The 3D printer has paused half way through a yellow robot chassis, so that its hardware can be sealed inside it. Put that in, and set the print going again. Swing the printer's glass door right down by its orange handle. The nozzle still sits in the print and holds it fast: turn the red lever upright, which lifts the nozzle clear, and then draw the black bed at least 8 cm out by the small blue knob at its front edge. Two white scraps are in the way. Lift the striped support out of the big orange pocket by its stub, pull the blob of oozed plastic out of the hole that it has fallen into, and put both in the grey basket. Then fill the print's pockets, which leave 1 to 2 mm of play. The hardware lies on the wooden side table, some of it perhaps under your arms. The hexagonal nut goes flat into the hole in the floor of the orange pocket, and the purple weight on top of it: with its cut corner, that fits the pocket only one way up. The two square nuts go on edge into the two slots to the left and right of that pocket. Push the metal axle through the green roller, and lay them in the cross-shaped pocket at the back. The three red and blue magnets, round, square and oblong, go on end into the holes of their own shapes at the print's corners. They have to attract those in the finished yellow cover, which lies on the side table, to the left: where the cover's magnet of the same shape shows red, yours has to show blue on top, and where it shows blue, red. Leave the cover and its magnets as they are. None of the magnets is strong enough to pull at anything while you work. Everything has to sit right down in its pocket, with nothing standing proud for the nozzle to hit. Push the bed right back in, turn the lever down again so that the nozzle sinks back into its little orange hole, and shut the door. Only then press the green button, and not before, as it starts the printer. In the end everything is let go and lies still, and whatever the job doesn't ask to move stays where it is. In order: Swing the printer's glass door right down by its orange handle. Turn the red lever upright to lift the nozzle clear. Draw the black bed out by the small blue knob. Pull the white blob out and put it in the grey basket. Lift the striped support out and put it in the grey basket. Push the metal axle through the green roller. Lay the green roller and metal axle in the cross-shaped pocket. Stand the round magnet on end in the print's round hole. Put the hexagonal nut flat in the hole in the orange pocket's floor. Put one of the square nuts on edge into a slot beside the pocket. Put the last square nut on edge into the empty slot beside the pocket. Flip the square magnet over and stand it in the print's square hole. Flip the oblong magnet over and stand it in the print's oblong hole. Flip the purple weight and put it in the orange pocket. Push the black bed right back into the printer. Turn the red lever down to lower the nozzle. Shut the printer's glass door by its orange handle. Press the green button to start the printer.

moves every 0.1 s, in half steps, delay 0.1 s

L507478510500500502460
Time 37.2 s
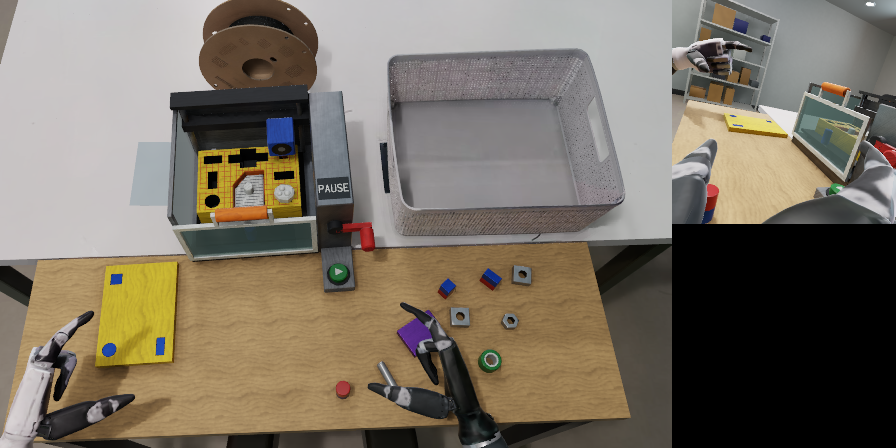C564 R517687297406488532534472590095e557704201 L431675291588512545470441575097e403699194

L511452519500498504460
L541450548499498514470
L566462573495498524487
L581466588492498532500
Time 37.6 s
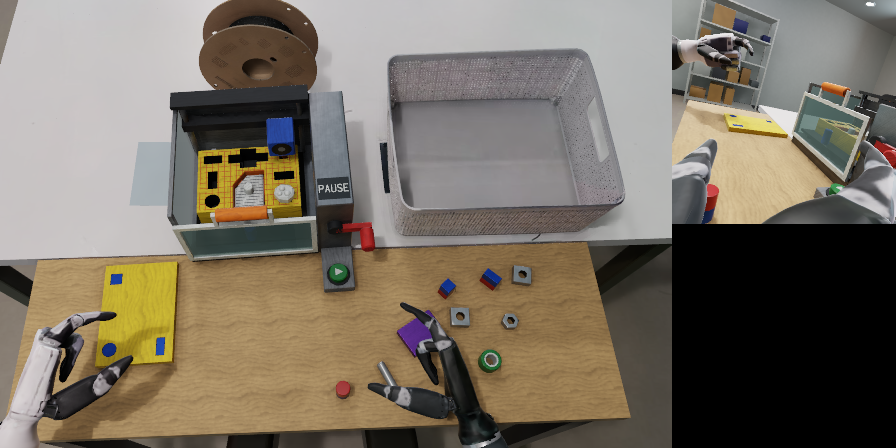C564 R517687297406488532534472590095e557704201 L436672298586521547471444578046e402699201

L585464594492498536500
L585464598492500538500
L586466602492500540500
L587466599494500532500
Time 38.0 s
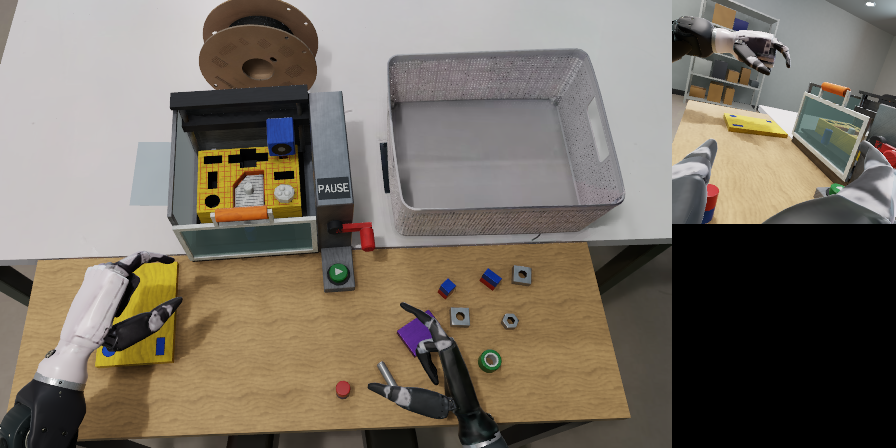C564 R517687297406488532534472590095e557704201 L449672317573552545486448584043e405699228

L599468597495500518500
L581484582497500514500e603480595
L566496565498502508500e583482562
L538514542
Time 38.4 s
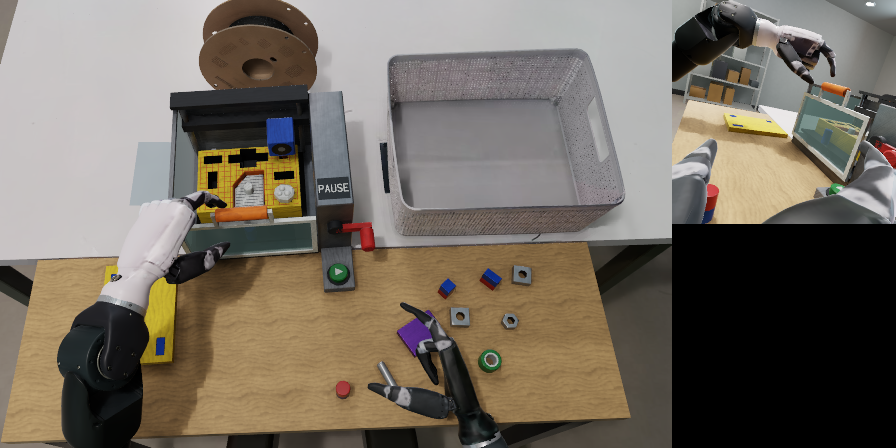C564 R517687297406488532534472590095e557704201 L465671336561566543494450586043e428699251

L517528527
L501522512e526506493
L498512502e522506495
L500502500500500500460
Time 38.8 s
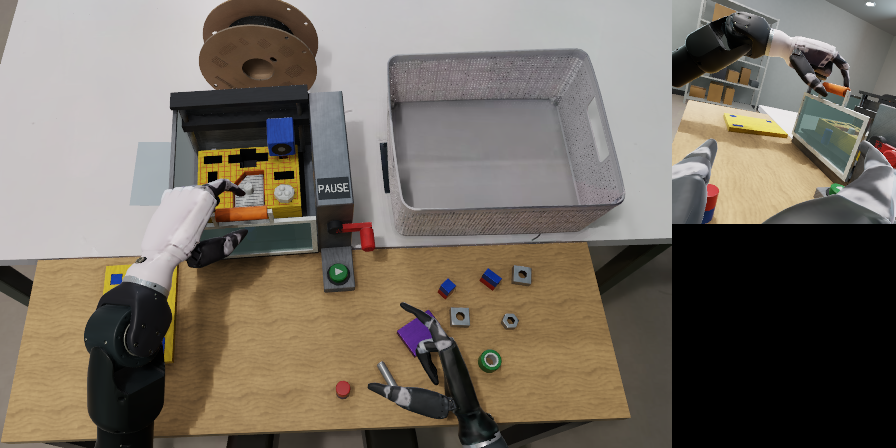C564 R517687297406488532534472590095e557704201 L468674339562566542494450587043e434698253

L500500498500500500460
L496500500500498500488
L496500500500498500488
L498500500500500502488
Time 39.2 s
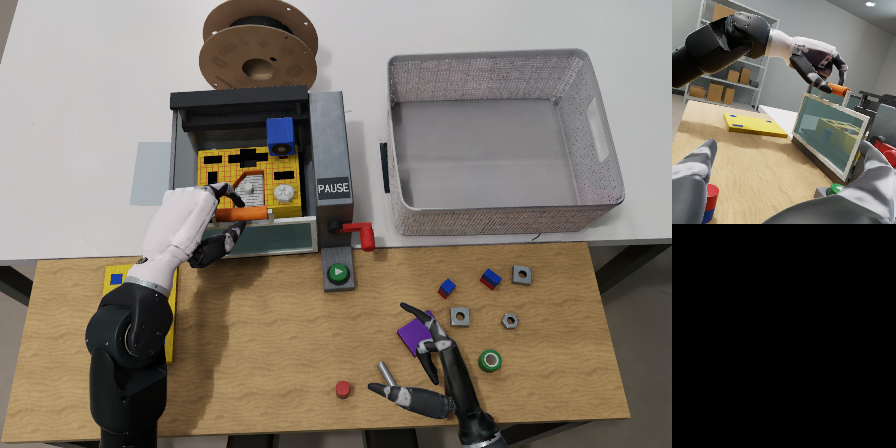C564 R517687297406488532534472590095e557704201 L468674339562566542494450587016e435699252

hold
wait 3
L503502474
L505504450
L506518420e538534432
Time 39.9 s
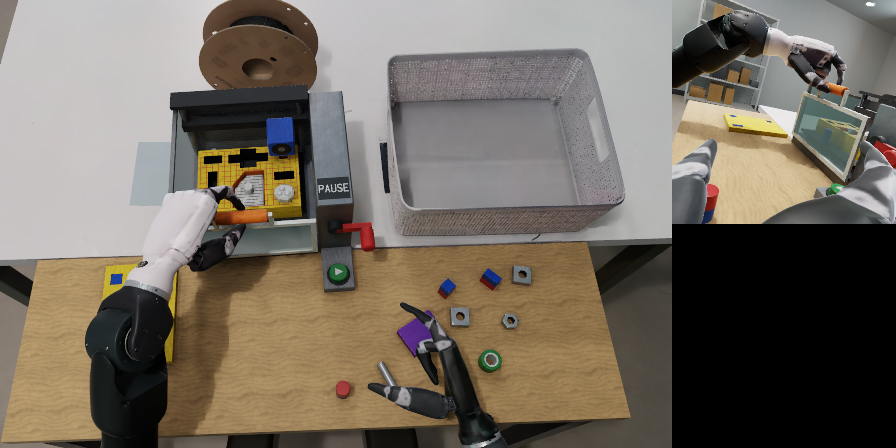C564 R517687297406488532534472590095e557704201 L468674335561567542495451587016e437701248

L507530403e551542409
L509550401
L511564403
L509584415
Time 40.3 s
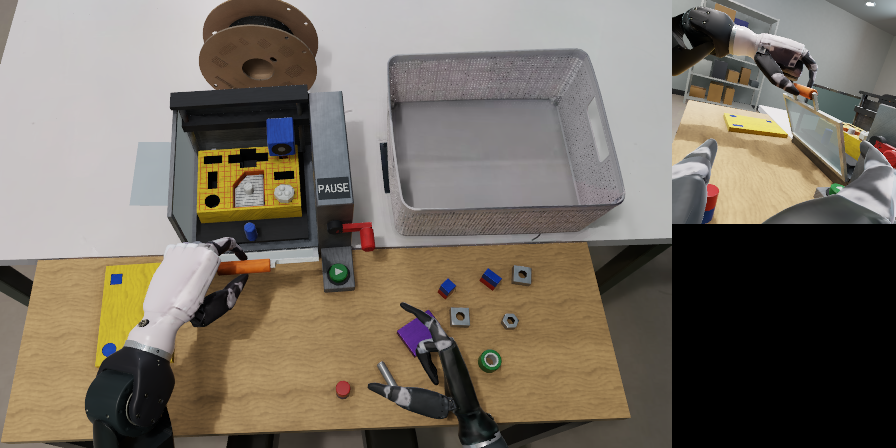C564 R517687297406488532534472590095e557704201 L469680320561567543496449586016e442706234

L508598425496498496490e523518367
L507606442494500496490e512508385
L504610454492500494490
L502598472490500497490
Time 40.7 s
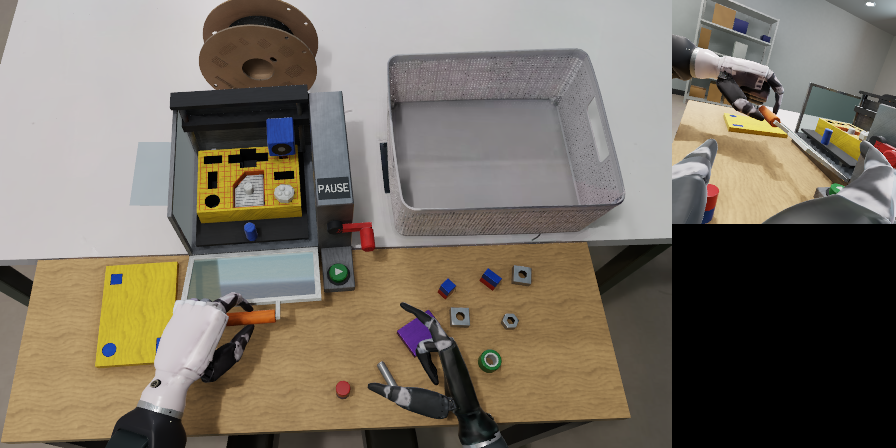C564 R517687297406488532534472590095e557704201 L470695308561565545495446584017e444710213

L501584484490500499490
L500546494
L502522496
L502508498e484500497
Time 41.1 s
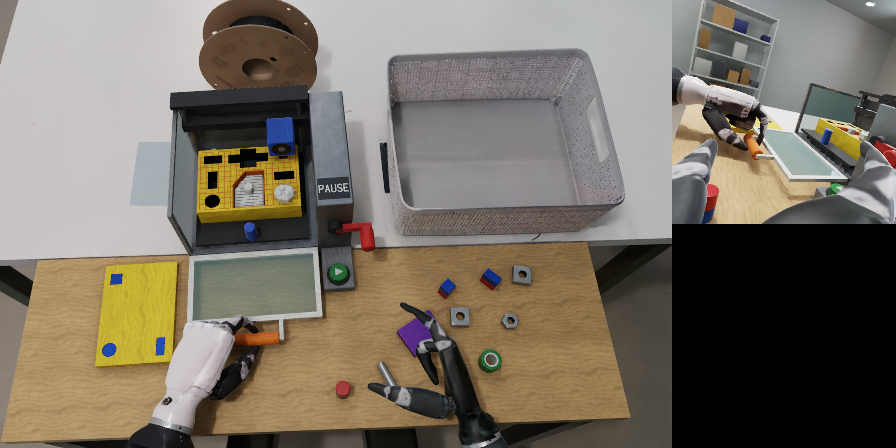C564 R517687297406488532534472590095e557704201 L470708306561567543495450586017e444710206

L502504498e484500499
L502504498498500498525
L502504498498500498525
L502504498498500498516
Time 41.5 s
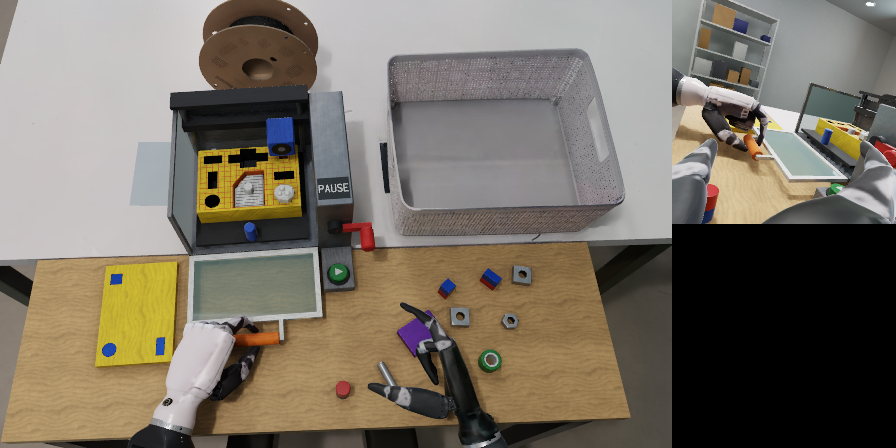C564 R517687297406488532534472590095e557704201 L470708306561567543495449586024e442710205

L500502500498500498506
hold
hold
hold
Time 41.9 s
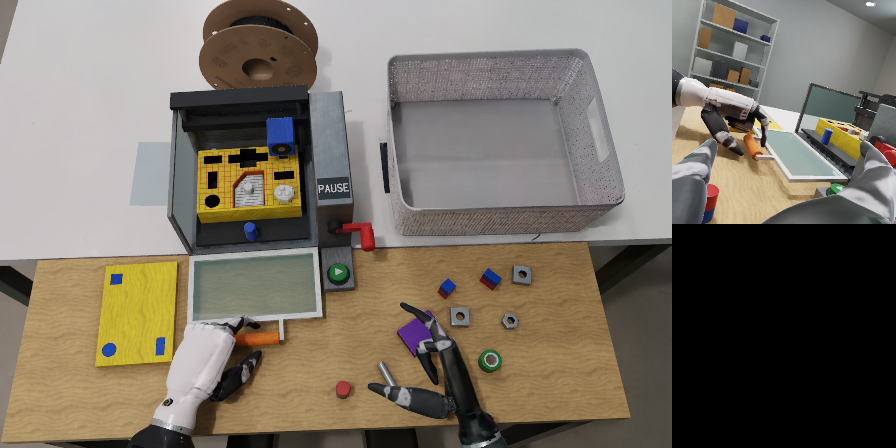C564 R517687297406488532534472590095e557704201 L470709305561567542494450587032e441710206

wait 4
L502474496502502504500
L503448490502506506500
L535430512513524527500
L562430537523538547500
L575432552529550559511
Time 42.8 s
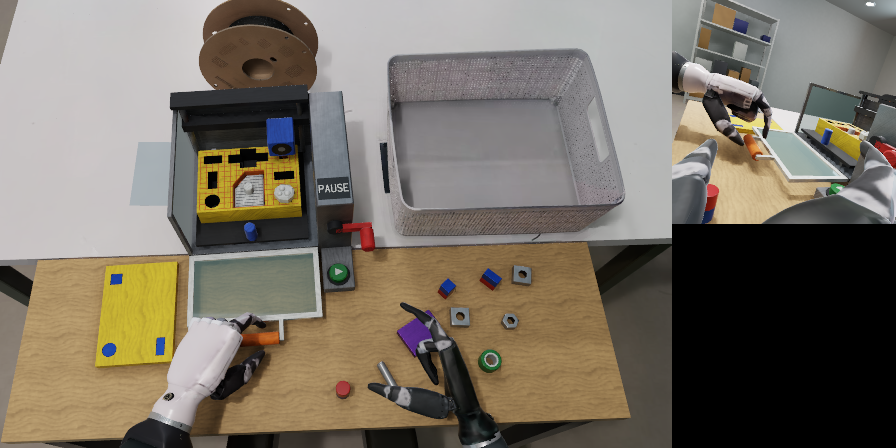C564 R517687297406488532534472590095e557704201 L476701306555576535515449585032e438709216

L573436556531556564511
L565444557532556566507
L561444559534554566500e440418681
L563446559534554566500e448394683
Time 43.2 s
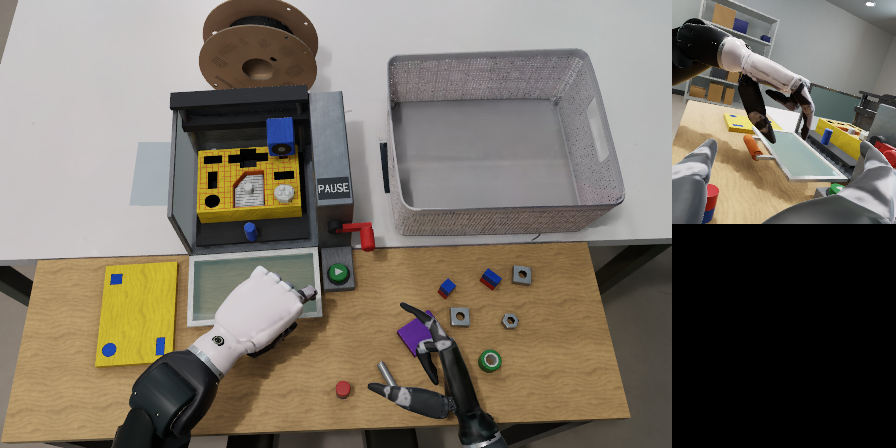C564 R517687297406488532534472590095e557704201 L489694313535588532561453564039e431703241

L561448561532556568500
L566446567532554566500
L574444572531552564500
L572456568525542549500e527334625
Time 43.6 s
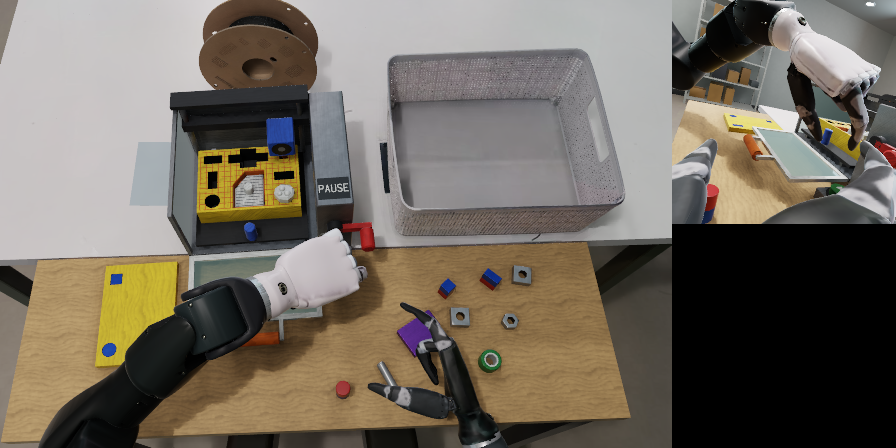C564 R517687297406488532534472590095e557704201 L503688325504591541596486523040e427678273

L562464567522532537500e527338597
L525488559515514523500
L506506546511504509500
L501510522
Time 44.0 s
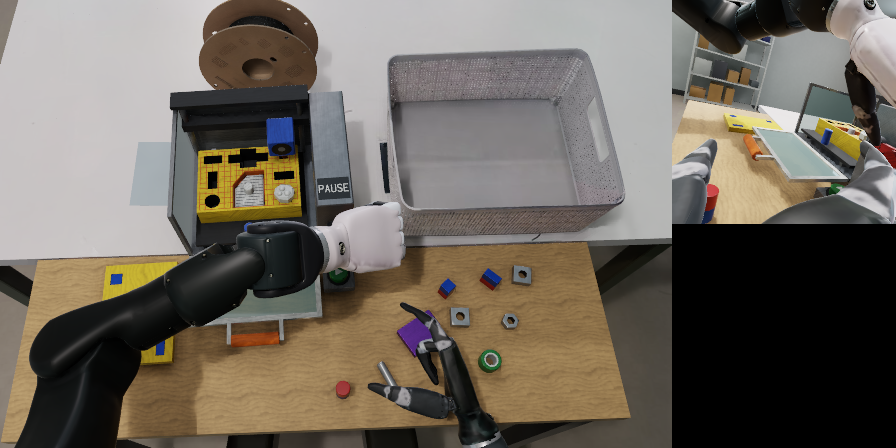C564 R517687297406488532534472590095e557704201 L511685334496587549600500509040e432658287

L500510504e496484506
L504500498500502500464e496484506
L500496500502502502464
L500494502502500500488
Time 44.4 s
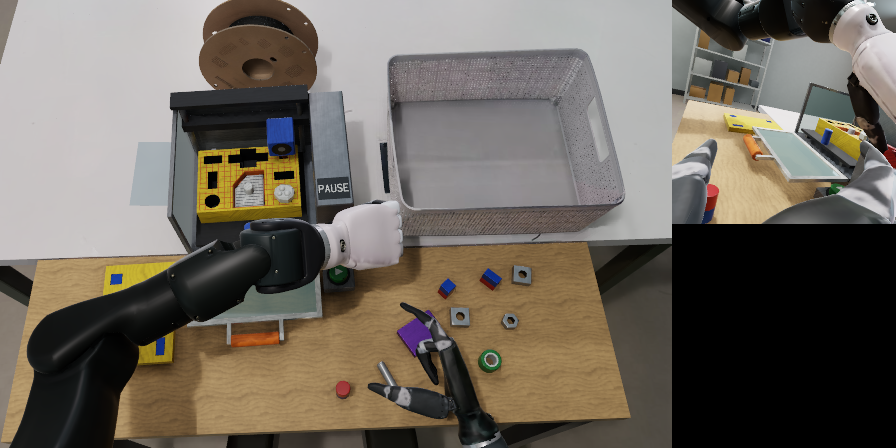C564 R517687297406488532534472590095e557704201 L510688335495587549600501508019e432656288

L500494502502500500491
L500496500500500500491
L502496500500500500491
hold
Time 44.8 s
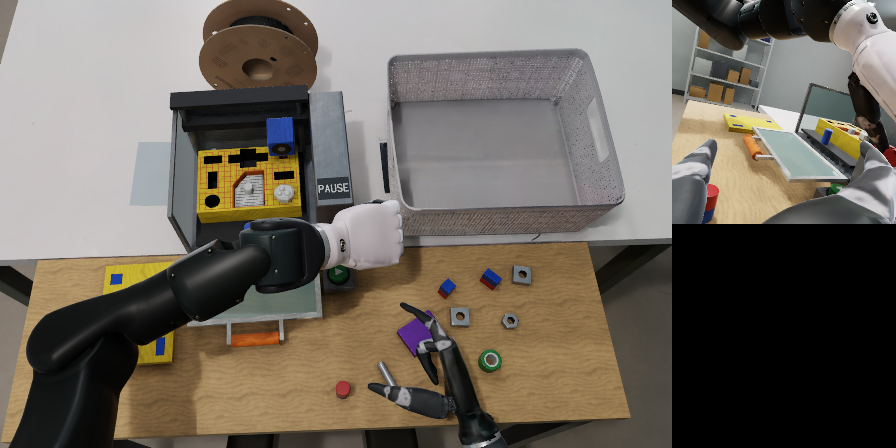C564 R517687297406488532534472590095e557704201 L510688335495587549600501508019e431656288

hold
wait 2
L494478498
L490456495
L472448496
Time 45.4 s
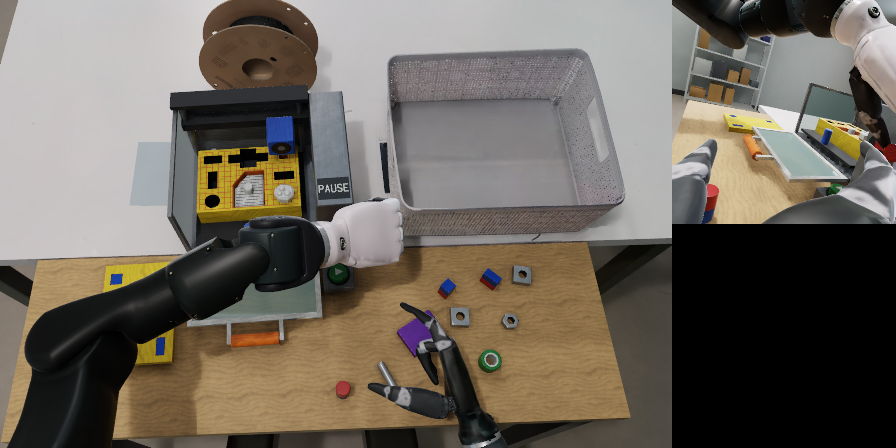C564 R517687297406488532534472590095e557704201 L509684335494587549600501509019e429653289

L460454494e450440509
L454468494e440440505
L450476495
L466490498
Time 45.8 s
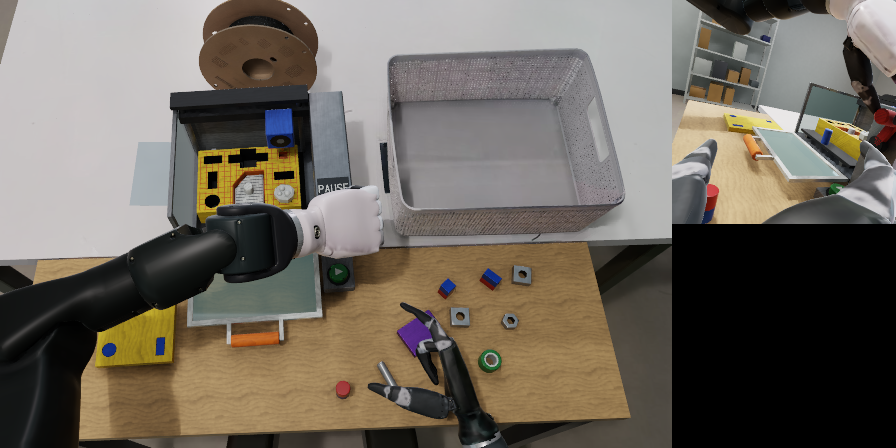C564 R517687297406488532534472590095e557704201 L501678335494587549600502509019e422646290

L484494497
L492496498e484464503
L490496499e480454503
L490496499
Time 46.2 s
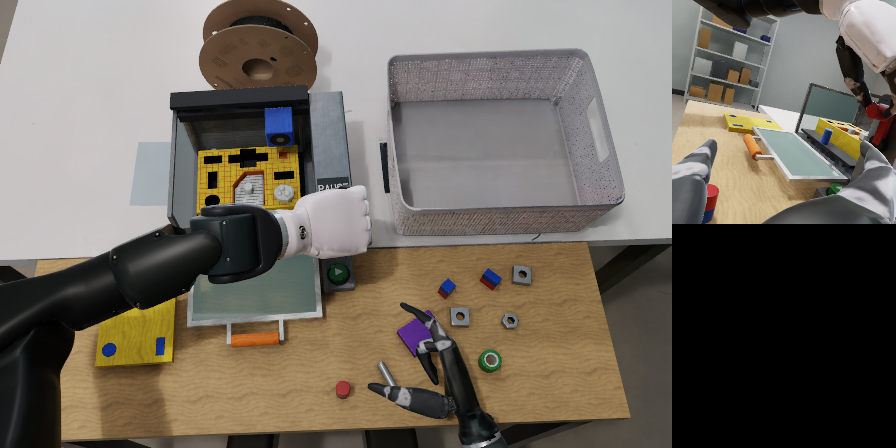C564 R517687297406488532534472590095e557704201 L500677335495587549600500509019e419643289

L492494498
L492496498500502502531
L492496498500500502531
L492496498500500502518
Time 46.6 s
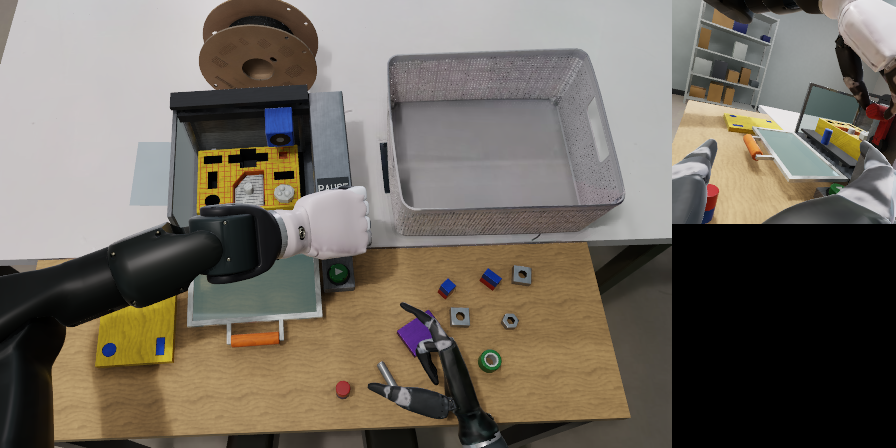C564 R517687297406488532534472590095e557704201 L499676335495587550600501509038e418639290

L498504496498500500505
L498506498
L498506498
L500504498
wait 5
L493476490
L489452479
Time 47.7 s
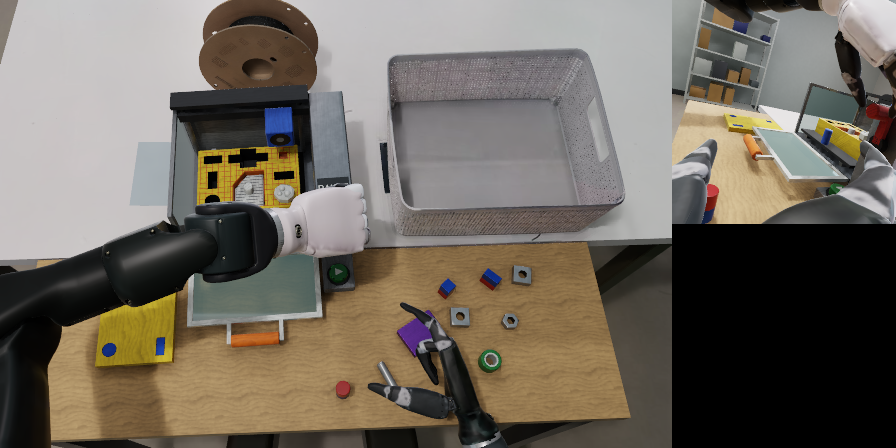C564 R517687297406488532534472590095e557704201 L498676333495588548600501508040e415637289

L446448503508500502500
L410456531516500499500e423446474
L384512546518496501487e412474463
L377560551518494505487
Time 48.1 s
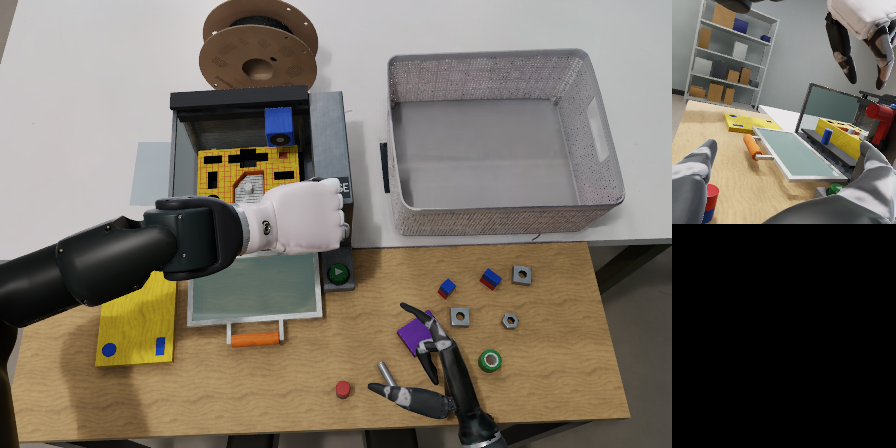C564 R517687297406488532534472590095e557704201 L489669334497584554600499507039e408634287

L396598538512496503495
L413614529510496503500
L439608519506496504500e479534481
L461596514e496524492
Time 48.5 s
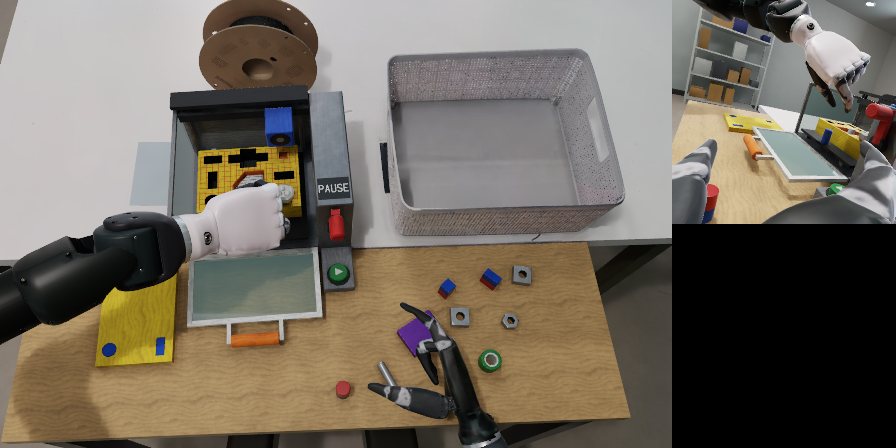C564 R517687297406488532534472590095e557704201 L471684342496577563600500507032e397639280

L479568515
L493548514
L502526506
L502510502
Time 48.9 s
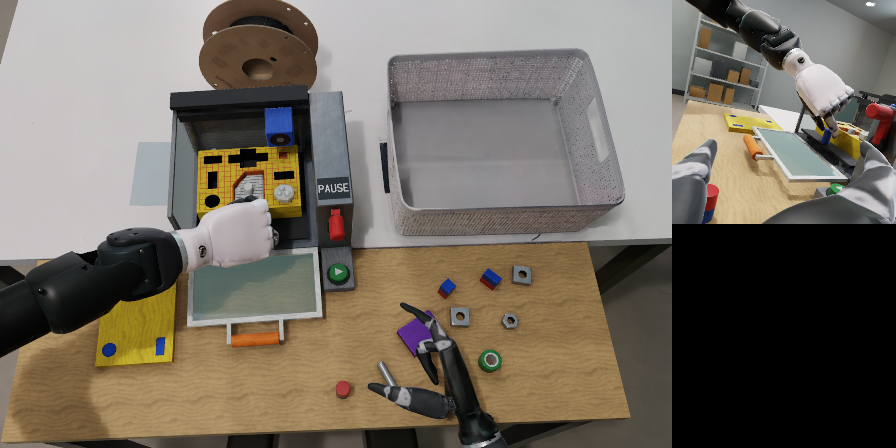C564 R517687297406488532534472590095e557704201 L467697344494577563600501509032e398643280

L500500502502500500470
L500498504504500500470
L500498504502500500489
L500500502502500500489e502492504
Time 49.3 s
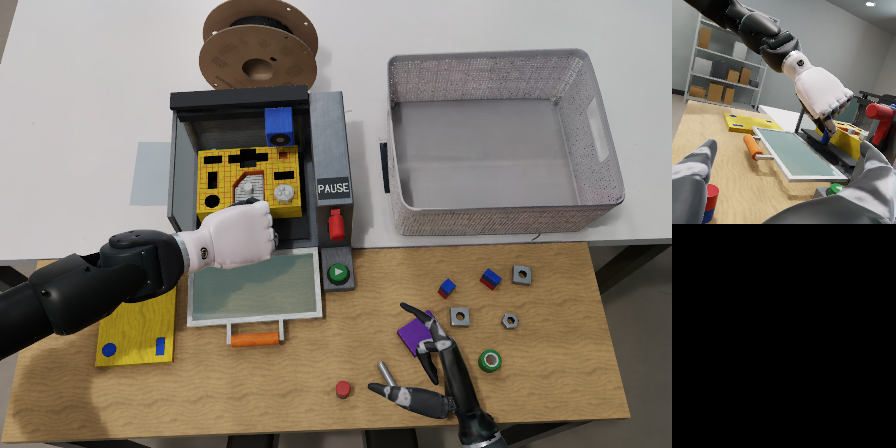C564 R517687297406488532534472590095e557704201 L467697344494577563600501508015e398644280

L500500502502500500489
hold
hold
hold
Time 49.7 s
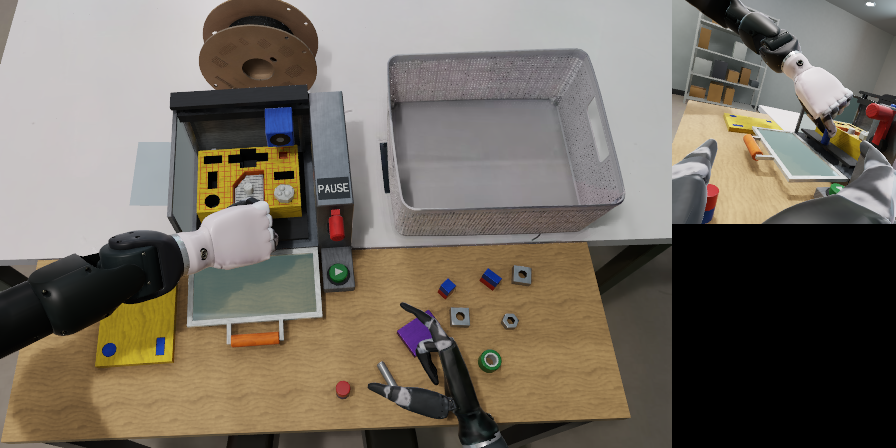C564 R517687297406488532534472590095e557704201 L467697344494577564600500508015e398643280

hold
L499500480
L498500458
L502500428
L505500412
L505500404
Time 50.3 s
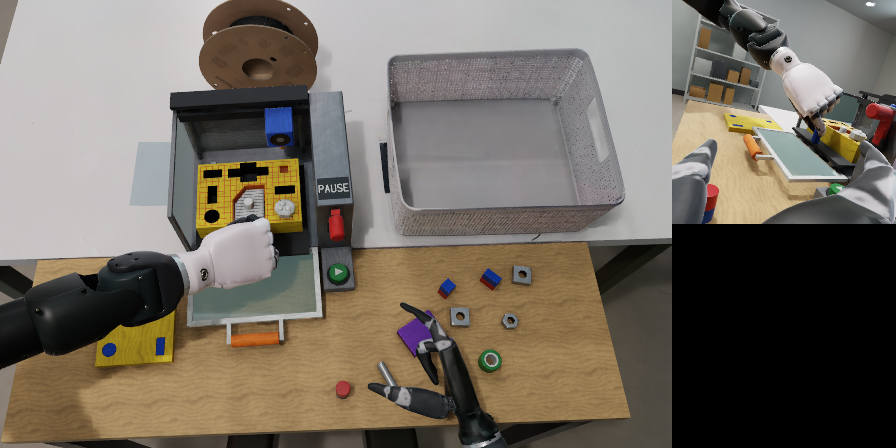C564 R517687297406488532534472590095e557704201 L468697334494576564600501509015e394644277

L505502402
L505502402
L507500400
L507498407
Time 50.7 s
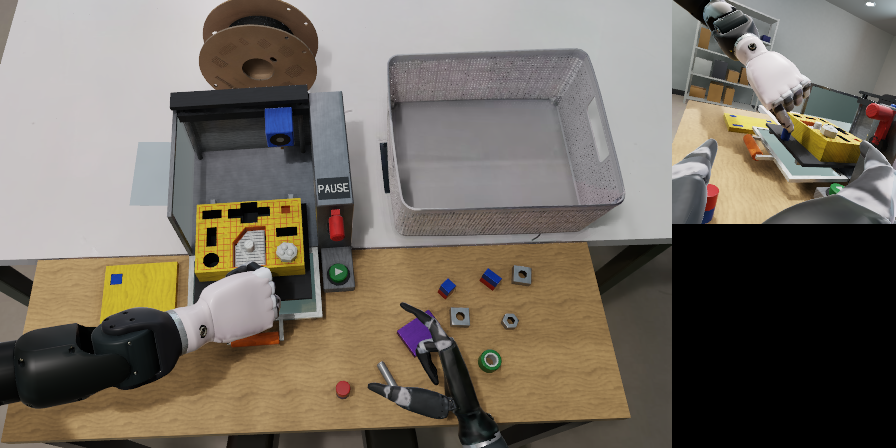C564 R517687297406488532534472590095e557704201 L469697318493576565600501509015e389646272

L505500416
L506500434e491536476
L507500446e493538478
L506500468
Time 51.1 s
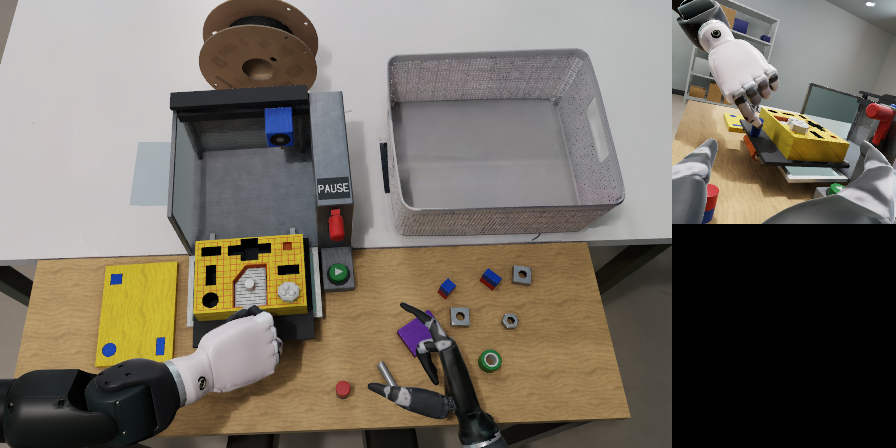C564 R517687297406488532534472590095e557704201 L470697304493576564600501509015e387650269

L505500484
L502498494498502500527
L502498496500502500527
L502498496500502500517
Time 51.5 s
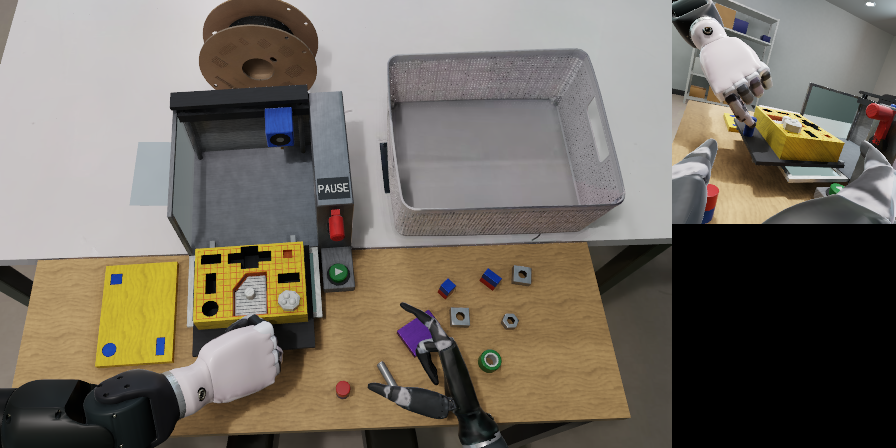C564 R517687297406488532534472590095e557704201 L471697302494577564600501509030e387653268

L500500496500500500505
hold
hold
hold
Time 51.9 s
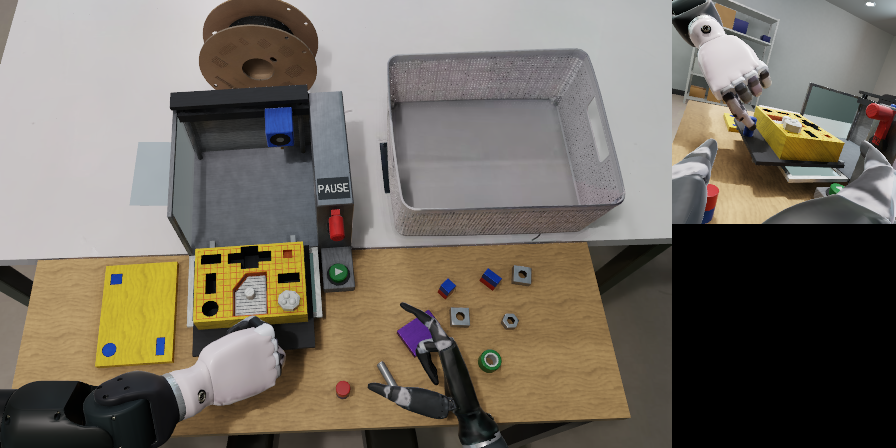C564 R517687297406488532534472590095e557704202 L471697301494577564600501509031e386652268

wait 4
R490478505502496492460 L490472497498500498500
R480456509503492484460 L477444491496498498500
R463456518514478459474 L435426491489488491500
R449468529523466437489 L400424493481480483500e411424415
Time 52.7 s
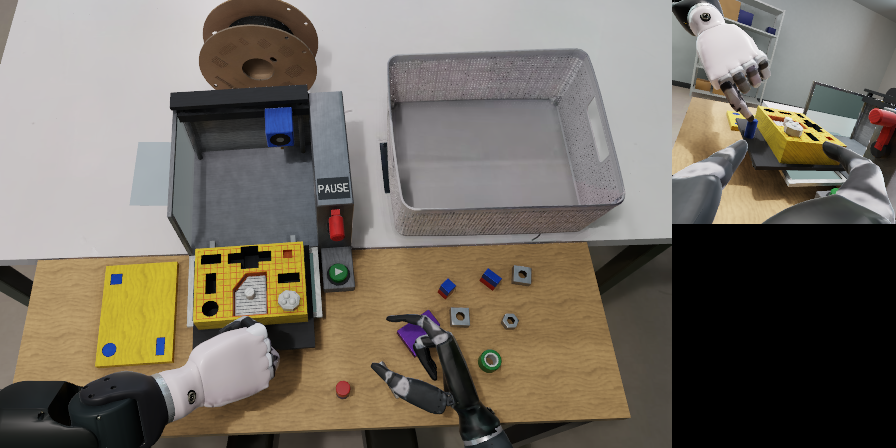C564 R514684298404496528528470591051e560704206 L468692299495580560600499510031e382647265

R456476536526460423500 L366434499473470479500e399414377
R462472540530460420500 L352446498467464476500
R468474542530460420500 L350454500469464480500
R470474544530460420500 L352454502473466481500
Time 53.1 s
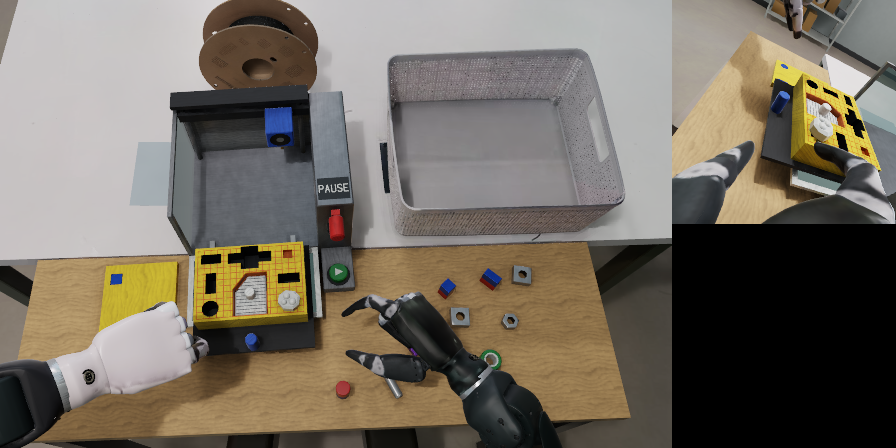C564 R503684301410543502482456588043e572697229 L447679296503592540595485528032e367632246

R468472546532460420500 L376460501479474487500
R467466550532460422500 L396468504488482495500
R459464550532462424500 L444482503494490498500
R451460549532460426500e440376645 L478492503
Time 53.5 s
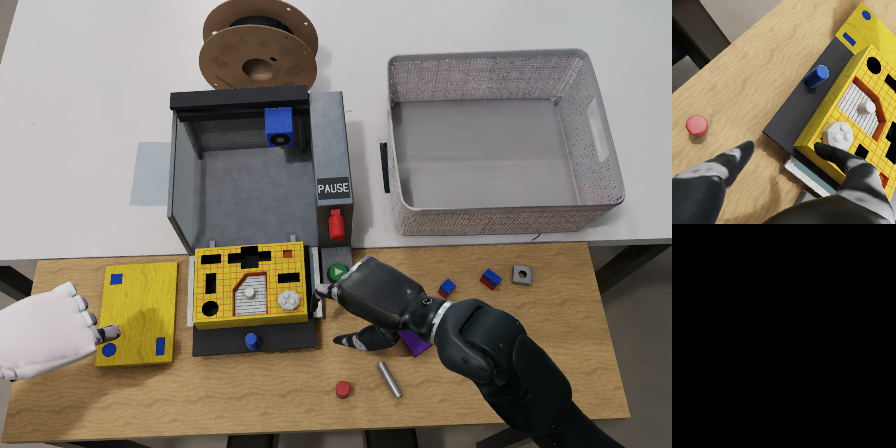C564 R496686306448585489435469569043e576680257 L425672296505596528588482543032e362619229

R442462545529462434500 L498496500
R436466543525466443500
R444482531518476463500
R453492525513484479500e450442541
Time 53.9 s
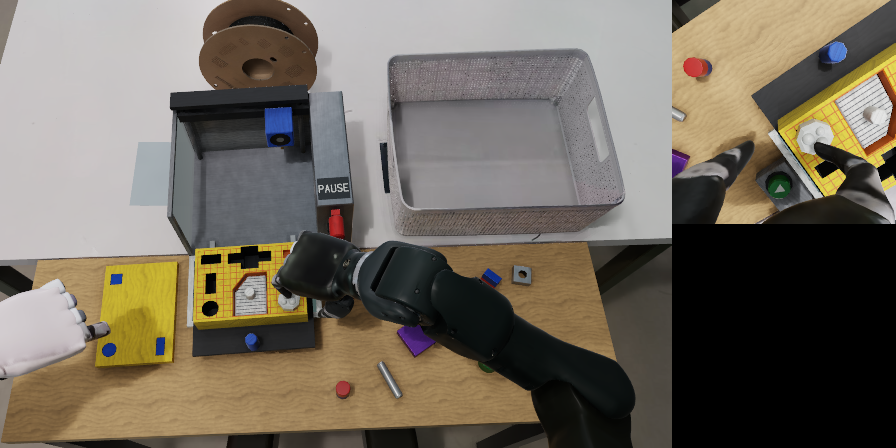C564 R486684314496600497411497546043e564661278 L424672296505596528588482545032e361618228

R471498512508492492500e477464521
R488492509
R496490504
R498494502
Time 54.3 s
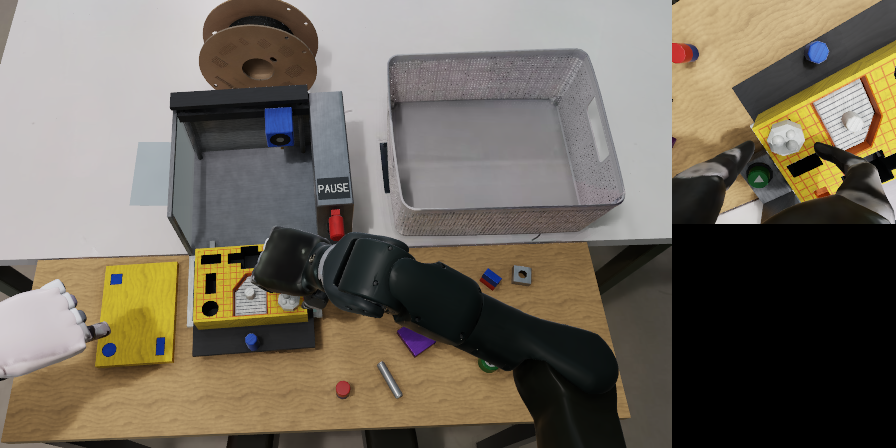C564 R484686314501600500410501543043e559656282 L424672296506596527588482545032e361618228

hold
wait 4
R502518500
R504536500
R506542498
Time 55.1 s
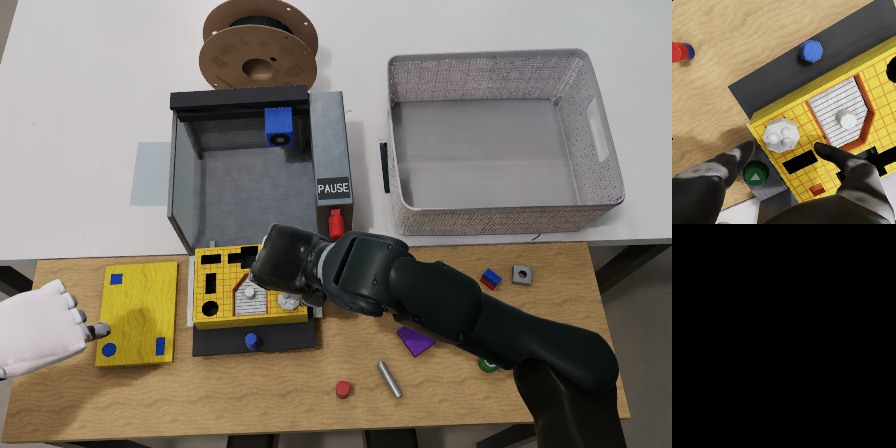C564 R483686315499600501410498543043e559656282 L424672296506596527588482545032e361618228

R506540496
R502524498
R500512498
R500506498500500498469e502496502
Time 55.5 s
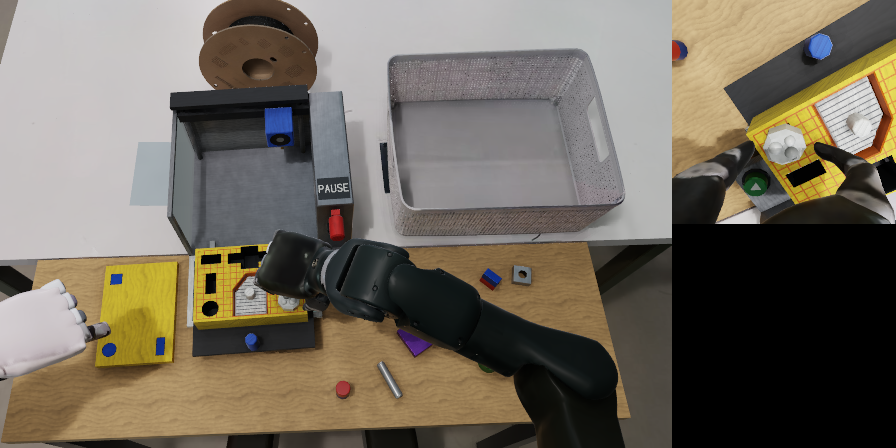C564 R484691315499600500410499544043e560658281 L424672296506596527588482545032e361618228

R500504498500500498469e502494502
R500502500500500500485
R500504498500498500485
R502502500500500500485
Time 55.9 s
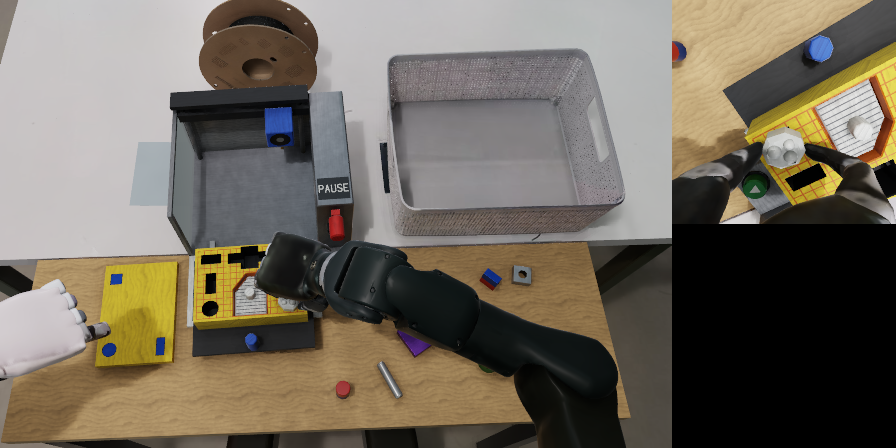C564 R484691315500600501410500544029e560658281 L424672296506596527588482545032e361618228

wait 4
R500488502
R500474504
R500464504
R500458504
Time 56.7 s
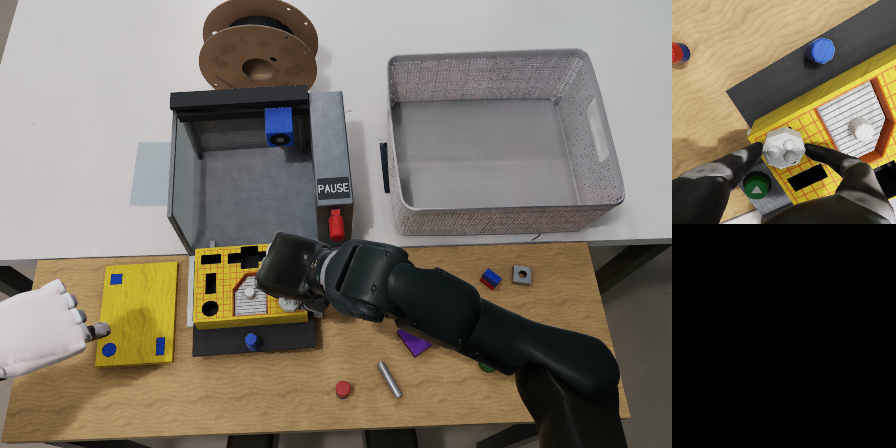C564 R484690315500600499410500543029e560656282 L424672296506596527588482545032e361618228

R502438506
R507418510502504500490
R524394529506510498490e517408527
R538382542508514496490e525388527
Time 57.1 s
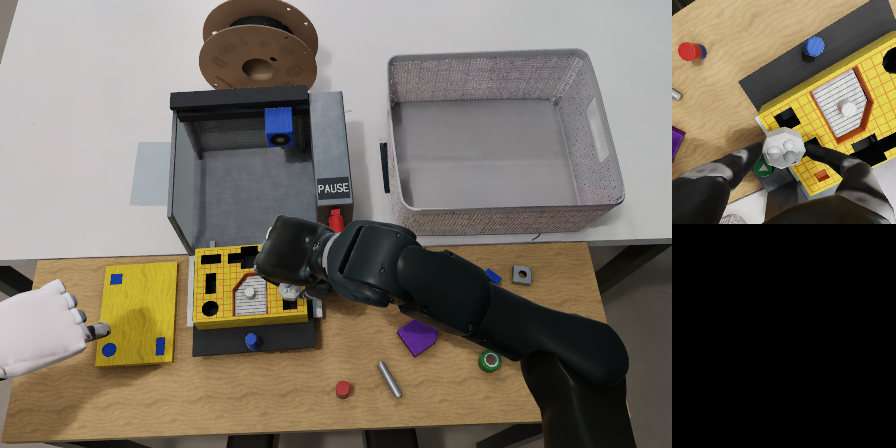C564 R485679315500600498411501545029e561649284 L424672296506596527588482545032e361618228

R568392574514522493490
R587416589516526491490
R603452595512530491490
R607472596510530491490e544446494
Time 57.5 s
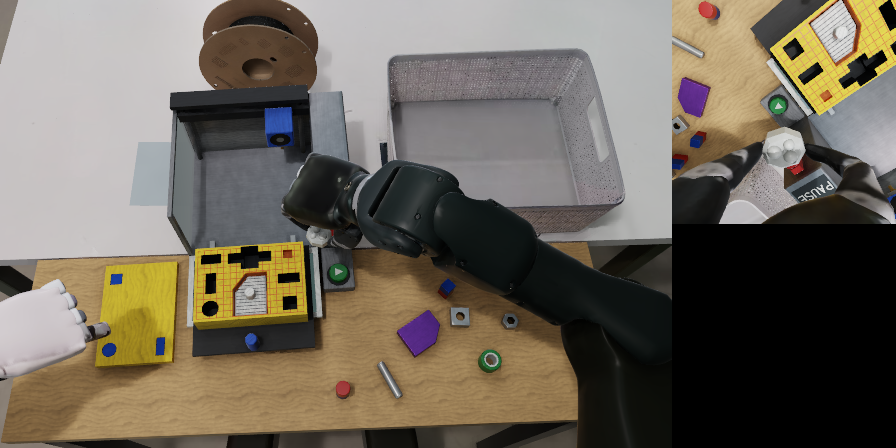C564 R499661330505600505419501559029e567633287 L424672296506596527588482545032e361618228

R609484596510532491490e538452492
R609480596510532491490
R603480597512532491490
R603492595510532491490
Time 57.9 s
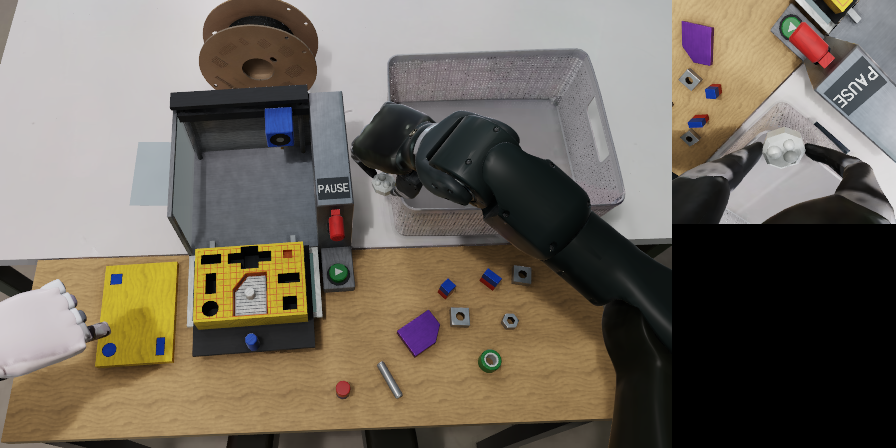C564 R518661346512599507432503573029e572627286 L424672296506596527588482545032e361618228

R595506589510528493490
R591514589510528491490
R574556570506526492490
R551592551506522496490
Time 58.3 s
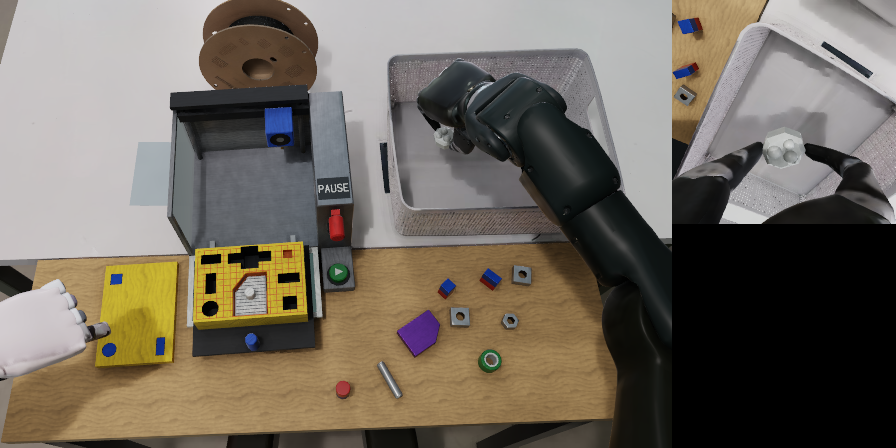C564 R541664366521597511451501587029e570628286 L424672296506596527588482545032e361618228

R519624525504516498490
R508648506498514496490
R496644494496506498490
R487630491
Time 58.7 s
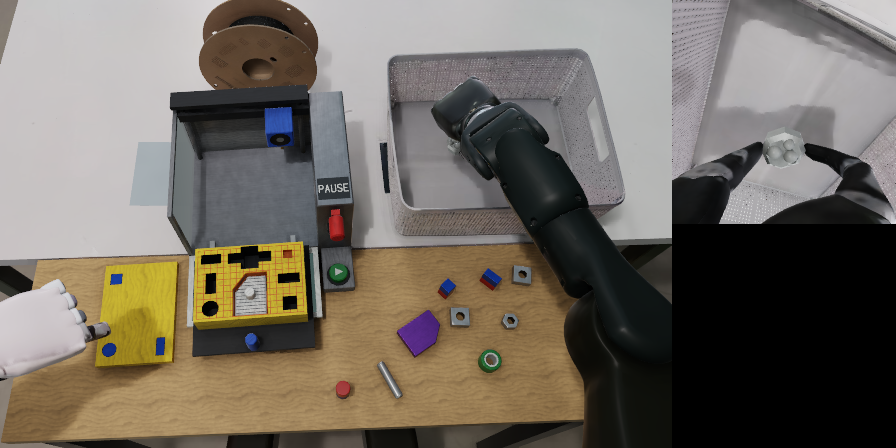C564 R545686371523596513459498591029e565637287 L424672296506596527588482545032e361618228

R487604489
R487584489
R488550493
R490522495
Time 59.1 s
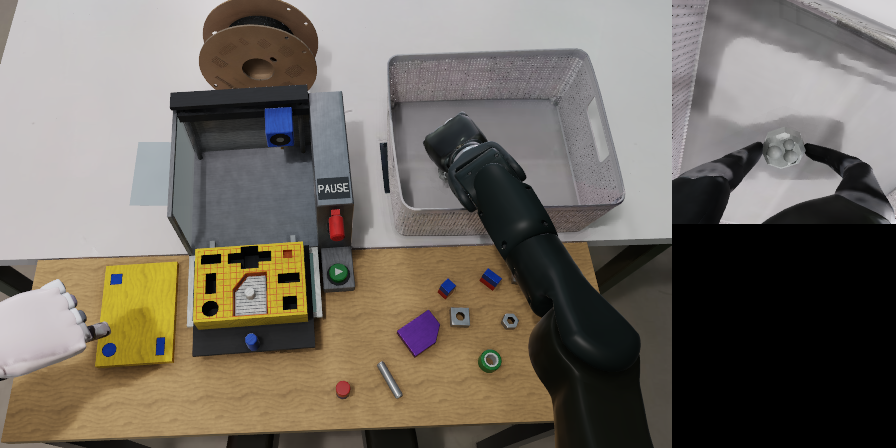C564 R544700370523597512460499592029e560645286 L424672296506596527588482545032e361618228

R492506498
R496502500
hold
hold
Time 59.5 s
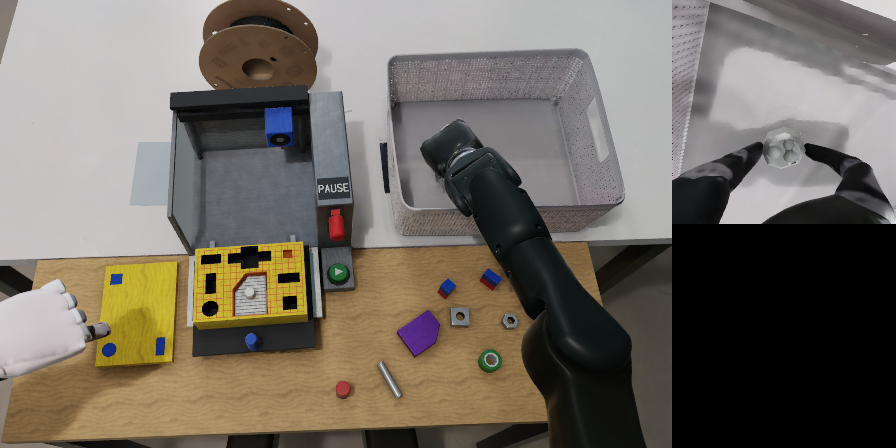C564 R544702370523597511460499591029e559646286 L424672296506596527588482545032e361618228

hold
hold
hold
R500500500500500500525
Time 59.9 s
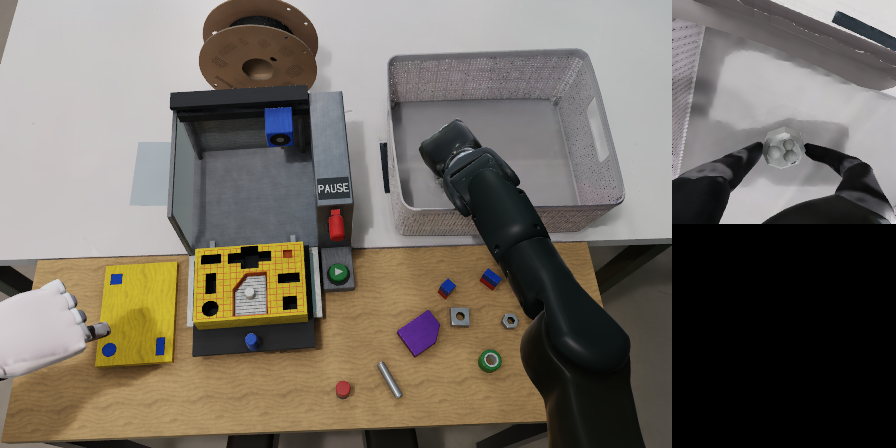C564 R543702370523597511459499591029e559646286 L424672296506596527588482545032e361618228

R500500500500500500525
R500500500500500500514
hold
hold
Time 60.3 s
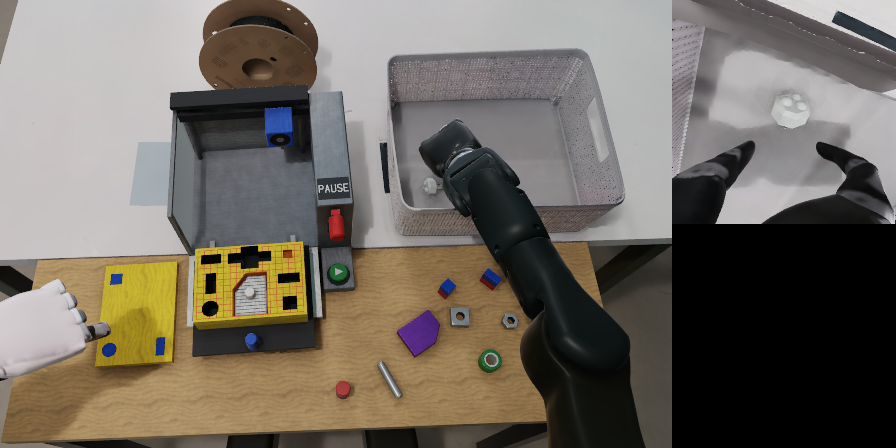C564 R543702370523597511459499591044e559646286 L424672296506596527588482545032e361618228

hold
hold
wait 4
R500464502
R500428506
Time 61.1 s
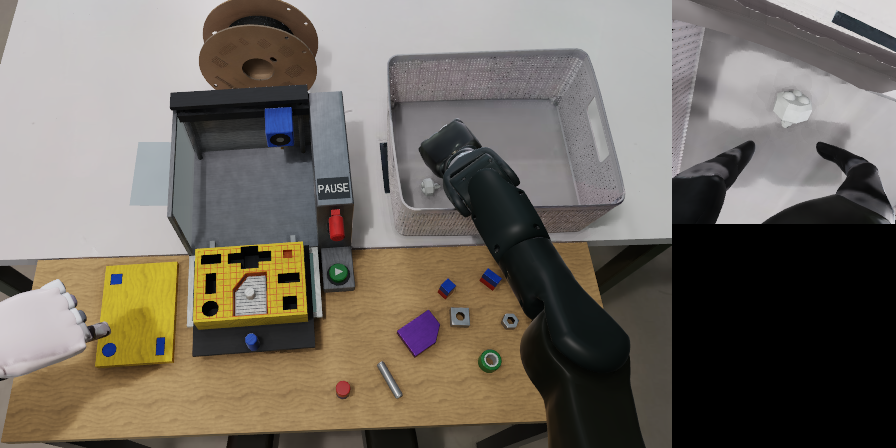C564 R543702369524597510459500591044e559645286 L424672296506596527588482545032e361618228

R504392506
R506362508502500502500
R496350500500492504479
R485348491498488506479
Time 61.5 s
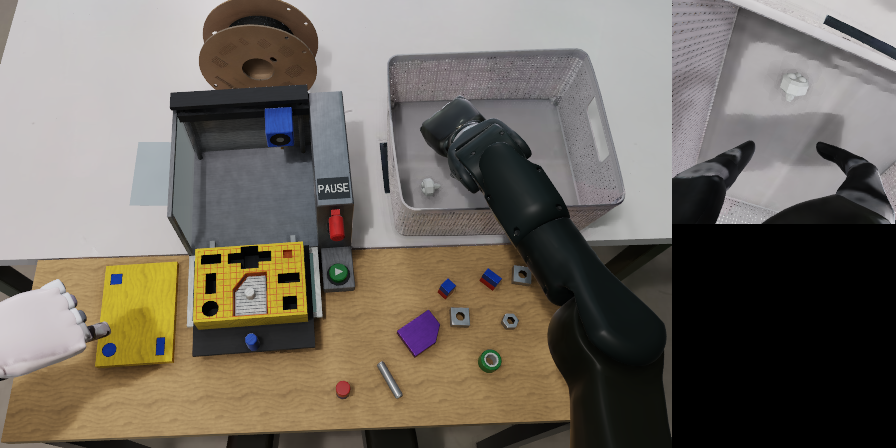C564 R541682368522597508456503590038e565636287 L424672296506596527588482545032e361618228

R448396465497482510492
R417444440495478510500
R394482424491474511500
R389502418487474513500
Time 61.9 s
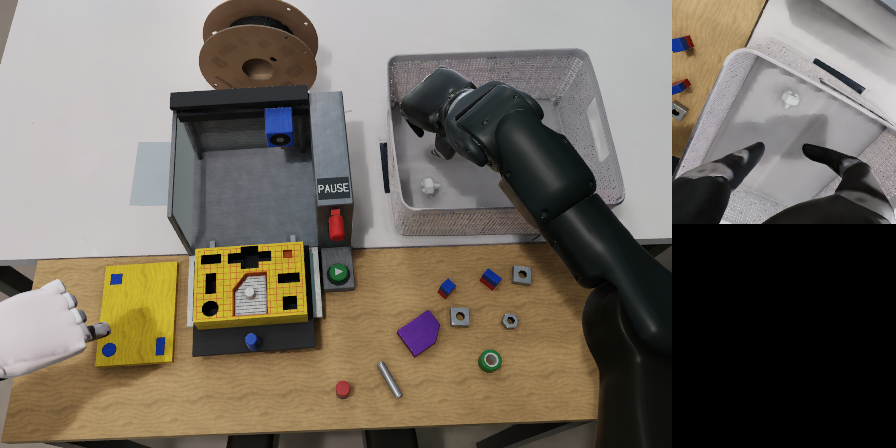C564 R529666360515598508445502583027e568628287 L424672296506596527588482545032e361618228

R387504418485472515500
R385506416485470513500
R385508416485470513500
R383510416485468513500
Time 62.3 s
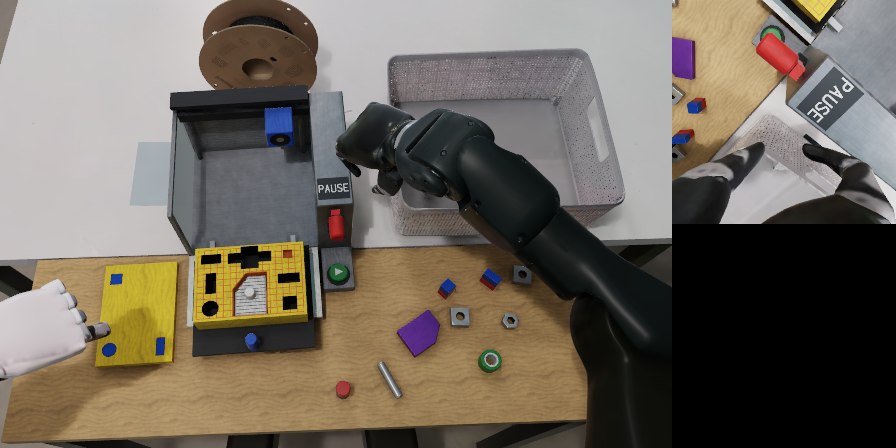C564 R507666345506600501430503571027e565631287 L424672296506596527588482545032e361618228

R381516416485470513500
R379520414485470513500
R383542414485472513500
R389560418487474511500
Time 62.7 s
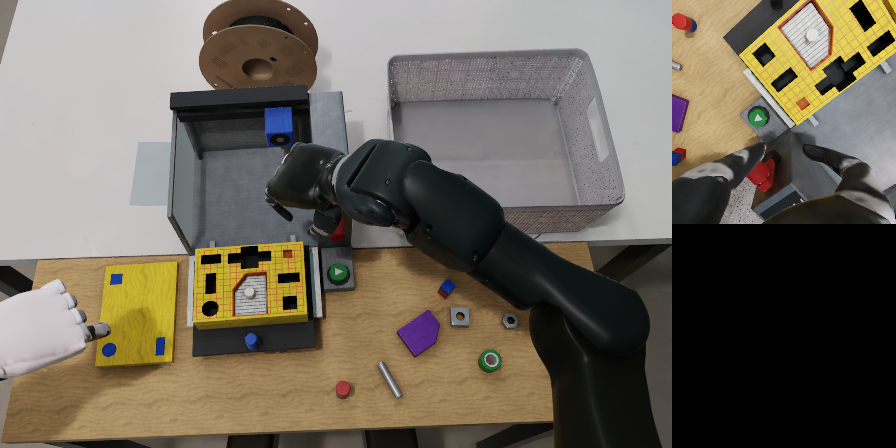C564 R486669330498600493417502556027e557635288 L424672296506596527588482545032e361618228

R416580434486480509500
R439592451488484509500
R466584470492490504500
R483570479494496502500
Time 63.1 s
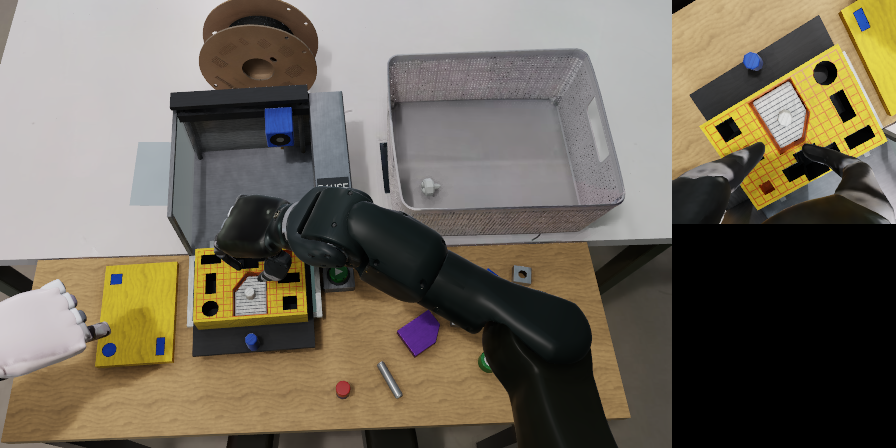C564 R471682320493599487410500544027e549644287 L424672296506596527588482545032e361618228

R491538488
R498516492
R500504498
hold
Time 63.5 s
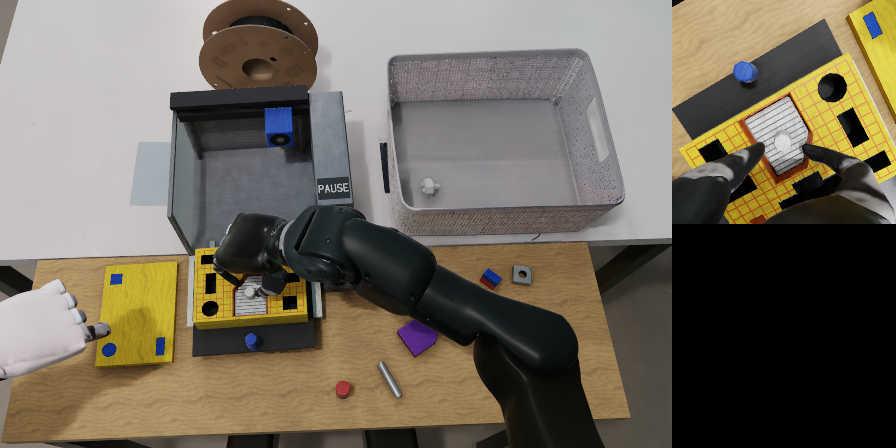C564 R469689318492599485410500543027e547649286 L424672296506596527588482545032e361618228

hold
R500514498
R500526496
R502532496
R500528496
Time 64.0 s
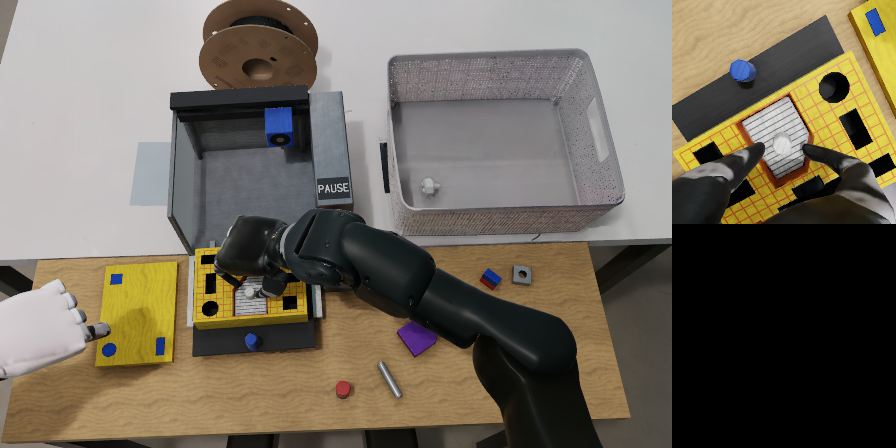C564 R469691318492599486410499543027e547651285 L424672296506596527588482545032e361618228

R500516496
R500508496
R500502500498500500474
R500502500498500500474
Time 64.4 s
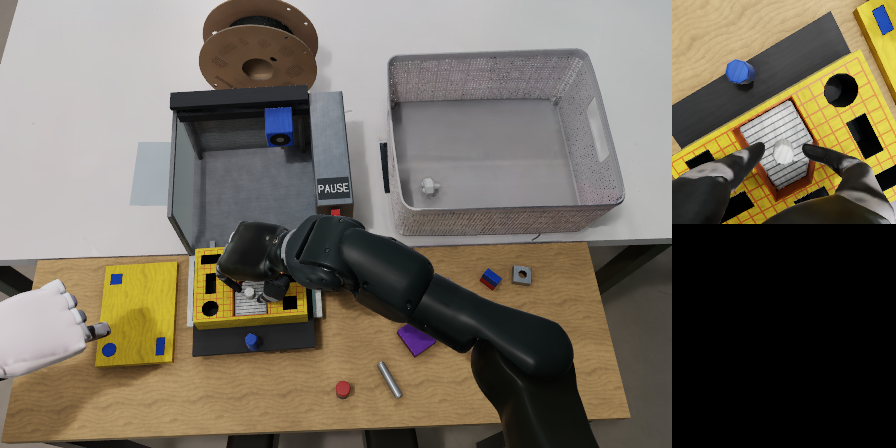C564 R469694318492599485410500543013e547652285 L424672296506596527588482545032e361618228

R500500500500500500491
R500500498500500500491
R500500500500500500491
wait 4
R500488502
R500474504
R500464504
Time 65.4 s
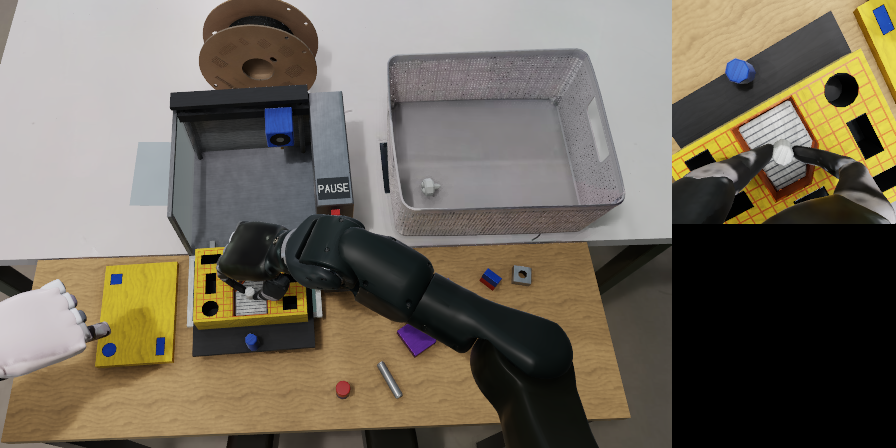C564 R469694318492598484410500543013e547652285 L424672296506596527588482545032e361618228

R500458504
R506436508502502500491
R513416509502504498491
R540396528506512494491
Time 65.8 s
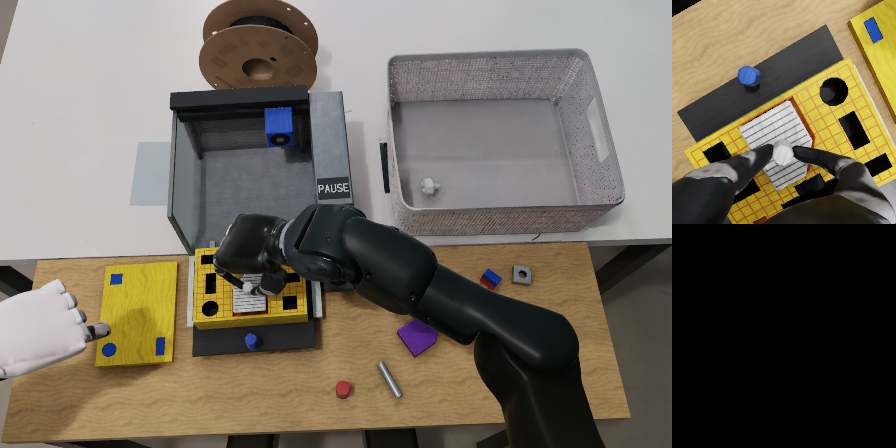C564 R470686318493598483410501544013e548647286 L424672296506596527588482545032e361618228

R562386541510518491491
R593408561513522489491
R614434572515524487491
R630458577513530485491
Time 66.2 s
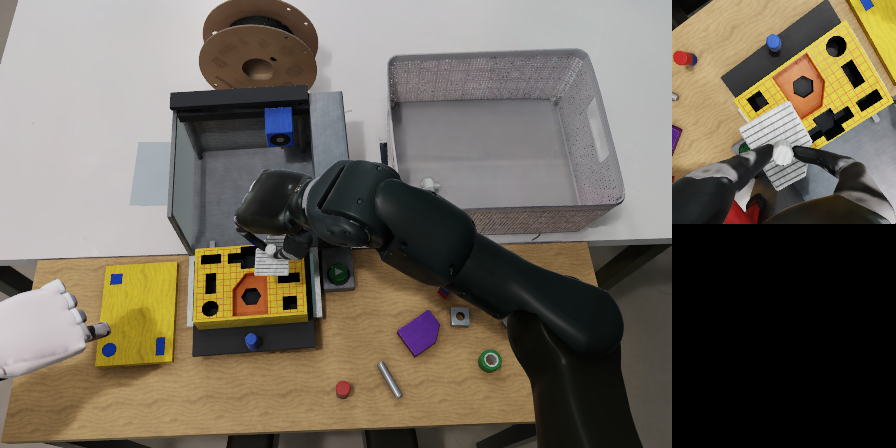C564 R481668325497599489415503553013e555636288 L424672296506596527588482545032e361618228

R636472579513534485491
R638482579515536483491e569458488
R636488575513536483491e561460487
R632478577515536485491
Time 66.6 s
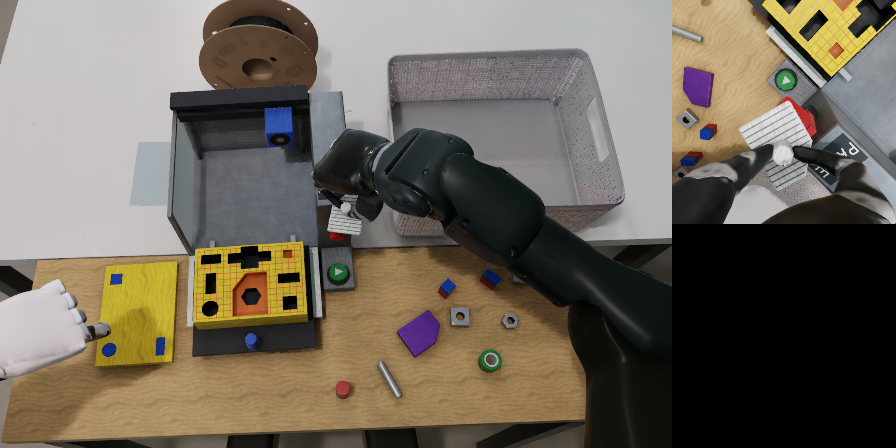C564 R509667340509600497431509571013e568629287 L424672296506596527588482545032e361618228

R630478579517536485491
R628488573515536485491
R626490569515534487491
R624492567513532487491
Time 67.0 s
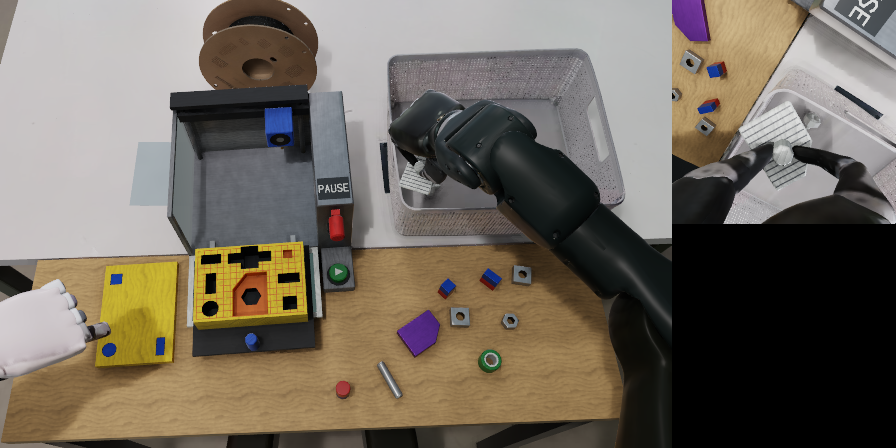C564 R530665353518598504447506585013e573626285 L424672296506596527588482545033e361618228

R626494567511530487491
R616518564511528487491
R603540559511526487491
R564586535506520492491
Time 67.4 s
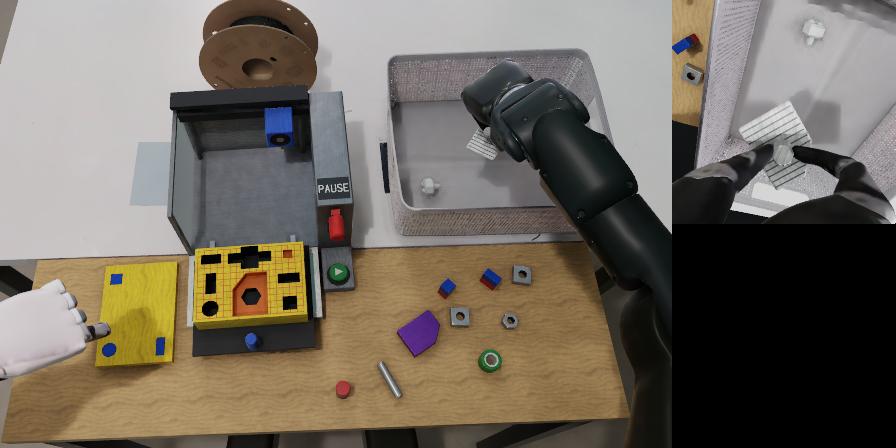C564 R557666369530595510469500595013e574627285 L424672296506596527588482545033e361618228

R527624515502516494491
R502642498498508496491
R489636491
R491610490
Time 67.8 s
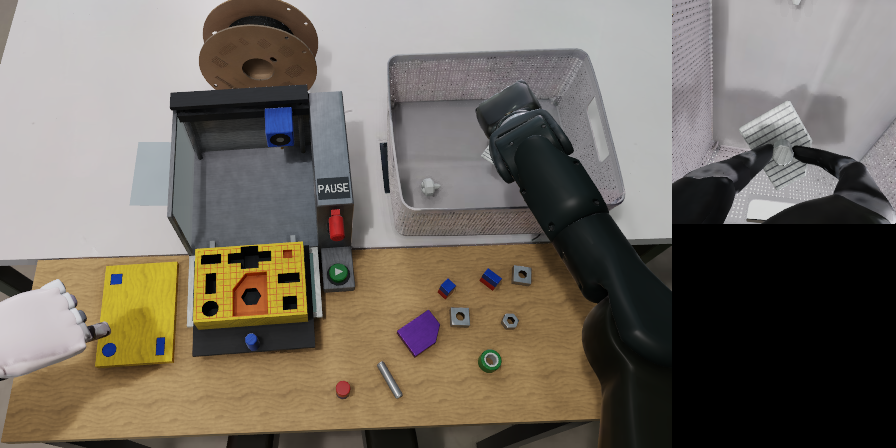C564 R561687371533594510475498597013e569636286 L424672296506596527588482545033e361618228

R493588490
R492552492
R490524495
R494506498
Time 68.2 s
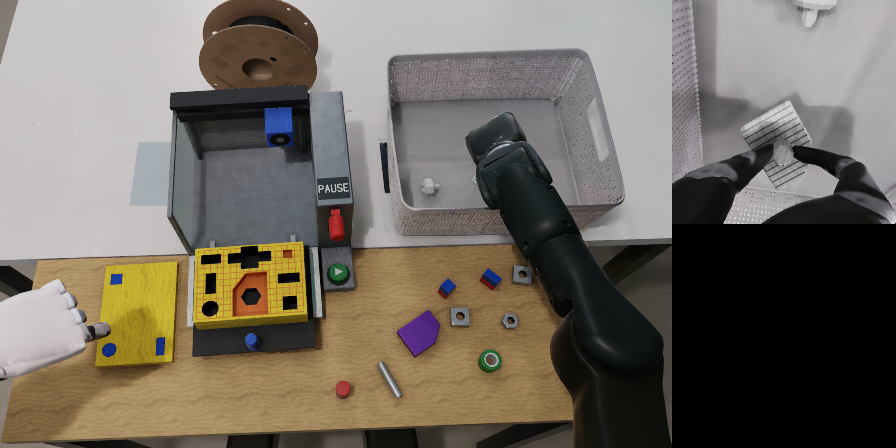C564 R561699370533594508476500597013e565643285 L424672296506596527588482545033e361618228

hold
hold
hold
R500500500500500500526
R500500500500500500526
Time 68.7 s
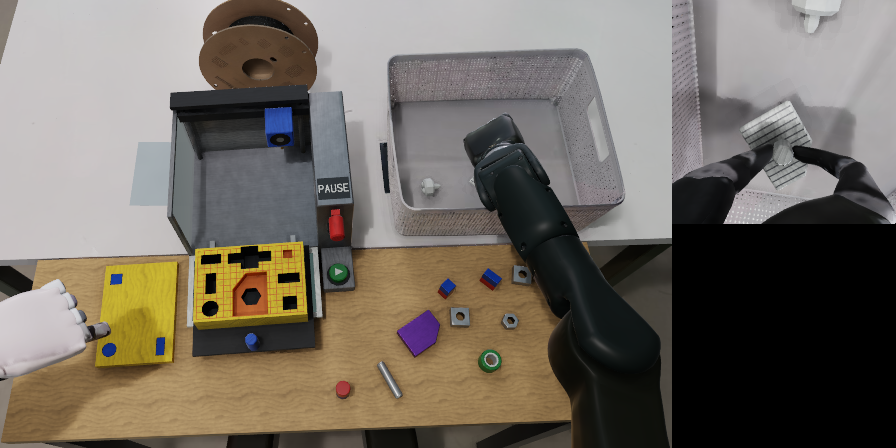C564 R561699370533594508476500597014e565644285 L424672296506596527588482545033e361618228

R500500500500500500516
R500500500500500500505
hold
hold
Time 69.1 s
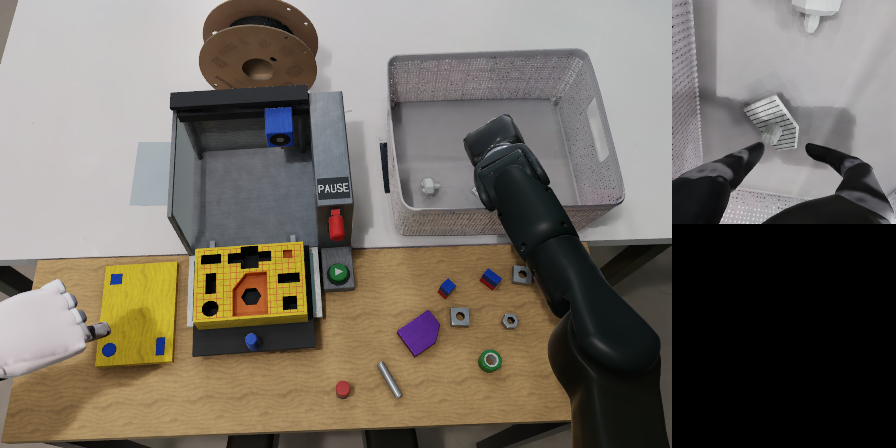C564 R561699370533594508476500597030e565644285 L424672296506596527588482545033e361618228

hold
hold
hold
hold
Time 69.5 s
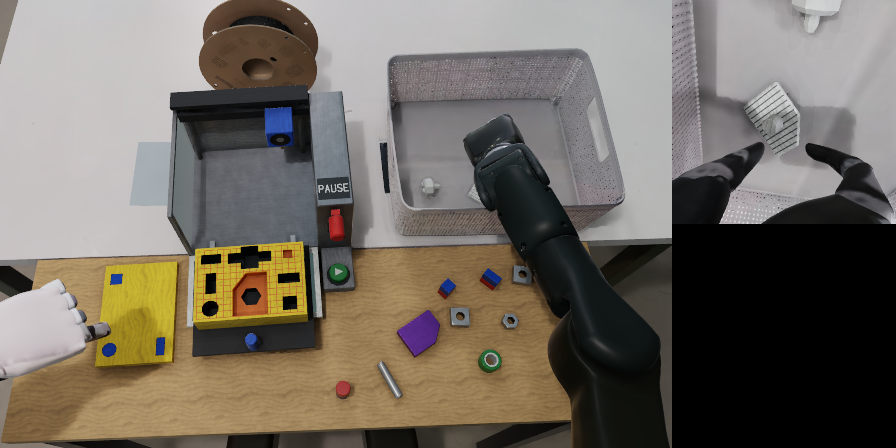C564 R561699370533594508476500597030e565643285 L424672296506596527588482545033e361618228

hold
R500466502
R502430504
R504392502502498500500
R504362502
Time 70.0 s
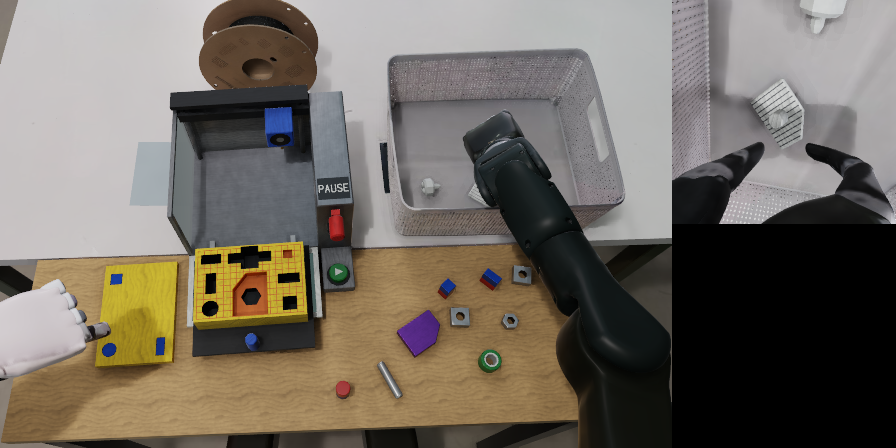C564 R560694369534594506474503597030e568640285 L424672296506596527588482545033e361618228

R493360474506480502500
R481366449510462499500
R480408417510448497500
R482446397508444498500
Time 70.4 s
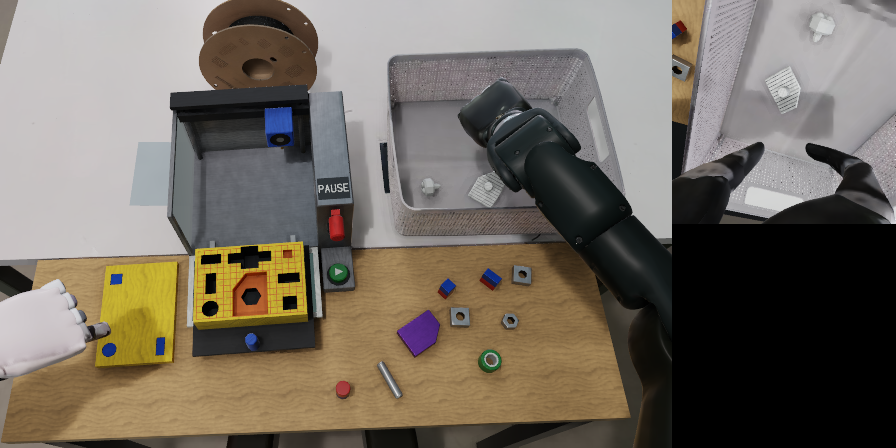C564 R552670362531594517455499589030e581629282 L424672296506596527588482545033e361618228

R478482387506440498500
R478506387506436496500
R476532387506434496500
R474546391506432496500
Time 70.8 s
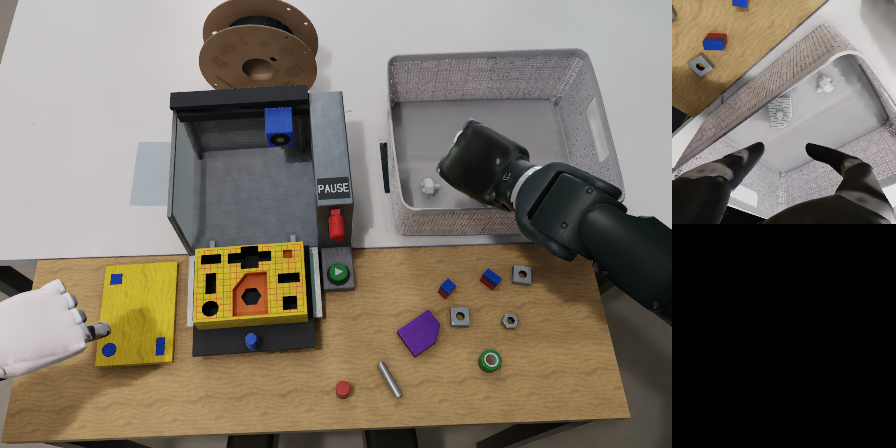C564 R542665341520591536419495558030e597626272 L424672296506596527588482545033e361618228

R474562395504432496500
R473570399502432496500
R469580404502434496500
R463586406502436496500e506508492
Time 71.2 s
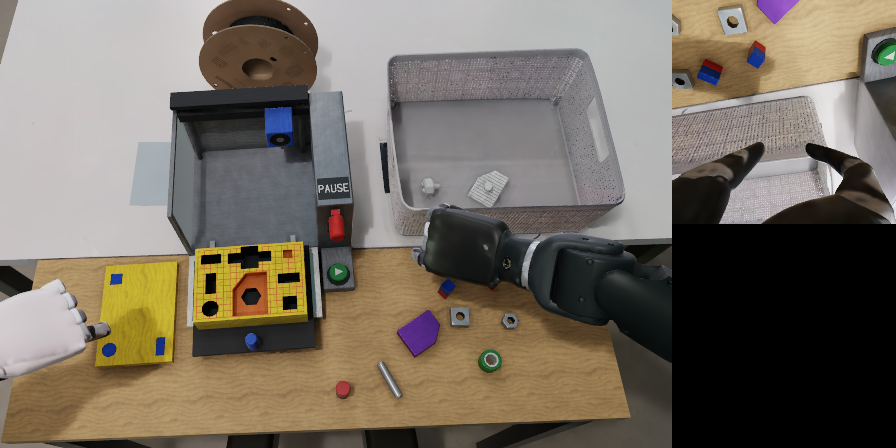C564 R534675322501588547401496509030e605630264 L424672296506596527588482545033e361618228

R457588408502438498500e494508504
R454574418506440500500
R452566430504452502500
R454572428500460502500
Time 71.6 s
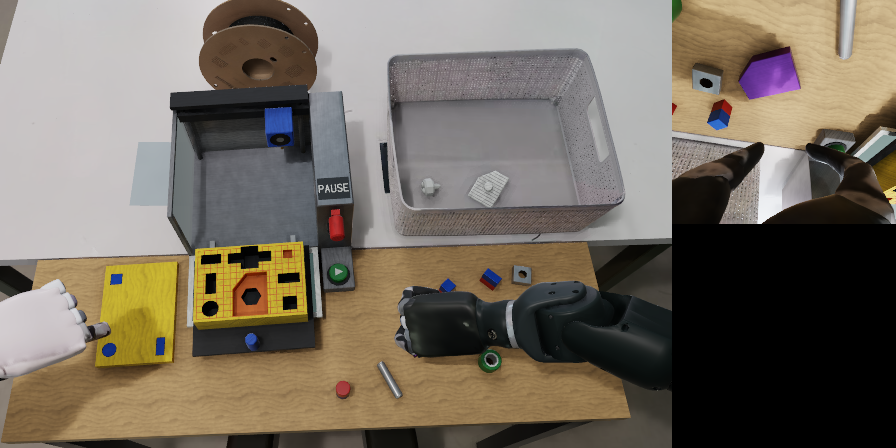C564 R525693304482586548407501463030e604634265 L424672296506596527588482545033e361618228

R469570444496474500500e477522517
R478558465496488502500e479508519
R486518495502494502500
R488492509
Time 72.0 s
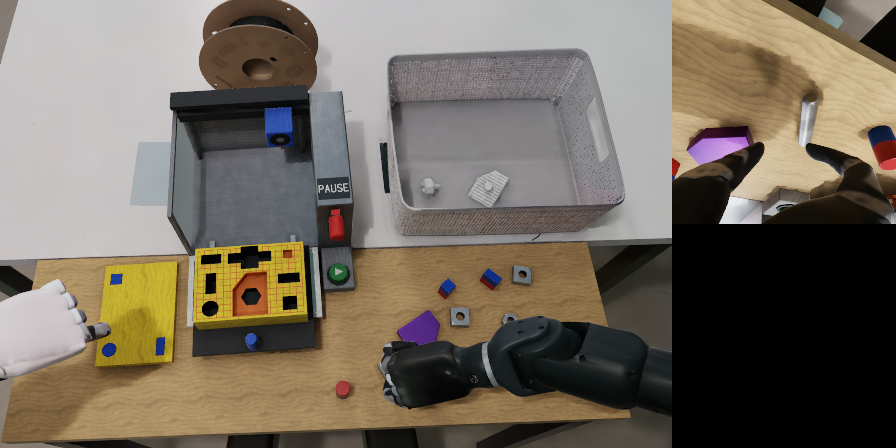C564 R522706294477588542412500452030e601639267 L424672296506596527588482545033e361618228

R494494506
R498496504
R498496502
hold
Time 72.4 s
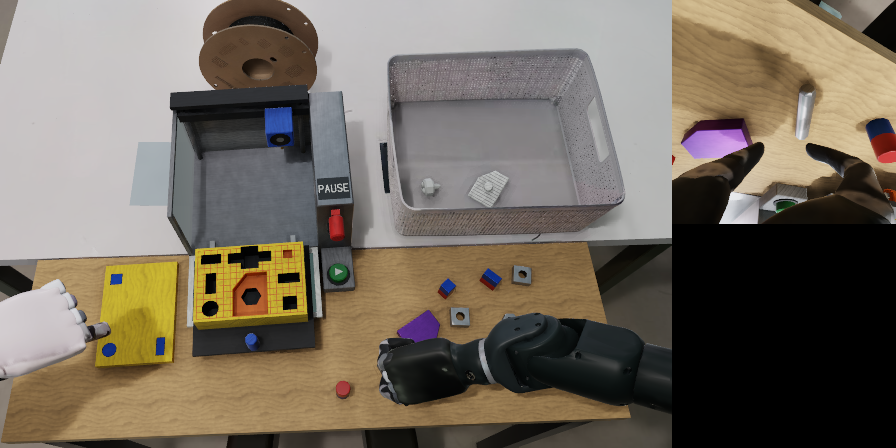C564 R522706295476587543413500451030e600639268 L424672296506596527588482545033e361618228

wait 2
R480510507500502502488
R461522516500502502488
R466540508500500502495
R480552495e469516522
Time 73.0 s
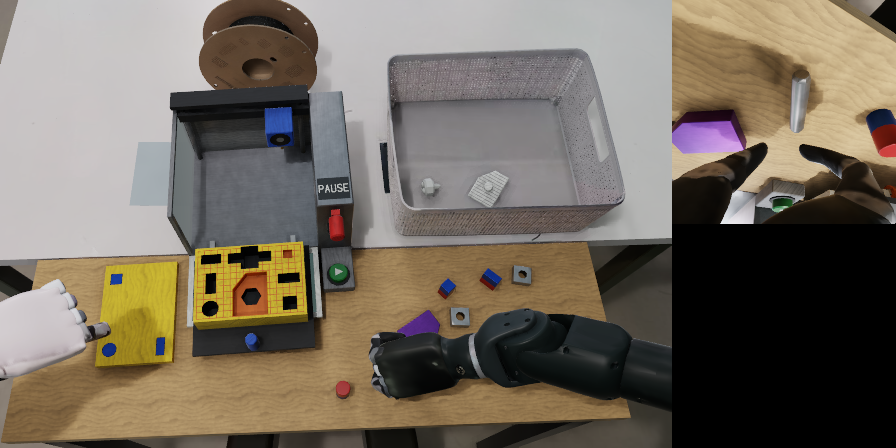C564 R518707298475586544412500452023e598640269 L424672296506596527588482545033e361618228

R493540488e481504515
R492508500
R500500500
R500500500
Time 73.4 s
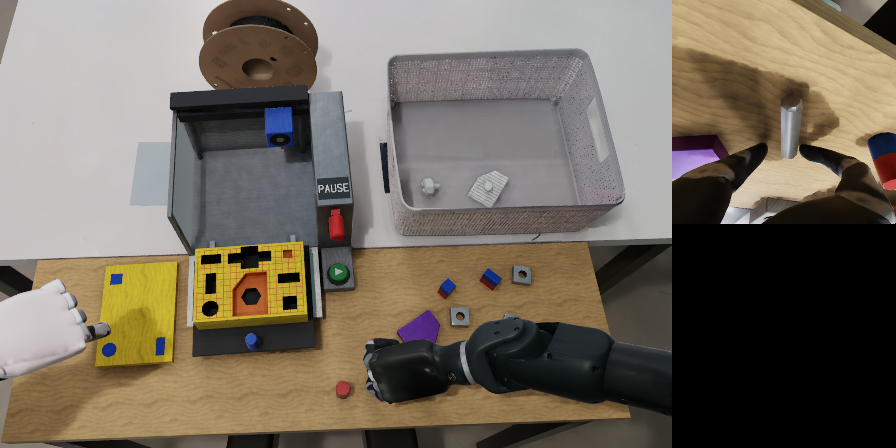C564 R517713297475586544412499452023e595642271 L424672296506596527588482545033e361618228

hold
hold
hold
R498500500
R496498502
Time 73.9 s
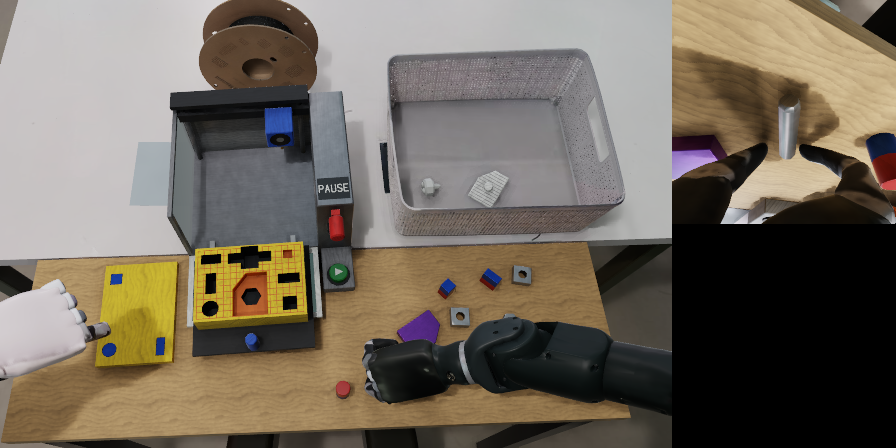C564 R517713297475586544412499452023e595642271 L424672296506596527588482545033e361618228

R496500500
Re487478517
Re487478517
R494494506
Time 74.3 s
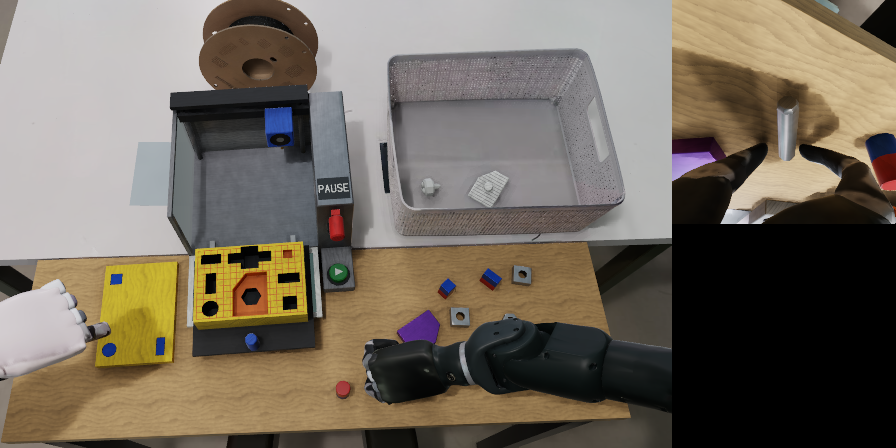C564 R517713297475586544412499452023e594640272 L424672296506596527588482545033e361618228

R496496504500500498480
R498500500500500498480
R498500500500500500494
R500502500500500500494
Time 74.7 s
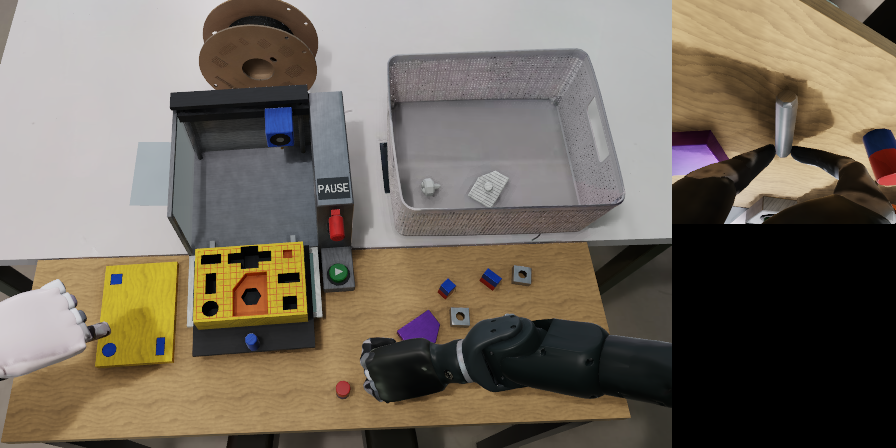C564 R516712297475586544413499452011e594639273 L424672296506596527588482545033e361618228

R500502500500500500494
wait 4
R500474502500504504494 L532498496506504496500
R498448502498508508494 L564498495512506493500
R495426512498526528494 L603496484523516487490
R491416523496544546494 L629496477531522480490
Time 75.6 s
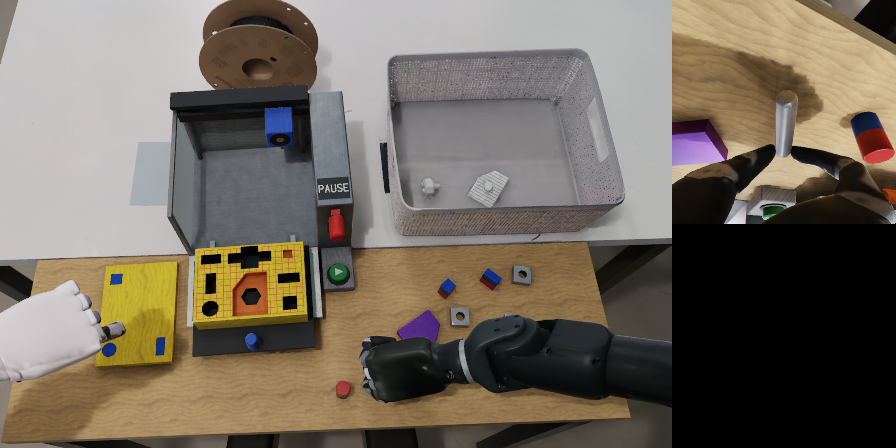C564 R513703298470584545410490458011e596639271 L434670296509592538588475539033e362622232

R497428520493554554494 L641496472535528474500
R502452506487556555494 L643496472539530472500
R496456502485556557494 L641498474538530470500e541642562
R488458499485554561494 L643502474536530468500e559662557
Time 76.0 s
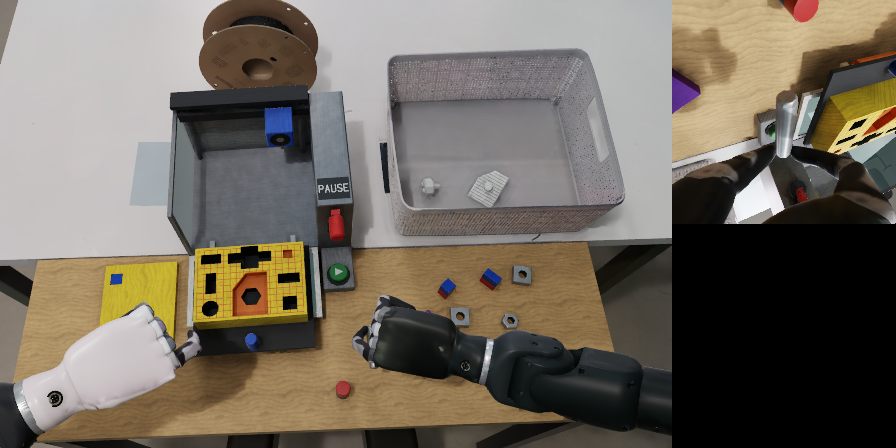C564 R511685305457569558413451494011e602647262 L460668294532573560588454510028e368640243

R484462497485548555494e492632428 L643506476534526468500
R475468491483540551494e465662412 L643508478531526472500
R475490481482528539494 L629508487523522477500
R473508475480518529494 L616506494517516481500e602616529
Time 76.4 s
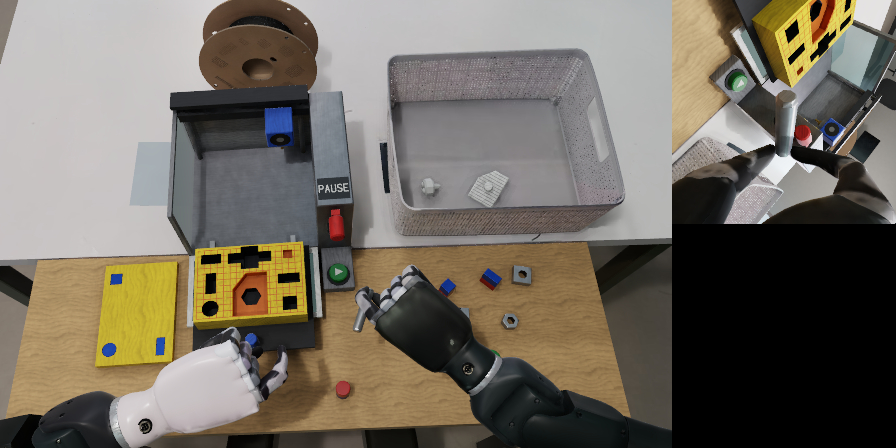C564 R509673309455557569434427518011e601664253 L483668291551552569580442485028e379663253

R481498487491508517494 L586510505509510489500e583588514
R487500491496500508494 L561514517502504492500
R496502494e487526481 L529510514
Re489522483 L512502503
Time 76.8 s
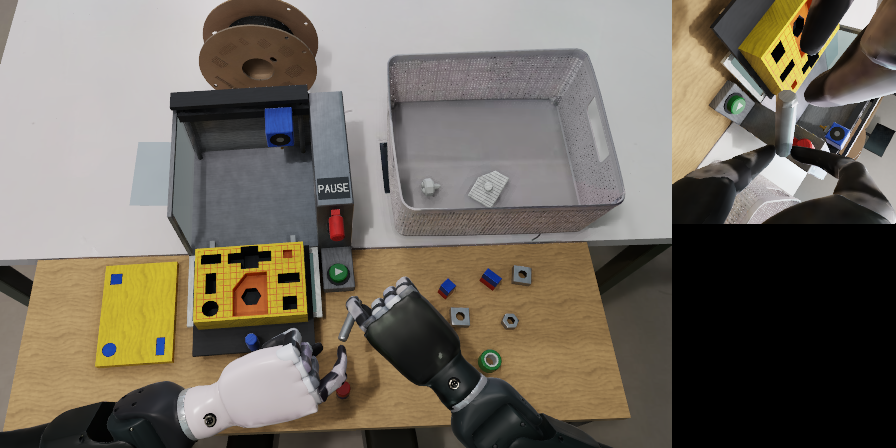C564 R506672307453556569443422525011e595675247 L498670293558544568575438477028e393677257

R498512494 L504500498
R498510494
R502496502
R502494504
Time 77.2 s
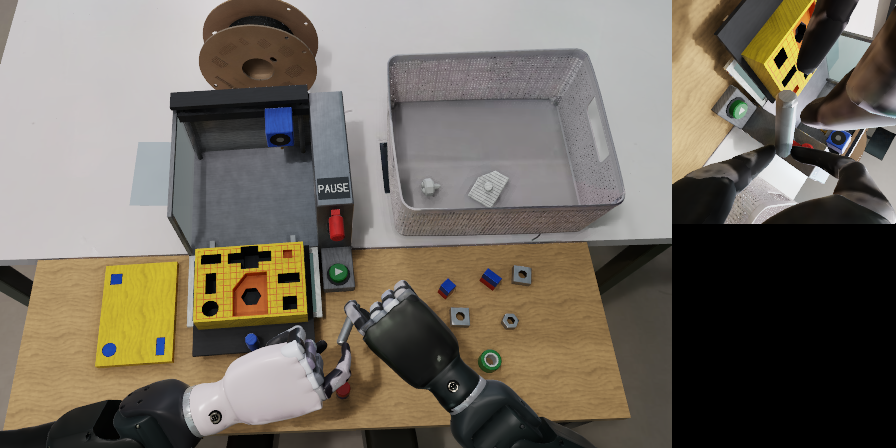C564 R506674306453557568443422526011e595677246 L499671293558544568574437477028e394678257

hold
hold
hold
hold
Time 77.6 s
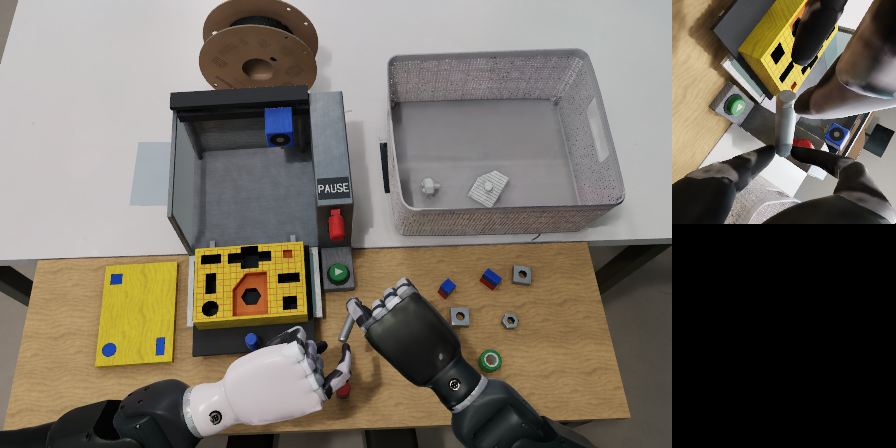C564 R506673307453556568443422526011e594677245 L499671293558544568574438476028e395678257

hold
L508504508
L517508517500504500500
L521510521
L519510521
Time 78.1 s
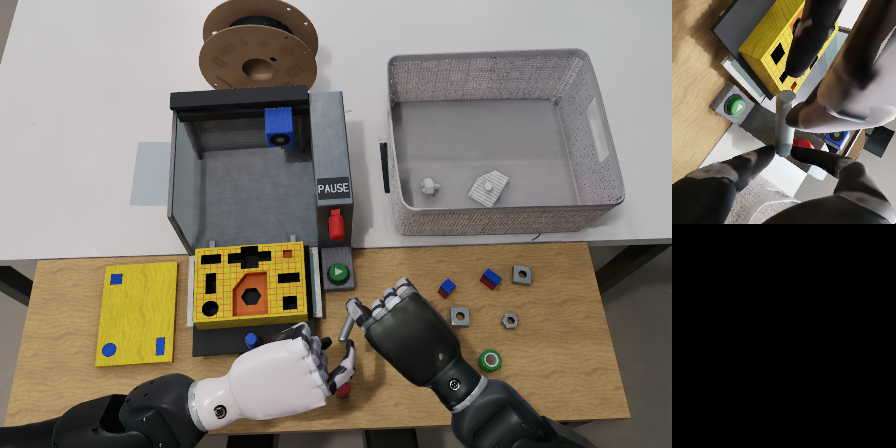C564 R506673307453556568443422525011e594678245 L501672296559543568574438475028e396678259

L513506511
L506502504
L502500500498500500475
L502500500498500500475
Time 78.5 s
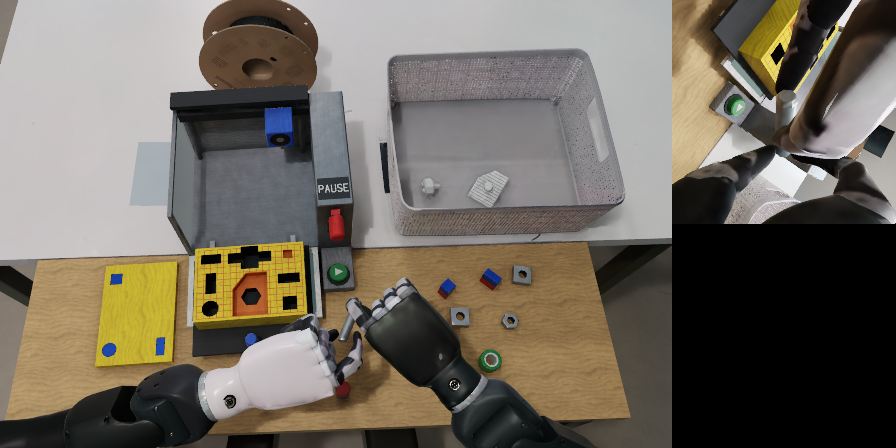C564 R506673307453556568443422525011e594678245 L502672297559543568574438475010e398678260

L502502500498500500494
L502502500498500500494
L502500500498500500494
hold
hold
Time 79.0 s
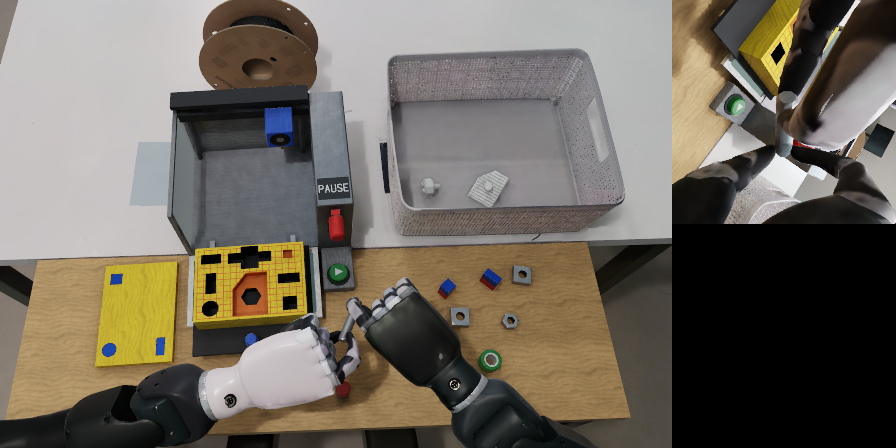C564 R506673307453556568443422526011e594678245 L502672297559544568574438475010e398678260

hold
hold
R500500500500500500527
R500500500500500500527
R500500500500500500516
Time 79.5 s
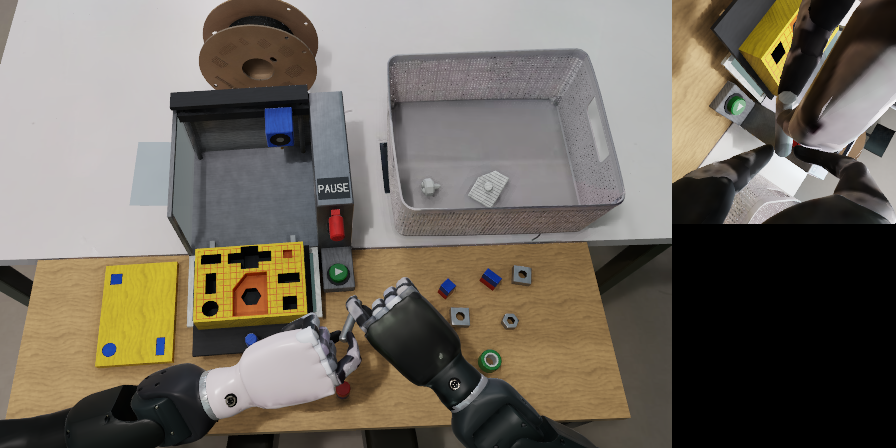C564 R506673307453556568443422526021e594678245 L502673297559544568574438475010e398678260

hold
hold
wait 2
R507494490
R515486479
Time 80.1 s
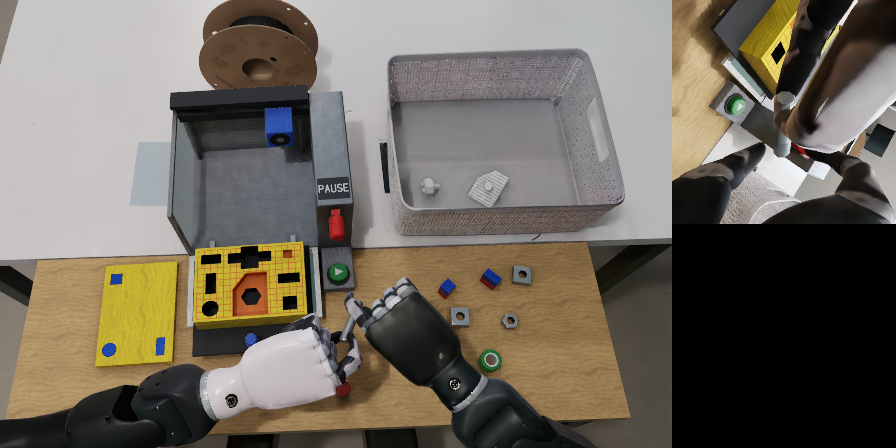C564 R506673307453556568443422525028e595678245 L503673297559544567574438475010e398678260

R526478467e516510461
R536470460e519514451
R518494465
R507510482
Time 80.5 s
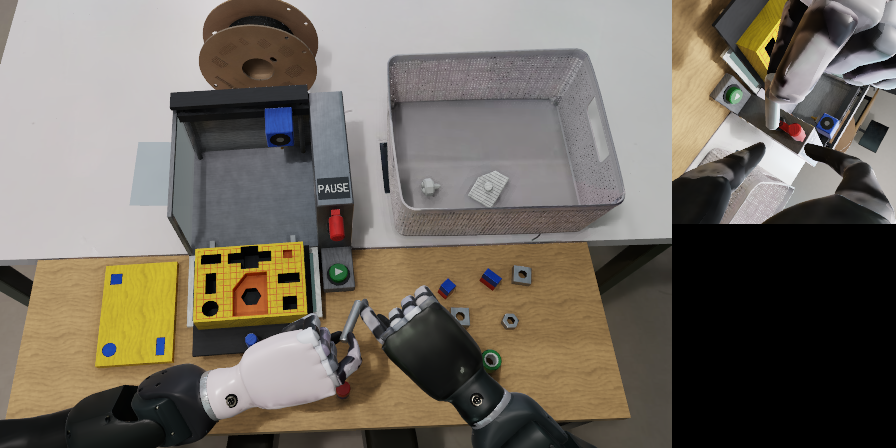C564 R510666301453555569444421524028e597679240 L503673297559544567574438475010e398678260

R504508498
R502506500
R502504498
hold
hold
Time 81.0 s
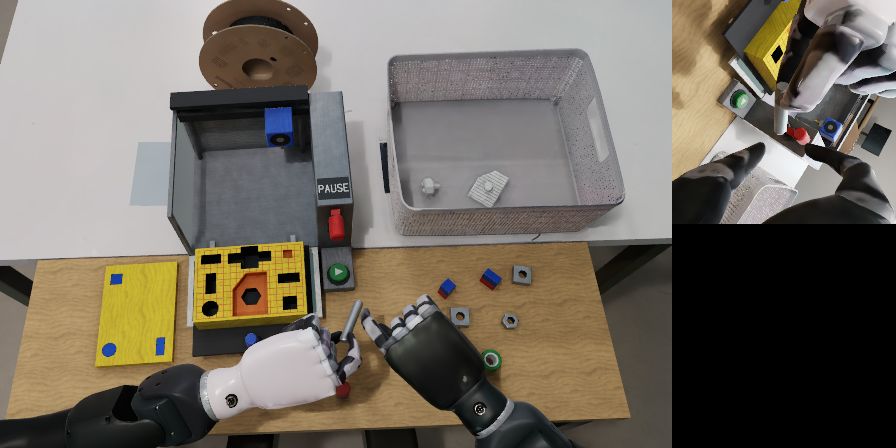C564 R511667300453556568444421525028e598679238 L503673297559544567574438475010e398678260

hold
hold
R526506491504500492500 L485496473500510498494
R551512479505498486500 L469494448500518496494
R585540479514496463500e566460432 L458498424503536490494
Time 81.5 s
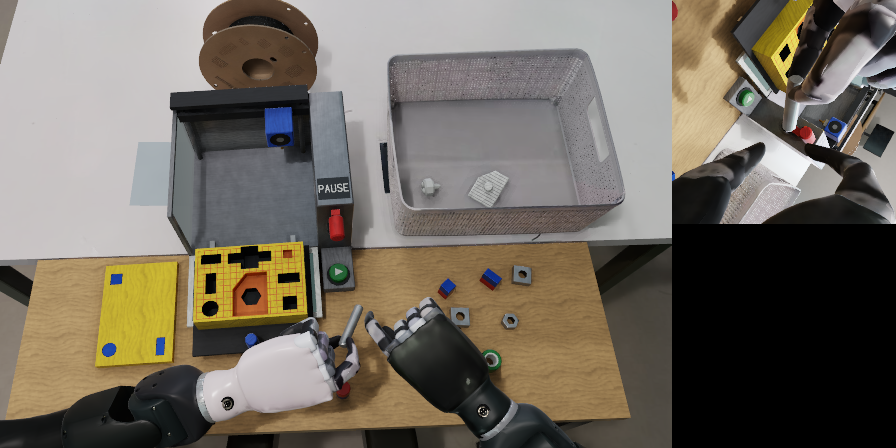C564 R513668299454557568441423524028e600677236 L501671294563543565572437472010e396677259

R609568486519496445500e576444422 L455508412503552486494
R617592486518496433522 L460516424501544490494
R622592487522496427522 L467516440500532494494
R622582489524494427511 L482510465500516498494
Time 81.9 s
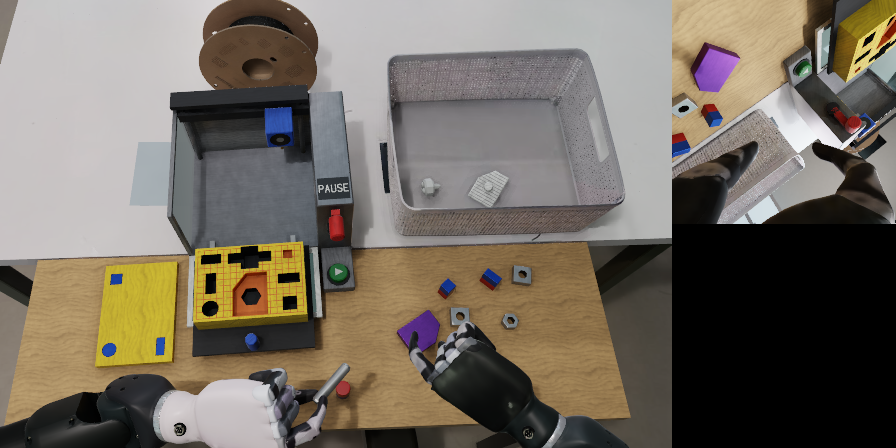C564 R531679296472558577416447509043e612667225 L494671277584534542553431450010e388673255

R618580490522494429500 L493508490
R608574492517496441500 L498504500
R598570491514496453500
R566562492508498472500
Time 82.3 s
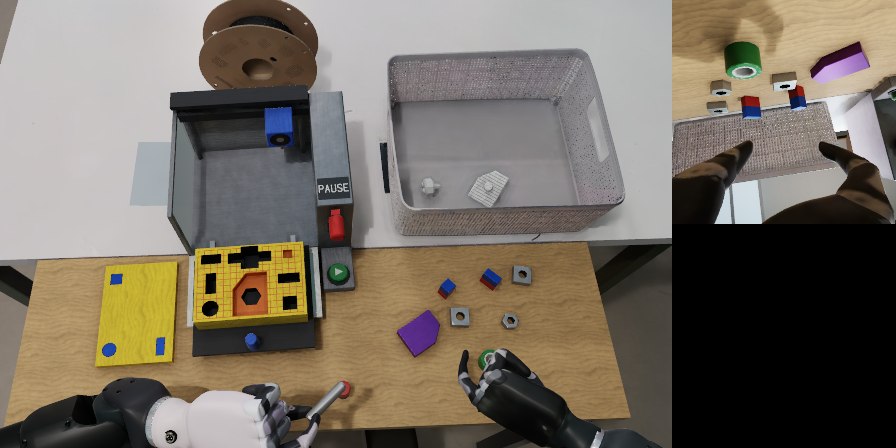C564 R554695295495550586400493499047e620657217 L493672274586534538550431448010e386672254

R538556492501500486500
R510532495
R498510496
R494498498
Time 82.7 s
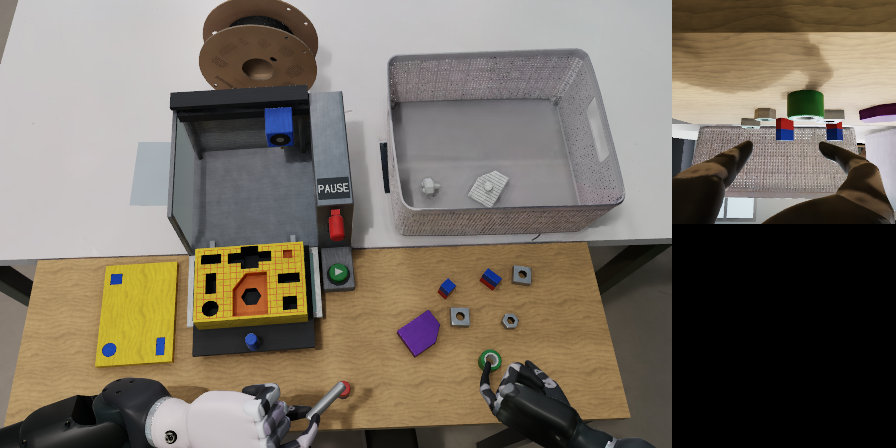C564 R560703294500550586400501499047e620656215 L493672274586534538550431448010e386672254

R496498500
R496498500
R494496500
R496498500
hold
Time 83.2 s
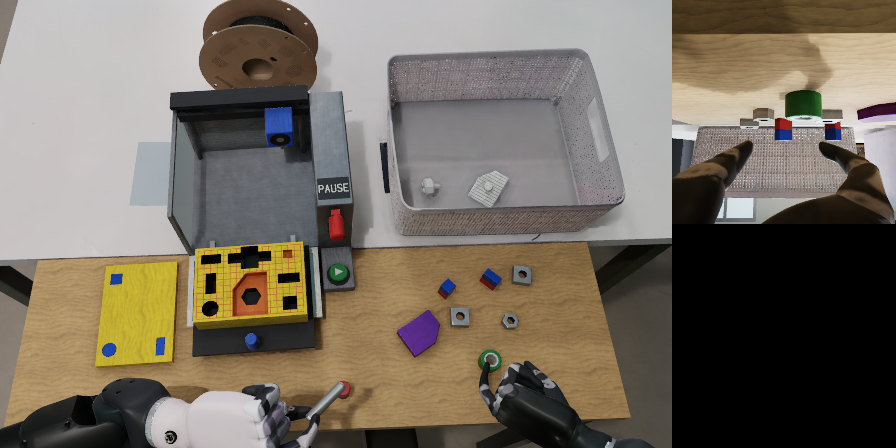C564 R559703294499550586400500499047e620657215 L493672274586534538550431448010e386672254

hold
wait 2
R487516515
R476532531
R477546523
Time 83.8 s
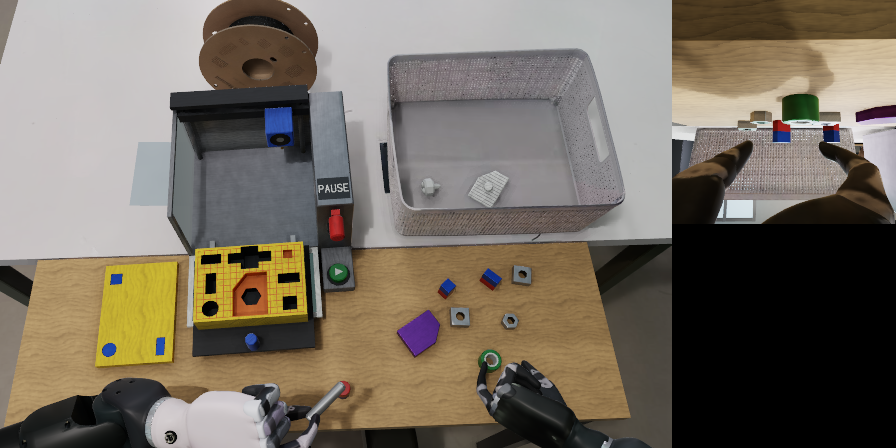C564 R558707295500551586400501499047e619660216 L493672274586534538550431448010e386672254

R483544513
R490530503
R494512500
R498502500500500502462
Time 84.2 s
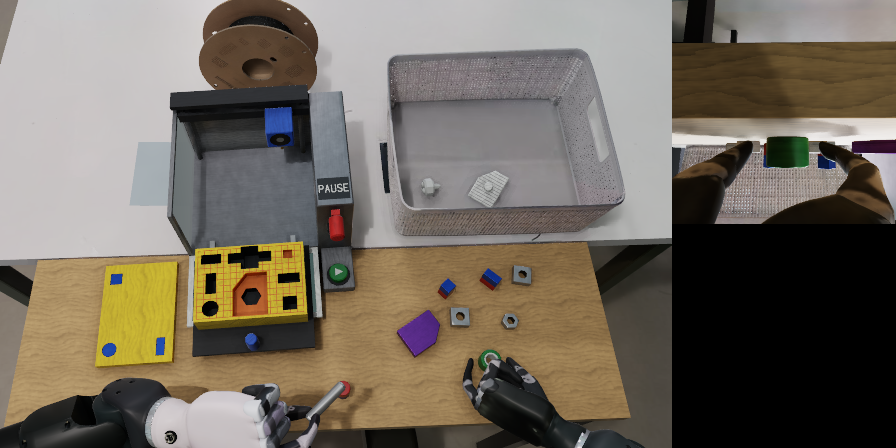C564 R556712297499550587400500499048e616665218 L493672274586534538550431448010e386672254

R500500500500500500462
R500502500500500500486
R502502502500500500487
R502502500500500500487
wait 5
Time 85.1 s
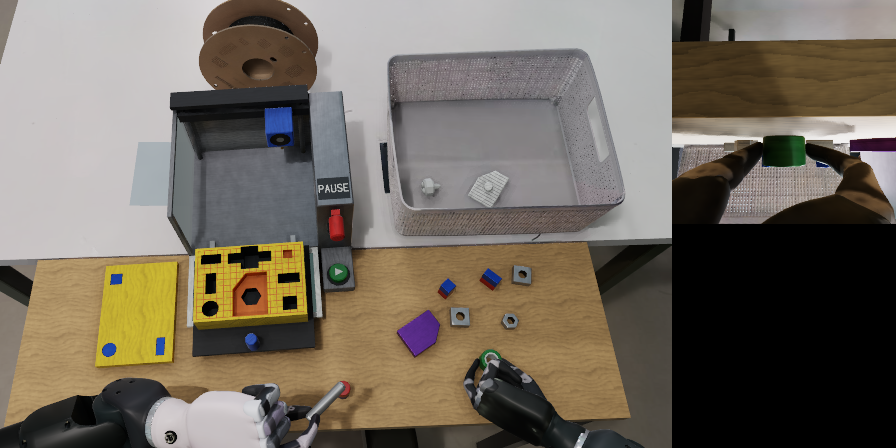C564 R556712298498550587400499499029e616665218 L493672274586534538550431448010e387672254

R492468506494504502490 L509496528
R487438511488506505490 L521492557
R461418516465514516490 L534490578
R443410525443524523490 L540490582
R425408526437524527490 L542490568
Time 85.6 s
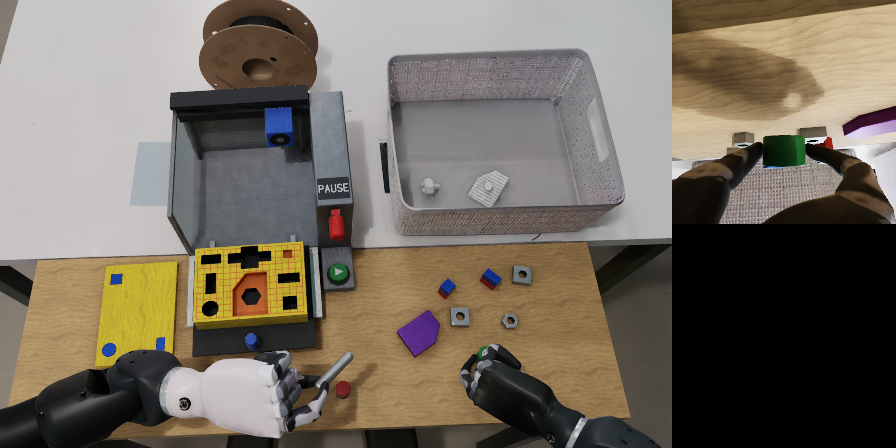C564 R552705297503570572401492512029e617661224 L497673285585536539552432449010e391671260

R419412528437524529490e477456625 L541488550e545482554
R422416536436526531490e467448630 L532488528e530480540
R431404552439528529490 L523490515
R431404554439530529490 L517492511
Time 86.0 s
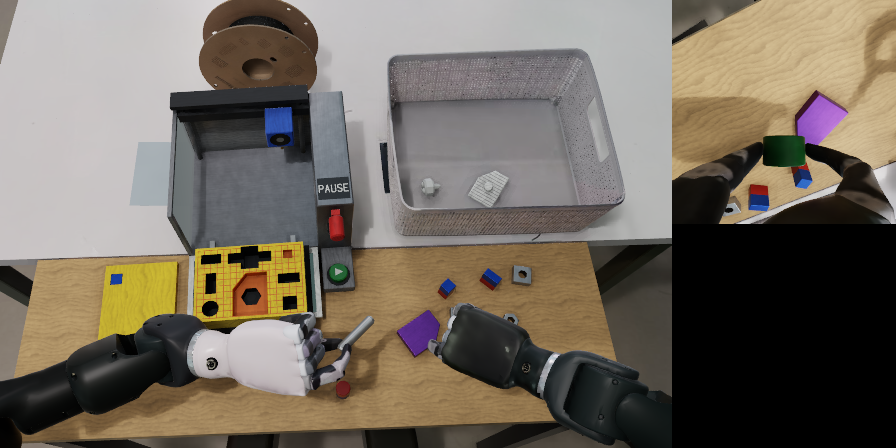C564 R539693299494597524410485540029e612655244 L503672294585536539552432448010e398669268

R424416540435528530490 L515496509
R422424534439526529490 L508496506
R420426530443524527490 L504496500e503486512
R429438522457516520490 L502496498e501484512
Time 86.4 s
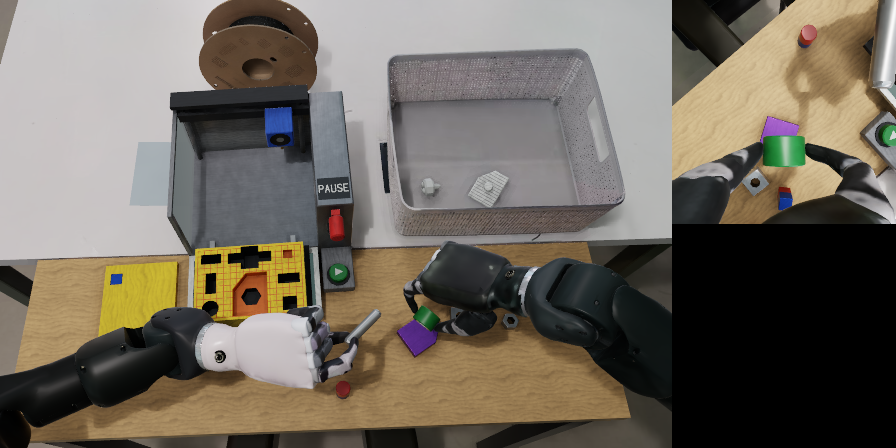C564 R525678306472593475427496568029e602649262 L505672296585535539551431448010e400669270

R439448517473508515490 L502494500
R462470506486502509490 L500492500
R482486499 L500494500
R494496496
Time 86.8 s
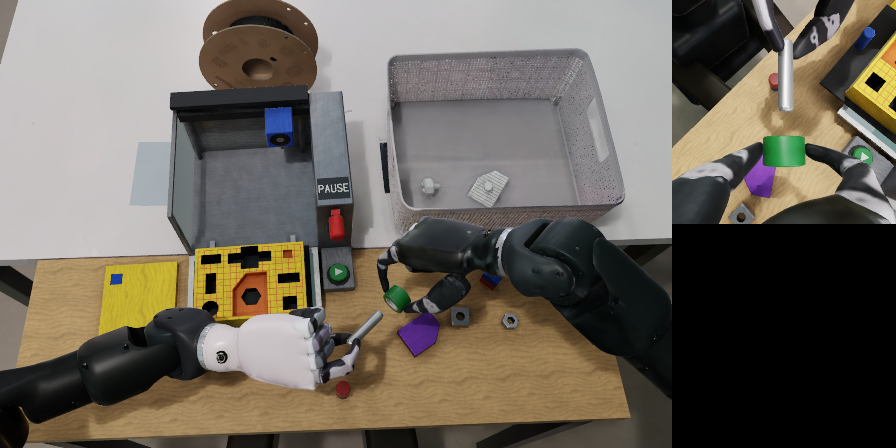C564 R518672308465587466430500571029e595648268 L505672296585535538551432448010e400667271

R498498496
R498498496
R498498494
R498498496
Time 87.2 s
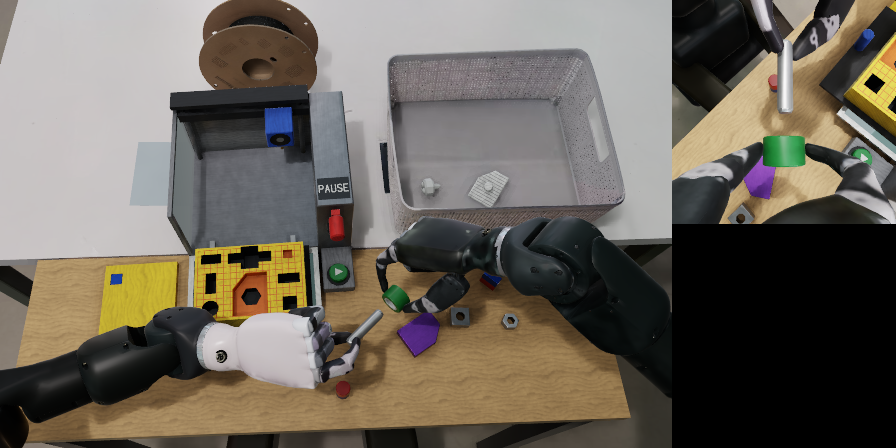C564 R518672308465587465430500571029e595648269 L505672296586535538551432448010e400667271

hold
hold
L504504500502502498494
L508506502
L510506505
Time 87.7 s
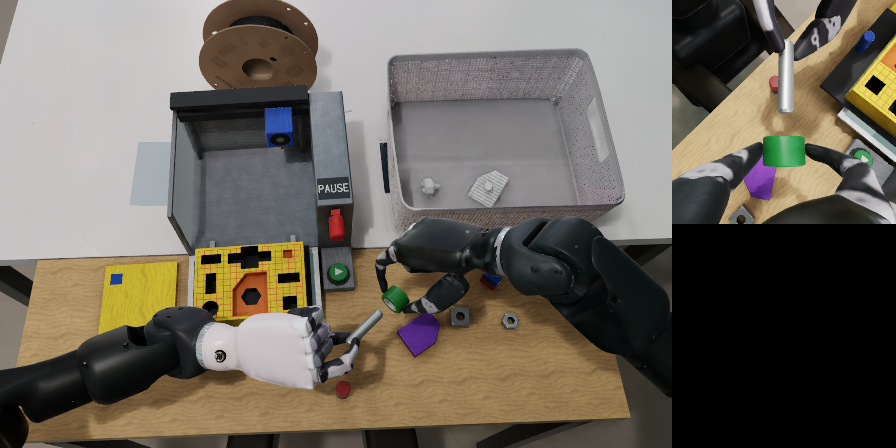C564 R518672308465587465430500571029e595648269 L505672296586534538550431448010e401667271

L510504501
L510502503
L510502505
L506500502
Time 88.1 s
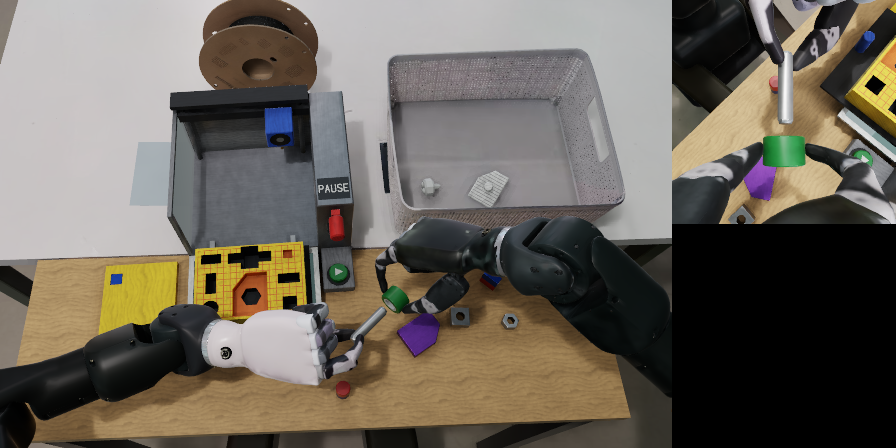C564 R518672308465587465430500571029e595648269 L506672297586534538550431448010e402668272

L504500498e504492508
Le502492506
hold
hold
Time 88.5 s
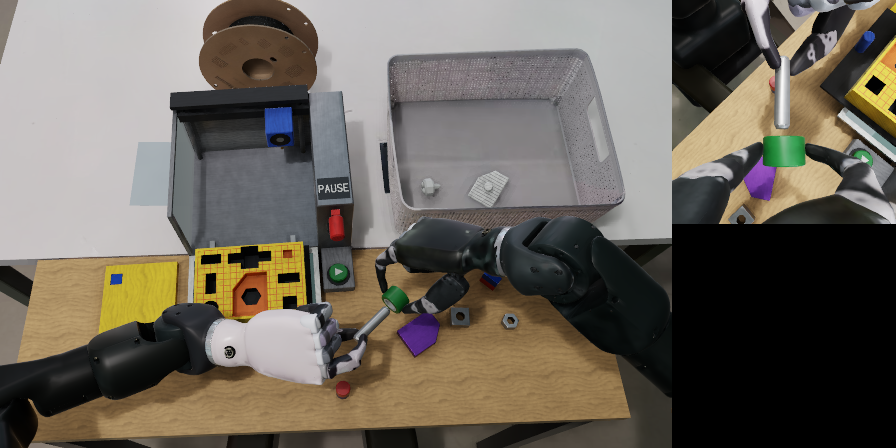C564 R518672308465587465430500571029e595648269 L507673297586534538550431447010e403667273

hold
L502502502
L504500506500502500494
L506500508
L510500507
L512500507
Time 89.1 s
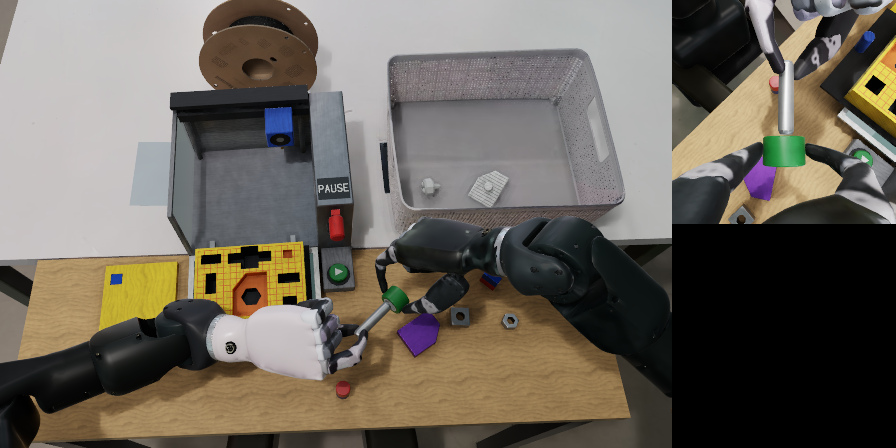C564 R518672308465587465430500571029e595648269 L508672299586533538550432447010e404667274

L513500509
L508500506
L506498502
L502498500
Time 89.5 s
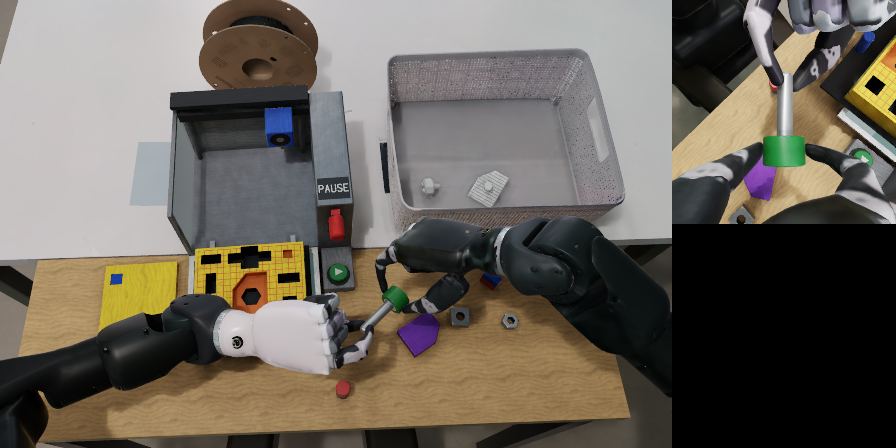C564 R518672308465587465430500571029e595648269 L509672300586533538550432447010e406667275

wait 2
L508500506
L513500513502500498494
L517500517
L519500517
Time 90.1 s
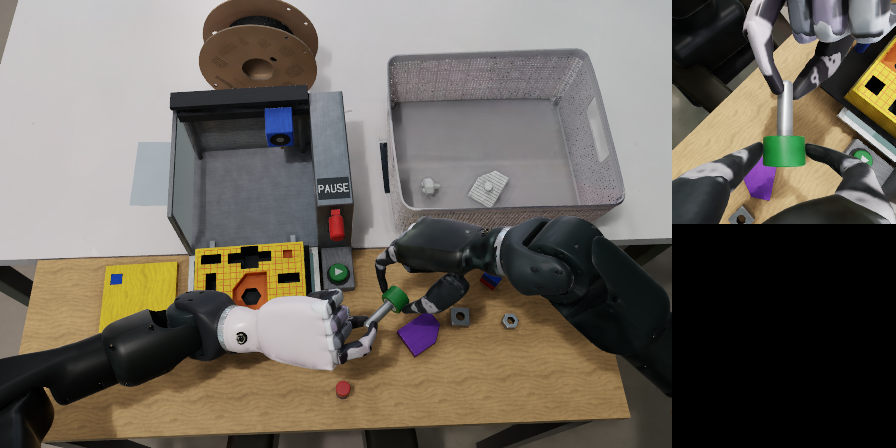C564 R518672308465587465430500571029e595648269 L511673301587533538549431447010e407667276

L517498515
L515498513
L510500507
L506500506
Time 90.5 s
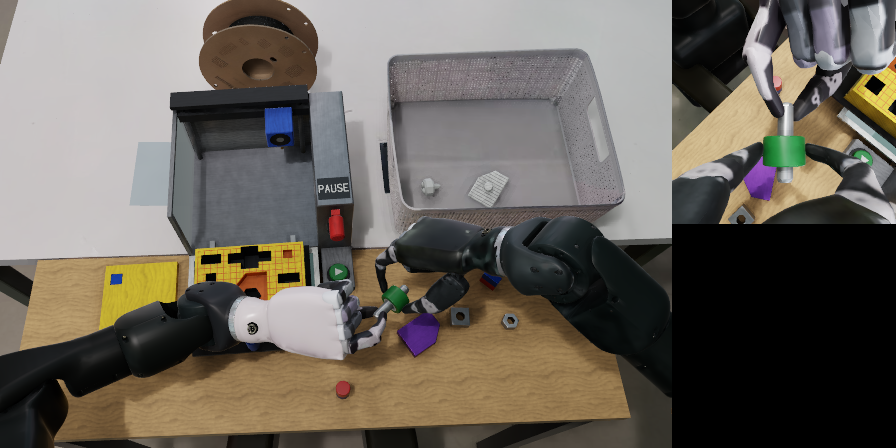C564 R518672308465587465430500571029e595648269 L514673304587532538549432446010e411667277

L504500502
hold
hold
hold
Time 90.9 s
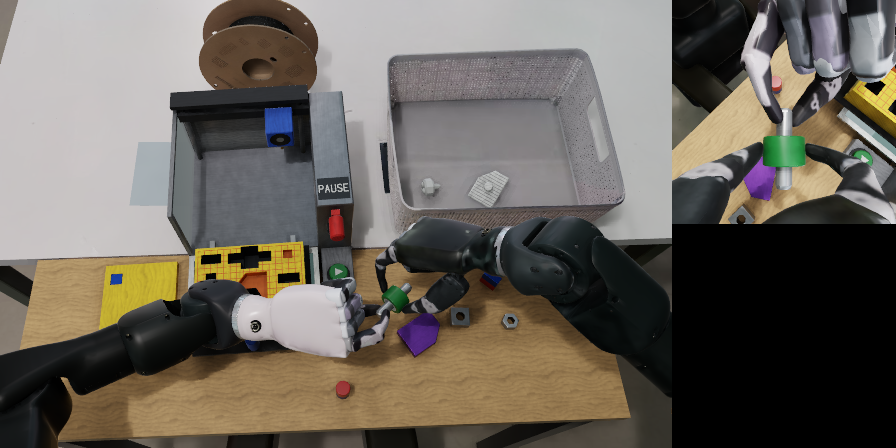C564 R518672308465587465430500571029e595648269 L514672305587532538549432446010e412667278

hold
L500500500500500502526
L500500500500500502526
L500500500500500500516
L500502500498500500505
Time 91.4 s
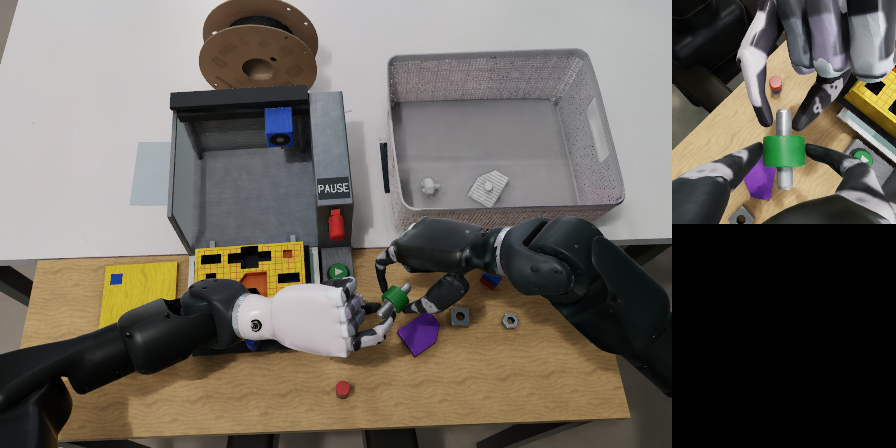C564 R518672308465587465430500571029e595648269 L514672305587532538549432446025e412667278

hold
hold
hold
L488502493
L475504483500500498500
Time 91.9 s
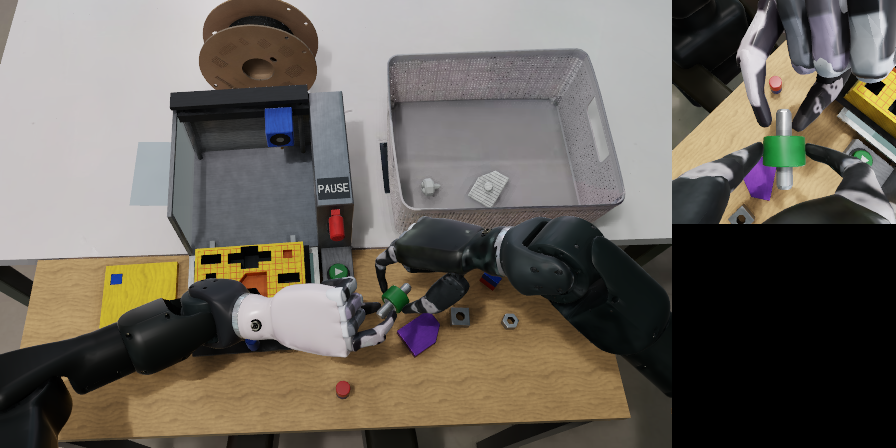C564 R518672308465587465430500571029e595648269 L514672304587532537549432446025e411667277

L461502474
L452500469
L467500480
L484502495
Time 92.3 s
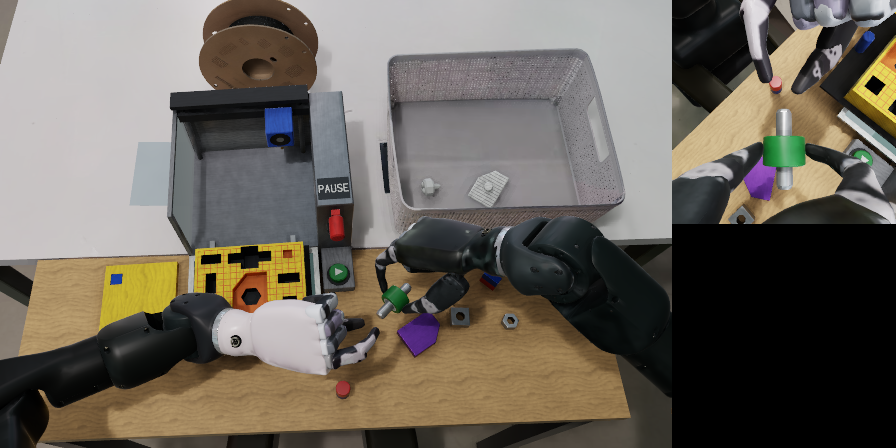C564 R518672308465587465430500571029e595648269 L507672298588532536548431446025e405667274

L496502502
hold
hold
R474494507487502487490 L470498494492496500500
R449488515473504473490 L441498485482494503500
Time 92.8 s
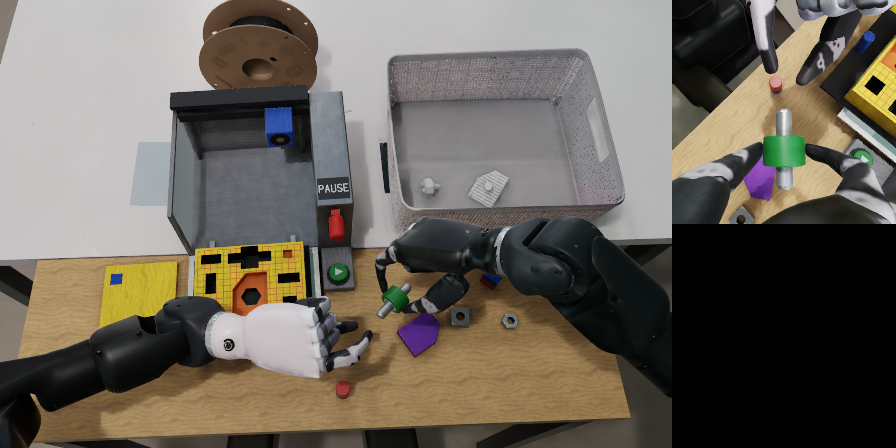C564 R518673308466587463431504572029e593646270 L506672298587532537548430447026e402666272

R411466529466504468490 L403502489460482506500
R390452540466506466490e347392596 L382504494442474509500
R380454540477508477490e354402574 L374508495431468512500
R382450544493510488490 L374508497427466514500
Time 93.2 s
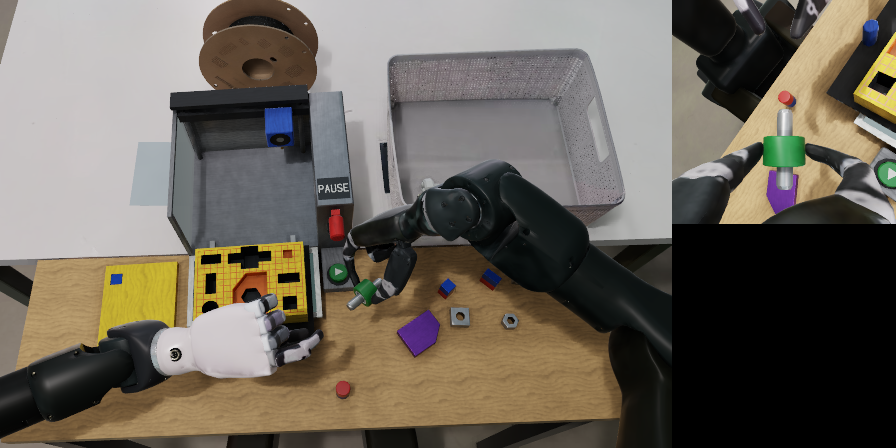C564 R506673313483579441441540571029e575634284 L489671297581546535555419479026e387662263

R392466538506516502490 L379506492425466514500
R397484528515524509490 L382504494423464514500
R416466547535532514490e446352495 L384500496423462514500
R421450554549532517490 L386494500425462514500
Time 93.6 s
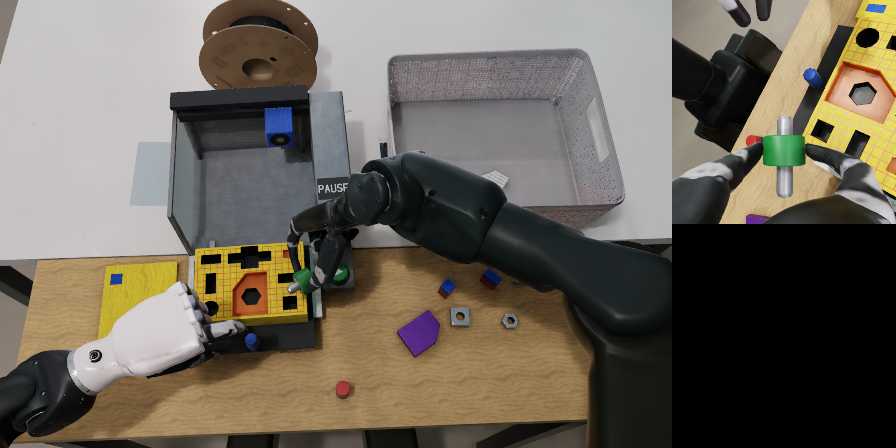C564 R488674318472578444454541579029e558616289 L467672296570569519559429540026e371647248

R426470540549530515490 L384496502427464516500
R433500526543530514490 L380496504429466516500
R441530521543532510490 L378494507437468513500
R445556517540534506490e406524503 L376490509443468513500e485436447
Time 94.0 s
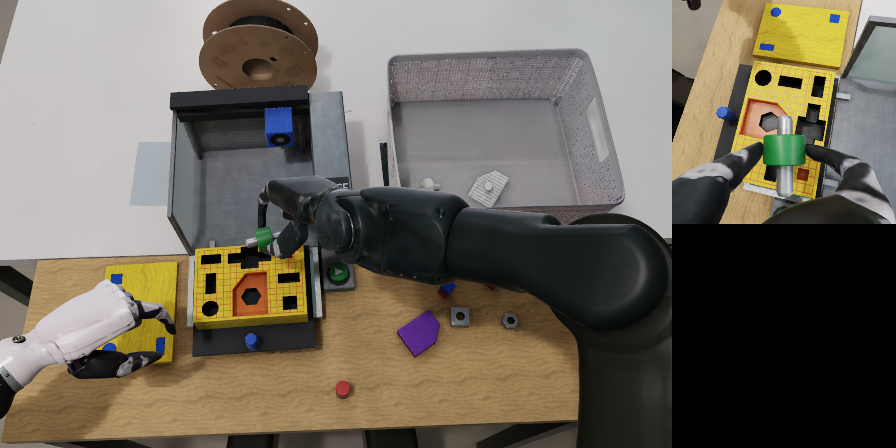C564 R476671330451586483477506597029e548602288 L445673295563578492548470583026e363630237

R454562500526522501490e416538503 L394488508456476510500
R455556488514508501490 L410490509470480508500
R472536492 L448496505484488503500
R490524495e468500496 L480494505
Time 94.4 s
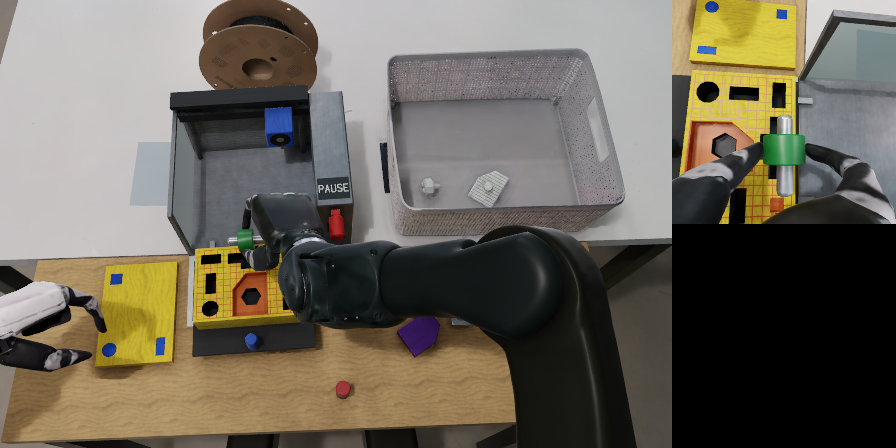C564 R469680332449586506492488599029e535607288 L426672296560577478535500594026e361621230

R498512500e470484492
R490498501
R484492501
R496502502
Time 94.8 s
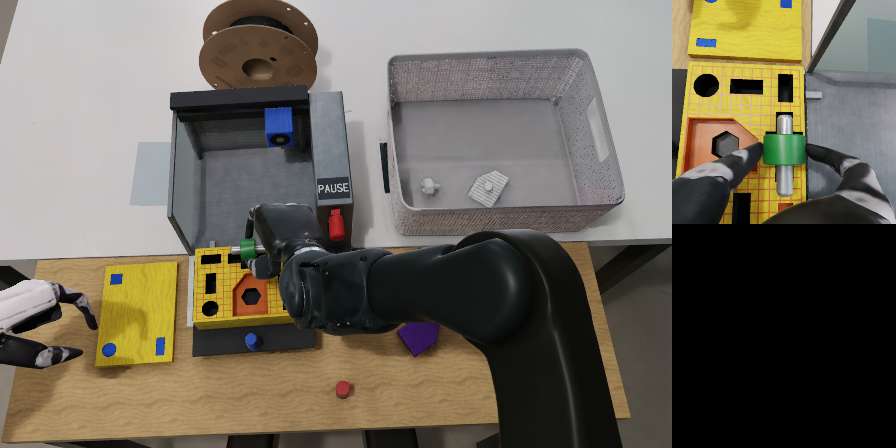C564 R469685331449586505493490599029e531607288 L424672296560577478534500594026e361620229

R498504502e472486492
R498506502e465482488
R486494499
R482488499
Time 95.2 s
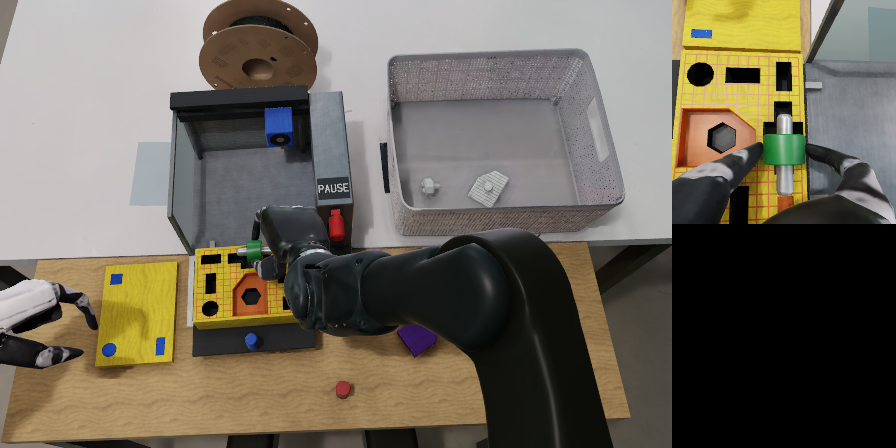C564 R471687331450586505494490599029e528606287 L425672296561576478534500594026e361620229

R494494502
R498496502
hold
hold
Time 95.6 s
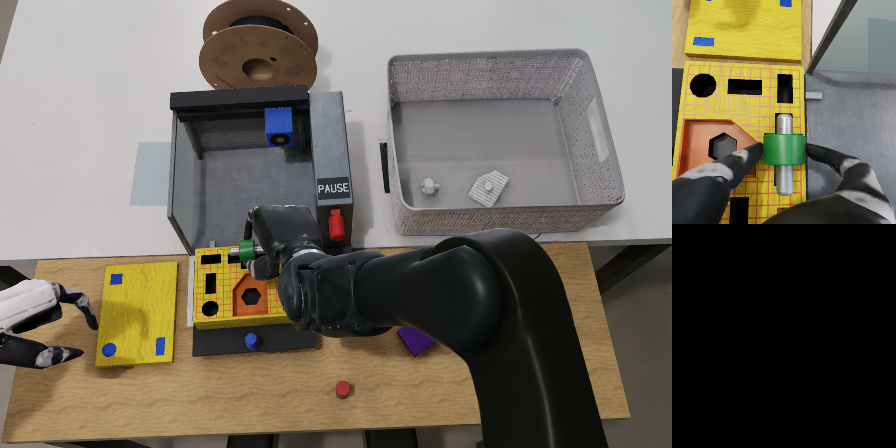C564 R469686331449586506493489599029e526606286 L425672296561576478534500594026e361620229

hold
R498502504
R496508506
R496514504
R498520498e484508497
R500520494e484506497
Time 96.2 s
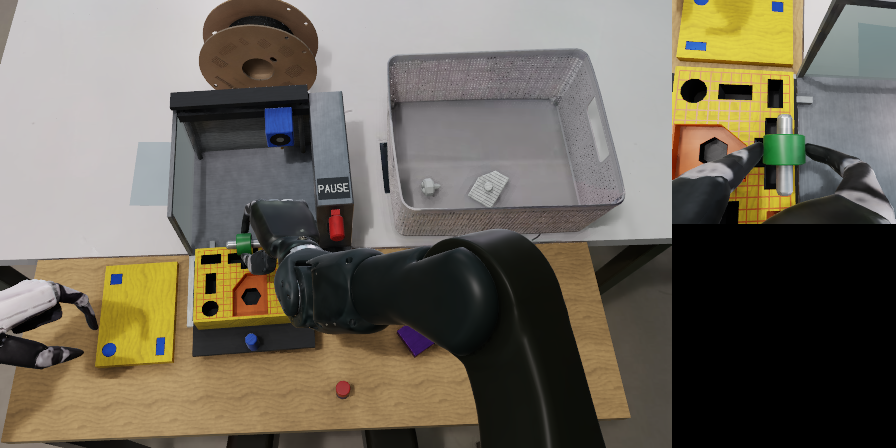C564 R468685333449585508494487599029e526606286 L425672296561576478534500594026e361620229

R496514492
R494508494
R500506498
R500506498
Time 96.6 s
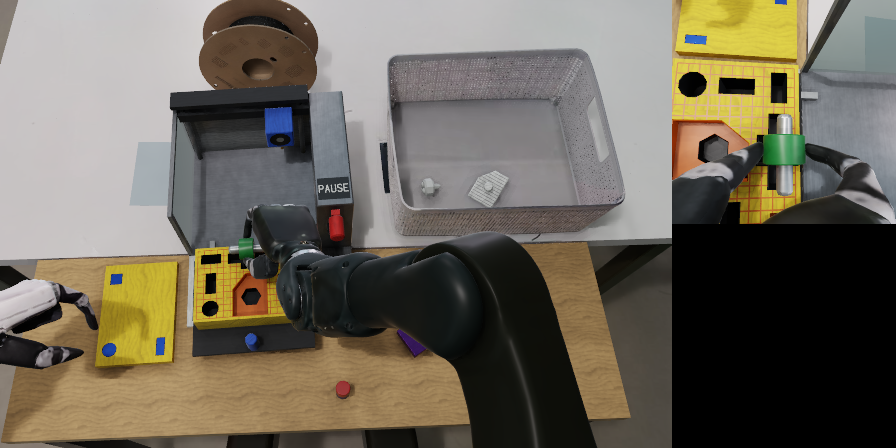C564 R469688332449586507493488599029e524607286 L425672296561576478534500594026e361620229

R500506498
R500504498
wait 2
R502504496
R504502494
R504502496
hold
R500506500
R498514500
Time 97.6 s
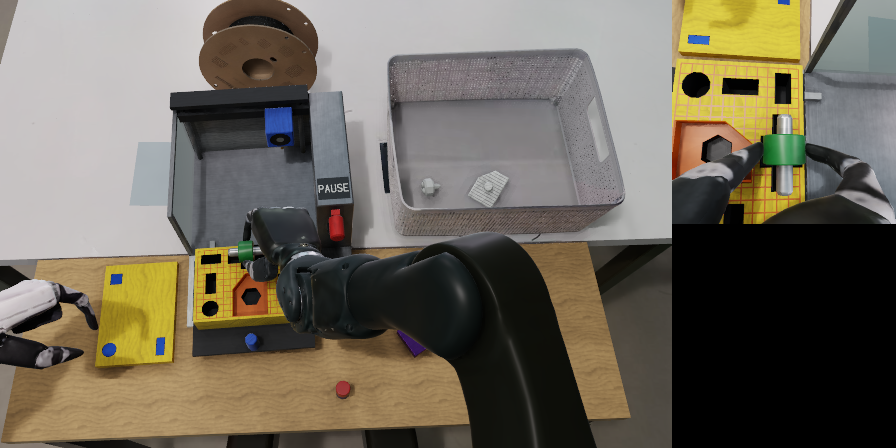C564 R468688332449586506493489599029e524607286 L425672296561576478534500594026e361620229

R498520500
R498522500
R500514500
R500508496
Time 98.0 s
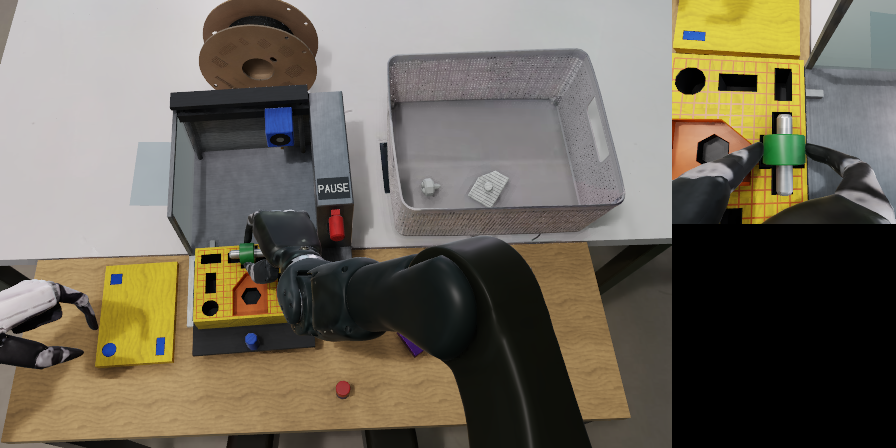C564 R468691332448585507494488599029e524610286 L425672296561576478534500594026e361620229

R500508494
R500508496
R500508496
R498508494
R500506496
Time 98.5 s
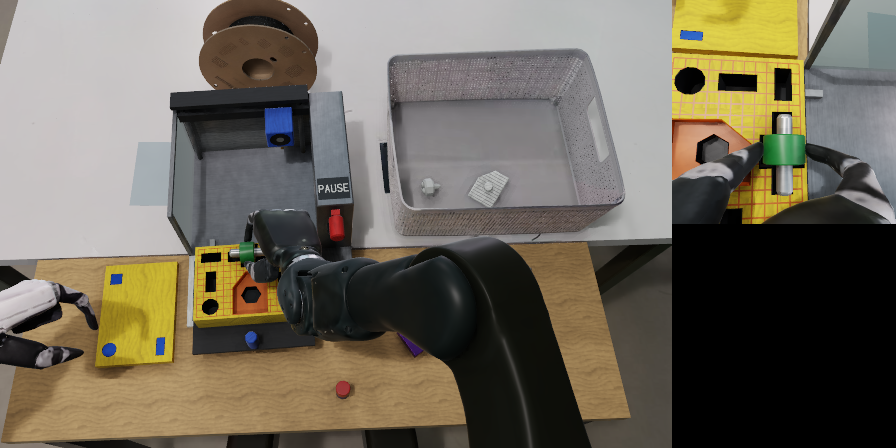C564 R468691333448585508494487599029e524610286 L425672296561576478534500594026e361620229

R500506496
R500504496
R500504496
R500504496
R500504496
R500504496
R500504496
R500504496
R500504496
R500504496
R500494498
R502484500
R500474500
R502466504
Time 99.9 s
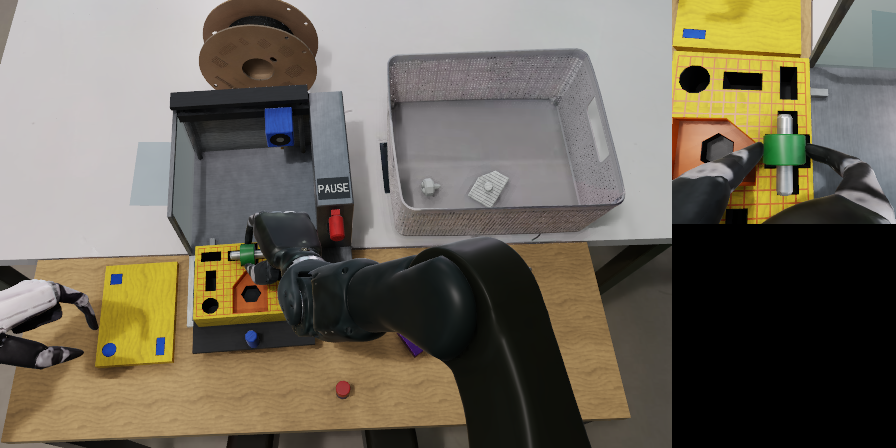C564 R469691332449586506493489599029e524610286 L425672296561576478534500594026e361620229

R500472506
R501476510
R502484508
R502486508
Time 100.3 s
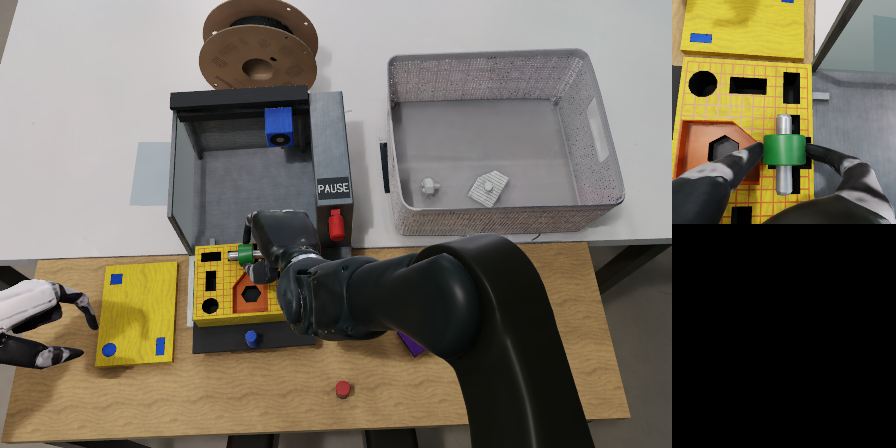C564 R468689331449586505492489599029e524608286 L425672296561576478534500594026e361620229

R502486508
R502486508
R502490508
R502496504
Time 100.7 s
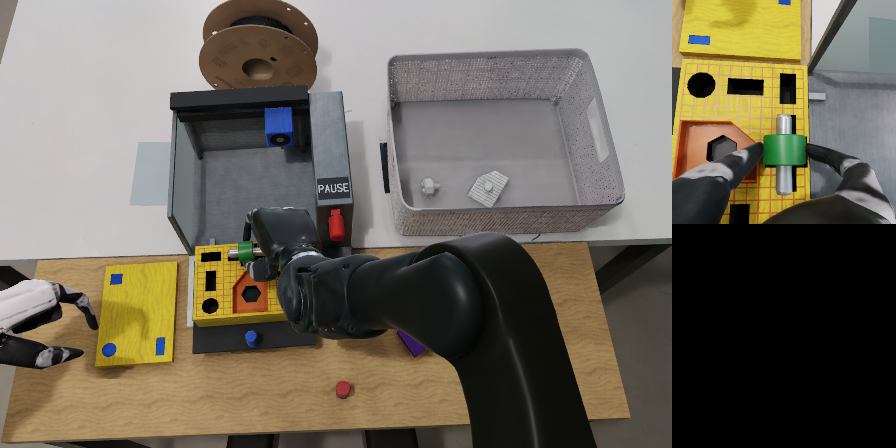C564 R468688332449586506493489599029e524607286 L425672296561576478534500594026e361620229

hold
hold
R500504506494500500490
R499508510488498499490
R498508508492500500490
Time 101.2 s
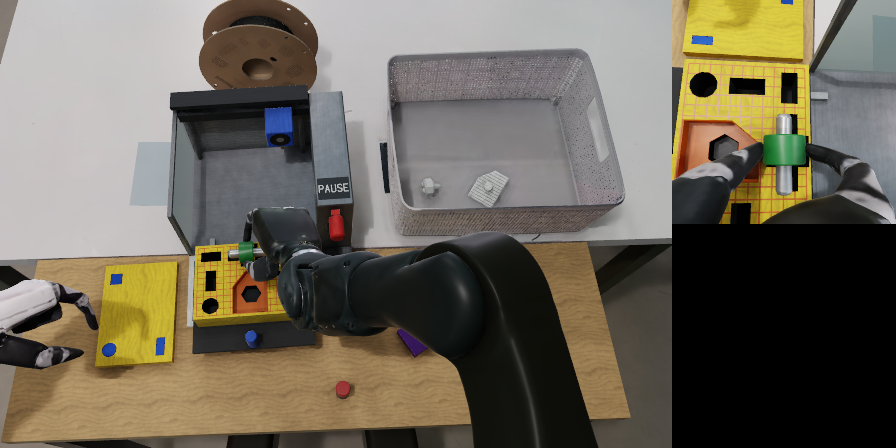C564 R468688332449586503492492599029e524607286 L425672296561576478534500594026e361620229

R498510504
R500512498
R500510498
R500510498
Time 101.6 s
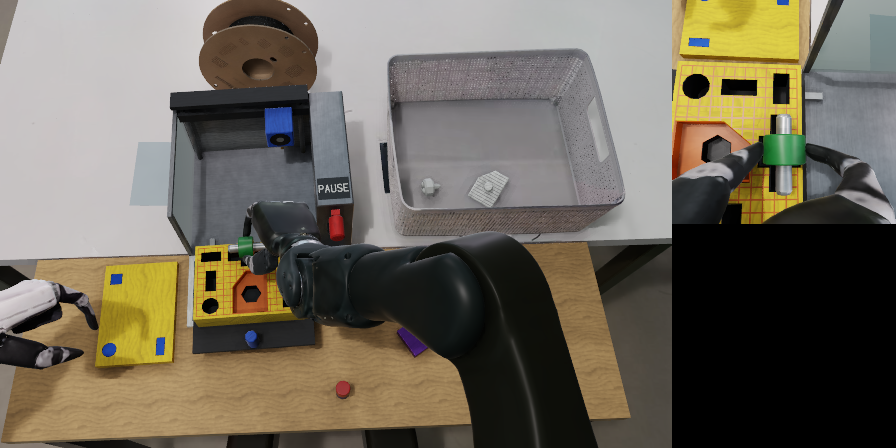C564 R468688333449586502493494600029e524607286 L425672296561576478534500594026e361620229

R500508498
R498506498
R498506498
R500504498
R500504498
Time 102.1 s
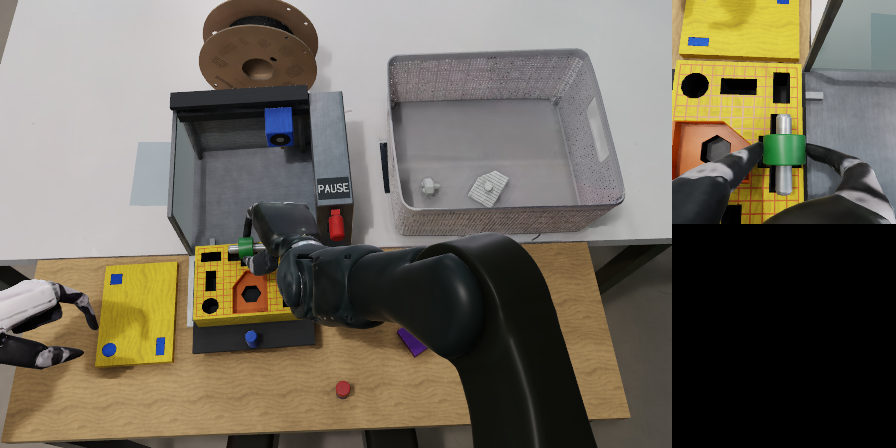C564 R468689333449586502493494600029e524608286 L425672296561576478534500594026e361620229

hold
hold
hold
hold
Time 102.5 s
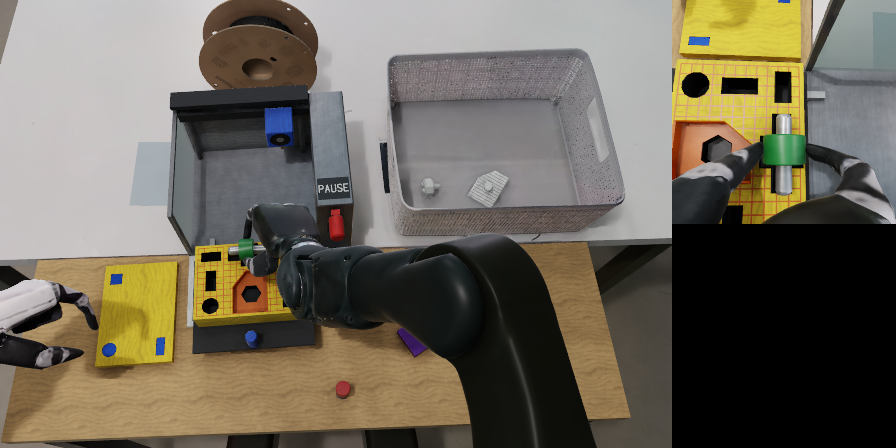C564 R468689333449586501493494600029e524608286 L425672296561576478534500594026e361620229

hold
R502504500
R502508500500498498490
R502510500
R500510502
R498510500
R498510498
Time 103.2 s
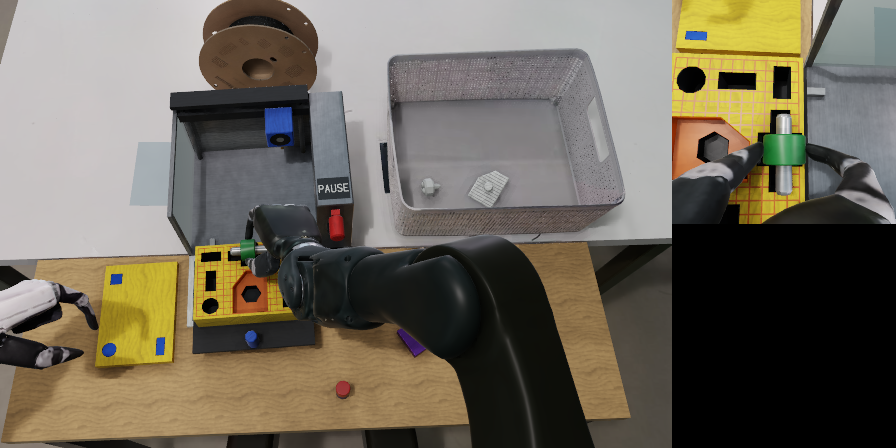C564 R469691333449586502493494600029e524609286 L425672296561576478534500594026e361620229

R498506498
hold
hold
hold
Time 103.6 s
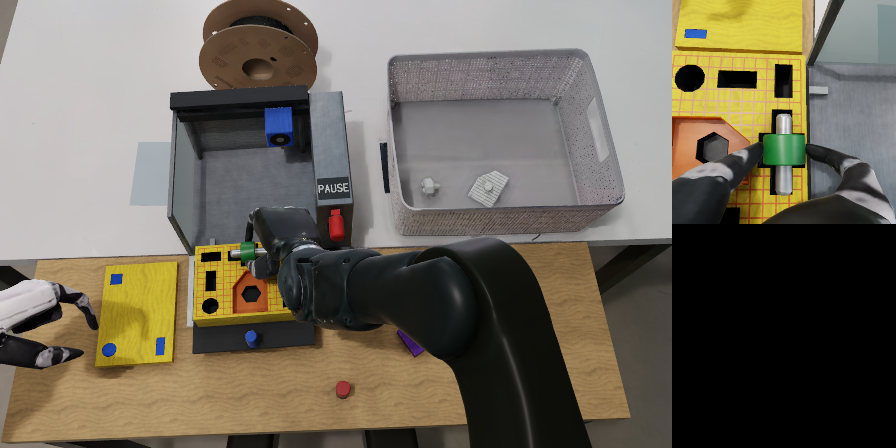C564 R469692333449586501492494600029e524610286 L425672296561576478534500594026e361620229

R500500500500500500527
R500500500500500500527
R500500500500500500515
hold
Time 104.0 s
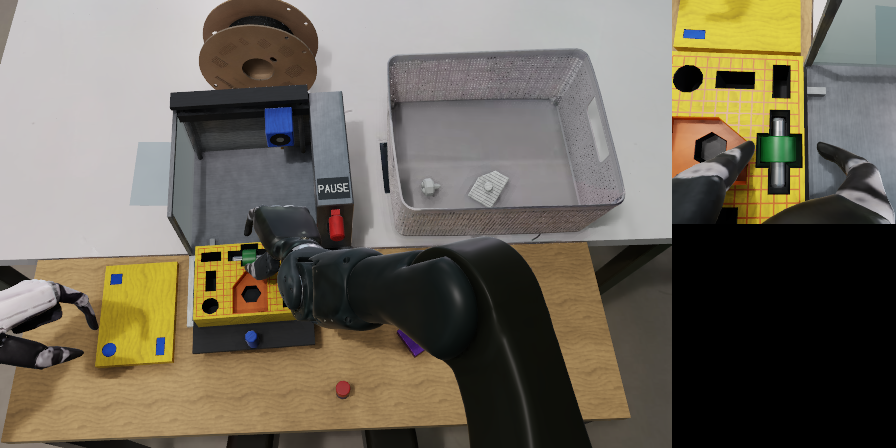C564 R468692334449586502493494600046e524610286 L425672296561576478534500594026e361620229

hold
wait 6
R503480482498490500500
R506460464496480500500
R515452445490454503500
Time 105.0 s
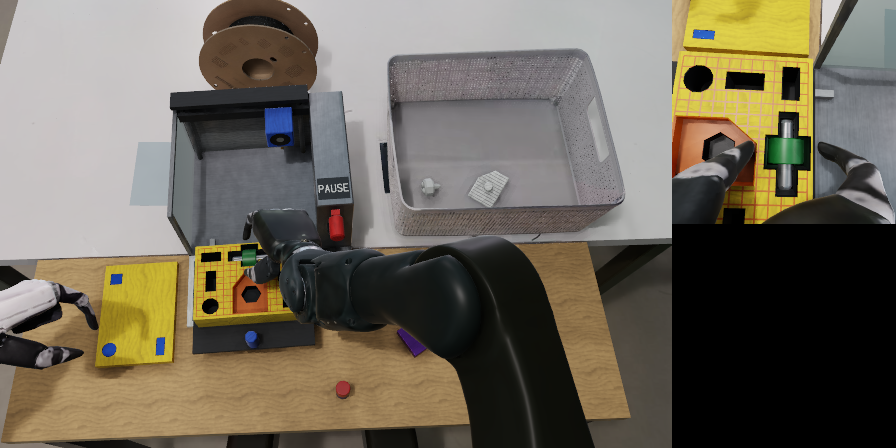C564 R468692330449586497487496599046e526609287 L425672296561576478534500594026e361620229

R521440447490432507500
R538444456490426507486e601480511
R542448460490426509486e603510513
R564468465491430511494
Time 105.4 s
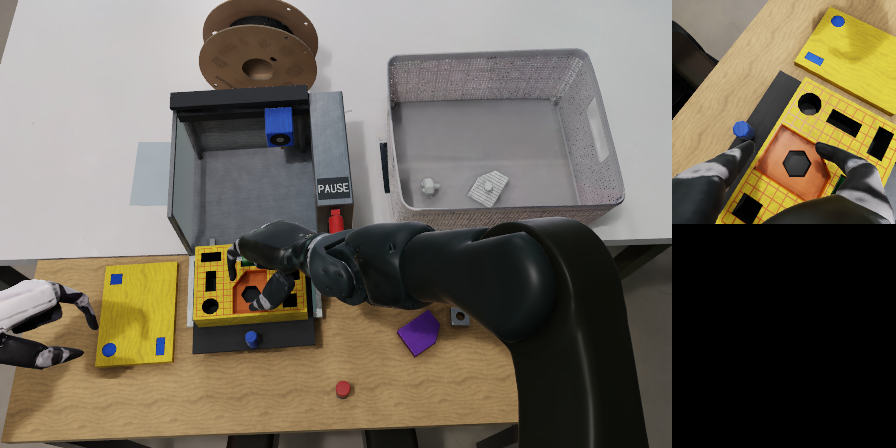C564 R469682314458583463437503577040e538603287 L425672296561576478534500594026e361620229

R584496457490430509500
R592522453500444506500e640620504
R620564462506466502500
R636600451515500487500
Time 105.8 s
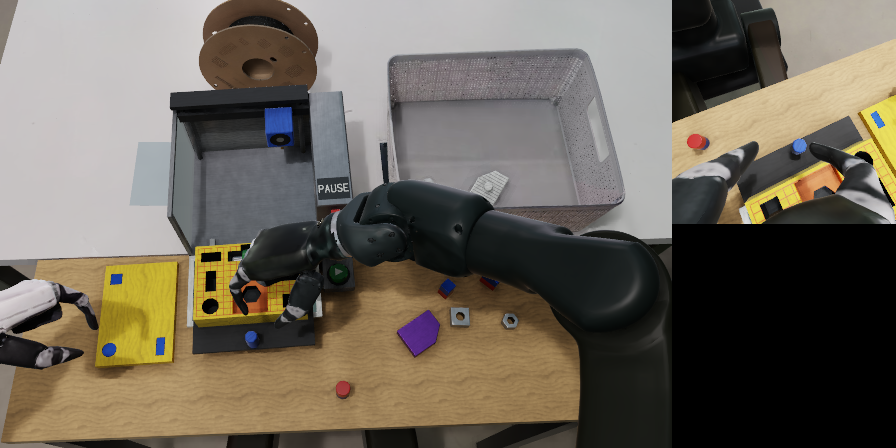C564 R484679302482585450405498531037e560616288 L425672296561576478534500594026e361620229

R617602440527526487500
R585574433533530484500e604522460
R555552441531534486500e565530470
R528546454520524493500
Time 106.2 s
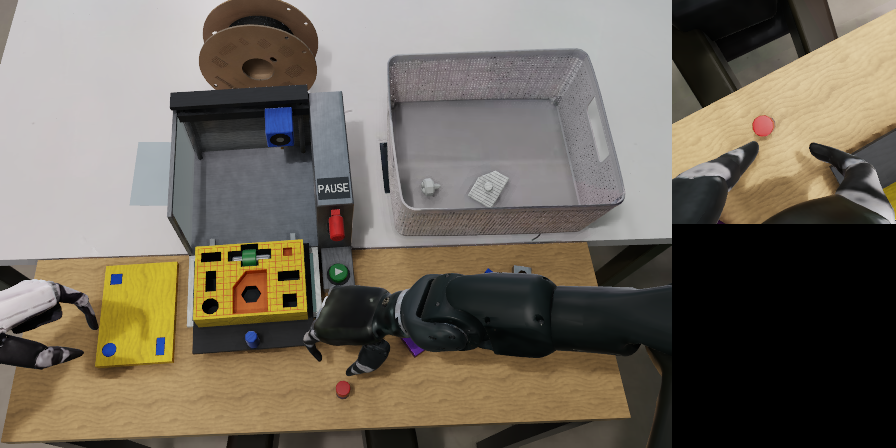C564 R500696293486595471412501547037e579626283 L425672296561576478534500594026e361620229

R510548463506510496500
R499528486
R494508494
R496498500
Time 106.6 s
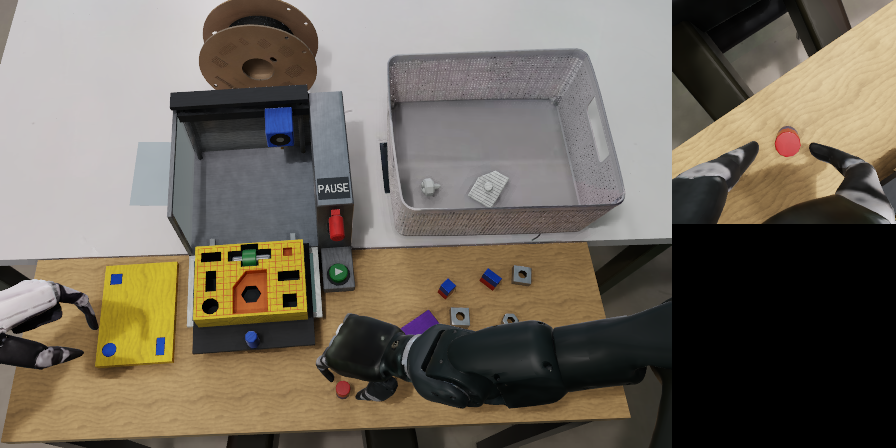C564 R503703288488597477415502553037e581631282 L425672296561576478534500594026e361620229

R498498502
R498498504
R498498504
hold
hold
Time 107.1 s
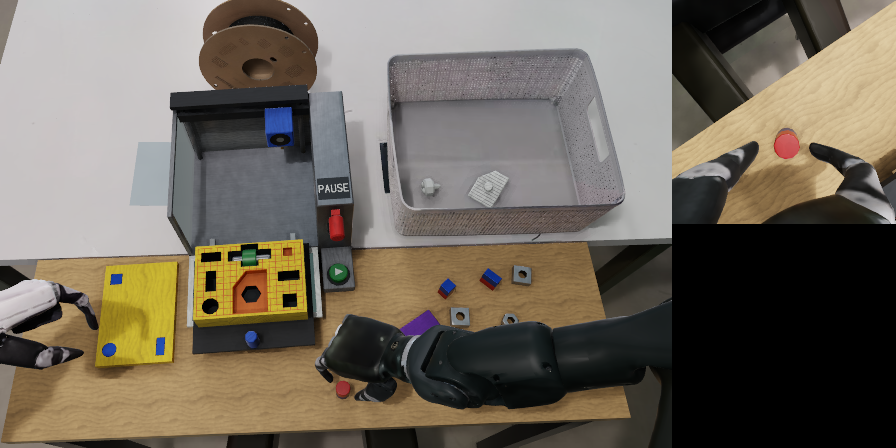C564 R502703288487597478415501553036e581631282 L425672296561576478534500594026e361620229

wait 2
R498512500
R496524500
R496530498
R498530496
R498518496
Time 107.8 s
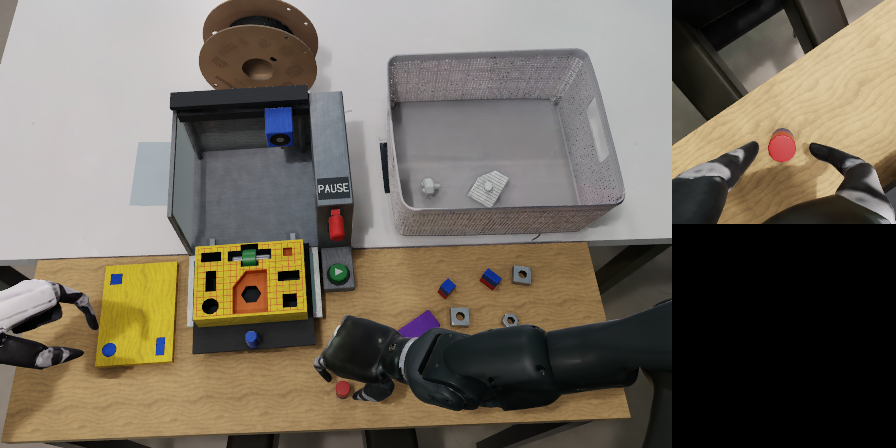C564 R502707289487597479416500554036e580634282 L425672296561576478534500594027e361620229

R498506496
R498502496500498502472
R498500498500500502472
R500500498500500500491
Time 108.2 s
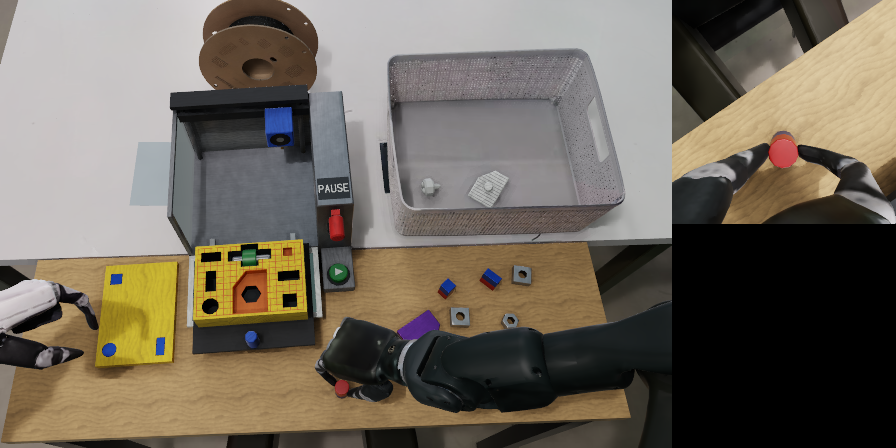C564 R501708288486597479416500554019e580634282 L425672296561576478534500594027e361620229

R500500498500500500491
R500500498500500500491
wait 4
R490472505
R478442507
R443422527502496500490
R413412555508492502490e430442532
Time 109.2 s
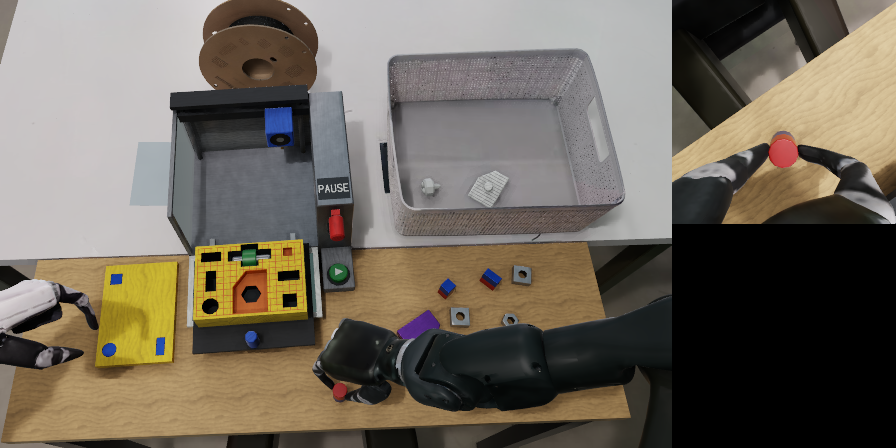C564 R498702288486596476416501554019e576630284 L425672296561576478534500594027e361620229

R389416558506488502490e410450533
R385428550502486498490
R379432551504486498490
R375430551504486500490
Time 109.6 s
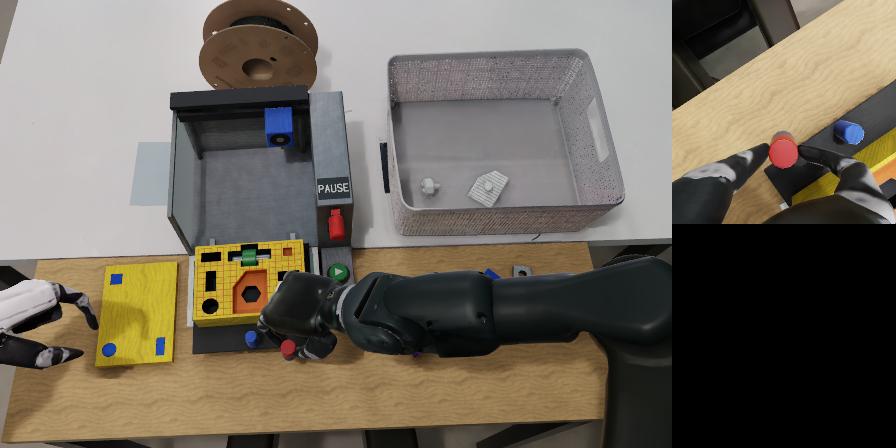C564 R481689300487596477414500551019e563623288 L425672296561576478534500594027e361620229

R388442540504488500490
R398454534504490500490
R425482522500492500490
R445504517
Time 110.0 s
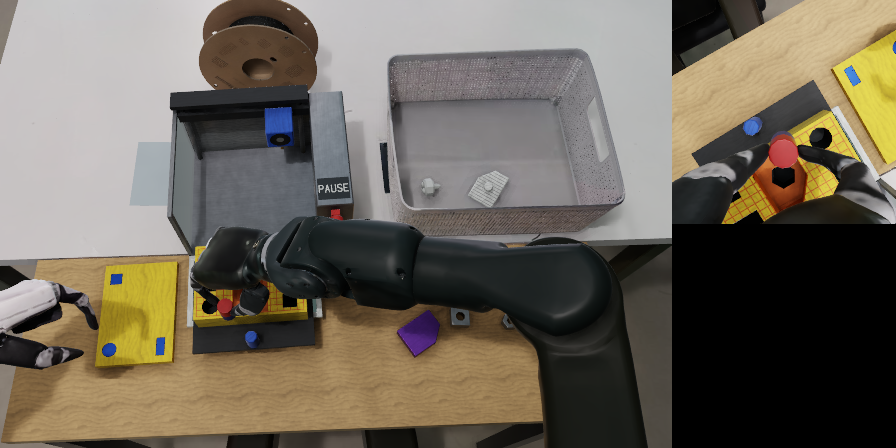C564 R462680309488597478411499546019e545618290 L425672296561576478534500594027e361620229

R470518506
R486520501
R494518498
R496516502
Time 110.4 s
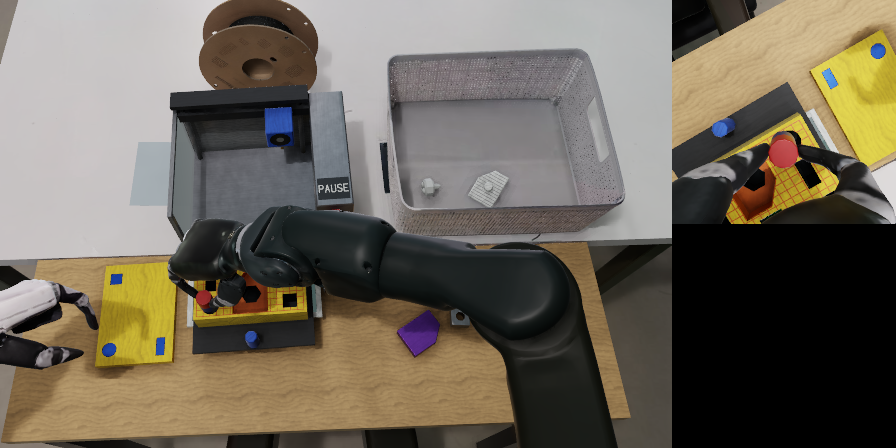C564 R457681312488597478410499544019e538620290 L425672296561576478534500594027e361620229

R496510500
R498504498
hold
hold
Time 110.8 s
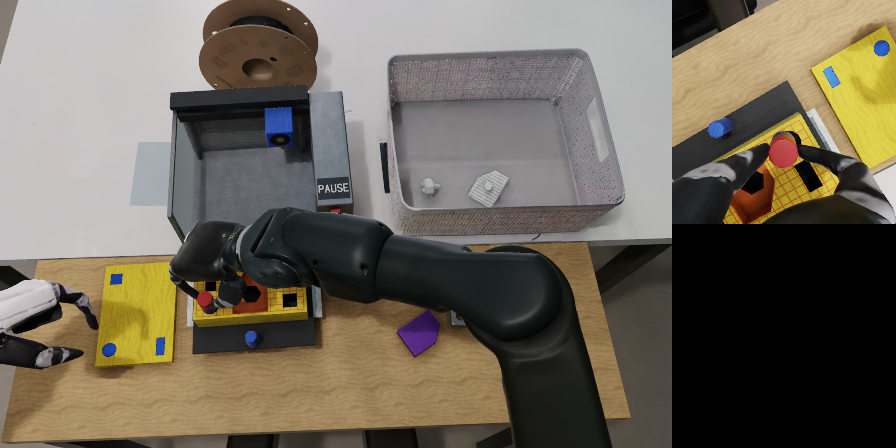C564 R457683312488597477410499544019e537622290 L425672296561576478534500594027e361620229

hold
R498506502
R498512504
R498516504
R496518502
R496512500
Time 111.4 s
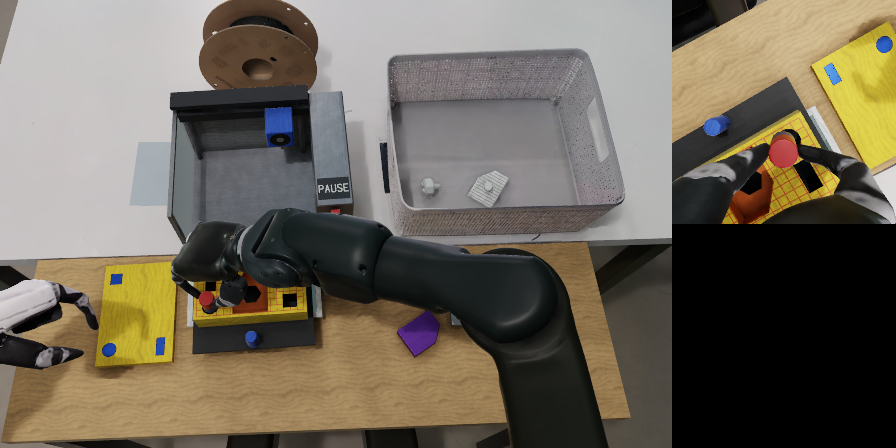C564 R457685313488597478410499544019e537623290 L425672296561576478534500594027e361620229

R496504498
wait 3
R498502500
R498504502
R498508502
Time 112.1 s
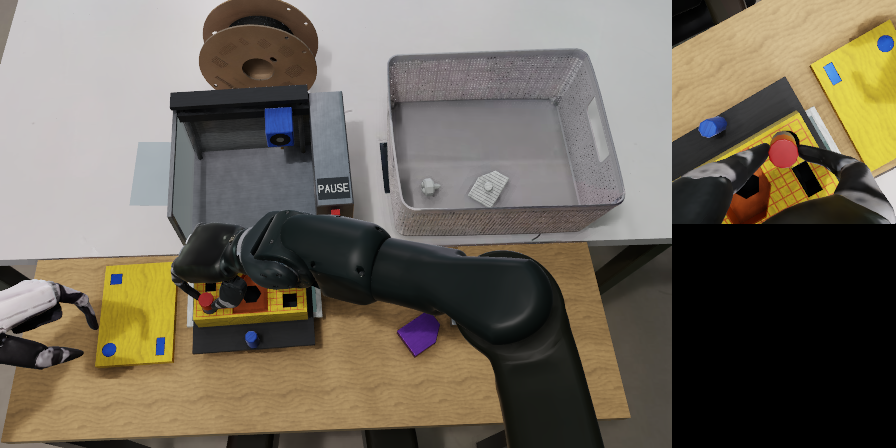C564 R456686313488597477410499544019e536624290 L425672296561576478534500594027e361620229

R498510502
R498514500
R498518498
R500514498
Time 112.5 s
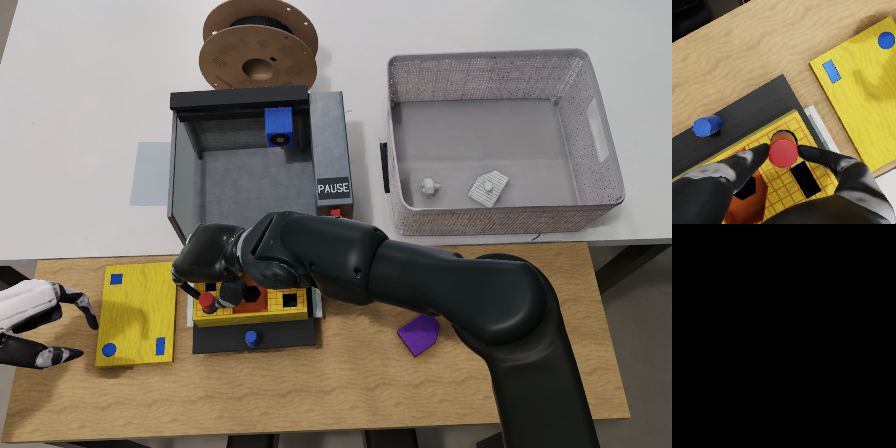C564 R456688314488597478410499544019e536625290 L425672296561576478534500594027e361620229

R502508496
R500504496
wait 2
R500506498
R500510500
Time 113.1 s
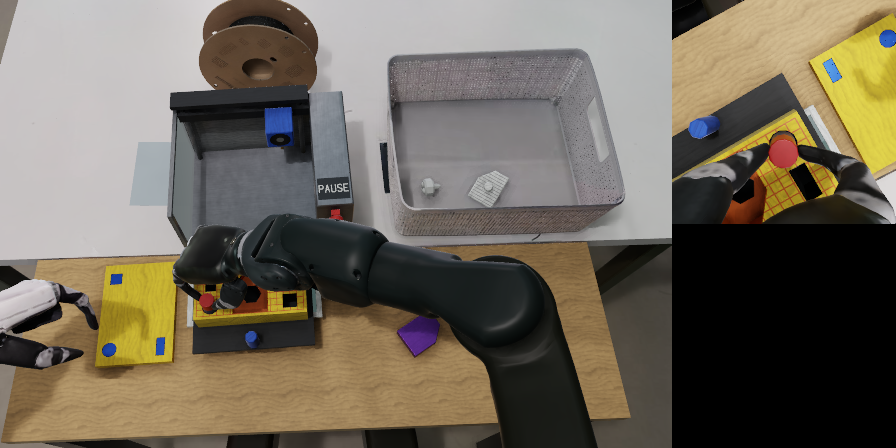C564 R456689314488597478410499544019e535627289 L425672296561576478534500594027e361620229

R500514500
R500516498
R500510496500500500530
R498506496500500500530
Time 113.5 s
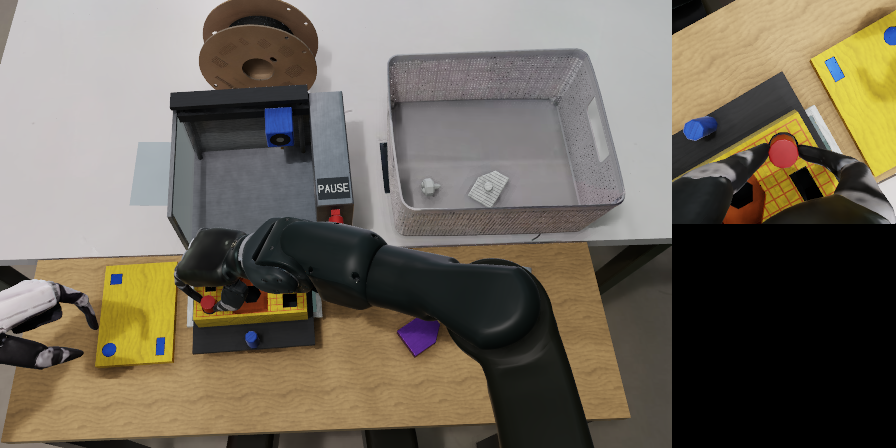C564 R456691314488597478410499544022e535628289 L425672296561576478534500594027e361620229

R500502500500500500518
R500500502502500500505
hold
hold
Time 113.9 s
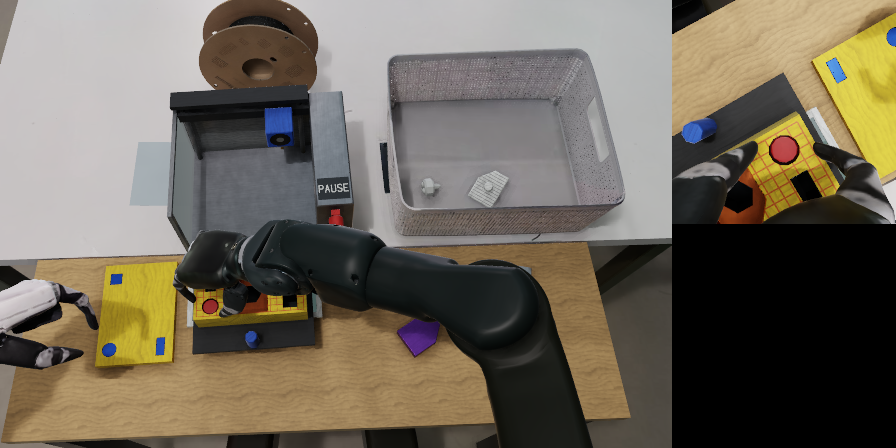C564 R456692313488597478410499544040e535628289 L425672296561576478534500594027e361620229

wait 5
R508466502500502500500
R516434503500504500500
R558418507500514502500
R597416513502522502500
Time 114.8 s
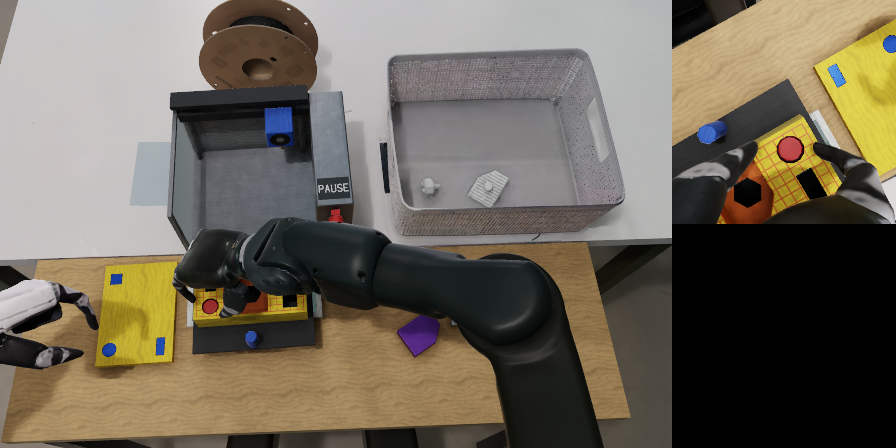C564 R458686312487596477411499546040e540624290 L425672296561576478534500594027e361620229

R639446515500530502500
R657468518498536504500
R665482515496540506500
R667492513494544506500
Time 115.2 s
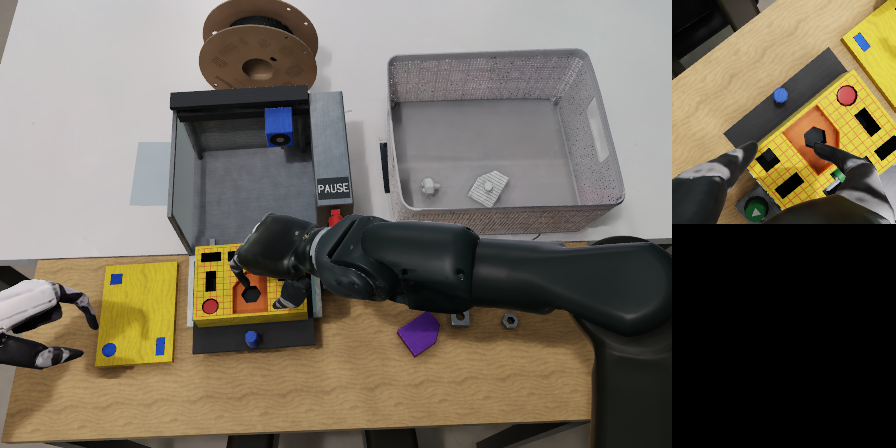C564 R483676312480596481422497563040e565615287 L425672296561576478534500594027e361620229

R665494509494546504500
R663494507494546504500
R659490510496546506500
R653482514500546506500
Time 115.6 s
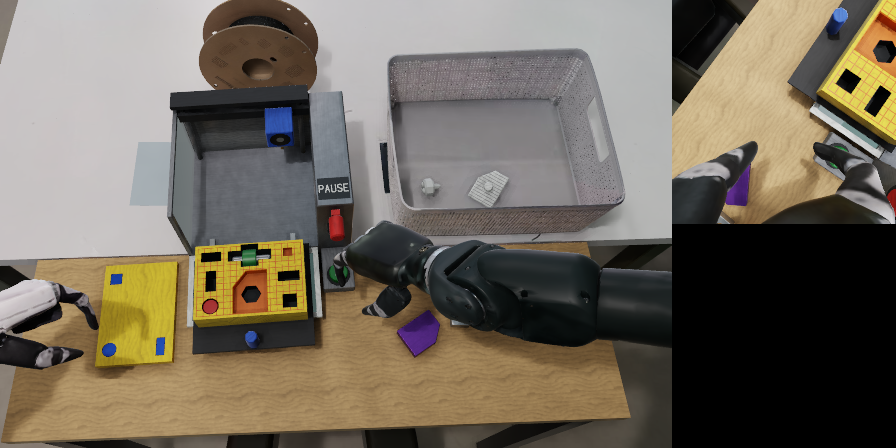C564 R513679311473594482444500583040e587610277 L425672296561576478534500594027e361620229

R649488512500546506500e588462425
R650502504498546506500
R646518504498544508500
R648534504496544508500
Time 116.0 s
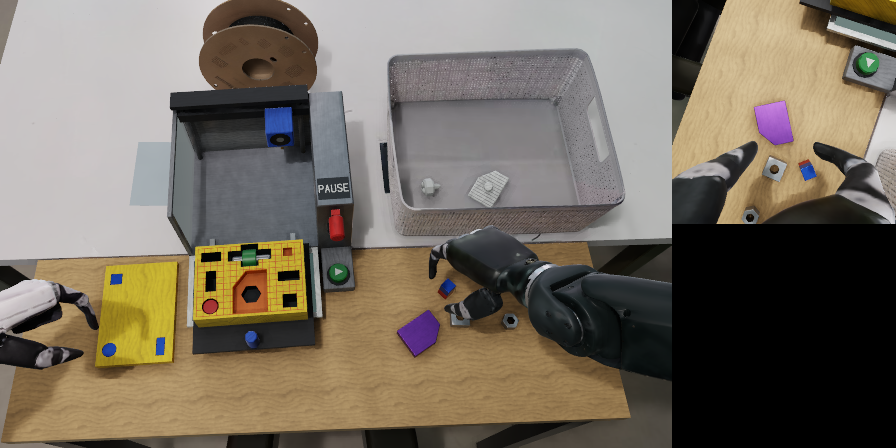C564 R539678314465593493469496595040e602606265 L425672296561576478534500594027e361620229

R636576495492540504500e548528453
R616600496494538504500e529542474
R572602494494528504500
R546606490494522504500
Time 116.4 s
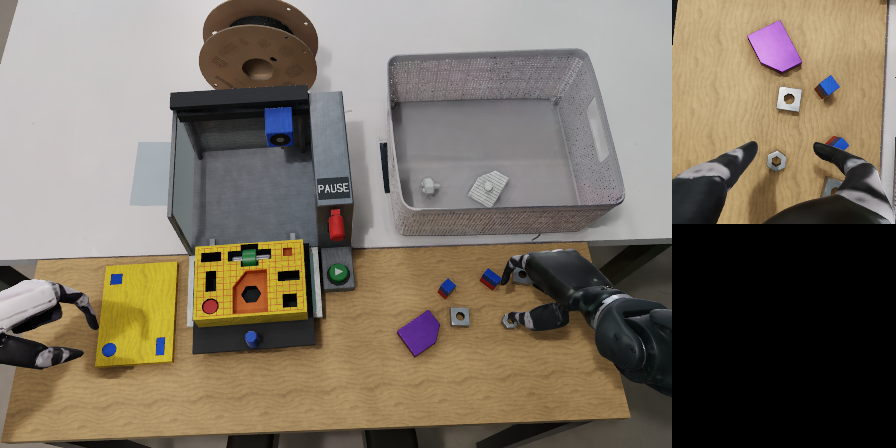C564 R560691314462592499491497600040e609611258 L425672296561576478534500594027e361620229

R525596485492514502500
R511582483492506502500
R499548490494502504500e487522517
R498524492e489506513
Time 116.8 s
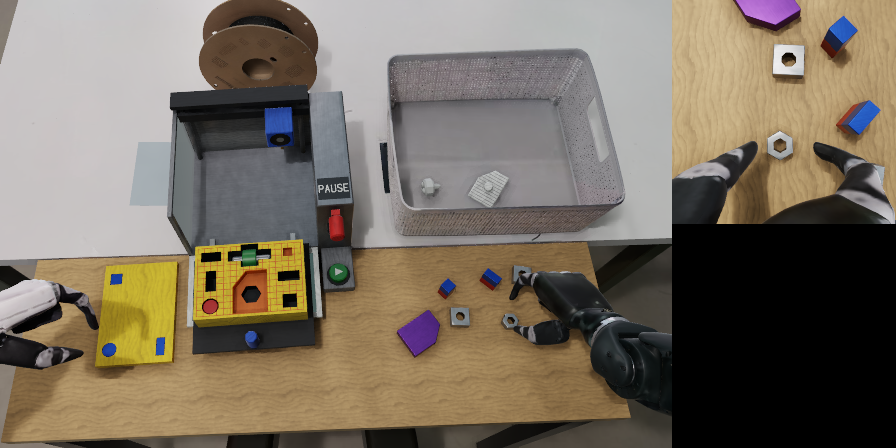C564 R565706313461592501500499600040e610621259 L425672296561576478534500594027e361620229

R492500502
R492492508
R496496504
R498498502
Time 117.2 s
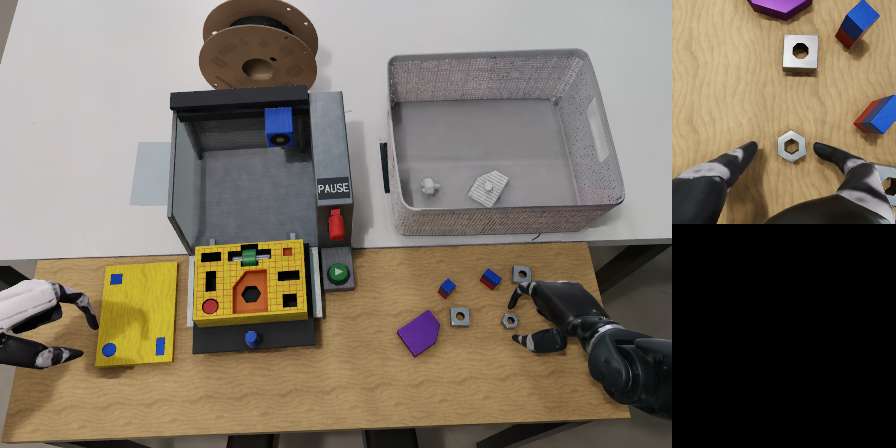C564 R565709312460592499500501600040e609622261 L425672296561576478534500594027e361620229

R498498502
hold
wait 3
R500514504
R500528506
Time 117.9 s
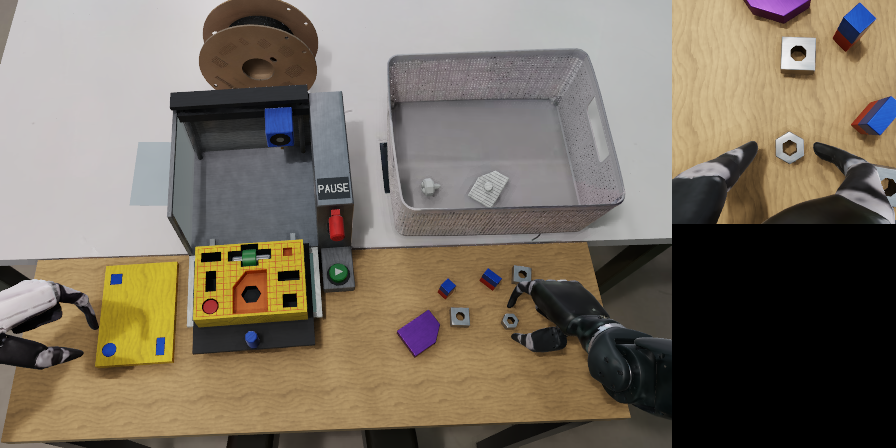C564 R565709312460591499500501600041e609622261 L425672296561576478534500594027e361620229

R498526504
R496520496
R498512496e489498513
R500508496e491494511
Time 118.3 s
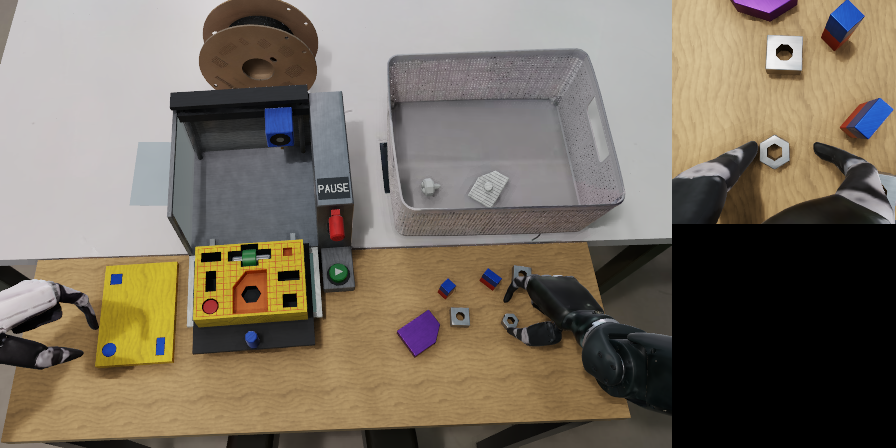C564 R565711314459591500500500600041e607624262 L425672296561576478534500594027e361620229

R496498502500500498464
R498500502500500498464
R500500500500498500490
R502502498500500500490
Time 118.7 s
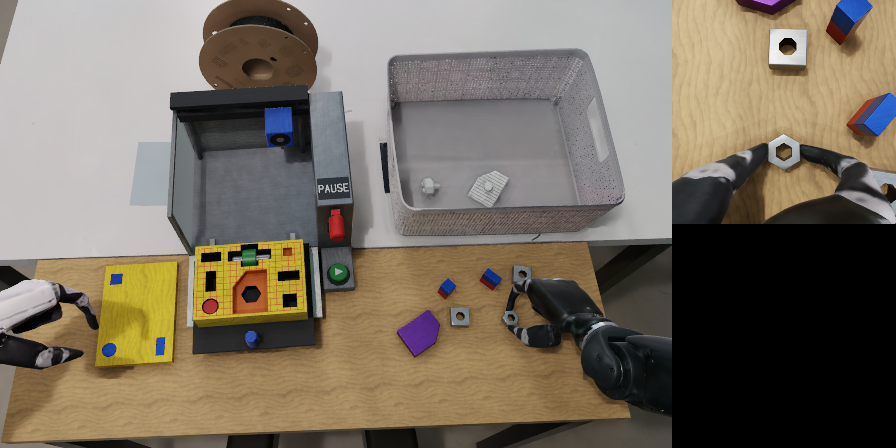C564 R565712314459591500501500600021e606624264 L425672296561576478534500594027e361620229

R502502498500500500490
hold
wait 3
R488478499
R474454499
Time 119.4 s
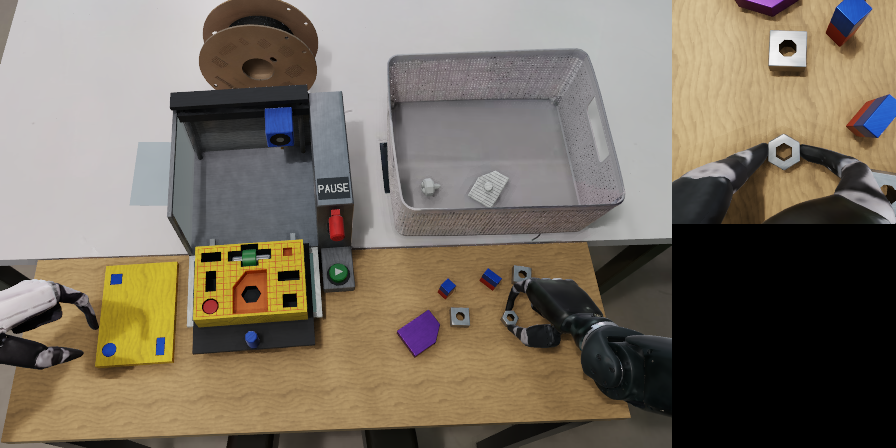C564 R564712313460592499500501600021e606623264 L425672296561576478534500594027e361620229

R432444502
R394442510504498500490
R362450505502492502490e422466568
R350454502502488502490e388452584
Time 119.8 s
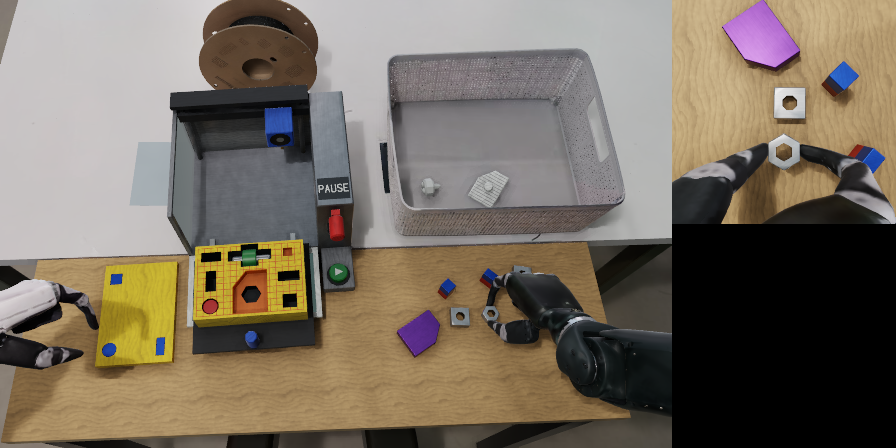C564 R550703313460591500503502600021e599617270 L425672296561576478534500594027e361620229

R338452507504486500490
R328446511506484502490
R330452505504484500490
R334456503502484500490e344454548
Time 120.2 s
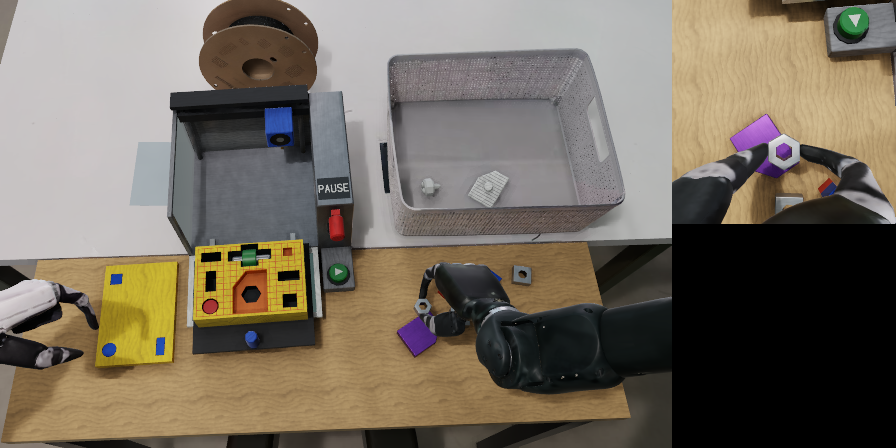C564 R527697314459591499501502600021e580611281 L425672296561576478534500594027e361620229

R334458503504484500490
R336460503506486500490
R346470496504488498490
R351476492502488496490e352470496
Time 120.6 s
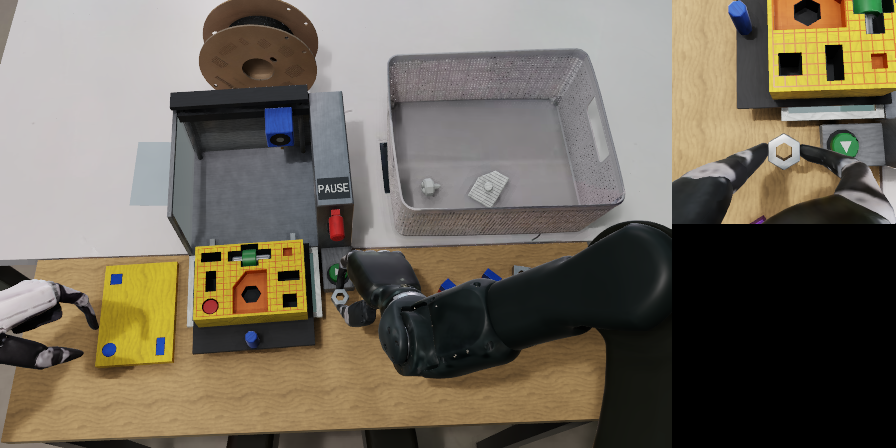C564 R498689315458591497496502600021e555605288 L425672296561576478534500594027e361620229

R365478493502490498490
R375478493504490500490
R416500497502492498490e407490483
R444518501e423498484
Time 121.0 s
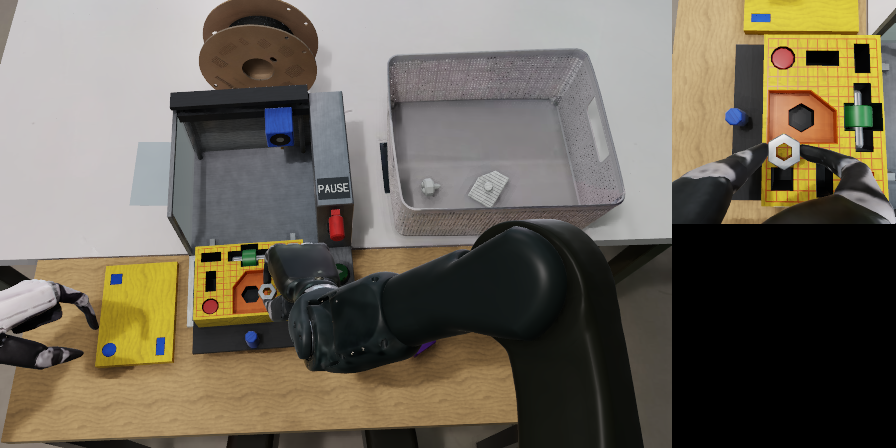C564 R474686316460591496492500600021e532602286 L425672296561576478534500594027e361620229

R464516502
R478512499
R492516498
R496516502e465496488
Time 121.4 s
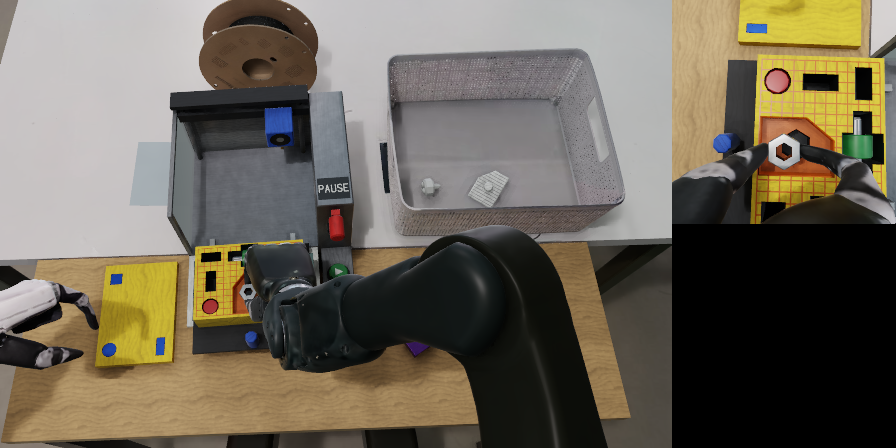C564 R470688317460592497491499600021e524602285 L425672296561576478534500594027e361620229

R498510502e467490488
R486500493
R484494495
R496498500
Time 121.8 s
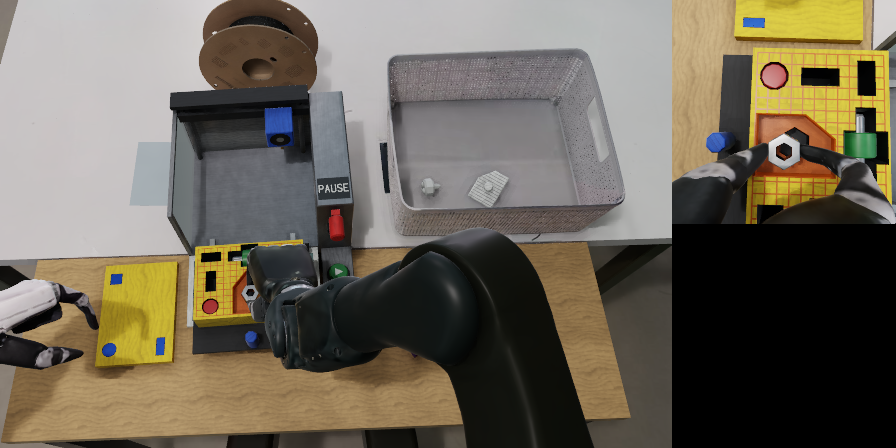C564 R470691317460592496490500600021e521602284 L425672296561576478534500594027e361620229

hold
hold
R500504502
R500508504500502500490
R500512504e478502493
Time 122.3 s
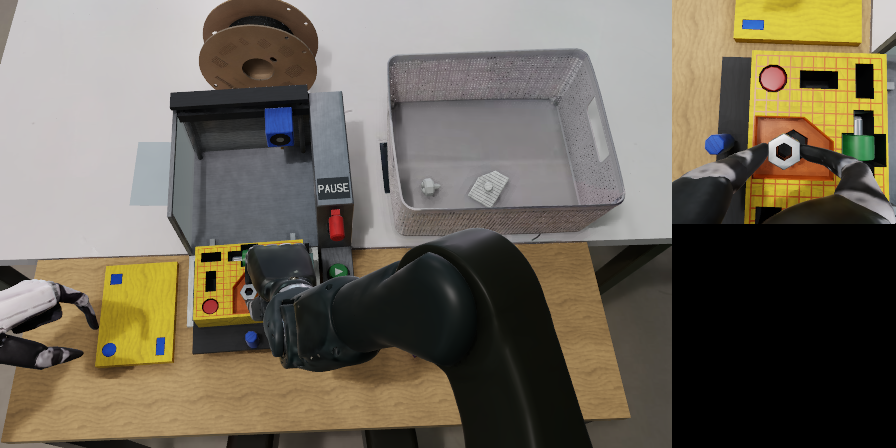C564 R470690318460592497491499600021e520602283 L425672296561576478534500594027e361620229

R500514504e475502491
R492514496
R488512499
R496512498
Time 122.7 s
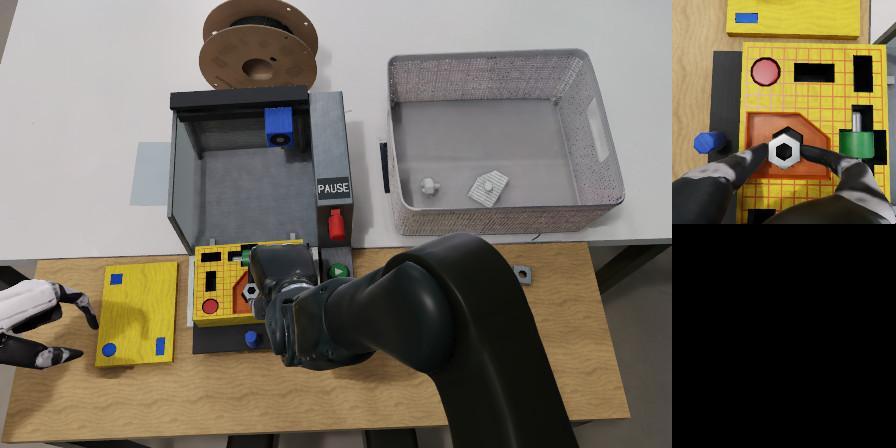C564 R470693318460592497491500600021e518602283 L425672296561576478534500594027e361620229

R500508498
R502506498
R502504498
R502504498
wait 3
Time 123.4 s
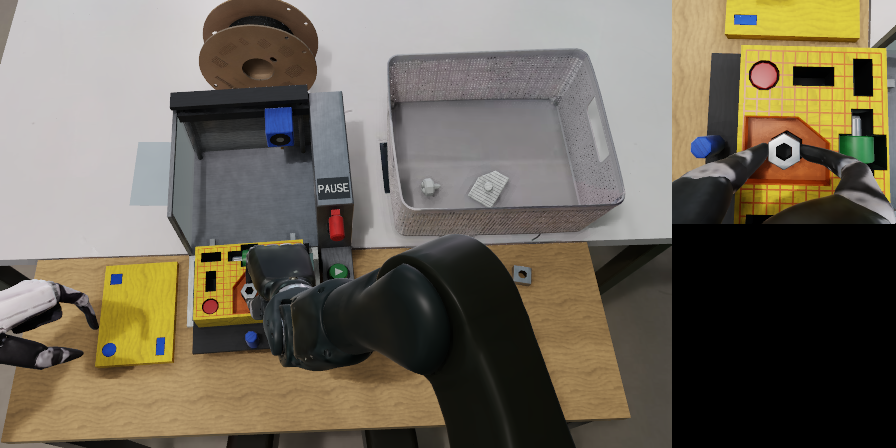C564 R470693318460592497491500600021e517603283 L425672296561576478534500594027e361620229

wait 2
R500502500
R502504502
R502506502
R500508500
R498504500
hold
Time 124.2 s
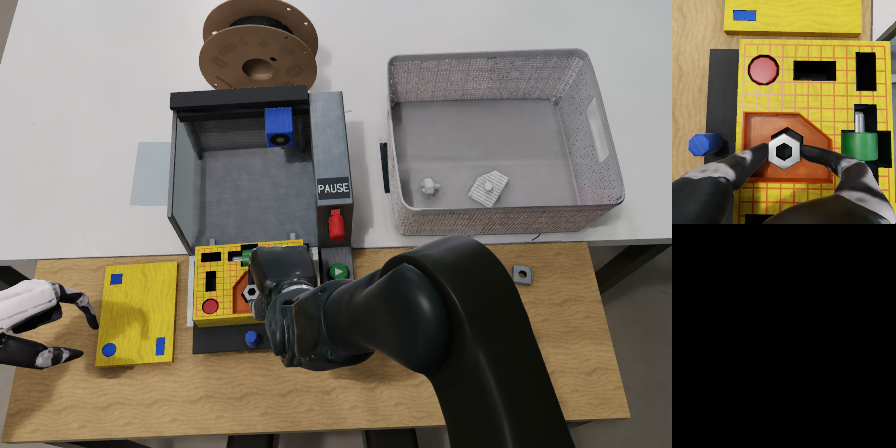C564 R470695318460592496492500600021e518604283 L425672296561576478534500594027e361620229

hold
hold
R494496502
R492492500
R496494500
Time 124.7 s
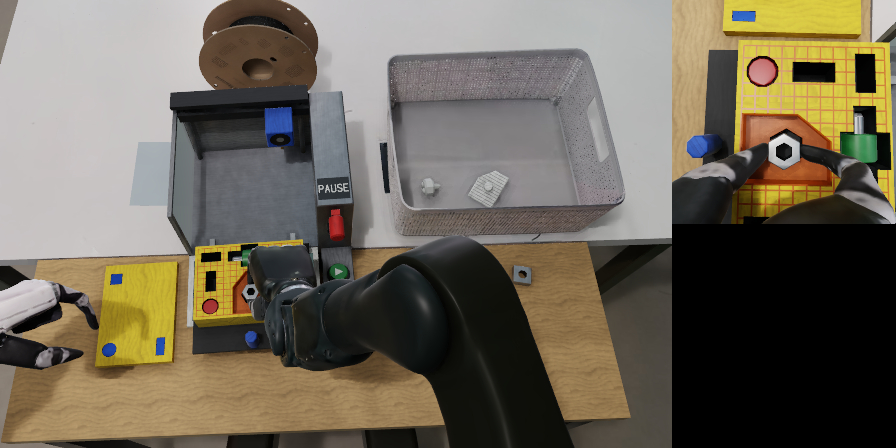C564 R470695319460592497492500600021e517604283 L425672296561576478534500594027e361620229

R498496500
R500504500
R502512502
R502512502
R500510500
R498504500
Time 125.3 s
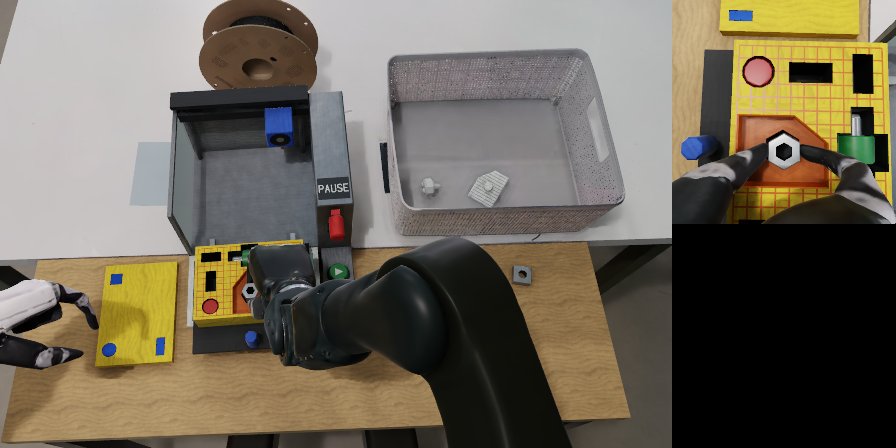C564 R469695319460592497492499600021e517605283 L425672296561576478534500594027e361620229

R500502500
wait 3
R504500500
hold
hold
R502500500500500500518
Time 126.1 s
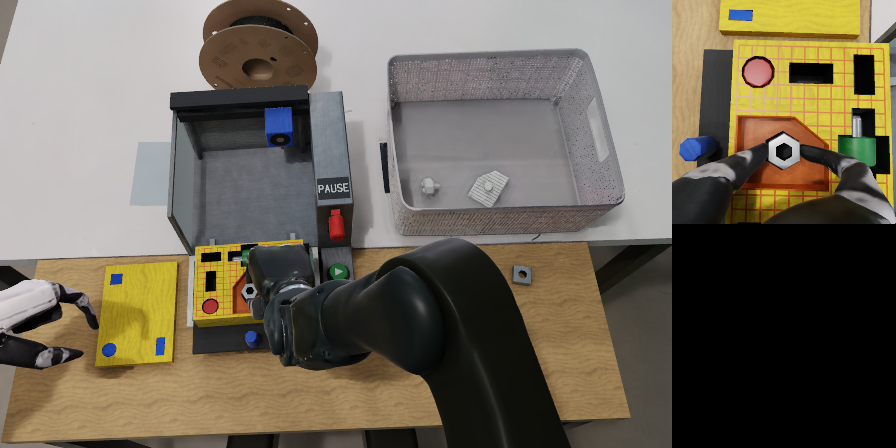C564 R469696319460592497491499600021e517605283 L425672296561576478534500594028e361620229

R502500500500500500518
R502500502502500500509
hold
hold
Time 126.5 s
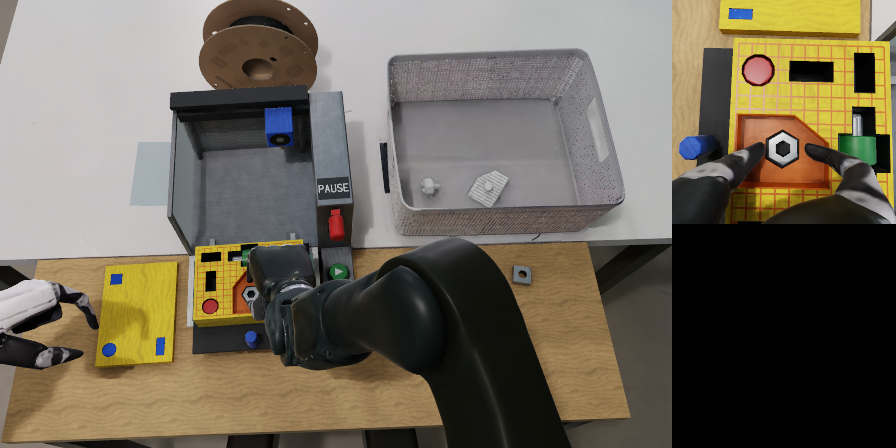C564 R470696319460592497491499600029e517605283 L425672296561576478534500594028e361620229

hold
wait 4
R507472490
R515446479
R560454459500504498500
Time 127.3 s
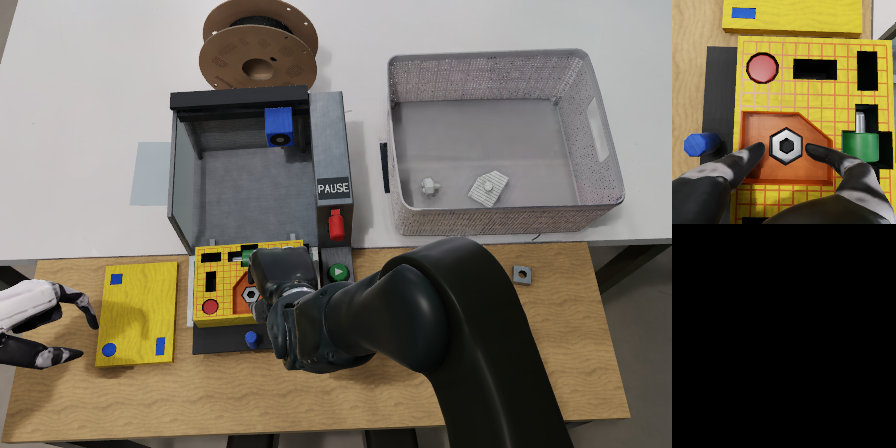C564 R471693316460592496491500600029e520603283 L425672296561576478534500594028e361620229

R597470447502508498500
R632488461498512498519
R645498482496512498519
R650496504498514500510
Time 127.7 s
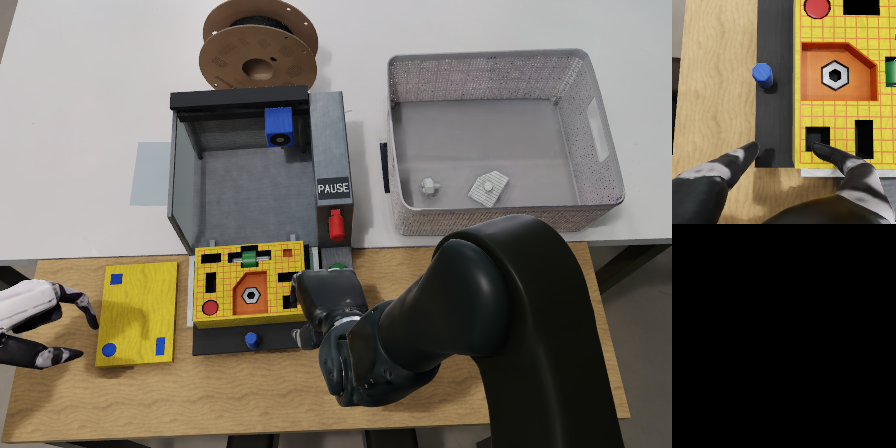C564 R489690308462593499493499600042e529596284 L425672296561576478534500594028e361620229

R653496512498516500500e655502510
R651496514498518500500e670508499
R663500519498522500500
R668502525498522500500
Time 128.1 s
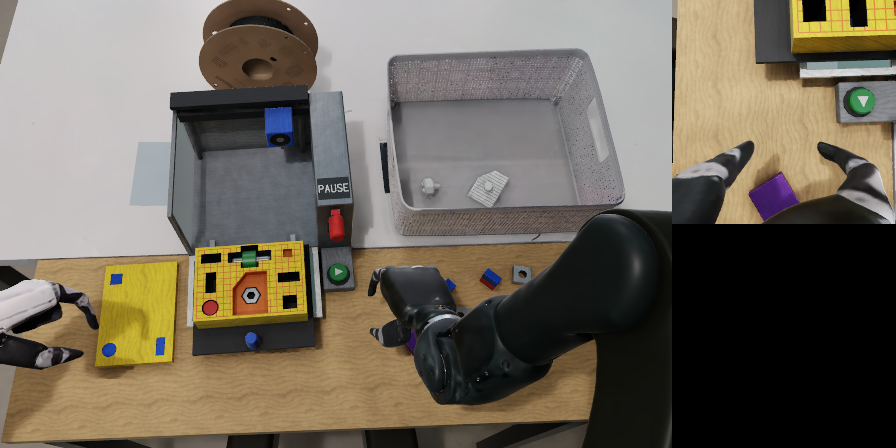C564 R516690310464593501499498600046e554596285 L425672296561576478534500594028e361620229

R658500528498520500500e660508455
R650502536500520502500e655518446
R664512539500524500500
R657530548498522498500
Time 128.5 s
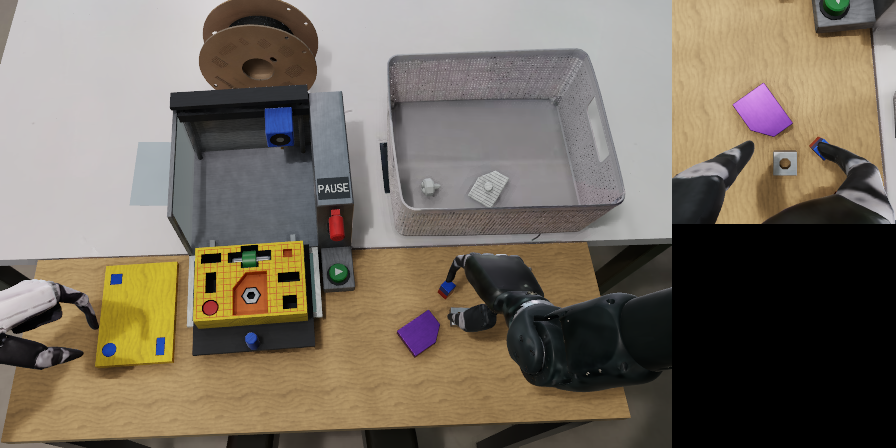C564 R544691315465593503506499600046e580598279 L425672296561576478534500594028e361620229

R630536563500516500500e584552463
R594552567500512498500e559574481
R587574555496514496500
R560582527494510496500
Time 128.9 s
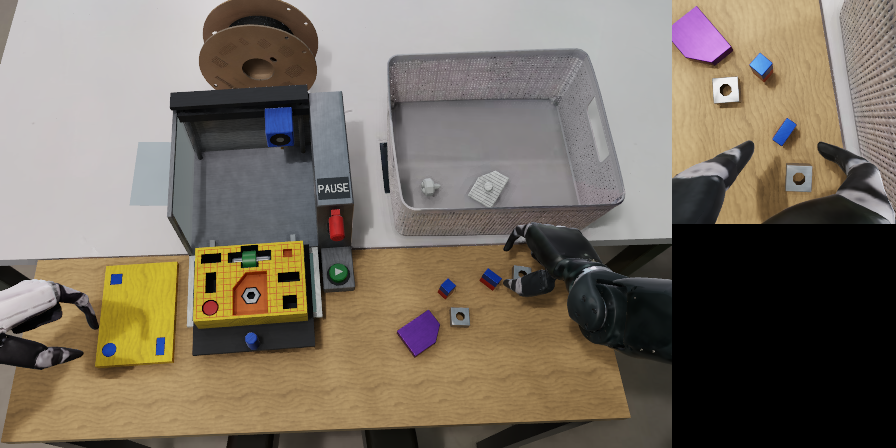C564 R564696329465593507514497599046e593606273 L425672296561576478534500594028e361620229

R525572513
R500546500e504544502
R498524494e508524498
R506510492
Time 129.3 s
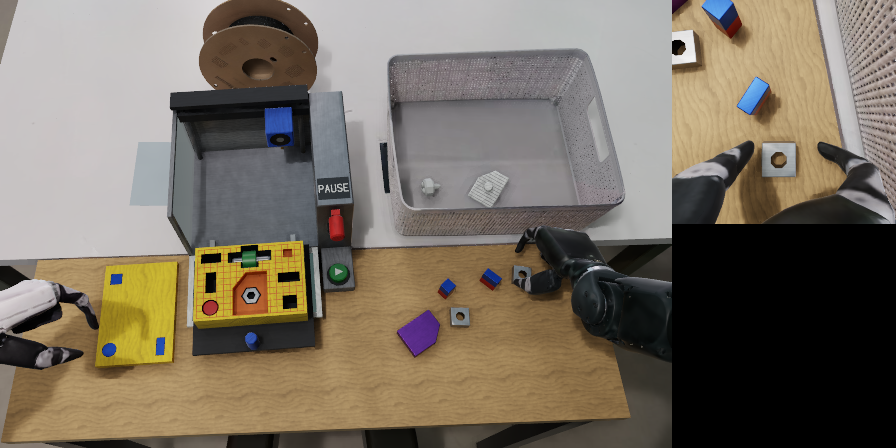C564 R569707333466594507516498599046e593616275 L425672296561576478534500594028e361620229

R506504496
hold
hold
hold
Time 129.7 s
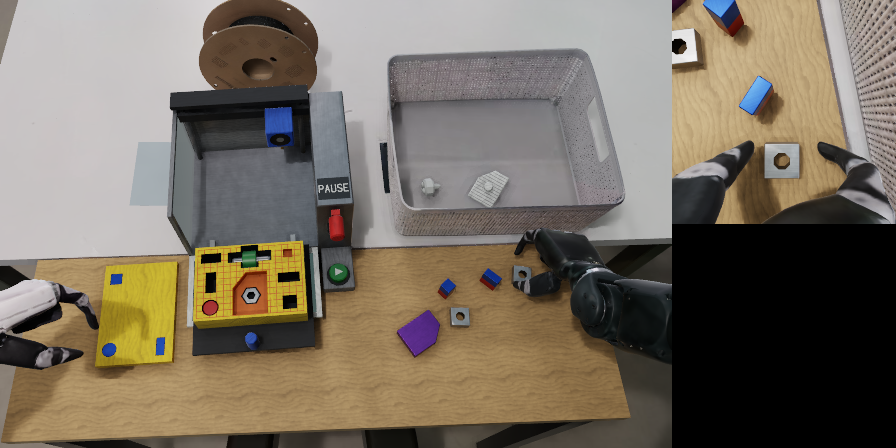C564 R569707332466594507517499599046e594617274 L425672296561576478534500594028e361620229

hold
hold
R504516498
R508530496
R506530496
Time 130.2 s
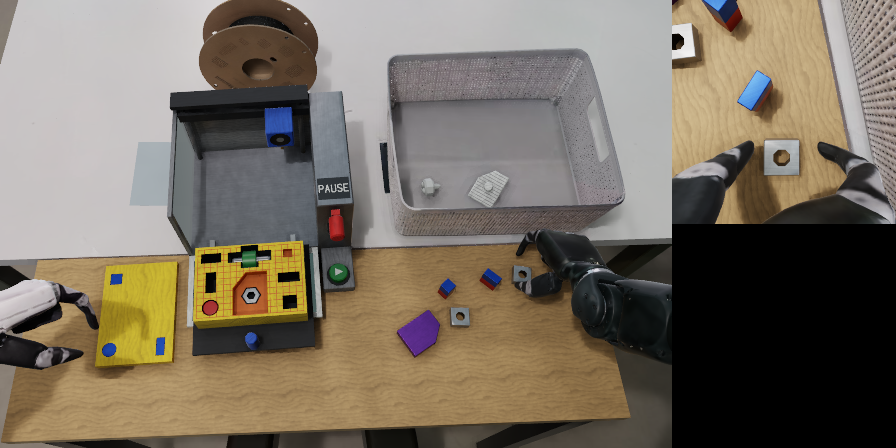C564 R571710332467594506518499598046e594618274 L425672296561576478534500594028e361620229

R498522496
R496510500
R496504502
R496502502500500500462
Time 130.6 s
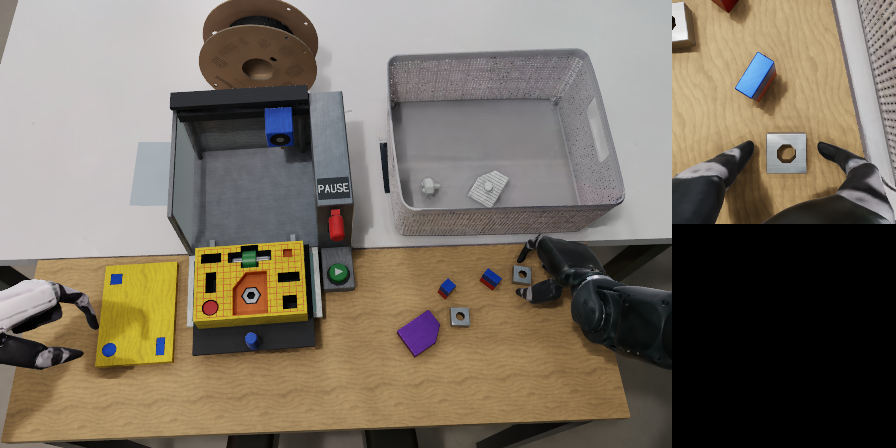C564 R572712331467594506518500598046e594621274 L425672296561576478534500594028e361620229

R494502502500500500462
R494500500500498502486e506506496
R496500502500498502487e506506496
R504502498500502500487
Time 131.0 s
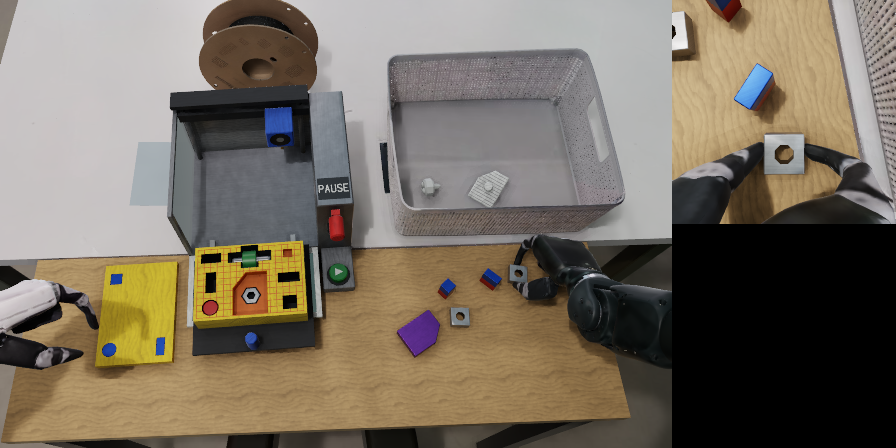C564 R570712332466594506516500599027e594621275 L425672296561576478534500594028e361620229

R506502498
hold
hold
hold
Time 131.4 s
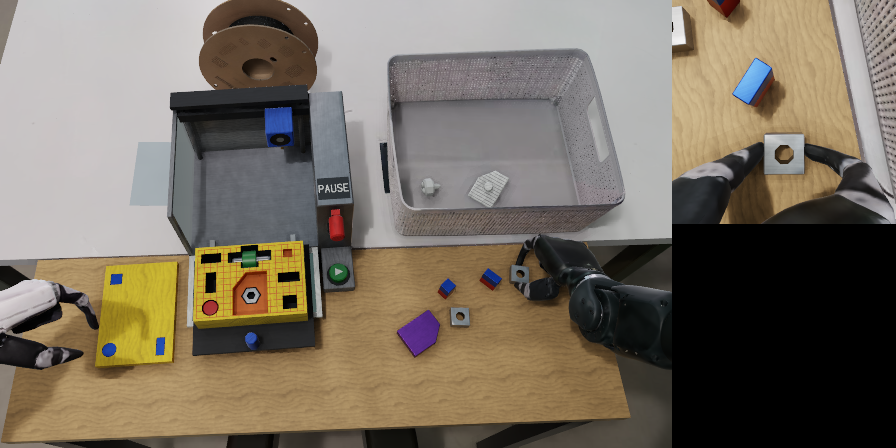C564 R571712332466594506517500599027e595620274 L425672296561576478534500594028e362621231

hold
R496468498502498502490 L532490508494502496500
R490436497504498502490 L567482516487506491500
R459404490517490509490 L608470526475512477521
R429380488529482518490 L630464531464516470521
R414380473535476526490 L640470539460520466511
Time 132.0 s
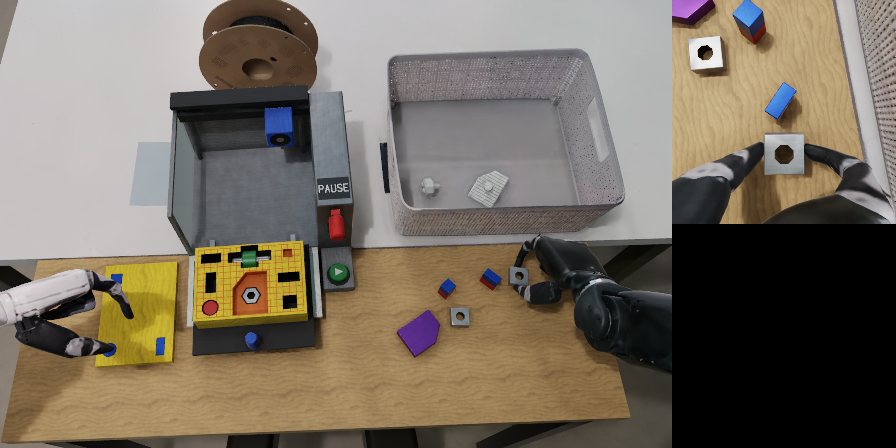C564 R566703328462592508513496599027e598615271 L438669299567565465537512592040e365626240

R414384467540474528490 L644476538456522464500
R414402459540472532490 L644492538452522463500
R411418455542468532490 L646506534450520463500
R401438449540468532490 L644530530450520465500
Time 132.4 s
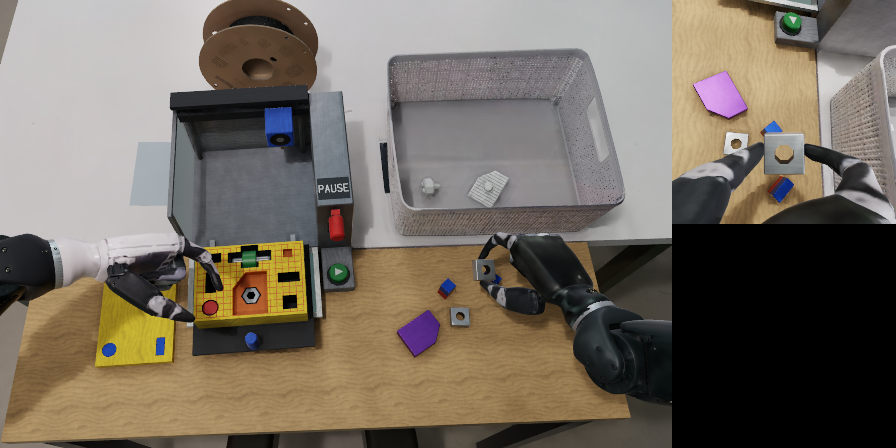C564 R544678321439575526494463593027e603612266 L467665307574526438555530578044e382640265

R393460442536470532490e512576497 L644546526452520465500e633580591
R382480436534470532490e500604508 L633546515462514472500e624566569
R388512430528472529490 L622542503471512482500
R392536432517476523490 L593516483483510487500
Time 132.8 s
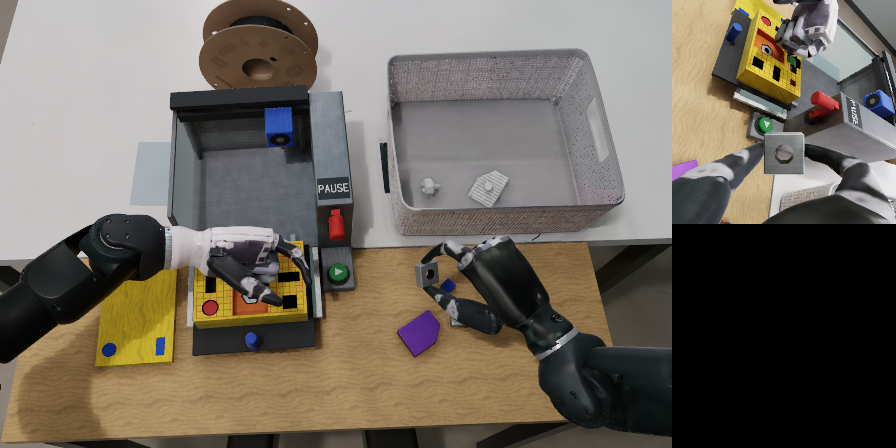C564 R524670311420552530487436575027e603625267 L491673311569494428568538562044e401652279

R385526442517476521490e457620520 L569502472494504492500
R403522453511482515490e466606506 L535498478
R432536458500490508490 L509500489e502486506
R462528472498494504490 Le498484506
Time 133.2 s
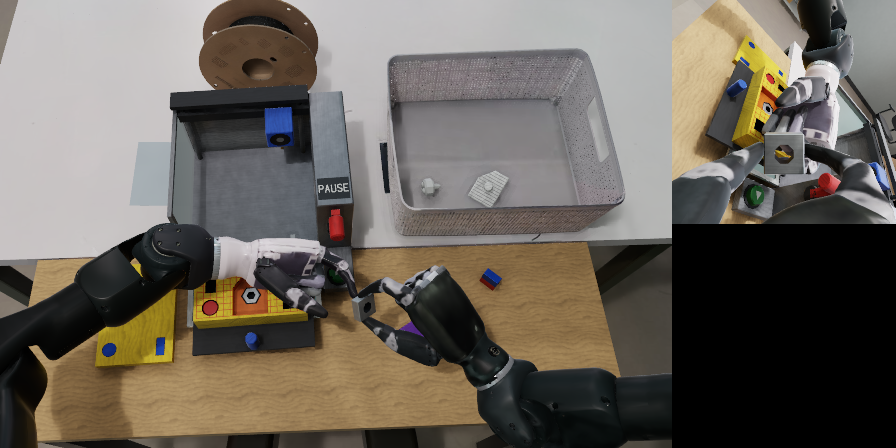C564 R507671304412540526486426566027e597640270 L500673307567489427571537560044e408656282

R479506487e494524498
R494496498e502510496 L500496504
L500496502
R500504498
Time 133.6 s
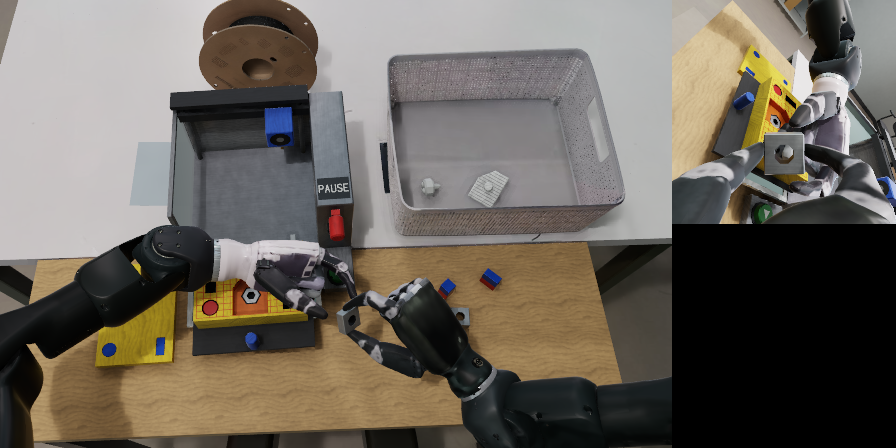C564 R503672301411538524486426566027e595645270 L500674307567489427571538560044e408654282

hold
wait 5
L506498494500500502500
L511494485500500504500
L515494479
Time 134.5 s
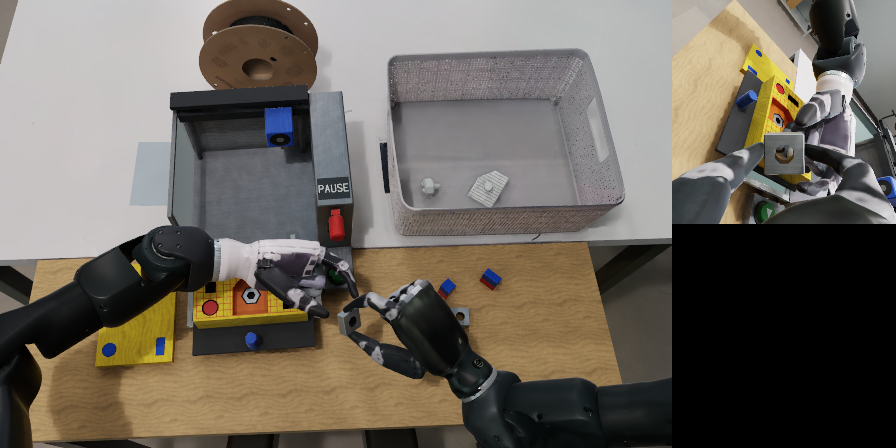C564 R503673301411538524486426566027e595645270 L501673306568490428570538561044e408653282

L515496479498500504500
L509498487e498482506
L502500494e500482506
L498502500502502502463
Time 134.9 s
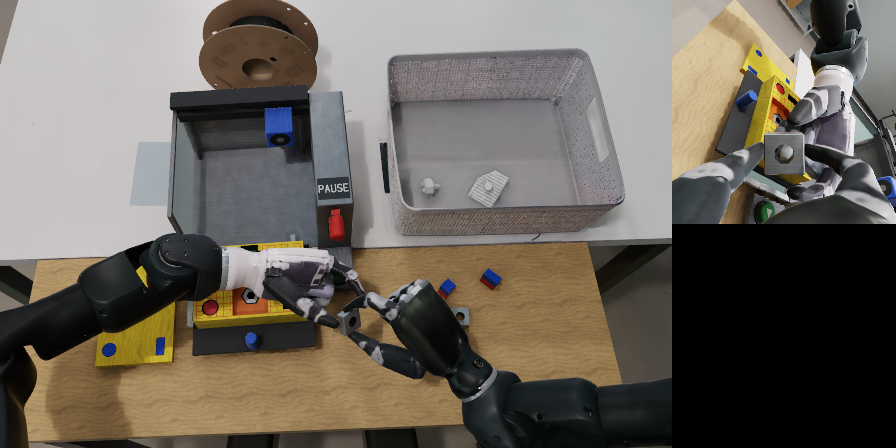C564 R503673301411538524486426566027e595645270 L503672304568490428569540560044e407652282

L498500500502500500463
L500500500500500500487
L500502502500500500488
L500502502500500500488
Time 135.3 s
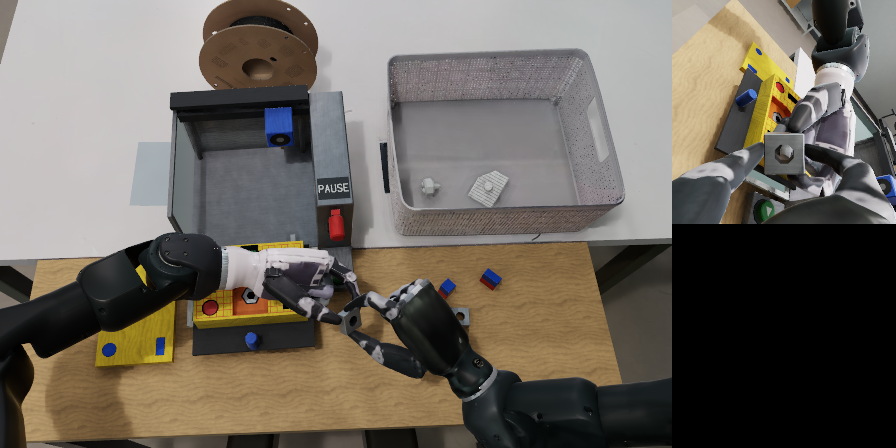C564 R504673302411539525486426565027e595645270 L503672304568491427570539560026e407651283

L500500500500500500488
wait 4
R500500500500500500527
R500500500500500500527
R500500500500500500515
hold
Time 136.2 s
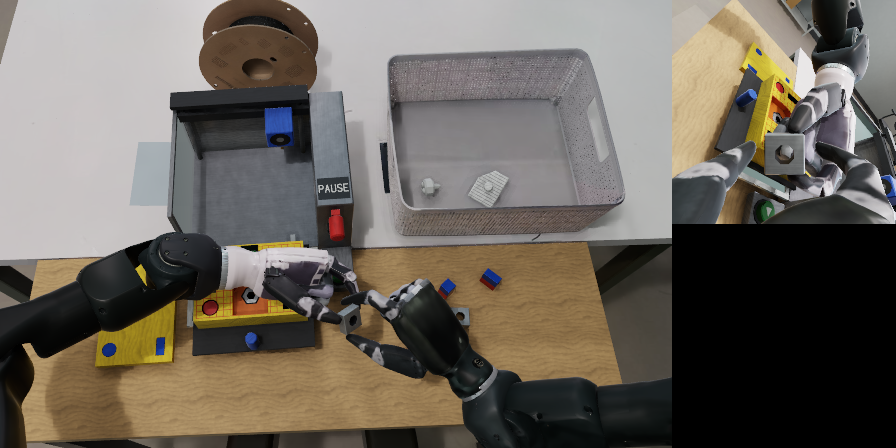C564 R504673302411539524486426565044e595645270 L503672304568491427569539560026e407651283

hold
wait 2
R514492495
R526486491
R545478488
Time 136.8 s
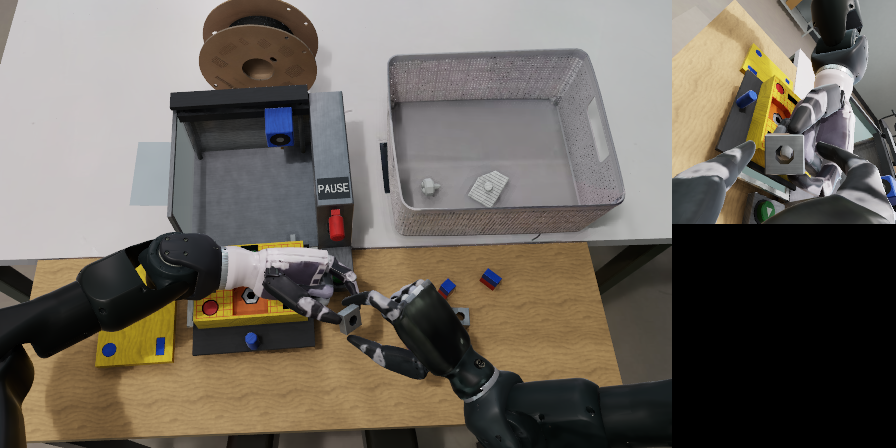C564 R505672300411538524486426566044e598645268 L503672304568491427569539560026e407651283

R559476489e565492440
R544484496e549502449
R534514496496506496500
R512516495494502496500
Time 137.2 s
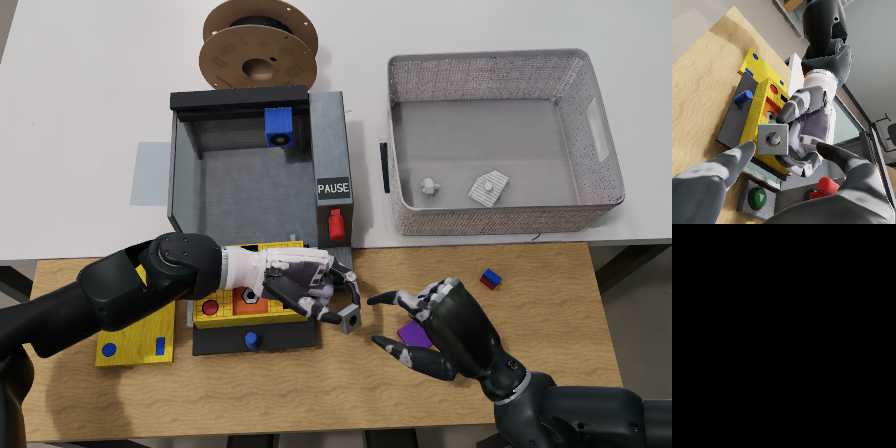C564 R512668299411539524485426565044e604643262 L503672304568491427569539560026e407651283

R504502500
hold
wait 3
R524512507494504496500 L477504513504494504490
R549522511488506493500 L451508525508488506490
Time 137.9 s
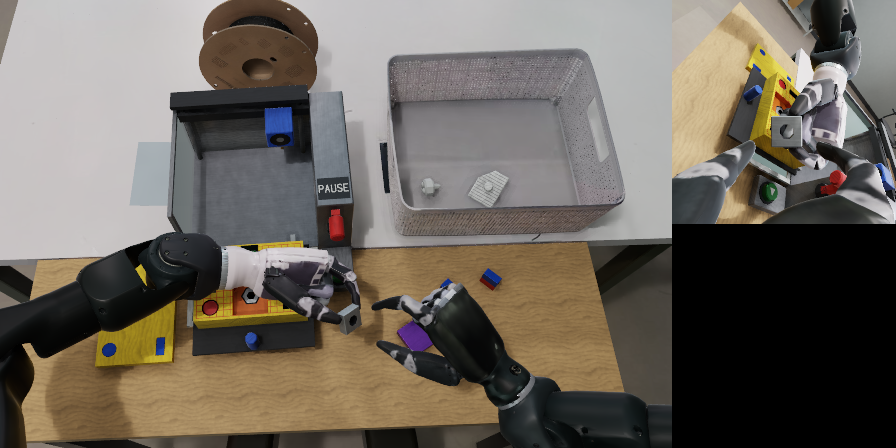C564 R513669298411539523485427567044e606642260 L502672304569491428569539561026e404650281

R574548526473516481500e540484456 L418510534523470515490
R586572541458526470500e538478458 L398514536535456524490
R592586539448532465500 L385512526540448528490
R588584537446532463500 L385510522542444530490
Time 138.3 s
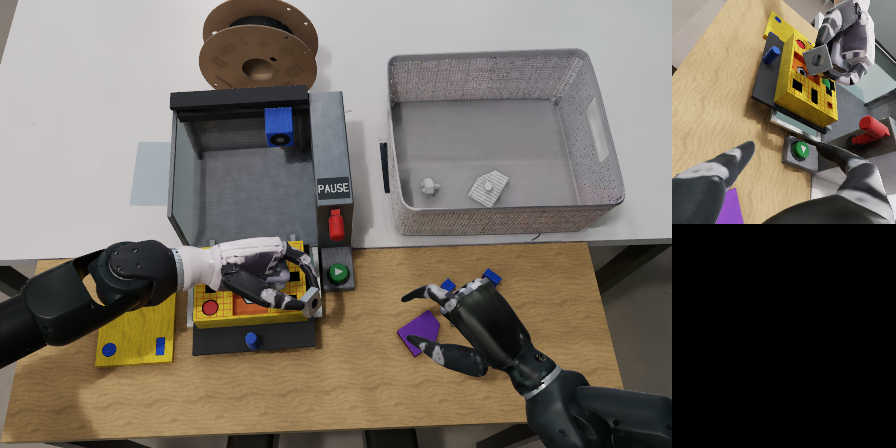C564 R525680303420556521485447583044e610639256 L488675311583513446548534581026e393645276

R578572540448530463500 L387510516542446532490e414452427
R569562546452528463500 L389512514542446532490e432458434
R558558545460522470500 L399514513533456526490
R550556543469518478500e465468548 L410516511525464521490
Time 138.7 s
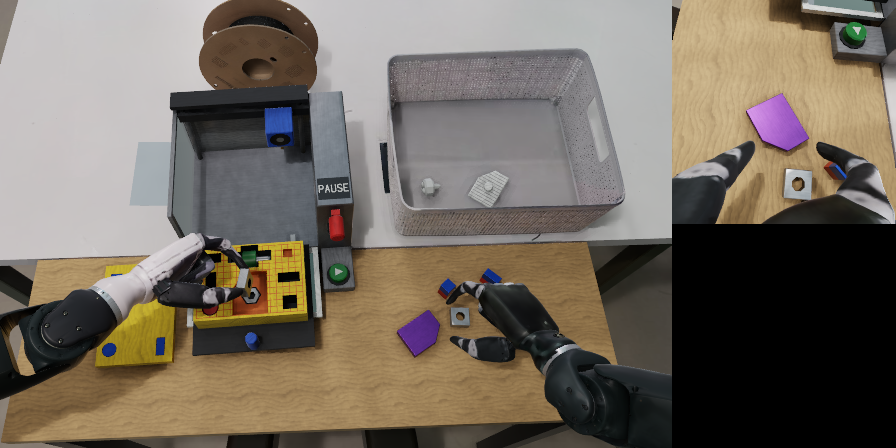C564 R542698309442581508496488599044e611633257 L467676316590542489507510599026e378638263

R528546535483510485500e466482544 L437528513515476513490
R502524534498502492500 L462534510506490506490
R489510521 L482530507
R492508504 L492522506e504498508
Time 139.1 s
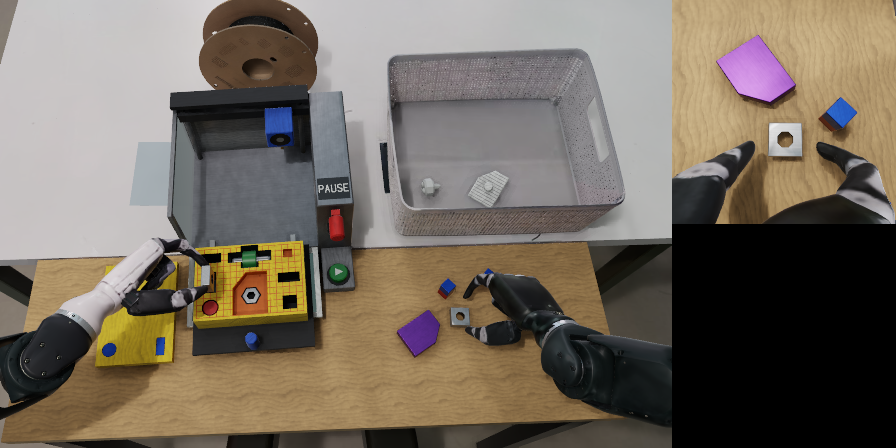C564 R548707315450587502503500600044e606630263 L455681319587549506493500600026e374638258

R496504500e483480519 L500518502e507494510
Re481472523 L500514506
R491486515 L500504506
R491484515
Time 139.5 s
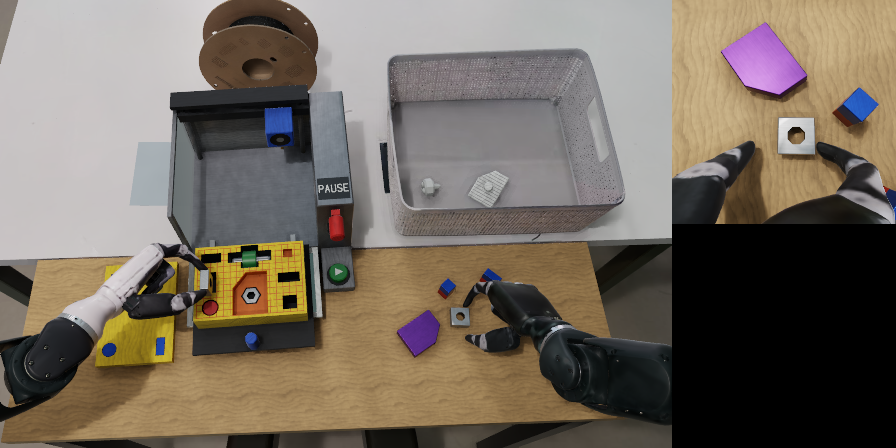C564 R547708314450586500503502600045e604628266 L455685320587549506492501600026e374638258

hold
R504504498
hold
hold
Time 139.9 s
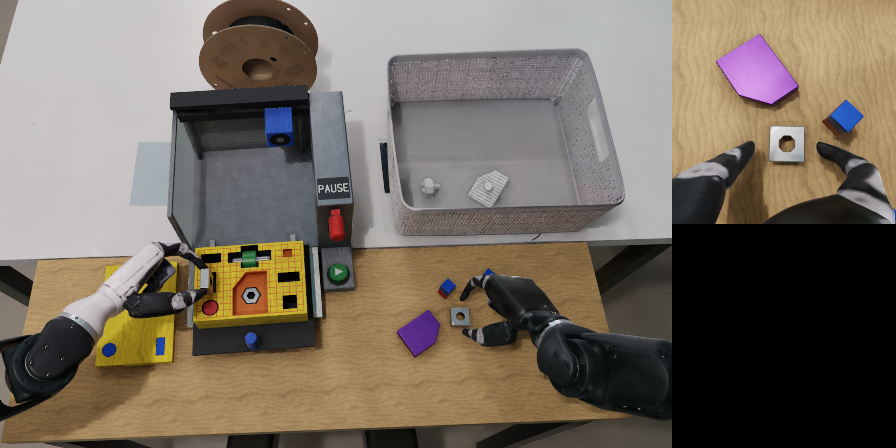C564 R548708314451587500503501600045e603628266 L455685320587549506493500600026e374638258

hold
hold
hold
L500502506
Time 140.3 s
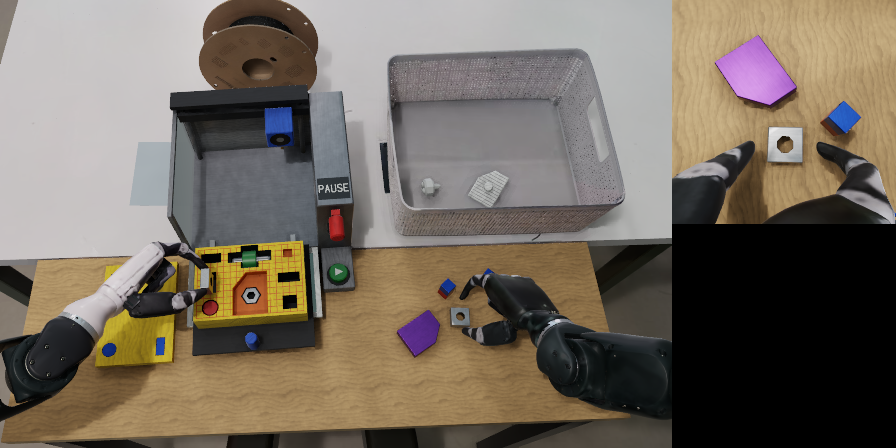C564 R547708314450587501503501600045e603627267 L455685320587549506493500600026e375639259

L501506510
L500508508
L502510504
L502510502
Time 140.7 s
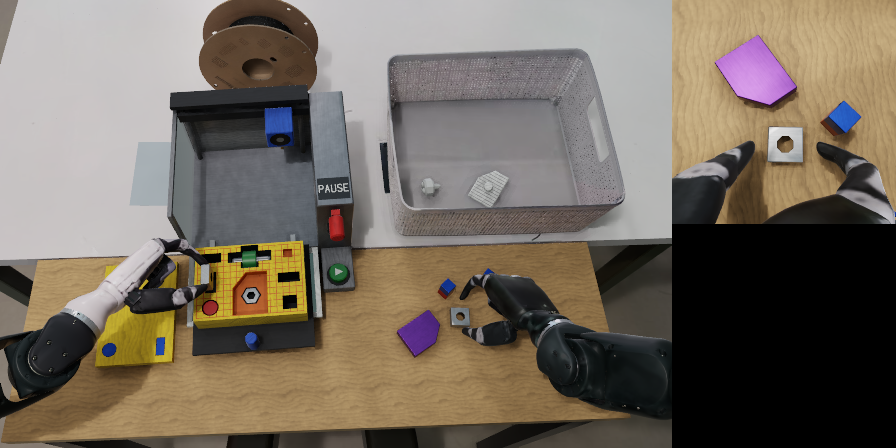C564 R548708314450587501503501600045e603627267 L455685322587549507492499600026e375639259

L500510500
L500508498
L500504498
hold
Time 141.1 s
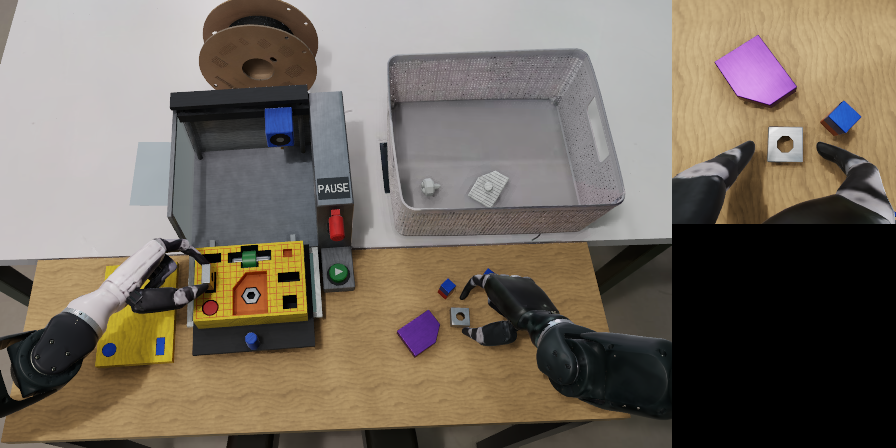C564 R548708314450587501503501600045e603627267 L455686322587549507492499600026e376640260

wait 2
L502502498
L502504496498500502490
L500506498
L498506502
L498504502
hold
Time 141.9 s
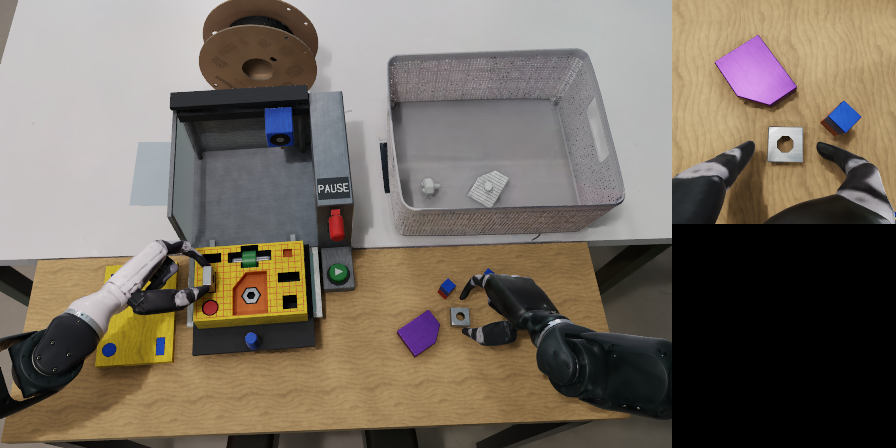C564 R548708314450587501503501600045e603627267 L455687322587550506493500600026e376640260

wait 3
L498502500
L498506500
L498508502
L500514500
L502516500
L502512498
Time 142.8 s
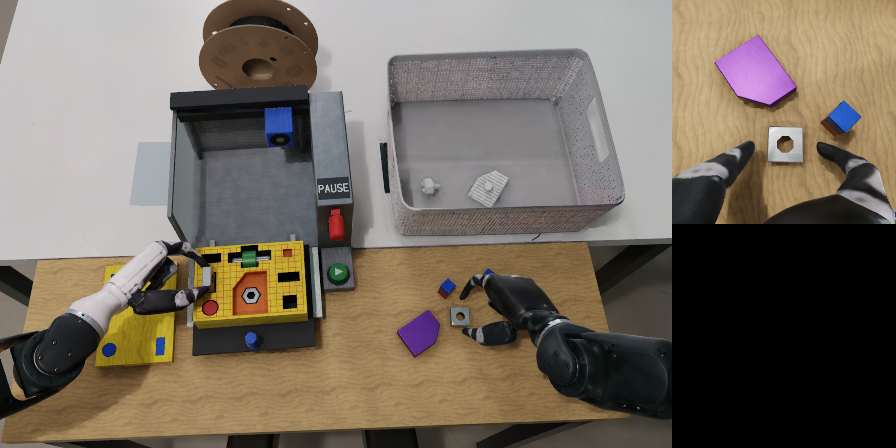C564 R548708314450587501503501600045e603627267 L455689322586550506492500600026e376641260

L500506498
hold
hold
L500504500
L500508500
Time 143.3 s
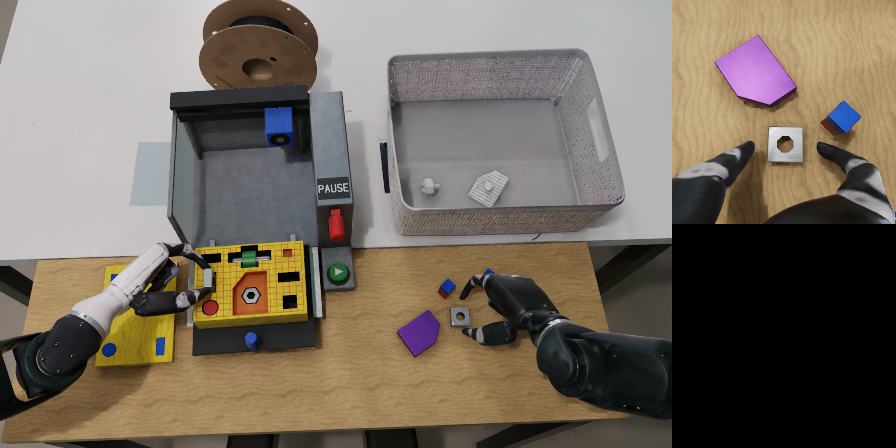C564 R548708314450587501503501600045e603627267 L454690322586550506492500600026e376642260

L500506500500498498532
L500504500500498498532
L500500500500500500518
L500498502500500500505
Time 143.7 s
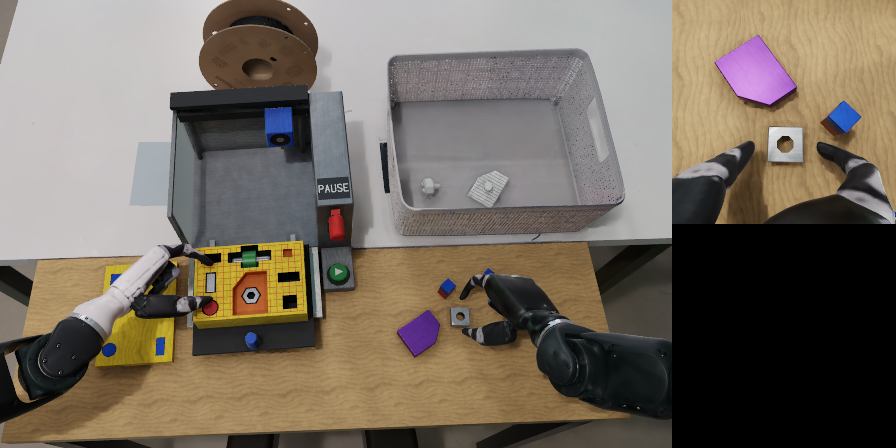C564 R548708314450587501503501600045e603627267 L454691322586550507492501600046e376643260

hold
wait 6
R502518498
R504538496
R500532498
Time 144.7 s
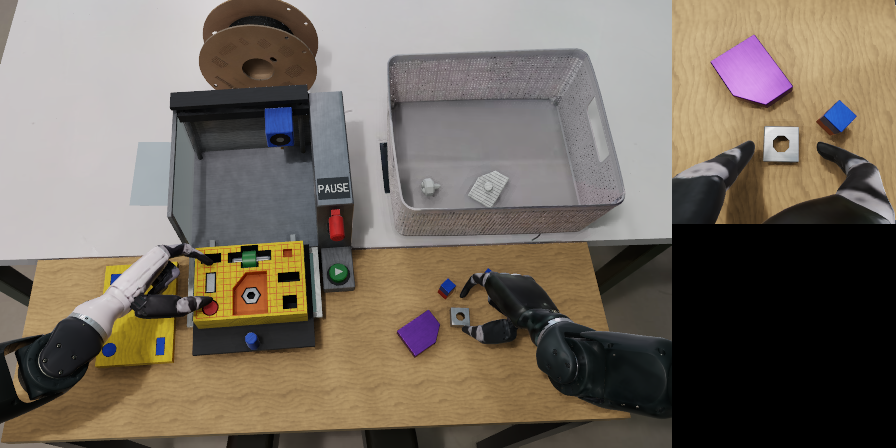C564 R548709316450587502503499600045e602628267 L454691322586550507492501600047e376643260

R498522494e481498517
R496508498e483490517
R492496506
R494498502500498500463
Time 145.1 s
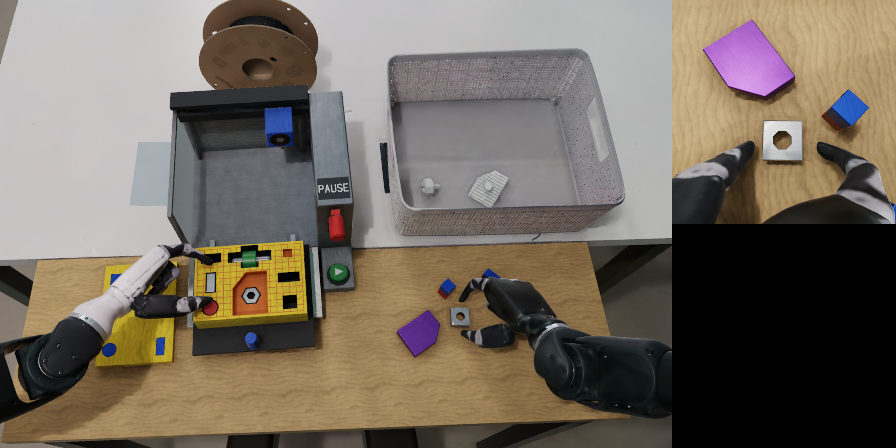C564 R548712315450587502503500600045e601629269 L454691322586550507492501600047e376643260

R500502498500500500463
R500502498500500500487
R500502498498500500487
R500500500498500500487
hold
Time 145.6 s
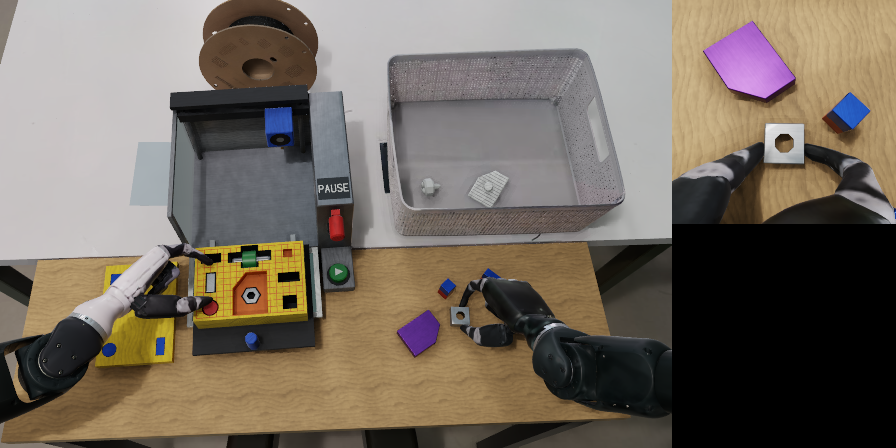C564 R548713315450587501503500600027e600629269 L454691322586550507492501600047e376643260

hold
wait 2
R492472494496498502490 L508472496502502500500
R483444491494496504490 L516446493506504498500
R452416493481484517490 L551434475522514493476
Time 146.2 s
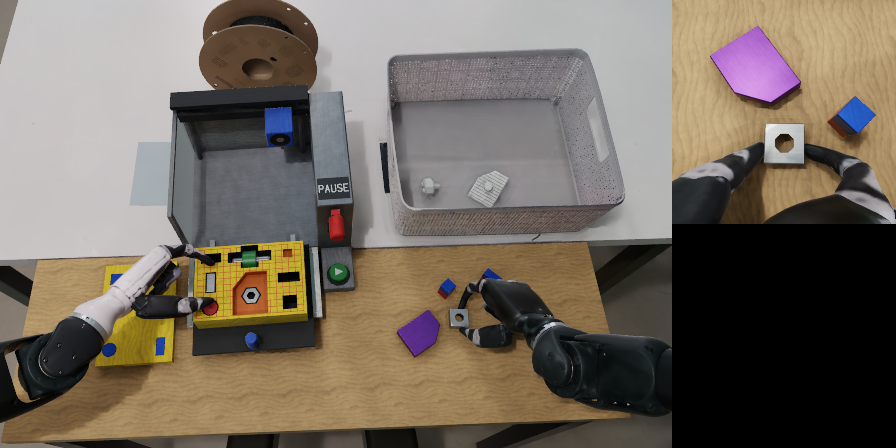C564 R546711313449586498502504600027e600626269 L456689321587550506493500600047e377642260

R428402494467474528490e479420515 L576436458535522488476
R412398499462466534490e467436524 L595448443543532482490
R404400501460460536490 L597458441547536479500
R401414493458460538490 L595466445545536482500
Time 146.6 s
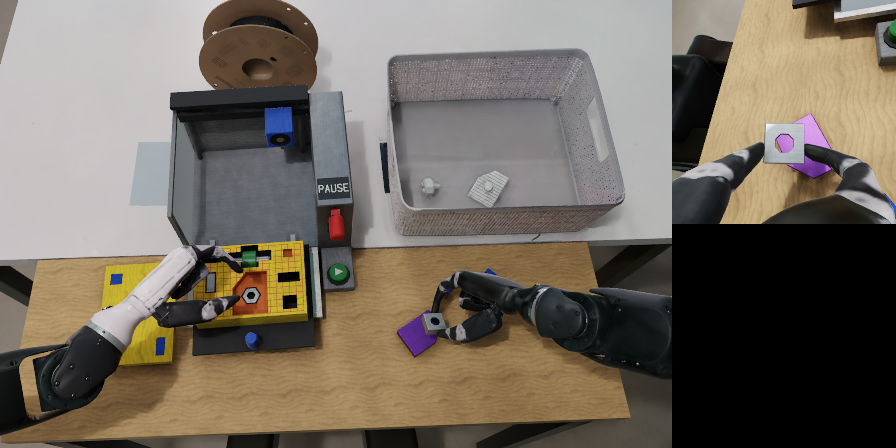C564 R532695308436568463480531593027e597616272 L470676314591541504509472595027e379644262

R407434483454460537490 L597468447541534482500
R409444479458464532490 L592472457533526484500e549564523
R407450479463468528490e436550539 L586478465525520487500e551560521
R423462480473476519490e449542529 L569496476512512493500
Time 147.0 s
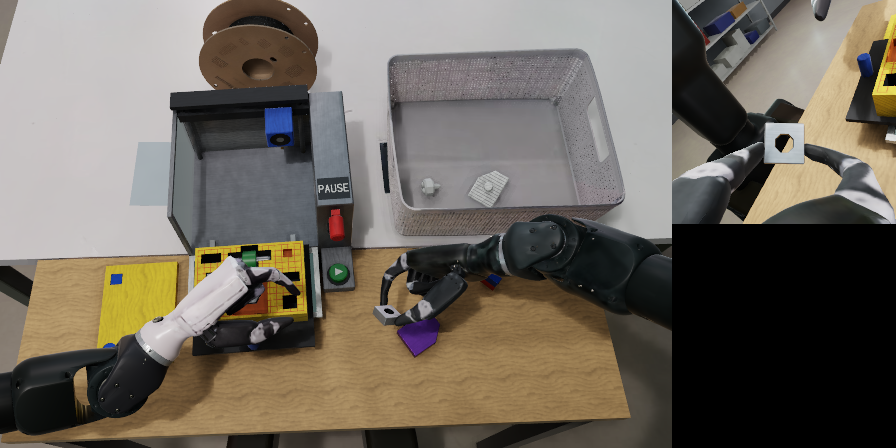C564 R512675305438531428444547568027e586619279 L490668304595531494524442577027e388655268

R443482483479486511490 L557508487
R473498487488494503490 L534508492
R488500497 L514502495
hold
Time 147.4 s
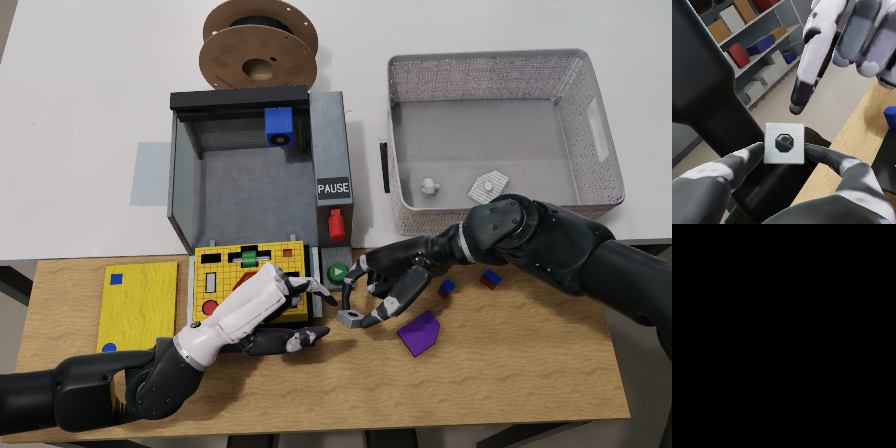C564 R505673303442521422438550560027e580622283 L498669302595530491526441577027e393660270

hold
hold
L510506497500498496500
L522510497500496494500
L530514494
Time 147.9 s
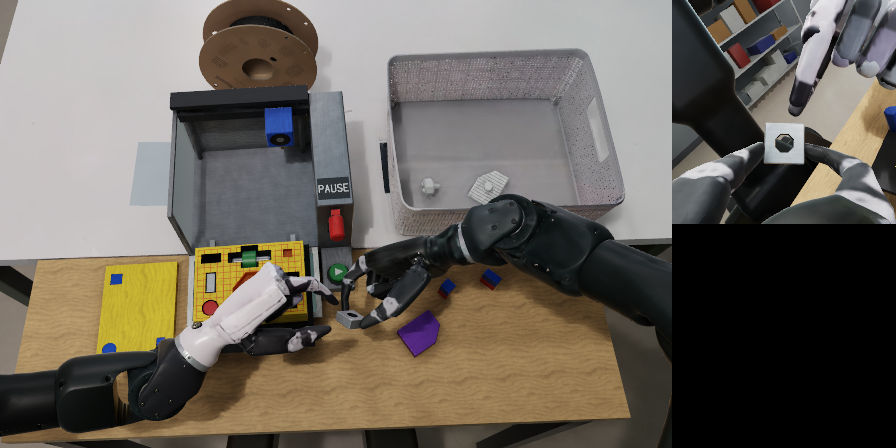C564 R505673303442521422438550560027e580622283 L498669302595529493524440576027e394661271

L530510492500500496500
L518506495
L508504498
L502502500498500500474
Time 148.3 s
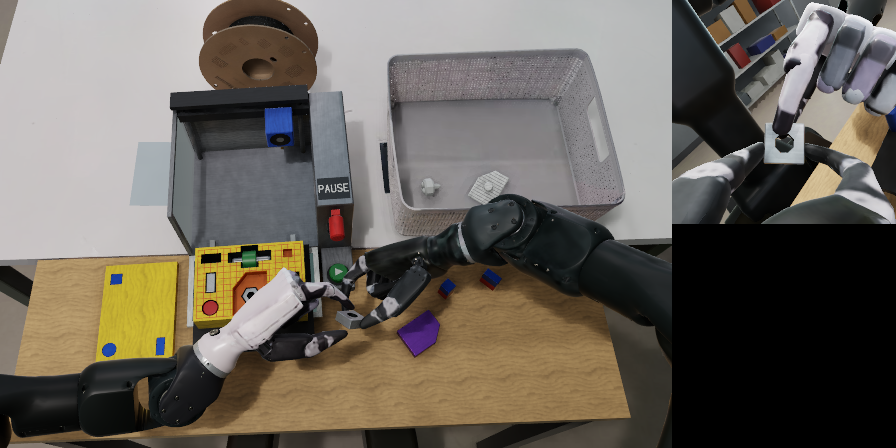C564 R505673303442521422438550560027e580622283 L502671301596527493523440576027e398664271

L500502500498500500474
L500500500500500500494
L500500500500500500494
L500500500500500500494
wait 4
R500500500500500500527
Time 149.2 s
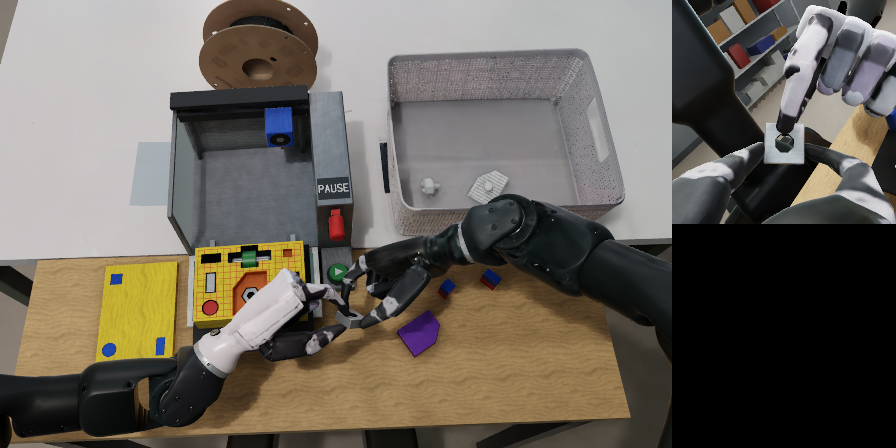C564 R505673303441521422438550560027e580622283 L503671301596527493523440576011e398664271

R500500500500500500527
R500500500500500500515
hold
hold
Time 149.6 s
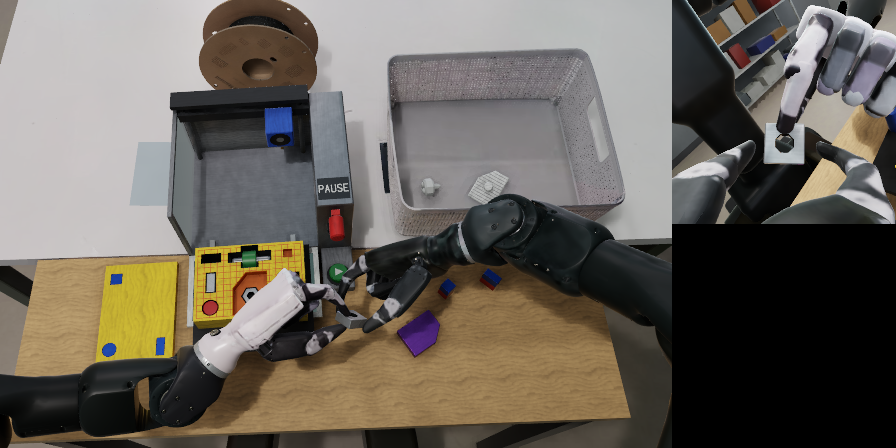C564 R505673303441521422438550560044e580622283 L503671301596527493523440577011e398664271

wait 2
R509496510
R517492521
R526488539
R533486548
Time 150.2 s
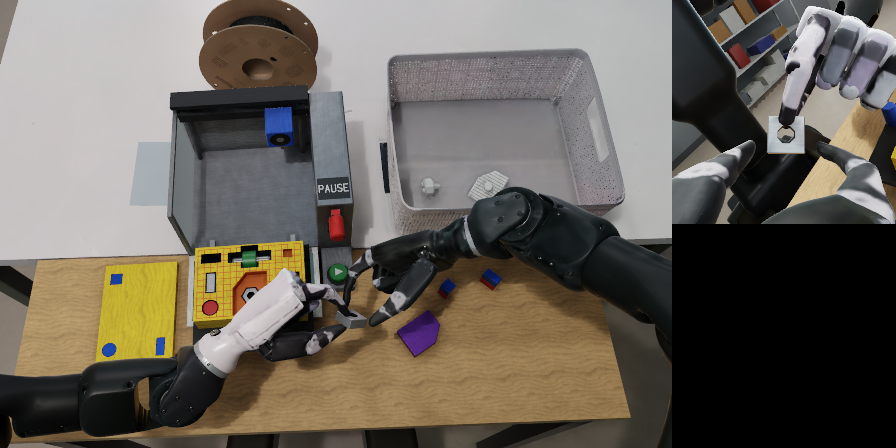C564 R509672307442521422438551560044e580623283 L503671301596527493523440577010e398664271

R518494531
R503502510
R498502496
hold
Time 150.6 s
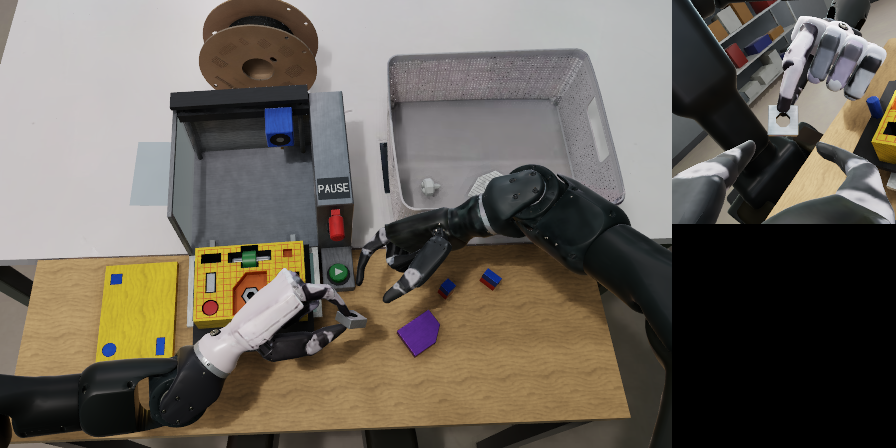C564 R511671311441522422439551561044e578623283 L503671301596527493523440577010e398664271

hold
hold
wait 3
R518518505510492493500 L479498511492492508494
R540538508519484489500 L457496522487484519494
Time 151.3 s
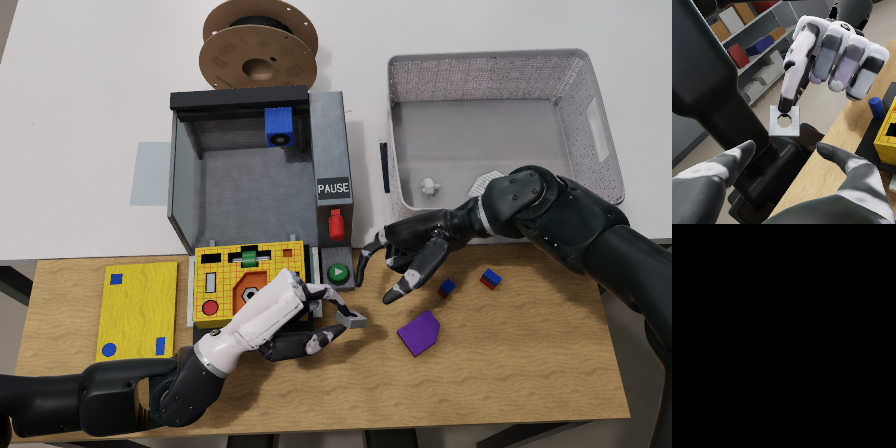C564 R512671311442522422438550560044e578623283 L502672302596528494522441578010e398663271

R562548507541470478500 L448500533478474533494
R576548502560460469500 L450502541472466544494
R576522528576466468484e543462480 L466494532474468543494
R571492554585472473484e560454469 L477484527476470539494e563296593
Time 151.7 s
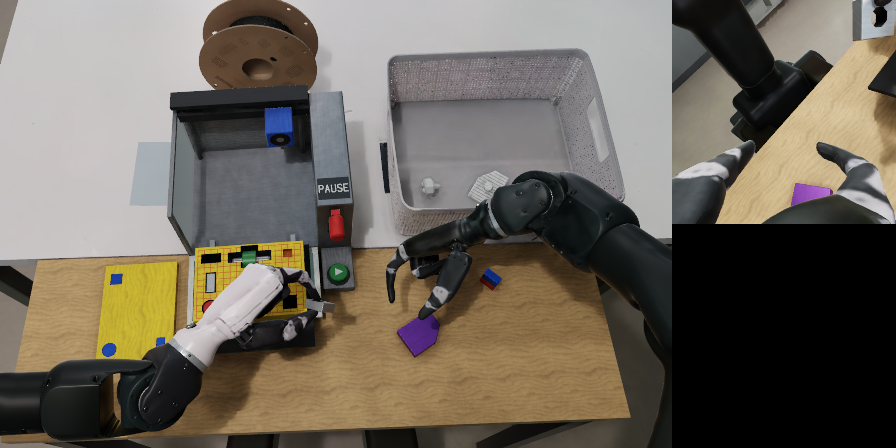C564 R524683311469556423431542559043e580622283 L492677308586551504516466593010e394652273

R575518556587486475494 L482478535484474545494e584292582
R573548548589492475500 L482474543484474547494
R560566533579498476500 L486474545484476543494
R549574523571502480500 L486482547482474541494
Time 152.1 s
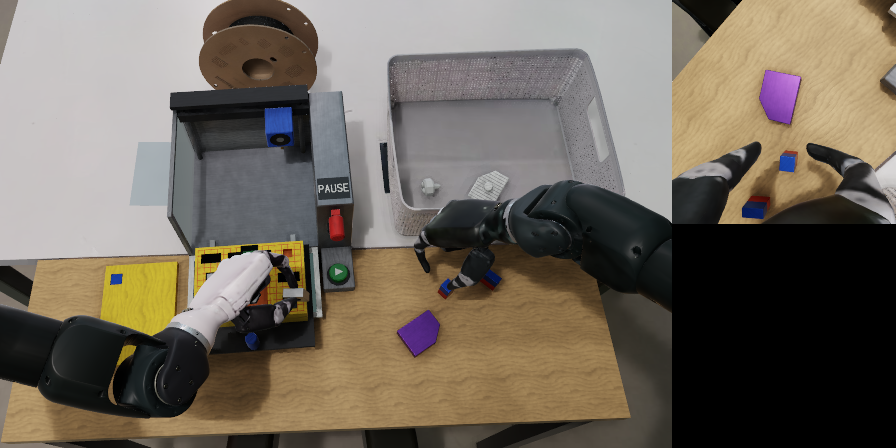C564 R536689323492596472429514569033e590617277 L486679314566575507500490599010e407622286

R532572506543502488500e533554478 L490496545492482530494e581406510
R514568493518500495500e515560489 L498504540501494518494
R510548493 L501510522500498506494
R504524492 L498512508e528478500
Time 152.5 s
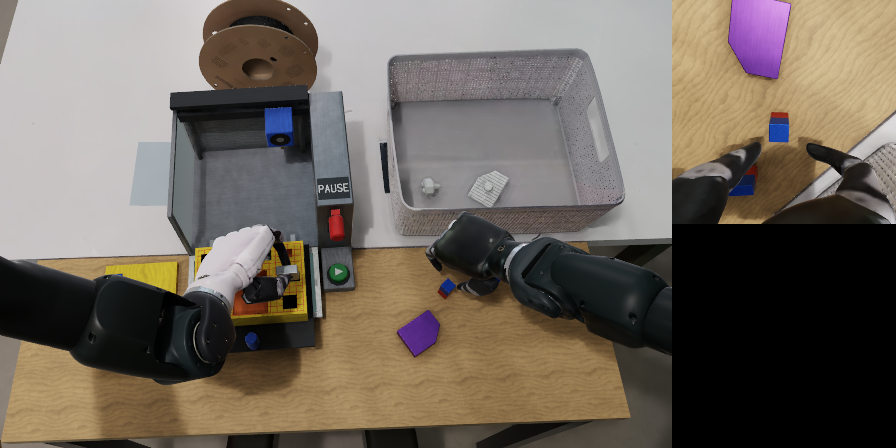C564 R542703325500600499430501572033e595623273 L483680322550586509490496599010e420606288

R500504500 L500508502e532472500
R500498506 L500502504
R500496508 L502500506
R498496506 L502504504
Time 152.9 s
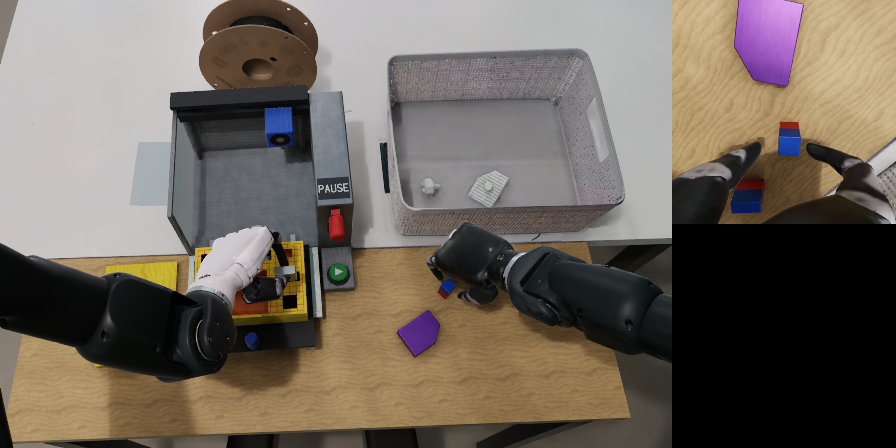C564 R542704324500600498430501572033e596625273 L483682322549587508490497599010e424603289

R498496504 L502506504e532478500
R500496504 L502506504e540472500
R500498502 L502500504
L502496504
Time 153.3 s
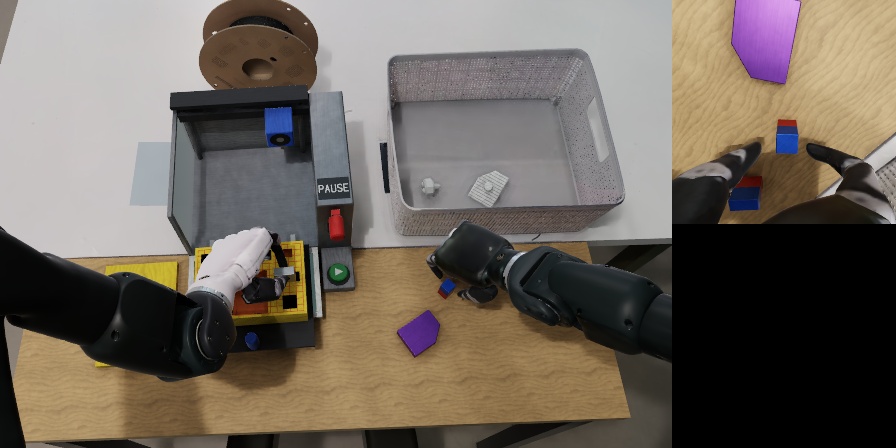C564 R542704325500600499430501572033e596625273 L483683322550586508490497599010e428601289

hold
hold
hold
hold
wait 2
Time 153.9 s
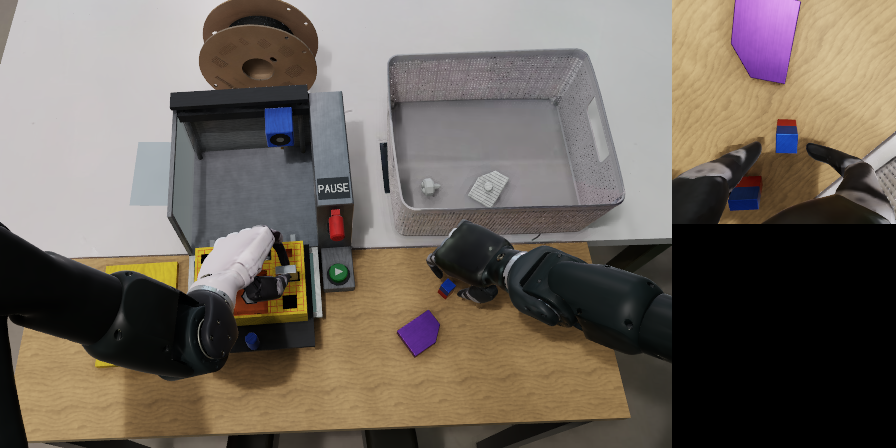C564 R542703325500600499430501572033e596625273 L483683323550586508490496599010e429601289

hold
L502506500
L502514502
L502520502e522504505
L498526502e524506505
L500516500
L502506500
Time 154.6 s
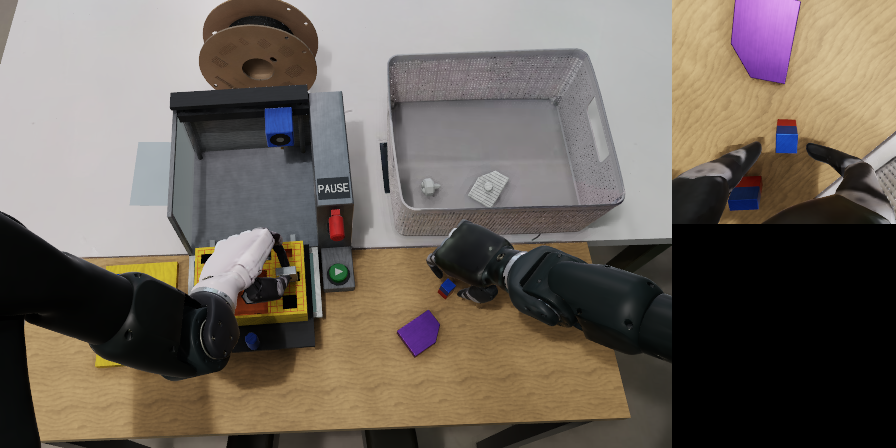C564 R542703325500600499430501572032e596625273 L483686323550586509489497599010e431602290

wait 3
L500494500
L498486502
L500484504
L500486506498500502494
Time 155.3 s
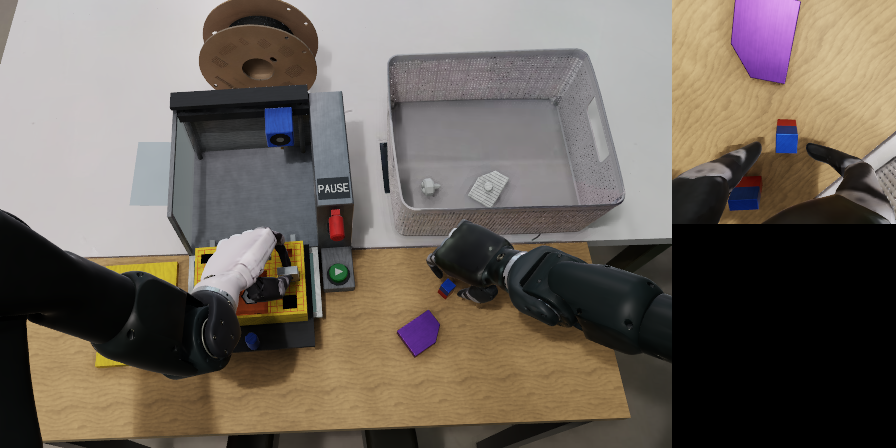C564 R542703325500600499430501572032e596625273 L483686323550586508490497599010e432601289

L500498504
L502504504
L500508502
L500508500
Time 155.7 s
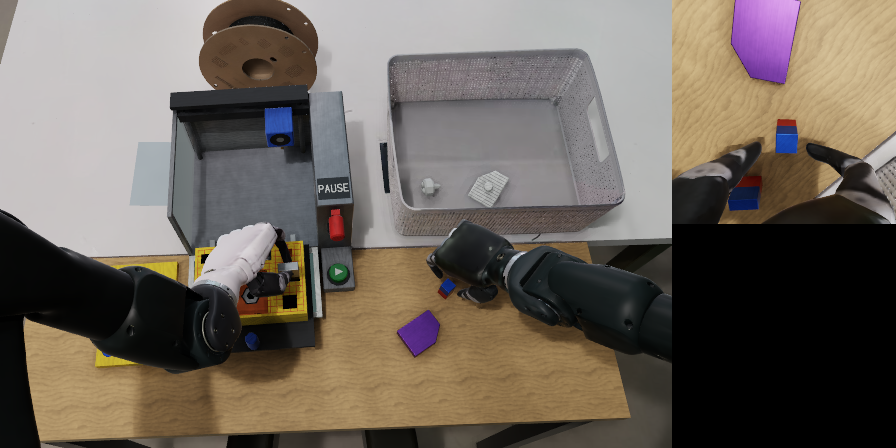C564 R542703325500600499430501572032e596625273 L484685324550586507490498599010e432600289

L498510500
L496510500
L496506500
L498502502
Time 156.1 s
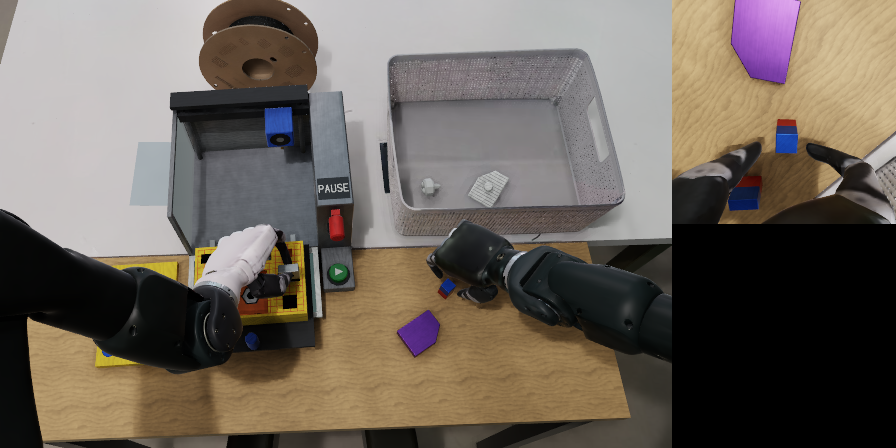C564 R542703325500600499430501572032e596625273 L483686324550587507489498599010e432601289

L500502502
hold
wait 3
L498502500
L494504500
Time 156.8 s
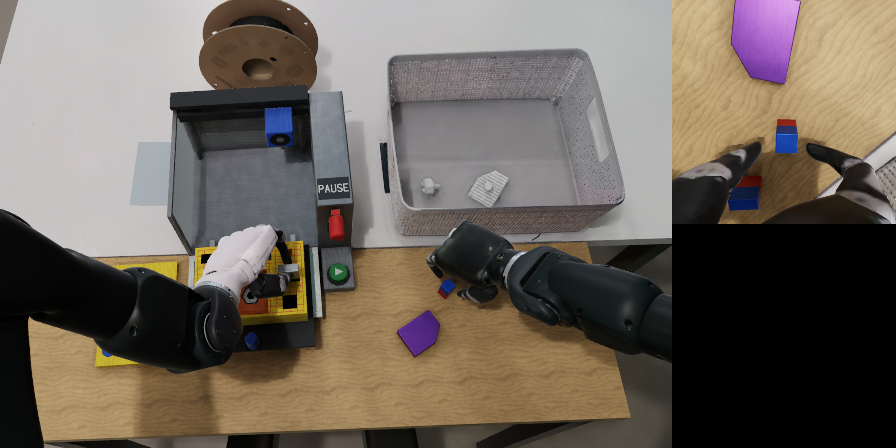C564 R542703325500600499430501572032e596625273 L484686324550587507490498599010e432602290

L496508502
L498512504
L500516502
L500518498
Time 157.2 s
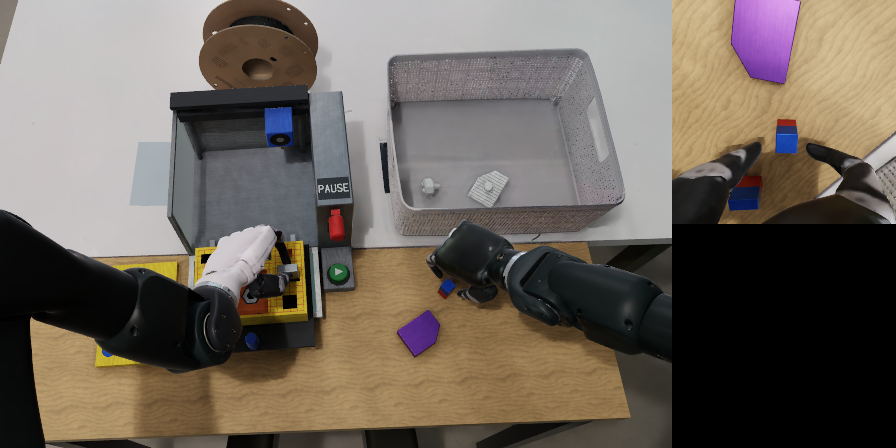C564 R542703325500600499430501572032e596625273 L483688325549587507490497599010e432603290

L500512498
L498510498
L498510498
L498510496
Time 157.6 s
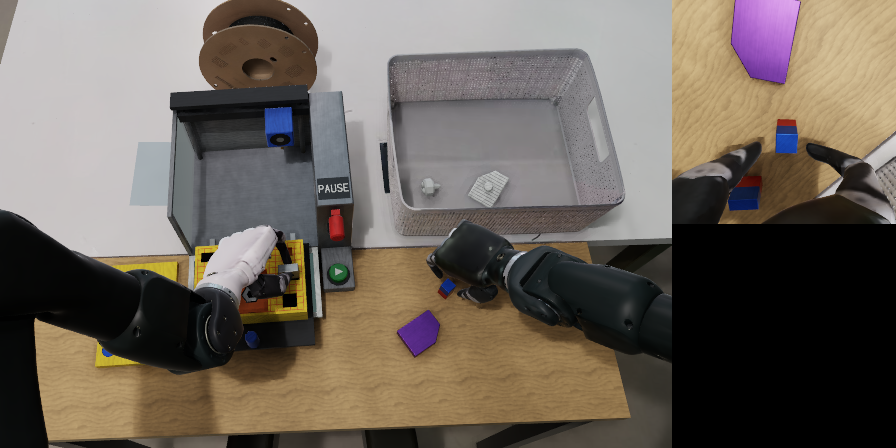C564 R542703325500600499430501572032e596625273 L483688325550586508490496599010e432604290

L498510496
L498508494
L498508494
L498508494
L500508496
L500508496
L500508494
L500508494
L500508494
L500512496
L498518500
L500516498
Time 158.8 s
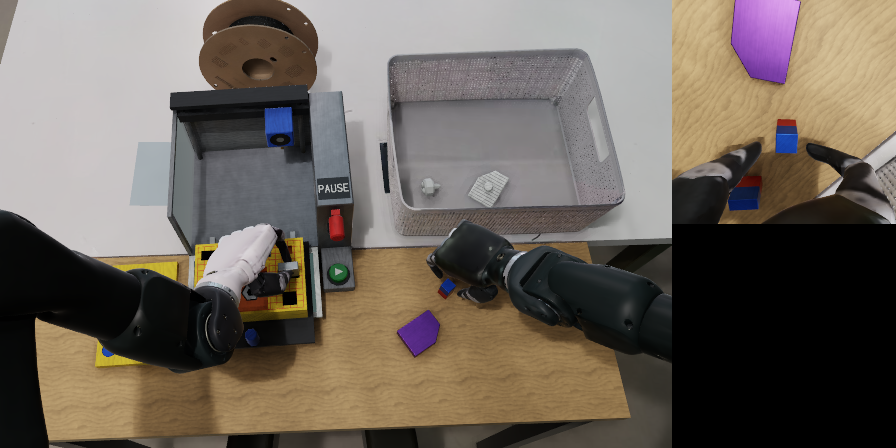C564 R542703325500600499430501572032e596625273 L483688326550586510489495599010e432604290

L500516492
L501514488494502500494
L501514486494502500494
L501514486494502500494
L501514486494502500494
L501514486494502500494
L499516486494502500494
L499514486494502500494
L501516486494502500494
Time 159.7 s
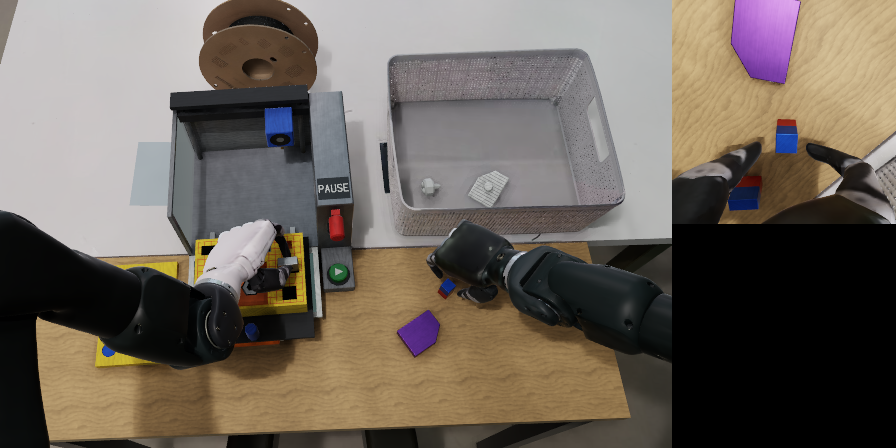C564 R542703325500600499430501572032e596625273 L483688328550586511488494599010e432605291

L501516486494502500494
L499514486494502502494
L501514486492502502494
L499514484492502502494
L499514482494502502494
L499514482494502500494
L499514482494502500494
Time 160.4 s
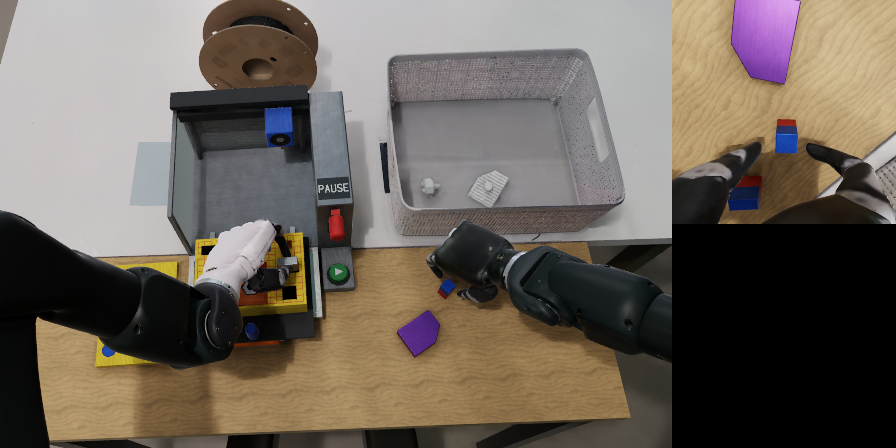C564 R542703325500600499430501572032e596625273 L483689327550586510489495599010e432605291

L501508486
L501504490
L501504490
L502504492
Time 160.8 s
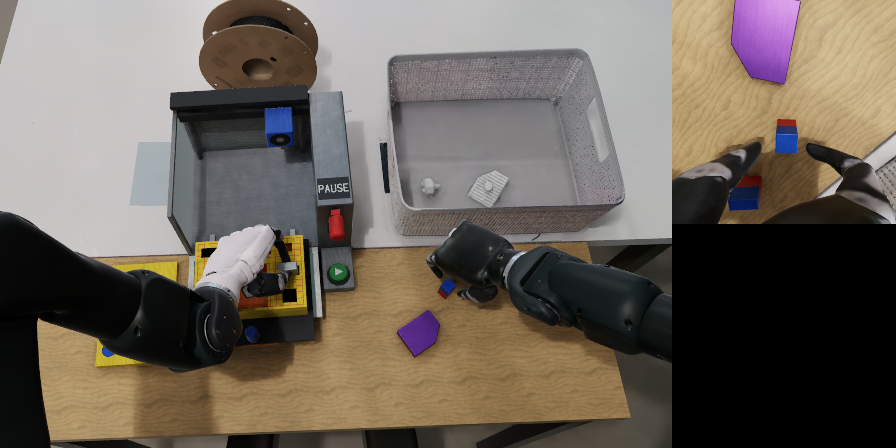C564 R542703325500600499430501572032e596625273 L483690326550586509489496599010e432606291

L502502494
hold
hold
hold
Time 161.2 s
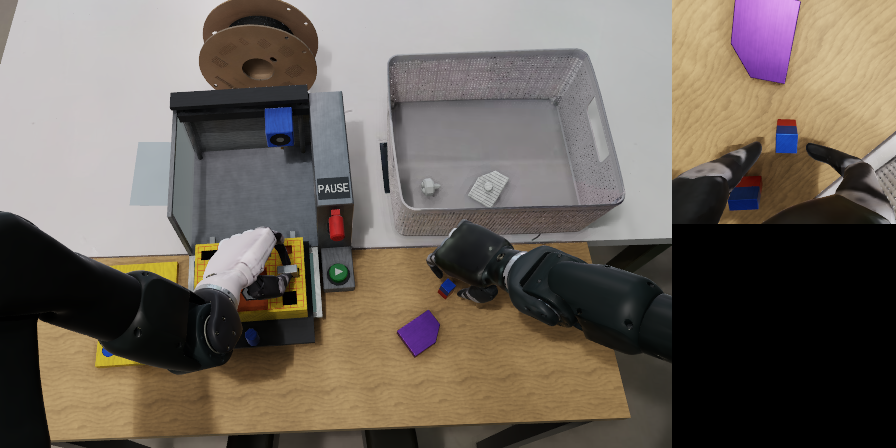C564 R542703325500600499430501572032e596625273 L483691325550586508489497599010e432606291

hold
L502506500
L502512502
L502510502498500500523
L502504502500500500523
L500500504502500500513
L497496510504498500505
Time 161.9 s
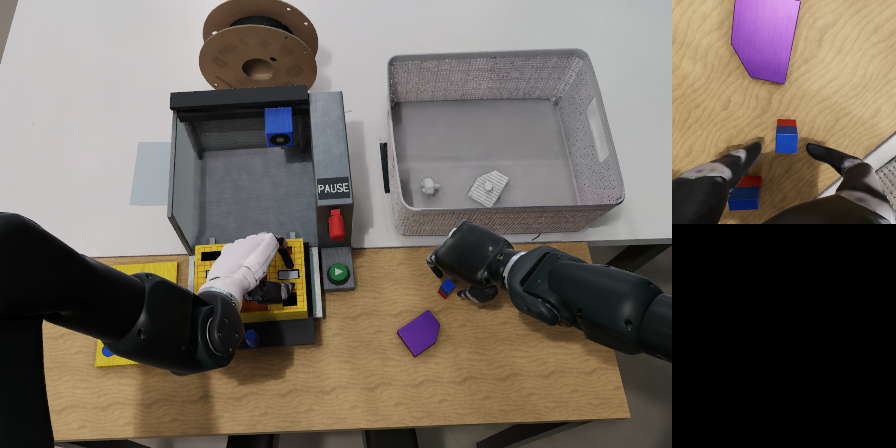C564 R542703325500600499430501572032e596625273 L483693324550586506490499600022e432607291

L497496510
L497496510
L498496508
L498498506
L498498504
L498498504
L498498504
hold
R500514502
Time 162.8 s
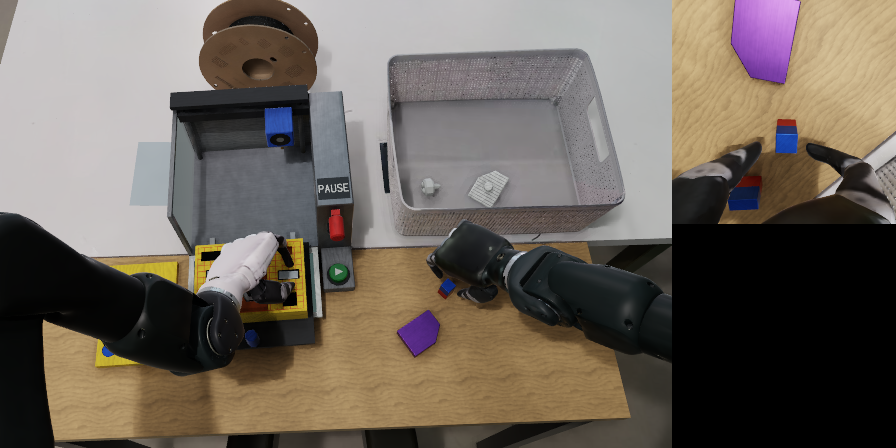C564 R542703325500600499430501572032e595625273 L483693325550586506490498599023e432607291

R500526504
R498530502
R496532496
R496520494
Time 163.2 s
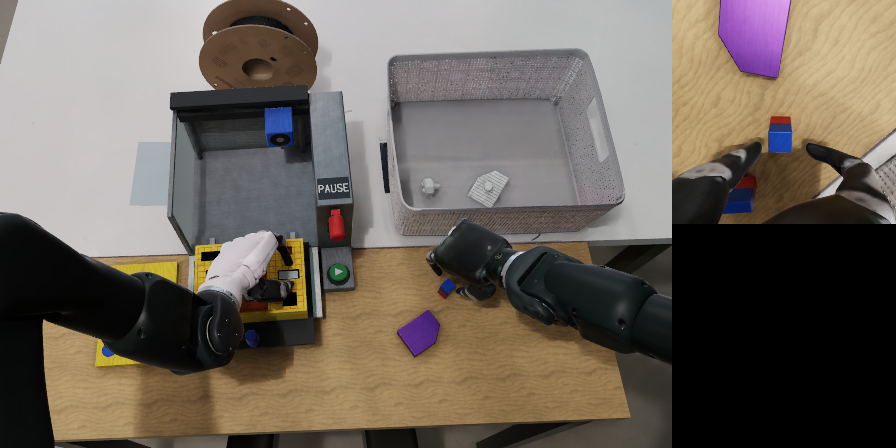C564 R542706327500600501431499572032e595627274 L483693325550586507490498599023e432607291

R498512494
R498504496498500500469
R500502498500500500469
R500502498500500500488
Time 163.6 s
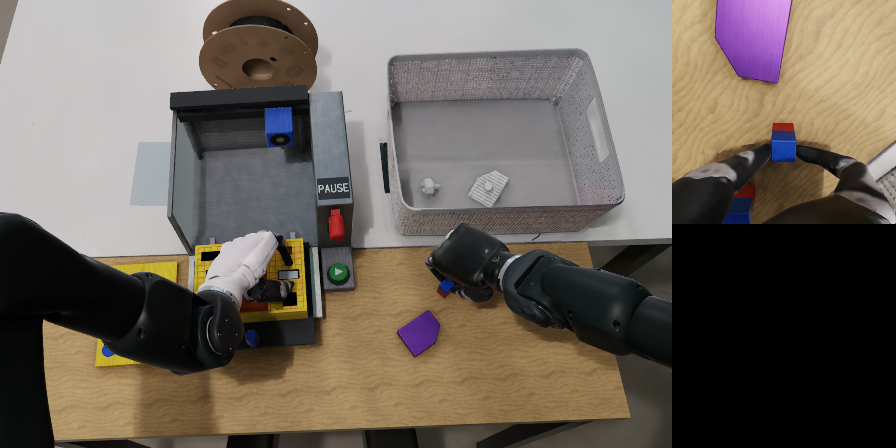C564 R542708326500600500431500572016e594628274 L483693325550586507490498599023e432606291

R500504498500500500488
R500502498500500500488
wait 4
R492472496494502504490 L502472494504504498500
R484442493491506511490 L501442490510508493500
R471432484476516529490 L506430472531526478514
R461430482463526548490 L510434453546540467514
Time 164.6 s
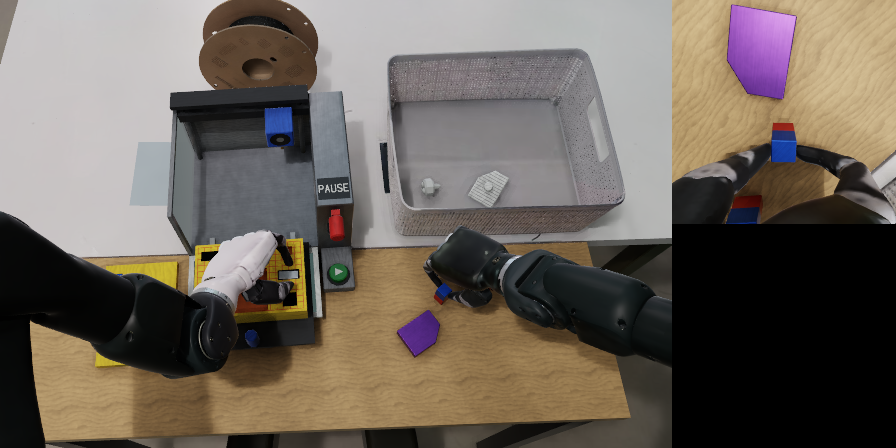C564 R537702323488599490435500576016e596627273 L486682323557581512501485599029e425608289

R469450476453530553490 L497464438544542466508e332632473
R473460475451532555490 L483478445542536460500
R474472471449532555490 L481486449540534460500
R474478469447532555490 L493486446542540464500e430598464
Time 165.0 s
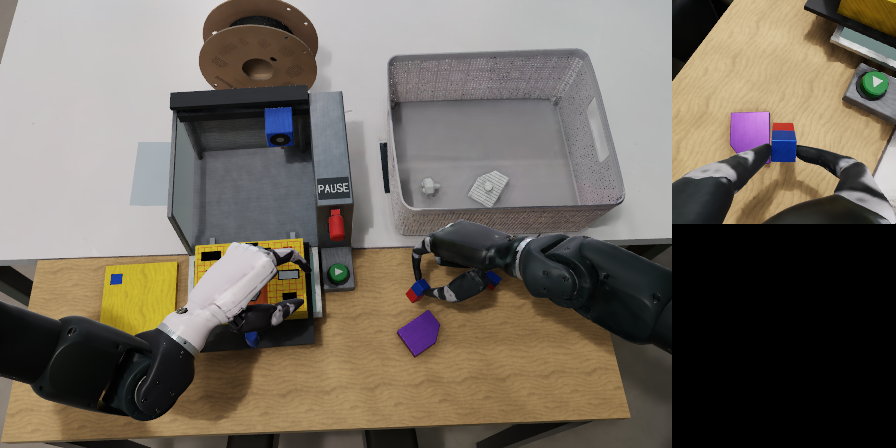C564 R529691319451581468450503586016e599628270 L489673311578561514524451584033e406622286

R470480472447532557490e520562471 L509486451538534468500e461588474
R470482468447532557490e520568465 L518490457531526474500
R468492462443532557490 L531506474515516485500
R466496458443530557490 L542516492504506494500
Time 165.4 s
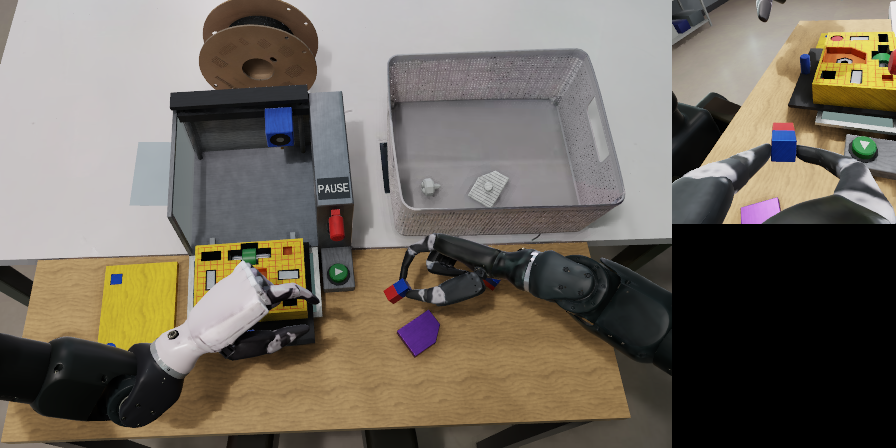C564 R522683315416539462466518592016e602639265 L492669302591541507529426561033e399637281

R462486462447530559490 L530510496e501552490
R458484460445530559490 L514504497e483546481
R456484458449526553490 L496506502
R454482456455522549490 L494508502
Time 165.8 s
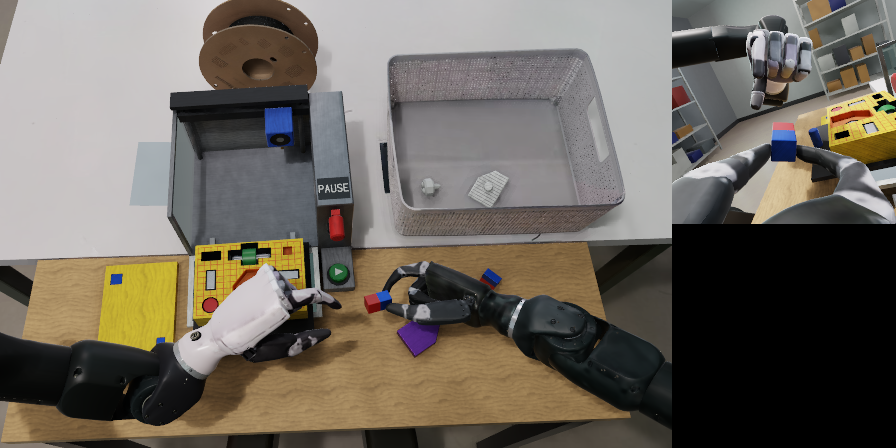C564 R514678309403489477475541588016e604651259 L497669301592539505529424559033e400644281

R458478462466518538490 L498504500e485524483
R462482466476512529490e489556473 Le481530479
R479486481487506517490e491536482 L494502502
R489502489492502508490 L496504500
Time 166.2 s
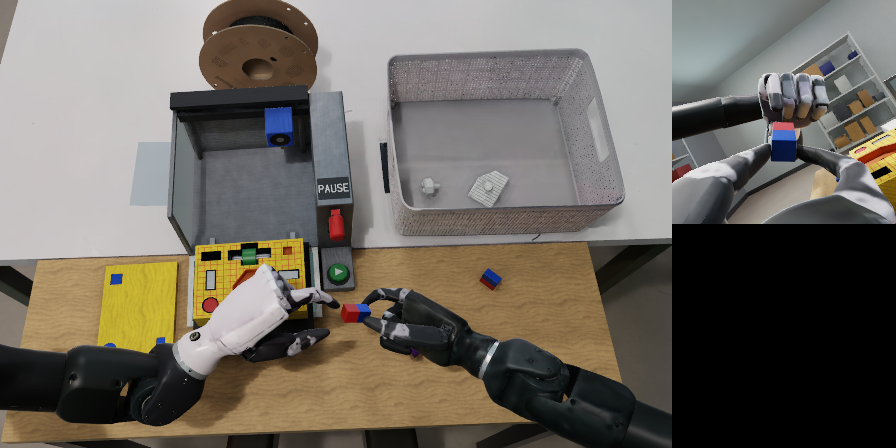C564 R507673303407464493474551582016e603660254 L497669301592539506528424559034e398648279

R498504498
hold
R500496502
R498494502
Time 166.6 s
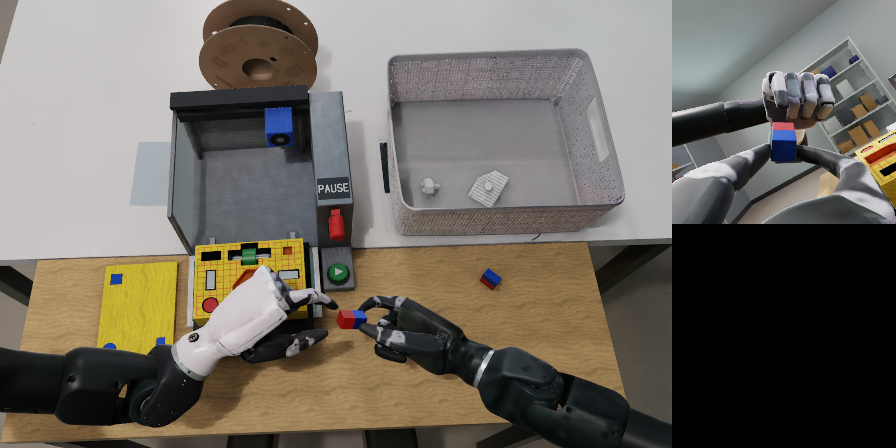C564 R506674302408462494473553581016e602662253 L497670301592539506528425559034e397648278

R498496502
R500496502
hold
hold
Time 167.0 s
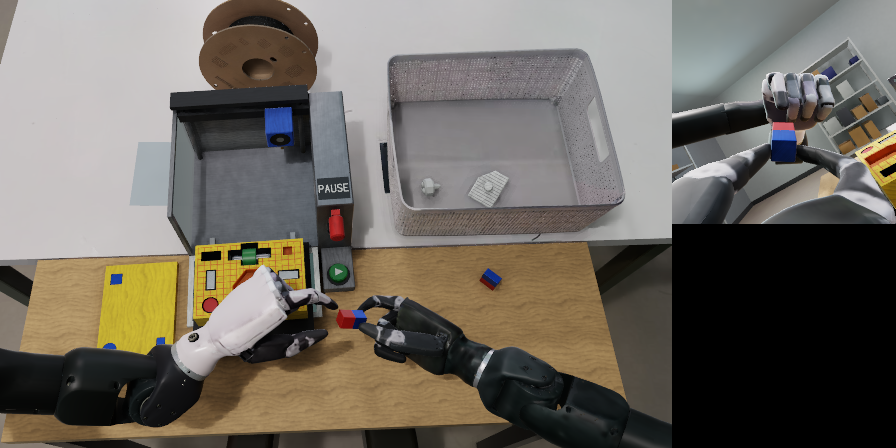C564 R506674302408461494473553580016e602663253 L497670301592539506528424559034e398649278

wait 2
L512504501498498502500
L524508505494494502500
L532508502494496500500e516538497
L532508498e516546493
L516508499
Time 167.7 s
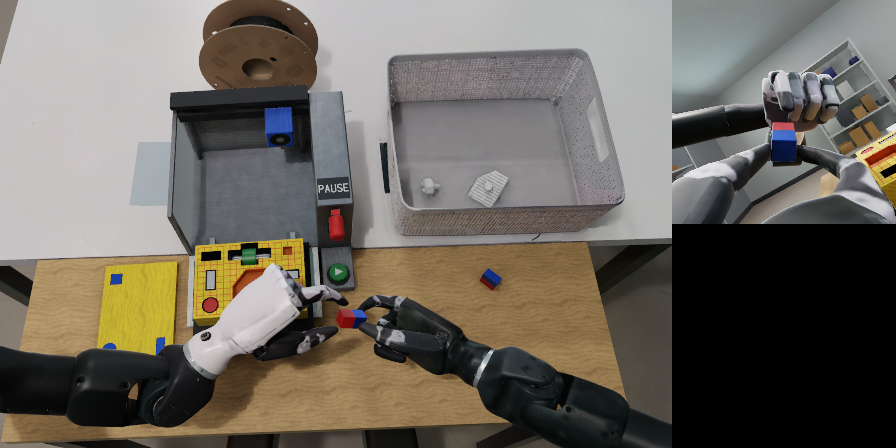C564 R506674302408461494473553580016e602663253 L500671302591541508528426561034e399652278

L506506500
L502502500500500500464
L504500500500500500464
L504500500500500500489
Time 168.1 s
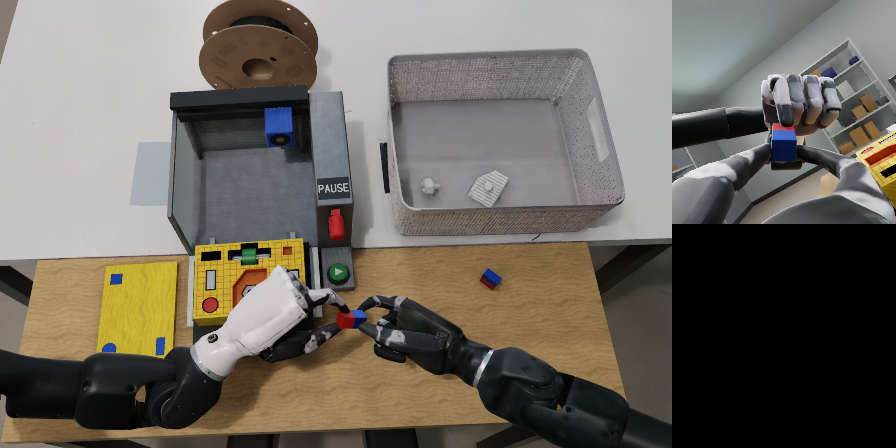C564 R506674302408461495473553580016e602663253 L502672302591541508528426562016e400655277

L502500498500500500489
L502500498498500500489
hold
hold
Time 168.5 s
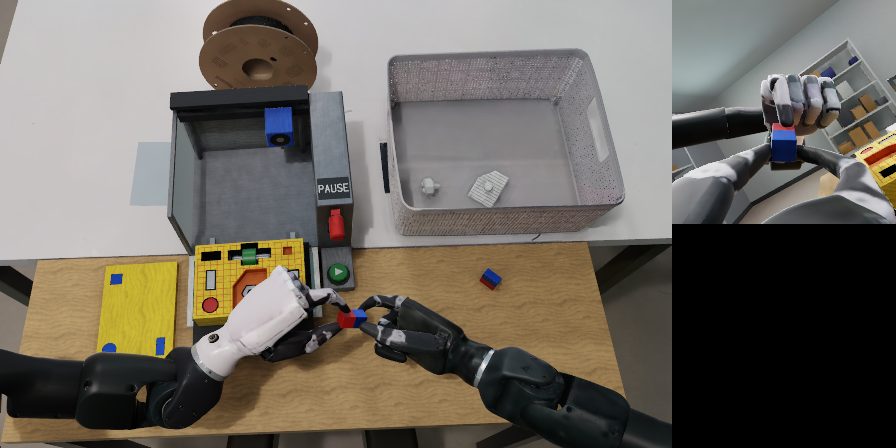C564 R506674302408462495473553580016e602662253 L502672302591541508528426562016e400655277

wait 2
R498500500500498500527
R500500500500500500527
R500502500500500498516
hold
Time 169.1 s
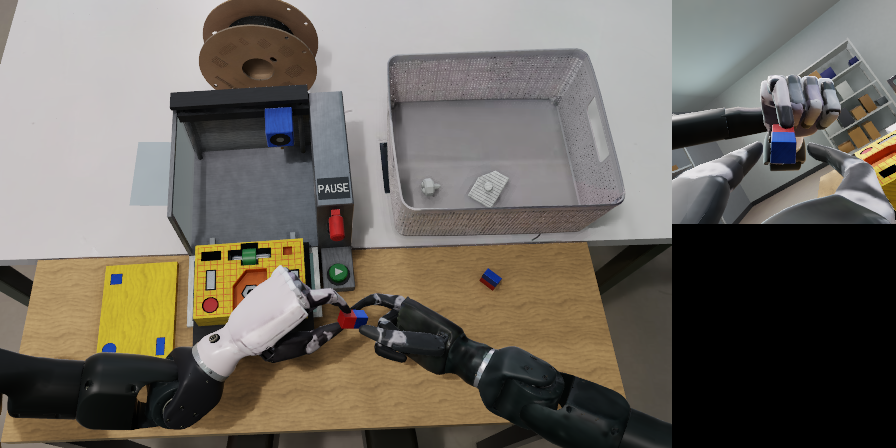C564 R506674302408461495473553580033e602662253 L502672302591541508528427562016e400655278

hold
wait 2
R514506501
R530512504
R550522505
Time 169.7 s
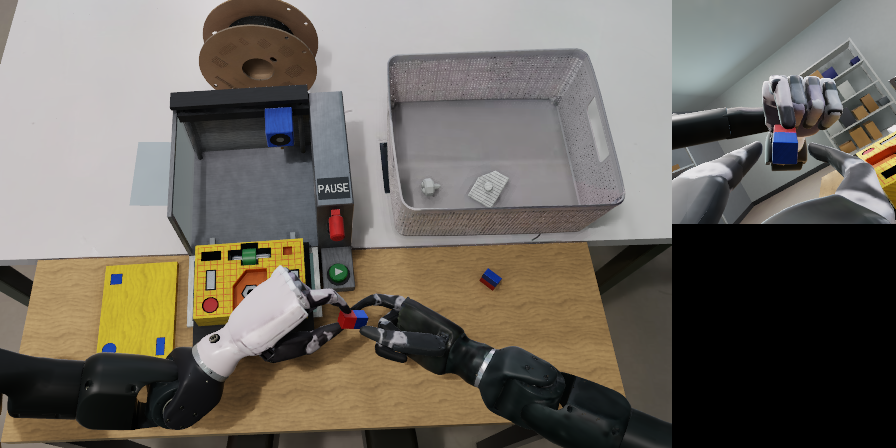C564 R508674302408461493472553580033e603662252 L502672302591541508528427562015e400655278

R562528507
R544522504
R522512503e507508484
R506504500e501510490
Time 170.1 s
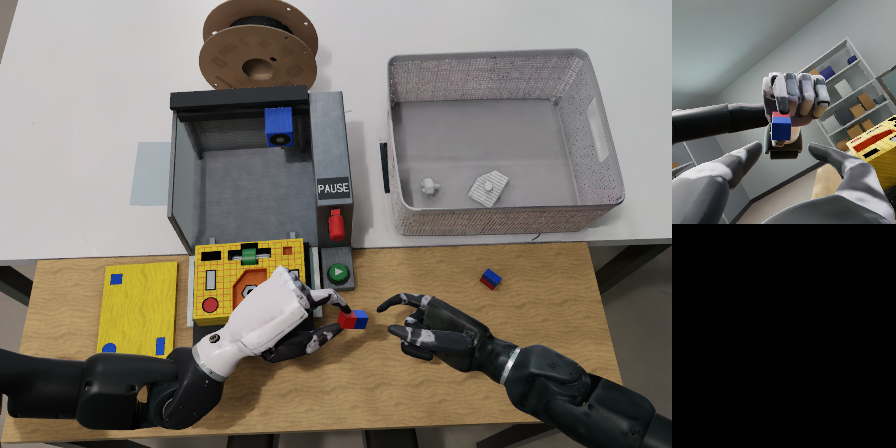C564 R516677304408462495474552581033e606661249 L502672302591541508528427562015e400655278

R500508494
R498508492
R498502496
hold
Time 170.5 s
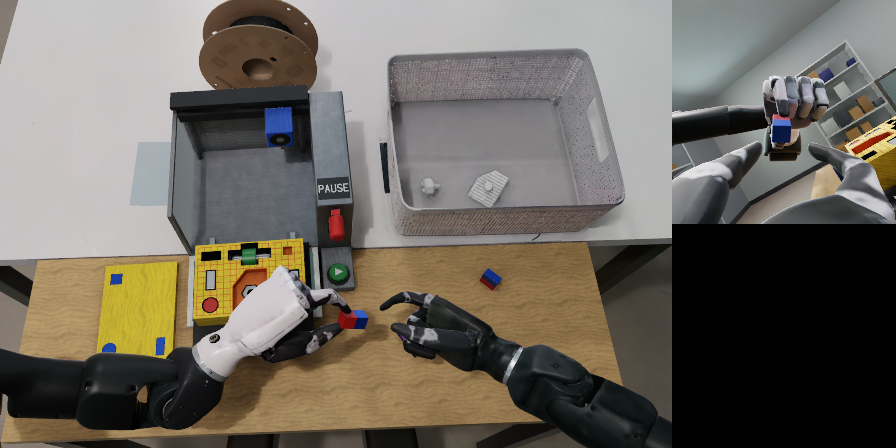C564 R516677304408462495474553581033e606661248 L502672302591541508528427562015e400655278

hold
R508504502508496494500 L492508492503504510490
R518508505515490483500 L485518485503508520490
R527510515528484466500 L477544483507516548490
R529502520540480456500 L473564481510526570490
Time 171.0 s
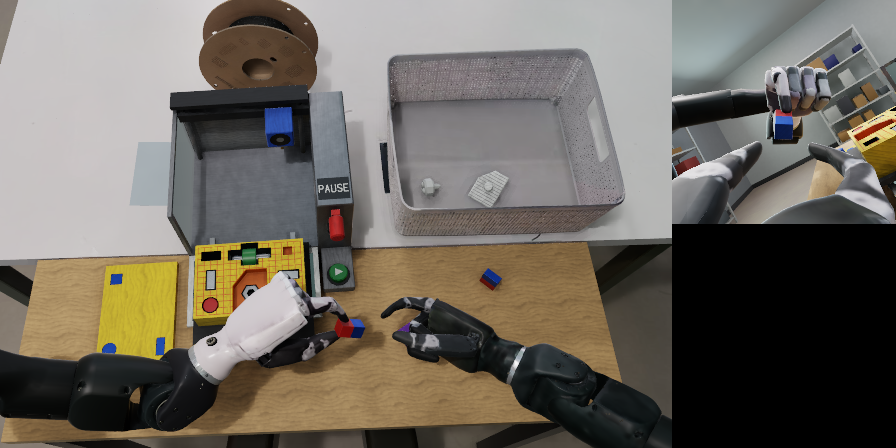C564 R517680302406470487472550582033e607660249 L501676299586551503539431561015e399651278

R536494532549476449513 L475560487514530577490e503408526
R540494536555472445513 L481552491516530577490e526410533
R542494542557470443507 L484550493516530575490
R540490544557470443500 L485556491516532575490
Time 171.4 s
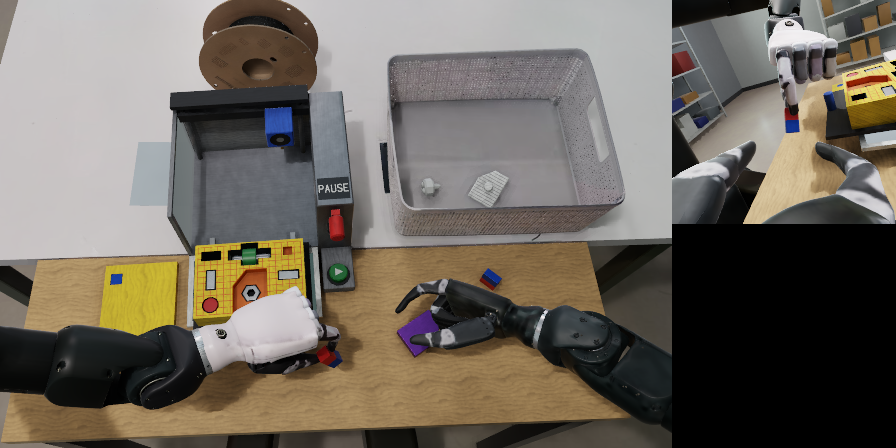C564 R525685305410520462468529590043e608647255 L494694295540591492584467544015e403634284

R540490544559470443500 L492552492513530563490
R540490544559470443500 L498552492511526553490
R542490544557468445500 L500548496510516532490
R542492544555468445500e493454518 L504542494505508514490e526524509
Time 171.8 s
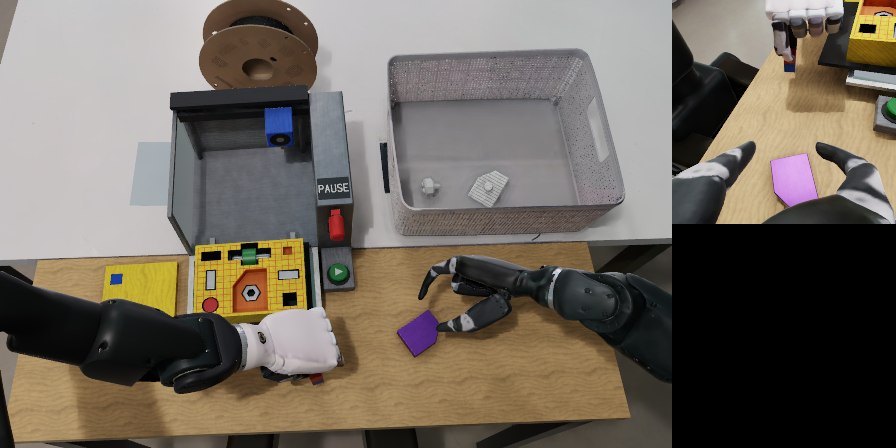C564 R533689310434564461458511590043e607637260 L492703292505600494596497528015e414625289

R547498546555468445500e495462514 L502526496e504526502
R550508543553470445500 L498514498
R557514547553470445500
R559514553555468447500 L500500504
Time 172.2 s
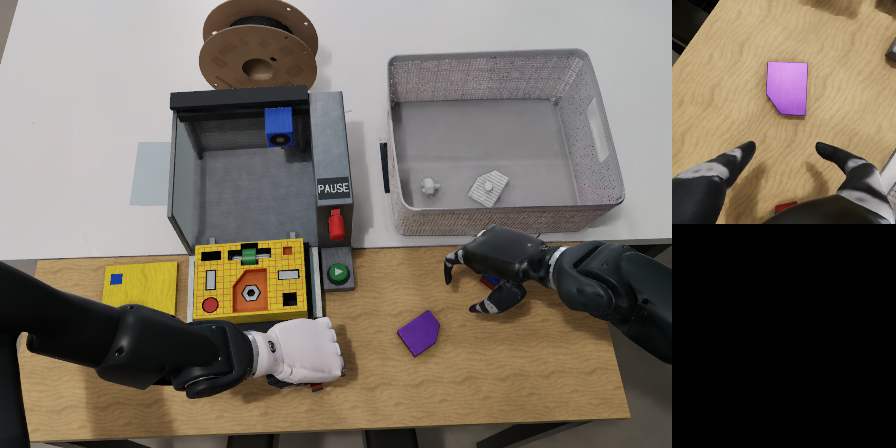C564 R547694319483597485437501578043e606631263 L492708291500600494596501526015e417628290

R559524549546474455500 L500500504
R556532541534480466500 L500498504
R540536528521488479500 L500500504
R521538517510494491500
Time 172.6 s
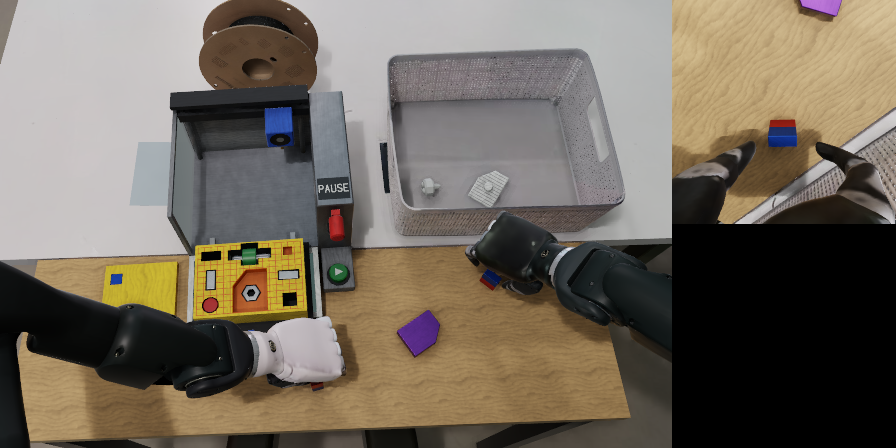C564 R559699329511599512426500567043e605630264 L492708292500600494596501526015e417628290

R504526506
R498514500
R496502500
hold
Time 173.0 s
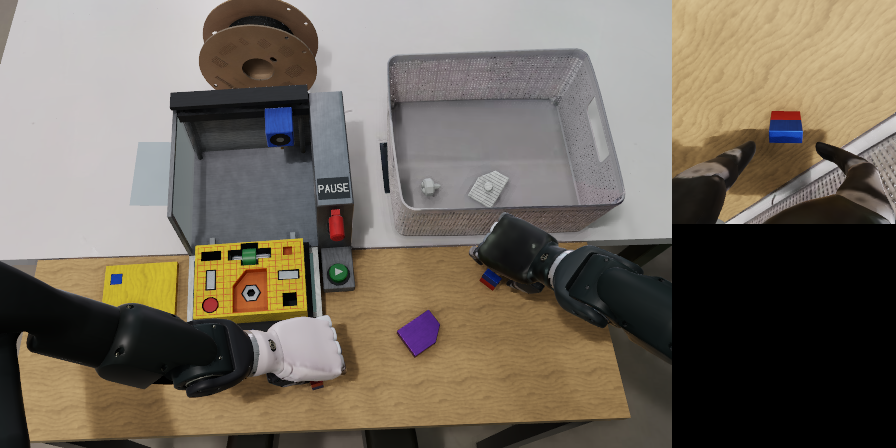C564 R560703329512598513425501566043e605631264 L492708292500600495596501526015e417628290

hold
hold
hold
L500500500500500500528
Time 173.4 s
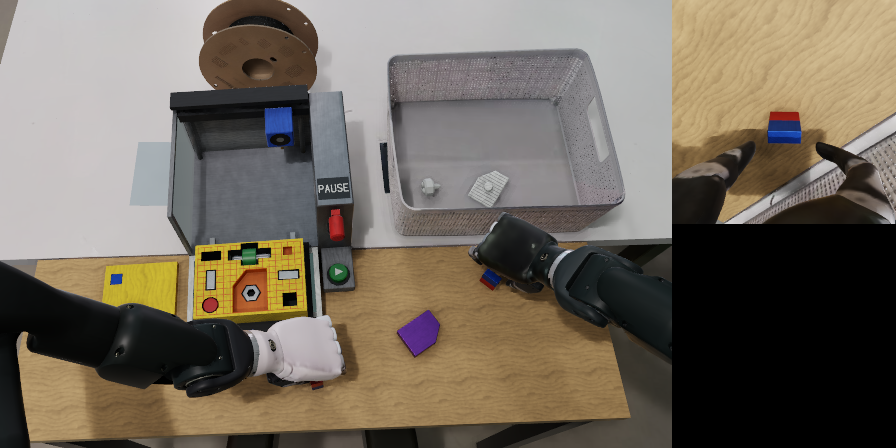C564 R559703329511599513425500566043e605631264 L492708292500600495596501526015e417628290

L500500500502500500528
L500500500500500500518
L500500498500500500506
hold
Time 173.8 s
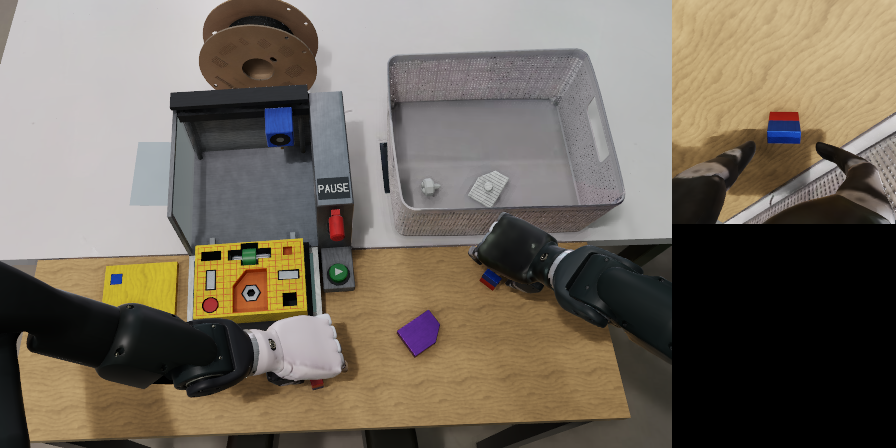C564 R559703329511599513425500566043e605631264 L492708293500600496596501527033e417628290

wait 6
L500472502
L502444504504500502500
L504460504510502501500
L506492500510502501500
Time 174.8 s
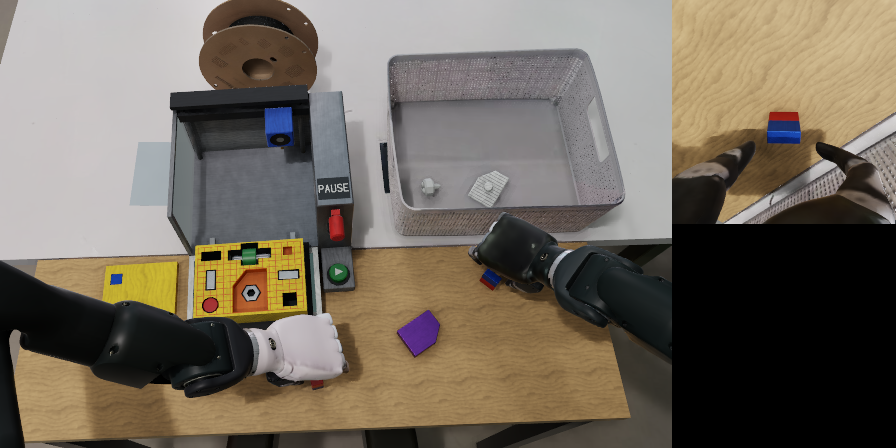C564 R559703329511599513425500566044e605631264 L492703292500600497596501527034e417625290

L502508492
L502506492e496514500
Le494510498
hold
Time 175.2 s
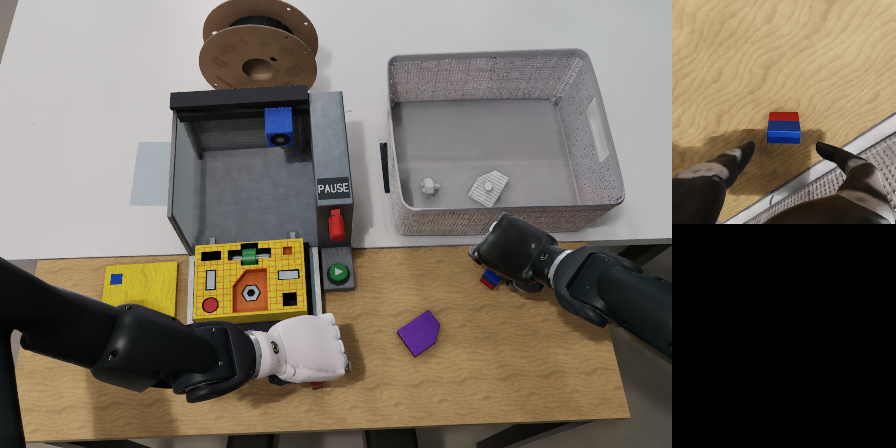C564 R559703329511599513425500566044e605631264 L493702292499600500597501526034e417624291

hold
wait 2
L498514496500502498500
L498528492500506498500
L498532492
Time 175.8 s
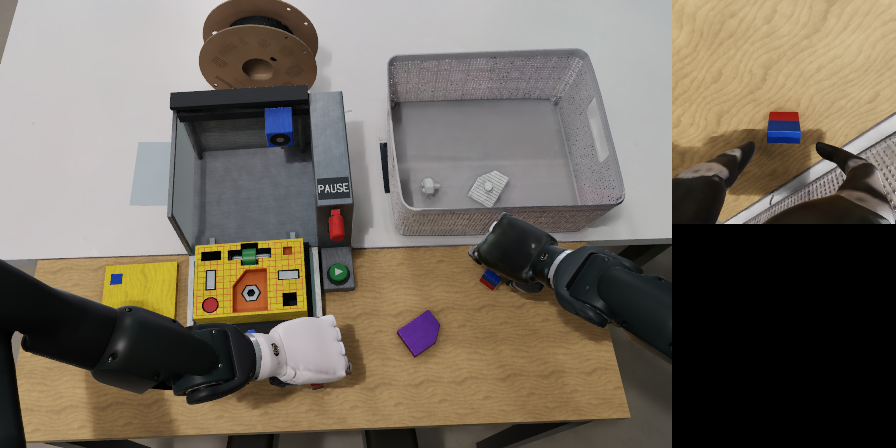C564 R559703329511599513425500566044e605631264 L493704291500600501597500524034e417626290

L498530494
L502516496
L502508496e496516498
L502502498500502500464e494512498
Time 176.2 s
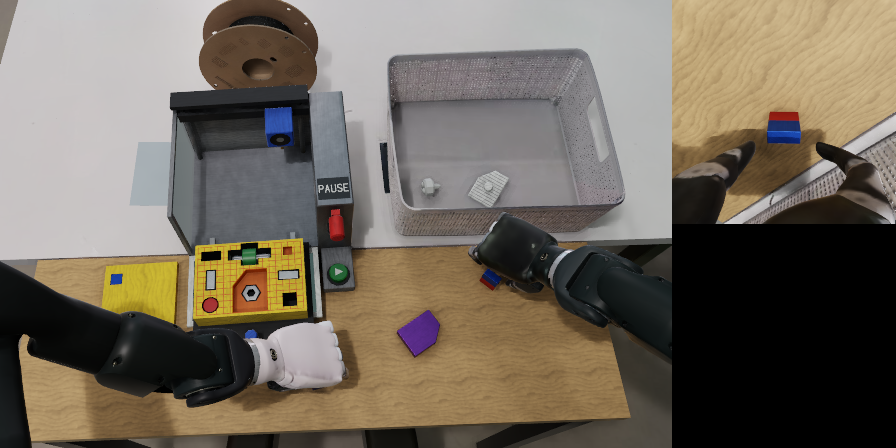C564 R559703329511599513425500566044e605631264 L492708291499600500597501524034e417629290

L502502496500500500464
L500500498500500500489
L500500500500500500489
L500500500500500500489
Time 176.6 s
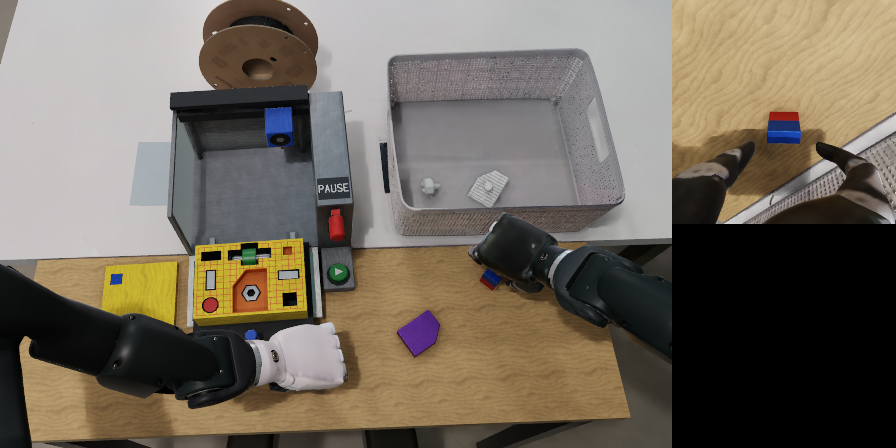C564 R559703329511599513425500566044e605631264 L492708291500600500597500524015e416629290

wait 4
L498472506
L497444510
L490416537502506498490
L483404559504512498490e461428482
L474400583506512498490e461432478
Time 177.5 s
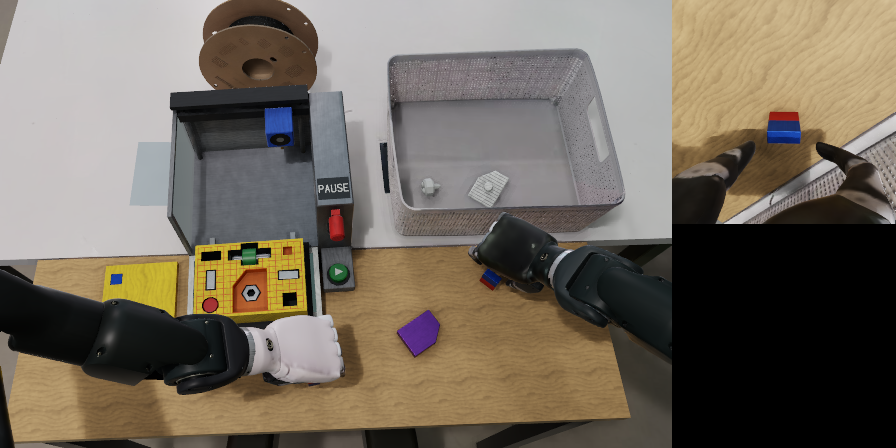C564 R559703329511599513425500566044e605631264 L491699292499600498598501519015e413623289

L473400590506512498490
L472414584506510500490
L478426575506506498490
L485462555
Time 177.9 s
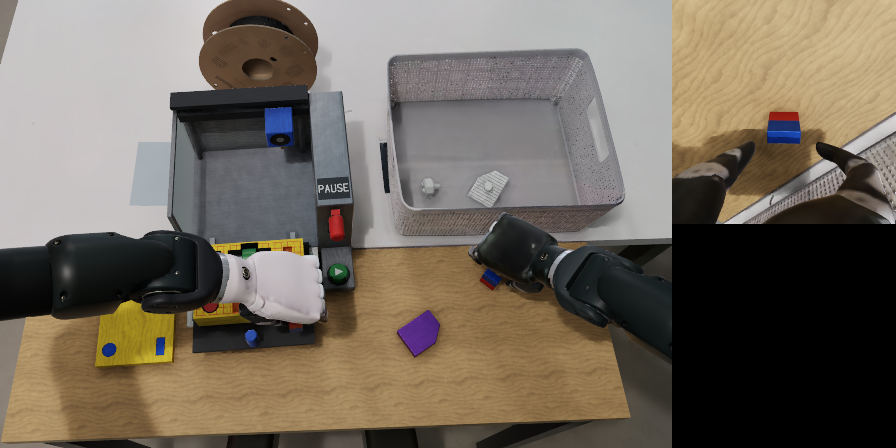C564 R559703329511599513425500566044e605631264 L485681308500600499600500509015e409612286

L490494541502500500490
L497512520
L500518508
L504518500
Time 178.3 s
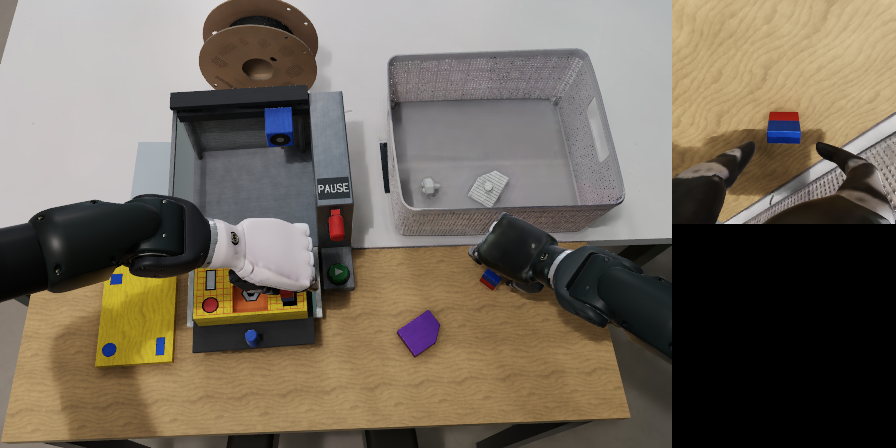C564 R559703329511599513425500566044e605631264 L483681314499600501600500510015e409611286

L502516500
L504508502
L504502500
L504498500
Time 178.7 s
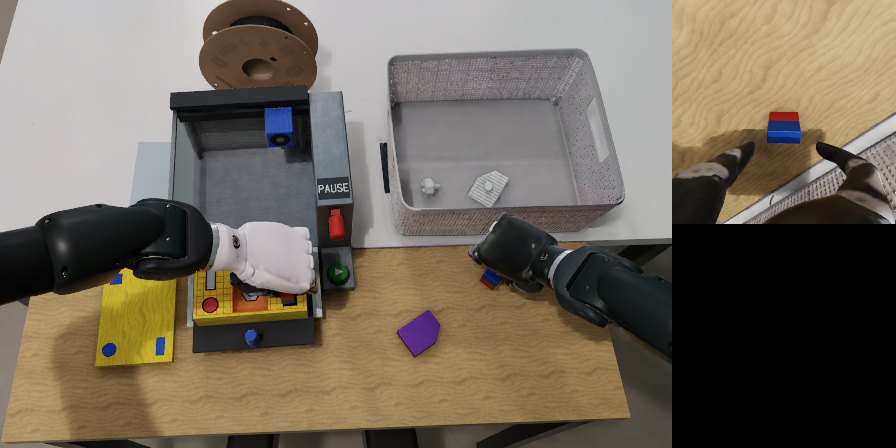C564 R559703329511599513425500566044e605631264 L483683314499600500600501510015e409613286

L504498500
L504498498
L504498498
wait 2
L502504500498504500490
L500510498496506500490
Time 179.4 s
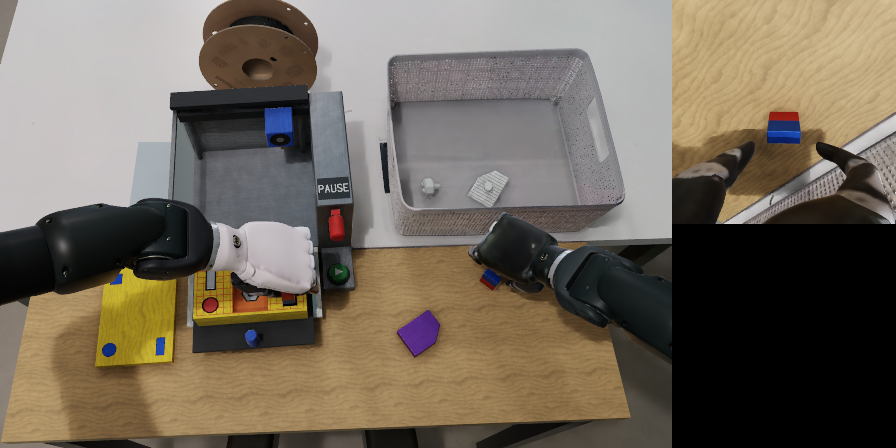C564 R559703329511599513425500566044e605631264 L483683314500600500600500509015e409613286

L498514502
L498514502
L498514502
L500512502
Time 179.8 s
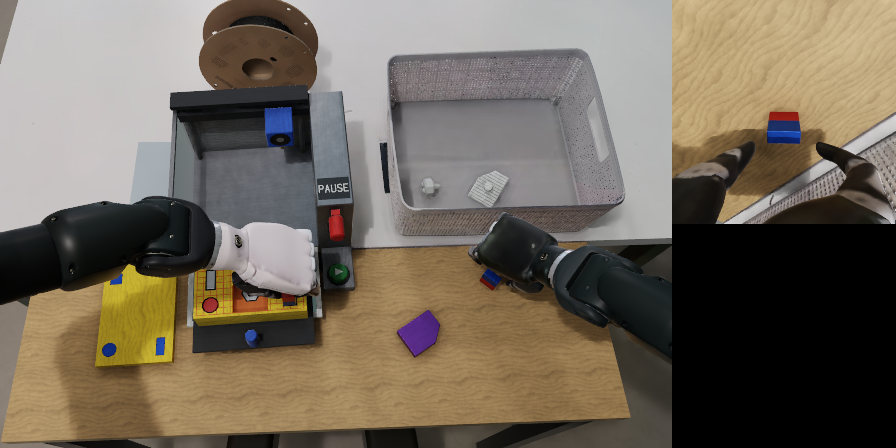C564 R559703329511599513425500566044e605631264 L483685314500600499600500507015e410615287

L498508500
L498504500
hold
hold
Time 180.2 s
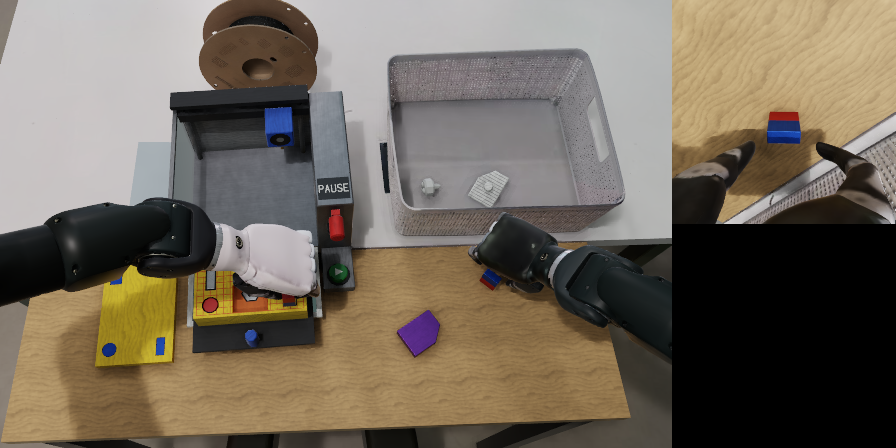C564 R559703329511599513425500566044e605631264 L483686314500600499600500507015e411616287

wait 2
L500506500
L500508502500502500490
L500516502
L500520502
L500516500
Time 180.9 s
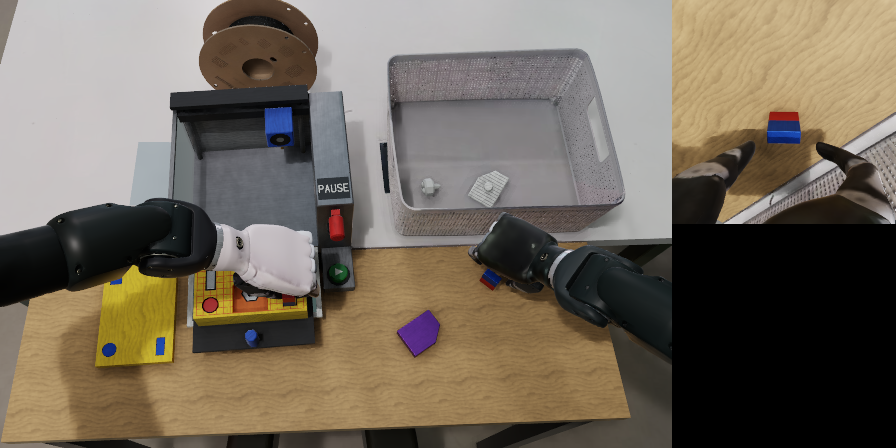C564 R559703329511599513425500566044e605631264 L483688315500600499600500506015e411617288

L500510498
L500504498
hold
hold
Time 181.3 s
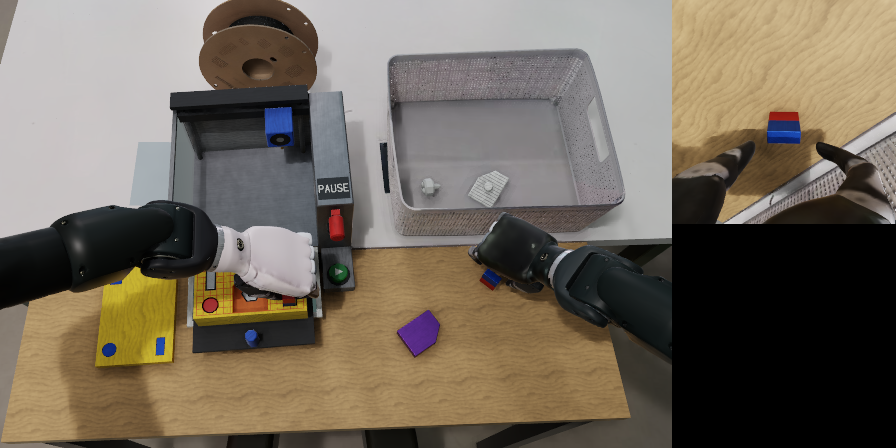C564 R559703329511599513425500566044e605631264 L483689315500600499600500506015e411617288

L500488500
L500476502
L500464502
L502458500
L500470502
L500484502
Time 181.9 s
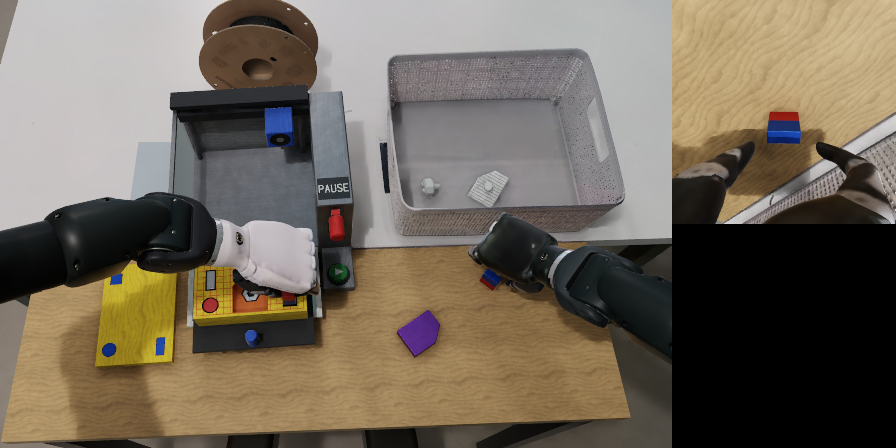C564 R559703329511599513425500566044e605631264 L483685315499600498600501505015e411615287

L498494500
L498496502
L498496502
L498496502
L498496502
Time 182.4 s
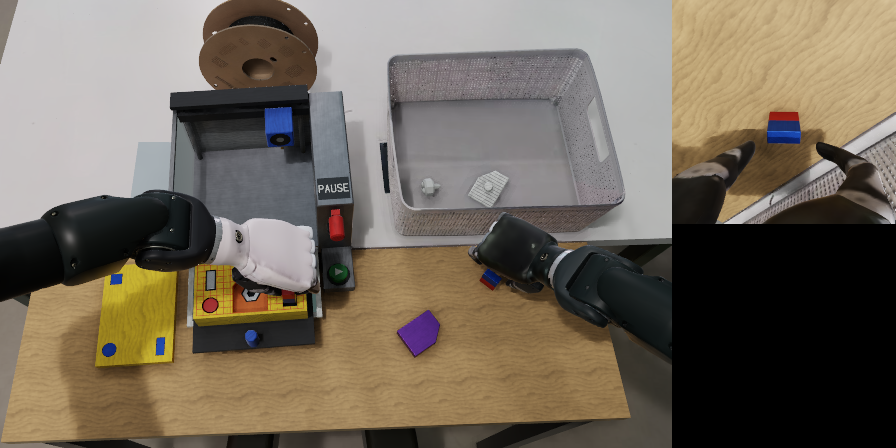C564 R559703329511599513425500566044e605631264 L483684315499600498600501505015e411614287

hold
hold
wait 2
R477480485503500510500 L508476496506500496490
R456458470505500518500 L516454493512500493490
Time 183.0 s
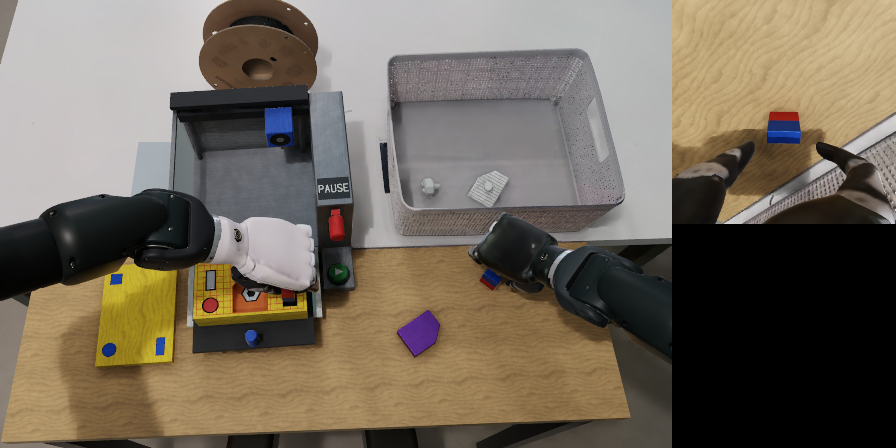C564 R558702329510599514425498566044e606631263 L484682314500600499600500505015e409613286

R435440449512502535485 L535452478539502478490
R428434436515504547485 L548462461560504467490
R430442422515504555494 L551478437562506461490
R434448419515504559500 L547492437560506459490
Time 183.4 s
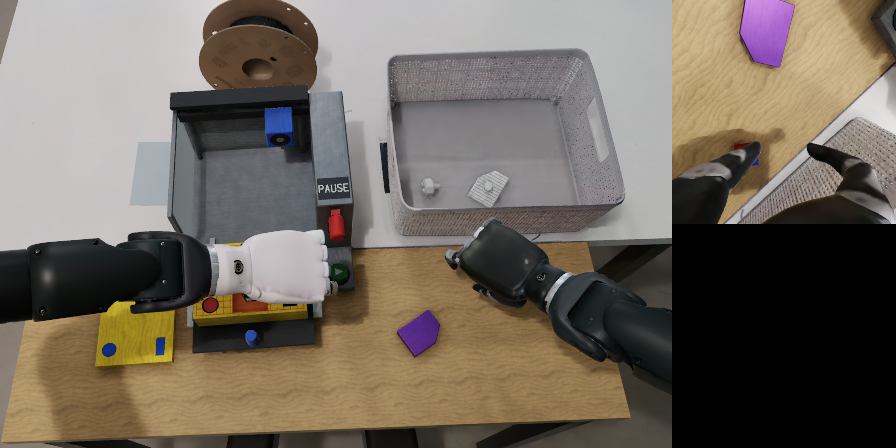C564 R543688321483595525429470564033e610632258 L491673312516593532599483501015e405614284

R432456420513504559500 L543502440548506463490e480616499
R426460420511504559500e509598445 L539512444537504472490e481660489
R424466424509502554500e493612452 L535514452525502477490
R422490420503500548500 L534516454517500477490
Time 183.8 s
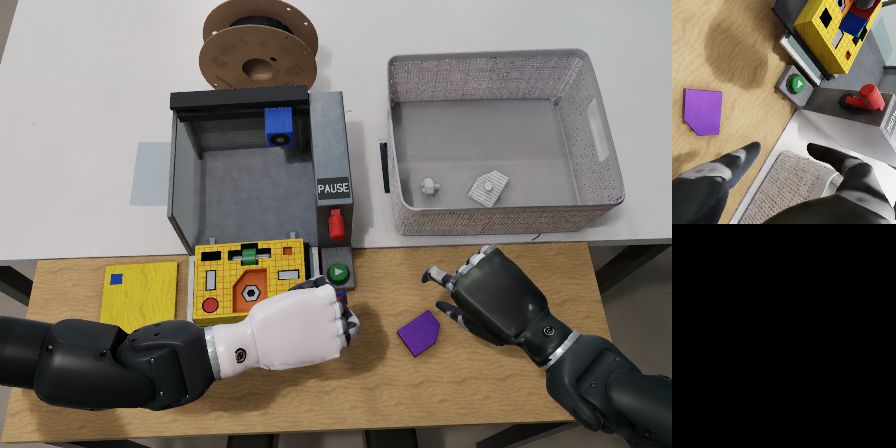C564 R526671308444571542454431556033e612648247 L500671303537566565592464485015e401635283

R418492428500498540500 L522514469507500488490e503594482
R412492433498498536500 L511510481496502494490
R419518454491498525500e414642457 L502506494
R429532478489498517500e421602478 Le495532486
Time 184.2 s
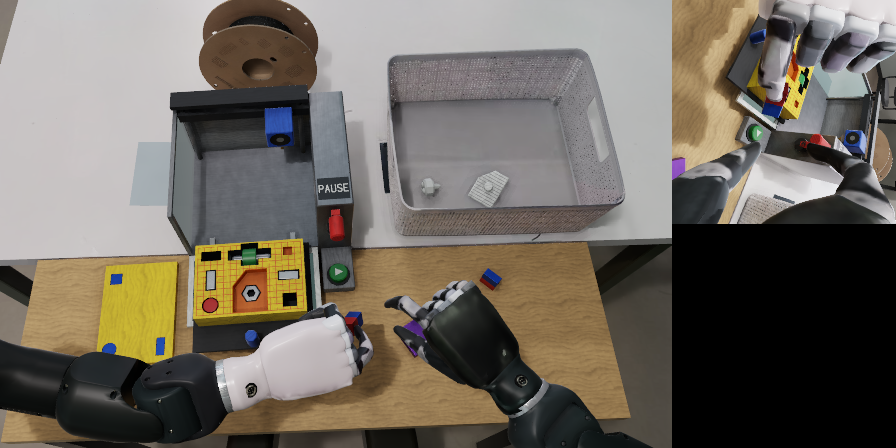C564 R514666299432557545467420551033e606669240 L503672299540562567590459484015e401649280

R458522494493498510500 Le495532486
R480506497496498506500
R496500500
hold
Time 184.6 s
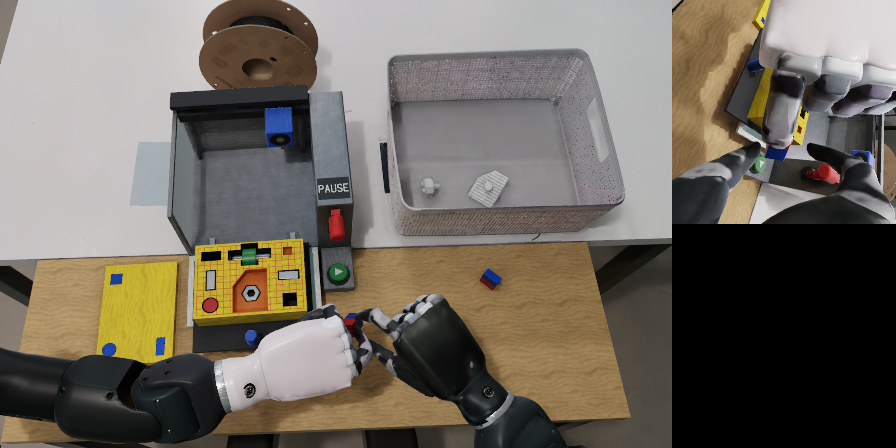C564 R508669297428555543472421554033e597680238 L503672298541563566590459483015e400652279

hold
hold
hold
hold
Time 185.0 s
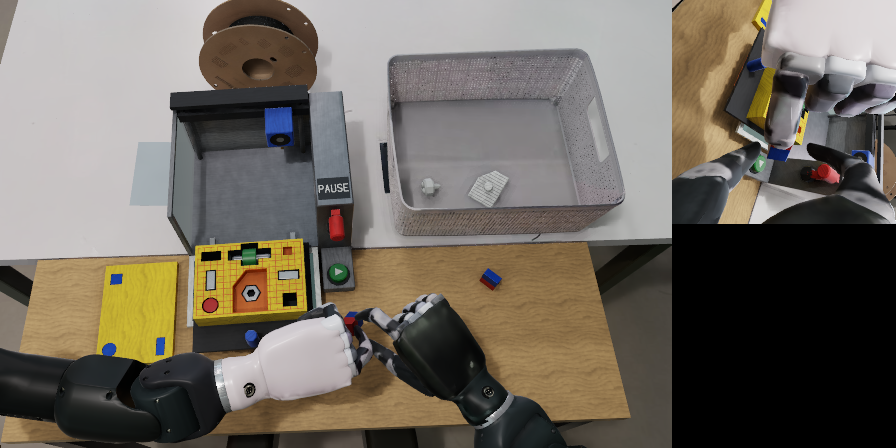C564 R508669298428555543472421554033e597680238 L503672299541562567589459483015e400652279

hold
hold
R488508505
R479514511
R473514513
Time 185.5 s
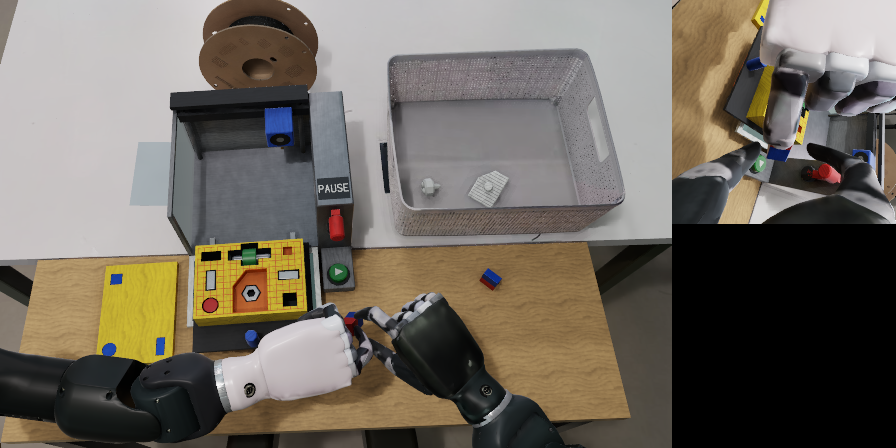C564 R507670298428555543472421554033e596681238 L503672299541562567590459483015e400652279

R473512513e453542490
R482504507e461536486
R486506497
R492506494498500500469
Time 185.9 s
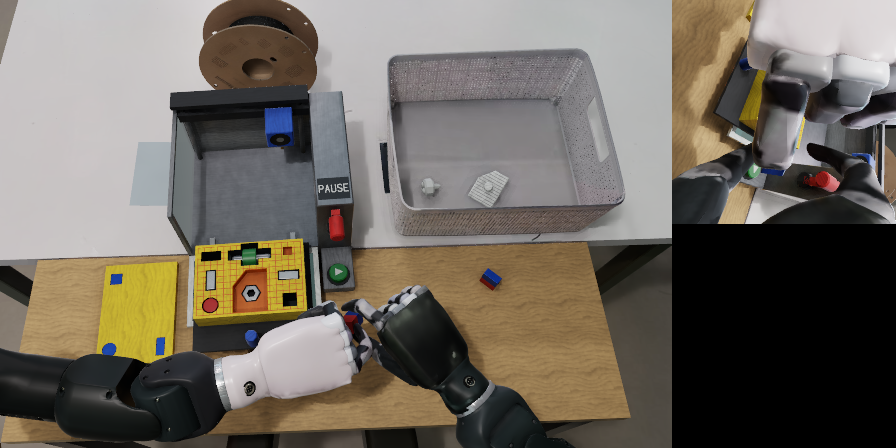C564 R503671301428554543472420553033e590685238 L503672299541561567590459483015e400652279

R498502498500500498469
R500500500500500498487
R500502500500500500487
R500502500500500500487
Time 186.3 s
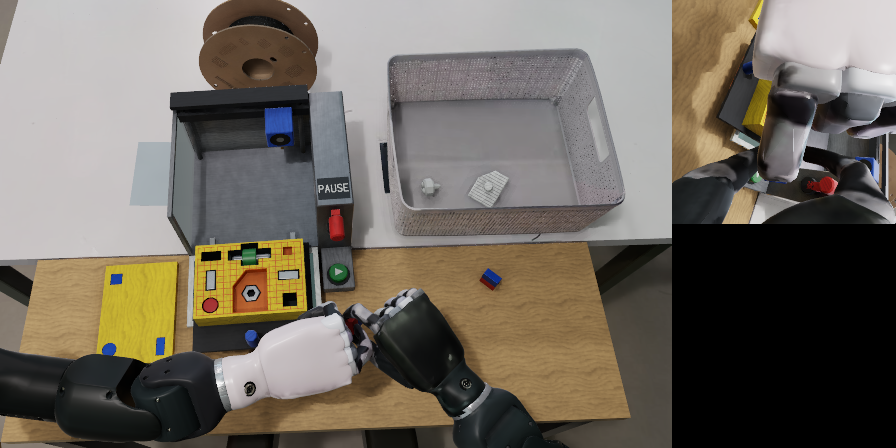C564 R503672300428555543472421554017e589686237 L503672299541562567590459483015e400652279

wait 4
L500500500500500500527
L500500500500500500527
L500500500500500500518
L500500500500500500506
hold
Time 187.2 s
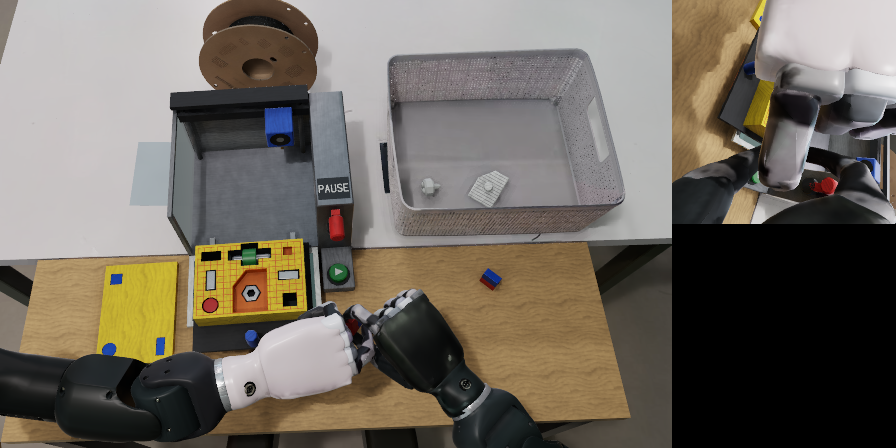C564 R503672300428555543471421554017e589686237 L503672299541562567590459483033e400652279

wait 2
L494492492
L485482483
L476470469e477514479
L472462463e475522473
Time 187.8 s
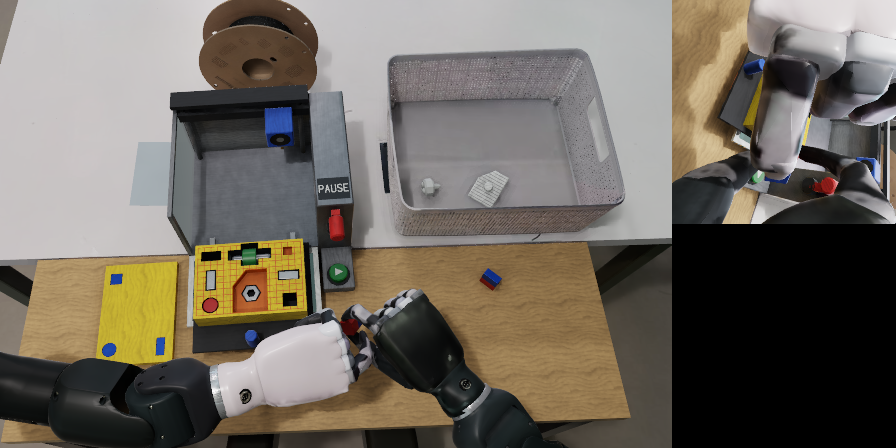C564 R503672300428555543471421554017e589686237 L502670296541562567590459483033e399652278

L483478473
L491494488
L496502500
hold
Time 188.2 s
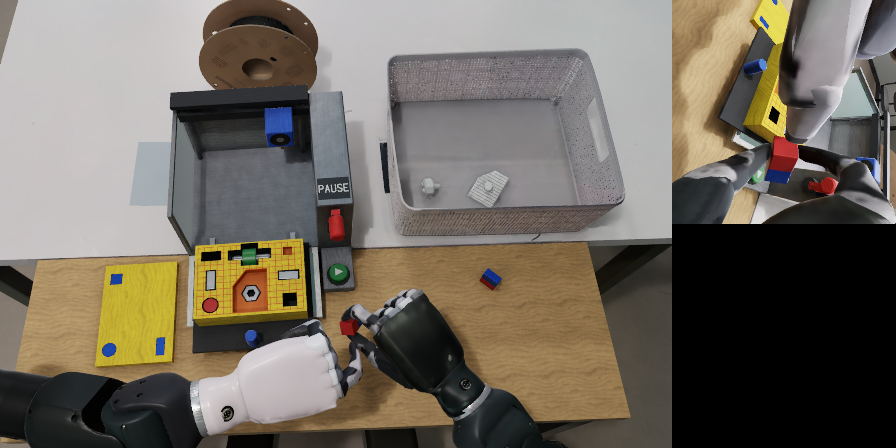C564 R503672300428555543471421554017e589686237 L499666292542562567589458483033e396654275

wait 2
R490494507490492507490 L476496493498498500500
R481490511483482513490 L453492486494498498500
R469494522469470524490e476500531 L415498493488492495500e416500424
R460494532458462532490e464498546 L388506504484488495500e394494396
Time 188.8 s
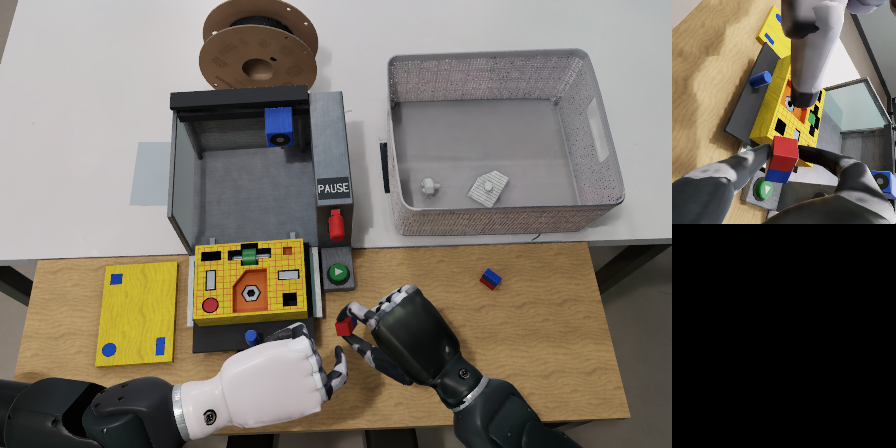C564 R501673301421554530472425560017e589686239 L493665291542563565589457484033e390652270

R454506531442468533490 L367518513474482495500
R452504531433476530490 L357522518470480496500
R451498529431494522490 L353522522470476496500e413434376
R451498529431506514490 L353524520470476496500e432432381
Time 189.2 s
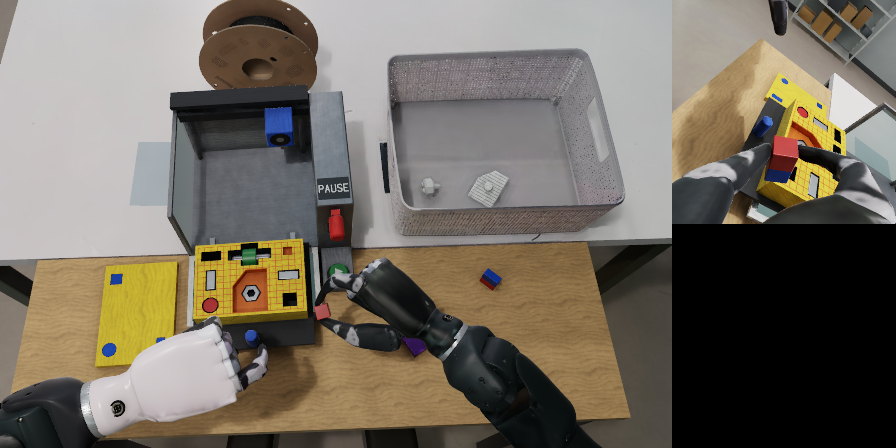C564 R494676307408540494473452584017e582685247 L470666291542572556586450500033e371645250

R457496514450510507490 L357526516470478496500
R464496508468512502490 L355528516470478498500
R468494506476514501490 L363524515474480499500
R506480540489520489490e550350609 L371522515478482499500
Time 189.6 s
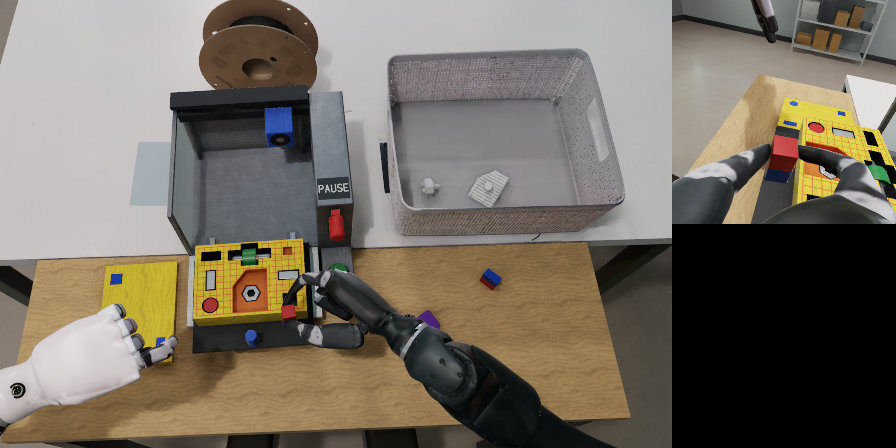C564 R482684303406530484481494598017e579679258 L441670294540581544582447523033e362631231

R516462567501520490490 L394518510484488499500
R492482544500510496490 L414516509488490501500
R489502519 L452508505494494500500
R494508506e497474518 L482504503
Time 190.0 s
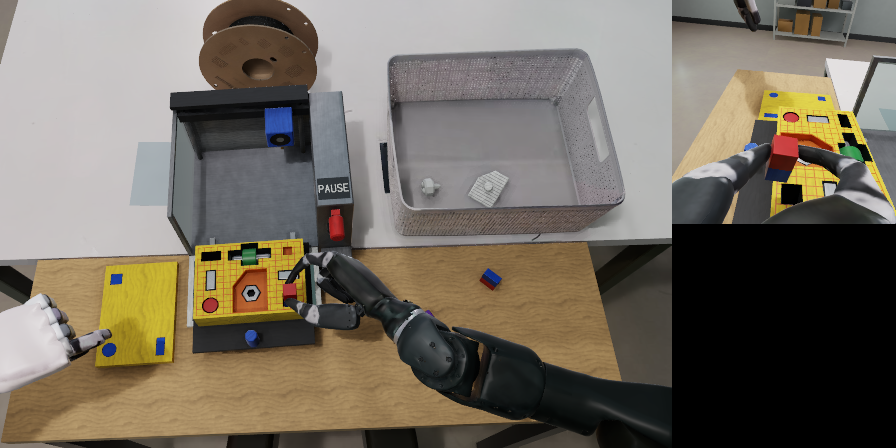C564 R483681313406534493491495599017e582664269 L425672296538584540580449532033e360625225

R498502504e503466520
R503490512
R503482514
R500496506e501472516
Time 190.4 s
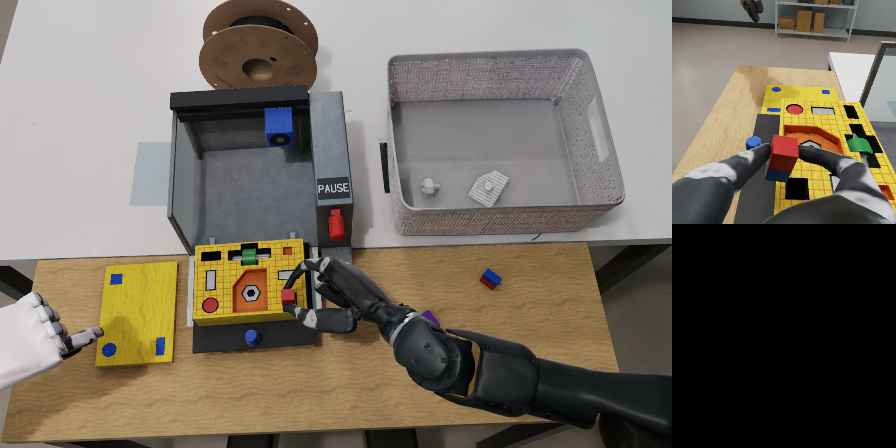C564 R483683313406534492491496599017e582662271 L425672296538584540580449533033e360624225

R500500504e499466520
R503490512 Le502488506
R501484514 Le502486506
R500496508 L498492506
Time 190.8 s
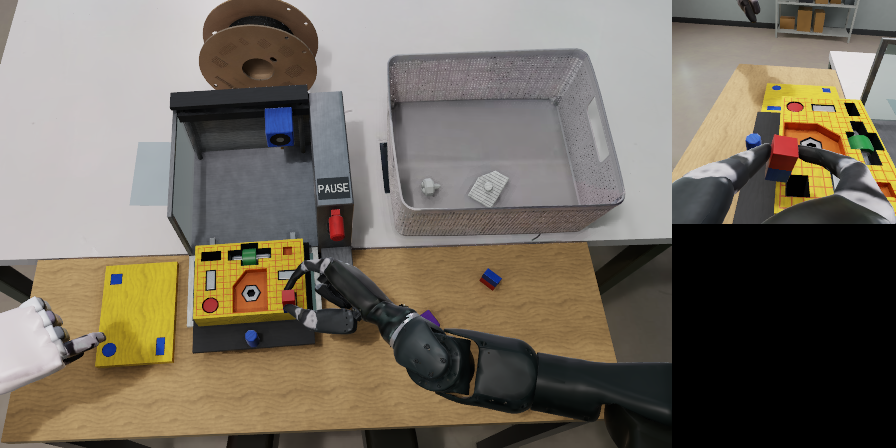C564 R483683313406534492491496599017e582657273 L425674294538585537580449533033e360624225

R500498504e497468518 L498492506
R500500502e495464520
R497486512
R495482512
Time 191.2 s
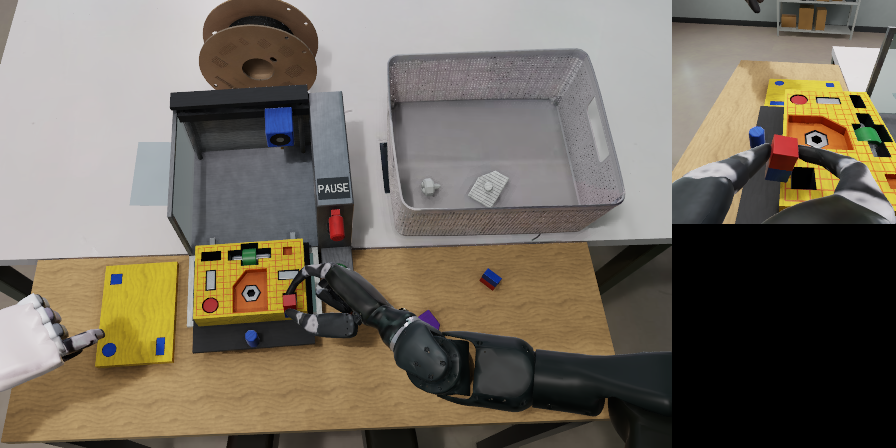C564 R483685313406534492491496599017e581655275 L425673295538584539580449533033e360623225

R496494504
R498496502e496488508
R498496502e496488508
R498492504
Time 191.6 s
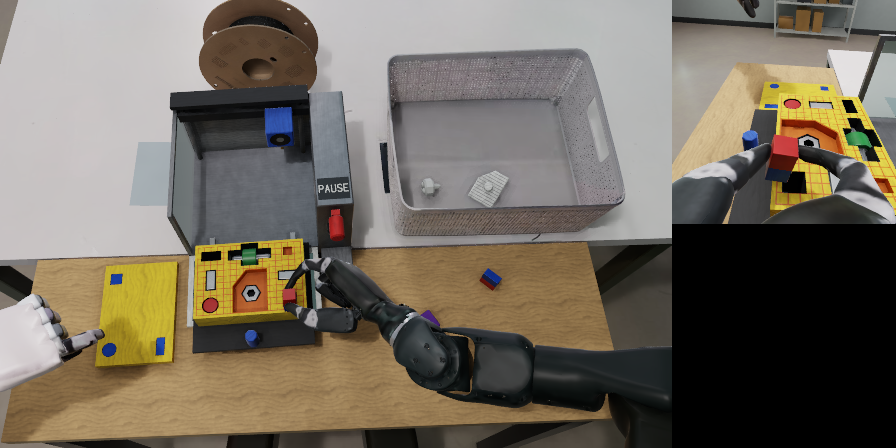C564 R483685313406534493491496600017e581653276 L425673295538584539580449532033e360623225

R498490504
hold
hold
hold
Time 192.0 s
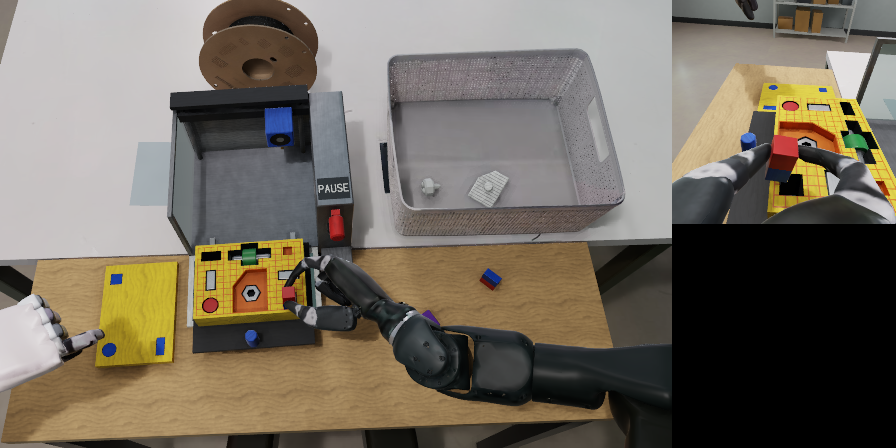C564 R483684314406534493491496600017e581653276 L425673295538584539580449533033e360623226

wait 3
R500508502502498500490
R498516502504496498490
R498524502
R496524498
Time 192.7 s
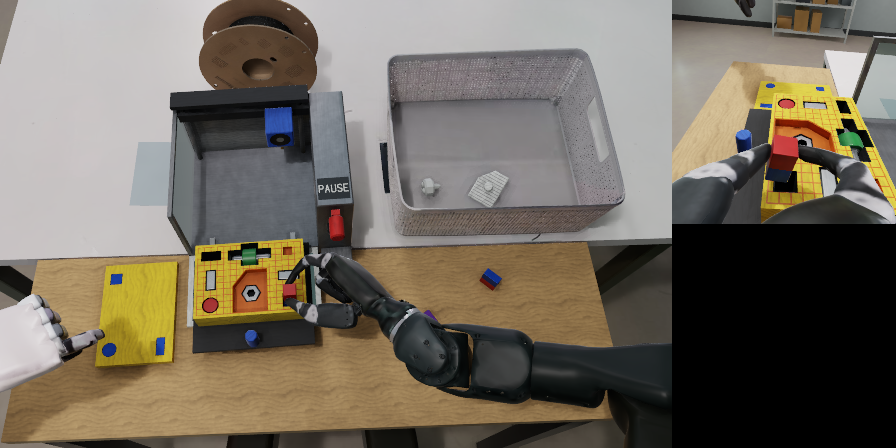C564 R483685315406534494491494599017e580653276 L425673295538584539580449533033e360623226

R496514498
R498510494e496498504
R498506494
hold
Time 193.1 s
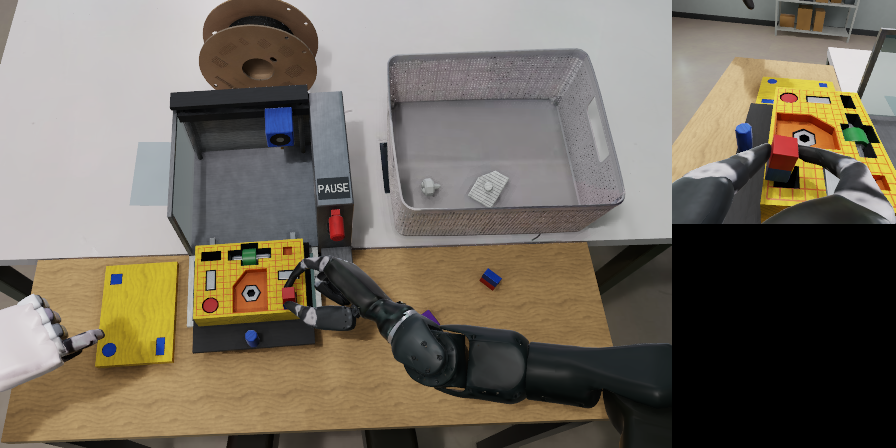C564 R483688314407535492489495599017e580653276 L425673295538584539580449533033e360623226

hold
hold
hold
hold
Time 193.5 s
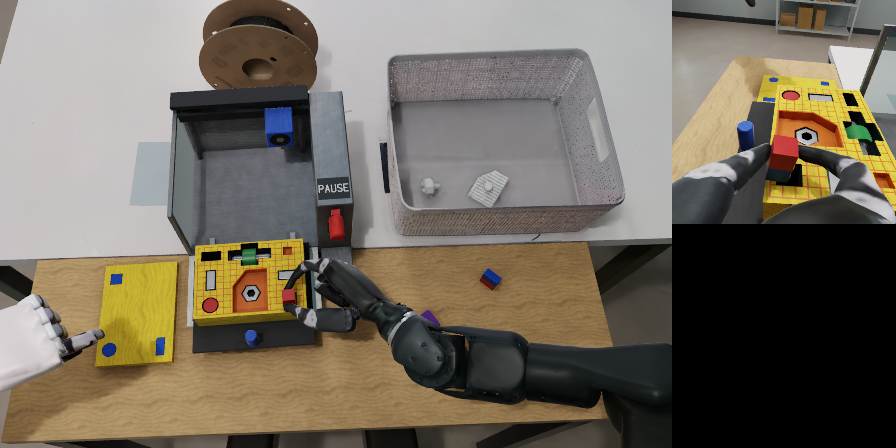C564 R483688314407535492489494599017e580653276 L425673295538584539579449533033e360623226

R502494502
R502486504
R502482504
R502480504502500502490
R502496500
R502510498
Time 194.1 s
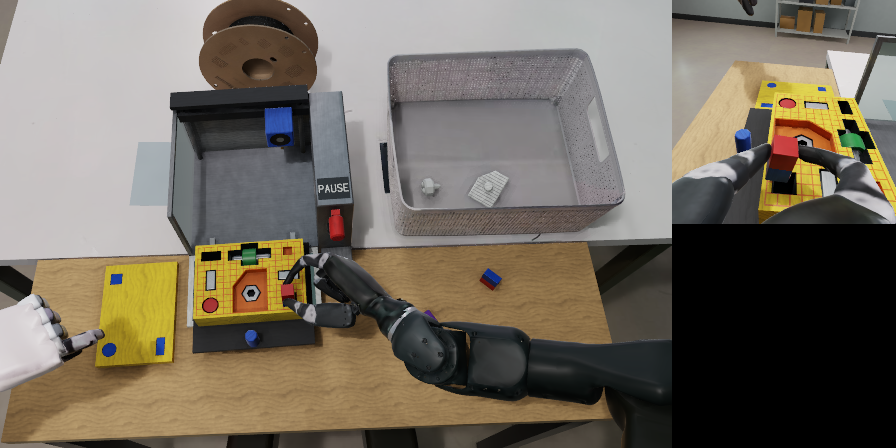C564 R483685315406534492490494599017e580652277 L425673295538584539579449533033e360623226

R502514498e496496504
R500510498e496494504
R498504502
R498496506
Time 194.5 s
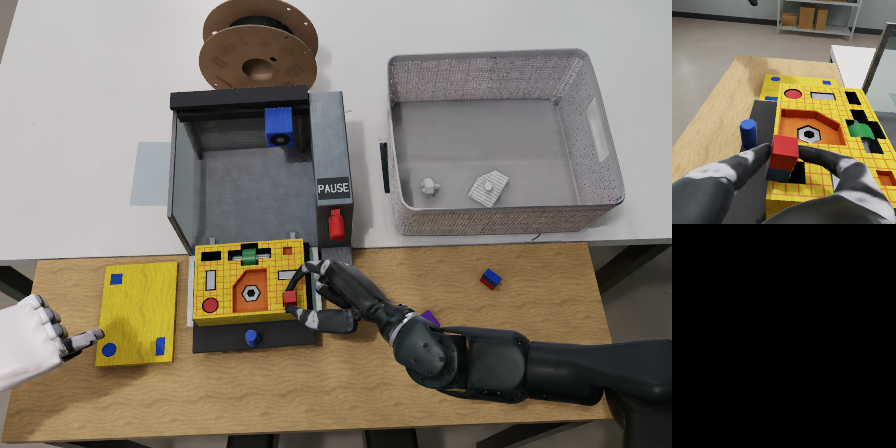C564 R483688314407534492489494599017e579652277 L425673295538584539579449533033e360623226

hold
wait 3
R498502500
R498504502502498500490
R498508502
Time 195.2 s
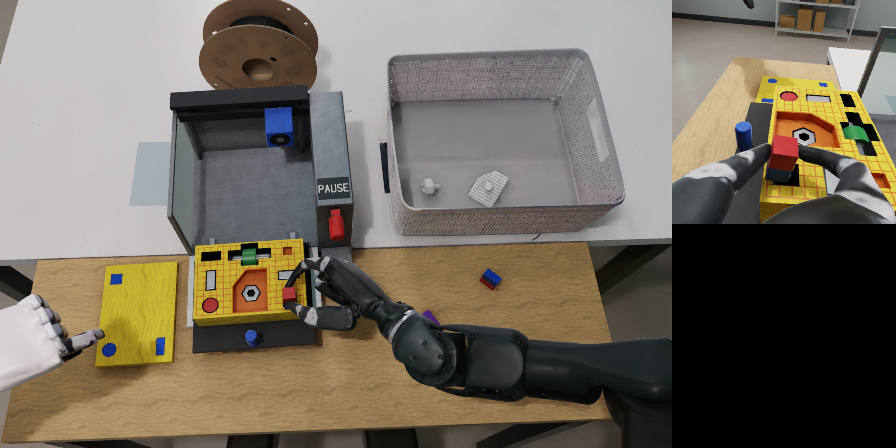C564 R483687315406534492490493599017e579652277 L425673295538584539579449533033e360623226

R500512504
R500516500
R500520496
R500514496
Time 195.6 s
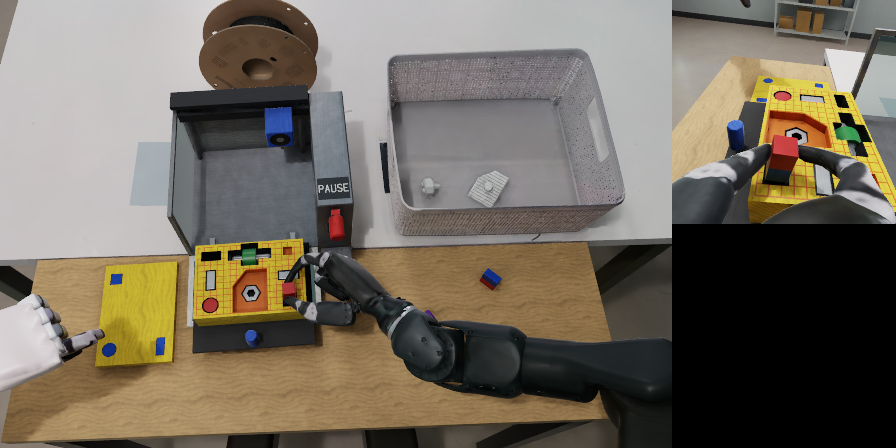C564 R483688317406534493489491599017e578652277 L425673295538584539579449533033e360623226

R500508496
R500504496
R500504496
R500504498
R500504498
R500504496
R500504498
R500504498
R500504498
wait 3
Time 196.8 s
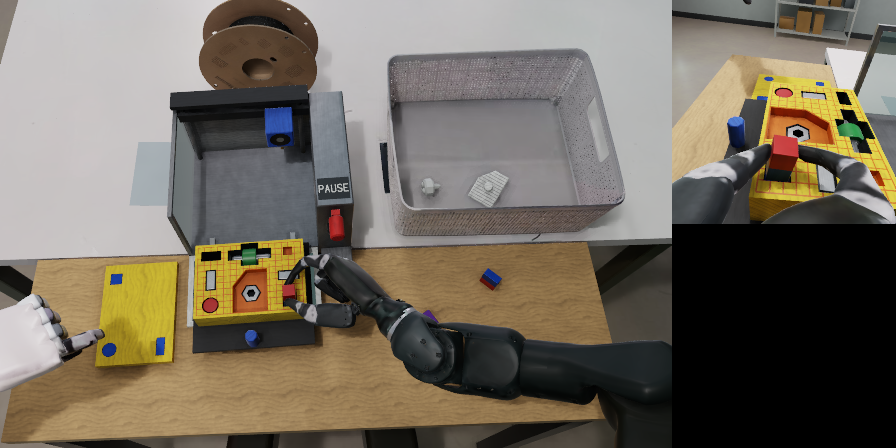C564 R483689316406534493489492599017e578653277 L425673295538584539579449533033e360623225

R502500496
R504500494
R504502496
R504502496
R504502498
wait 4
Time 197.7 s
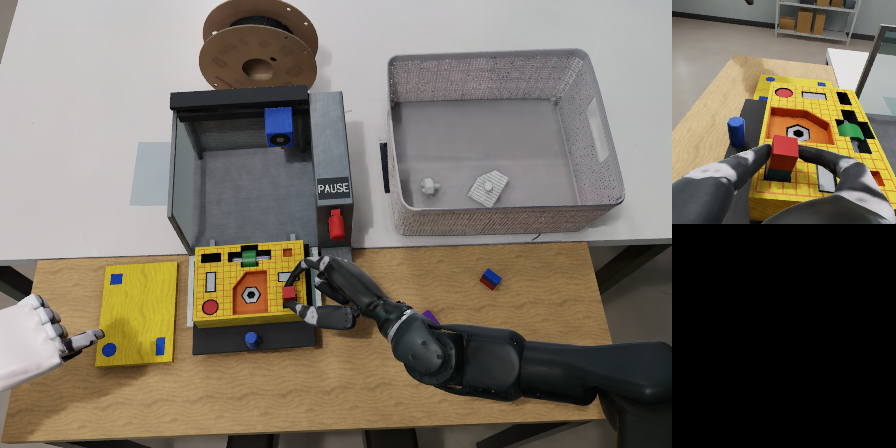C564 R483689316406533492489492599017e578653277 L425673295538584539579449533033e360623225

hold
hold
R500486504
R498472506
R500458502510502495490
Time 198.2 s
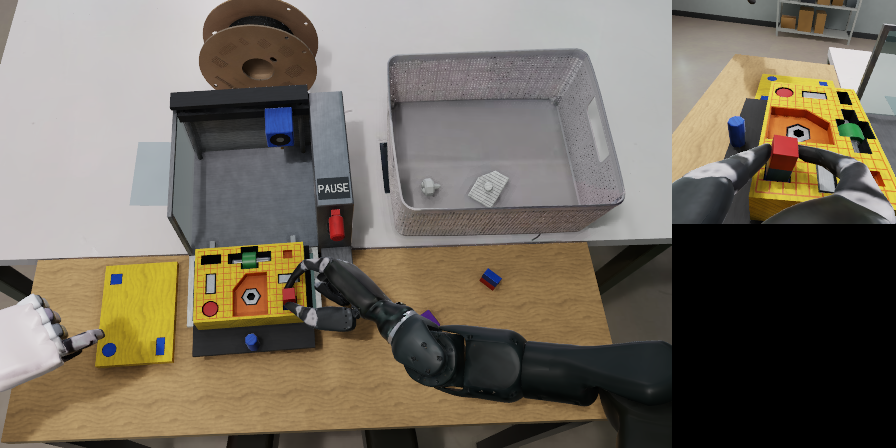C564 R483689315406534492489493599017e579652277 L425673295538584539579449533033e360623225

R504448496519504489490
R502456502516504493490
R498466508510500501490
R497484512506500502490
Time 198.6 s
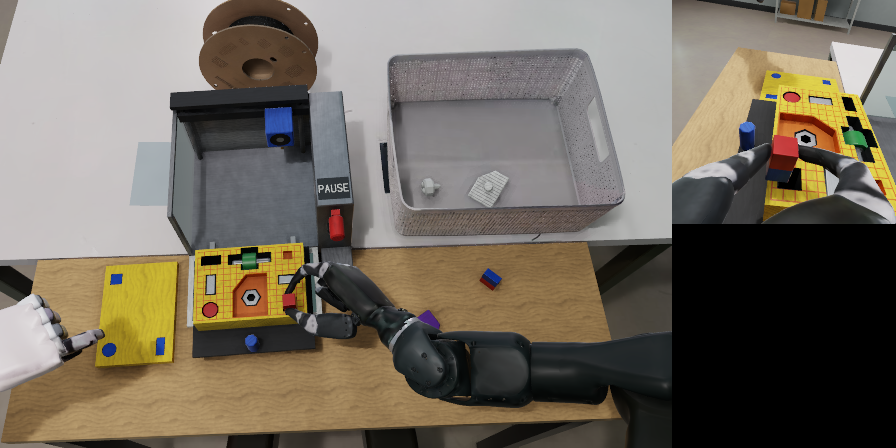C564 R483685312409540494488488599017e580649278 L425673295538584539579449533033e360623225

R497494510
R495494510
R494496508
R494492508e490488509
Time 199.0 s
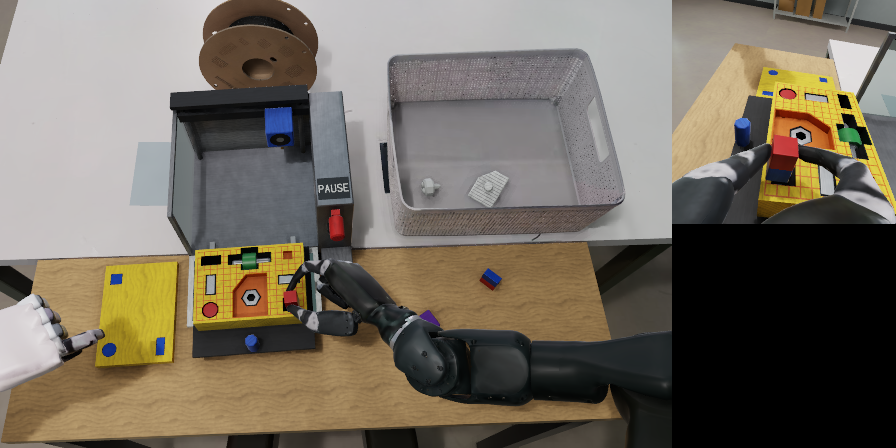C564 R484686313409541495489486598017e580649278 L425673295538584539579449533033e360623225

R494488506e492486508
R495480510
R495478512502502506490
R497484512
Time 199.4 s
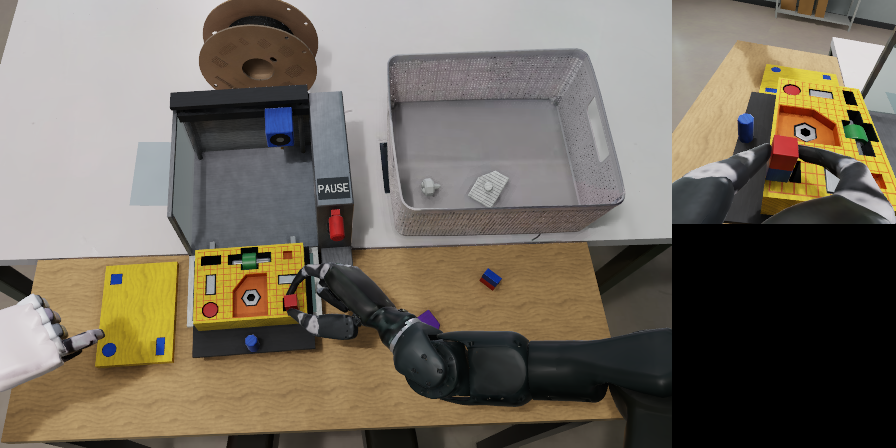C564 R484687312409541494488487598017e579648279 L425673295538584539579449533033e360623225

R497484510
R496490506
R496492506
R498496502
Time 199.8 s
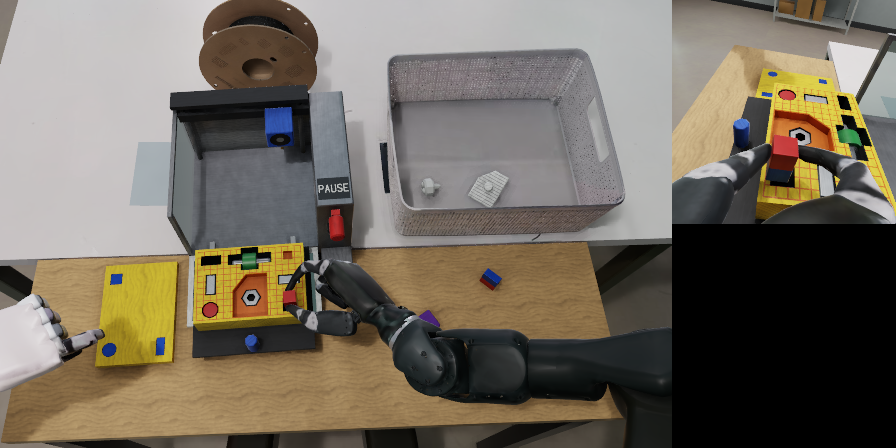C564 R483686313408540495489486598017e579648279 L425673295538584539579449533033e360623225

hold
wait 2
R500502498504502504490
R500506496510504507490
R498510494506502506490
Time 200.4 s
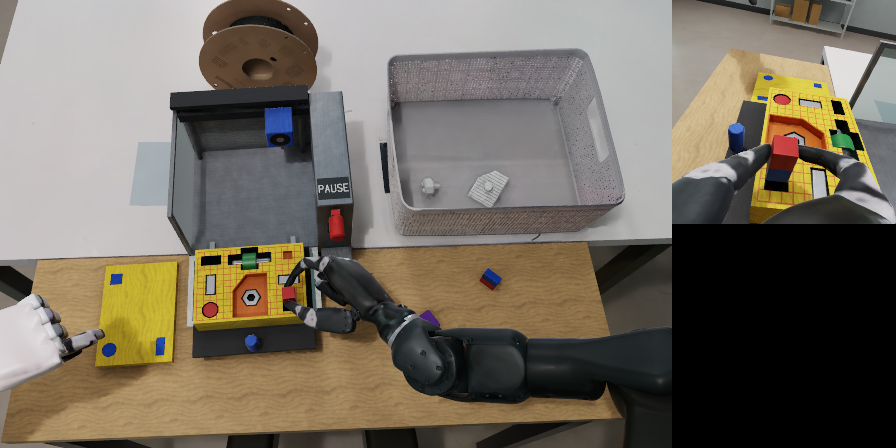C564 R483684314407538498491482598017e579648279 L425673295538584539579449533033e360623225

R500518494
R500514496
R500512496
R498510496
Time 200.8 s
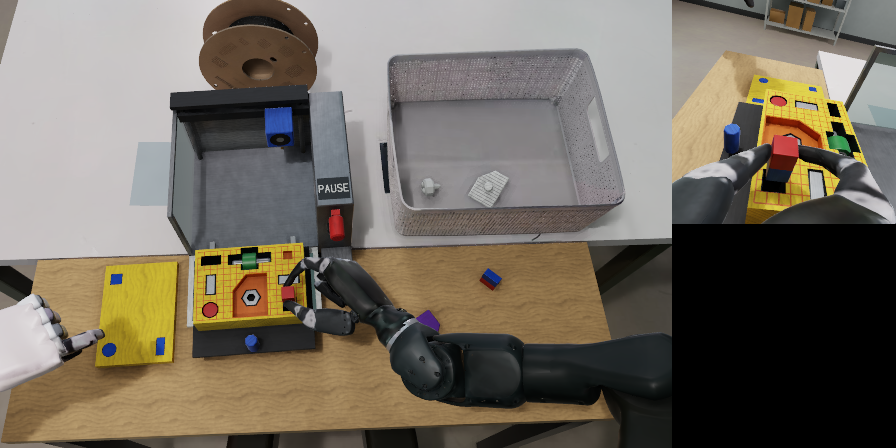C564 R483685314407536500492481598017e578651278 L425673295538584539579449533034e360623225

R498506496
R500506496
R500506496
R500504496
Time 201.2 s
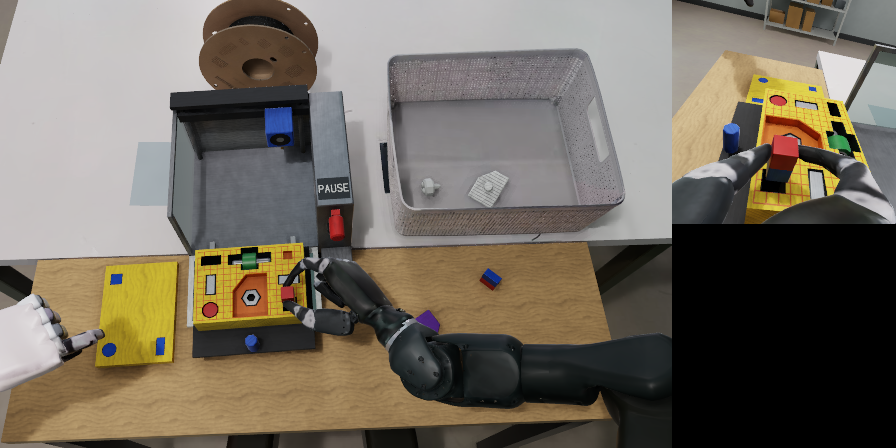C564 R483685314407536500492481598017e578651278 L425673295538584539579449533034e360623225

R500504496
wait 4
R500492504
R502484506
R504488498504502492490
R508498492505506482490
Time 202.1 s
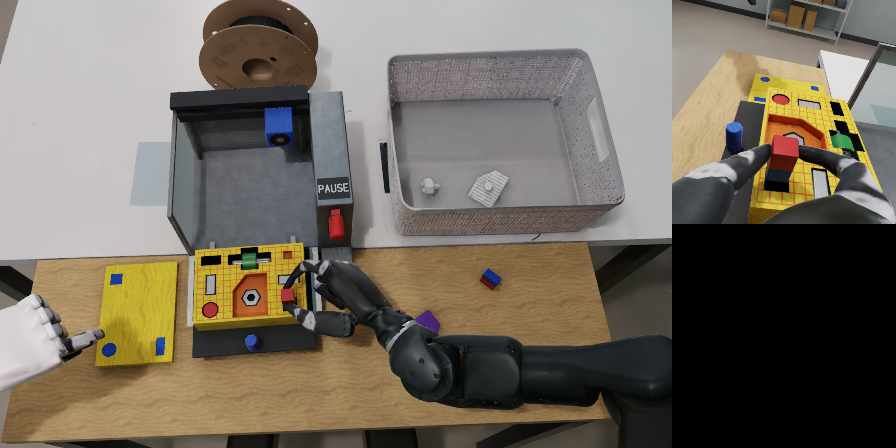C564 R483686314407537499492481598017e578651278 L425673295538584539579449533034e360623225

R502498496503504488490
R498496500
R498500502e490486509
R500504502e490486509
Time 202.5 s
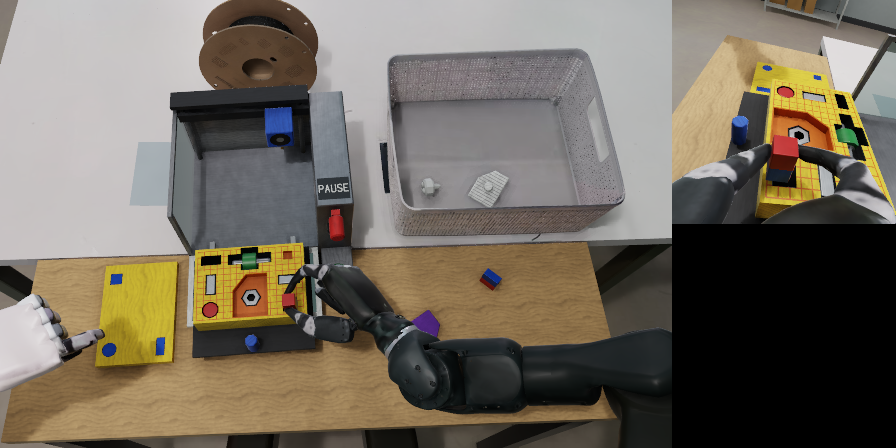C564 R484687312410544501492480598017e578649279 L425673295538584539579449533034e360623225

R496496506
R496498506
R498500506
R500498504
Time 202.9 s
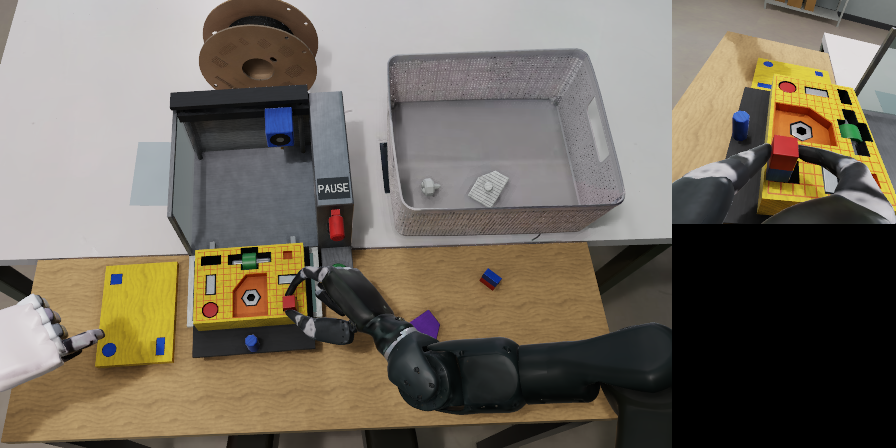C564 R483688312410544501492480598017e577648280 L425673295538584539579449533034e360623225

hold
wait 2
R498498506498502502490
R499498510498502504490
R498502508
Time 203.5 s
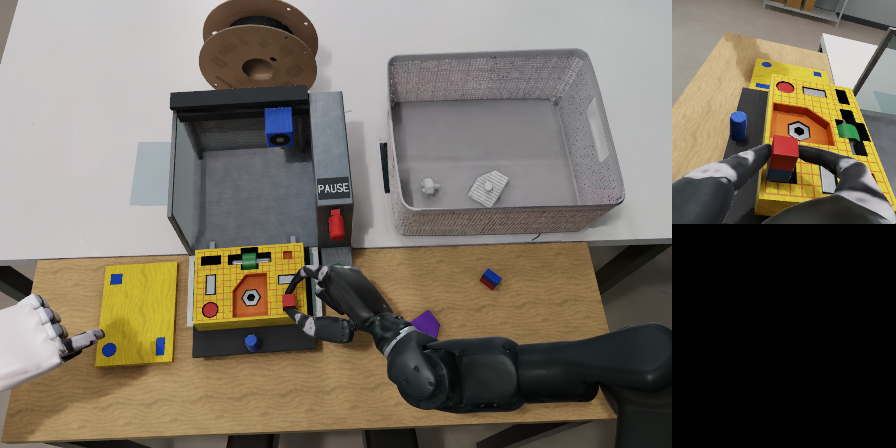C564 R483688313410543502492480598017e577648280 L425673295538584539579449533034e360623225

R500502504
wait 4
R498498498500500502490
R498498496502500504490
R498498496
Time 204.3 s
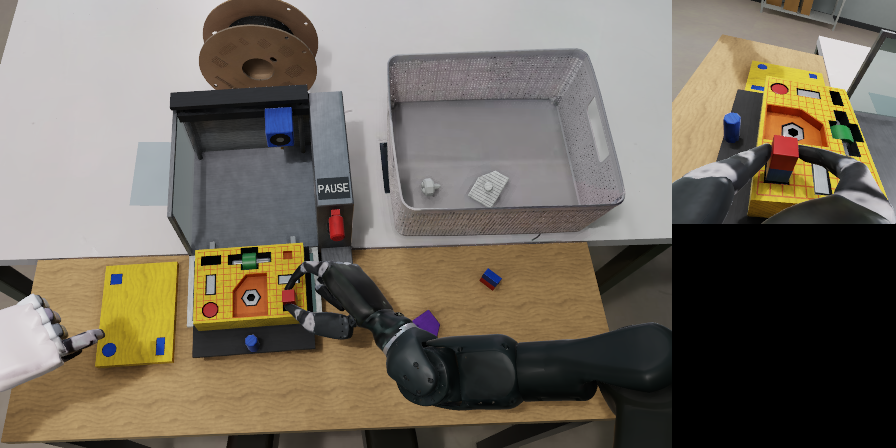C564 R483687314409541502493480598017e576649280 L425673295538584539579449533034e360623225

hold
R502508500
R502514502
R502520500
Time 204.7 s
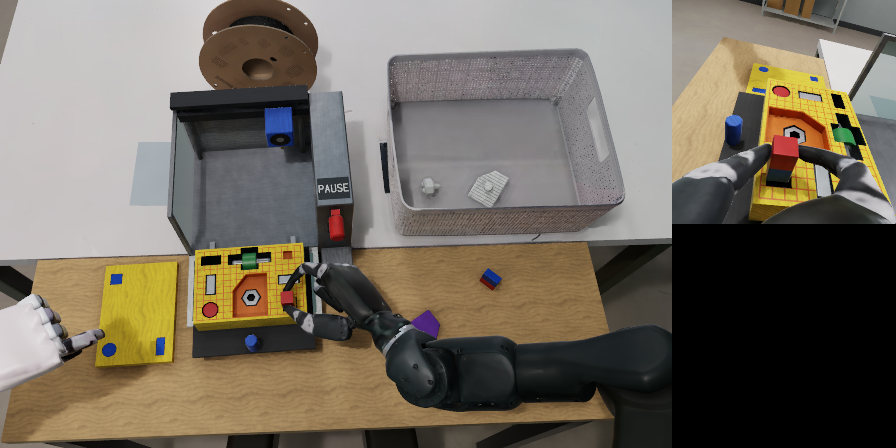C564 R483687314409541502493479598017e576649280 L425673295538584539579449533034e360623225

R502520498
R502514496
R502510498
R502508498
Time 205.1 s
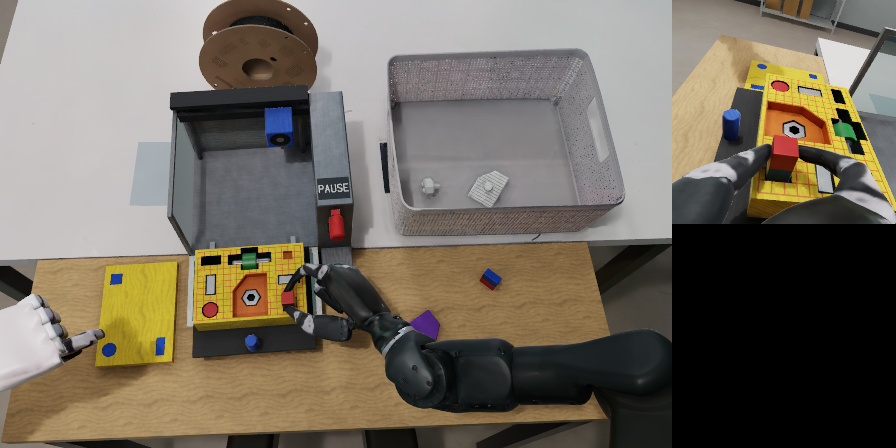C564 R483689314408540503494479597017e576651279 L425673295538584539579449533034e360623225

R502506498
R502504498
R502504498
R502504498
R502504498
R502504498
R502504500
hold
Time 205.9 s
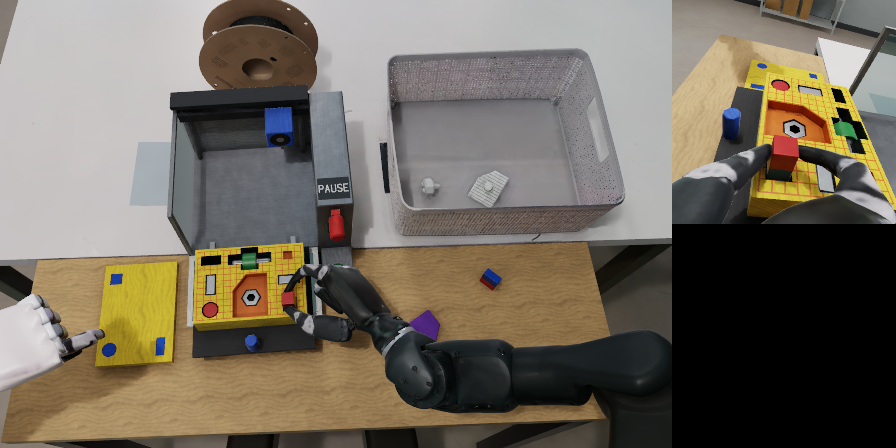C564 R483690314408540503494478597017e576651279 L425673295538584539579449533034e360623225

hold
R500506500
R502510500500500502490
R502514500
R502518500
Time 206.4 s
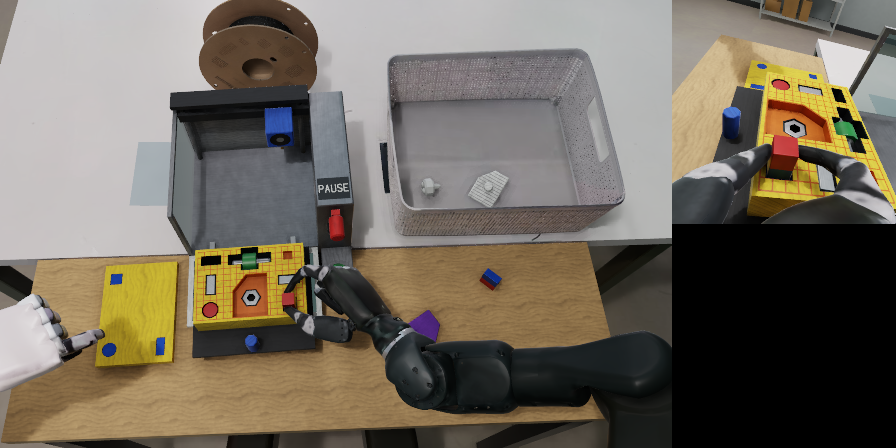C564 R483690314408539503494478597017e576652279 L425673295538584539579449533034e360623225

R500512500500502500530
R500506500498500500530
R500502500500500500519
R500506496498498498505
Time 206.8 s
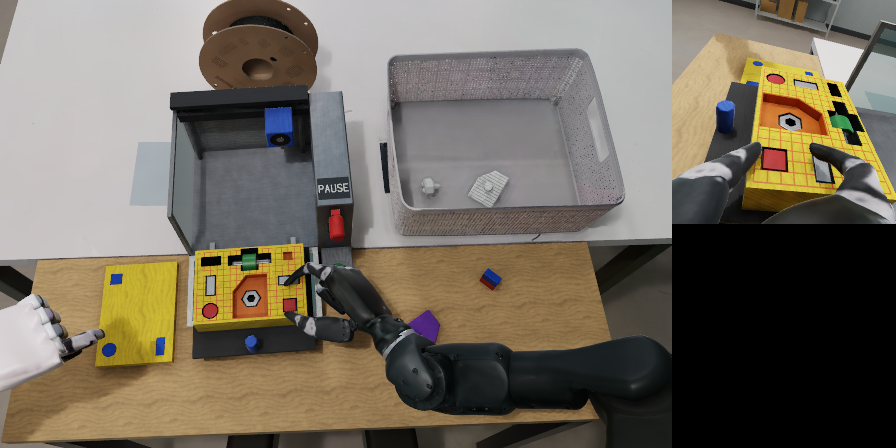C564 R483691315408538505496477597037e576654278 L425673295538584539579449533034e360623225

R500506496
R500508496
R498506494
R498506496
R500506496
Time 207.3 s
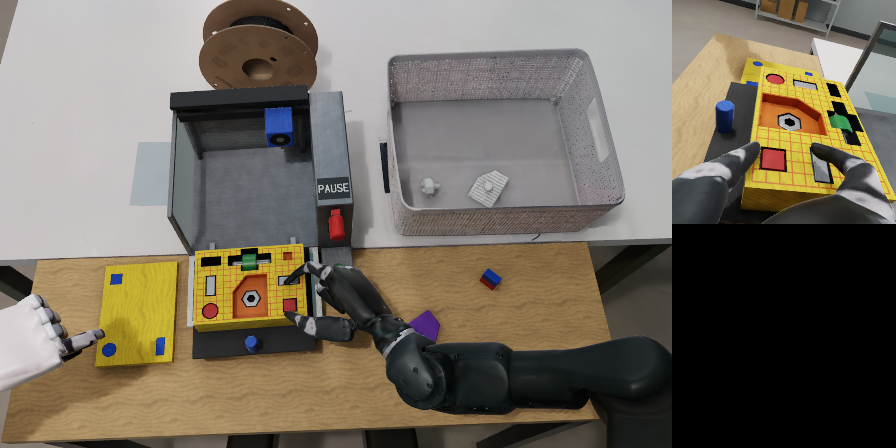C564 R483691315408538505496477597037e576653278 L425673295538584539579449533034e360623225

R500506496
R498506496
R498506496
R498506496
R500506496
R500506496
R498506496
R498506496
R500506496
R498506496
R498506496
R506470502502496498500
R515432509506492498500
R555408523522480497500
R594396543538472496500
R633420557545472484509
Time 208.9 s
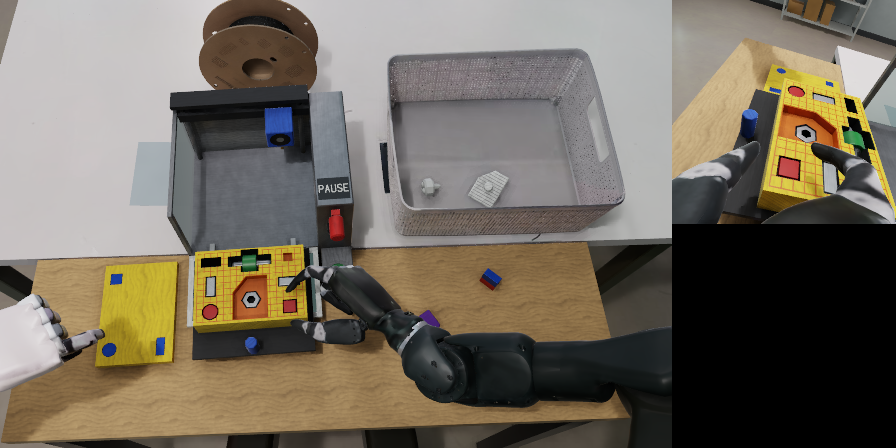C564 R490683312410542490476471593037e584644277 L425673295538584539579449533034e360623225

R649444560549474473509e588434457
R648454562550476463505e576440456
R647468556546478455500
R643476548541486444500
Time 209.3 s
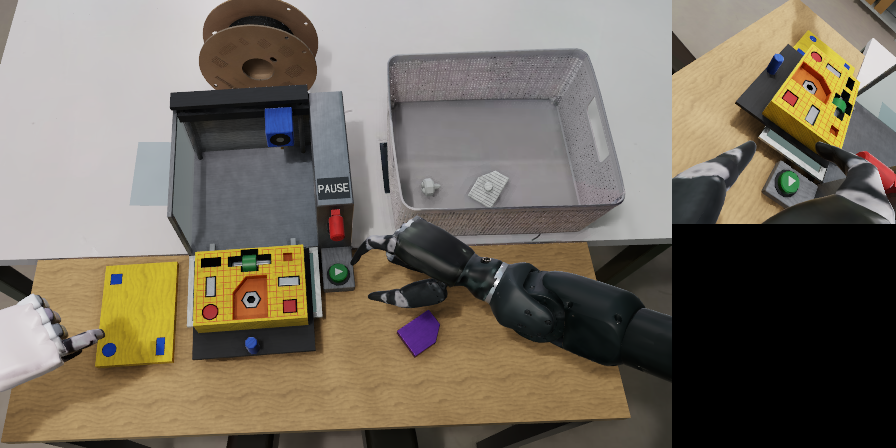C564 R517681318428568485445458572043e597630271 L425673295538584539579449533034e360623225

R635468551541494438500
R625466547537498438500e534430468
R619472546533500438500e530442468
R608510536525508441500
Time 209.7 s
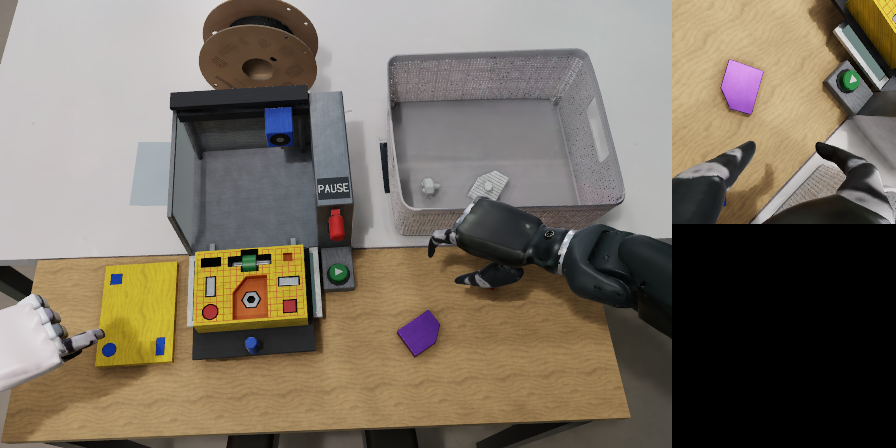C564 R540682324464593498426473562043e603620267 L425673295538584539579449533034e360623225

R592538529521512443500
R553560519516506455500
R527576511512502467500
R498564508509500483500
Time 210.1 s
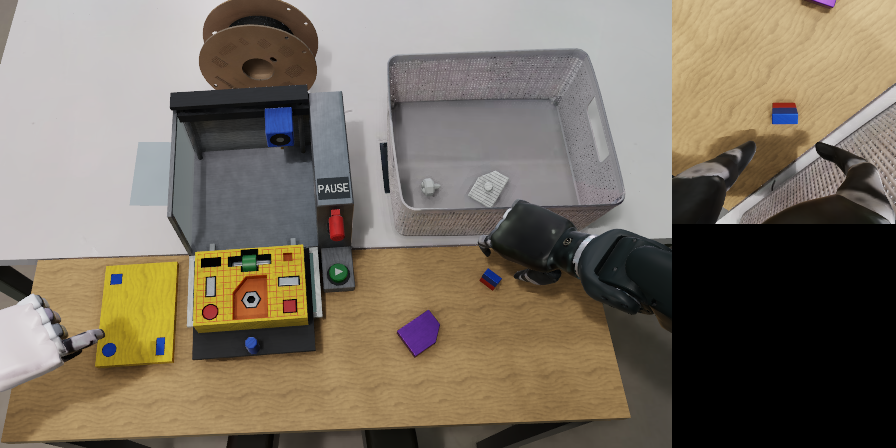C564 R560694329505599511425497566043e604617266 L425673295538584539579449533034e360623225

R488558501502498494500
R484528503
R484504507
R486490509504498504500
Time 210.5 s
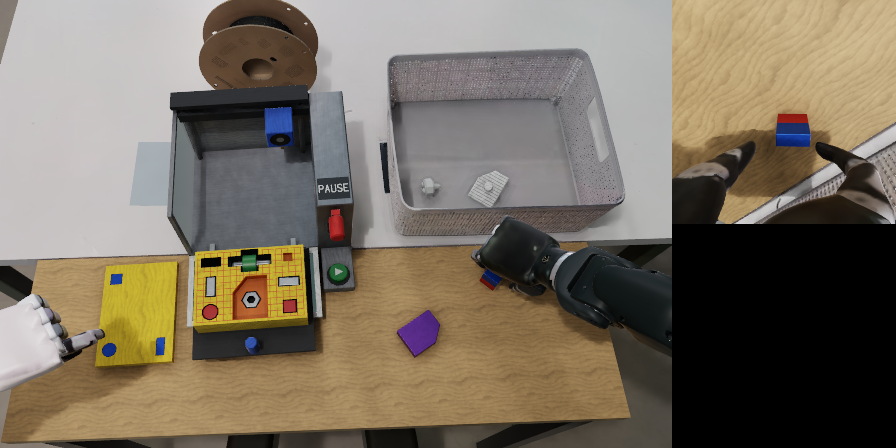C564 R560704328513599511425502566043e601623269 L425673295538584539579449533034e360623225

R489486511504498504500
R489486511504496504500
R486486509504496504500
R490488507
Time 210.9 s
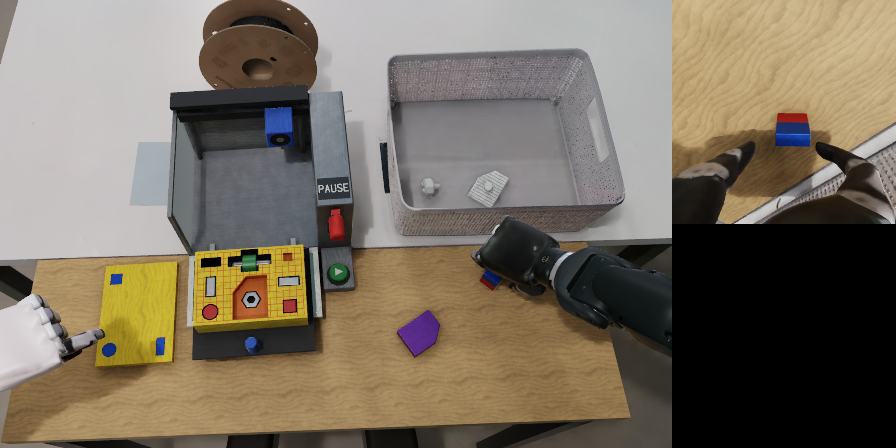C564 R561704329513599512425502567043e601623269 L425673295538584539579449533034e360623225

R494492504
R496496504
R498498502
hold
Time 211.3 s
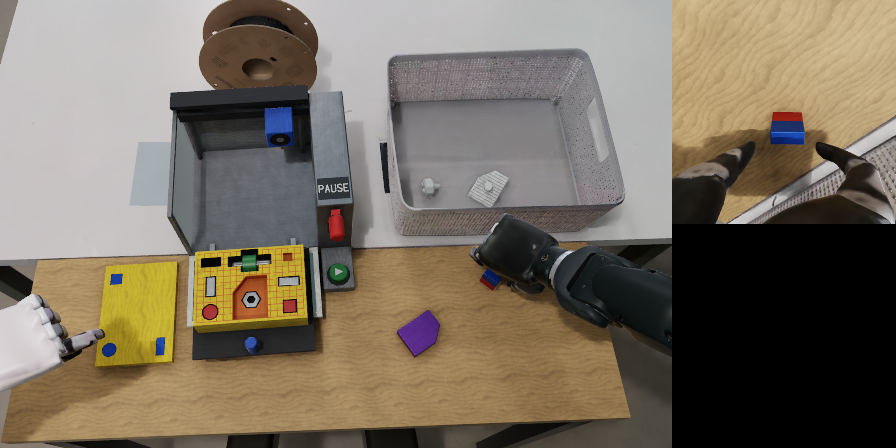C564 R560703329512599512425501566043e601623269 L425673295538584539579449533034e360623225

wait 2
R498512500
R498524500
R498528500
R500530496
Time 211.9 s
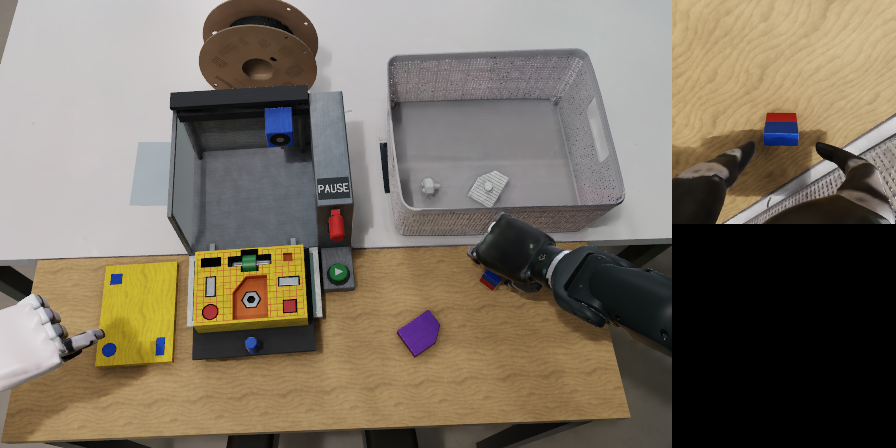C564 R559705330511598513424500565043e601624269 L425673295538584539579449533034e360623225

R502520498
R502510498
R502504500500502500463
R502504500500502500463
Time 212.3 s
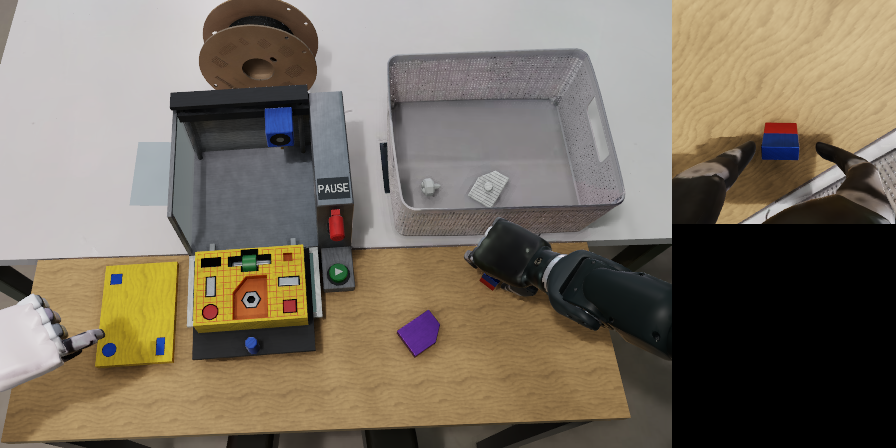C564 R559707330511599513424500565024e600626270 L425673295538584539579449533034e360623225

R502504498500502500488
R502504498500500500488
R502504498500500500488
hold
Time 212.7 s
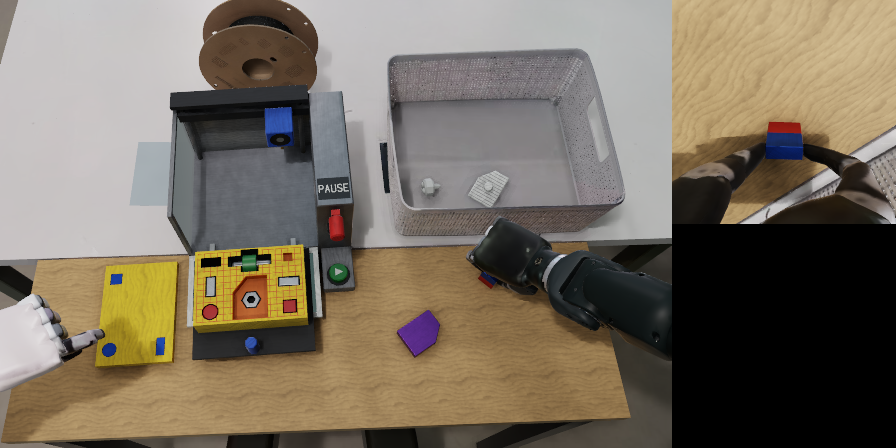C564 R559707330511598514425499566025e600626269 L425673295538584539579449533034e360623225

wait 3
R489474487500496500490
R475448473500494500490
R432448460500482500490
R394454460504472502490
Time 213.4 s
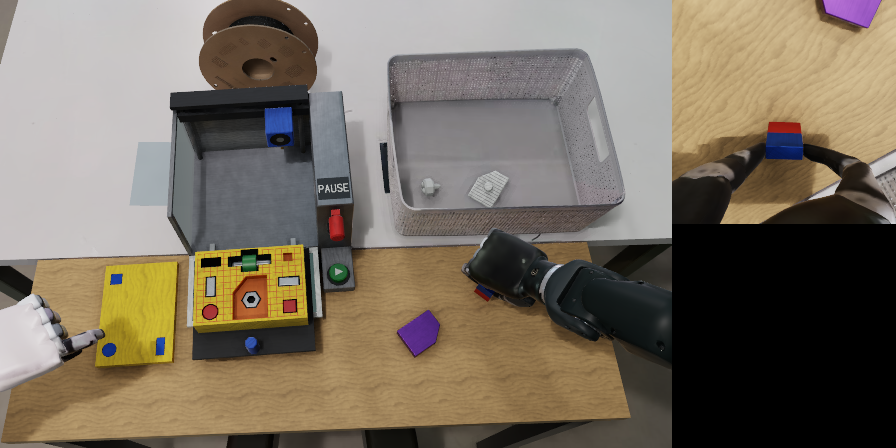C564 R555705324511599511422501563025e601624269 L425673295538584539579449533034e360623225

R369472449504460502490
R361484443502454502490e460510534
R361490441500454502490e452520537
R362500435498456502490
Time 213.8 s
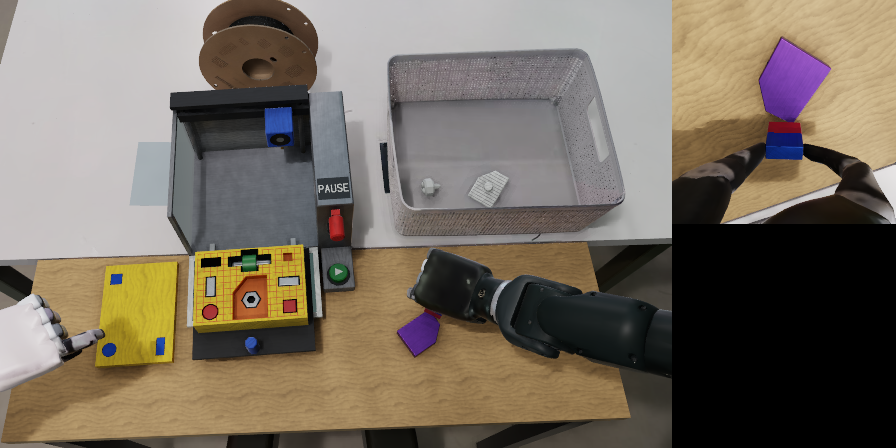C564 R529700314505598517408498538025e594624274 L425673295538584539579449533034e360623225

R383514438498464500490
R397520449500472500490
R434530469500484500490e461546518
R463536484500492500490e480552505
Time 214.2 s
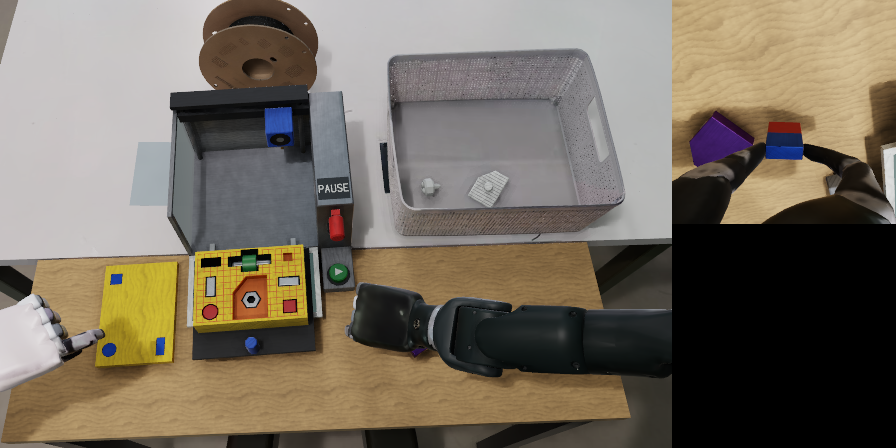C564 R512703305503598518402499521025e586628280 L425673295538584539579449533034e360623225

R489532489
R500518492
hold
hold
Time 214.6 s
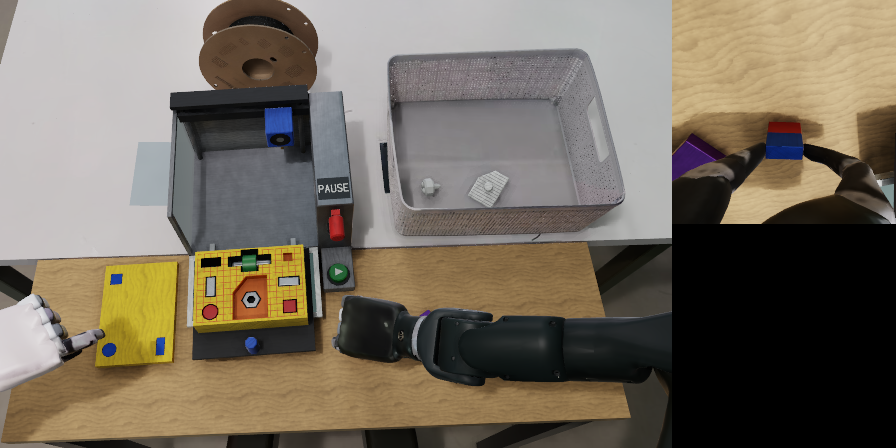C564 R510707303502599517402499520025e584634280 L425673295538584539579449533034e360623225

R500496502
R500496502
R500496502
hold
R500498502500500500528
R500500500500500500528
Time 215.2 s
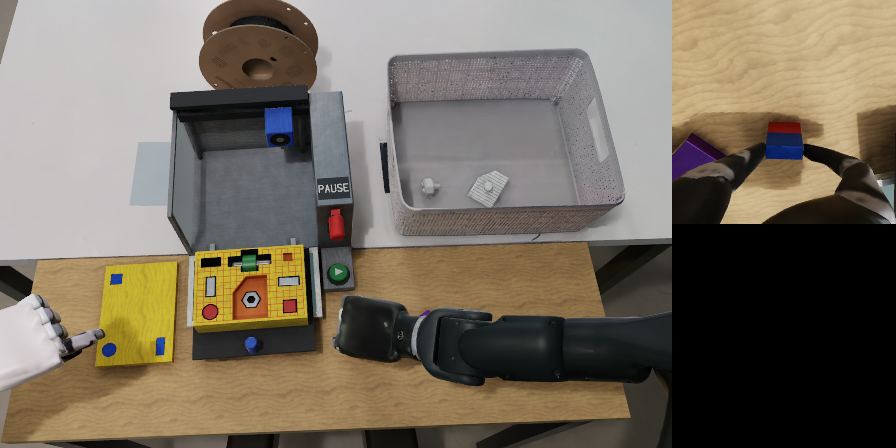C564 R510707303502599517402499519030e584634280 L425673295538584539579449533034e360623225

R500500500500500500516
hold
hold
hold
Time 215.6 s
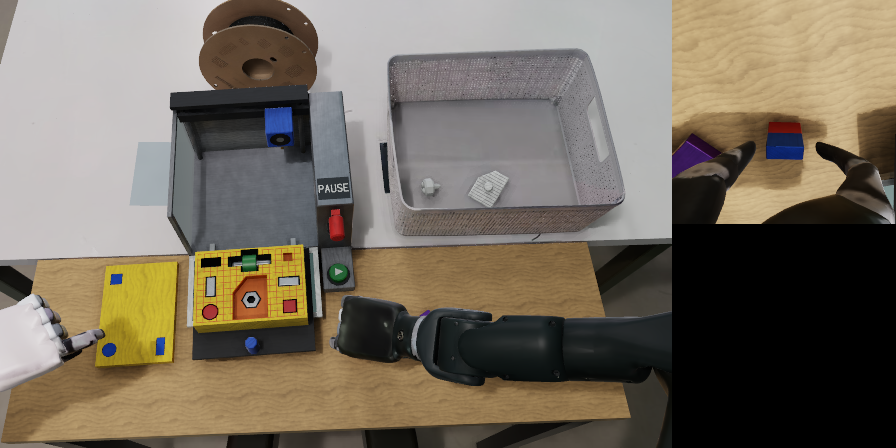C564 R510707303502599517402499519043e584633280 L425673295538584539579449533034e361623226

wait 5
R512474499498502502500 L522482505502500502512
R524448497496506504500 L545466510506502504512
R564430495487520511500 L591486509521506509507
R596424493479532517500 L623516509531510516500
R622428495475544521500e619462407 L650536500535516518500
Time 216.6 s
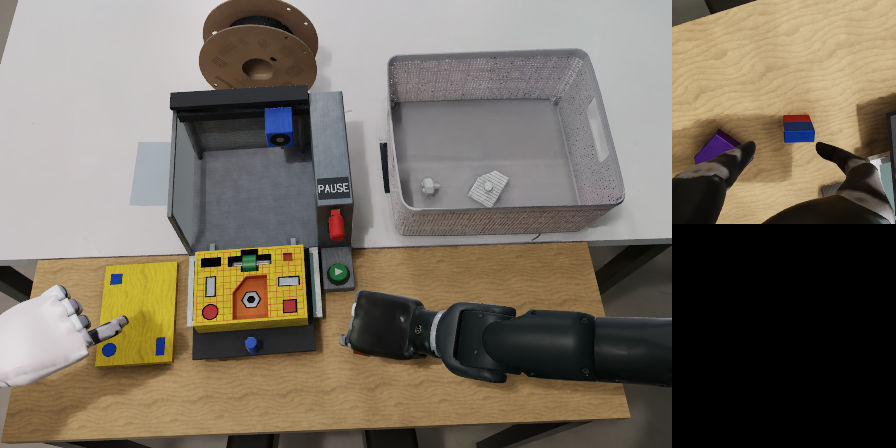C564 R515698300497600508404495527043e591628276 L434671298531583547584453528042e362626230

R630432495471550524500e616468392 L656538500539518520500
R638442491467554524500 L658540498543520520500
R641450486465556524500 L658540498545520522500e591650597
R634442493471550524500 L658548498543520524500e613650586
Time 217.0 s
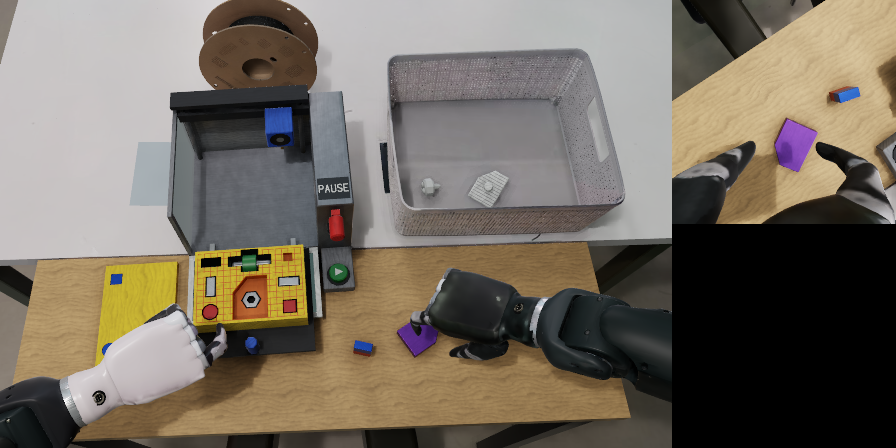C564 R535684298479597489418488556044e610621258 L460680301519570569594468507042e371648247

R632442493475546519500 L658552496541520522500
R612450494483536513500 L656558496539518522500
R592456495488526509500 L654558496537516522500
R554474497494514504500 L640552496529514518500
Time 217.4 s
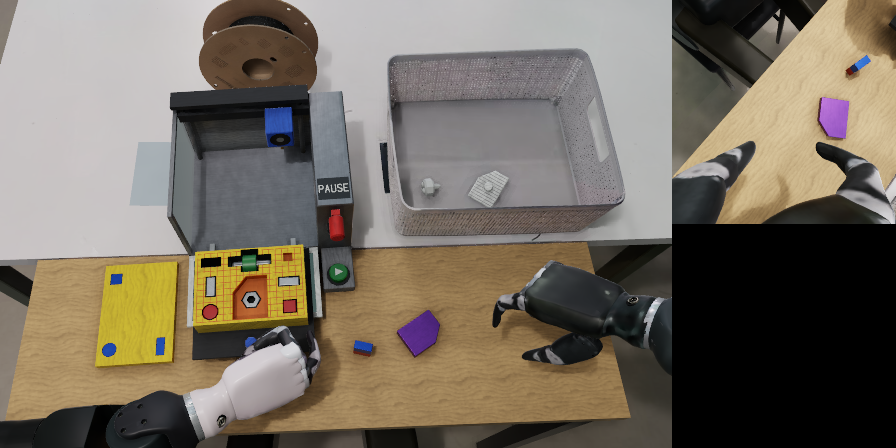C564 R555674296462591481436489576044e620614242 L488691302515547587599488489042e393671261

R526490501500508500500 L626548497523512515500
R506496500e506508492 L588546497515508509500
Re504512494 L560546493506504504500
R504510494 L528528493
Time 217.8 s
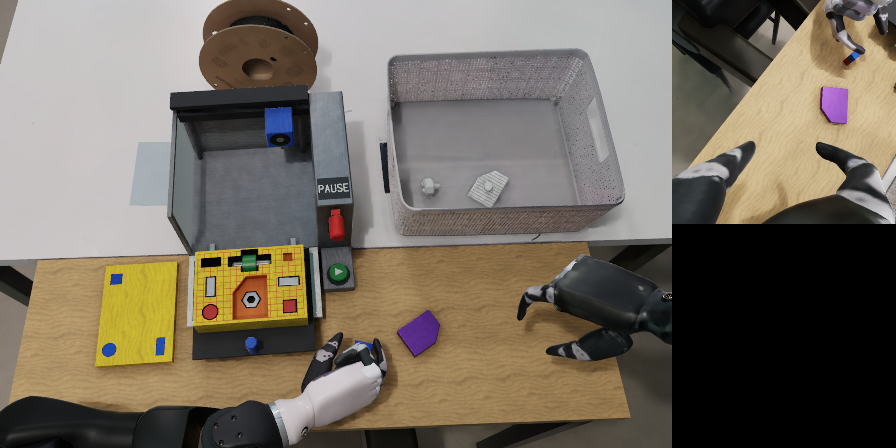C564 R559670297460590483439488579044e622612237 L508700303517535592598500482042e412681267

R504512492 L512514493
L504500496
R498494502 L504498498
hold
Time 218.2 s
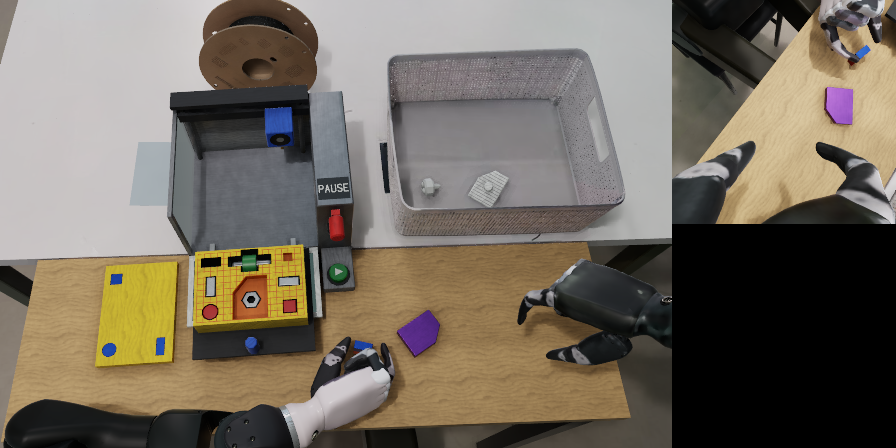C564 R560671296460590482440490579044e622613237 L510703302516535592598501482042e415683267

hold
hold
hold
L500518502
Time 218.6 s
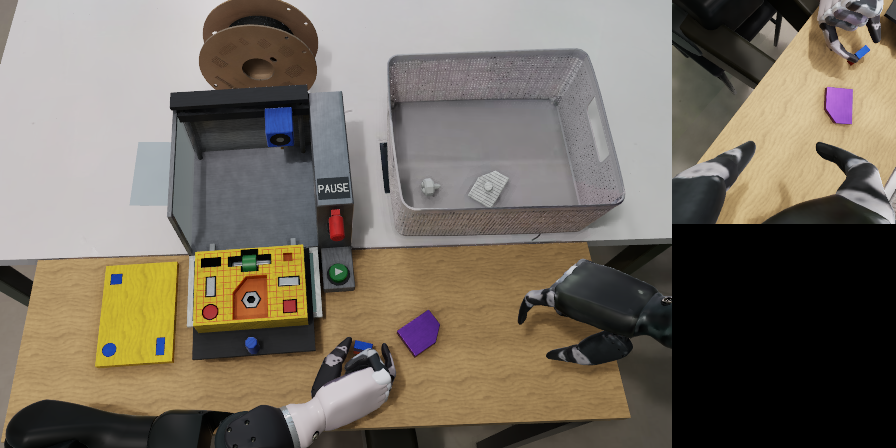C564 R560671296460590482440490579044e622613237 L510703302517535592598501482042e415683266

L498538506
L496536504
L496518500
L500502500500500500464
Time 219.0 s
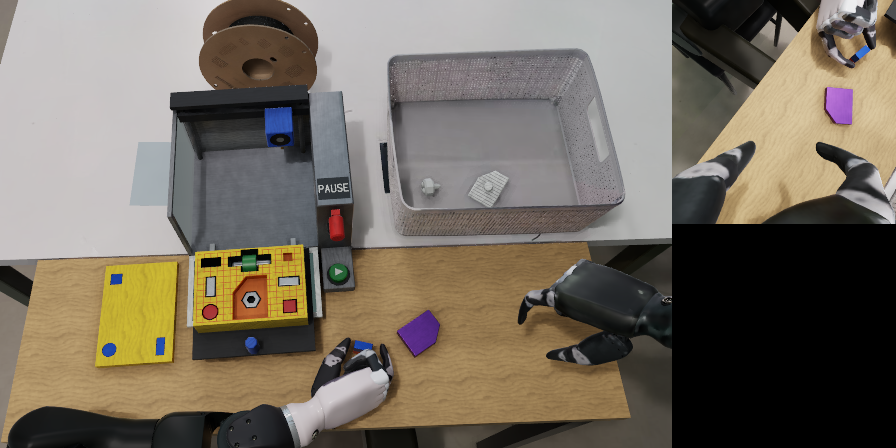C564 R560671296460590482440490579044e622613237 L510708303517534592598501482042e415685265

L500500500500500500464
L500500500500500500488
L500500500500500500490
L500500500500500500489
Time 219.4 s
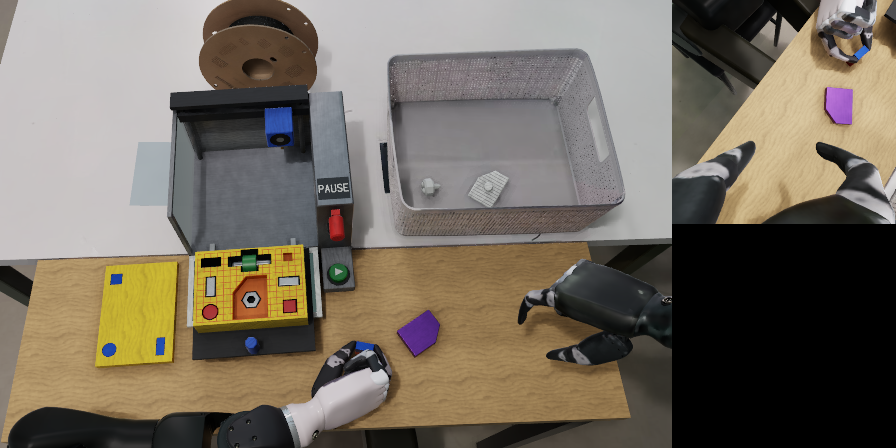C564 R560671296460590482440490579044e622613237 L510708303517534592598500482024e415685265

L500500500500500500489
hold
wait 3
R468496500514490503500 L496472502492502494490
R436492499528480504500 L494442506483502489490
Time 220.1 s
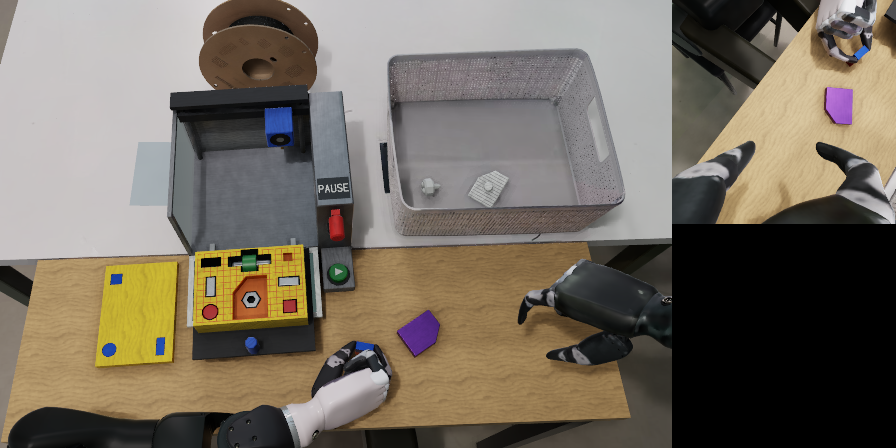C564 R559671296460590483439488579044e622614237 L510708302517536592598499482024e415684265

R408490497549464509480 L491424511462504470490
R396488494565452513480 L487424511442506455490
R393492488567448514492 L479432517435504449490
R395498486565448515500 L475442519433502450490
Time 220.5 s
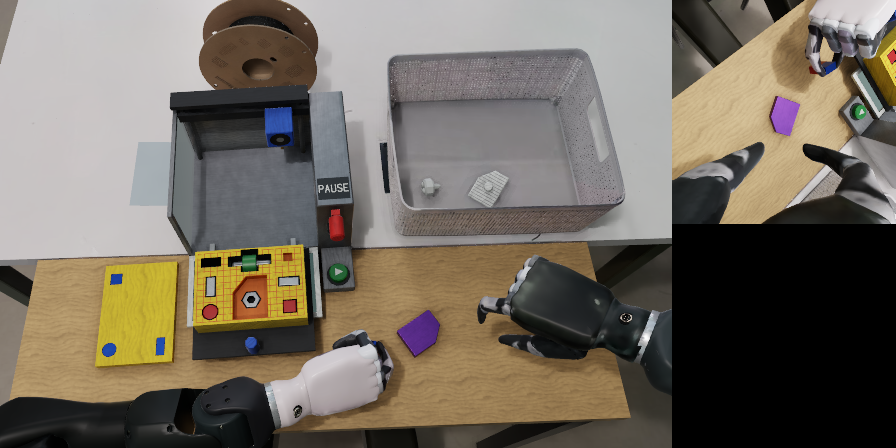C564 R541667297456589513422455543028e620620242 L510694301537563568592463484024e409679267

R395500492565448515500 L475454517431504450490
R392500494567446514500 L475460513431504452490
R390504498557454515500 L477462511429504454490e483512477
R390508498545462514500 L478460509429504452490e491514478
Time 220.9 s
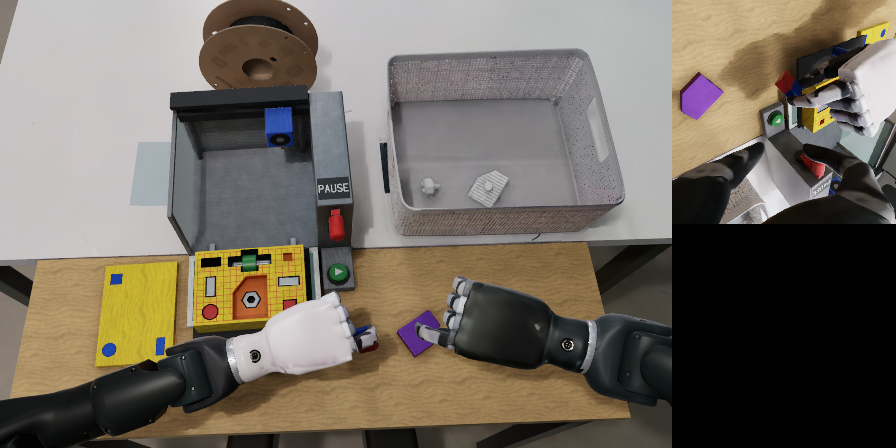C564 R522665297442573536420441489028e614631252 L506684302564571529572431510024e403678265

R412520501525476509500 L482458509435504453490
R432528506508486506500 L484462507444504461490
R462520504502494504500 L484464505458504470490
R480508497 L486468503467504476490
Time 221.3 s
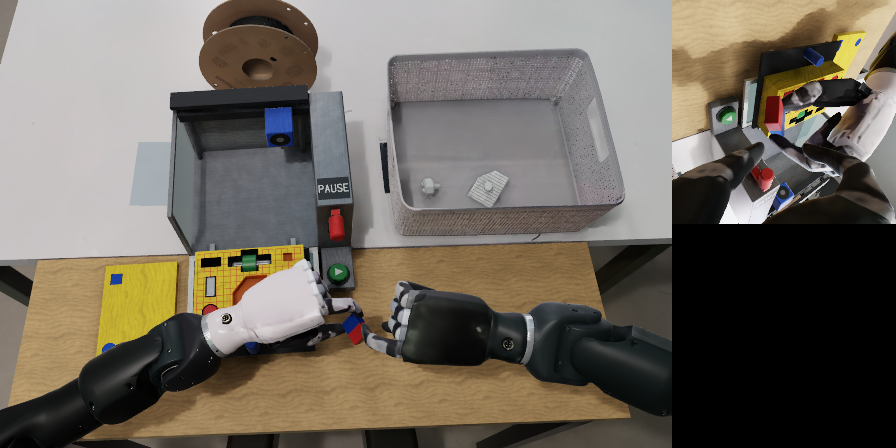C564 R509669299435566538424440474027e607639260 L504676303583555501551423539024e403679263

R494502496e494494508 L492482502483502487490
Re498490506 L496496502e494492502
R498496500 Le494492504
R496490502
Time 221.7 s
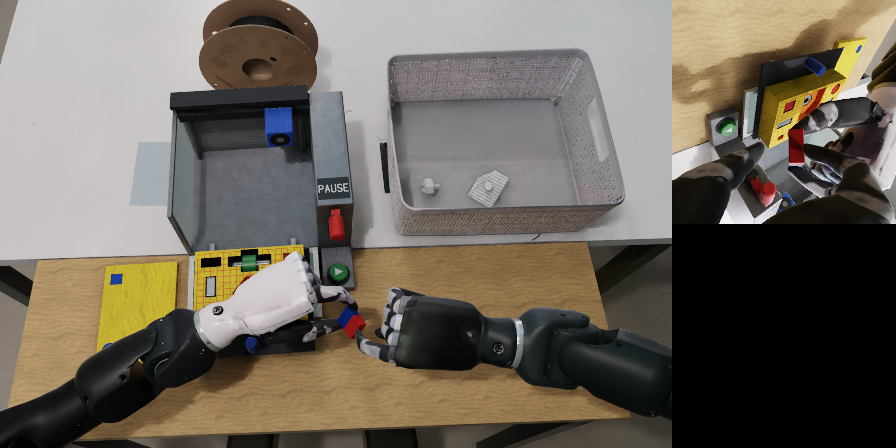C564 R509670298435566537424440475027e606640261 L503674303586550496547424545024e402680262

L498496500
L498496500
hold
hold
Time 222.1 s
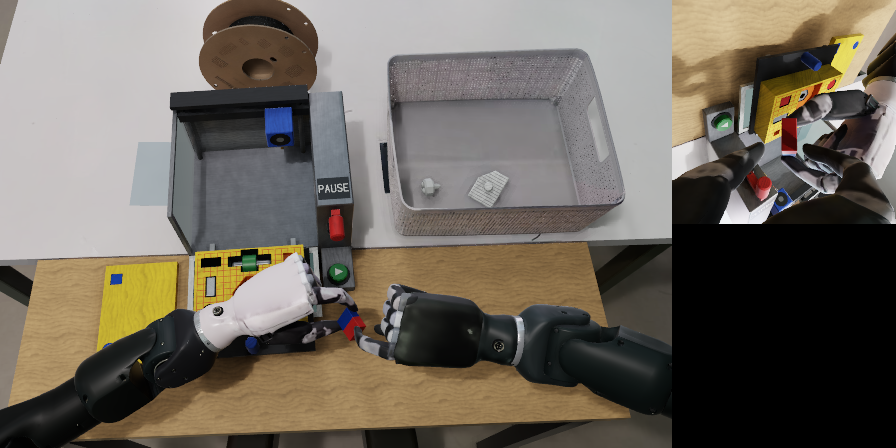C564 R509670298435566537424440474027e606639261 L503674303586550496547424545024e402679262

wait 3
R492510504498500498500
R482518507496502498500
R476522507
R476524507
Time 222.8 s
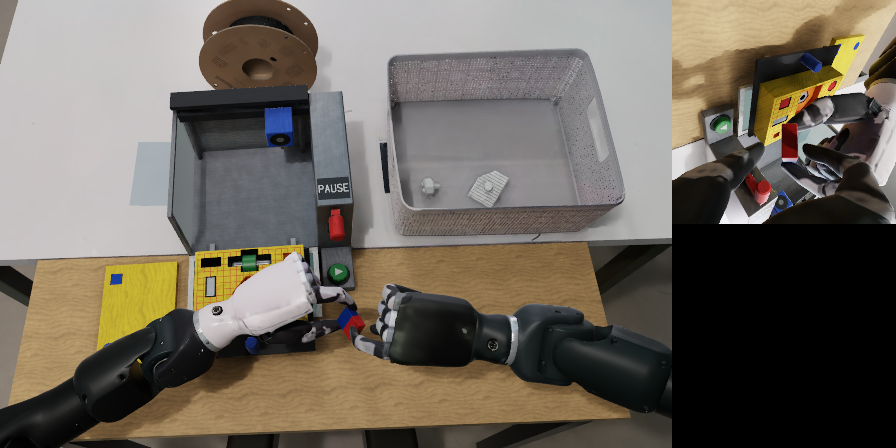C564 R507671299435566537424439475027e604640263 L503674304587550496546423545024e402679262

R484518505
R492510500
R498504500500500498474
R500504500500500498474
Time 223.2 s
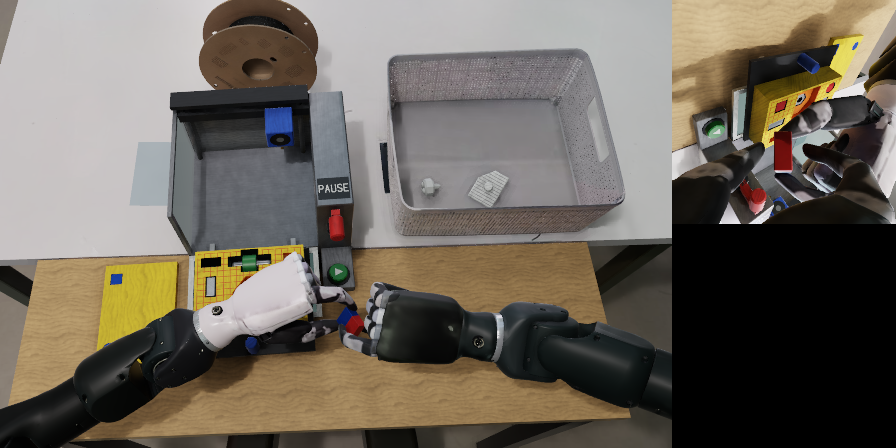C564 R504673299434566536425439475012e602642264 L503674304587550496546423545024e402679262

R502506500500500498493
R502506500500502498493
R500504502500502498493
hold
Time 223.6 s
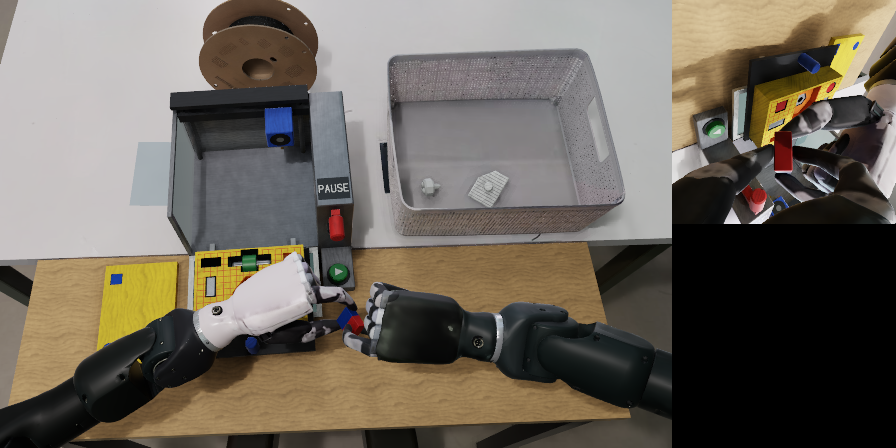C564 R504673300435566537425439475012e602642264 L503674304586550496546424545024e402679262

hold
hold
hold
L500500500500500500528
L500500500500500500528
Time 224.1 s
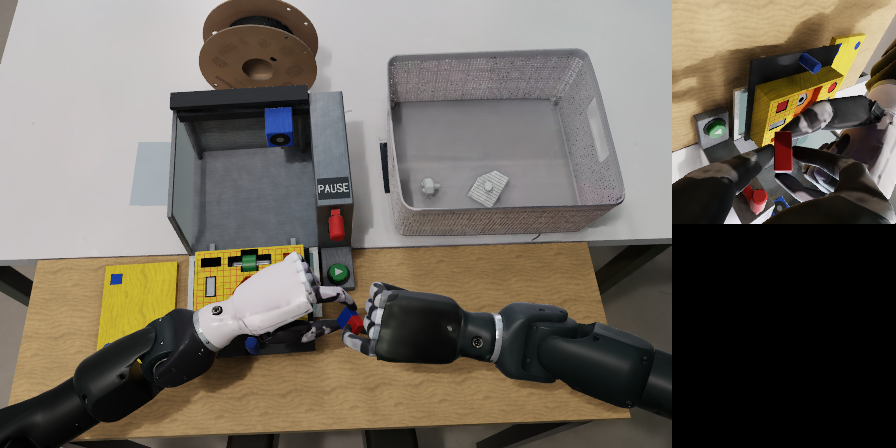C564 R504673300435567537424440475012e602642264 L503674304586550496546424545026e402679262

L500500500500500500516
L500500500500500500505
hold
hold
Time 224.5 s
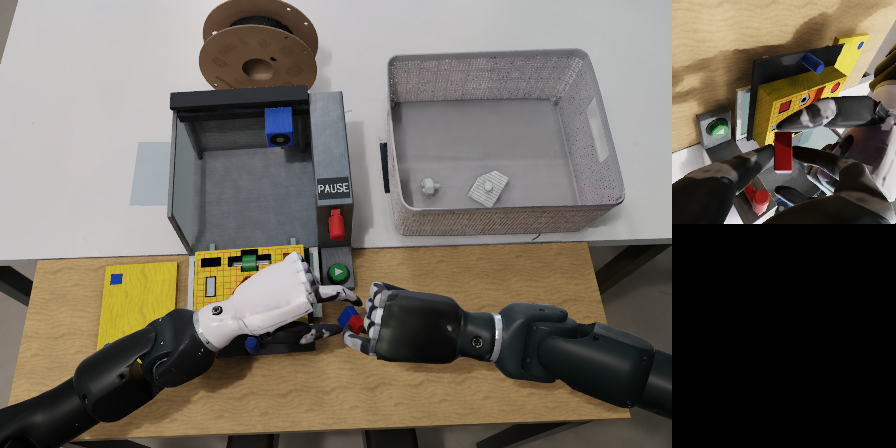C564 R505673300436567537424440476011e602642264 L503674304586550496546424545041e401679262

hold
L488492499
L476484499
L458474502
L446470503
L462480502
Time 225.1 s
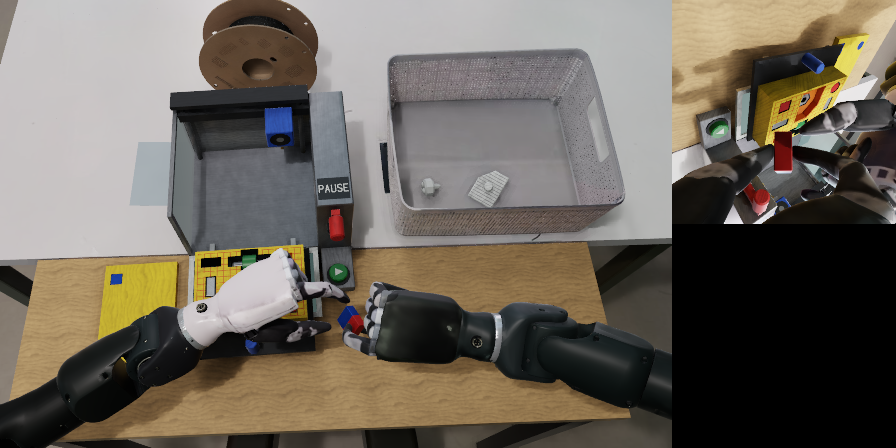C564 R505673300436567537424440476011e602642264 L497670304587549496545423546041e398677261

L484496503
hold
hold
hold
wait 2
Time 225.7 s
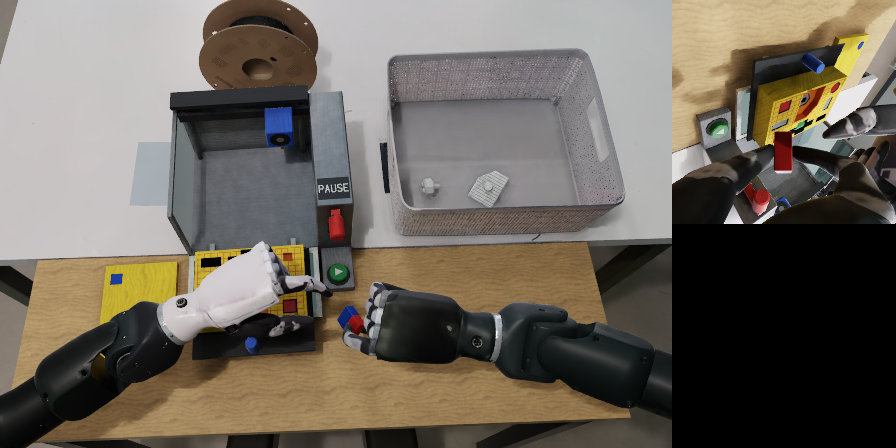C564 R505673300436567537424440476011e602642265 L494668304587550497546423545041e393673260

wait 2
R484490509488502505493 L468498498494496502500
R467480518476504509493 L436498497490494505500
R441490529457508518493 L392504496479486515500
R424498536439510525493 L367512491465478526500
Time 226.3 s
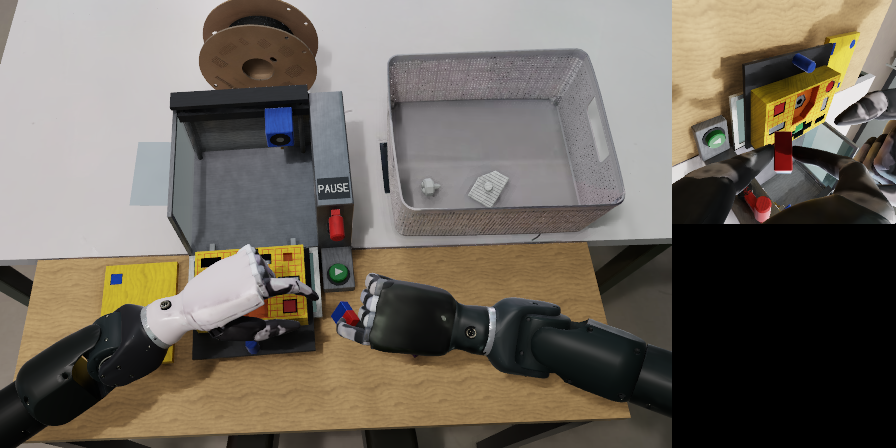C564 R501672302433568530426433488011e599643266 L487667303586551494546427550041e388670257

R418510532431514526493 L355514486458472534500
R418510530429518524493 L353514484454470537500
R421508524427522516493 L353512484452470539500
R423506522424526508493 L353508488452470539500
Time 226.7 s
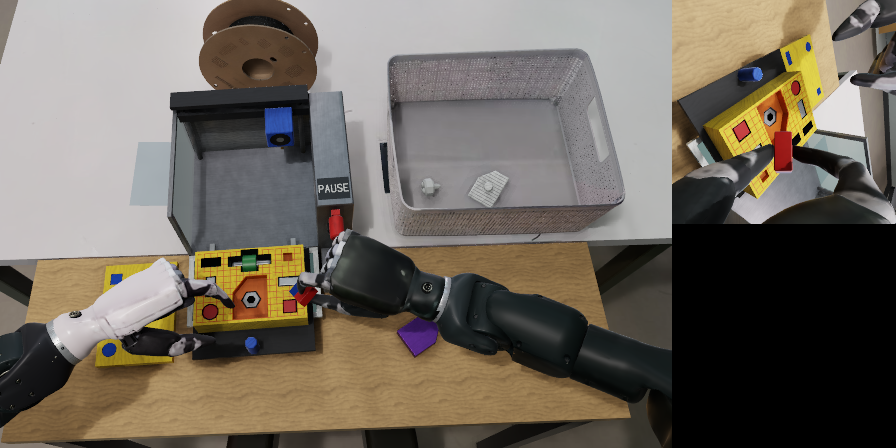C564 R487673312424565504441429540011e587650274 L458670299574566487547463580041e369649242

R425504518430532500493 L355508490458472536500e456396428
R425504516434536494493 L355508492464474532500e470410433
R427502512443534491493 L377510491473478523500
R427500512451532489493 L399514489481484517500
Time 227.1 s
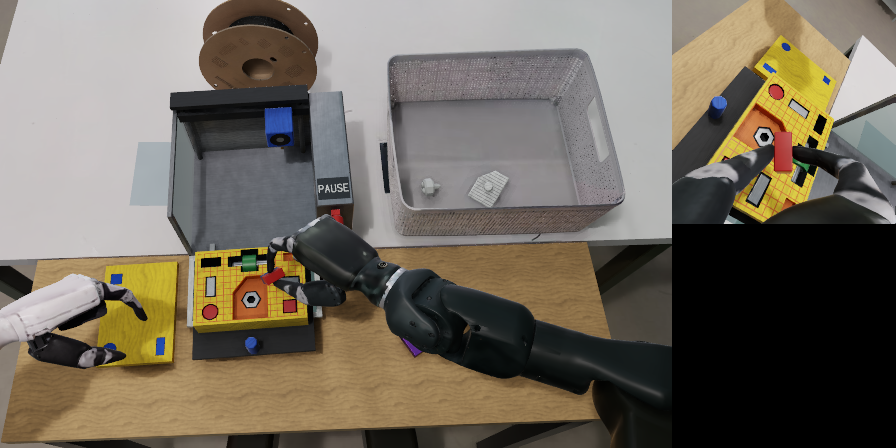C564 R476679317426566491459466585011e573647280 L432671296562575479537495593041e362633231

R431478526469534486493e374304577 L444508493490492509500
R427434550487538485493 L476506497496494504500
R413440551489540481493 L496502498
R400462535487534481493e320380502
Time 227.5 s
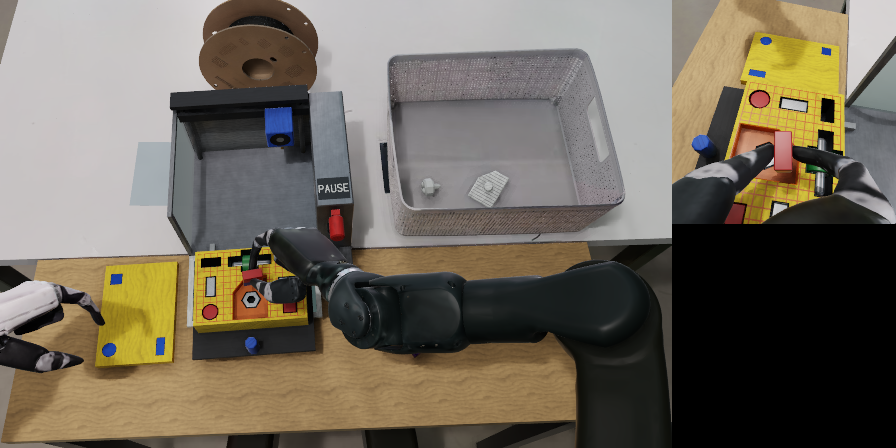C564 R470682322431572493483494598011e556627289 L425672295560577478534500594041e361627227

R409482521491518486493
R421490512502504494493
R456506500
R484510495e462482492
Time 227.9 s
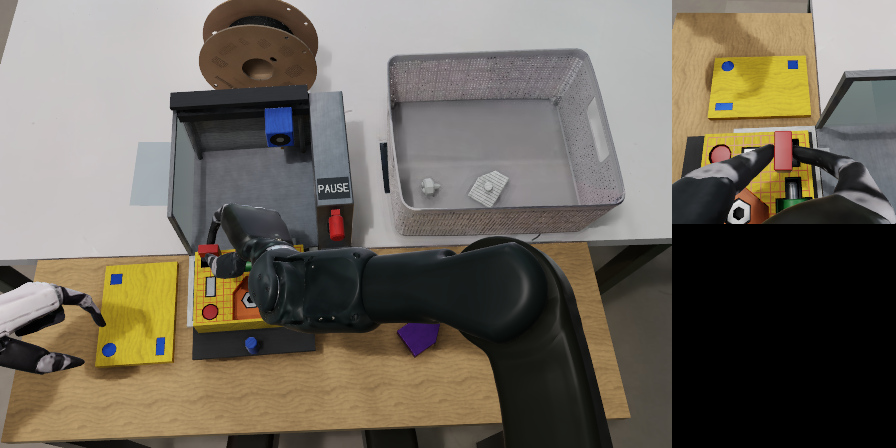C564 R456679328436576499497499600011e533614289 L425672295560576478534500594041e361627227

R496510496e470474492
R488494501
R484486501
R494500498
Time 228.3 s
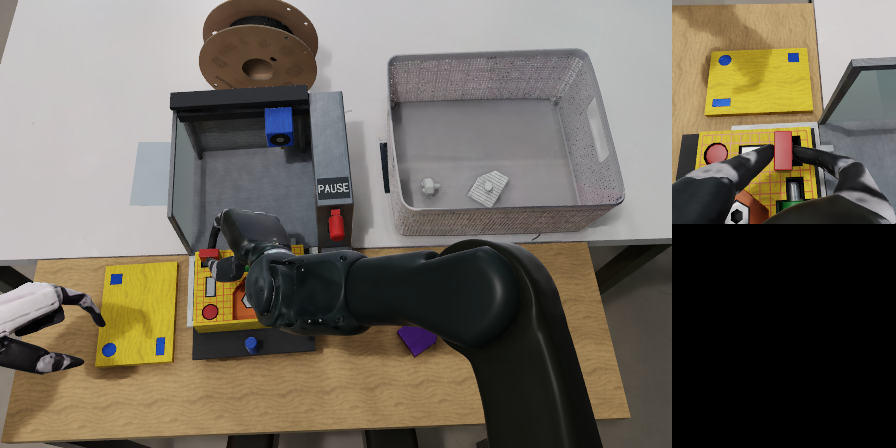C564 R457682328437578498498501600011e529612288 L425672295561576478534500594041e361627227

R496502500e475480491
R496502502e469474488
R486492499
R484490497
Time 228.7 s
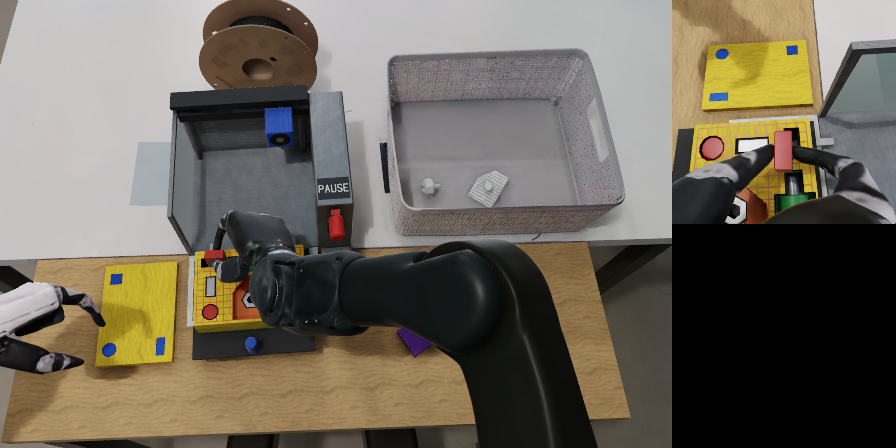C564 R457683328437577498498501600011e526610287 L425672295561576478534500594042e361627227

R494500500
R496502502e477486491
Re477486491
R488494495
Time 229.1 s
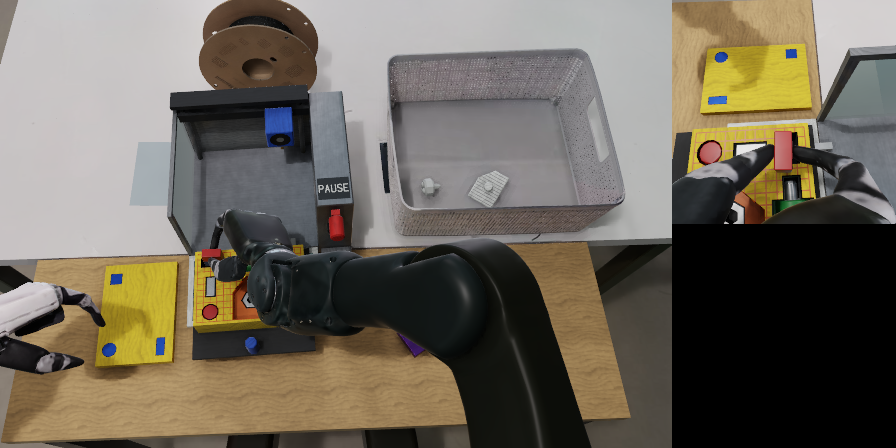C564 R457685329437578498499501600011e523609286 L425672295561576478534500594042e361627227

R488492495
R496496498
R498496500
hold
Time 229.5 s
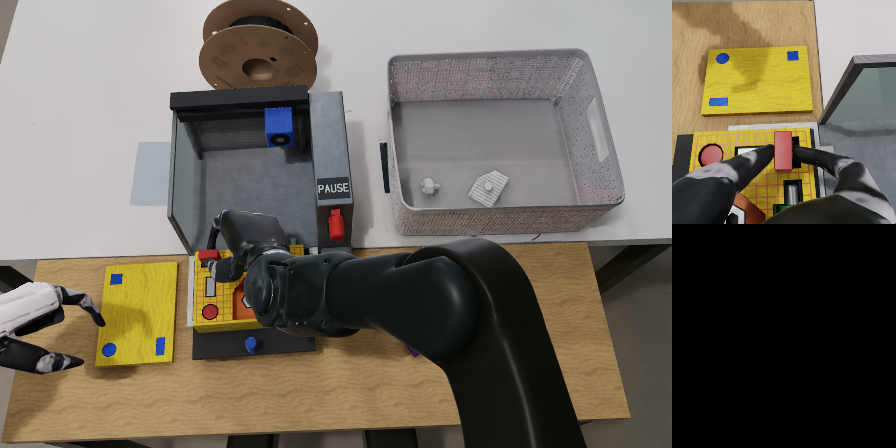C564 R456684328437578498498501600011e522608286 L425672295561576478534500594042e361627227

hold
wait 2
R498506502
R496510502498500498493
R496516502
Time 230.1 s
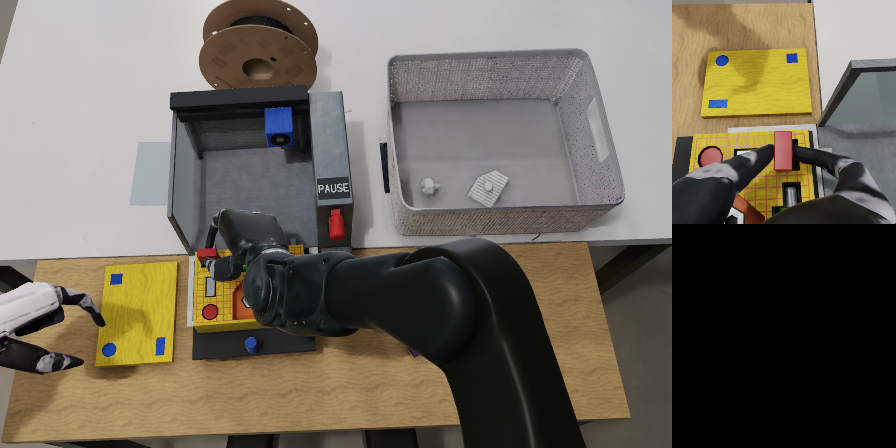C564 R455683329436577498498501600011e521608285 L425672295561576478534500594042e361627227

R498522502
R500522502e484510497
R502522498e484508497
R494508496
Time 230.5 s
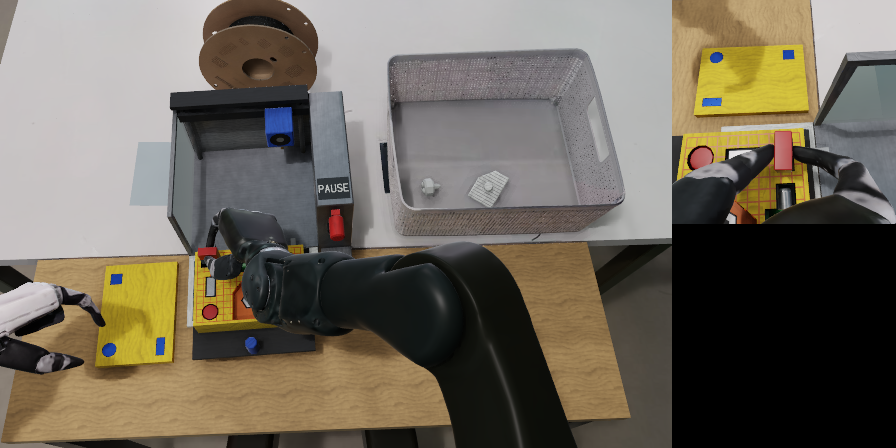C564 R456686330437578498498501600011e520610285 L425672295561576478534500594042e361627227

R494504496
hold
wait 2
R502504504
R500504504
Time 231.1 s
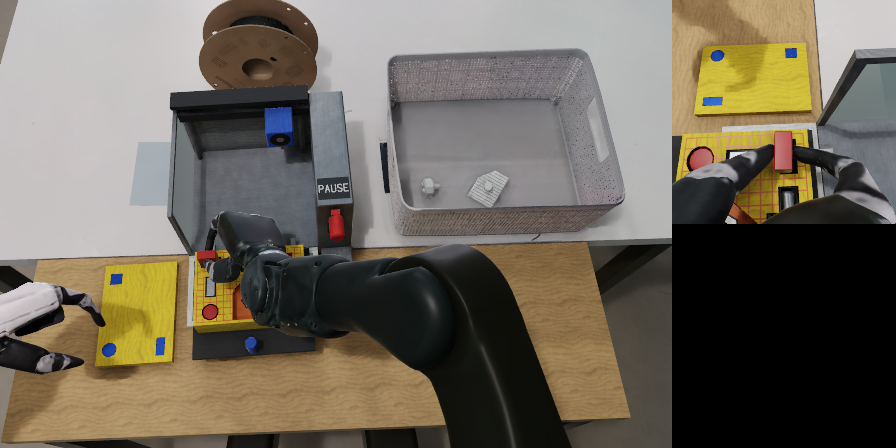C564 R455687329437578498498501600011e519610285 L425672295561576478534500594042e361627227

R498506504
R498510502
R500516500
R502520498
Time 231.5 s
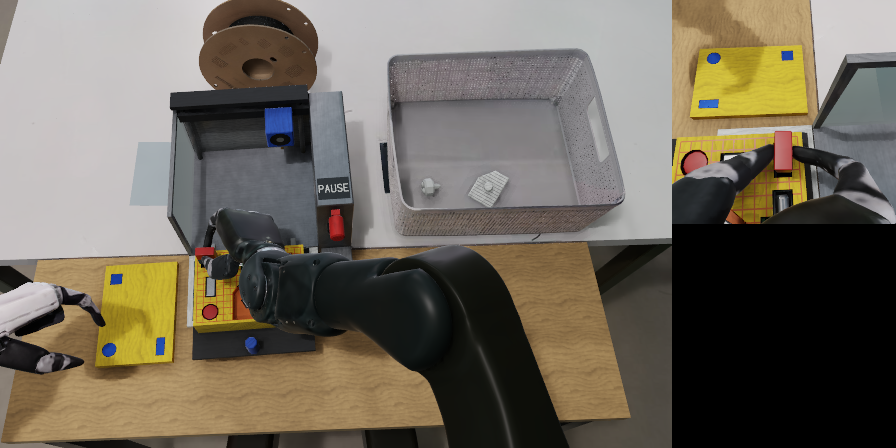C564 R454688330437578498498501600011e518611285 L425672295561576478534500594042e361627227

R500516498
R500510498
R500508498
R500508496
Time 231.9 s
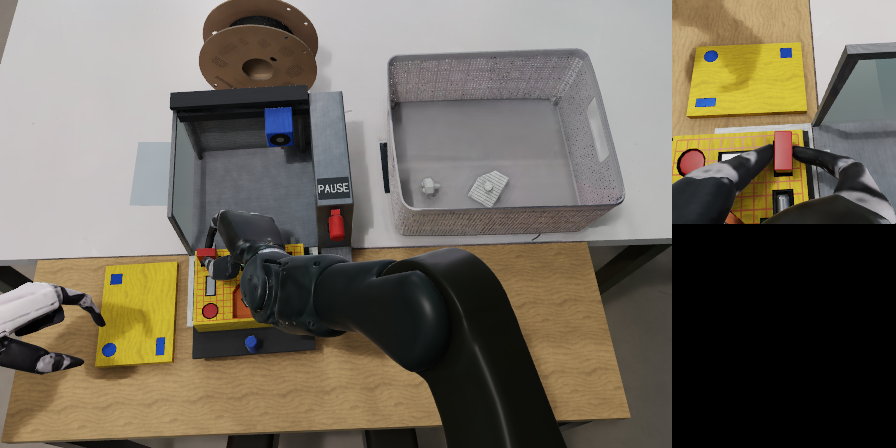C564 R454689331437577498499501600011e518612285 L425672295561576478534500594042e361627227

R500508496
R500508496
R502508496
R500506496
R500504496
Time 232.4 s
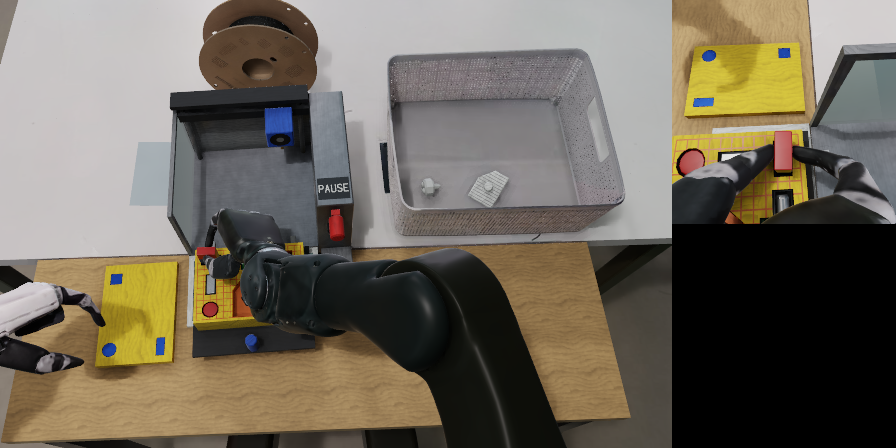C564 R454689331437577499498500600011e518613285 L425672295561576478534500594042e361627227

R500504496
R500504496
R500504496
R500504496
R500504496
R500504496
R500504496
R500504496
R500504496
R502504494
R506504492
R506504492
R502502494
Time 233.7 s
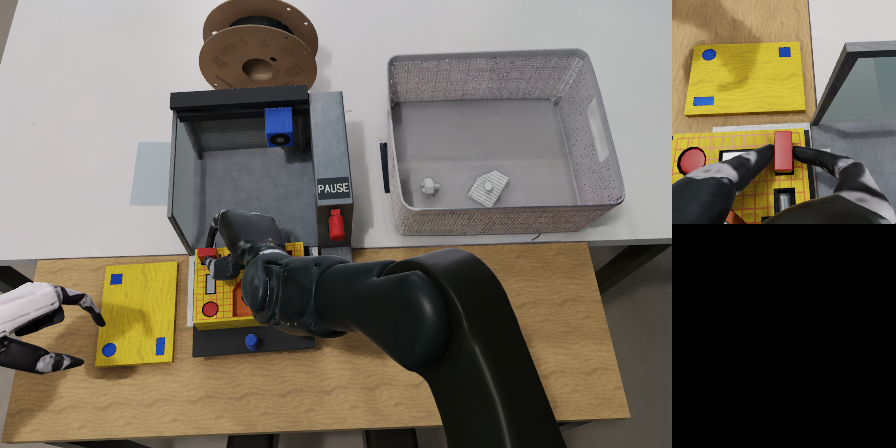C564 R455689331436577499498500600011e518613285 L425672295561576478534500594042e361627227

R502500496
R502500496
R502502496
R502502496
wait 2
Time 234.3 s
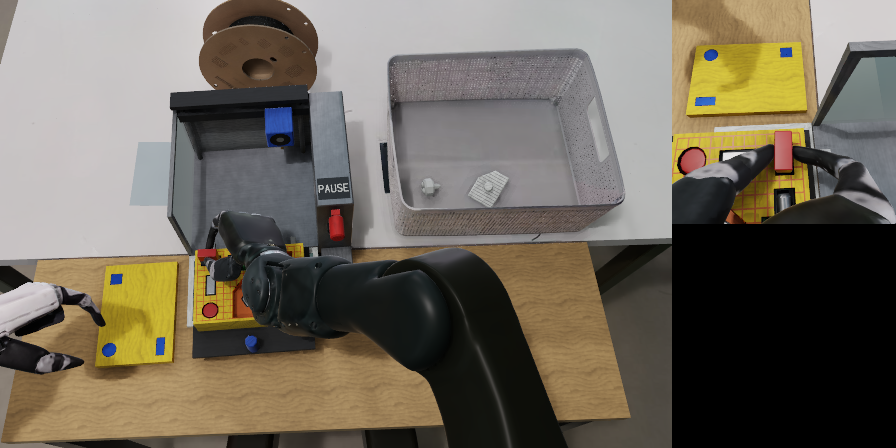C564 R455689330436577499498500600011e519613285 L425672295561576478534500594042e361627227

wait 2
R502502502502498500493
R502504504
R500506502
R496506504
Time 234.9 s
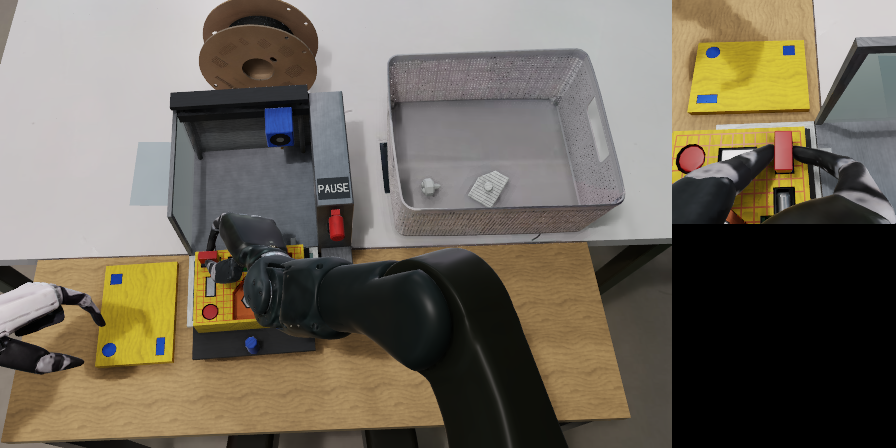C564 R455690330437577498497500600011e519613285 L425672295561576478534500594042e361627227

R496502504
R496498504
R498494506
R498494506
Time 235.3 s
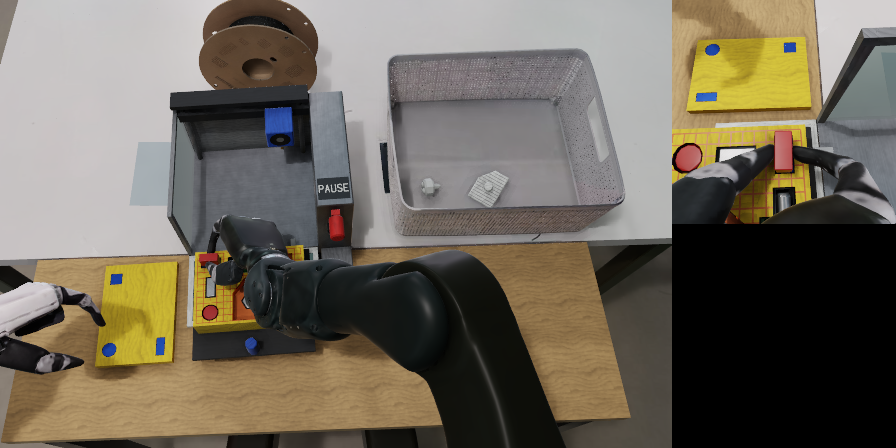C564 R455691330437577498497501600011e518614285 L425672295561576478534500594042e361627227

R496494506
R498496506
R498496504
R498494504
R498494506
R500496506
R500496502
hold
R500498504
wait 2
R500502500
R502506502
R500504500500502500527
R502504500500502500527
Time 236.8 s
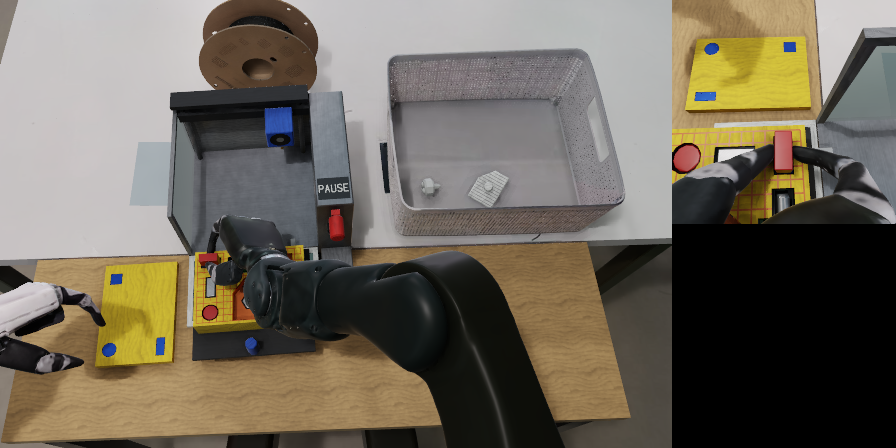C564 R455691330437578498497500600013e518614285 L425672295561576478534500594042e361627227

R502502500500500500516
hold
hold
hold
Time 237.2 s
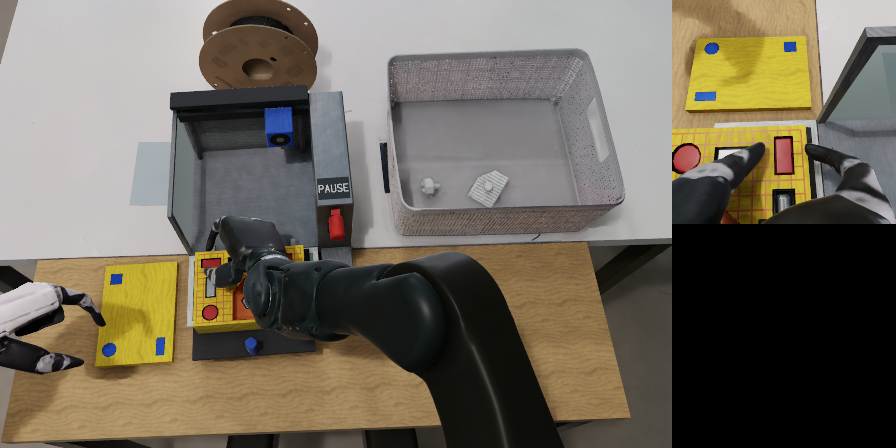C564 R455692330437578498497500600029e519614285 L425672295561576478534500594042e361627227

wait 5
R506466498 L506472502500502500537
R512432497 L514442503500502500537
R534390498502496500500 L553442511504506502518
R554362497504494502500 L589456515506510504505
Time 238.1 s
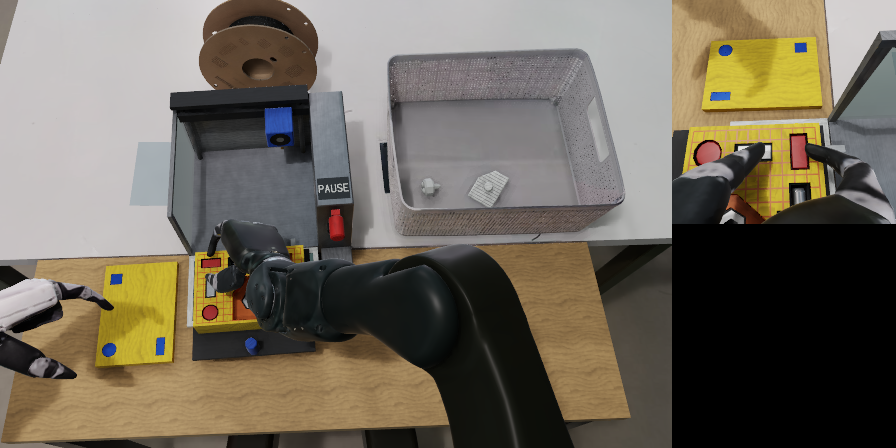C564 R457685327437578495495503600029e523606285 L428666296560577477533502594076e362627231

R592374491506494502500 L621472514506516500500
R620392488506494502500 L627478515506520500500
R641424478504494502500 L627484513506522500500
R647442476504494504500e657448480 L621482516508520502500
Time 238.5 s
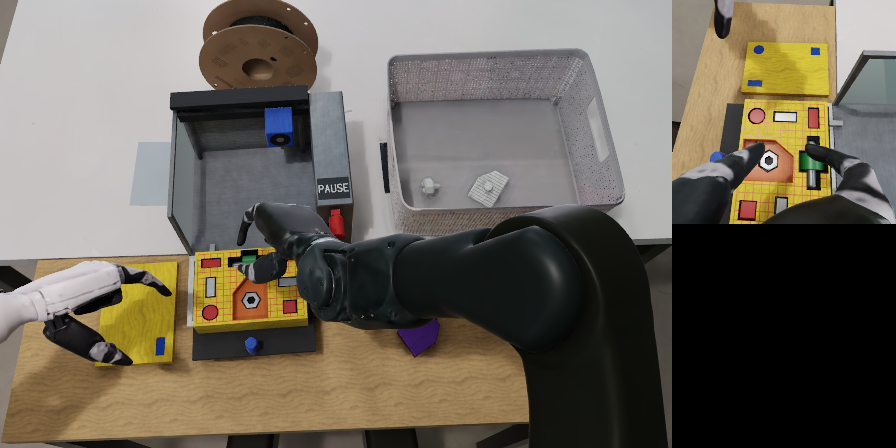C564 R473669321439578491488502599029e537590282 L447664298557577473540503592076e366630244

R648462468502494506500e669474477 L617480518508522506500e568418611
R655476470500496506500 L619478522510522505500
R660490467498498504500 L627478521510524505500
R650486464498496506500e673512439 L635484517508526506500
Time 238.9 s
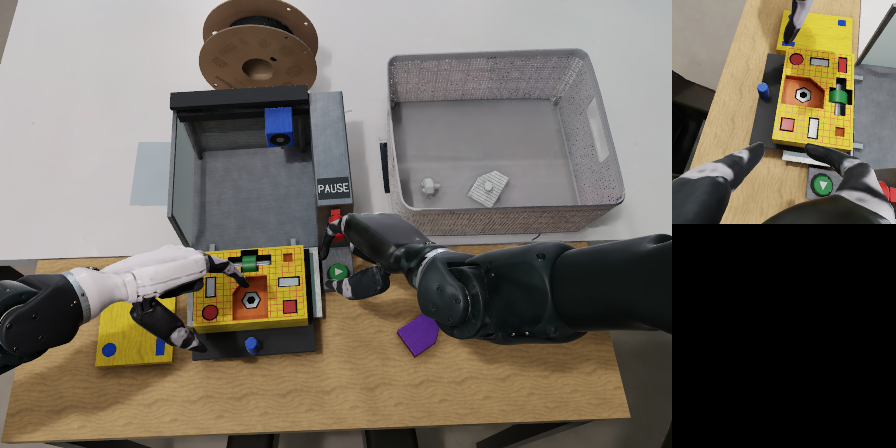C564 R500664314440579487478500598029e565584277 L469664301552579468550501586076e379620264

R646488462498496506500e676526422 L637494515508526506500
R662498467498500506500 L637500515506526506500
R666508467498502504500 L635514513504526506500
R656504468500502504500 L633524511504526504500
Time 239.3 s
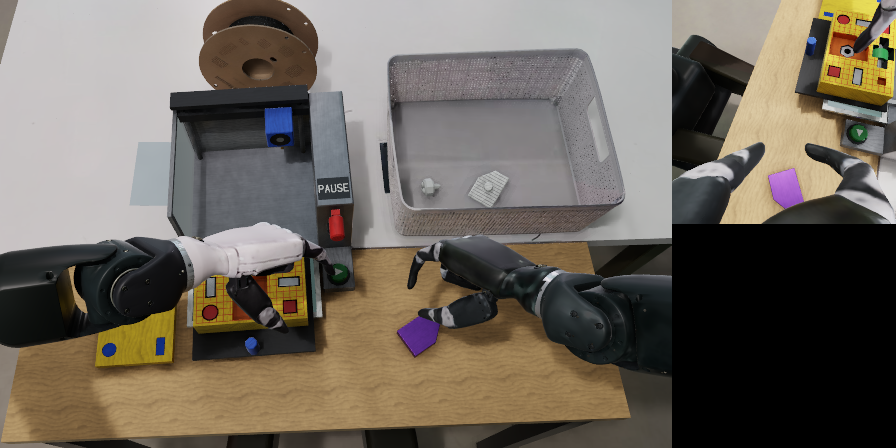C564 R527664304441578480469501595029e593587264 L493663306545582465563499578076e400616282

R643510470500502504500e620556387 L626544505504524504500e633500553
R631520473500502504500e606566392 L620558504502524506500e634506543
R623548471496508502500 L600582505504522508500
R603564470494510500500 L586600501504520506500
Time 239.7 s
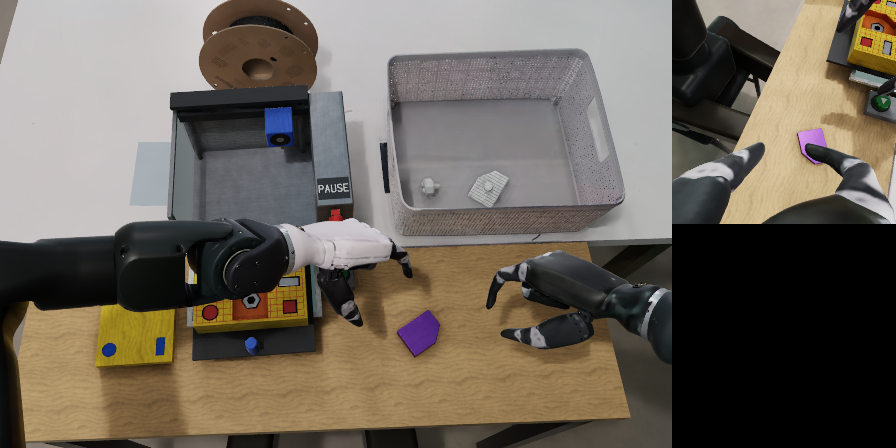C564 R550666298440577478464498593029e612595248 L516672309537585462574499568076e423618291

R551534483 L562620495498518504500
R520516493e517522481 L546626492496516504500
R504504498e511518485 L532614492498512504500
R510512491 L526600493498508504500
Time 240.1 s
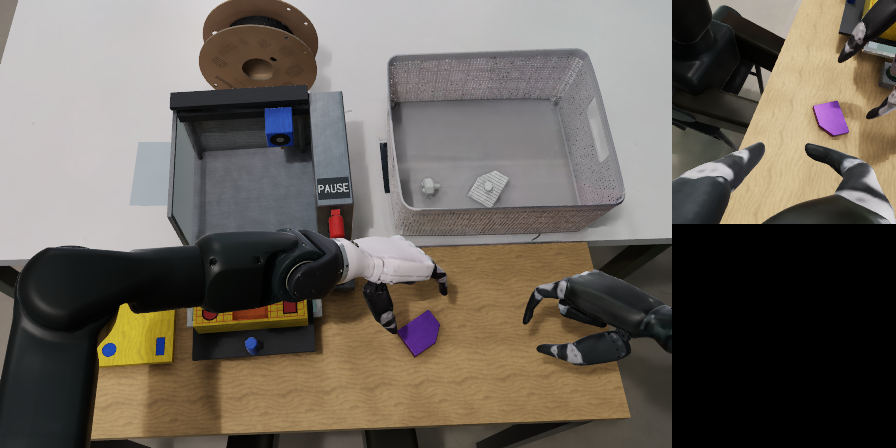C564 R558670297438576480466497594029e617600242 L527692311530587460581499559076e438631294

R512514491 L520578491498506502500
R504504498 L514562493
L508534494
L504514496
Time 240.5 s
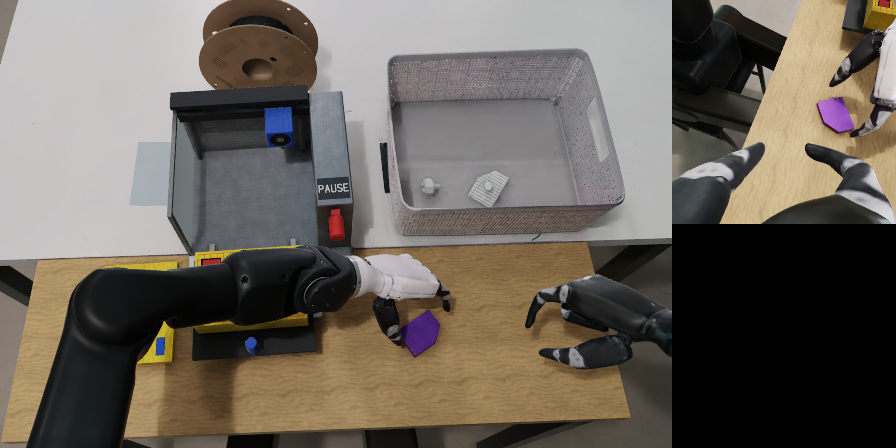C564 R560672295439576479467500594029e617601241 L530706310527587458583501556076e444641293

hold
hold
hold
hold
hold
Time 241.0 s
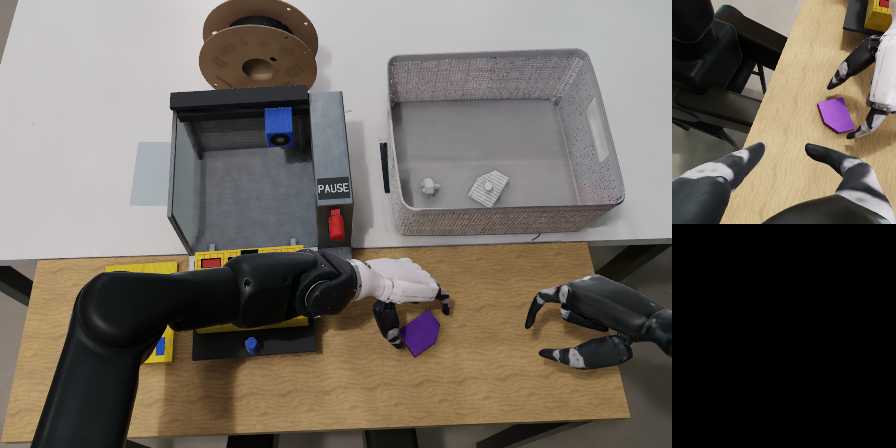C564 R559672295439576478466500594029e617601241 L530707309527587458583501556076e445643293

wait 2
L500514502
L502530504
L500530500
L500522496
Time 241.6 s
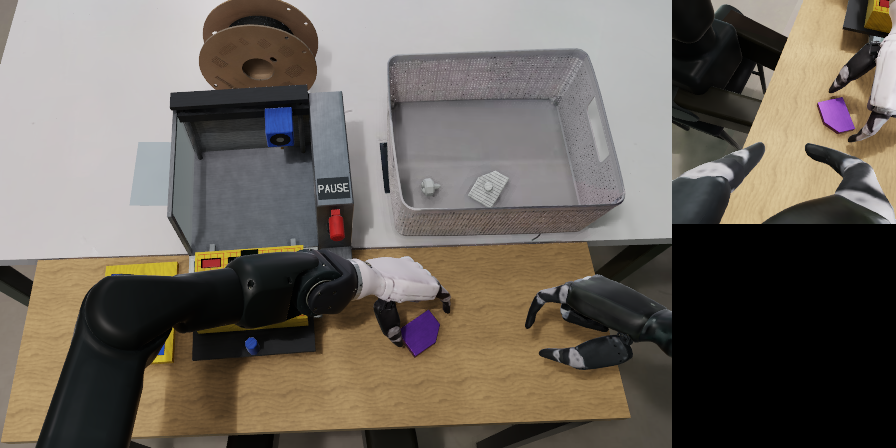C564 R560672295439576478466500594029e617601241 L530709310528587459583500556076e446644292

L500510498
L500504500
L500502498500500500463
L498502498500500500463
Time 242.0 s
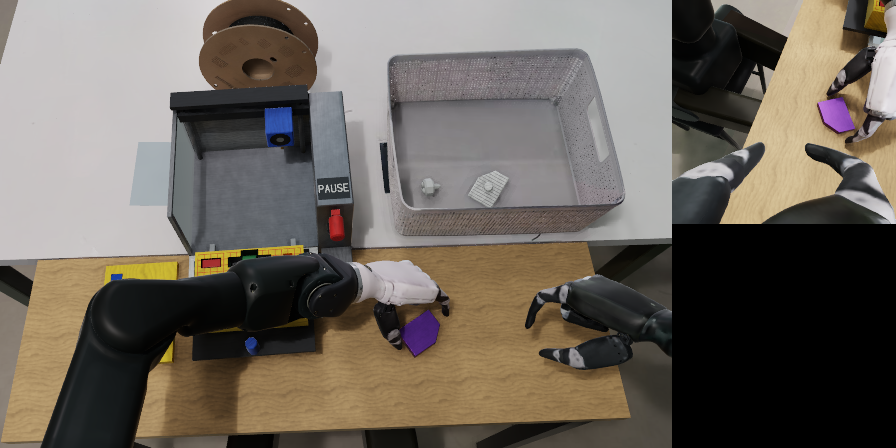C564 R560672295439576478466500594029e617601241 L531711310528587459583500556068e446646292

L498502500500500500486
L498502500500500500489
L500502498498500500489
L500502498498500500489
hold
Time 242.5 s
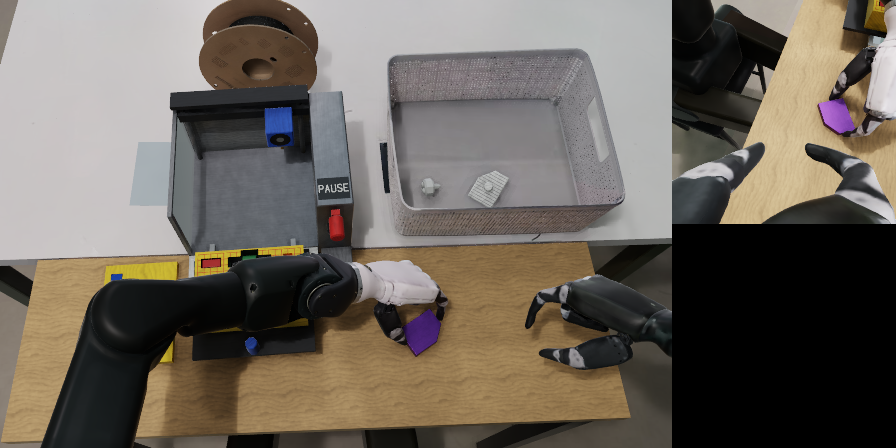C564 R560672295439576478466500594029e617601241 L531711310528587459583500556058e446645292

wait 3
L498468502494496496490
L498434506489492491490
L494410508470474472490
L491402513454456456490
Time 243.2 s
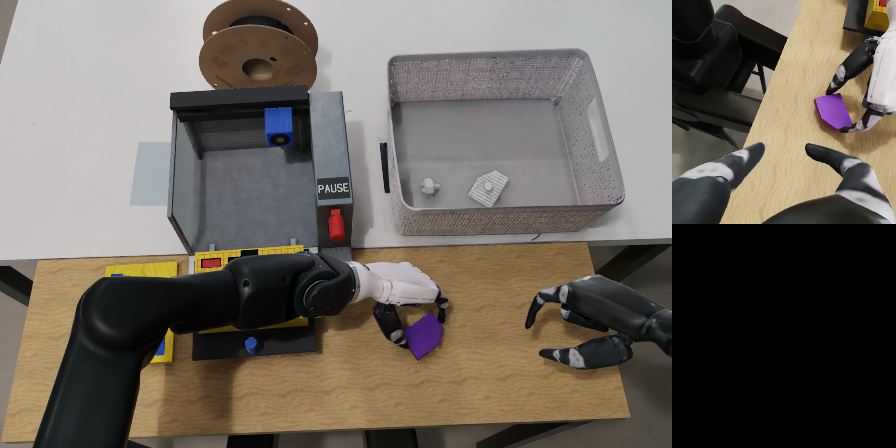C564 R560672295439576478466500594029e618601241 L531705308534581452581501559058e443645292

L483416511445450451490
Re508512492 L478432505441450451490
Re509514489 L480438501439450451490
R506510492 L480442497441450449490e436586455
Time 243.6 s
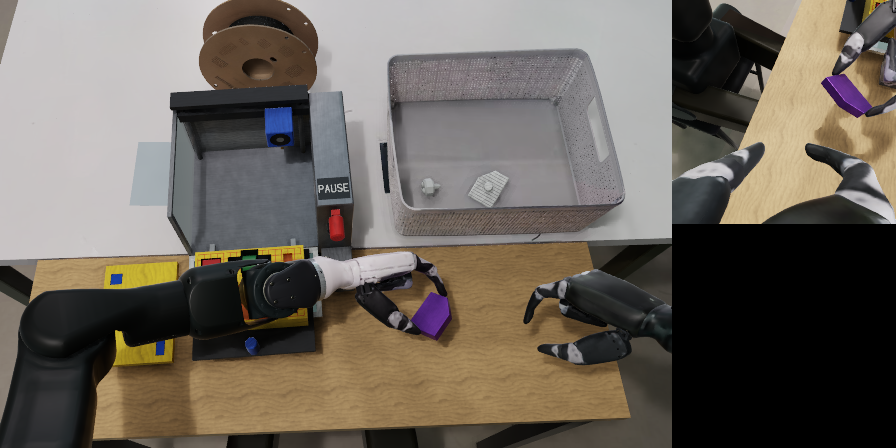C564 R559671296439576479466498594030e618602241 L530686310578536448553508585058e427654288

R472504500504500508500 L474444491441452449490e443592447
R431488514517496517500 L467448486437452449490
R392486512532490530536 L459458482439452449490
R372488509540488540536e491584549 L453464475441452447490
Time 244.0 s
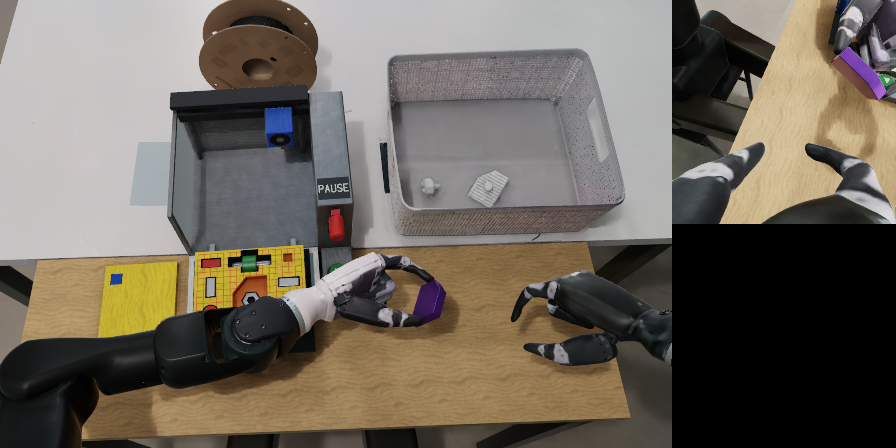C564 R550669299431572489467482593048e617608245 L524675309596487476527531591058e418671277

R364500503539486548518e483616559 L442480469439452447490
R374524497535486550505 L436494467437454445490
R382536494524488541500 L434504465441458449490
R380526498520490535500 L432508466445460453490
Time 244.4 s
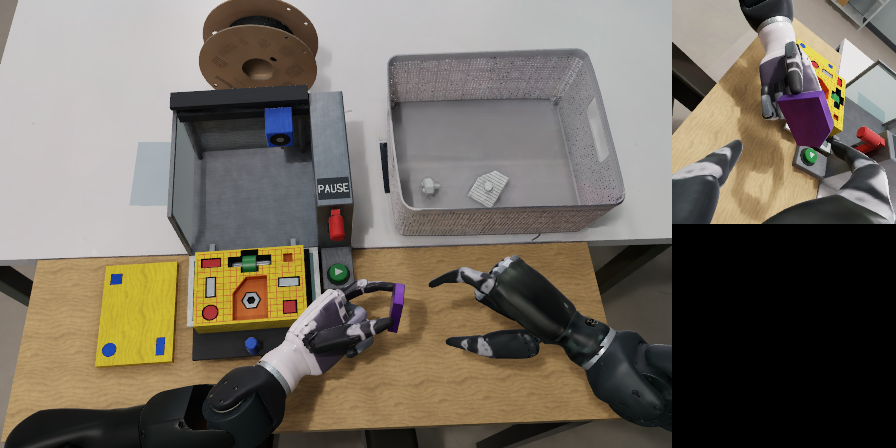C564 R526666302413549502471445578063e612624255 L512672305586453520513559580058e417689259

R400524497511492521500e452600543 L442514471458468464490e530582378
R420524496503494510500e461576528 L455516474468478472490e532570384
R458520494 L471512486481486483490
R484508497 L490508493492494494490
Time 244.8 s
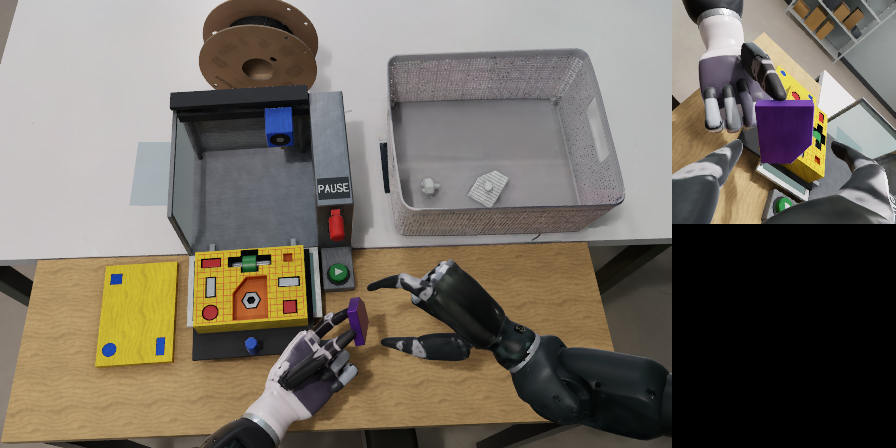C564 R512670301409541501473438574063e605638263 L503675300570446546514574566058e420701243

R496498502 L498496500
R500496506 L500492500
R500494506 L500492500
R500494506 L500492500
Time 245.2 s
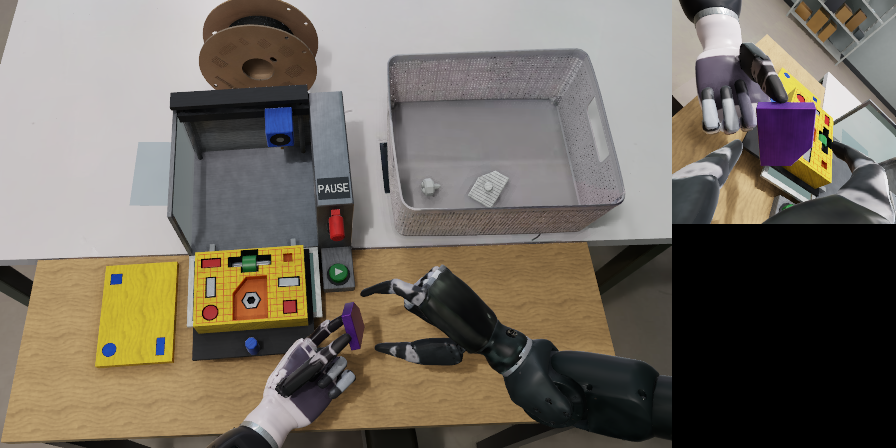C564 R511671301409541500473438574063e605639263 L503675300570446547514574566058e421702240

R500498504 L500494502
L500496502
hold
hold
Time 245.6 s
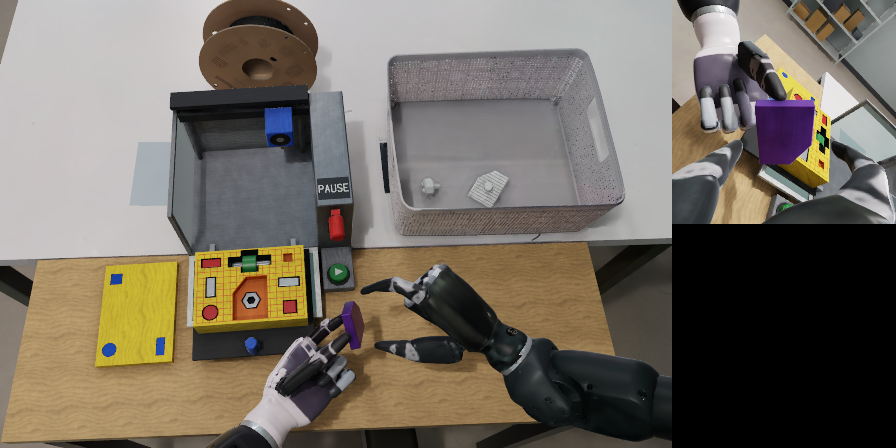C564 R511670301409540501474438574063e604640263 L503675300570446547514574566058e421702240

hold
R490504501
R480512499
R472512498
R470510498
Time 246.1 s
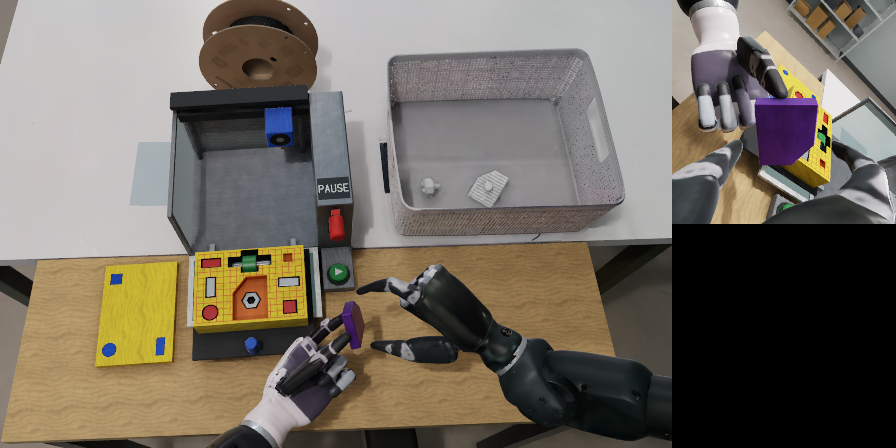C564 R510672302409541502473438574063e604641264 L503675300570446546514574566058e421702240

R480504499
R490498499
R498496500500500502462
R500496502500500502462
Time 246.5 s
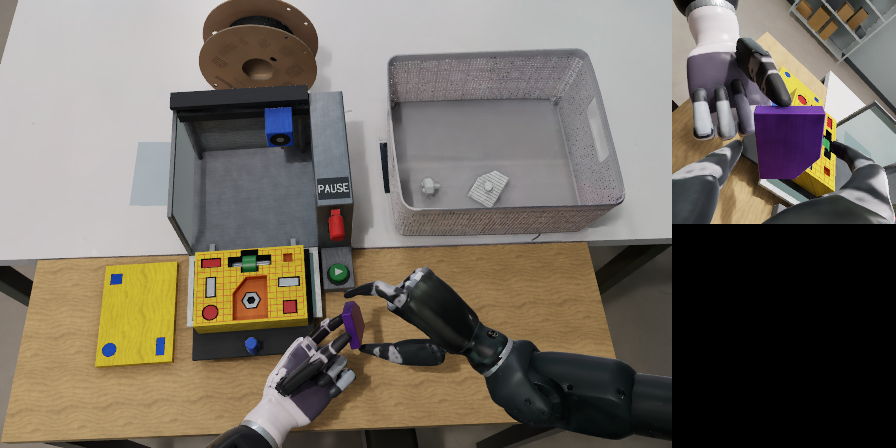C564 R507673302409541501473438574045e601643265 L503675300570446546514574566058e421702240

R500498500500500502487
R500498500500500502487
R500500500500500500487
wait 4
L498500500500500500528
L498500500500500500528
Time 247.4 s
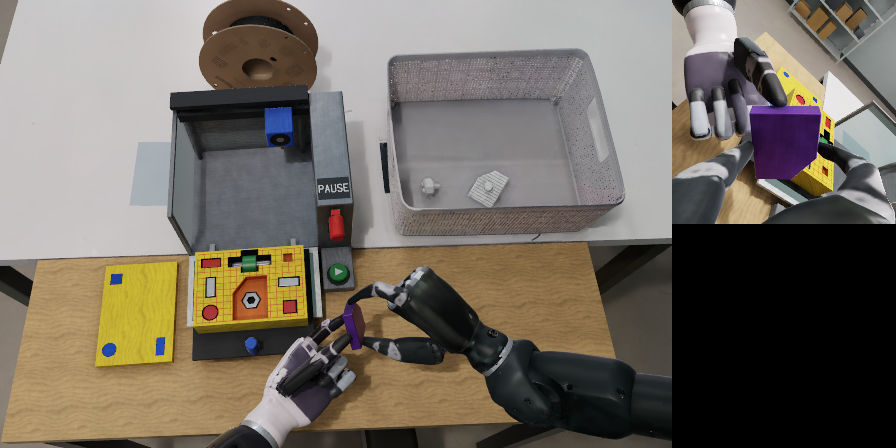C564 R507673302409541501473438574045e601643265 L503675300570446546514574566062e421702240

L500500500500500500515
hold
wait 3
L492510492
L483518485
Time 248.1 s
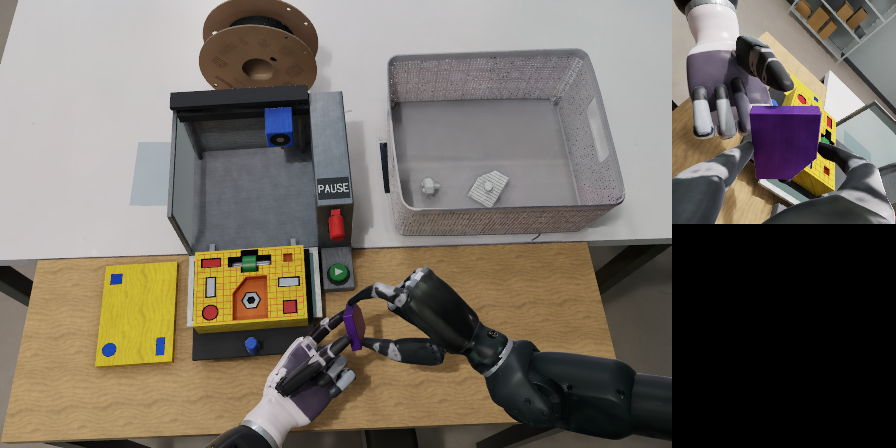C564 R507673301409541501473439574045e601643265 L503674300570445546514573567075e420702238

L467530476
L456538468e464512424
L469530480e481510439
L485522491
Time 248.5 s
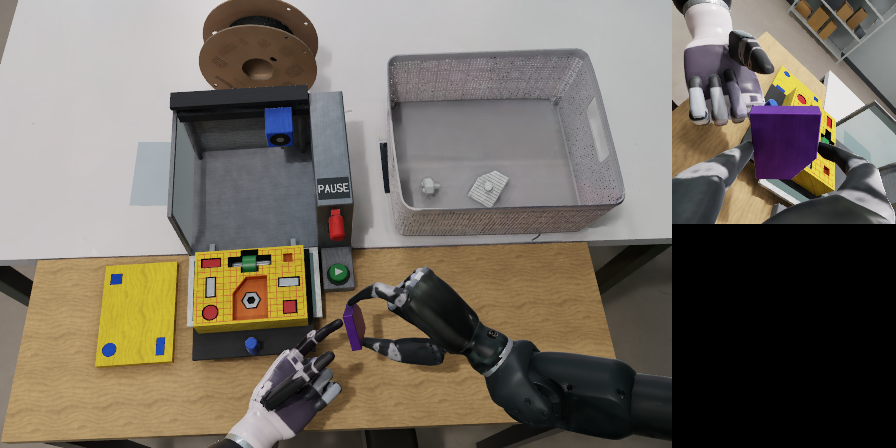C564 R507673301409541501473438574045e601643265 L497679295570445546514573566075e416703232

L496506496
hold
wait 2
R482500507507492488490 L470500494504502504500
R465502514515484473490 L437498487506504508500
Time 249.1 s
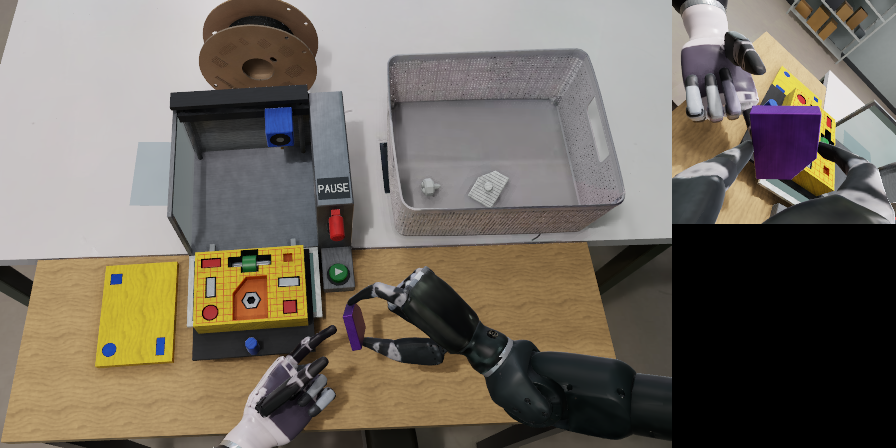C564 R506674301409542500472439574045e600642266 L496679295570445546514573567075e413703229

R437500521529468452490 L396484496511508519500
R419496526541456438490 L372464501515512527500
R411486529546452431490 L358460510522514535500
R409480527548450431490 L360466511526516539500
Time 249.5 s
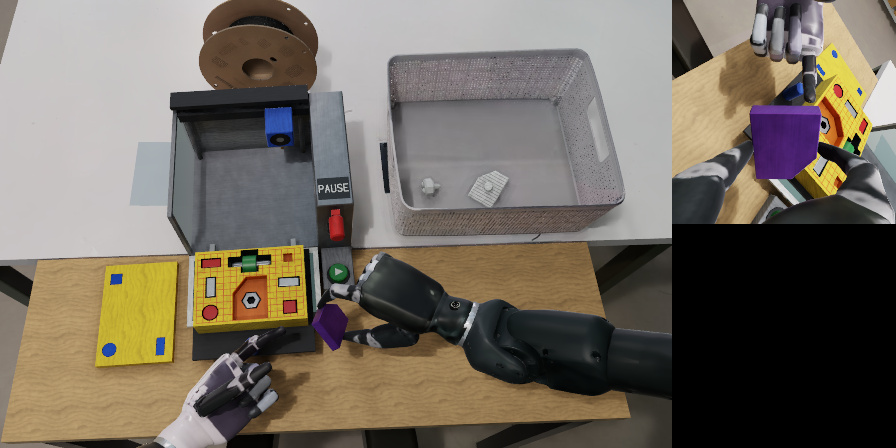C564 R498679304432573493436445554045e591632275 L477675293578449536513569571075e391690227

R407480523548448431490e367398563 L350484510526516543500e366340461
R403484523548448429490e348404550 L338496511524516545500e391336450
R403494517543452436490 L336512511520512543500
R401500515537454440490 L342518512518510539500
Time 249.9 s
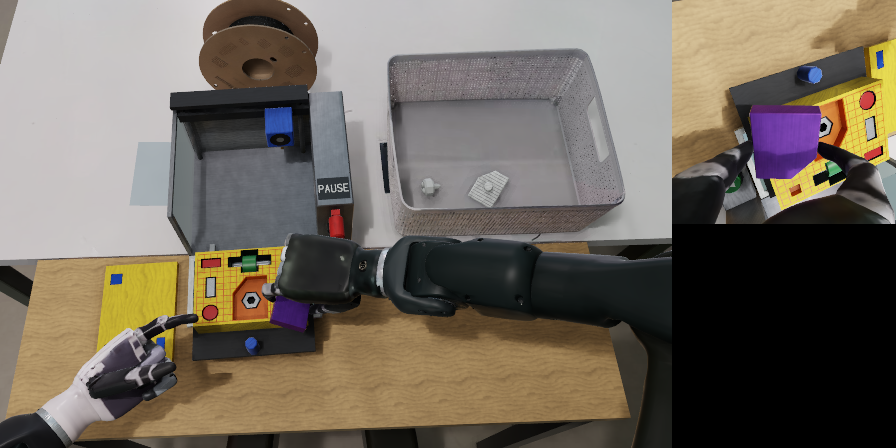C564 R482680311481598505403480511045e565614287 L446669294594467511509554584075e367660221

R419512512526466459490 L368518511512506529500
R433520512519478477490 L390514510507502520500
R464526504507490488490 L438506505503500510500
R488528499502496492490 L474504505500496506500
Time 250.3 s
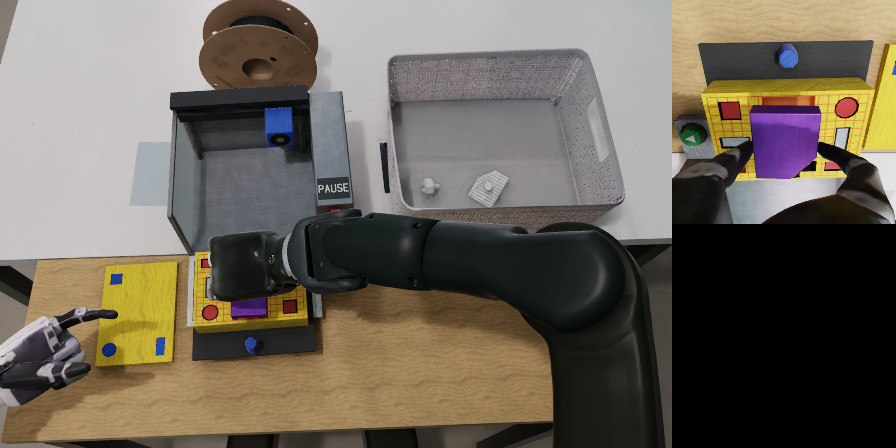C564 R470682314498599517400499494045e545609289 L426672296598480506505550586075e361645217

R496524500 L494500502
R500522504
R502516504
R502510500
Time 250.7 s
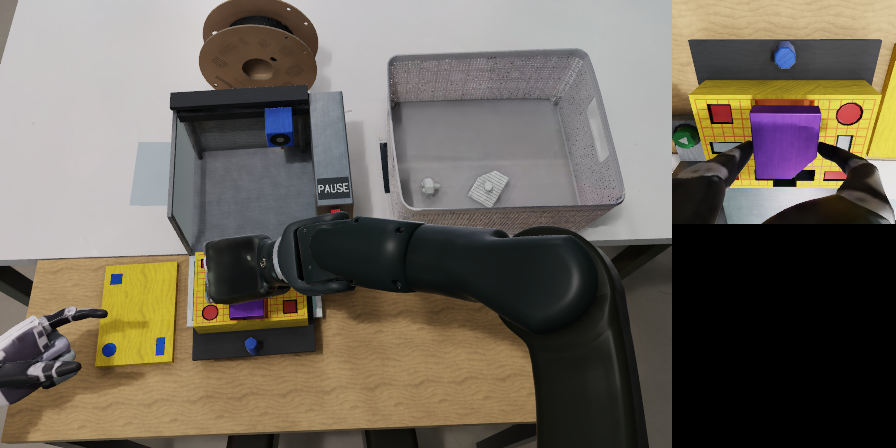C564 R470686315500599517400501494045e542611289 L425672296598481506505550586075e361644217

R502504500
hold
R502502500
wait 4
R502510504
R503518510500498502490
R500520508
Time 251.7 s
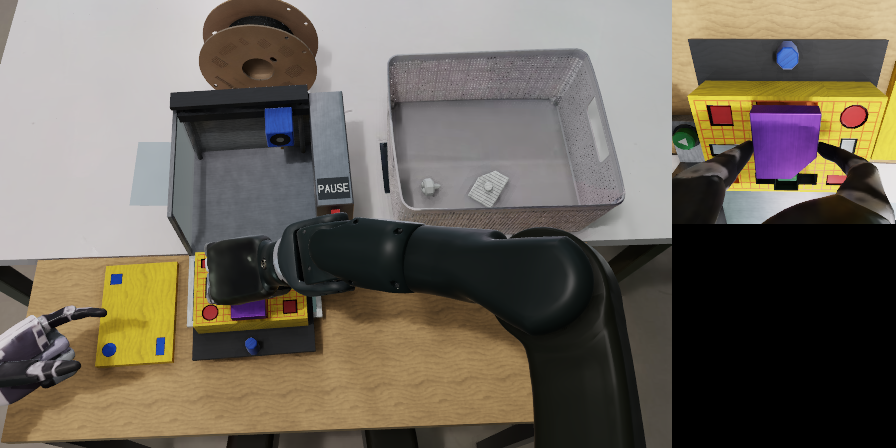C564 R470687315500598518400501493045e542612289 L425672296598481507504550587075e361644217

R498520504
R496512500
R496506500
hold
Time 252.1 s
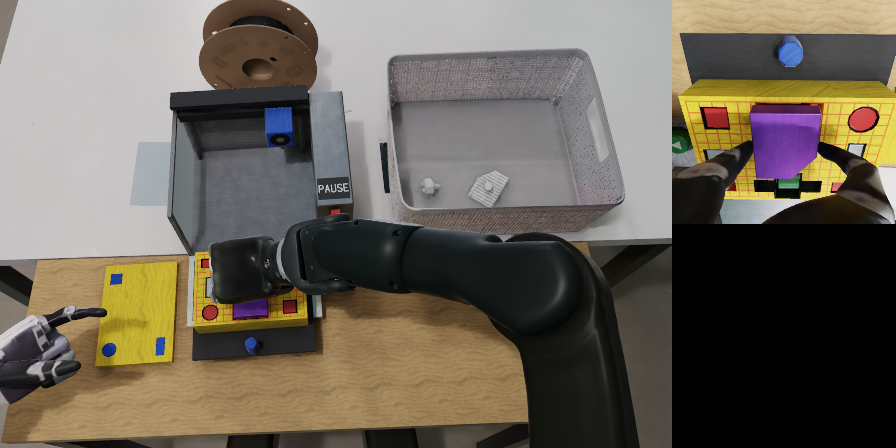C564 R470690316500598517400501493045e541614290 L425672296598481507504550587075e361644217

Re494492498
Re494492498
R496496498
hold
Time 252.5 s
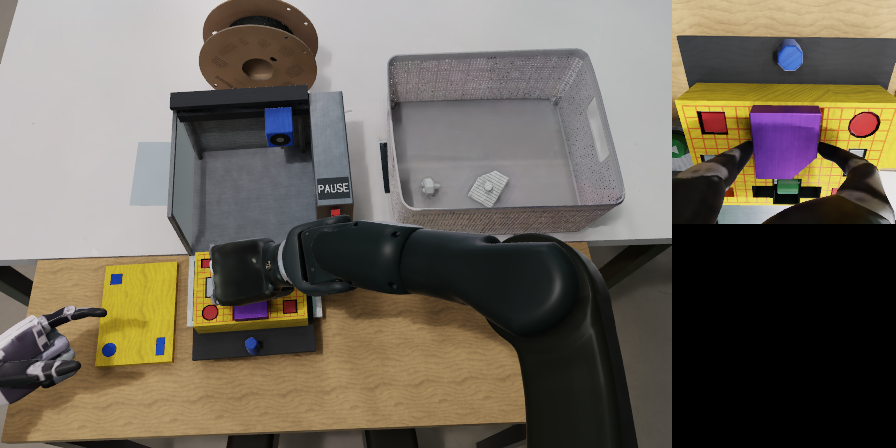C564 R470691316499599517400501492045e541615290 L425672296598481507504550587075e361644217

hold
hold
R498498504
R496498508
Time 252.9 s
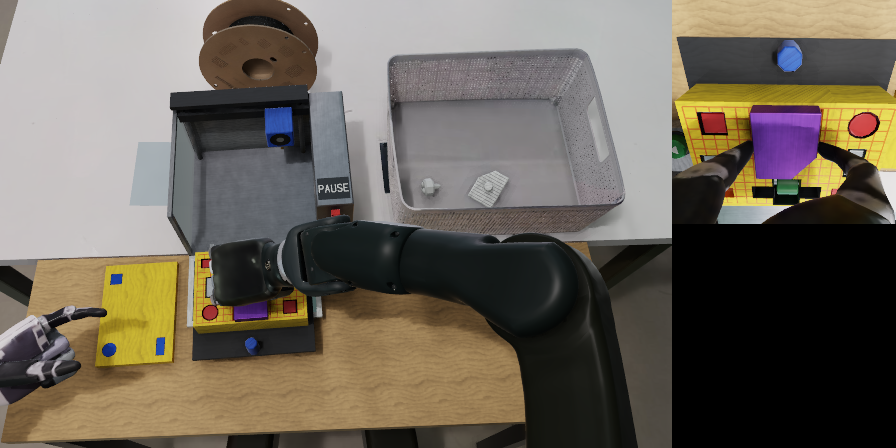C564 R470691316499599516400501492045e540615290 L425672296598481507504550587075e361644217

R496500506
hold
hold
hold
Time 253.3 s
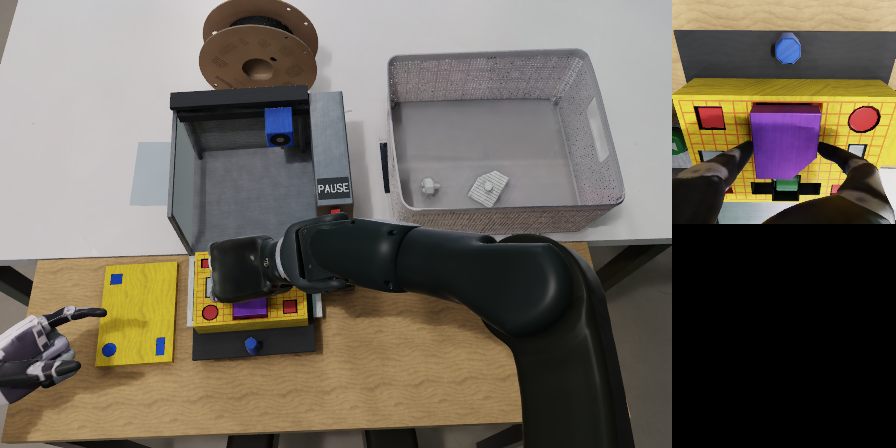C564 R470691317500599517400501493045e540615290 L425672296598481507504550587075e361644217

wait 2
R500504500498500502490
R500506500496500500490
R502508500
R500510500
R500508500
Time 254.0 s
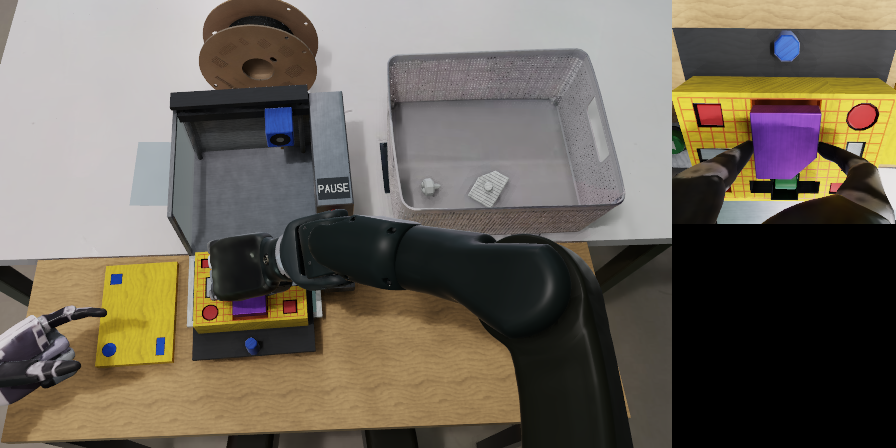C564 R470691317499599516400501492045e539615290 L425672296598481507504550587075e361644217

R500506498
R502504500
R502504498
R502504500
R502504500
R502504498
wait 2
R502502498
R504502494
R504502496
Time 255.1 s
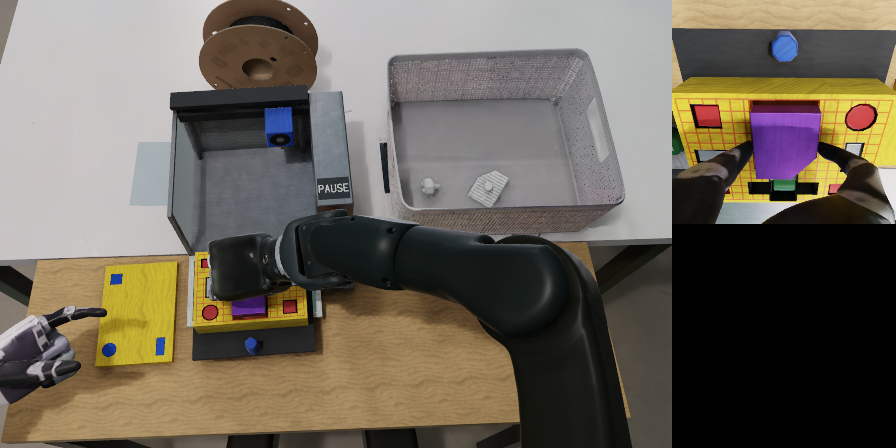C564 R470691317499599516400500493045e539615290 L425672296598481507504550587075e361644217

hold
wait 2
R502500500
R502502500502500500490
R500502502502500500526
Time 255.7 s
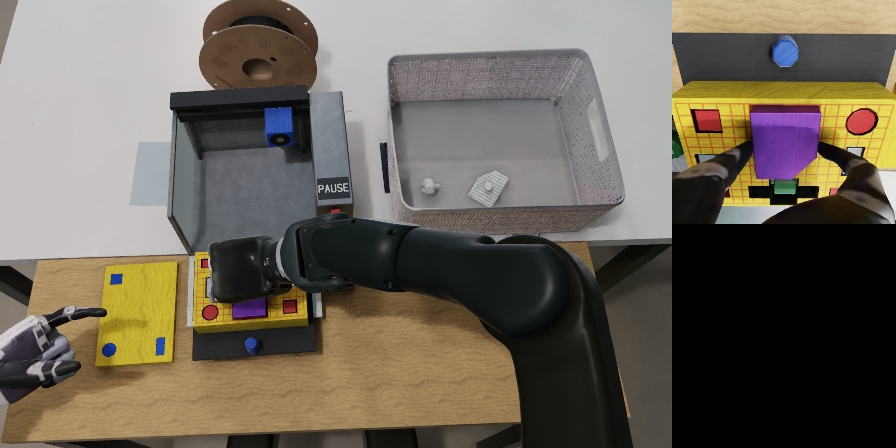C564 R470691317499599516400500493045e540615290 L425672296598481507504550587075e361644217

R502502500500500500526
R500500502500500500515
hold
hold
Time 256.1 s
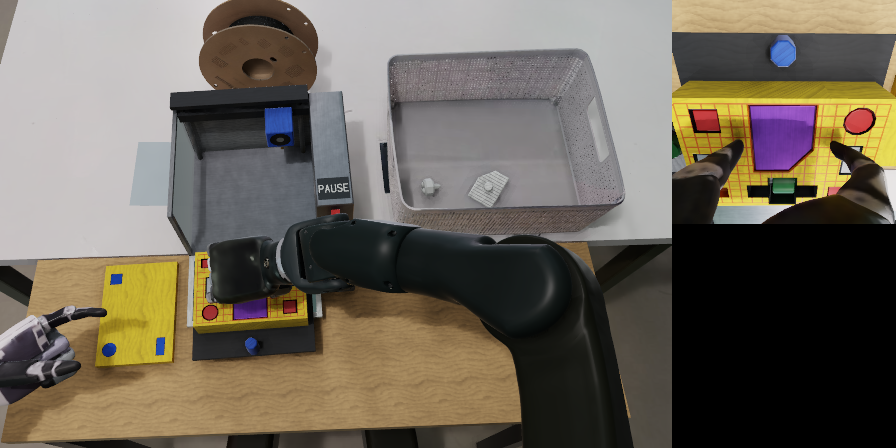C564 R469691317498599516400499493062e540615290 L425672296598481507504550587076e361644217

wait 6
R500476494504500502500
R497452490508500502500
R501456474526500503500
R500464464544502506500
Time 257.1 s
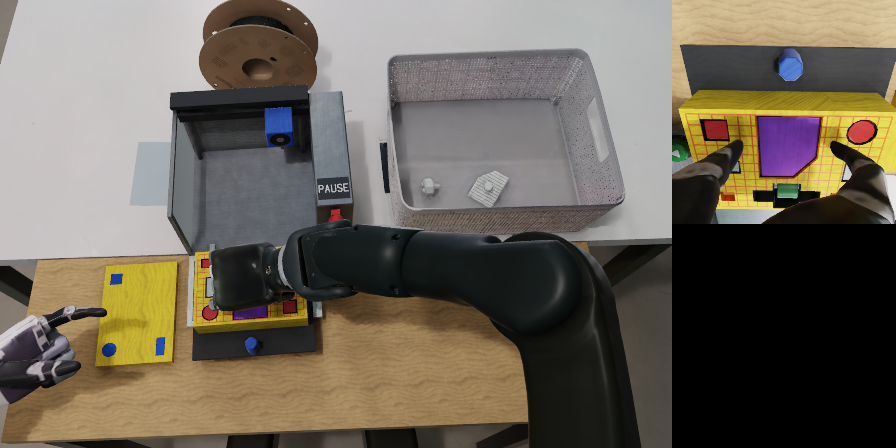C564 R470688315498597524400500494062e542613290 L425672296598481507504550587076e361644217

R501480444544498504465
R499488440544498504465
R495494442540498504487e553612509
R507516440526502507500
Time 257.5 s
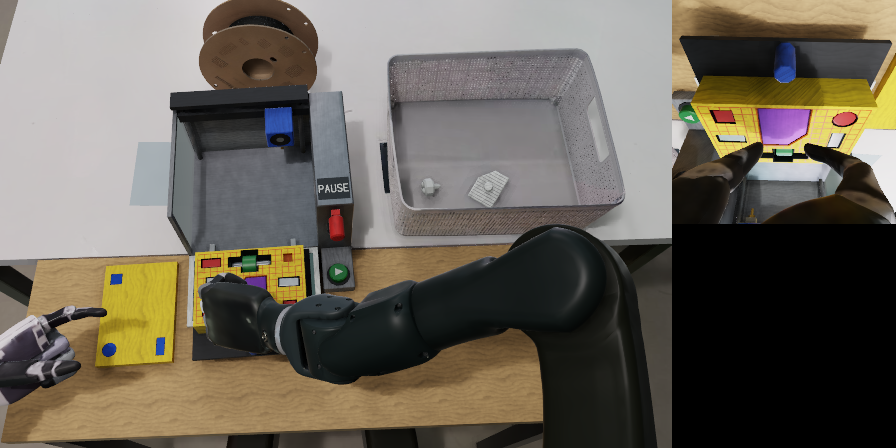C564 R467680306493580560400499490029e545615289 L425672296598481507504550587076e361644217

R525558453508506502500
R510556459500504502500
R499530478e508558494
R493510486496500504500e504528496
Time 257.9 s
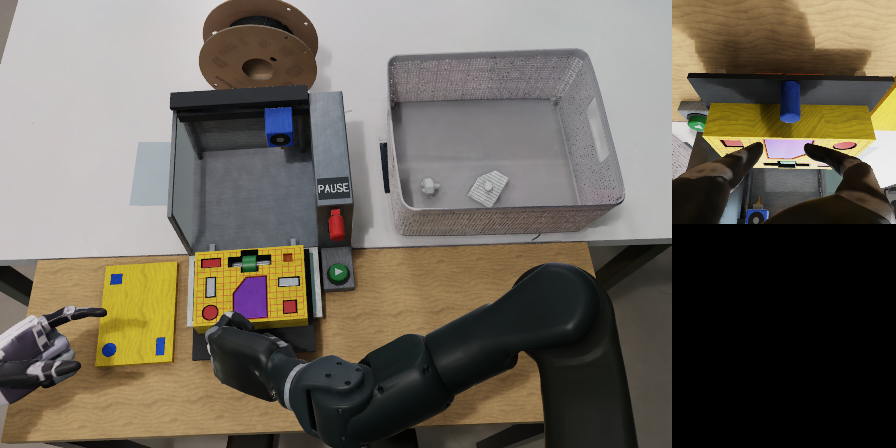C564 R472689300497576565400501493029e551632290 L425672296598481507504550587076e361644217

R496502494
hold
R498494500
R498494500
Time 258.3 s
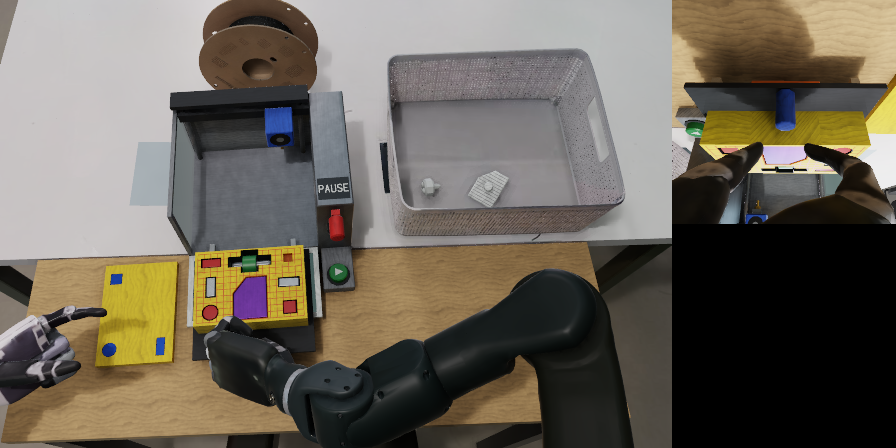C564 R471689299495576564400500493029e551636289 L425672296598481507504550587076e361644217

R498496500
R498496500
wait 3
R498520506
R497540512
R499548512e511564485
R498544504e515570483
R506538498494504498500
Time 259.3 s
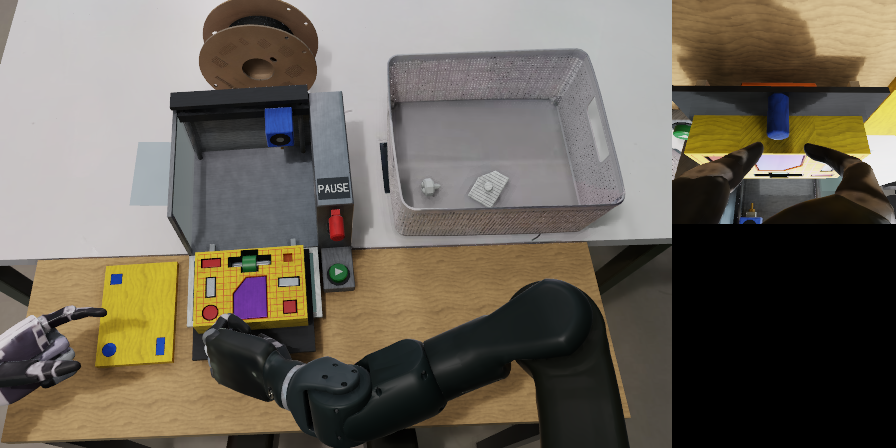C564 R469694302494575566400499492029e552641288 L425672296598481507504550587076e361644217

R508526494494502496500
R502508496498500500471
R500504498498500500471
R500502498498500500488
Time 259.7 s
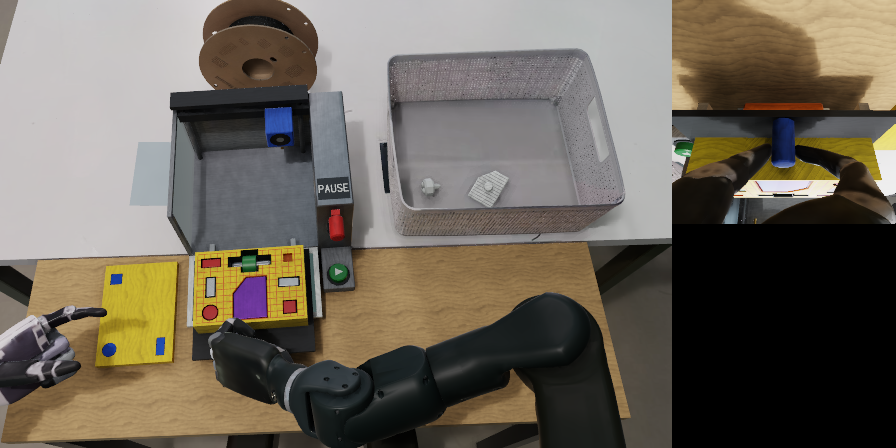C564 R471698301495577564400500493016e553645287 L425672296598481507504550587076e361644217

R498500500500500500488
R498500500500500500488
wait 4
R501502522
R502502544
R498498570e512512495
R495494584e504512496
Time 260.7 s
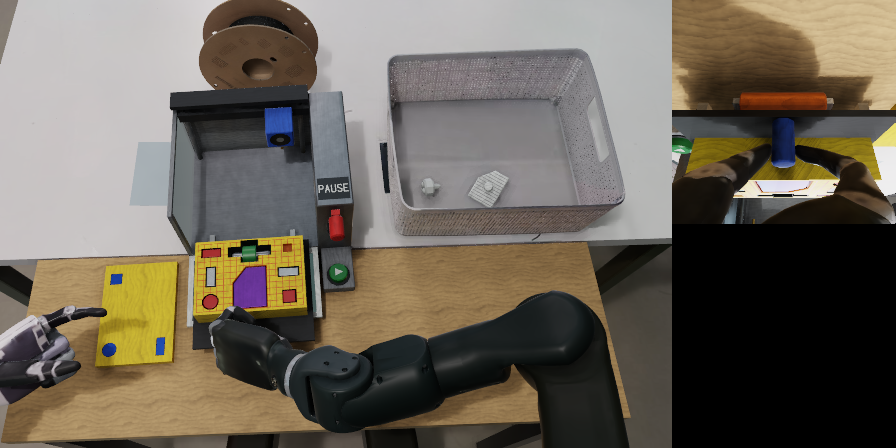C564 R470698307495577564400500492016e553644287 L425672296598481507504550587076e361644217

R495500590
R493500591
R493500591
R493498591
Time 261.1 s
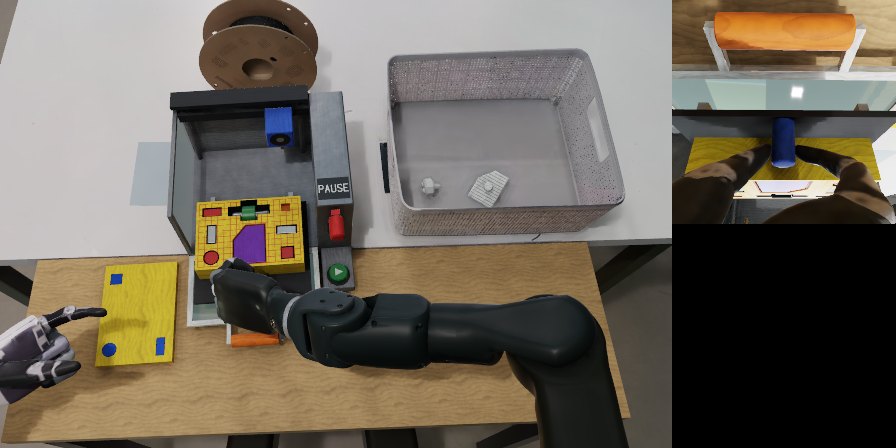C564 R469698326495577564400500492016e551645287 L425672296598481507504550587076e361644217

R493498585
R492498581
R493498564
R493500550
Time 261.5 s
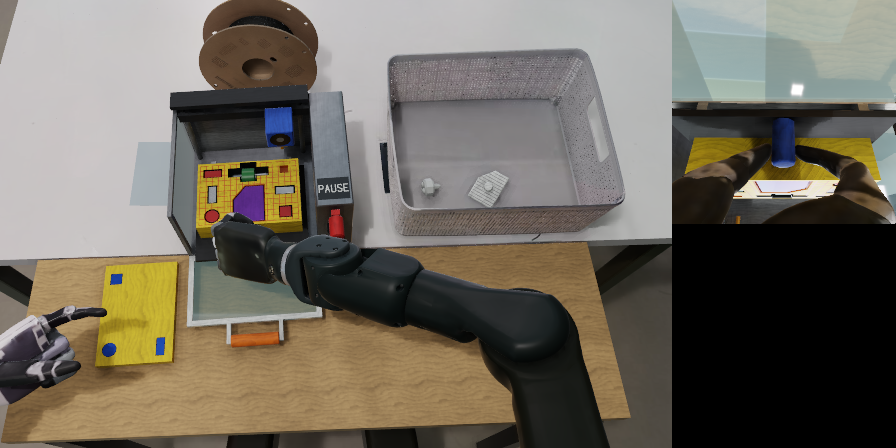C564 R468698341494577564400500492016e544643288 L425672296598481507504550587076e361644217

R496500532
R497500520
R497500510
R497498510
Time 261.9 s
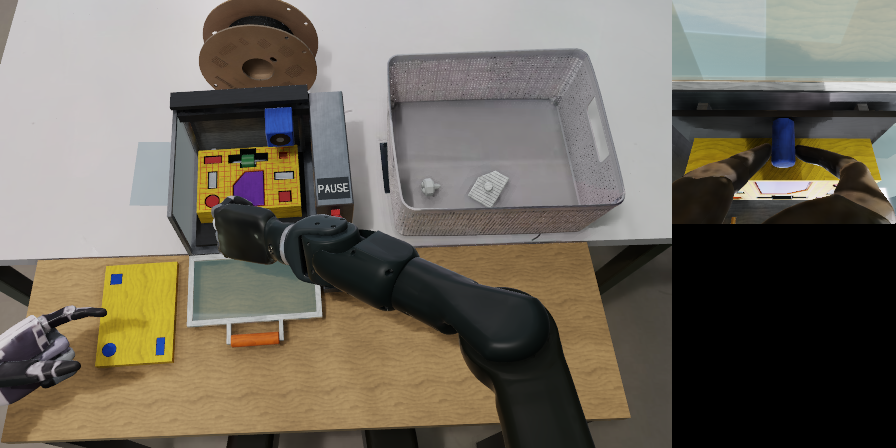C564 R468698345495578562400500492016e541642288 L425672296598481507504550587076e361644217

R497496510504504502526
R497496510504504502526
R496498508504502502516
R498502500502500498505
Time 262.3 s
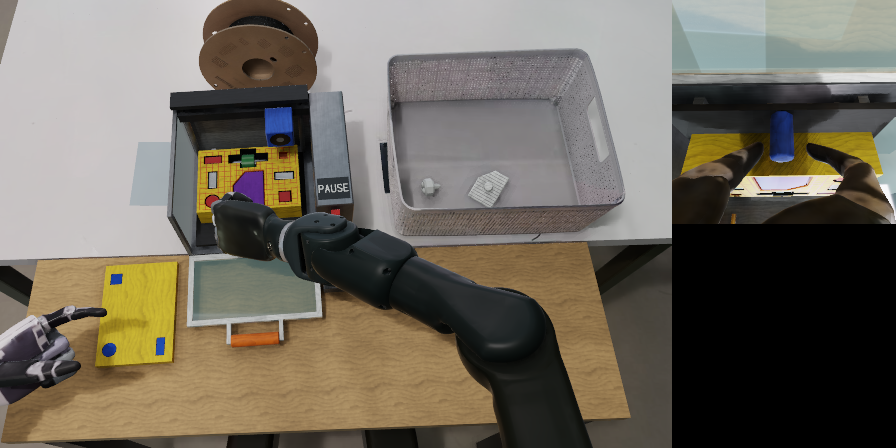C564 R467697346495577564400499493033e540642288 L425672296598481507504550587076e361644217

hold
hold
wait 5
R506470496
R511442489
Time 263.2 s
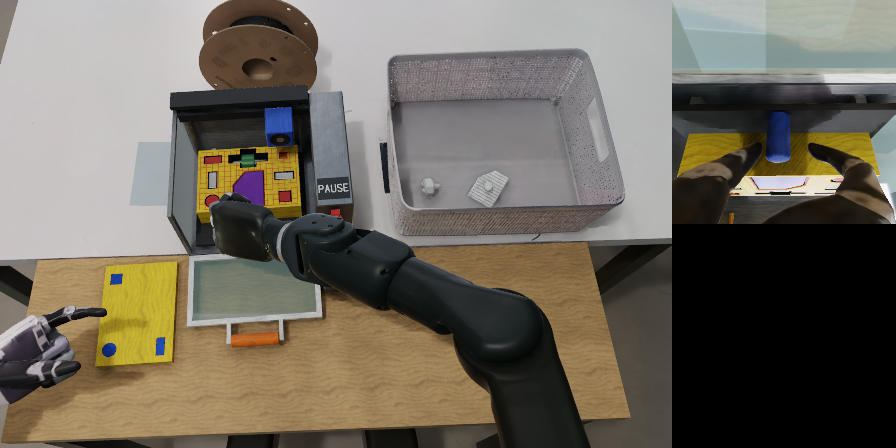C564 R467697346495577564400500493033e541641288 L425672296598481507504550587076e361644217

R535410480506500502500
R559392477512500501500
R587392473514502501510
R605394474518504501510e624424489
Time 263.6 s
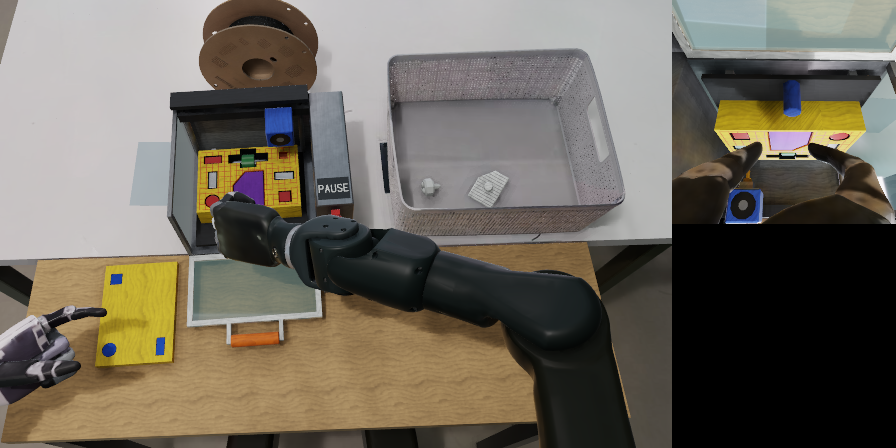C564 R474680338494573568400500492037e555632288 L425672296598481507504550587076e361644217

R622432465516504501506e631448475
R632466461516504501500
R617506480510504499500
R600540495504504498500
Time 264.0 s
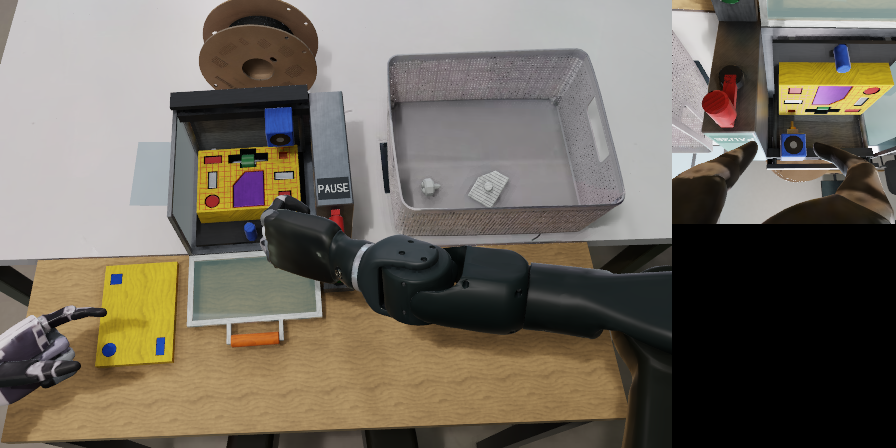C564 R490669331493565576400499491040e573625285 L425672296598481507504550587076e361644217

R555542515
R521540523
R503524516
R496512500
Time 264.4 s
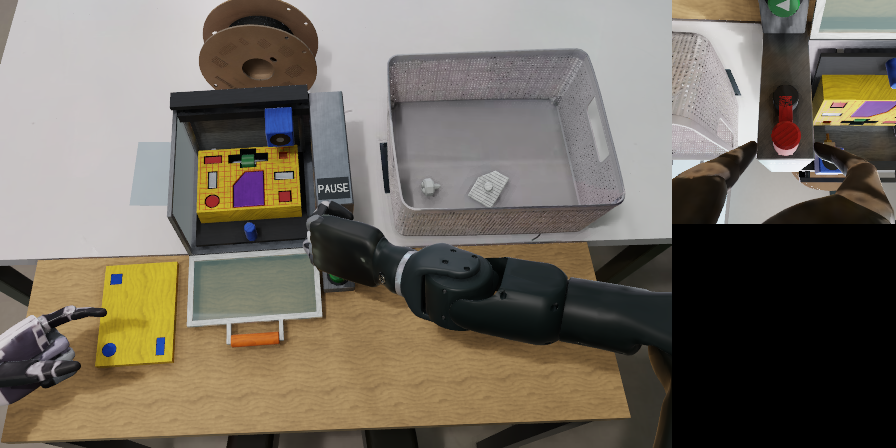C564 R501676335495563577400500494040e581628282 L425672296598481507504550587076e361644217

R496506494498498500463
R496504496498500500463
R498504496498500500490
R496504494498498502491
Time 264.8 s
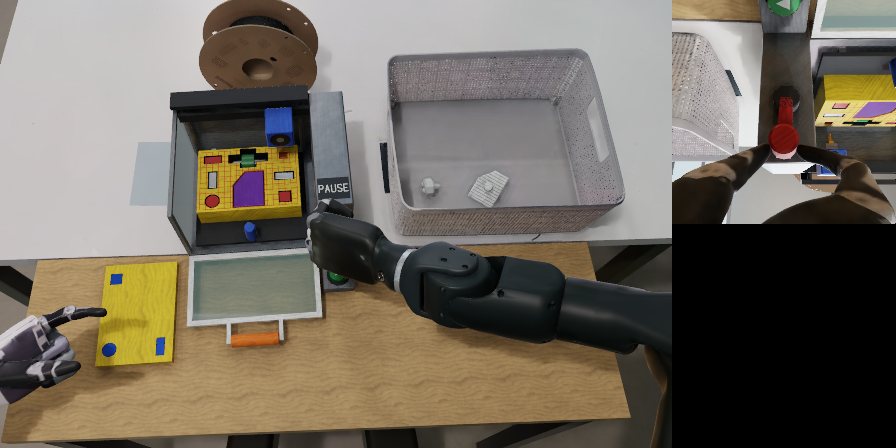C564 R500676335495563577400500494019e581629282 L425672296598481507504550587076e361644217

R496504496498498500491
R498504496498500500491
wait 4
R522506501
R546510504
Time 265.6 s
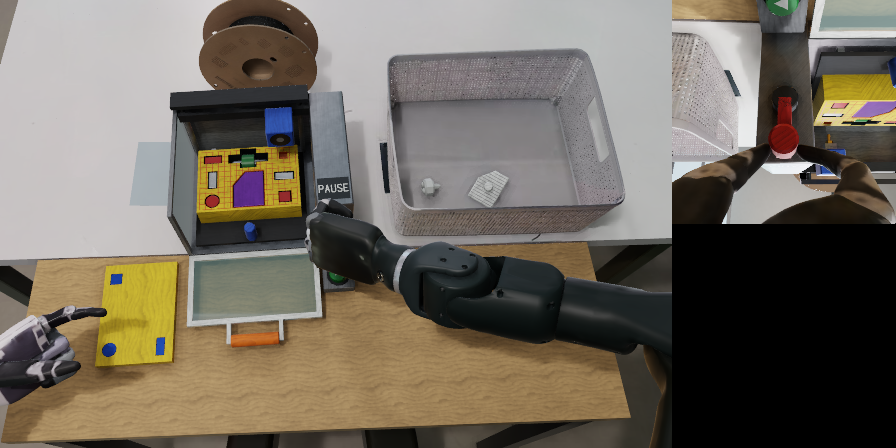C564 R500676335495564577400499494019e582629282 L425672296598481507504550587076e361644217

R560528505
R564544507
R548556505
R532564500
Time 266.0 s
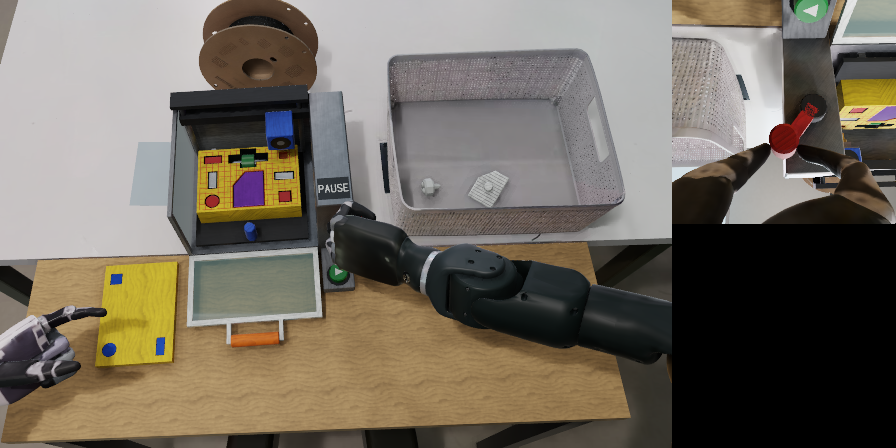C564 R509681336493563577400499493019e586632279 L425672296598481507504550587076e361644217

R514550499
R502526498
R502512500
R500514500
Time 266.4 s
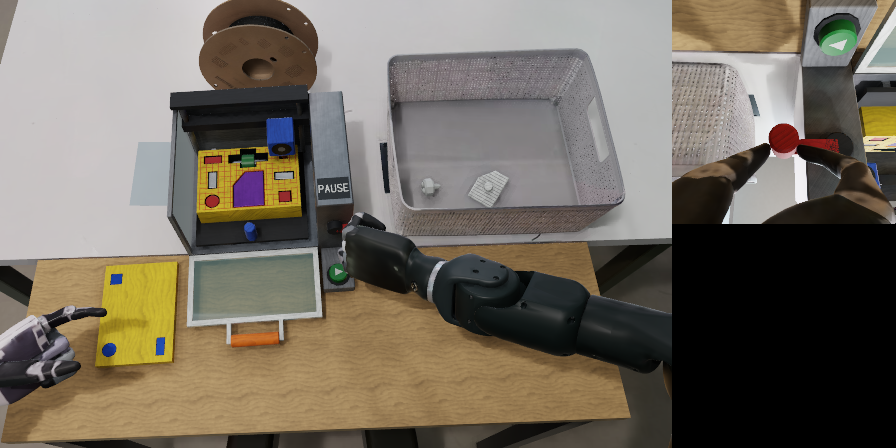C564 R511687336495564577400499494019e587635278 L425672296598481507504550587076e361644217

R500512500
R498510498
R498510498500500498531
R498510498500500498531
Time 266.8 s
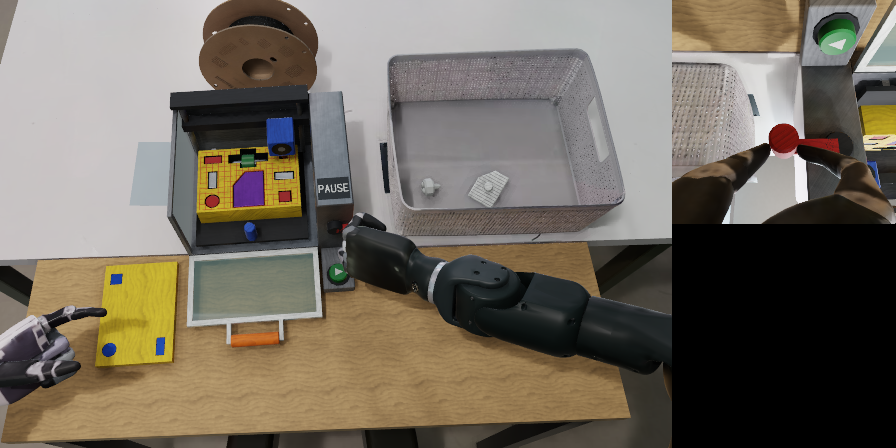C564 R511687336495564577400499494022e587636278 L425672296598481507504550587076e361644217

R498508498500498500518
R504498506
R506498506
R504498504
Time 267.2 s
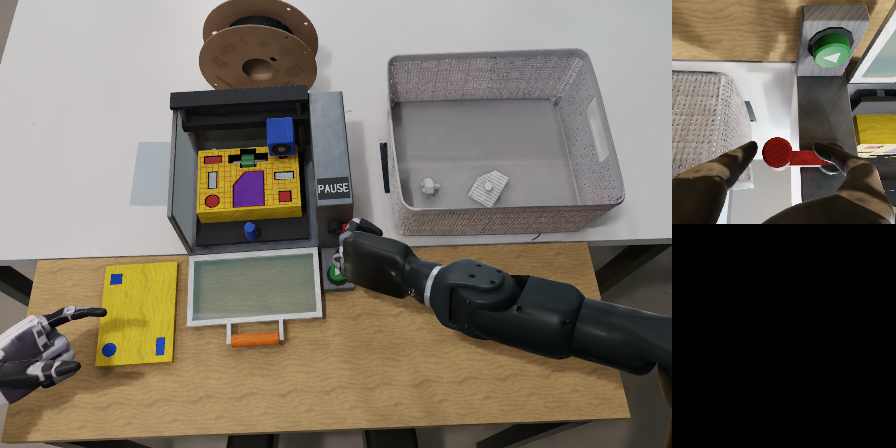C564 R510689335494564576400499493041e586636278 L425672296598481507504550587076e361644217

R504498504
hold
hold
hold
hold
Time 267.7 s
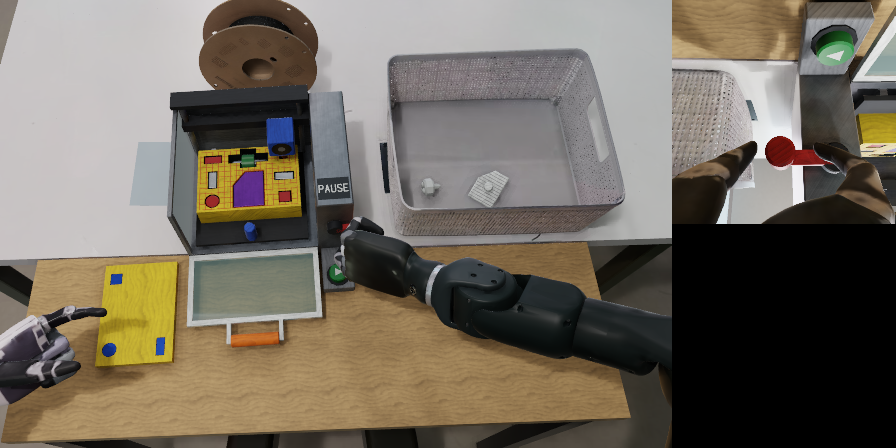C564 R510689336494564577400499493041e587636278 L425672296598481507504550587076e361644217

hold
R509478479498502500500 L510480507506500502460
R518458461496502502500 L521460515510498505460
R555454439488508509500 L546496528535490516478
R590458429481518513500 L566544537558482527500
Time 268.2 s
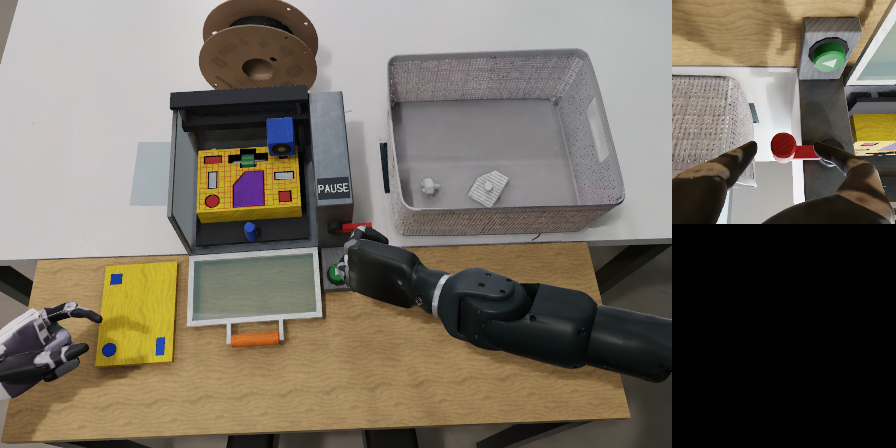C564 R513684327492568573400496493041e594633273 L428669299599490508496538593037e363649217

R620466425473526515500 L581574520565478523500
R630470425467530518500 L584582503569478522500
R636474425465532520500e602466380 L584584490562476529500
R636474425465532520500e593462369 L583590486554472537500e602642460
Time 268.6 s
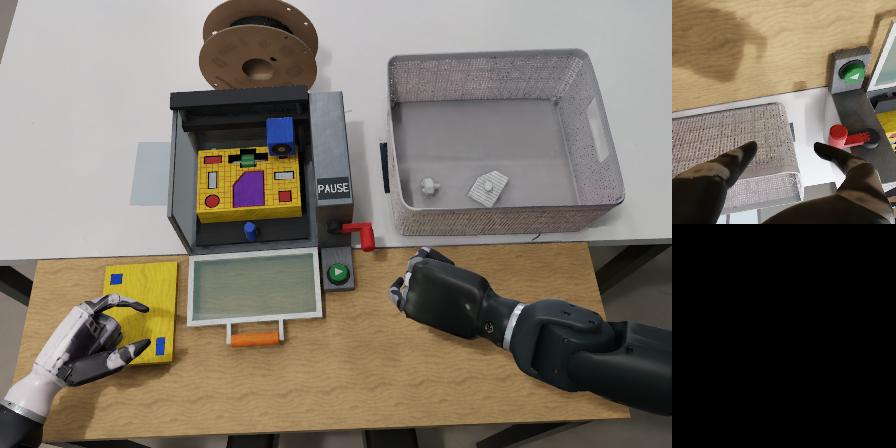C564 R529677314492579561402483509041e608626261 L441682302598506521480490597034e371670218

R638488420465530516500 L589572487541476550500e591608473
R632490425469526514500 L592562493525476559500
R613484442480520509500 L588540497511484563500
R598488455486518503500 L584526505503490562500
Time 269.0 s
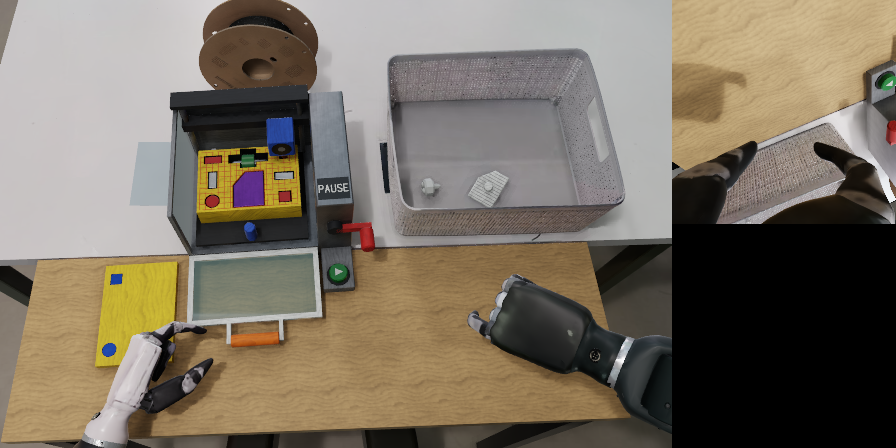C564 R551673300488589544407474528041e621619239 L456699300582539541479455587034e388690214

R559494475492512500500 L573522514499498554500
R528498491498506500500 L557530523492492532500e667588471
R506500496 L537534524491494513500
L527526523
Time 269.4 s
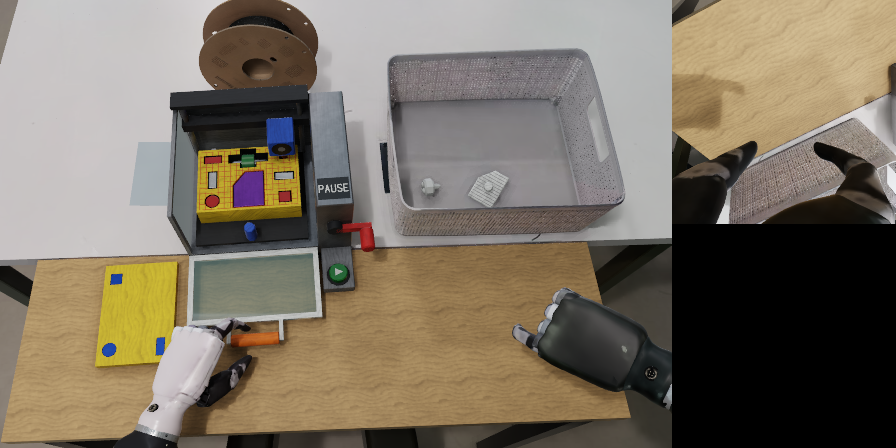C564 R560672296490591541410474534041e624614229 L469705303561567542496450586034e410704213

L509516516e534512498
L502504508e526508493
L502498502500498498469
L502502498500500500469
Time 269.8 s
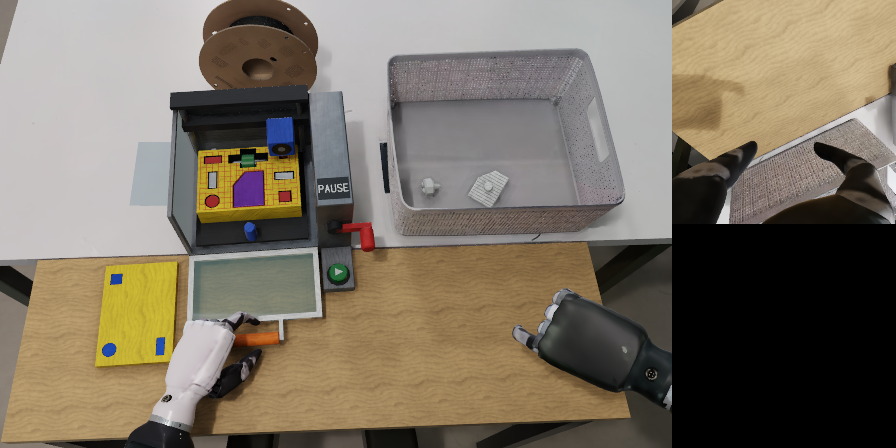C564 R560672296490591541410474534041e624614229 L471708306561568541495451587017e417706213

L500500500502500500488
L500498502502498500488
L500498502500498500488
hold
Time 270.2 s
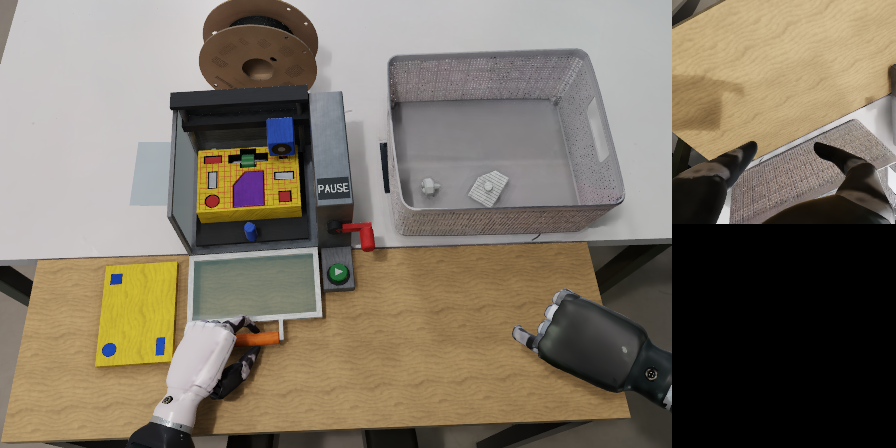C564 R560672295489591541410474534041e624614229 L471708306561567541495451587017e417706212

hold
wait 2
L500476502
L498450504
L499412518
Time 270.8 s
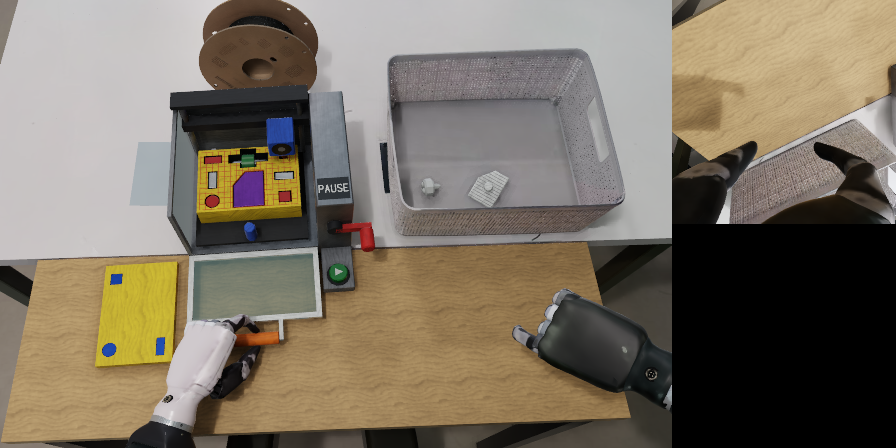C564 R560672295489591541410474534041e624614229 L471707306561569540494453588017e418707214

L500390530506502500490e557510557
L495384554508500500490
L496382572512498497490
L497398590510498497490e548480620
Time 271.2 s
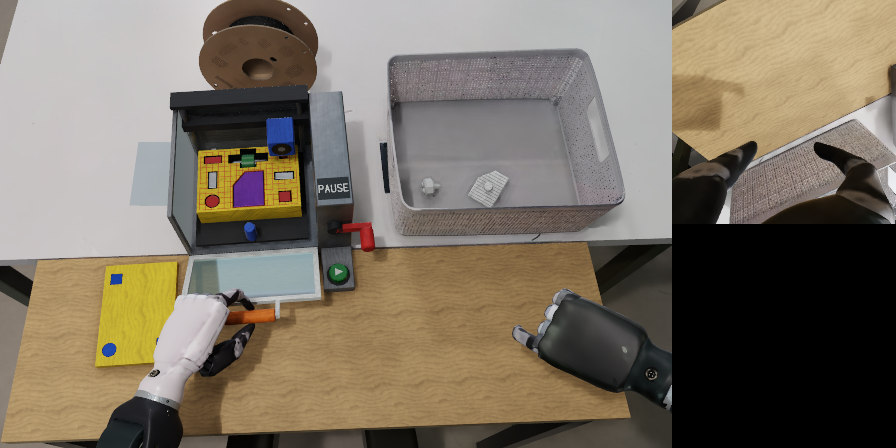C564 R560672295489591541410474534041e624614229 L470690311561570538497454589017e425707225

L495416600508498498490
L495440602
L495460598e533464590
L496476582e540472568
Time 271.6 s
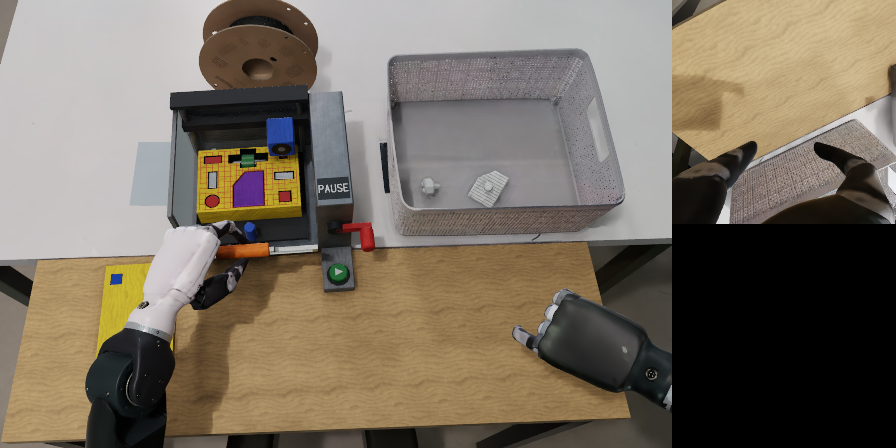C564 R560672295489591541410474534041e624614229 L469675331561567542495450587017e432702246

L497484564
L498492540
L499498524e531492516
L499498510e530498506
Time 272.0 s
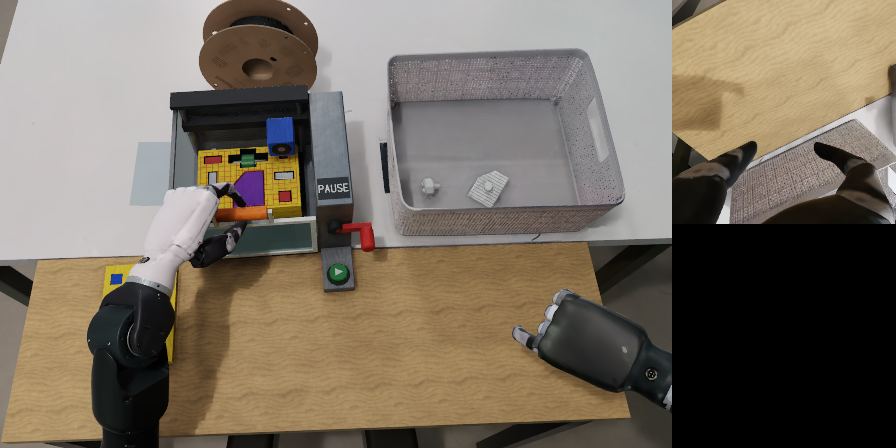C564 R560672295489591541410474534041e624614229 L468674339561567542495451587017e436699253

L500498508
L500498508500500500531
L500498508500500502531
L500498508500500502520
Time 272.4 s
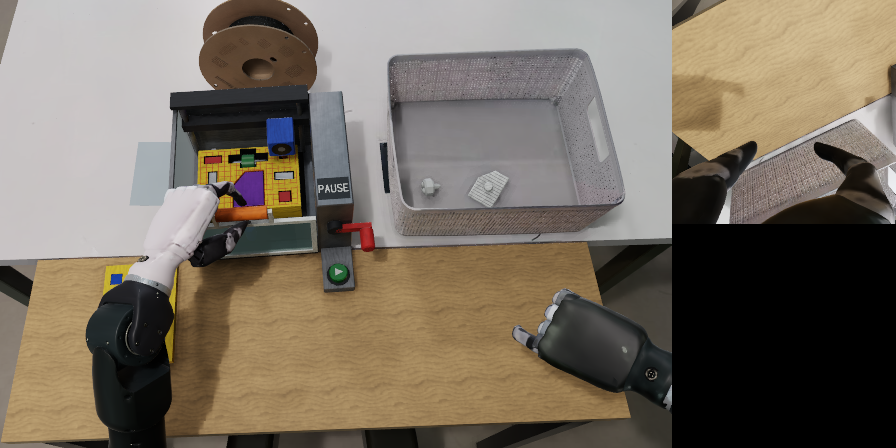C564 R560672295489591541410474534041e624614229 L468674340561567541495451587027e439699253

L500498502502500500506
hold
hold
hold
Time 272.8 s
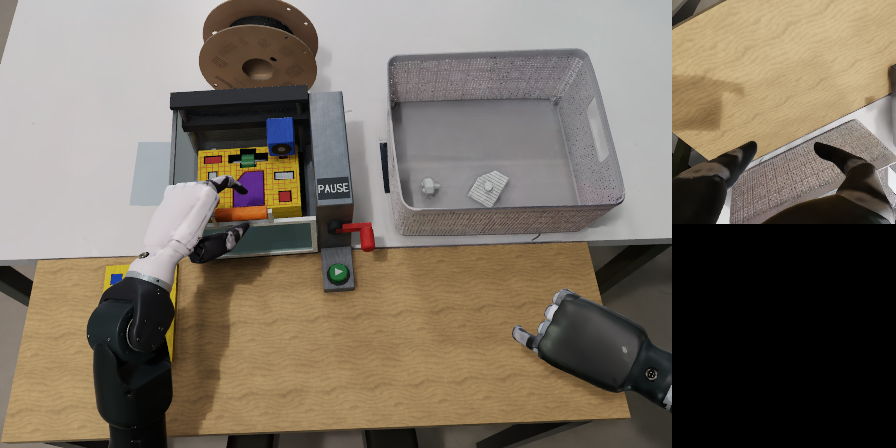C564 R560672295489591541410474534041e624614230 L468673341561567542495450587038e439698254

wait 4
R477484513502500496460 L489482483
R453468527504500494460 L478464463
R408490545517498483487 L447468437496502500500
R377524559528496470500 L419486418492506502500e457512474
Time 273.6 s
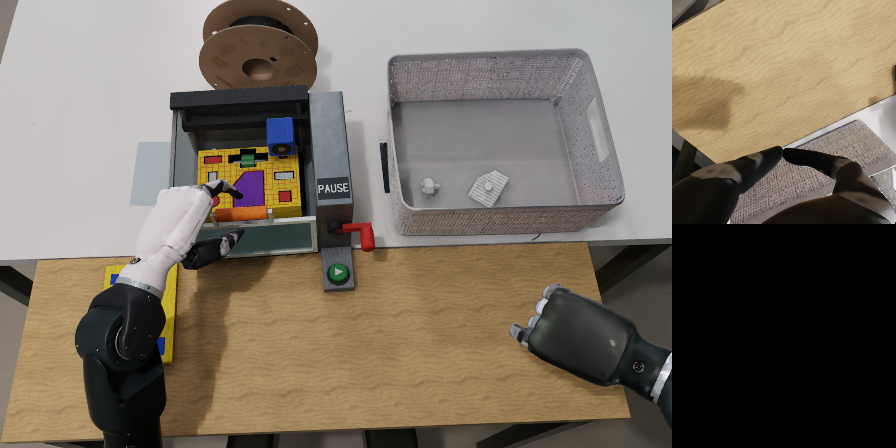C564 R556671301500590544410481539000e620618238 L466669333563567539497452588038e435699252

R350550548526488467500 L397502409490504505500e434512463
R340552545528486468500e386622660 L397504407490506503500
R338552545530488466500e362632644 L393510408486506505500
R340568535524490465500 L387516410484504505500
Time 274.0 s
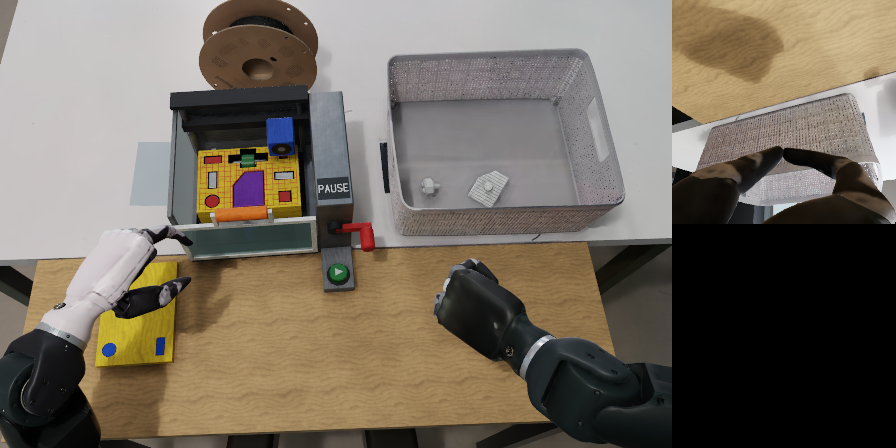C564 R536678314526572564407500537000e603633263 L448669315565570528505459591038e421699244

R339586531522490463500 L393516416488502505500e367484411
R334574545528488464500e314614572 L398518421488502507500e374478401
R344570544522490471500e328600541 L412520433488500509500
R362576535515494477500 L427518446490498507500
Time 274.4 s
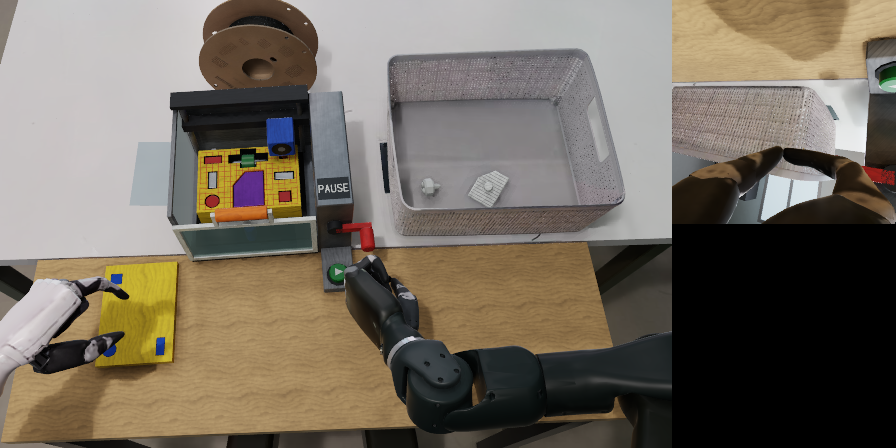C564 R512693325543549576410520538000e576651278 L430670300565573521509465593038e401697231

R406562533507496488500 L460512468494498502500e447478439
R440542533504496498500 L483510487e453478454
R471518522 L494510492
R488506507 L498506496
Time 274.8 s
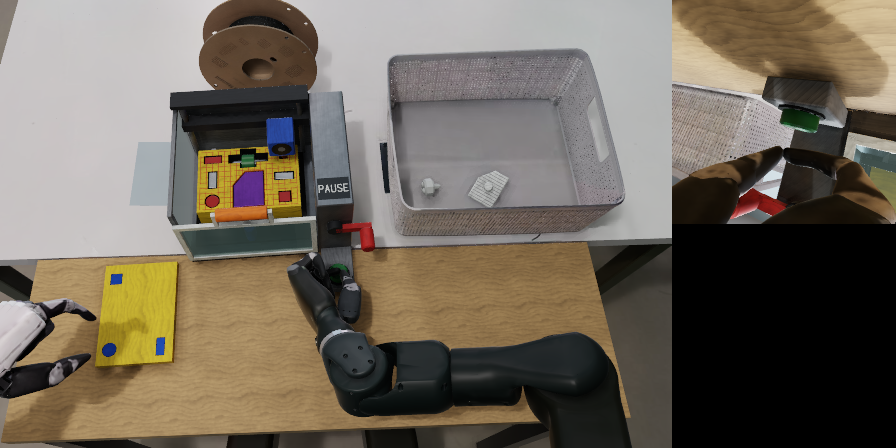C564 R502702331545544578411525538000e561659280 L425671296564574521509466594038e393694222

R492498500
R492498500
R494498500
R494496500
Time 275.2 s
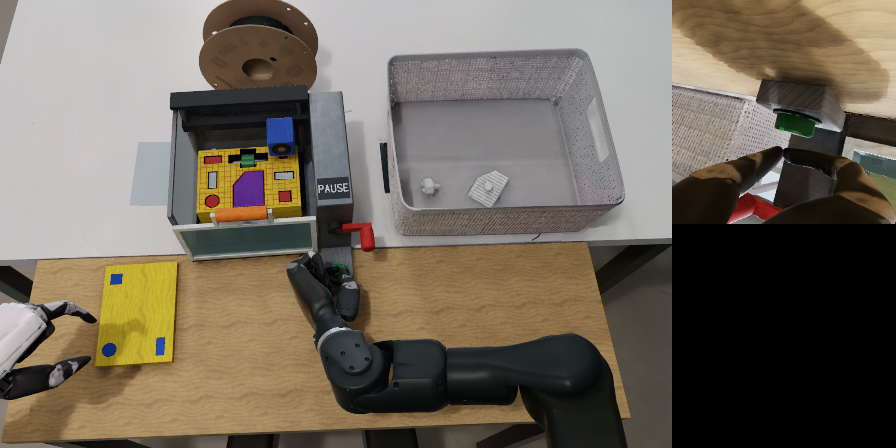C564 R501703331545543578411525538000e560659280 L425672296564574520509467594038e393693222

R496498500
hold
hold
hold
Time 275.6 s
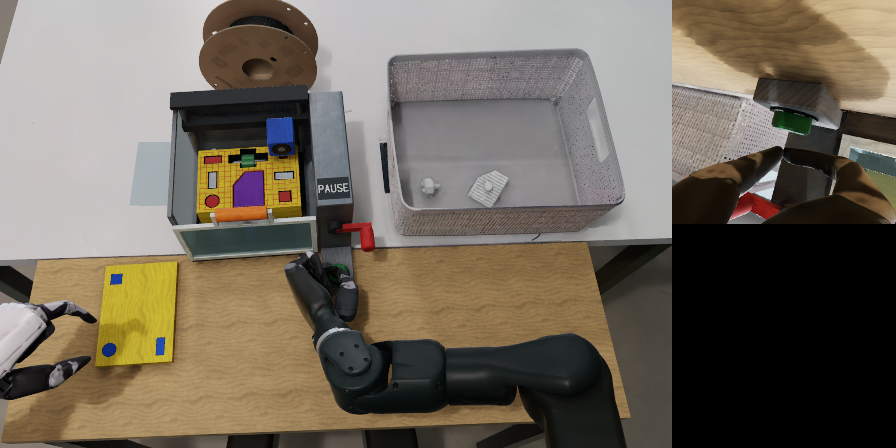C564 R501703331545543578411525537000e559660280 L425672296564574520509467594038e393693222

hold
R500508500
R500516500
R500520498
R500518498
R500516498
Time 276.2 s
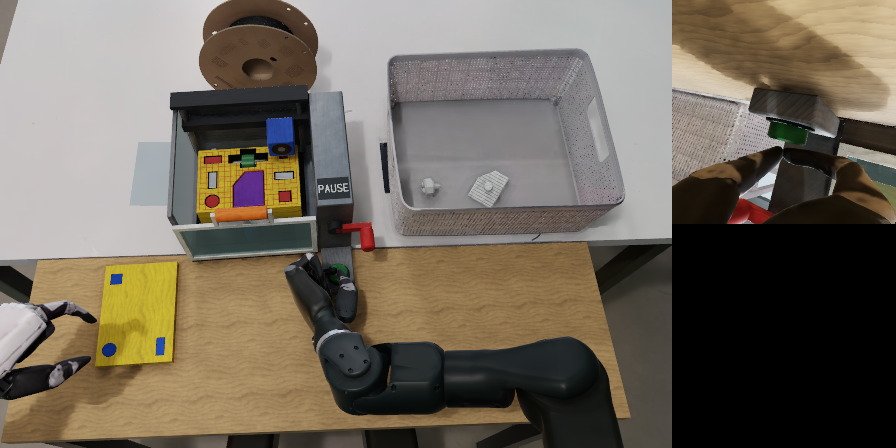C564 R501705331545543578411525537000e559661280 L425672296564574520509467594038e393693222

R502516500
R502518498
R502516498e501520488
R502512498e503516490
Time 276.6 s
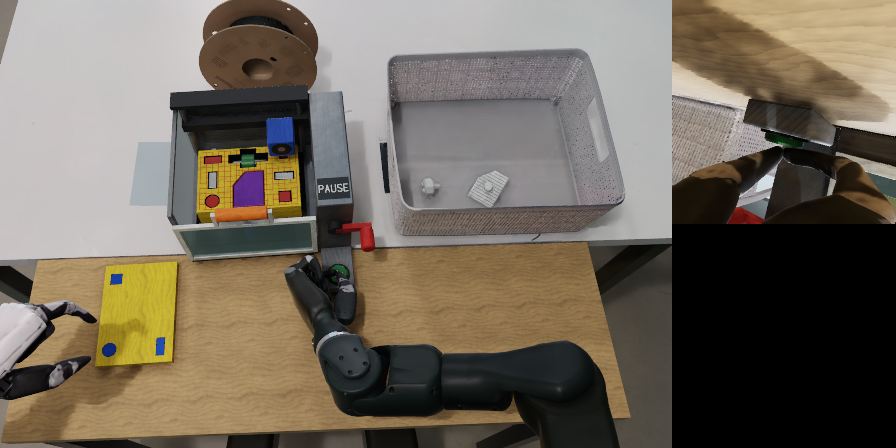C564 R500706331544543579410524537000e559662279 L425672296564574520509467594038e393693222

R504516494
R504512496
R504510496
R504510496
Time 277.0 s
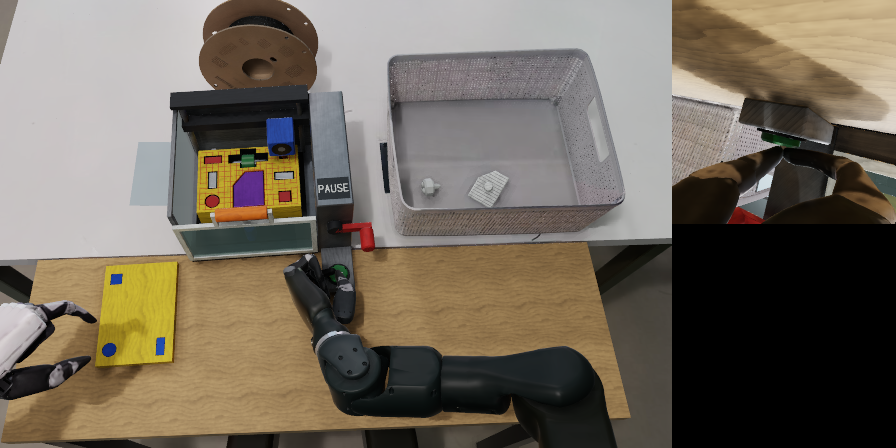C564 R500707332544542579410523538000e560663278 L425672296564574520509467594038e393693222

R506510496
R504508496
R504508496
R504508496
R504508496
R504508496
R504506496
R504506496
R502506496
R500506496
R500506496
R502506496
R502506496
R507478484
R510450469500500502500
R544430458497504512500
R578420454493510520500
R608418456489516525500
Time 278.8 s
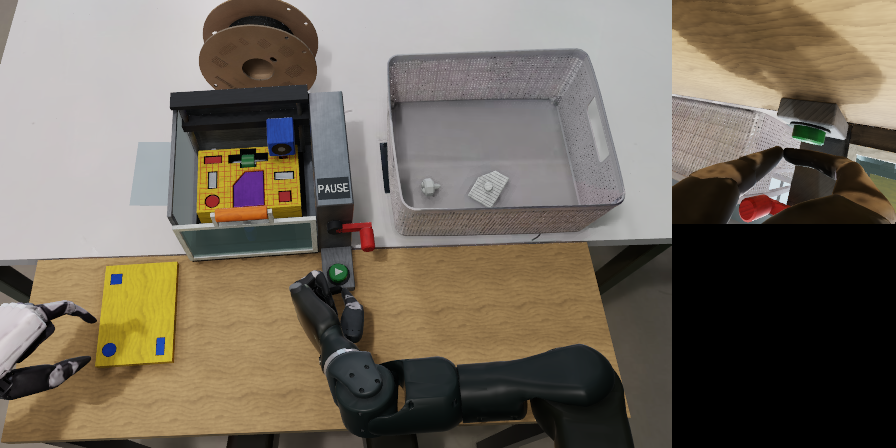C564 R506699320543551575410522537000e569661276 L425672296564574520509467594038e393693222

R622420457485520527500e628466461
R630424459484522529500e633462447
R634434455482522529500
R640436454482524529500
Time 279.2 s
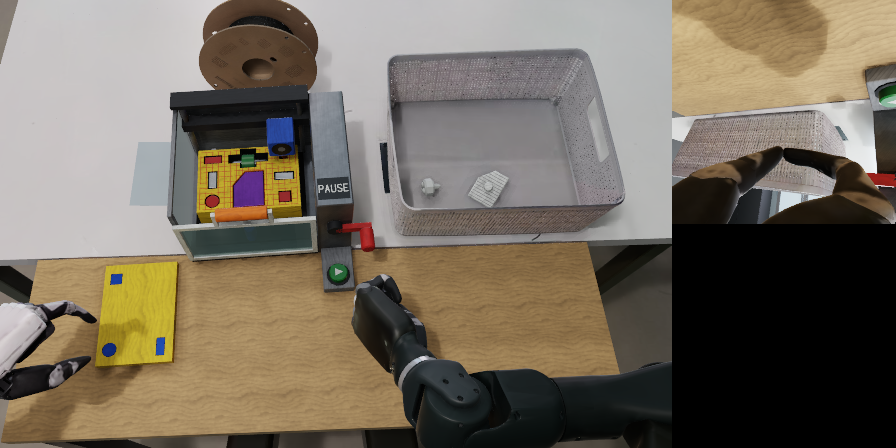C564 R526688309537572559411511544000e591653268 L425672296564574520509467594038e393693222

R640428460486524529500
R640434462487524523500
R638434465491522517500e613416372
R619442474497518510500e586432379
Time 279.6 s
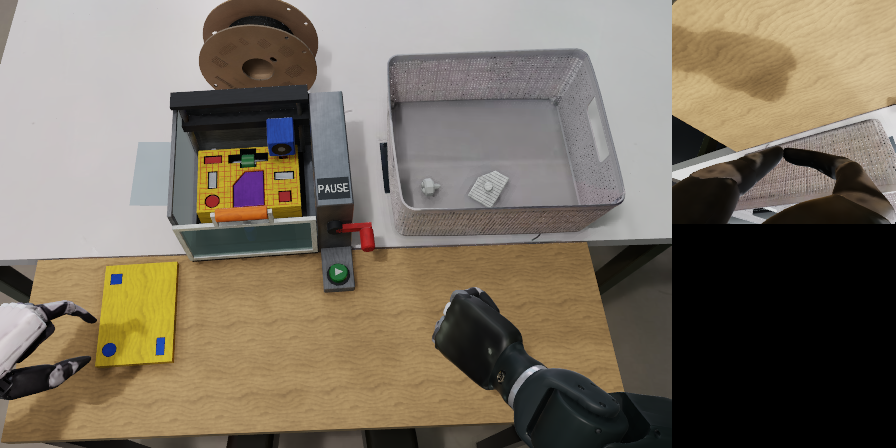C564 R547676299526586544415498553000e612640252 L425672296564574520509467594038e393693222

R603466470496516504500
R565482482498510500500
R536480502506508496500
R511484509508504498500
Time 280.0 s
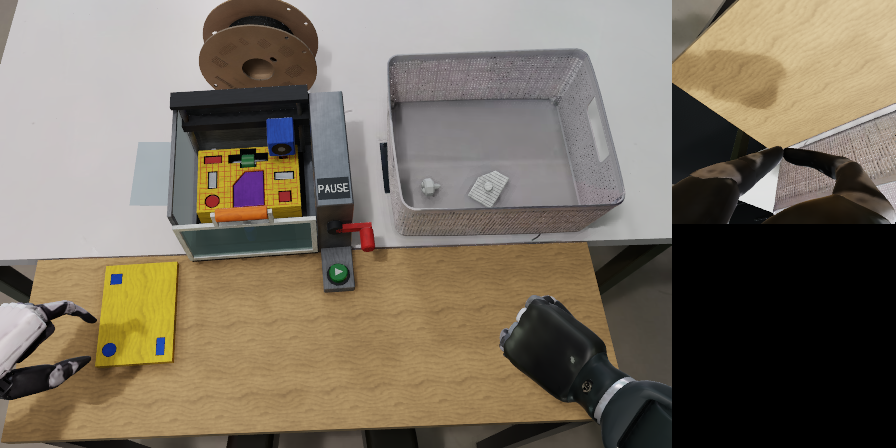C564 R559674294526588538418500557000e622632237 L425672296564574520509467594038e393693222

R501484512508502502500
R501484512508500502500
R501482512508500500500
R501486510
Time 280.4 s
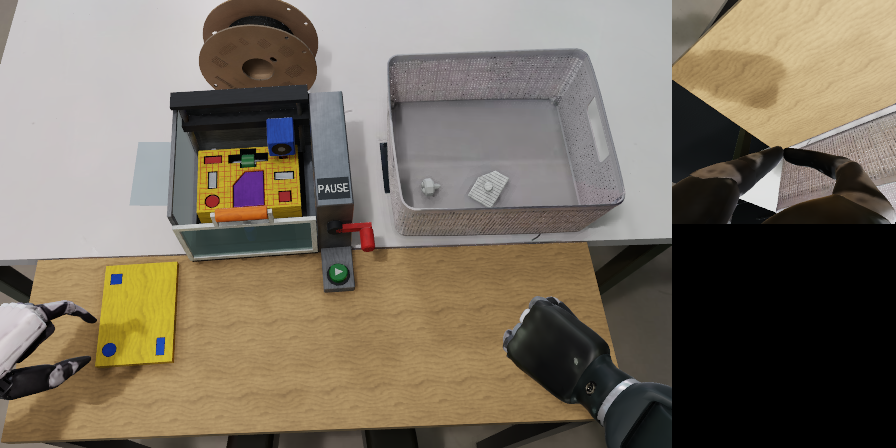C564 R560673294527588539418499558000e622632237 L425672296564574520509467594038e393693222

R498490508
R498494504
hold
hold
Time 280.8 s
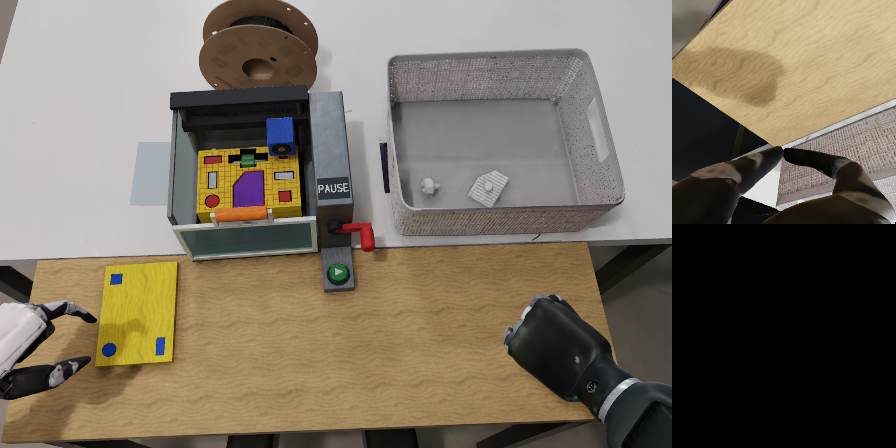C564 R560673295527588540418499558000e622632237 L425672296564574520509467594038e393693222

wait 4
R500500500500500500540
R500500500500500500540
R500500500500500500535
R500500500500500500518
R500500500500500500508
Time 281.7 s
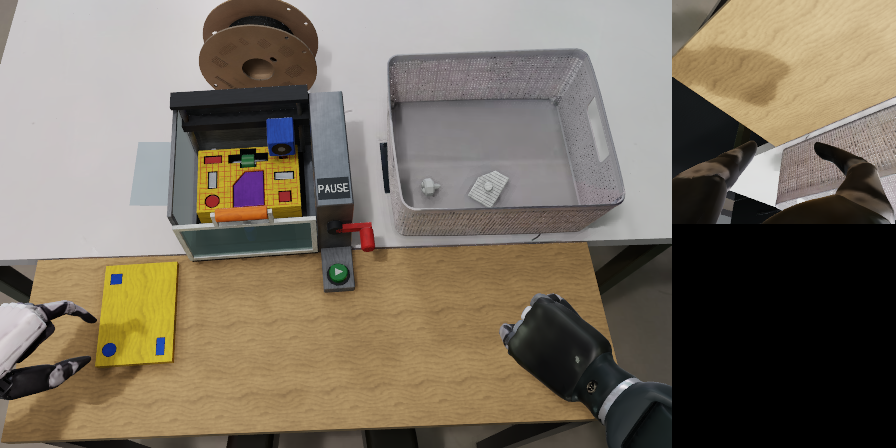C564 R560673295527587540418499558047e622632237 L425672296564574520509467594038e393693222

hold
hold
hold
hold
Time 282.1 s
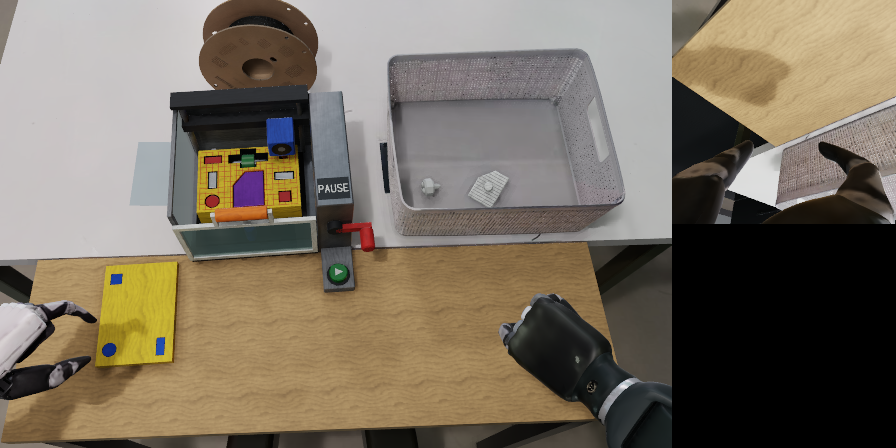C564 R560673295527587540418499558047e622632237 L425672296564574520509467594038e393693222

hold
hold
hold
hold
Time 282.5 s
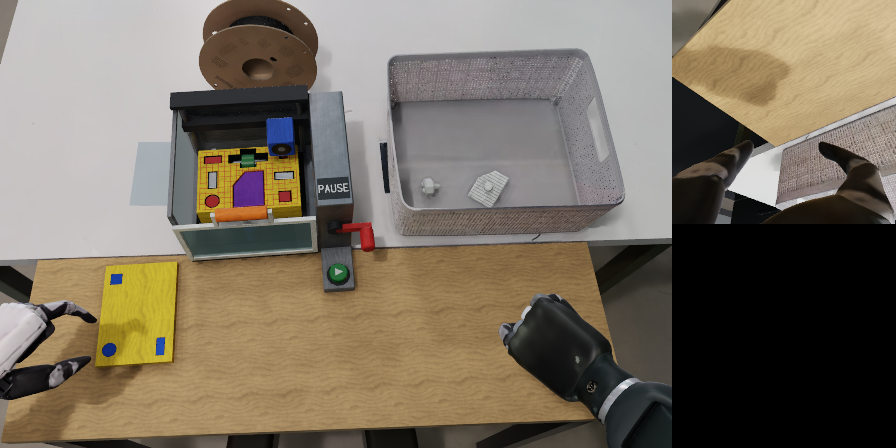C564 R560673295527587540418499558047e622632237 L425672296564574520509467594038e393693222

hold
hold
hold
hold
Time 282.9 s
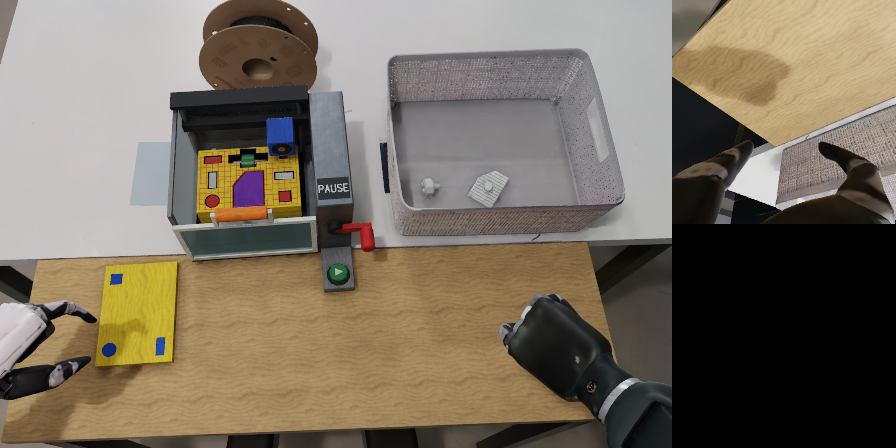C564 R560673295527587540418499558047e622632237 L425672296564574520509467594038e393693222

done
